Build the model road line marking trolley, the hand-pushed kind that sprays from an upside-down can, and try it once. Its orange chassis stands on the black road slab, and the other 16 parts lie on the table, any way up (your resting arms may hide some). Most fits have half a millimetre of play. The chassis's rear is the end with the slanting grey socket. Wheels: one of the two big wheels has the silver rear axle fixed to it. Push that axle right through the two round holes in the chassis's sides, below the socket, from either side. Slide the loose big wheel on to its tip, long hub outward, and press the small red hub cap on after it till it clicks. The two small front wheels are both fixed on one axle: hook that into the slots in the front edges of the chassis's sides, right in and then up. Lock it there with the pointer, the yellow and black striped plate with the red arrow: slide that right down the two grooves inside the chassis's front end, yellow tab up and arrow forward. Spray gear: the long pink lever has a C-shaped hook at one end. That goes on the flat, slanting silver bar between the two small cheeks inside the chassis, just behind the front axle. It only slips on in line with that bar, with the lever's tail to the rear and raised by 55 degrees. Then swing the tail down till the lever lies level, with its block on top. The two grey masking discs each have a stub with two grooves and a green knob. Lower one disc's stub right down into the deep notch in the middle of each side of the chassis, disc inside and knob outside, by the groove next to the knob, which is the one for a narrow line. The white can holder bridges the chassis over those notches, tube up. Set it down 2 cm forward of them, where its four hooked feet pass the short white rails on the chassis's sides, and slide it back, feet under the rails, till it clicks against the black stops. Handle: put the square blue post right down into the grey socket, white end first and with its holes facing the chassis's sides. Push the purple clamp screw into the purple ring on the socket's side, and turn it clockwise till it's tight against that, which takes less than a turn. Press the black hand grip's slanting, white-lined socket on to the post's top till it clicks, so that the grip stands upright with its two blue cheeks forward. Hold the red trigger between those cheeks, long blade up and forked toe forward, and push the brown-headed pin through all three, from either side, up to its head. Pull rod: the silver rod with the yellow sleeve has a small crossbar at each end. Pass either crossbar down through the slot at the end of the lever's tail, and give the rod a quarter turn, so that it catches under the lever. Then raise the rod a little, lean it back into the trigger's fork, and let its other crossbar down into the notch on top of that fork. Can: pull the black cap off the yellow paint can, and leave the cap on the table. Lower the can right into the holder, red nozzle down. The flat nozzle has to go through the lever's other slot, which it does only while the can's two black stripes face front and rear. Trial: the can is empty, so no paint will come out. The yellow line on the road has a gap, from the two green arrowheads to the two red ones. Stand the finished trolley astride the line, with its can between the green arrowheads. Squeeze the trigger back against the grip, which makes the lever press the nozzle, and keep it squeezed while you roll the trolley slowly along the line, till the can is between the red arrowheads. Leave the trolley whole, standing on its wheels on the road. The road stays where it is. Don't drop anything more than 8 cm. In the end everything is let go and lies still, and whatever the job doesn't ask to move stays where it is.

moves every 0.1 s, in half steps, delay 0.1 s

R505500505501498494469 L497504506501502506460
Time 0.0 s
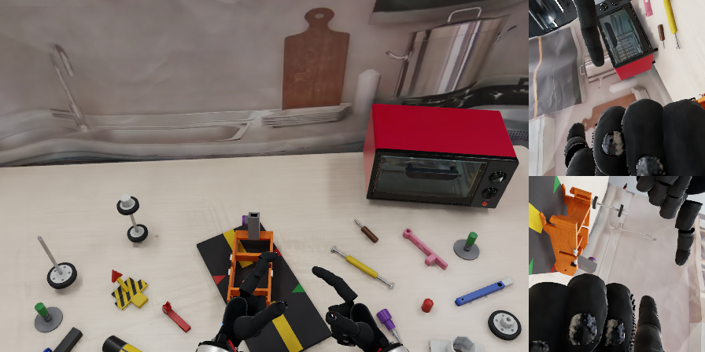C546 R518701362411455506509469405089e590681256 L507690363596476515490522597091e432681251

R513498508502496488469 L496508514500502514460
R523492518505492481487 L492512525502504525460
R529490523506490475500 L489512533503506531473
R534488528507488469500 L486514538504506535485
R534488526507488467500 L485514540504506537500
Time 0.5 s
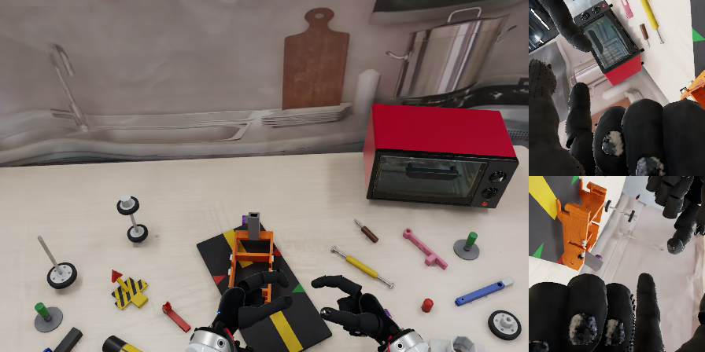C546 R523701365405470500510469405056e597679259 L506694368599495512489520597021e429681256

R538488528507488467500 L485516540504506539500
R536488528507486467500 L488516539504506539500
R536486530507486467500 L490516537504508537500
R536486530509488467500 L490518539504508537500
R536488530509488467500 L487520541504506539500
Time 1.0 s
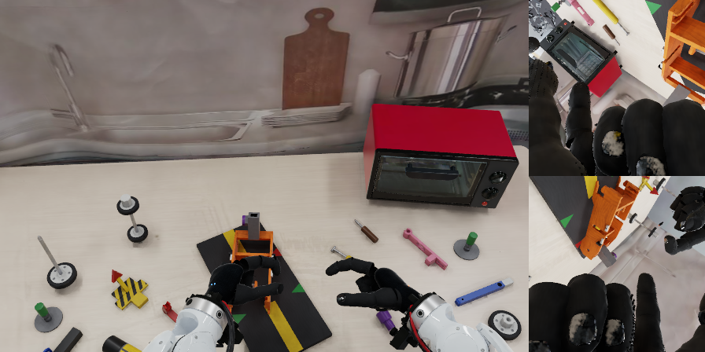C546 R532700371401499487513470405056e608673268 L502699378596529506489513599021e423680268

R536488528507486467500 L490518539502506539500
R536488528507486467500 L490518537502508539500
R536488530507488467500 L490518539504508537500
R530490525506490473500 L488520539504506537500
R525492520505492479500 L488522539502506539500
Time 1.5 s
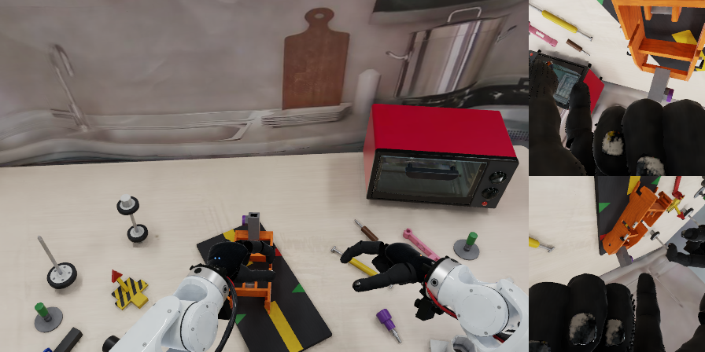C546 R540698378407529477515472405056e616667277 L499704388580560503491507599021e419677282

R516498513503494484500 L490520539502508539500
R509498508502496490500 L490518539502508539500
R504500503 L488520539502506539500
R502500502 L492518539504506537500
L492520537502508537500
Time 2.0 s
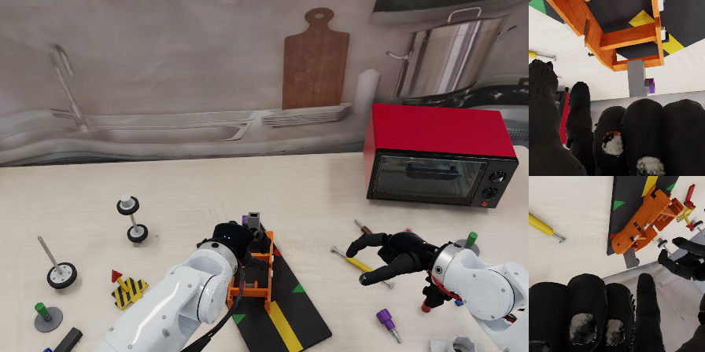C546 R543697380411538474516472405056e618664281 L496709397554584500495503600021e419673296

L492520537502508539500
L490520539502508539500
L492520537502508539500
L490522539504506539500
L492520537502506537500
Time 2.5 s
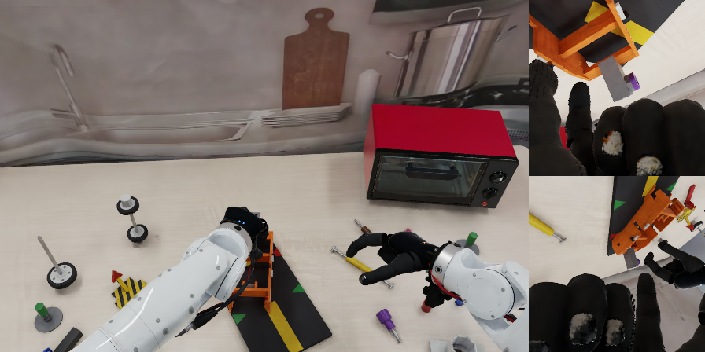C546 R543697380411538474516472405056e618664281 L493714407523597500501500600021e423669309

L495514521500504522500
L495516515501504516500
L493524515501504516500
L498522514500504514500
L496512510500502510500
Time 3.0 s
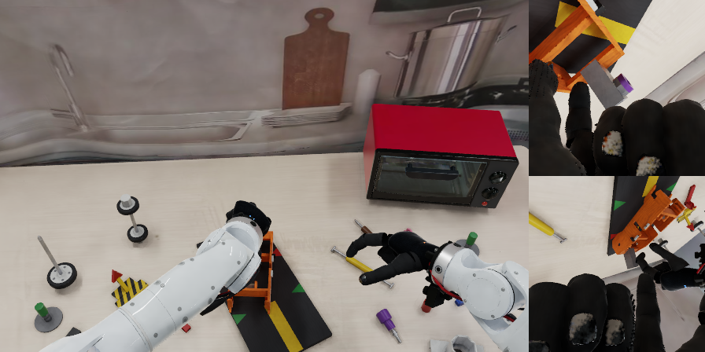C546 R543697380411538474516472405056e618664281 L491719412503600500505500600021e428666315

L499512504
L500514500
L500516498
L500518498
L500520498
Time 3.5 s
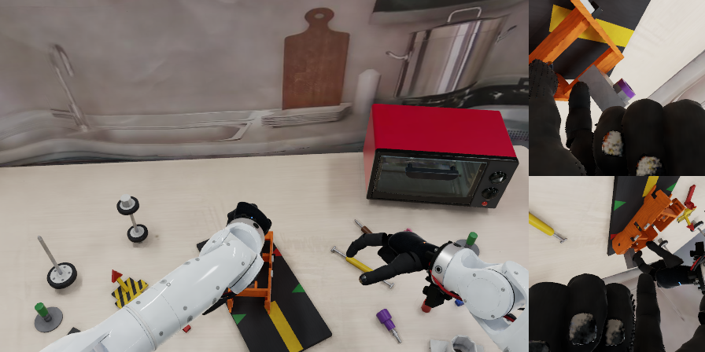C546 R543697380411538474516472405056e618664281 L491722414500600501505499600021e430666316

L500516498
L500510498
L502506498
L500504498
hold
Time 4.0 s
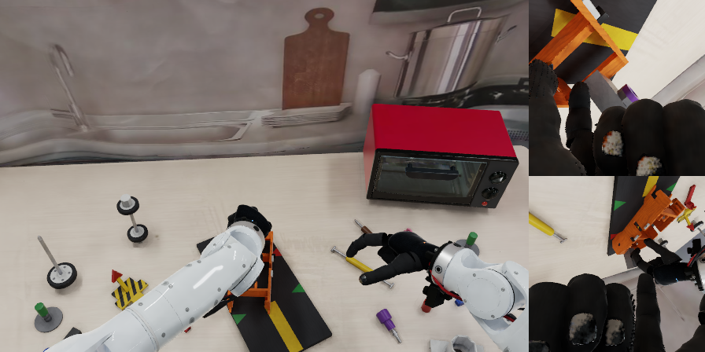C546 R543697380411538474516472405056e618664281 L491724413500600501505499600021e431667316

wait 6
L502512498
L504520499
L505522497
L502518498
L502516500
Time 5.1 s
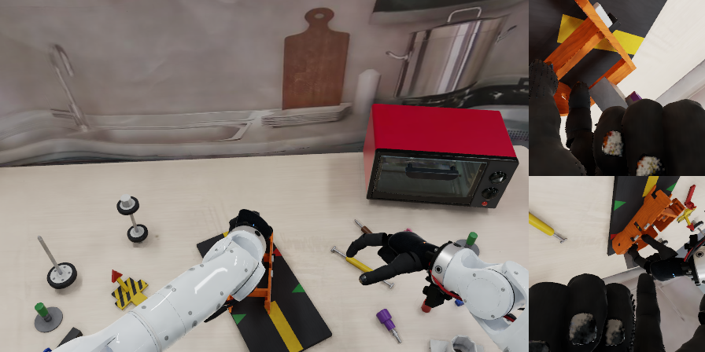C546 R543697380411538474516472405056e618664281 L492727413500600501505499600021e432668316

L502514498
L502514498
L502516500
L502514500
L500508500
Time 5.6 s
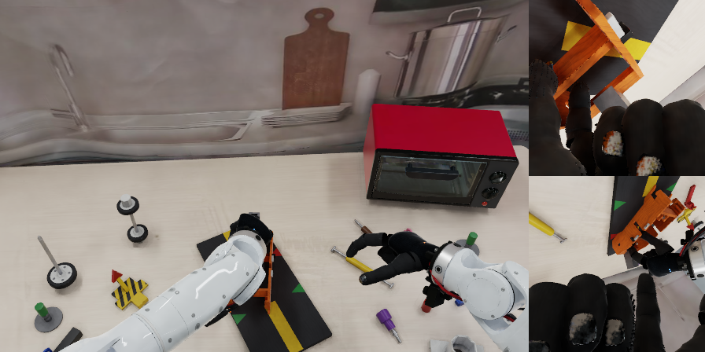C546 R543697380411538474516472405056e618664281 L492731413500600501505499600021e433668315

hold
L502500500500500498479
L502500500500500498479
hold
hold
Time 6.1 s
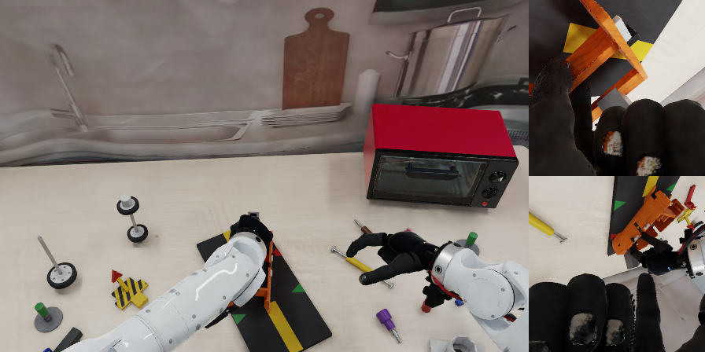C546 R543697380411538474516472405056e618664281 L492732413501600501506499600005e433669315

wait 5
L501484496500504500497
L503470492500508500497
L510472487502520500497
L515482482502530500497
L514492474502536500497
L517494470502538500497
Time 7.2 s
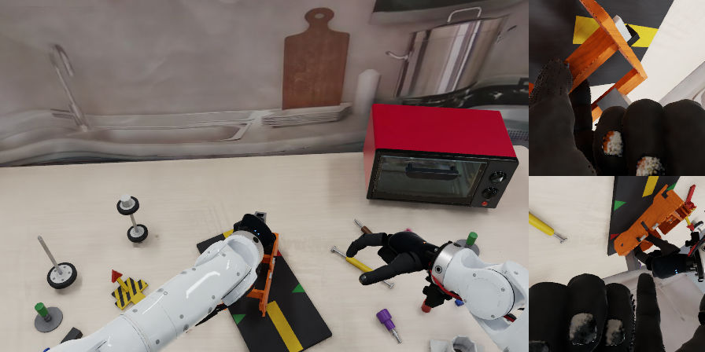C546 R543697380411538474516472405057e618664281 L494728409501600500522500598005e428667314

L517494470500538500497
L517494470500538500497
L517494472502538500497
L517496472502540500497
L515496472502540502497
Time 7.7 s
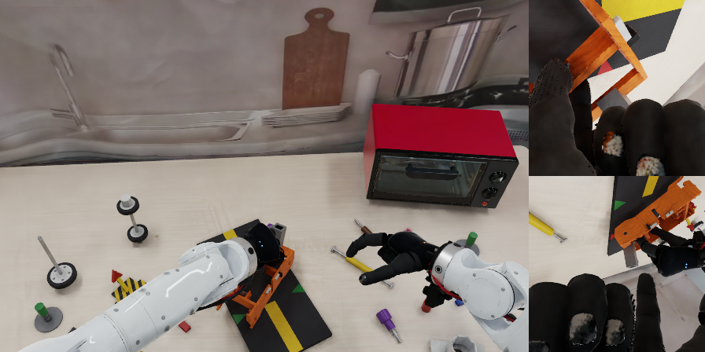C546 R543697380411538474516472405057e618664281 L499727401502600500554499584005e422664314

L512498474502538502497
L514498474502538500497
L512500474502538500497
L510500473502536502497
L512500474502536502497
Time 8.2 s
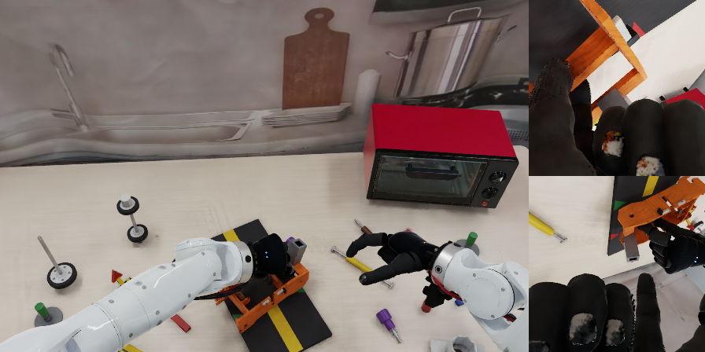C546 R543697380411538474516472405057e618664281 L503727394502600500578498562005e420660316

L514500476502536502497
L514500476500534502497
L514500478500534500497
L514502478502532500497
L514502478502532502497
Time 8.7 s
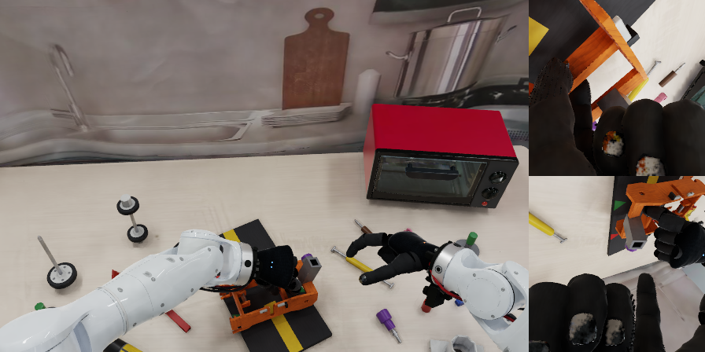C546 R543697380411538474516472405057e618664281 L507728386502600500595498532005e422656321

L514502478502532502497
L508500489502518500497
L504502490500516502497
L506502487500518502497
L510500489502518500497
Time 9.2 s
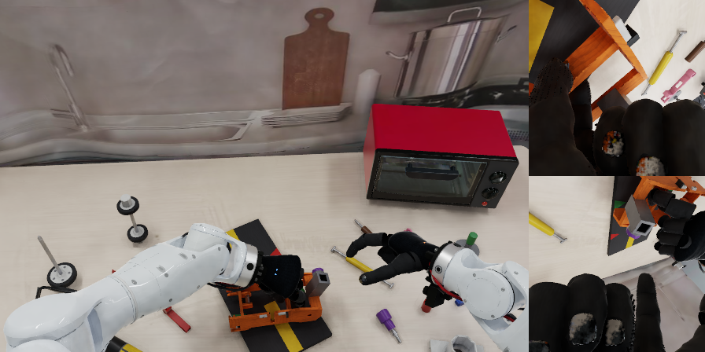C546 R543697380411538474516472405057e618664281 L509728381501600499599499511005e426654325

L505500493502512500497
L503500492502512502497
L506500491502516500497
L507500493500514500497
L503500496500508502497
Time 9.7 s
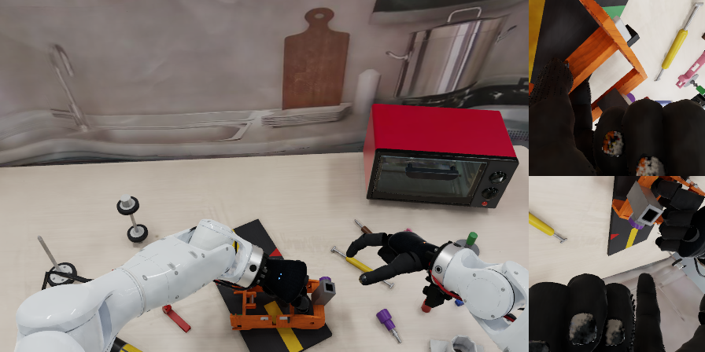C546 R543697380411538474516472405057e618664281 L511728378502600500600498499005e429652328

L503500496502508502497
hold
hold
hold
hold
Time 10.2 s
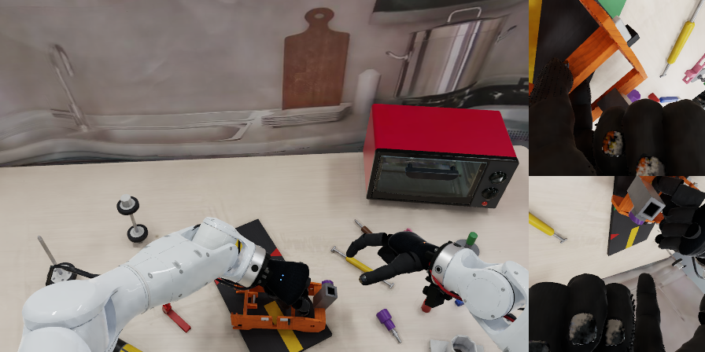C546 R543697380411538474516472405057e618664281 L511729377501600500600499494005e431651329

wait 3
L498506498
L496512497
L494516497
L497512495
L499512496
L500512498
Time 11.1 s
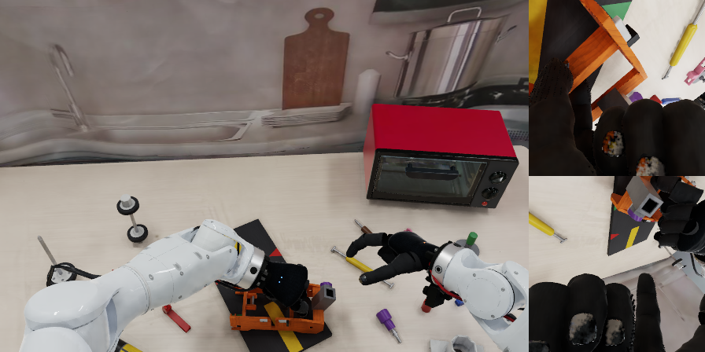C546 R543697380411538474516472405057e618664281 L511730377501600501600499494005e431652329

L498510498
L498506498
L498504498
L498504498
L498504498
L500504498
L500502498
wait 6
L500502498500500498514
L500502498500500498514
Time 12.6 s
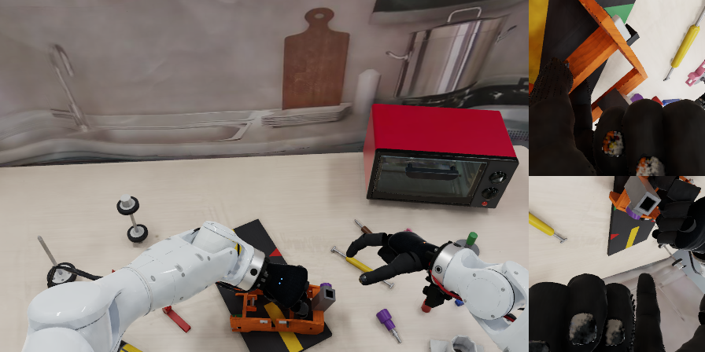C546 R543697380411538474516472405057e618664281 L511732377501600501600499494006e432652329

L498502498500500500509
hold
L498498502
L497498504
L497498504
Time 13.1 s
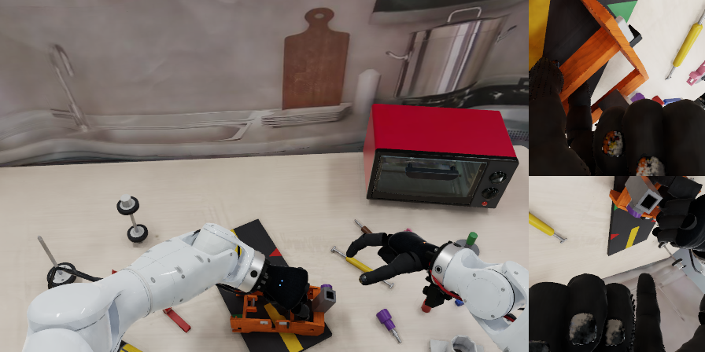C546 R543697380411538474516472405057e618664281 L511732377501600500600499494014e431652329

L497480504
L497462504
L501454508
L503458509
L501474506
L499486508
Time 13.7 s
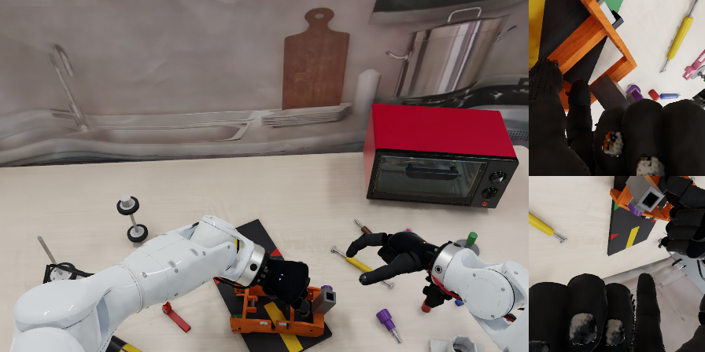C546 R543697380411538474516472405057e618664281 L511726376501600500600499494014e428650329

L499494506
L499494506
L499494506
L499494508
L499494508
L499494506
L499494506
L499494506
L499494506
L499494506
L499494506
R498498500502496498462 L495484505497494495540
R496498499507492497462 L491474505493488495540
R492496501511484494484 L484464499487482492522
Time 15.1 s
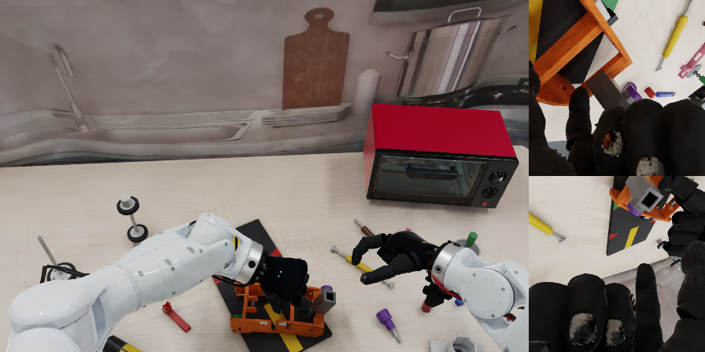C546 R543697380412539473517473405035e618664281 L511724376502600499600498495035e427650328

R489494502515478492500 L483454495484478489505
R487490504518474491500 L477448494482474489500
R485492504520472491500 L477444492480472487500
R481494505520470491500 L473448492480472487500
R477496504520470491500 L471454491482472487500e449484467
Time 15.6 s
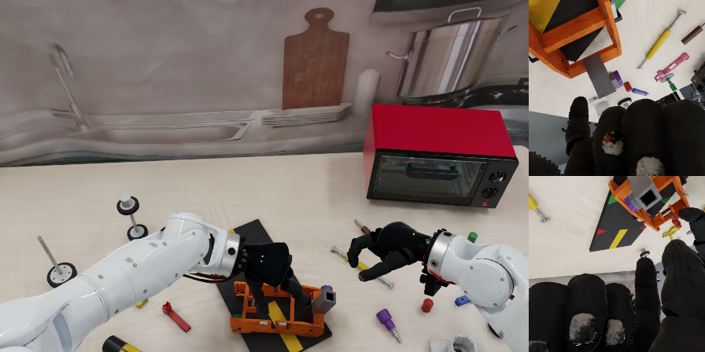C546 R540695380423551461537485408018e617664288 L505712375514598483597490520055e415650321

R473498506520472491500 L465460488482472487500e449480465
R469502505520472491500 L460468485482474489500
R465504504519470493500 L456472483480474489500
R463506504519470493500 L454474482480472489500
R463508504520472491500 L450480482480472489500
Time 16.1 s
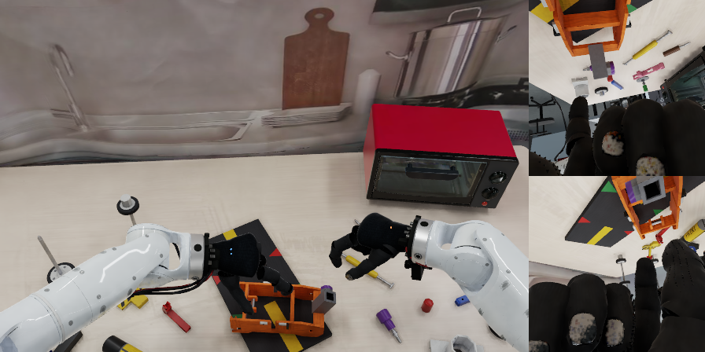C546 R533696380440564452560497420018e612667298 L495703371530591470587486546055e403647310

R461508504520470491500 L449484480480472489500
R461508504519470493500 L446488481480472489500
R461508506519470493500e480490547 L446488481482472489500
R461510504520470491500e486482550 L444488481480472489500
R463512504520470489500 L445488479480472489500
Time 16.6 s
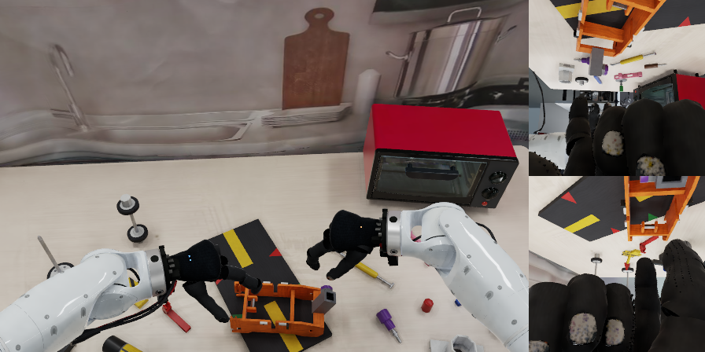C546 R523699381459577452579504439018e605668308 L482699366548580464571488569055e393642297

R461516502518470491500 L447488479480472489500
R463518502517470493500 L447488479480472489500
R467526503519470493500e492464551 L448490481480472489500
R475534502520470489500 L448492481480472489500
R480542501518470489500 L453494480480472489500
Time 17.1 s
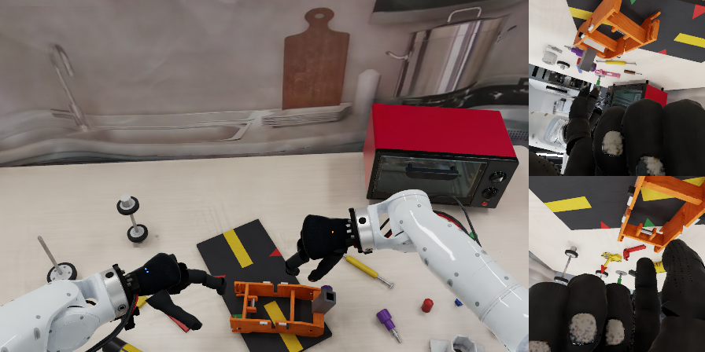C546 R515705382478589459593506464018e600663320 L468696361566566465550497587055e386634284

R478544498518470491500 L457498481480472489500
R482550501518472489500 L462500482480474489500
R482550501518472491500e479462545 L466502484480474489500
R490528500509482495500e490462535 L481502491487484494500
R502530498505488493500 L485506492489486494500
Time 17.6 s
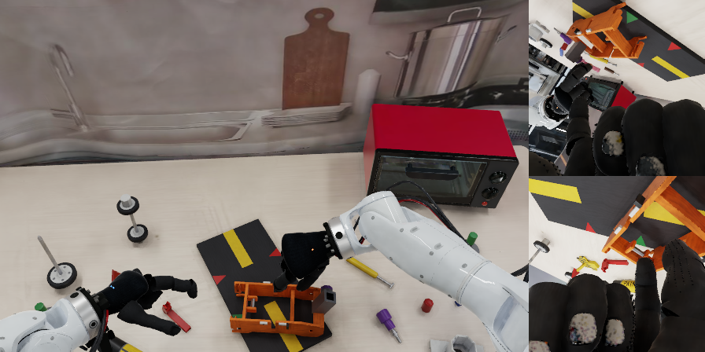C546 R510716382494595470599502488018e594658329 L458695357580553471529509595055e384626276

R496532497507490495500 L485504493487482492500
R493532495507490497500 L481506493487482494500
R497524495e494488511 L487504494489484494500
R499522496e498486510 L487504494489486494500
R503520494 L489504494490488496500
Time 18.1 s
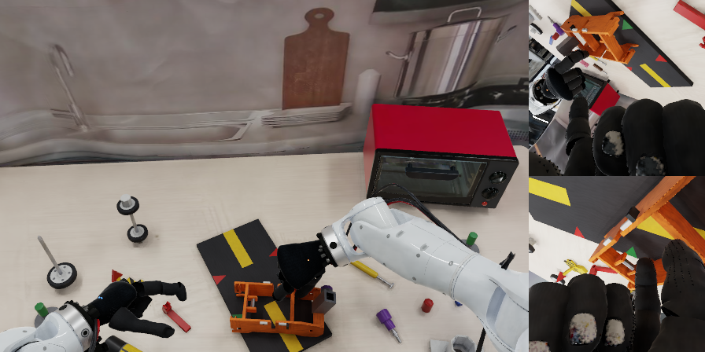C546 R509723381498597475600500495018e592655332 L455695356587545478516518597055e383623273

R501516494 L490504496492488497500
R499510496 L494504497494492497500
R499508496 L490504496492490497500
R498504498 L488504498491486494500
Re501486508 L490504496490490496500
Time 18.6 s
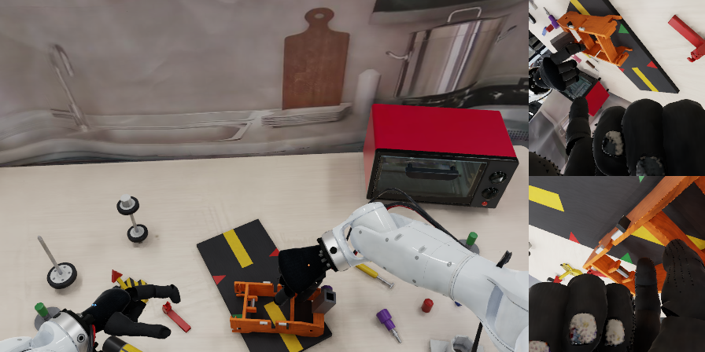C546 R510725381499597475600500495018e592655333 L453696355590541482509523597055e383621272

Re500484510 L493504495494494497500
R504502501 L494500499
hold
hold
hold
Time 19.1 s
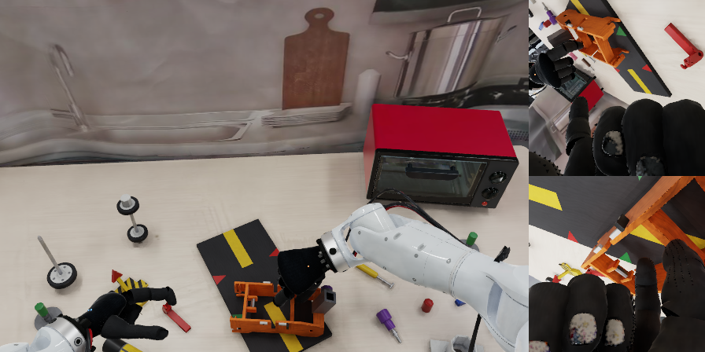C546 R509726380499597474600500495018e592653334 L452697355591538485504527596055e383620271

hold
R501512496500502498500
R501522492
R500522488498502500500
R500520490
R501518492
R499516492
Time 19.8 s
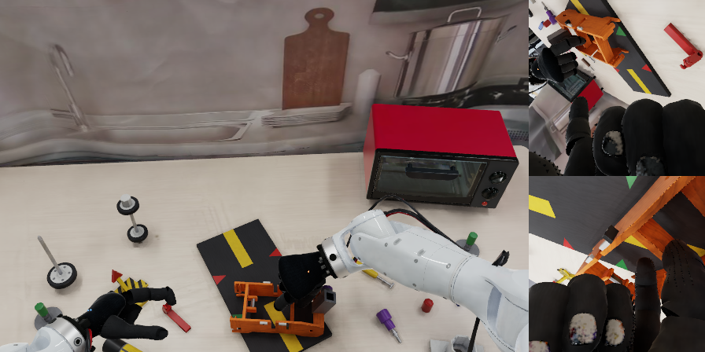C546 R510729379499597475600499493018e591654333 L452697355591538485504527596055e383620271

R499516492
R497516491
R497516491
R497510493
R499504496e499494504
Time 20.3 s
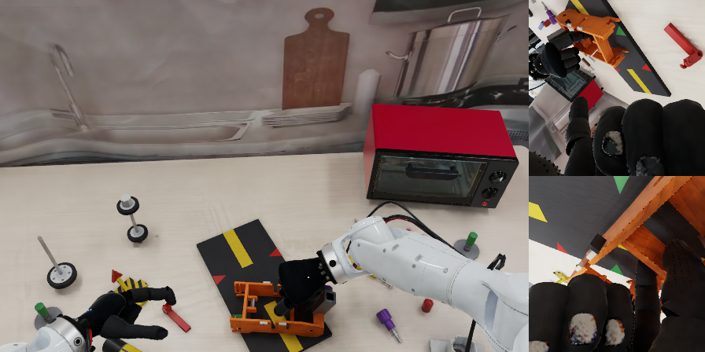C546 R510733378499597474600499493018e591655333 L452696355591538485504527596055e383620271

R498502498500500500482e501492504
R500500498500500500482
hold
hold
hold
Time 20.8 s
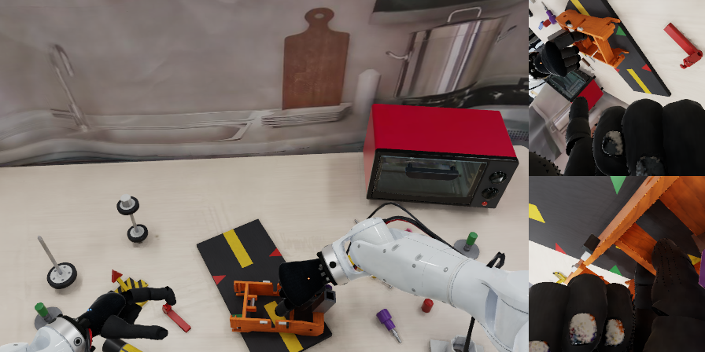C546 R510733378499597474600499493007e591655333 L452696355591538485504527596055e383620271

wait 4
R498486500500504500496
R498470500500508500496
R494472501500520502496
R488484498502528502496
R487494494500532500496
R483494493500536502496
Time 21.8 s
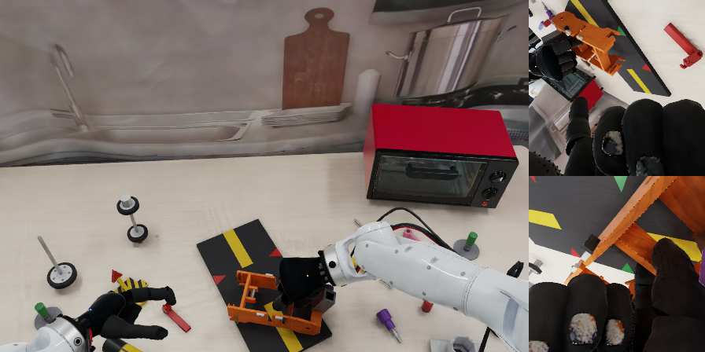C546 R509729378496597475597498476006e597656329 L452696355591538485504527596055e383620271

R485494495502536502496
R485496492500536502496
R485494493500536502496
R485496493500536502496
R485498493500536502496
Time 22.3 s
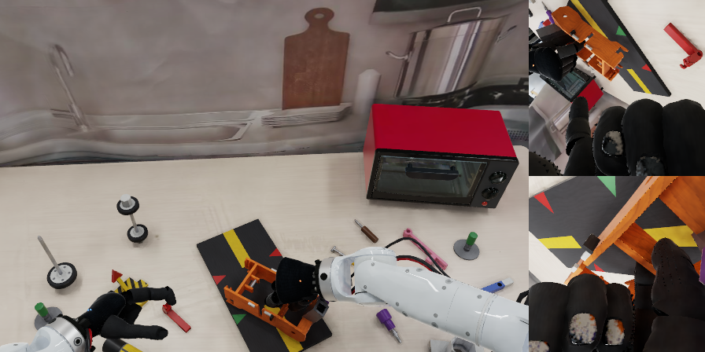C546 R506729378487597479583499445006e602660321 L452696355591538485504527596055e383620271

R485498493500534502496
R485498493500532500496
R486498496500530500496
R483498493500528502496
R485500495500530502496
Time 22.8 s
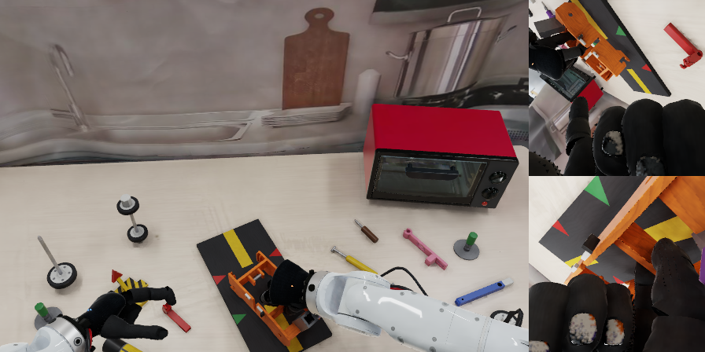C546 R504729378482597484562498422006e602665316 L452696355591538485504527596055e383620271

R486500496500524502496
R488500496500520502496
R492500501502514500496
R492498499502508500496
R496498499
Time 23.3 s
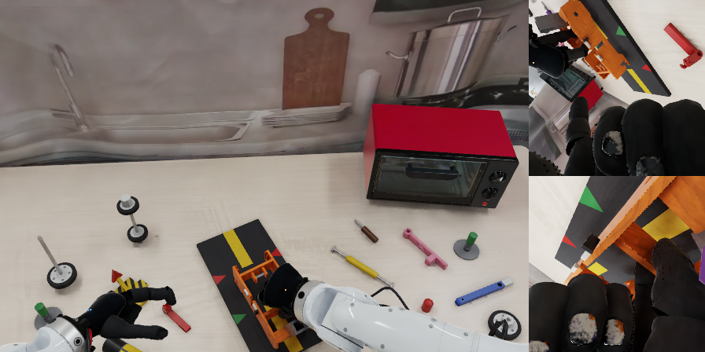C546 R502730377479597487547499412006e599669313 L452696355591538485504527596055e383620271

hold
hold
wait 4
R500506500
R500512502498502500496
R502516502
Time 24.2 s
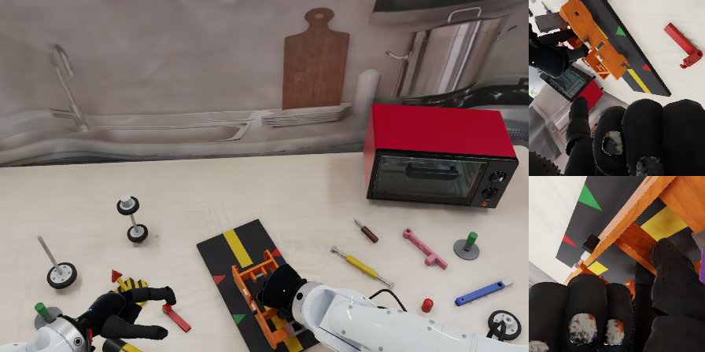C546 R501730377478597488546499411006e599670313 L452696355591538485504527596055e383620271

R504512501
R504512499
R502514498
R502512500
R502506500
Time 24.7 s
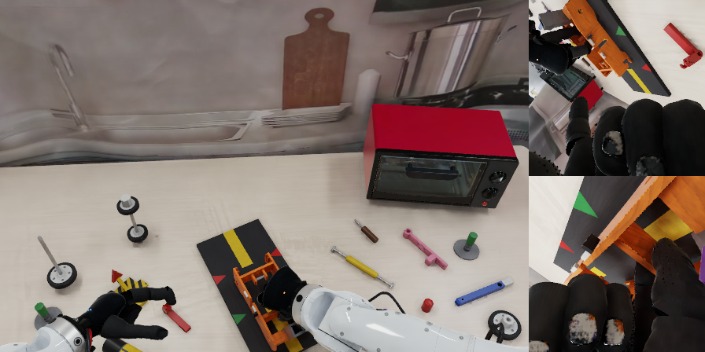C546 R501733377478597487545498411006e598670313 L452696355591538485504527596055e383620271

hold
hold
R502502500500500500514
R502502500500500500514
R502502500500500500509
hold
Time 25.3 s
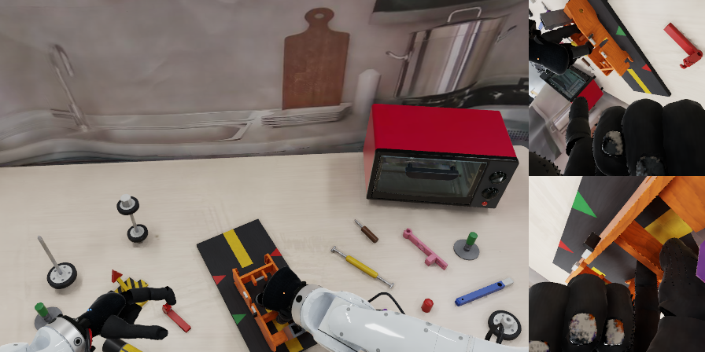C546 R501733377478597487545499411015e598670313 L452696355591538485504527596055e383620271

R502502500
R504504501
R504504501
R508486503
R512470504
R509462508
R507464507
R506480503
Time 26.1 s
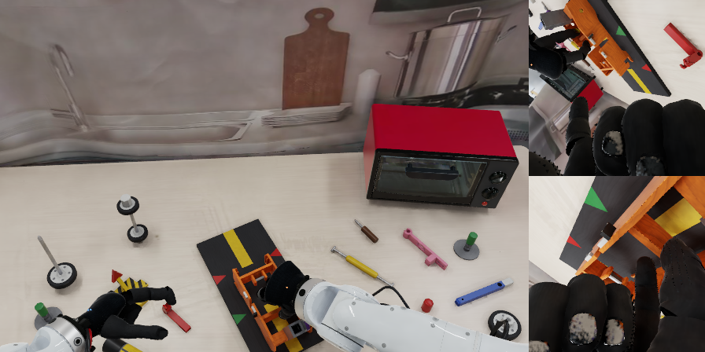C546 R502728378478597487545499411015e600669313 L452696355591538485504527596055e383620271

R504492503
hold
hold
R520484503500502498509
R538466506501502496509
R559442510503502494505
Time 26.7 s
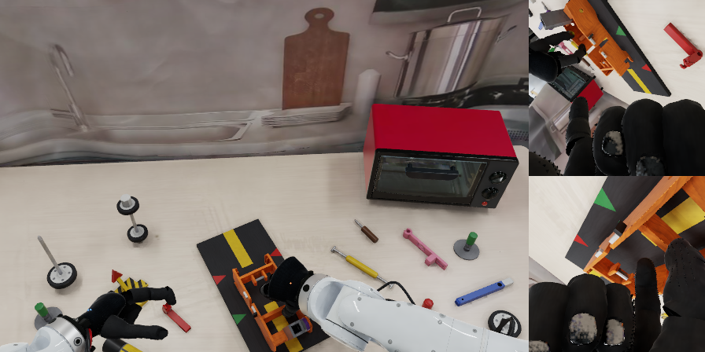C546 R505724378479597487545498411021e603666313 L452696355591538485504527596055e383620271

R573428512505502493500
R575442514505504495500
R569462511505502497500
R568474507503502496500
R544482505
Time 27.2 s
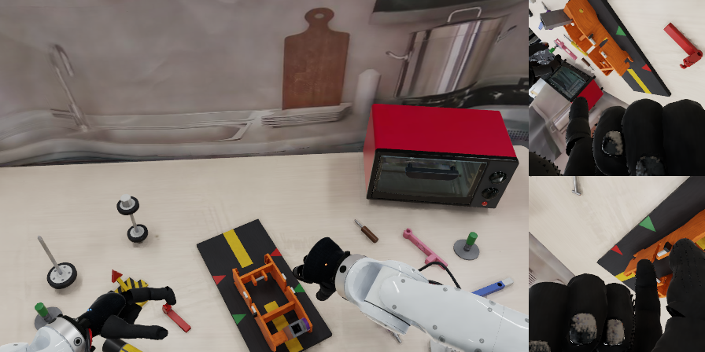C546 R521712380483598490543498410023e614657310 L452696355591538485504527596055e383620271

R546490505503500496500
R560494506
R575496510501502496500
R550498506
R548500506500502498500
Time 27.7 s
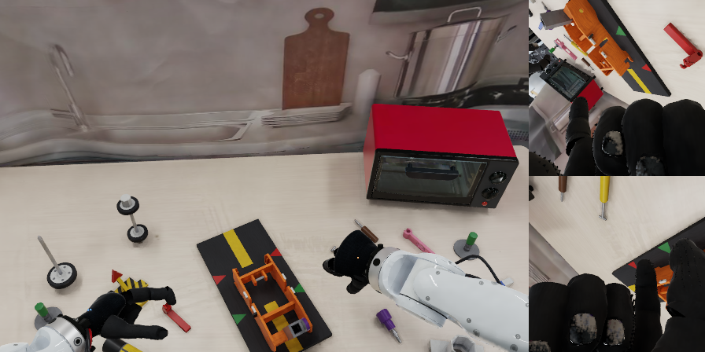C546 R537709382486599492542499409023e623648304 L452696355591538485504527596055e383620271

R562500506500502498500
R577500510501504496500
R554502507e514484478
R552504506501502496500e512486478
R564504506
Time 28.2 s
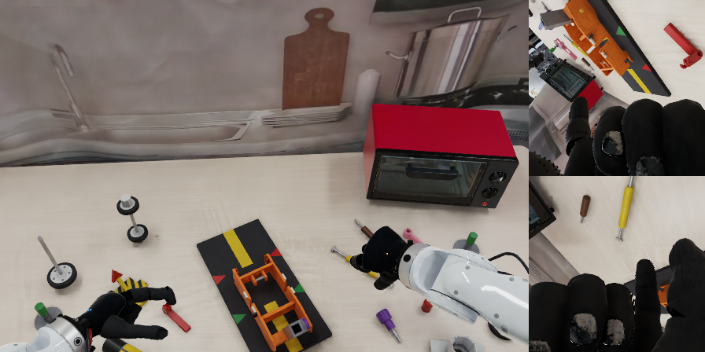C546 R551709384488599493541498409023e627642299 L452696355591538485504527596055e383620271

R581504511503502496500
R556504507
R552506506501502496500
R562504506
R580506509501504496500
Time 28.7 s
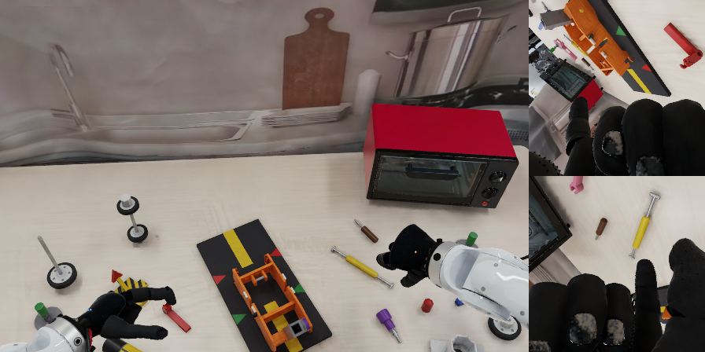C546 R565709386490599495541499409023e630636294 L452696355591538485504527596055e383620271

R556506507
R554508507501502496500
R564508506
R582512509501504494500
R556510505
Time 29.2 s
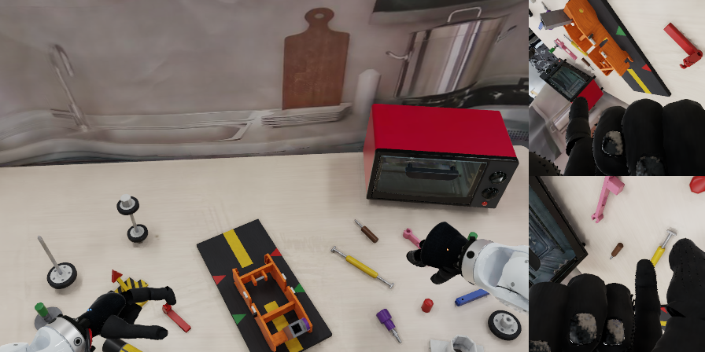C546 R581710388492600496539500408023e632631291 L452696355591538485504527596055e383620271

R550518504
R558528503501502496500
R574536506501504492500
R550526502
R544534501
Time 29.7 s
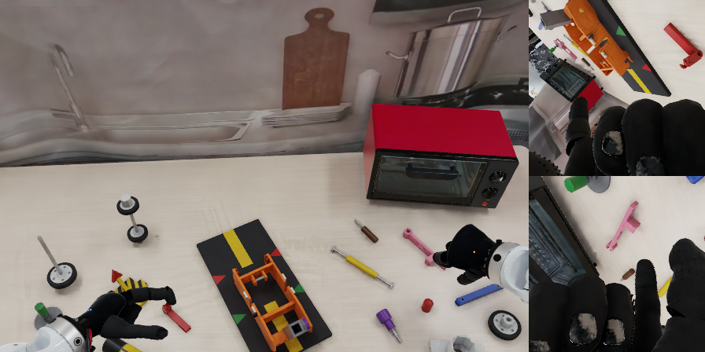C546 R595714390496600498538499407023e632630290 L452696355591538485504527596055e383620271

R546546503501502496500
R557554501501504494500
R538538500
R529536499499502496500
R522536502
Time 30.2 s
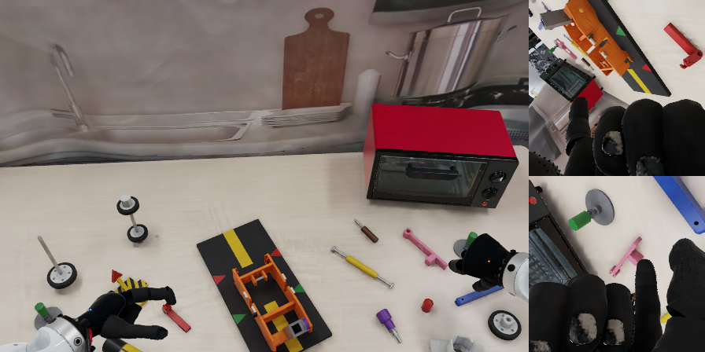C546 R605723391499600499536500407023e631634292 L452696355591538485504527596055e383620271

R520536499
R518530499500502498500
R513520496
R505518497
R502518498
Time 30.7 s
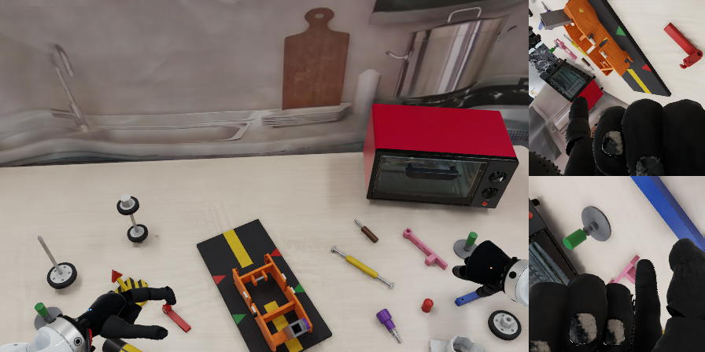C546 R609729391500600499535499407023e630638293 L452696355591538485504527596055e383620271

R501520496
R503520496
R503520496
R503518496
R503510496
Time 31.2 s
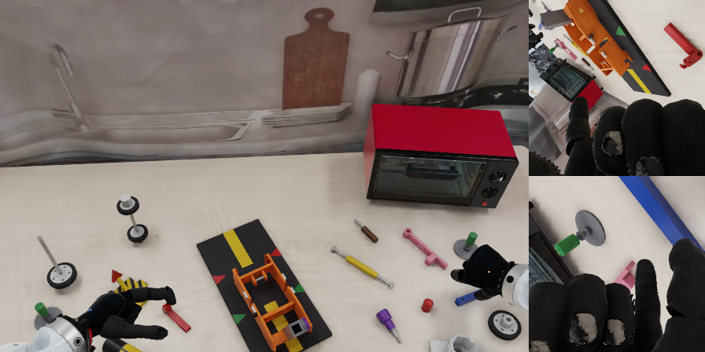C546 R609733391500600499535499407023e629640294 L452696355591538485504527596055e383620271

R502506498
R502504498
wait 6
R500516498502500500500
R502530498
R503532494502502498500
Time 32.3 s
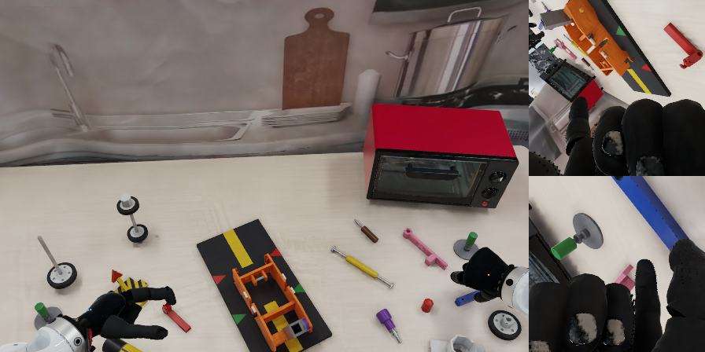C546 R609735391500600500536500407023e629641294 L452696355591538485504527596055e383620271

R504524499
R502522498
R502520500
R502512500
R500508498
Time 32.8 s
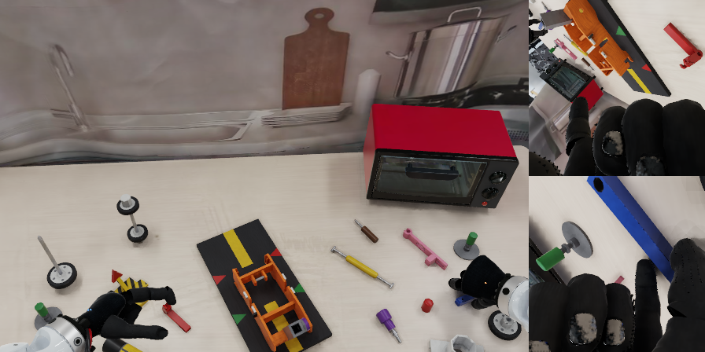C546 R610741391500600502535502406025e627645295 L452696355591538485504527596055e383620271

R499508496498500500475
R499508496498500500474
R501508496498500500484
R501510494498500500489
R501510494498500500489
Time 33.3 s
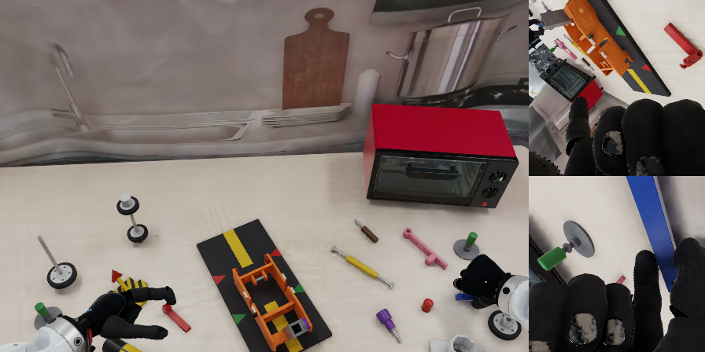C546 R610740391500600502535502406013e627645295 L452696355591538485504527596055e383620271

R501510494498500498490
R501490494
R501470494
R498456498
R497456504
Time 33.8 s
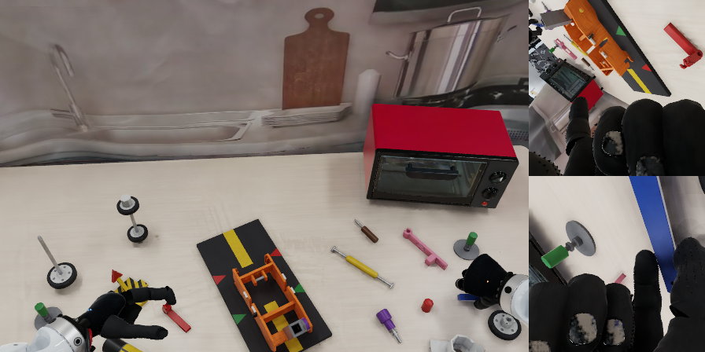C546 R610738390501600501535501406013e628643294 L452696355591538485504527596055e383620271

R495472505
R497486506
R497494504
R499496504
R499496504
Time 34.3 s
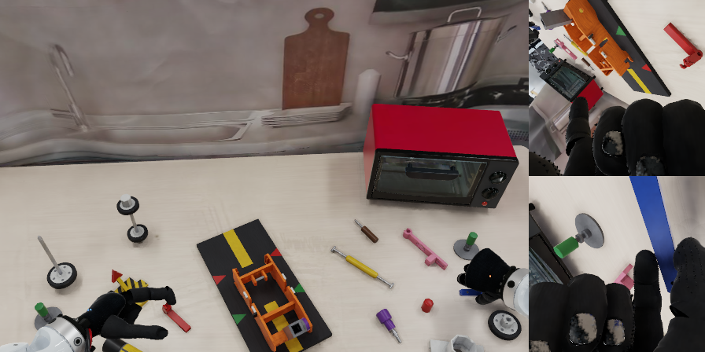C546 R610734390501600501536501407013e629640293 L452696355591538485504527596055e383620271

R500496502
R500496502
R500496502
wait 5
R492478497499500506490
R483456493500498512490
R471428489501496520490
R462414482500494524490
R457404479502494527490
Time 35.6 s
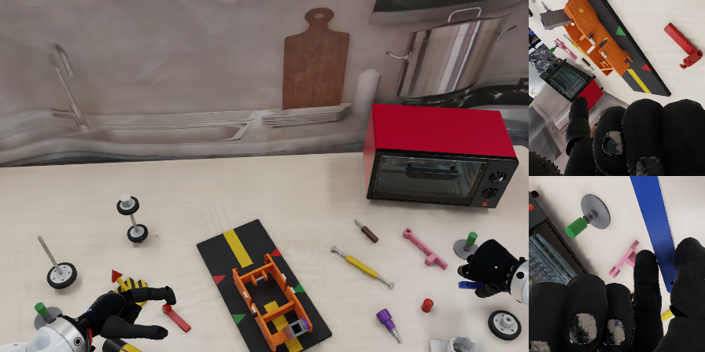C546 R606722389490599501536505407012e632633291 L452696355591538485504527596055e383620271

R451402478501494529490
R438414470499492530490
R427424466501492531490
R427448464500494526490
R433470463499494520490
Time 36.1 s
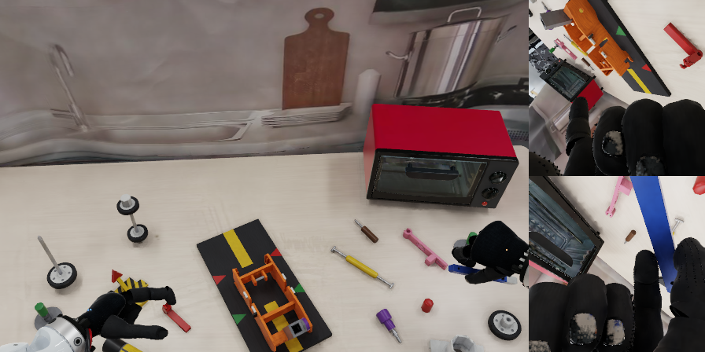C546 R593701384466594502537515409012e634620285 L452696355591538485504527596055e383620271

R435480463499494520490
R459490477500496512490
R459492477498498512490
R446488471499498516490
R433486463499496518490
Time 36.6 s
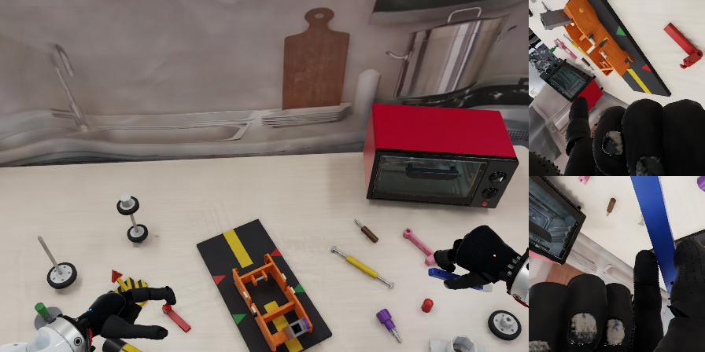C546 R578694377451587501537522410012e634616284 L452696355591538485504527596055e383620271

R457494475498496512490
R457492477500496512490
R446488471499496516490
R431488463499496520490
R457494477498498514490
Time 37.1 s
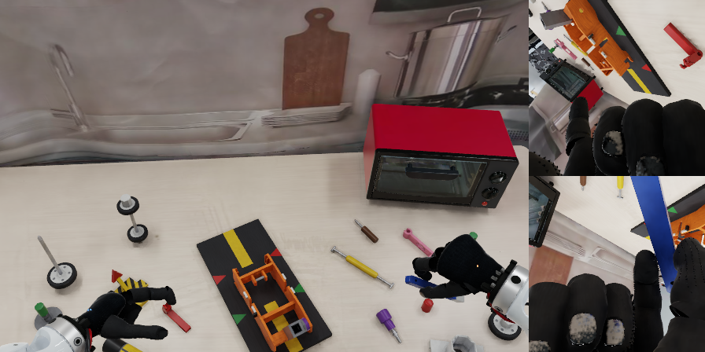C546 R565690370440580500537527411012e634616283 L452696355591538485504527596055e383620271

R455494475498496514490
R446488471499496516490
R431486464499496520490
R457492477500498514490
R455494475500496514490
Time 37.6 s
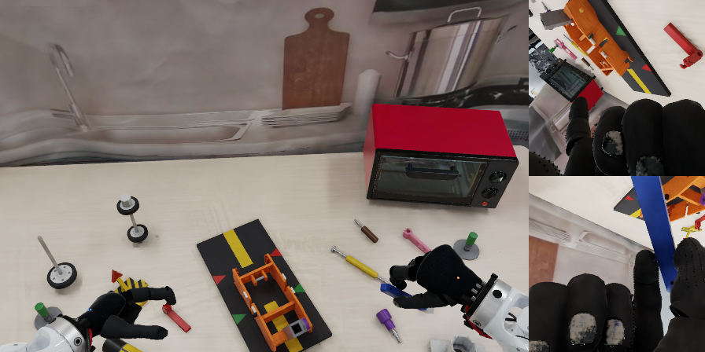C546 R552687364430571498535532412012e634619284 L452696355591538485504527596055e383620271

R446490471499496518490
R431488463498496522490
R457494477498498514490
R455496475499496516490
R444494471500496524490
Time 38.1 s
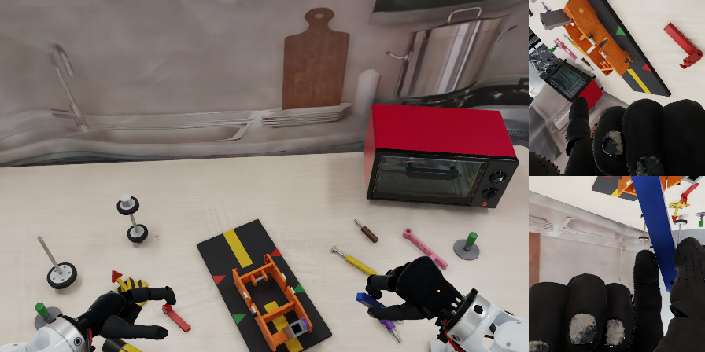C546 R541685359421562496532536413012e634624286 L452696355591538485504527596055e383620271

R440496468498494526490
R446500471498494526490
R454504474499494528490
R465508478498496522490e484558497
R474512486499498518490e485552493
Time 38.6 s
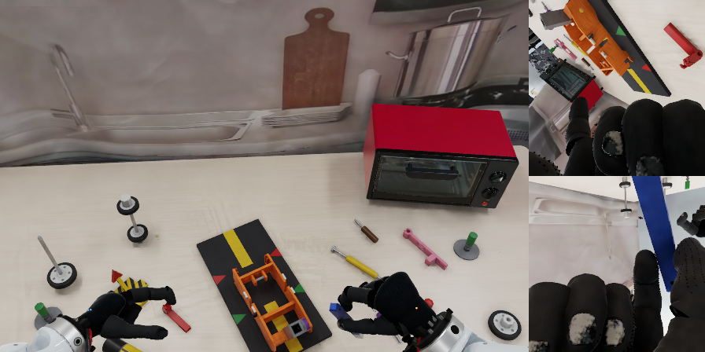C546 R527682353409542493527544414012e631636288 L452696355591538485504527596056e383620271

R475512490501498518490
R477514490499496516490
R485512492498498510490
R492514497
R496516499
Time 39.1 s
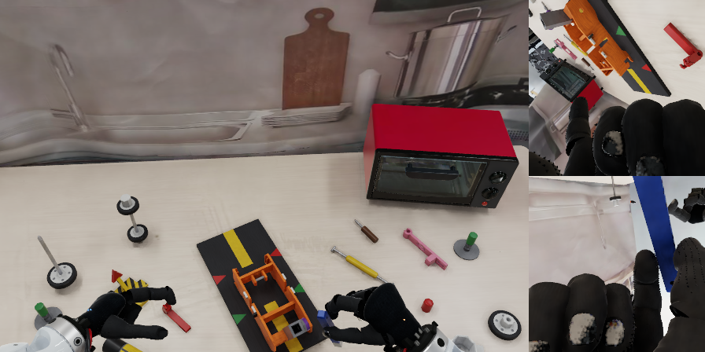C546 R521684350405529491523547415012e628648288 L452696355591538485504527596056e383620271

R496518501
R496518501
R496516501
R498512502
R498506500
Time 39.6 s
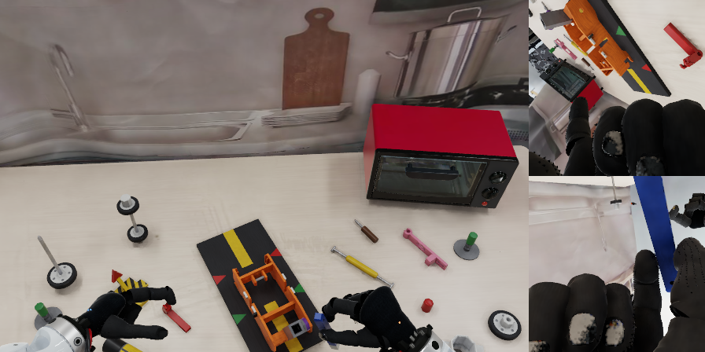C546 R520688351405528491522547414012e626651288 L452696355591538485504527596056e383620271

hold
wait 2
R498502500503496505490
R500504500505492507490
R500506502507492505491
R499506504507494505491
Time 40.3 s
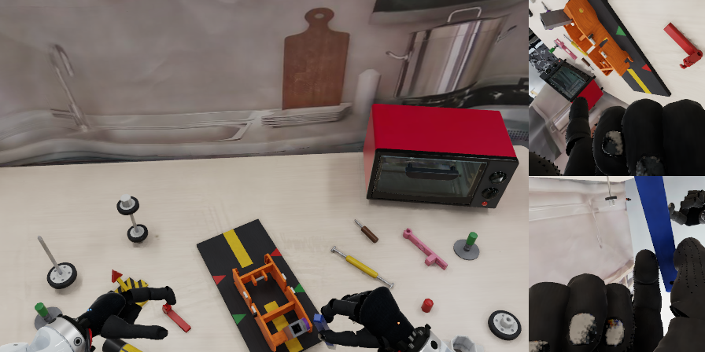C546 R520688351404526488524549416012e625652289 L452696355591538485504527596056e383620271

R499504504507494505491
R499506504505494505491
R499506504505494505491
R498506502507494505491
R497510504505496505491
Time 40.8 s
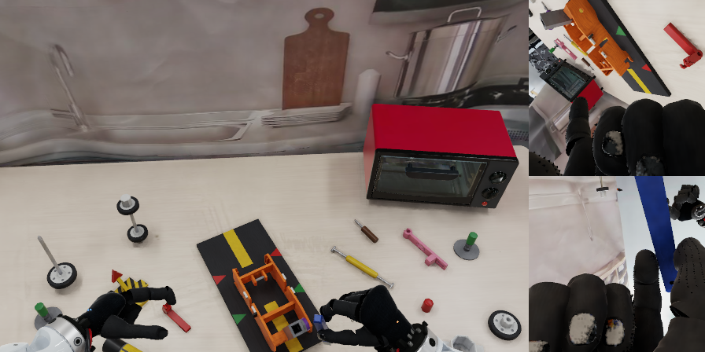C546 R520689351404522483526556421012e622656291 L452696355591538485504527596056e383620271

R497514506
R499510504500498500491
R499510504
R499512506
R497512504
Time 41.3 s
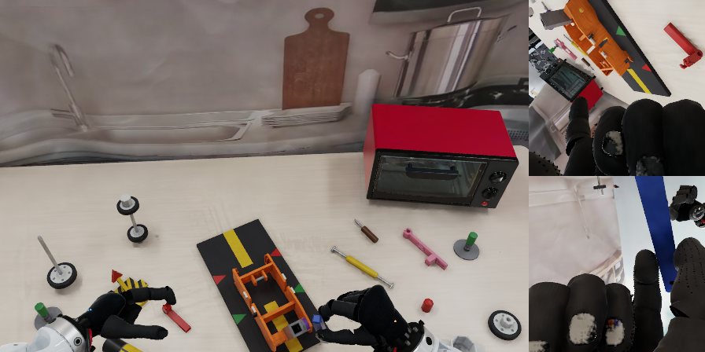C546 R519692352404520482527558423012e620659292 L452696355591538485504527596056e383620271

R500506500
hold
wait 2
R497516504
R494528509
R495522507
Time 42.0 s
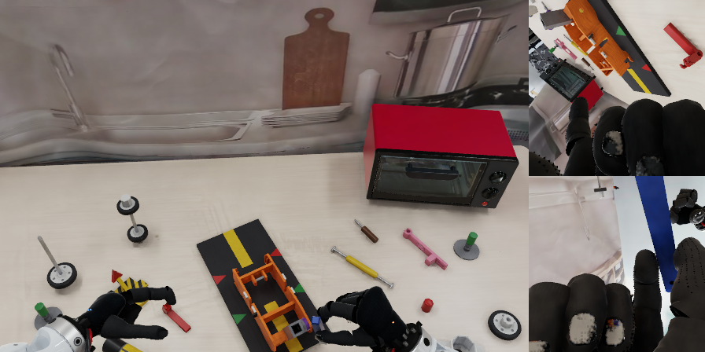C546 R519694353404520482527558423012e619661293 L452696355591538485504527596056e383620271

R497518508
R496520510
R494520509
R497514506
R497512504
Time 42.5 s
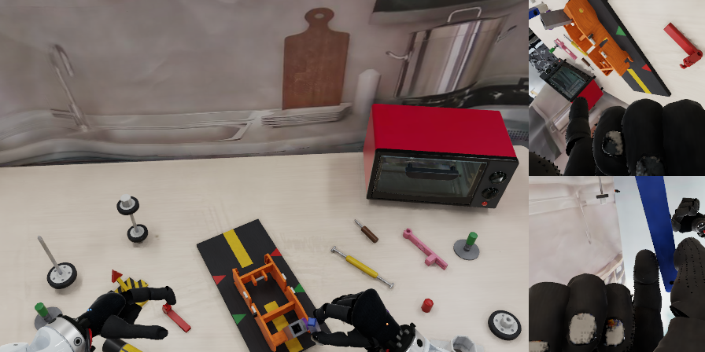C546 R518699355404520482527558423012e616664294 L452696355591538485504527596056e383620271

R497512506
R497514506
R497514506
R497512504
R497506504e493510493
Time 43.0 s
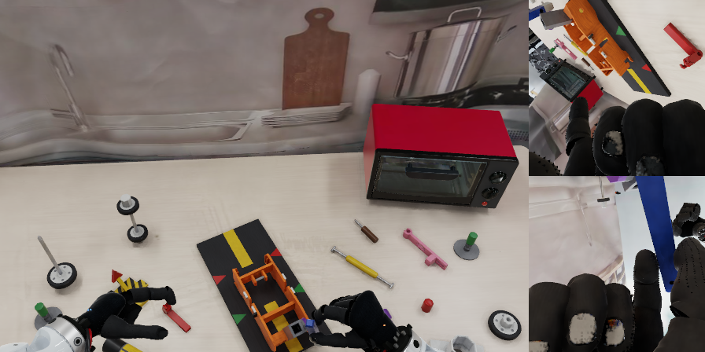C546 R517702356404520482527558423012e613666295 L452696355591538485504527596056e383620271

R500500502e495508493
hold
hold
hold
hold
R507490497507500497491 L508500503494498499470
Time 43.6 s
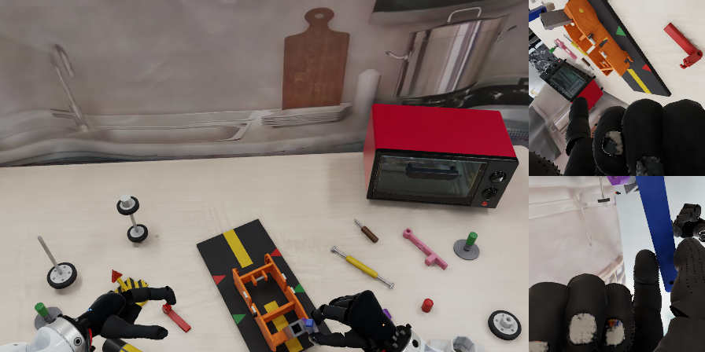C546 R517703356404520482527558423012e613667294 L452696355591538485504527596056e383620271

R513480494515500494491 L515500507488496496470
R525462494524502492491 L528494515481494491488
R530452491528504488491 L533492520475492490500
R530448491532504487491 L541488523471490489500
R526450492532502487491 L543488523470490487500
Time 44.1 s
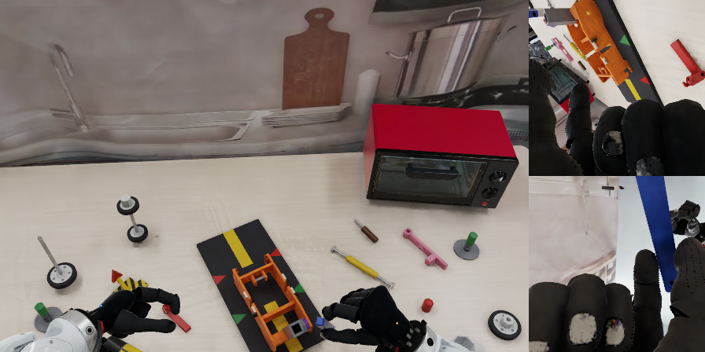C546 R522696355406531488531568434012e619661293 L456697357594530486500544590025e383622273

R518458499534502487491 L547488524470492487500
R510464504534502487491 L543490525469490489500
R498472512534504487491 L545488525470490487500
R491478519535504485491e500502500 L545488525470490487500
R484482522535504485491e493508503 L543488525470490487500
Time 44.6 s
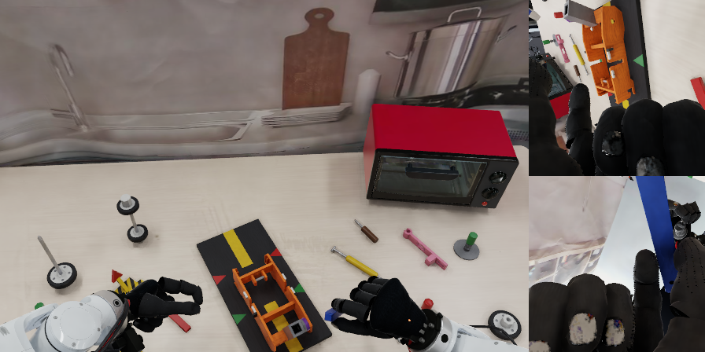C546 R525687355411545502540581456012e623654292 L467696363598515489498569572025e384628278

R484484524534504487491 L541490525472490487500
R480486523534502487491 L540490527469490489500
R479486527534504487491 L540490527469490489500
R477492531535504485491 L542488527470490487500
R473494530535504485491 L541492525470490487500
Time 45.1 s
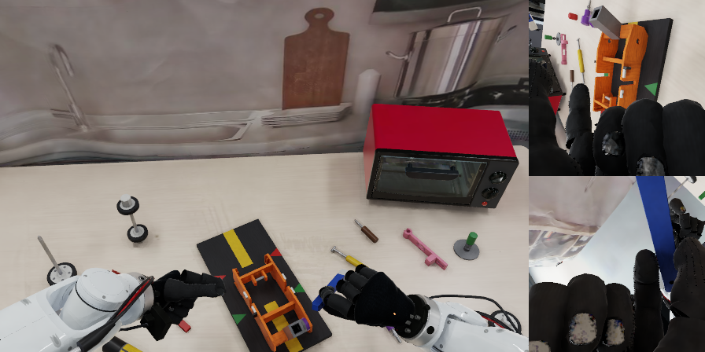C546 R520685360418553520550584481012e621656295 L477694368600502496500587549025e387635287

R467498531534504487491 L540492527469490489500
R463504530532504487491 L538492528469490489500
R456512533533504485491 L540490529470488487500
R452514535535504485491 L540492529469488489500e529536535
R454514531530502489491 L540492527469490489500
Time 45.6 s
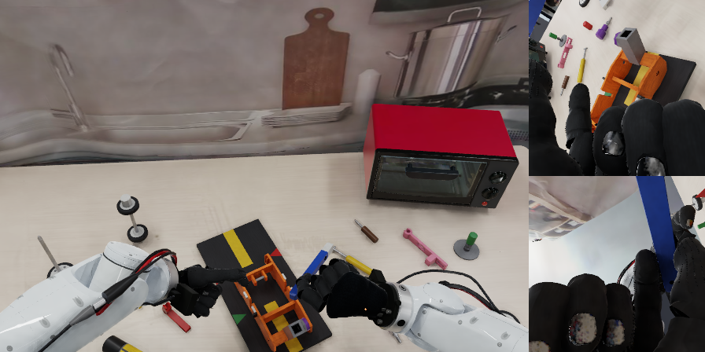C546 R510686368426555539561579505012e616661300 L488693374599491507507598521025e393642296

R461514526524502490491 L536492526472490487500
R477508517513502494491 L519496517483494493500
R488504510506502499491 L520494515490496496500
R492504509506502499491 L524494514490494496500e510492526
R491504507507500497491 L527492510490496496500e509486530
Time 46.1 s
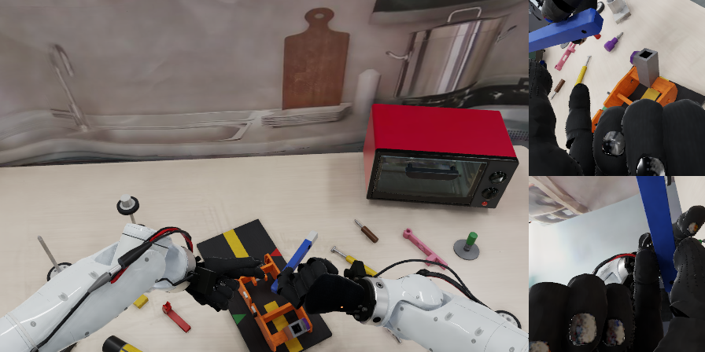C546 R504689372430552548566573516012e611664305 L495692378598486516514599503025e398648303

R493502505 L517500507494498499500
R497502504 L515500505
L516500503
L516498503e503486517
L516498503e503482519
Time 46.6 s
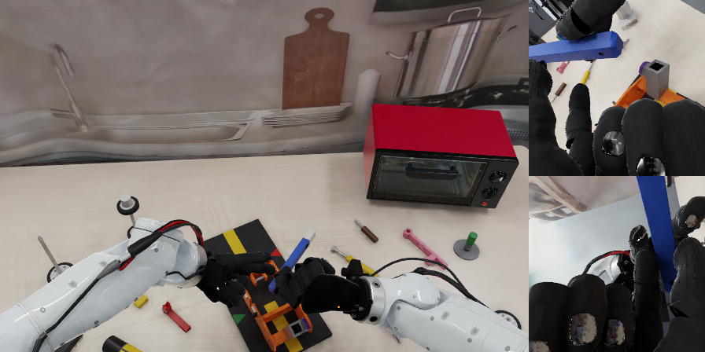C546 R503689373431552549567572518012e610665306 L500691380597485518515599499025e400647307

L514498502
L510500502
L506500501
hold
Le499492506
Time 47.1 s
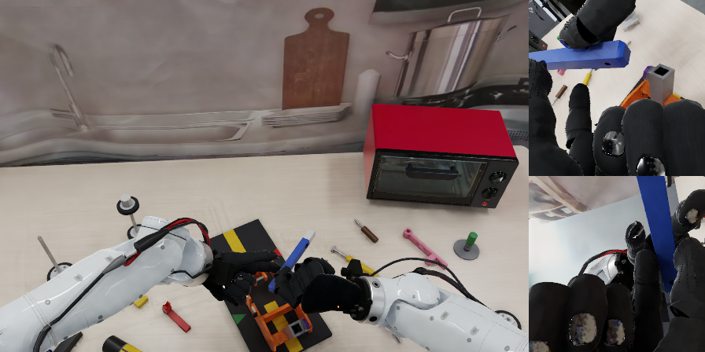C546 R503689373431552550567572518012e610665306 L502691380597485518515599499025e401645309

Le499492506
hold
hold
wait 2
L510500502
L520500503500498502500
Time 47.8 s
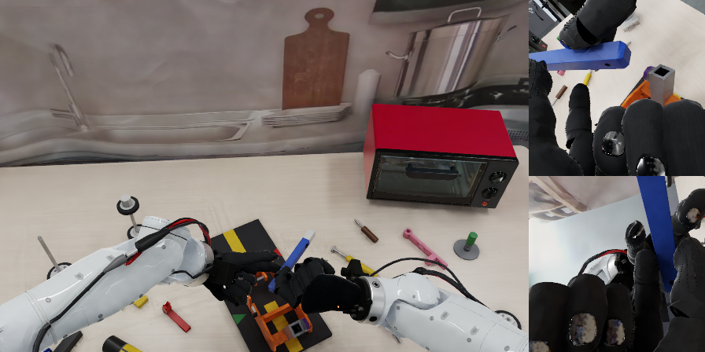C546 R503689373431552550567572518012e610665306 L502691381597485518515599499025e401644310

L522500504501498504500
L520498501
L518496501e505488517
L516496501e503484517
L514498502
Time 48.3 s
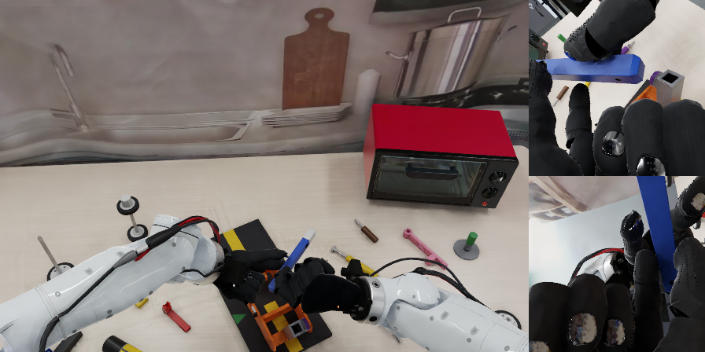C546 R503689373431552550567572518012e610665306 L506691381597487520514599500025e403644313

L514500500
L512500500
L506500501
hold
L502500500500500500474
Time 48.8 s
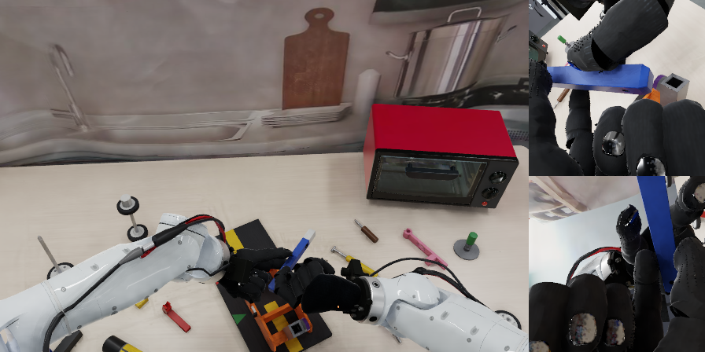C546 R503689373431552550567572518012e610665306 L508690382597487519513599500025e404643315

L504500499500500500474
L502500498500502500491
L503500496500502500491
L503500496500502500491
hold
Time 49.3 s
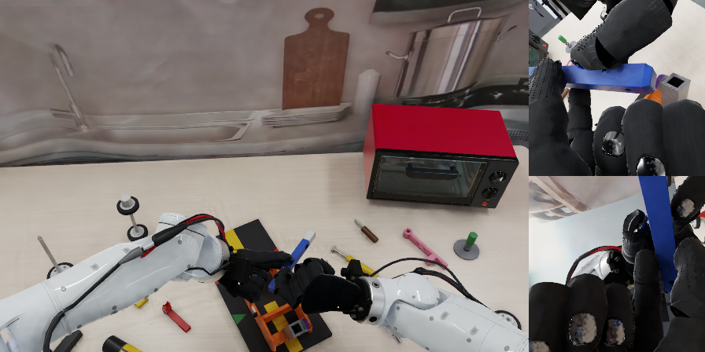C546 R503689373430552549567572518012e610665306 L508690382597487519513599500012e404643315

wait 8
R500498500500500500514
R500498500500500500514
R498498500500500500510
hold
hold
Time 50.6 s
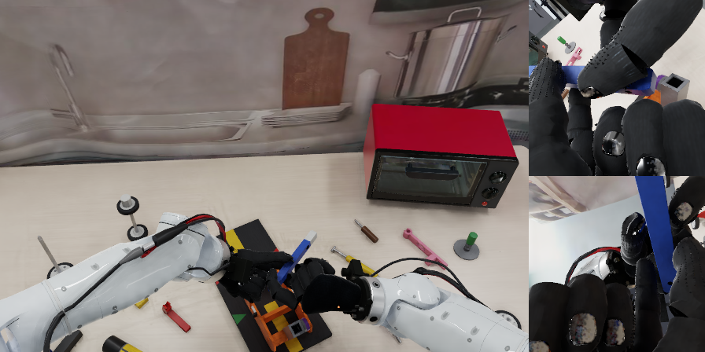C546 R503690373431553549567572517024e610664306 L509690382597487518513599500011e404643315

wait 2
R512486490
R526476480
R530474478 L495504505
R528476480 L493504507
R517492484 L497500504
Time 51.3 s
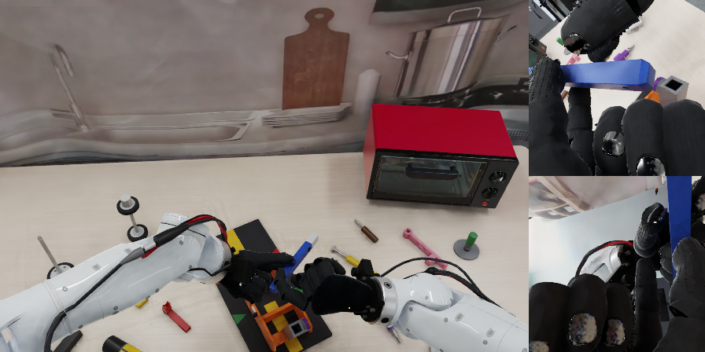C546 R507685370431552550567572518024e614661303 L509690381597487518513599499011e404643315

R506502491 L497498504
R501504496 L497496504
R500506498 L497496504
R500506498 L497496506
R502506498 L499496504
R502506498 L499496504
R502506498 L499496504
R502506498 L499496504
R502506498 L499496504
R500506498 L499496504
L499496504
L499496504
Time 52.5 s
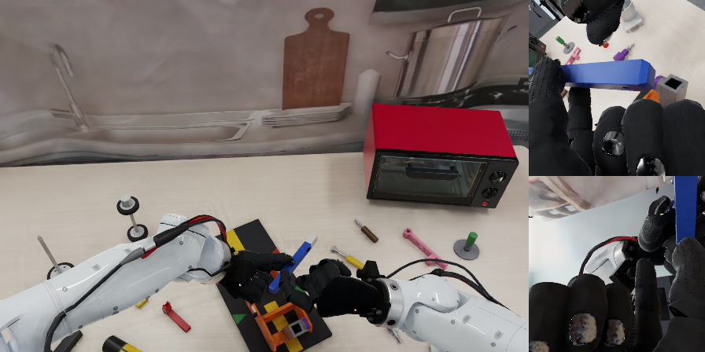C546 R509684369431552550567572518024e616660302 L509691381597487518513599500011e404643315

L500496502
hold
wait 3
R506502499494502501534
R510502500489504502534
R517504497479506505516
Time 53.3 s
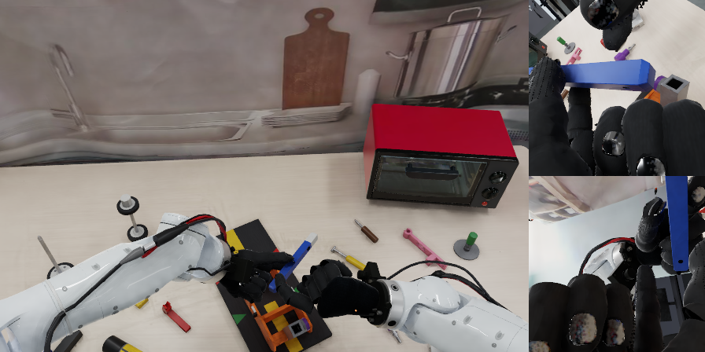C546 R509685368431553549567573515047e617660301 L509690382597487518513599500011e404643315

R521502497472508508500
R527506496468510507500 L500500500506500503492
R527506494466510507500 L500500498511502506492e495484503
R529506495465508506500 L501502492518504511492e493482503
R529504495464508508500 L500506488526506516492
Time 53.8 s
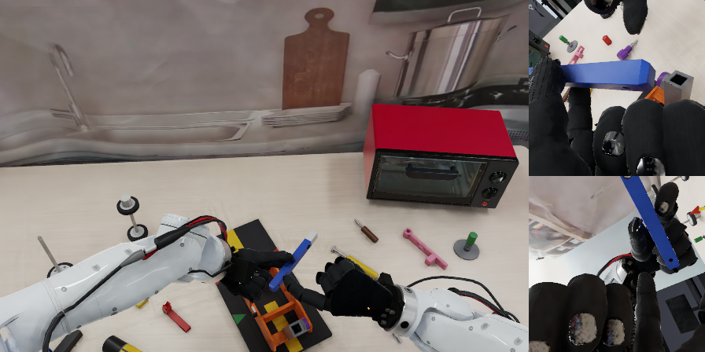C546 R515687368431561540563577492055e620657297 L509690382598488518512599504011e404642315

R529504495464510508500 L502504486530508517492
R527506494465510506500 L505504485532508517492
R527506494465510506500 L505504485532508517492
R527504494464510508500 L505504483532508517492
R527504494464510508500 L505504485531508519492
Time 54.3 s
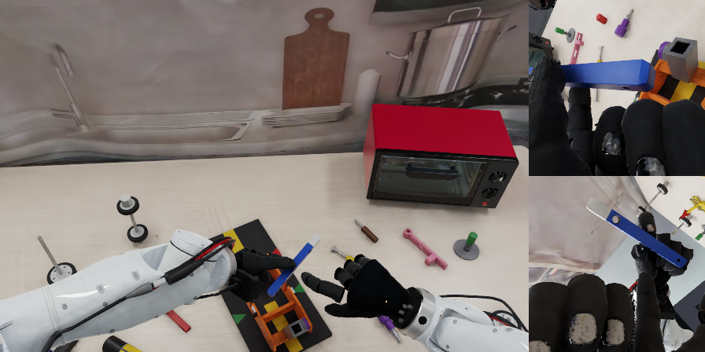C546 R523689367430567523554572457055e625651293 L509690380599500510496594535011e402640314

R529504495465510506500 L505504485531508519492
R529506495465510506500 L505504485532508517492
R527506494464508508500 L505504485532508517492
R527504494464508508500 L505506485532508517492
R527504496466510507500 L505506485532508517492
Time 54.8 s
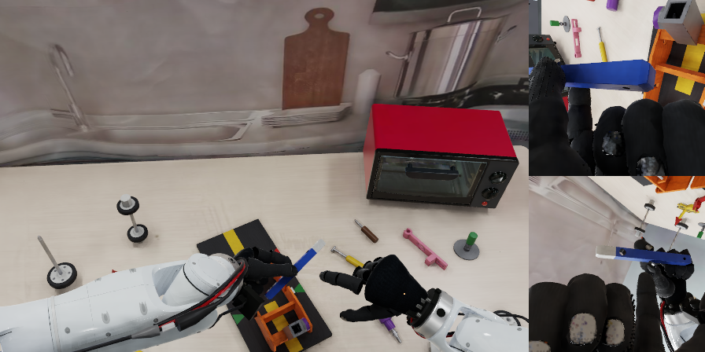C546 R531692366426567507545556430055e629644289 L509690378599515506484577562011e402640314

R527504496466510507500 L505506483532510517492
R527504494464510508500 L505506483532510517492e501514494
R529504497465510506500 L505506485532510515492e501514494
R527504496465508506500 L505510483530510515492
R527504496464508508500 L505510483532512515492
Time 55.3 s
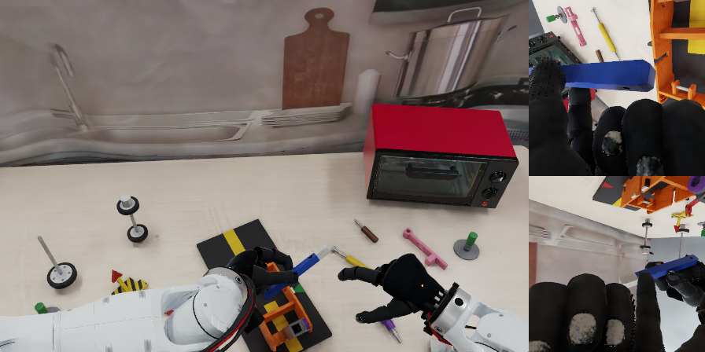C546 R539694366422562493534532411055e632637287 L510690376596528506480551584011e402642313

R527504496465510506500 L505510483532512515492
R527504496466510507500 L505508485532512515492
R527504496466508509500 L504508486532512515492
R529506497465510506500 L502508488532512515492
R531506499465510506500 L502510488532512515492
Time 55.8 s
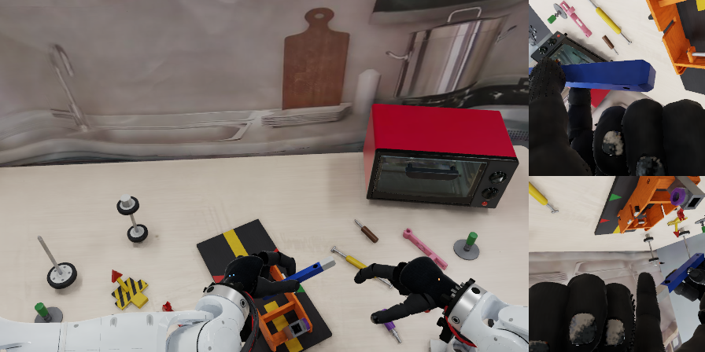C546 R546696364416552481524503403055e633630286 L511690373592539507485519597011e403642314

R527502498466508507500 L502510488532514513492
R528502503469510505500 L502510488530514513492
R524500504475508504500 L500510490532514515492e502506498
R518500503483504503500 L502508488532514513492e502506498
R512500504489504502500 L500512488530514513492
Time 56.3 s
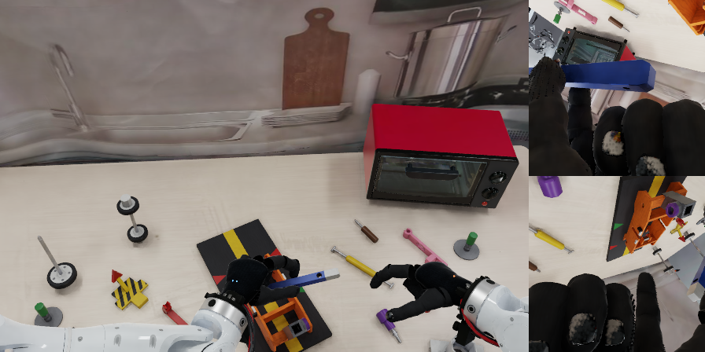C546 R553698363412541474517476404055e634625286 L511689371588547509497487599011e403642315

R510498504491504503500 L500510488530514513492
R504496503 L500508490532516513492
R501496504 L502508490532516515492
R499496504 L501508492532516515492
R499496504 L501506492532516513492
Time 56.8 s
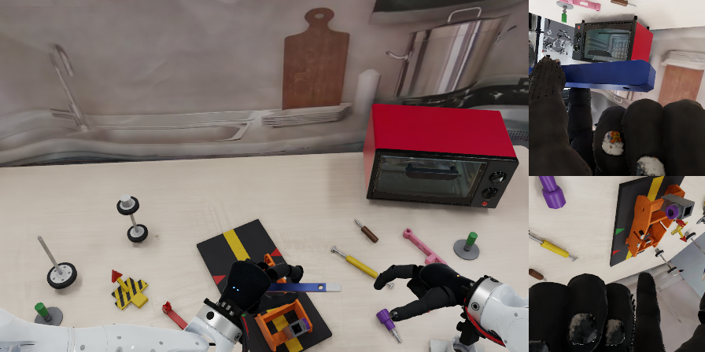C546 R554699363411538474515471406055e634624286 L512690368583554512513459590011e404641317

R499496504 L499508492532516513492
R499496504 L499508492530518515492
L499508492530518515492
L501506492532518513492e503496505
L501508492532518515492e503498505
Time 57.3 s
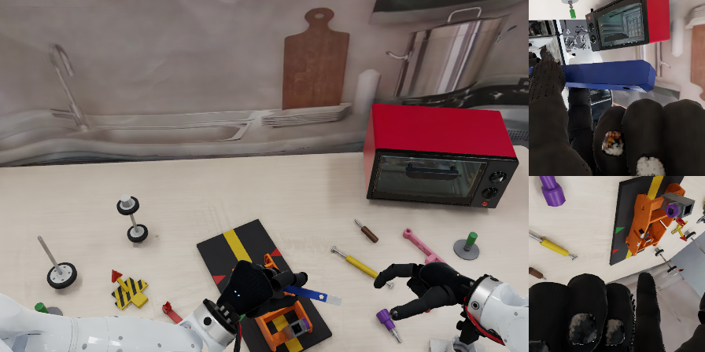C546 R554698364411538474515471406055e634624286 L512690366579559516533437571011e406638320

L499506494530518515492
L501504494530520513492
L501504494530520513492
L501506494530520515492
L499504494530520517492
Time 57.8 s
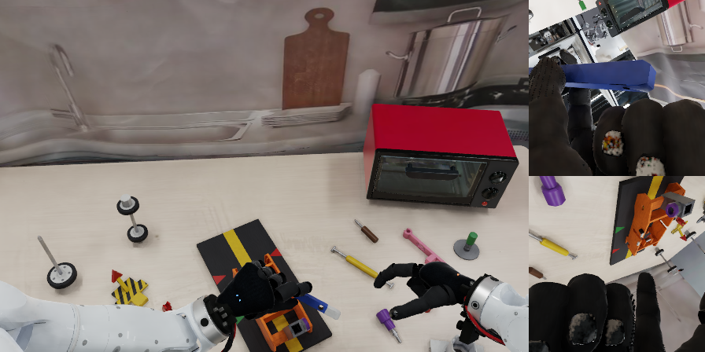C546 R554698364411538474515471406055e634624286 L513691364575563519549426546011e408637322

L499504492530520515492
L501504494530520515492
L501506494530520517492
L501502494530520515492
L499504494530520515492e505484509
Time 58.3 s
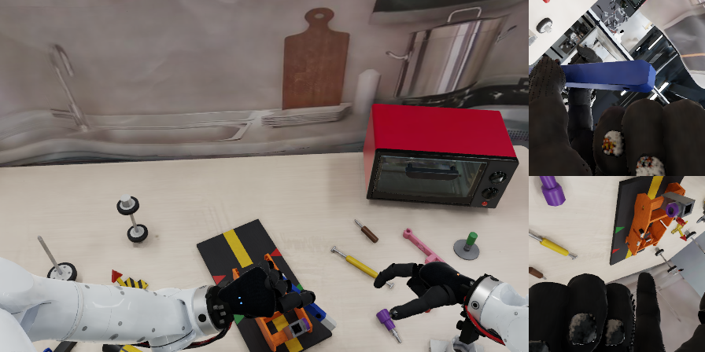C546 R554698364411538474515471406055e634624286 L513691361570567524567426512011e410630326

L501504492530522517492e505482509
L501500496528520517492
L503498496528520517492
L501502494528520517492
L501502494530522517492
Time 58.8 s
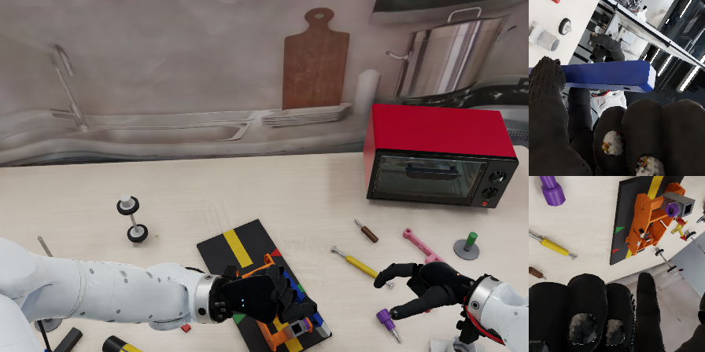C546 R554698364411538474515471406055e634624286 L513691359565570529576438480011e412624329

L501504494530522517492
L501502494527520519492
L501502494527520519492
L502500490527522519492
L502502490527522519492
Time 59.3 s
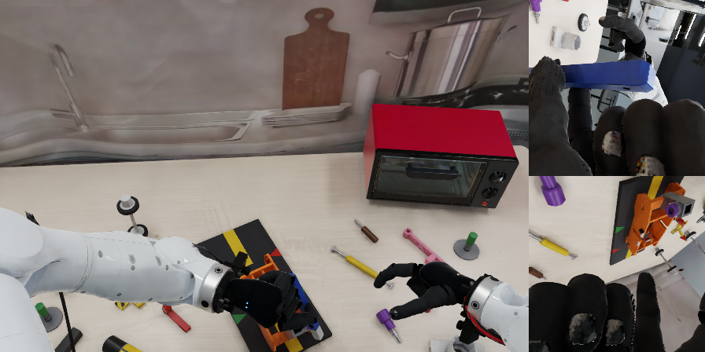C546 R554698364411538474515471406055e634624286 L514692357560572535577459451011e417615333

L502500490527520519492
L502500490527520519492e514464504
L502500490527522519492e515464505
L503498492527520519492
L503500492527520521492
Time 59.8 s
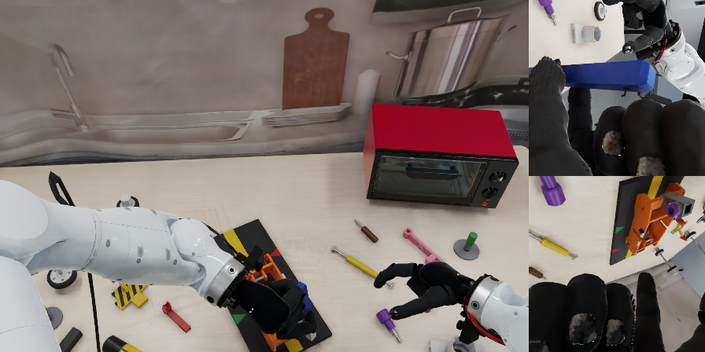C546 R554698364411538474515471406055e634624286 L514692355555572543570487430011e421605334

L502502490525522520492
L502502488525522520492
L502502490527520521492
L502500490527520521492
L500500488527522521492
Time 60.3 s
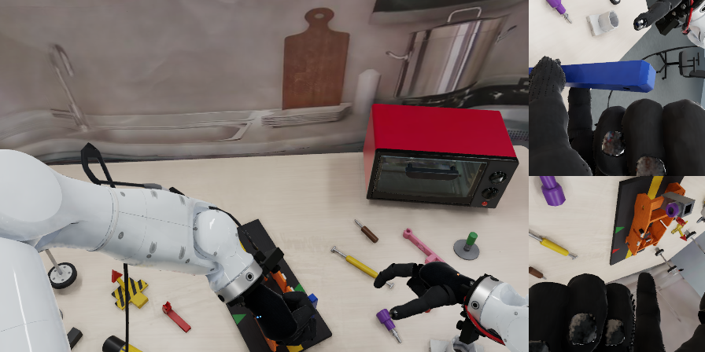C546 R554698364411538474515471406055e634624286 L515692353551570550556518419011e428594335

L500500488527522521492
L499506492523518518492e525474498
L499510494520516515492e520484499
L500510498511510508492
L502512500504504503492
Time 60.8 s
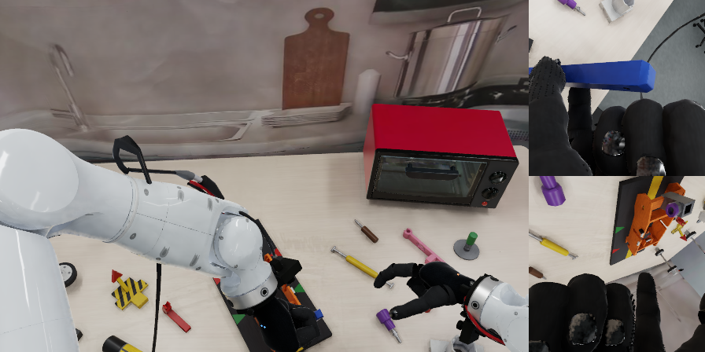C546 R554698364411538474515471406055e634624286 L514693351549567556538542417011e435587334

L499516504
L497518504
L495518505502502500492
L495514503
L496508499
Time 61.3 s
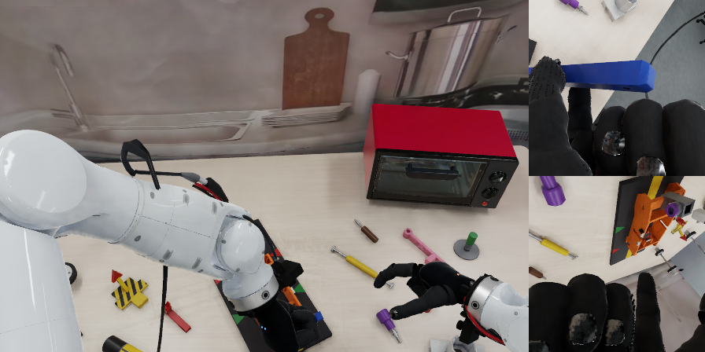C546 R554698364411538474515471406055e634624286 L514696352549566557536544418011e436588335

L498504500
hold
L498504500
L498504498
L498504498
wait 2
L500508502500496500492
L499514504500494500492
L497516504
L497514506
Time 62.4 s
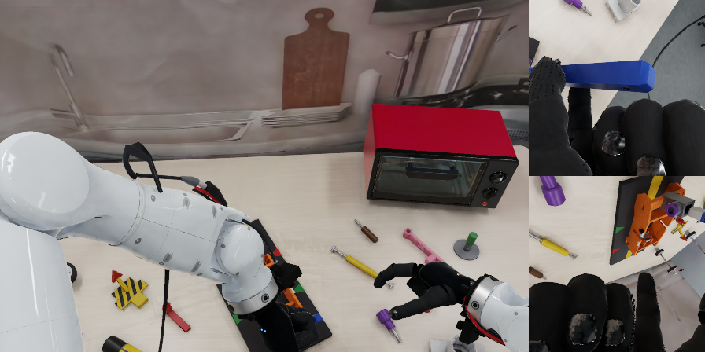C546 R554698364411538474515471406055e634624286 L514698353548566558538544419011e436589336

L497510504
L497510504
L497512506
L497510504
L500504502
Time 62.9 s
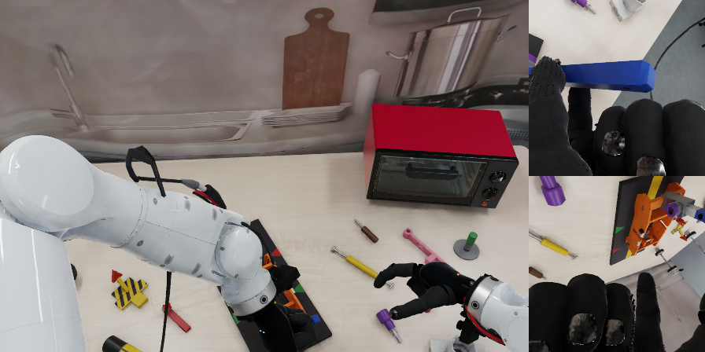C546 R554698364411538474515471406055e634624286 L514701354548566558538544419011e436591337

hold
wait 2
L497514506
L494528509
L495522507
L497518508
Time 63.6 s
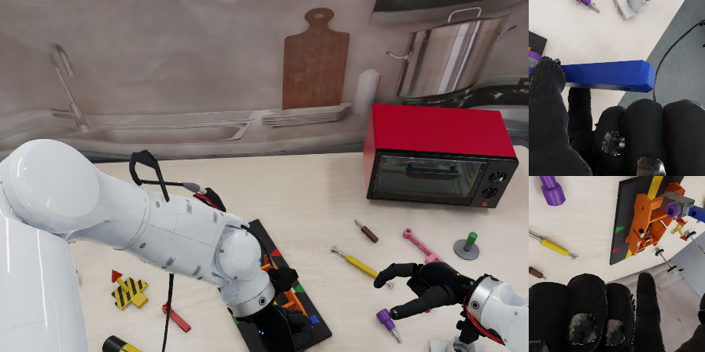C546 R554698364411538474515471406055e634624286 L513704355548566558538544419011e437594338

L497520508
L495522507
L495514505
L497512506
L497514506
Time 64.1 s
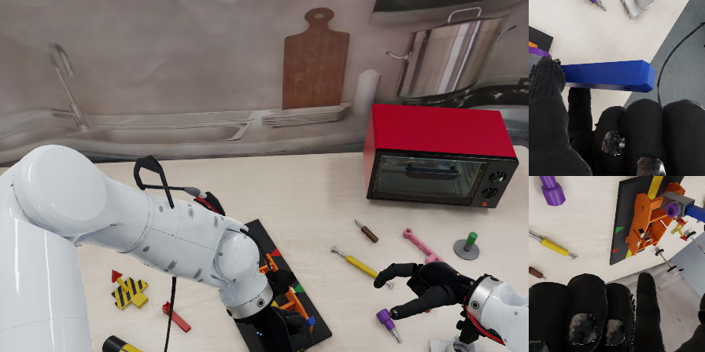C546 R554698364411538474515471406056e634624286 L512708356548566558538544419011e438597339

L497516506
L497514506
L497512506
L497506504
hold
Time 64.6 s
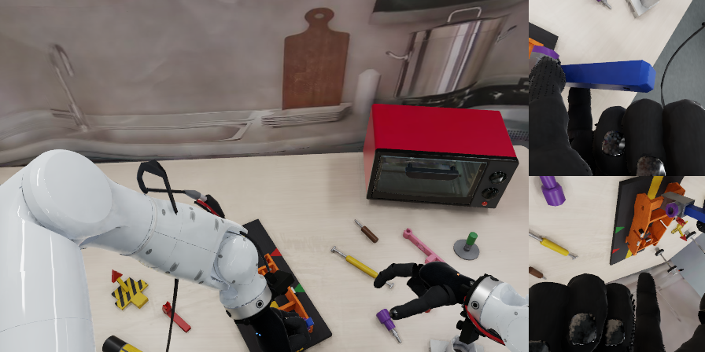C546 R554698364411538474515471406056e634624286 L512711358548566558538544419011e438599340

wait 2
L500500500500498500514
L500500500500498500514
R523496494 L490486488500500500508
R546490489 L480472476
R567492487 L474466473500496500508
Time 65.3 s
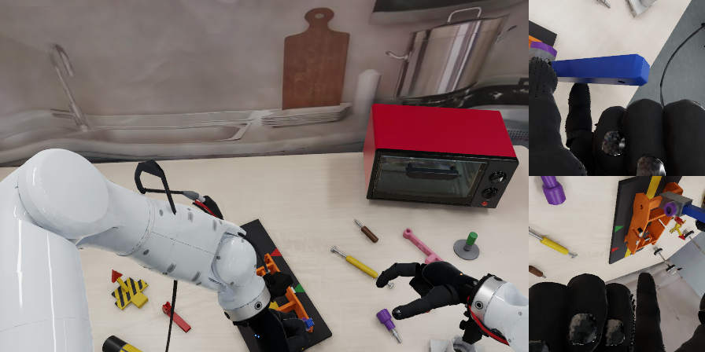C546 R557697363411537474516472405056e634621285 L511709356548566558539544419019e437598339

R572492483 L474468475500494500508
R574492482 L474468475498494500505
R574490482 L468460473498490502500
R574490484 L462454470500486502500
R574490484 L459450467500486502500
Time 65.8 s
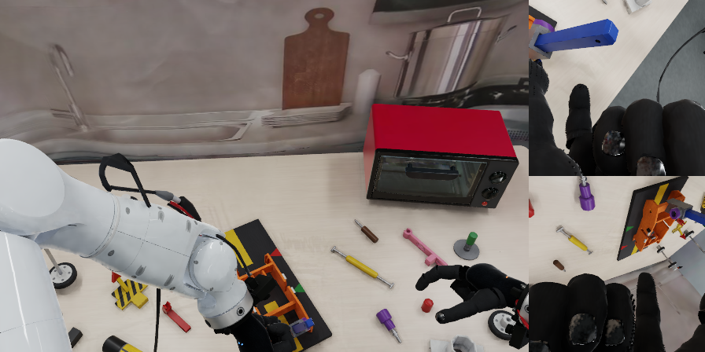C546 R574693359411537474516472405056e634609283 L503701350543566561544543421027e428589333

R549496488 L474468475500490502500
R544498489 L474466475500490502500
R551492486 L464456470498486502500
R565492486 L459448467498484502500e442468436
R542496489 L475468478500490502500e458484457
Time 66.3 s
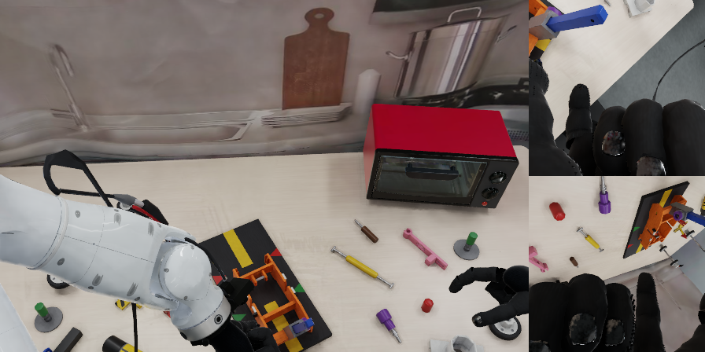C546 R587690357411537474516472405056e633604283 L495690343535568565552544426027e419580323

R532498491 L488464476496480497500
R534496489500498498500 L491452470495468495500
R528500492 L515462480493466493500
R511502498 L544482493491466491500
L560498506492468489500
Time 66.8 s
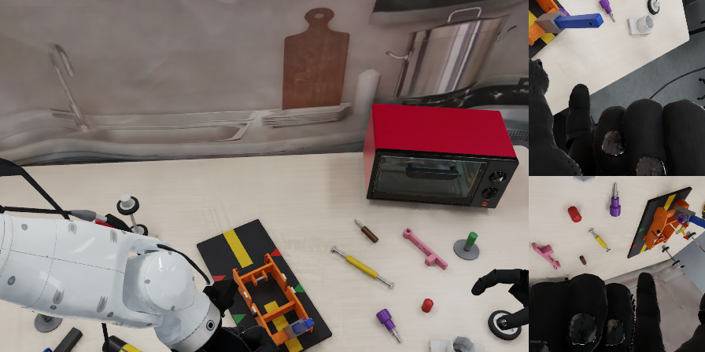C546 R595690355412539474516472405056e632602282 L494682338521570568570538440027e410578313

L568506507490470488500
L569510511490468486500
L569512513490468486500
L569516513488470486500
L572516516490470484500
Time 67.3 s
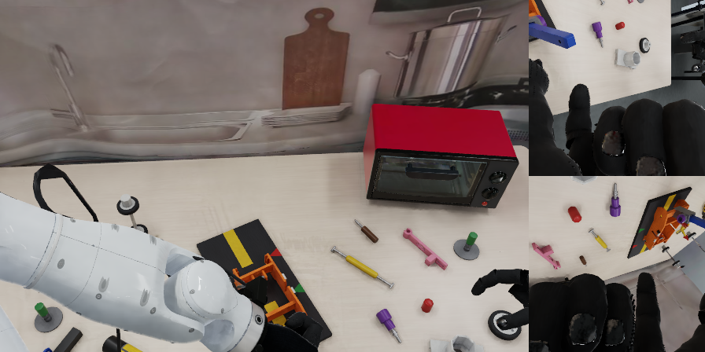C546 R595690355412539474516472405056e632602282 L510684341508574566589525462027e416585324

L570522519490470486500e532564550
L568526517490470486500e535568546
L547518512493480491500
L545522511493484493500
L551530522493476491500
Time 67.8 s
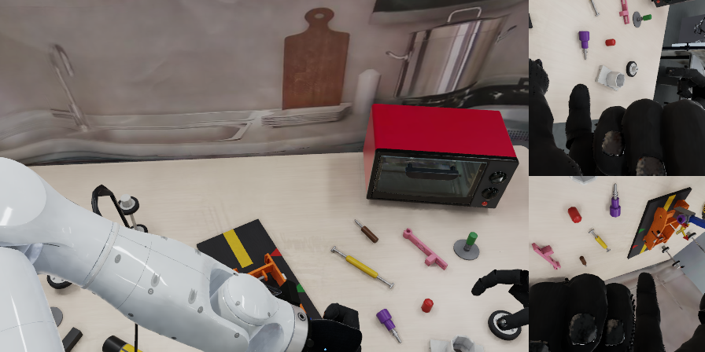C546 R595690355412539474516471405056e632602282 L525689346500579562598513483027e426598335

L550530518493478493500
L547534520493480493500
L550538526493480493500
L551546524491478494500
L532526515495486495500
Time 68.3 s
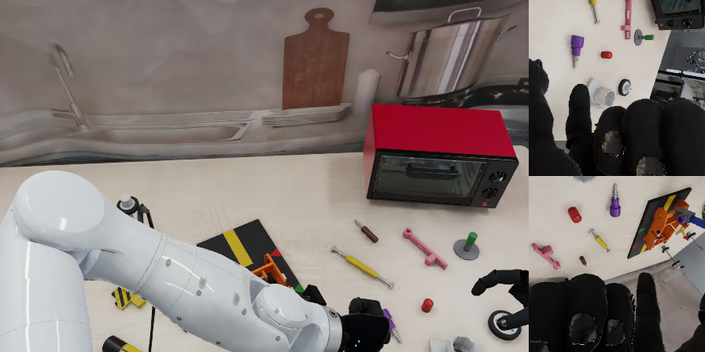C546 R595690355412539474516471405056e632602282 L537698352493582556600507502027e436611341

L532528515497488495500e523546506
L543538525495482495500
L553548525491478494500
L534528518494486497500
L532528517497486495500
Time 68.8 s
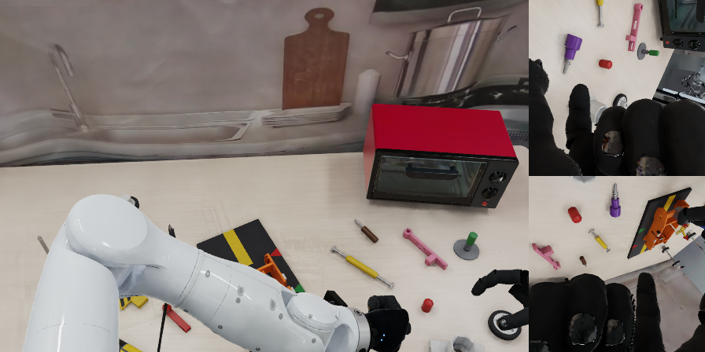C546 R595690355412539474516471405056e632602282 L547708357488585551599504516027e446624342

L541538525495480495500
L551550524493478495500
L534528518495486495500
L532530517494486497500
L540538527495482495500
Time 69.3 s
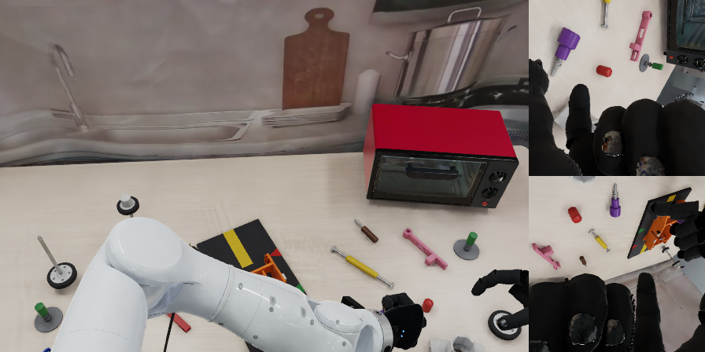C546 R595690355412539474516471405056e632602282 L556717362484588545595501530027e456634341

L547542524493480495500
L527530519494486497500
L520524515496490497500
L518526517496490497500
L518526513496492497500
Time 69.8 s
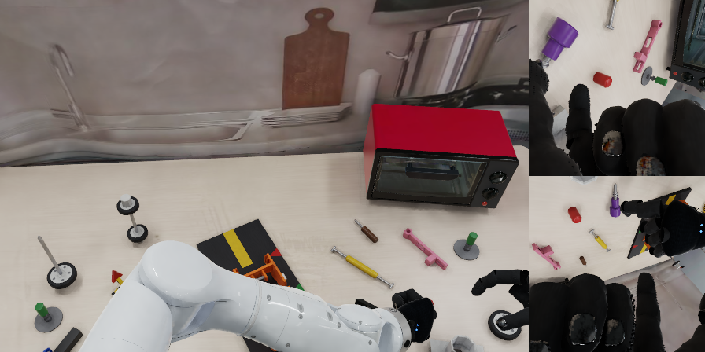C546 R595690355412539474516471405056e632602282 L563724366482590540591500541027e464642338

L513520510498494498500e513530484
L509514508e506524487
L503514505
L501512506
L499512506
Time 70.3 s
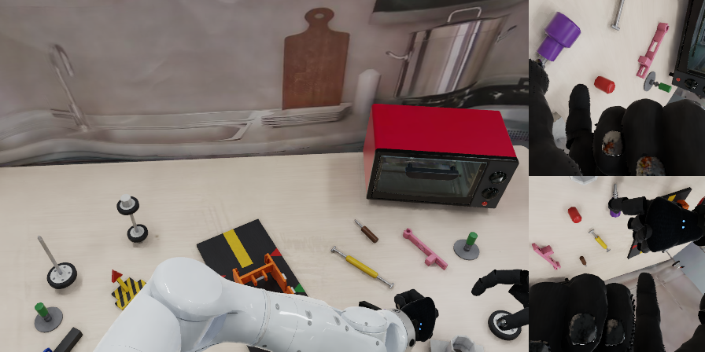C546 R595690355412539474516471405056e632602282 L566729369481591538589499545027e468647335

L497514504
L497514504
L498512502500498500500
L500506500
hold
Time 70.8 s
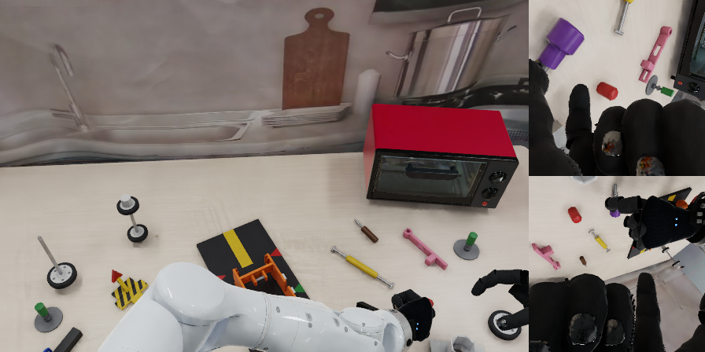C546 R595690355412539473516471405056e632602282 L565732370481591538589499546027e468649334

hold
hold
L497514506
L494526509
L492528509
L495524507
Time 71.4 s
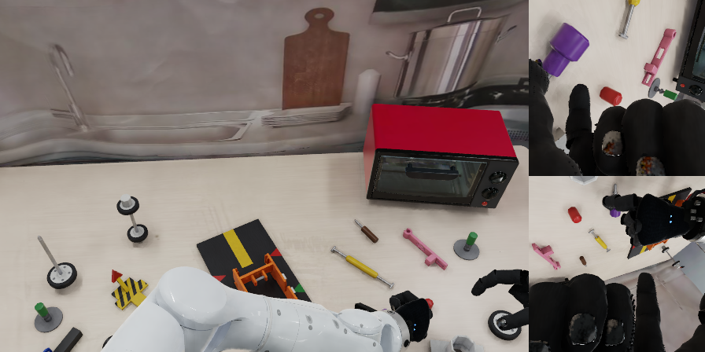C546 R595690355412539473516471405056e632602282 L565735371481591538589499546027e469650333

L497520508
L497520508
L497512504
L496506501e495510493
L498500500500498500471e495508495
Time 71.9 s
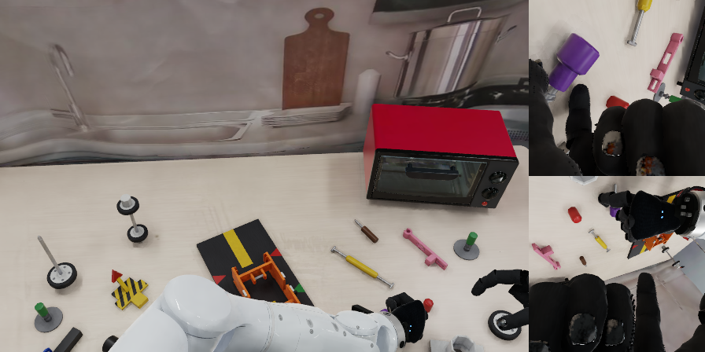C546 R595690355412539473516471405056e632602282 L564739373481591538589499546027e470653331

L498500502498496500471
L500498502498500500491
L500500500498500500491
L500498502500500498491
L500478502
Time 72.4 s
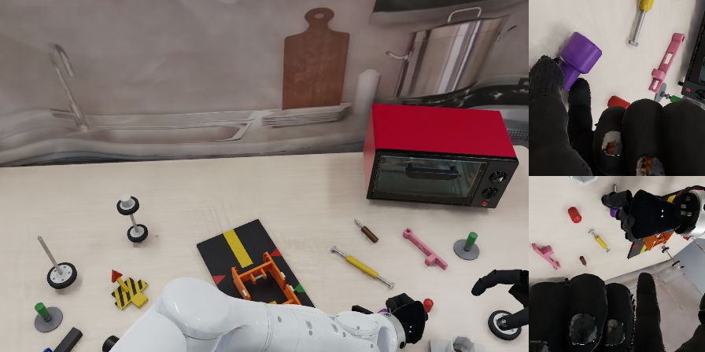C546 R595690355412539473516471405056e632602282 L564740373481591538589499546011e469653331

L500460502
L501452504
L502456502
L500474502
L502488502
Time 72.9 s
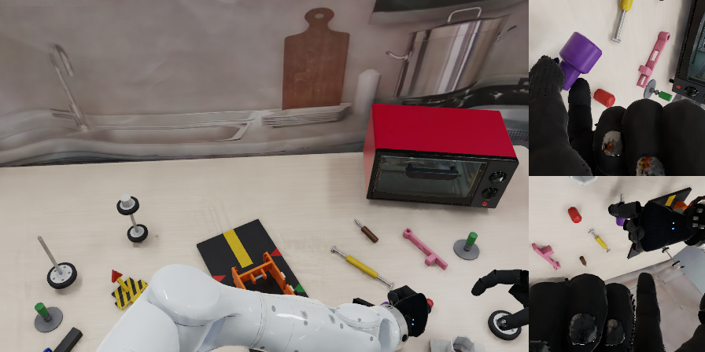C546 R595690355412539473516471405056e632602282 L564732373481591538589499546011e467650334

hold
hold
hold
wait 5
L494476499500502500491
R500498500 L490452498502506500491
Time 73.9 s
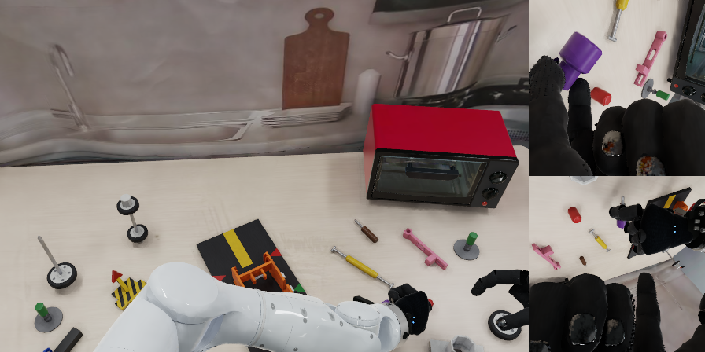C546 R595690355412539473516471405056e632602282 L563730373481591538589499546011e465648335

L489432502502510498491
L488426498502512498491
R502500500 L486424500503512496491
L488424498503512496491
L488426498504510499491
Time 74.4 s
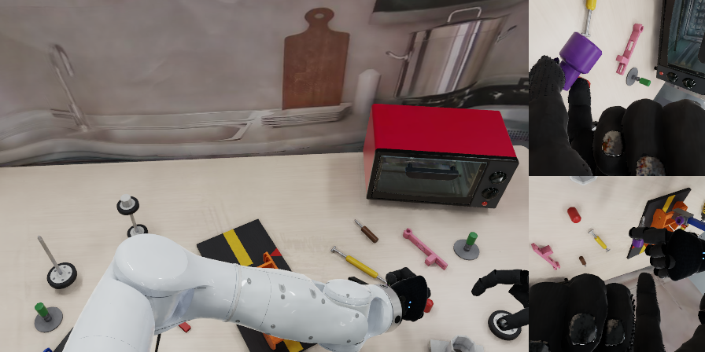C546 R595689355412539473516471406056e632601282 L560714373486590540592498538011e456639340

R502500502 L488424498504512499491
L492450497502508498491
L488450500502508498491e467482503
L483442495502512498491e459476502
L479426503503512496491
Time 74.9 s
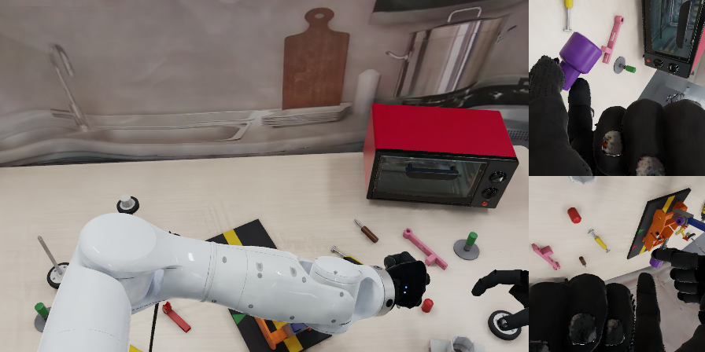C546 R595690355412539473516471406056e632601282 L556699372490590543595496530011e448630342

L488450498503508496491
R489494506500498500480 L478456498505510497491
R476490510500494500480 L462452494504516499492
R468486513500492500492 L453440501505518497492
R476488510500494500500 L472458499503512496492
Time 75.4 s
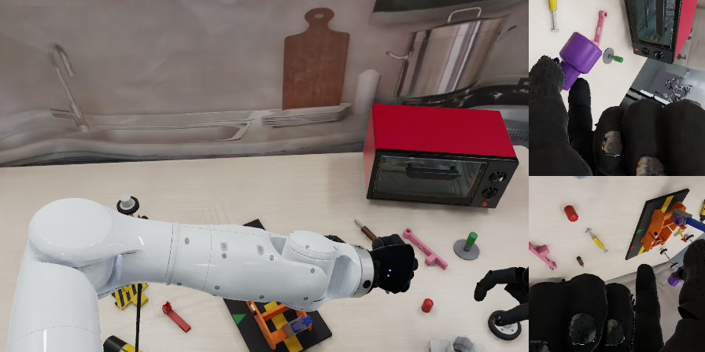C546 R593689356413539471518471406036e632602282 L549685372497589546598493519011e436622341

R467484515498490500500 L464468500504512499492
R452480519498488498500 L450468494504518499492
R442472523500486498500 L435464500507518497492
R459480516500490500500 L456478497504512499492
R457478517498488500500 L456480497502512500492
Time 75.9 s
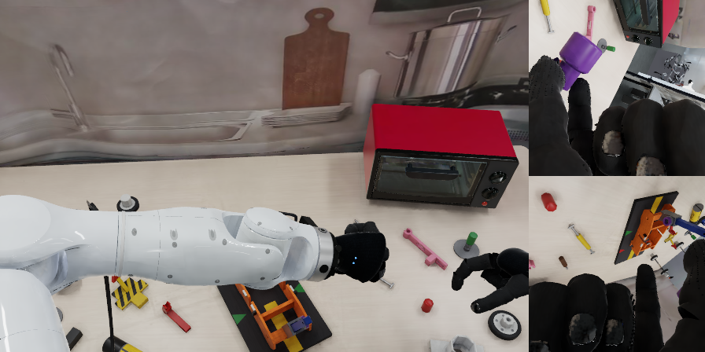C546 R583685360416540463526468409036e633604283 L538676371506587549599490505011e422615336

R446478522496486497500 L446472493504518499492
R435470526500484500500 L433466501507518497492e438488460
R457478517500488500500 L458480499502512498492e460498471
R458476520500488500500 L458478499502512498492
R448474524498486498500 L446470495505520497492
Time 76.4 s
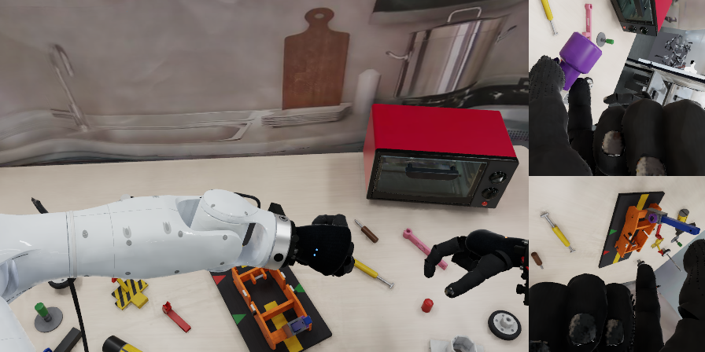C546 R573681364421540453534465413036e634610284 L526670371513585551599489493011e411612329

R438468531500484500500 L433466501507520497492
R460474522502490500500 L455482501502512498492
R458474524502490500500 L461488502502514498492
R445474526498486498500 L456490499504522499492
R434466530500484500500 L446488506506522499492
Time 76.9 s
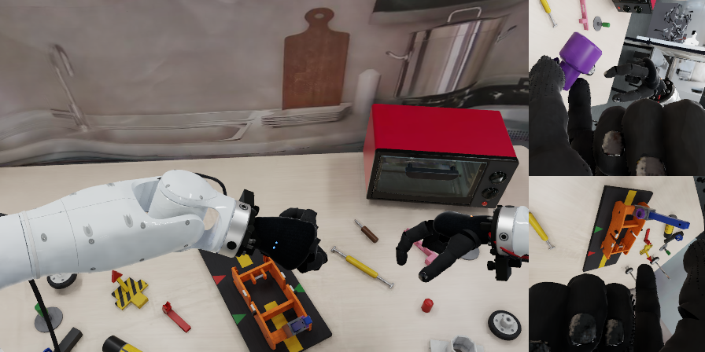C546 R559676369429540442544461419036e632629290 L513663369526583550595487473011e403609321

R438464533500484500500 L459492503507518497492
R436466530498484498500 L467498503505516497492
R436470530498484498500 L473502502502516498492
R436470530498484498500 L479502505502510500492
R436470530498484498500 L487502504502506500492
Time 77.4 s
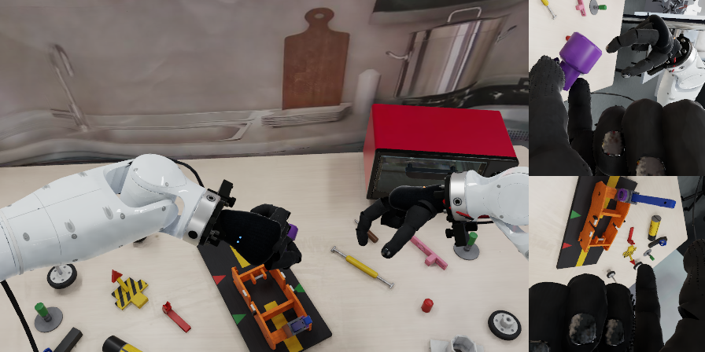C546 R543669375439539431555458428036e622647305 L505661369536580548589486457011e400609318

R437470528498484498500 L490504500502506498492e498510498
R439472529498484498500 L492504501e498510500
R437472528496484497500
R439472529496484497500
R438474531496484497500
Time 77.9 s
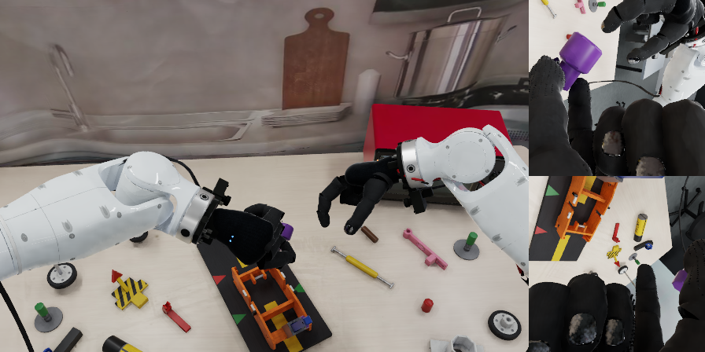C546 R527662382451538421564455438036e608650323 L503661369538579548588486455011e400609318

R441476529499484496500
R445478526499486496500
R465484519498492498500
R470490509498494498500
R471494501498494498500
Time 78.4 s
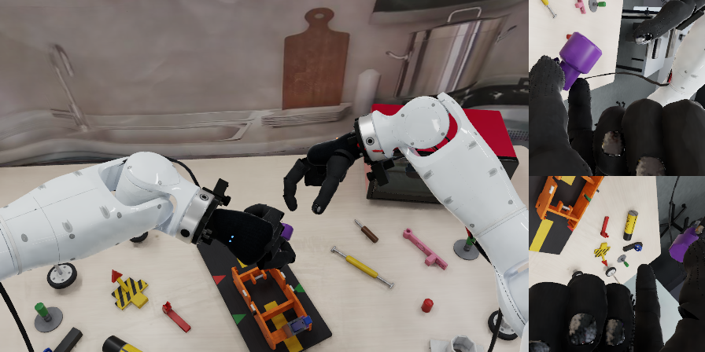C546 R515657387461536415570452447036e594646336 L503661369538579548588486454011e400609318

R470494499500492498500
R478496500
R488498502
R494502497e506488503
R495506491500498500500e512488500
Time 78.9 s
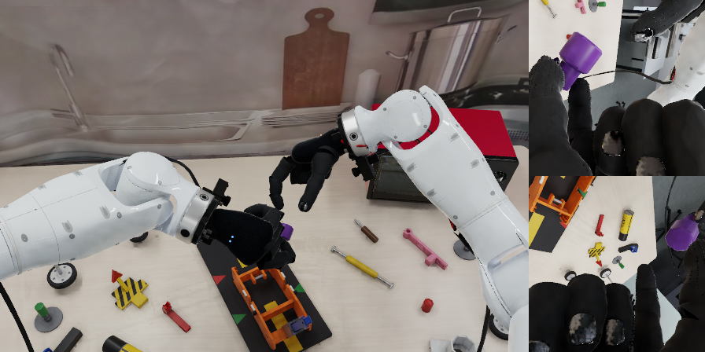C546 R509656387465536414572451450036e590645339 L503661369538579548588486454011e400609318

R496506487
R494506487
R494506487
R497506491
R499504496
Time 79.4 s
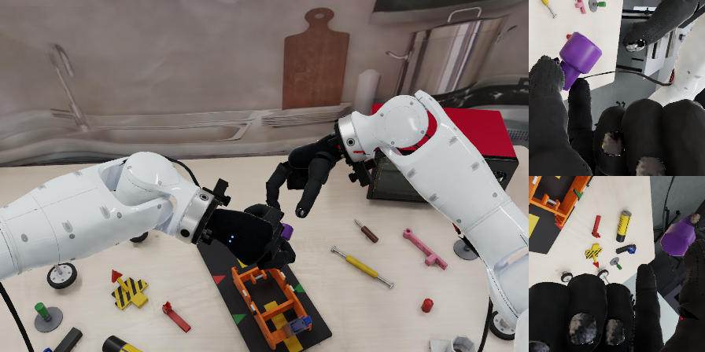C546 R508657384466536413572451451036e592644339 L503661369538579548588486454011e400609318

hold
hold
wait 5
R496504489
R493506481502500498500
R493508479
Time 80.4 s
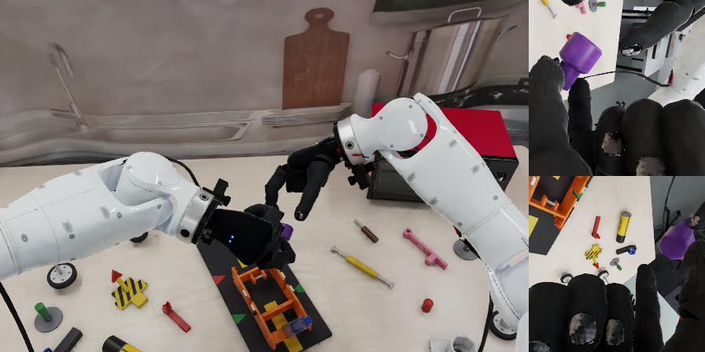C546 R507657383466537414572451451036e592645338 L503661369538579548588486454011e400609318

R493506483
R494506485502500498500
R496504487
R496504487
R494506487
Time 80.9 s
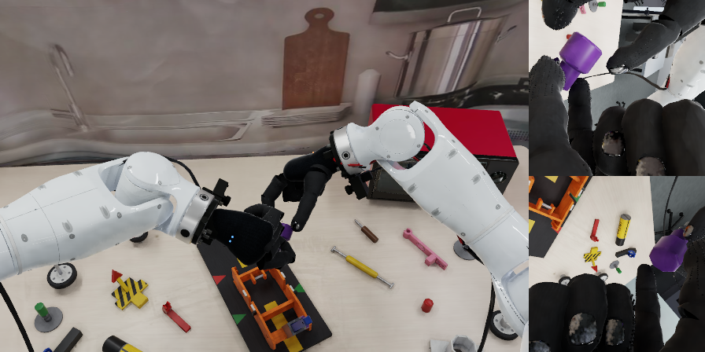C546 R506659379466539414571451450036e594646336 L503661369538579548588486454011e400609318

R496506489
R497502493
R500500498
R500500500500500500463
R500500500500500500463
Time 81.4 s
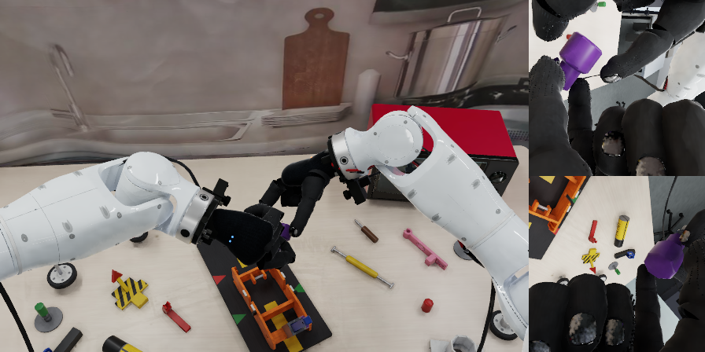C546 R505659377466539414571451450030e595647335 L503661369538579548588486454011e400609318

R500500500500500500479
R500500500500500500479
R500500500500500500479
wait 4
L500500500500500500514
L500500500500500500514
L500500500500500500509
hold
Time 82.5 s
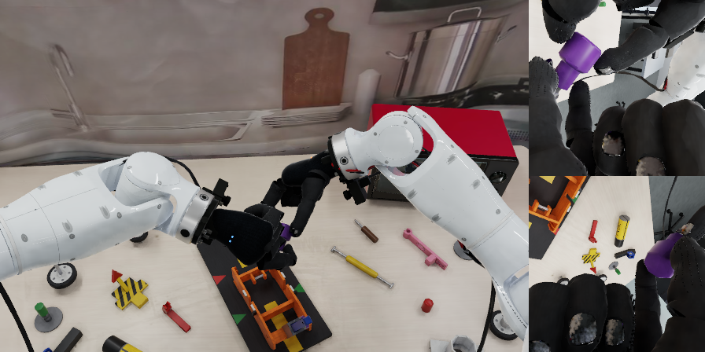C546 R505660377466539414571451450023e595647335 L503661369538579548588486454019e399609317

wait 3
L493484491
L485468481
L485460477
L489464480
L494480487
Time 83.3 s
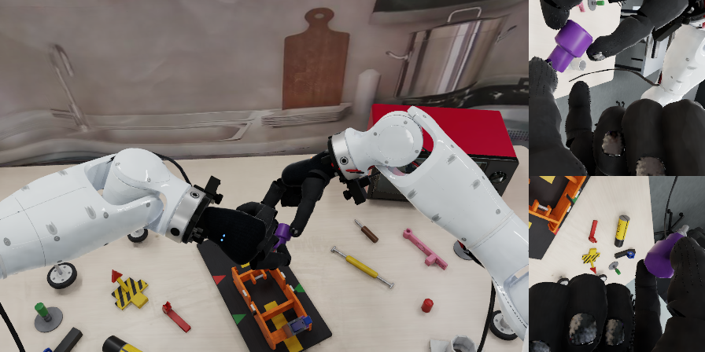C546 R505660377466539414571451450023e595647335 L500656366537579548588486455019e397608314

L499492496
hold
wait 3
R503516507497504506490 L503490496503506505506
R506532513496508512490 L505482493505512509506
R515556523492514515490 L510476489510518514500
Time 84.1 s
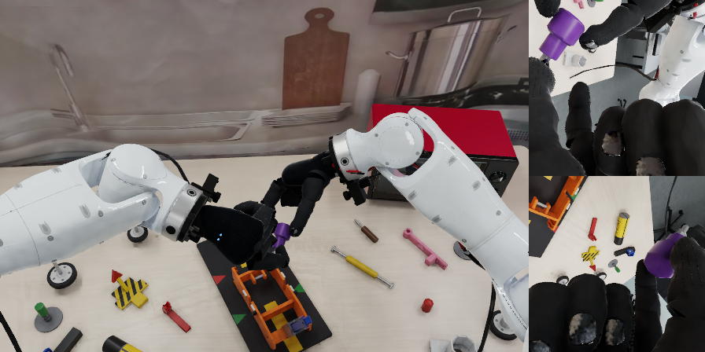C546 R505661378464537415572453449023e596648334 L500654364537580548587488452023e396606313

R518566527491518519490 L510476487512520516500
R515552519492514513490 L508482491508514511500
R518552513492514511490 L510500487508514511500
R522558516493518515490 L514514478510518516500
R526566514492518513490 L514514476508518513500
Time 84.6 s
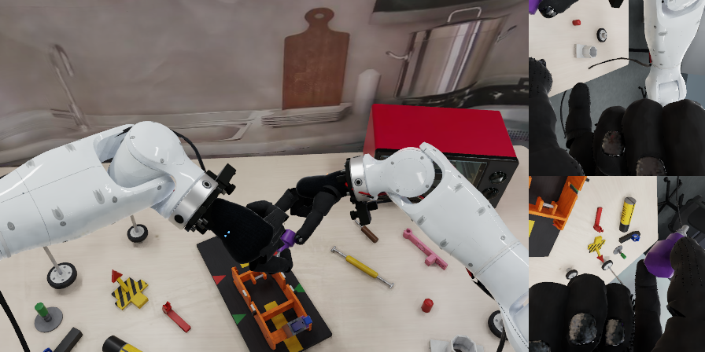C546 R508673383448526418571460442023e598655328 L502651361535580549579503439024e400601317

R529566509492518511490 L512522476508518513500
R531566507492520511490 L515532472510520516500
R536570504490520511490 L517534468510520516500
R537568498492518509490 L515542472510518516500
R539568496492518509490 L512554474508518515500
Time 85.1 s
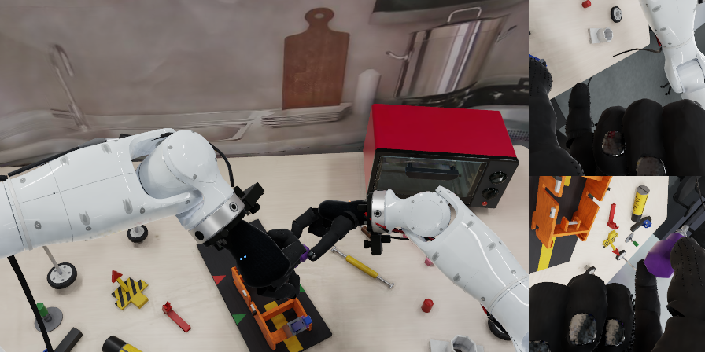C546 R515688385433515427565464433023e602662319 L506657355532580550567518428024e405599321

R539568494492518509490 L512558474508518513500
R540566490491518507490 L509566479506516511500
R540564488491518505490 L507574485504514511500
R541562486493516505490 L506578487502512511500
R526542488496510501490 L504550490501506506500e512524516
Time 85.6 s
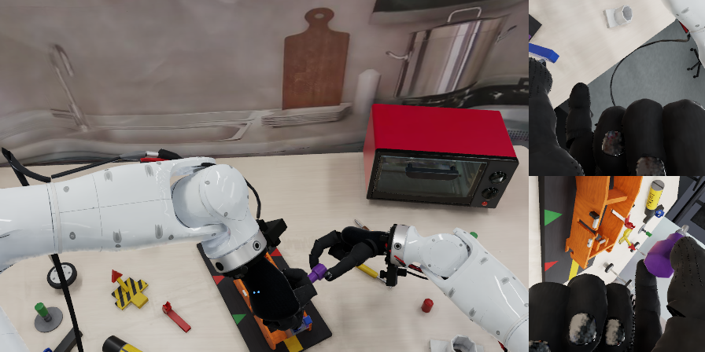C546 R525703383422506437557465426023e605666310 L508673350531580552553530421024e412600327

R529542486496510501490 L501550492501506504500e510528514
R535546483495514503490 L503562494503508505500
R540558478492516501490 L503570492503508507500
R527540484494510501490 L501550494501504506500
R521532485496508501490 L503540496501504504500
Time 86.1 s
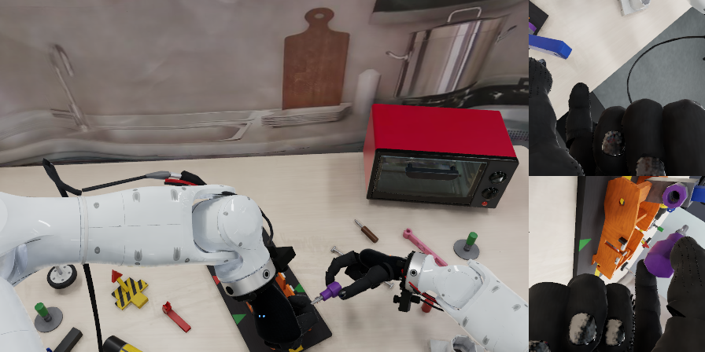C546 R532714380416502446550463422023e608668303 L509687349530580552547535419024e416606331

R518532487498508502490 L504538503
R519534483496508501490 L504538501499502504500
R514528486498508502490 L502532502
R512520490 L502522500500502502500
R501512492 L502518502
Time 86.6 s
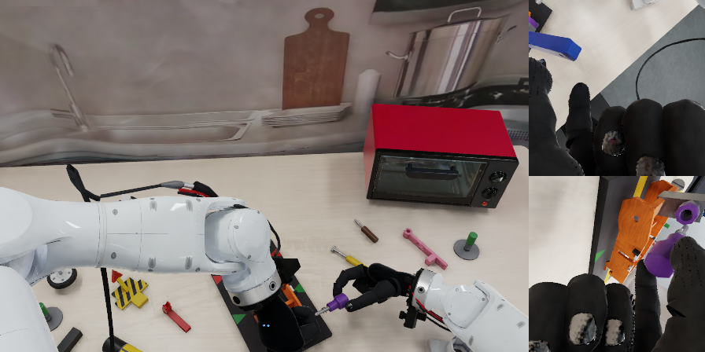C546 R536720377413499451545462419023e608669300 L510694349529580552544537418024e419609334

R493506493 L503516505
R489504492 L503516507
R487502490 L503516507
R487502490 L503516507
R489502490 L503514505
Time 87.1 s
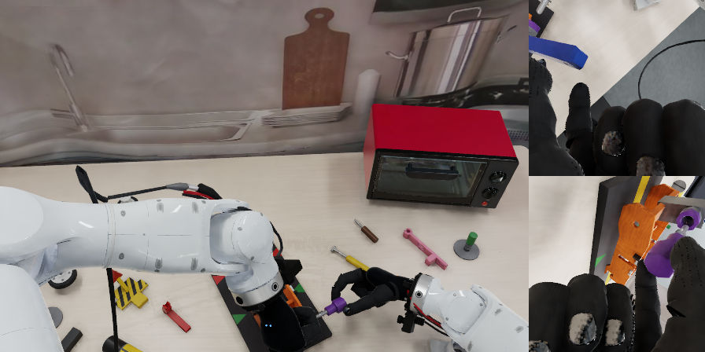C546 R534721376412499452545462419023e609670298 L511698351529580552543537418024e421610335

R495504495 L502508502
R499504496 L500504500
R500504498 L498504498
R500504498 L498504498
R500504498 L498504498
R500504498
R500504498
R498502498
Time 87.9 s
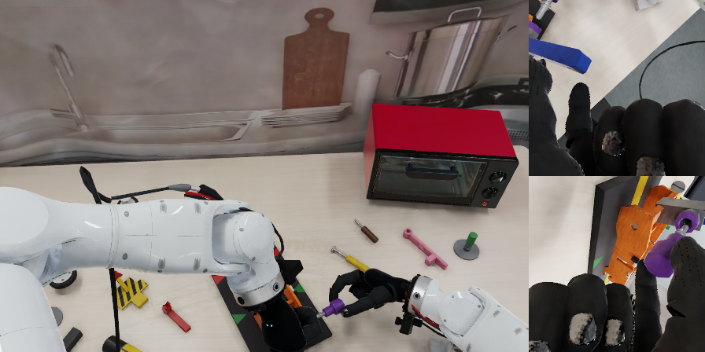C546 R533721375412499452545462419023e608670298 L511699351529580552543537418024e422611336

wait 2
L503510509
L503516517500502500500
L503516517
L504514513
L504514511
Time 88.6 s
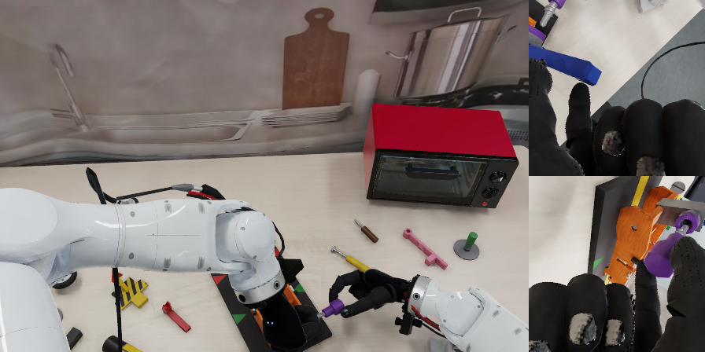C546 R533721375412499452545462419023e608670298 L512701354530580552543537418024e424613337

L505512509
L503512509
L505512507
L503512507
L502506502
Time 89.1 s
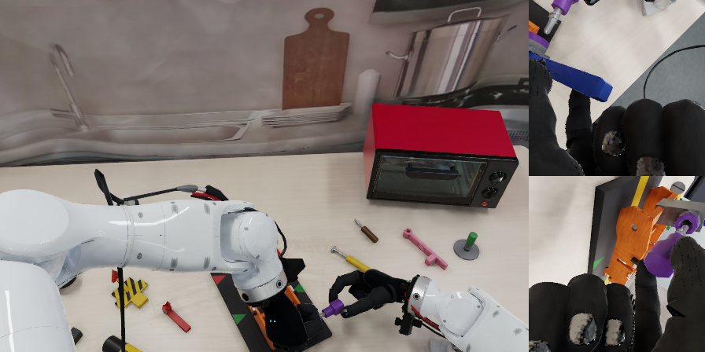C546 R533721375412499452545462419023e608670298 L513705356530580552543537418024e426614338

hold
L502500500500502502474
L502500500500502502474
L502500502500500500493
L500498502500500500493
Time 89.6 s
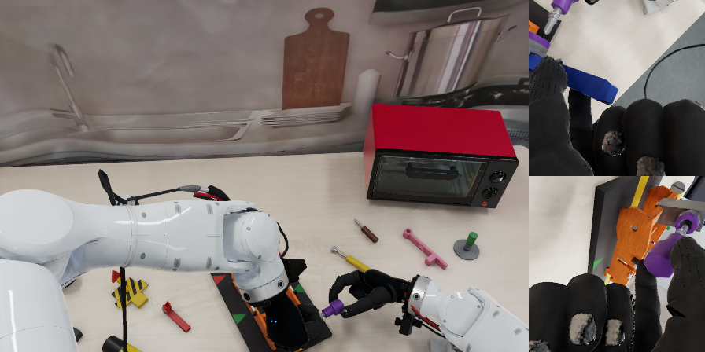C546 R533721375412499452545462419023e608670298 L513705356530581551542537417010e427615338

L500498502500500500493
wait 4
R496500501500498498490
R491500503501496496490
R487496504
R488496502500496500490
R486498498
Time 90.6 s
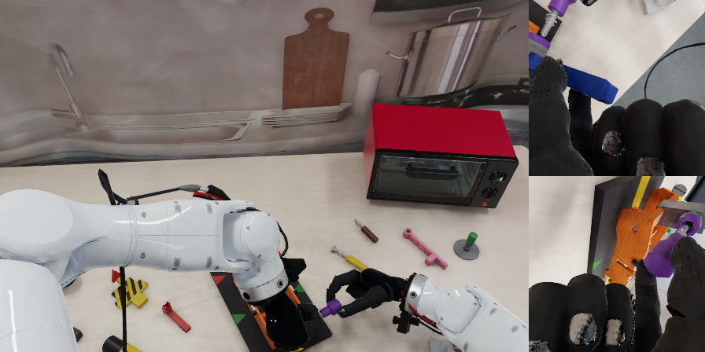C546 R532721375413501450546461420023e608670299 L513705356530581551542537417010e427615338

R488498498
R488498496
R489498494
R493500495
hold
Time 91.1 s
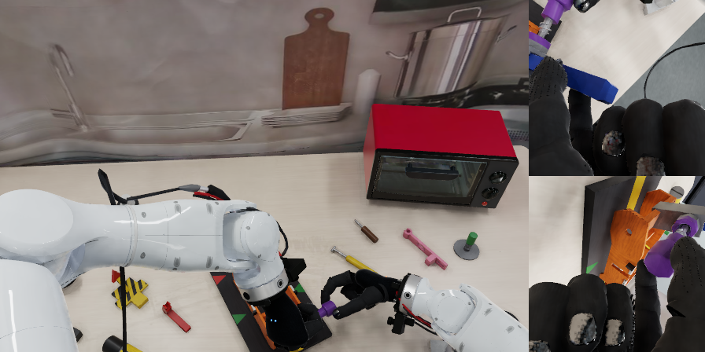C546 R529721374414501449546461420023e607671299 L513705356530581551542537417010e427615338

hold
hold
R494500497
R489500494
R487500494
R487500494
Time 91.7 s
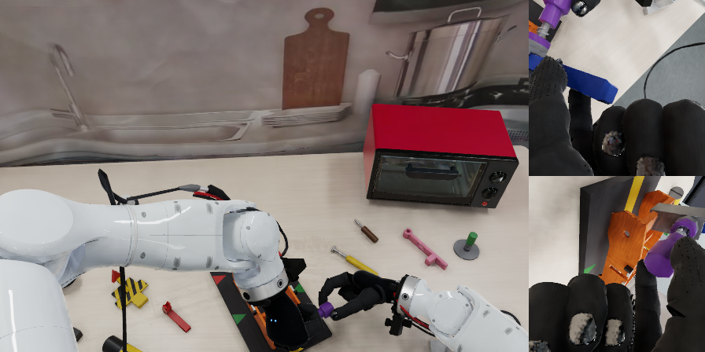C546 R528721373414501449546461420023e607671298 L513705356530581551542537417010e427615338

R493500495
hold
hold
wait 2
R496500497500504500490
R491500494500506500490
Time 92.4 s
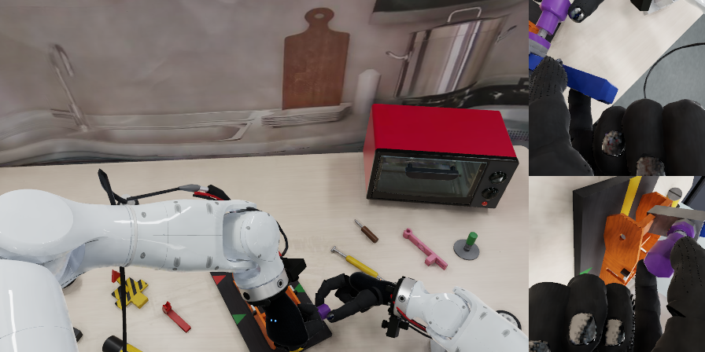C546 R526721372414501450546461420023e607671298 L513705356530581551542537417010e427615338

R493500495
hold
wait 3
R498500500
R498500502485500493490
R498500502472500485490
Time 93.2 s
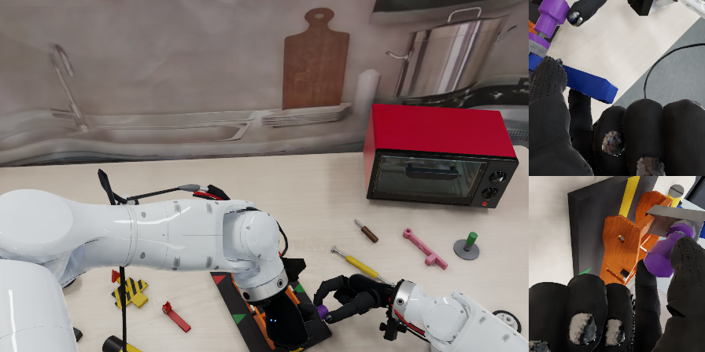C546 R525721372412500452544459420023e608671297 L513705356529581551542537417010e427615338

R498496500468498483490
R496494499466500482490
R496494499466500482490
R496494499468498483490
R496494501468498483490
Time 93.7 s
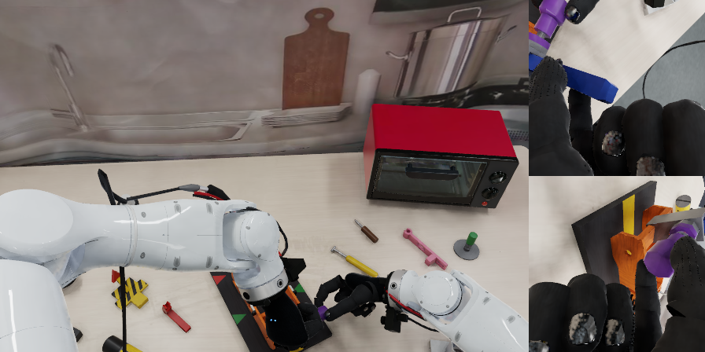C546 R525722372412500453534430437023e610668301 L513705356529581551542537417010e427615338

R496494501468498483490
R494494501466498482490
R494494501466500482490
R494494501466500484490
R493494503466500484490
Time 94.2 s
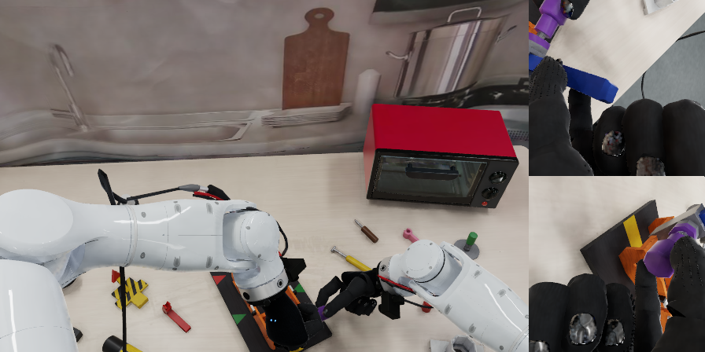C546 R525722372412501452520410462023e607665309 L513705356530581551542537417010e427615338

R493494503466498484490
R493494503468498483490
R493494503466500482490
R493496503466500484490
R493496503466498484490
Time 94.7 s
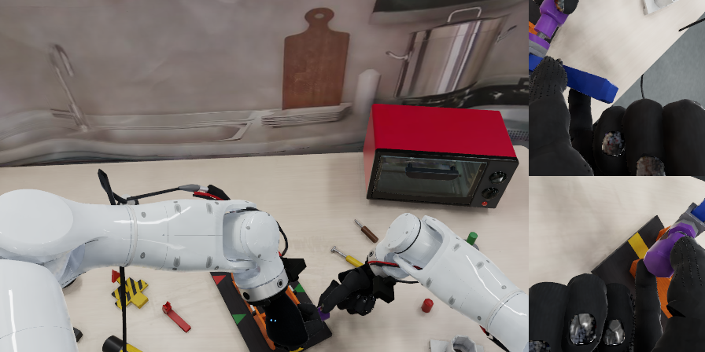C546 R525722371412500452504400492023e601663319 L513705356530581551542537417010e427615338

R493496503466498482490
R493496503466500482490
R495496503466500482490
R496496501466500482490
R495494503464500482490
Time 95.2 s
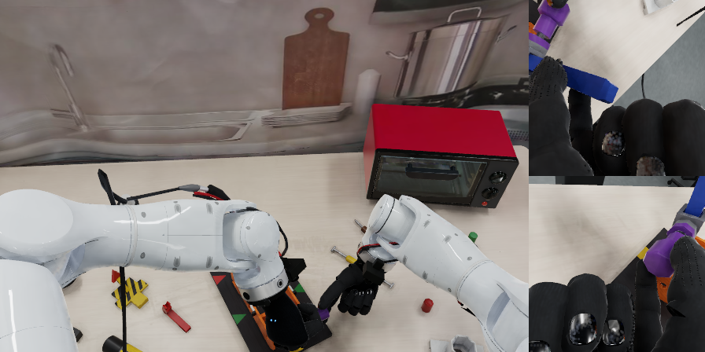C546 R525722371412500452487403523023e591659330 L513705356530581551542537417010e427615338

R495494503479500491490
R495496503494500497490
R496496501
R496496501
R496496501
R496496501
R496496501
R498496502
R498496502
R498496500
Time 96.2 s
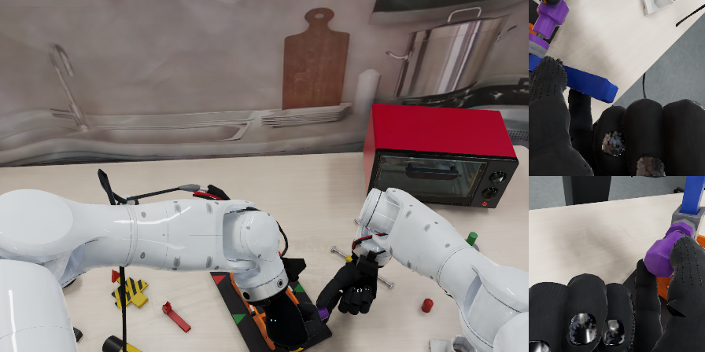C546 R525722372412501452481408534023e584656336 L513705356530581551542537417010e427615338

R498496500
R498496500
hold
hold
hold
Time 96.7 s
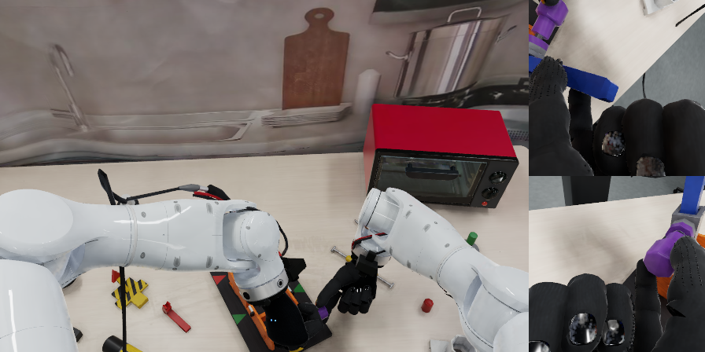C546 R524722372412501452481408534023e583656336 L513705356530581551542537417010e427615338

hold
hold
R500498500500500502515
R500498500500500502515
R502500500513498508513
R508510499526494514500
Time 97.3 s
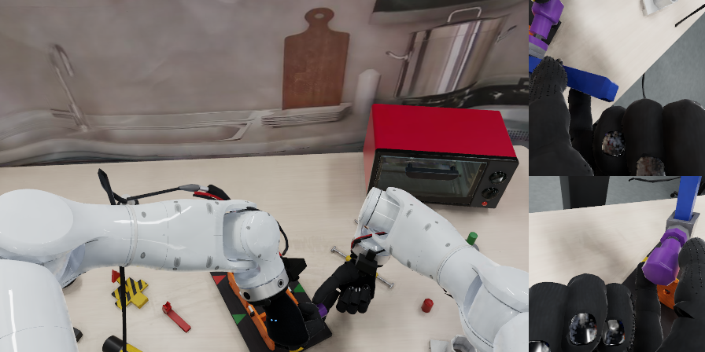C546 R523720372413498451484407533032e585656335 L513705356530581551542537417010e427615338

R511510498532494517500e551504476
R507510497532494517500e547500475
R511512496532490513500
R507512497530490513500
R506510499532492513500
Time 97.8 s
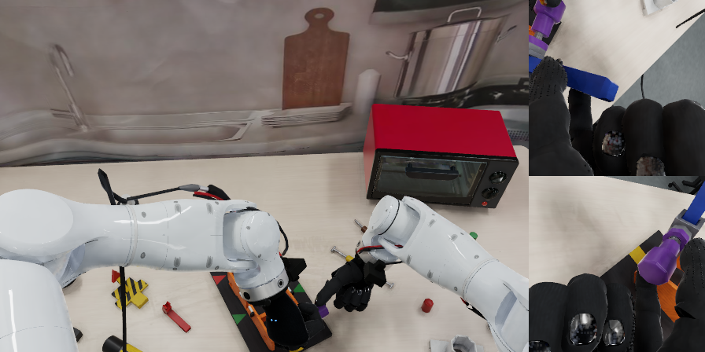C546 R524720372417498445499400505032e595657329 L513705356530581551542537417010e427615338

R506510499532494515500
R506510499532494515500
R506510499532494513500
R506508499535492512500
R508510499535492512500
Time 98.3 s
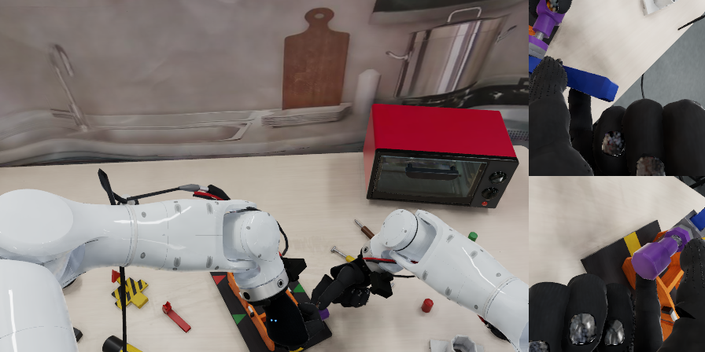C546 R523720372421503439515404477032e602659322 L513705356530581551542537417010e427615338

R508510499533494511500
R509512497533494511500
R507510497535494512500
R506510499535494510500
R508510499535494510500
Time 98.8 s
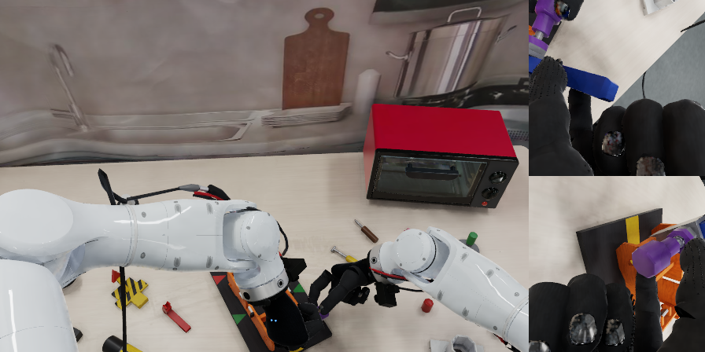C546 R524720372424512436529418450032e608660315 L513705356530581551542537417010e427615338

R506510499535494510500
R509512497533496509500
R507510497533496509500
R507512497535496508500
R507510497535496510500
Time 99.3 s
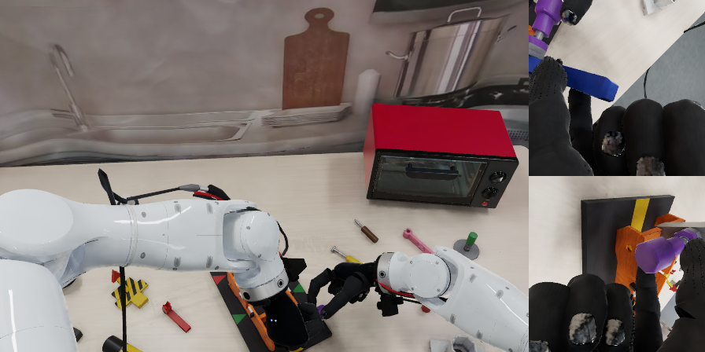C546 R524720372425524438540442429032e612661309 L513705356530581551542537417010e427615338

R507510497533496509500e507512471
R509510497533498507500e505512470
R505508497535500510500
R505510497535498510500
R507512495535498508500
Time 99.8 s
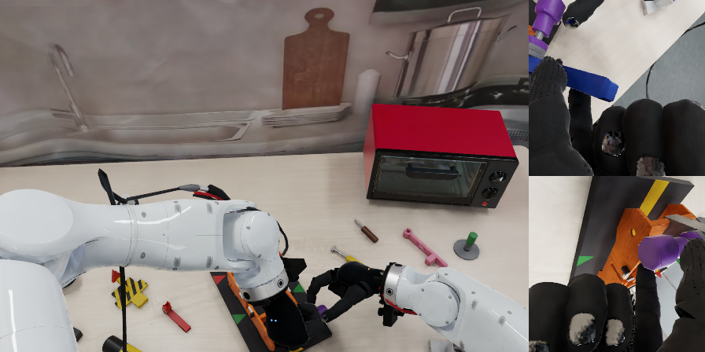C546 R523720372424536446547472416032e613663303 L513705356530581551542537417010e427615338

R508512499535500508500
R507512495533500507500
R507512497533500507500
R507510497535502508500
R507510497535502508500
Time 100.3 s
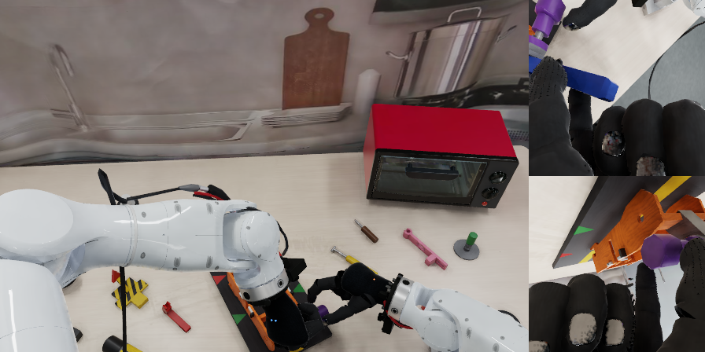C546 R524720373421545458549505413032e613665299 L513705356530581551542537417010e427615338

R503512494533502507500
R499512492533502509500
R501514492519502505500
R503516494
R505510497
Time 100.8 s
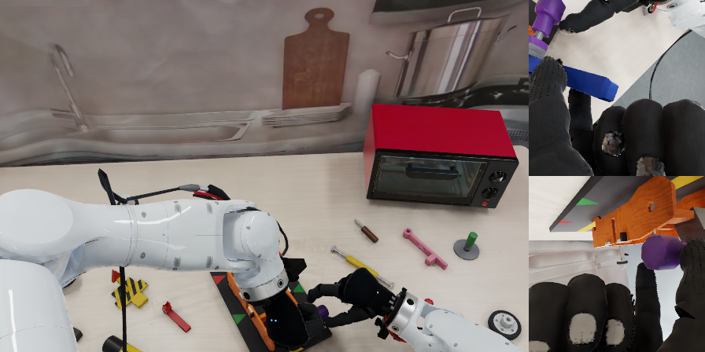C546 R523720372417548472546530416032e610669297 L513705356530581551542537417010e427615338

R503510494
R505510495
R505510495
R505510495
R503510494
R505510495
R503506496
R503506496
R503506496
R503506496
R503506496
R502504498
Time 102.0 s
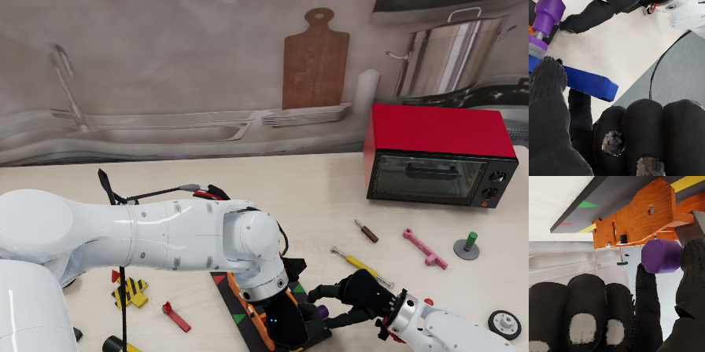C546 R523721372417548472546530416032e610669297 L513705356530581551542537417010e427615338

hold
hold
R502508502
R503512507
R499508506
R499500504500500500466
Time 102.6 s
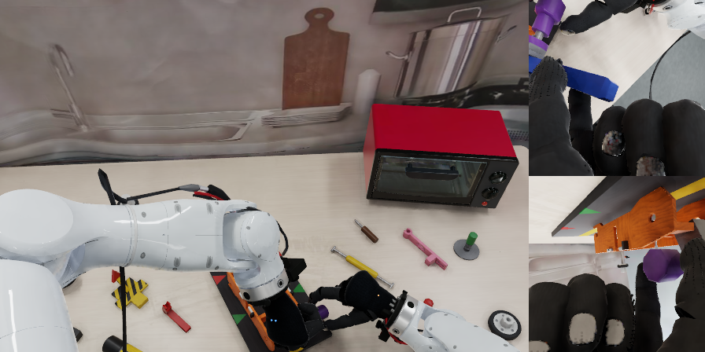C546 R524723372417548472546529416033e610669297 L513705356530581551542537417010e427615338

R498498502500500500466
R498498500500500500479
R500498500500498500479
R500498500500498500479
hold
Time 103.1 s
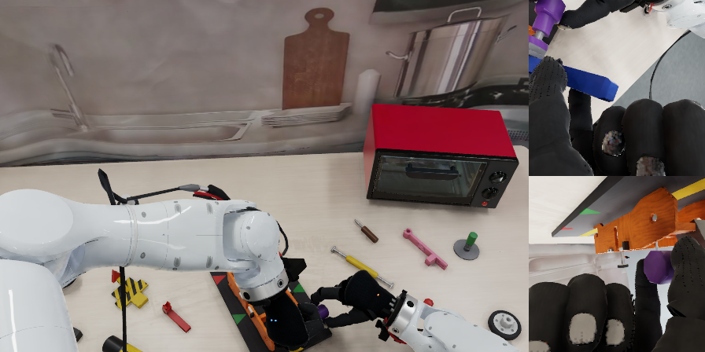C546 R524723372417548471546529416023e609669297 L513705356530581551542537417010e427615338

hold
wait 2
R498494500506502489490
R498490500511502480490
R498492498495500479490
R498496498477498480490
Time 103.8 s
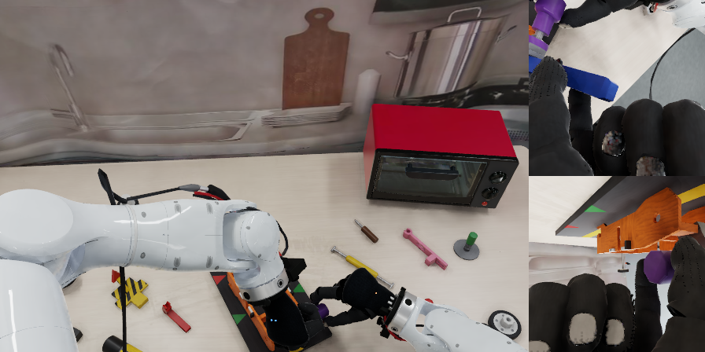C546 R524722373421556474548529417023e612667297 L513705356530581551542537417010e427615338

R498496498471498481490
R498494500471498481490
R498494500471498481490
R498494500471498481490
R496494499471500481490
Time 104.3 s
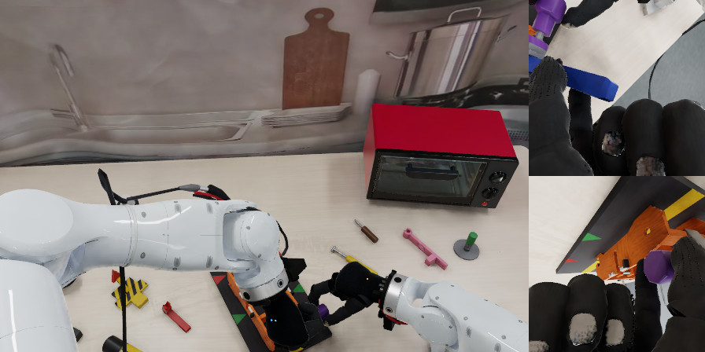C546 R524722372433560456551494414023e615663300 L513705356530581551542537417010e427615338

R496494501470500483490
R496494501470498483490
R496494501468498483490
R496494501470498483490
R493494503470498483490
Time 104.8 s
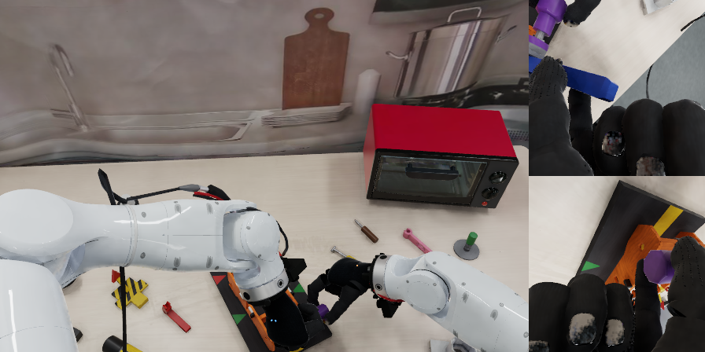C546 R524722372444556439547461421023e612661307 L513705356530581551542537417010e427615338

R493494503469500481490
R493494503471500481490
R495494503470500483490
R495494503468500483490
R495494505468498483490
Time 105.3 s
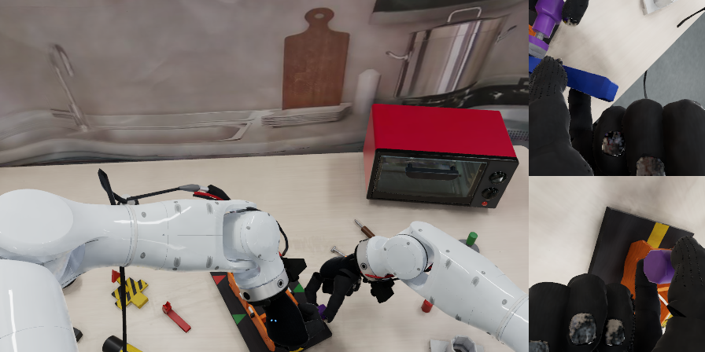C546 R524722371453545424538432437023e605661316 L513705356530581551542537417010e427615338

R495494505470498483490
R495496505470500483490
R495496503468500483490
R495496503468500483490
R495496503469500481490
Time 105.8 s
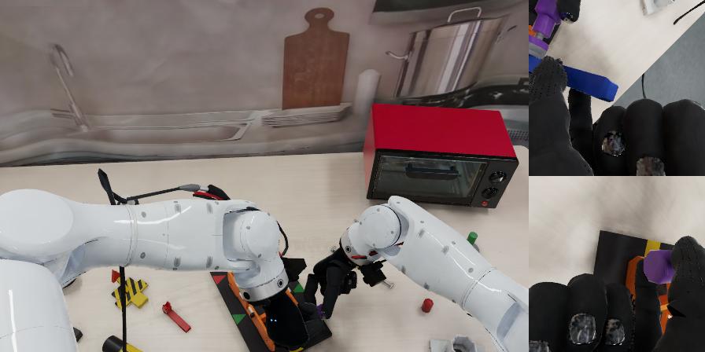C546 R524722371461528413526412460023e594660327 L513705356530581551542537417010e427615338

R495494503469500481490
R495496503468502483490
R497496504468502483490
R497496504469500481490
R497496506482500489490
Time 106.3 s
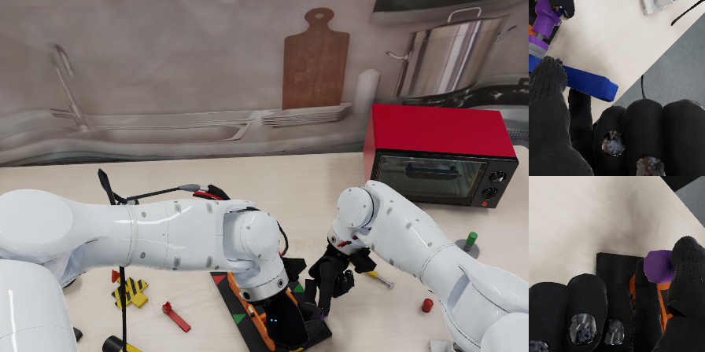C546 R524722371464511407511402484023e579657336 L513705356530581551542537417010e427615338

R497496506494502497490
R498496502
R496496499
R496496501
R496498501
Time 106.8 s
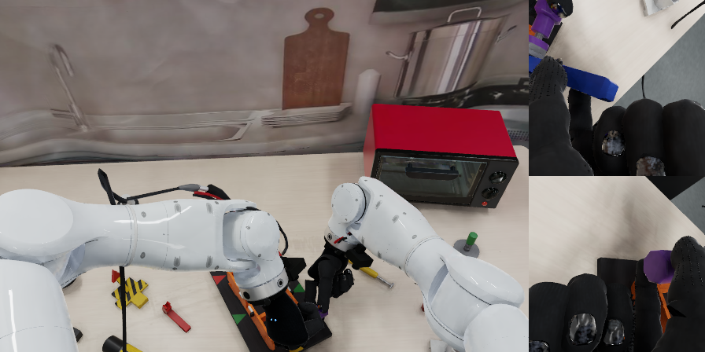C546 R524722371465506407506400492023e571655339 L513705357530580552542537417010e427615338

R496498501
R496496499
R496496499
R496496501
R496498501
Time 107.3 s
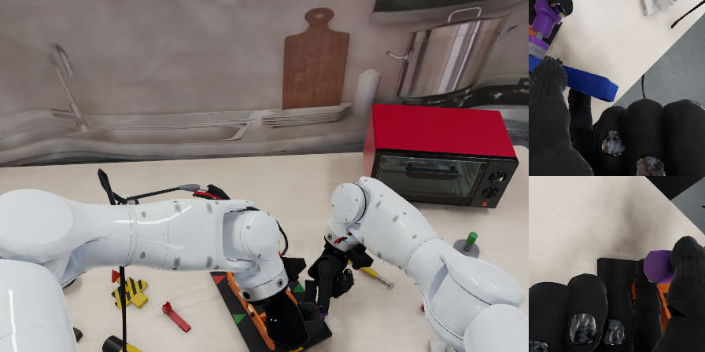C546 R524722371465506407506400492023e571655339 L513705357530581551542537417010e427615338

R496498501
R496496501
R496496501
R496496501500502502514
R496496501500502502514
R499498504513502510513
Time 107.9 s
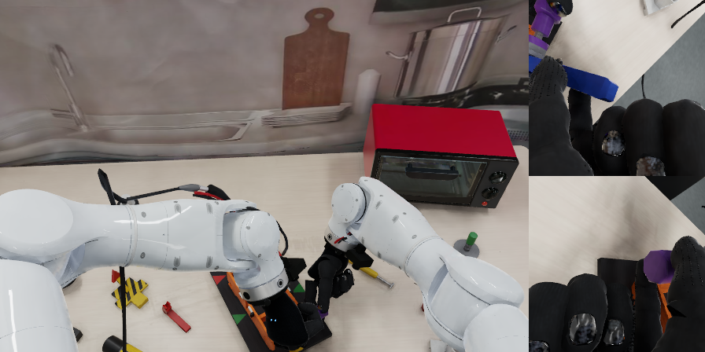C546 R524722371464505407506400492027e573655339 L513705356530581551542537417010e427615338

R505500507525502518500
R506500501529502521500
R497498495529502521500e582504467
R495498493531502521500e575502463
R499500492529502519500
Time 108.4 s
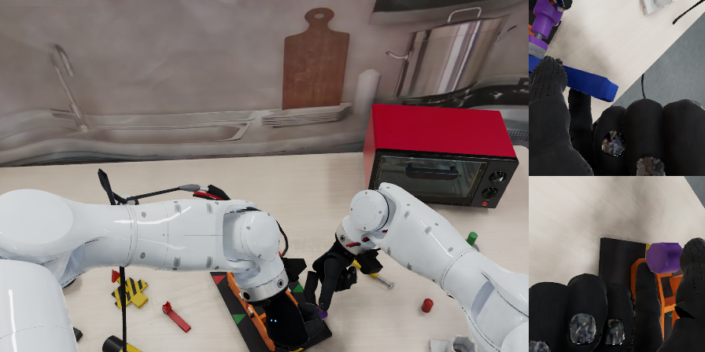C546 R525721373459521411520407469032e588657332 L513705356530581551542537417010e427615338

R497500491529502521500
R497500495531502521500
R499500494529502521500
R497500493529502521500
R497500493529502521500
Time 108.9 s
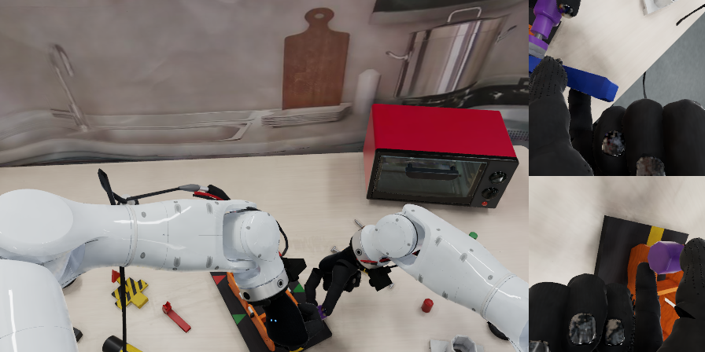C546 R525722373452537420535424444032e603659322 L513705356530581551542537417010e427615338

R497500493529500521500
R499500494529502521500
R499500494529502521500
R499502492529502521500
R497500493527502523500
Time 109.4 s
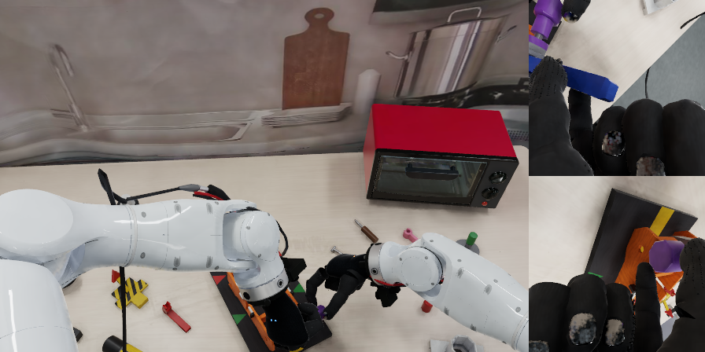C546 R524722373443547433546451426032e611660312 L513705356530581551542537417010e427615338

R499502494527502523500
R501502496529502521500
R501502494527502521500
R499502496527500521500
R501504496527502521500
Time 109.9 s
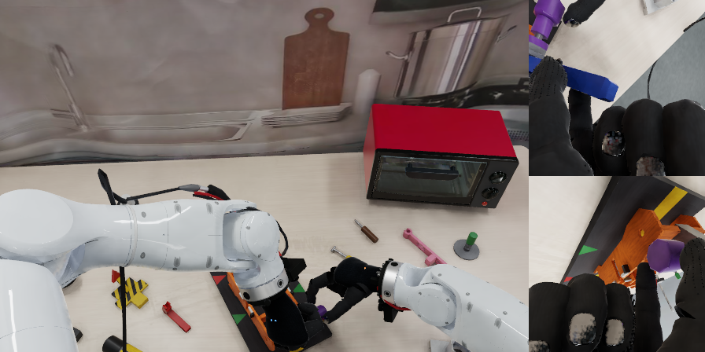C546 R524721373432551447552482416032e614661304 L513705356530581551542537417010e427615338

R502504498527502521500
R501506496527502521500
R502504500529502523500
R499506496529502523500
R495506495527502521500
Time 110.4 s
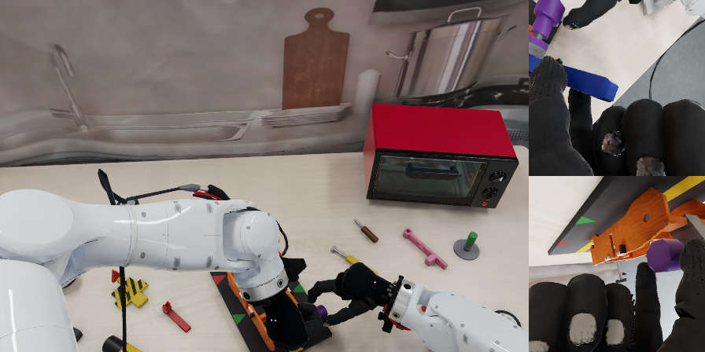C546 R524721373423550460552513416032e613665300 L513705356530581551542537417010e427615338

R496506497515500510500
R500506500
hold
hold
hold
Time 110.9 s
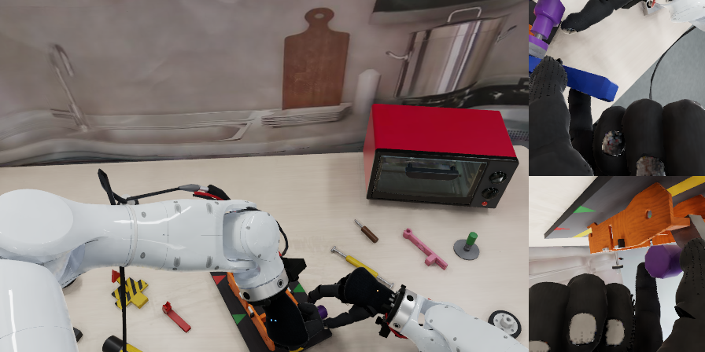C546 R523722372419548466550527418032e610668299 L513705356530581551542537417010e427615338

R498502500
R498506500
R500506500500502500466
R500502500500502500466
R500500500500500500479
R500500500498500500479
R500500500498500500479
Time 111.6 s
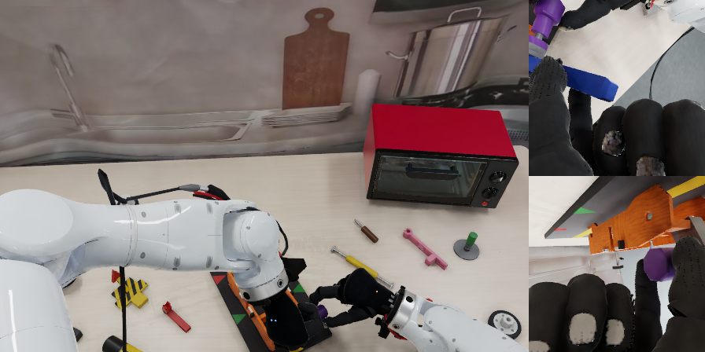C546 R523722372419547466550527418024e610668299 L513705356530581551542537417010e427615338

hold
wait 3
R500496500506500491490
R498492500513498482490
R498494500495498479490
R498498500475500480490
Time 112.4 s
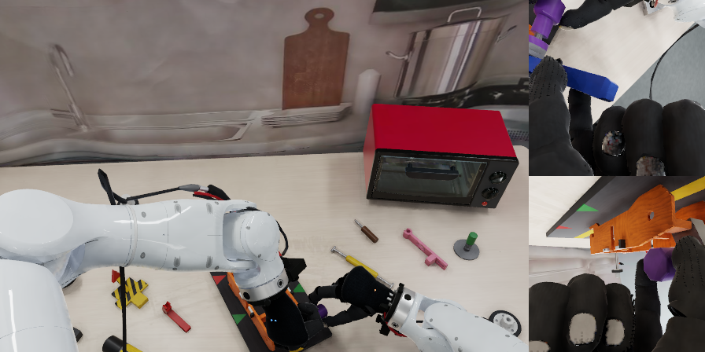C546 R523721372423555467552524418024e612667299 L513705356530581551542537417010e427615338

R498498500469498481490
R498498500471498481490
R500496502471498481490
R500496500469498481490
R498496502469498481490
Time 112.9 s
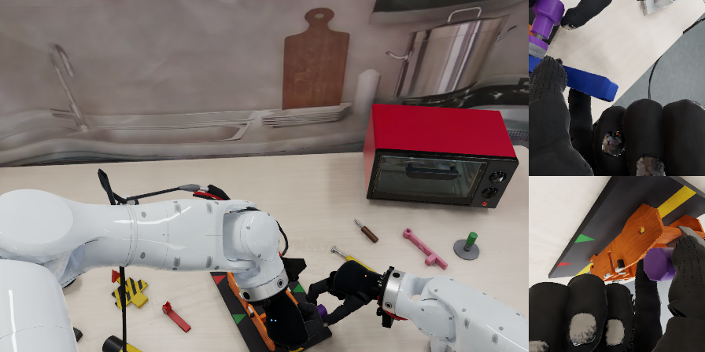C546 R523722372433556450554490417024e614663302 L513705356530581551542537417010e427615338

R498496502471500481490
R496496501471500481490
R496496501469498481490
R496496501469498481490
R495496503471498481490
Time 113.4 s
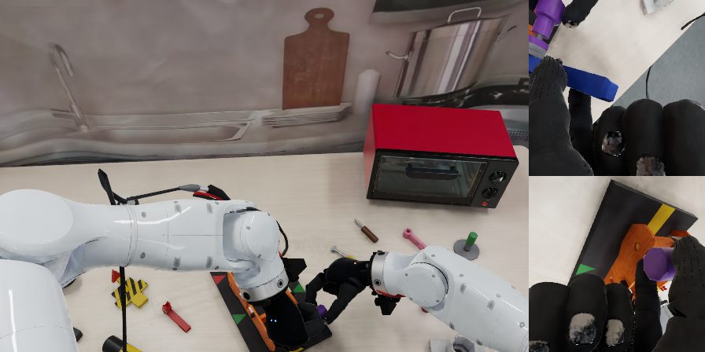C546 R523722371444550434550457425024e611661310 L513705356530581551542537417010e427615338

R495496503470498483490
R495498503468500483490
R495498503469500481490
R493496503469500481490
R493496503468500483490
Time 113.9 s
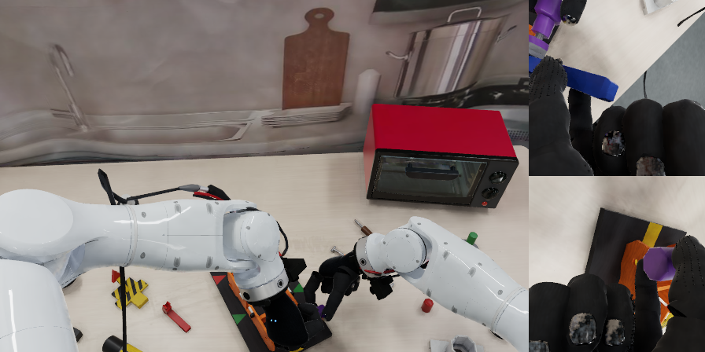C546 R524722371452538421539429442024e604660319 L513705356530581551542537417010e427615338

R493498503468500483490
R493498503468498483490
R493496503468498483490
R494496501469500481490
R494498501469500481490
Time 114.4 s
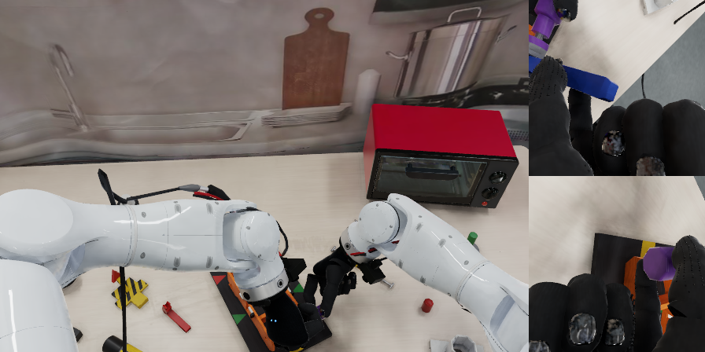C546 R524722371458521412525409466023e591659330 L513705356530581551542537417010e427615338

R494498501466500482490
R494498501466500482490
R495498503467500480490
R494496501467500480490
R493496503482502489490
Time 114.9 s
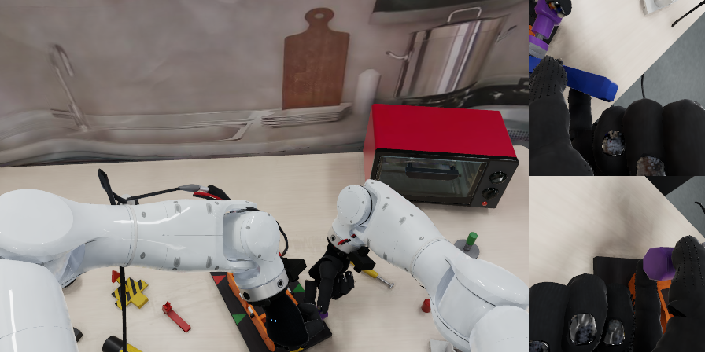C546 R524722371462502408508400495023e573655339 L513705356530581551542537417010e427615338

R495498503494504497490
R496498501
R496498501
R496498501
R496498501
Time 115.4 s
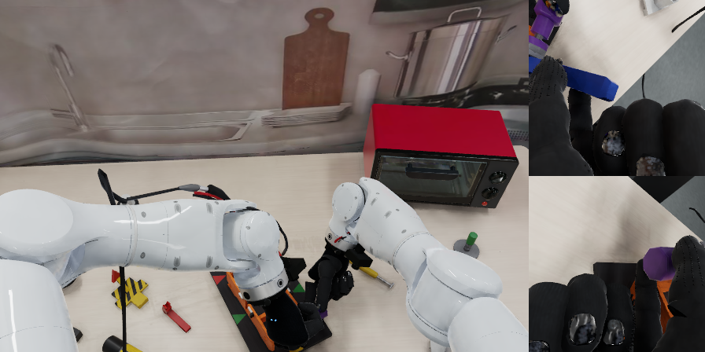C546 R523722371460498408505400500023e564653341 L513705357530581551542537417010e427615338

R496498501
R496498501
R496498501
R496498499
R496498499
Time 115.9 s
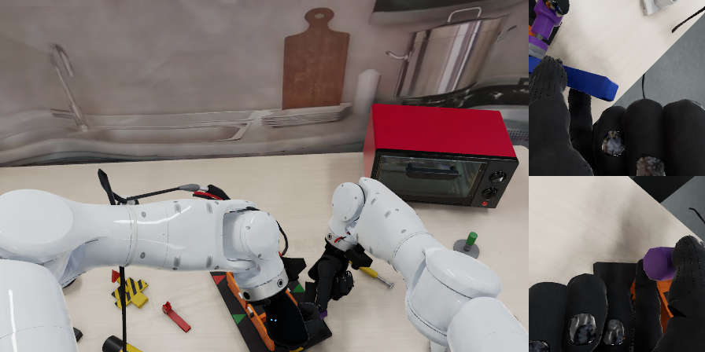C546 R523722371460498408505400500023e564653341 L513705357530581551542537417010e427615338

R496498499
R496498501
R496498501
R496498501
R496498501
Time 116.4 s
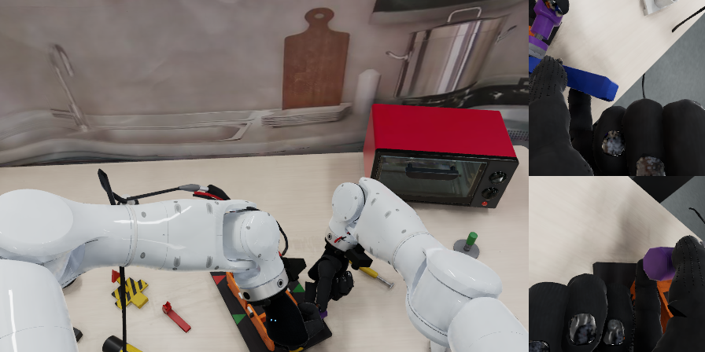C546 R523722371460498408505400500023e564653341 L513705356530581551542537417010e427615338

R496498501
R496498501
R496498501
R496498501500500502514
R496498499500500502514
R502498502515502507513
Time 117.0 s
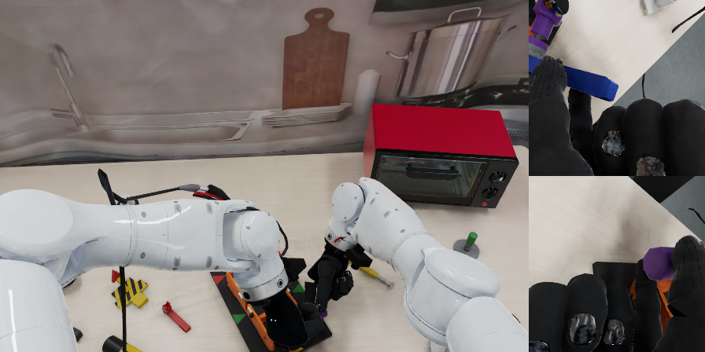C546 R523722371461498408505400500027e565653340 L513705356530581551542537417010e427615338

R509500506531504511500
R512500498534500516500
R499498494531498519500
R497500495531500519500e578502468
R499502496531502519500e573500465
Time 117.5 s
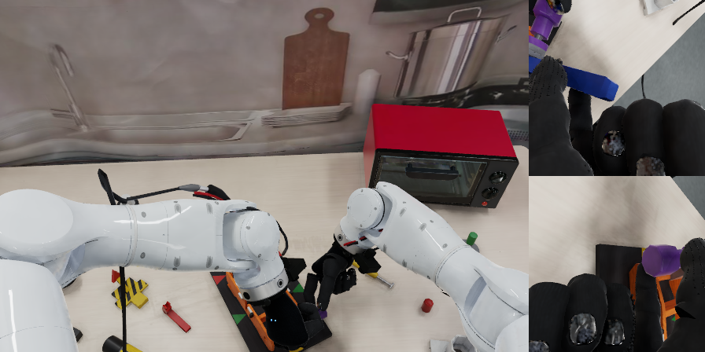C546 R524721372458513410515404478033e584657335 L513705356530581551542537417010e427615338

R501504492531500519500
R499504492529500519500
R501502494529502519500
R501500496531502519500
R501502494531502519500
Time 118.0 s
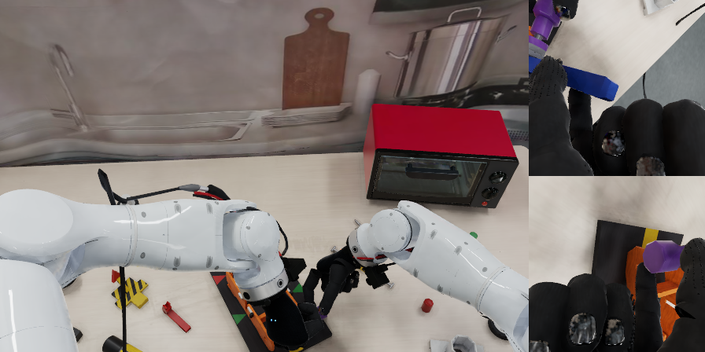C546 R524721373451532419532420450033e601657325 L513705356530581551542537417010e427615338

R499502494529500521500
R499502494529500521500
R501502496529502519500
R501502494529502519500
R501504494529502521500
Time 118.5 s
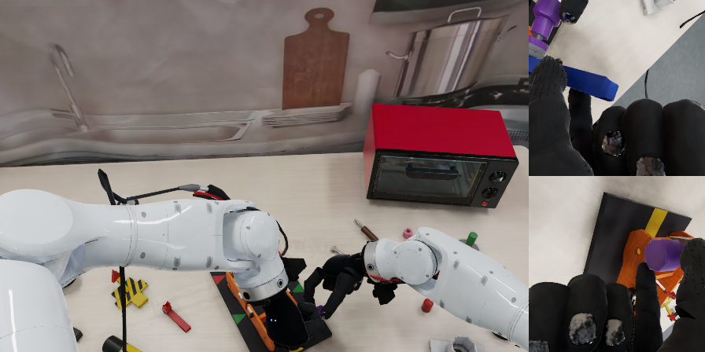C546 R523721373443544430544444430033e610658315 L513705356530581551542537417010e427615338

R501504494529502521500
R503504494529502519500
R501502494529500519500
R501504494529500521500
R503504494527502521500
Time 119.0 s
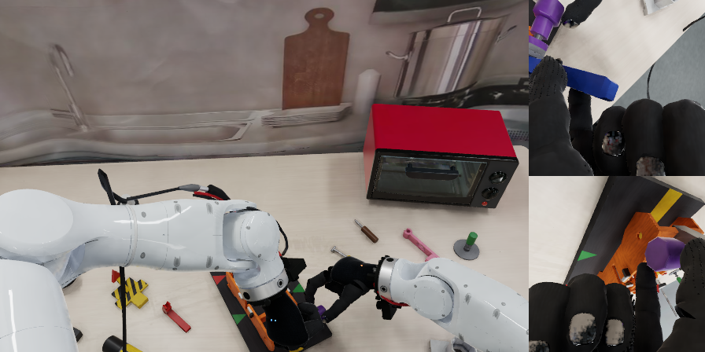C546 R523721373434550444551475418033e614659307 L513705356530581551542537417010e427615338

R507508497527502519500
R505506497529502519500
R502506498529502521500
R499506494527500521500
R497508493527500521500
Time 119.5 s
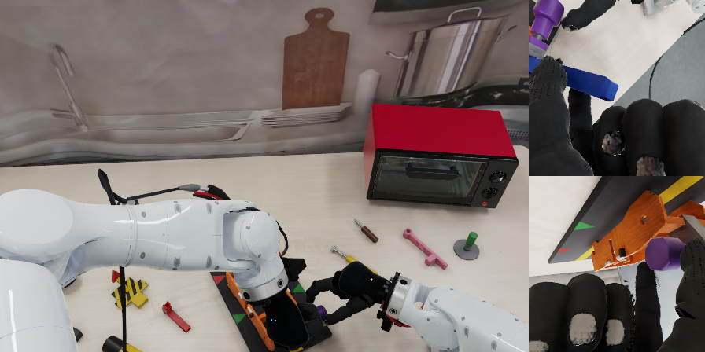C546 R523721372424550458552509415033e614663302 L513705356530581551542537417010e427615338

R499508496516502511500e486522488
R500508498
hold
hold
hold
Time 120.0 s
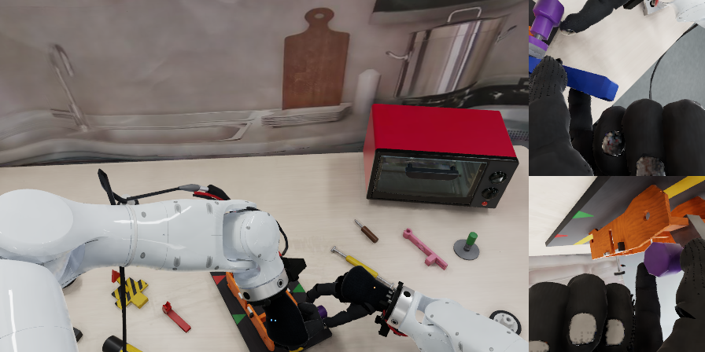C546 R523721372420549464551520416033e611666300 L513705356530581551542537417010e427615338

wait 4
R502504500
R502508502
R504508503498500500466
R504504503498500500466
R502502502500500500480
R502502500500500500480
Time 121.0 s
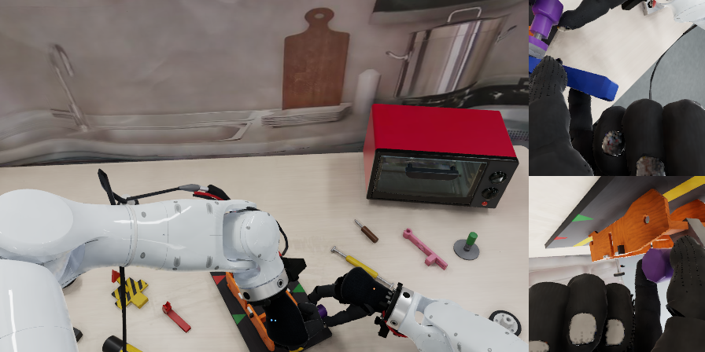C546 R523722372420548463551520416022e611667300 L513705356530581551542537417010e427615338

R502502500500500500480
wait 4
R500496502506498491490
R498492502511498484490
R498492500495498481490
R498496500477498482490
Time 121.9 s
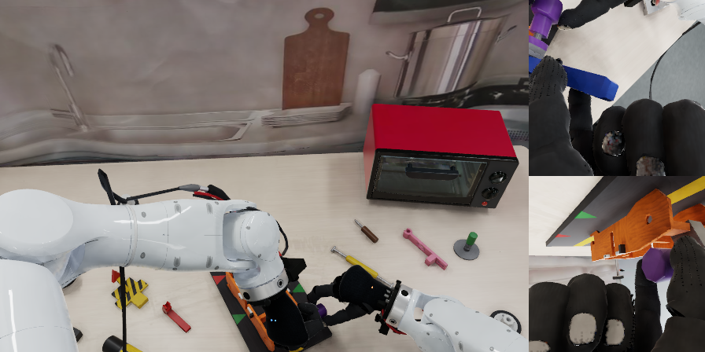C546 R523722372425555464553518417022e612665301 L513705356530581551542537417010e427615338

R498496500471498481490
R498494500469498479490
R498494500471498481490
R498494502471498481490
R498494502471498481490
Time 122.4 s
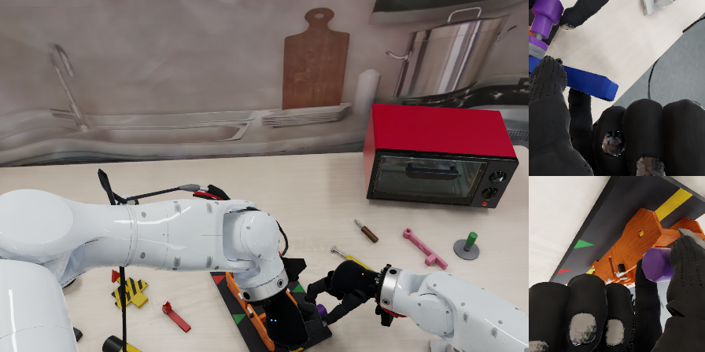C546 R523722372435555448554485417022e614661304 L513705356530581551542537417010e427615338

R496494501471498481490
R496494501470498483490
R496494501470498483490
R495494503471500481490
R495494503471500481490
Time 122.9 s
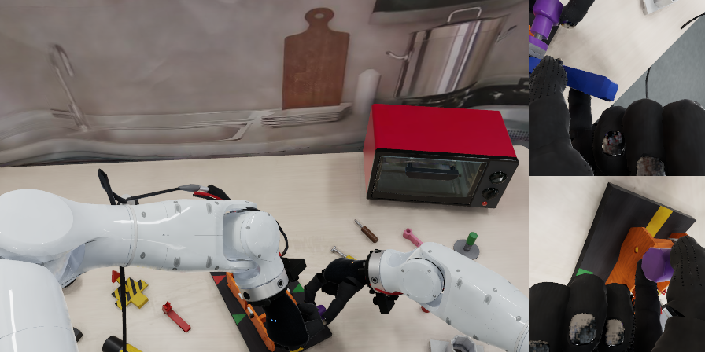C546 R523722371445548432549453427022e610660312 L513705356530581551542537417010e427615338

R497494504470498483490
R497494504470498483490
R497494506471500481490
R497494506471500481490
R497496504468500483490
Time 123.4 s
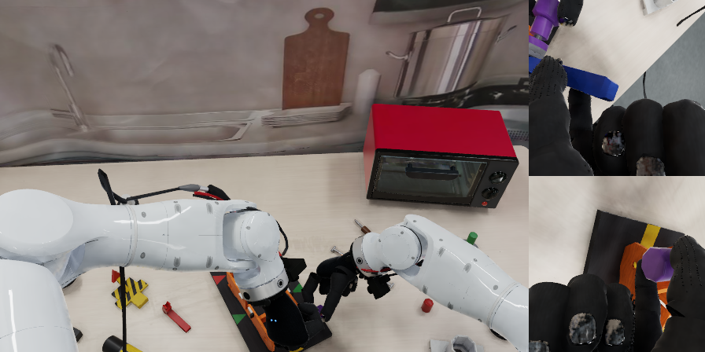C546 R523722371453536419539426445022e603659321 L513705356530581551542537417010e427615338

R497496506468500483490
R497494506471500481490
R497494506471500481490
R497496506468500483490
R495496505468500483490
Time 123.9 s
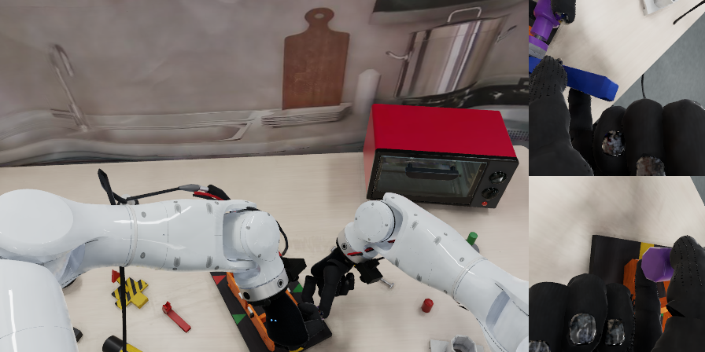C546 R523722371459519411524408469022e590658331 L513705356530581551542537417010e427615338

R497496506469500481490
R497496506469500481490
R497496506471502481490
R497496504471502481490
R499496504482502489490
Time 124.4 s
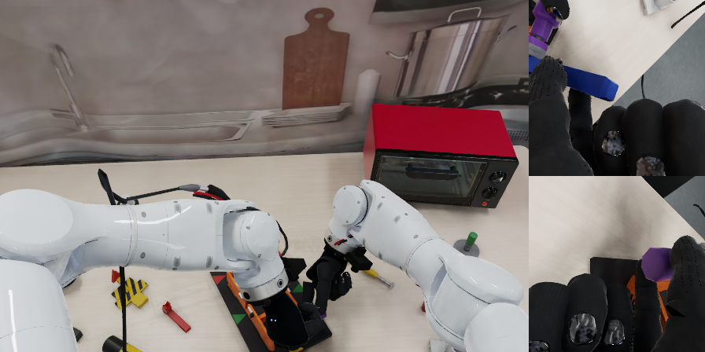C546 R522722370462500407508400497022e570655339 L513705356530581551542537417010e427615338

R499496506495504495490e456484507
R499496504
R499496504
R496496501e489496502
R496498501e488496502
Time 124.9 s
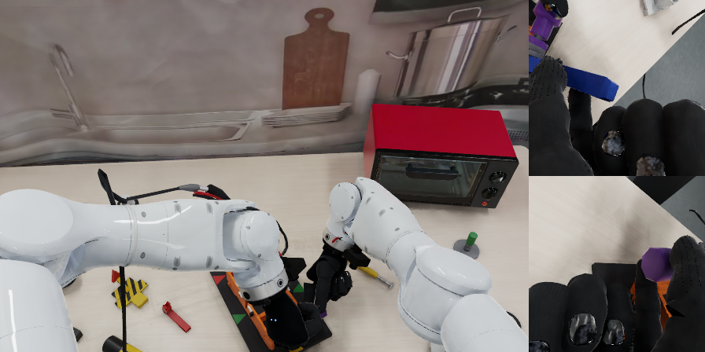C546 R523722371461497408503400502022e560652341 L513705357529581551542537417010e427615338

R496498501e488496502
R498496502e488496502
R497496504e489496502
R496498501e488496502
R496496501
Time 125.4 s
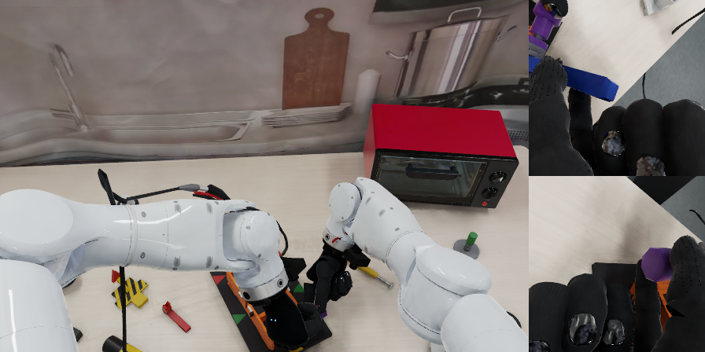C546 R523722371461497408503400502022e560652341 L513705357530581551542537417010e427615338

R496496501e489496502
R496498501e488496502
R496498501e486496502
R497498504e486496502
R497496504e488496502
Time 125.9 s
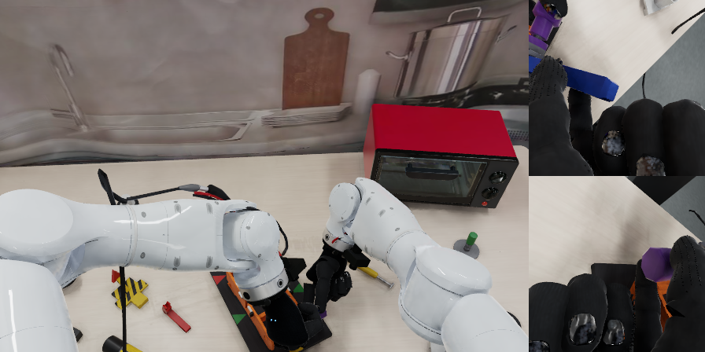C546 R523722371461497408503400502022e561652341 L513705357530581551542537417010e427615338

R498496502
R496496501e492496501
R496498501e488496502
R496498501e488496502
R498496502
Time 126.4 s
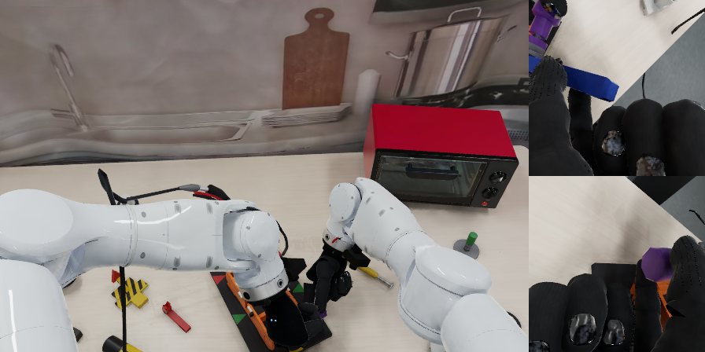C546 R523722371461497408503400502022e560652341 L513705356530581551542537417010e427615338

R498496502e490496500
R496498501e486496502
R496498501e484496501
R496498501e486496502
R498496502e488496502
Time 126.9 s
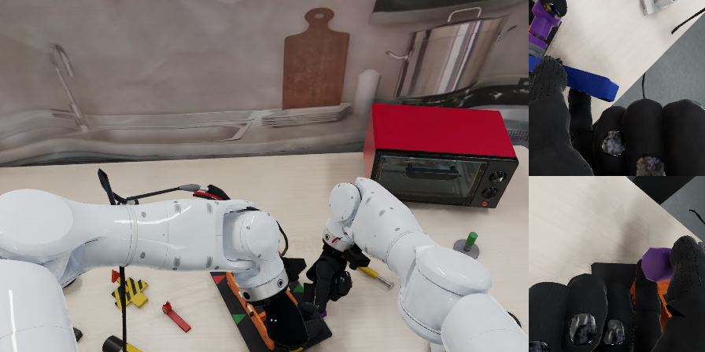C546 R523722371461497408503400502022e561652341 L513705356530581551542537417010e427615338

R498496502500500502515e488496502
R498498502500500502515e486496502
R501496504511502506513
R507496507524502512500
R510498500522498512500
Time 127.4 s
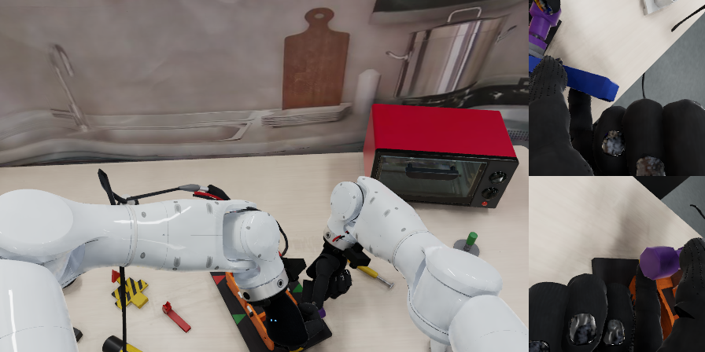C546 R523722372460502409506400496032e566653341 L513705356530581551542537417010e427615338

R499498494522498516500
R494498497527500519500
R501498496529502521500e584498471
R495496493529502521500e574496469
R501500492529500519500
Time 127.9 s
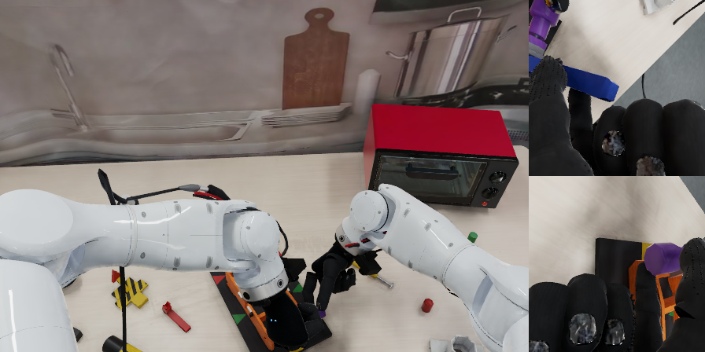C546 R524722373456517412520406472032e588655334 L513705356530581551542537417010e427615338

R497500491531500521500
R497498493531500521500
R499498494529500521500
R497498493529502521500
R499498494529502521500
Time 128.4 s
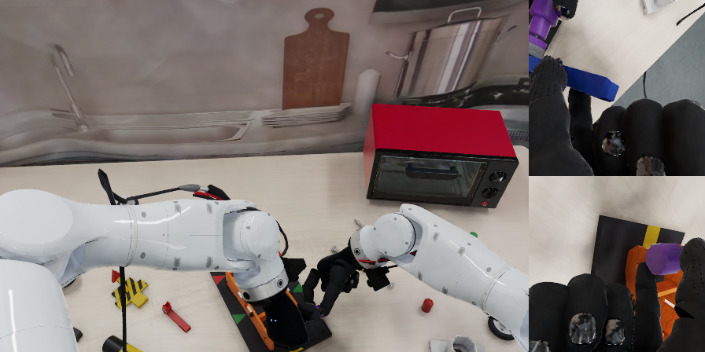C546 R524722373451533420535423447032e603656325 L513705356530581551542537417010e427615338

R497498491529500521500
R499498494529502521500
R499500494529502521500
R499500494529500521500
R499500494529500521500
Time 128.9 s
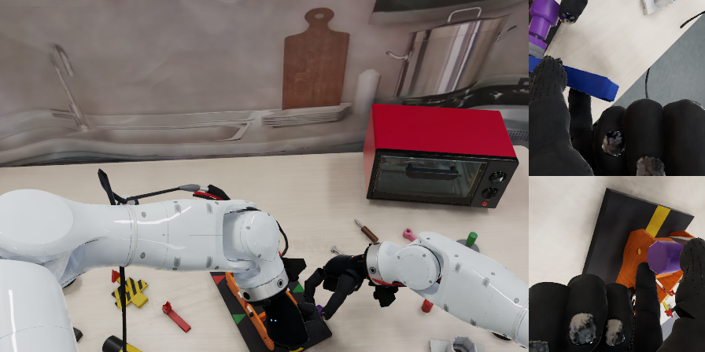C546 R523722373442544432546448428032e611656315 L513705356530581551542537417010e427615338

R499500494529502521500
R499500494527502521500
R499500494527500521500
R501500496529500521500
R503502496529502521500
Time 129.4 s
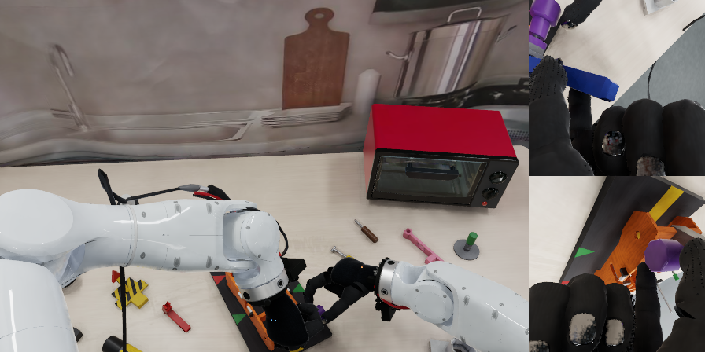C546 R523721373433550445553480417032e614658308 L513705356530581551542537417010e427615338

R505504497527502521500
R503504496527502521500
R499504496527502521500e485530479
R495504493527502521500e481532481
R496502497514502514500
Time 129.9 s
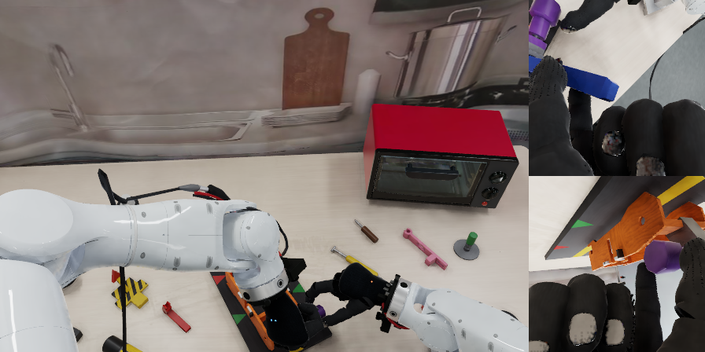C546 R523721372423549459553513416032e613663303 L513705356530581551542537417010e427615338

hold
hold
hold
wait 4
R500506502
R499510504
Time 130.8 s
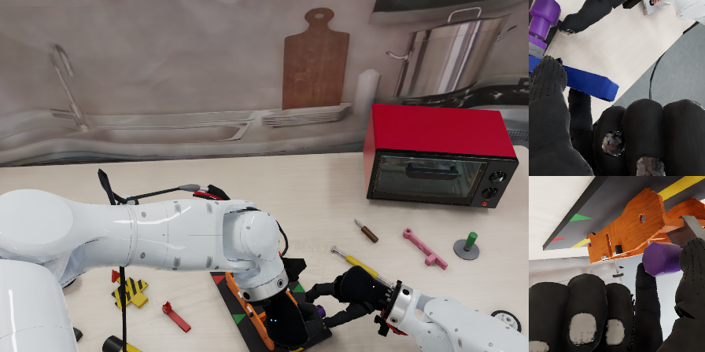C546 R522721372421547461552518416032e612665302 L513705356530581551542537417010e427615338

R500508502500500498466
R500504500500500498466
R500502500500500498481
R500502500500500498481
R500502500500500498481
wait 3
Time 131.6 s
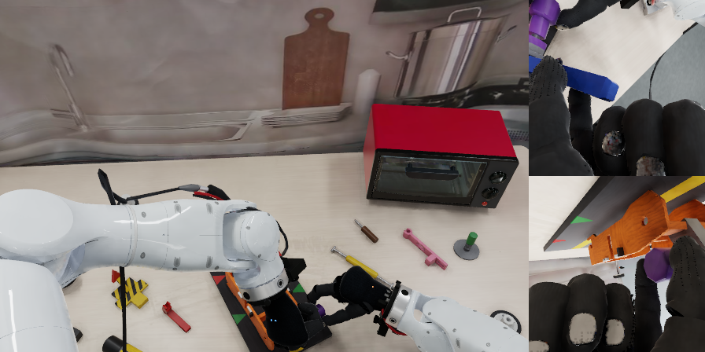C546 R522722372421547461552518416022e611665302 L513705356530581551542537417010e427615338

hold
R500496500506504491490
R498488500513508480490
R498490498497504479490
R498492498477500482490
R498494500470498483490
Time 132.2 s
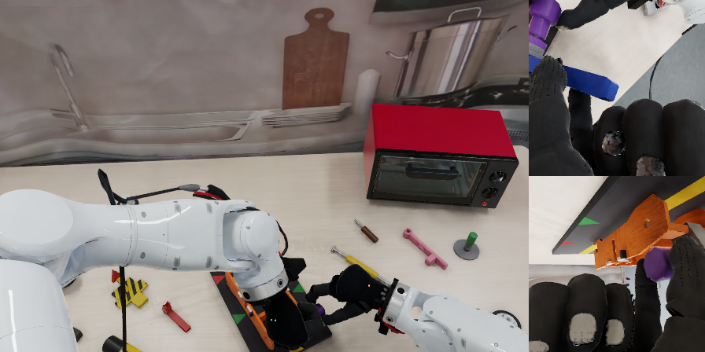C546 R522722372427557463551510414021e614662302 L513705357530581551542537417010e427615338

R498494500471498481490
R498492502473498481490
R498492502472498483490
R498494502472500483490
R496494501472498483490
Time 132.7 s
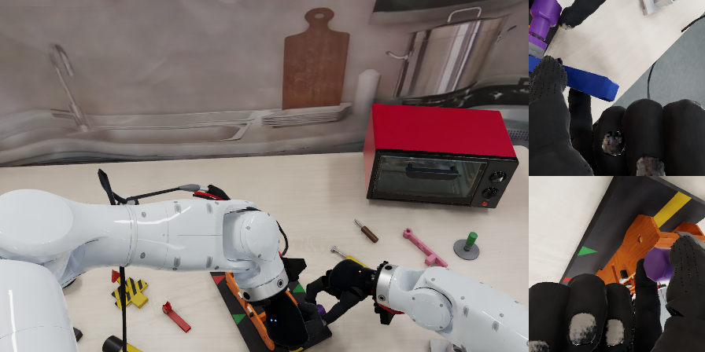C546 R523722372437557447550477417021e615659306 L513705356530581551542537417010e427615338

R496494501470498483490
R495494503470500483490
R495494505472500483490
R495494505472498483490
R497494506472498483490
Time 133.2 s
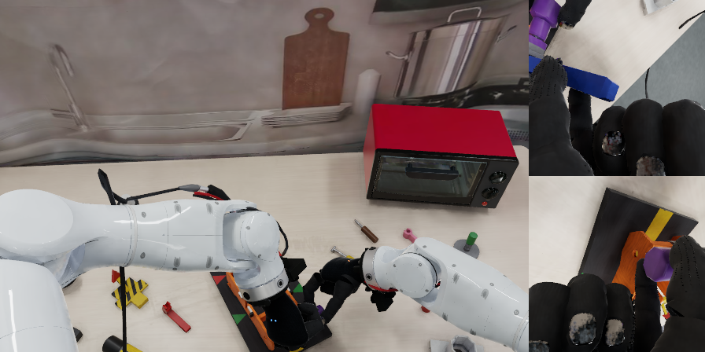C546 R522722371447550431544447428021e610658314 L513705356530581551542537417010e427615338

R497494506472500483490
R495496505470500483490
R495496505470500483490
R497496506470500483490
R497496506472500483490
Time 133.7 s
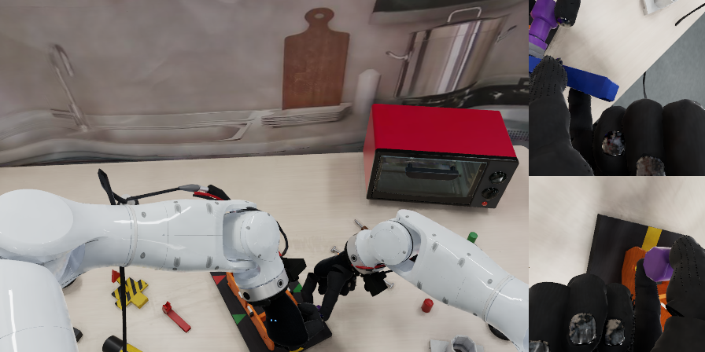C546 R522722371455537419533422447021e601658323 L513705356530581551542537417010e427615338

R497496508472500483490
R495496505470500483490
R495496505470500483490
R497498506470500483490
R497498508483500491490
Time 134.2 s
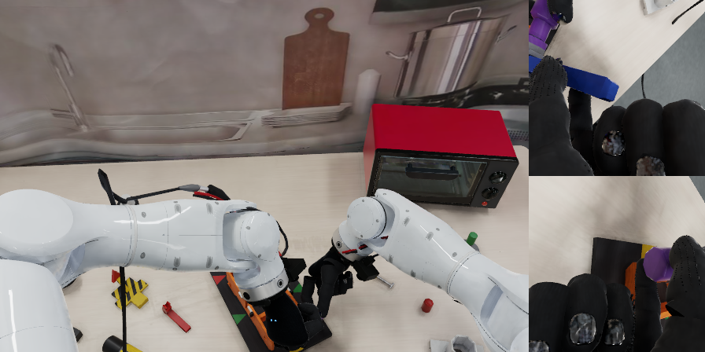C546 R522722371461520410518406471021e589657333 L513705356530581551542537417010e427615338

R497498508
R497496506
R497496504
R497498504
R497498504
R497498504
R497496504
R497496504
R497498504
R497498504
R497498504
R497498504
R498496502499498504490
R498496500497498508490
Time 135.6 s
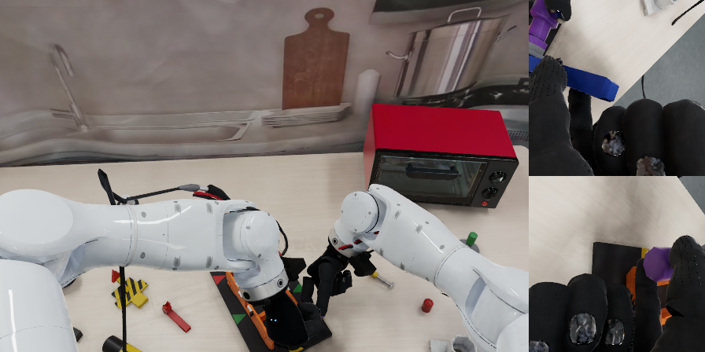C546 R522722371462517409516404476021e584656335 L513705357530581551542537417010e427615338

R498496500482498497490
R498496500470500485490
R495496503482500489490
R497498504
hold
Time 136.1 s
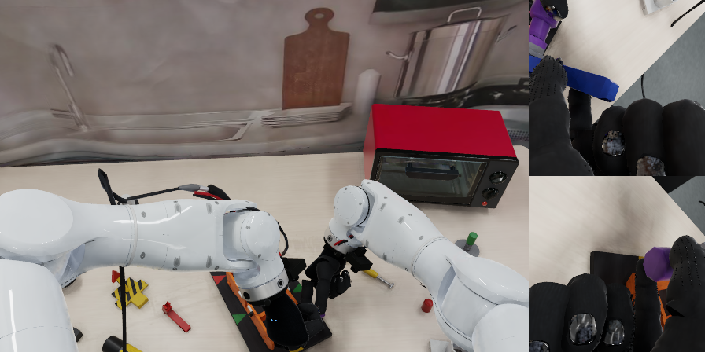C546 R522722371463506407511401489021e575655339 L513705356530581551542537417010e427615338

hold
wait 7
R498498500500500500516
R498498500500500500516
R503498505512502504514
R513504506521502507500
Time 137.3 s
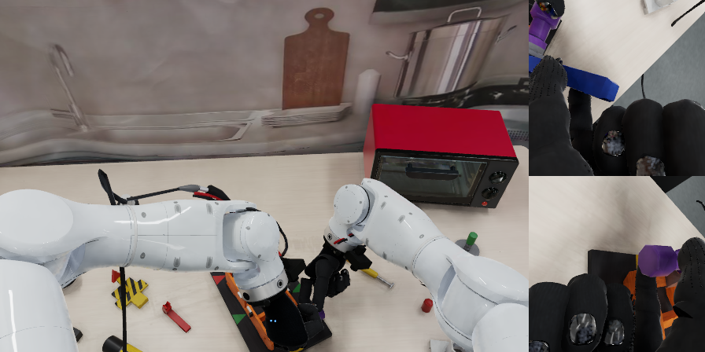C546 R522721372462507408513402487031e576655338 L513705356529581551542537417010e427615338

R516508501521502507500
R509508495522502512500
R505508493528502515500e568502468
R506508491530500517500e567502464
R504508488528500517500
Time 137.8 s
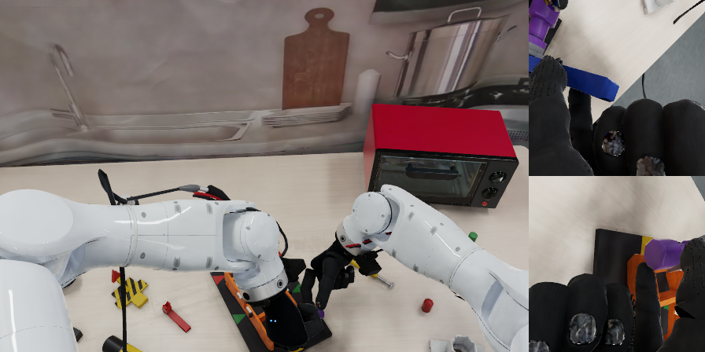C546 R523721374457523413524410465033e591656332 L513705356529581551542537417010e427615338

R504510488528500517500
R506508491527502519500
R504508490527502519500
R506510491530502517500
R504508490529500519500
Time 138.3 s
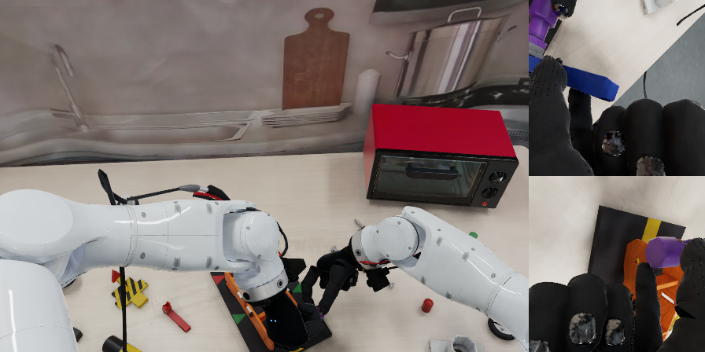C546 R523721374451536421536425444033e603657323 L513705356530581551542537417010e427615338

R504508488527500519500
R504510490527502519500
R504510490527502519500
R504510488528500517500
R504510488528500517500
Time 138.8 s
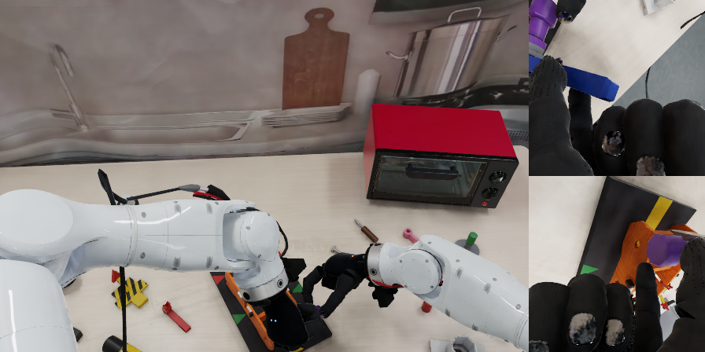C546 R523721374441547434547454425033e612658313 L513705356530581551542537417010e427615338

R504510490525500518500
R506512491525500518500
R506512491527502519500
R508514491525502518500
R508514491525500518500
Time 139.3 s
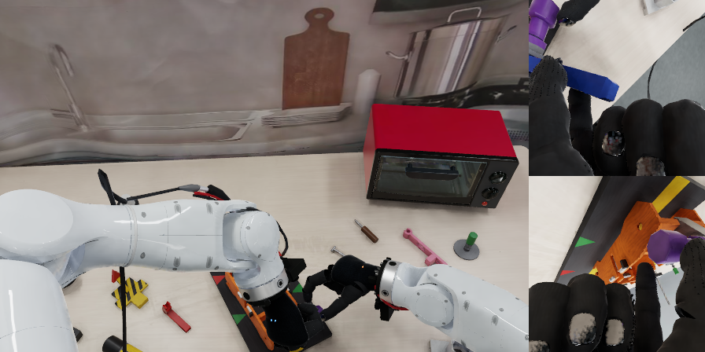C546 R522720374431550448552486416033e614660306 L513705356530581551542537417010e427615338

R505514493527500519500
R500514490525500518500
R498514488525500518500
R500514488515500508500
R502516490
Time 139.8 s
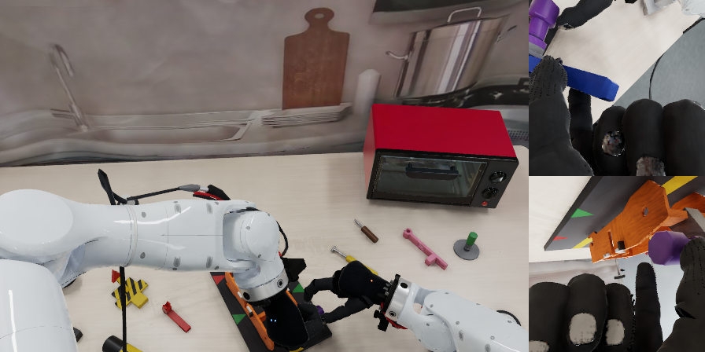C546 R522720373422548461552516416033e612664303 L513705356530581551542537417010e427615338

R503510494
R503510494
R501510494
R501508494
R501508494
R501508494
R501508494
R501508494
R503508494
R501508494
R501506494
R501506496
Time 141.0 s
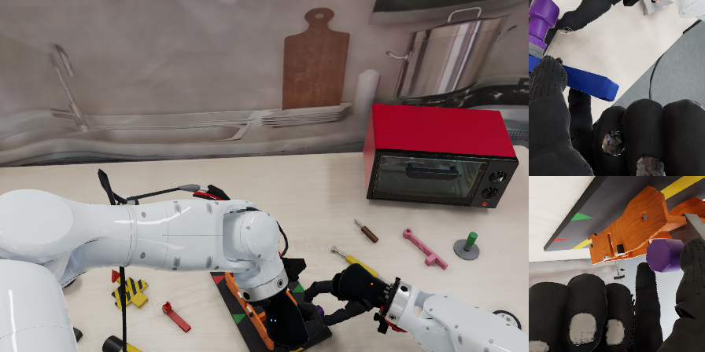C546 R522721373422549461552516416033e612664303 L513705356530581551542537417009e427615338

R501504496
R501504496
R501504496
R501504496
R501504496
R501504496
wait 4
R500504502
R498508502
R498508502500500500466
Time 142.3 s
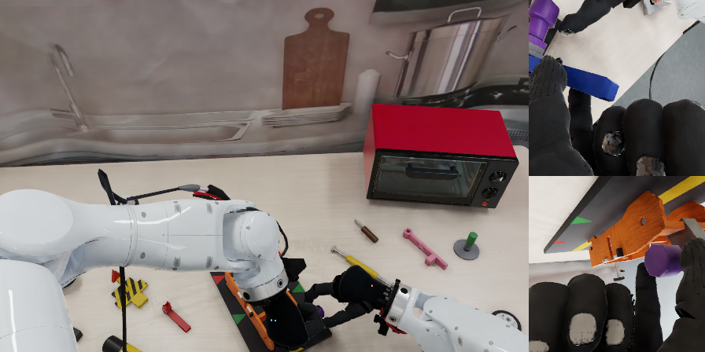C546 R522722372422549461552516416033e612665303 L513705356530581551542537417009e427615338

R498502502500500502466
R500500502500500500479
R502500502500500500479
R500500502500500500479
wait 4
R500494500508502489490
R500490498514502478490
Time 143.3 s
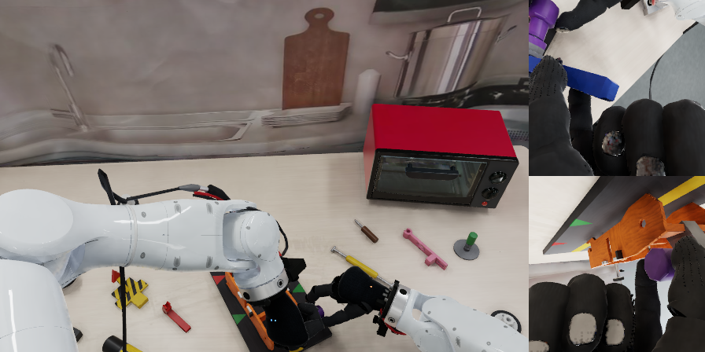C546 R522723372423550461552516416023e612665303 L513705356530581551542537417009e427615338

R498490498496500477490
R498494498477498480490
R498494500473498481490
R498494500473498481490
R498494500471498481490
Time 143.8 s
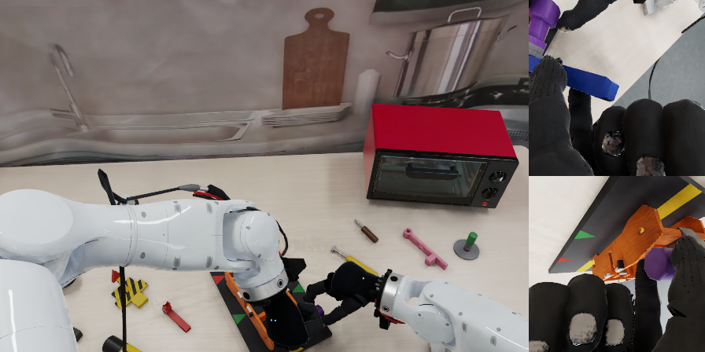C546 R522722372433558454554495416023e615660304 L513705356530581551542537417009e427615338

R498494500471498481490
R498494502471498481490
R496494501471498481490
R496494501473500481490
R496496501473500481490
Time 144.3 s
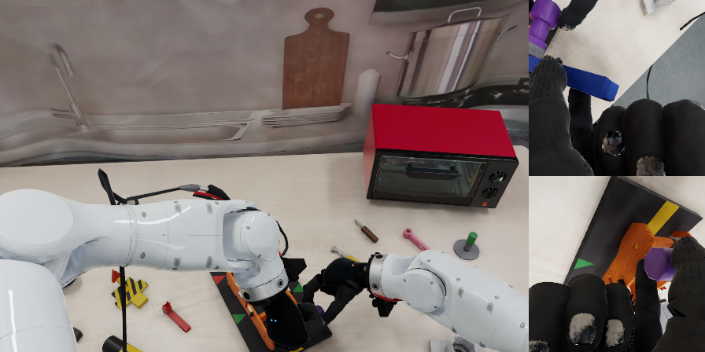C546 R522722371444554437550462422023e613658311 L513705356530581551542537417009e427615338

R496496501470498483490
R495496503470498483490
R497496504471498481490
R498496502471500481490
R498496502471500481490
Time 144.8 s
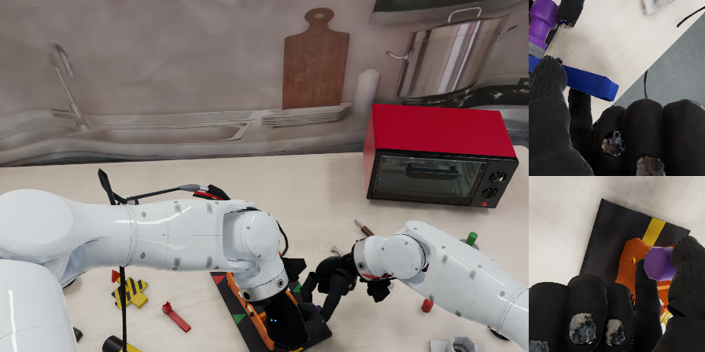C546 R522722371453544423542434437023e606658319 L513705356530581551542537417009e427615338

R498498502469500481490
R497498504468500483490
R497498504470498483490
R500498502471498481490
R500498502469500481490
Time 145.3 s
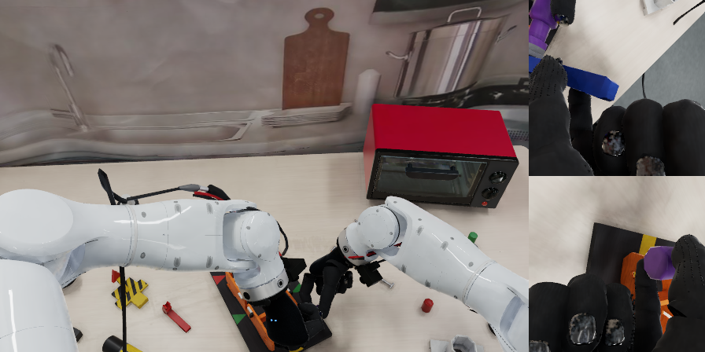C546 R522722371461529413529414459023e595657329 L513705356530581551542537417009e427615338

R500498502469500481490
R500500502469500481490
R500500502482500487490
R500500502495500495490
hold
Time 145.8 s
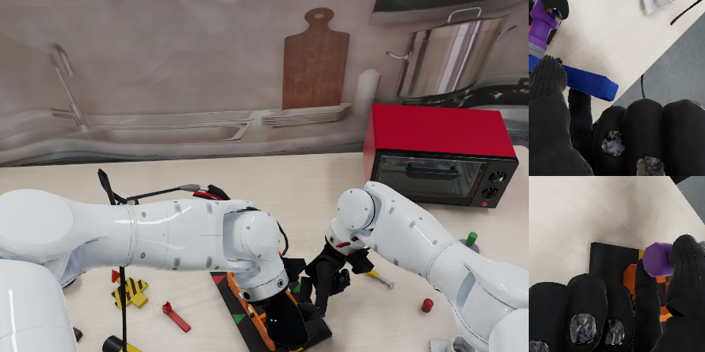C546 R522722371464514408516404479022e582655337 L513705356530581551542537417009e427615338

hold
hold
R500500500500502500515 L500500500500500500514
R500500500500502500515 L500500500500500500514
R509496520500500502512 L494484489500500500508
R514492539 L487466478
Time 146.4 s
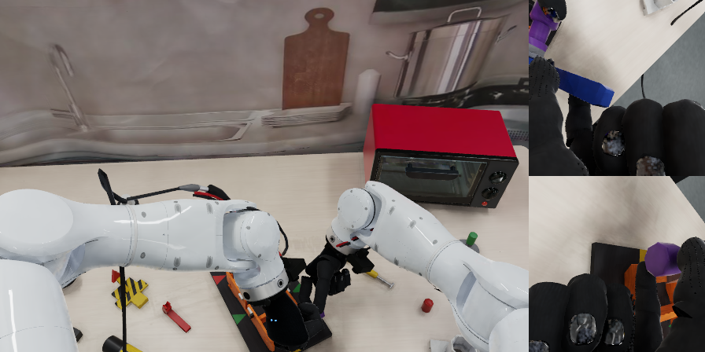C546 R522722371463514408515403479030e582655337 L513705356530581551542537417017e427615338

R522468530503502509540 L477462478499492494500
R527446510506504515540 L470470485496484487500
R518434489506506523524 L461482490492478485500
R496432475507504530507 L462488494491476482500
R492448476506502523500e561490473 L472494496492482485500
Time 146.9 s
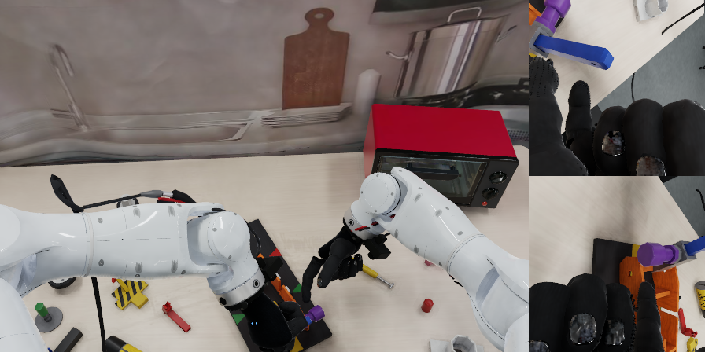C546 R527711375459512410527407475073e588653336 L505698353530580552555530422018e414613331

R466468486507502521500e526494488 L474496496494484487500
R442482493507502521500 L472496496492482487500
R427482490506502523500 L466496495490478484500
R426486494506502523500 L468496495492480485500
R425490498506502523500 L468496495492480487500
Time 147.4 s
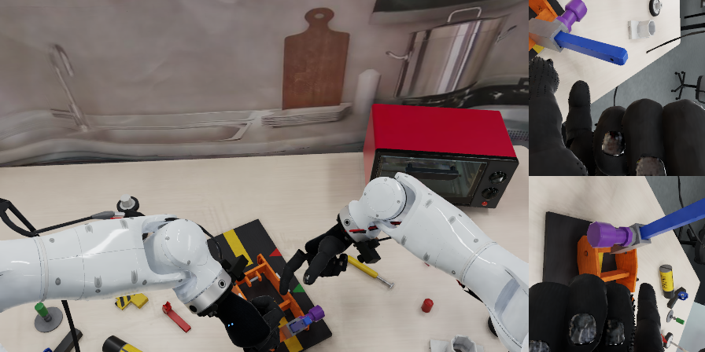C546 R515704373454509412544416469074e593654332 L497697353531579553571518432018e402615321

R425492500505502521500 L470496495492480487500
R451494500502502512500 L481498495495488491500
R453500504502502514500 L480498497495488491500
R439506512503504517500 L474496498492484487500
R425510510505502519500 L466498499492480485500
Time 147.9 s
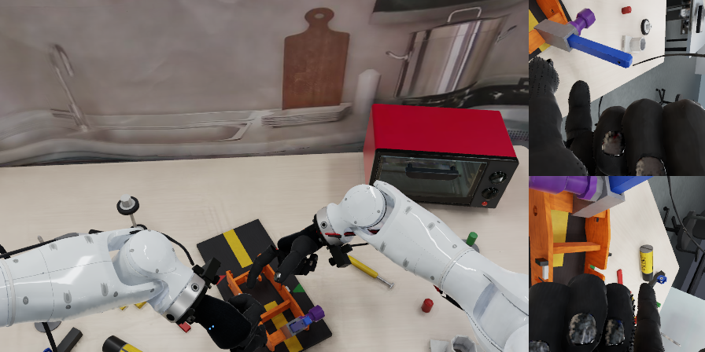C546 R500703374451506413555425464074e587657333 L491695353531579553581507442018e395617312

R454506507504502513500 L478500496495486491500
R458512511502502511500 L476498498493486491500
R444518519504504515500 L468496499490480484500
R441516515502502514500 L464500500490480486500
R457516513500502510500 L455500501488478486500
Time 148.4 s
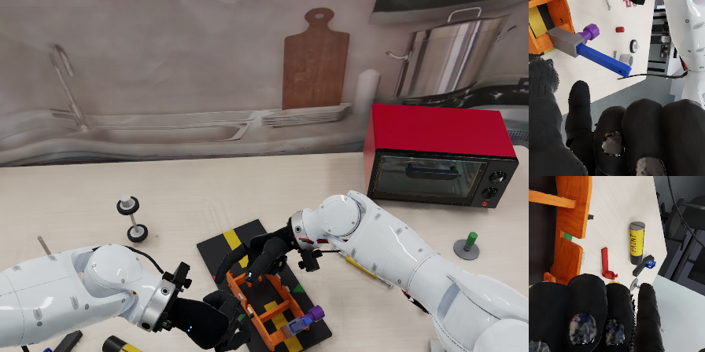C546 R485706377450502414564434461074e575660335 L483695353532578553590494456018e390619302

R465514517503504509500 L446496506487472482500
R478506511501502506500 L433502511485468479500
R493500505 L433504511485470479500
L431506515483470481500
L428506517481472483500
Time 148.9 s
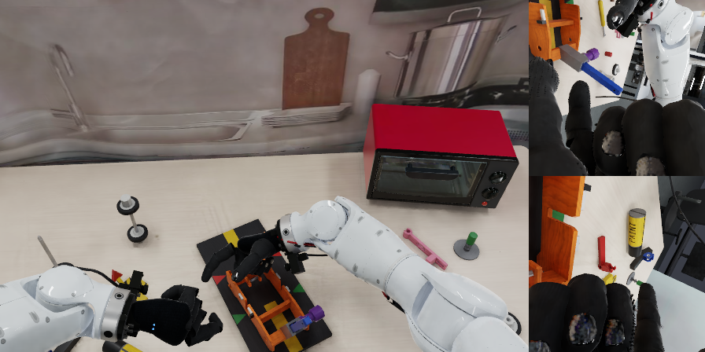C546 R479708379448500414567437460074e566661336 L469694355533579551595473481018e386620291

L453506513489482490500
L453508515489482490500
L443504517484478483500
L449508512489482490500
L449508512489482490500e498510486
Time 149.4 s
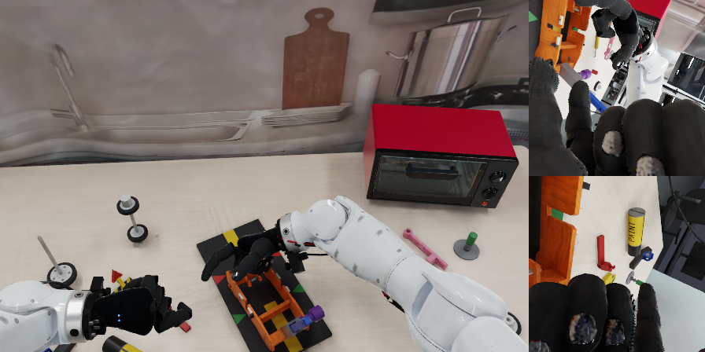C546 R479708379448500414567438460074e566661336 L455695360533582547592461503018e384621287

L441504517484478483500
L451504516490482488500
L453504515489482490500
L440502519484476483500
L451506514489482490500
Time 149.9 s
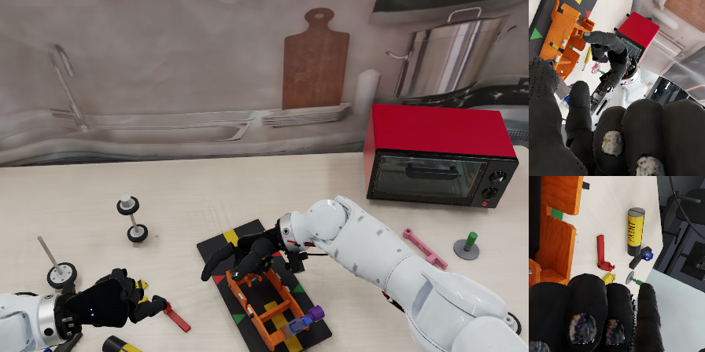C546 R479708379448500414567438460074e566661336 L443695363536582544584451523018e384622285

L451508512489482490500
L442504519484476483500
L455508513489484490500
L456508511489484490500
L445506517485476481500
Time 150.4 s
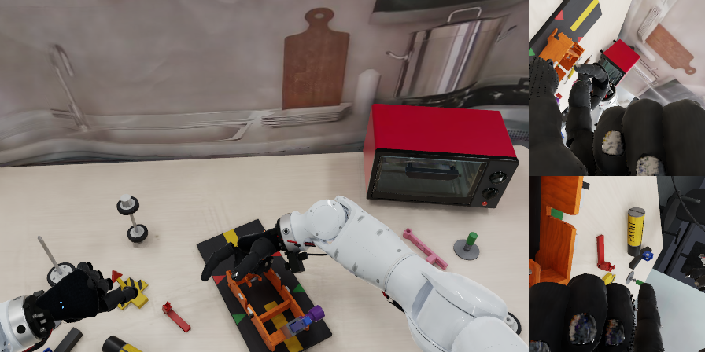C546 R479708379448500414567438460074e566661336 L430696368537583542573446542018e384623284

L458508511489484490500
L460508512489484490500
L444504519485476481500
L458508511490484488500
L460508512489484490500
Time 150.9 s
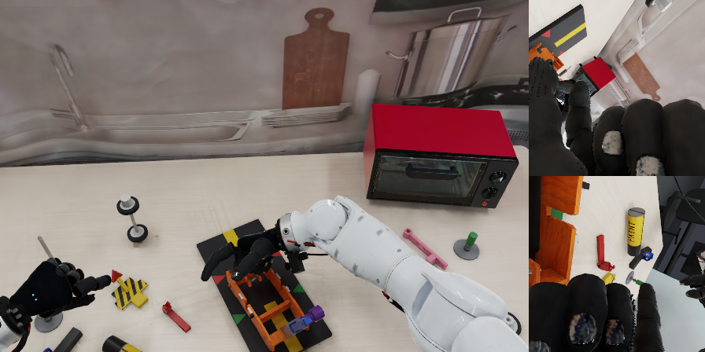C546 R479708379448500414567438460074e566661336 L418697372541582539556443560018e384625285

L446506520484476483500e501516496
L431508523483472481500e503518494
L431506525485470481500
L433508526485472481500
L435508524483472481500
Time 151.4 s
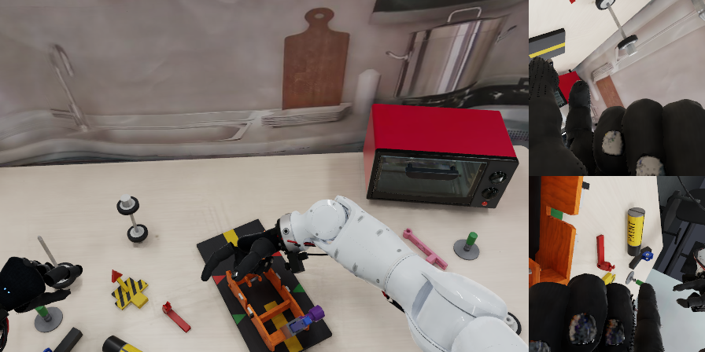C546 R479708379448500414567438460074e566661336 L402699377546581538531446578018e385628285

L439510525485470481500
L448510524485470481500
L458514522485470481500
L462514522487470482500
L470518520489470482500
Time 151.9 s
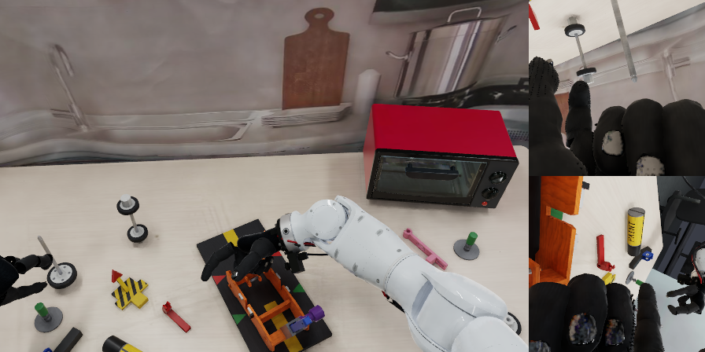C546 R479708379448500414567438460074e566661336 L388701383549578540498455590018e385629286

L476518520489470482500
L482520521489470480500
L484520522489468480500
L489524520489468482500
L491522521489468482500
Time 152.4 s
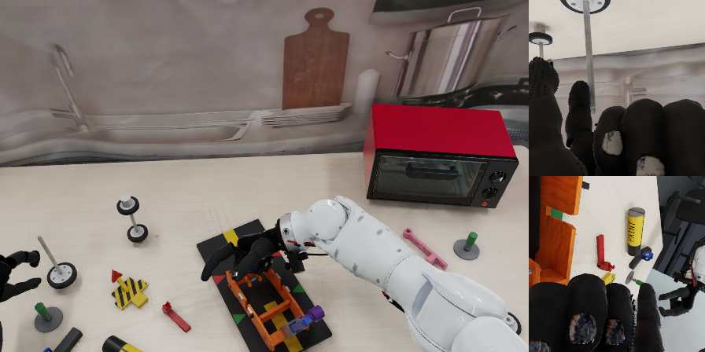C546 R479708379448500414567438460074e566661336 L380707388549574546465468588018e386631286

L495522521489470482500
L496522522491468482500
L496522522491468482500e504516503
L497524520489470482500e506518503
L493522521491468482500
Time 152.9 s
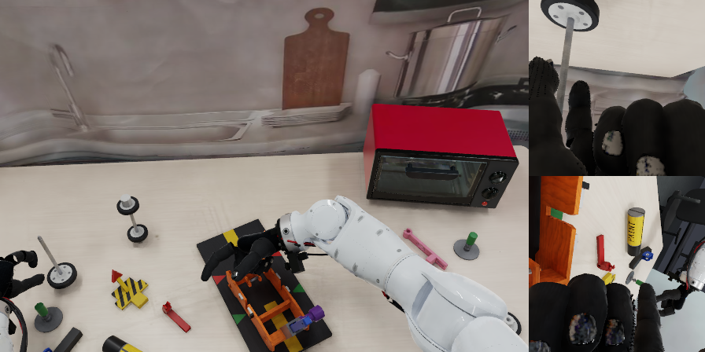C546 R479708379448500414567438460074e566661336 L377713393545572553436484576018e386633287

L494522523491468482500
L502522523492474487500
L505518521495482491500
L505516519497488493500
L502514512499492496500
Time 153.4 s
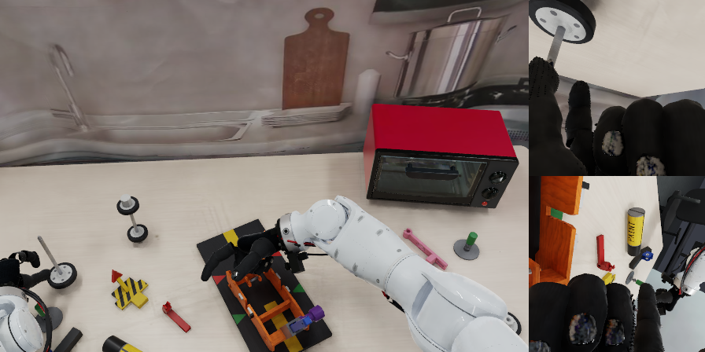C546 R479708379448500414567438460074e566661336 L376718398541570558420498560018e388637291

L504512511
L505510509
L505510509
L505510509
L505508509
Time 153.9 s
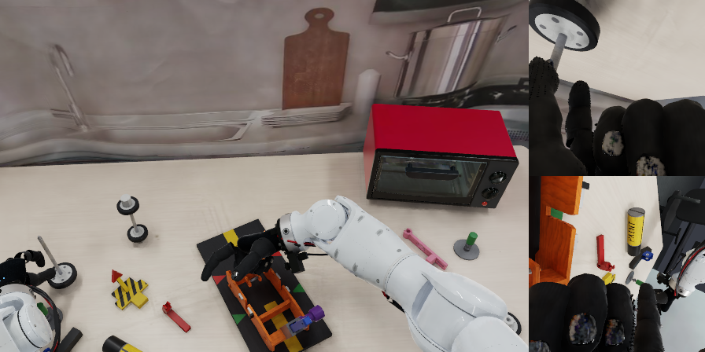C546 R479708379448500414567438460074e566661336 L377721400541570558418499558018e390639293

L503504505
hold
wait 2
L507510509
L514520516
L516520517
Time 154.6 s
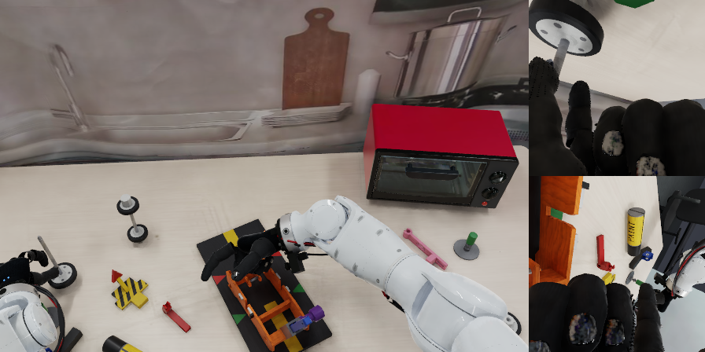C546 R479708379448500414567438460074e566661336 L379724402541570559418499558018e392641295

L510516512
L506514511
L506514511
L503508507
hold
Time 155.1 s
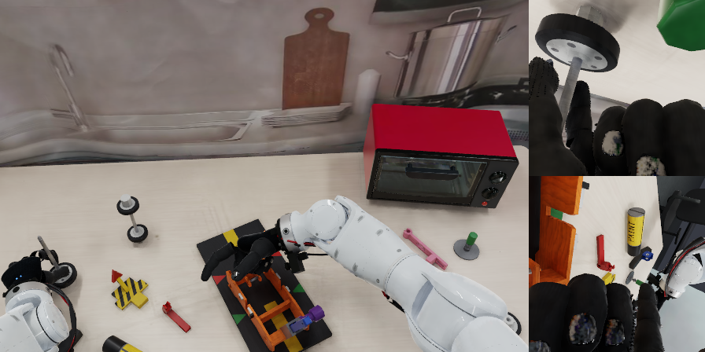C546 R479708379448500414567438460074e566661336 L381727405541570559418499558018e395645299

L498500500498500500480
L500500500498500500480
hold
hold
hold
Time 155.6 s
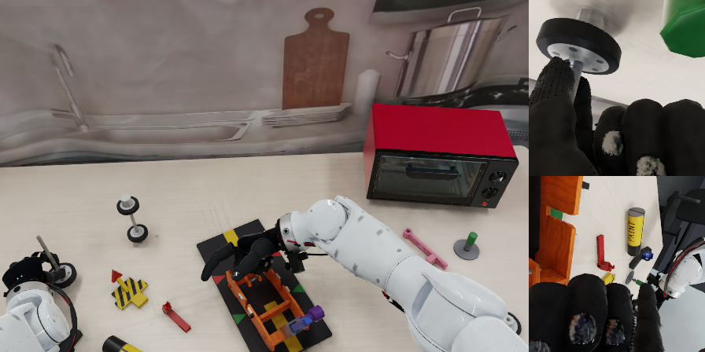C546 R479708379448500414567438460074e566661336 L381728405541570558418500558004e395645299

L498478500
L498458500
L499450504
L503456505
L504474503
L502490502
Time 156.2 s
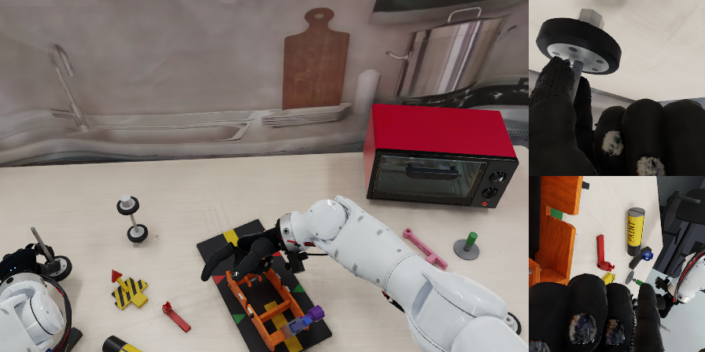C546 R479708379448500414567438460074e567661336 L381720405541571558418500557004e391640296

L502498502
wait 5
R494502487 L521492493501504496499
R488502474500502498500 L541488484499510492499
R487506468 L556484477498514488499
R487506469 L563482472498514486499
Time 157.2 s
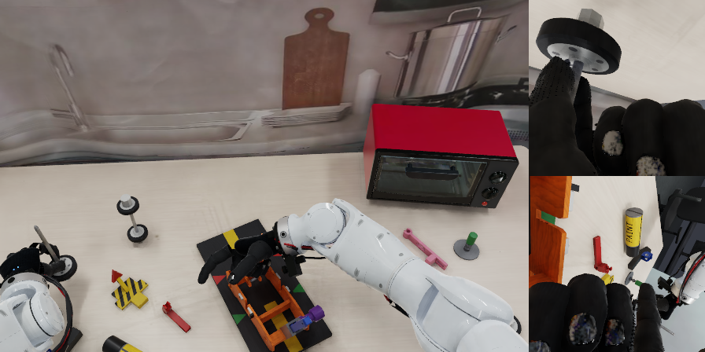C546 R477707377448500415566437459074e569662335 L386717403546569556421503561004e390637293

R486504473 L561484473498514488499
R491504480 L563486474496514487499
R492504485 L565486472496516485499
R494504485 L568484470498516486499
R498504489 L564484468498516486499
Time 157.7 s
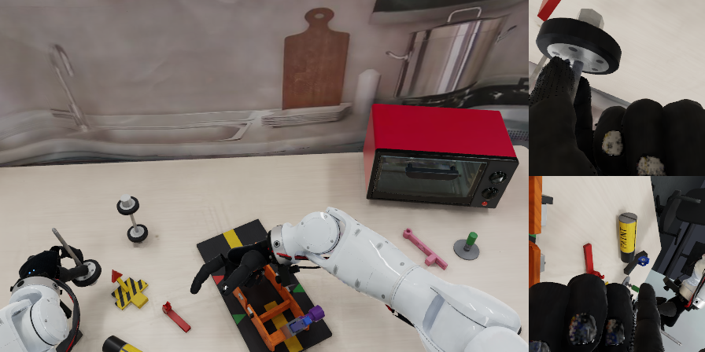C546 R474707372448500415566438459074e571664333 L402713397561563548430513571004e387632288

R501506496 L566484468496516485499
R502506500 L566484470496514485499
R502506500 L568484470496516485499
R502506500 L568484468496516485499
R502506500 L564484470498514486499
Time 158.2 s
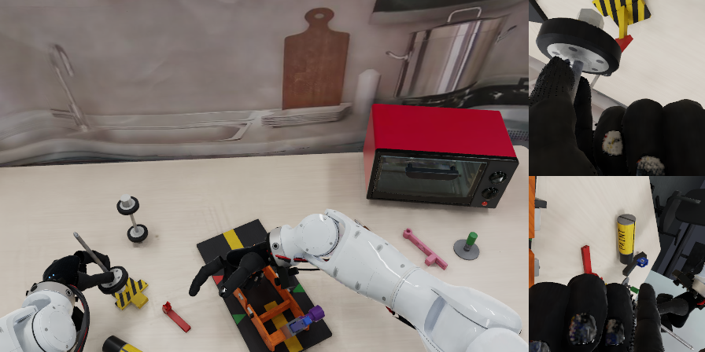C546 R474707371448500415567438459074e572664332 L417709391573556538442523578004e385629284

L566484470498514486499
L566486468496516485499
L566486468496516485499
L564486468496516487499
L566484468496516487499
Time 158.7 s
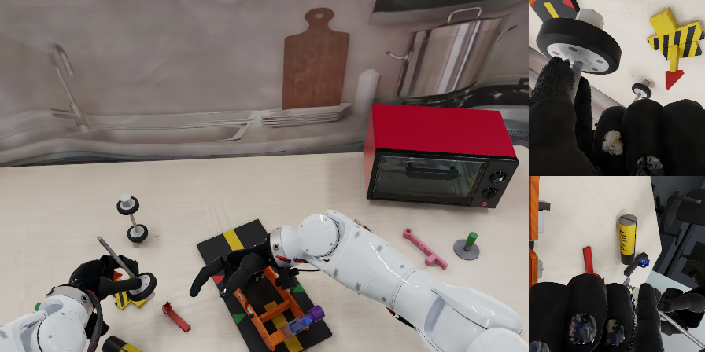C546 R474708371448501415566437459074e572665332 L435704383585546525458531585004e384627282

L564484470496514485499
L566484470496514485499
L566486470496514485499
L564486470496514485499
L540492480498510489499e501510494
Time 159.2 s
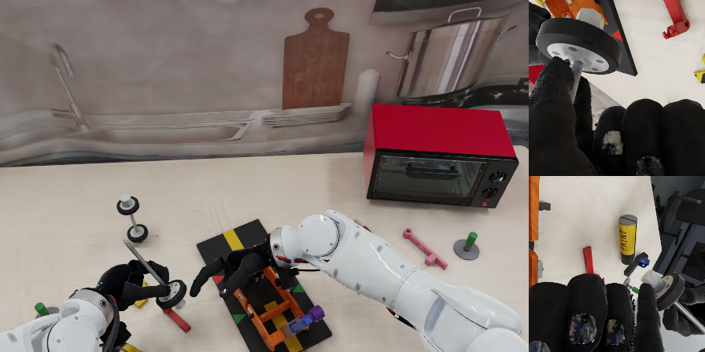C546 R474708371448501415566437459074e572665332 L450700377592537514472537589004e384627281

L533496481497508491499e501510494
L533492483499508492499
L539490482499508492499
L535494483497508493499
R498496500 L529496486497506493499
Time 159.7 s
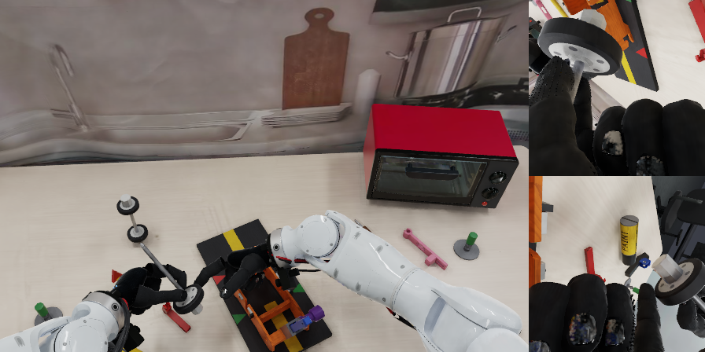C546 R474709371448501415566437459074e572665332 L460697373595529506483540590003e384629281

L515498492
L513498492498502498499
L513498492498504498499
L515498492499504496499
L515498492
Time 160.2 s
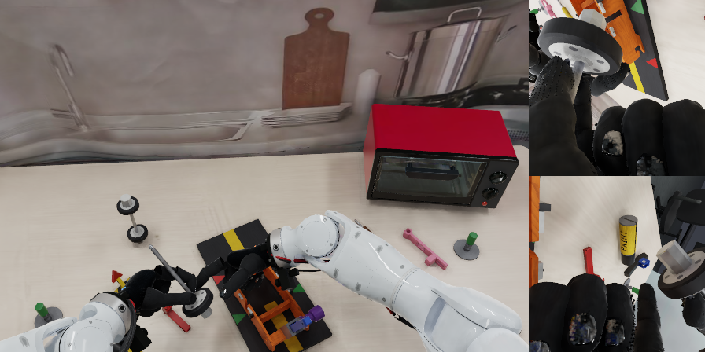C546 R474708371448501415566437459074e572665332 L464696371596527502487541590003e385629281

L515498492499502496499
L511500494
L505502495
L503504496
L501504496
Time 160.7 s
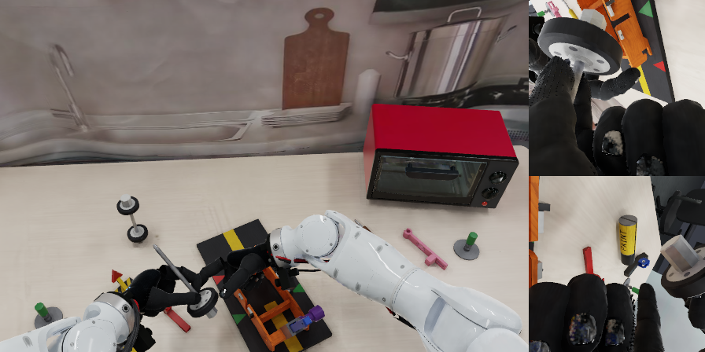C546 R474708371448501415566437459074e572665332 L466695370597525501489541590003e385630282

L501502496
L501504496
L501504496
L501504496
L501504496
L501504496
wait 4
R493500491502500502500
R489502482
R489506478502498502500
R491508480
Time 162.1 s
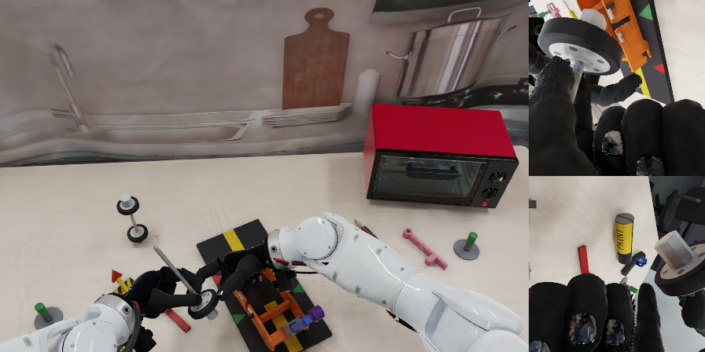C546 R472707369448501415567439458074e572665332 L466696370597524501489542590003e385630282

R493506483
R494506485
R496506485
R494506485
R494506485
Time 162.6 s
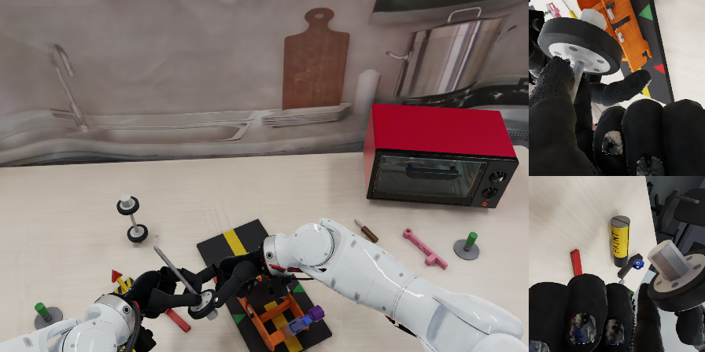C546 R470708366448501415568439458074e573666331 L466696370597524501489542590003e385630282

R498506489
R501506494
R502506498500500500460
R502506498500500500460
R503506496500500500460
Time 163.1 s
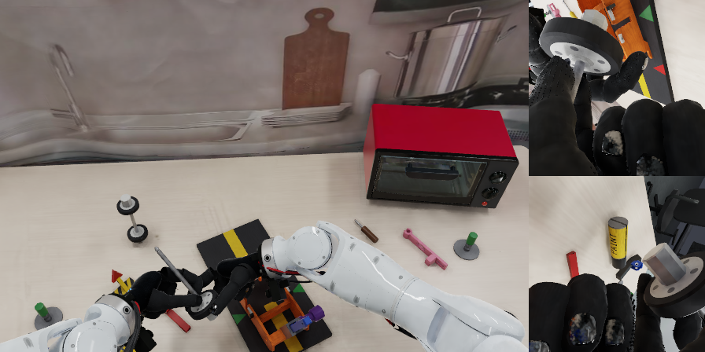C546 R469708365448500415568440458059e573667330 L467696370597524500489542590003e385630282

R503506496500500498460
R505506497500500498460
R504506499
R502506498
R502506498
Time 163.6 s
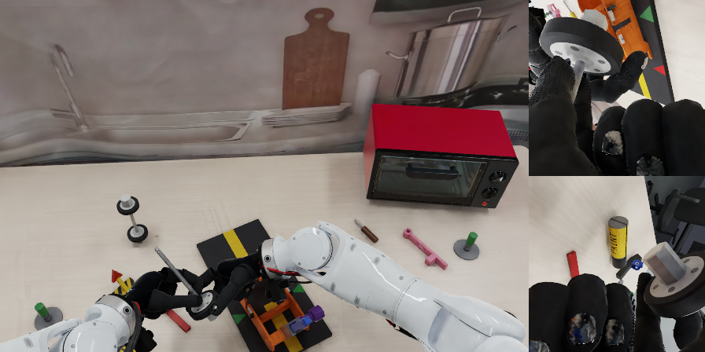C546 R469708365447501415568440458058e573667330 L467696369597524500489542590003e385630282

R502506498
R505506497
R505506497
R504504499
R504504499
R503506496
R503506496
R504504499
R504504499
R503504496
R503506496 L498498502500500500514
R505506497 L498498502500500500514
R505504497 L498498502500500500509
L507498495
L509500493
L509500495
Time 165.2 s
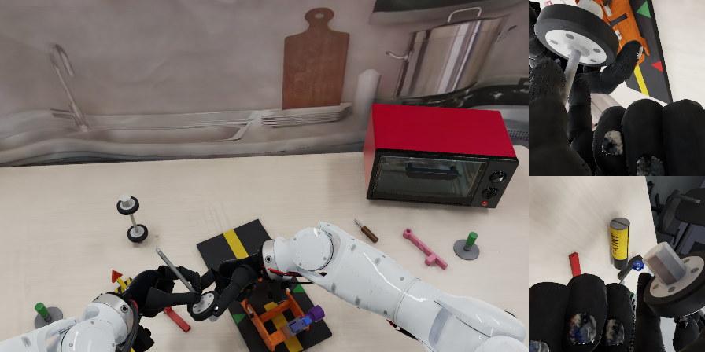C546 R470708365447501415567439458058e574667330 L465696370597525501488542590012e385629282

L507500495
L495496495
L483494495
L478494496
L486494496
L492494497
L492496497
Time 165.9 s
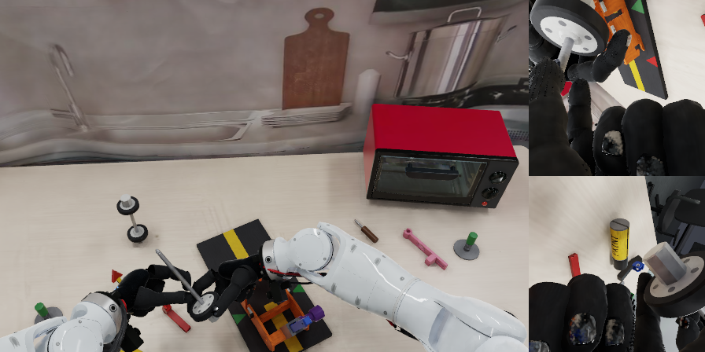C546 R470708364448501415567439458058e574667330 L461694370597525501488542590012e384627279

L490496496
L491496494
L493496495
L499498496
L503498496
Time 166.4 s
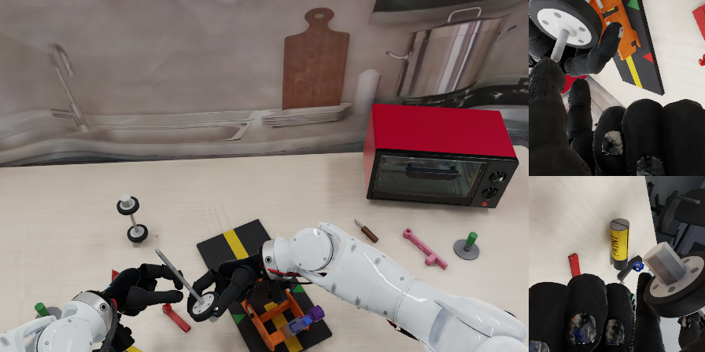C546 R470708364448501415567439458058e574667330 L457694370597525501488542590012e384626278

L507498497
L507498495
L507500495
L507500495
L507500495
L507500495
L507500495
L507500497
L507500497
L505500497
L502500498
L502502498
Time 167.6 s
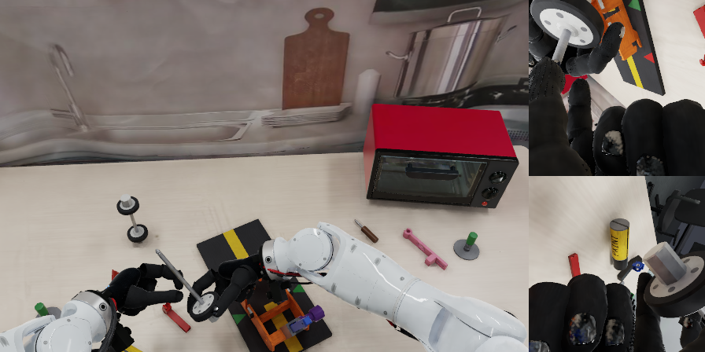C546 R470708364448501415568439458058e574667330 L458693370597524501489542590012e384626278

hold
R509478497497500504490 L502500498501498496521
R517458493497500506490 L505498497502496490521
R526440492499502508490 L507500495501496484511
R528432490498502510490 L507502493499494482500
R528432490498502510490 L505502495499492484500
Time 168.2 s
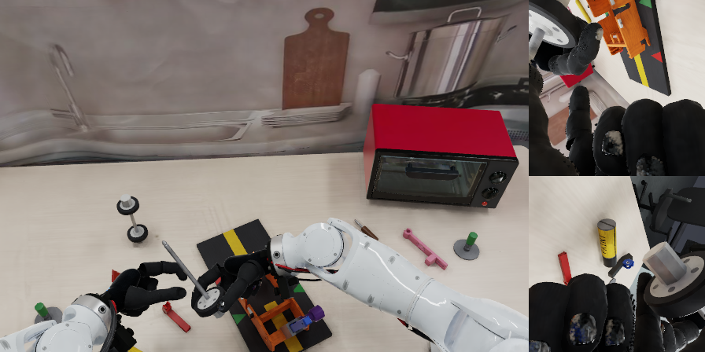C546 R473701363447498415569441459058e579667329 L458692370598518503490541591032e384626278

R526432490496502510490 L507502493499492482500
R526432490496502512490 L507500493500492478500
R528430490498502512490 L507502493500492478500
R519456495499500508490 L505504495500496488500
R514452500496502514490 L505504493501494484500
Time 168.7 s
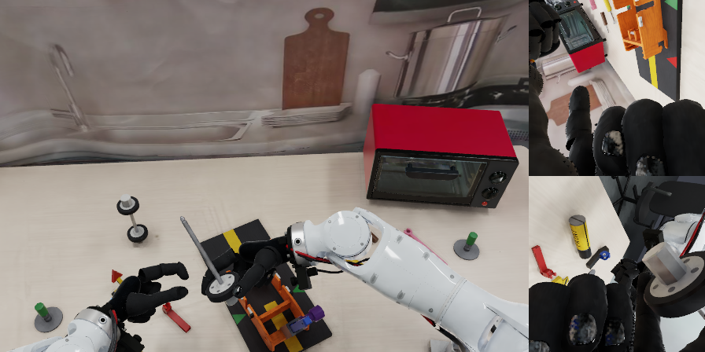C546 R480684360447490416574447459058e590665325 L460691369599499511490542590032e384629279

R515438505492504523490 L507498495500490476500
R515444508495504521490 L509504491497492479500
R501456516492504525490 L509500493500492476500
R488454524489506533490 L509498493501488468500
R464480537489506531490 L509502491501488470500
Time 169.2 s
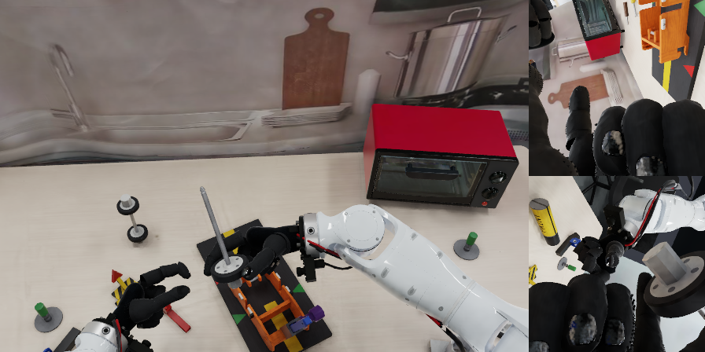C546 R482670362449474418583460461058e590666324 L461689369596478519492542590032e386633281

R447506542490506525490 L509502491501490472500
R454512533492504515490 L507502493499492480500
R465512527494504509490 L509502493500490476500
R470510525496502510490e448508506 L509496493501488468500
R479506515497502506490 L513498492500488465500
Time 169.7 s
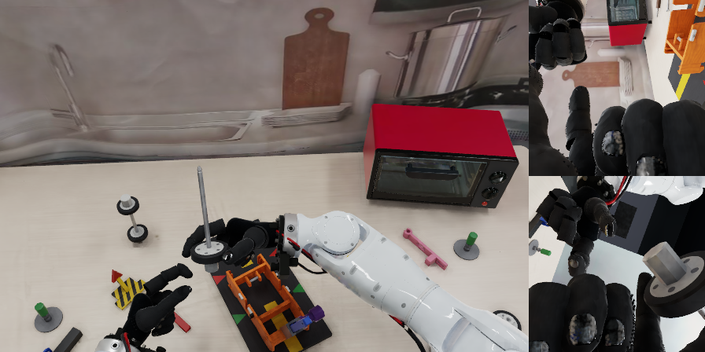C546 R472671369452460422588472460058e577670325 L463687368585455527494542590032e388641283

R494502509 L509498493499488467500
R501502506 L511496494501486466500e521548493
R501500504 L511494494501486466500e524552488
L511496494501486466500
L509494495501486466500
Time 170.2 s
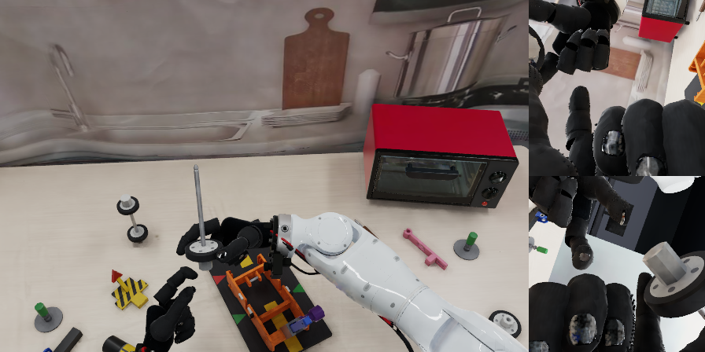C546 R470671370452459422588473460058e573671326 L465685367563431535496543590032e394652283

L511494496501486466500
L509494495501486466500e534552479
L511494496501488466500e541558458
L507494495501486466500
L506488499501488472500
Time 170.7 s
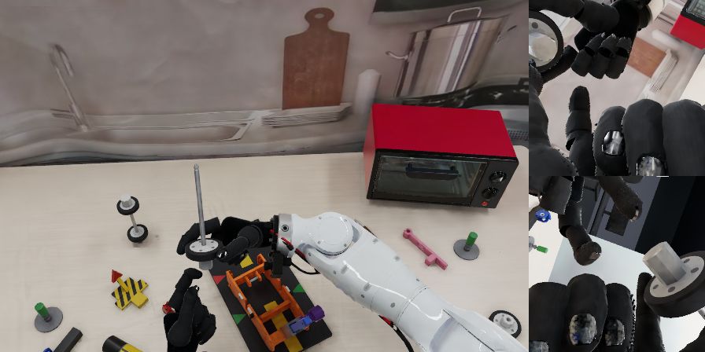C546 R470671370452459423588473460058e573671326 L468683366535415539499542591032e402664279

L506484503499490480500
L504484503502494488500e525522472
L504486503e520518467
L499490504
L501486506
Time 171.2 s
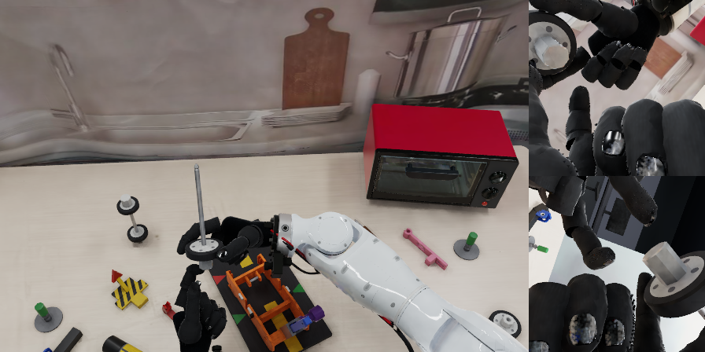C546 R470671370452459423588473460058e573671326 L469680367522411540499541591032e409671272

L505486505
L505486505e517512470
L503488505e522516463
L496498499
hold
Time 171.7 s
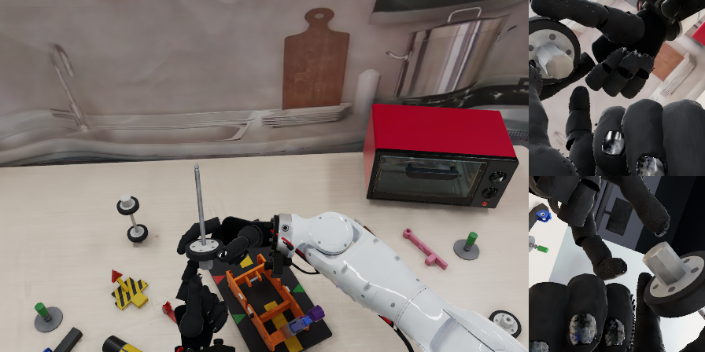C546 R470671370452459423588473460058e573671326 L470677368522411540499541591032e411672268

hold
hold
L506488503492502499500
L507476507484502501500
L505472507490500500500
L505476505496500499500e507504483
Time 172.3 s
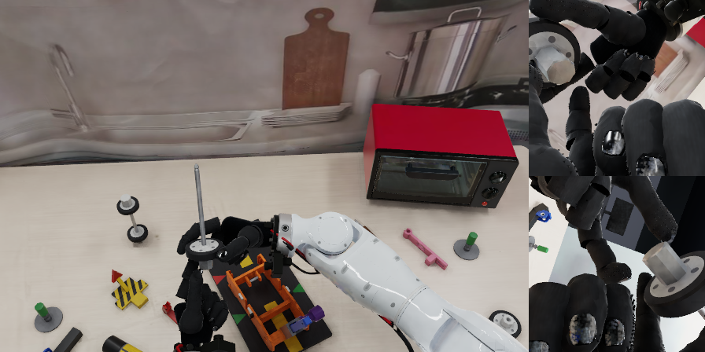C546 R470671370452459423588473460058e573671326 L470675369522414546499547588032e410671266

L505482507e511508484
L501484506
L501490504
L502496502
L500496502502500500466
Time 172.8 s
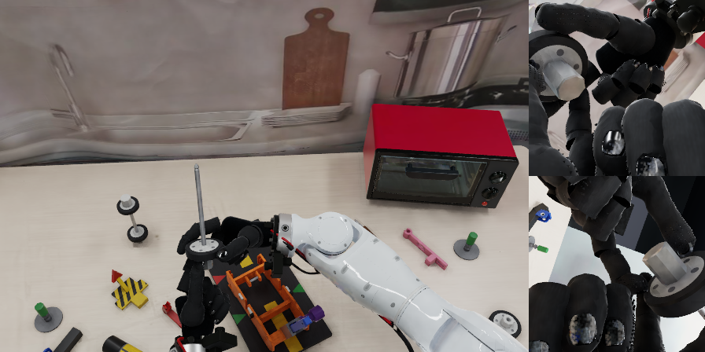C546 R470671370452459423588473460058e573671326 L471671370522415548499549587032e411672265

L500498502502500500466
L500498500500500500484
L500498500500500500484
L500498500500500500484
hold
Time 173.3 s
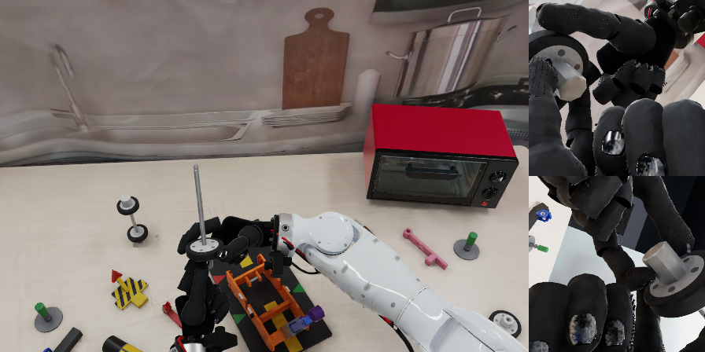C546 R470671370452459423587473460058e574671326 L471671370522415547499548587019e411672265

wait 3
R500500498500500500515
R500500498500500500515
R500500498500500500513
hold
hold
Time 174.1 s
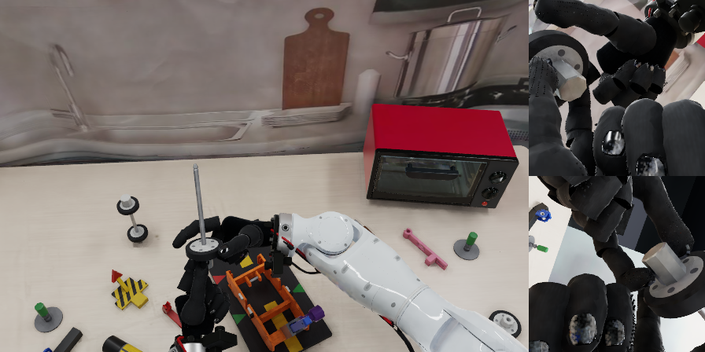C546 R470671370452459423588473460069e574671326 L471671370522415547499548587019e411672265

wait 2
R506508511
R511512520
R512510524
R509504520
R508504515
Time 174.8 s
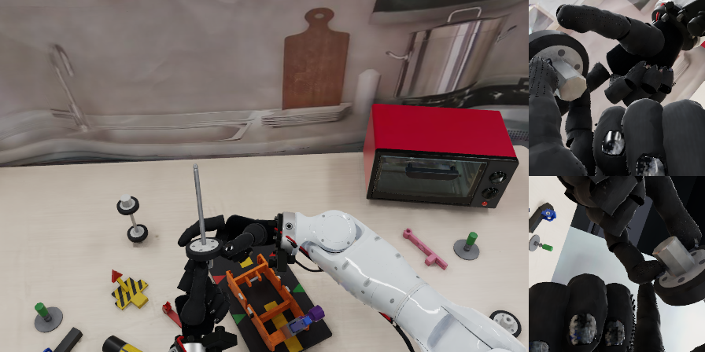C546 R472673373452459423587473460069e572670327 L471671370522415547499548587019e411672265

R508504513
R508502515
R508502515
R508502515
R505502509
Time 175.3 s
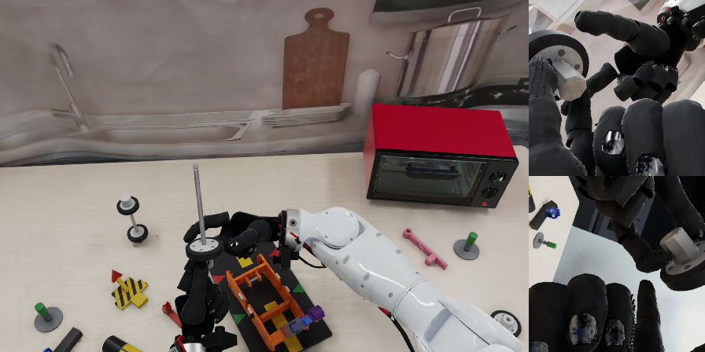C546 R474675376452459423587473460069e571669328 L471671370522415547499548587019e411672265

R501498504
R500496502
R500496502
R500496502
R500496502
R500496502
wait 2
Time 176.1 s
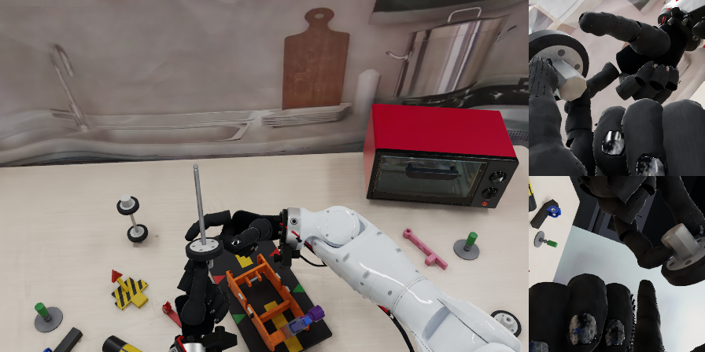C546 R475675377452459423587473460069e571669328 L471671370522415547499548587019e410672265

hold
R505512507505504497460 L497510495497504506490
R510526514507510493460 L494520489494506511490
R519546523512518488480 L489538480489510518490
R522558526515522484500 L484546475484512524490
R524562526517524484500 L482554471481514527490
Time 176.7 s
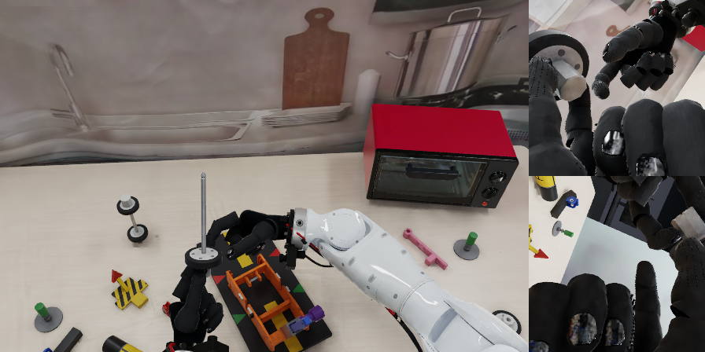C546 R477681381442468425581471449027e574669328 L469676368534420550499553585019e405667264

R524562524517524484500 L485554469484514526490e462454484
R516542513510514489500 L491536480489508516490e480474487
R520538511512514490500 L487534482489508516490
R527548519520520487500 L484544475486512524490
R542554517523522485500 L478556470481514529490
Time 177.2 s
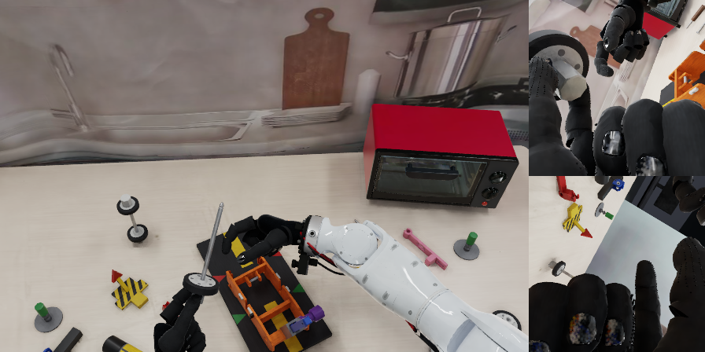C546 R483693388426486434567471431026e580671324 L466687362554436554496562578019e397657261

R542548513524520488500 L483556467481516527490
R547540508528520490500 L483556467481516527490
R550536502530518493500 L481558467481514529490
R554528493531514495500 L481556469483514530490
R557522485533512495500 L483556469483514528490
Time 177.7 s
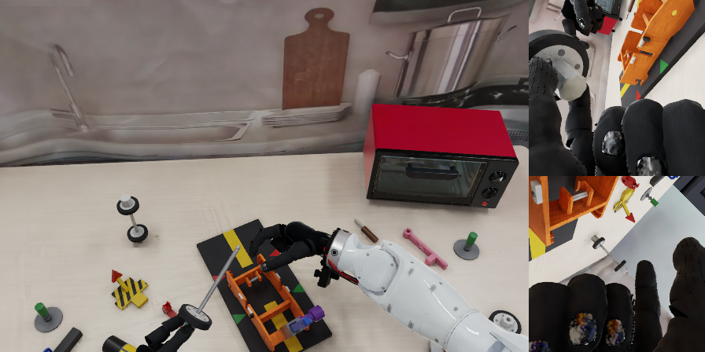C546 R495704391415508448550486415026e590673316 L461702354575462553488572569019e390645262

R559512471533510497500 L483556469483514528490
R561506461534506501500 L483558467481514529490
R555504450530502505500 L482550471484514526490
R551504446525500506500 L486542475486512522490
R543502448521498505500 L487534482489510518490
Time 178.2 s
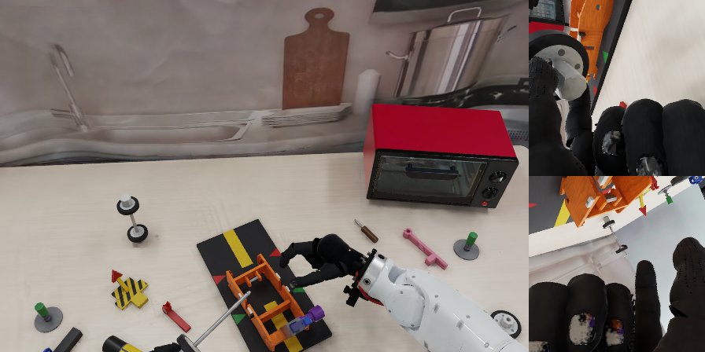C546 R510706383412522459545513411026e601672305 L457715346588489546478577560019e387638264

R539502448519496507500 L489534482489508516490
R538502443517494509500 L489534482489508518490
R535504445515494508500 L491532482491508517490
R524504461509496506500 L493520491494506511490
R514504466507498505500 L495520491494506511490
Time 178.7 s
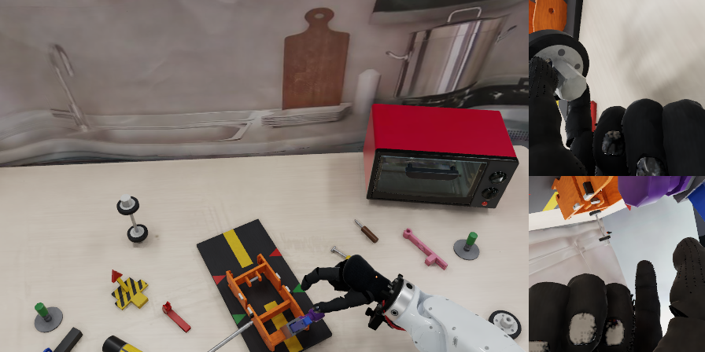C546 R519706372412523459546529416026e607671297 L455723342592506540471578555019e386636264

R508502465508498503500 L497520491494506511490
R505504466506496503500 L497520491492504509490
R506502475506498503500 L499516494495504507490
R505502485 L500508498
R496504489 L506504503
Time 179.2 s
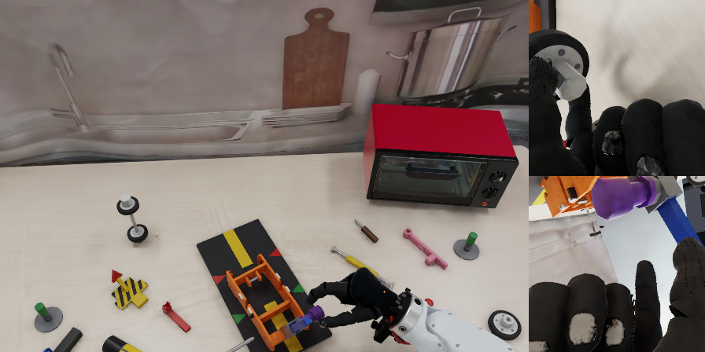C546 R521706364412522459547536419026e609671294 L454728340592517534466578553019e386637265

R489502490 L511502506
R485504490 L515502507500500502490
R484506489e499498508 L515502508
R484506487e501498508 L515498508
R489502490 L511498506
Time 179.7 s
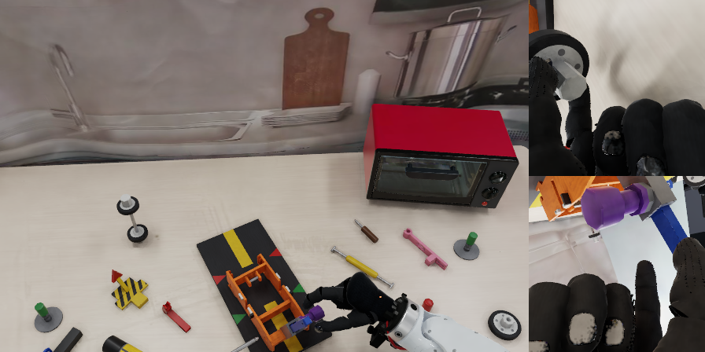C546 R519708363412522459547536419026e609671293 L456729341592518534465578552019e387639265

R495498495 L506498503
hold
hold
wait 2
R487504492502500502500
R474506488504502503500
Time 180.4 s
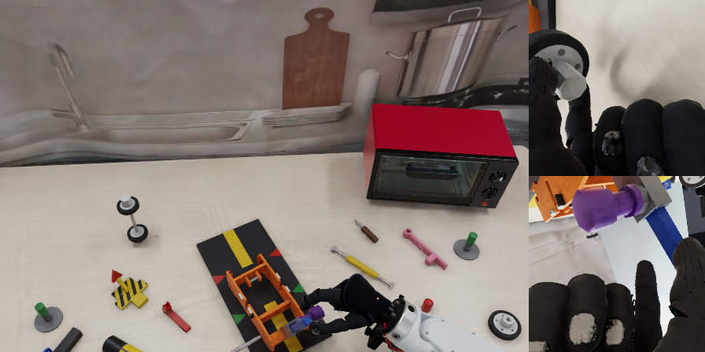C546 R518707362412522459547536419026e609671294 L457729341592518534465578552019e387640265

R470508485
R476506484
R480506487
R480508489
R487504492
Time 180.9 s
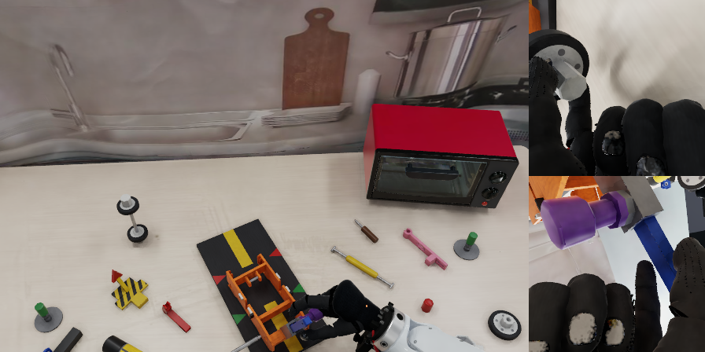C546 R512709359411522460545538419026e607673293 L457729341592518534465578552019e387640265

R495502495
R499502496502500500475
R498502498502500500475
R498502498500500500492
R500502498498500500492
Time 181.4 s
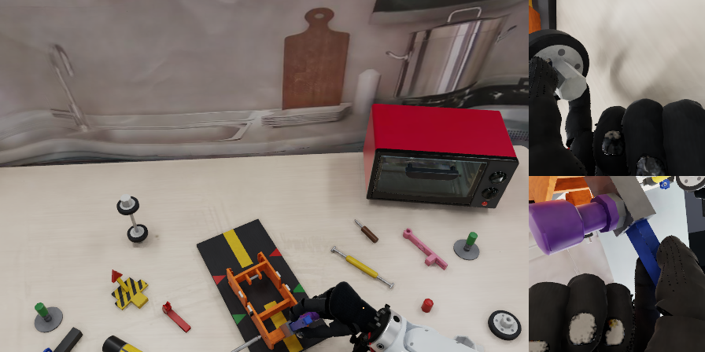C546 R511709359411522460545539420010e606674293 L457729341592518534465578552019e387640265

R500502498500500500492
R498494502496500497492
R495488507493500495492
R492480509491500494492
R492476513492500497492
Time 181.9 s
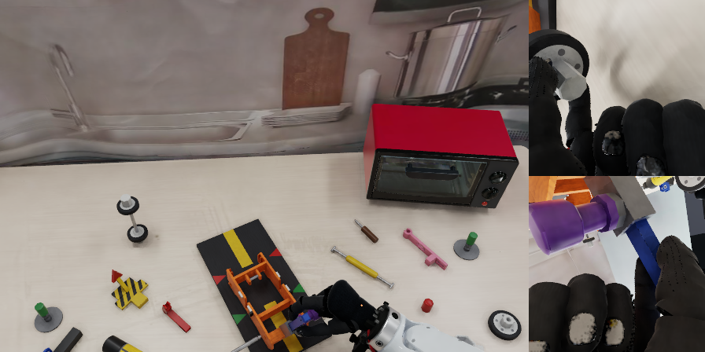C546 R510708359412523459546534418010e607673293 L457729341592518534465578552019e387640265

R494476513494500497492
R494476513495500495492
R497484508
R497490504
hold
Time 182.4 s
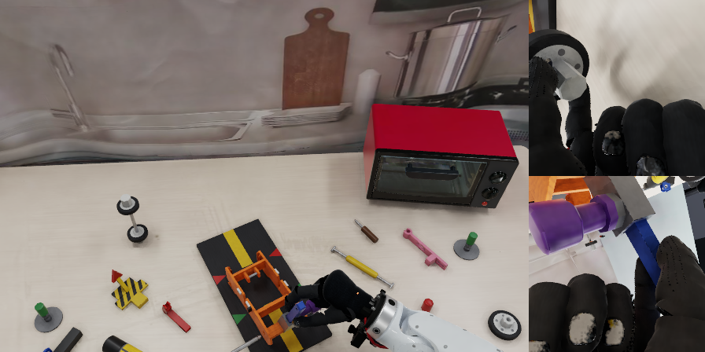C546 R508704362412524458548528417010e609671294 L457729341592518534465578552019e387640265

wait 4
L501502506
L504504511500502500490
L504504515
L502504514500504500490
L506502513
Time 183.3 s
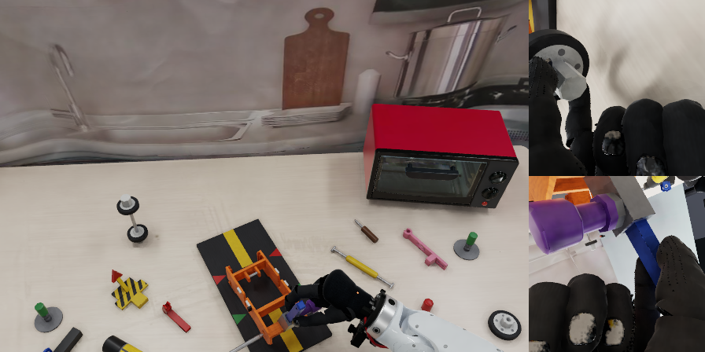C546 R508704362412524458547528417010e609671294 L458729343593518533466578552019e388642265

L508500511
L511500508
L511500508
L507500505
hold
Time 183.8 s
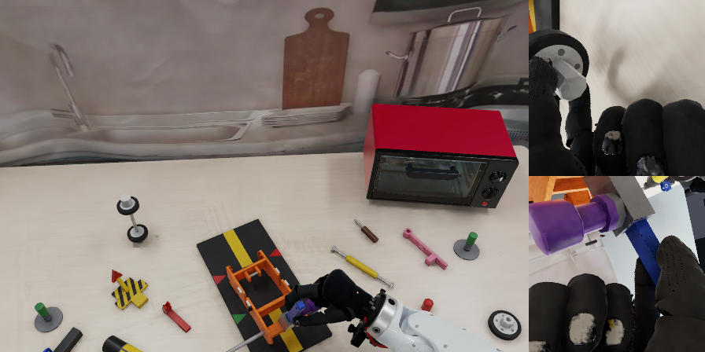C546 R508704362412524458547528417010e609671294 L460730346593518532467578553019e389644266

hold
hold
L515500508
L530500517
L539500523
L537500522
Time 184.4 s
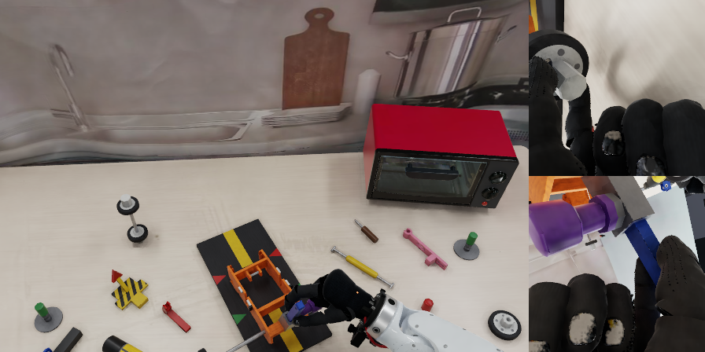C546 R508704362412524458547528417010e609671294 L464730348593518532467578553019e390648266

L522500512
L519500509
L520500511
L520500511
L515500508
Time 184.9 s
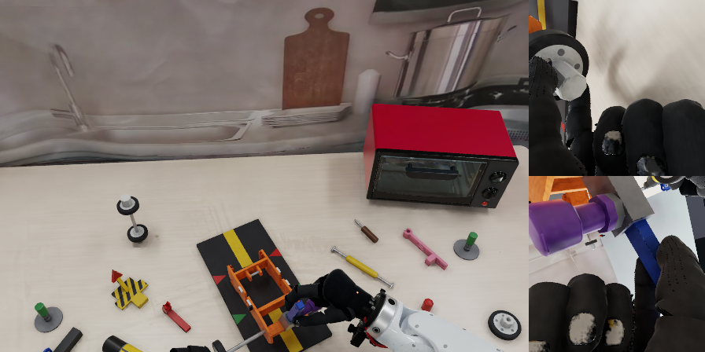C546 R508704362412524458547528417010e609671294 L471729352593518532467578553019e394653267

L513502506
L513502506
L513502506
L513500506
L510500504
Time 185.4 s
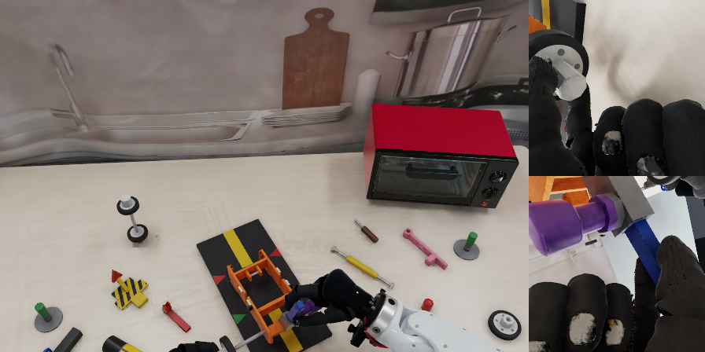C546 R508704362412524458547528417010e609671294 L474729354593518532467578553019e395656268

L506502501
hold
hold
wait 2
L503500505500504500490
L507500509500506498490
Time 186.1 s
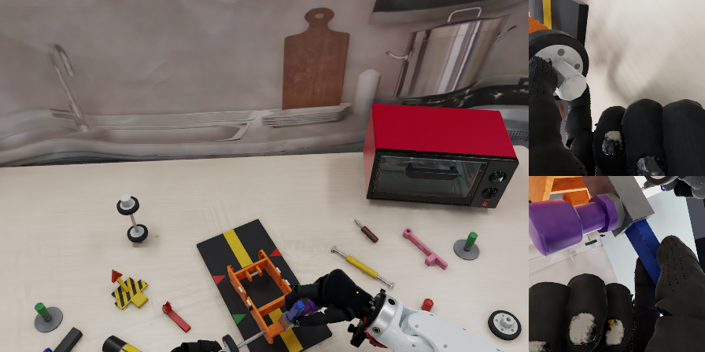C546 R508704362412524458547528417010e609671294 L475730354593518532467578553019e396657269

L510500512
L513500510
L509500506
L509500506
L511500506
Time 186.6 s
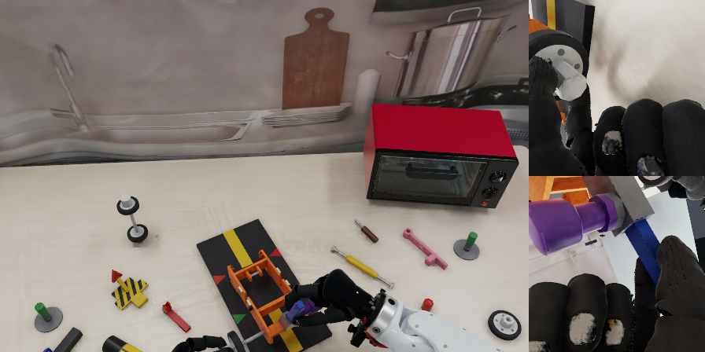C546 R508704362412524458547528417010e609671294 L478730356594517530469578554019e397659270

L509498506
hold
hold
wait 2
L511500506
L522500514
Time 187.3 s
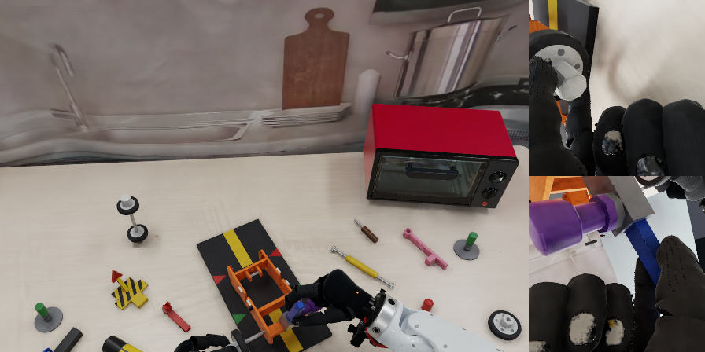C546 R508704362412524458547528417010e609671294 L479730357594517530469578554019e398660271

L528500517
L526500514
L515500508
L513500508
L515500508
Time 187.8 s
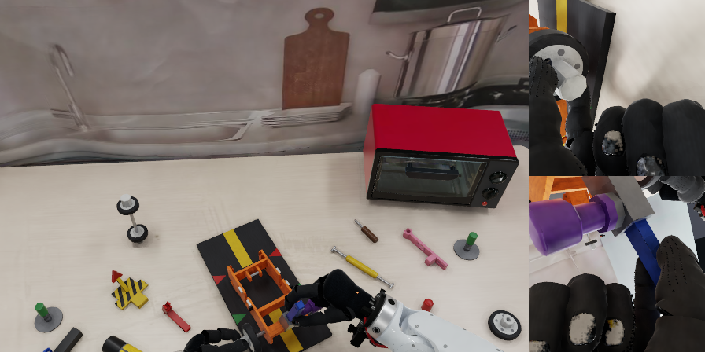C546 R508704362412524458547528417010e609671294 L484729360594517530469578554019e402664273

L517500509
L511500506
L509500506
L511500506
L513500508
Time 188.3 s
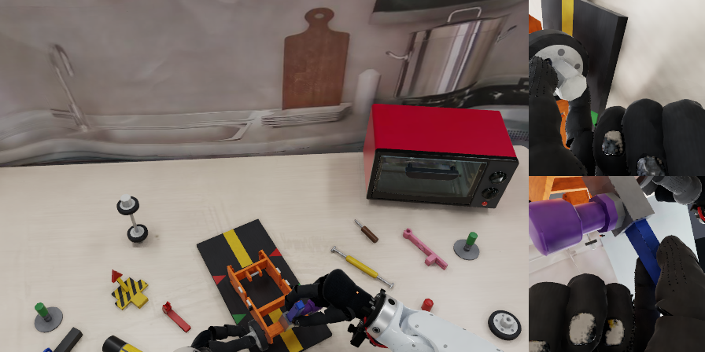C546 R508704362412524458547528417010e609671294 L488729362594517530469578554018e404667275

L511500506
L506500503
hold
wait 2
R500500498498500500514
R500500498498500500514
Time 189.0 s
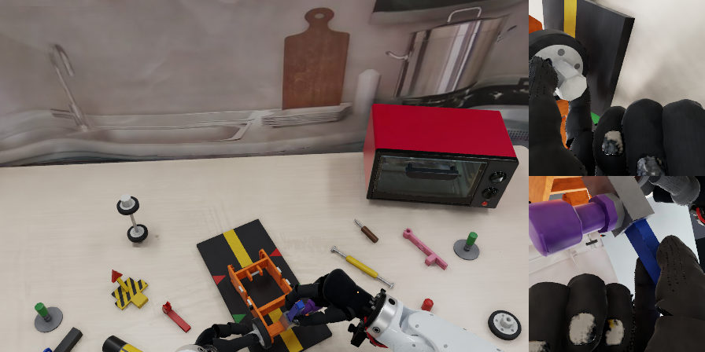C546 R509704362412524458547528416010e609671294 L489730363594517530468578554018e405668276

R517494507500500500510
R538494518
R557498523499506494514
R565502523498512489514
R571510513497518483507
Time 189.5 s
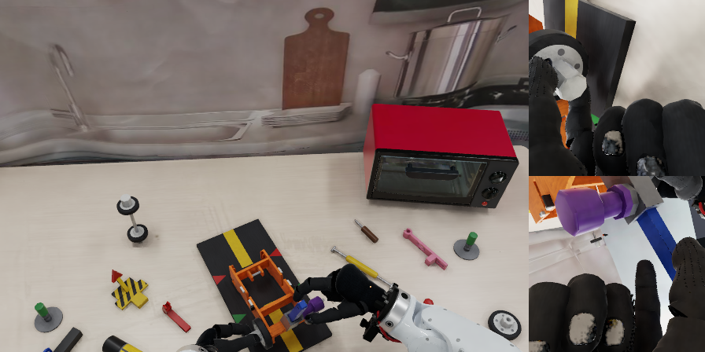C546 R516702364412524460546526415028e613667293 L490730363594517530469578554018e406668276

R572514506493522479500
R557512501495518483500
R555512501495516483500
R566514503495520481500
R561512502495518483500
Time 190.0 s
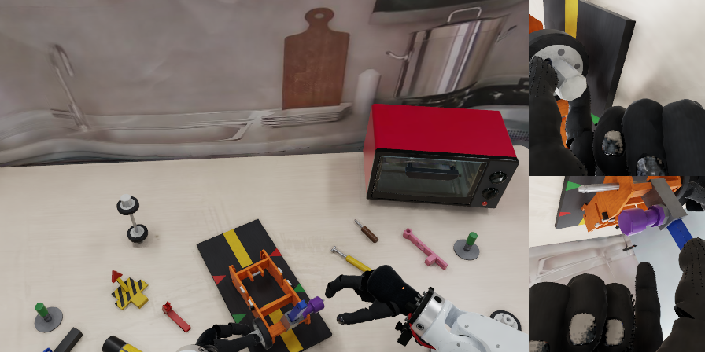C546 R532705366411537473534516407032e623657287 L490729363594517530469578554018e405668276

R559512501494518485500
R566514503495520481500
R560512504495516481500
R559512501495516483500
R566514503493520481500
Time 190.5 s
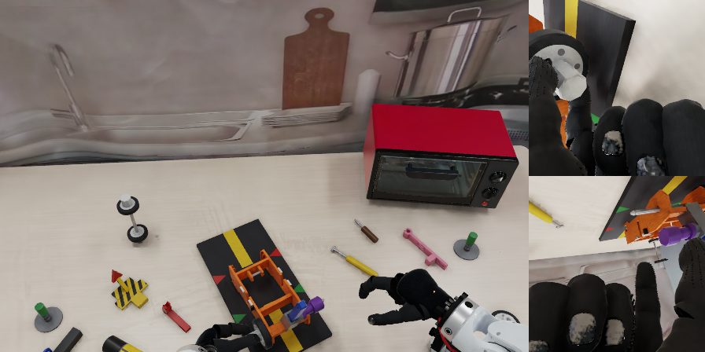C546 R547708367414549485521508402032e629644284 L490729363594517530469578554018e405668276

R559514501495518483500
R557510501495518483500
R566514503495520481500
R558512503497516483500
R558512503495516483500
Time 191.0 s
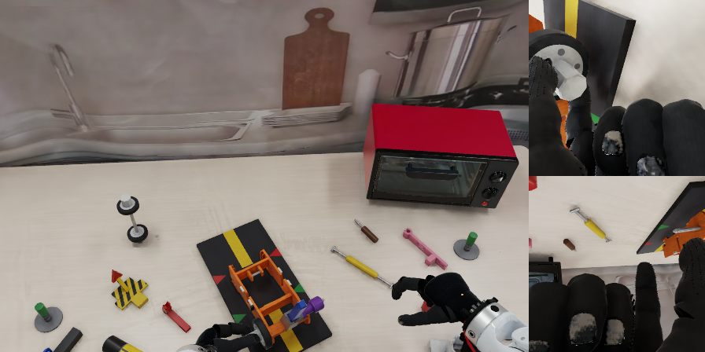C546 R563711368421561497504501400032e633632284 L490729363594517530469578554018e405668276

R566514503493520481500
R559512501495518483500
R557514499495518483500
R567516501493520481500
R559514501495516483500
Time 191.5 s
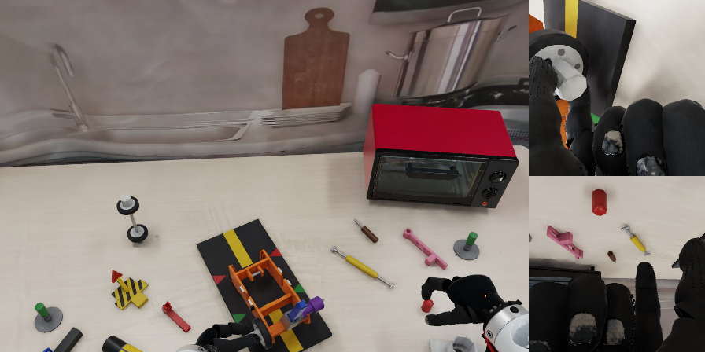C546 R578714369431572506487497401032e634623285 L490729363594517530469578554018e405668276

R559512501495516481500
R569514501493520479500
R559512501493518483500
R559514501493518483500
R566514503493520481500
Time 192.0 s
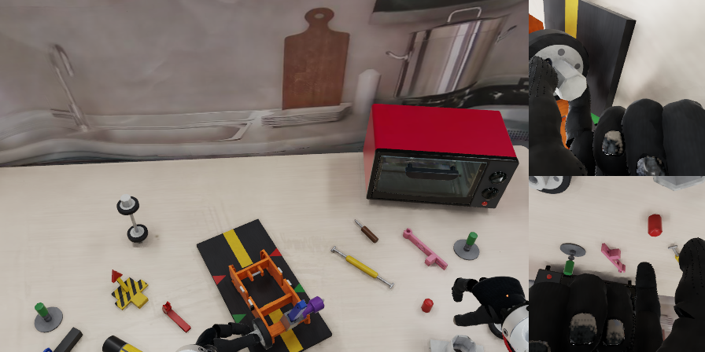C546 R593717370445582512471495404032e634618286 L490729363594517530469578554018e405668276

R560512504495516483500
R562510504495518483500
R572512506495522481500
R564510506497518483500
R564510506495518483500
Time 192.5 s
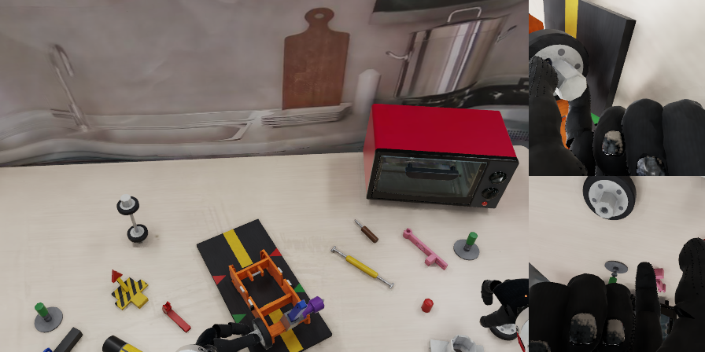C546 R608720370460590516455495411032e634617286 L490729363594517530469578554018e405668276

R566510507495520481500
R562508508497518481500
R547512508498514486500
R537514508498510489500
R531512507497510491500
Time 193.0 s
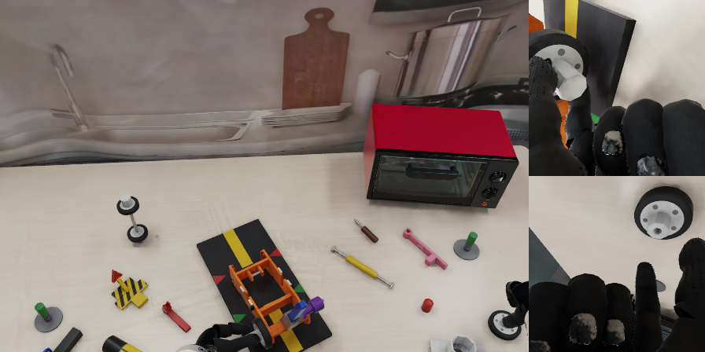C546 R621724371475595516443499418032e634621285 L490729363594517530469578554018e405668276

R527508508499508492500
R517504507501504496500
R509506506
R505508505
R503512505
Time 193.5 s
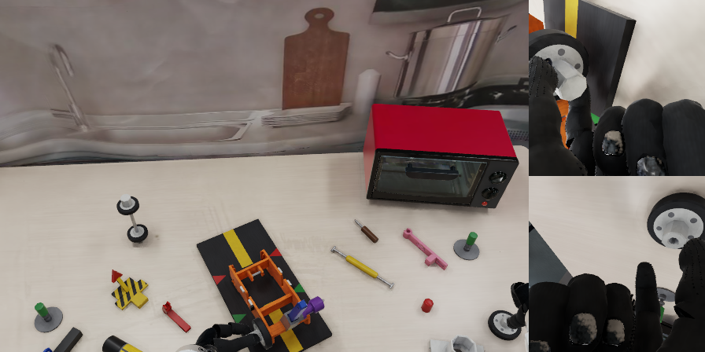C546 R625726372478596516440500420032e634625285 L490729363594517530469578554018e405668276

R503512505
R503512505
R504510503
R506504501
R506500501
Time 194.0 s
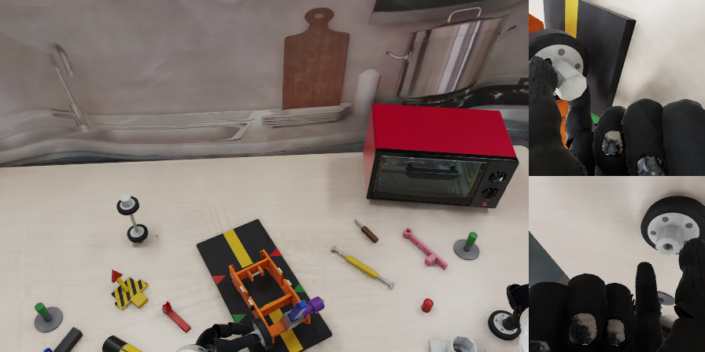C546 R624730373478596516440500420032e633629284 L490729363594517530469578554018e405668276

R508500501
R508500501
R506500501
R506498501
R506498501
R506498501
R506498501
R506498501
R504500501
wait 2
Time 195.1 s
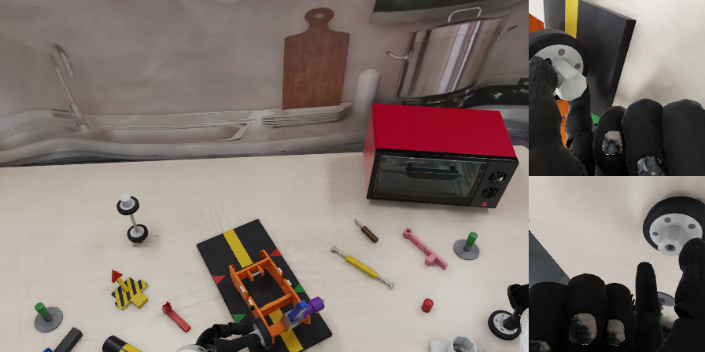C546 R624730373479596516439500421032e633630284 L490729363594517530469578554018e405668276

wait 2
R500514502
R497528504
R498530502
R497524504
R497520504
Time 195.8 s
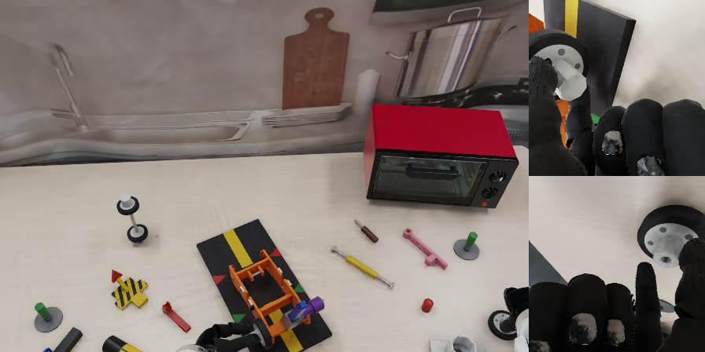C546 R624734373479596516439500421032e632635284 L490729363594517530469578554018e405668276

R495520503
R498512502
hold
R500502498498500500467
R501502496498500500467
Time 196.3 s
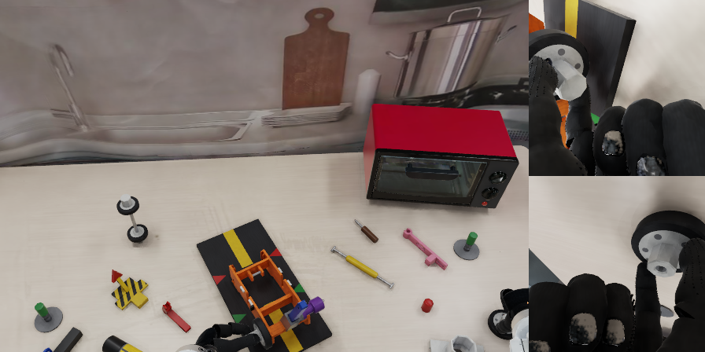C546 R623737374479596517439501421032e631638283 L490729363594517530469578554018e405668276

R500502498498500500485
R498502498500500500485
R499502496500500500485
R499482496
R498462498
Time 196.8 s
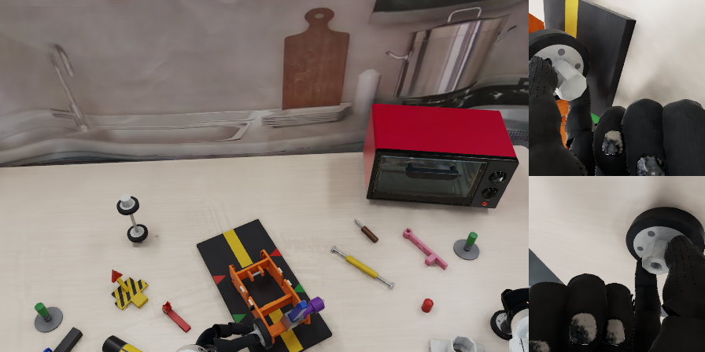C546 R624736374479597516439500421018e632638284 L490729363594517530469578554018e405668276

R499454504
R498458502
R496476499
R496490501
hold
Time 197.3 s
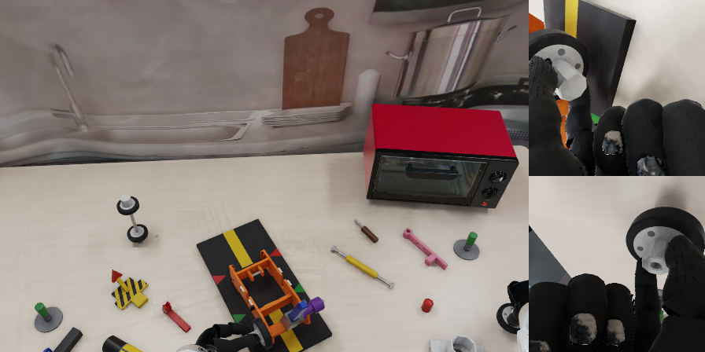C546 R624728374480597516439500421018e633630284 L490729363594517530469578554018e405668276

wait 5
R491496503497502506490
R485494504492502511490
R472488510489502520490
R466484513485502528490
R455480517483502530490
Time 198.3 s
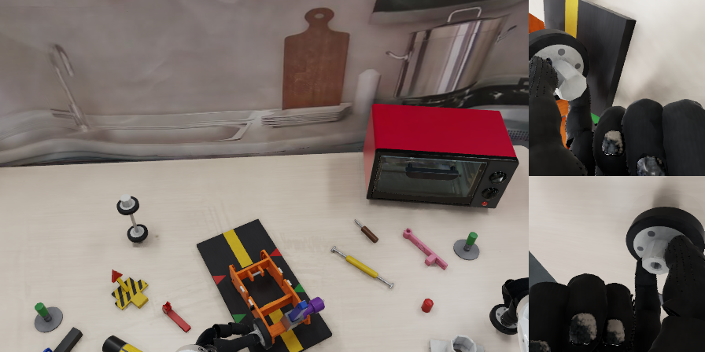C546 R619728374469595509439487422018e633629285 L490729363594517530469578554018e405668276

R452478519481504531490
R440482523483504532490
R435486524483504532490
R457490517491502521490
R460490520493502517490
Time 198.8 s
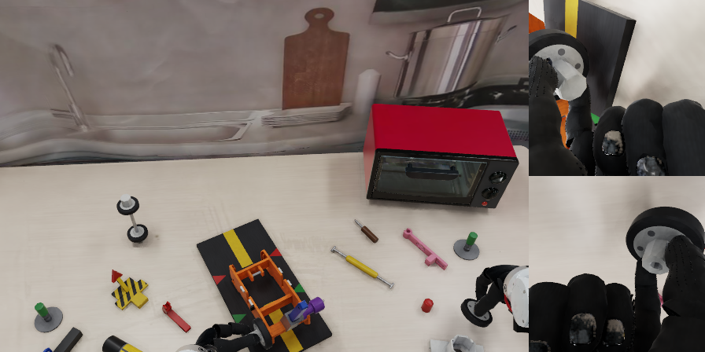C546 R605725377444583495444458428018e633632286 L490729363594517530469578554018e405668276

R445496517487502520490
R438496518488502522490
R440494523491502521490
R436496520488504522490
R432498521488502522490
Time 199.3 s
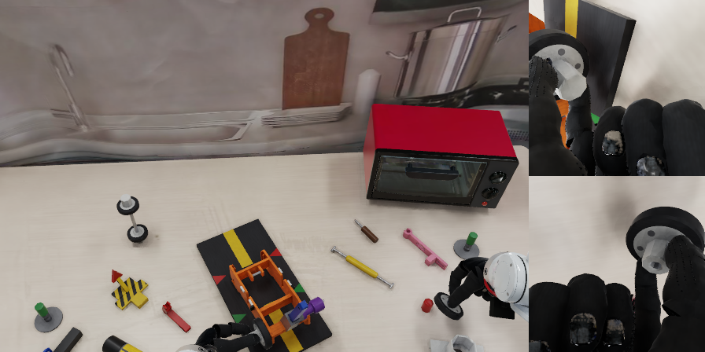C546 R591724381430571488452441435018e629642290 L490729363594517530469578554018e405668276

R434500520486502522490
R430500519486502522490
R432498519486504522490
R432500517486504522490
R432502517486502522490
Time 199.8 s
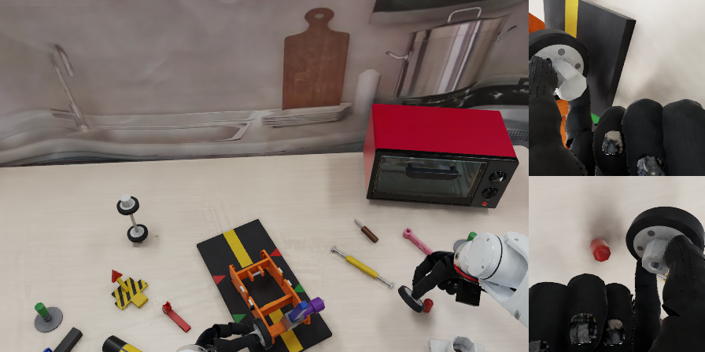C546 R575724384419555482463427443018e624652296 L490729363594517530469578554018e405668276

R434502518486502522490
R434504518486502524490
R432506517484502526490
R449506514487502520490
R451508514486504522490
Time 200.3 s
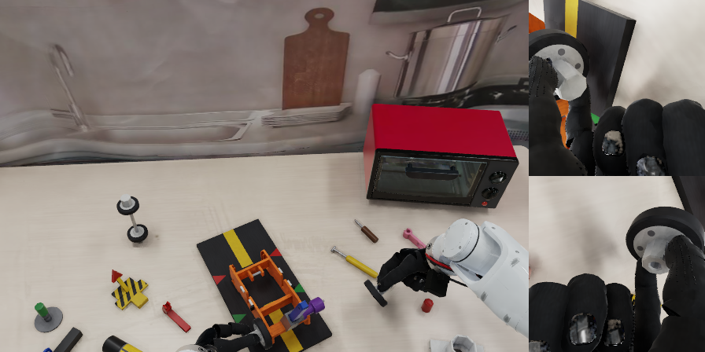C546 R556725388408532478480413455018e614661305 L490729363594517530469578554018e405668276

R445512515481504529490
R443516513478502533490
R457516513481504531490
R478512509487504518490
R481510505490502513490
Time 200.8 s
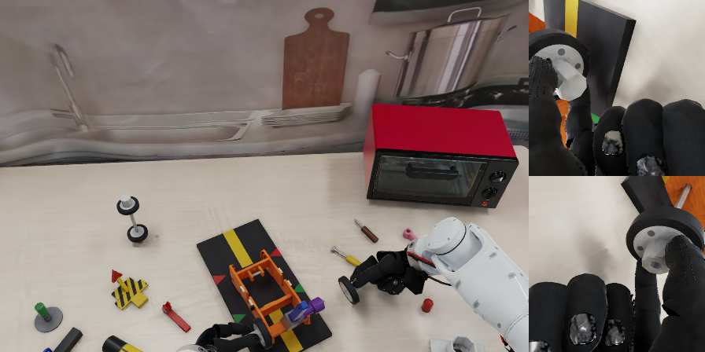C546 R543727391403505477502405470018e603667313 L490729363594517530469578554018e405668276

R475506504492502515490
R473508502492502515490
R488506502494500509490
R490502500
R486500498
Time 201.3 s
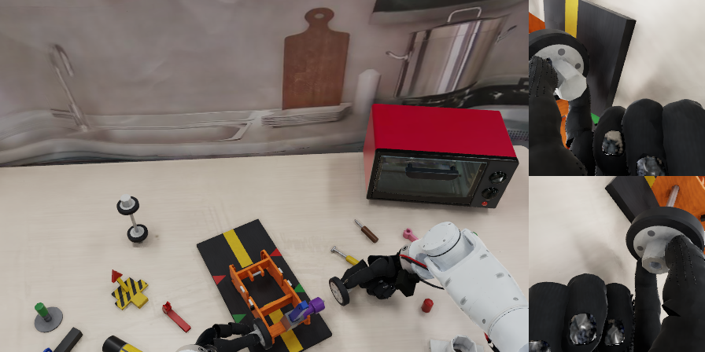C546 R539729391403494478511404476018e598669315 L490729363594517530469578554018e405668276

R483500493
R483500491498500502490
R483500491
R487500494
R490498496
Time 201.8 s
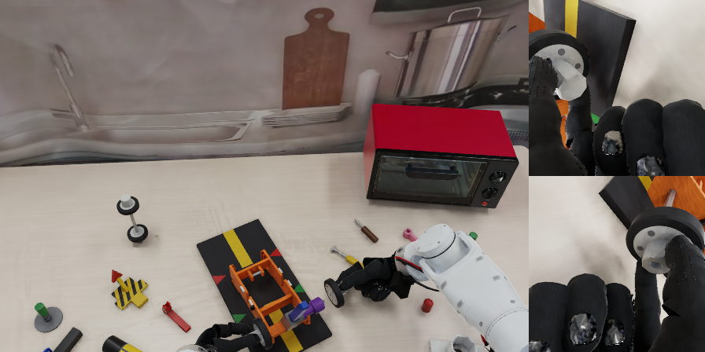C546 R536729390402493479512403477018e597669315 L490729363594517530469578554018e405668276

R496498499
hold
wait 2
L502496500499500496490
L502492500497500491490
L500494500499500494490
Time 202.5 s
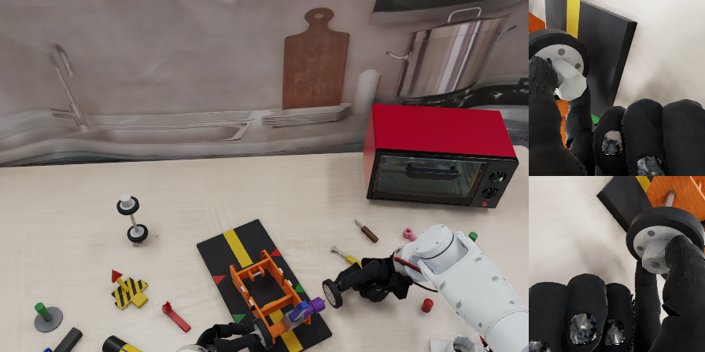C546 R535729390403493479512403477018e597670314 L490729363594515529470579553018e405668276

hold
hold
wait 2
R499498496500496502490
R498496489499492504490
R494498489498492502490
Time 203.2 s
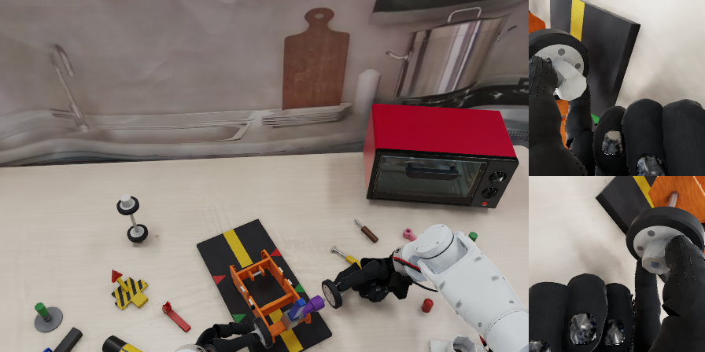C546 R535729389403492477514404477018e597670315 L490729363595514529472580553018e405667275

R489500490
R487502492
R487502490
R491504491
R491504492
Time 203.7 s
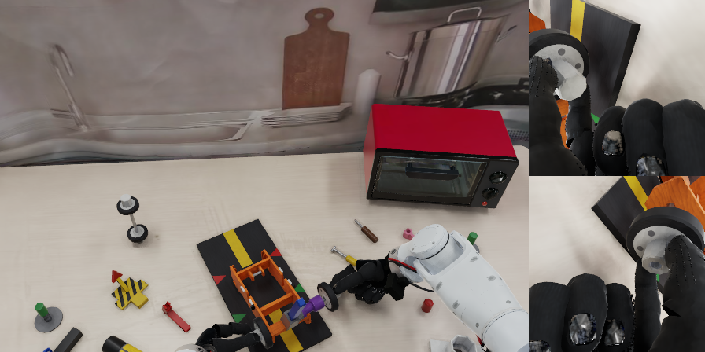C546 R532728387404491474515404478018e597670315 L490728363595514530472580553018e405667275

R489502492
R491502492
R495502495
hold
hold
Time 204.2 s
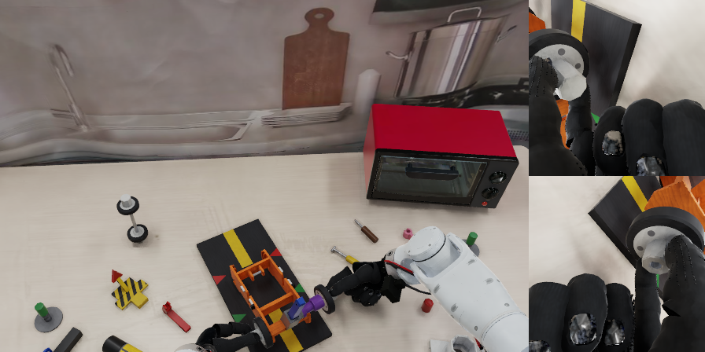C546 R530728386404491474515404478018e597671314 L490728363595514530472580553018e405667275

hold
R491502494
R482502489
R476502484
R476500484
R485500492
R487500492
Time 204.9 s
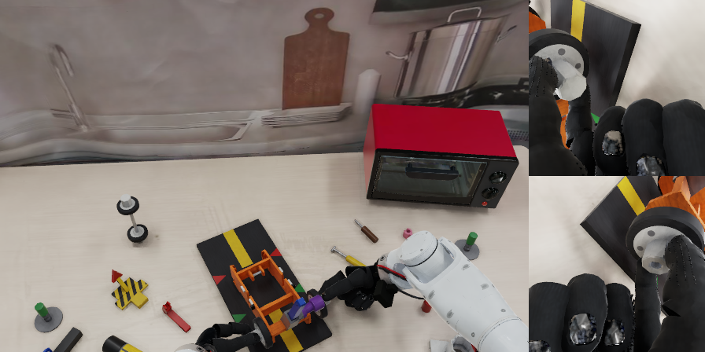C546 R526729384404491475514403478018e597672312 L490728363595514529472580553018e405667275

R485500492
R483500491
R487498492
R483496491 L504496501
R482498489 L504496501
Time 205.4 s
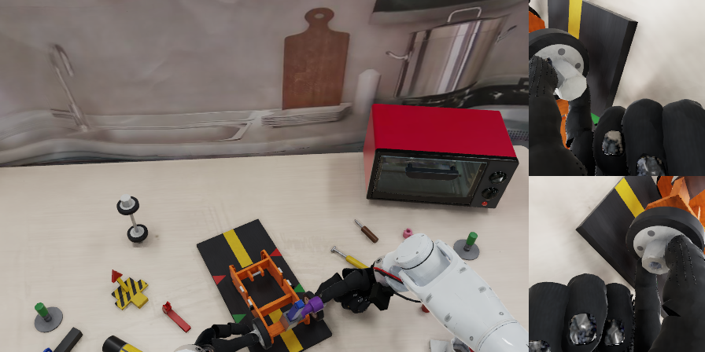C546 R524729382404492475514403478018e597672311 L490729363594514530471580553018e405667275

R485500492
R491500494
R494500497
hold
hold
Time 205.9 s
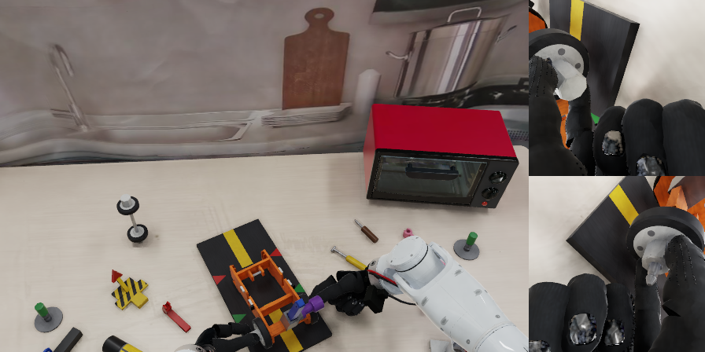C546 R521729381404491474515403478018e596673310 L490729363595514530472580553018e405667275

hold
R500504500503500505490 L502502500504500501490
R500508500505500505490 L502506500506500503490
R500512498505500505490 L502510498505500505490
R500512498505500505490 L502510498505500505490
R500512498505500505490 L502510498506500503490
R500512498505500507490 L502510498508500503490
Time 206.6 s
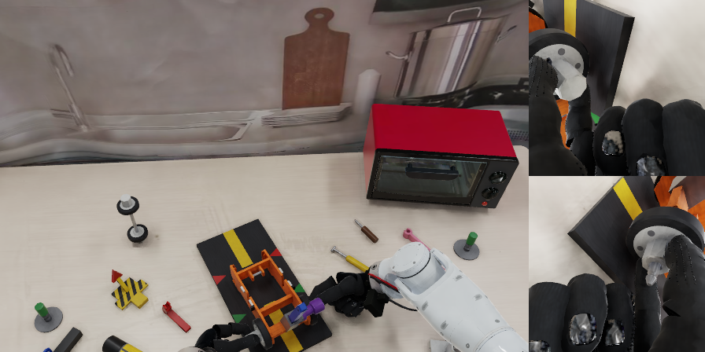C546 R521731381404489474518405473018e595674309 L490730363594516530469576557018e406668275

R500508498 L502506498
R500504498 L502502498
hold
hold
R500500498500500500514
R500502498500500500514
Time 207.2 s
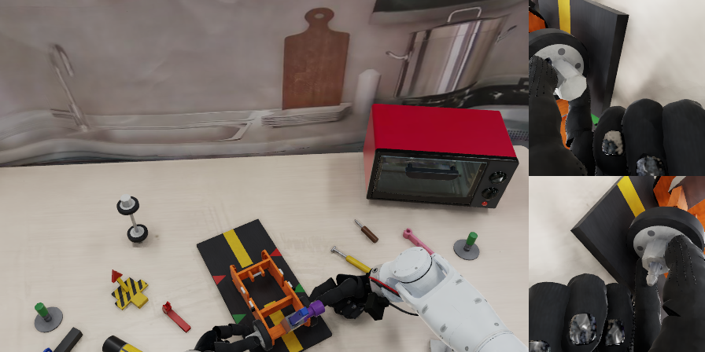C546 R521732381404487474521406471018e595675309 L490731363594516531468574559018e406669275

R520504503500500500512
R541506511
R548498514509500493500
R546490516520500487500 L496504499
R531478507531496487500 L496504499
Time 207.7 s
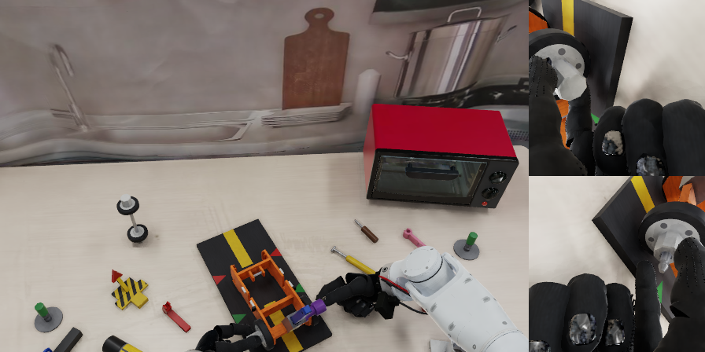C546 R527732382404490473519407468027e598673308 L490731363594516531468574559018e406669275

R522474502535494485500 L496504499
R520470501535494483500 L496502499
R518470501537494484500 L496502499
R520470499537494484500
R523472498535494483500
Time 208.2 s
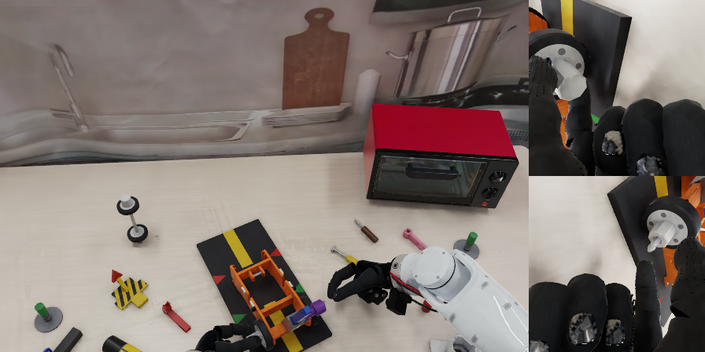C546 R533726383406512469509420441027e607670302 L490731363594516531468574559018e406669275

R528474501535494481500
R532478501535492481500
R536480500534492479500
R540482500532492477500
R546484501530492477500
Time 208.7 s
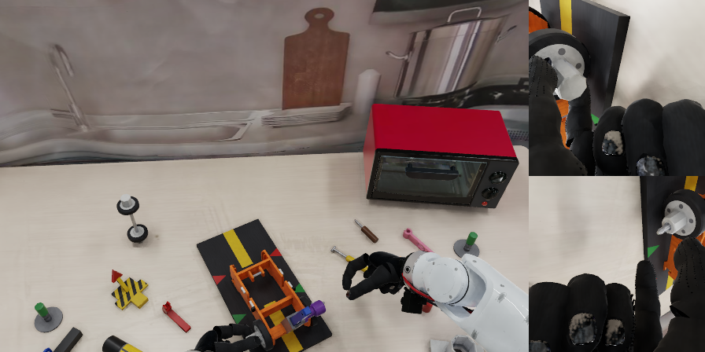C546 R541720384412538471501440420027e616663296 L490731363594516530468574559018e406669275

R552488502530492477500
R559492501527492472500
R561492502525494470500
R561492502524498467500
R561496500520500465500
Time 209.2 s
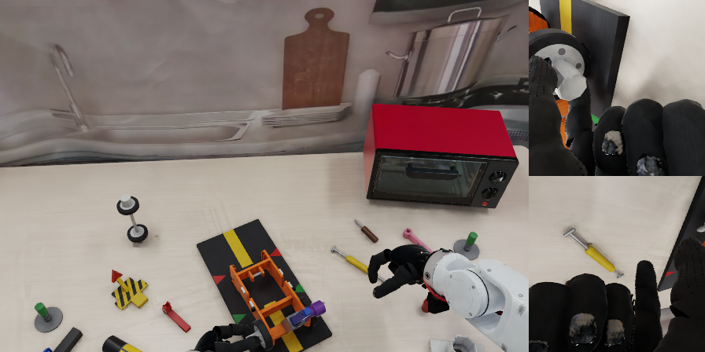C546 R555718384426564478495463407027e623654291 L490731363594516530468574559018e406669275

R559496499514502464500
R559496501512504463500
R555500501508508463500
R551502500506512462500
R540504500503516466500
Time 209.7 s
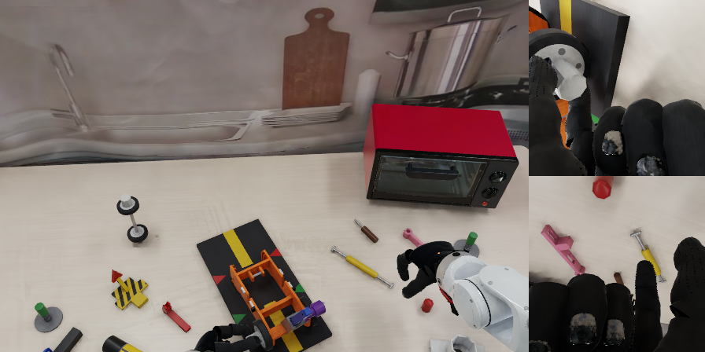C546 R570718385451587490480477405027e627647290 L490731363594516531468574559018e406669275

R536504502503520468500
R528508503501522470500
R522510502501524472500
R516514503500526474500
R514516502498528475500
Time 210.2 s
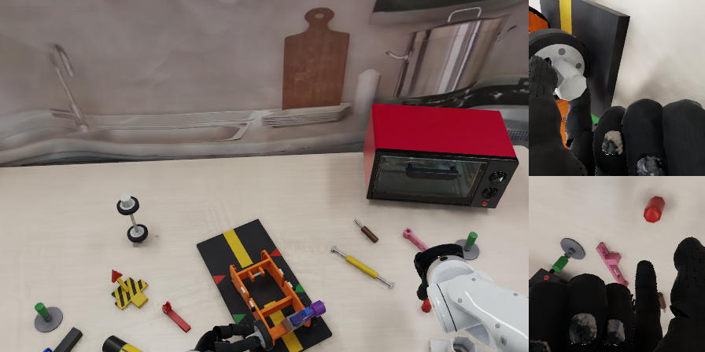C546 R579721385477597498455487412027e624651294 L490731363594516531468574559018e406669275

R515518505498530475500e461548528
R517516505498530475500e457550527
R514522502497524481500
R512522504498518486500
R510518504500512490500
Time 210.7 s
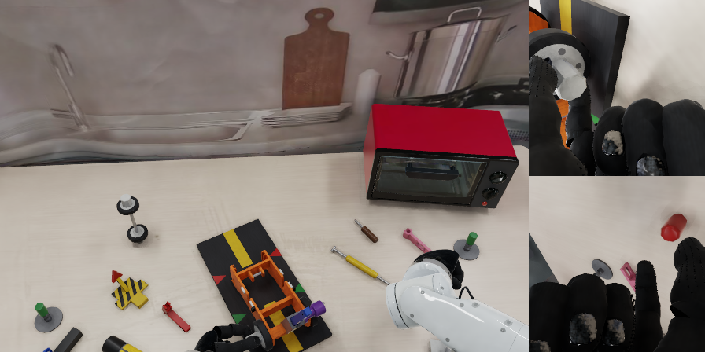C546 R583726385497600498434496425027e616662300 L490731363594516531468574559018e406669275

R506516503501506496500e478532488
R506514503e480534476
R506518499
R508514501
R506512501
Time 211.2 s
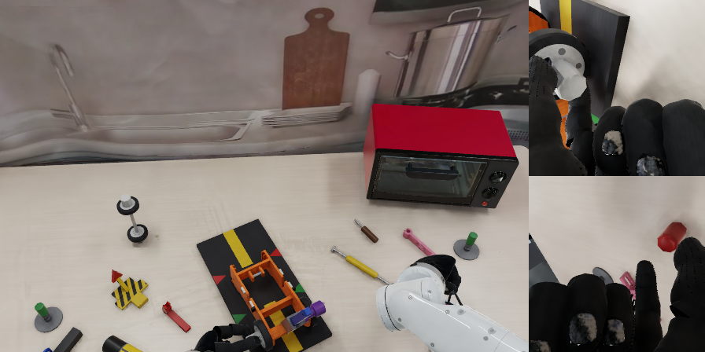C546 R583730385499600498431498428027e611667299 L490731363594516531468574559018e406669275

R504510501e482524483
R504506503e484522483
R506504501
R508498503
R504498501
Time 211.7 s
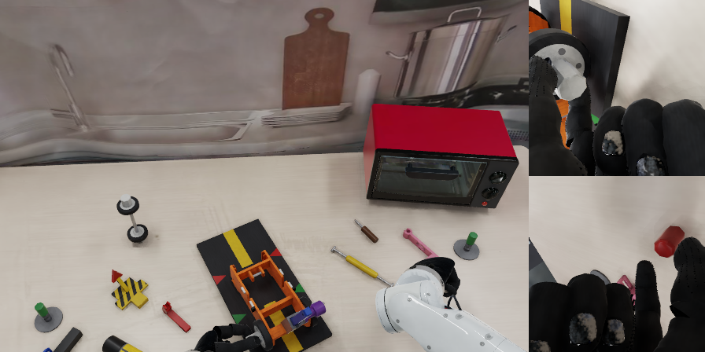C546 R584732385499600498431498428027e608670297 L490731363594516531468574559018e406669275

R504498501
R504498503
R504496503
R504496503
R504496503
R504496503
R504496503
R504496503
R504498503
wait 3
R502514500
R502528500500500498500
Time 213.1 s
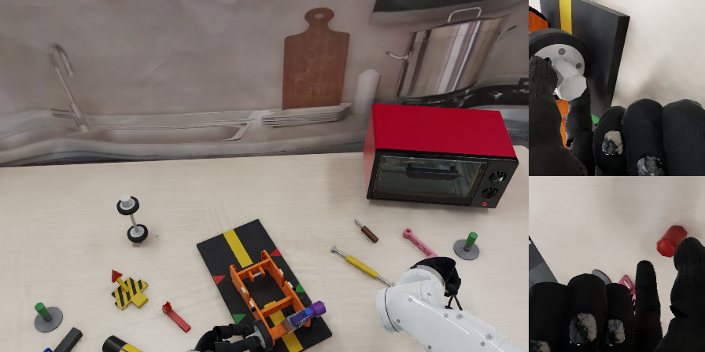C546 R584732385500600499431499428027e608671297 L490731363594516531468574559018e406669275

R501532496
R501530494e477526482
R501524496e475528478
R501526492
R503514496
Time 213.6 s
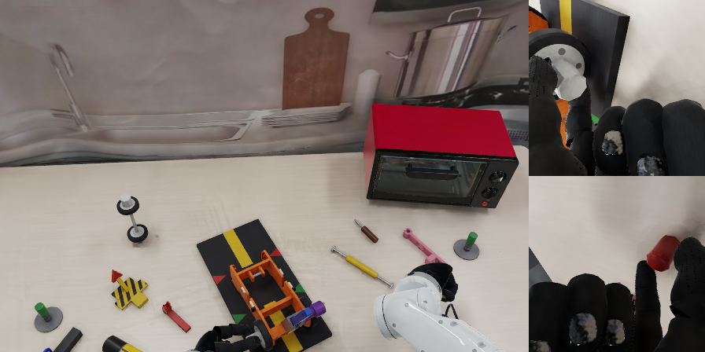C546 R584738385501600499431499428027e605675294 L490731363594516531468574559018e406669275

R500506498
R498502500500502500471
R498504498500500500471
R500502500500500500487
R500502498500500500487
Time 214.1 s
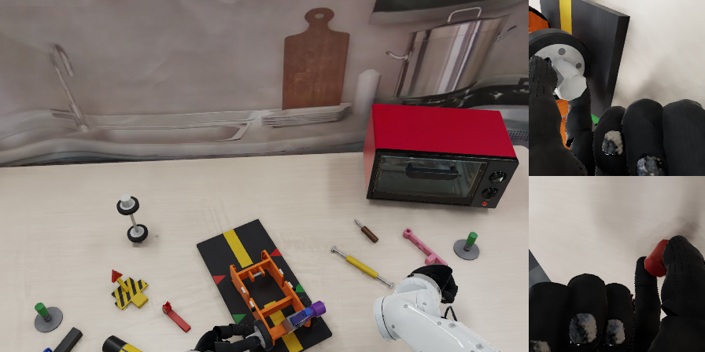C546 R584739385501600499431500428016e604675294 L490731363594516531468574559018e406669275

R500502498498500500487
R500482498
R500462498
R497454504e503500492
R497458504e498504489
R496480497
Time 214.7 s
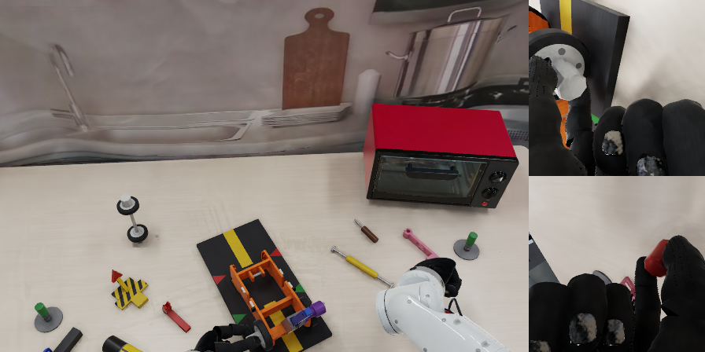C546 R585733385502600498431500428016e605674294 L490731363594516531468574559018e406669275

R498494500
hold
hold
R492502499497500506490
R486502500494500513490
R473500502490500523490
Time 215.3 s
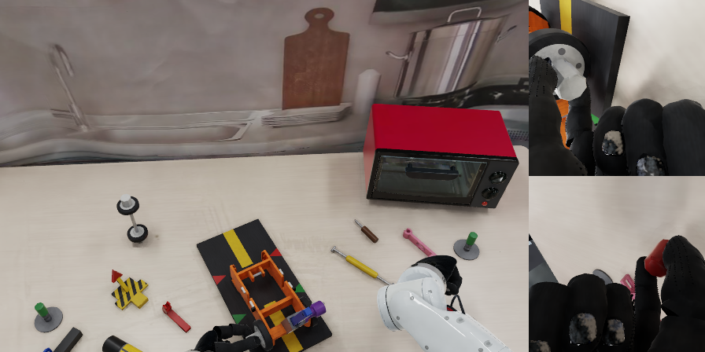C546 R584731385498600496431496428016e605675293 L490731363594516531468574559018e406669275

R466496507490500527490
R460494508487500530490
R458496507486500534490
R462498508484502534490
R464498508484502534490
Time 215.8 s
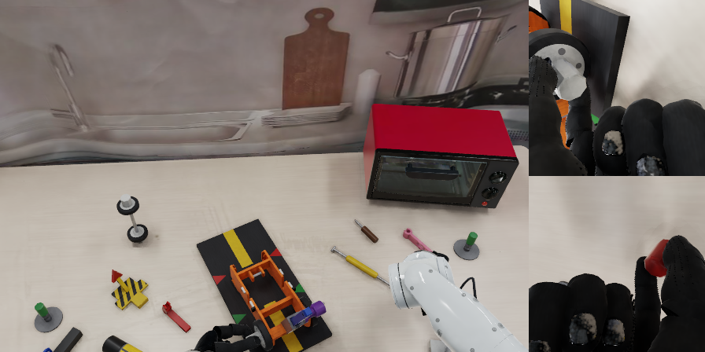C546 R574732385472594484436469430016e603675295 L490731363594516531468574559018e406669275

R462498508484500536490
R462500508484500534490
R462500508484502534490
R461500506482502534490
R463502506482502534490
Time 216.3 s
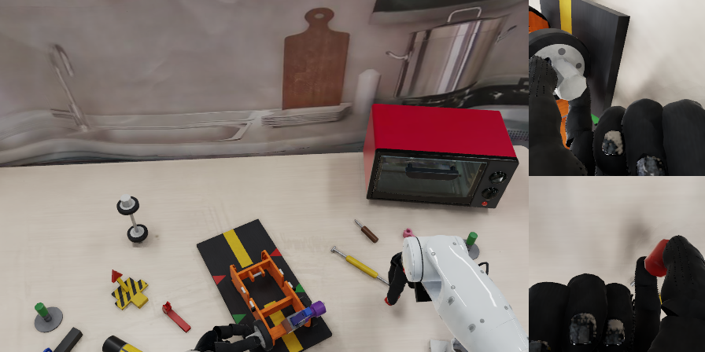C546 R563732386444577470451440437016e598677299 L490731363594516531468574559018e406669275

R462502508484502536490
R463502506482500536490
R463502506482500534490
R460502508482502534490
R461502506482502534490
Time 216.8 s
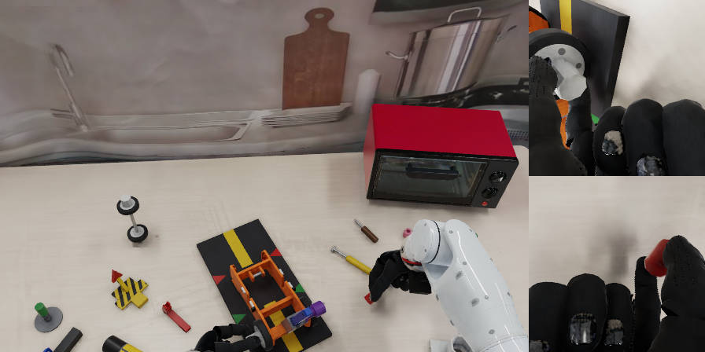C546 R553732387424551460473419448016e592678305 L490731363594516531468574559018e406669275

R461502504482500536490
R461502504482500536490
R461504506482502534490
R461502506482502534490
R475502504489500520490
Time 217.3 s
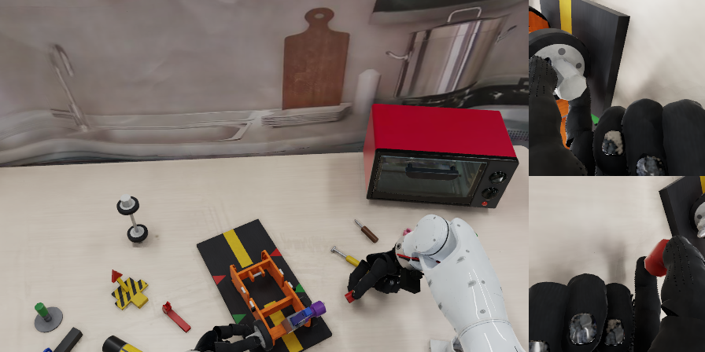C546 R542732388413518454501408461016e585677313 L490731363594516531468574559018e406669275

R480502501492500515490
R476500500491500517490
R474500498491500517490
R486500500494500509490
R488500496
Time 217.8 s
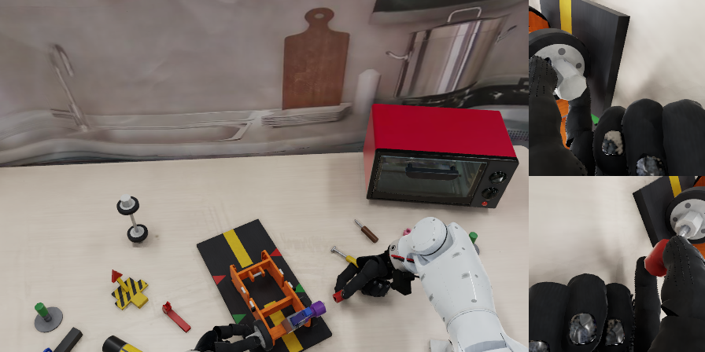C546 R537733388412502453514406468016e580676318 L490731363594516531468574559018e406669275

R486498496
R483498493
R483500491e508504491
R484502489500500502490e508504491
R491504491
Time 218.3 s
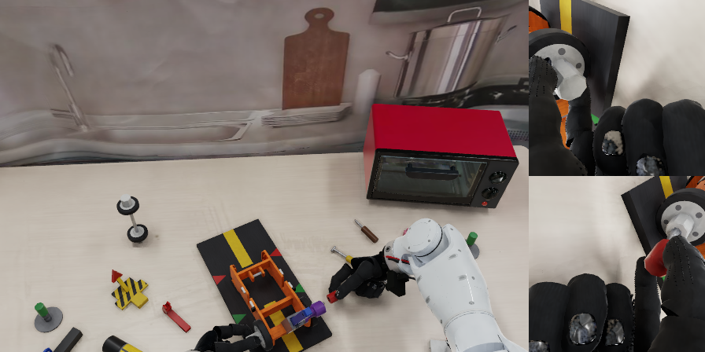C546 R534732387411500454516406469016e580676317 L490731363594516531468574559018e406669275

R495502495
R496500499
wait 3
R496500499497500504490
R494500499495498505490
R496502499495498507490
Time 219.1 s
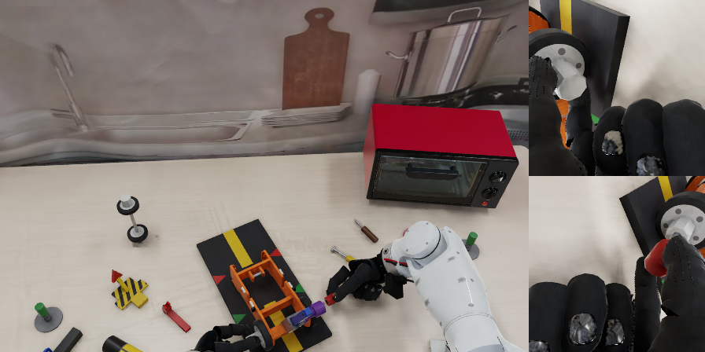C546 R532733386411499454517406470016e580676317 L490731363594516531468574559018e406669275

R494500501497498508490
R492502499
R490500498
R490498496
R491500494
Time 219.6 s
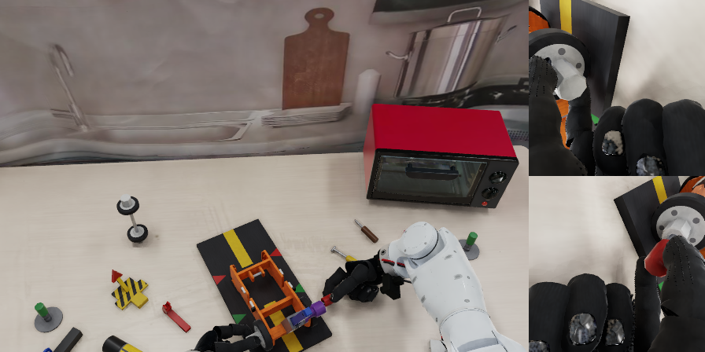C546 R530733386412494453521406472016e578676319 L490731363594516531468574559018e406669275

R493500495
R496500497
hold
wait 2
R496498499
R492498497
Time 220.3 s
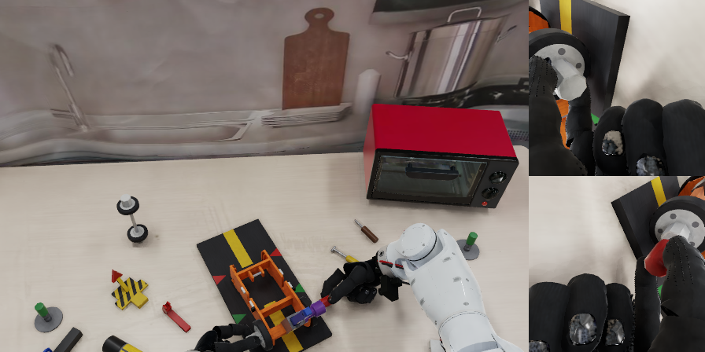C546 R529733385412494453521406472016e578676318 L490731363594516531468574559018e406669275

R490500496
R490500496
R490500496
R489498494
R489498494
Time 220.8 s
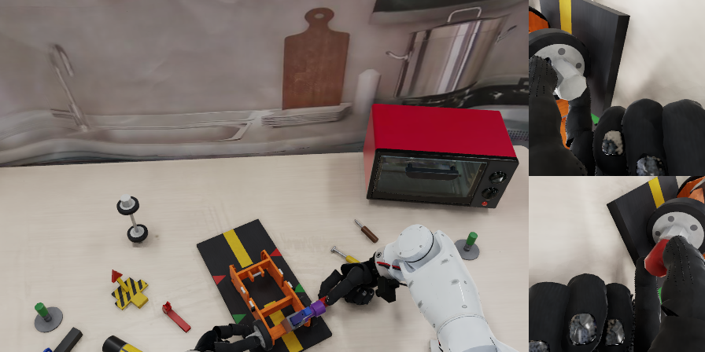C546 R528733384412495453521406472016e578677316 L490731363594516531468574559018e406669275

R491500494
R493500495
R493498495
R495500495
R495500495
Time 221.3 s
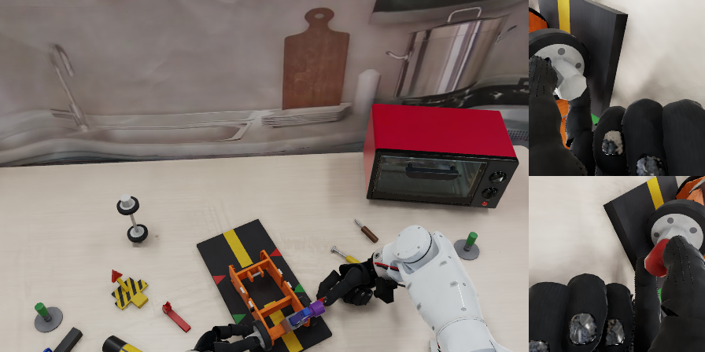C546 R527733384412495453520406471016e578678315 L490731363594517531468574559018e406669275

R495500495
R495500495
R495500495
R495500495
R494500497
R494500497
R494500497
R494500497
R494500497
R494500497498500502514
R494500497498500502514
R495500495498498502511
R504502499
R508500503
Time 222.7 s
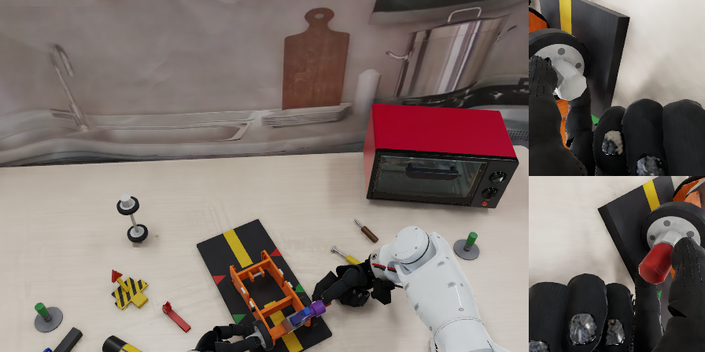C546 R525733383412493452522406473024e577678316 L490731363594516530468574559018e406669275

R505500505
R506500503
R517502509
R524502512
R528500515
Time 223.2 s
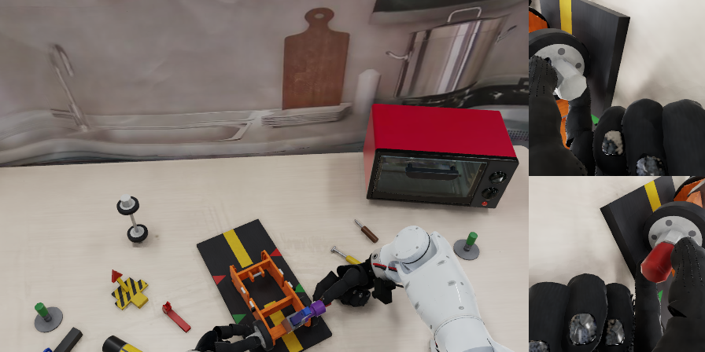C546 R526733383413493452522406473024e577677317 L490731363594516530468574559018e406669275

R524500514
R520500513
R520500511
R520500511
R522500512
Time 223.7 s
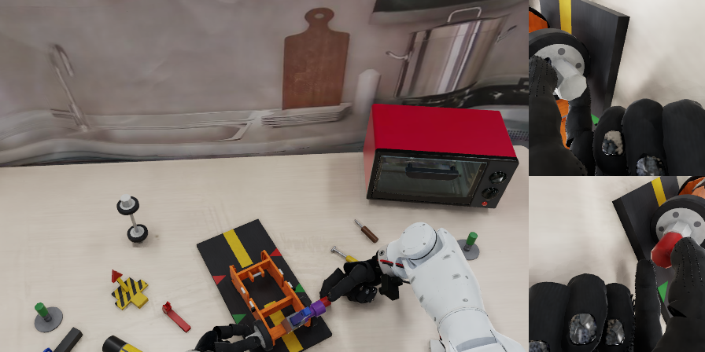C546 R530733385413493452522406473024e578675319 L490731363594516530468574559018e406669275

R517500509
R511500506
R507500505
R507498505
R507498505
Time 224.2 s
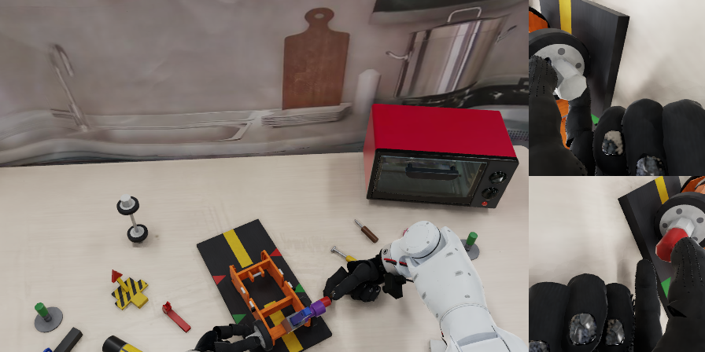C546 R532733386413493452522406473024e578674321 L490731363594516531468574559018e406669275

R506500503
R506500503
R506498503
R506498503
R508500503
R508500503
R508500503
R508500503
R508500503
R508500503 L500500500500500500514
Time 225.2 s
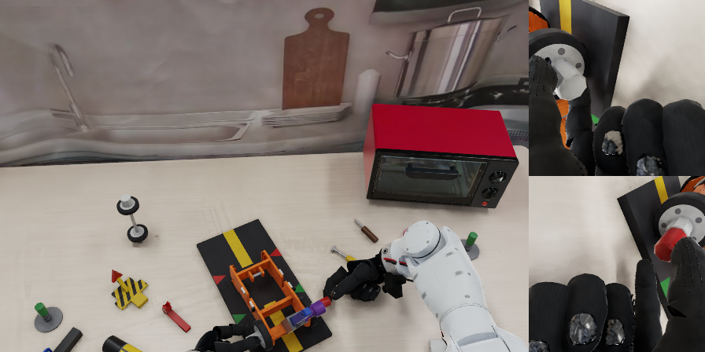C546 R532733386413493452522406473024e578674320 L490731363594516531468574559018e406669275

R506500503 L500500500500500500514
R502484500508502501500 L481498493500500500512
R500468498515500505500 L459496487
R499448494525500508500 L450494498496504512507
R497434491531500509500 L456488511497508520506
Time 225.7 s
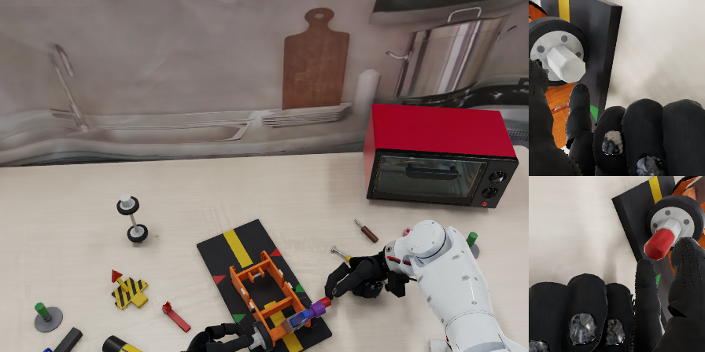C546 R532728386412495452524409466024e581676316 L485730362594517530468574559029e403666275

R499458492519500505500 L475486516500506512500
R498458489521500505500 L478488525499510518500
R496442489529500509500 L472486534495516530500
R497458491521498505500e521506469 L479484531499510520500
R496464489521498505500e519506469 L481484529499510520500
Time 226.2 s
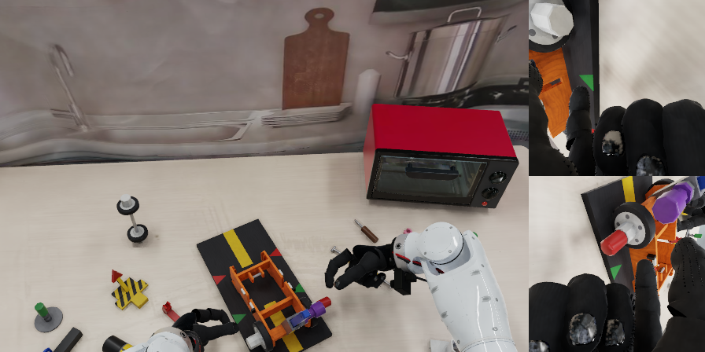C546 R531715384413499451530421447024e585681304 L478726368592535521460569561032e399660280

R495458483529498509500 L473490532495514532500
R492456476535500512500 L464476549498516536500
R492464474537500510500 L466478547499518534500
R490474472535498510500 L464480547496518536500
R490478472535498512500 L462482547496516536500
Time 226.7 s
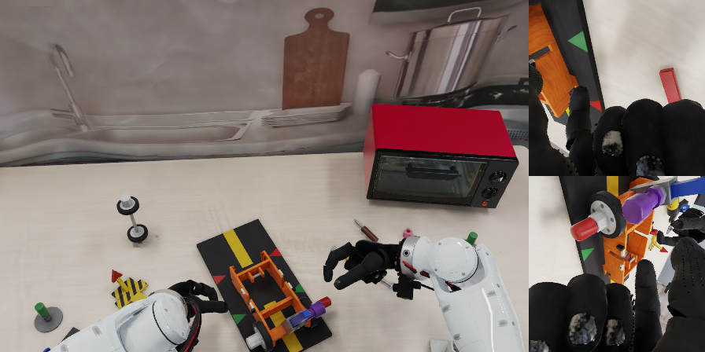C546 R530706380413506451536441428024e587684294 L471722377581559507452558566032e398655291

R488480472535500512500 L464480549499516534500
R489480470535500512500 L466482547496518536500
R489482470535500512500 L466480547496518536500
R490484472533500511500 L464478549496516536500
R490486472533498511500 L464480547496516536500
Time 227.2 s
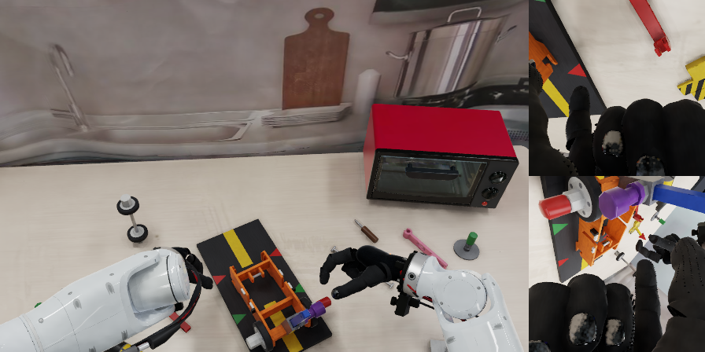C546 R527700373412512453542471414024e586686282 L463717389558581494447544573032e399644306

R490486474535498510500 L464480547498516536500
R492490476535500512500 L464482547498518536500
R491492478533500511500 L462482547496518536500
R493500483533500511500e493500481 L462480547496516536500
R494504485533500511500e494500487 L462478549496516536500
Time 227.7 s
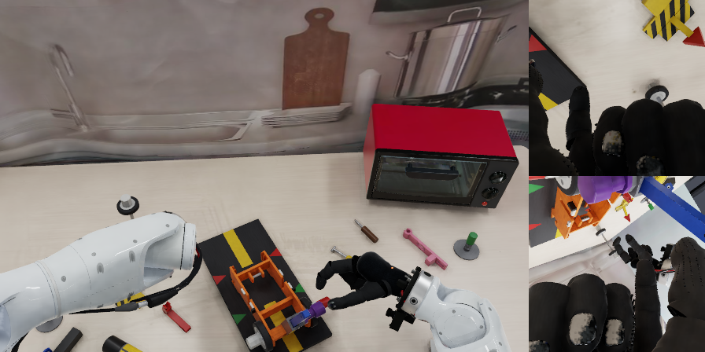C546 R525697368412518456544500410024e582688274 L455712399532594485448531580032e403633319

R495510483531498509500 L462480547496516536500
R494510485531498511500 L460480548498516536500
R488508488527500510500 L462480547498516536500
R479516478521496507500e552484506 L462480547498516536500
R467516476510496504500e528490503 L462480547496516536500e536486526
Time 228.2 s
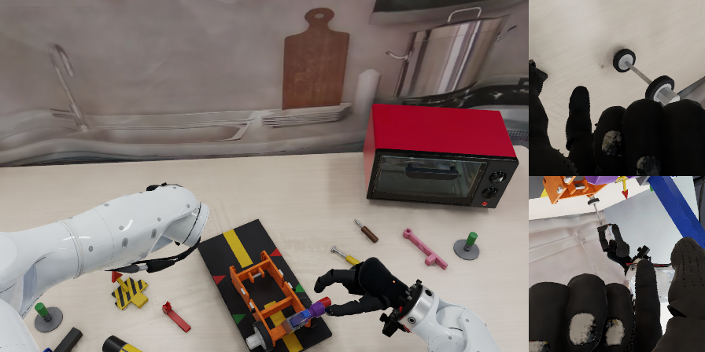C546 R523697365410521463542533416024e585686273 L446706412495598479455516588032e413623330

R464516482 L460480546496516538500e537492524
R476506488 L462480545498514536500
R489500494e527490506 L464480545498516536500
Re541484513 L462480545496516536500
R497500495 L462480547496516536500
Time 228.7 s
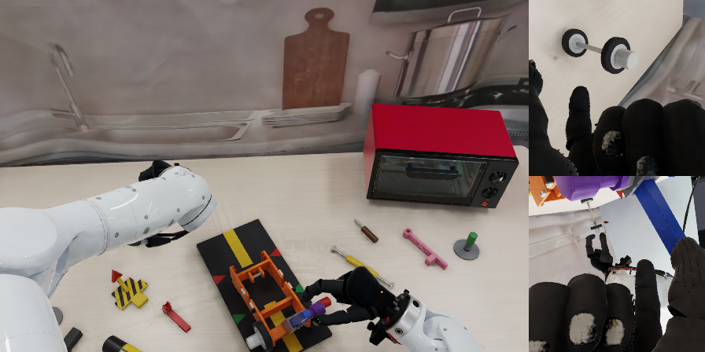C546 R518700362410521463543535417024e590685274 L438701424460590480467506594032e422620336

R496498497 L460478546499516534500
Re530486513 L465480541499514532500
Re538482518 L473488526500508522500
R497502495 L478496521499506516500
R495500495 L475500518497506516500
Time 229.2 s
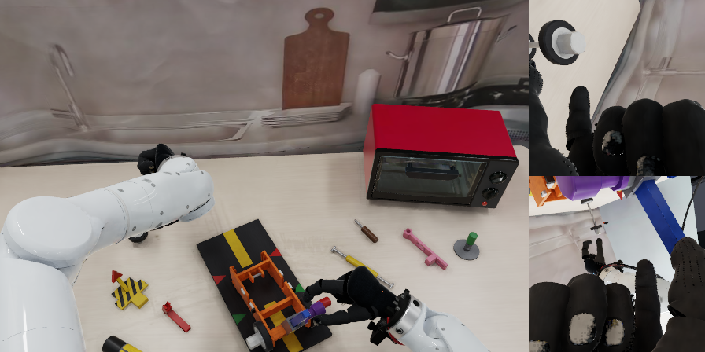C546 R518700362410522463543535417024e597682276 L431696433437576485478501598032e430619339

Re522488514 L475502514500506514500
Re528484517 L485504508501504508500
L488510502
R496498497 L488512500
L486514498
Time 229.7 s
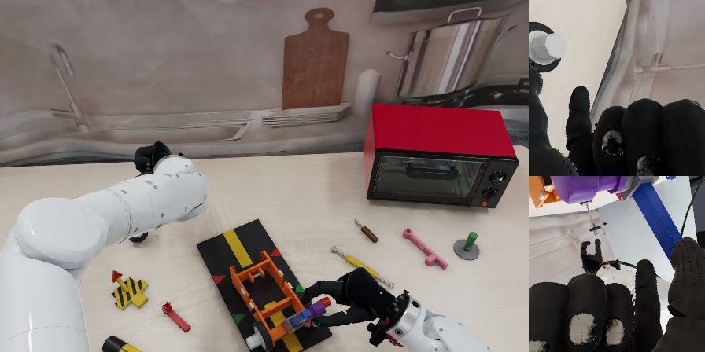C546 R518700362410522462543535417024e601679278 L427697436431571488482499598032e431621339

Re520488515 L485514495
Re523484518 L485514495
L486512498
L492508499
L494504499
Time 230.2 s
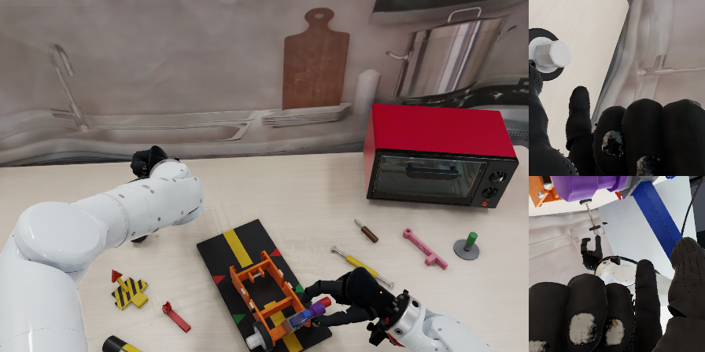C546 R518700362410522462543535417024e604678280 L425699435431571488482500598032e431622339

L496502499
L496502499
L496502499
L496502497
hold
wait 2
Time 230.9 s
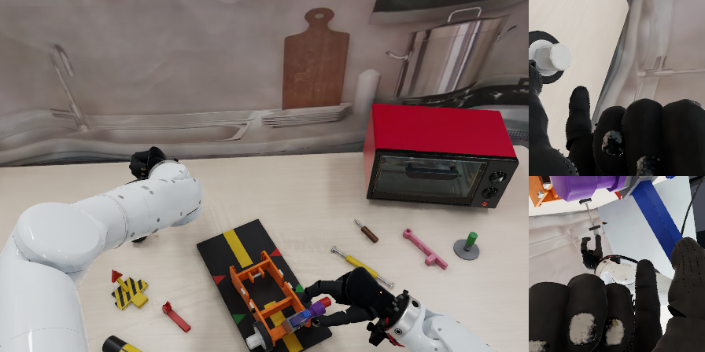C546 R518700362410522462543535417024e604677280 L424700435431571487482499598032e430622339

hold
L490510498
L481520495
L477524494
L481520495
L486516498
L486514498
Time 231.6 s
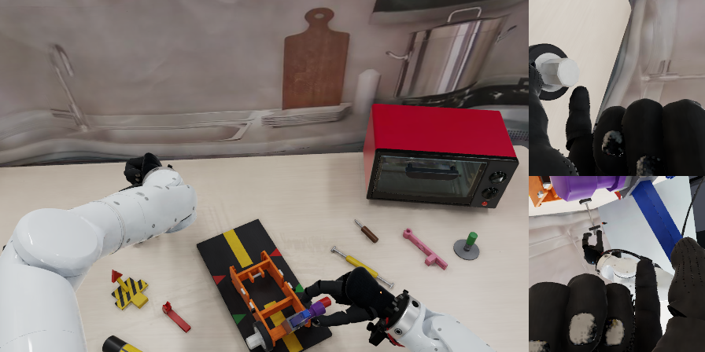C546 R518700362410522462543535417024e604677280 L420704434431571487482499598032e429624338

L490508498
L496504499
L500500500500500500466
L500500500500500500466
L502500500500500500486
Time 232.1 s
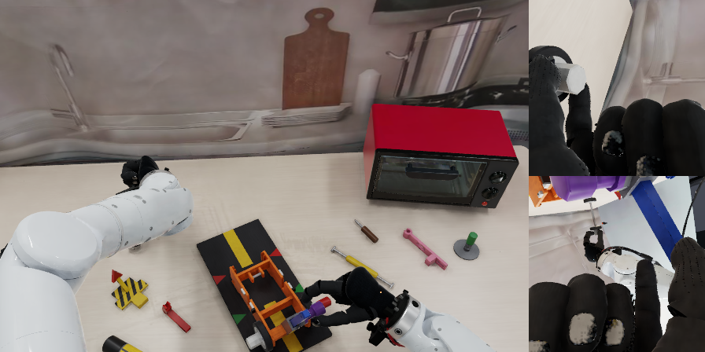C546 R518700362410522462543535417024e604677280 L418705434431571487481499598017e429625338

L502500500500500500486
L502500500500500500486
L502480500
L502460502
L499450504
L499456504
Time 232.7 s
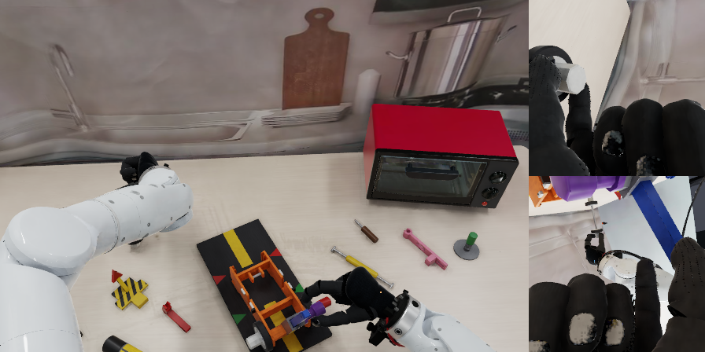C546 R518700362410522462543535417024e604677280 L419701434431571487481500598017e428623338

L502476502
L500488502
hold
hold
hold
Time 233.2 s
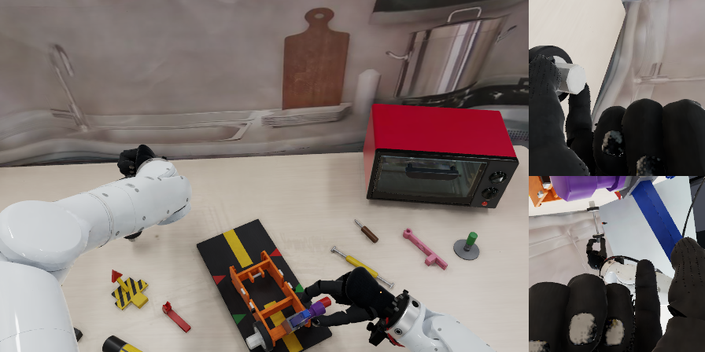C546 R518700362410522462543535417024e604677280 L418697434431571487481500598017e426619337

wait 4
L504500499499496496490
L509498497500494490490
L515496496501490480490
L517494495502486474490
L521492493503482468490
L524492492503480466490
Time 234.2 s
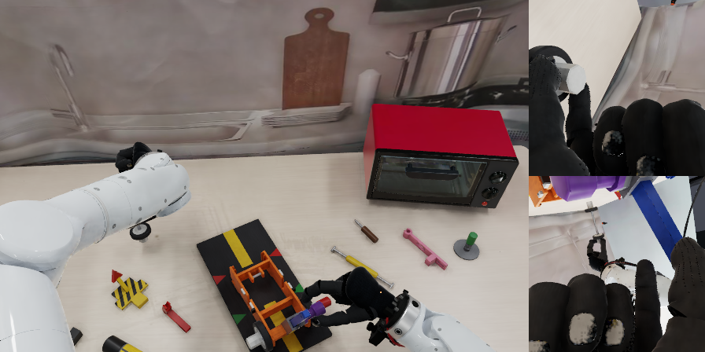C546 R518700362410522462543535417024e604677280 L421696432444580482473503596017e424619337

L528494490503480466490
L532498489501482466490
L537504486501482466490
L539508482501480466490
L546514479502480464490
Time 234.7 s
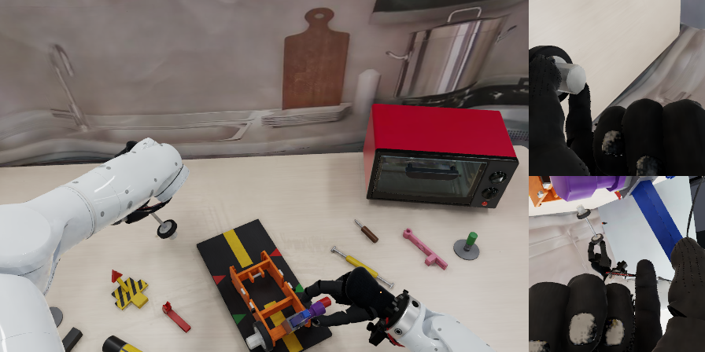C546 R518700362410522462543535417024e604677280 L428695429474593476458512590016e420619335

L550516480502482464490
L550518478501482466490
L552518478501482466490
L552520476501482466490
L552520476501480466490
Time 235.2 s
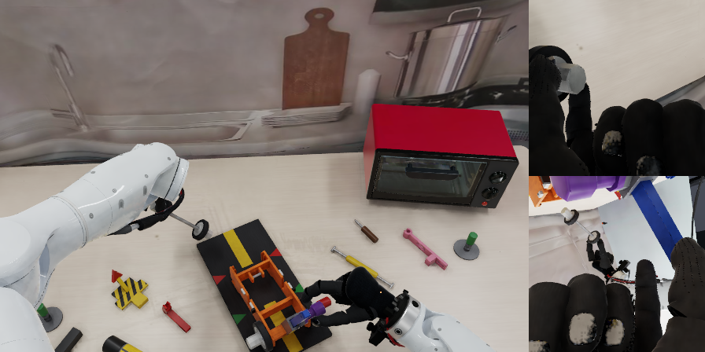C546 R518700362410522462543535417024e604677280 L439699424505597476449523583016e416622332

L552520476501480466490
L552520476501482466490
L548526477501482466490
L546530479502480464490
L542540478502480464490
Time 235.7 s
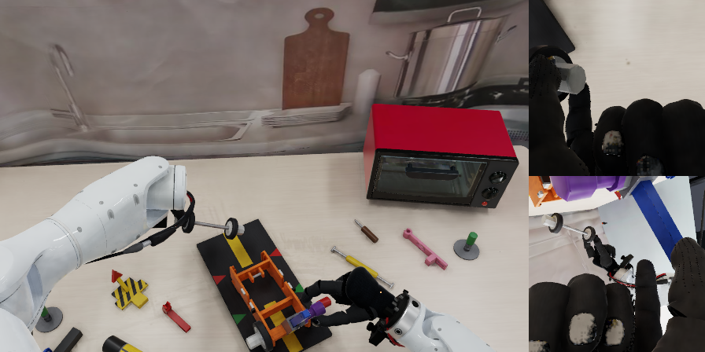C546 R518700362410522462543535417024e604677280 L451703419537591481445538574016e412629328

L538546480501482466490
L531558481500482465490
L527564484500480465490e503572466
L520568487499480467490e510574465
L522564487499482469490
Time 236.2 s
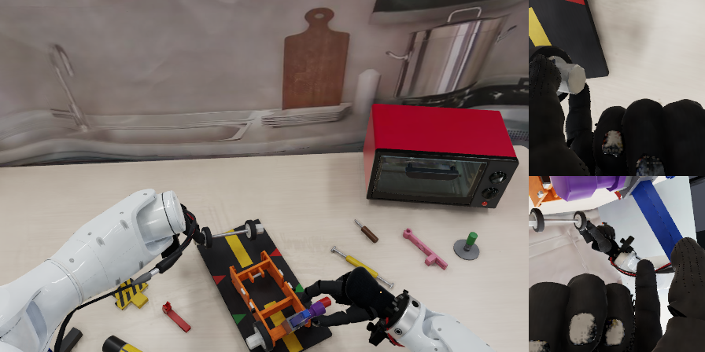C546 R518700362410522462543535417024e604677280 L461717415568573492448555565016e411644321

L515548492500486478490
L512538490501490484490
L512532490500492486490
L512530488500494488490
L509524491500494490490
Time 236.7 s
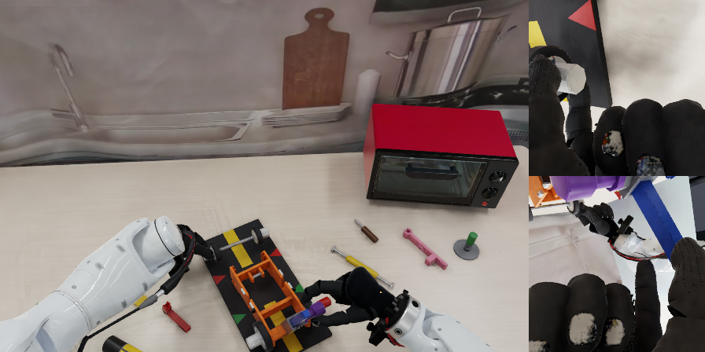C546 R518700362410522462543535417025e604677280 L464727412580561500452563560016e413654315

L507514493499496494490
L508510491
L509506491
L510508487
L508508487
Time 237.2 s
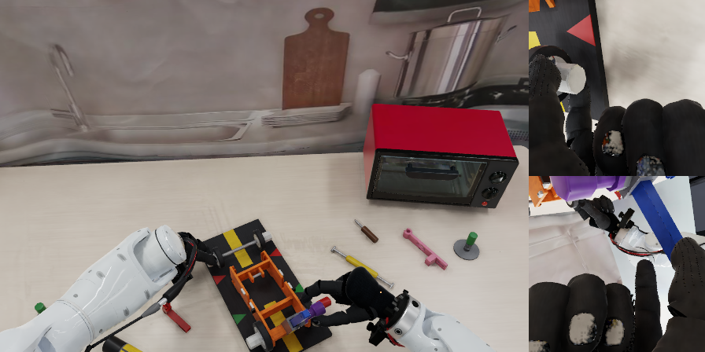C546 R518700362410522462543535417025e604677280 L466730410581558502453565560016e413657314

L508508487
L506506489
L503504494
hold
hold
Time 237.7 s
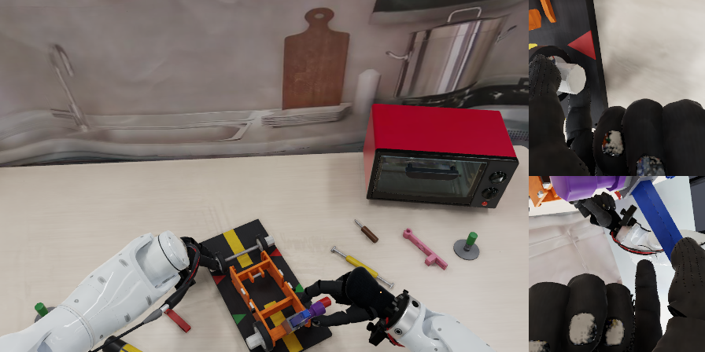C546 R518700362410522462543535417025e603678280 L467732408582558501453565559016e413658313

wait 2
R489504494
R478506486502500500500
R474506484
R478506486e501498504
R481506491e505496507
R481506491
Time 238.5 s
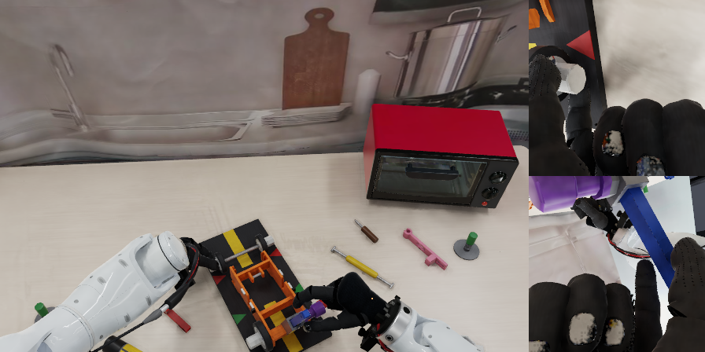C546 R513701360410522463543536417025e603678280 L467732408582558502453565559016e413658312

R489502494
R494500497
R498500500500498498474
R498500500500498498474
R500500500500500500492
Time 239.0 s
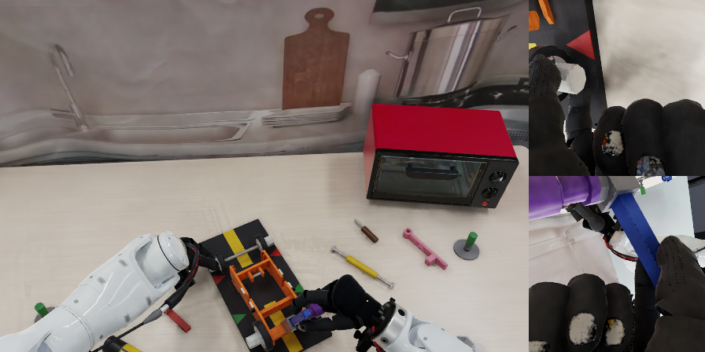C546 R511701359410522462544536417010e603678280 L467732408582558502453565559016e413658312

R500500500500500500492
R500500500500500500492
R503502494506500503492
R506504491509500506492
R506506491507500507492
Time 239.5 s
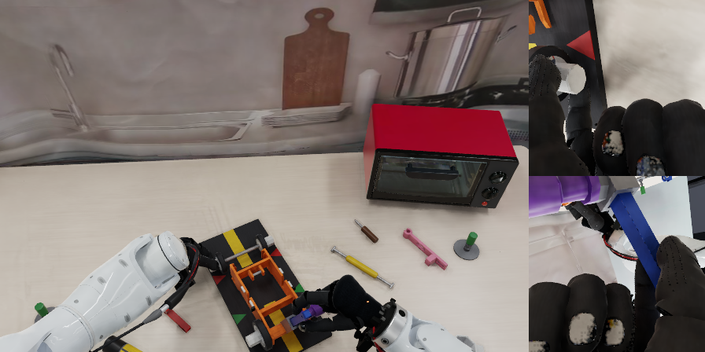C546 R512702358410523463544538419010e602678280 L467732408582558502453565559016e413658312

R506506491507500507492
R506508489509500506492e503498505
R504506490507500505492e507494507
R503504496
hold
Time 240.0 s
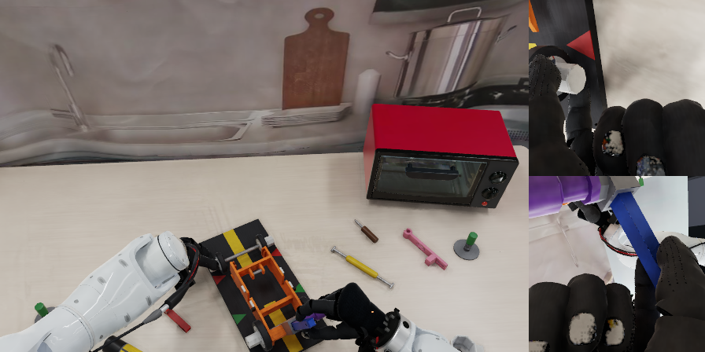C546 R513703356409521464541546421010e602678281 L467732408582558502453565559016e413658312

hold
hold
L503498494
L504496488500498500490
L504498486
L504500486
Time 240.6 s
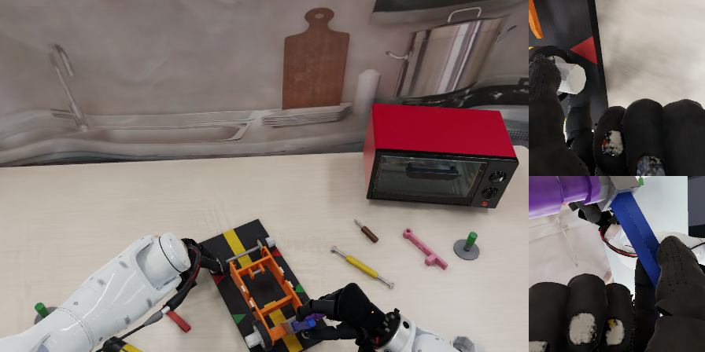C546 R513703356409521464541546422010e602678281 L468731407582558502452565559016e413658312

L506502487
L505502485
L502500490
L501500492
L504500490
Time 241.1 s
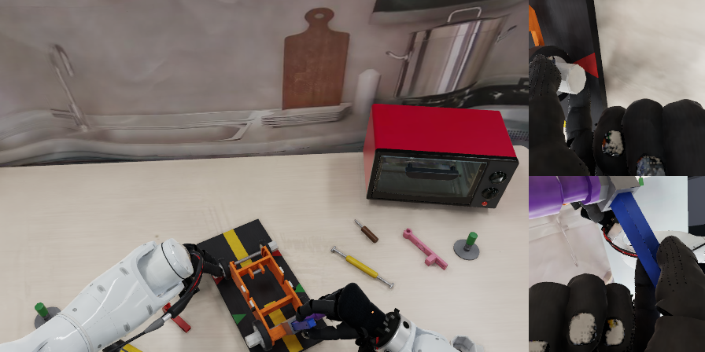C546 R513703356409521464541546422010e602678281 L469732404582558502452565559016e412659310

L504502490
L501500496
hold
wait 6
L503500496
L506500491502498498490
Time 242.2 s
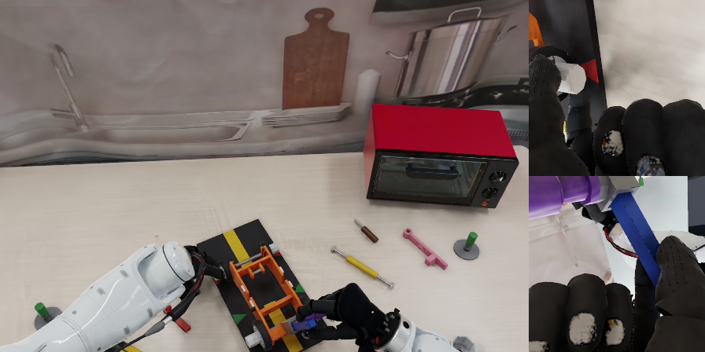C546 R513703356409521464542546422010e602678281 L470732403582558502452565559016e411659309

L506502487
L507504483
L508502485
L508502487
L508504485
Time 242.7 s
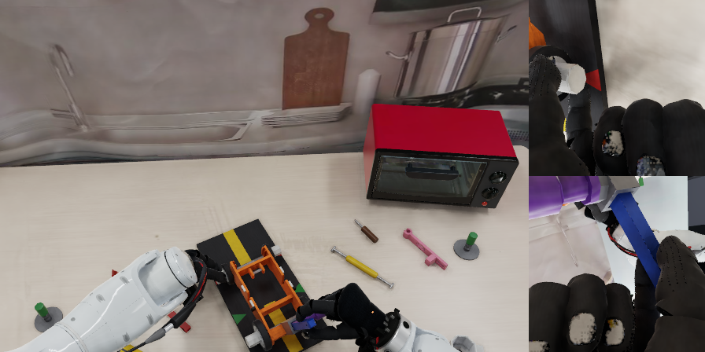C546 R513703356409521464542546422010e602678281 L471732400582557504452565559016e411660307

L507504485
L508504485
L506502487
L506502491
L503502496
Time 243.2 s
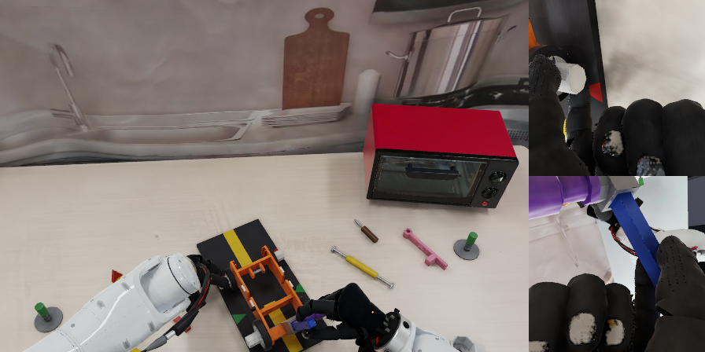C546 R513703356409521464542546422010e602678281 L473732397582557504452565559016e410661305

L502502498
L502502498
L502502498
L502502498
L502502498
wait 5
R497496504496500497492 L500502498
R494494509493500495492 L500504498
R495494507494500497492
R495494507494500497492 L502502500500502500490
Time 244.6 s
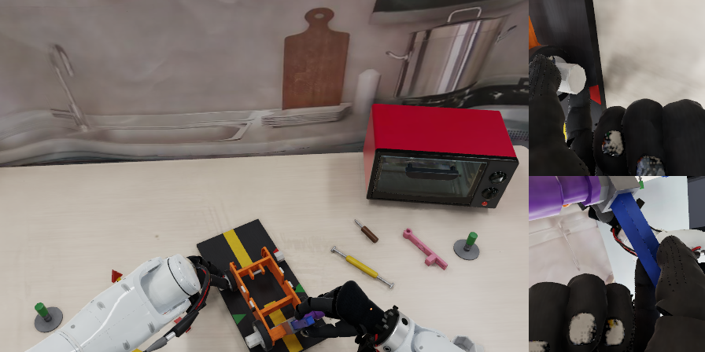C546 R512703357409521463542543420010e603678281 L473733397582557504452565559016e410661305

R492492509492500497492 L502504500
R495494507494500497492
R497496504e511492510
Re509494509
hold
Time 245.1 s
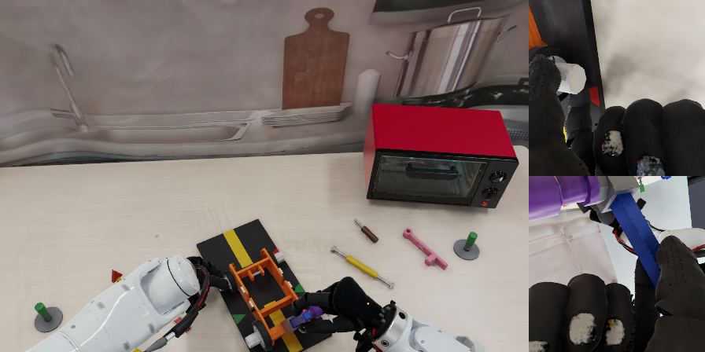C546 R511702358410521462543538418010e604677282 L473733397582557503452565559016e410661305

hold
hold
R500498502500500500514 L500500500500500500514
R500498502500500500514 L500500500500500500514
R519492509500500500510 L484488499500500500512
R538490514 L465476500
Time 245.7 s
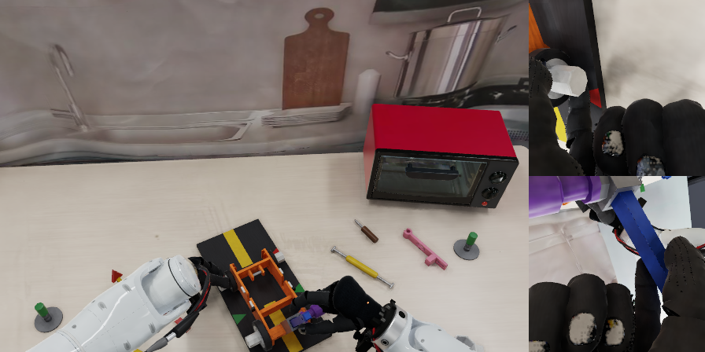C546 R512701358410521462543538418018e605676283 L473733396582557502453565559025e410661305

R545470509507500493500 L452464506501500508494
R541454498512502490500 L454456509500500514494
R527436484514502486500 L458454509501500518500
R518434475515502484500 L462458508500500522500
R515428470517502484500 L465460506500502524500
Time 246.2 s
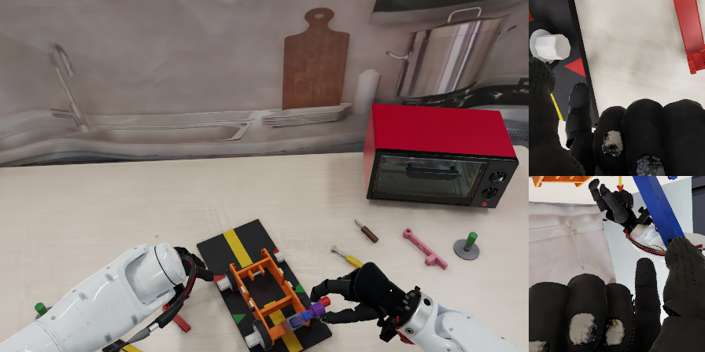C546 R521691359411532466545541421019e614668281 L463725397576565501447561559022e404654305

R505434470519502483500 L452464510500502526500
R493438468522502479500 L435470512501500529500
R488454474517500484500 L443476511500500522500
R477468478516500486500 L442484509500500522500
R466478482517502482500e510484504 L431488511500500524500
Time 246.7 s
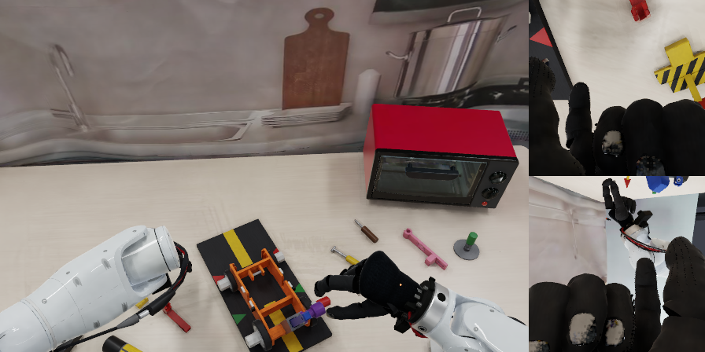C546 R521677353417550475550546427019e624655277 L451718398560580500436548559022e401646309

R461476479517500482500e505490507 L423490510500500524500
R455478479519500483500 L421490512500500524500
R452480482519502483500 L421492512500500526500
R450478482517502484500 L423490512500500526500
R444480485519502483500 L423494512500498526500
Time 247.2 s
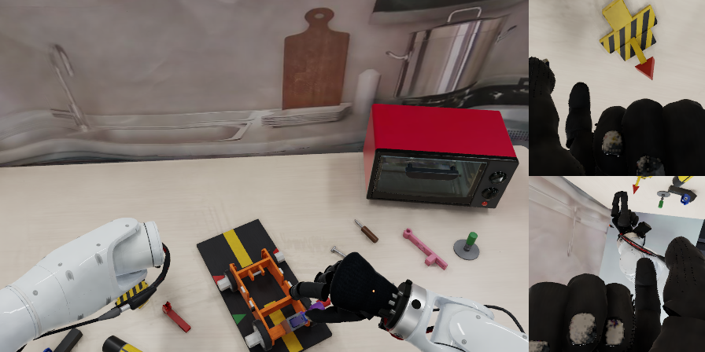C546 R511673349426566486556549433019e624656279 L434716401541591498428534560022e399639310

R435482486523502481500 L419498511499498530500
R447484487518500487500 L438500508498500524500
R444492495516500486500 L452504506498500522500
R437502504519502481500 L456508507500500526500
R441498501516500486500 L465508506500500522500
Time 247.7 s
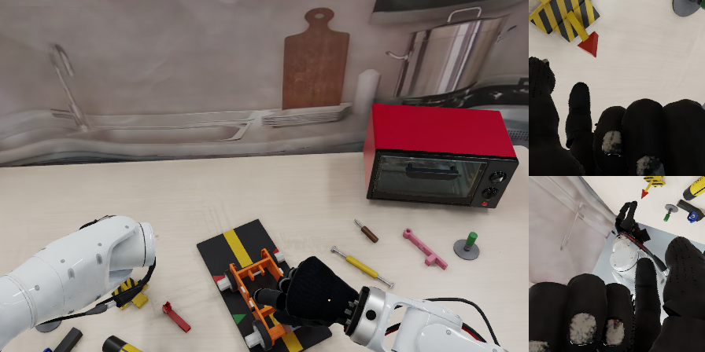C546 R497671348439579501563550440019e616666284 L419716403519598497422517561022e399635313

R451500500512500490500 L477516502500498514500
R459508505510500489500 L484516501500498510500
R465510506510500489500 L488518500499498508500
R472510508508502491500 L488512500499498506500
R477508504505500495500 L489508502501498504500
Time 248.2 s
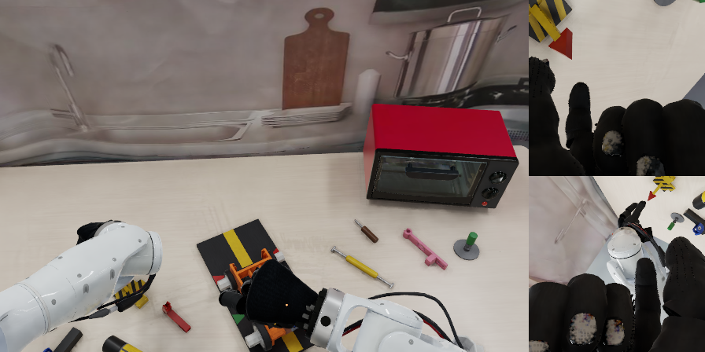C546 R486672349447584511567550445019e605675291 L414720403507600496421508561022e402641313

R488506502 L492504501
R491506503503500496500 L496508501
R489508504503502494500 L496510501
R488508502503502494500 L498514502
R488506502 L498514500
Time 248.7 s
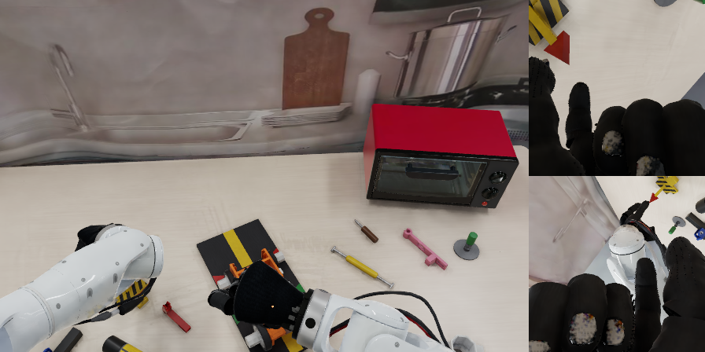C546 R482673350450585514569549446019e601677293 L413723403505600497421506561022e403643313

R487506504503500496500 L498514500e508524491
R491506503 L496508501e506524489
R498504502 L498504500
L498498502
L498498502
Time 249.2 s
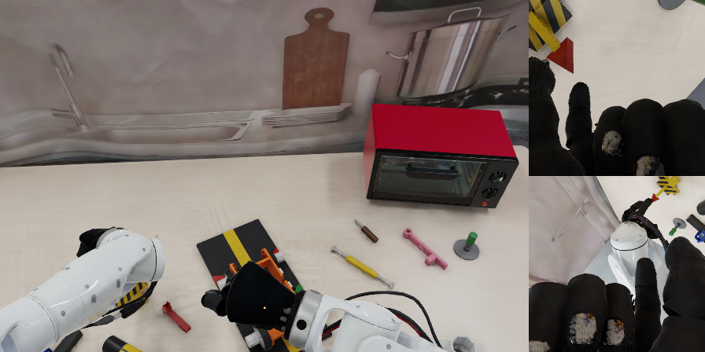C546 R480673350451586515569549447019e599678295 L413725403505600497421506560022e404647312

L496498501
L496498501
L496498501
L496498501
L496498501
L496498501
hold
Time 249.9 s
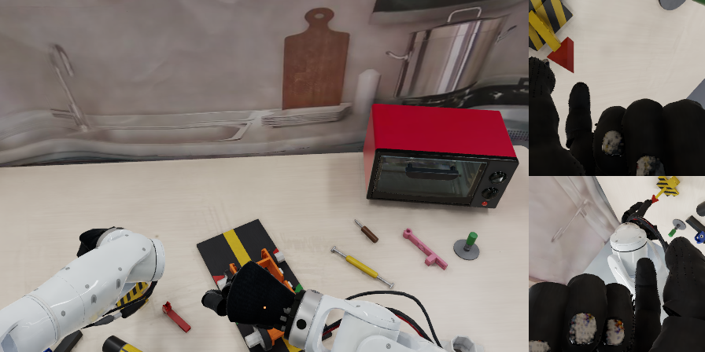C546 R480673350451586515569548447019e599678295 L413725403506600497421506560022e404647312

L498512500500500502500
L500528498
L507532495498502500500
L505526495
L502520498
L504520499e513528492
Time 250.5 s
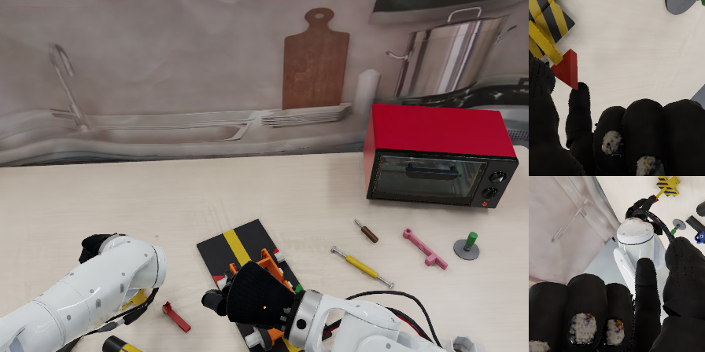C546 R480673351451586515569548447019e599678295 L413730403505600497421506561022e406650312

L504514499e509522491
L505508497
L502500500500500500479
L502500500500500500479
hold
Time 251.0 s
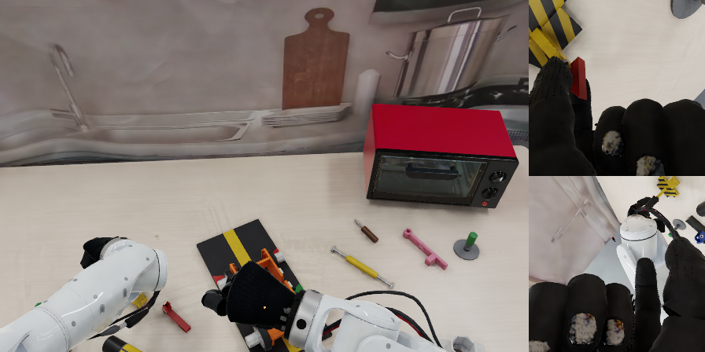C546 R480673351451586515569548447019e599678295 L413732403505600496421506561005e407652311

hold
hold
L504480501
L504460501
L499452504
L499458504
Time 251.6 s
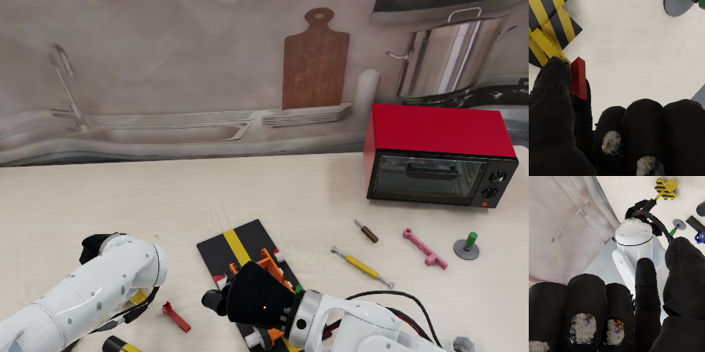C546 R480673351451586515569548447019e599678295 L414728403505600496421506560005e405651311

L502476502e493500491
L502490502e499508492
L503502496
hold
hold
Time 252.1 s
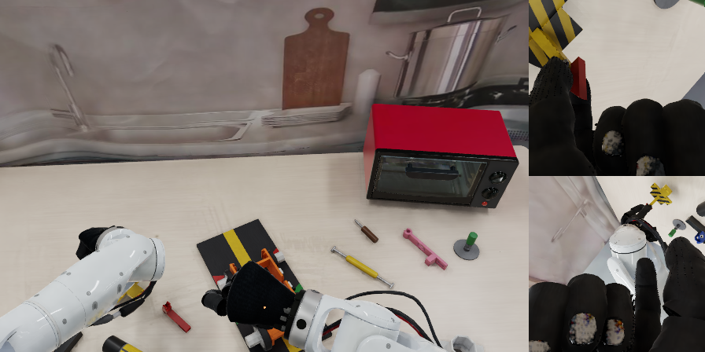C546 R480673351451586515569548447019e599678295 L413724403504600496421506561005e404649310

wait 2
R494514501 L516492490495502493498
R487526504 L529486482492506485498
R484534501 L544472479491508478498
R482534501 L551466472490508474498
R486524500 L540472480493508481498e489502480
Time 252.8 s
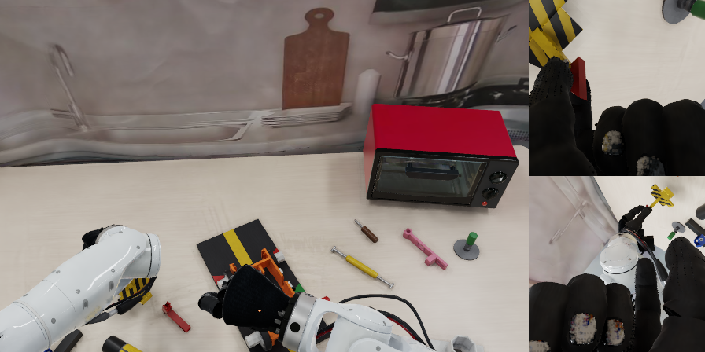C546 R478678352452586516569549447019e597679294 L420721398516598489425520563005e401647307

R490518500 L537472482493508483498e491506480
R490516500 L550474470488508476498
R492514501 L542474476491506478498
R496508499 L542472476493508479498
L550472468490510476498
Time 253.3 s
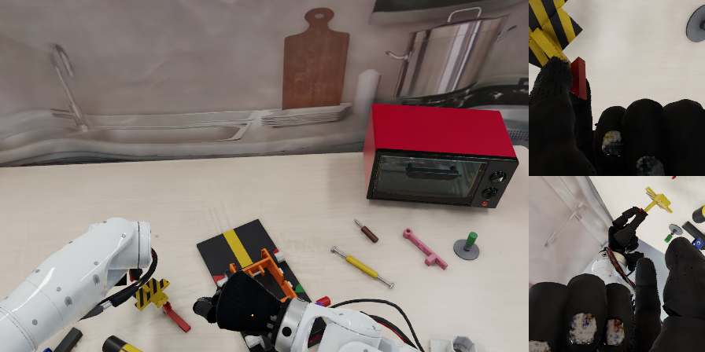C546 R476682352452586515569548447019e595680294 L431714392534592479435539565005e398646303

L540474476491508480498
L542474476491506480498
L550472470488508476498
L540476476491508480498
L538476478491506480498e499510492
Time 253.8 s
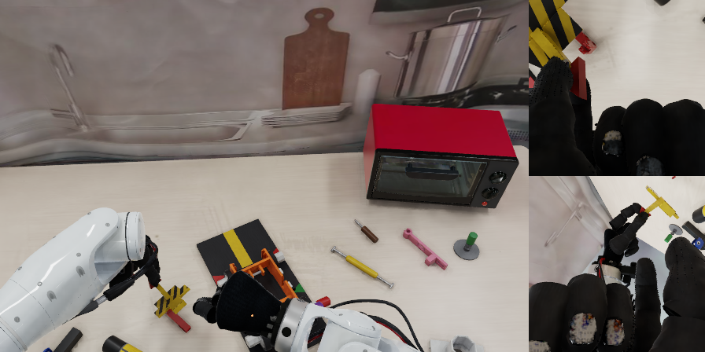C546 R476682352452586515569548447019e595680294 L443708384549581467449557565005e396645301

L550474470488508474498e502512490
L545476475491508478498
L542476476491508480498
L547474471490508476498
L542476476491506478498
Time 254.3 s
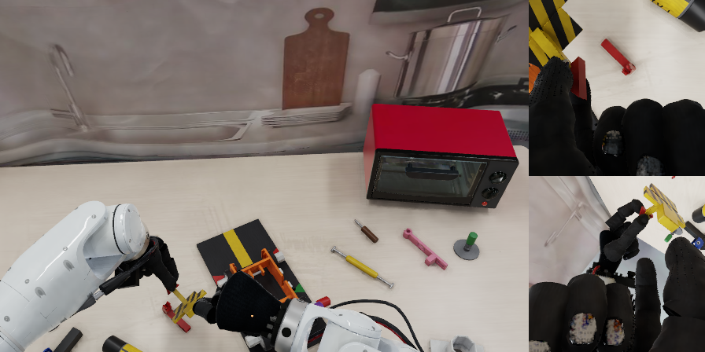C546 R476682352451586515569549447019e595680294 L454702377562566457467572561005e396647299

L533482481492506485498
L529484484494506487498
L527486486494504489498
L520490489495504491498
L518492491497502491498
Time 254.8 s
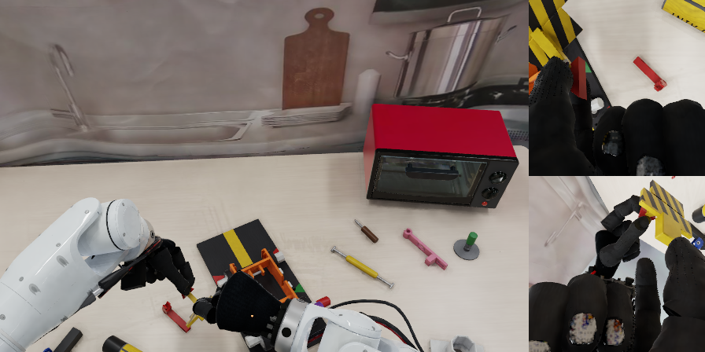C546 R476682352451586515569549447019e595680294 L462698373567555450478579558005e396648299

L511494494497502493498
L511496494
L511494494497502495498
L513492494497502493498
L513494496499502494498
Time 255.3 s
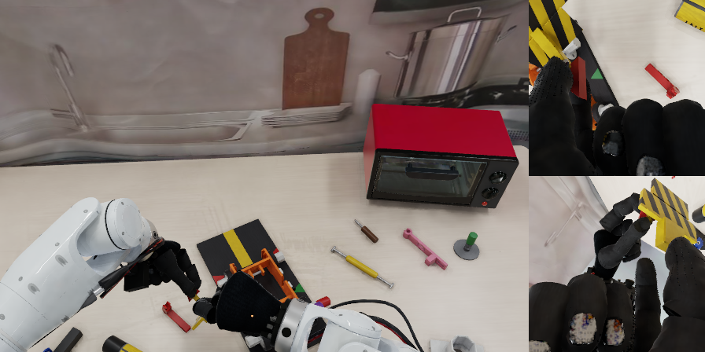C546 R476682352451586515569549447019e595680294 L465696370569550447484581556005e397648299

L509498497
L504500499
hold
hold
R494510501
R489518502
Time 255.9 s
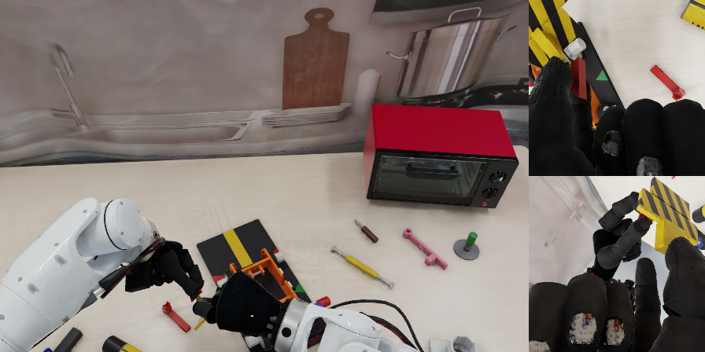C546 R476683352452586515569549447019e595680294 L466695370570548446486582556005e397649299

R488518500
R490514500
R492514501
R494512501
R492512501
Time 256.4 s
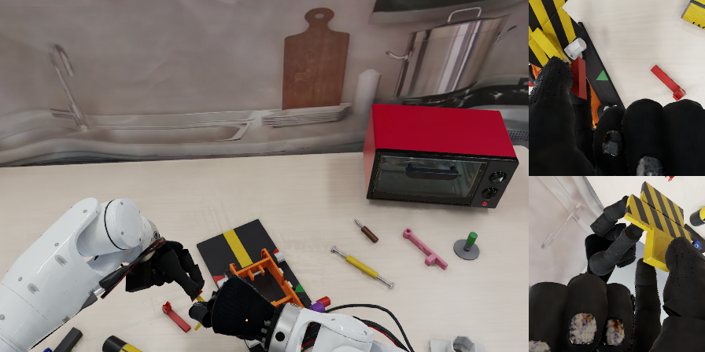C546 R474687352452586515569548447019e594681294 L466695370570548446487582556005e397649299

R491510503
R494510501
R496504501
hold
R498498500500500500480
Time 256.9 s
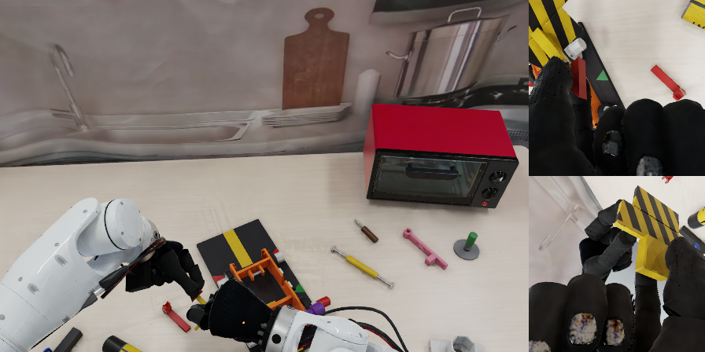C546 R472689353452586515569548447019e593682294 L466695370570548446487582556005e397649299

R500498500500500500480
R500498502500500500494
R498498502500500500494
R498498500500500500494
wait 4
L500500500500500500514
L500500500500500500514
L500500500500500500508
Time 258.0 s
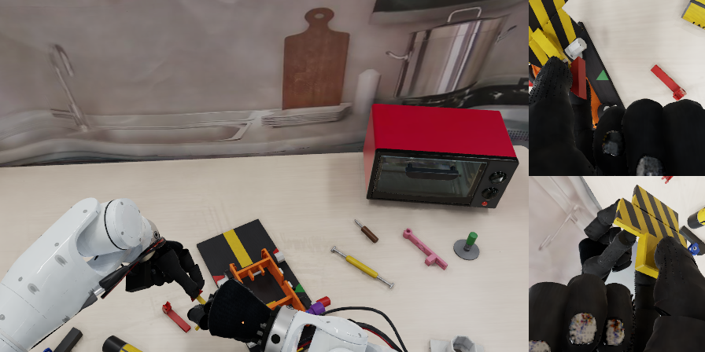C546 R472689353452586515570548447009e592682294 L466695370570548446487582556009e397649299

hold
hold
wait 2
L491492507
L482488513
L479484519
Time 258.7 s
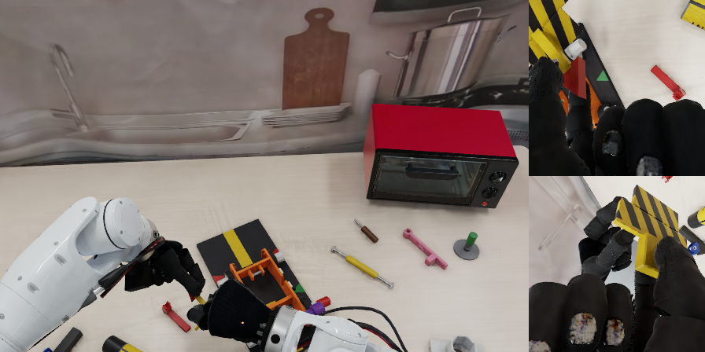C546 R472689353452586515570548447009e592682294 L466695370569548446487582556014e397648299

L482488513
L486490512
L486492510
L486492510
L486490510
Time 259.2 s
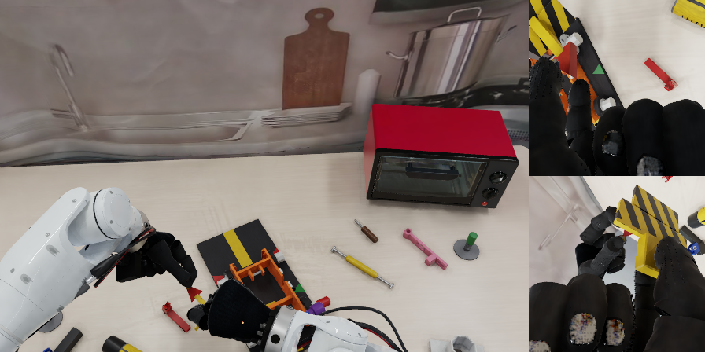C546 R472689353452586515570548447009e592682294 L462692373569548446487582556014e397647300

L486490512
L491494509
L495498503
hold
hold
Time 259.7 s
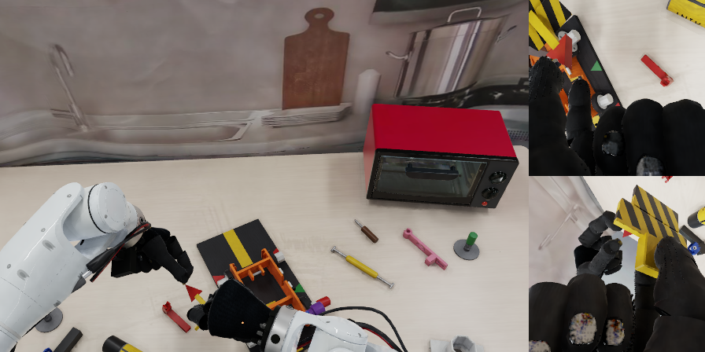C546 R472689353452586515570548447009e592682294 L460691375569548446487582556014e396647300

hold
L494500497505498497540
L491502492509498493540
L484508485518498491522
L483508481525498486506
L478512474527496484500
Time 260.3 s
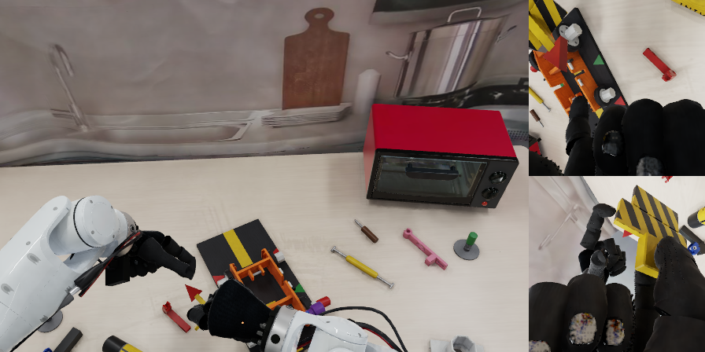C546 R472689353452586515570548447009e592682294 L458691373573549452491576564054e393645293

L477514470529496482500
L475516468531496483500
L475516468531496483500
R502494511494504499494 L475516468529496482500
R505490521488506498494 L475518468529496482500
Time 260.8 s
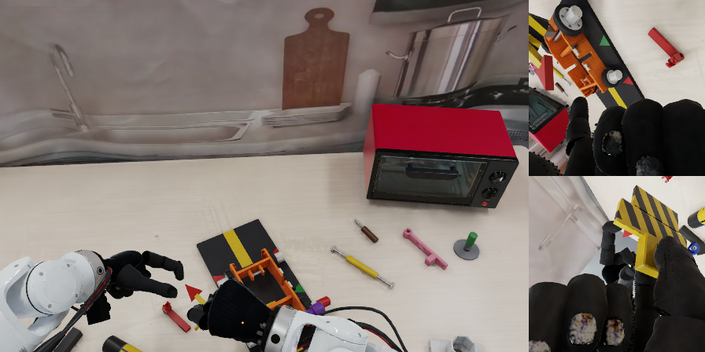C546 R472689353452587514569547446009e592682295 L453693368583547470500555584056e386637274

R509484542482510499494 L475518468527496482500
R513484557476512498494 L475520468525496482500
R517492570478514496494 L480518476518496489500
R518500576481512495494 L487518480511498494500
R517506570483510495494 L492510487509500495500
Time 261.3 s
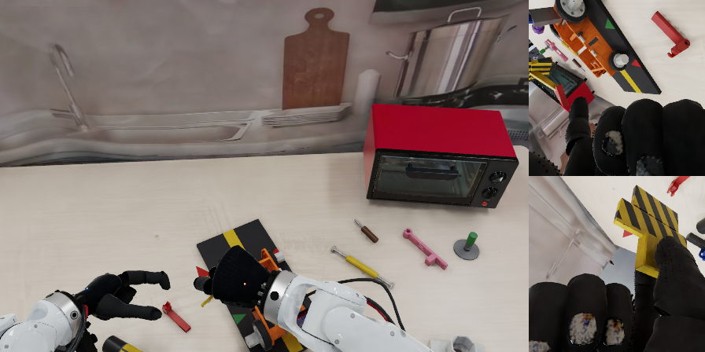C546 R475686364455589502565535432009e587682300 L448695362590540483503533594056e384627268

R517506572484510497494 L491510491505498497500
R516510574484510497494 L493508493504498499500
R518512574484510497494 L495506493504500499500
R519512572484510497494 L497506493
R519516572484510497494 L498506498
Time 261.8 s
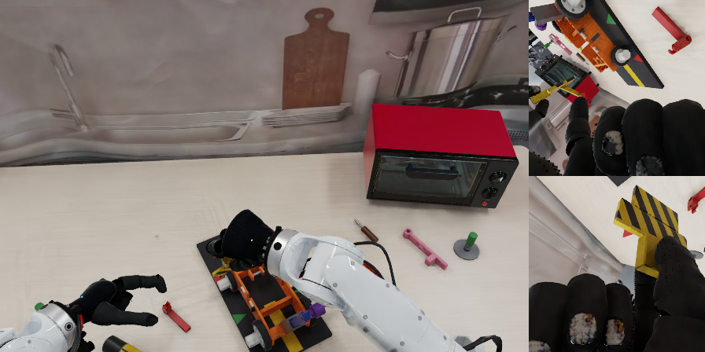C546 R479688382457590492560522423009e581681309 L446696361591538486504527596056e384627268

R517516570484508497494 L500506498
R518526566483510495494 L500504498
R518536566481512495494
R515540557480510497494
R512550549480510497494
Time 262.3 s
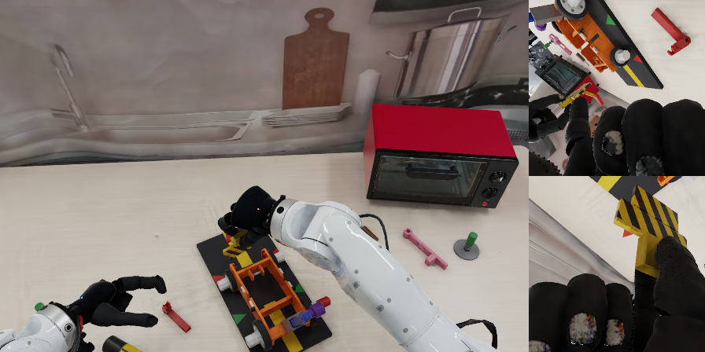C546 R482694398458589482554508416009e575678317 L446696360591538486504527596056e384627268

R510554538482510497494
R510552528484508497494
R506530515492504499494
R503526509496502499494
R501528504
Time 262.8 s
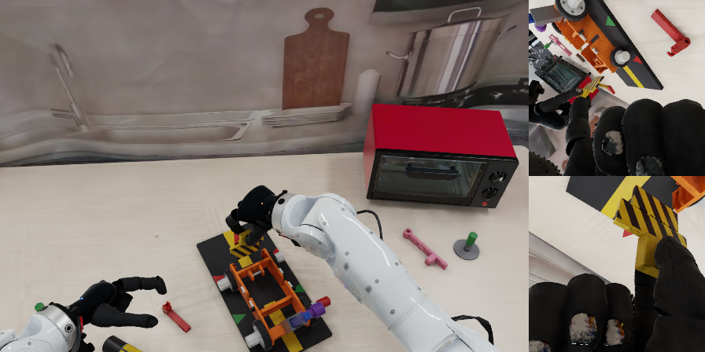C546 R484704405458587475549498413008e570676321 L446697360591538486504528596056e384627268

R502532502496500499494
R502528500
R500518500
R500516500
R500516498
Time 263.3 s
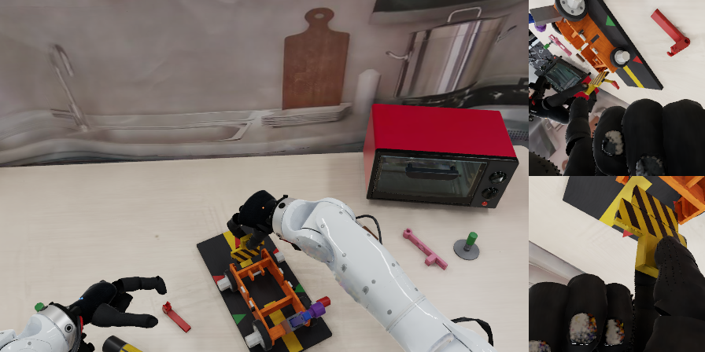C546 R484709406458587473548497412008e570676321 L446697360591538486504528596056e384627268

R500520498
R500522498
R501522496
R501516496
R501510496
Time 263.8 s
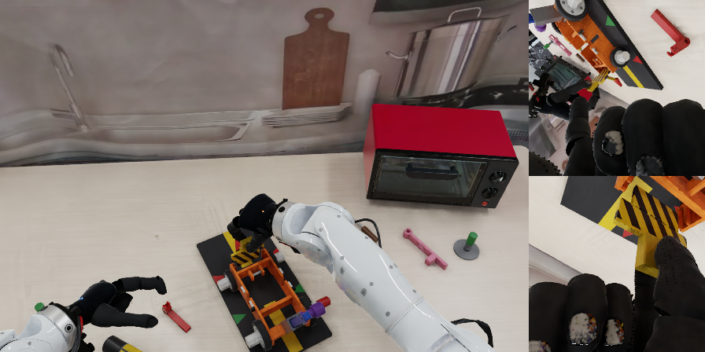C546 R484712406458587474548497413008e569676321 L446697360591538486504528596056e384627268

R500506498
R500506498
R500506498
R500506498
R500504498
R500504498
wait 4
R500508498500502498494
R502512498
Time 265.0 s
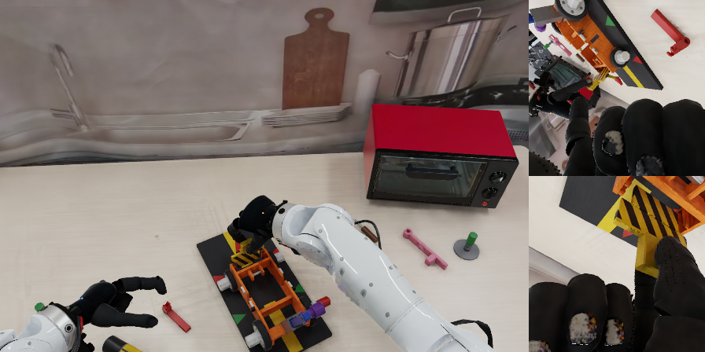C546 R485713406458587473548496412008e569676320 L446697360591538486504528596056e384627268

R500514498
R500514500
R500510500
R500510500
R500512500
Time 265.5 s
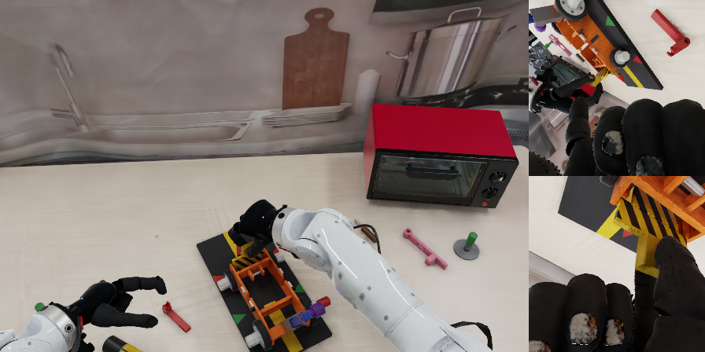C546 R485716406459587474548496412008e569676320 L446697360591538486504528596056e384627268

R500510500
R500506500
hold
hold
hold
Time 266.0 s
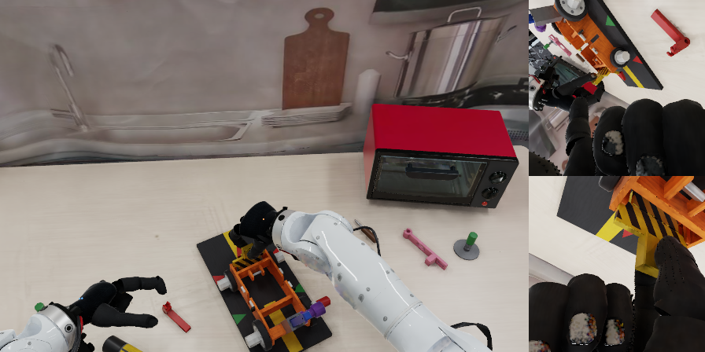C546 R485717406459587474548496412008e569676320 L446697360591538486504528596056e384627268

hold
R500506500
R500512500
R500516498
R500516498
R500516498
R500516500
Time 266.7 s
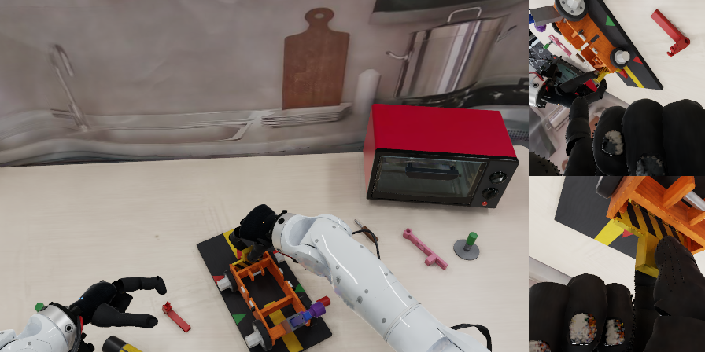C546 R485720406459587474548496412008e569677320 L446697360591538486504528596056e384627268

R500510500
R500504500
hold
hold
hold
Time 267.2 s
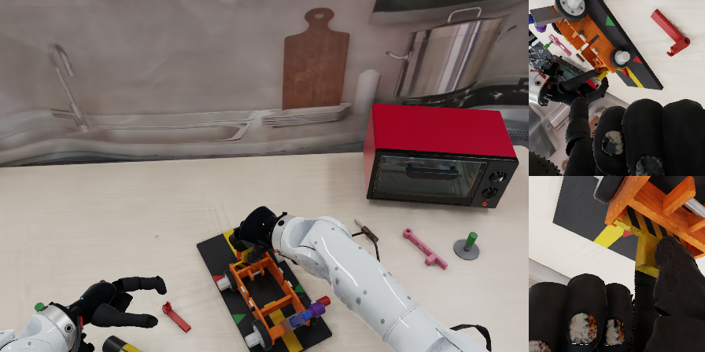C546 R485721406458587474548497412008e569677320 L446697360591538486504528596056e384627268

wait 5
R502502498500500500514
R502502498500502500514
R509484506500502500509
R518458515
R539446521507498497506
R554448519512498490506
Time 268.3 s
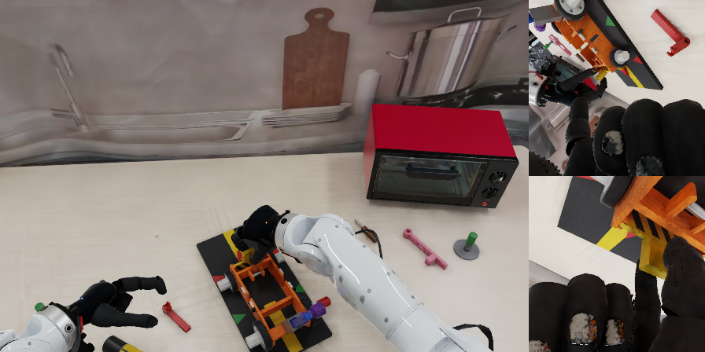C546 R488719406460588473547495412018e571676320 L446697360591538486504528596056e384627268

R565460514514498486500
R567468509514496486500
R572478508515496484500
R544484505509498491500
R542486505507498495500
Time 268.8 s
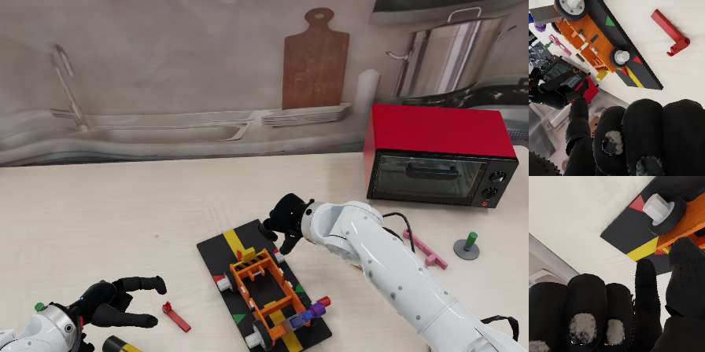C546 R504714408473595481549497413022e582674319 L446697360591538486504528596056e384627268

R556488503507496493500
R574490508510498489500
R548488506507500495500
R546490505507498497500
R558490505507496495500
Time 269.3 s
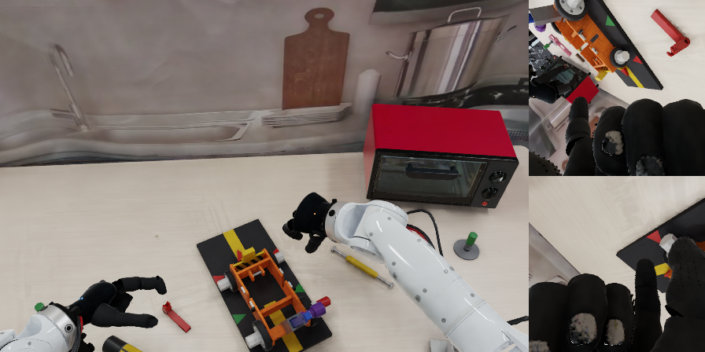C546 R518714409481597485551497414022e590672316 L446697360591538486504528596056e384627268

R576494508509500491500
R546492505507500495500
R544492503505498497500
R556490505507496495500
R576494508509500491500
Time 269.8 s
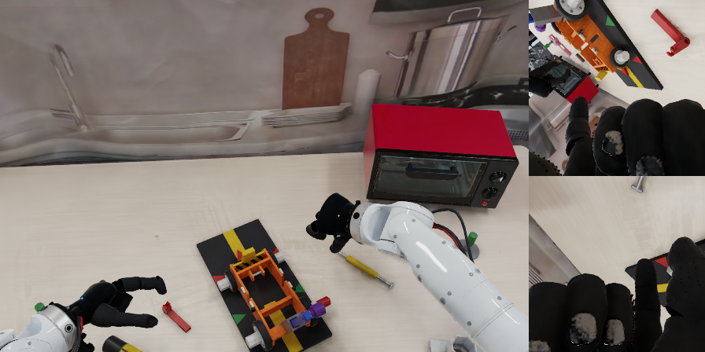C546 R532714409487599489552498415022e598670313 L446697360591538486504528596056e384627268

R546494505507500495500
R546494503507498495500
R558492505507496495500
R574496506507498493500
R548494506505500495500
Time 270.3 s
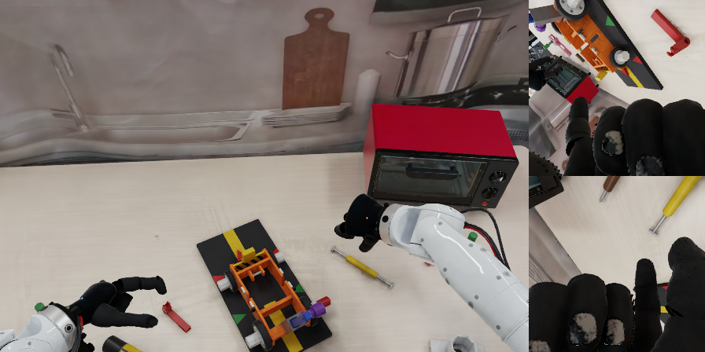C546 R548715410494600495553499415022e606666310 L446697360591538486504528596056e384627268

R548498504505500495500
R558496505507498493500
R576500506508498491500
R548496506507498495500
R548502504507500495500
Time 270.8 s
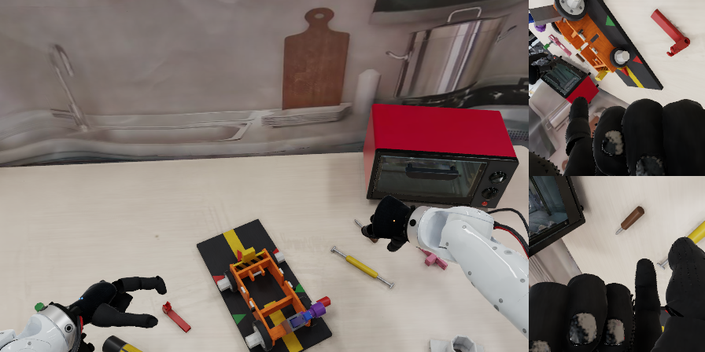C546 R563716411501600499554499416022e613661307 L446697360591538486504528596056e384627268

R556506505508498491500
R574512504508498487500
R546506503507498493500
R542516503507498493500
R548526504510496489500
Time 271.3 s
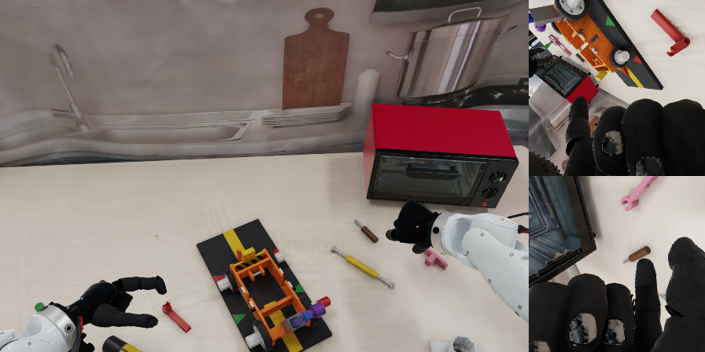C546 R576719411509599504555499417022e616658304 L446697360591538486504528596056e384627268

R558534503510498485500
R536522502506498491500
R524520502505498495500
R521518505507498495500
R522520504505500495500
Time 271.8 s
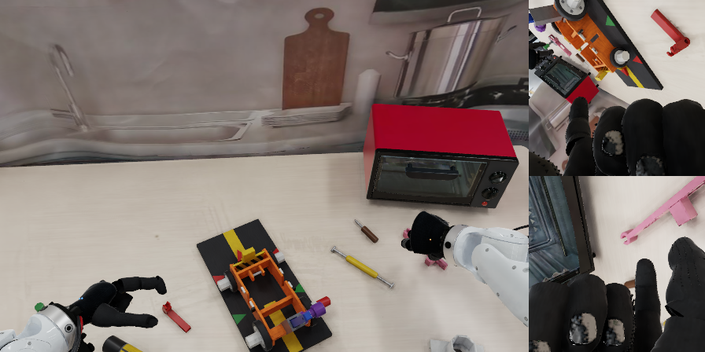C546 R587727412519597512557499418022e617658303 L446697360591538486504528596056e384627268

R514516502503498496500
R506508503
R501506506
R498504510
R499506508
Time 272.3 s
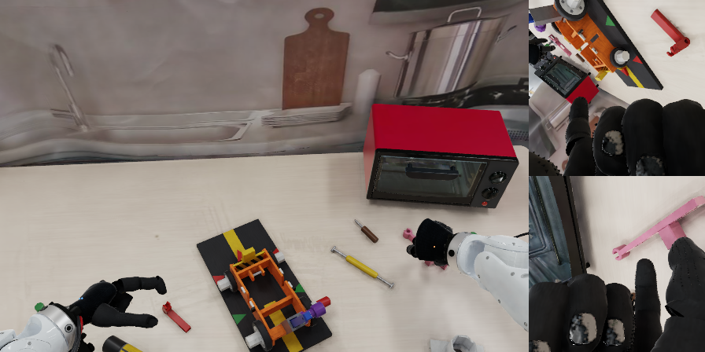C546 R591732412522597513558498418022e616659303 L446697360591538486504528596056e384627268

R499504508
R499506508
R499502508
R497498506
R495492507
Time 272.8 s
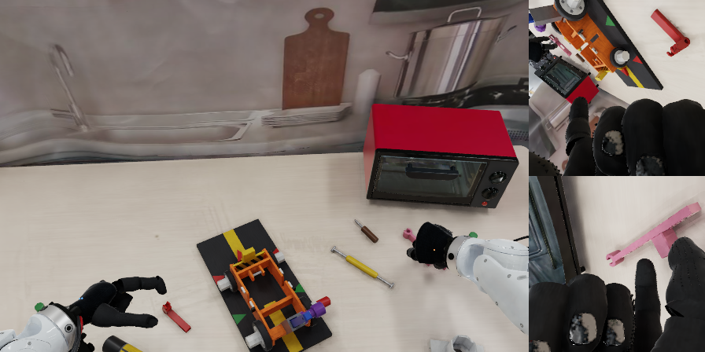C546 R591735412522597513558498418022e615660304 L446697360591538486504528596056e384627268

R495490507
R495490505
R495492505
R495492505
R495492505
R495492505
R495492505
R497492506
R497494504
R498496502
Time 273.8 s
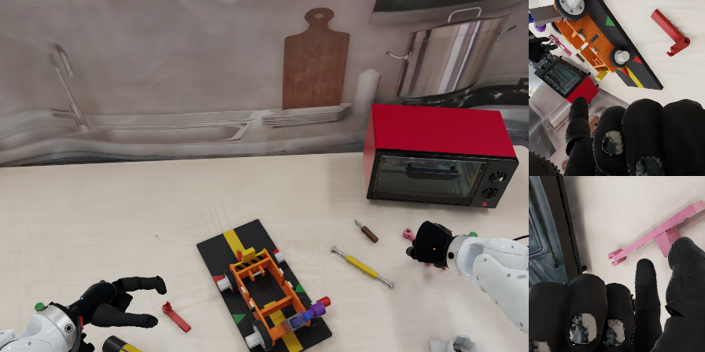C546 R591734413521597513558498418022e615660305 L446697360591538486504528596056e384627268

hold
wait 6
R504514501502502498500
R508526503
R506532501
R506526501500500498500
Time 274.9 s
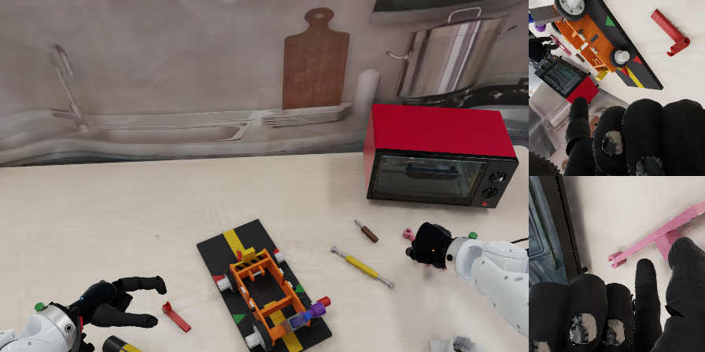C546 R591737413522597515557500418022e614661305 L446697360591538486504528596056e384627268

R505520505
R506522503
R504512503
R502504500
R500500500500500500477
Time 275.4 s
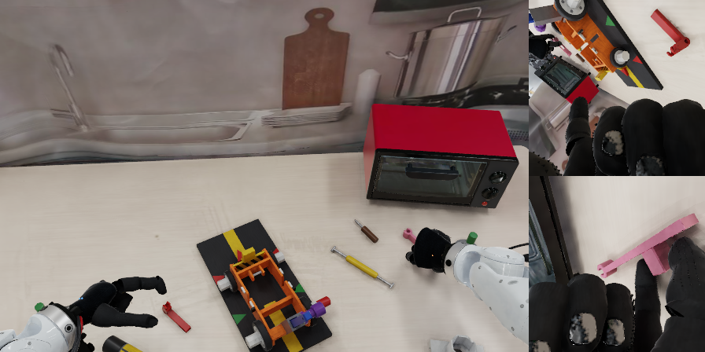C546 R592741414522596515557500418022e612663306 L446697360591538486504528596056e384627268

R500500500498500500477
R500500500498500500492
R500500502500500500492
R500500502500500500492
R500480500
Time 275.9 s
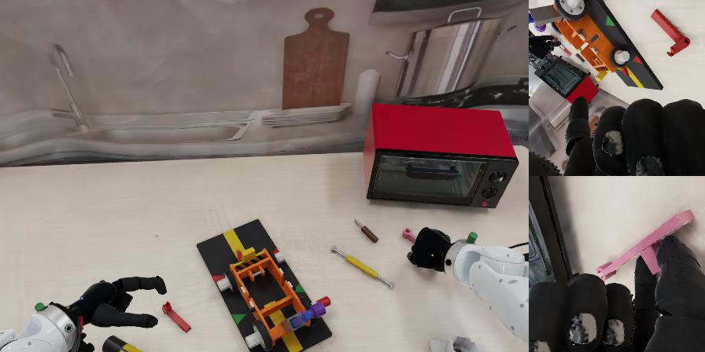C546 R592741414522596515557499418010e612662306 L446697360591538486504528596056e384627268

R500460500
R502452502
R498460502
R498478500
R498492500
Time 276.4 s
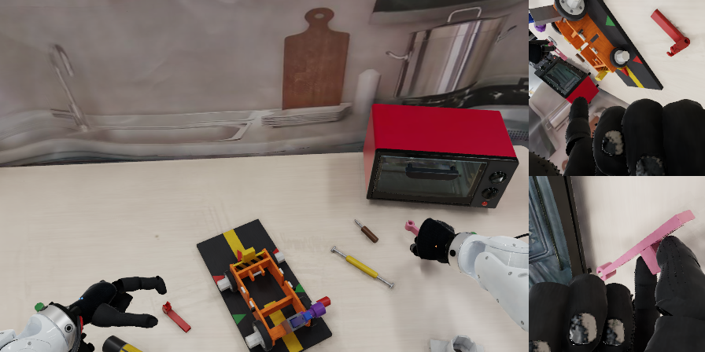C546 R592733414522596515557499418010e615659305 L446697360591538486504528596056e384627268

hold
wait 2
R492486497493504503492
R485472495489508506492
R470448497484512512492
R462436494477514515492
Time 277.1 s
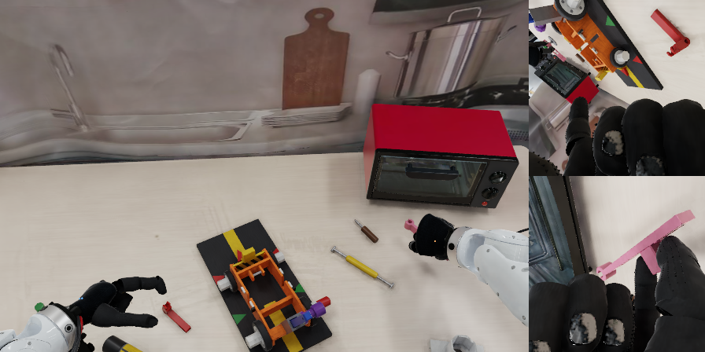C546 R590729412519598506553495416010e616659305 L446697360591538486504528596056e384627268

R454424497475514516492
R452424496475516516492
R442430495475518518492
R438436492473518518492
R435450491475514516492
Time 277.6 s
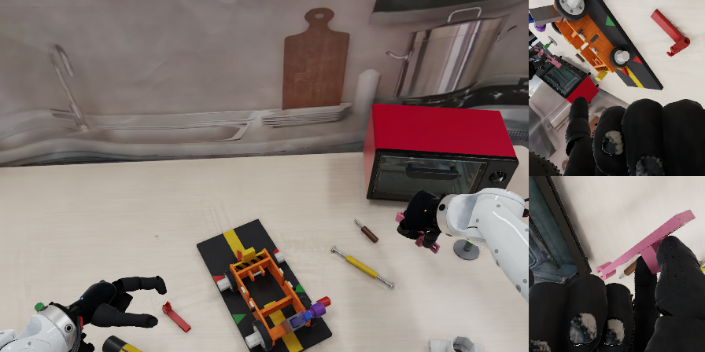C546 R579714409503598478541479411010e614659308 L446697360591538486504528596056e384627268

R433458491479512515493
R447472491484510510493
R445478491486510510493
R437482486482512511493e480502521
R434482485482512511493e480502521
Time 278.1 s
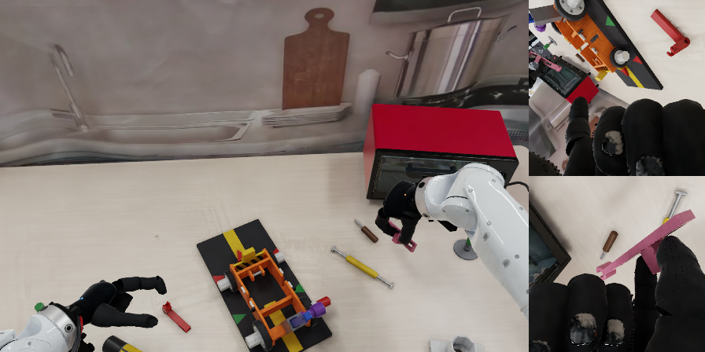C546 R564706405489591461534466412010e608661314 L446697360591538486504528596056e384627268

R435484486482510511493
R430486483482510513493
R434486485482512511493
R434486483482512511493
R430486483482512511493
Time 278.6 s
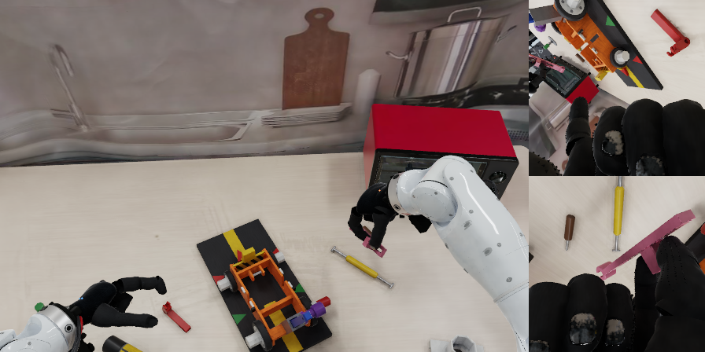C546 R547703400474581448528454416010e601663319 L446697360591538486504528596056e384627268

R434488483482510511493
R432486483482510511493
R432488483480512513493
R434488483480510511493
R436490484480512511493
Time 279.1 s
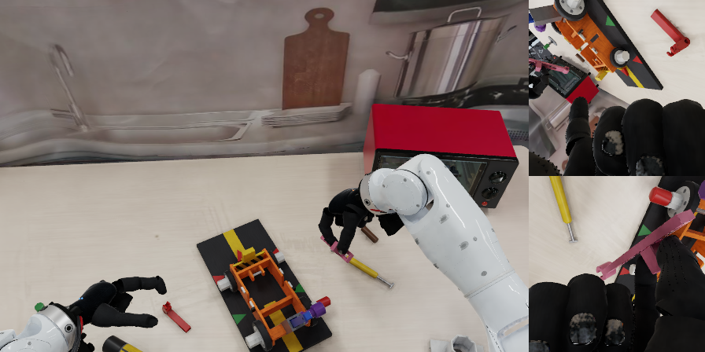C546 R530700395460568438525443422010e593666323 L446697360591538486504528596056e384627268

R432490483478514513493
R444492485480510511493
R443494487478512513493
R438494484473518516493
R438498482471518518493
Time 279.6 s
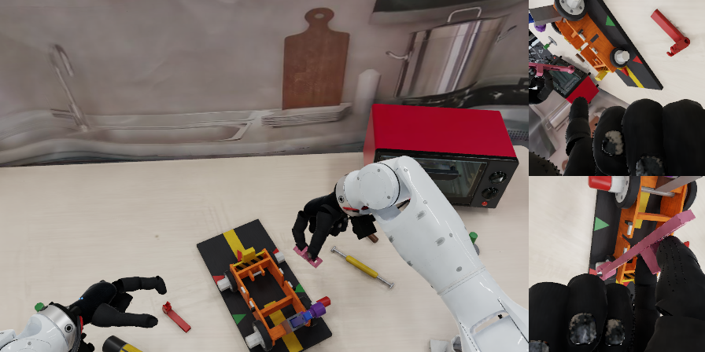C546 R514697391446549432523431432010e585668325 L446697360591538486504528596056e384627268

R446502483471518518493
R452506486469518517493e482506501
R458508487471518518493e486506500
R479510495483510507493
R480510497485508506493
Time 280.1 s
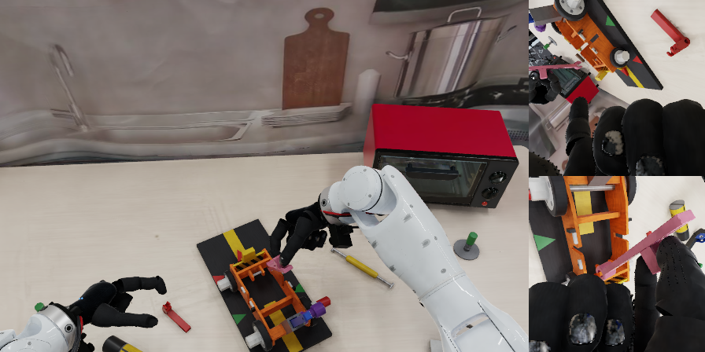C546 R502698387430523432525419447010e579670325 L446697360591538486504528596056e384627268

R478508498485510508493
R478508498486508510493
R486512502491506505493
R491514507
R493514507
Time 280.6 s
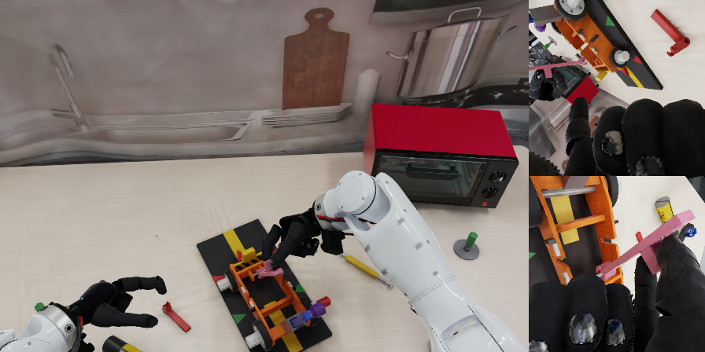C546 R498700387425512435527415454010e575671325 L446697360591538486504528596056e384627268

R494514509
R494512509
R495510507500500500493
R497506504
hold
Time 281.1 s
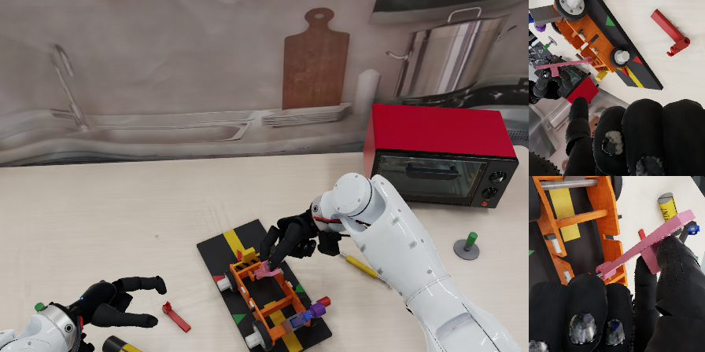C546 R497702388425511435527415454010e573671326 L446697360591538486504528596056e384627268

hold
hold
R497504504
R495510505500498502493
R495512505
R497512508
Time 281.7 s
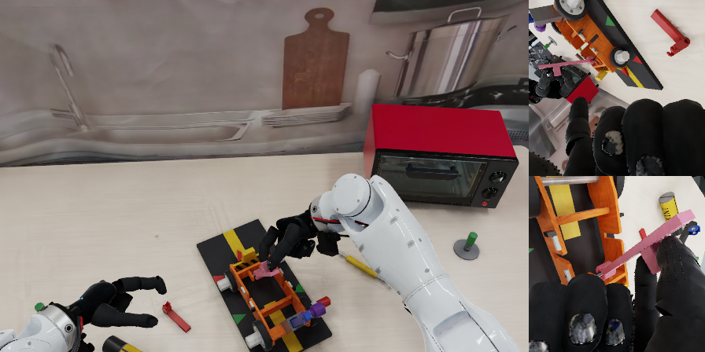C546 R496703389425511434528415454010e573671326 L446697360591538486504528596056e384627268

R497510508
R495512507
R495512507
R495512505
R495512505
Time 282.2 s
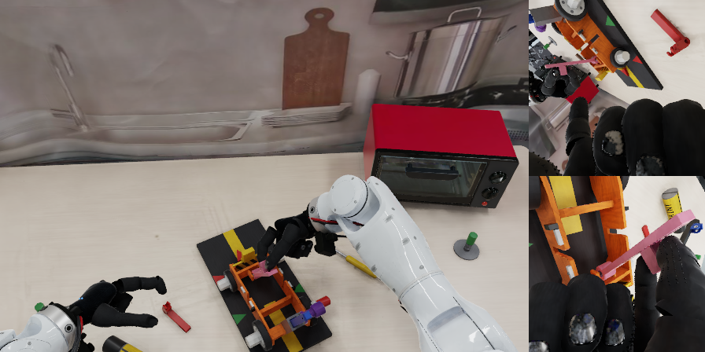C546 R495706391425511434528416454010e571670328 L446697360591538486504528596056e384627268

R495512505
R497508504
R500504500
R500504500
hold
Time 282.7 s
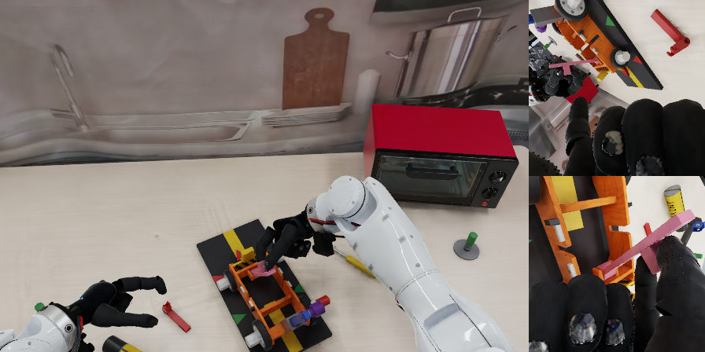C546 R495708392425511434528416454010e569669328 L446697360591538486504528596056e384627268

hold
hold
hold
R503506492510498504493
R506508487518498511493
R509508483520500513493
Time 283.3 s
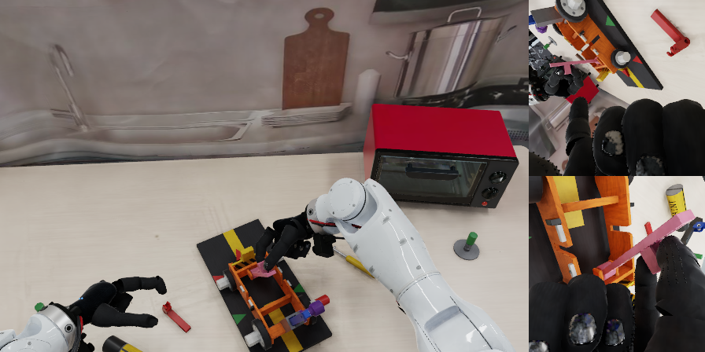C546 R495708391426512434530418451010e570670327 L446697360591538486504528596056e384627268

R509510483518500513493
R509510483520500513493
R509510481520500513493
R509512481518500511493
R509512483518500511493
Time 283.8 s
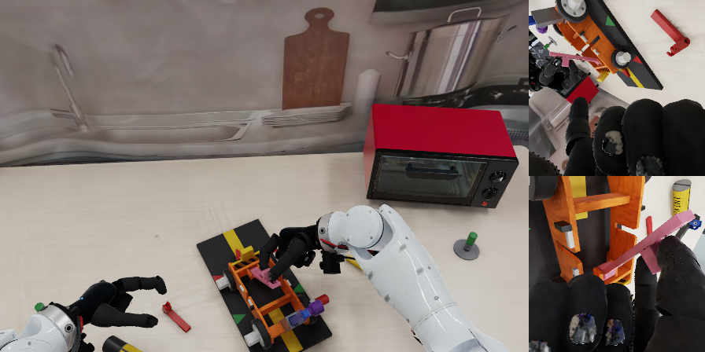C546 R497711388424516437539433437010e576677317 L446697360591538486504528596056e384627268

R508514485520500511493
R508514485520500511493
R508514485520500513493
R508514485520500513493
R506516487520500511493
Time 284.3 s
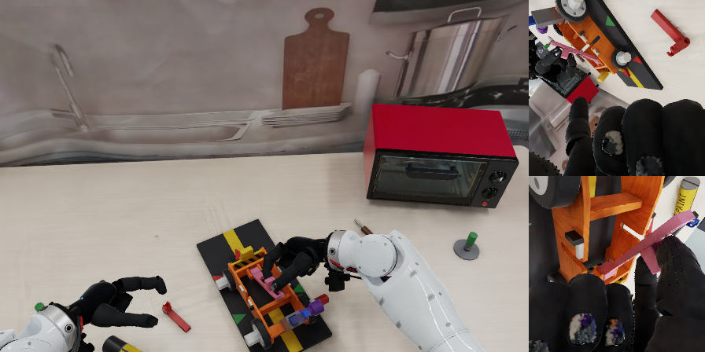C546 R499714385423519440545451426010e580681309 L446697360591538486504528596056e384627268

R506516487520500511493
R506516489520500511493
R508516491518502511493
R509518491518502513493
R509518491518502511493
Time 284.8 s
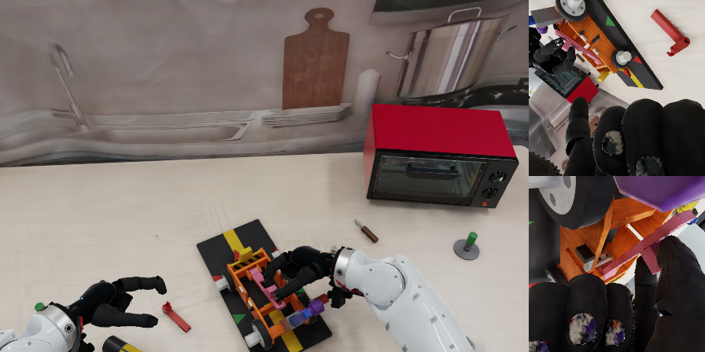C546 R499717382421522443549469419010e581683303 L446697360591538486504528596056e384627268

R507512495511502506493
R504510499509500506493
R504512499513500508493
R504512499513502508493
R505514497513502508493
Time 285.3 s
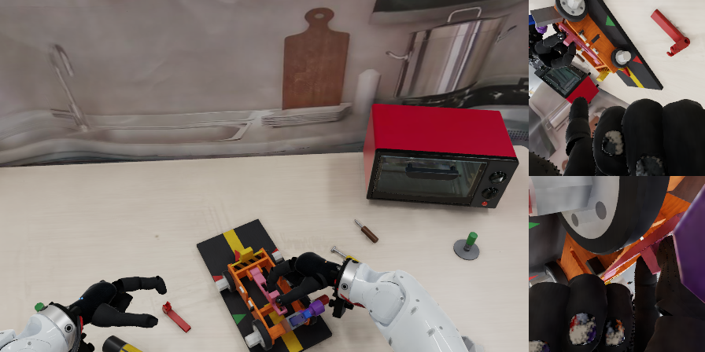C546 R500721381419524447551486415010e581684300 L446697360591538486504528596056e384627268

R505514497513500508493
R504510499507500505493
R502504500
hold
hold
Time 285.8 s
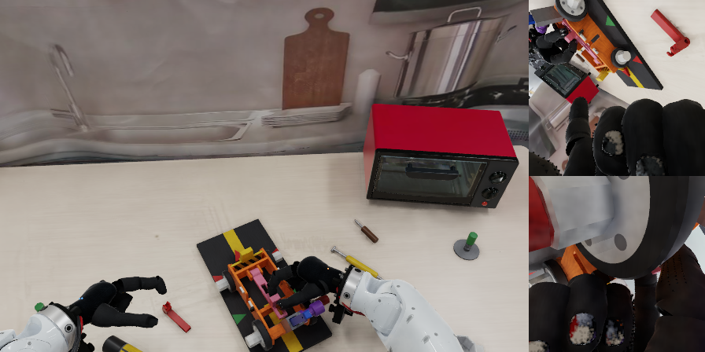C546 R501723380418524448552494415010e580685300 L446697360591538486504528596056e384627268

R502502500500502500514
R502502500500502500514
R518496511498500500510 L489504502499500508473
R535488522 L481508507498498514473
R545470523500504498537 L468510513496496524489
R540454515499506496537e550486490 L459512518497496532500
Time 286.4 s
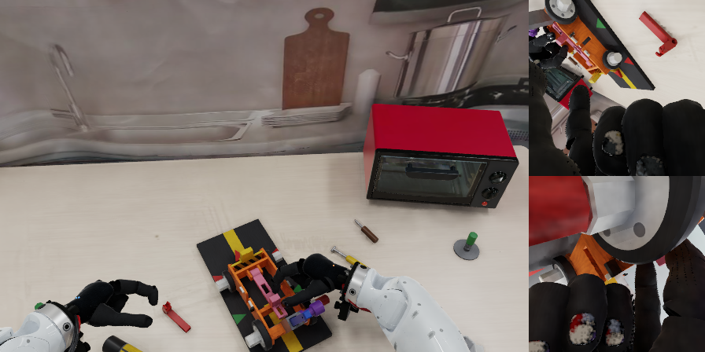C546 R505722382418524449551493415028e582684300 L443698361589544486500530596029e383625268

R535438500499508496519e561486475 L460508520497498532500
R531434487497508493500 L465508517498498526500
R525434482497506493500 L469506515498498524500
R537440482499508494500 L467508515498498526500
R550450478499510494500 L467506517498498526500
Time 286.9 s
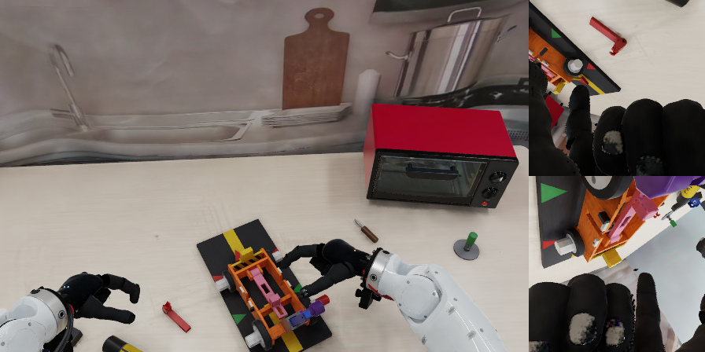C546 R514708382415527454544488411056e595680294 L433702365575565486490532594029e383620270

R557458475497510493500 L467506517498498524500
R559466475495510493500 L469506517498498524500
R563474474495510493500 L469508517498496524500
R565478472497510493500 L471506518498496524500
R566480470497510493500 L471506516498498524500
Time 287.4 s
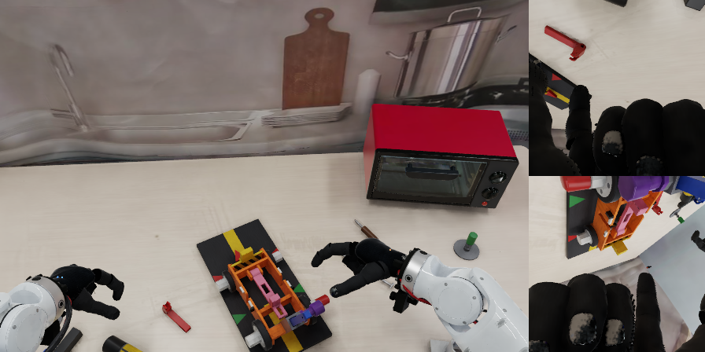C546 R529699376413530461534482408056e607674283 L424705368557581486480531593029e383621270

R565482472495510493500 L471506518500498524500
R567482472495510493500 L469508517498496524500
R567490472493512491500 L465510519498496526500
R567500472494516489500 L458514520497496532500
R544502479495512491500 L471510514498496522500
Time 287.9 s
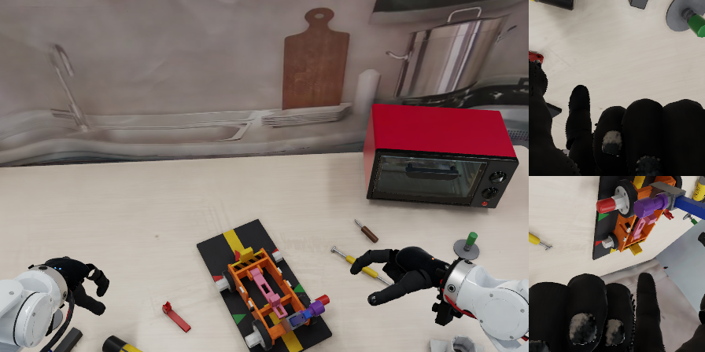C546 R544696370412534468525476406056e617665273 L416708371539591485472527592029e384627270

R527504486497508495500 L473510516499496520500
R522504489497508495500 L457516517495496532500
R515502492496504497500 L454518521494494536500
R505498497 L456516523496494536500
L456518521496496536500
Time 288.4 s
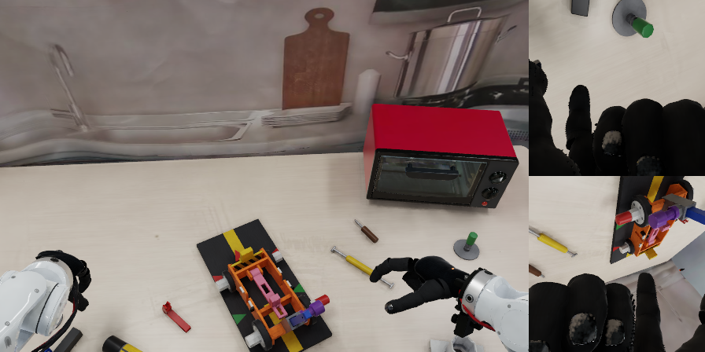C546 R553698367411538474516471406056e620660266 L404712376509598482460520589029e386637274

L454520521494496536500
L454522521494494536500
L454520521496494536500
L454522519496496536500
L456520519495496534500
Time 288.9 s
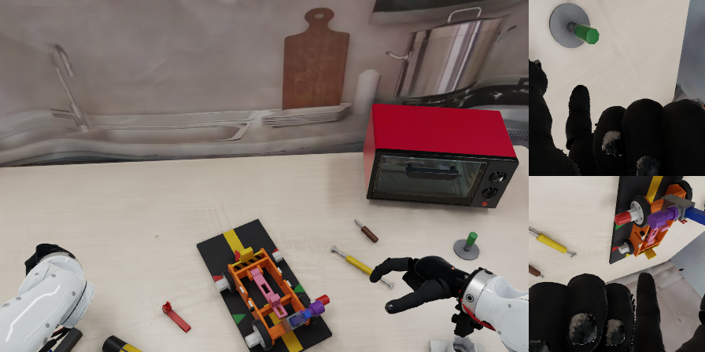C546 R553698367411538473516471406056e620660266 L391716382476595479451507587029e390646282

L474516512495496519500
L481516507498498512500
L477516504498498514500
L479518503498498514500
L487514504499498508500
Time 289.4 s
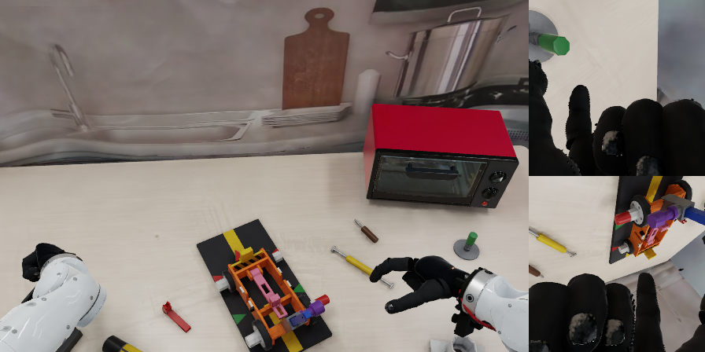C546 R553698367411538473516471406056e620660266 L383720384460588475449501586029e394651287

L490514498
L494512497
L495514495
L495518495
L495518495
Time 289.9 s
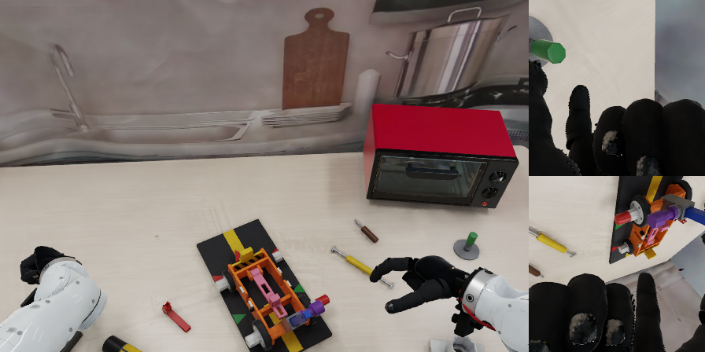C546 R553698367411538473516471406056e620660266 L381723384458587475448500585029e395652288

L497514495
L501510496
L503506496
L502504498
L502504498
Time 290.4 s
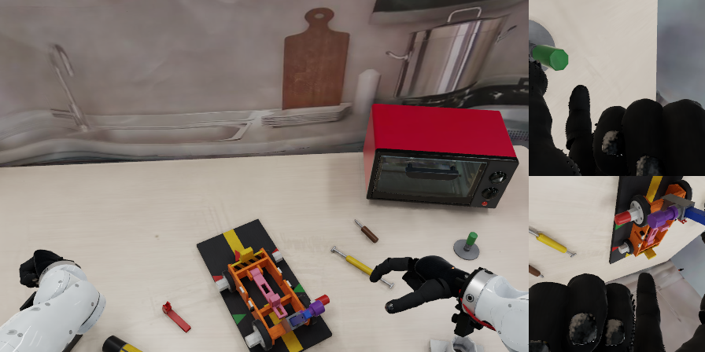C546 R553698367411538473516471406056e620660266 L380725383458587475448500585029e395653287

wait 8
L495512495
L491524492
L489528490
L491522492498500502500
L491518492
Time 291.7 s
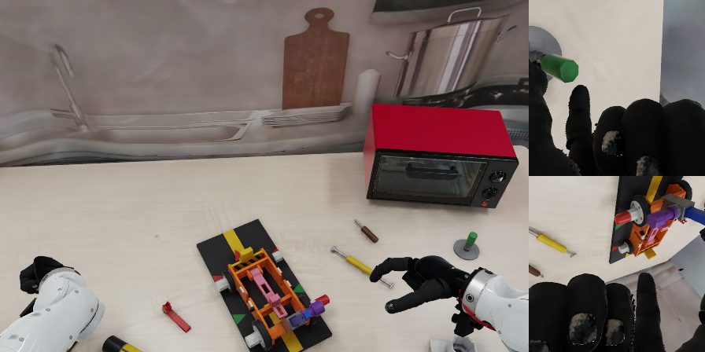C546 R553698367411538473516471406056e620660266 L379729382458587475448500585029e396654287

L491516494
L492510497
L498502500
L500498500500500500470
L500498500500500500470
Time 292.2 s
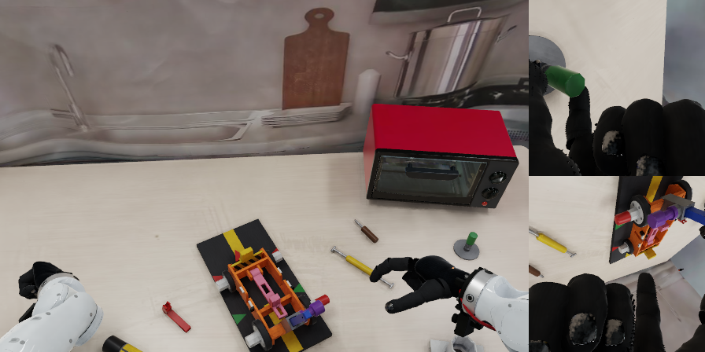C546 R553698367411538473516471406056e620660266 L377732381458587474448500585022e396654287

L500498500500500500488
L500498500500500500488
L498498500500500500488
L498480500
L498460500
L499452504
L499454506
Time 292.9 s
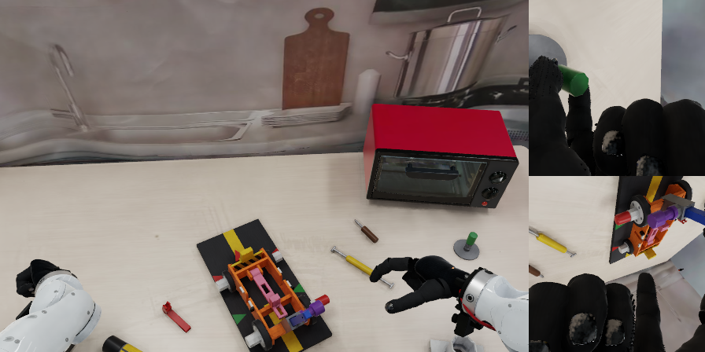C546 R553698367411538473516471406056e620660266 L377728380458587473448501585014e394652286

L499472506
L499486506
L499494504
L499494504
L499494504
L499494504
L498496502
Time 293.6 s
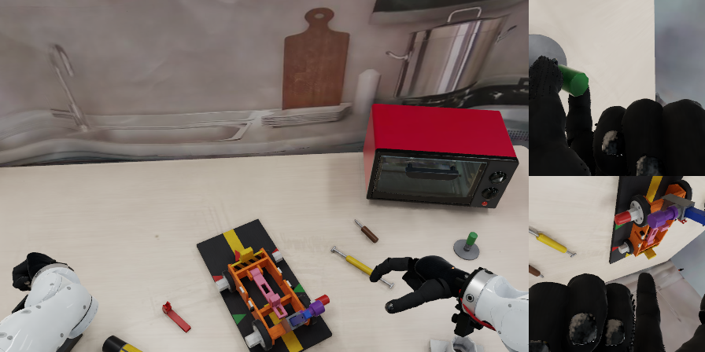C546 R553698367411538473516471406056e620660266 L378723381458587474448501586014e393650285

hold
hold
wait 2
L512486502505500495490
L522474502508500487490
L535454500513500480490
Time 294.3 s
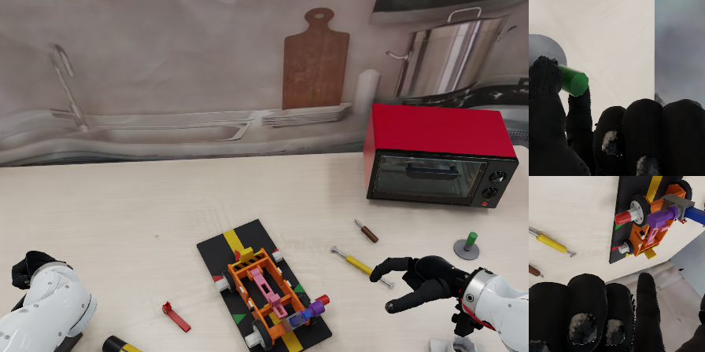C546 R553698367411538473516471406056e620660266 L379721381461589475448501585014e392648284

L545442499516500474490
L557436501519502471490
L562438502521502469490
L565450500519500473490
L565462498516500476490
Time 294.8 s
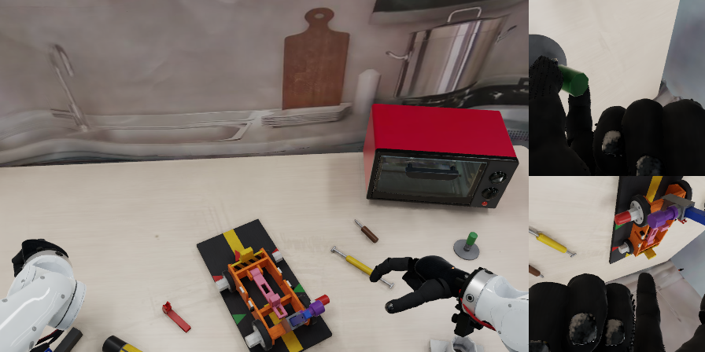C546 R553698367411538473516471406056e620660266 L392707381485598490448500585014e387640278

L559474497513502482490
L559484499511502484490
L569490499511500482490
L575492498511500480490
L547496497506502487490
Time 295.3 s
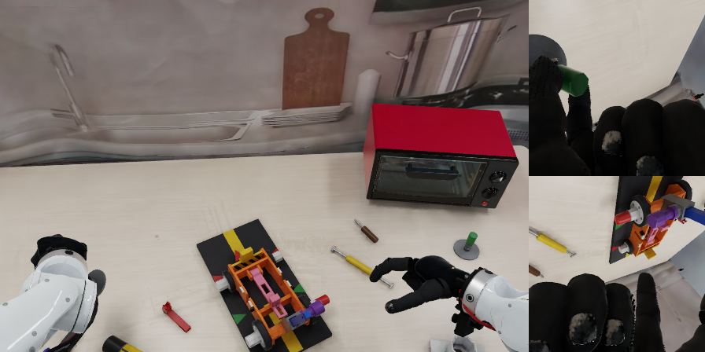C546 R553698367411538473516471406056e620660266 L408701381502600502447500585014e386638276

L545498499506500489490
L559496499510500485490
L579498499511502482490
L547500497506500489490e513532494
L547500499506500487490e515536492
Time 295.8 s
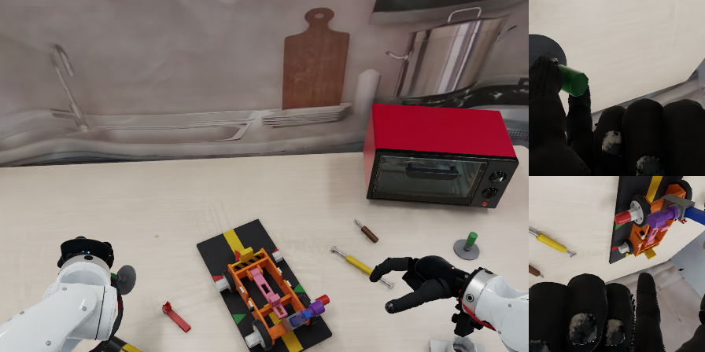C546 R553698367411538473516471406056e620660266 L422700381514598510448499585014e388642275

L561500500509500483490
L575500498511500482490
L547500497506500489490
L547504496506500489490
L561502498509500483490e531552487
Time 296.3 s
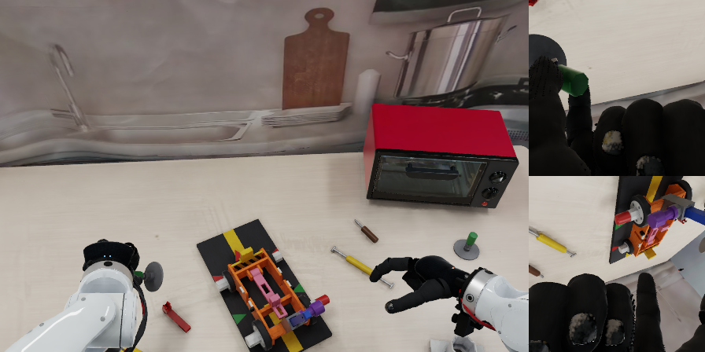C546 R553698367411538473516471406056e620660266 L435699382526595517447499585014e392651274

L580506495509502479490e541564484
L545504497506500487490
L545504499506500489490
L559502499510498485490
L578508496511500482490e556562481
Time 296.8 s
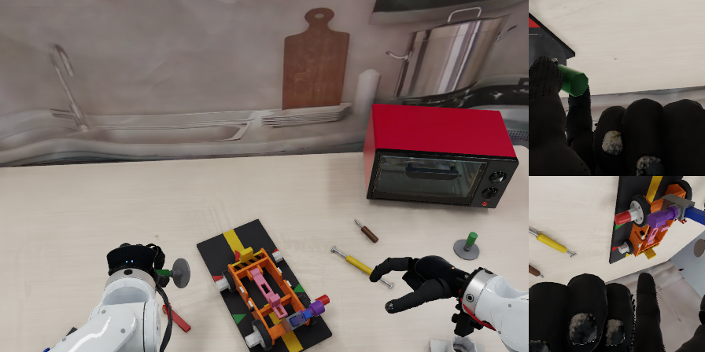C546 R553698367411538473516471406056e620660266 L449699382538589525447499585014e399661272

L547508496504502488490e546548477
L543514495505500485490
L555514501513498480490
L566522494510500477490
L562532494510500477490
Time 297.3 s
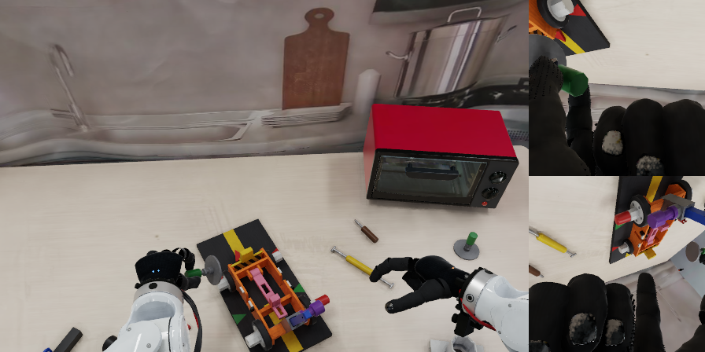C546 R553698367411538473516471406056e620660266 L464700382551579533448498585014e412673267

L563538496514500474490e580544454
L546538493507500479490e565532462
L533542495507498479490
L534538501514498478490
L533544495509498481490
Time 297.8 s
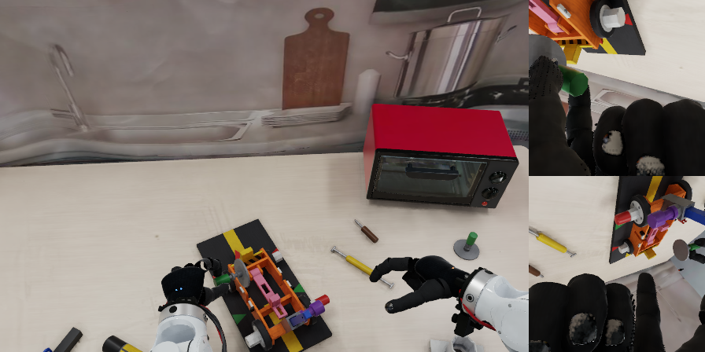C546 R553698367411538473516471406056e620660266 L477707382566563542448499585014e426680259

L523538496506498487490
L521532497506500489490
L517530497504500488490
L515526496504500490490
L509518497
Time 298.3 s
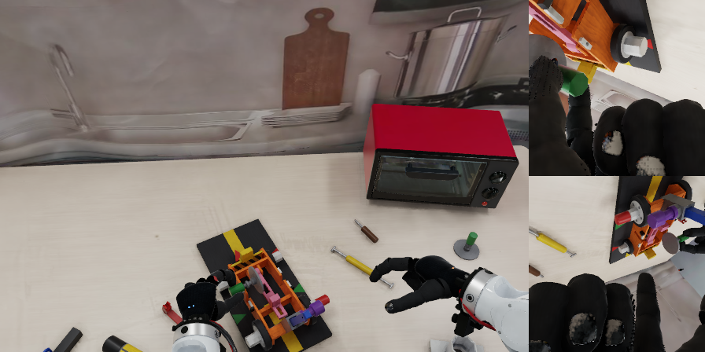C546 R553698367411538473516471406056e620660266 L483714382573551546447499585014e434683257

L504516499
L504516499
L504518499
L504516499
L504516499
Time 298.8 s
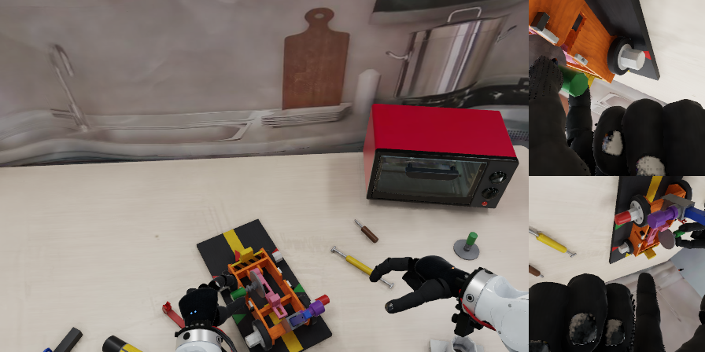C546 R553698367411538473516471406056e620660266 L483718381573550546447499585014e436683257

L504510501
L506504501
L506500499
L504502499
L504502499
L504502499
L504500499
L504500499
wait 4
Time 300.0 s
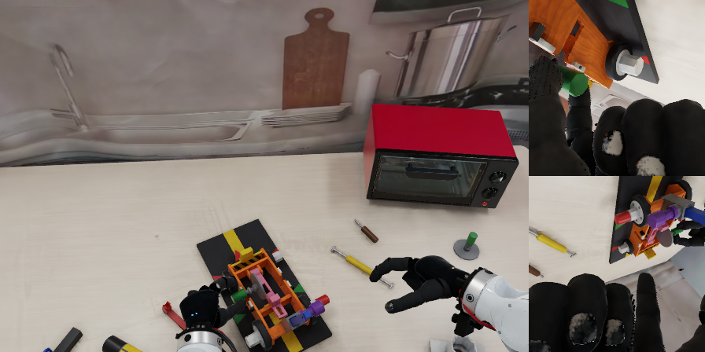C546 R553698367411538473516471406056e620660266 L483720381573550546447499585014e437684257

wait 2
L500506500
L500512500500498498490
L500512500
L500512500
L498512500
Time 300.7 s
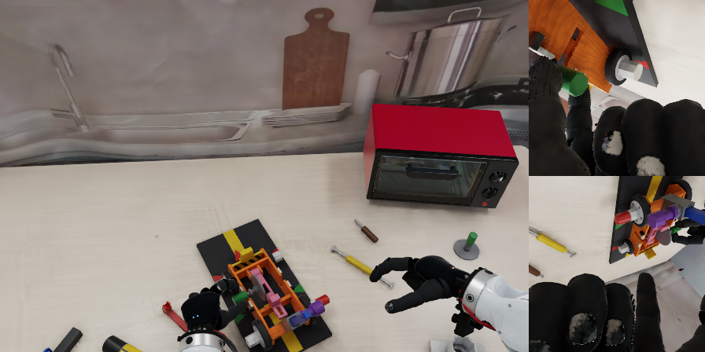C546 R553698367411538473516471406056e620660266 L484722381573549547447500584014e438684257

L498508500
L498510502
L500512502
L500510502
L500504500
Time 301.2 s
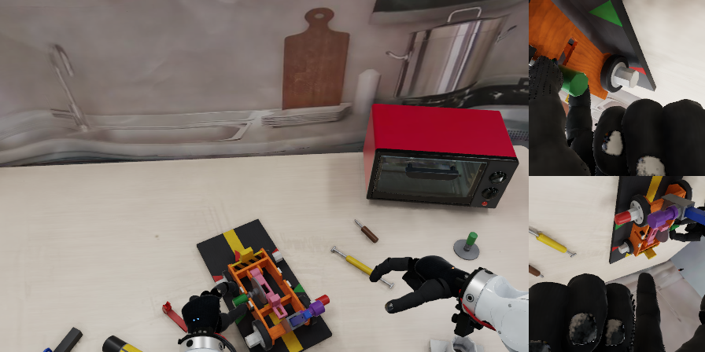C546 R553698367411538473516471406056e620660266 L484724381573549547446500584014e438684258

hold
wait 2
L500510500
L500520500
L500516500
L498514502
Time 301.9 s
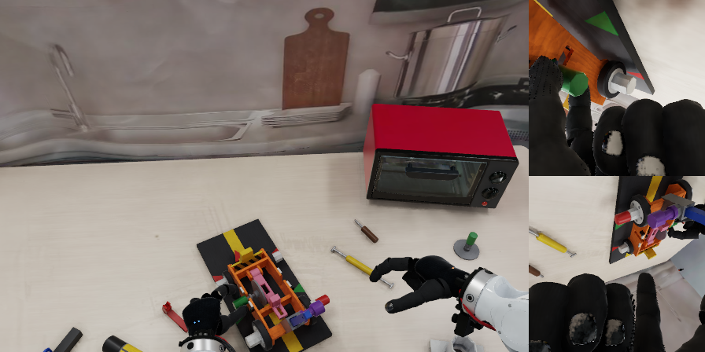C546 R553698367411538473516471406056e620660266 L484726381573549547446500584014e439684258

L500516502
L500520500
L499520496
L499524494
L499530492
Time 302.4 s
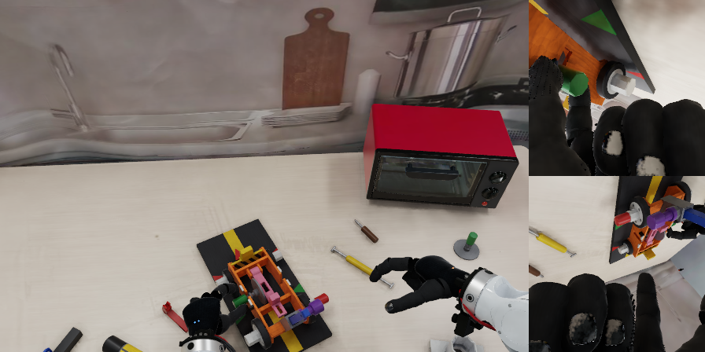C546 R553698367411538473516471406056e620660266 L483727382573548548446498584014e440685259

L501536492
L502534490494502501490
L502532488492502501490
L498504498
hold
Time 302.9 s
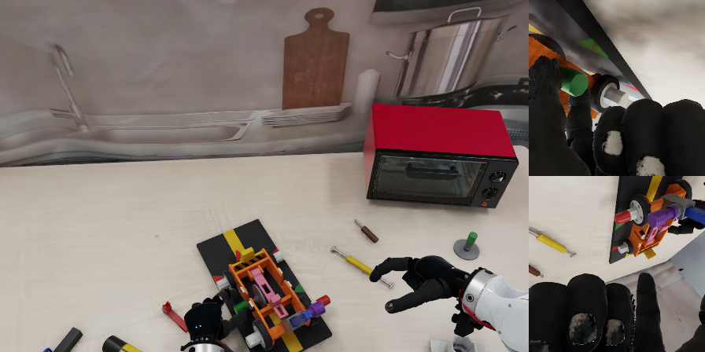C546 R553698367411538473516471406056e620660266 L484731381574549547447499585014e440685260

hold
L496502499
L496502499
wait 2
L498502500500500500514
L498502500500500500514
R509502509501502492471 L483492491500500500511
R517506519503502484471 L469478481
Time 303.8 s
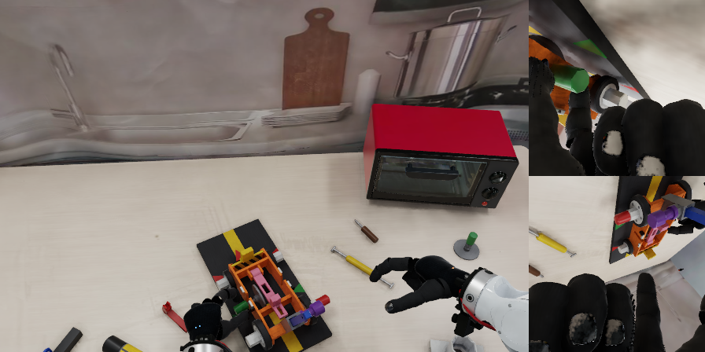C546 R553698367412539474515471406049e620660267 L483731381574549546447500585022e439684259

R529510533502502474488 L457466475498506498533
R538514541501502468500 L454458474495512495533
R540512543501502468500 L449450476493520495516
R536512540503502470500 L451446476493524493500
R531510533502502476500 L455450479493522495500
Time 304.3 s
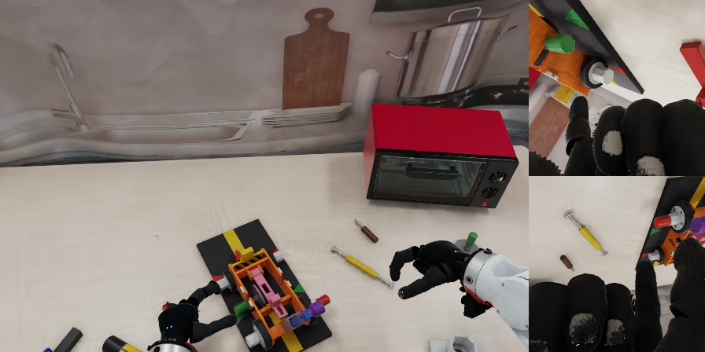C546 R561701375423560476506470405027e623657274 L472723374581548535457507590055e426678253

R529512531502502476500 L455452479493520495500
R533514534502502474500 L453450476493522495500
R531512533500502476500 L453454478493522495500
R531510533500502474500 L453454478493522495500
R533510536503502472500 L451452478491524494500
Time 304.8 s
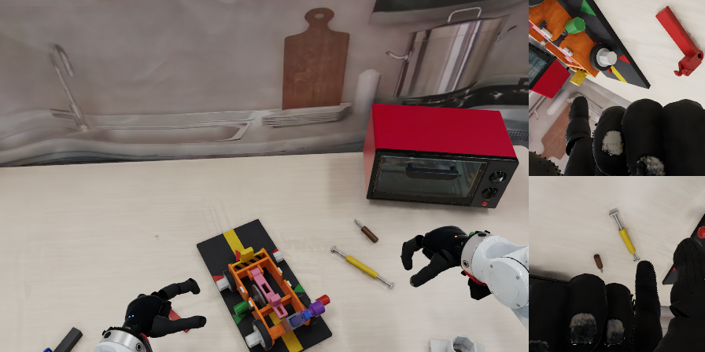C546 R568704383437574478499470405027e624656281 L462713369588545516475516595055e411668250

R529510533502502476500 L453454480493522495500
R533514536500502474500 L451454480493522495500
R538516543501502470500 L449456476491522494500
R527510533502502478500 L460468485494516499500
R529510535502504476500 L471480491496510499500
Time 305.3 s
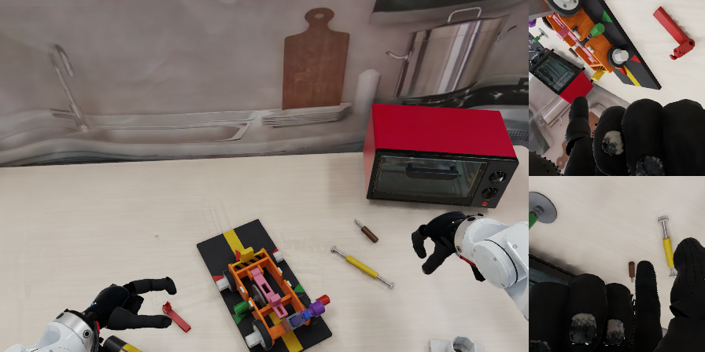C546 R578707392459589480489473404027e622656290 L450700362592539492498526597055e398655252

R540516543501504466500 L477482490494510497500
R543518549502502464500 L483488495498506500500
R543518549502502464500 L492496499
R543518547500504464500
R541518547500504464500
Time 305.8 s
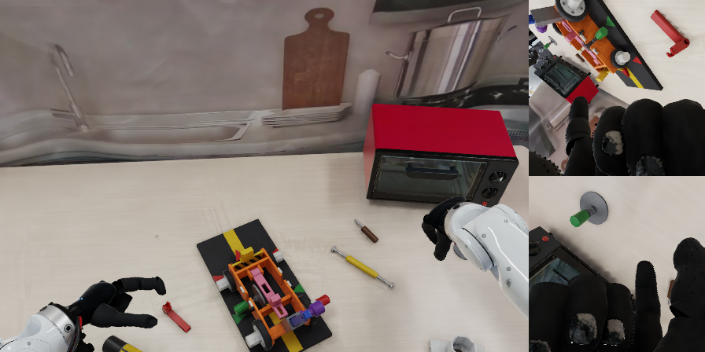C546 R589711403488598482479480404027e618659300 L446697360592538486504528596055e395651253

R543520549502502462500
R545520548502502462500
R545522548500504464500
R545522548500504464500
R543520546500502464500
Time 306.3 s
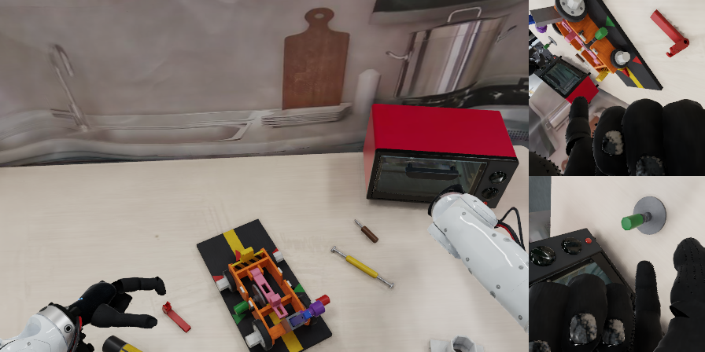C546 R601716416522596484471491405027e610661311 L446697360591538486504528596055e395651253

R538518541499502467500
R526514528500502478500
R523516520501502484500
R524518516500502486500
R520518511500502488500
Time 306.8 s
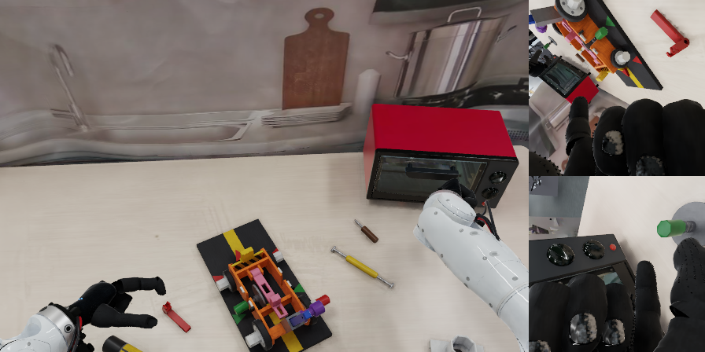C546 R610720424543589484469498405027e603661319 L446697360591538486504528596055e395651253

R515512510501500492500
R510512504
R508512499
R507514497
R507516497
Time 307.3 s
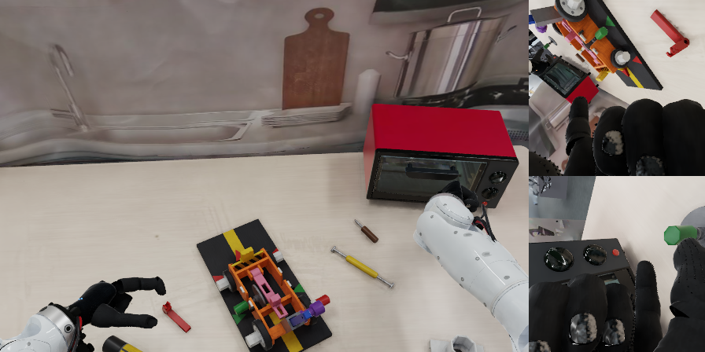C546 R613723425547587484468500405027e600662321 L446697360591538486504528596055e395651253

R507518497
R505514497
R503508496
R500504498
hold
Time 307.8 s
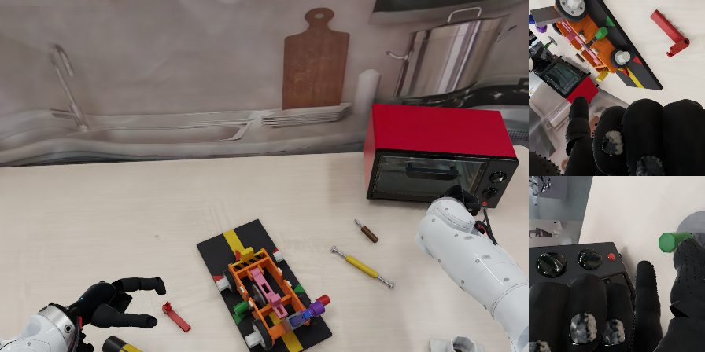C546 R614725425547587484468500405027e600662321 L446697360591538486504528596055e395651253

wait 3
R507514497
R513524494
R515528492
R513522494
R509518495
R509518495
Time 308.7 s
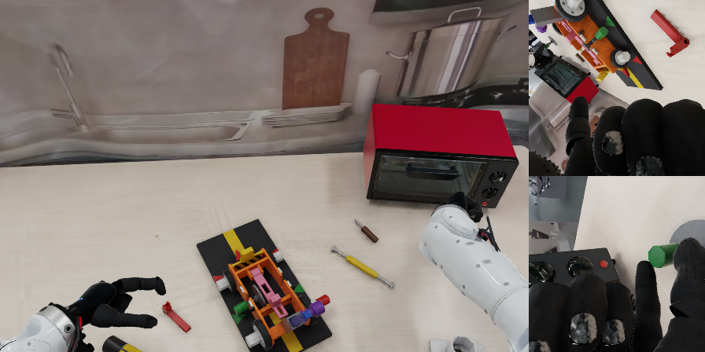C546 R617730424547587484468500405027e600663320 L446697360591538486504528596055e395651253

R504512499
R502504498
R498500500500500500472
R498500500500500500472
R498500500500500500488
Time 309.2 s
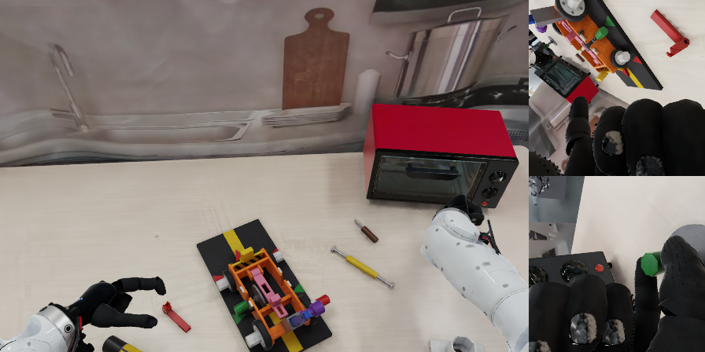C546 R618732423547587484468500405014e599663320 L446697360591538486504528596055e395651253

R500500502500500500488
R500498502500500500488
R500478502
R500458502
R500452502
R497456504
R497474504
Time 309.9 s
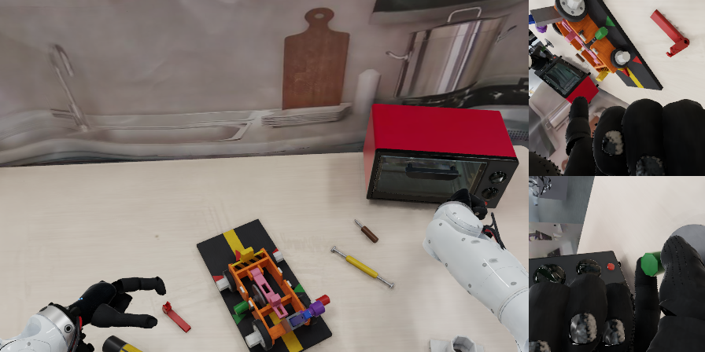C546 R618725423548586484468499405014e602662319 L446697360591538486504528596055e395651253

R499490504
hold
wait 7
R488486498499500508490
R479472495496498514490
R462450494494494523490
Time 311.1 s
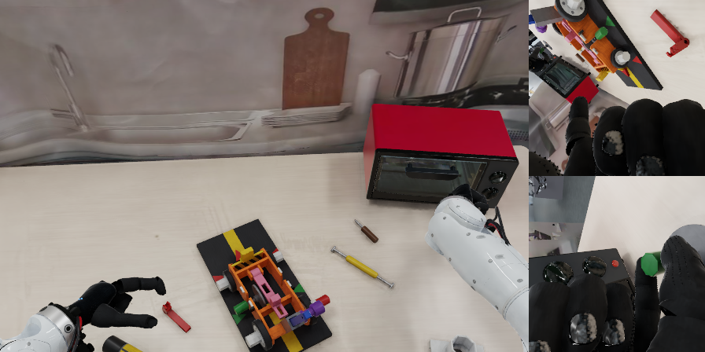C546 R616722423544588483468497405014e604661319 L446697360591538486504528596055e395651253

R451440490493492531490
R443434491493492533490
R437436488491492533490
R433448487493492531490
R437458490496492528490
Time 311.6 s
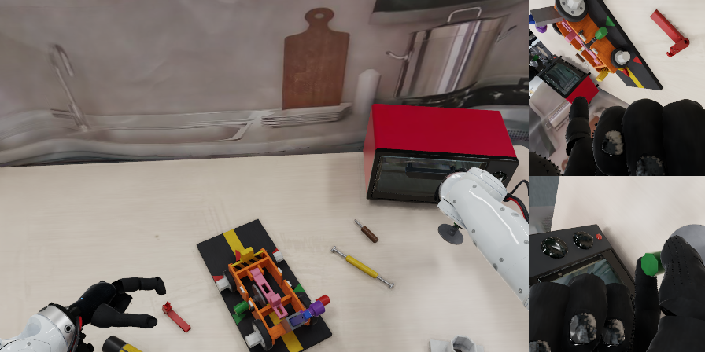C546 R602708419519595476477481404014e609657317 L446697360591538486504528596055e395651253

R441472486494494523490
R440482484495496519490
R432488485495494519490
R424492482495494521490
R453494488496496514490
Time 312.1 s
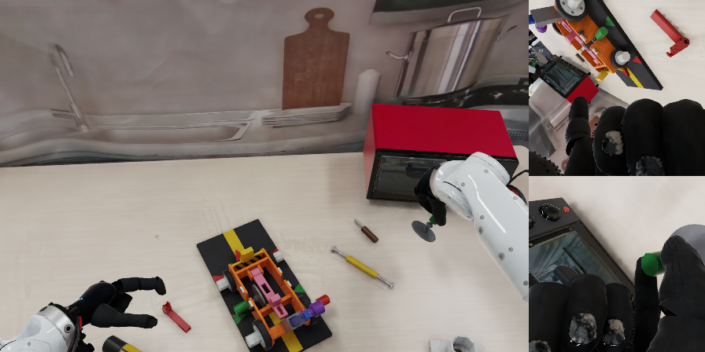C546 R586702416500596472487472405014e609658317 L446697360591538486504528596055e395651253

R453498488496496512490
R440498484495496515490
R424496482495494519490
R452498486496496514490
R452498486496498514490
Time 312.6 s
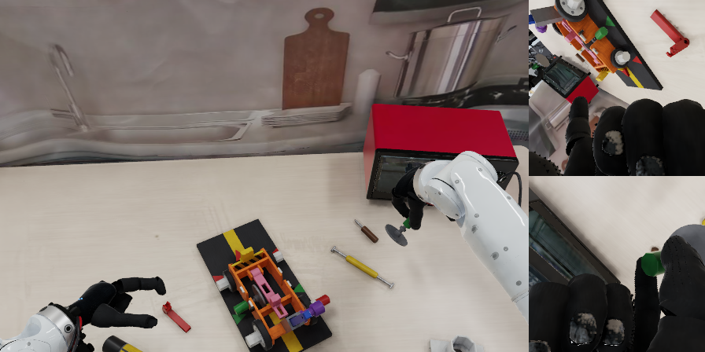C546 R572701413488594468495467406014e606660317 L446697360591538486504528596055e395651253

R440500482495498517490
R424500480495494519490
R452500486496496512490
R451500488496496514490
R440502484493496517490
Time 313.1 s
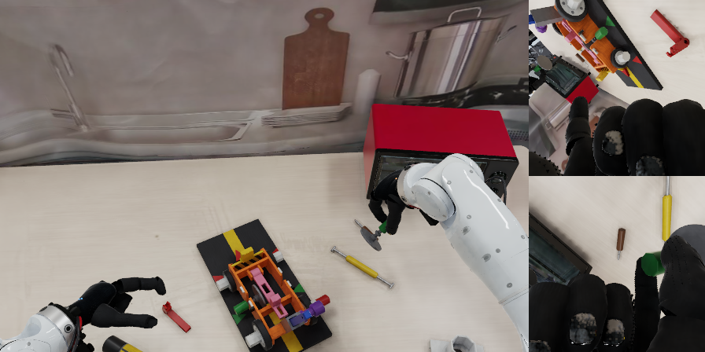C546 R559701409476590464502464407014e603663318 L446697360591538486504528596055e395651253

R426504480493496519490
R452502486496498514490
R452502484496496514490
R440502482495496517490
R424504480495494521490
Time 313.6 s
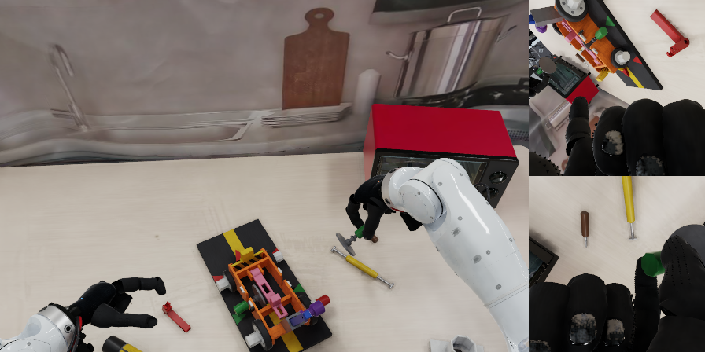C546 R545701406465584459510460409014e599666318 L446697360591538486504528596055e395651253

R452504486496496514490
R454508486496496514490
R442514484493496521490
R432518479492494525490
R438528482490494527490
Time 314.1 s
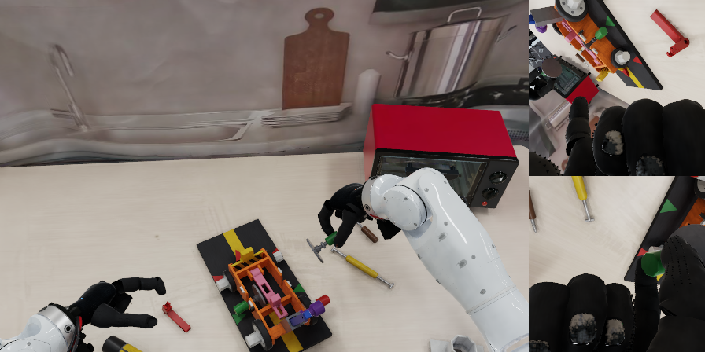C546 R529702402453575454521459411014e594669318 L446697360591538486504528596055e395651253

R438536482489494529490
R456532485493496521490
R460538485490496523490
R458540487490494527490
R468540487491496521490
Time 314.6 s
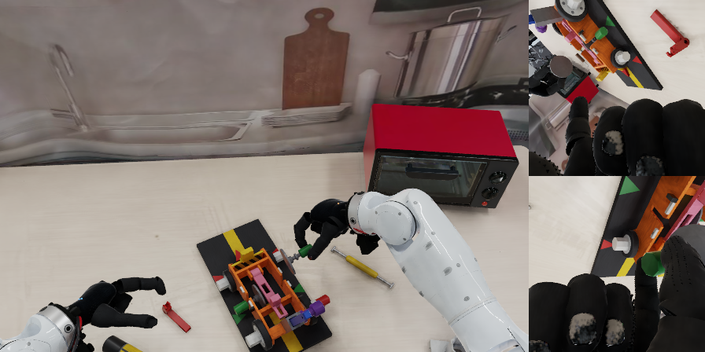C546 R516709399440559447536460416014e588674317 L446697360591538486504528596055e395651253

R477534490493498515490
R479530493496498514490
R479528491494496513490
R483524491494496511490
R490516496497498506490
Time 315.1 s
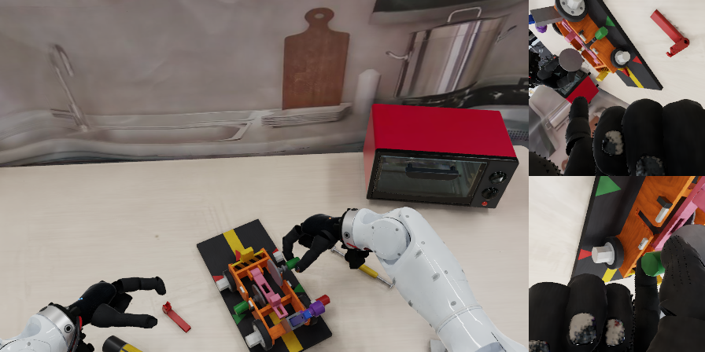C546 R510716397434548442544462419014e583676316 L446697360591538486504528596055e395651253

R494512499
R496514499
R496518497
R497518495
R496516497
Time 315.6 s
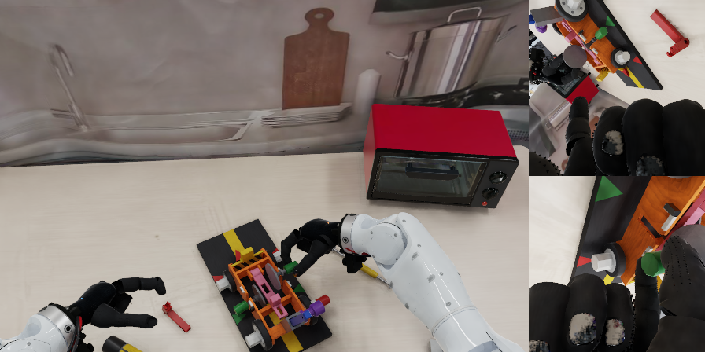C546 R510719397433546441545462419014e581676317 L446697360591538486504528596055e395651253

R496514497
R498508498
R498502498
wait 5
R498508498500500502490
R498514500
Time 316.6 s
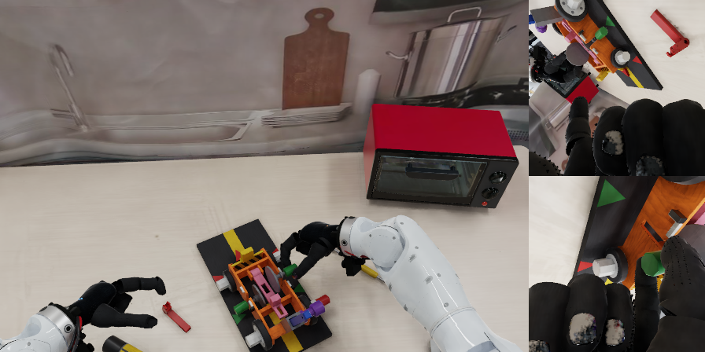C546 R509721397433546441545462419014e581676317 L446697360591538486504528596055e395651253

R500514498
R500512498
R500512500
R500512500
R500512500
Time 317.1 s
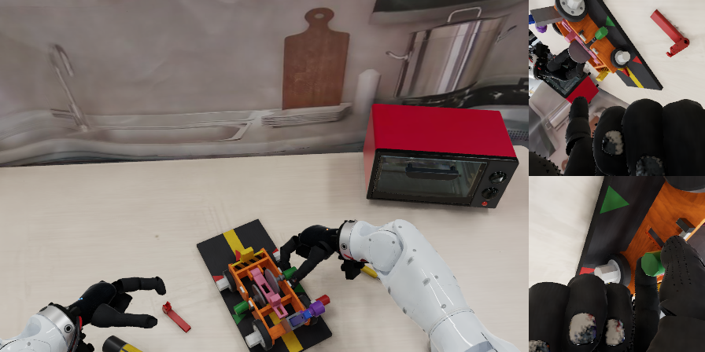C546 R509724396433545441545462419014e580676317 L446697360591538486504528596055e395651253

R500512502
R500510500
hold
hold
hold
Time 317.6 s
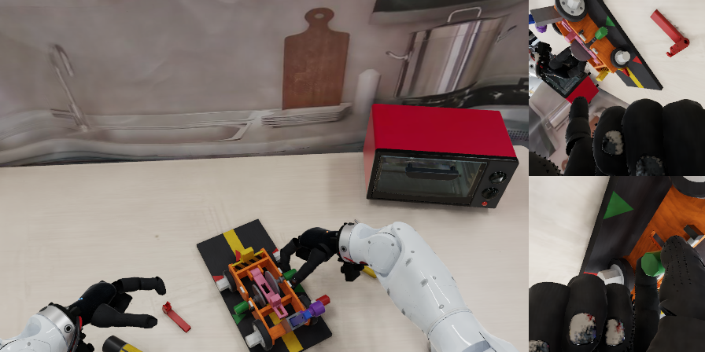C546 R509726396433545441545462419014e579676317 L446697360591538486504528596055e395651253

hold
R500510500
R500520500
R500516500
R500514500
R500512502
R500516500
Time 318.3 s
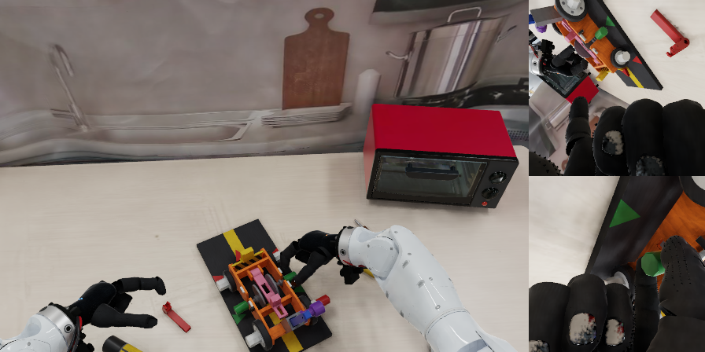C546 R509730396433545441545462419014e578676318 L446697360591538486504528596055e395651253

R500508500
R500508500
R500512500
R500516500
R500510500
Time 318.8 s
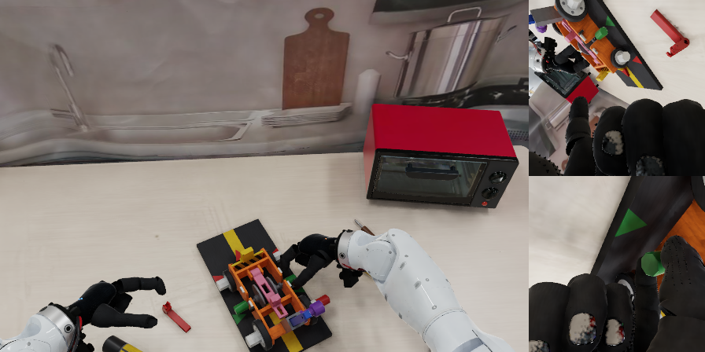C546 R509733396433545441545462419014e577676318 L446697360591538486504528596055e395651253

hold
hold
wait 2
R500502498498500500514
R500502498498500500514
R515492510498500500511 L512498500504506503471
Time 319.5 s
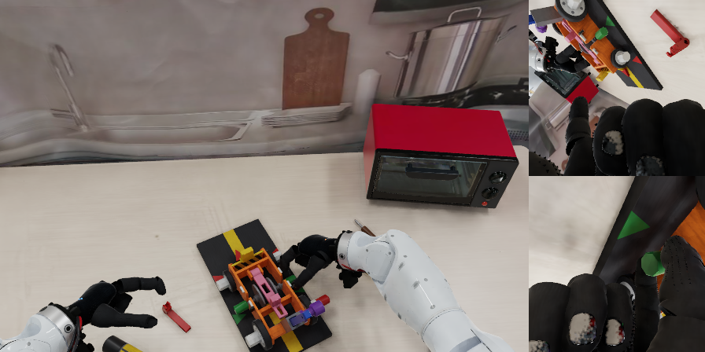C546 R509733396433545441545462419018e577676319 L446697360591538486504528596055e395651253

R526482525 L522498500507510507471
R547476520504504501536 L540496500512518512488
R560480504506508499536 L553492500516524517500
R566490482507510497518 L553490500516522515500
R564492470509510497500 L547492499514520512500
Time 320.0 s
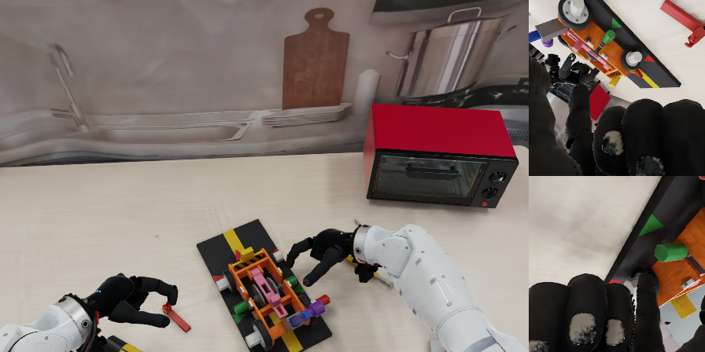C546 R519730398432547444542463417057e583675317 L454696360585549478514520597026e395652256

R562492466509510497500 L543494499514518512500
R562492466509512497500 L542492501514518512500
R562492467511512498500 L543492499512518512500
R564494466511512498500 L543494499512520512500
R538496478506506499500 L526496500507512507500
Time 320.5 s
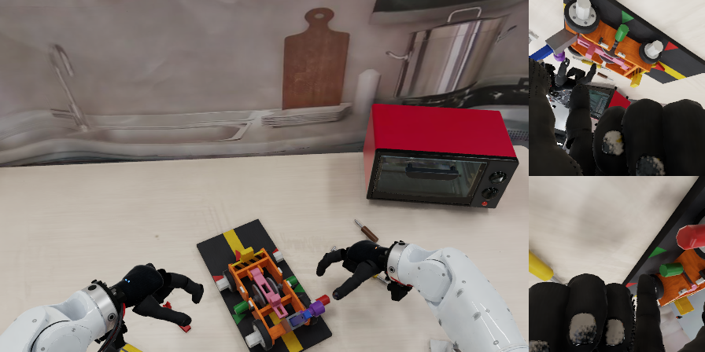C546 R535729391428554455532468411059e597677301 L465695360574561472528510595026e395655261

R540496478504506499500 L526496500509512508500
R553490474508510499500 L535496500512516512500
R570494467509512497500 L545492499512518512500
R538496476504506499500 L526494500507510507500
R538496478505508497500 L527496498507512507500
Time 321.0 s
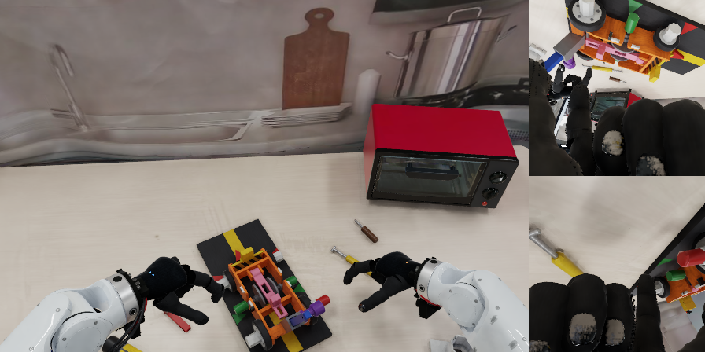C546 R547729385426557463525473407059e605675290 L472694360564570469538506592026e396657266

R553490474509510497500 L535498498510516512500
R568494466509512495500 L545492499514518512500
R540496478505506497500 L526494500509512506500
R538496478504506499500 L527494498507512505500
R553492474509510497500 L533498499510516512500
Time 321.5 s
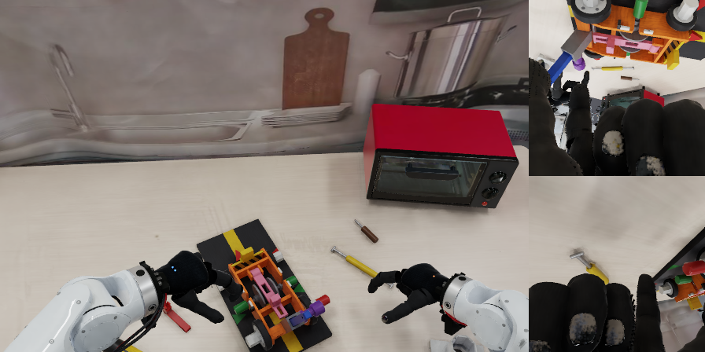C546 R560728378426561473517477404059e612670279 L480693360554578468549501587026e398660271

R569496465509512495500 L543494499514520512500
R540496476505506497500 L526494500509512508500
R540496478505506497500 L527494498507510507500
R553492474509510497500 L535496500510514512500
R568496466509512497500 L545494499512520512500
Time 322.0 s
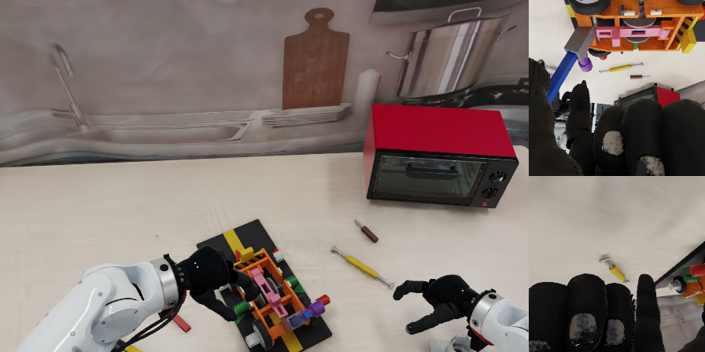C546 R571728373425564481510482402059e616665270 L486693360544584469558499581026e401663276

R540496478504506499500 L527496498509512508500
R540496478505506497500 L524496500509510508500
R553492474509510497500 L533496499510514512500
R566496466507512495500 L545492497512520512500
R540496480505508497500e510476477 L527494498509512508500
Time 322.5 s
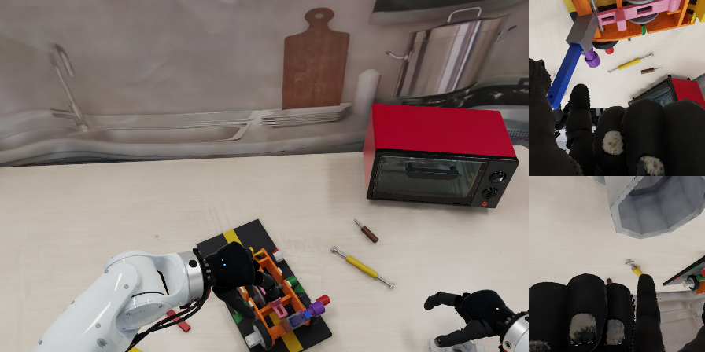C546 R586727365426567493499489401059e619659260 L495691360530591473570498572026e405666284

R540494480505508497500 L526496500509512508500
R551492474509508497500 L533498499510516512500
R564496466509510497500 L543494499512518512500
R560504467507512497500 L549494500516522517500
R551508472507512497500 L551494498516524517500
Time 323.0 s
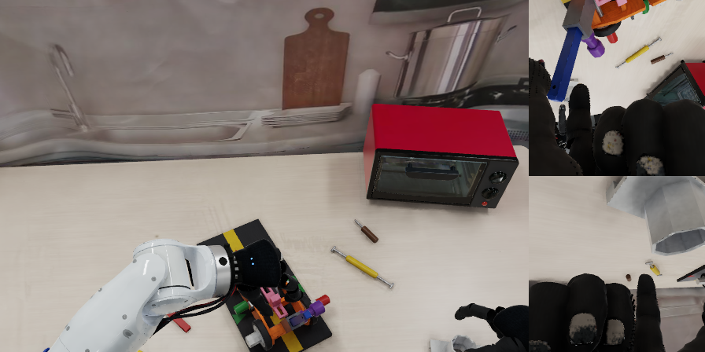C546 R599726359428569503491496400059e620654253 L504690360518596479579499561026e410668292

R533506481505508497500 L539494498513516510500
R508510491 L529504499509512509500
R488512500 L527510498509512509500
R481514503 L527510498509512508500
R489506504 L514508498503506505500
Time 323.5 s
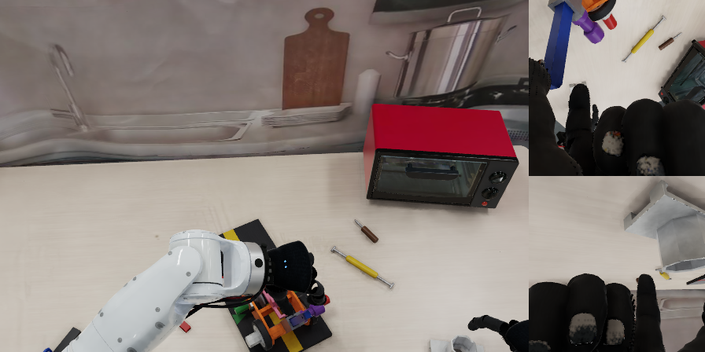C546 R602730355430571508487498401059e618654250 L513690359506599488587501550026e416669301

R495500503 L506510499e494490511
L500514498e489490506
L498518498
R499498504 L498518498
R499498504 L498518498
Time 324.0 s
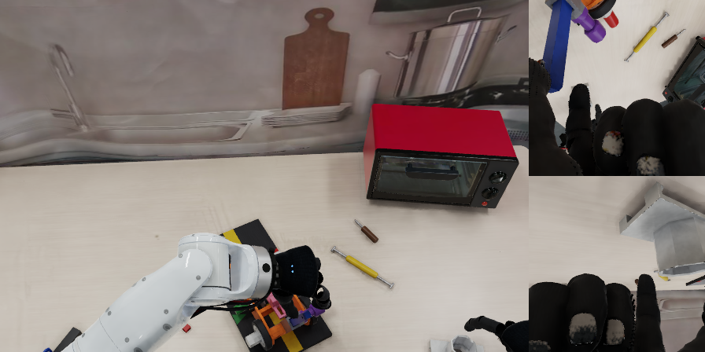C546 R601730356430570508487498401059e618655250 L515693359504599489588502548026e416668302

L498516498
L498510498
L498506498
L500504498
L498504500
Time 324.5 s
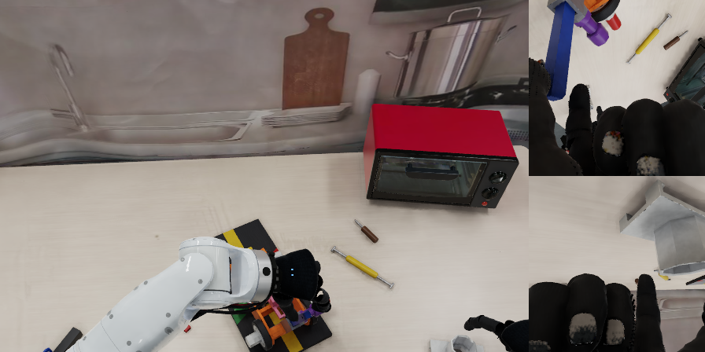C546 R601730356429570508487498401059e618655250 L515695359504599489588502548026e416669301

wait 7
R490508500
R479518503500502498500
R478520500
R478516500
R482514501
R484516499
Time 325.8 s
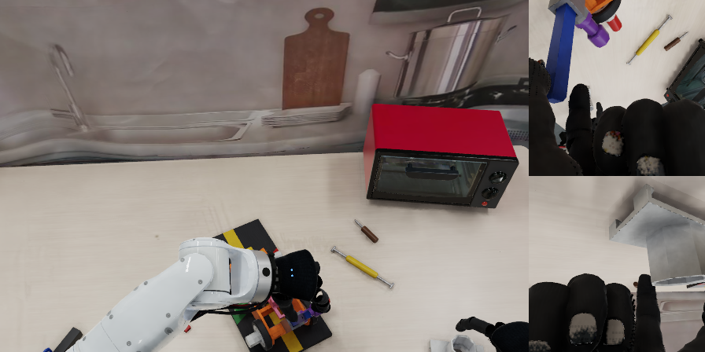C546 R598734357430571509486499401059e616658250 L514695359504599488588502548026e416669301

R492510499
R496504499
R500502500500498498460
R500502498500498500460
R501504496498500500460
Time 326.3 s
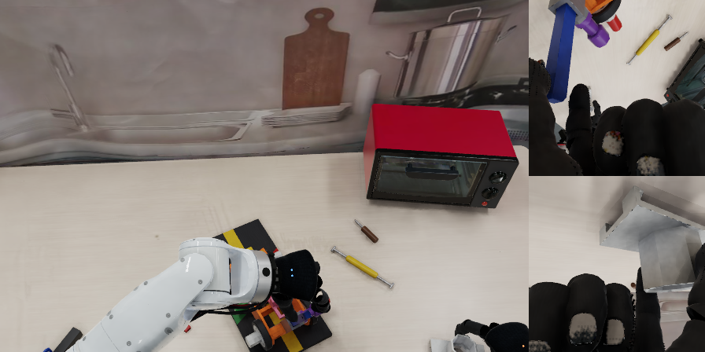C546 R596735357430571509486500401044e616659251 L514695359504599488588502548026e416669301

R501506496498500500460
R501506496498500498460
R501484496
R501464496
R498454500
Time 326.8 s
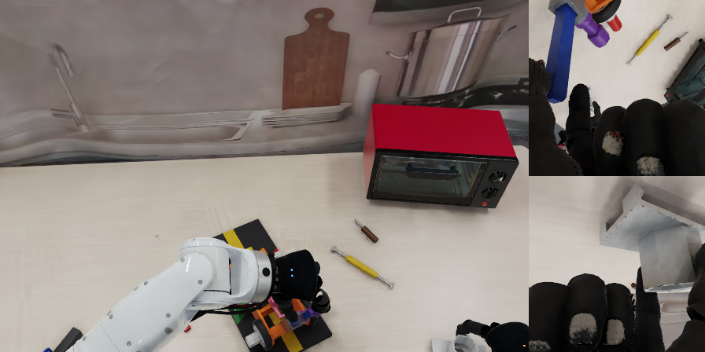C546 R596734357430571509486499401043e616658250 L514695359504599488588502548026e416669301

R498460500
R498478498
R500492498
hold
hold
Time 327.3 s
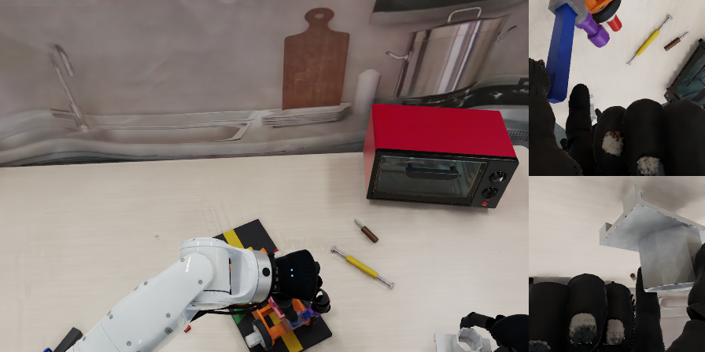C546 R596727357431571509486499401043e617654248 L514695359504599488588502548026e416669301

hold
R483482503500494502490
R470464511500490502490
R450440520502484500490
R437426524500482500490
R433436526502482500490
R435452524502484500490
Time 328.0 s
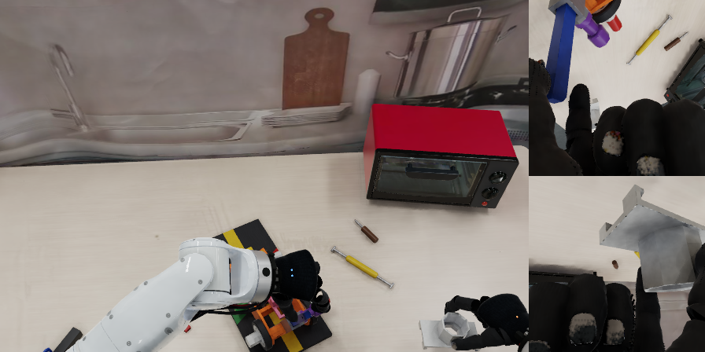C546 R586715361429571501497498400043e620651250 L514695359504599488588502548026e416669301

R438462522500486502490
R459474516502492500490
R457484517502492500490
R442490521500492500490
R429482527502488502490
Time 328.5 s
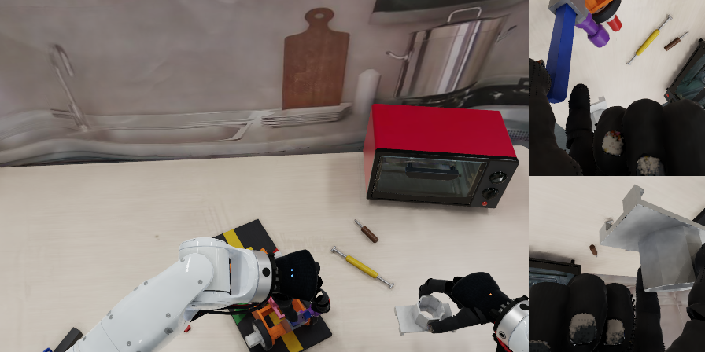C546 R573708366430571495506498400043e622652256 L514695359504599488588502548026e416669301

R453488515502492502490
R453492517500494500490
R440494521500492500490
R427486527502488500490
R455492517500494500490
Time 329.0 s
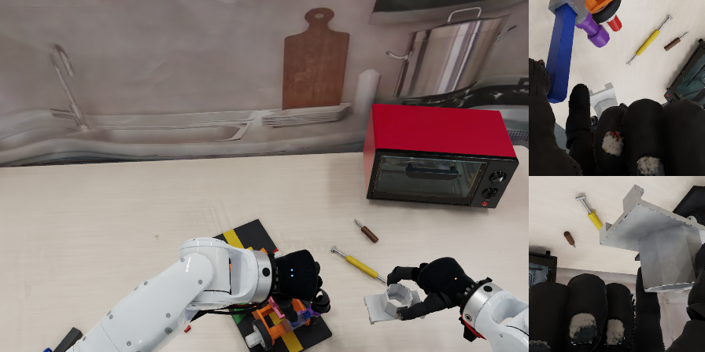C546 R559706371430570490513499401043e622656265 L514695359504599488588502548026e416669301

R452492519502494500490
R440496521500492500490
R429492527502490502490
R454494519502494502490
R454496519500494500490
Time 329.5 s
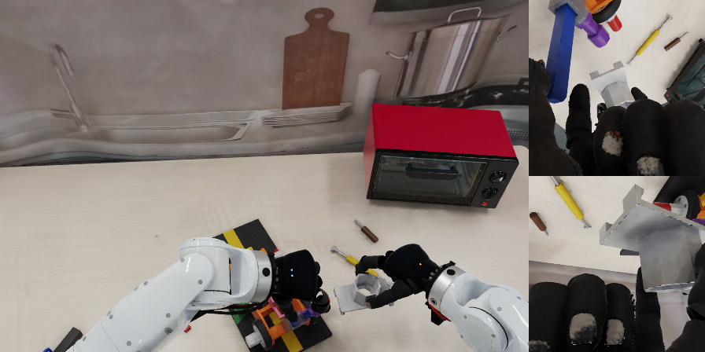C546 R545704376430570486519499402043e619663274 L514695359504599488588502548026e416669301

R444498523500492500490
R429492527502490502490
R457496517500494500490
R454496519500494500490
R444500523500492500490
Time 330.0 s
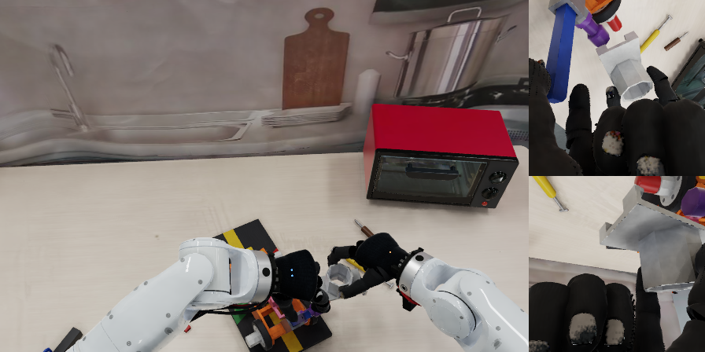C546 R534703380430569482525499403043e613669282 L514695359504599488588502548026e416669301

R429496527502490500490
R455498517
R455498517500494500490
R444504523500490500490
R429502527500488502490
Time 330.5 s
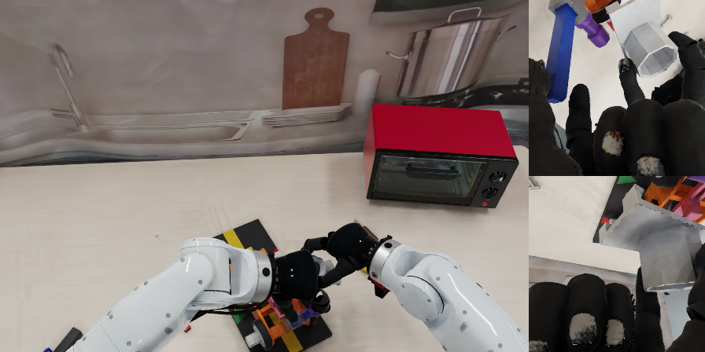C546 R519703385432570477531499405043e604675292 L514695359504599488588502548026e416669301

R456504519500494500490
R457510517500490500490
R446520522500486500490
R435518524502484500490
R459514518500490500490
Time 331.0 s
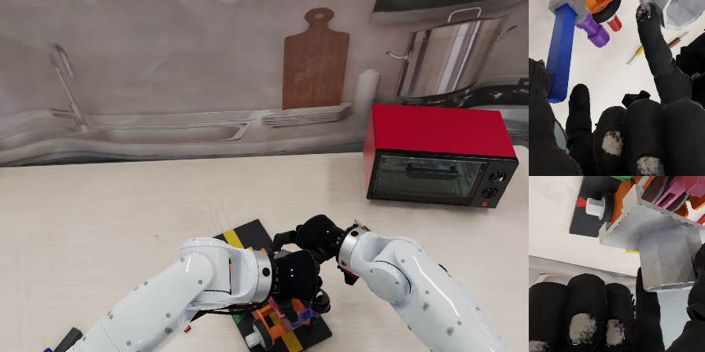C546 R505706390434569470541500409043e594678302 L514695359504599488588502548026e416669301

R469516515500492500490
R471520514500492500490
R470520511500492500490
R476518510500492500490
R481514507500494500490
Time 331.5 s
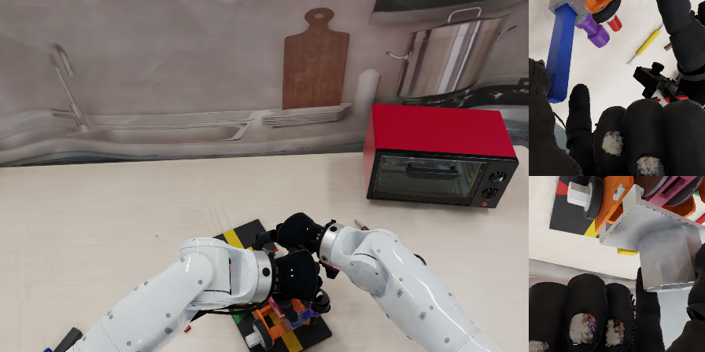C546 R497710394436569465548500412043e587679309 L514695359504599488588502548026e416669301

R489514504
R496514501
R498516502
R498516502
R496516499
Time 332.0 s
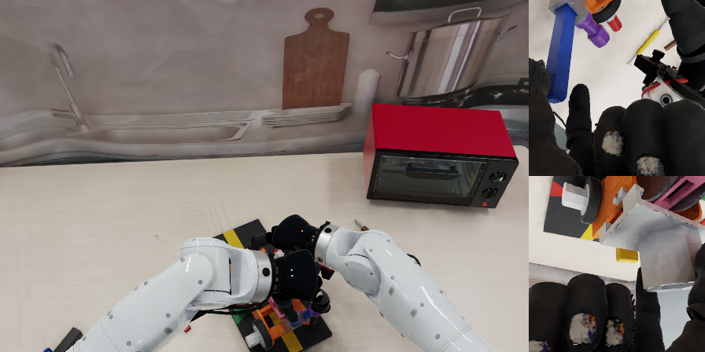C546 R496713395437569464549500413043e585679310 L514695359504599488588502548026e416669301

R498512500
R498506500
hold
hold
hold
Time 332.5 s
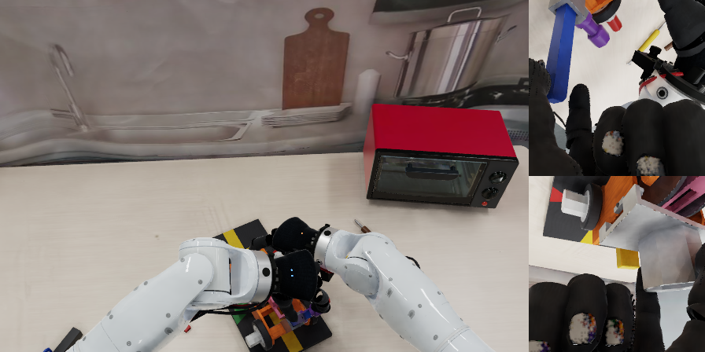C546 R496715395437569464550500413043e584679310 L514695359504599488588502548026e416669301

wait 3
L504512499
L505522497502498500500
L507524493
L505518493500498498500
L505516497
L503516496
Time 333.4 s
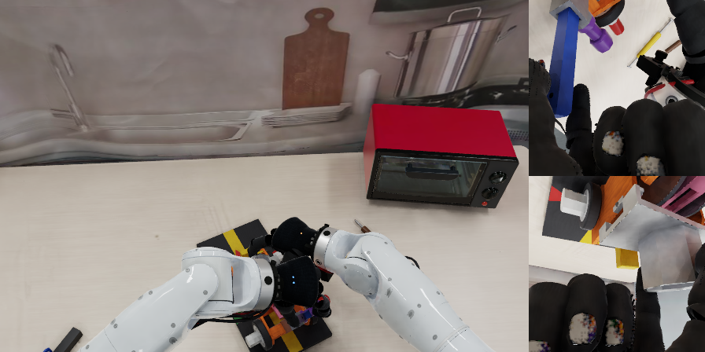C546 R495715395437569464550500413043e584679310 L515700358505599490587501550026e416670299

L503514496
L503514496
L502514498
L502508498
hold
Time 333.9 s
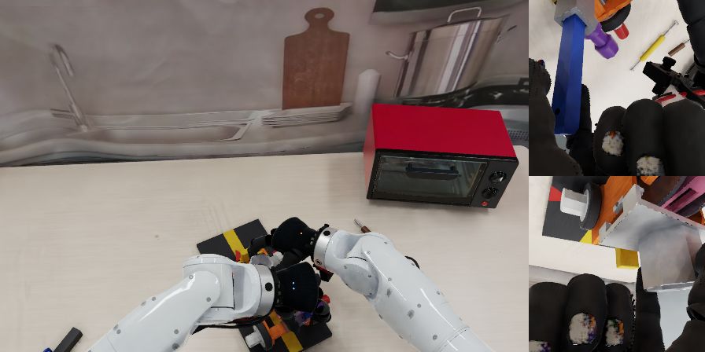C546 R495715395437569464550500413043e584679310 L515703358504599490587501550026e417671298

L502500498500498500473
L502500498500498500473
L502498498500500500493
L502498500500502500492
L502498500500500498492
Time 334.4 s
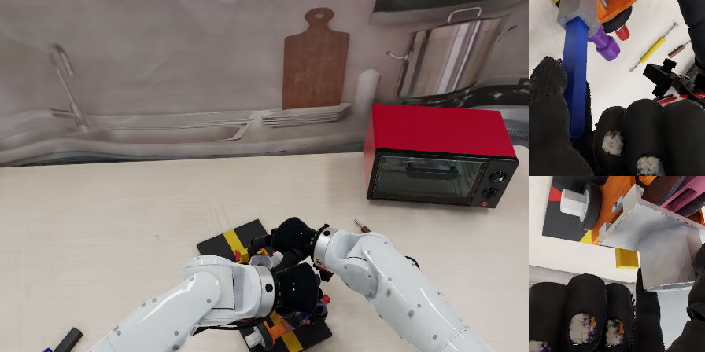C546 R495715395437569464550500413043e584679310 L515703358504599490586502550010e417671298

hold
hold
hold
hold
R500502500498498498490
R500506500499498494490
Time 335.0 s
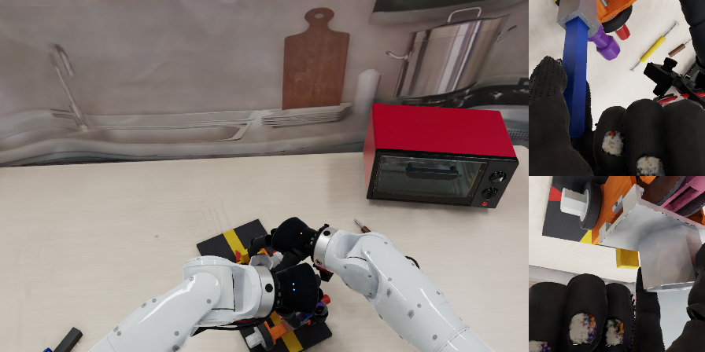C546 R495715395437569464550500413043e584679310 L515703358505599490586501550010e417671298

R500508500
R498510498498498498490
R500512500
R500512500
R500514498
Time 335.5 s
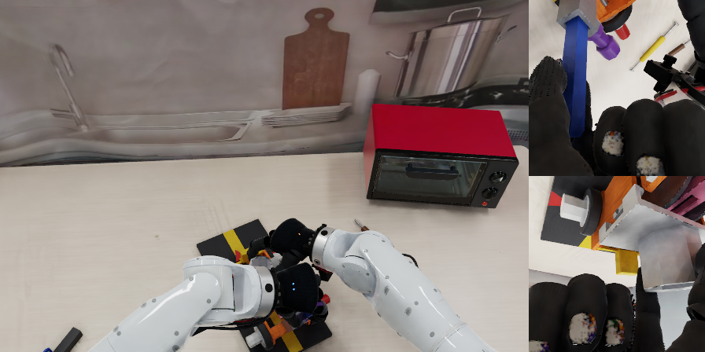C546 R495717395440570462551498414043e583678312 L515703358505599490586501551010e417671298

R500512498
R500510498
R500506498
hold
hold
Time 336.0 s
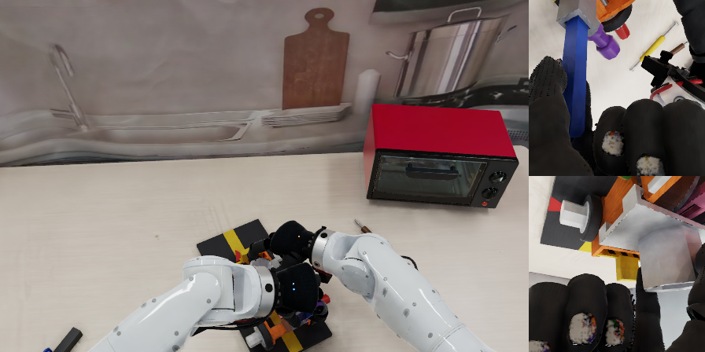C546 R495719395440570462551498414043e583679311 L516703358505599490586501551010e417671298

hold
R503502494
R506500489
R508500485
R508500485
R508502487
R506500487
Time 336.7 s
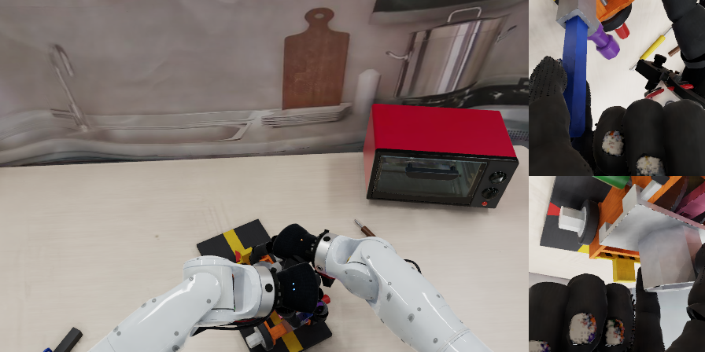C546 R497719392440570462551498414043e585679310 L516703358505599490586501550010e417671298

R508500485
R508500485
R506500491
R503500496
hold
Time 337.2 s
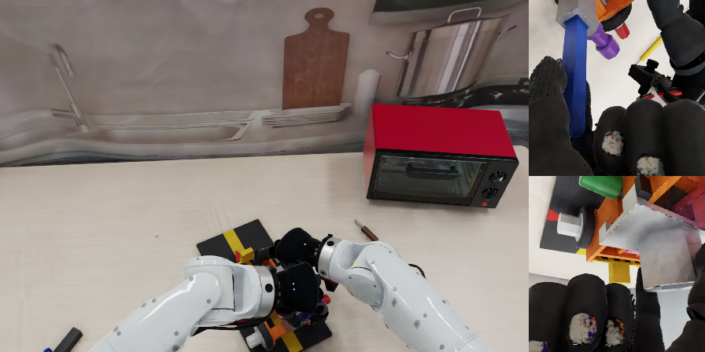C546 R498719390440570462551498414043e587679307 L516703358505599490586501550010e417671298

hold
R500500498498500500515 L500502500500500502514
R500502498498500500515 L500502500500500502514
R513486506500500500514 L498500500500500500509
R526468516
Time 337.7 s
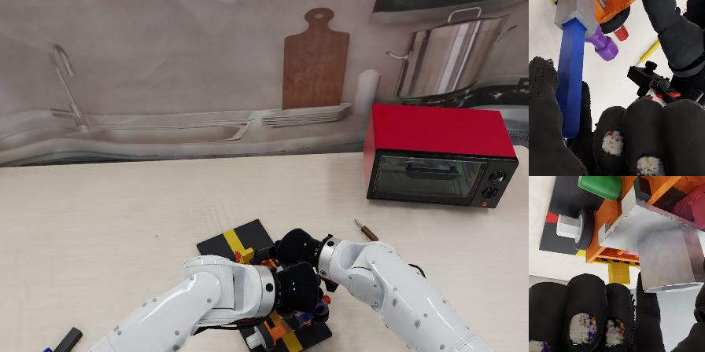C546 R498719389440570461551497414052e588679307 L515703358505599490586501551018e417671298

R536448516498504502500
R538434506495510505500
R542436493493514507500
R546444481491514509500
R546446477489514508500
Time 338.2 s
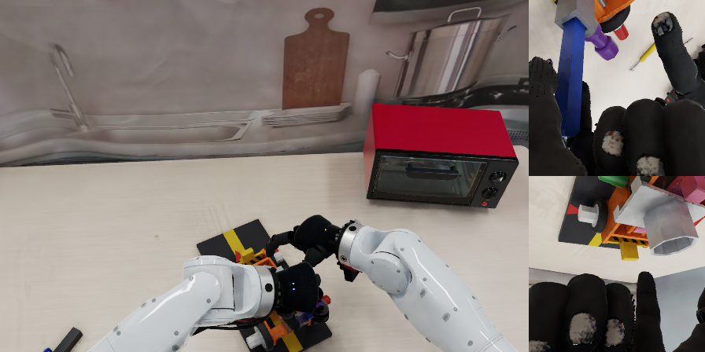C546 R508706390435565462546493411054e594677304 L515703358505599490586501551019e416671298

R531464487493508505500
R537476484495508505500
R553482474493510507500
R566484470491512505500
R544488479493508503500
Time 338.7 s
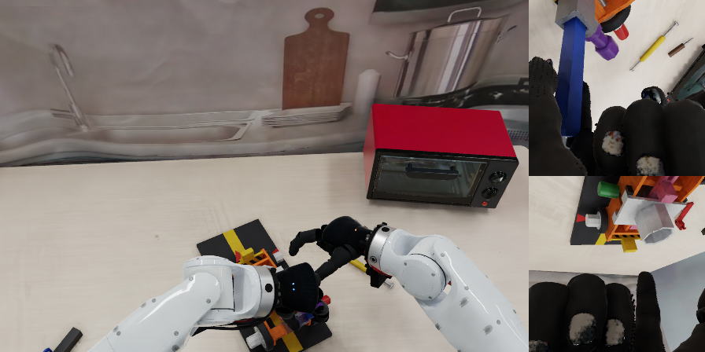C546 R519699384428558463538489408054e603675295 L515703358505599490586501550019e416671298

R544490479495508503500 L500488502
R555488472493510507500 L499474504
R568488470491514507500 L499464508
R546492479493510503500 L499474506
R546494479493508503500 L493484515502494498513
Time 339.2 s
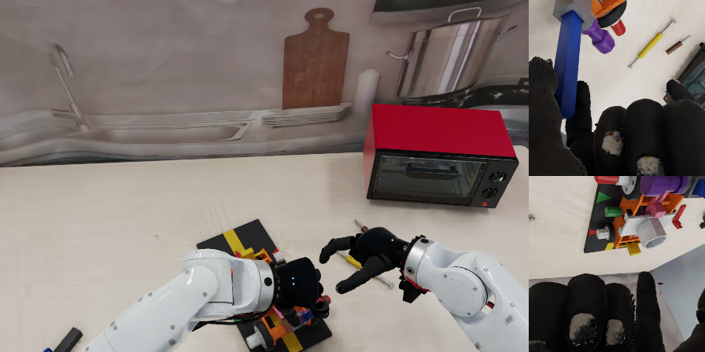C546 R532696377422552465531484406054e612670284 L515699358505599489586501551019e416670299

R555492472493510507500 L488490522500488498513
R568496468491514507500 L484492526501484496507
R546498477493510503500 L489494516501490496500
R546506479491512505500 L481502529501482496500
R555508474486518512500 L472508548501468492500
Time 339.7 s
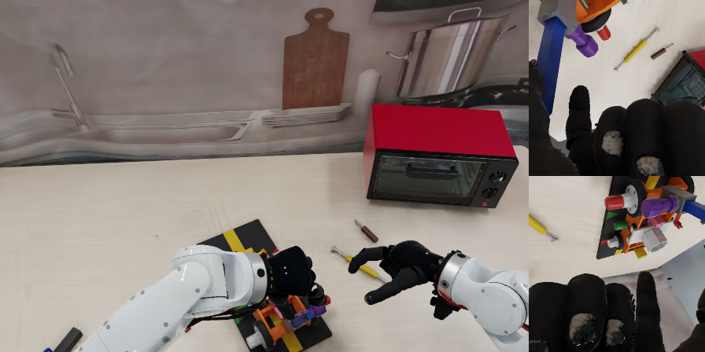C546 R544695371417546469524478405054e618664274 L513696363509599491581498559031e415670297

R544512481489514506500 L476510537499476494500
R526510488493508503500e509484479 L474510534499476494500
R522504491493508505500 L466510549500468490500
R515506494496506501500 L455514553500462490500
R508502501 L449516553499462492500
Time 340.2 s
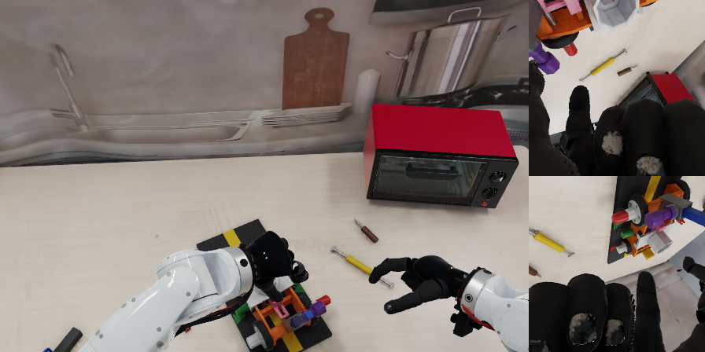C546 R552697366412538473517471406054e620660266 L506698373518598494565493576031e415671293

L444514546499462492500
L440514543499462492500
L461510526499478496500
L458510522498478498500
L445508530499470496500
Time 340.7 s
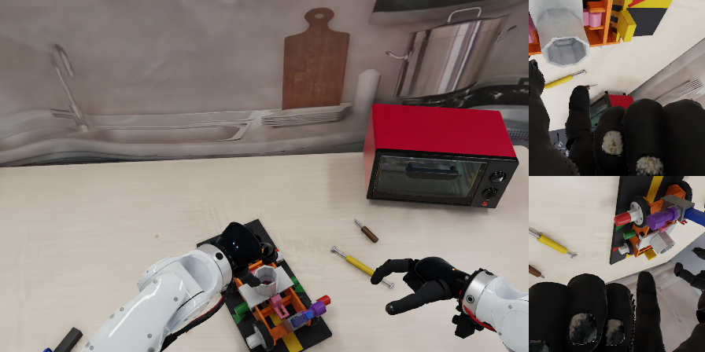C546 R553698366412538473516471406054e620659266 L494701384525597500539490592031e415673288

L452510523499476496500
L452510521497476495500
L440512523497470495500
L448510520499476496500
L447512514499476496500
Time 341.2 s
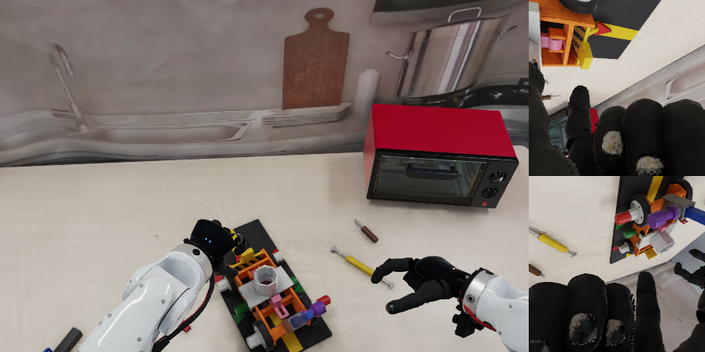C546 R553698366412538474515471406054e620659266 L480703390529596506513490599031e414674283

L437514514497470495500
L443514511496476497500
L442516507498476498500
L435518504496472497500
L437520500496474497500
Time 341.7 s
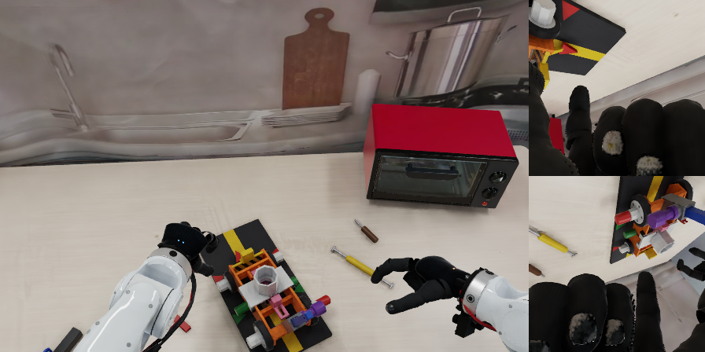C546 R553698366412539474515471406054e620659266 L466706393530595511490491599031e414675279

L438518498496476497500
L432520495496474499500
L432520495496474499500
L432520493496474497500
L431522491496472497500
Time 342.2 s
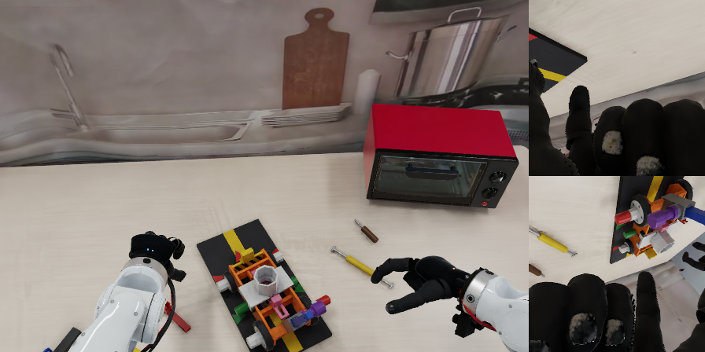C546 R553698366412539474515471406054e620659266 L449710393529594516468494594031e414675273

L433522489496474499500
L434522485496474499500
L432520481496474499500
L432522479496474499500
L433520473496474499500
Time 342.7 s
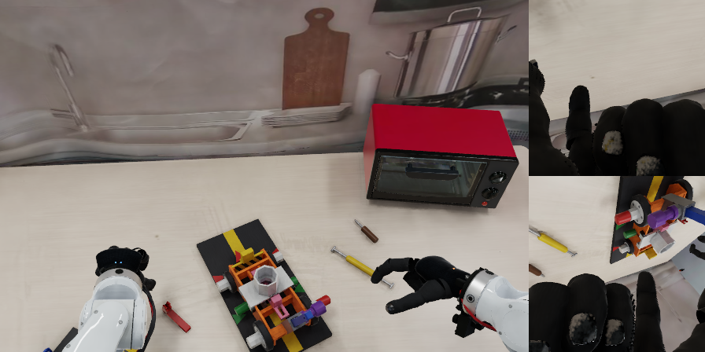C546 R553698366412539474515471406054e620659266 L434715390526595519448497586031e414675269

L434522469496474499500
L436520467496474499500
L459514477498484500500
L459514475498484502500
L448518469498478502500
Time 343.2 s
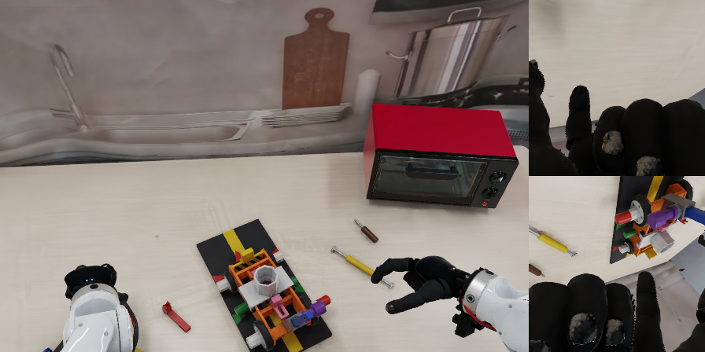C546 R553698366412539474515471406054e620659266 L418719382522595522431499572031e414674263

L439520464496476499500
L458516473496484499500e494494487
L458514473498484500500e496494487
L448518469498480502500
L441522464496478501500
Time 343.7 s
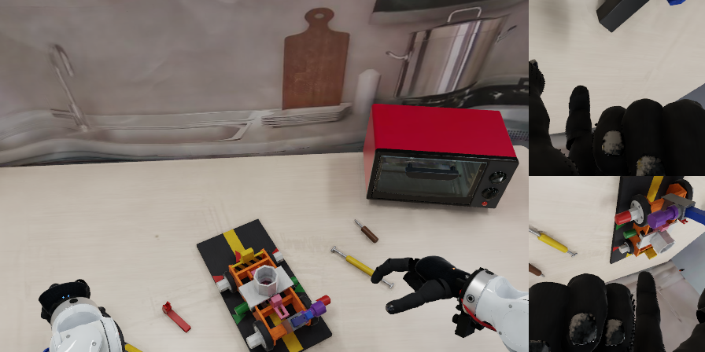C546 R553698366412539474515471406054e620659266 L405723375517596524420500560031e414673259

L459514475496484499500
L467516480498486500500
L470520483498486500500e523514494
L473522481496488499500e527516494
L480518487498490500500
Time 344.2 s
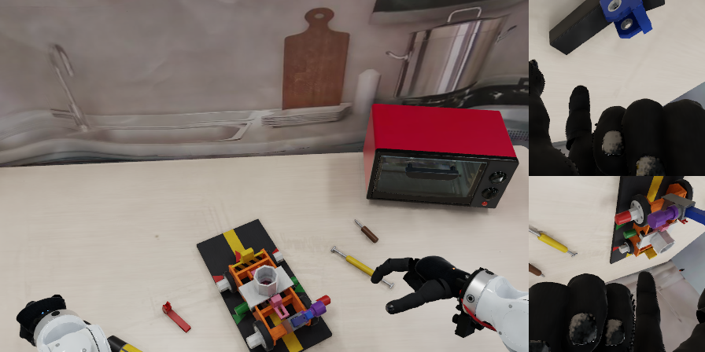C546 R553698366412539474515471406054e620659266 L396727370513596524413500549031e416674257

L485512492500494500500
L494512497
L498514500
L502518502
L503516505e523514508
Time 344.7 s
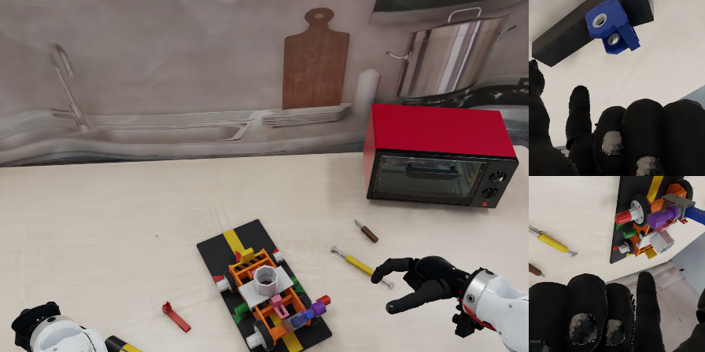C546 R553698366412539474515471406054e620659266 L393730368512596524411500545031e419676256

L507518505e525516506
L503514505
L499506504
hold
hold
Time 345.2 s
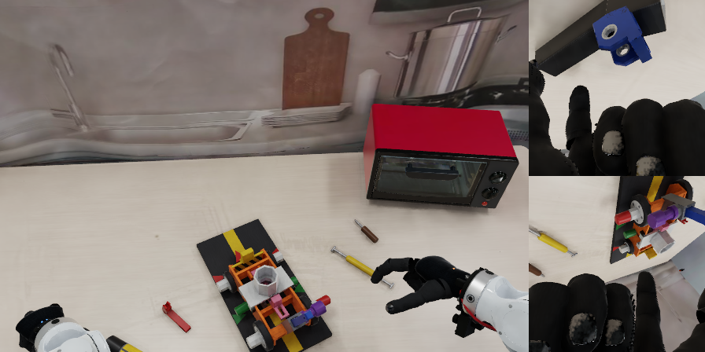C546 R553698366412539474515471406054e620659266 L393733369513596523411501545031e422678257

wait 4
L504512503
L505526507
L507530505
L505526505
L503522505
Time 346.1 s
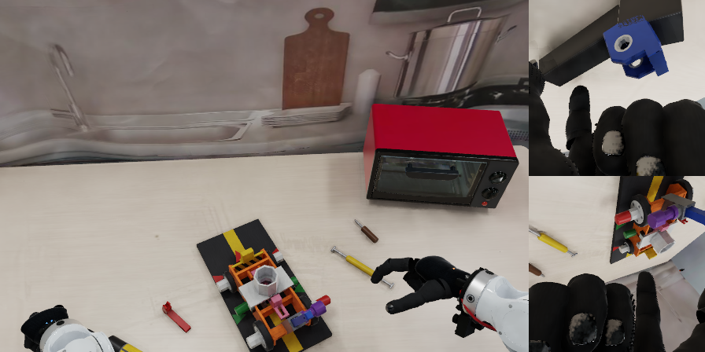C546 R553698366412539474515471406054e620659266 L394737370512596524411500545031e424679259

L505520505
L504512501
L504506501
L502502500500500500468
L502502500500500500468
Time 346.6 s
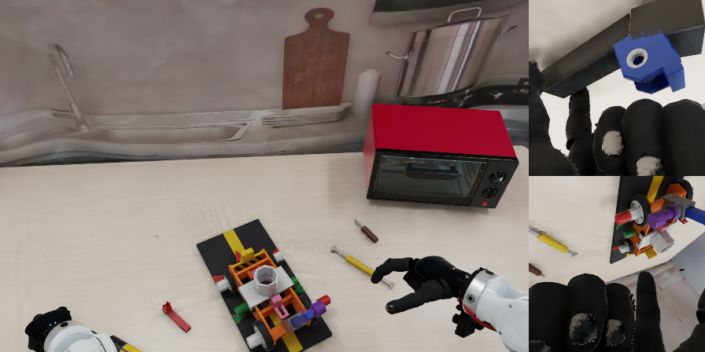C546 R553698366412539474515471406054e620659266 L394740371512596524411500545025e425680260

L502502498500500500484
L502502498500500500484
L502502498498500500484
L502482498
L502462498
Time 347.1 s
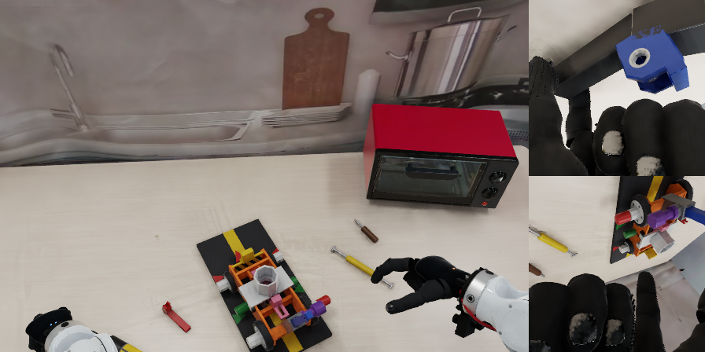C546 R553698366412539474515471406054e620659266 L394740371513596523411501545018e425680260

L500452502
L498458500e497496491
L496476499e503500494
L498492498
hold
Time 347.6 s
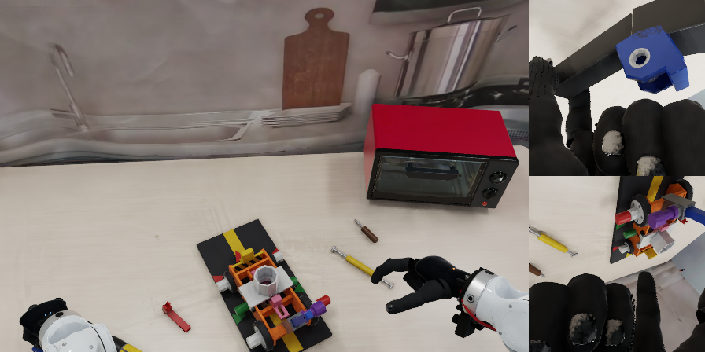C546 R553698366412539474515471406054e620659266 L395732371512596523411501545018e423679259

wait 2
L513492496501504494490
L527484494502510488490
L544472491501518482490
L555464489502522478490
L535474494502514486490
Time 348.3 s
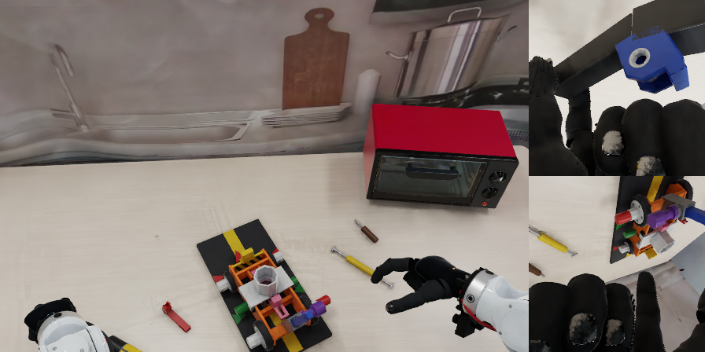C546 R553698366412539474515471406054e620659266 L402728370525594522416510553018e422677255

L534474493500514486490
L550470490500520478490
L537470494503514484490
L538472492501514484490
L554468491500522478490
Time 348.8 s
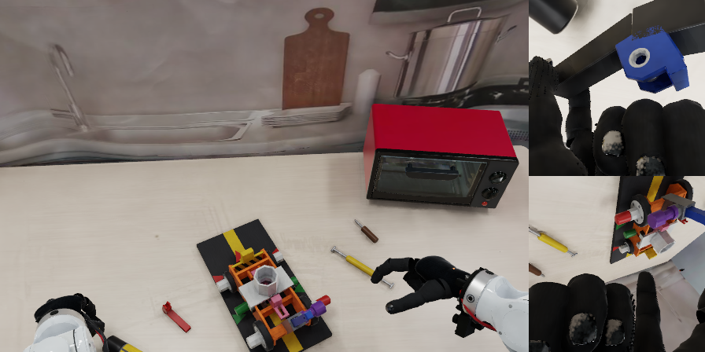C546 R553698366412539474515471406054e620659266 L413722368543589518427522565018e420675251

L537472494503516484490
L537474494503514484490
L552470490502520478490
L539474494501516484490
L537474494501516484490
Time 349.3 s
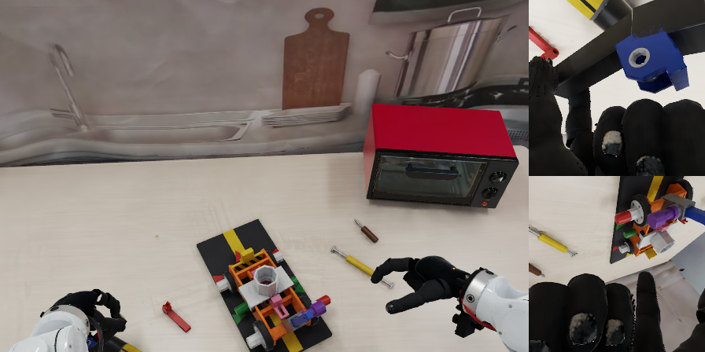C546 R553698366412539474515471406054e620659266 L426715366560579510444533576018e419674248

L552468492502520478490
L537472494501514484490
L537474494501516484490
L552466494502522476490
L539472496503516482490
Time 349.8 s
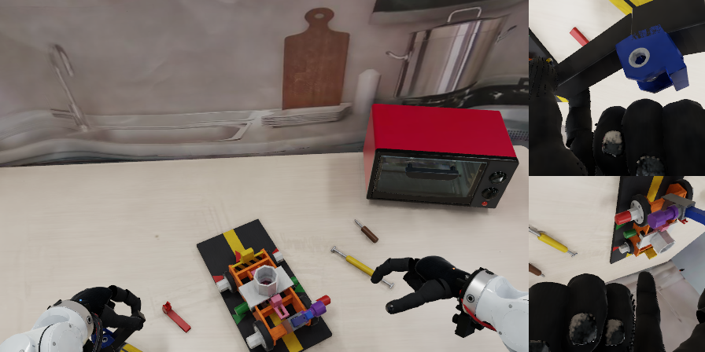C546 R553698366412539474515471406054e620659266 L438708363574567499464542583018e419674249

L537474496503514484490
L554468493502520478490
L541474497501516484490e490498513
L541476497501516484490e490500515
L554472493500520478490
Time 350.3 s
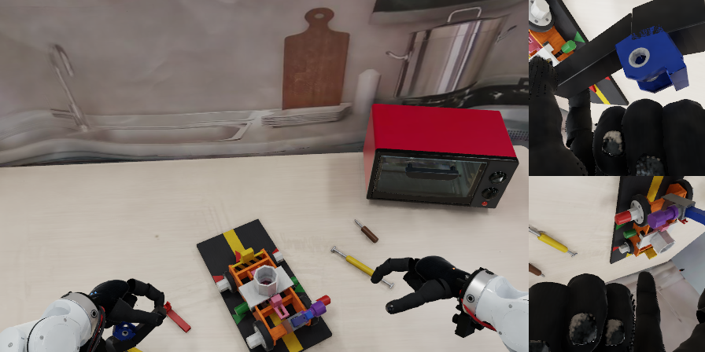C546 R553698366412539474515471406054e620659266 L449701362583554488484545588018e418674251

L543478495501516482490
L543476495501516482490
L556470491500520476490
L543476495501516482490
L543478495501516482490
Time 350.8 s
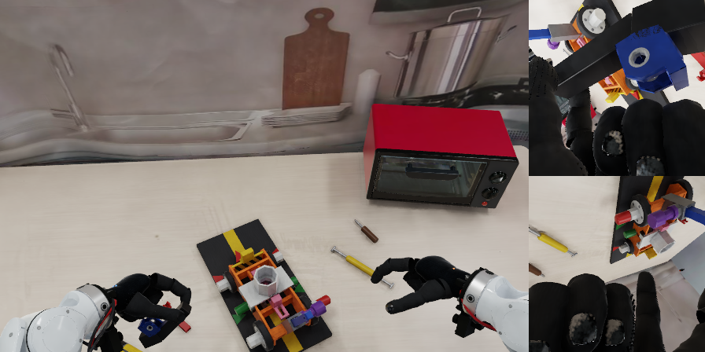C546 R553698366412539474515471406054e620659266 L461694360589538474507545589018e418676256

L556470493502522478490
L545476495501516484490
L545476495501516482490
L556470491500522476490
L545478495501516482490
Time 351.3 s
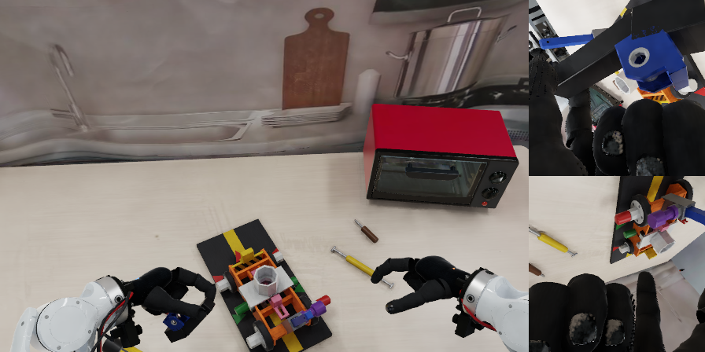C546 R553698366412539474515471406054e620659266 L473687358589523460529541586018e420678261

L545476497501516482490
L556468491500522476490
L546476493501516482490
L545478495501516482490
L556468493500522478490e512508536
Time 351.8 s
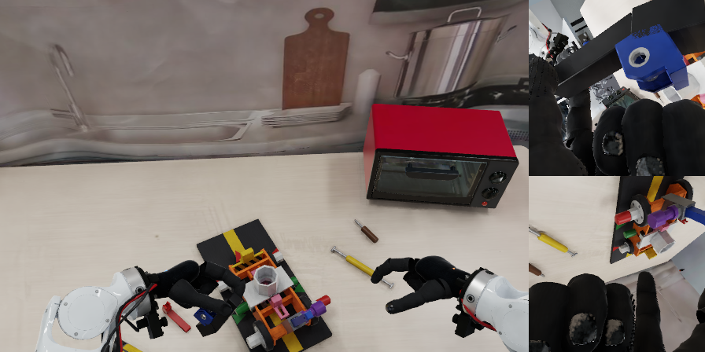C546 R553698366412539474515471406054e620659266 L485680356584508447548534581018e424681268

L547476496501518482490e509504530
L546478493501516482490
L556470491500520478490
L548474494501518482490
L546476493501518482490
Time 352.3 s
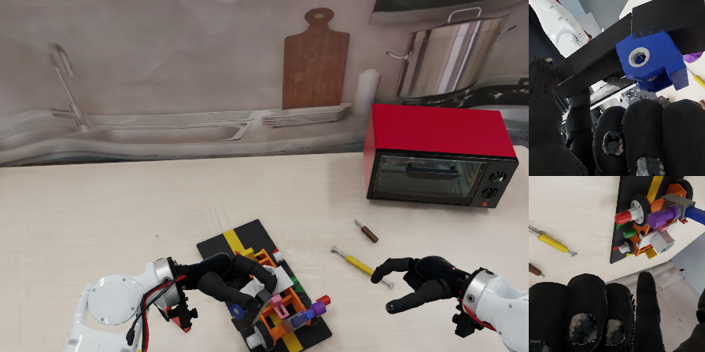C546 R553698366412539474515471406054e620659266 L497673354574494433566523572018e429683276

L556470491500520478490
L548476494501516482490
L546476493501518482490
L550472494499520480490
L548474494501518482490
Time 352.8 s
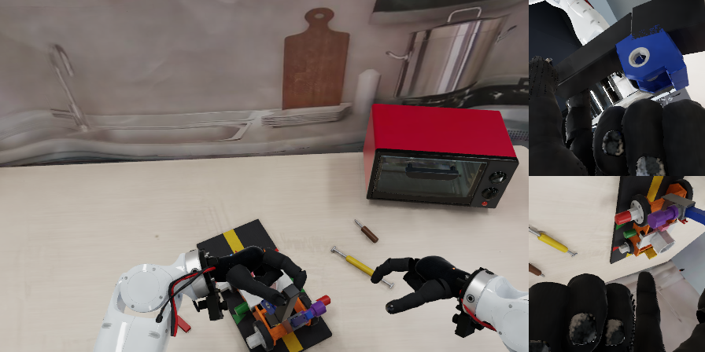C546 R553698366412539474515471406054e620659266 L509667352561483423579510560018e437684283

L537482496501514484490
L533484495500512486490
L531488495500510490490
L525490498499510492490
L514492498501506494490
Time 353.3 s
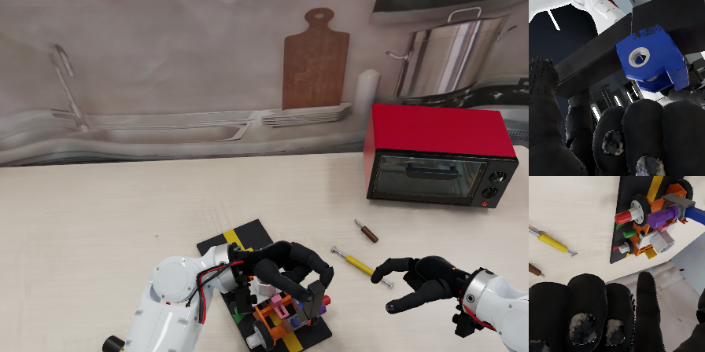C546 R553698366412539474515471406054e620659266 L517662351550476417586500551018e444684289

L506502501
L501510504500502498490
L501514504
L501512504
L501512504
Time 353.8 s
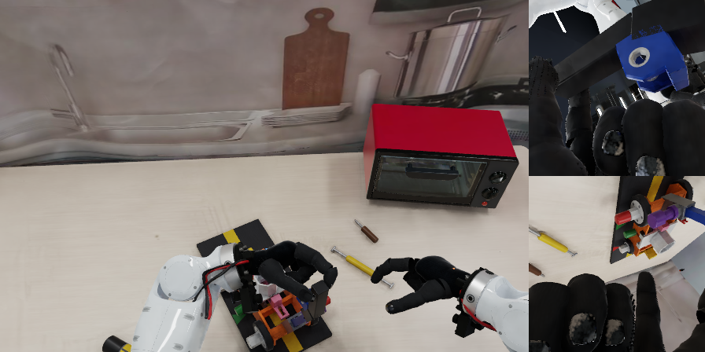C546 R553698366412539474515471406054e620659266 L518664352547476415587498549018e446684291

L501508504
hold
hold
hold
hold
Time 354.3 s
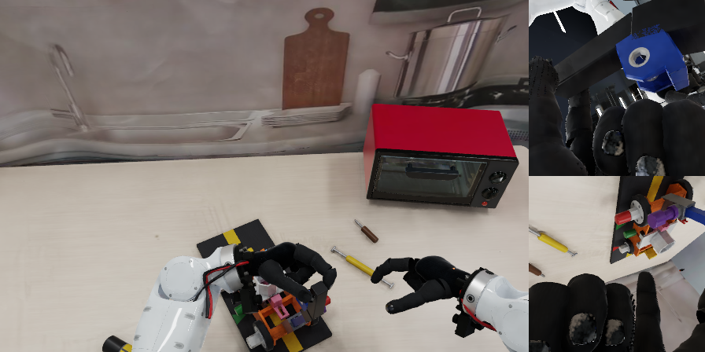C546 R553698366412539474515471406054e620659266 L518666352547475415587498549018e446684292

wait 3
L500504500
L500508500500498498490
L500512500502496498490
L500512502
L497514506
L497512506
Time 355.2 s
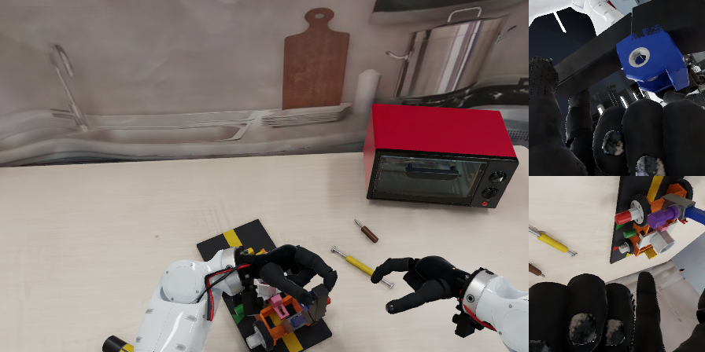C546 R553698366412539474515471406054e620659266 L519668352548476416586496550018e447684292

L495510505
L495510505
L497508506
L497502504
hold
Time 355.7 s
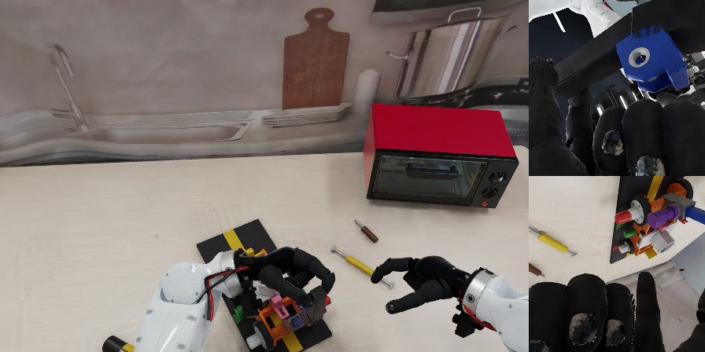C546 R553698366412539474515471406054e620659266 L518670353548476416586497550018e447684292

hold
L497506504
L495512507
L495516507
L497514508
L497514506
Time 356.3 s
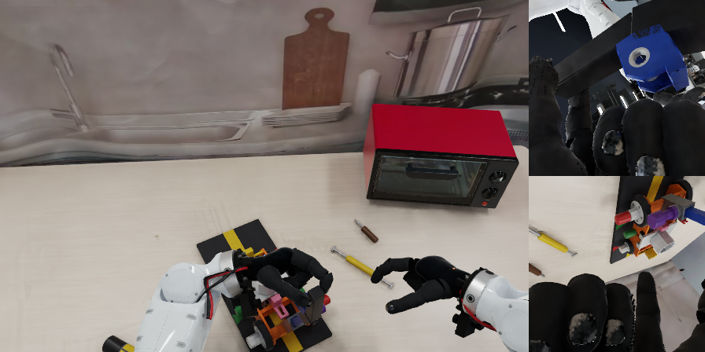C546 R553698366412539474515471406054e620659266 L518672354548476416586496550018e447684293

L497514506
L497514506
L497512504e487496506
L498508502e485498504
L498506500
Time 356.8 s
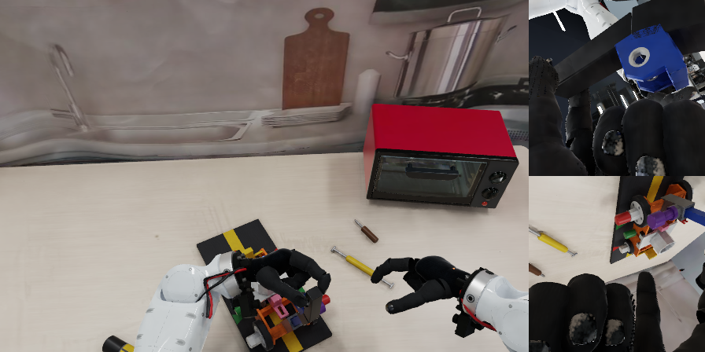C546 R553698366412539474515471406054e620659266 L517674355548476416586496551018e446683295

L500506500
L500506500
L500506498
L500506498
L500506498
L500506498
L500506498
L500506498
L500504498
L498504500
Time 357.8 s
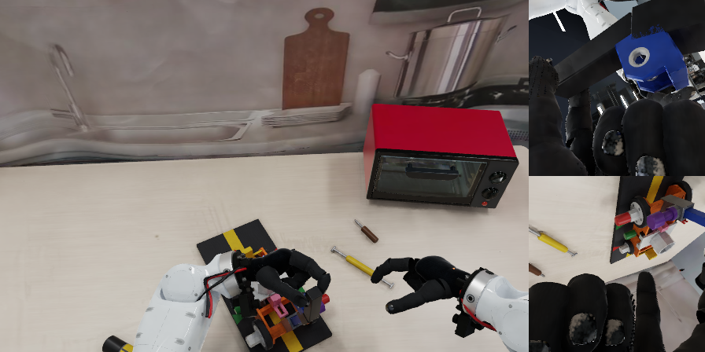C546 R553698366412539474515471406054e620659266 L517674355548476416586496551018e446683295

L498504500
hold
hold
hold
hold
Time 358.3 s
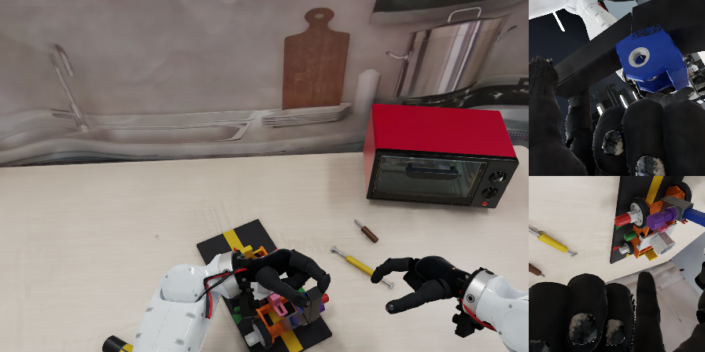C546 R553698366412539474515471406054e620659266 L517675355548476416586496551018e446683295

hold
hold
hold
hold
hold
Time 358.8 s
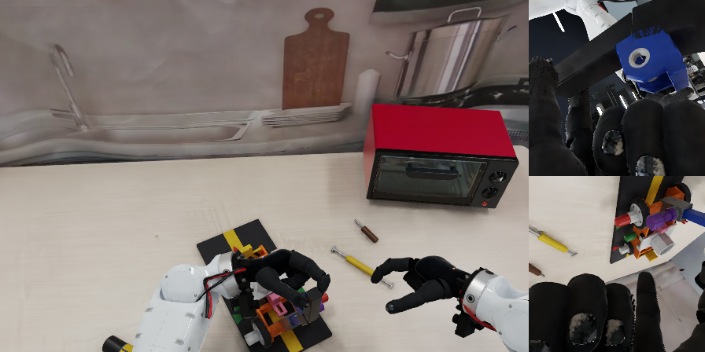C546 R553698366412539474515471406054e620659266 L517675355548476416586496551018e446683295

L500500500500500500514
L500500500500500500514
L491504517500500500512
L482506536
L478502537509498506500
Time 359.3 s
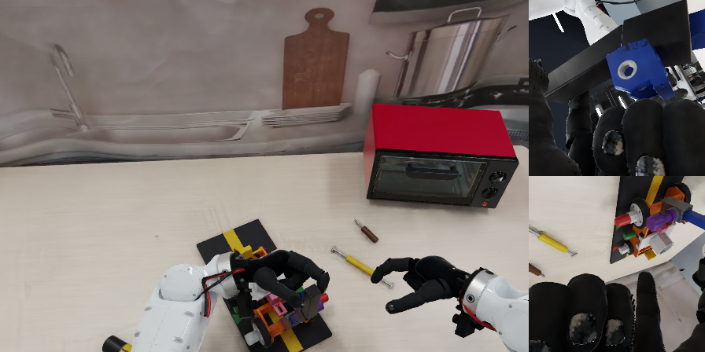C546 R553698366412539474515471406054e620659266 L516677357548476416587497550027e445682297

L479498531516498513500
L479496519523498518500
L482492511529498521500e461484516
L483488507531498521500e458486511
L485490504531500523500
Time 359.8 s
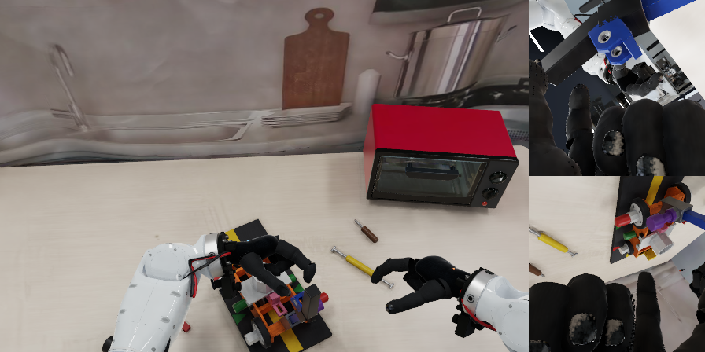C546 R553698366412539474515471406054e620659266 L510678362551498414586501551027e439679302

L485490504531500523500
L485490506533500522500
L481490507533498522500
L479490507531498521500
L476492508531500521500
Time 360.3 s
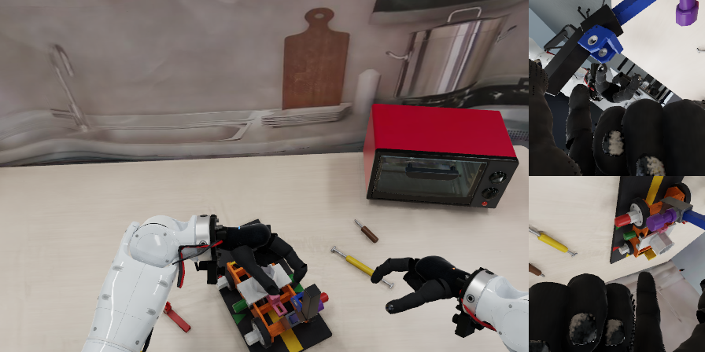C546 R553698366412539474515471406054e620659266 L506679363548532418585507553027e432676303

L476494508531500521500
L472498508533498522500
L470500507533498522500
L470502507531500521500
L468502507529500523500
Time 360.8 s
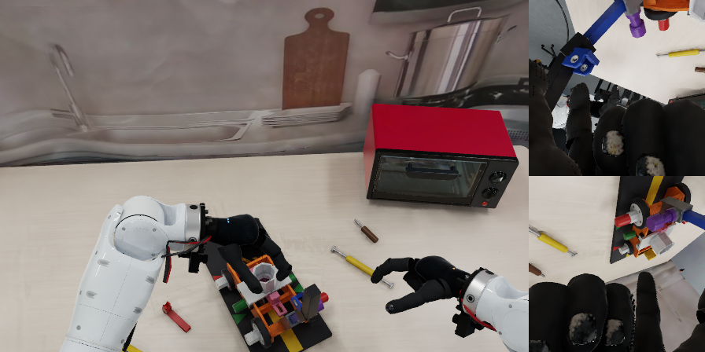C546 R553698366412539474515471406054e620659266 L498680365538562432582510556027e427674302

L466504509531498523500
L464508508531498521500
L466508507529500521500e468490485
L465508506531500521500e464488484
L465510506531502523500
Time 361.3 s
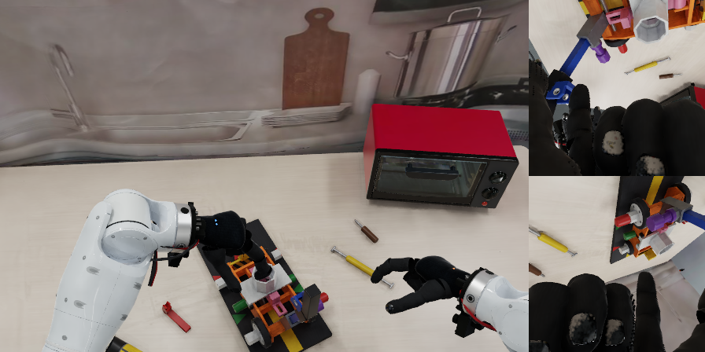C546 R553698366412539474515471406054e620659266 L488684368523585452579513560027e421673299

L467510505529500523500
L466508507531500521500
L469508505531500521500e468490471
L469510505529500521500e460484469
L467514503529502523500
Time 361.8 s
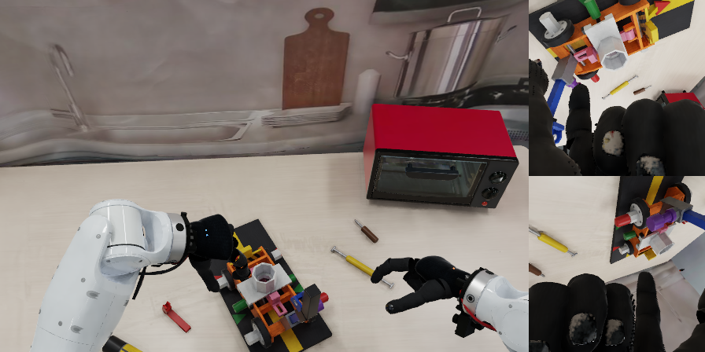C546 R553698366412539474515471406054e620659266 L479687370505597475575513564027e416672294

L469516501529502521500
L469512505529500521500e478494462
L473514504529500521500e464482462
L471520501529502523500
L478528496527502521500
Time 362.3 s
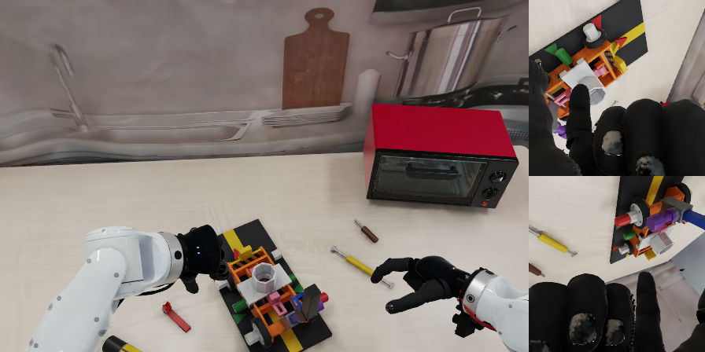C546 R553698366412539474515471406054e620659266 L469692373482598502572512569027e410671285

L478530498527500521500e455466462
L480536497527500521500e448456469
L480542497526502525500
L489550494525504522500
L490554496525502522500
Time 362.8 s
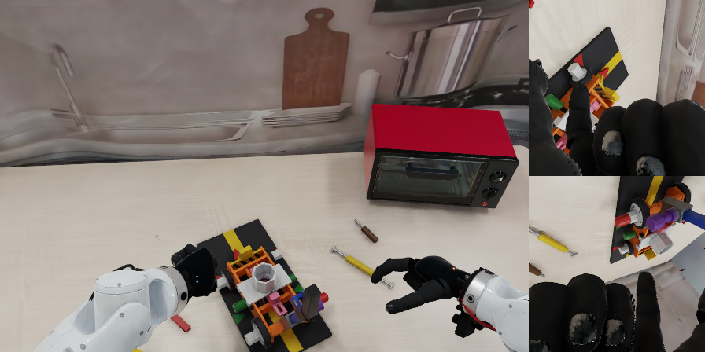C546 R553698366412539474515471406054e620659266 L460701375459586529568508573027e402664274

L491564494525500522500
L493570493525502520500
L493574493525502520500
L491574494525500522500
L493572495525498522500
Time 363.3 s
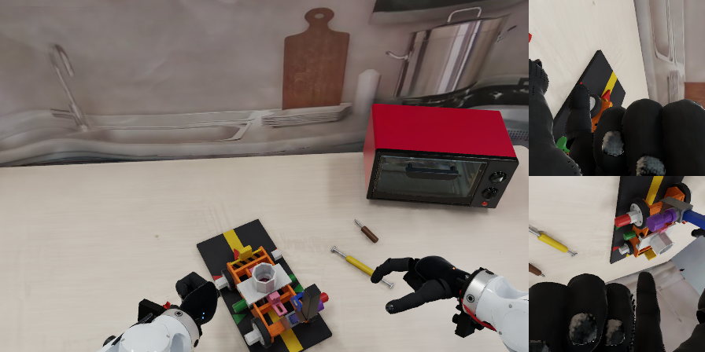C546 R553698366412539474515471406054e620659266 L455716376442565550567503574027e402664269

L493566495521500520500
L499548496512500512500
L494536501509500508500
L493528507509500506500
L491526509507500505500
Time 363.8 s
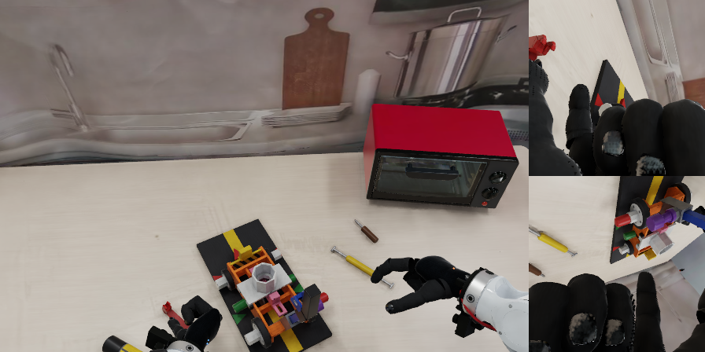C546 R553698366412539474515471406054e620659266 L453729376434547558566501575027e407669268

L495518507508500503500
L494510509
L496508510
L496504514e495496517
L496504514e493494519
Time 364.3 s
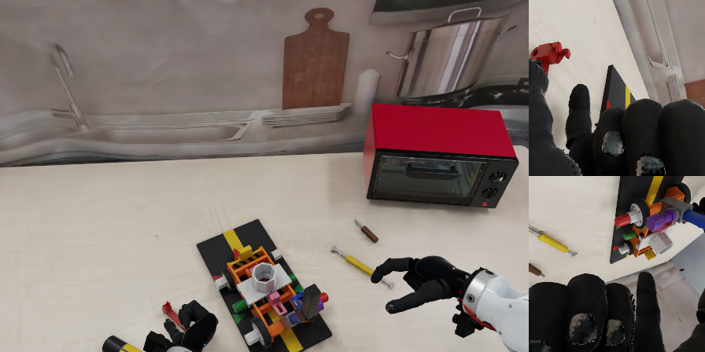C546 R553698366412539474515471406054e620659266 L450733377432543560566500575027e408670269

L494502513
L497502508
L499500504
L504498503
L506496503
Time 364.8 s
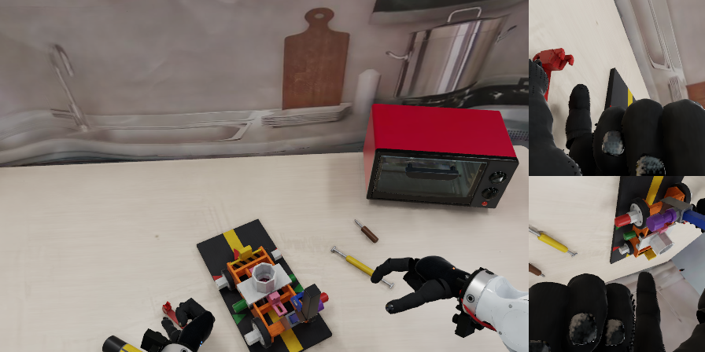C546 R553698366412539474515471406054e620659266 L448734379432543560566500575027e407670272

L506496503
L504496503
L506496503
L506496503
L506496503
L506496503
L506496503
L504498503
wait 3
L492506509
L483512518498502498500
L479510519
L479506517
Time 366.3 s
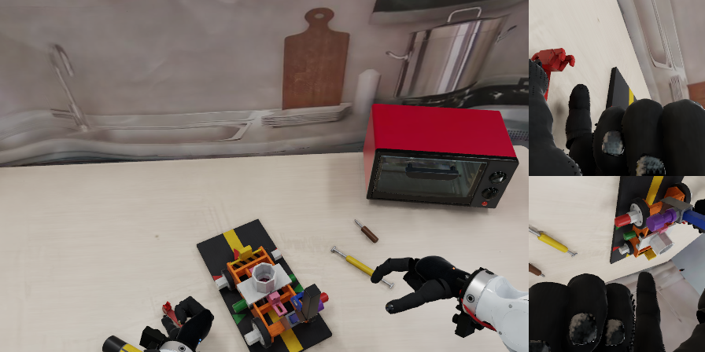C546 R553698366412539474515471406054e620659266 L448735381434545560567499574027e407670273

L482508513
L484508514
L491504509
L495500503
L498498502500500500471
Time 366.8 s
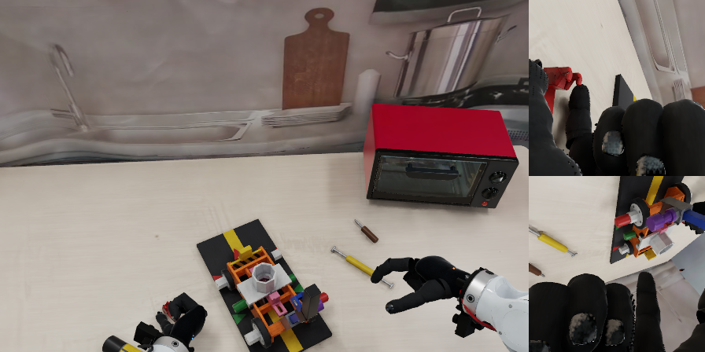C546 R553698366412539474515471406054e620659266 L444737384434544560567500574027e408670274

L498498502500500500471
L498498502500500500492
L498498502500498500492
L498498502500498500492
L498478502
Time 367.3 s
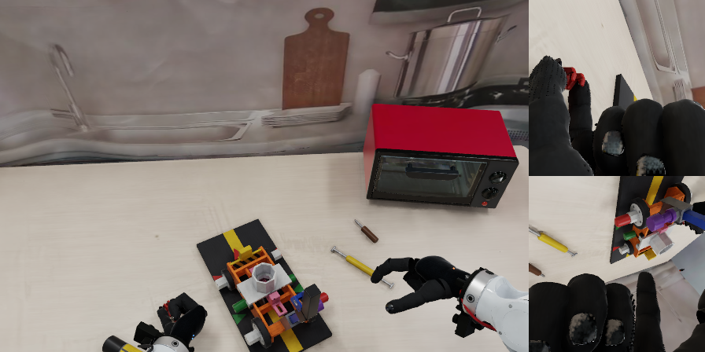C546 R553698366412539474515471406054e620659266 L444737384433545560567500574010e407670274

L498458502
L498452502
L500458500
L500476498
L498492500
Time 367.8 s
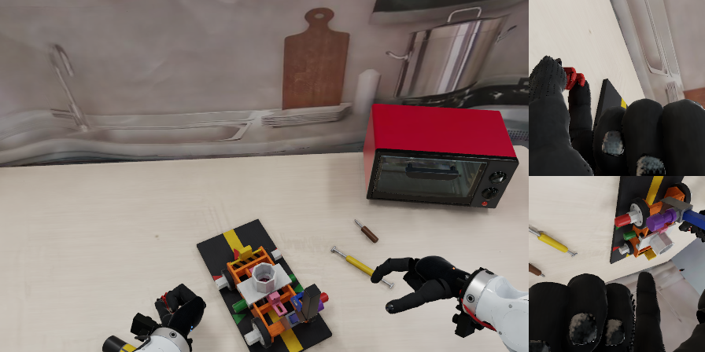C546 R553698366412539474515471406054e620659266 L444728384433545560567499575010e404667273

hold
L496500497
hold
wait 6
L509494497495500495492
L519488495489500490492
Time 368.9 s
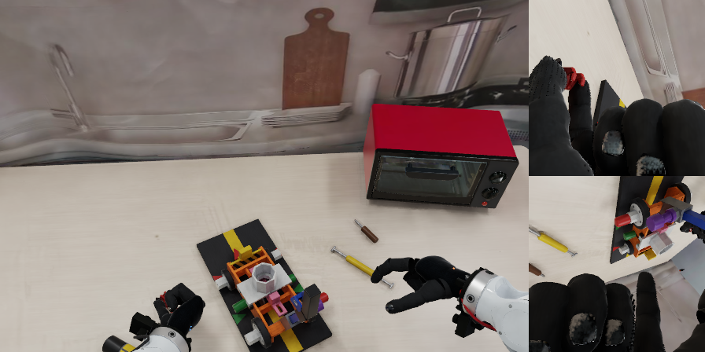C546 R553698366412539474515471406054e620659266 L444728384433546559566500575010e404666273

L534474493484498483492
L542466491479498478492
L550456492478498474492
L550454492478498474492
L550452492478498474492
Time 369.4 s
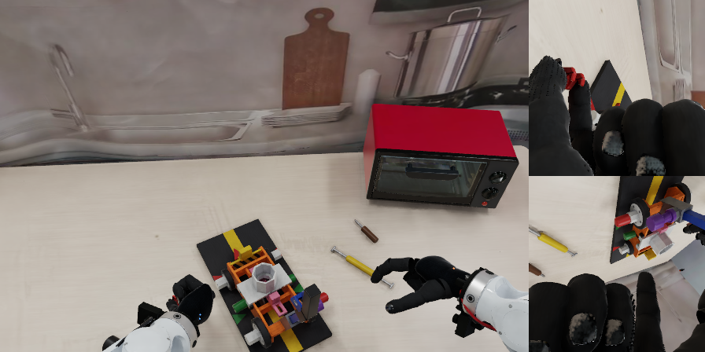C546 R553698366412539474515471406054e620659266 L452723381441565548565503576010e403665273

L552454492476496474492
L552452494478496474492
L551452496478498472492
L548454494478496474492
L547454496478496474492
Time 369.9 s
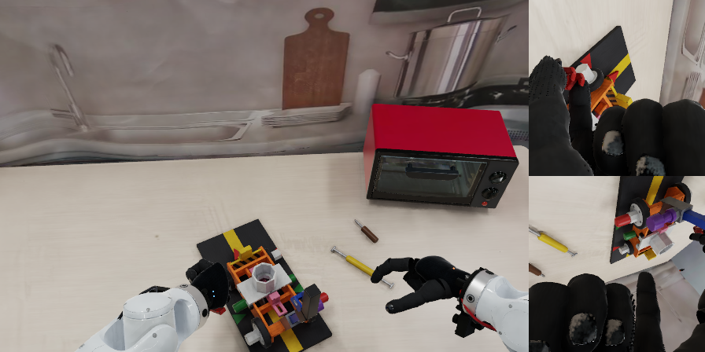C546 R553698366412539474515471406054e620659266 L466713376460588526563506577010e406669276

L550456494476496474492
L545456495478496474492
L547454496478496474492
L545456495476496474492
L547456496476496474492e518504539
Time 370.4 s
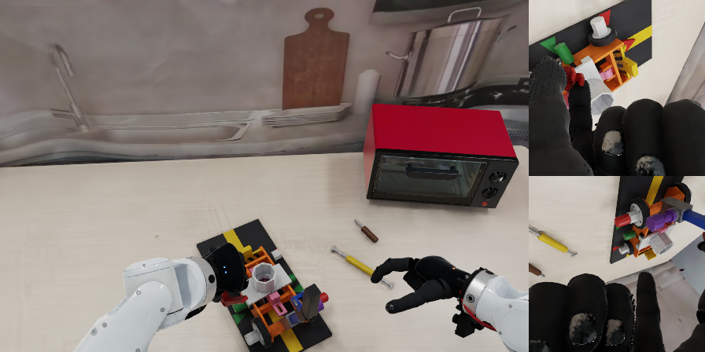C546 R553698366412539474515471406054e620659266 L479703373482598502563510577010e414674282

L545460495476496474492e510498540
L546462493478496476492
L548464492476496476492
L548460494476496474492
L545460495476494474492
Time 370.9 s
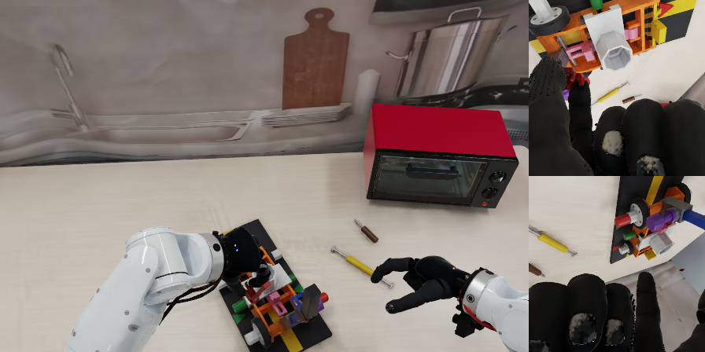C546 R553698366412539474515471406054e620659266 L491693369506597478563513576010e420675291

L546462493476494474492
L548462494474496473492
L548462492474496473492
L548462494476496476492
L539472494479496480492
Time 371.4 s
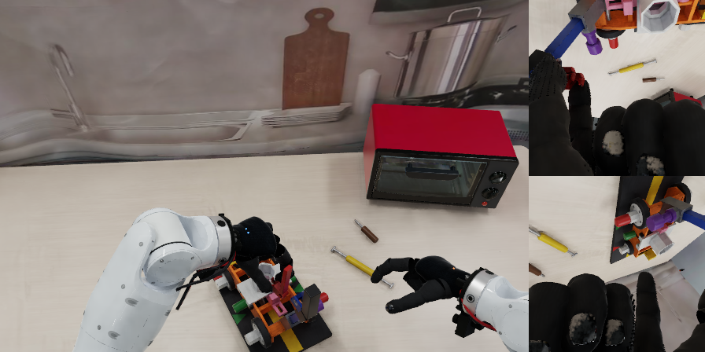C546 R553698366412539474515471406054e620659266 L503684366529585456564516575010e426677296

L529482497484498483492
L521490497490498488492
L514494498493498493492
L508502499
L504512501
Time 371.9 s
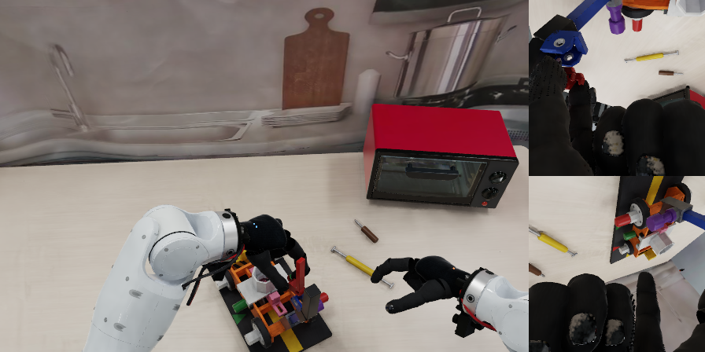C546 R553698366412539474515471406054e620659266 L509680365539576448565518574010e430678298

L502516500
L504516499
L504516499498500498492
L504512499
L502506498
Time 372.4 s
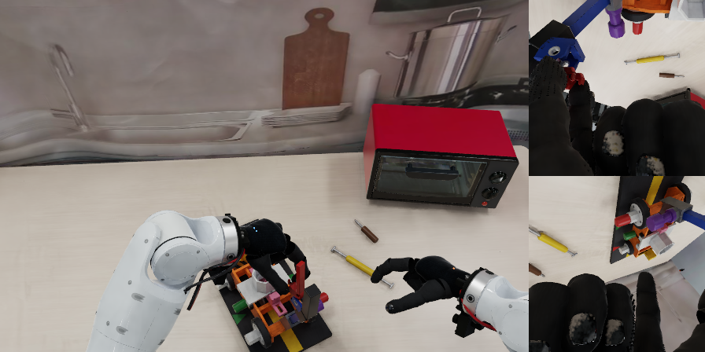C546 R553698366412539474515471406054e620659266 L509683365540575448565517574010e430679296

hold
hold
hold
R502508512500508498471
R506514525501514496471
R508522540503522492488
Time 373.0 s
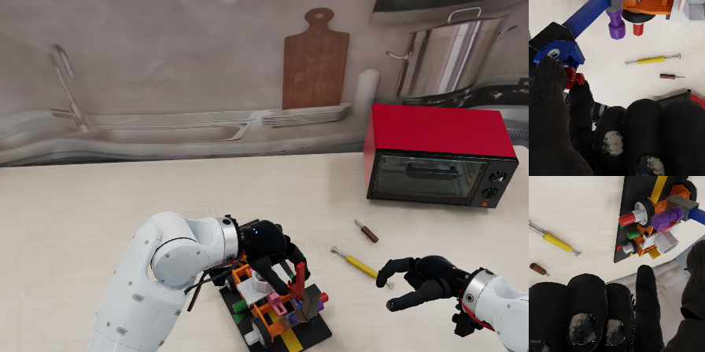C546 R554699368411540477512471405032e620660266 L510684365540575448565517574010e430679296

R512530553504528488500
R511534557502530486500
R510532560502532486500
R504518537503520492500
R504520537503518494500
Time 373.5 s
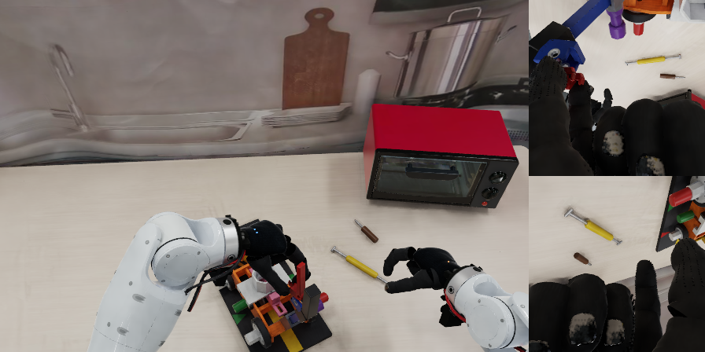C546 R557706381413550500485474405025e615667269 L510684365540575448565517574010e430679296

R512530553502528488500
R504522537501520492500
R502520539503518492500
R513530555504528488500
R504522537501518494500
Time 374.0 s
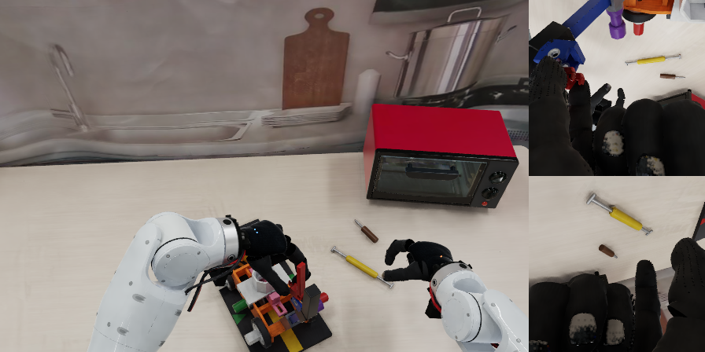C546 R560712392420557519463478410025e609673274 L510684365540575448565517574010e430679296

R502522537501518492500
R514530553504528486500
R502522537503518494500
R504522539501520494500
R513530555502530488500
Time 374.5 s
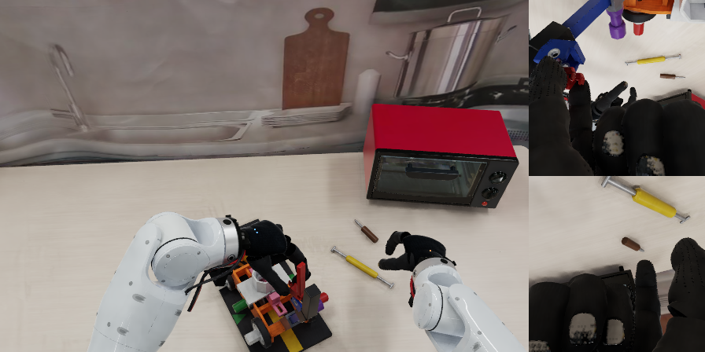C546 R562718402430563535445484418025e601679281 L510684365540575448565517574010e430679296

R500522538501518492500
R502522539501518492500
R514530553504528486500
R502522539501518492500
R504524537501518492500
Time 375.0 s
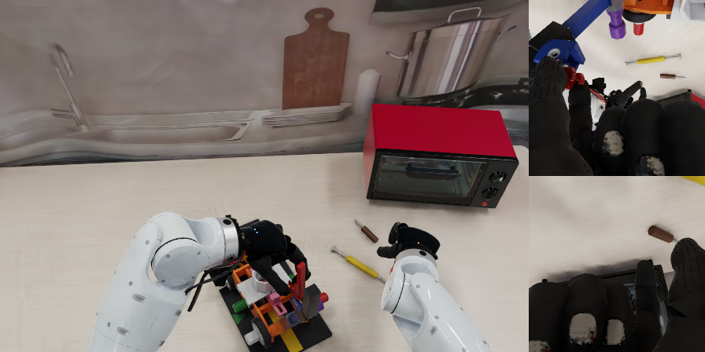C546 R565725414445568549428492432025e589684291 L510684365540575448565517574010e430679296

R513524545502524490500
R502524537501518492500
R503518533501514494500e445506530
R501522529501512496500e445504526
R498520524500510498500
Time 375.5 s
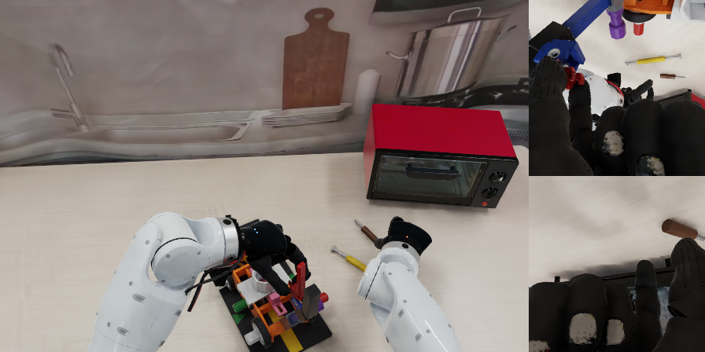C546 R566730423459570558418498443025e578685299 L510684365540575448565517574010e430679296

R503516519499508496500
R502508511
R499506508
R496508510e473502504
R494510511e469502505
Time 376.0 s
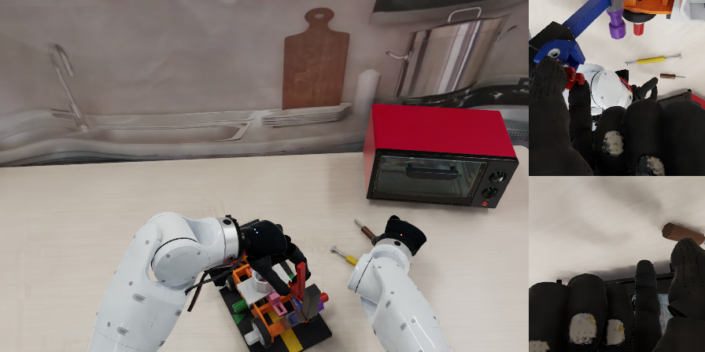C546 R566733426462571559415499447025e572685303 L510684365540575448565517574010e430679296

R497512508
R499510508
R497506508
R497504504
hold
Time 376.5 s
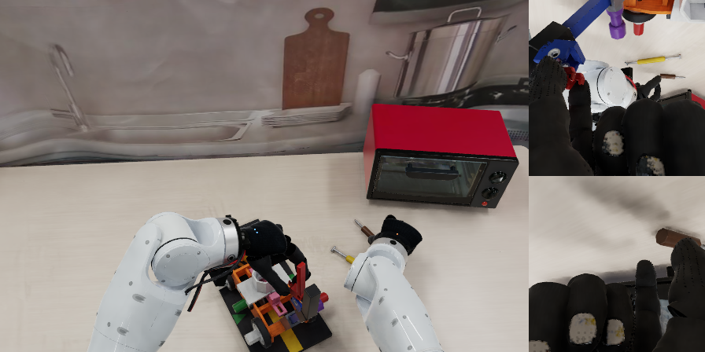C546 R565735428463571559415500447025e567685306 L510684365540575448565517574010e430679296

hold
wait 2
R494510511502498502500
R491520521
R493522519
R494516513500498500500
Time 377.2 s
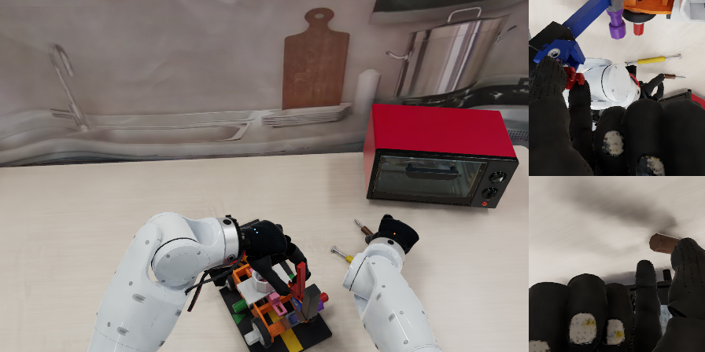C546 R564737431461570560416499446025e565684308 L510684365540575448565517574010e430679296

R494514511
R494516511
R495510507
hold
R502500500500500500474
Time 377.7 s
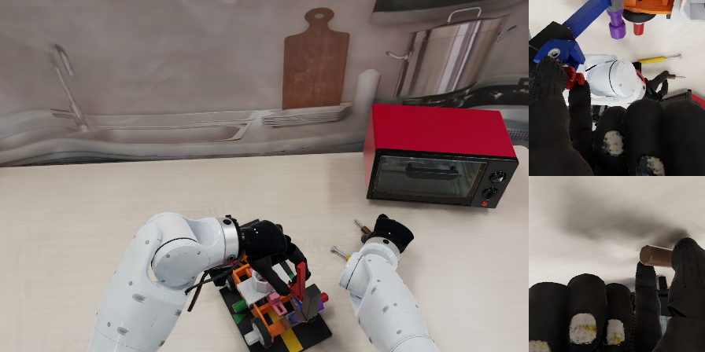C546 R562740433461570559416499445025e562682312 L510684365540575448565517574010e430679296

R502500500500500500474
R502502498498500500491
R502502498498500500491
R502502498500500500491
R502482498
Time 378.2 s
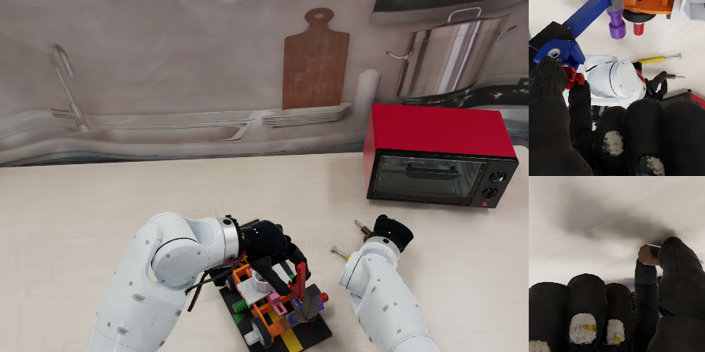C546 R562740433460570559416499445012e563682312 L510684365540575448565517574010e430679296

R502462498
R502452500
R498456502
R498476500
R498492500
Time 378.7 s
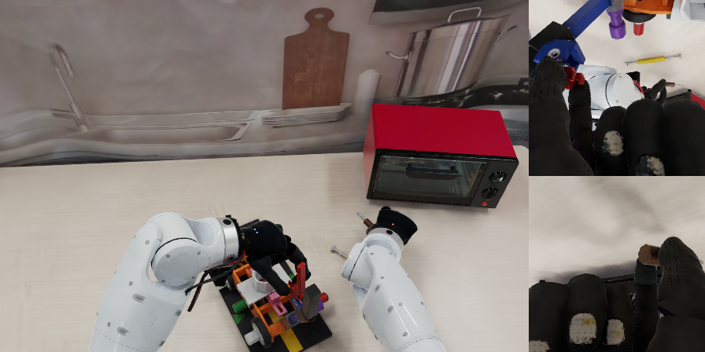C546 R562732433460570559416499445012e566683310 L510684365540575448565517574010e430679296

hold
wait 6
R498494489502494498491
R493486481507488497491
R487478468512480498491
R480472460516472499491
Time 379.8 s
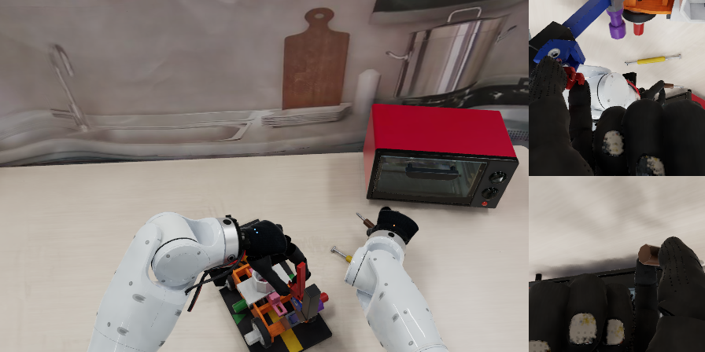C546 R561730431458569559420502440012e569684305 L510684365540575448565517574010e430679296

R479470452519470497491
R478468450521468495491
R478466448521468497491
R480466448519468497491
R480466450519468497491
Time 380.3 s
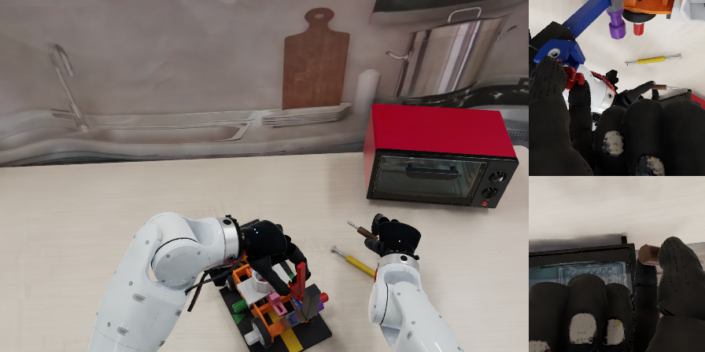C546 R556722419443560556440516422012e581687289 L510684365540575448565517574010e430679296

R482466450519468497491
R484466451519468497491
R484466451521468497491
R484466451521468497491
R482468450519468495491
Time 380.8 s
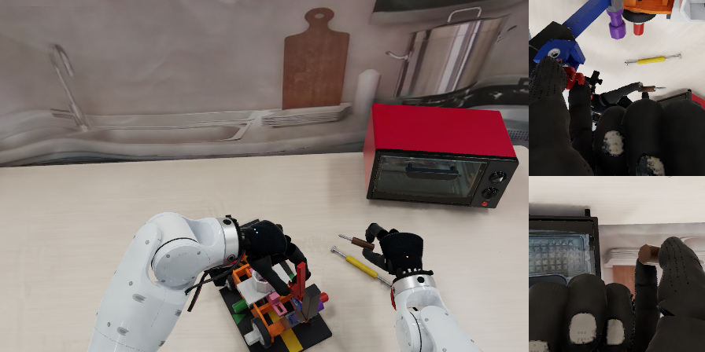C546 R551714408431553548463531412012e592684280 L510684365540575448565517574010e430679296

R483466453519470495491
R481466452519468497491
R479466452519468497491
R479466452519468495491
R480468450519468495491
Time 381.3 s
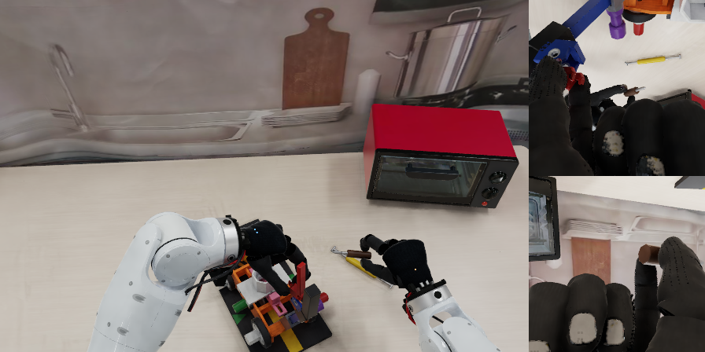C546 R545704394419549534493549413012e603678276 L510684365540575448565517574010e430679296

R479468452519468497491
R479468452519466497491
R479466452519466497491
R481464456519468495491
R479466456521468495491
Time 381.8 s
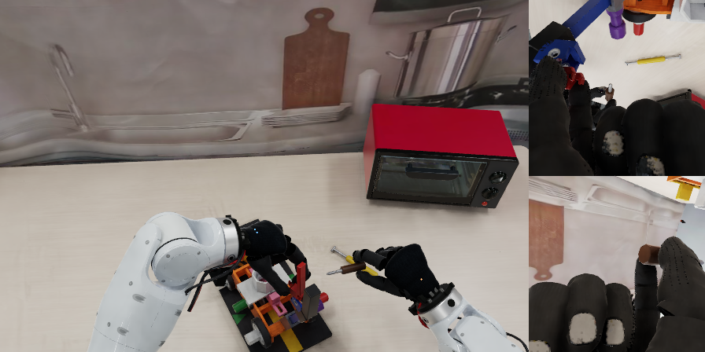C546 R541697382414547518517562423012e609673277 L510684365540575448565517574010e430679296

R479470464516476499491
R484480473510484500491
R485484477508486499491
R490486486506490499491
R489490490504494501491
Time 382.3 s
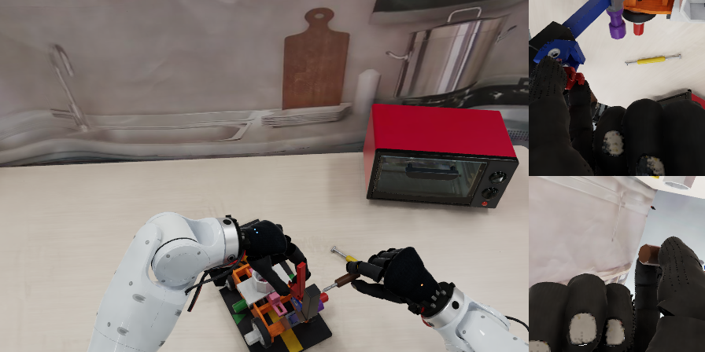C546 R536691373412548507533570436012e613670279 L510684365540575448565517574010e430679296

R487494492
R485496492
R485496492
R485498492
R489498494
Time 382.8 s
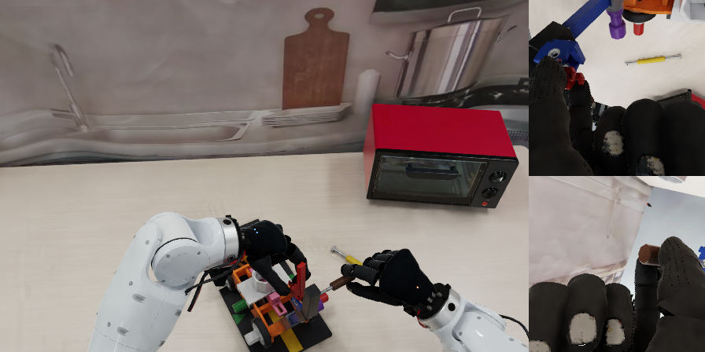C546 R533690371412548505535571439012e613670279 L510684365540575448565517574010e430679296

R494498497
hold
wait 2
L502500502500506498493
L501498504501510494493
L501498506501512492493
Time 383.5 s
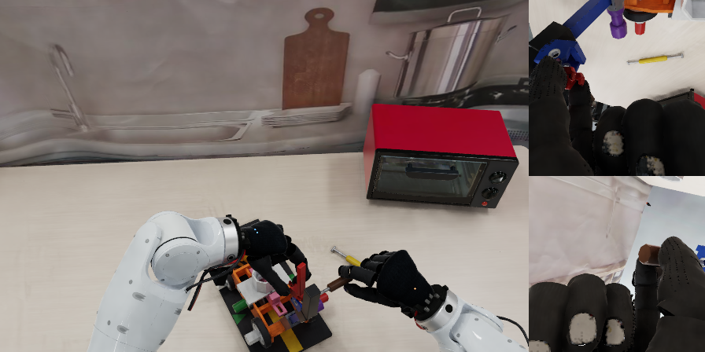C546 R532690371412548505535571439012e613670278 L510684365540575447567516572010e430678297

L499498504501512492493
L499498506501512492493
L501498506501514492493
L501498506501514492493
L501498504501512492493
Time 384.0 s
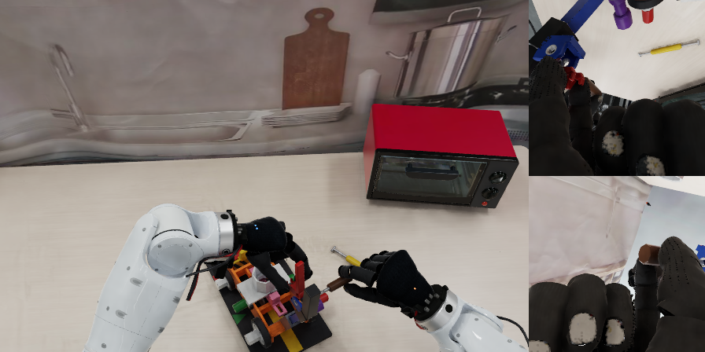C546 R532690371412547505535571439012e613670278 L510683365538572443576510564010e431677300

L501500504501512492493
L501500504501514492493
L501498506501514494493
L501498506501512494493e490482525
L501500504501508496493e489486516
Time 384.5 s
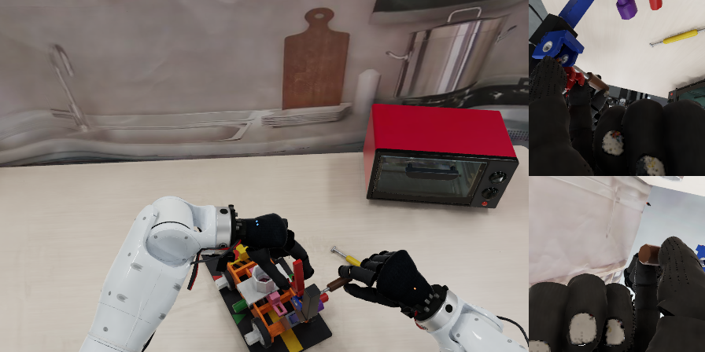C546 R532690371412547505535571439012e613670278 L511683366537570439584503555010e431675304

L498504502
hold
hold
hold
L500504500502500498493
L500510500503500496493
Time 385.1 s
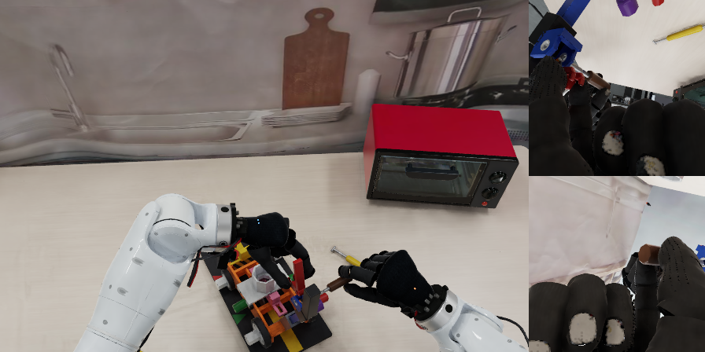C546 R532690371412547505535571439012e613670278 L511683367536570439585502552010e430674306

L500514498
L502514498
L502514498e488496498
L500514498e482492499
L498512500
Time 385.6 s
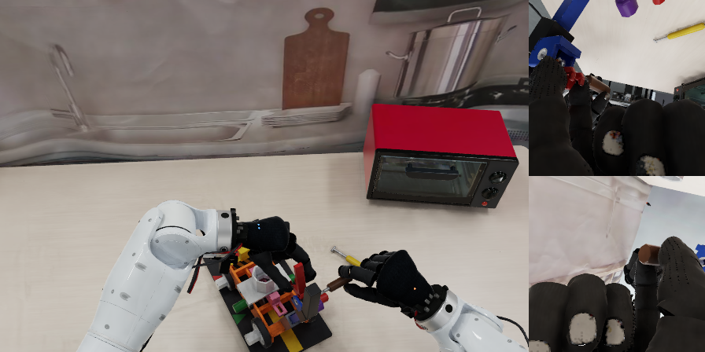C546 R532690371412547505535571439012e613670278 L511686366538570439585500553010e430674305

L500504500
hold
hold
L500506500
L500510502
L500512500
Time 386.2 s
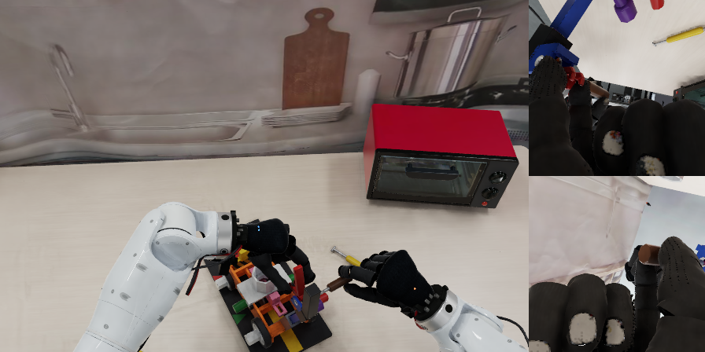C546 R532690371412547505535571439012e613670278 L511687366537570439585501553010e429674305

L500514498
L500510498e488494500
L500504500e486492502
hold
hold
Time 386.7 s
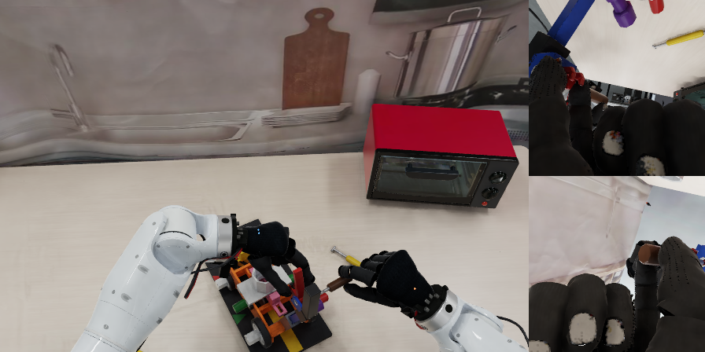C546 R532690371412547505535571439012e613670278 L511689366537570439585501553010e427673305

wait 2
R496498501
R491498503
R488496502500500502491
R488496500
R488498498
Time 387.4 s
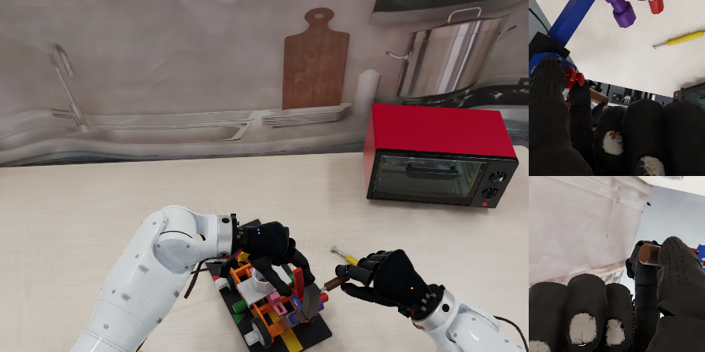C546 R531690371412547505534571438012e612671278 L511689366537570439585501553010e427673305

R488498496
R489498494
R489500492
R489502492
R489500492
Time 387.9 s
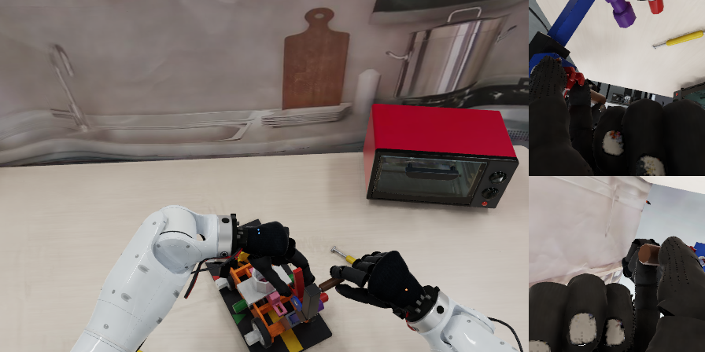C546 R528690370412547505534571438012e611671278 L511689366537570439585501553010e427673305

R493500495
R496500497
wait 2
R493500495
R487500492
R485500490
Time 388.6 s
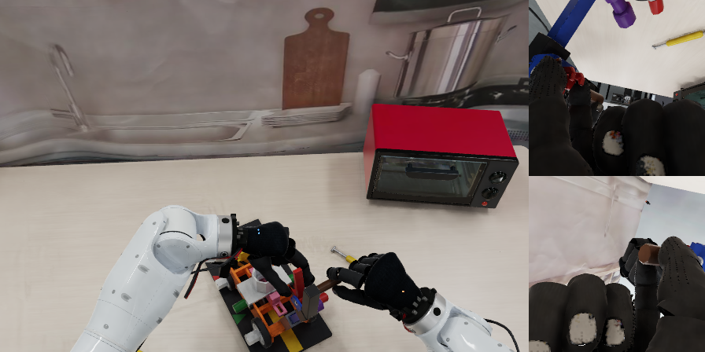C546 R526689369412547506534571438012e611672277 L511689366537570439585501553010e427673305

R485502490
R485502490
R485500490
R485500490
R485500490
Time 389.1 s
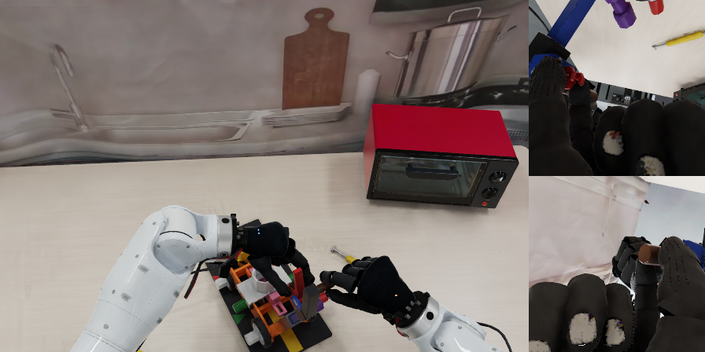C546 R523689367412547506534571438012e610672277 L511689366537570439585501553010e427673305

R489500492
R497502495
R498502498
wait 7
R498500498498500500514 L500500500502500498514
R498500498498500500514 L500500500502500498514
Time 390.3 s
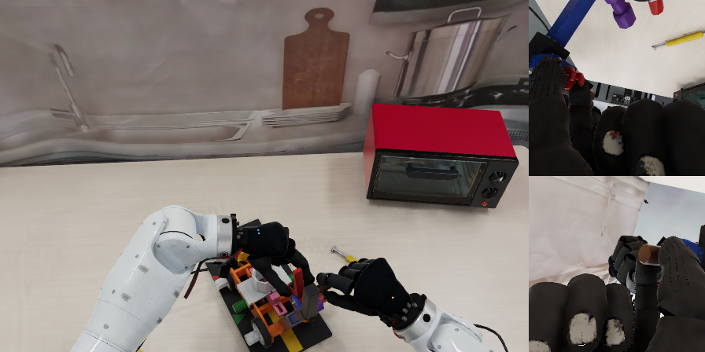C546 R522689366412547506534571438012e610672276 L511689366537571439585501552010e427673305

R517490497500500502510 L492484513500500498510
R537478498 L486470522e479472529
R545488509494510499505 L472470524497494495508e466474513
R545500521490518496505 L461482514491486491507
R538518526485526493500 L455492503484480483500
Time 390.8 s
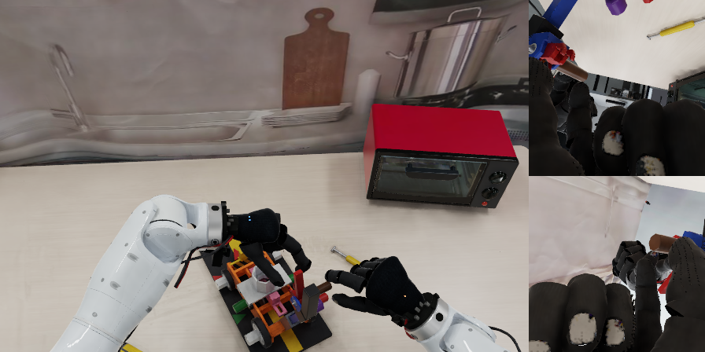C546 R528688366412547506532569435023e613670274 L507683370542568440583497555024e423670306

R537528534481530493500 L450494496483474479500
R533532534481532495500 L448498494483474479500
R534532538481532495500 L449498492483474477500
R535532536479532495500 L448498494481474477500e464498437
R534530538479534495500 L449498492481474477500e464496437
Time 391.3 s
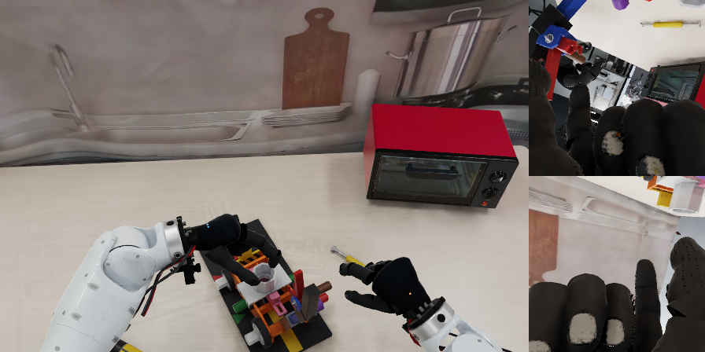C546 R535696373418554518519556419024e613669269 L497680370565551443570491571025e416672295

R533530536481532495500 L449498492483474479500
R533530536481532495500 L451498490481474479500
R534530538479532495500 L449496492481474477500
R533530536480532497500 L449496492483474477500
R534528538481532495500 L451498492483474479500
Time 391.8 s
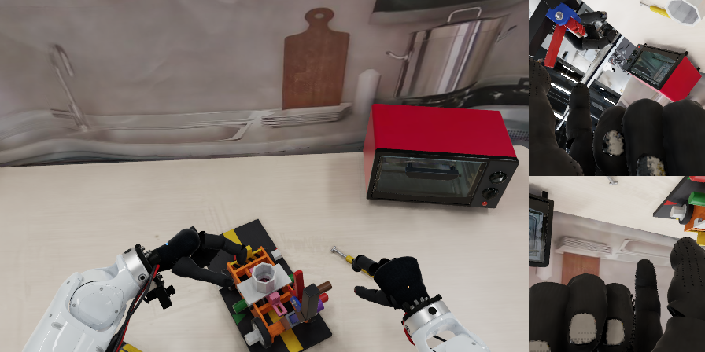C546 R542706381428563528497537407024e609672266 L484678369586526455549491587025e410671280

R532530538479532495500 L451498492481474479500
R532528540481532495500 L451496490481474477500
R530528539481532495500 L451496490483474477500
R532532538481532495500 L451496490483474477500
R532532538481532495500 L451496490481474477500
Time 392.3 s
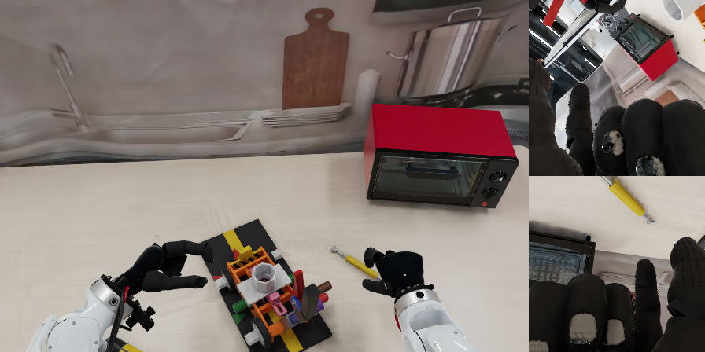C546 R550716391442574534470519407024e602678271 L470675368597498478522497597025e408669263

R534534538479532495500 L453496490481474479500
R532532540479532495500 L453496490483474479500
R532532540481532495500 L453494490483476477500
R530530537481530495500 L457494491483476477500
R522518524488520496500 L475498494490486486500
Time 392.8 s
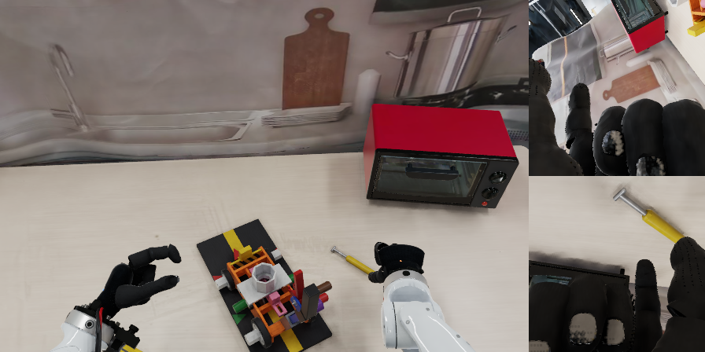C546 R558725399455583533446504416024e594683281 L457673367597475503499511599025e409667250

R513516520494514499500 L477498494492486489500
R511526518492514499500 L470496495490484486500
R511526520492514499500 L473496494488484486500
R510512514496508499500 L485498495493492491500
R505510507 L491498494497494493500
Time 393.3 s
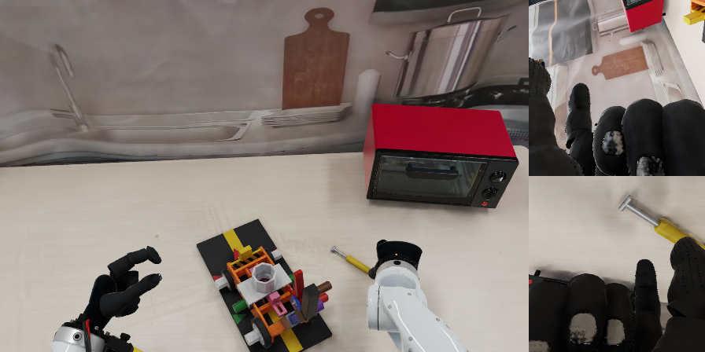C546 R559731404461586531437499422024e588685288 L451672366592465519488520597025e411665243

R503512507 L488500496495494493500
R501514506e477508502 L488500496495494493500e498492489
R501512508e478508500 L488498498495494495500
R505514505 L490500496495494495500
R508508503 L490500496497494495500
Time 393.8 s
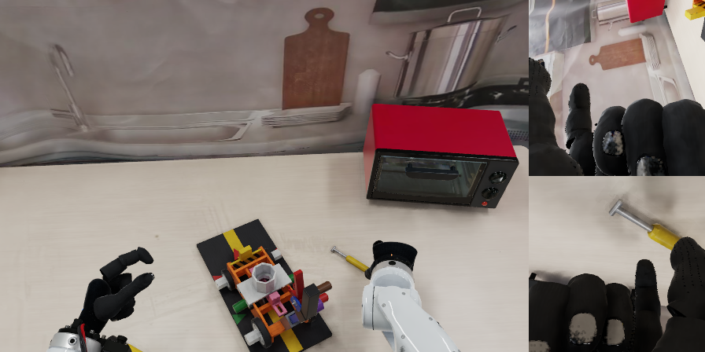C546 R558734405461587531437499422024e585686288 L448671366588461525483524596025e412664241

R510500504 L490500496497496495500
R510498504 L494500497
R510498504
R510498504
R508498503
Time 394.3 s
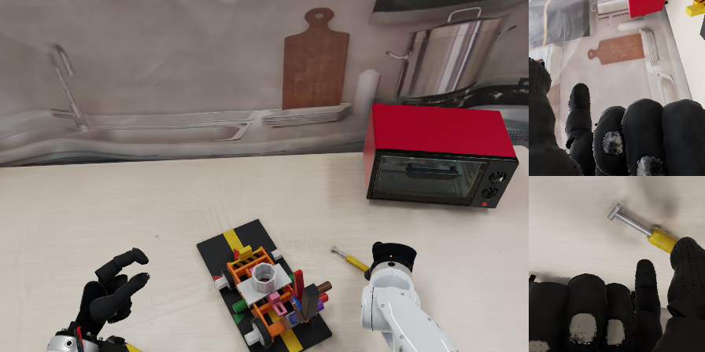C546 R558735405461587531437499422024e584686289 L446671366587459528482526595025e412664239

R508498503
R508498503
R510498502
R510500502
R508500501
R506500501
R506500501
R506500501
R504500501
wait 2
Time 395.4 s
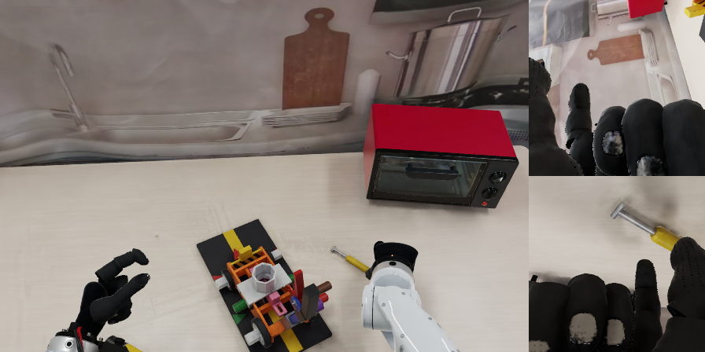C546 R559735405461587531436499423024e584686289 L446671366587459528482526595025e412664239

hold
R497512506
R494524511
R490524511
R491520507
R489518506
R489518504
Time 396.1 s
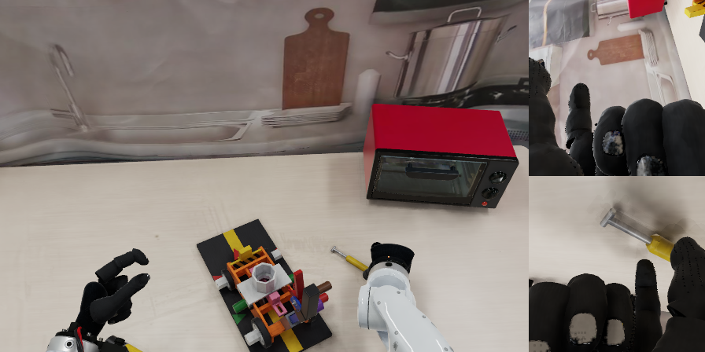C546 R558739408461587532436499423024e581687291 L446671366587459528482526595025e412664239

R491510503
R496504501
R496500499502500500475
R496500499502500500475
R496502497500500500491
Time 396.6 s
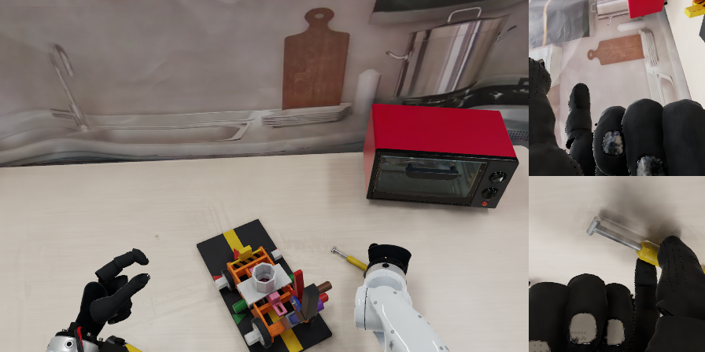C546 R557740408461586532436500423011e580687292 L446671366587459528482526595025e412664239

R498502498500500500491
R498502498500500500492
R498482498
R498462498
R498452502
R496458501
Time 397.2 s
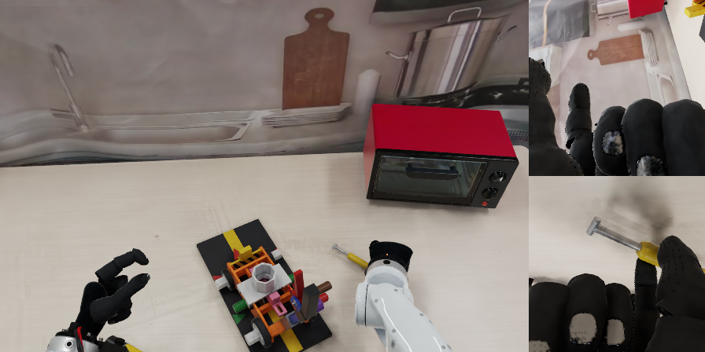C546 R557737408461586532435499424011e581687291 L446671366587459528482526595025e412664239

R496476499
R496488501
R498498500
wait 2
R492476497500496502492 L514494504
R486454496499494504492 L525490508
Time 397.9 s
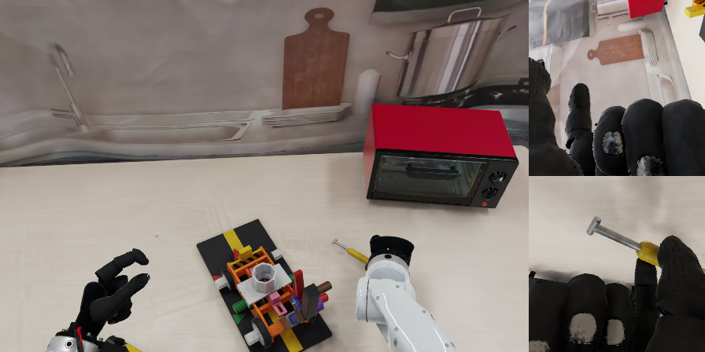C546 R557732408461586532435499424011e583686291 L446671366587459528482526595025e412664239

R479434495501492504492 L531486509
R477428492503490507492 L529486509
R477430492503490507492 L527488508
R481432491501492506492 L521490507
R479428493501492508492 L517492505
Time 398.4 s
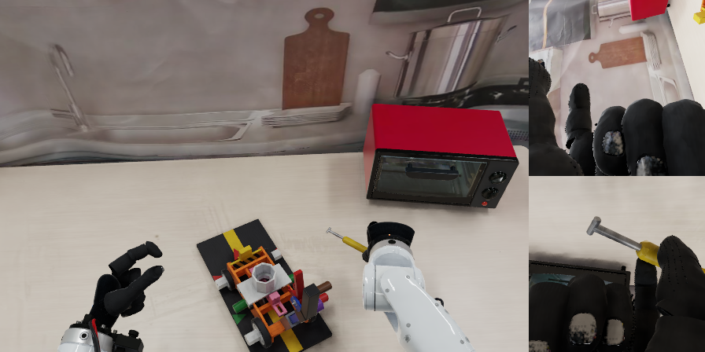C546 R552717406455584529441496419011e588684291 L452668368587459528482526595025e413666241

R479422495503492509492 L515492505
R486450498503494505492 L512496504
R483452495501494504492 L506498503
R477442490499492506492
R473424492503490509492
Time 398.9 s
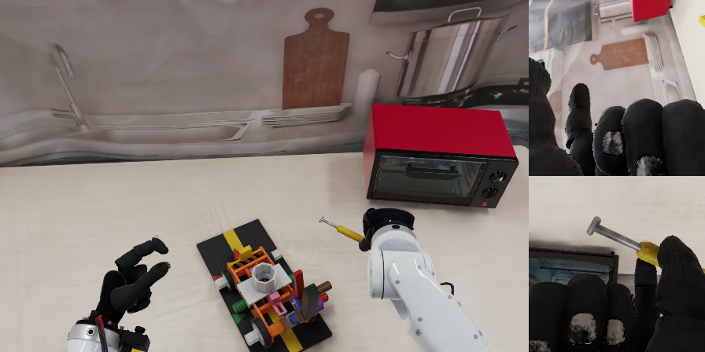C546 R547703404448582526446492416011e591683293 L455667368587459528482526595025e414666242

R485452495503494505492
R475458492503494505492
R462454484501492508492
R453440480500488510492
R468464487501492506492
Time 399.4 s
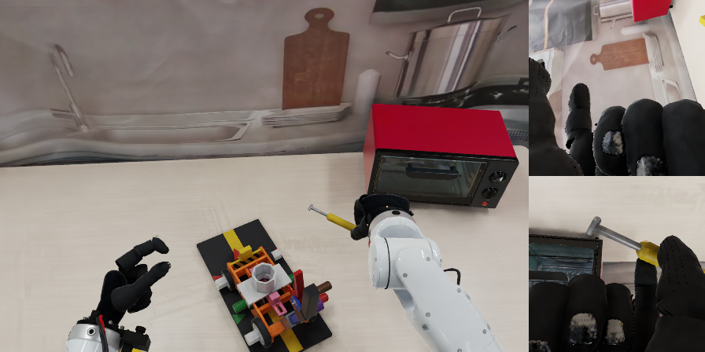C546 R540690401442578523452490413011e591682296 L455667369587459528482526595025e414667242

R462472486503492507492
R445474477501490508492
R434466471500488510492
R458476483501492506492
R458480483501494506492
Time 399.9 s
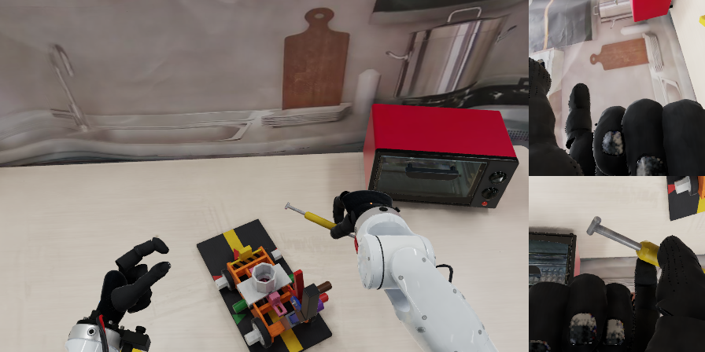C546 R529683397435574518460487409011e589682298 L455667369587459528482526595025e414667242

R445480475501492508492
R432474469500488510492
R458482481501492506492
R458482483501492506492
R445478477501490508492
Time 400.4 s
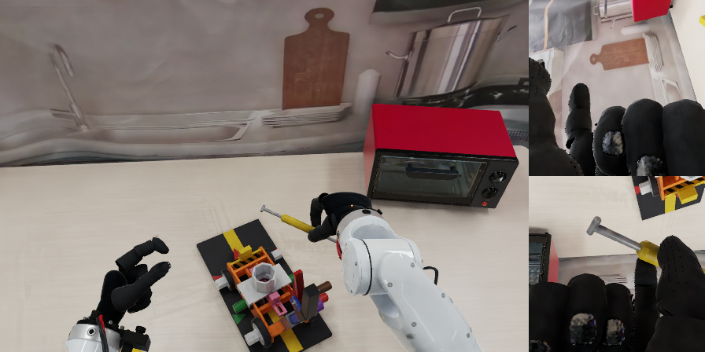C546 R518678392429570514467485407011e585683299 L455667369587459528482526595025e414667242

R432474469500488510492
R458484481501492506492
R457484481501492506492
R443480475501490508492
R432476469500488510492
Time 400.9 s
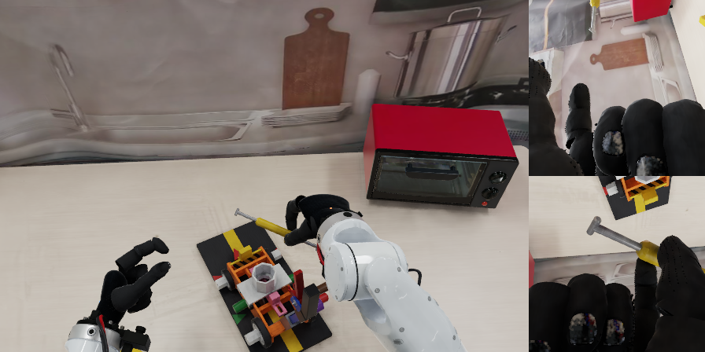C546 R505674386424565508475483405011e580684301 L455667369587459528482526595025e414667242

R458484481501492506492
R458486481501492506492
R443484475501490508492
R430480468500486512492e456508495
R458488481501492506492e469506493
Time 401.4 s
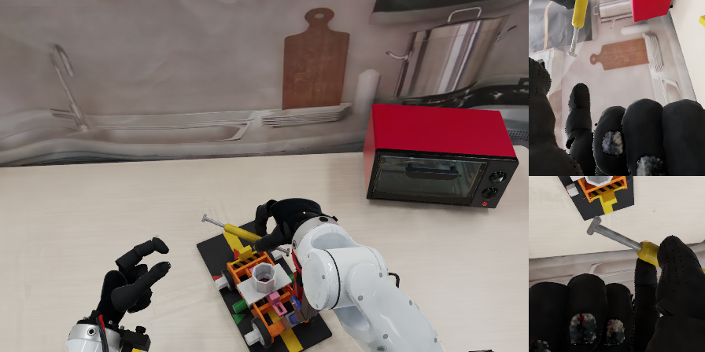C546 R493670381420560503483482403011e574685302 L455667369587459528482526595025e414667242

R459498479499490508492
R447502475498486512492
R442504472500484514492
R459504479498490510492
R468510483499490508492
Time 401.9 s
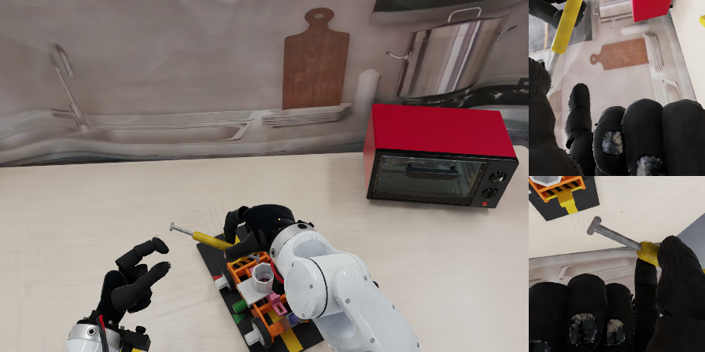C546 R480668375414551493497482402011e567687298 L455667369587459528482526595025e414667242

R472510485501490508492
R476514488499490508492
R479510491499492508492
R485508493499494506492
R489506494
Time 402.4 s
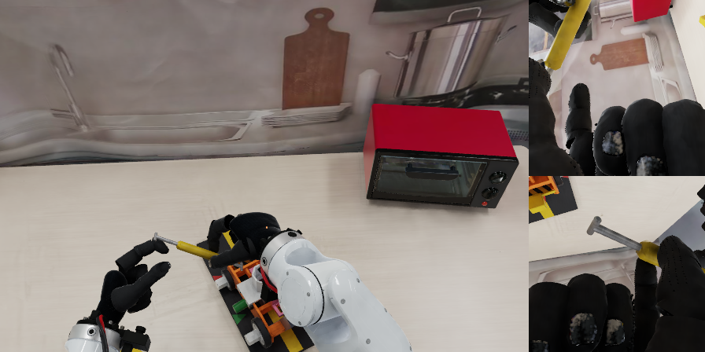C546 R473669372412545486506482402011e565688295 L455667369587459528482526595025e414667242

R491506494499496504492
R487506494499496504492
R487508494499496504492
R489504494499496504492
R495504495
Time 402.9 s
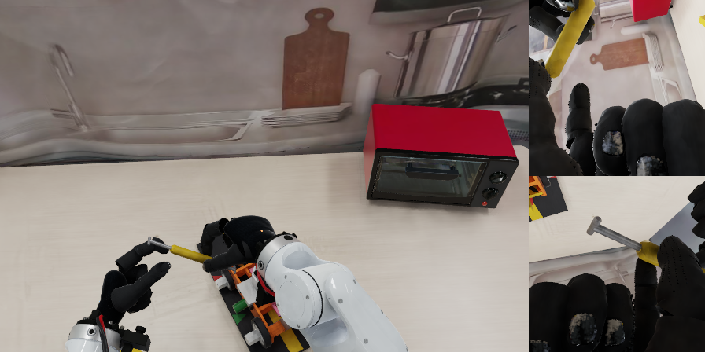C546 R471670371411542483510482402011e564689294 L455667369587459528482526595025e414667242

hold
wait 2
L512496504504502501500
L519492507506504501500
L519490507508504499500
L515492505506502499500
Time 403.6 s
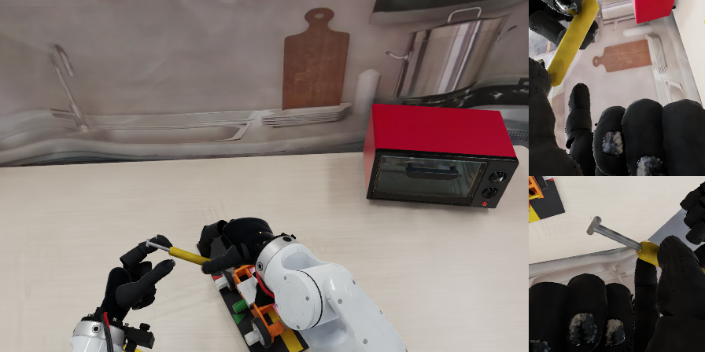C546 R470671370410541483511482402011e564689293 L457666369587459526483523596025e414668243

L514494504
L512492504502502500500
L514492502
L516492503
L512492502
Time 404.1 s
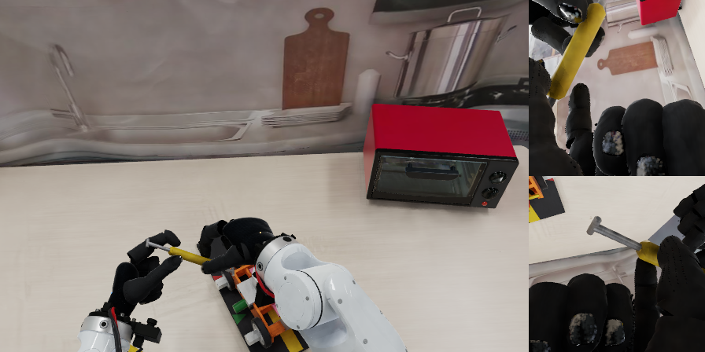C546 R470671370410541483511482402011e564689293 L460665371588458524484521596025e415670245

L506494501
hold
L502498500500500500473
L502498500500500500473
L500500500500500500491
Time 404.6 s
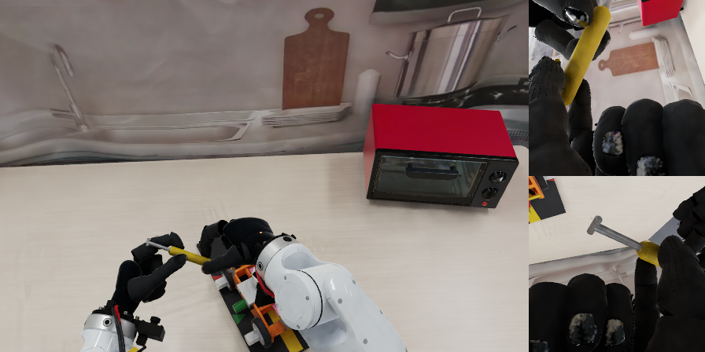C546 R470671371410541483510482402011e564689293 L461664371588458524484521596011e416670245

L500500498500500500491
L500500498500500500491
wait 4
R498500500500500500514
R498500500500500500514
R500500500500500500509
hold
hold
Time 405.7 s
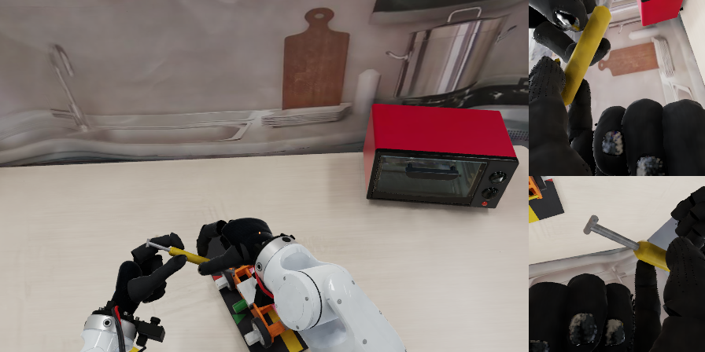C546 R470671370410541482511482402019e564689293 L461664371588458524484521596011e416670245

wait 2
R514496504
R523490506
R525488506
R519490505
R515492505
R515494505
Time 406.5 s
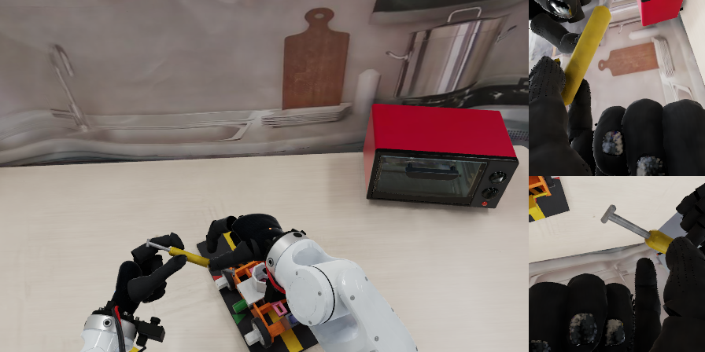C546 R474669371410541482511482402019e566689293 L461664371588458524484521596011e416670245

R515494505
R515494505
R514492504
R510496504
R504498503
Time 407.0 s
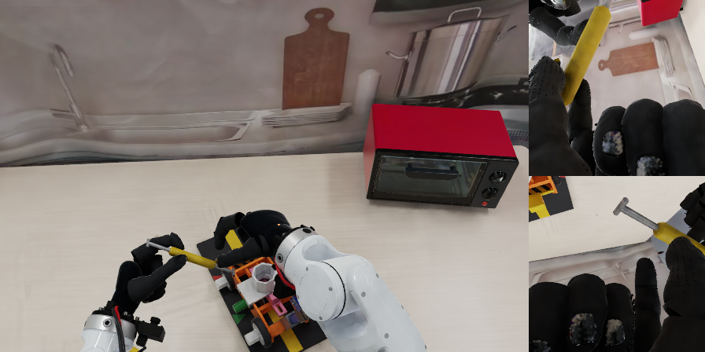C546 R478667372410541482511482402019e568688294 L461664371588458524484521596011e416670245

hold
hold
hold
R522494500498498500537 L512506502499498508491
R547490497496498499537 L523512506500496514491
R567492501498500500518 L534514505499496518491
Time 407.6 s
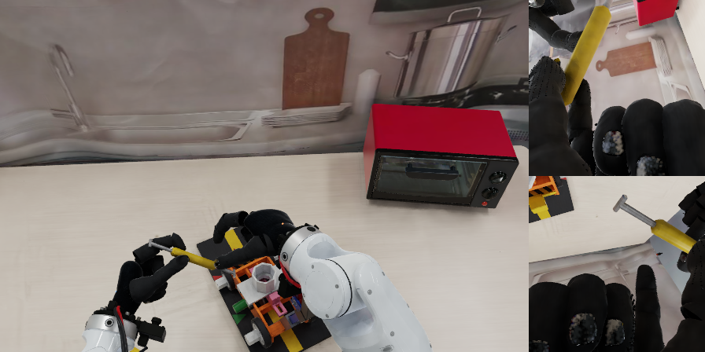C546 R480667372411541481512480403046e570688293 L463665371589462525482521596011e416670245

R573498498 L538516506496496522491
R571502497496500499500 L538514506498496522491
R571506497 L539514506498496522491
R575512500 L539516506498496522491
R577516498498502500500 L542516505498496522491
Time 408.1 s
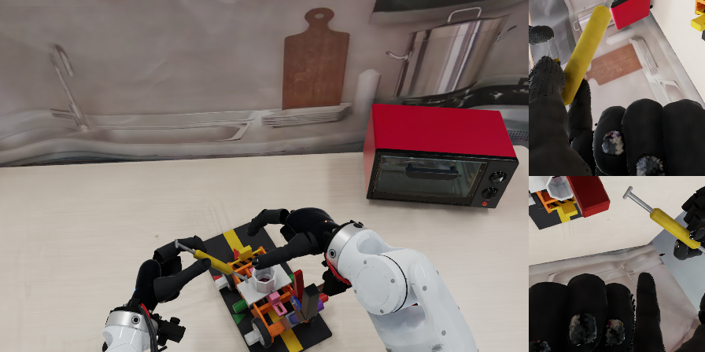C546 R498666371411540479514478403056e579687288 L472670373594482529474518595011e417672247

R549510500 L526510502498498512491
R549510500 L528508503498498512491
R561512496498500500500 L533516507498496522491
R577516500496502499500 L541516507498496522491
R549510500 L526508504500498512491
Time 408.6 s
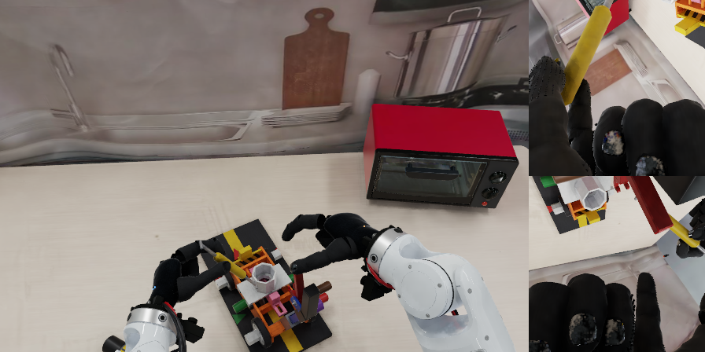C546 R512669370411539478514477404056e587686281 L480674374594499533468515593011e418674250

R549514500 L528508503500498514491
R561516496498498500500 L534516505498494522491
R577522500 L544516505498496522491
R550516502 L530508503498498512491
R549522500496502499500e524488480 L528508504498498514491
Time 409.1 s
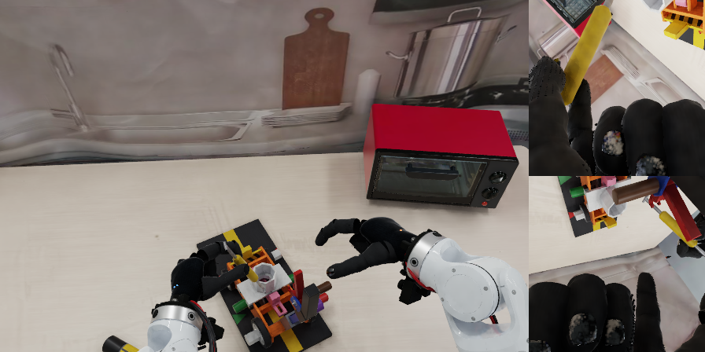C546 R526672369411539477515477404056e593684274 L487678375592515536462511592011e420676255

R559526497e527484474 L534516505498496522491
R575536500494502497500 L544516505498496522491
R547524499 L530510503498498512491
R538534500 L530510503500498514491
R541548497 L534518505498496522491
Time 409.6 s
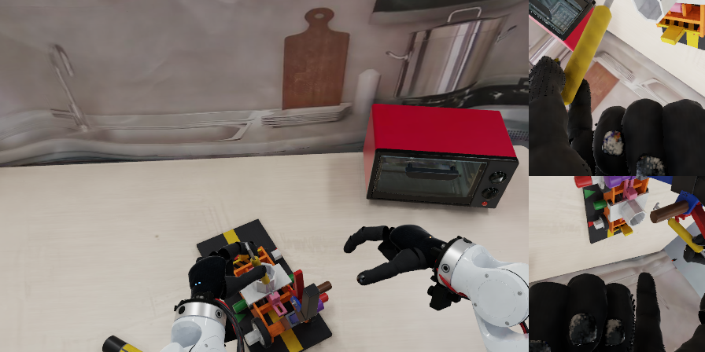C546 R539677369411539476515475404056e597681269 L494681376587530539457506590011e423679260

R551560498494502501500 L544520505496498522491
R535540500 L528512504498498514491
R526536500 L524510504500498510491
R520538499 L522514504500498512491
R521542497 L524516502498500512491
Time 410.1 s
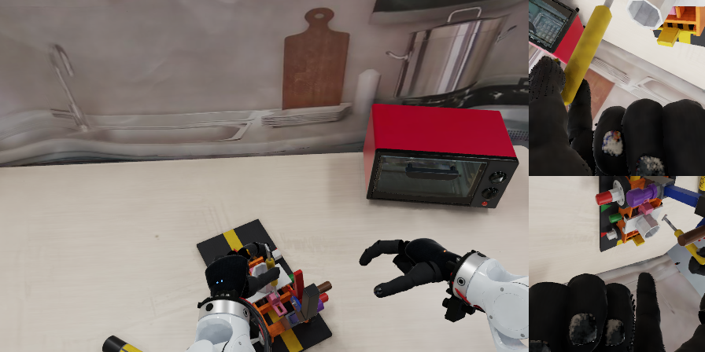C546 R547687368411539475515473405056e598680265 L501685378580543541454500589011e427682267

R516534499496500499500 L518512503498498510491e526510502
R514528498 L514510502499498508491e530512493
R510520500 L508510501
R508516499 L500512502
R508516499 L500514502
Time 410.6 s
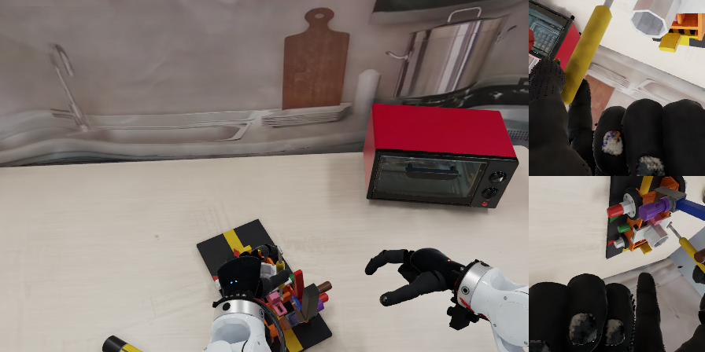C546 R550693368411538474515472405056e598680264 L505687378577548541454498589011e431683268

R510518500 L500518500500500502491e519504481
R510518500 L500518500e522506477
R508518499 L496520499
R506514499 L496514501
R504508499 L498508502
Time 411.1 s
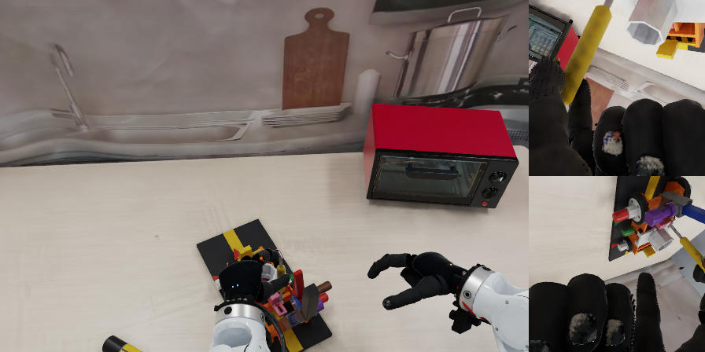C546 R552696368411538474515472405056e598679264 L505691378577549541454498589011e434684265

R502504500
R502504500
R502504500
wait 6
L500508498500496502491
L501516496
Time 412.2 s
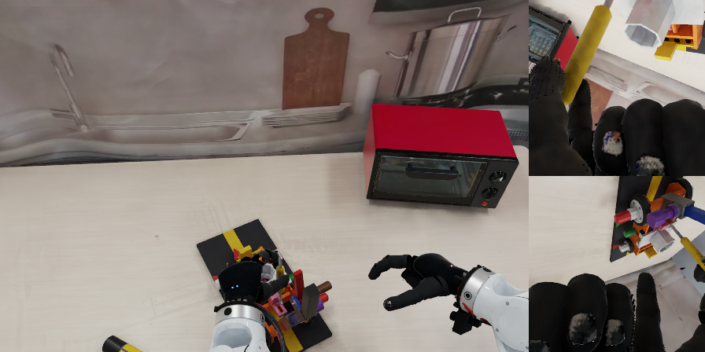C546 R552697368411538474515471405056e598679264 L505692378577549541454498589011e435684265

L503520494
L502518498e517502484
L502514500e519504485
L498516502
L498516502
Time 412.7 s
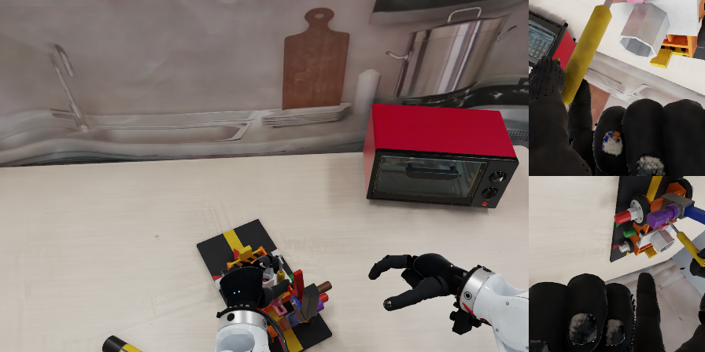C546 R552697368411538474515471405056e598679264 L505696378576550543452498588011e438685262

L498514502
L498508500
hold
hold
hold
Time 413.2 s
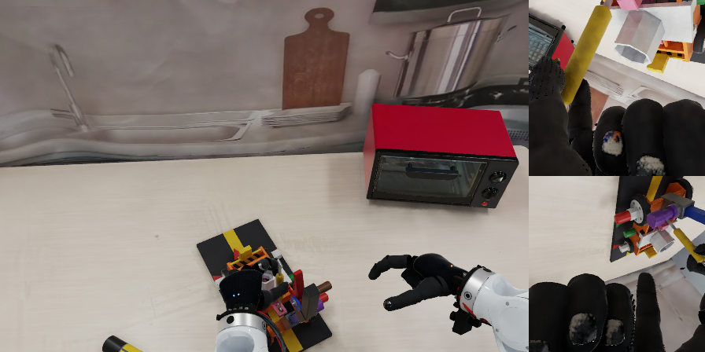C546 R552697368411538474515471405056e598679263 L505698378576550543452498588011e438685262

L500504500502498500491
L500510500
L502514500
L500512500
L500510500
L500512500
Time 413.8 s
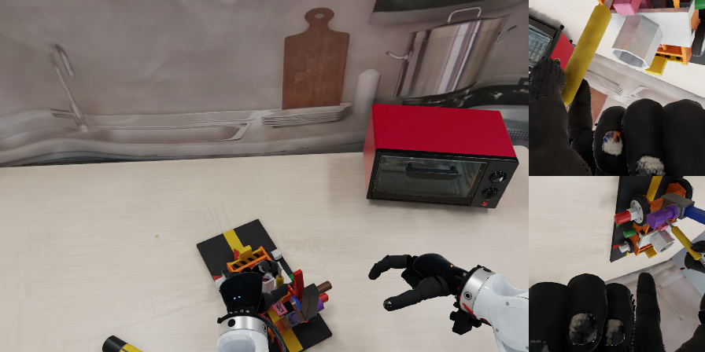C546 R552697368411538474515471405056e598679263 L505700378575549544451496587011e439685261

L500512498
L501510496
L501510496
L501510496
L501510496
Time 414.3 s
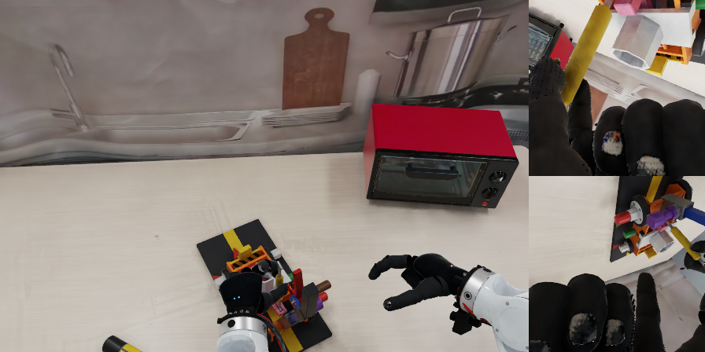C546 R552697368411538474515471405056e598679263 L505700378575549544451496587011e440685261

L500510498
hold
hold
L502496500
L502496500
L502496500
L502496500
L502496500
L500496502
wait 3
L500504502
L500510500
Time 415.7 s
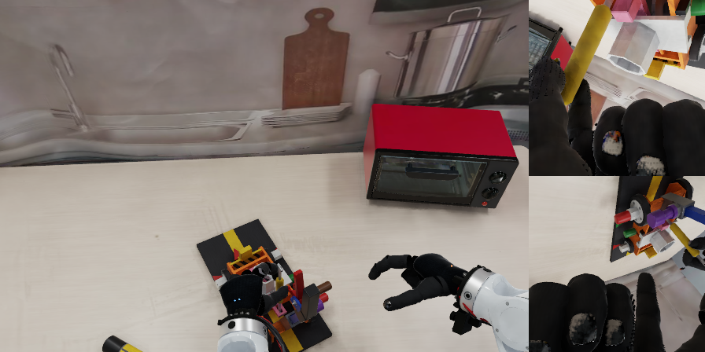C546 R552697368411538474515471405056e598679263 L505701378575550544451497587011e440685261

L500514500
L500510500
L498506500
hold
hold
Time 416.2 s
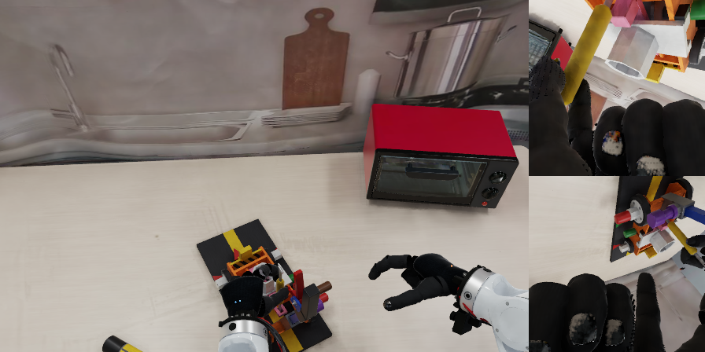C546 R552697368411538474515471405056e598679263 L505703378575550544452496587011e439685261

L498502498500510500491
L500502498500522502491
L496500501500528502491
L495496503502530500491
L493496503502530502491
L495498503500530502491
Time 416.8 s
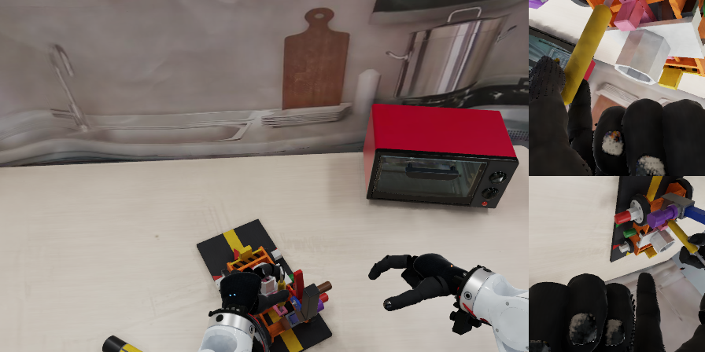C546 R552697368411538474515471405056e598679263 L506703377583549526472497596011e430683264

L495498503502530500491
L493500503502530502491
L493502503500530502491
L495500505500530502491
L493502505502530502491
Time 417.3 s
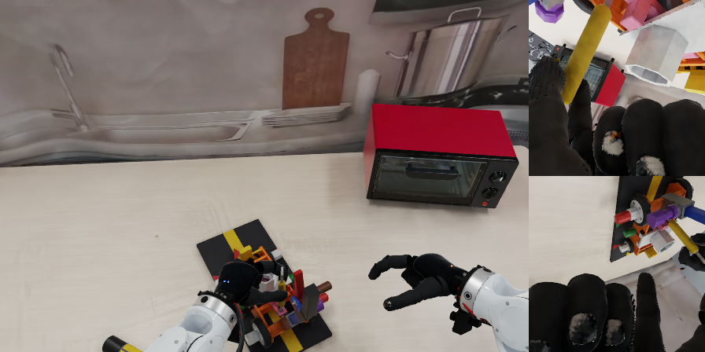C546 R552697368411538474515471405056e598679263 L506703376587549501501497600011e421679272

L493500505502530500491
L493502505500530502491
L495502503500530502491
L498502502500530502491
L496504501500530502491
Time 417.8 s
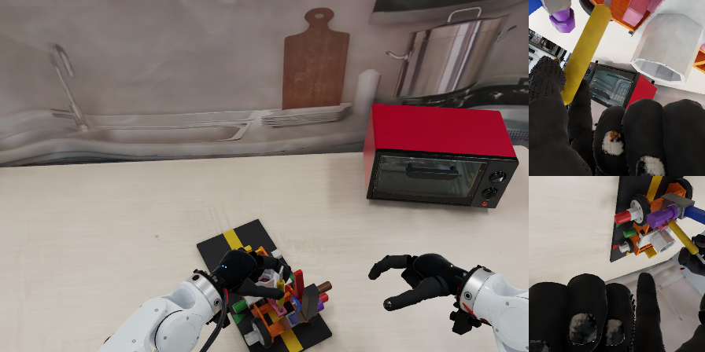C546 R552697368411538474515471405056e598679263 L506703376584549476529497596011e417676282

L495502503500530502491
L495504503500530502491
L499502504500530500491
L499502504500530500491
L502498498505524505491
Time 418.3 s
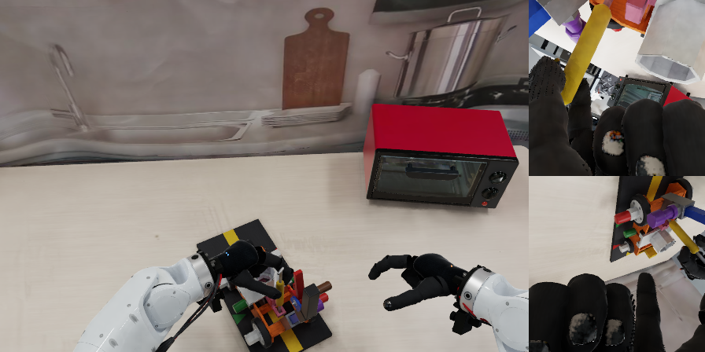C546 R552697368411538474515471405056e598679263 L506703376575550456552497585011e418673293

L505496493511516508491
L506496489509512506491
L506496489509506506491
L506498489511500508491
L508496485511500506491
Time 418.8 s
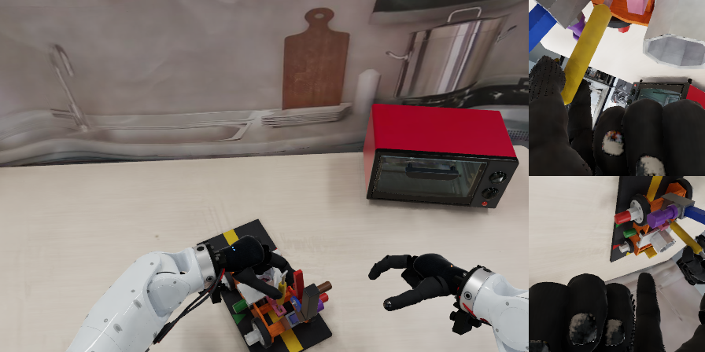C546 R552697368411538474515471405056e598679263 L507702374565557451564494577011e418672298

L508498487509500506491
L503498494
Le491494503
hold
hold
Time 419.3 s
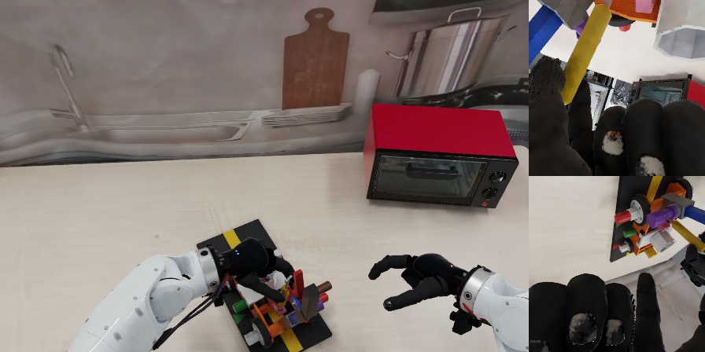C546 R552697368411538474515471405056e598679263 L508701372564562454564492577011e416671296

hold
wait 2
L502500498502498500491
L503500496504494501491
L503502492504494501491
L503500494504494501491
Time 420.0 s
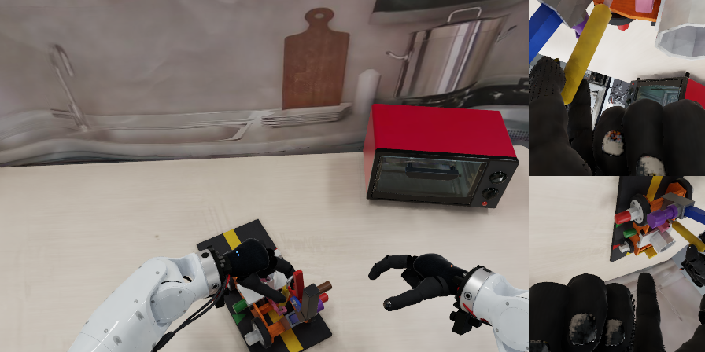C546 R552697368411538474515471405056e598679263 L508701372564563456562490578011e416671295

L503498494506494501491
L503500492506494501491
L503502492506496503491
L503500492508500503491
L503504494
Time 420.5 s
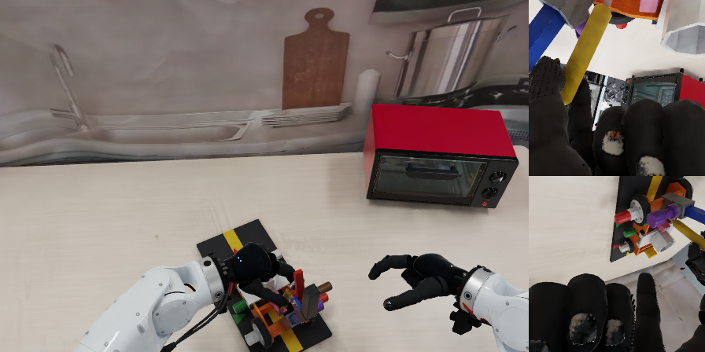C546 R552697368411538474515471405056e598679263 L509701370565566462559488580011e415672292

L501512496
L501510496
L501506496
hold
hold
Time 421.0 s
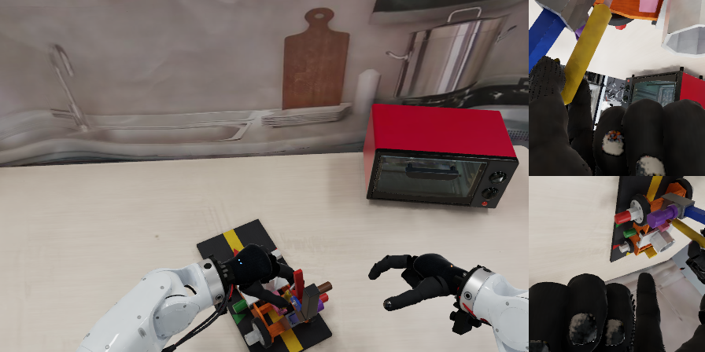C546 R552697368411538474515471405056e598679263 L509702370565567463559486579011e415672291

hold
hold
hold
hold
hold
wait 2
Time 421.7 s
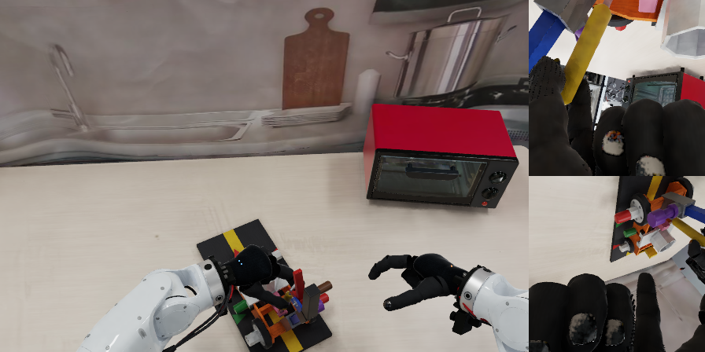C546 R552697368411538474515471405056e598679263 L510702370565567463559486579011e415672291

hold
L500500500500502502491
L500502500500506502491
L500502502500508502491
L500502502499508504491
L500502500499508504491
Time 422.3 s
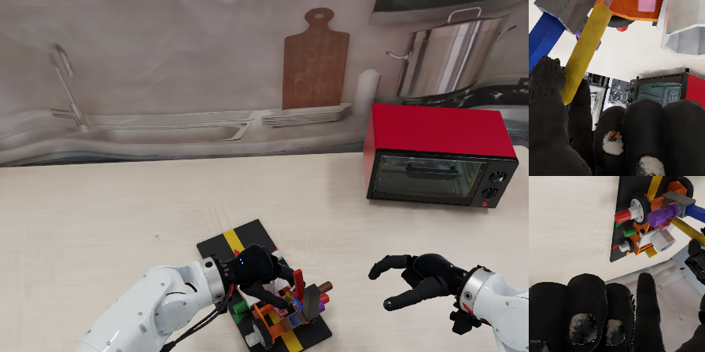C546 R552697368411538474515471405056e598679263 L510703369562568461563487577011e415672293

L500502500500508502492
L500502500500508502492
L500502502499508504492
hold
hold
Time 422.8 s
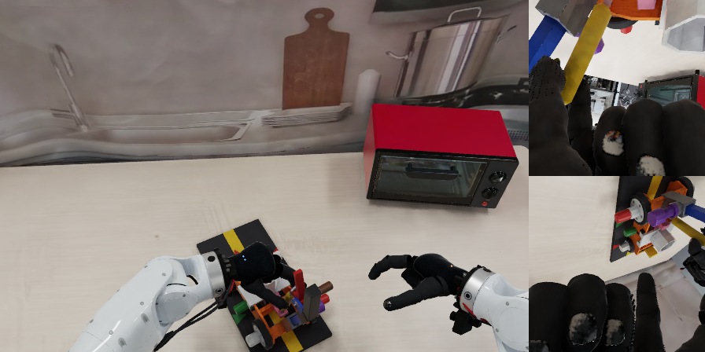C546 R552697368411538474515471405056e598679263 L510703369558569456568488572011e416671296

hold
hold
L500502500500500500514
L500502500500500500514
L489488508500500500510
L477470519
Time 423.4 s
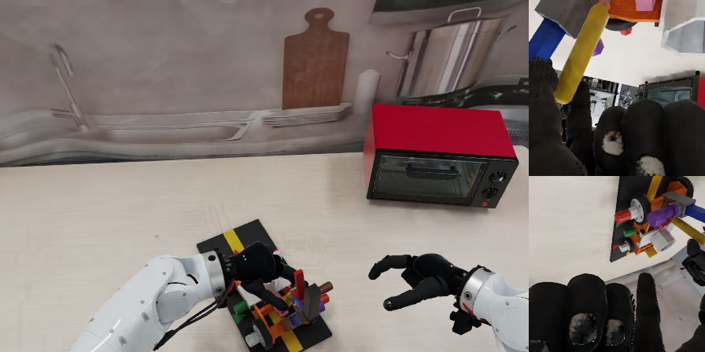C546 R552697368411538474515471405056e598679263 L510703369557569456569489572019e416671296

L454464519505496505533
L443466511508492511533
L434478497508490515516
L431486487508490515500
L432492483508492515500
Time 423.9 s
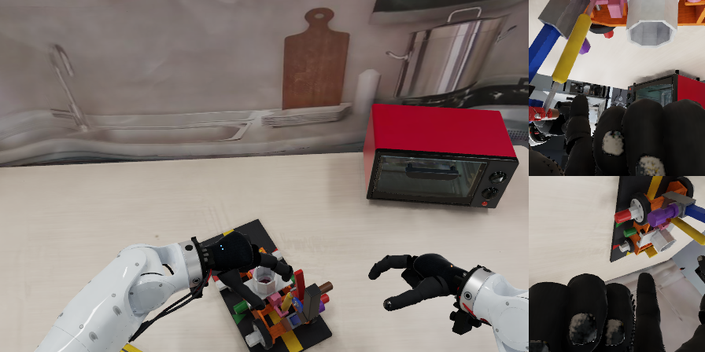C546 R552697368411538474515471405056e598679263 L497697371553575461566492575051e407665293

L432498483506494513500
L430504485506494511500
L427506486507494509500
L457502493503496505500
L457504491503496507500
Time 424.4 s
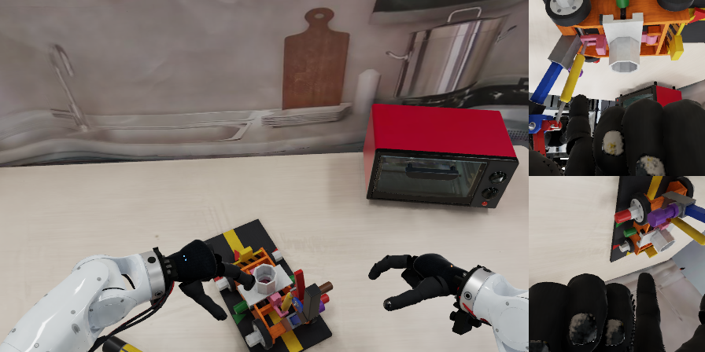C546 R552697368411538474515471405056e598679263 L480698367547582468562495578051e397656284

L443506487505496509500
L427510486505494509500
L457504491503496505500
L455506491503496507500
L443508489505496507500
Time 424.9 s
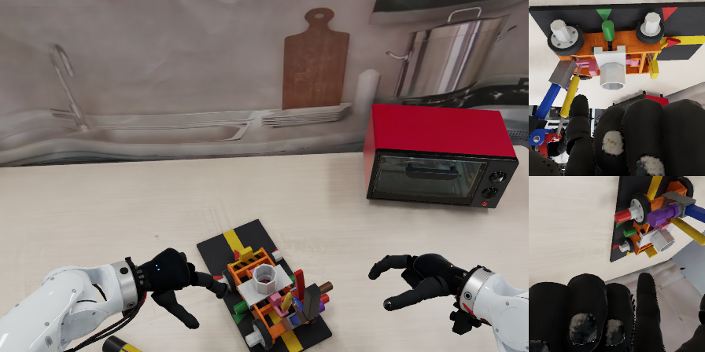C546 R552697368411538474515471405056e598679263 L467700364543586472560497580051e391649278

L427512486504494511500
L455508491503496507500
L457508491503496507500
L443514489505496509500
L427518486504494511500
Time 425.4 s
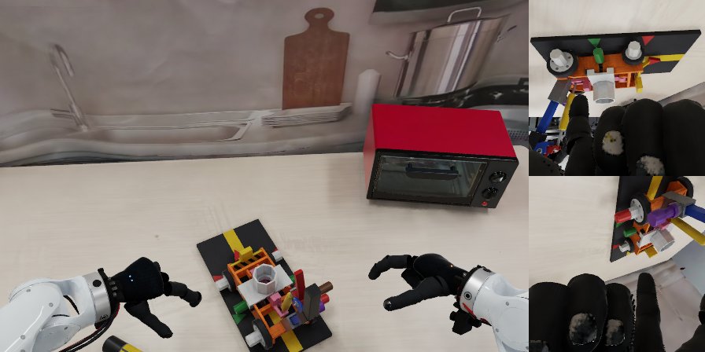C546 R552697368411538474515471405056e598679263 L454703361538589476557498582051e387641273

L457512493503496507500
L461522492503496507500
L455534491505494509500
L441546488504492513500
L465526490503496507500
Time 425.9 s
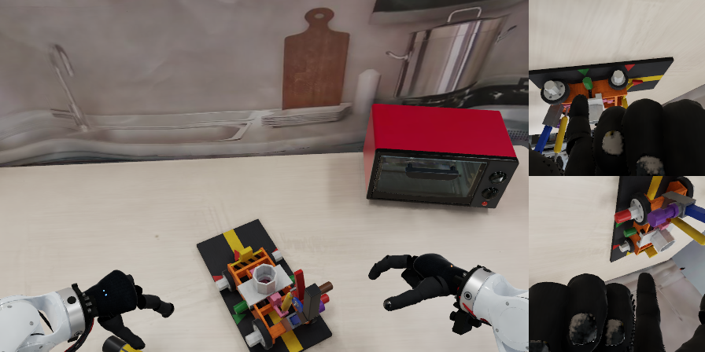C546 R552697368411538474515471405056e598679263 L440710359531593481553499585051e385635270

L473534492503496507500
L471550493505496509500
L469558489503496509500
L479536493501496504500
L486530496502496502500
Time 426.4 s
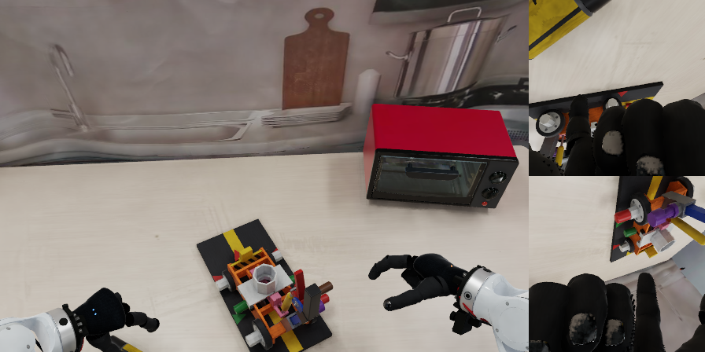C546 R552697368411538474515471405056e598679263 L432721357525596485550500587051e386636269

L492532497501498504500
L495532493
L494522497502498502500
L496512501
L500512498
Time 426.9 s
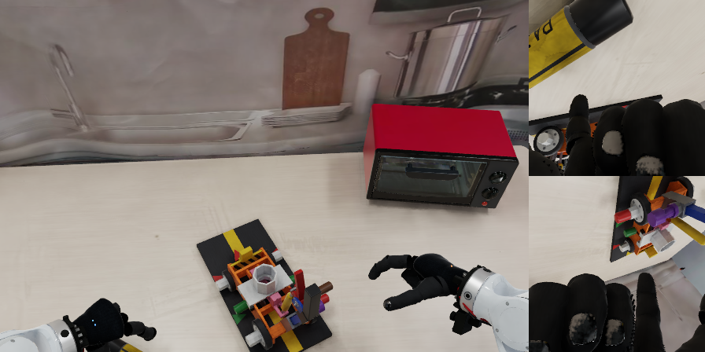C546 R552697368411538474515471405056e598679263 L430727356523596486548501588051e387640268

L504514499
L504514499
L504512501
L504512501
L504506501
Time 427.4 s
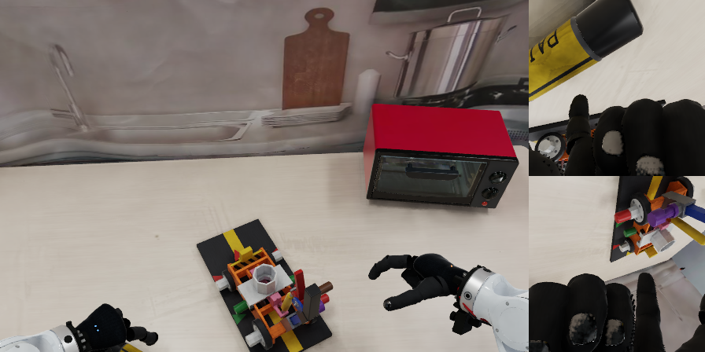C546 R552697368411538474515471405056e598679263 L431731355522596486548501588051e388642268

hold
hold
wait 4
L504512499
L509526497502502498500
L509528495
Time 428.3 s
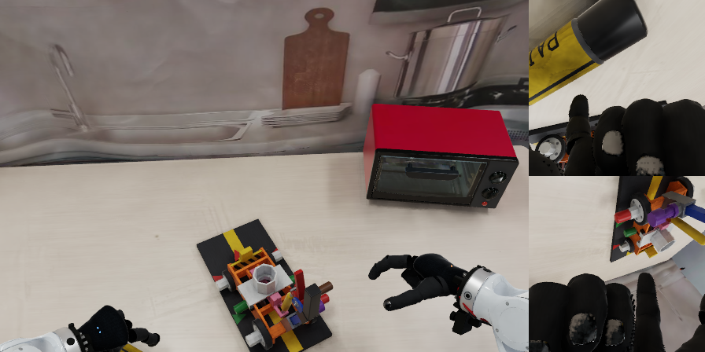C546 R552697368411538474515471405056e598679263 L432733355523597487548500587051e389644268

L505524497
L504520499
L505520497
L502512498
L500504498
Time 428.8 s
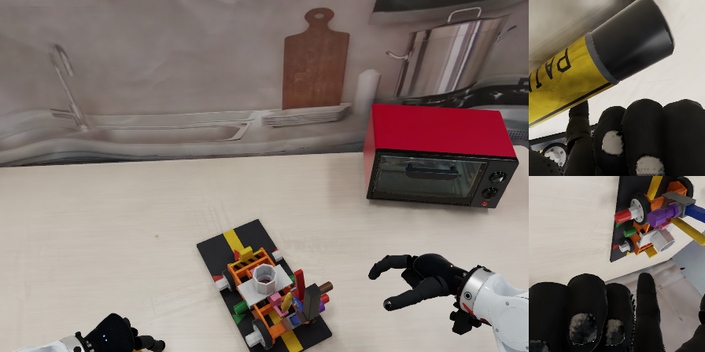C546 R552697368411538474515471405056e598679263 L433738355523596487549500587051e391648269

L500500500500500500460
L500500500500500500460
L500500500500500500466
L500500500500500500466
L500500500500500500466
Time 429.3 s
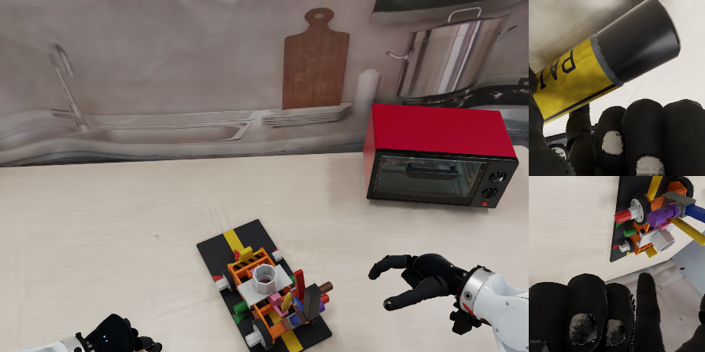C546 R552697368411538474515471405056e598679263 L433739355523596488549500587036e390648269

L500480500
L500460500
L498454502
L500458500
L500476500
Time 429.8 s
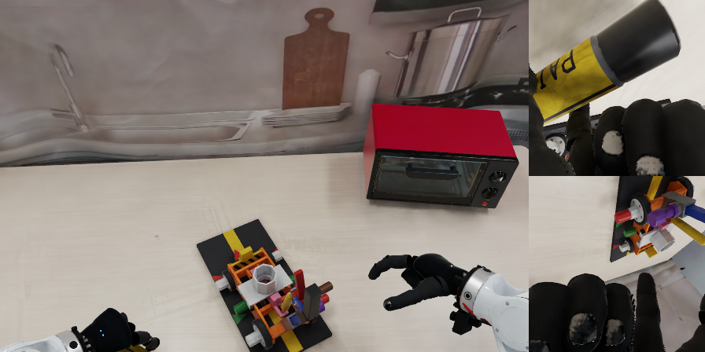C546 R552697368411538474515471405056e598679263 L433732354523596487549500587036e388643268

L500492500
hold
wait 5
R492478501504496501496 L508490503494498497490
R483458503506492499500 L513480506487498494490
R477438506511488498500 L518468511484500489490
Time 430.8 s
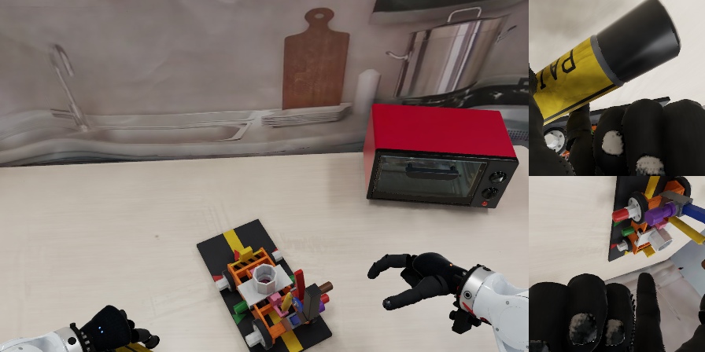C546 R551695368412538473516472405055e598679264 L434729354525595484548502588036e387641268

R475430506512486498500 L518464515484502489490
R475434504512488498500 L518466513485502492490
R471436505514488498500 L520466515484500489490
R465436506514486498500 L522464514482500489490
R463434506514486498500 L522462516482500489490
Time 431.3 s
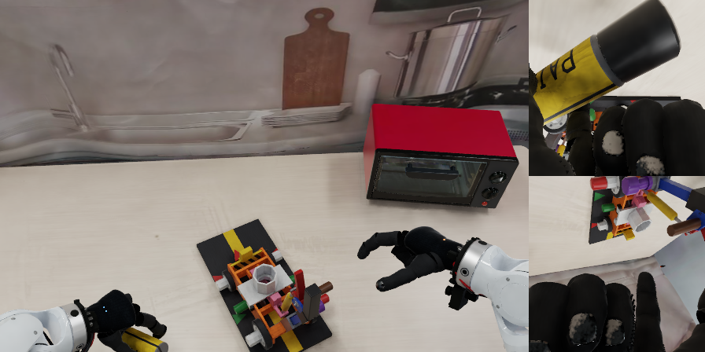C546 R545679369415543468526482405054e601679271 L439721356534588468549513586036e388642271

R452442508514484498500 L520462515482500489490
R442450509516484499500 L522464516480500489490
R440454508516484499500 L522466514480500489490
R436462510514484500500e496498552 L522466512482500489490
R431470511514484498500e491498553 L520466511482500489490
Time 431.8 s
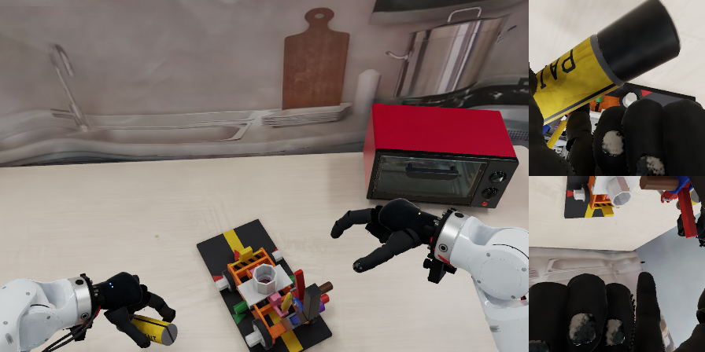C546 R532667371420548463538494408054e601679283 L444712359543577452550523583036e389645277

R429478513514484498500 L520466511480502489490
R429478513514484498500 L520466511480502489490
R429478513514486498500 L522466512480500489490
R427476511514486500500 L522468512480500489490
R427478511514484500500 L520468511479500491490
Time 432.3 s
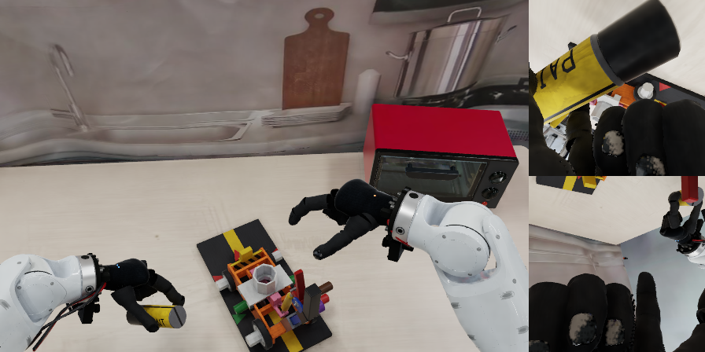C546 R515661375426554460550504413054e595679297 L450703361551561439553533578036e391647284

R429480513514484498500 L520468513481500491490
R429480513514484498500 L520468513482500489490
R427482513516482499500 L524466512478500488490
R427486513518480499500 L524464512476500488490
R438490510516482499500 L520468511482500489490
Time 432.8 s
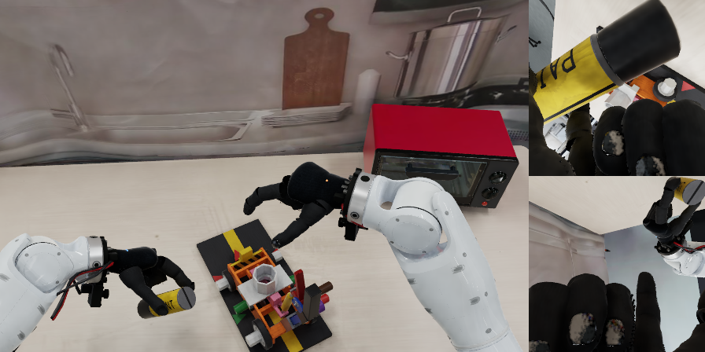C546 R497656378433561458562515423054e586679310 L456694364557541429557542570036e394648291

R444496509519480497500 L522464514478500488490
R443502511523476498500 L530454515472500485490
R448510506518480499500 L534450518470500483490
R455518501514484498500 L532452515470500483490
R474514498506492499500 L519472509483500491490
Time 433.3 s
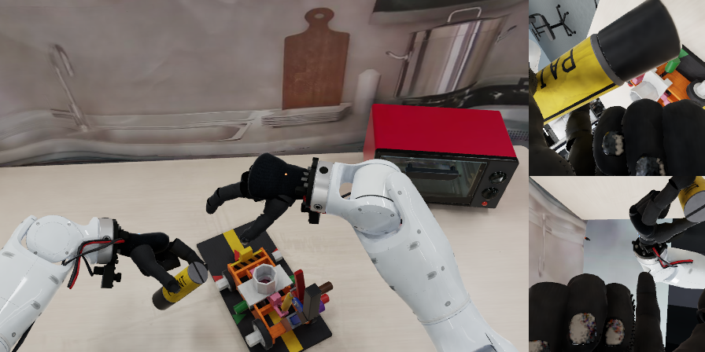C546 R483657379441569458575527439054e578676318 L463683367561515422563550559036e398650299

R485514495 L517476509485500492490
R487516492e507502497 L519472509480500489490
R486518488e507502495 L521470509482502489490
R493514493 L511484506491500494490
R497506495 L511486506492500497490
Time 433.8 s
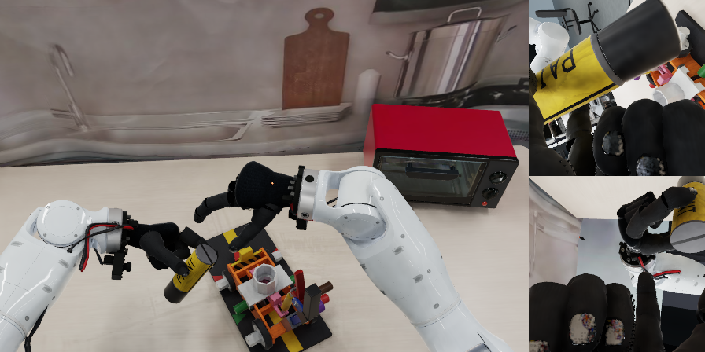C546 R479660378442570457576527441054e576676319 L467675369561497421568553551036e401651303

L512484504490500496490
L512484504491502494490
L510488504493500495490
L509490506492500497490
L508490503492500497490
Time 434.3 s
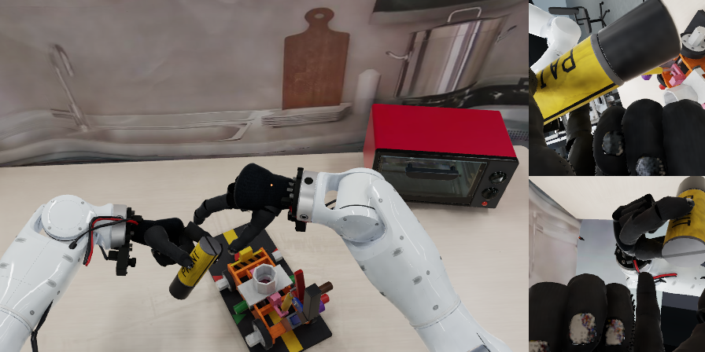C546 R478660378442570457576527441054e576676318 L470672370561489422570554547036e402652305

L510488504493500495490
L508492503494500497490
L504496503
hold
hold
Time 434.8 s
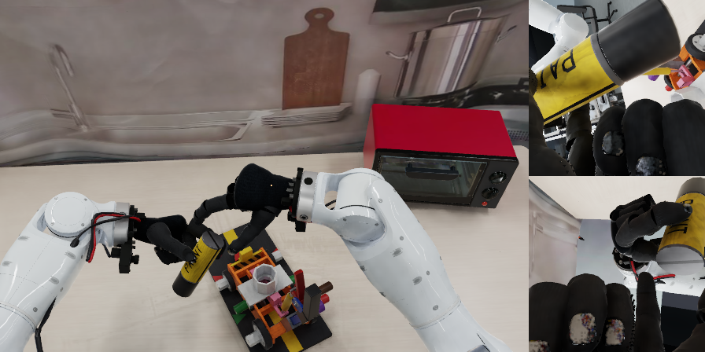C546 R478660377442570457576527441054e576676318 L471670370561484423571554545036e403652306

hold
R493508495
R487516492500498502500
R485516490
R489516492
R491514492
R491512492
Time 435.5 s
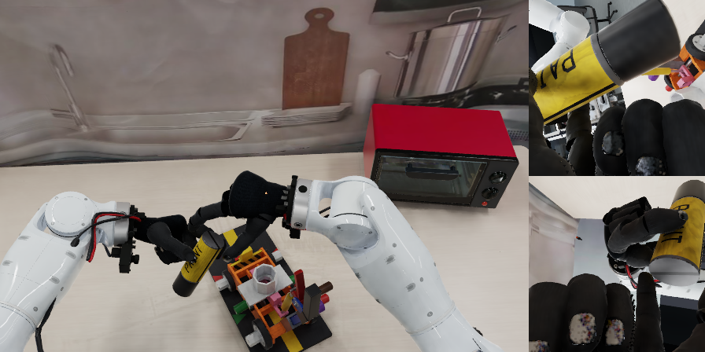C546 R476664376442569457576528442054e575678317 L471670370561484422571554545036e403652306

R491510494
R491510494
R493508495
R497506495e508498501
Re508496503
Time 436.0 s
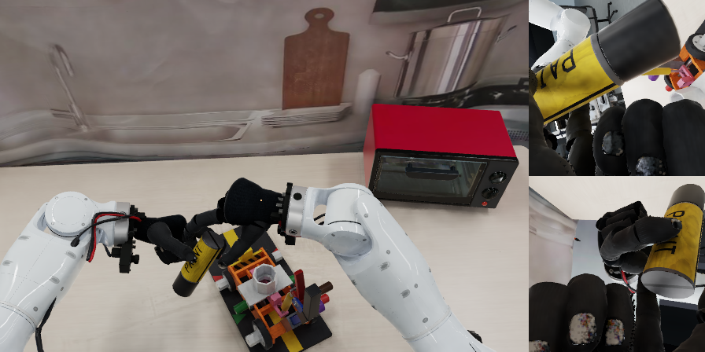C546 R474666374442569457576528442054e575679315 L471670370561484422571554545036e403652306

R500500500500498500460
R500496502502498502460
R500498502500500500466
R502500502500500500466
R502500502500500500466
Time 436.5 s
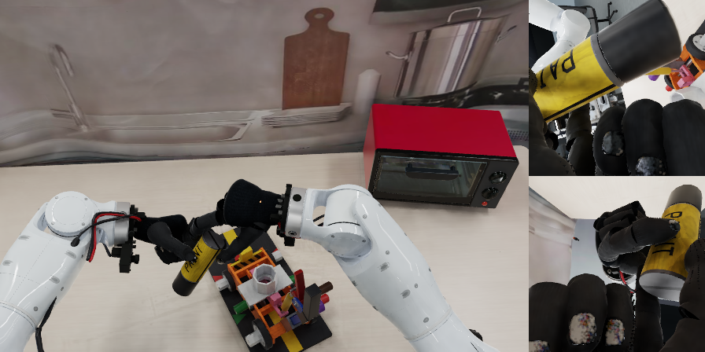C546 R474666374442569457577528442036e575678316 L471670370561484422571554545036e403652306

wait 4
L500500498500500500515
L500500498500500500515
L500500498500500500514
hold
hold
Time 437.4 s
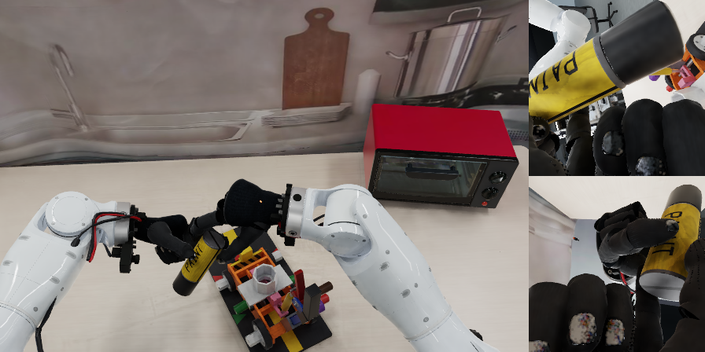C546 R474666374442569457577528442036e575678316 L471670370561484422571554545046e403652306

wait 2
L490504513
L484506522
L484502524
L489502516
L492502515
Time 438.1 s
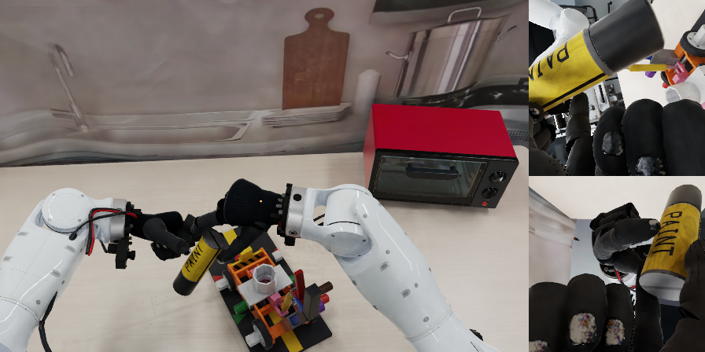C546 R474666374442569457577528442036e575678316 L469671373561484422571554545046e405652309

L492502513
L492502513
L492504513
L492504513e503484517
L497502508e498482512
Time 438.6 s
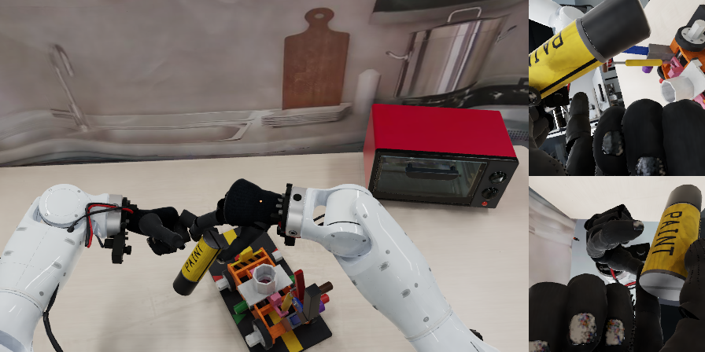C546 R474666374442569457577528442036e575678316 L466671376561484422571554545046e407651312

L497502504
hold
hold
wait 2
R521490495501504504490 L501494504500494500500
R544482491503506509490 L502486511500488502500
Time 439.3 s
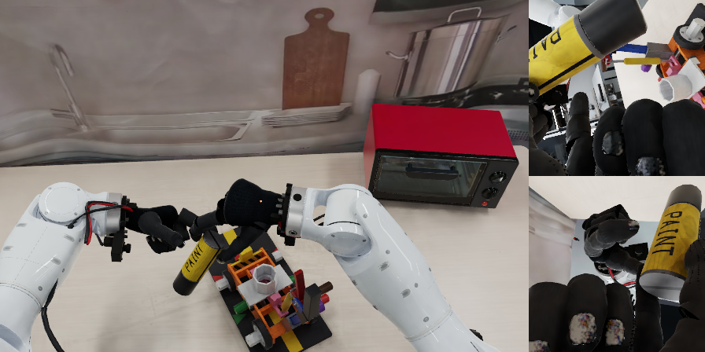C546 R474666374442569457577528442036e575678316 L466671377561484422571554545046e406649313

R562478490502508512490 L503488519500482502500
R566478490504508515490 L504492527500480502500
R568480493504510515490 L504498527500480502500
R568490505503510517490 L504506535500478502500
R568498521505512519490 L505514541499478504500
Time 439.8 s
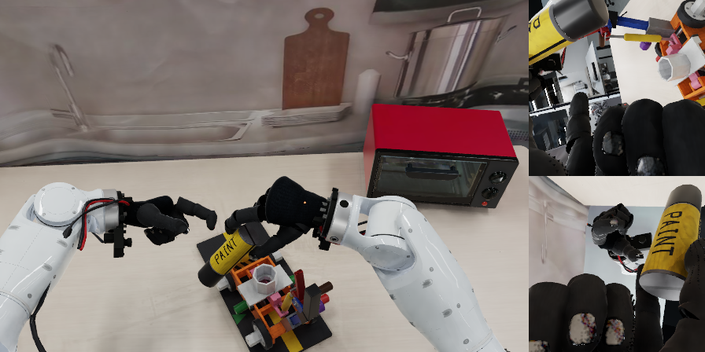C546 R488660373432563463569538438036e586680307 L467669383573485433562555555046e403648309

R570504530503512519490 L507518546499478504500
R545506520500508512490e530494478 L507512530500486500500
R538516530502510514490e521496485 L507530521498484500500
R540522541505512519490 L506552527498478502500
R545530546501514518490 L506556525497480504500
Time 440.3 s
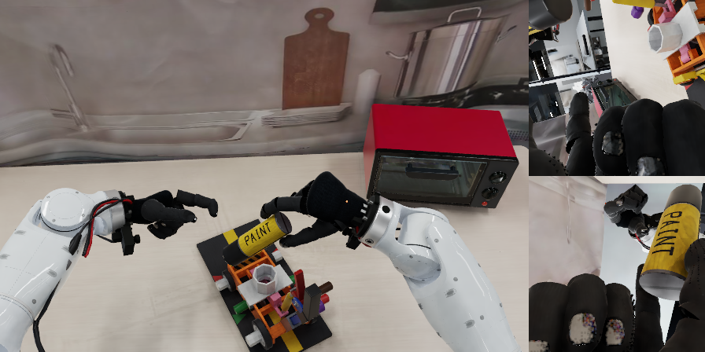C546 R503660380419552473555552435036e592681299 L468674394585486449549556566046e403650309

R516532539501512516490 L510546514498486502500
R491536533502508514490e485506506 L512534504500492502500
R482534523500504512490e490500511 L512528498500496502500
R485530520499504506490 L512520498500496500500
R487522516499504506490 L511518498
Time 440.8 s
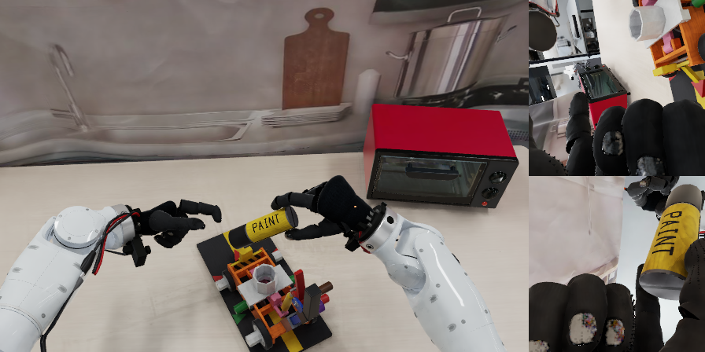C546 R505667388411541482542560432036e588682299 L470683397590487458541557571046e404653307

R490514511 L509514497498498500500
R493512507500502502490 L511506496
R491512507501502504490e503496509 L513502492
R489514506e502496511 L513500492
R489518506 L511502494
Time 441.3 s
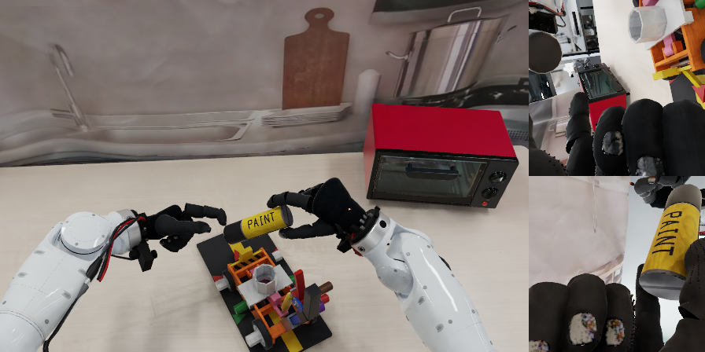C546 R503669391409538484537562431036e586683300 L472685396591486460540558571046e405654306

R491512507500502502490 L511502492
R491510507 L511504494
R494508501 L507504495
R496506499 L502504498
hold
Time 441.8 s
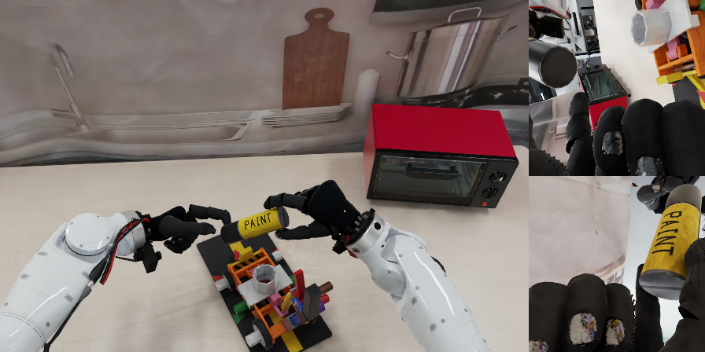C546 R502671393408537485536562431036e585683301 L474684395591486460540558571046e404655305

hold
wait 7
L513500494
L524500488
L527498486
L520498489
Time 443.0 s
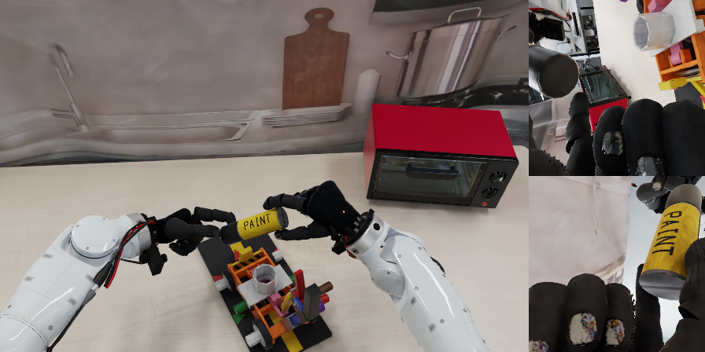C546 R502672393408537485536562431036e585683301 L478685394591486460540558571046e404655304

L518496491
L516496490
L509498493
hold
L498500500500500498460
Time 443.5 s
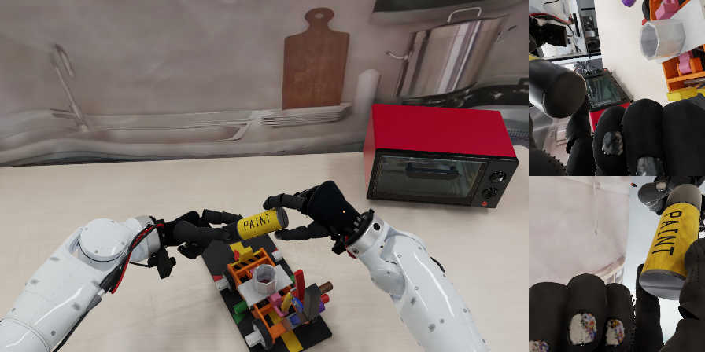C546 R502672393408537485536562431036e585683301 L481684392591486460540558571046e404656303

L498498500502500498460
L498500500500500500468
L498498502500500500468
L498498502500500500468
L494500501
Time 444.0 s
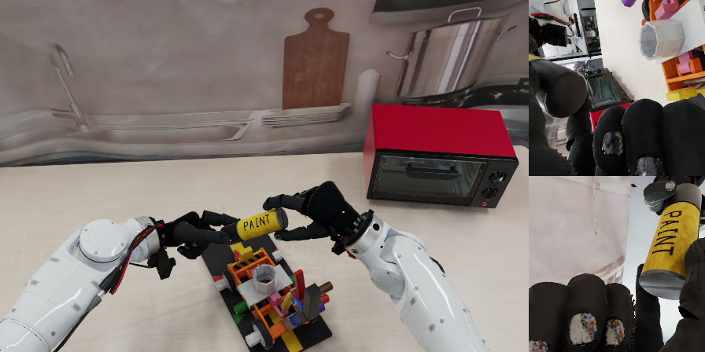C546 R501672392408537485537562431036e585683301 L481685392590486460541558571034e404656303

L489504502
L483508503
L479510503
L477512502
L475512502
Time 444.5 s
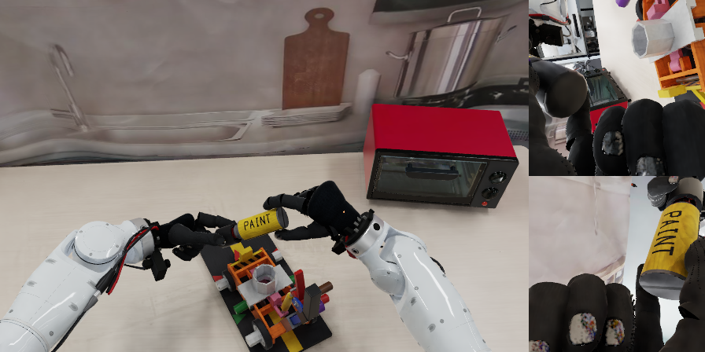C546 R502672393408537485536562431036e585683301 L478687392590486459541558571034e404656303

L479510503
L483506503
L488504502
L488502502
L488502502
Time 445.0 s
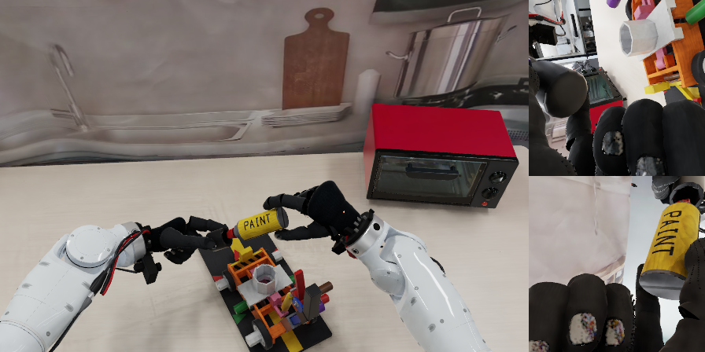C546 R502672393408537485536562431036e585683301 L474690392590486460540558571034e404656303

L485504504
L489502504
L495498503
L500494502
L500492502
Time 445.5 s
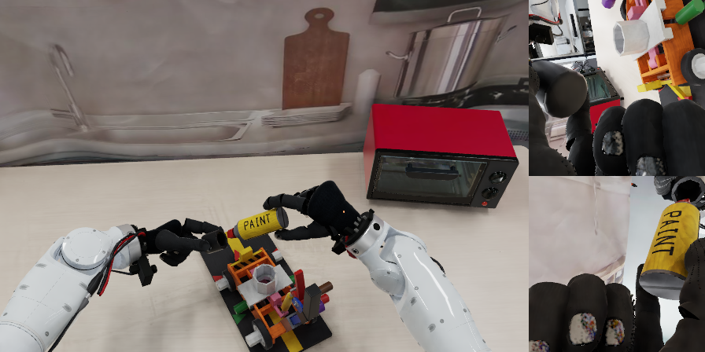C546 R502672393408537485536562431036e585683301 L471691392590486460540558571034e404656304

L500494502
L499494504
L499494504
L500494502
L500492502
L500492502
L498494502
L497494504
L497494504
L497494504
L498494502
L500492502
R500496500501498496490 L496496499503500505490
R500492500502498490490 L490502498506502511490
R500486500501496480490 L483510493509504522490
R498484500501496472490 L482512489512506528490
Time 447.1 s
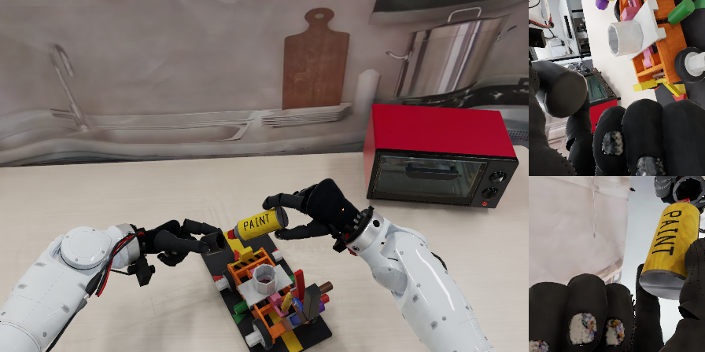C546 R501671392411542484541560431036e586682302 L470693391591493458537559572034e403655303

R496480499503496468490 L480512487513506532490
R494482499503494466490 L480514487515506535490
R492488499501494466490 L478516484515508535490
R492492499501494466490 L478516484513508534490
R490498496502494464490e520466542 L480516485513508534490
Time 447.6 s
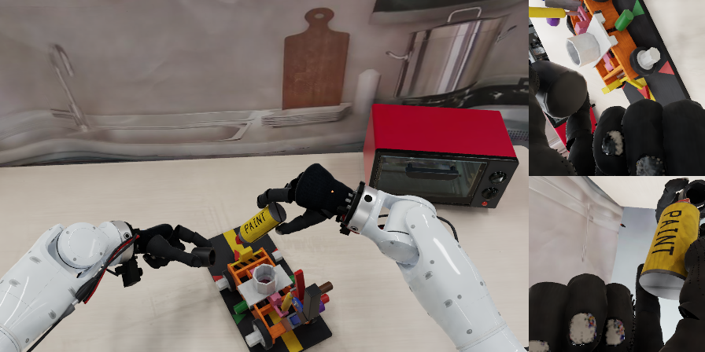C546 R500669392428566480560545434036e591677309 L464698388585525454523560577034e398649300

R490500498502494464490e517464543 L480514485515508535490
R490504498502494464490 L480516485515508535490
R490506498501494466490 L481516483515508535490
R492510499503492466490 L481516483515508535490
R492516499502492464490 L481516483513508534490
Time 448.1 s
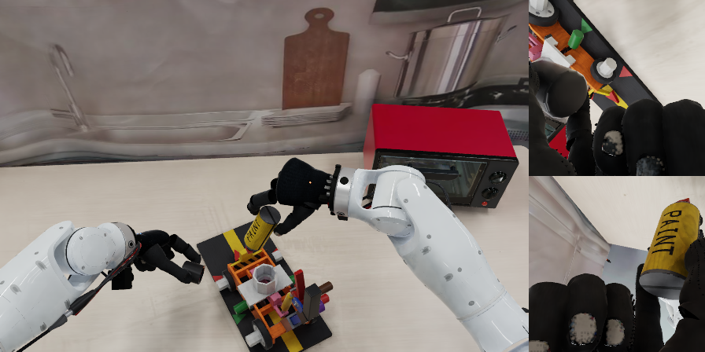C546 R498671391454586477574523437036e592669319 L458704384568557454509556583034e393644297

R492528501502494464490 L482518483513508534490
R494534501501494466490 L482518483513508534490
R496542501501496470490e493474529 L482518483513508534490
R498542502500496474490e494476523 L481518483515508535490
R502544502501498484490 L483518481513508534490
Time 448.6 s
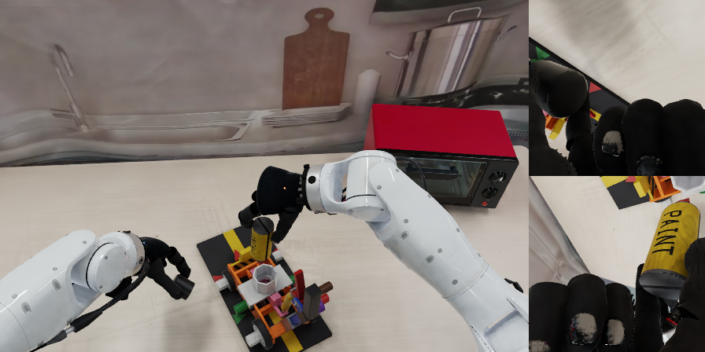C546 R497678391481595476581501442036e590664327 L452710380543581459497546589034e391640295

R501540504499500494490 L483520481513508534490
R502526500 L483520481513508534490
R502512500 L481520479513508534490
R502504502 L483520481513508534490
R502504502e510490504 L483522481510508536490
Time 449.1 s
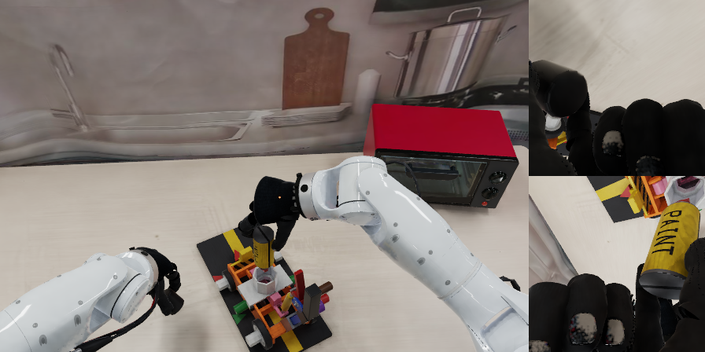C546 R497684391486596476582497443036e589663328 L446716376511594469490532594034e390640294

R502504502e512488504 L485524481511508534490
R504502503 L485522479513508534490
L483524479513508534490
L485528477511508534490
L483528477511506534490
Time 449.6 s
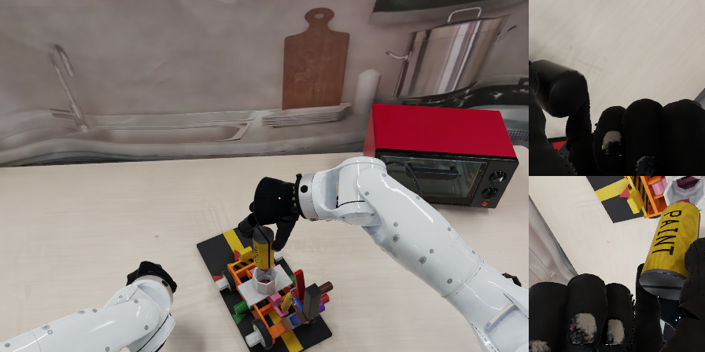C546 R497684391487596476582497443036e590662328 L440722372477595481487516598034e392642295

L484528475509506534490e514528502
L483528477509508532490e514530500
L481530479509506532490
Re510490504 L484530483506504523490
Re510488504 L490532486503504517490
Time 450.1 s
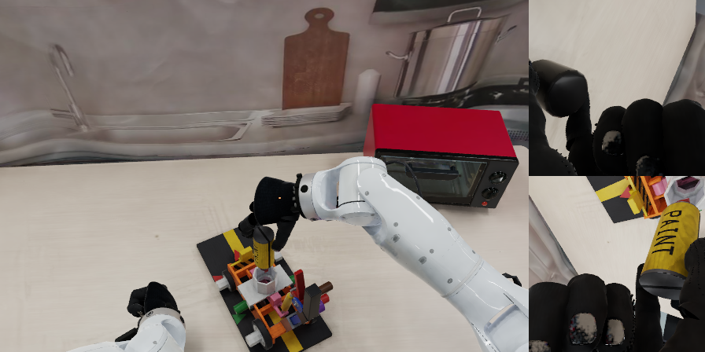C546 R497684391486596475582497442036e590662328 L435728368449586493490502600034e395648296

L493528493502502511490
L499526494
L498518498
L498510500
L500510502
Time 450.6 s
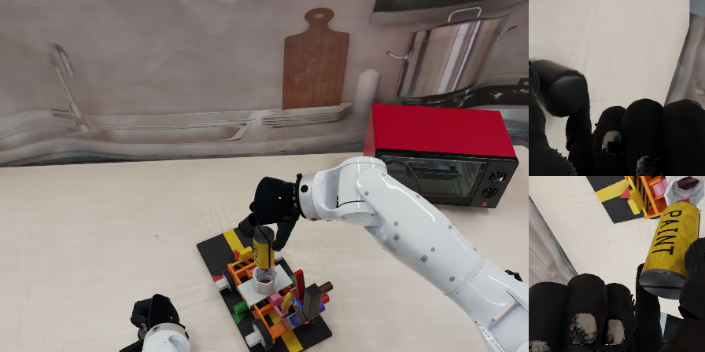C546 R497685391487596476582497442036e591660329 L434734366443582495492500600034e398652297

L500512502
L500514500
L498514498
L500508498
L500504498
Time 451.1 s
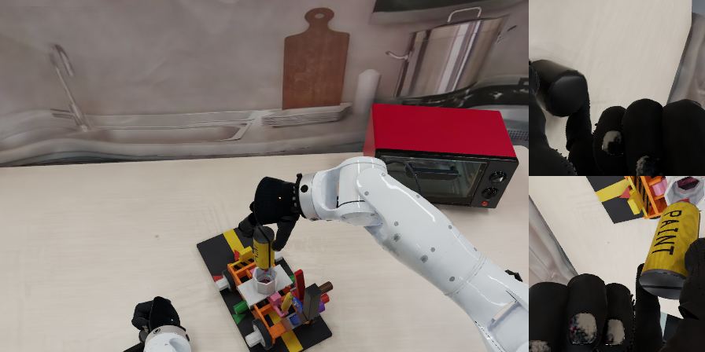C546 R497685391486596476582497442036e591660329 L434736367443582495492500600034e399653297

L498504498
L498504498
L498504498
L499504496
L499504496
L499504496
L499504496
L499504496
L498504498
L498504498
L499504496
L499504496498498500514
L499504496498498500514
L512486498498500500514
L526462504
L527452508502500488513
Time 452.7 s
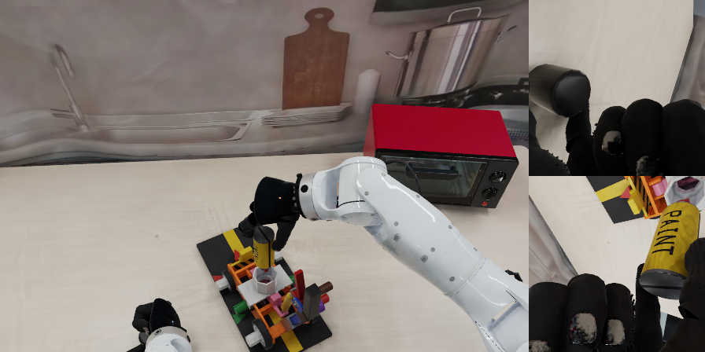C546 R497685391486596476582497442036e591660329 L435736365443582493491502600043e398652297

L521456509502498478513
L509458508501496470507
L509460508500496464500
L503460507500496462500
L503462505500496462500
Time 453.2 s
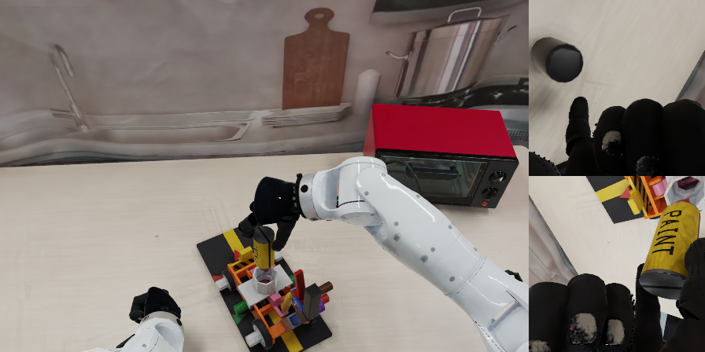C546 R497685391486596476582497442036e591660329 L440727365465593490490507599055e393646293

L502464502500494462500
L504464503500496462500
L504464503500496464500
L501464504500496464500
L501464504500496462500
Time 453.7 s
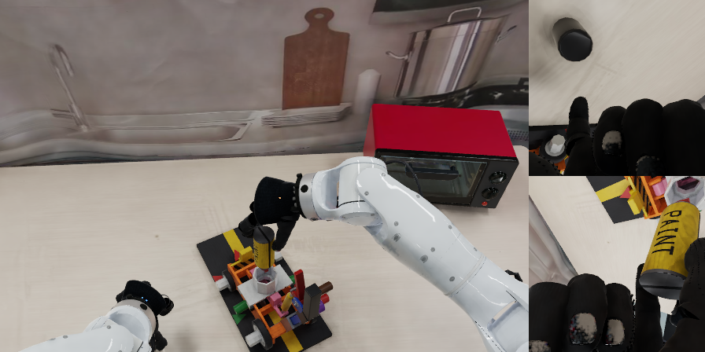C546 R497685391486596476582497442036e591660329 L442720364501599486489514598055e387635283

L500464502500496464500
L500466502500496464500
L500468502500496464500
L498468502500496464500
L500468502500496464500
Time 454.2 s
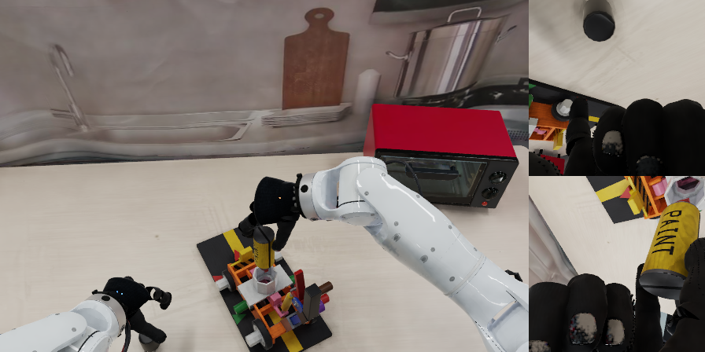C546 R497685391486596476582497442036e591660329 L443713363536592485492519598055e384627276

L498470502498496463500
L498470502498496463500
L498470502500494465500
L500472500498494465500
L500472498498496463500
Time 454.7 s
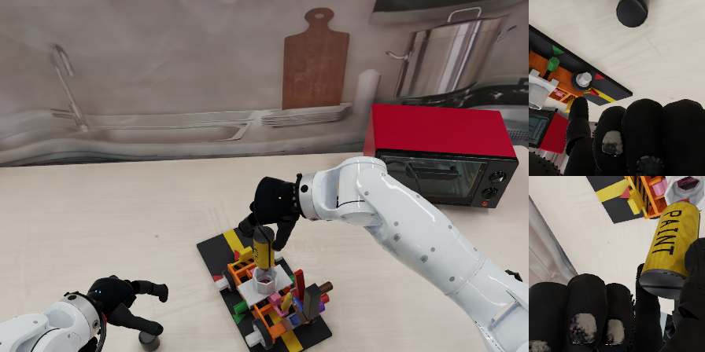C546 R497685391486596476582497442036e591660329 L445706362566573485496524597055e383622273

L498474498498496463500
L498476498498496463500
L500476498498496465500
L500482498498498473500
L502486498499498480500
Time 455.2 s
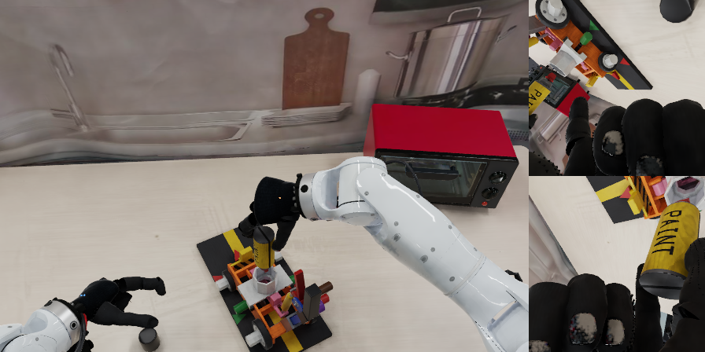C546 R497685391486596476582497442036e591660329 L445699361587547486501527596056e383622272

L502490500498498486500
L502492500500500490500
L500494500
hold
hold
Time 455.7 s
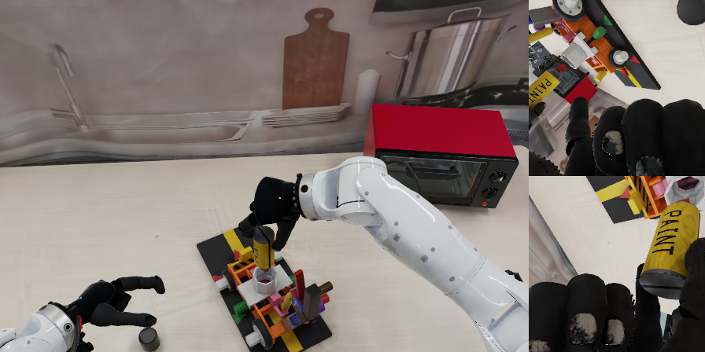C546 R497685391486596476582497442036e591660329 L445697361591538486503528596056e383623273

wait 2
R498508500500494500490
R498516500500488500490
R500522500498492498490
R500524500
R498524500
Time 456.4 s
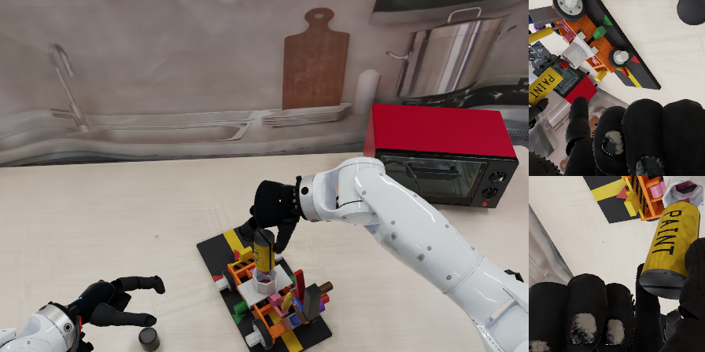C546 R497687391488596475584496446036e591660329 L445697361591538486503528596056e383623273

R498526498e508494501
R499526496e510492502
R502526498
R500522500
R500520500
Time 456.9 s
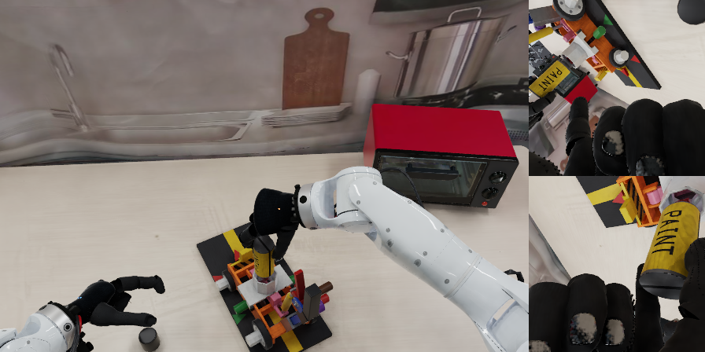C546 R497693391488596475585496447036e592660329 L445697361591538486503528596056e383623273

R500518498
R498518498
R498518498
R498518498e504494503
R498512498e505490505
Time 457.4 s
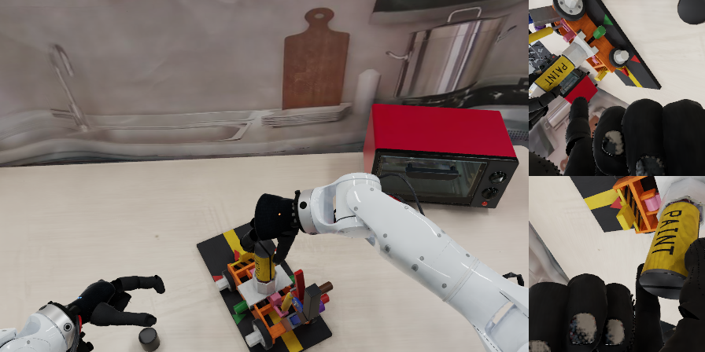C546 R497697391488596474584496447036e592661328 L445697361591538486503528596056e383623273

R502506498
hold
hold
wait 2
R498506500
R498512500
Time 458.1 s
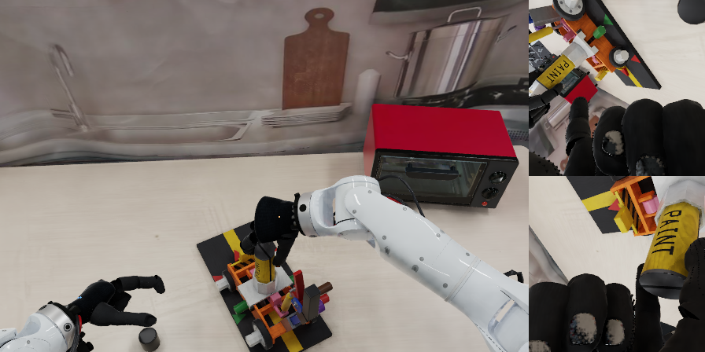C546 R497698391488596474585496447036e592660329 L445697361591538486503528596056e383623273

R500512500
R500514498
R500516498
R500514498
R500514498
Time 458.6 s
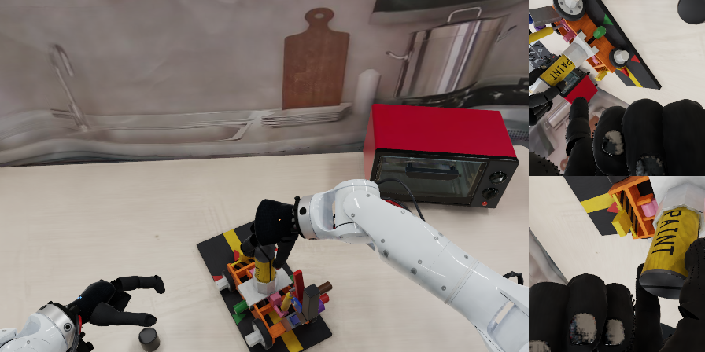C546 R497701391488596474585496447036e592660328 L445697361591538486503528596056e383623273

R498516500
R498516500
R500508498
Re504494503
hold
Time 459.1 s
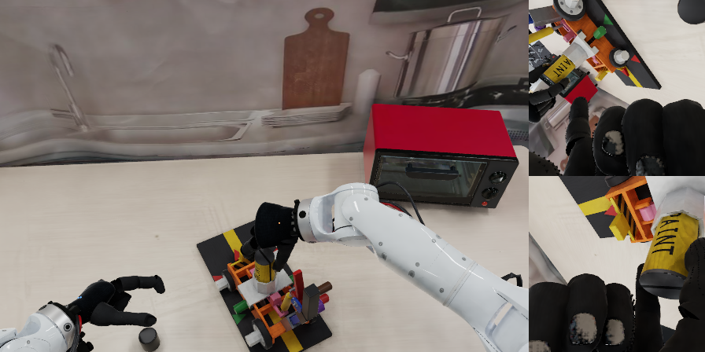C546 R497703391488596474584496447036e592661328 L445697361591538486503528596056e383623273

hold
hold
R498504500
R498508500
R500512500
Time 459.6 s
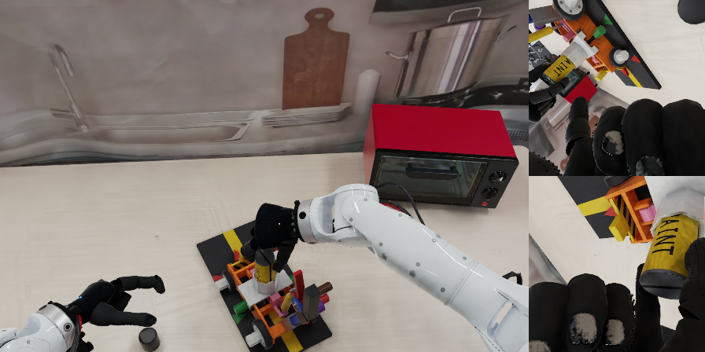C546 R497703391488596474585496447036e592660329 L445697361591538486503528596056e383623273

R500512500
R500510498
R500508498
R500508498
R500508498
R500508498
R500506498
R500506498
R500504498
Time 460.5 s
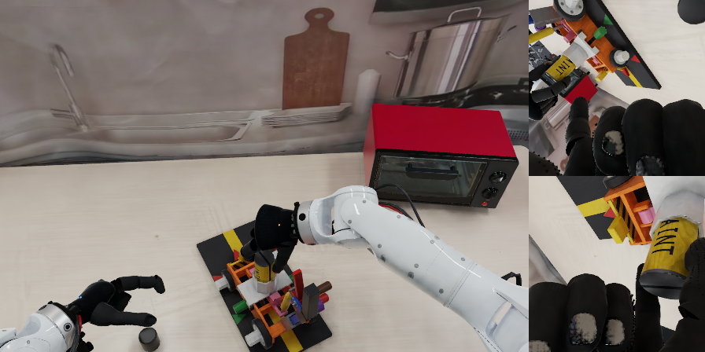C546 R497704391488596475585496447036e592660329 L445697361591538486503528596056e383623273

R500504498
R500504498
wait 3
R500502498500498500515
R500502498500498500515
R504482503500500500512 L517508509504492503500
R504458511 L534514518505486505500
R508442511499504506511 L558524519505484505500
R513442508495508507511 L563528524509480506500
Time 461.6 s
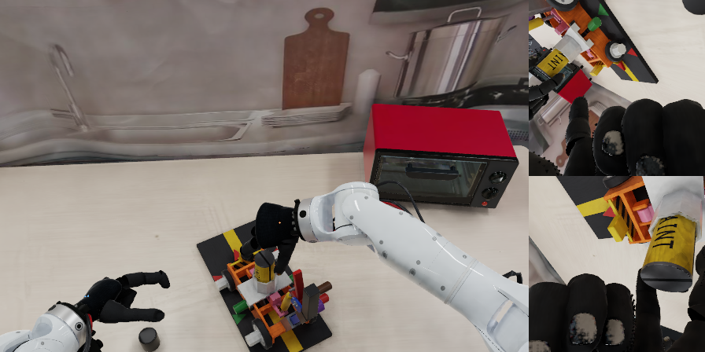C546 R497701391488596473585496447048e593659329 L449699365591541495495524597056e384626274

R515456507495508505506 L554522517508484503500
R516454501494512509500 L554522515506484503500
R521448495490518513500 L559526524507478507500
R523452494490518513500 L562526518507482505500
R528458490490518513500 L560526520507482505500
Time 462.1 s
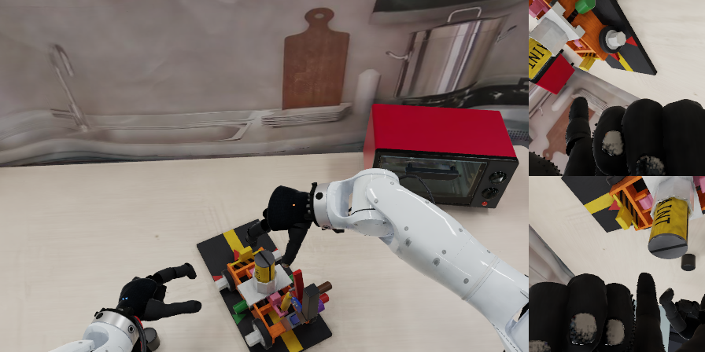C546 R502691391477592467578497438056e598658326 L463704372588546515475515596056e387638279

R533460485488518512500 L561530526509478506500
R532464487488516510500 L559526522507482505500
R539470484488518512500 L557528521507482505500
R548476479488522514500 L558528528509478508500
R546482481490518511500 L553526521505482505500
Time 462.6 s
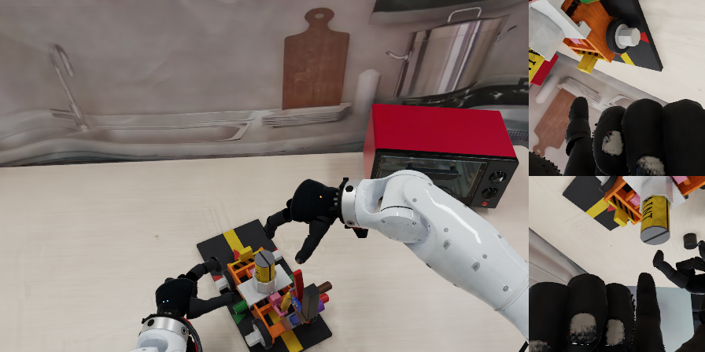C546 R510683387462584461567496426056e607656319 L476709379580548535457505590056e397656286

R548486477488516512500 L543524519506488503500
R559488473485520516500 L537524520505490505500
R552494480488518510500 L530520513502492502500
R549494475488516510500 L524518512
R557492471488520514500 L522518514
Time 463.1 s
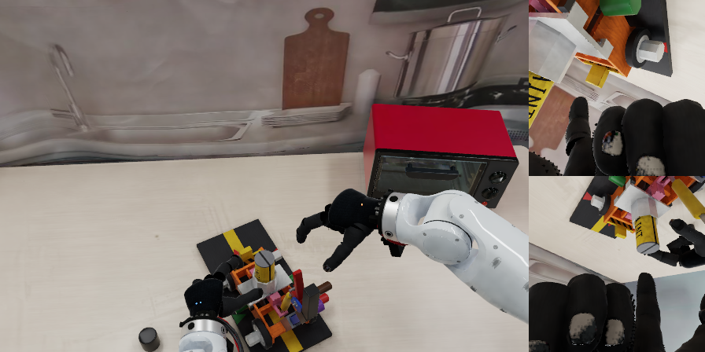C546 R523681381447574459555493417056e619652306 L487714384575549545449500586056e409668291

R552498480491518509500 L519514509
R548502477488516510500 L508508503
R555500472485520516500 L502504500
R550506480489516508500
R546516477486518510500
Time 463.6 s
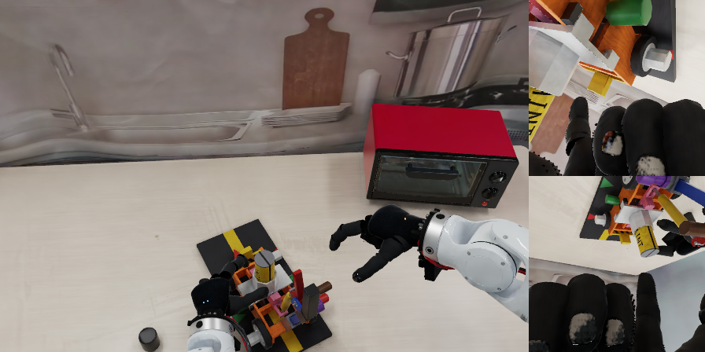C546 R537682375432562461541487410056e629641294 L489716386575549545448500585056e412670292

R551520474483524516500
R552540476482524513500
R536542479484520512500
R527538484486516510500
R522530491489514508500
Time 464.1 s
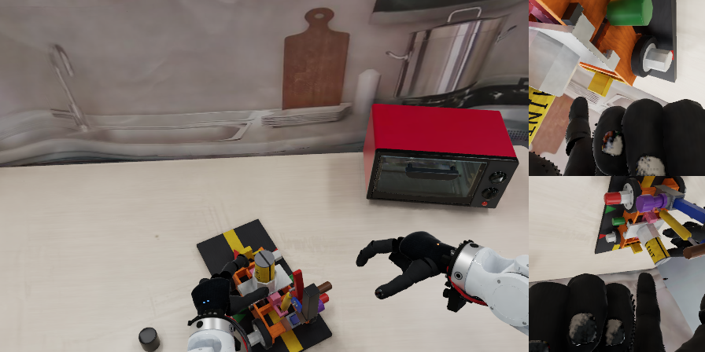C546 R547689370419548467526479406056e633629287 L489716386575549545448500585056e412670292

R517526495491512507500
R513520496493510505500
R511516498495508503500
R510512500497506504500
R508508501
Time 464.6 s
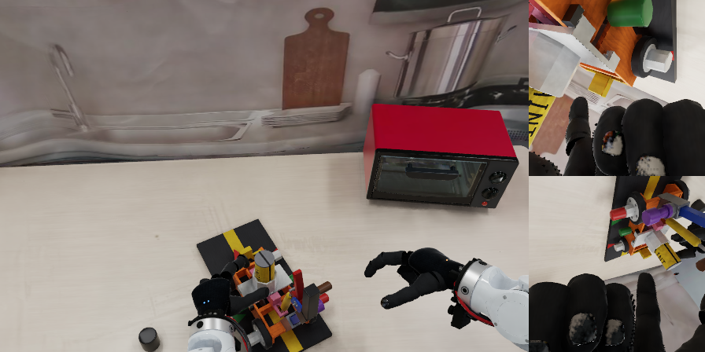C546 R551695368414542471519473405056e633628286 L489716386575549545448500586056e412670292

R506506499497504504500
R506508499495506503500
R506510499495506503500
R506506501
hold
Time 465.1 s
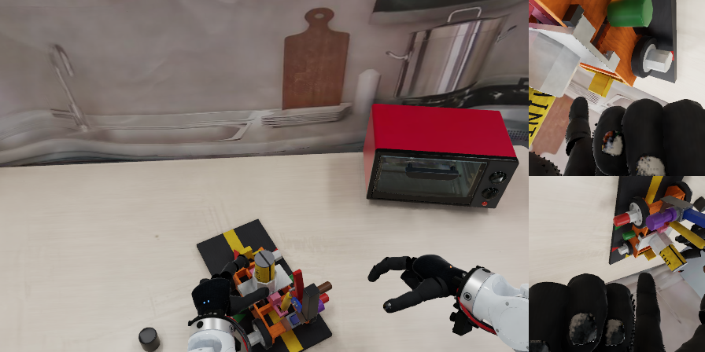C546 R552698367412539473516471406056e633629286 L489716386575549545448500586056e413670292

R500496502
R499496504
R499496504
R499496504
R501496504
R501496504
R500496502
R500496502
R500496502
R500496502
R500496502
R500496502
R500496502 L509506506
R500496502 L516510511502500502500
L516508511
L511508508
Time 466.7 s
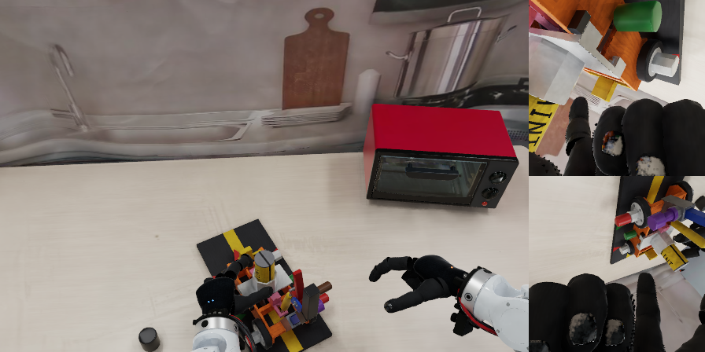C546 R553698367412538474515471406056e633629286 L491717387574549545448499586056e415671293

L511508508
L509506506
L509506506
L511506508
L509506506
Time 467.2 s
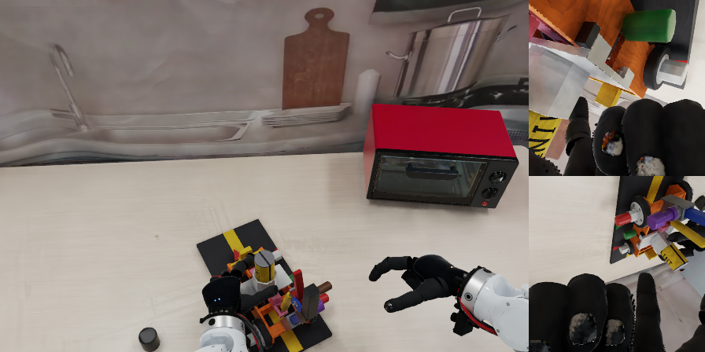C546 R552698367411538474516471406056e633628286 L494719389574550545448499585056e418673294

L504502503
hold
L500500500500502500460
L500500500500502500460
L498502500500500500460
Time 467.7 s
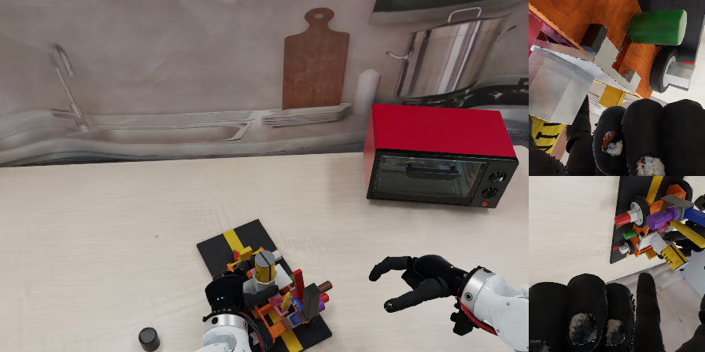C546 R552698367411538474516471406056e633628286 L495719389574549545449499586045e419673295

L500502498500500500460
L500504498500500500460
hold
hold
L500504498
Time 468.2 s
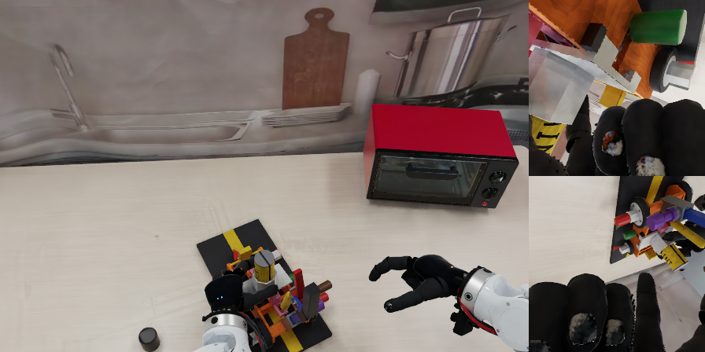C546 R552698367411538474516471406056e633628286 L495719390574549545449498586045e419673295

L500504498
hold
L500502498
L500502498
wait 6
L503494494
L506486491498504500490
L508488489500506500490
L505488493502506500490
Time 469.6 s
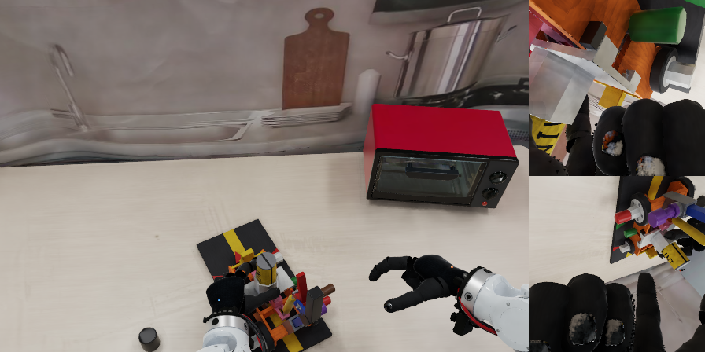C546 R552698367411538474516471406056e633628286 L496719387575550543450500587045e418673295

L507490493504506501490
L504490499
L504496501504502499490
L504500503502502498490
L504506501
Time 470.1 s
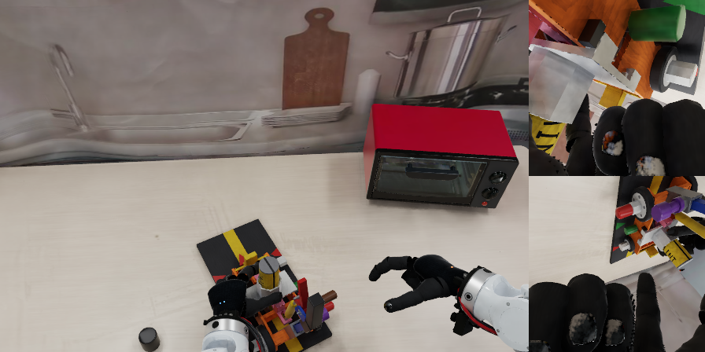C546 R552698367411538474516471406056e633628286 L497719386577550541453499588044e417672294

L502504498
L500504498
L500504498
L500504498
L500504498
L500504498
L500504498
L500504498
L500504498
L500504498
L500504498
L500504498
L500504498
L500504498500502500515
L500504498500502500515
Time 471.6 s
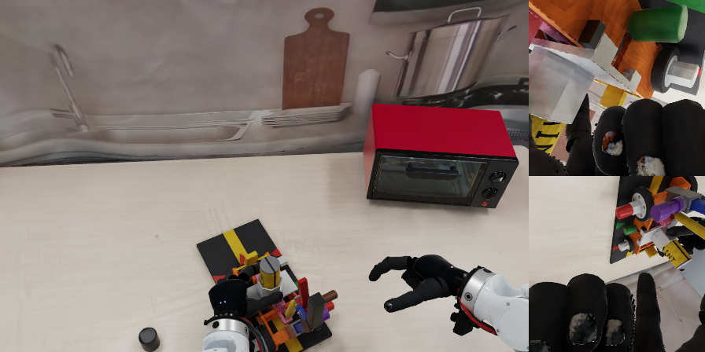C546 R552698367411538474516471406056e633628286 L498719386577549541454499589044e417673295

L500504498500502502514
hold
L497496504
L497496504
L497496504
L488490498
L481486495
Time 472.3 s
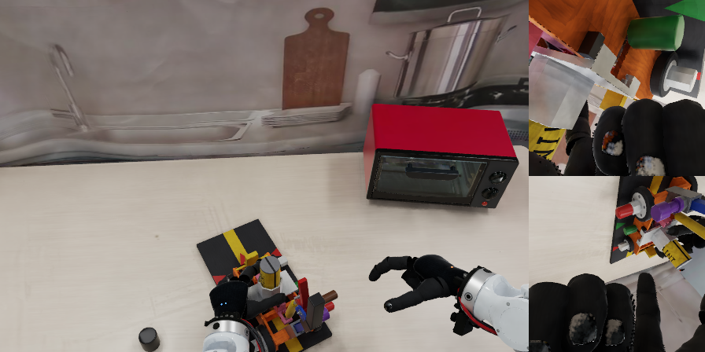C546 R552698367411538474516471406056e633628286 L498720385577550539455499589055e417672294

L481486493
L487488494
L489490494
L489492494
L487492494
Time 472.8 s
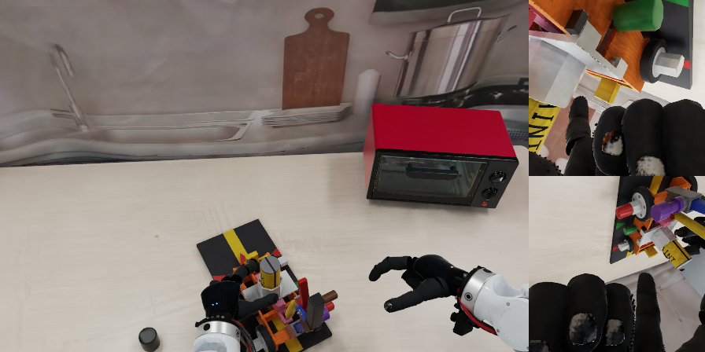C546 R552698367411538474516471406056e633628286 L494717384577550540455499589055e413670293

L487490494
L490492496
L496496499
hold
hold
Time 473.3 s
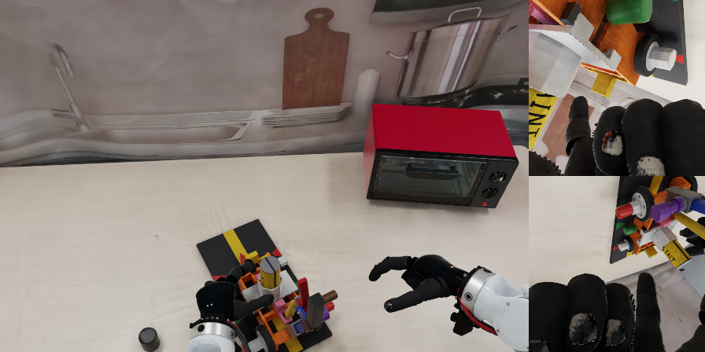C546 R552698367411538474516471406056e633629286 L492716383577550540455499589055e410668291

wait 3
R483490495505498505500 L482492489496506497500
R467478489511494510500 L461484477493512495500
R452472482512492512500 L444476473493514495500
R449472480514492514500 L444468471493518493500
R447470479514490514500 L444468471491518492500
R449472480514490514500 L442468470491518494500
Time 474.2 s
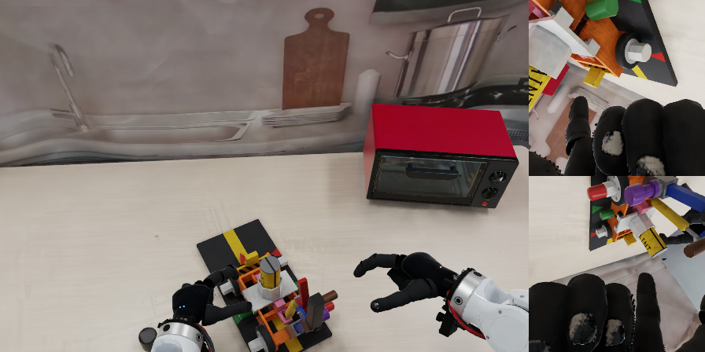C546 R543691365410533473523483404056e633631286 L481712376584548526466508594055e398657286

R448470481514492514500 L442468470493518495500
R448470481514492514500 L440470472493518495500
R467480489509494509500 L462480482495510495500
R473488492505496505500 L462480482495510495500
R469492491507496505500 L454474472493518493500
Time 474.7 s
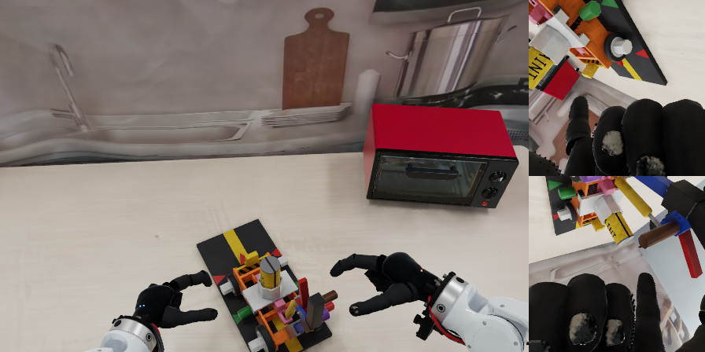C546 R532685361408527470530496405056e632637286 L468706368589545511480516597055e388640280

R462490486507496507500 L435472473492518497500
R475494492 L458482485496510497500
R483500493 L466484486496508497500
R485504493 L466484482494510497500
R483506493 L461484488496508499500
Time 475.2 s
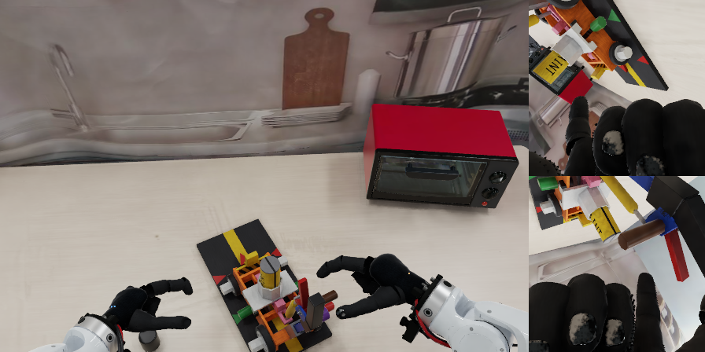C546 R526683359408525469532500405056e630641286 L458701362591541496493523597055e384629275

R485506493 L471486489496508497500
R488504496 L477490492498506498500
R492502497 L482494497500504500500
R496502497 L486494496498504500500
L486492496
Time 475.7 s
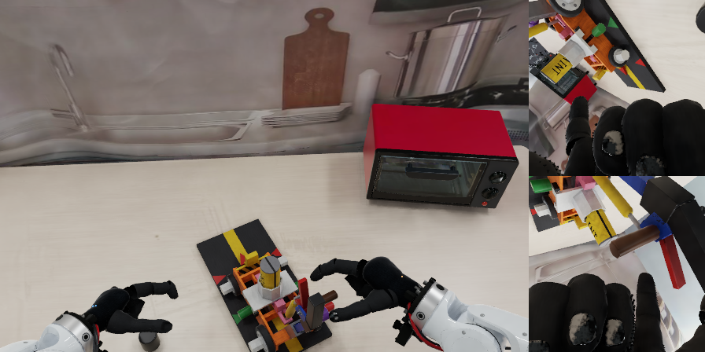C546 R524684358408525469532500405056e630643286 L452699359591539490500526597055e383624272

L486492498500502498500
L486492496498504498500
L486494496
L488494500500502500500
L494496501
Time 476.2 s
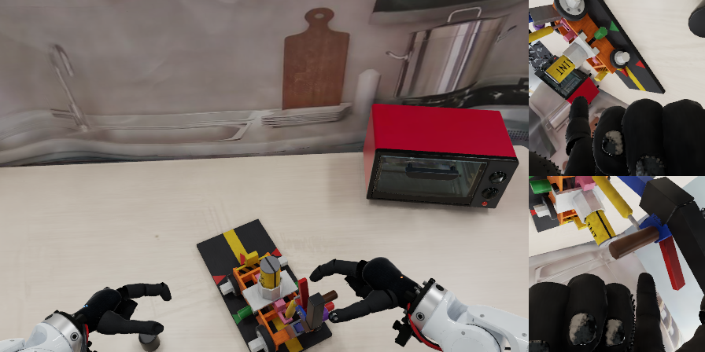C546 R524684358408525469532500405056e630643286 L449697357592538487503528596055e383621271

L497498504
hold
hold
R488502496
R479504495498498498500
R473504492
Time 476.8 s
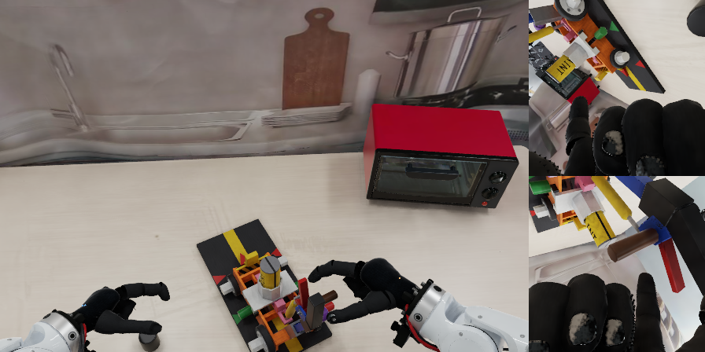C546 R522685358408525469532500405056e629644286 L448697357592538486503528596055e383621271

R475504494500498498500
R477504492
R481502495498498500500
R490490496498498500488
R498478498500500500488
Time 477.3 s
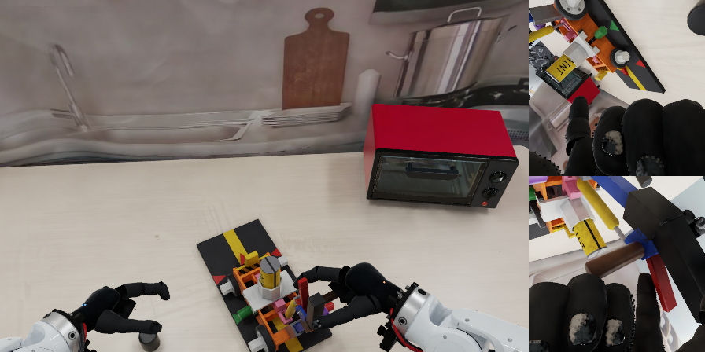C546 R517686356409526467534498406054e627648287 L448697358592538486503528596055e383621271

R502480498500500500490
R503486496500500500495
R503492496500500500493
R501492496
R501494496500500500494
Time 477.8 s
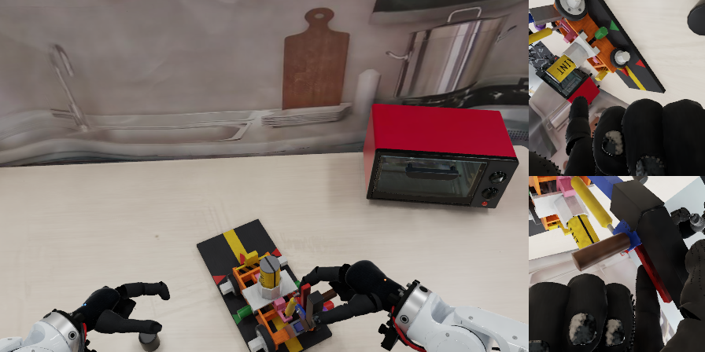C546 R517682355410526467534498406037e628646287 L448697358592538486503528596055e383621271

R501494494
R501494496500500500493
R501492496500500500495
R502494498
R502494498
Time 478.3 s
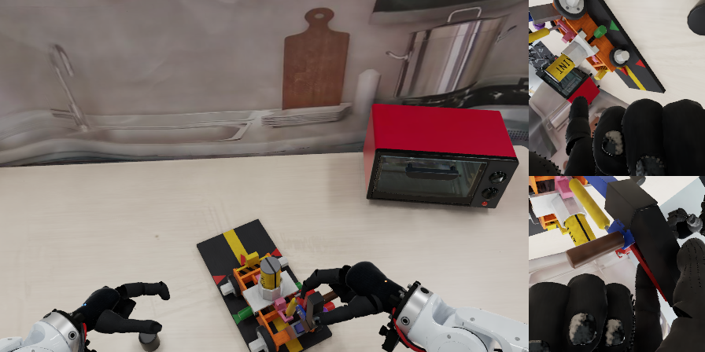C546 R517681353410527466534498406030e629645287 L448697358592538486503528596055e383621271

R500494500500502502473
R500494502500502502473
R500496502502500502473
R500496502
R502496502
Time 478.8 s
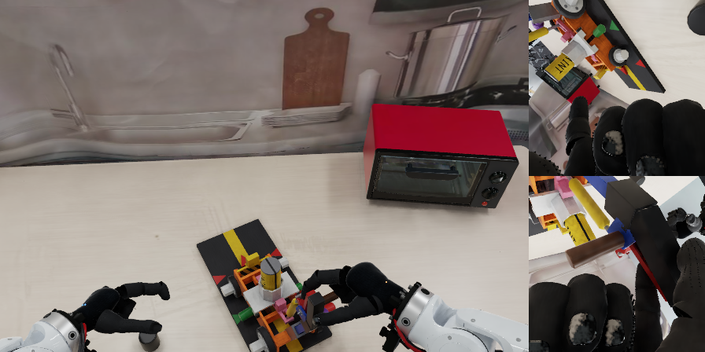C546 R517681353410527466534498406030e629644286 L448697358592538486503528596055e383621271

R502496502
hold
hold
hold
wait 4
R497500506
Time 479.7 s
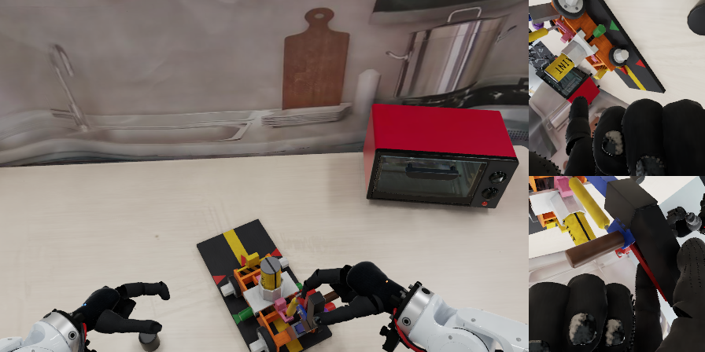C546 R517681353409526467534498406030e629644286 L448697358592538486503528596055e383621271

R494500511
R492500515
R491500517
R491500517
R491500517
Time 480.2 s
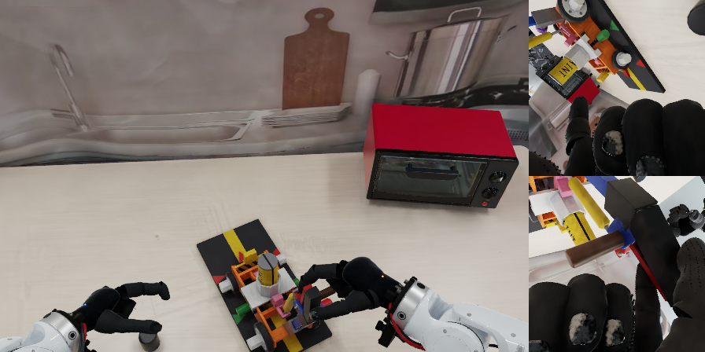C546 R515681356409526467534498406030e628647287 L448697358592538486503528596055e383621271

R491500517
R491500517
R492500515
R492500515
R490500515
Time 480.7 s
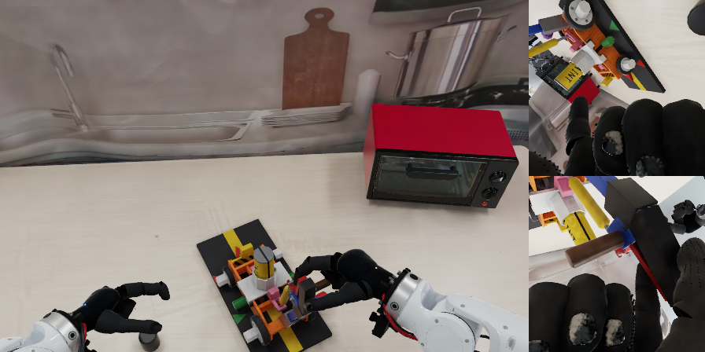C546 R513681360409526467534499406030e626651289 L448697358592538486503528596055e383621271

R489500516
R491500517
R492500515
R492500515
R490502515
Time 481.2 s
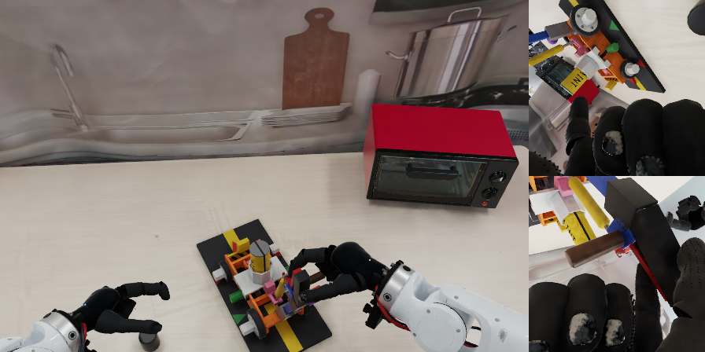C546 R511681364409526467534498406030e623655291 L448697358592538486503528596055e383621271

R491502517
R492502515
R492500515
R490500515
R489500516
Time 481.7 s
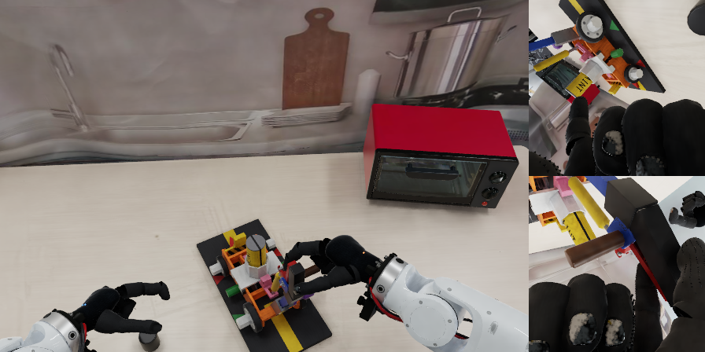C546 R509681367409526467534498406030e621658294 L448697358592538486503528596055e383621271

R491502517
R492502515
R490502515
R490502515
R492500515
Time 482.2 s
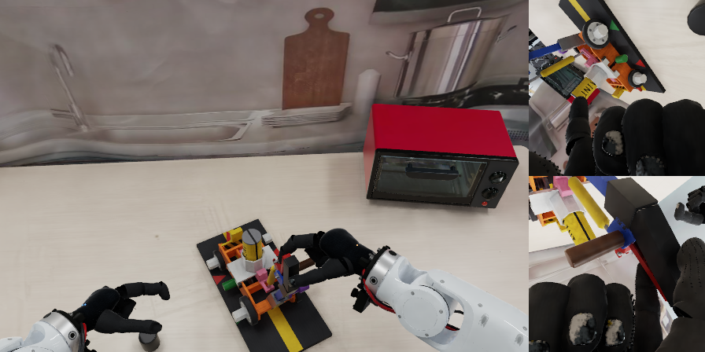C546 R507681371409526467534498406030e618660296 L448697358592538486503528596055e383621271

R492500515
R491500517
R489502516
R490502515
R492502513
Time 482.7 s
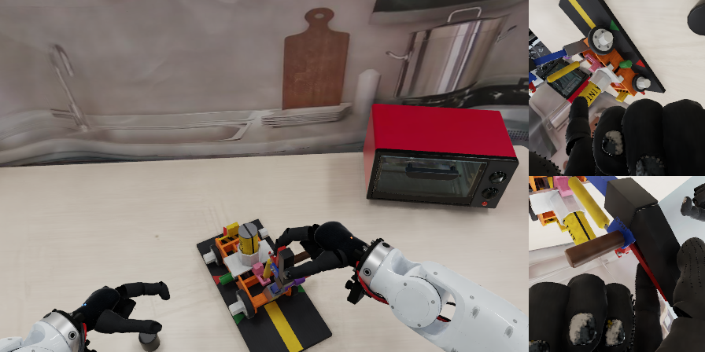C546 R505681375409526467534498406030e615662299 L448697358592538486503528596055e383621271

R492500515
R492500511
R492502509
R492502511
R494502509
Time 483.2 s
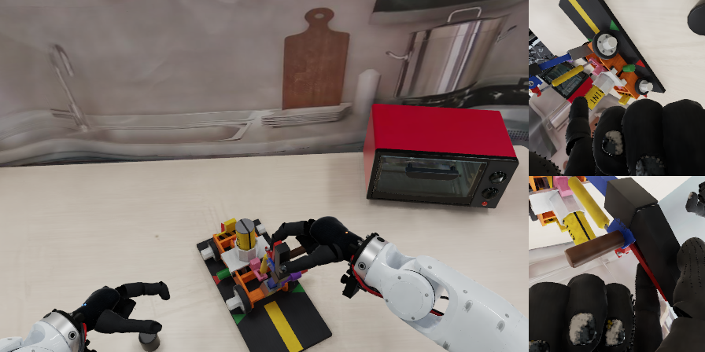C546 R503681378409526467534498406030e613664301 L448697358592538486503528596055e383621271

R497500504
hold
hold
hold
R498502500500500498508
R498502502
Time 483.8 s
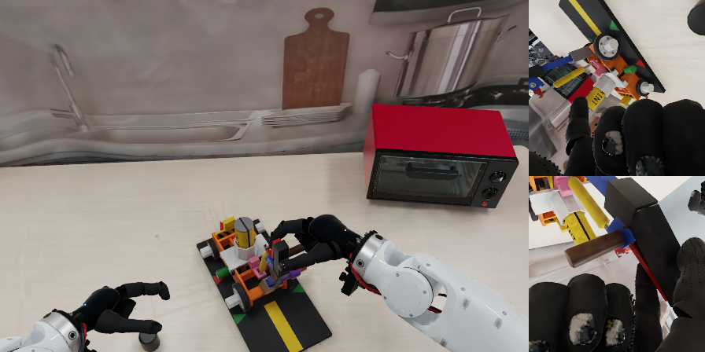C546 R503681379409526467534498406030e613664302 L448697358592538486503528596055e383621271

R497504504500500500514
R499508506
R501510508498500500505
R501512508
R501516508498500498506
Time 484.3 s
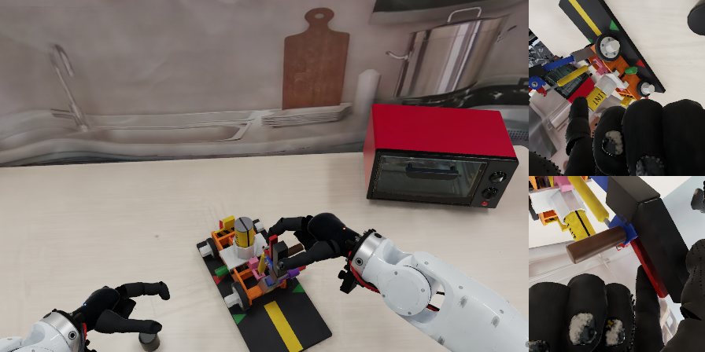C546 R503681380409526467534499406038e612665302 L448697358592538486503527596055e383621271

R499518506498500498506
R499526504498500498519
R498534502500500498517
R515522507498500500509
R531506509
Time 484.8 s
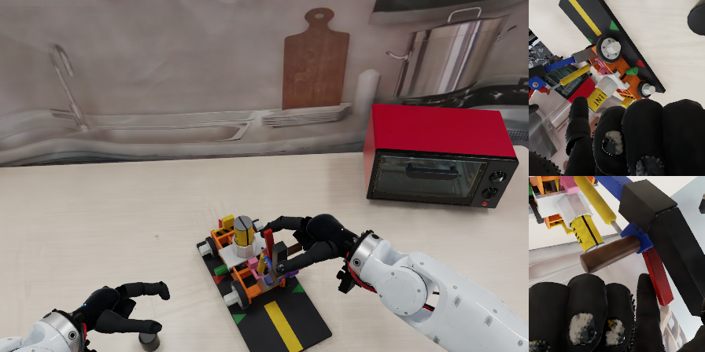C546 R503684382409527467534499406057e610666303 L448697358592538486503527596055e383621271

R544496515
R544494515
R530498513
R525500510
R523500508
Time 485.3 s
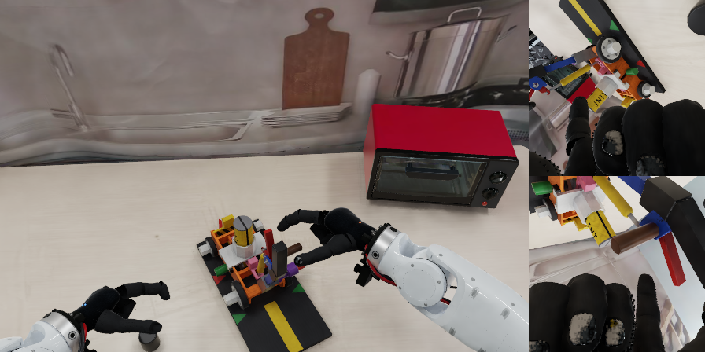C546 R511683385409526467534498406058e614663302 L448697358592538486503527596055e383621271

R527500510
R521500507
R514502504
R512502504
R515502505
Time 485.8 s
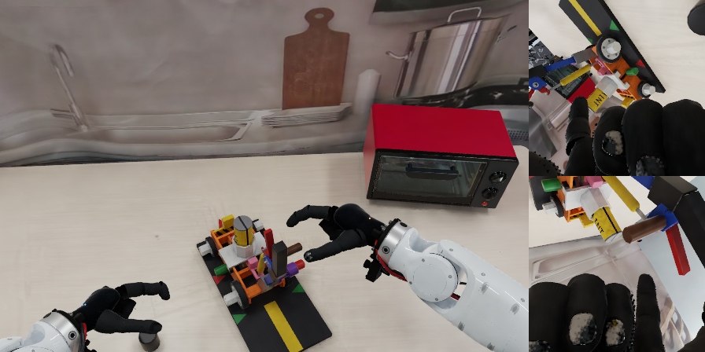C546 R515682386409526467534498406058e615661302 L448697358592538486503527596055e383621271

R517500507
R517502507
R512502504
R506504501
R502504500
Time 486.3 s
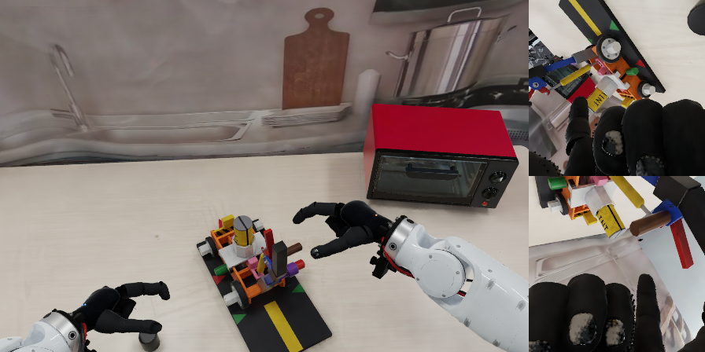C546 R518681387409526467534498406058e616660302 L448697358592538486503527596055e383621271

R502504500
R502504500
R502506500
R502506500
R502504498
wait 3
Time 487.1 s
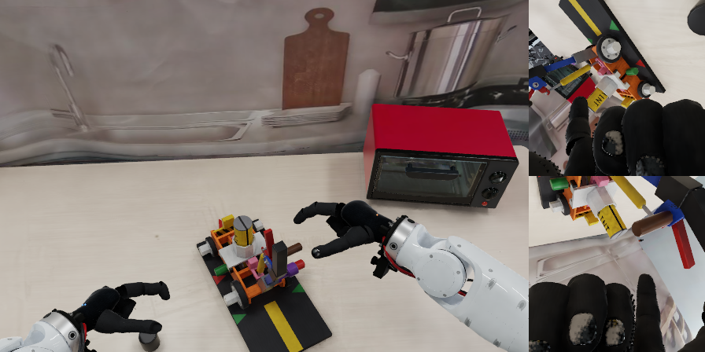C546 R518681388409526467534498406058e617660302 L448697358592538486503527596055e383621271

hold
hold
hold
hold
hold
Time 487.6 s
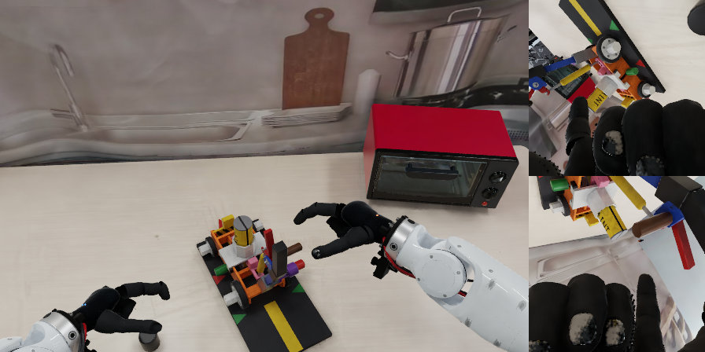C546 R519682387409526467534498406058e617660302 L448697358592538486503527596055e383621271

hold
hold
hold
hold
hold
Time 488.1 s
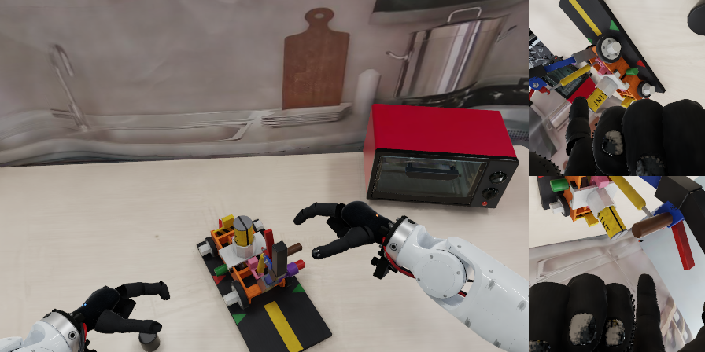C546 R519682387409526467534498406059e617660302 L448697358592538486503527596055e383621271

done
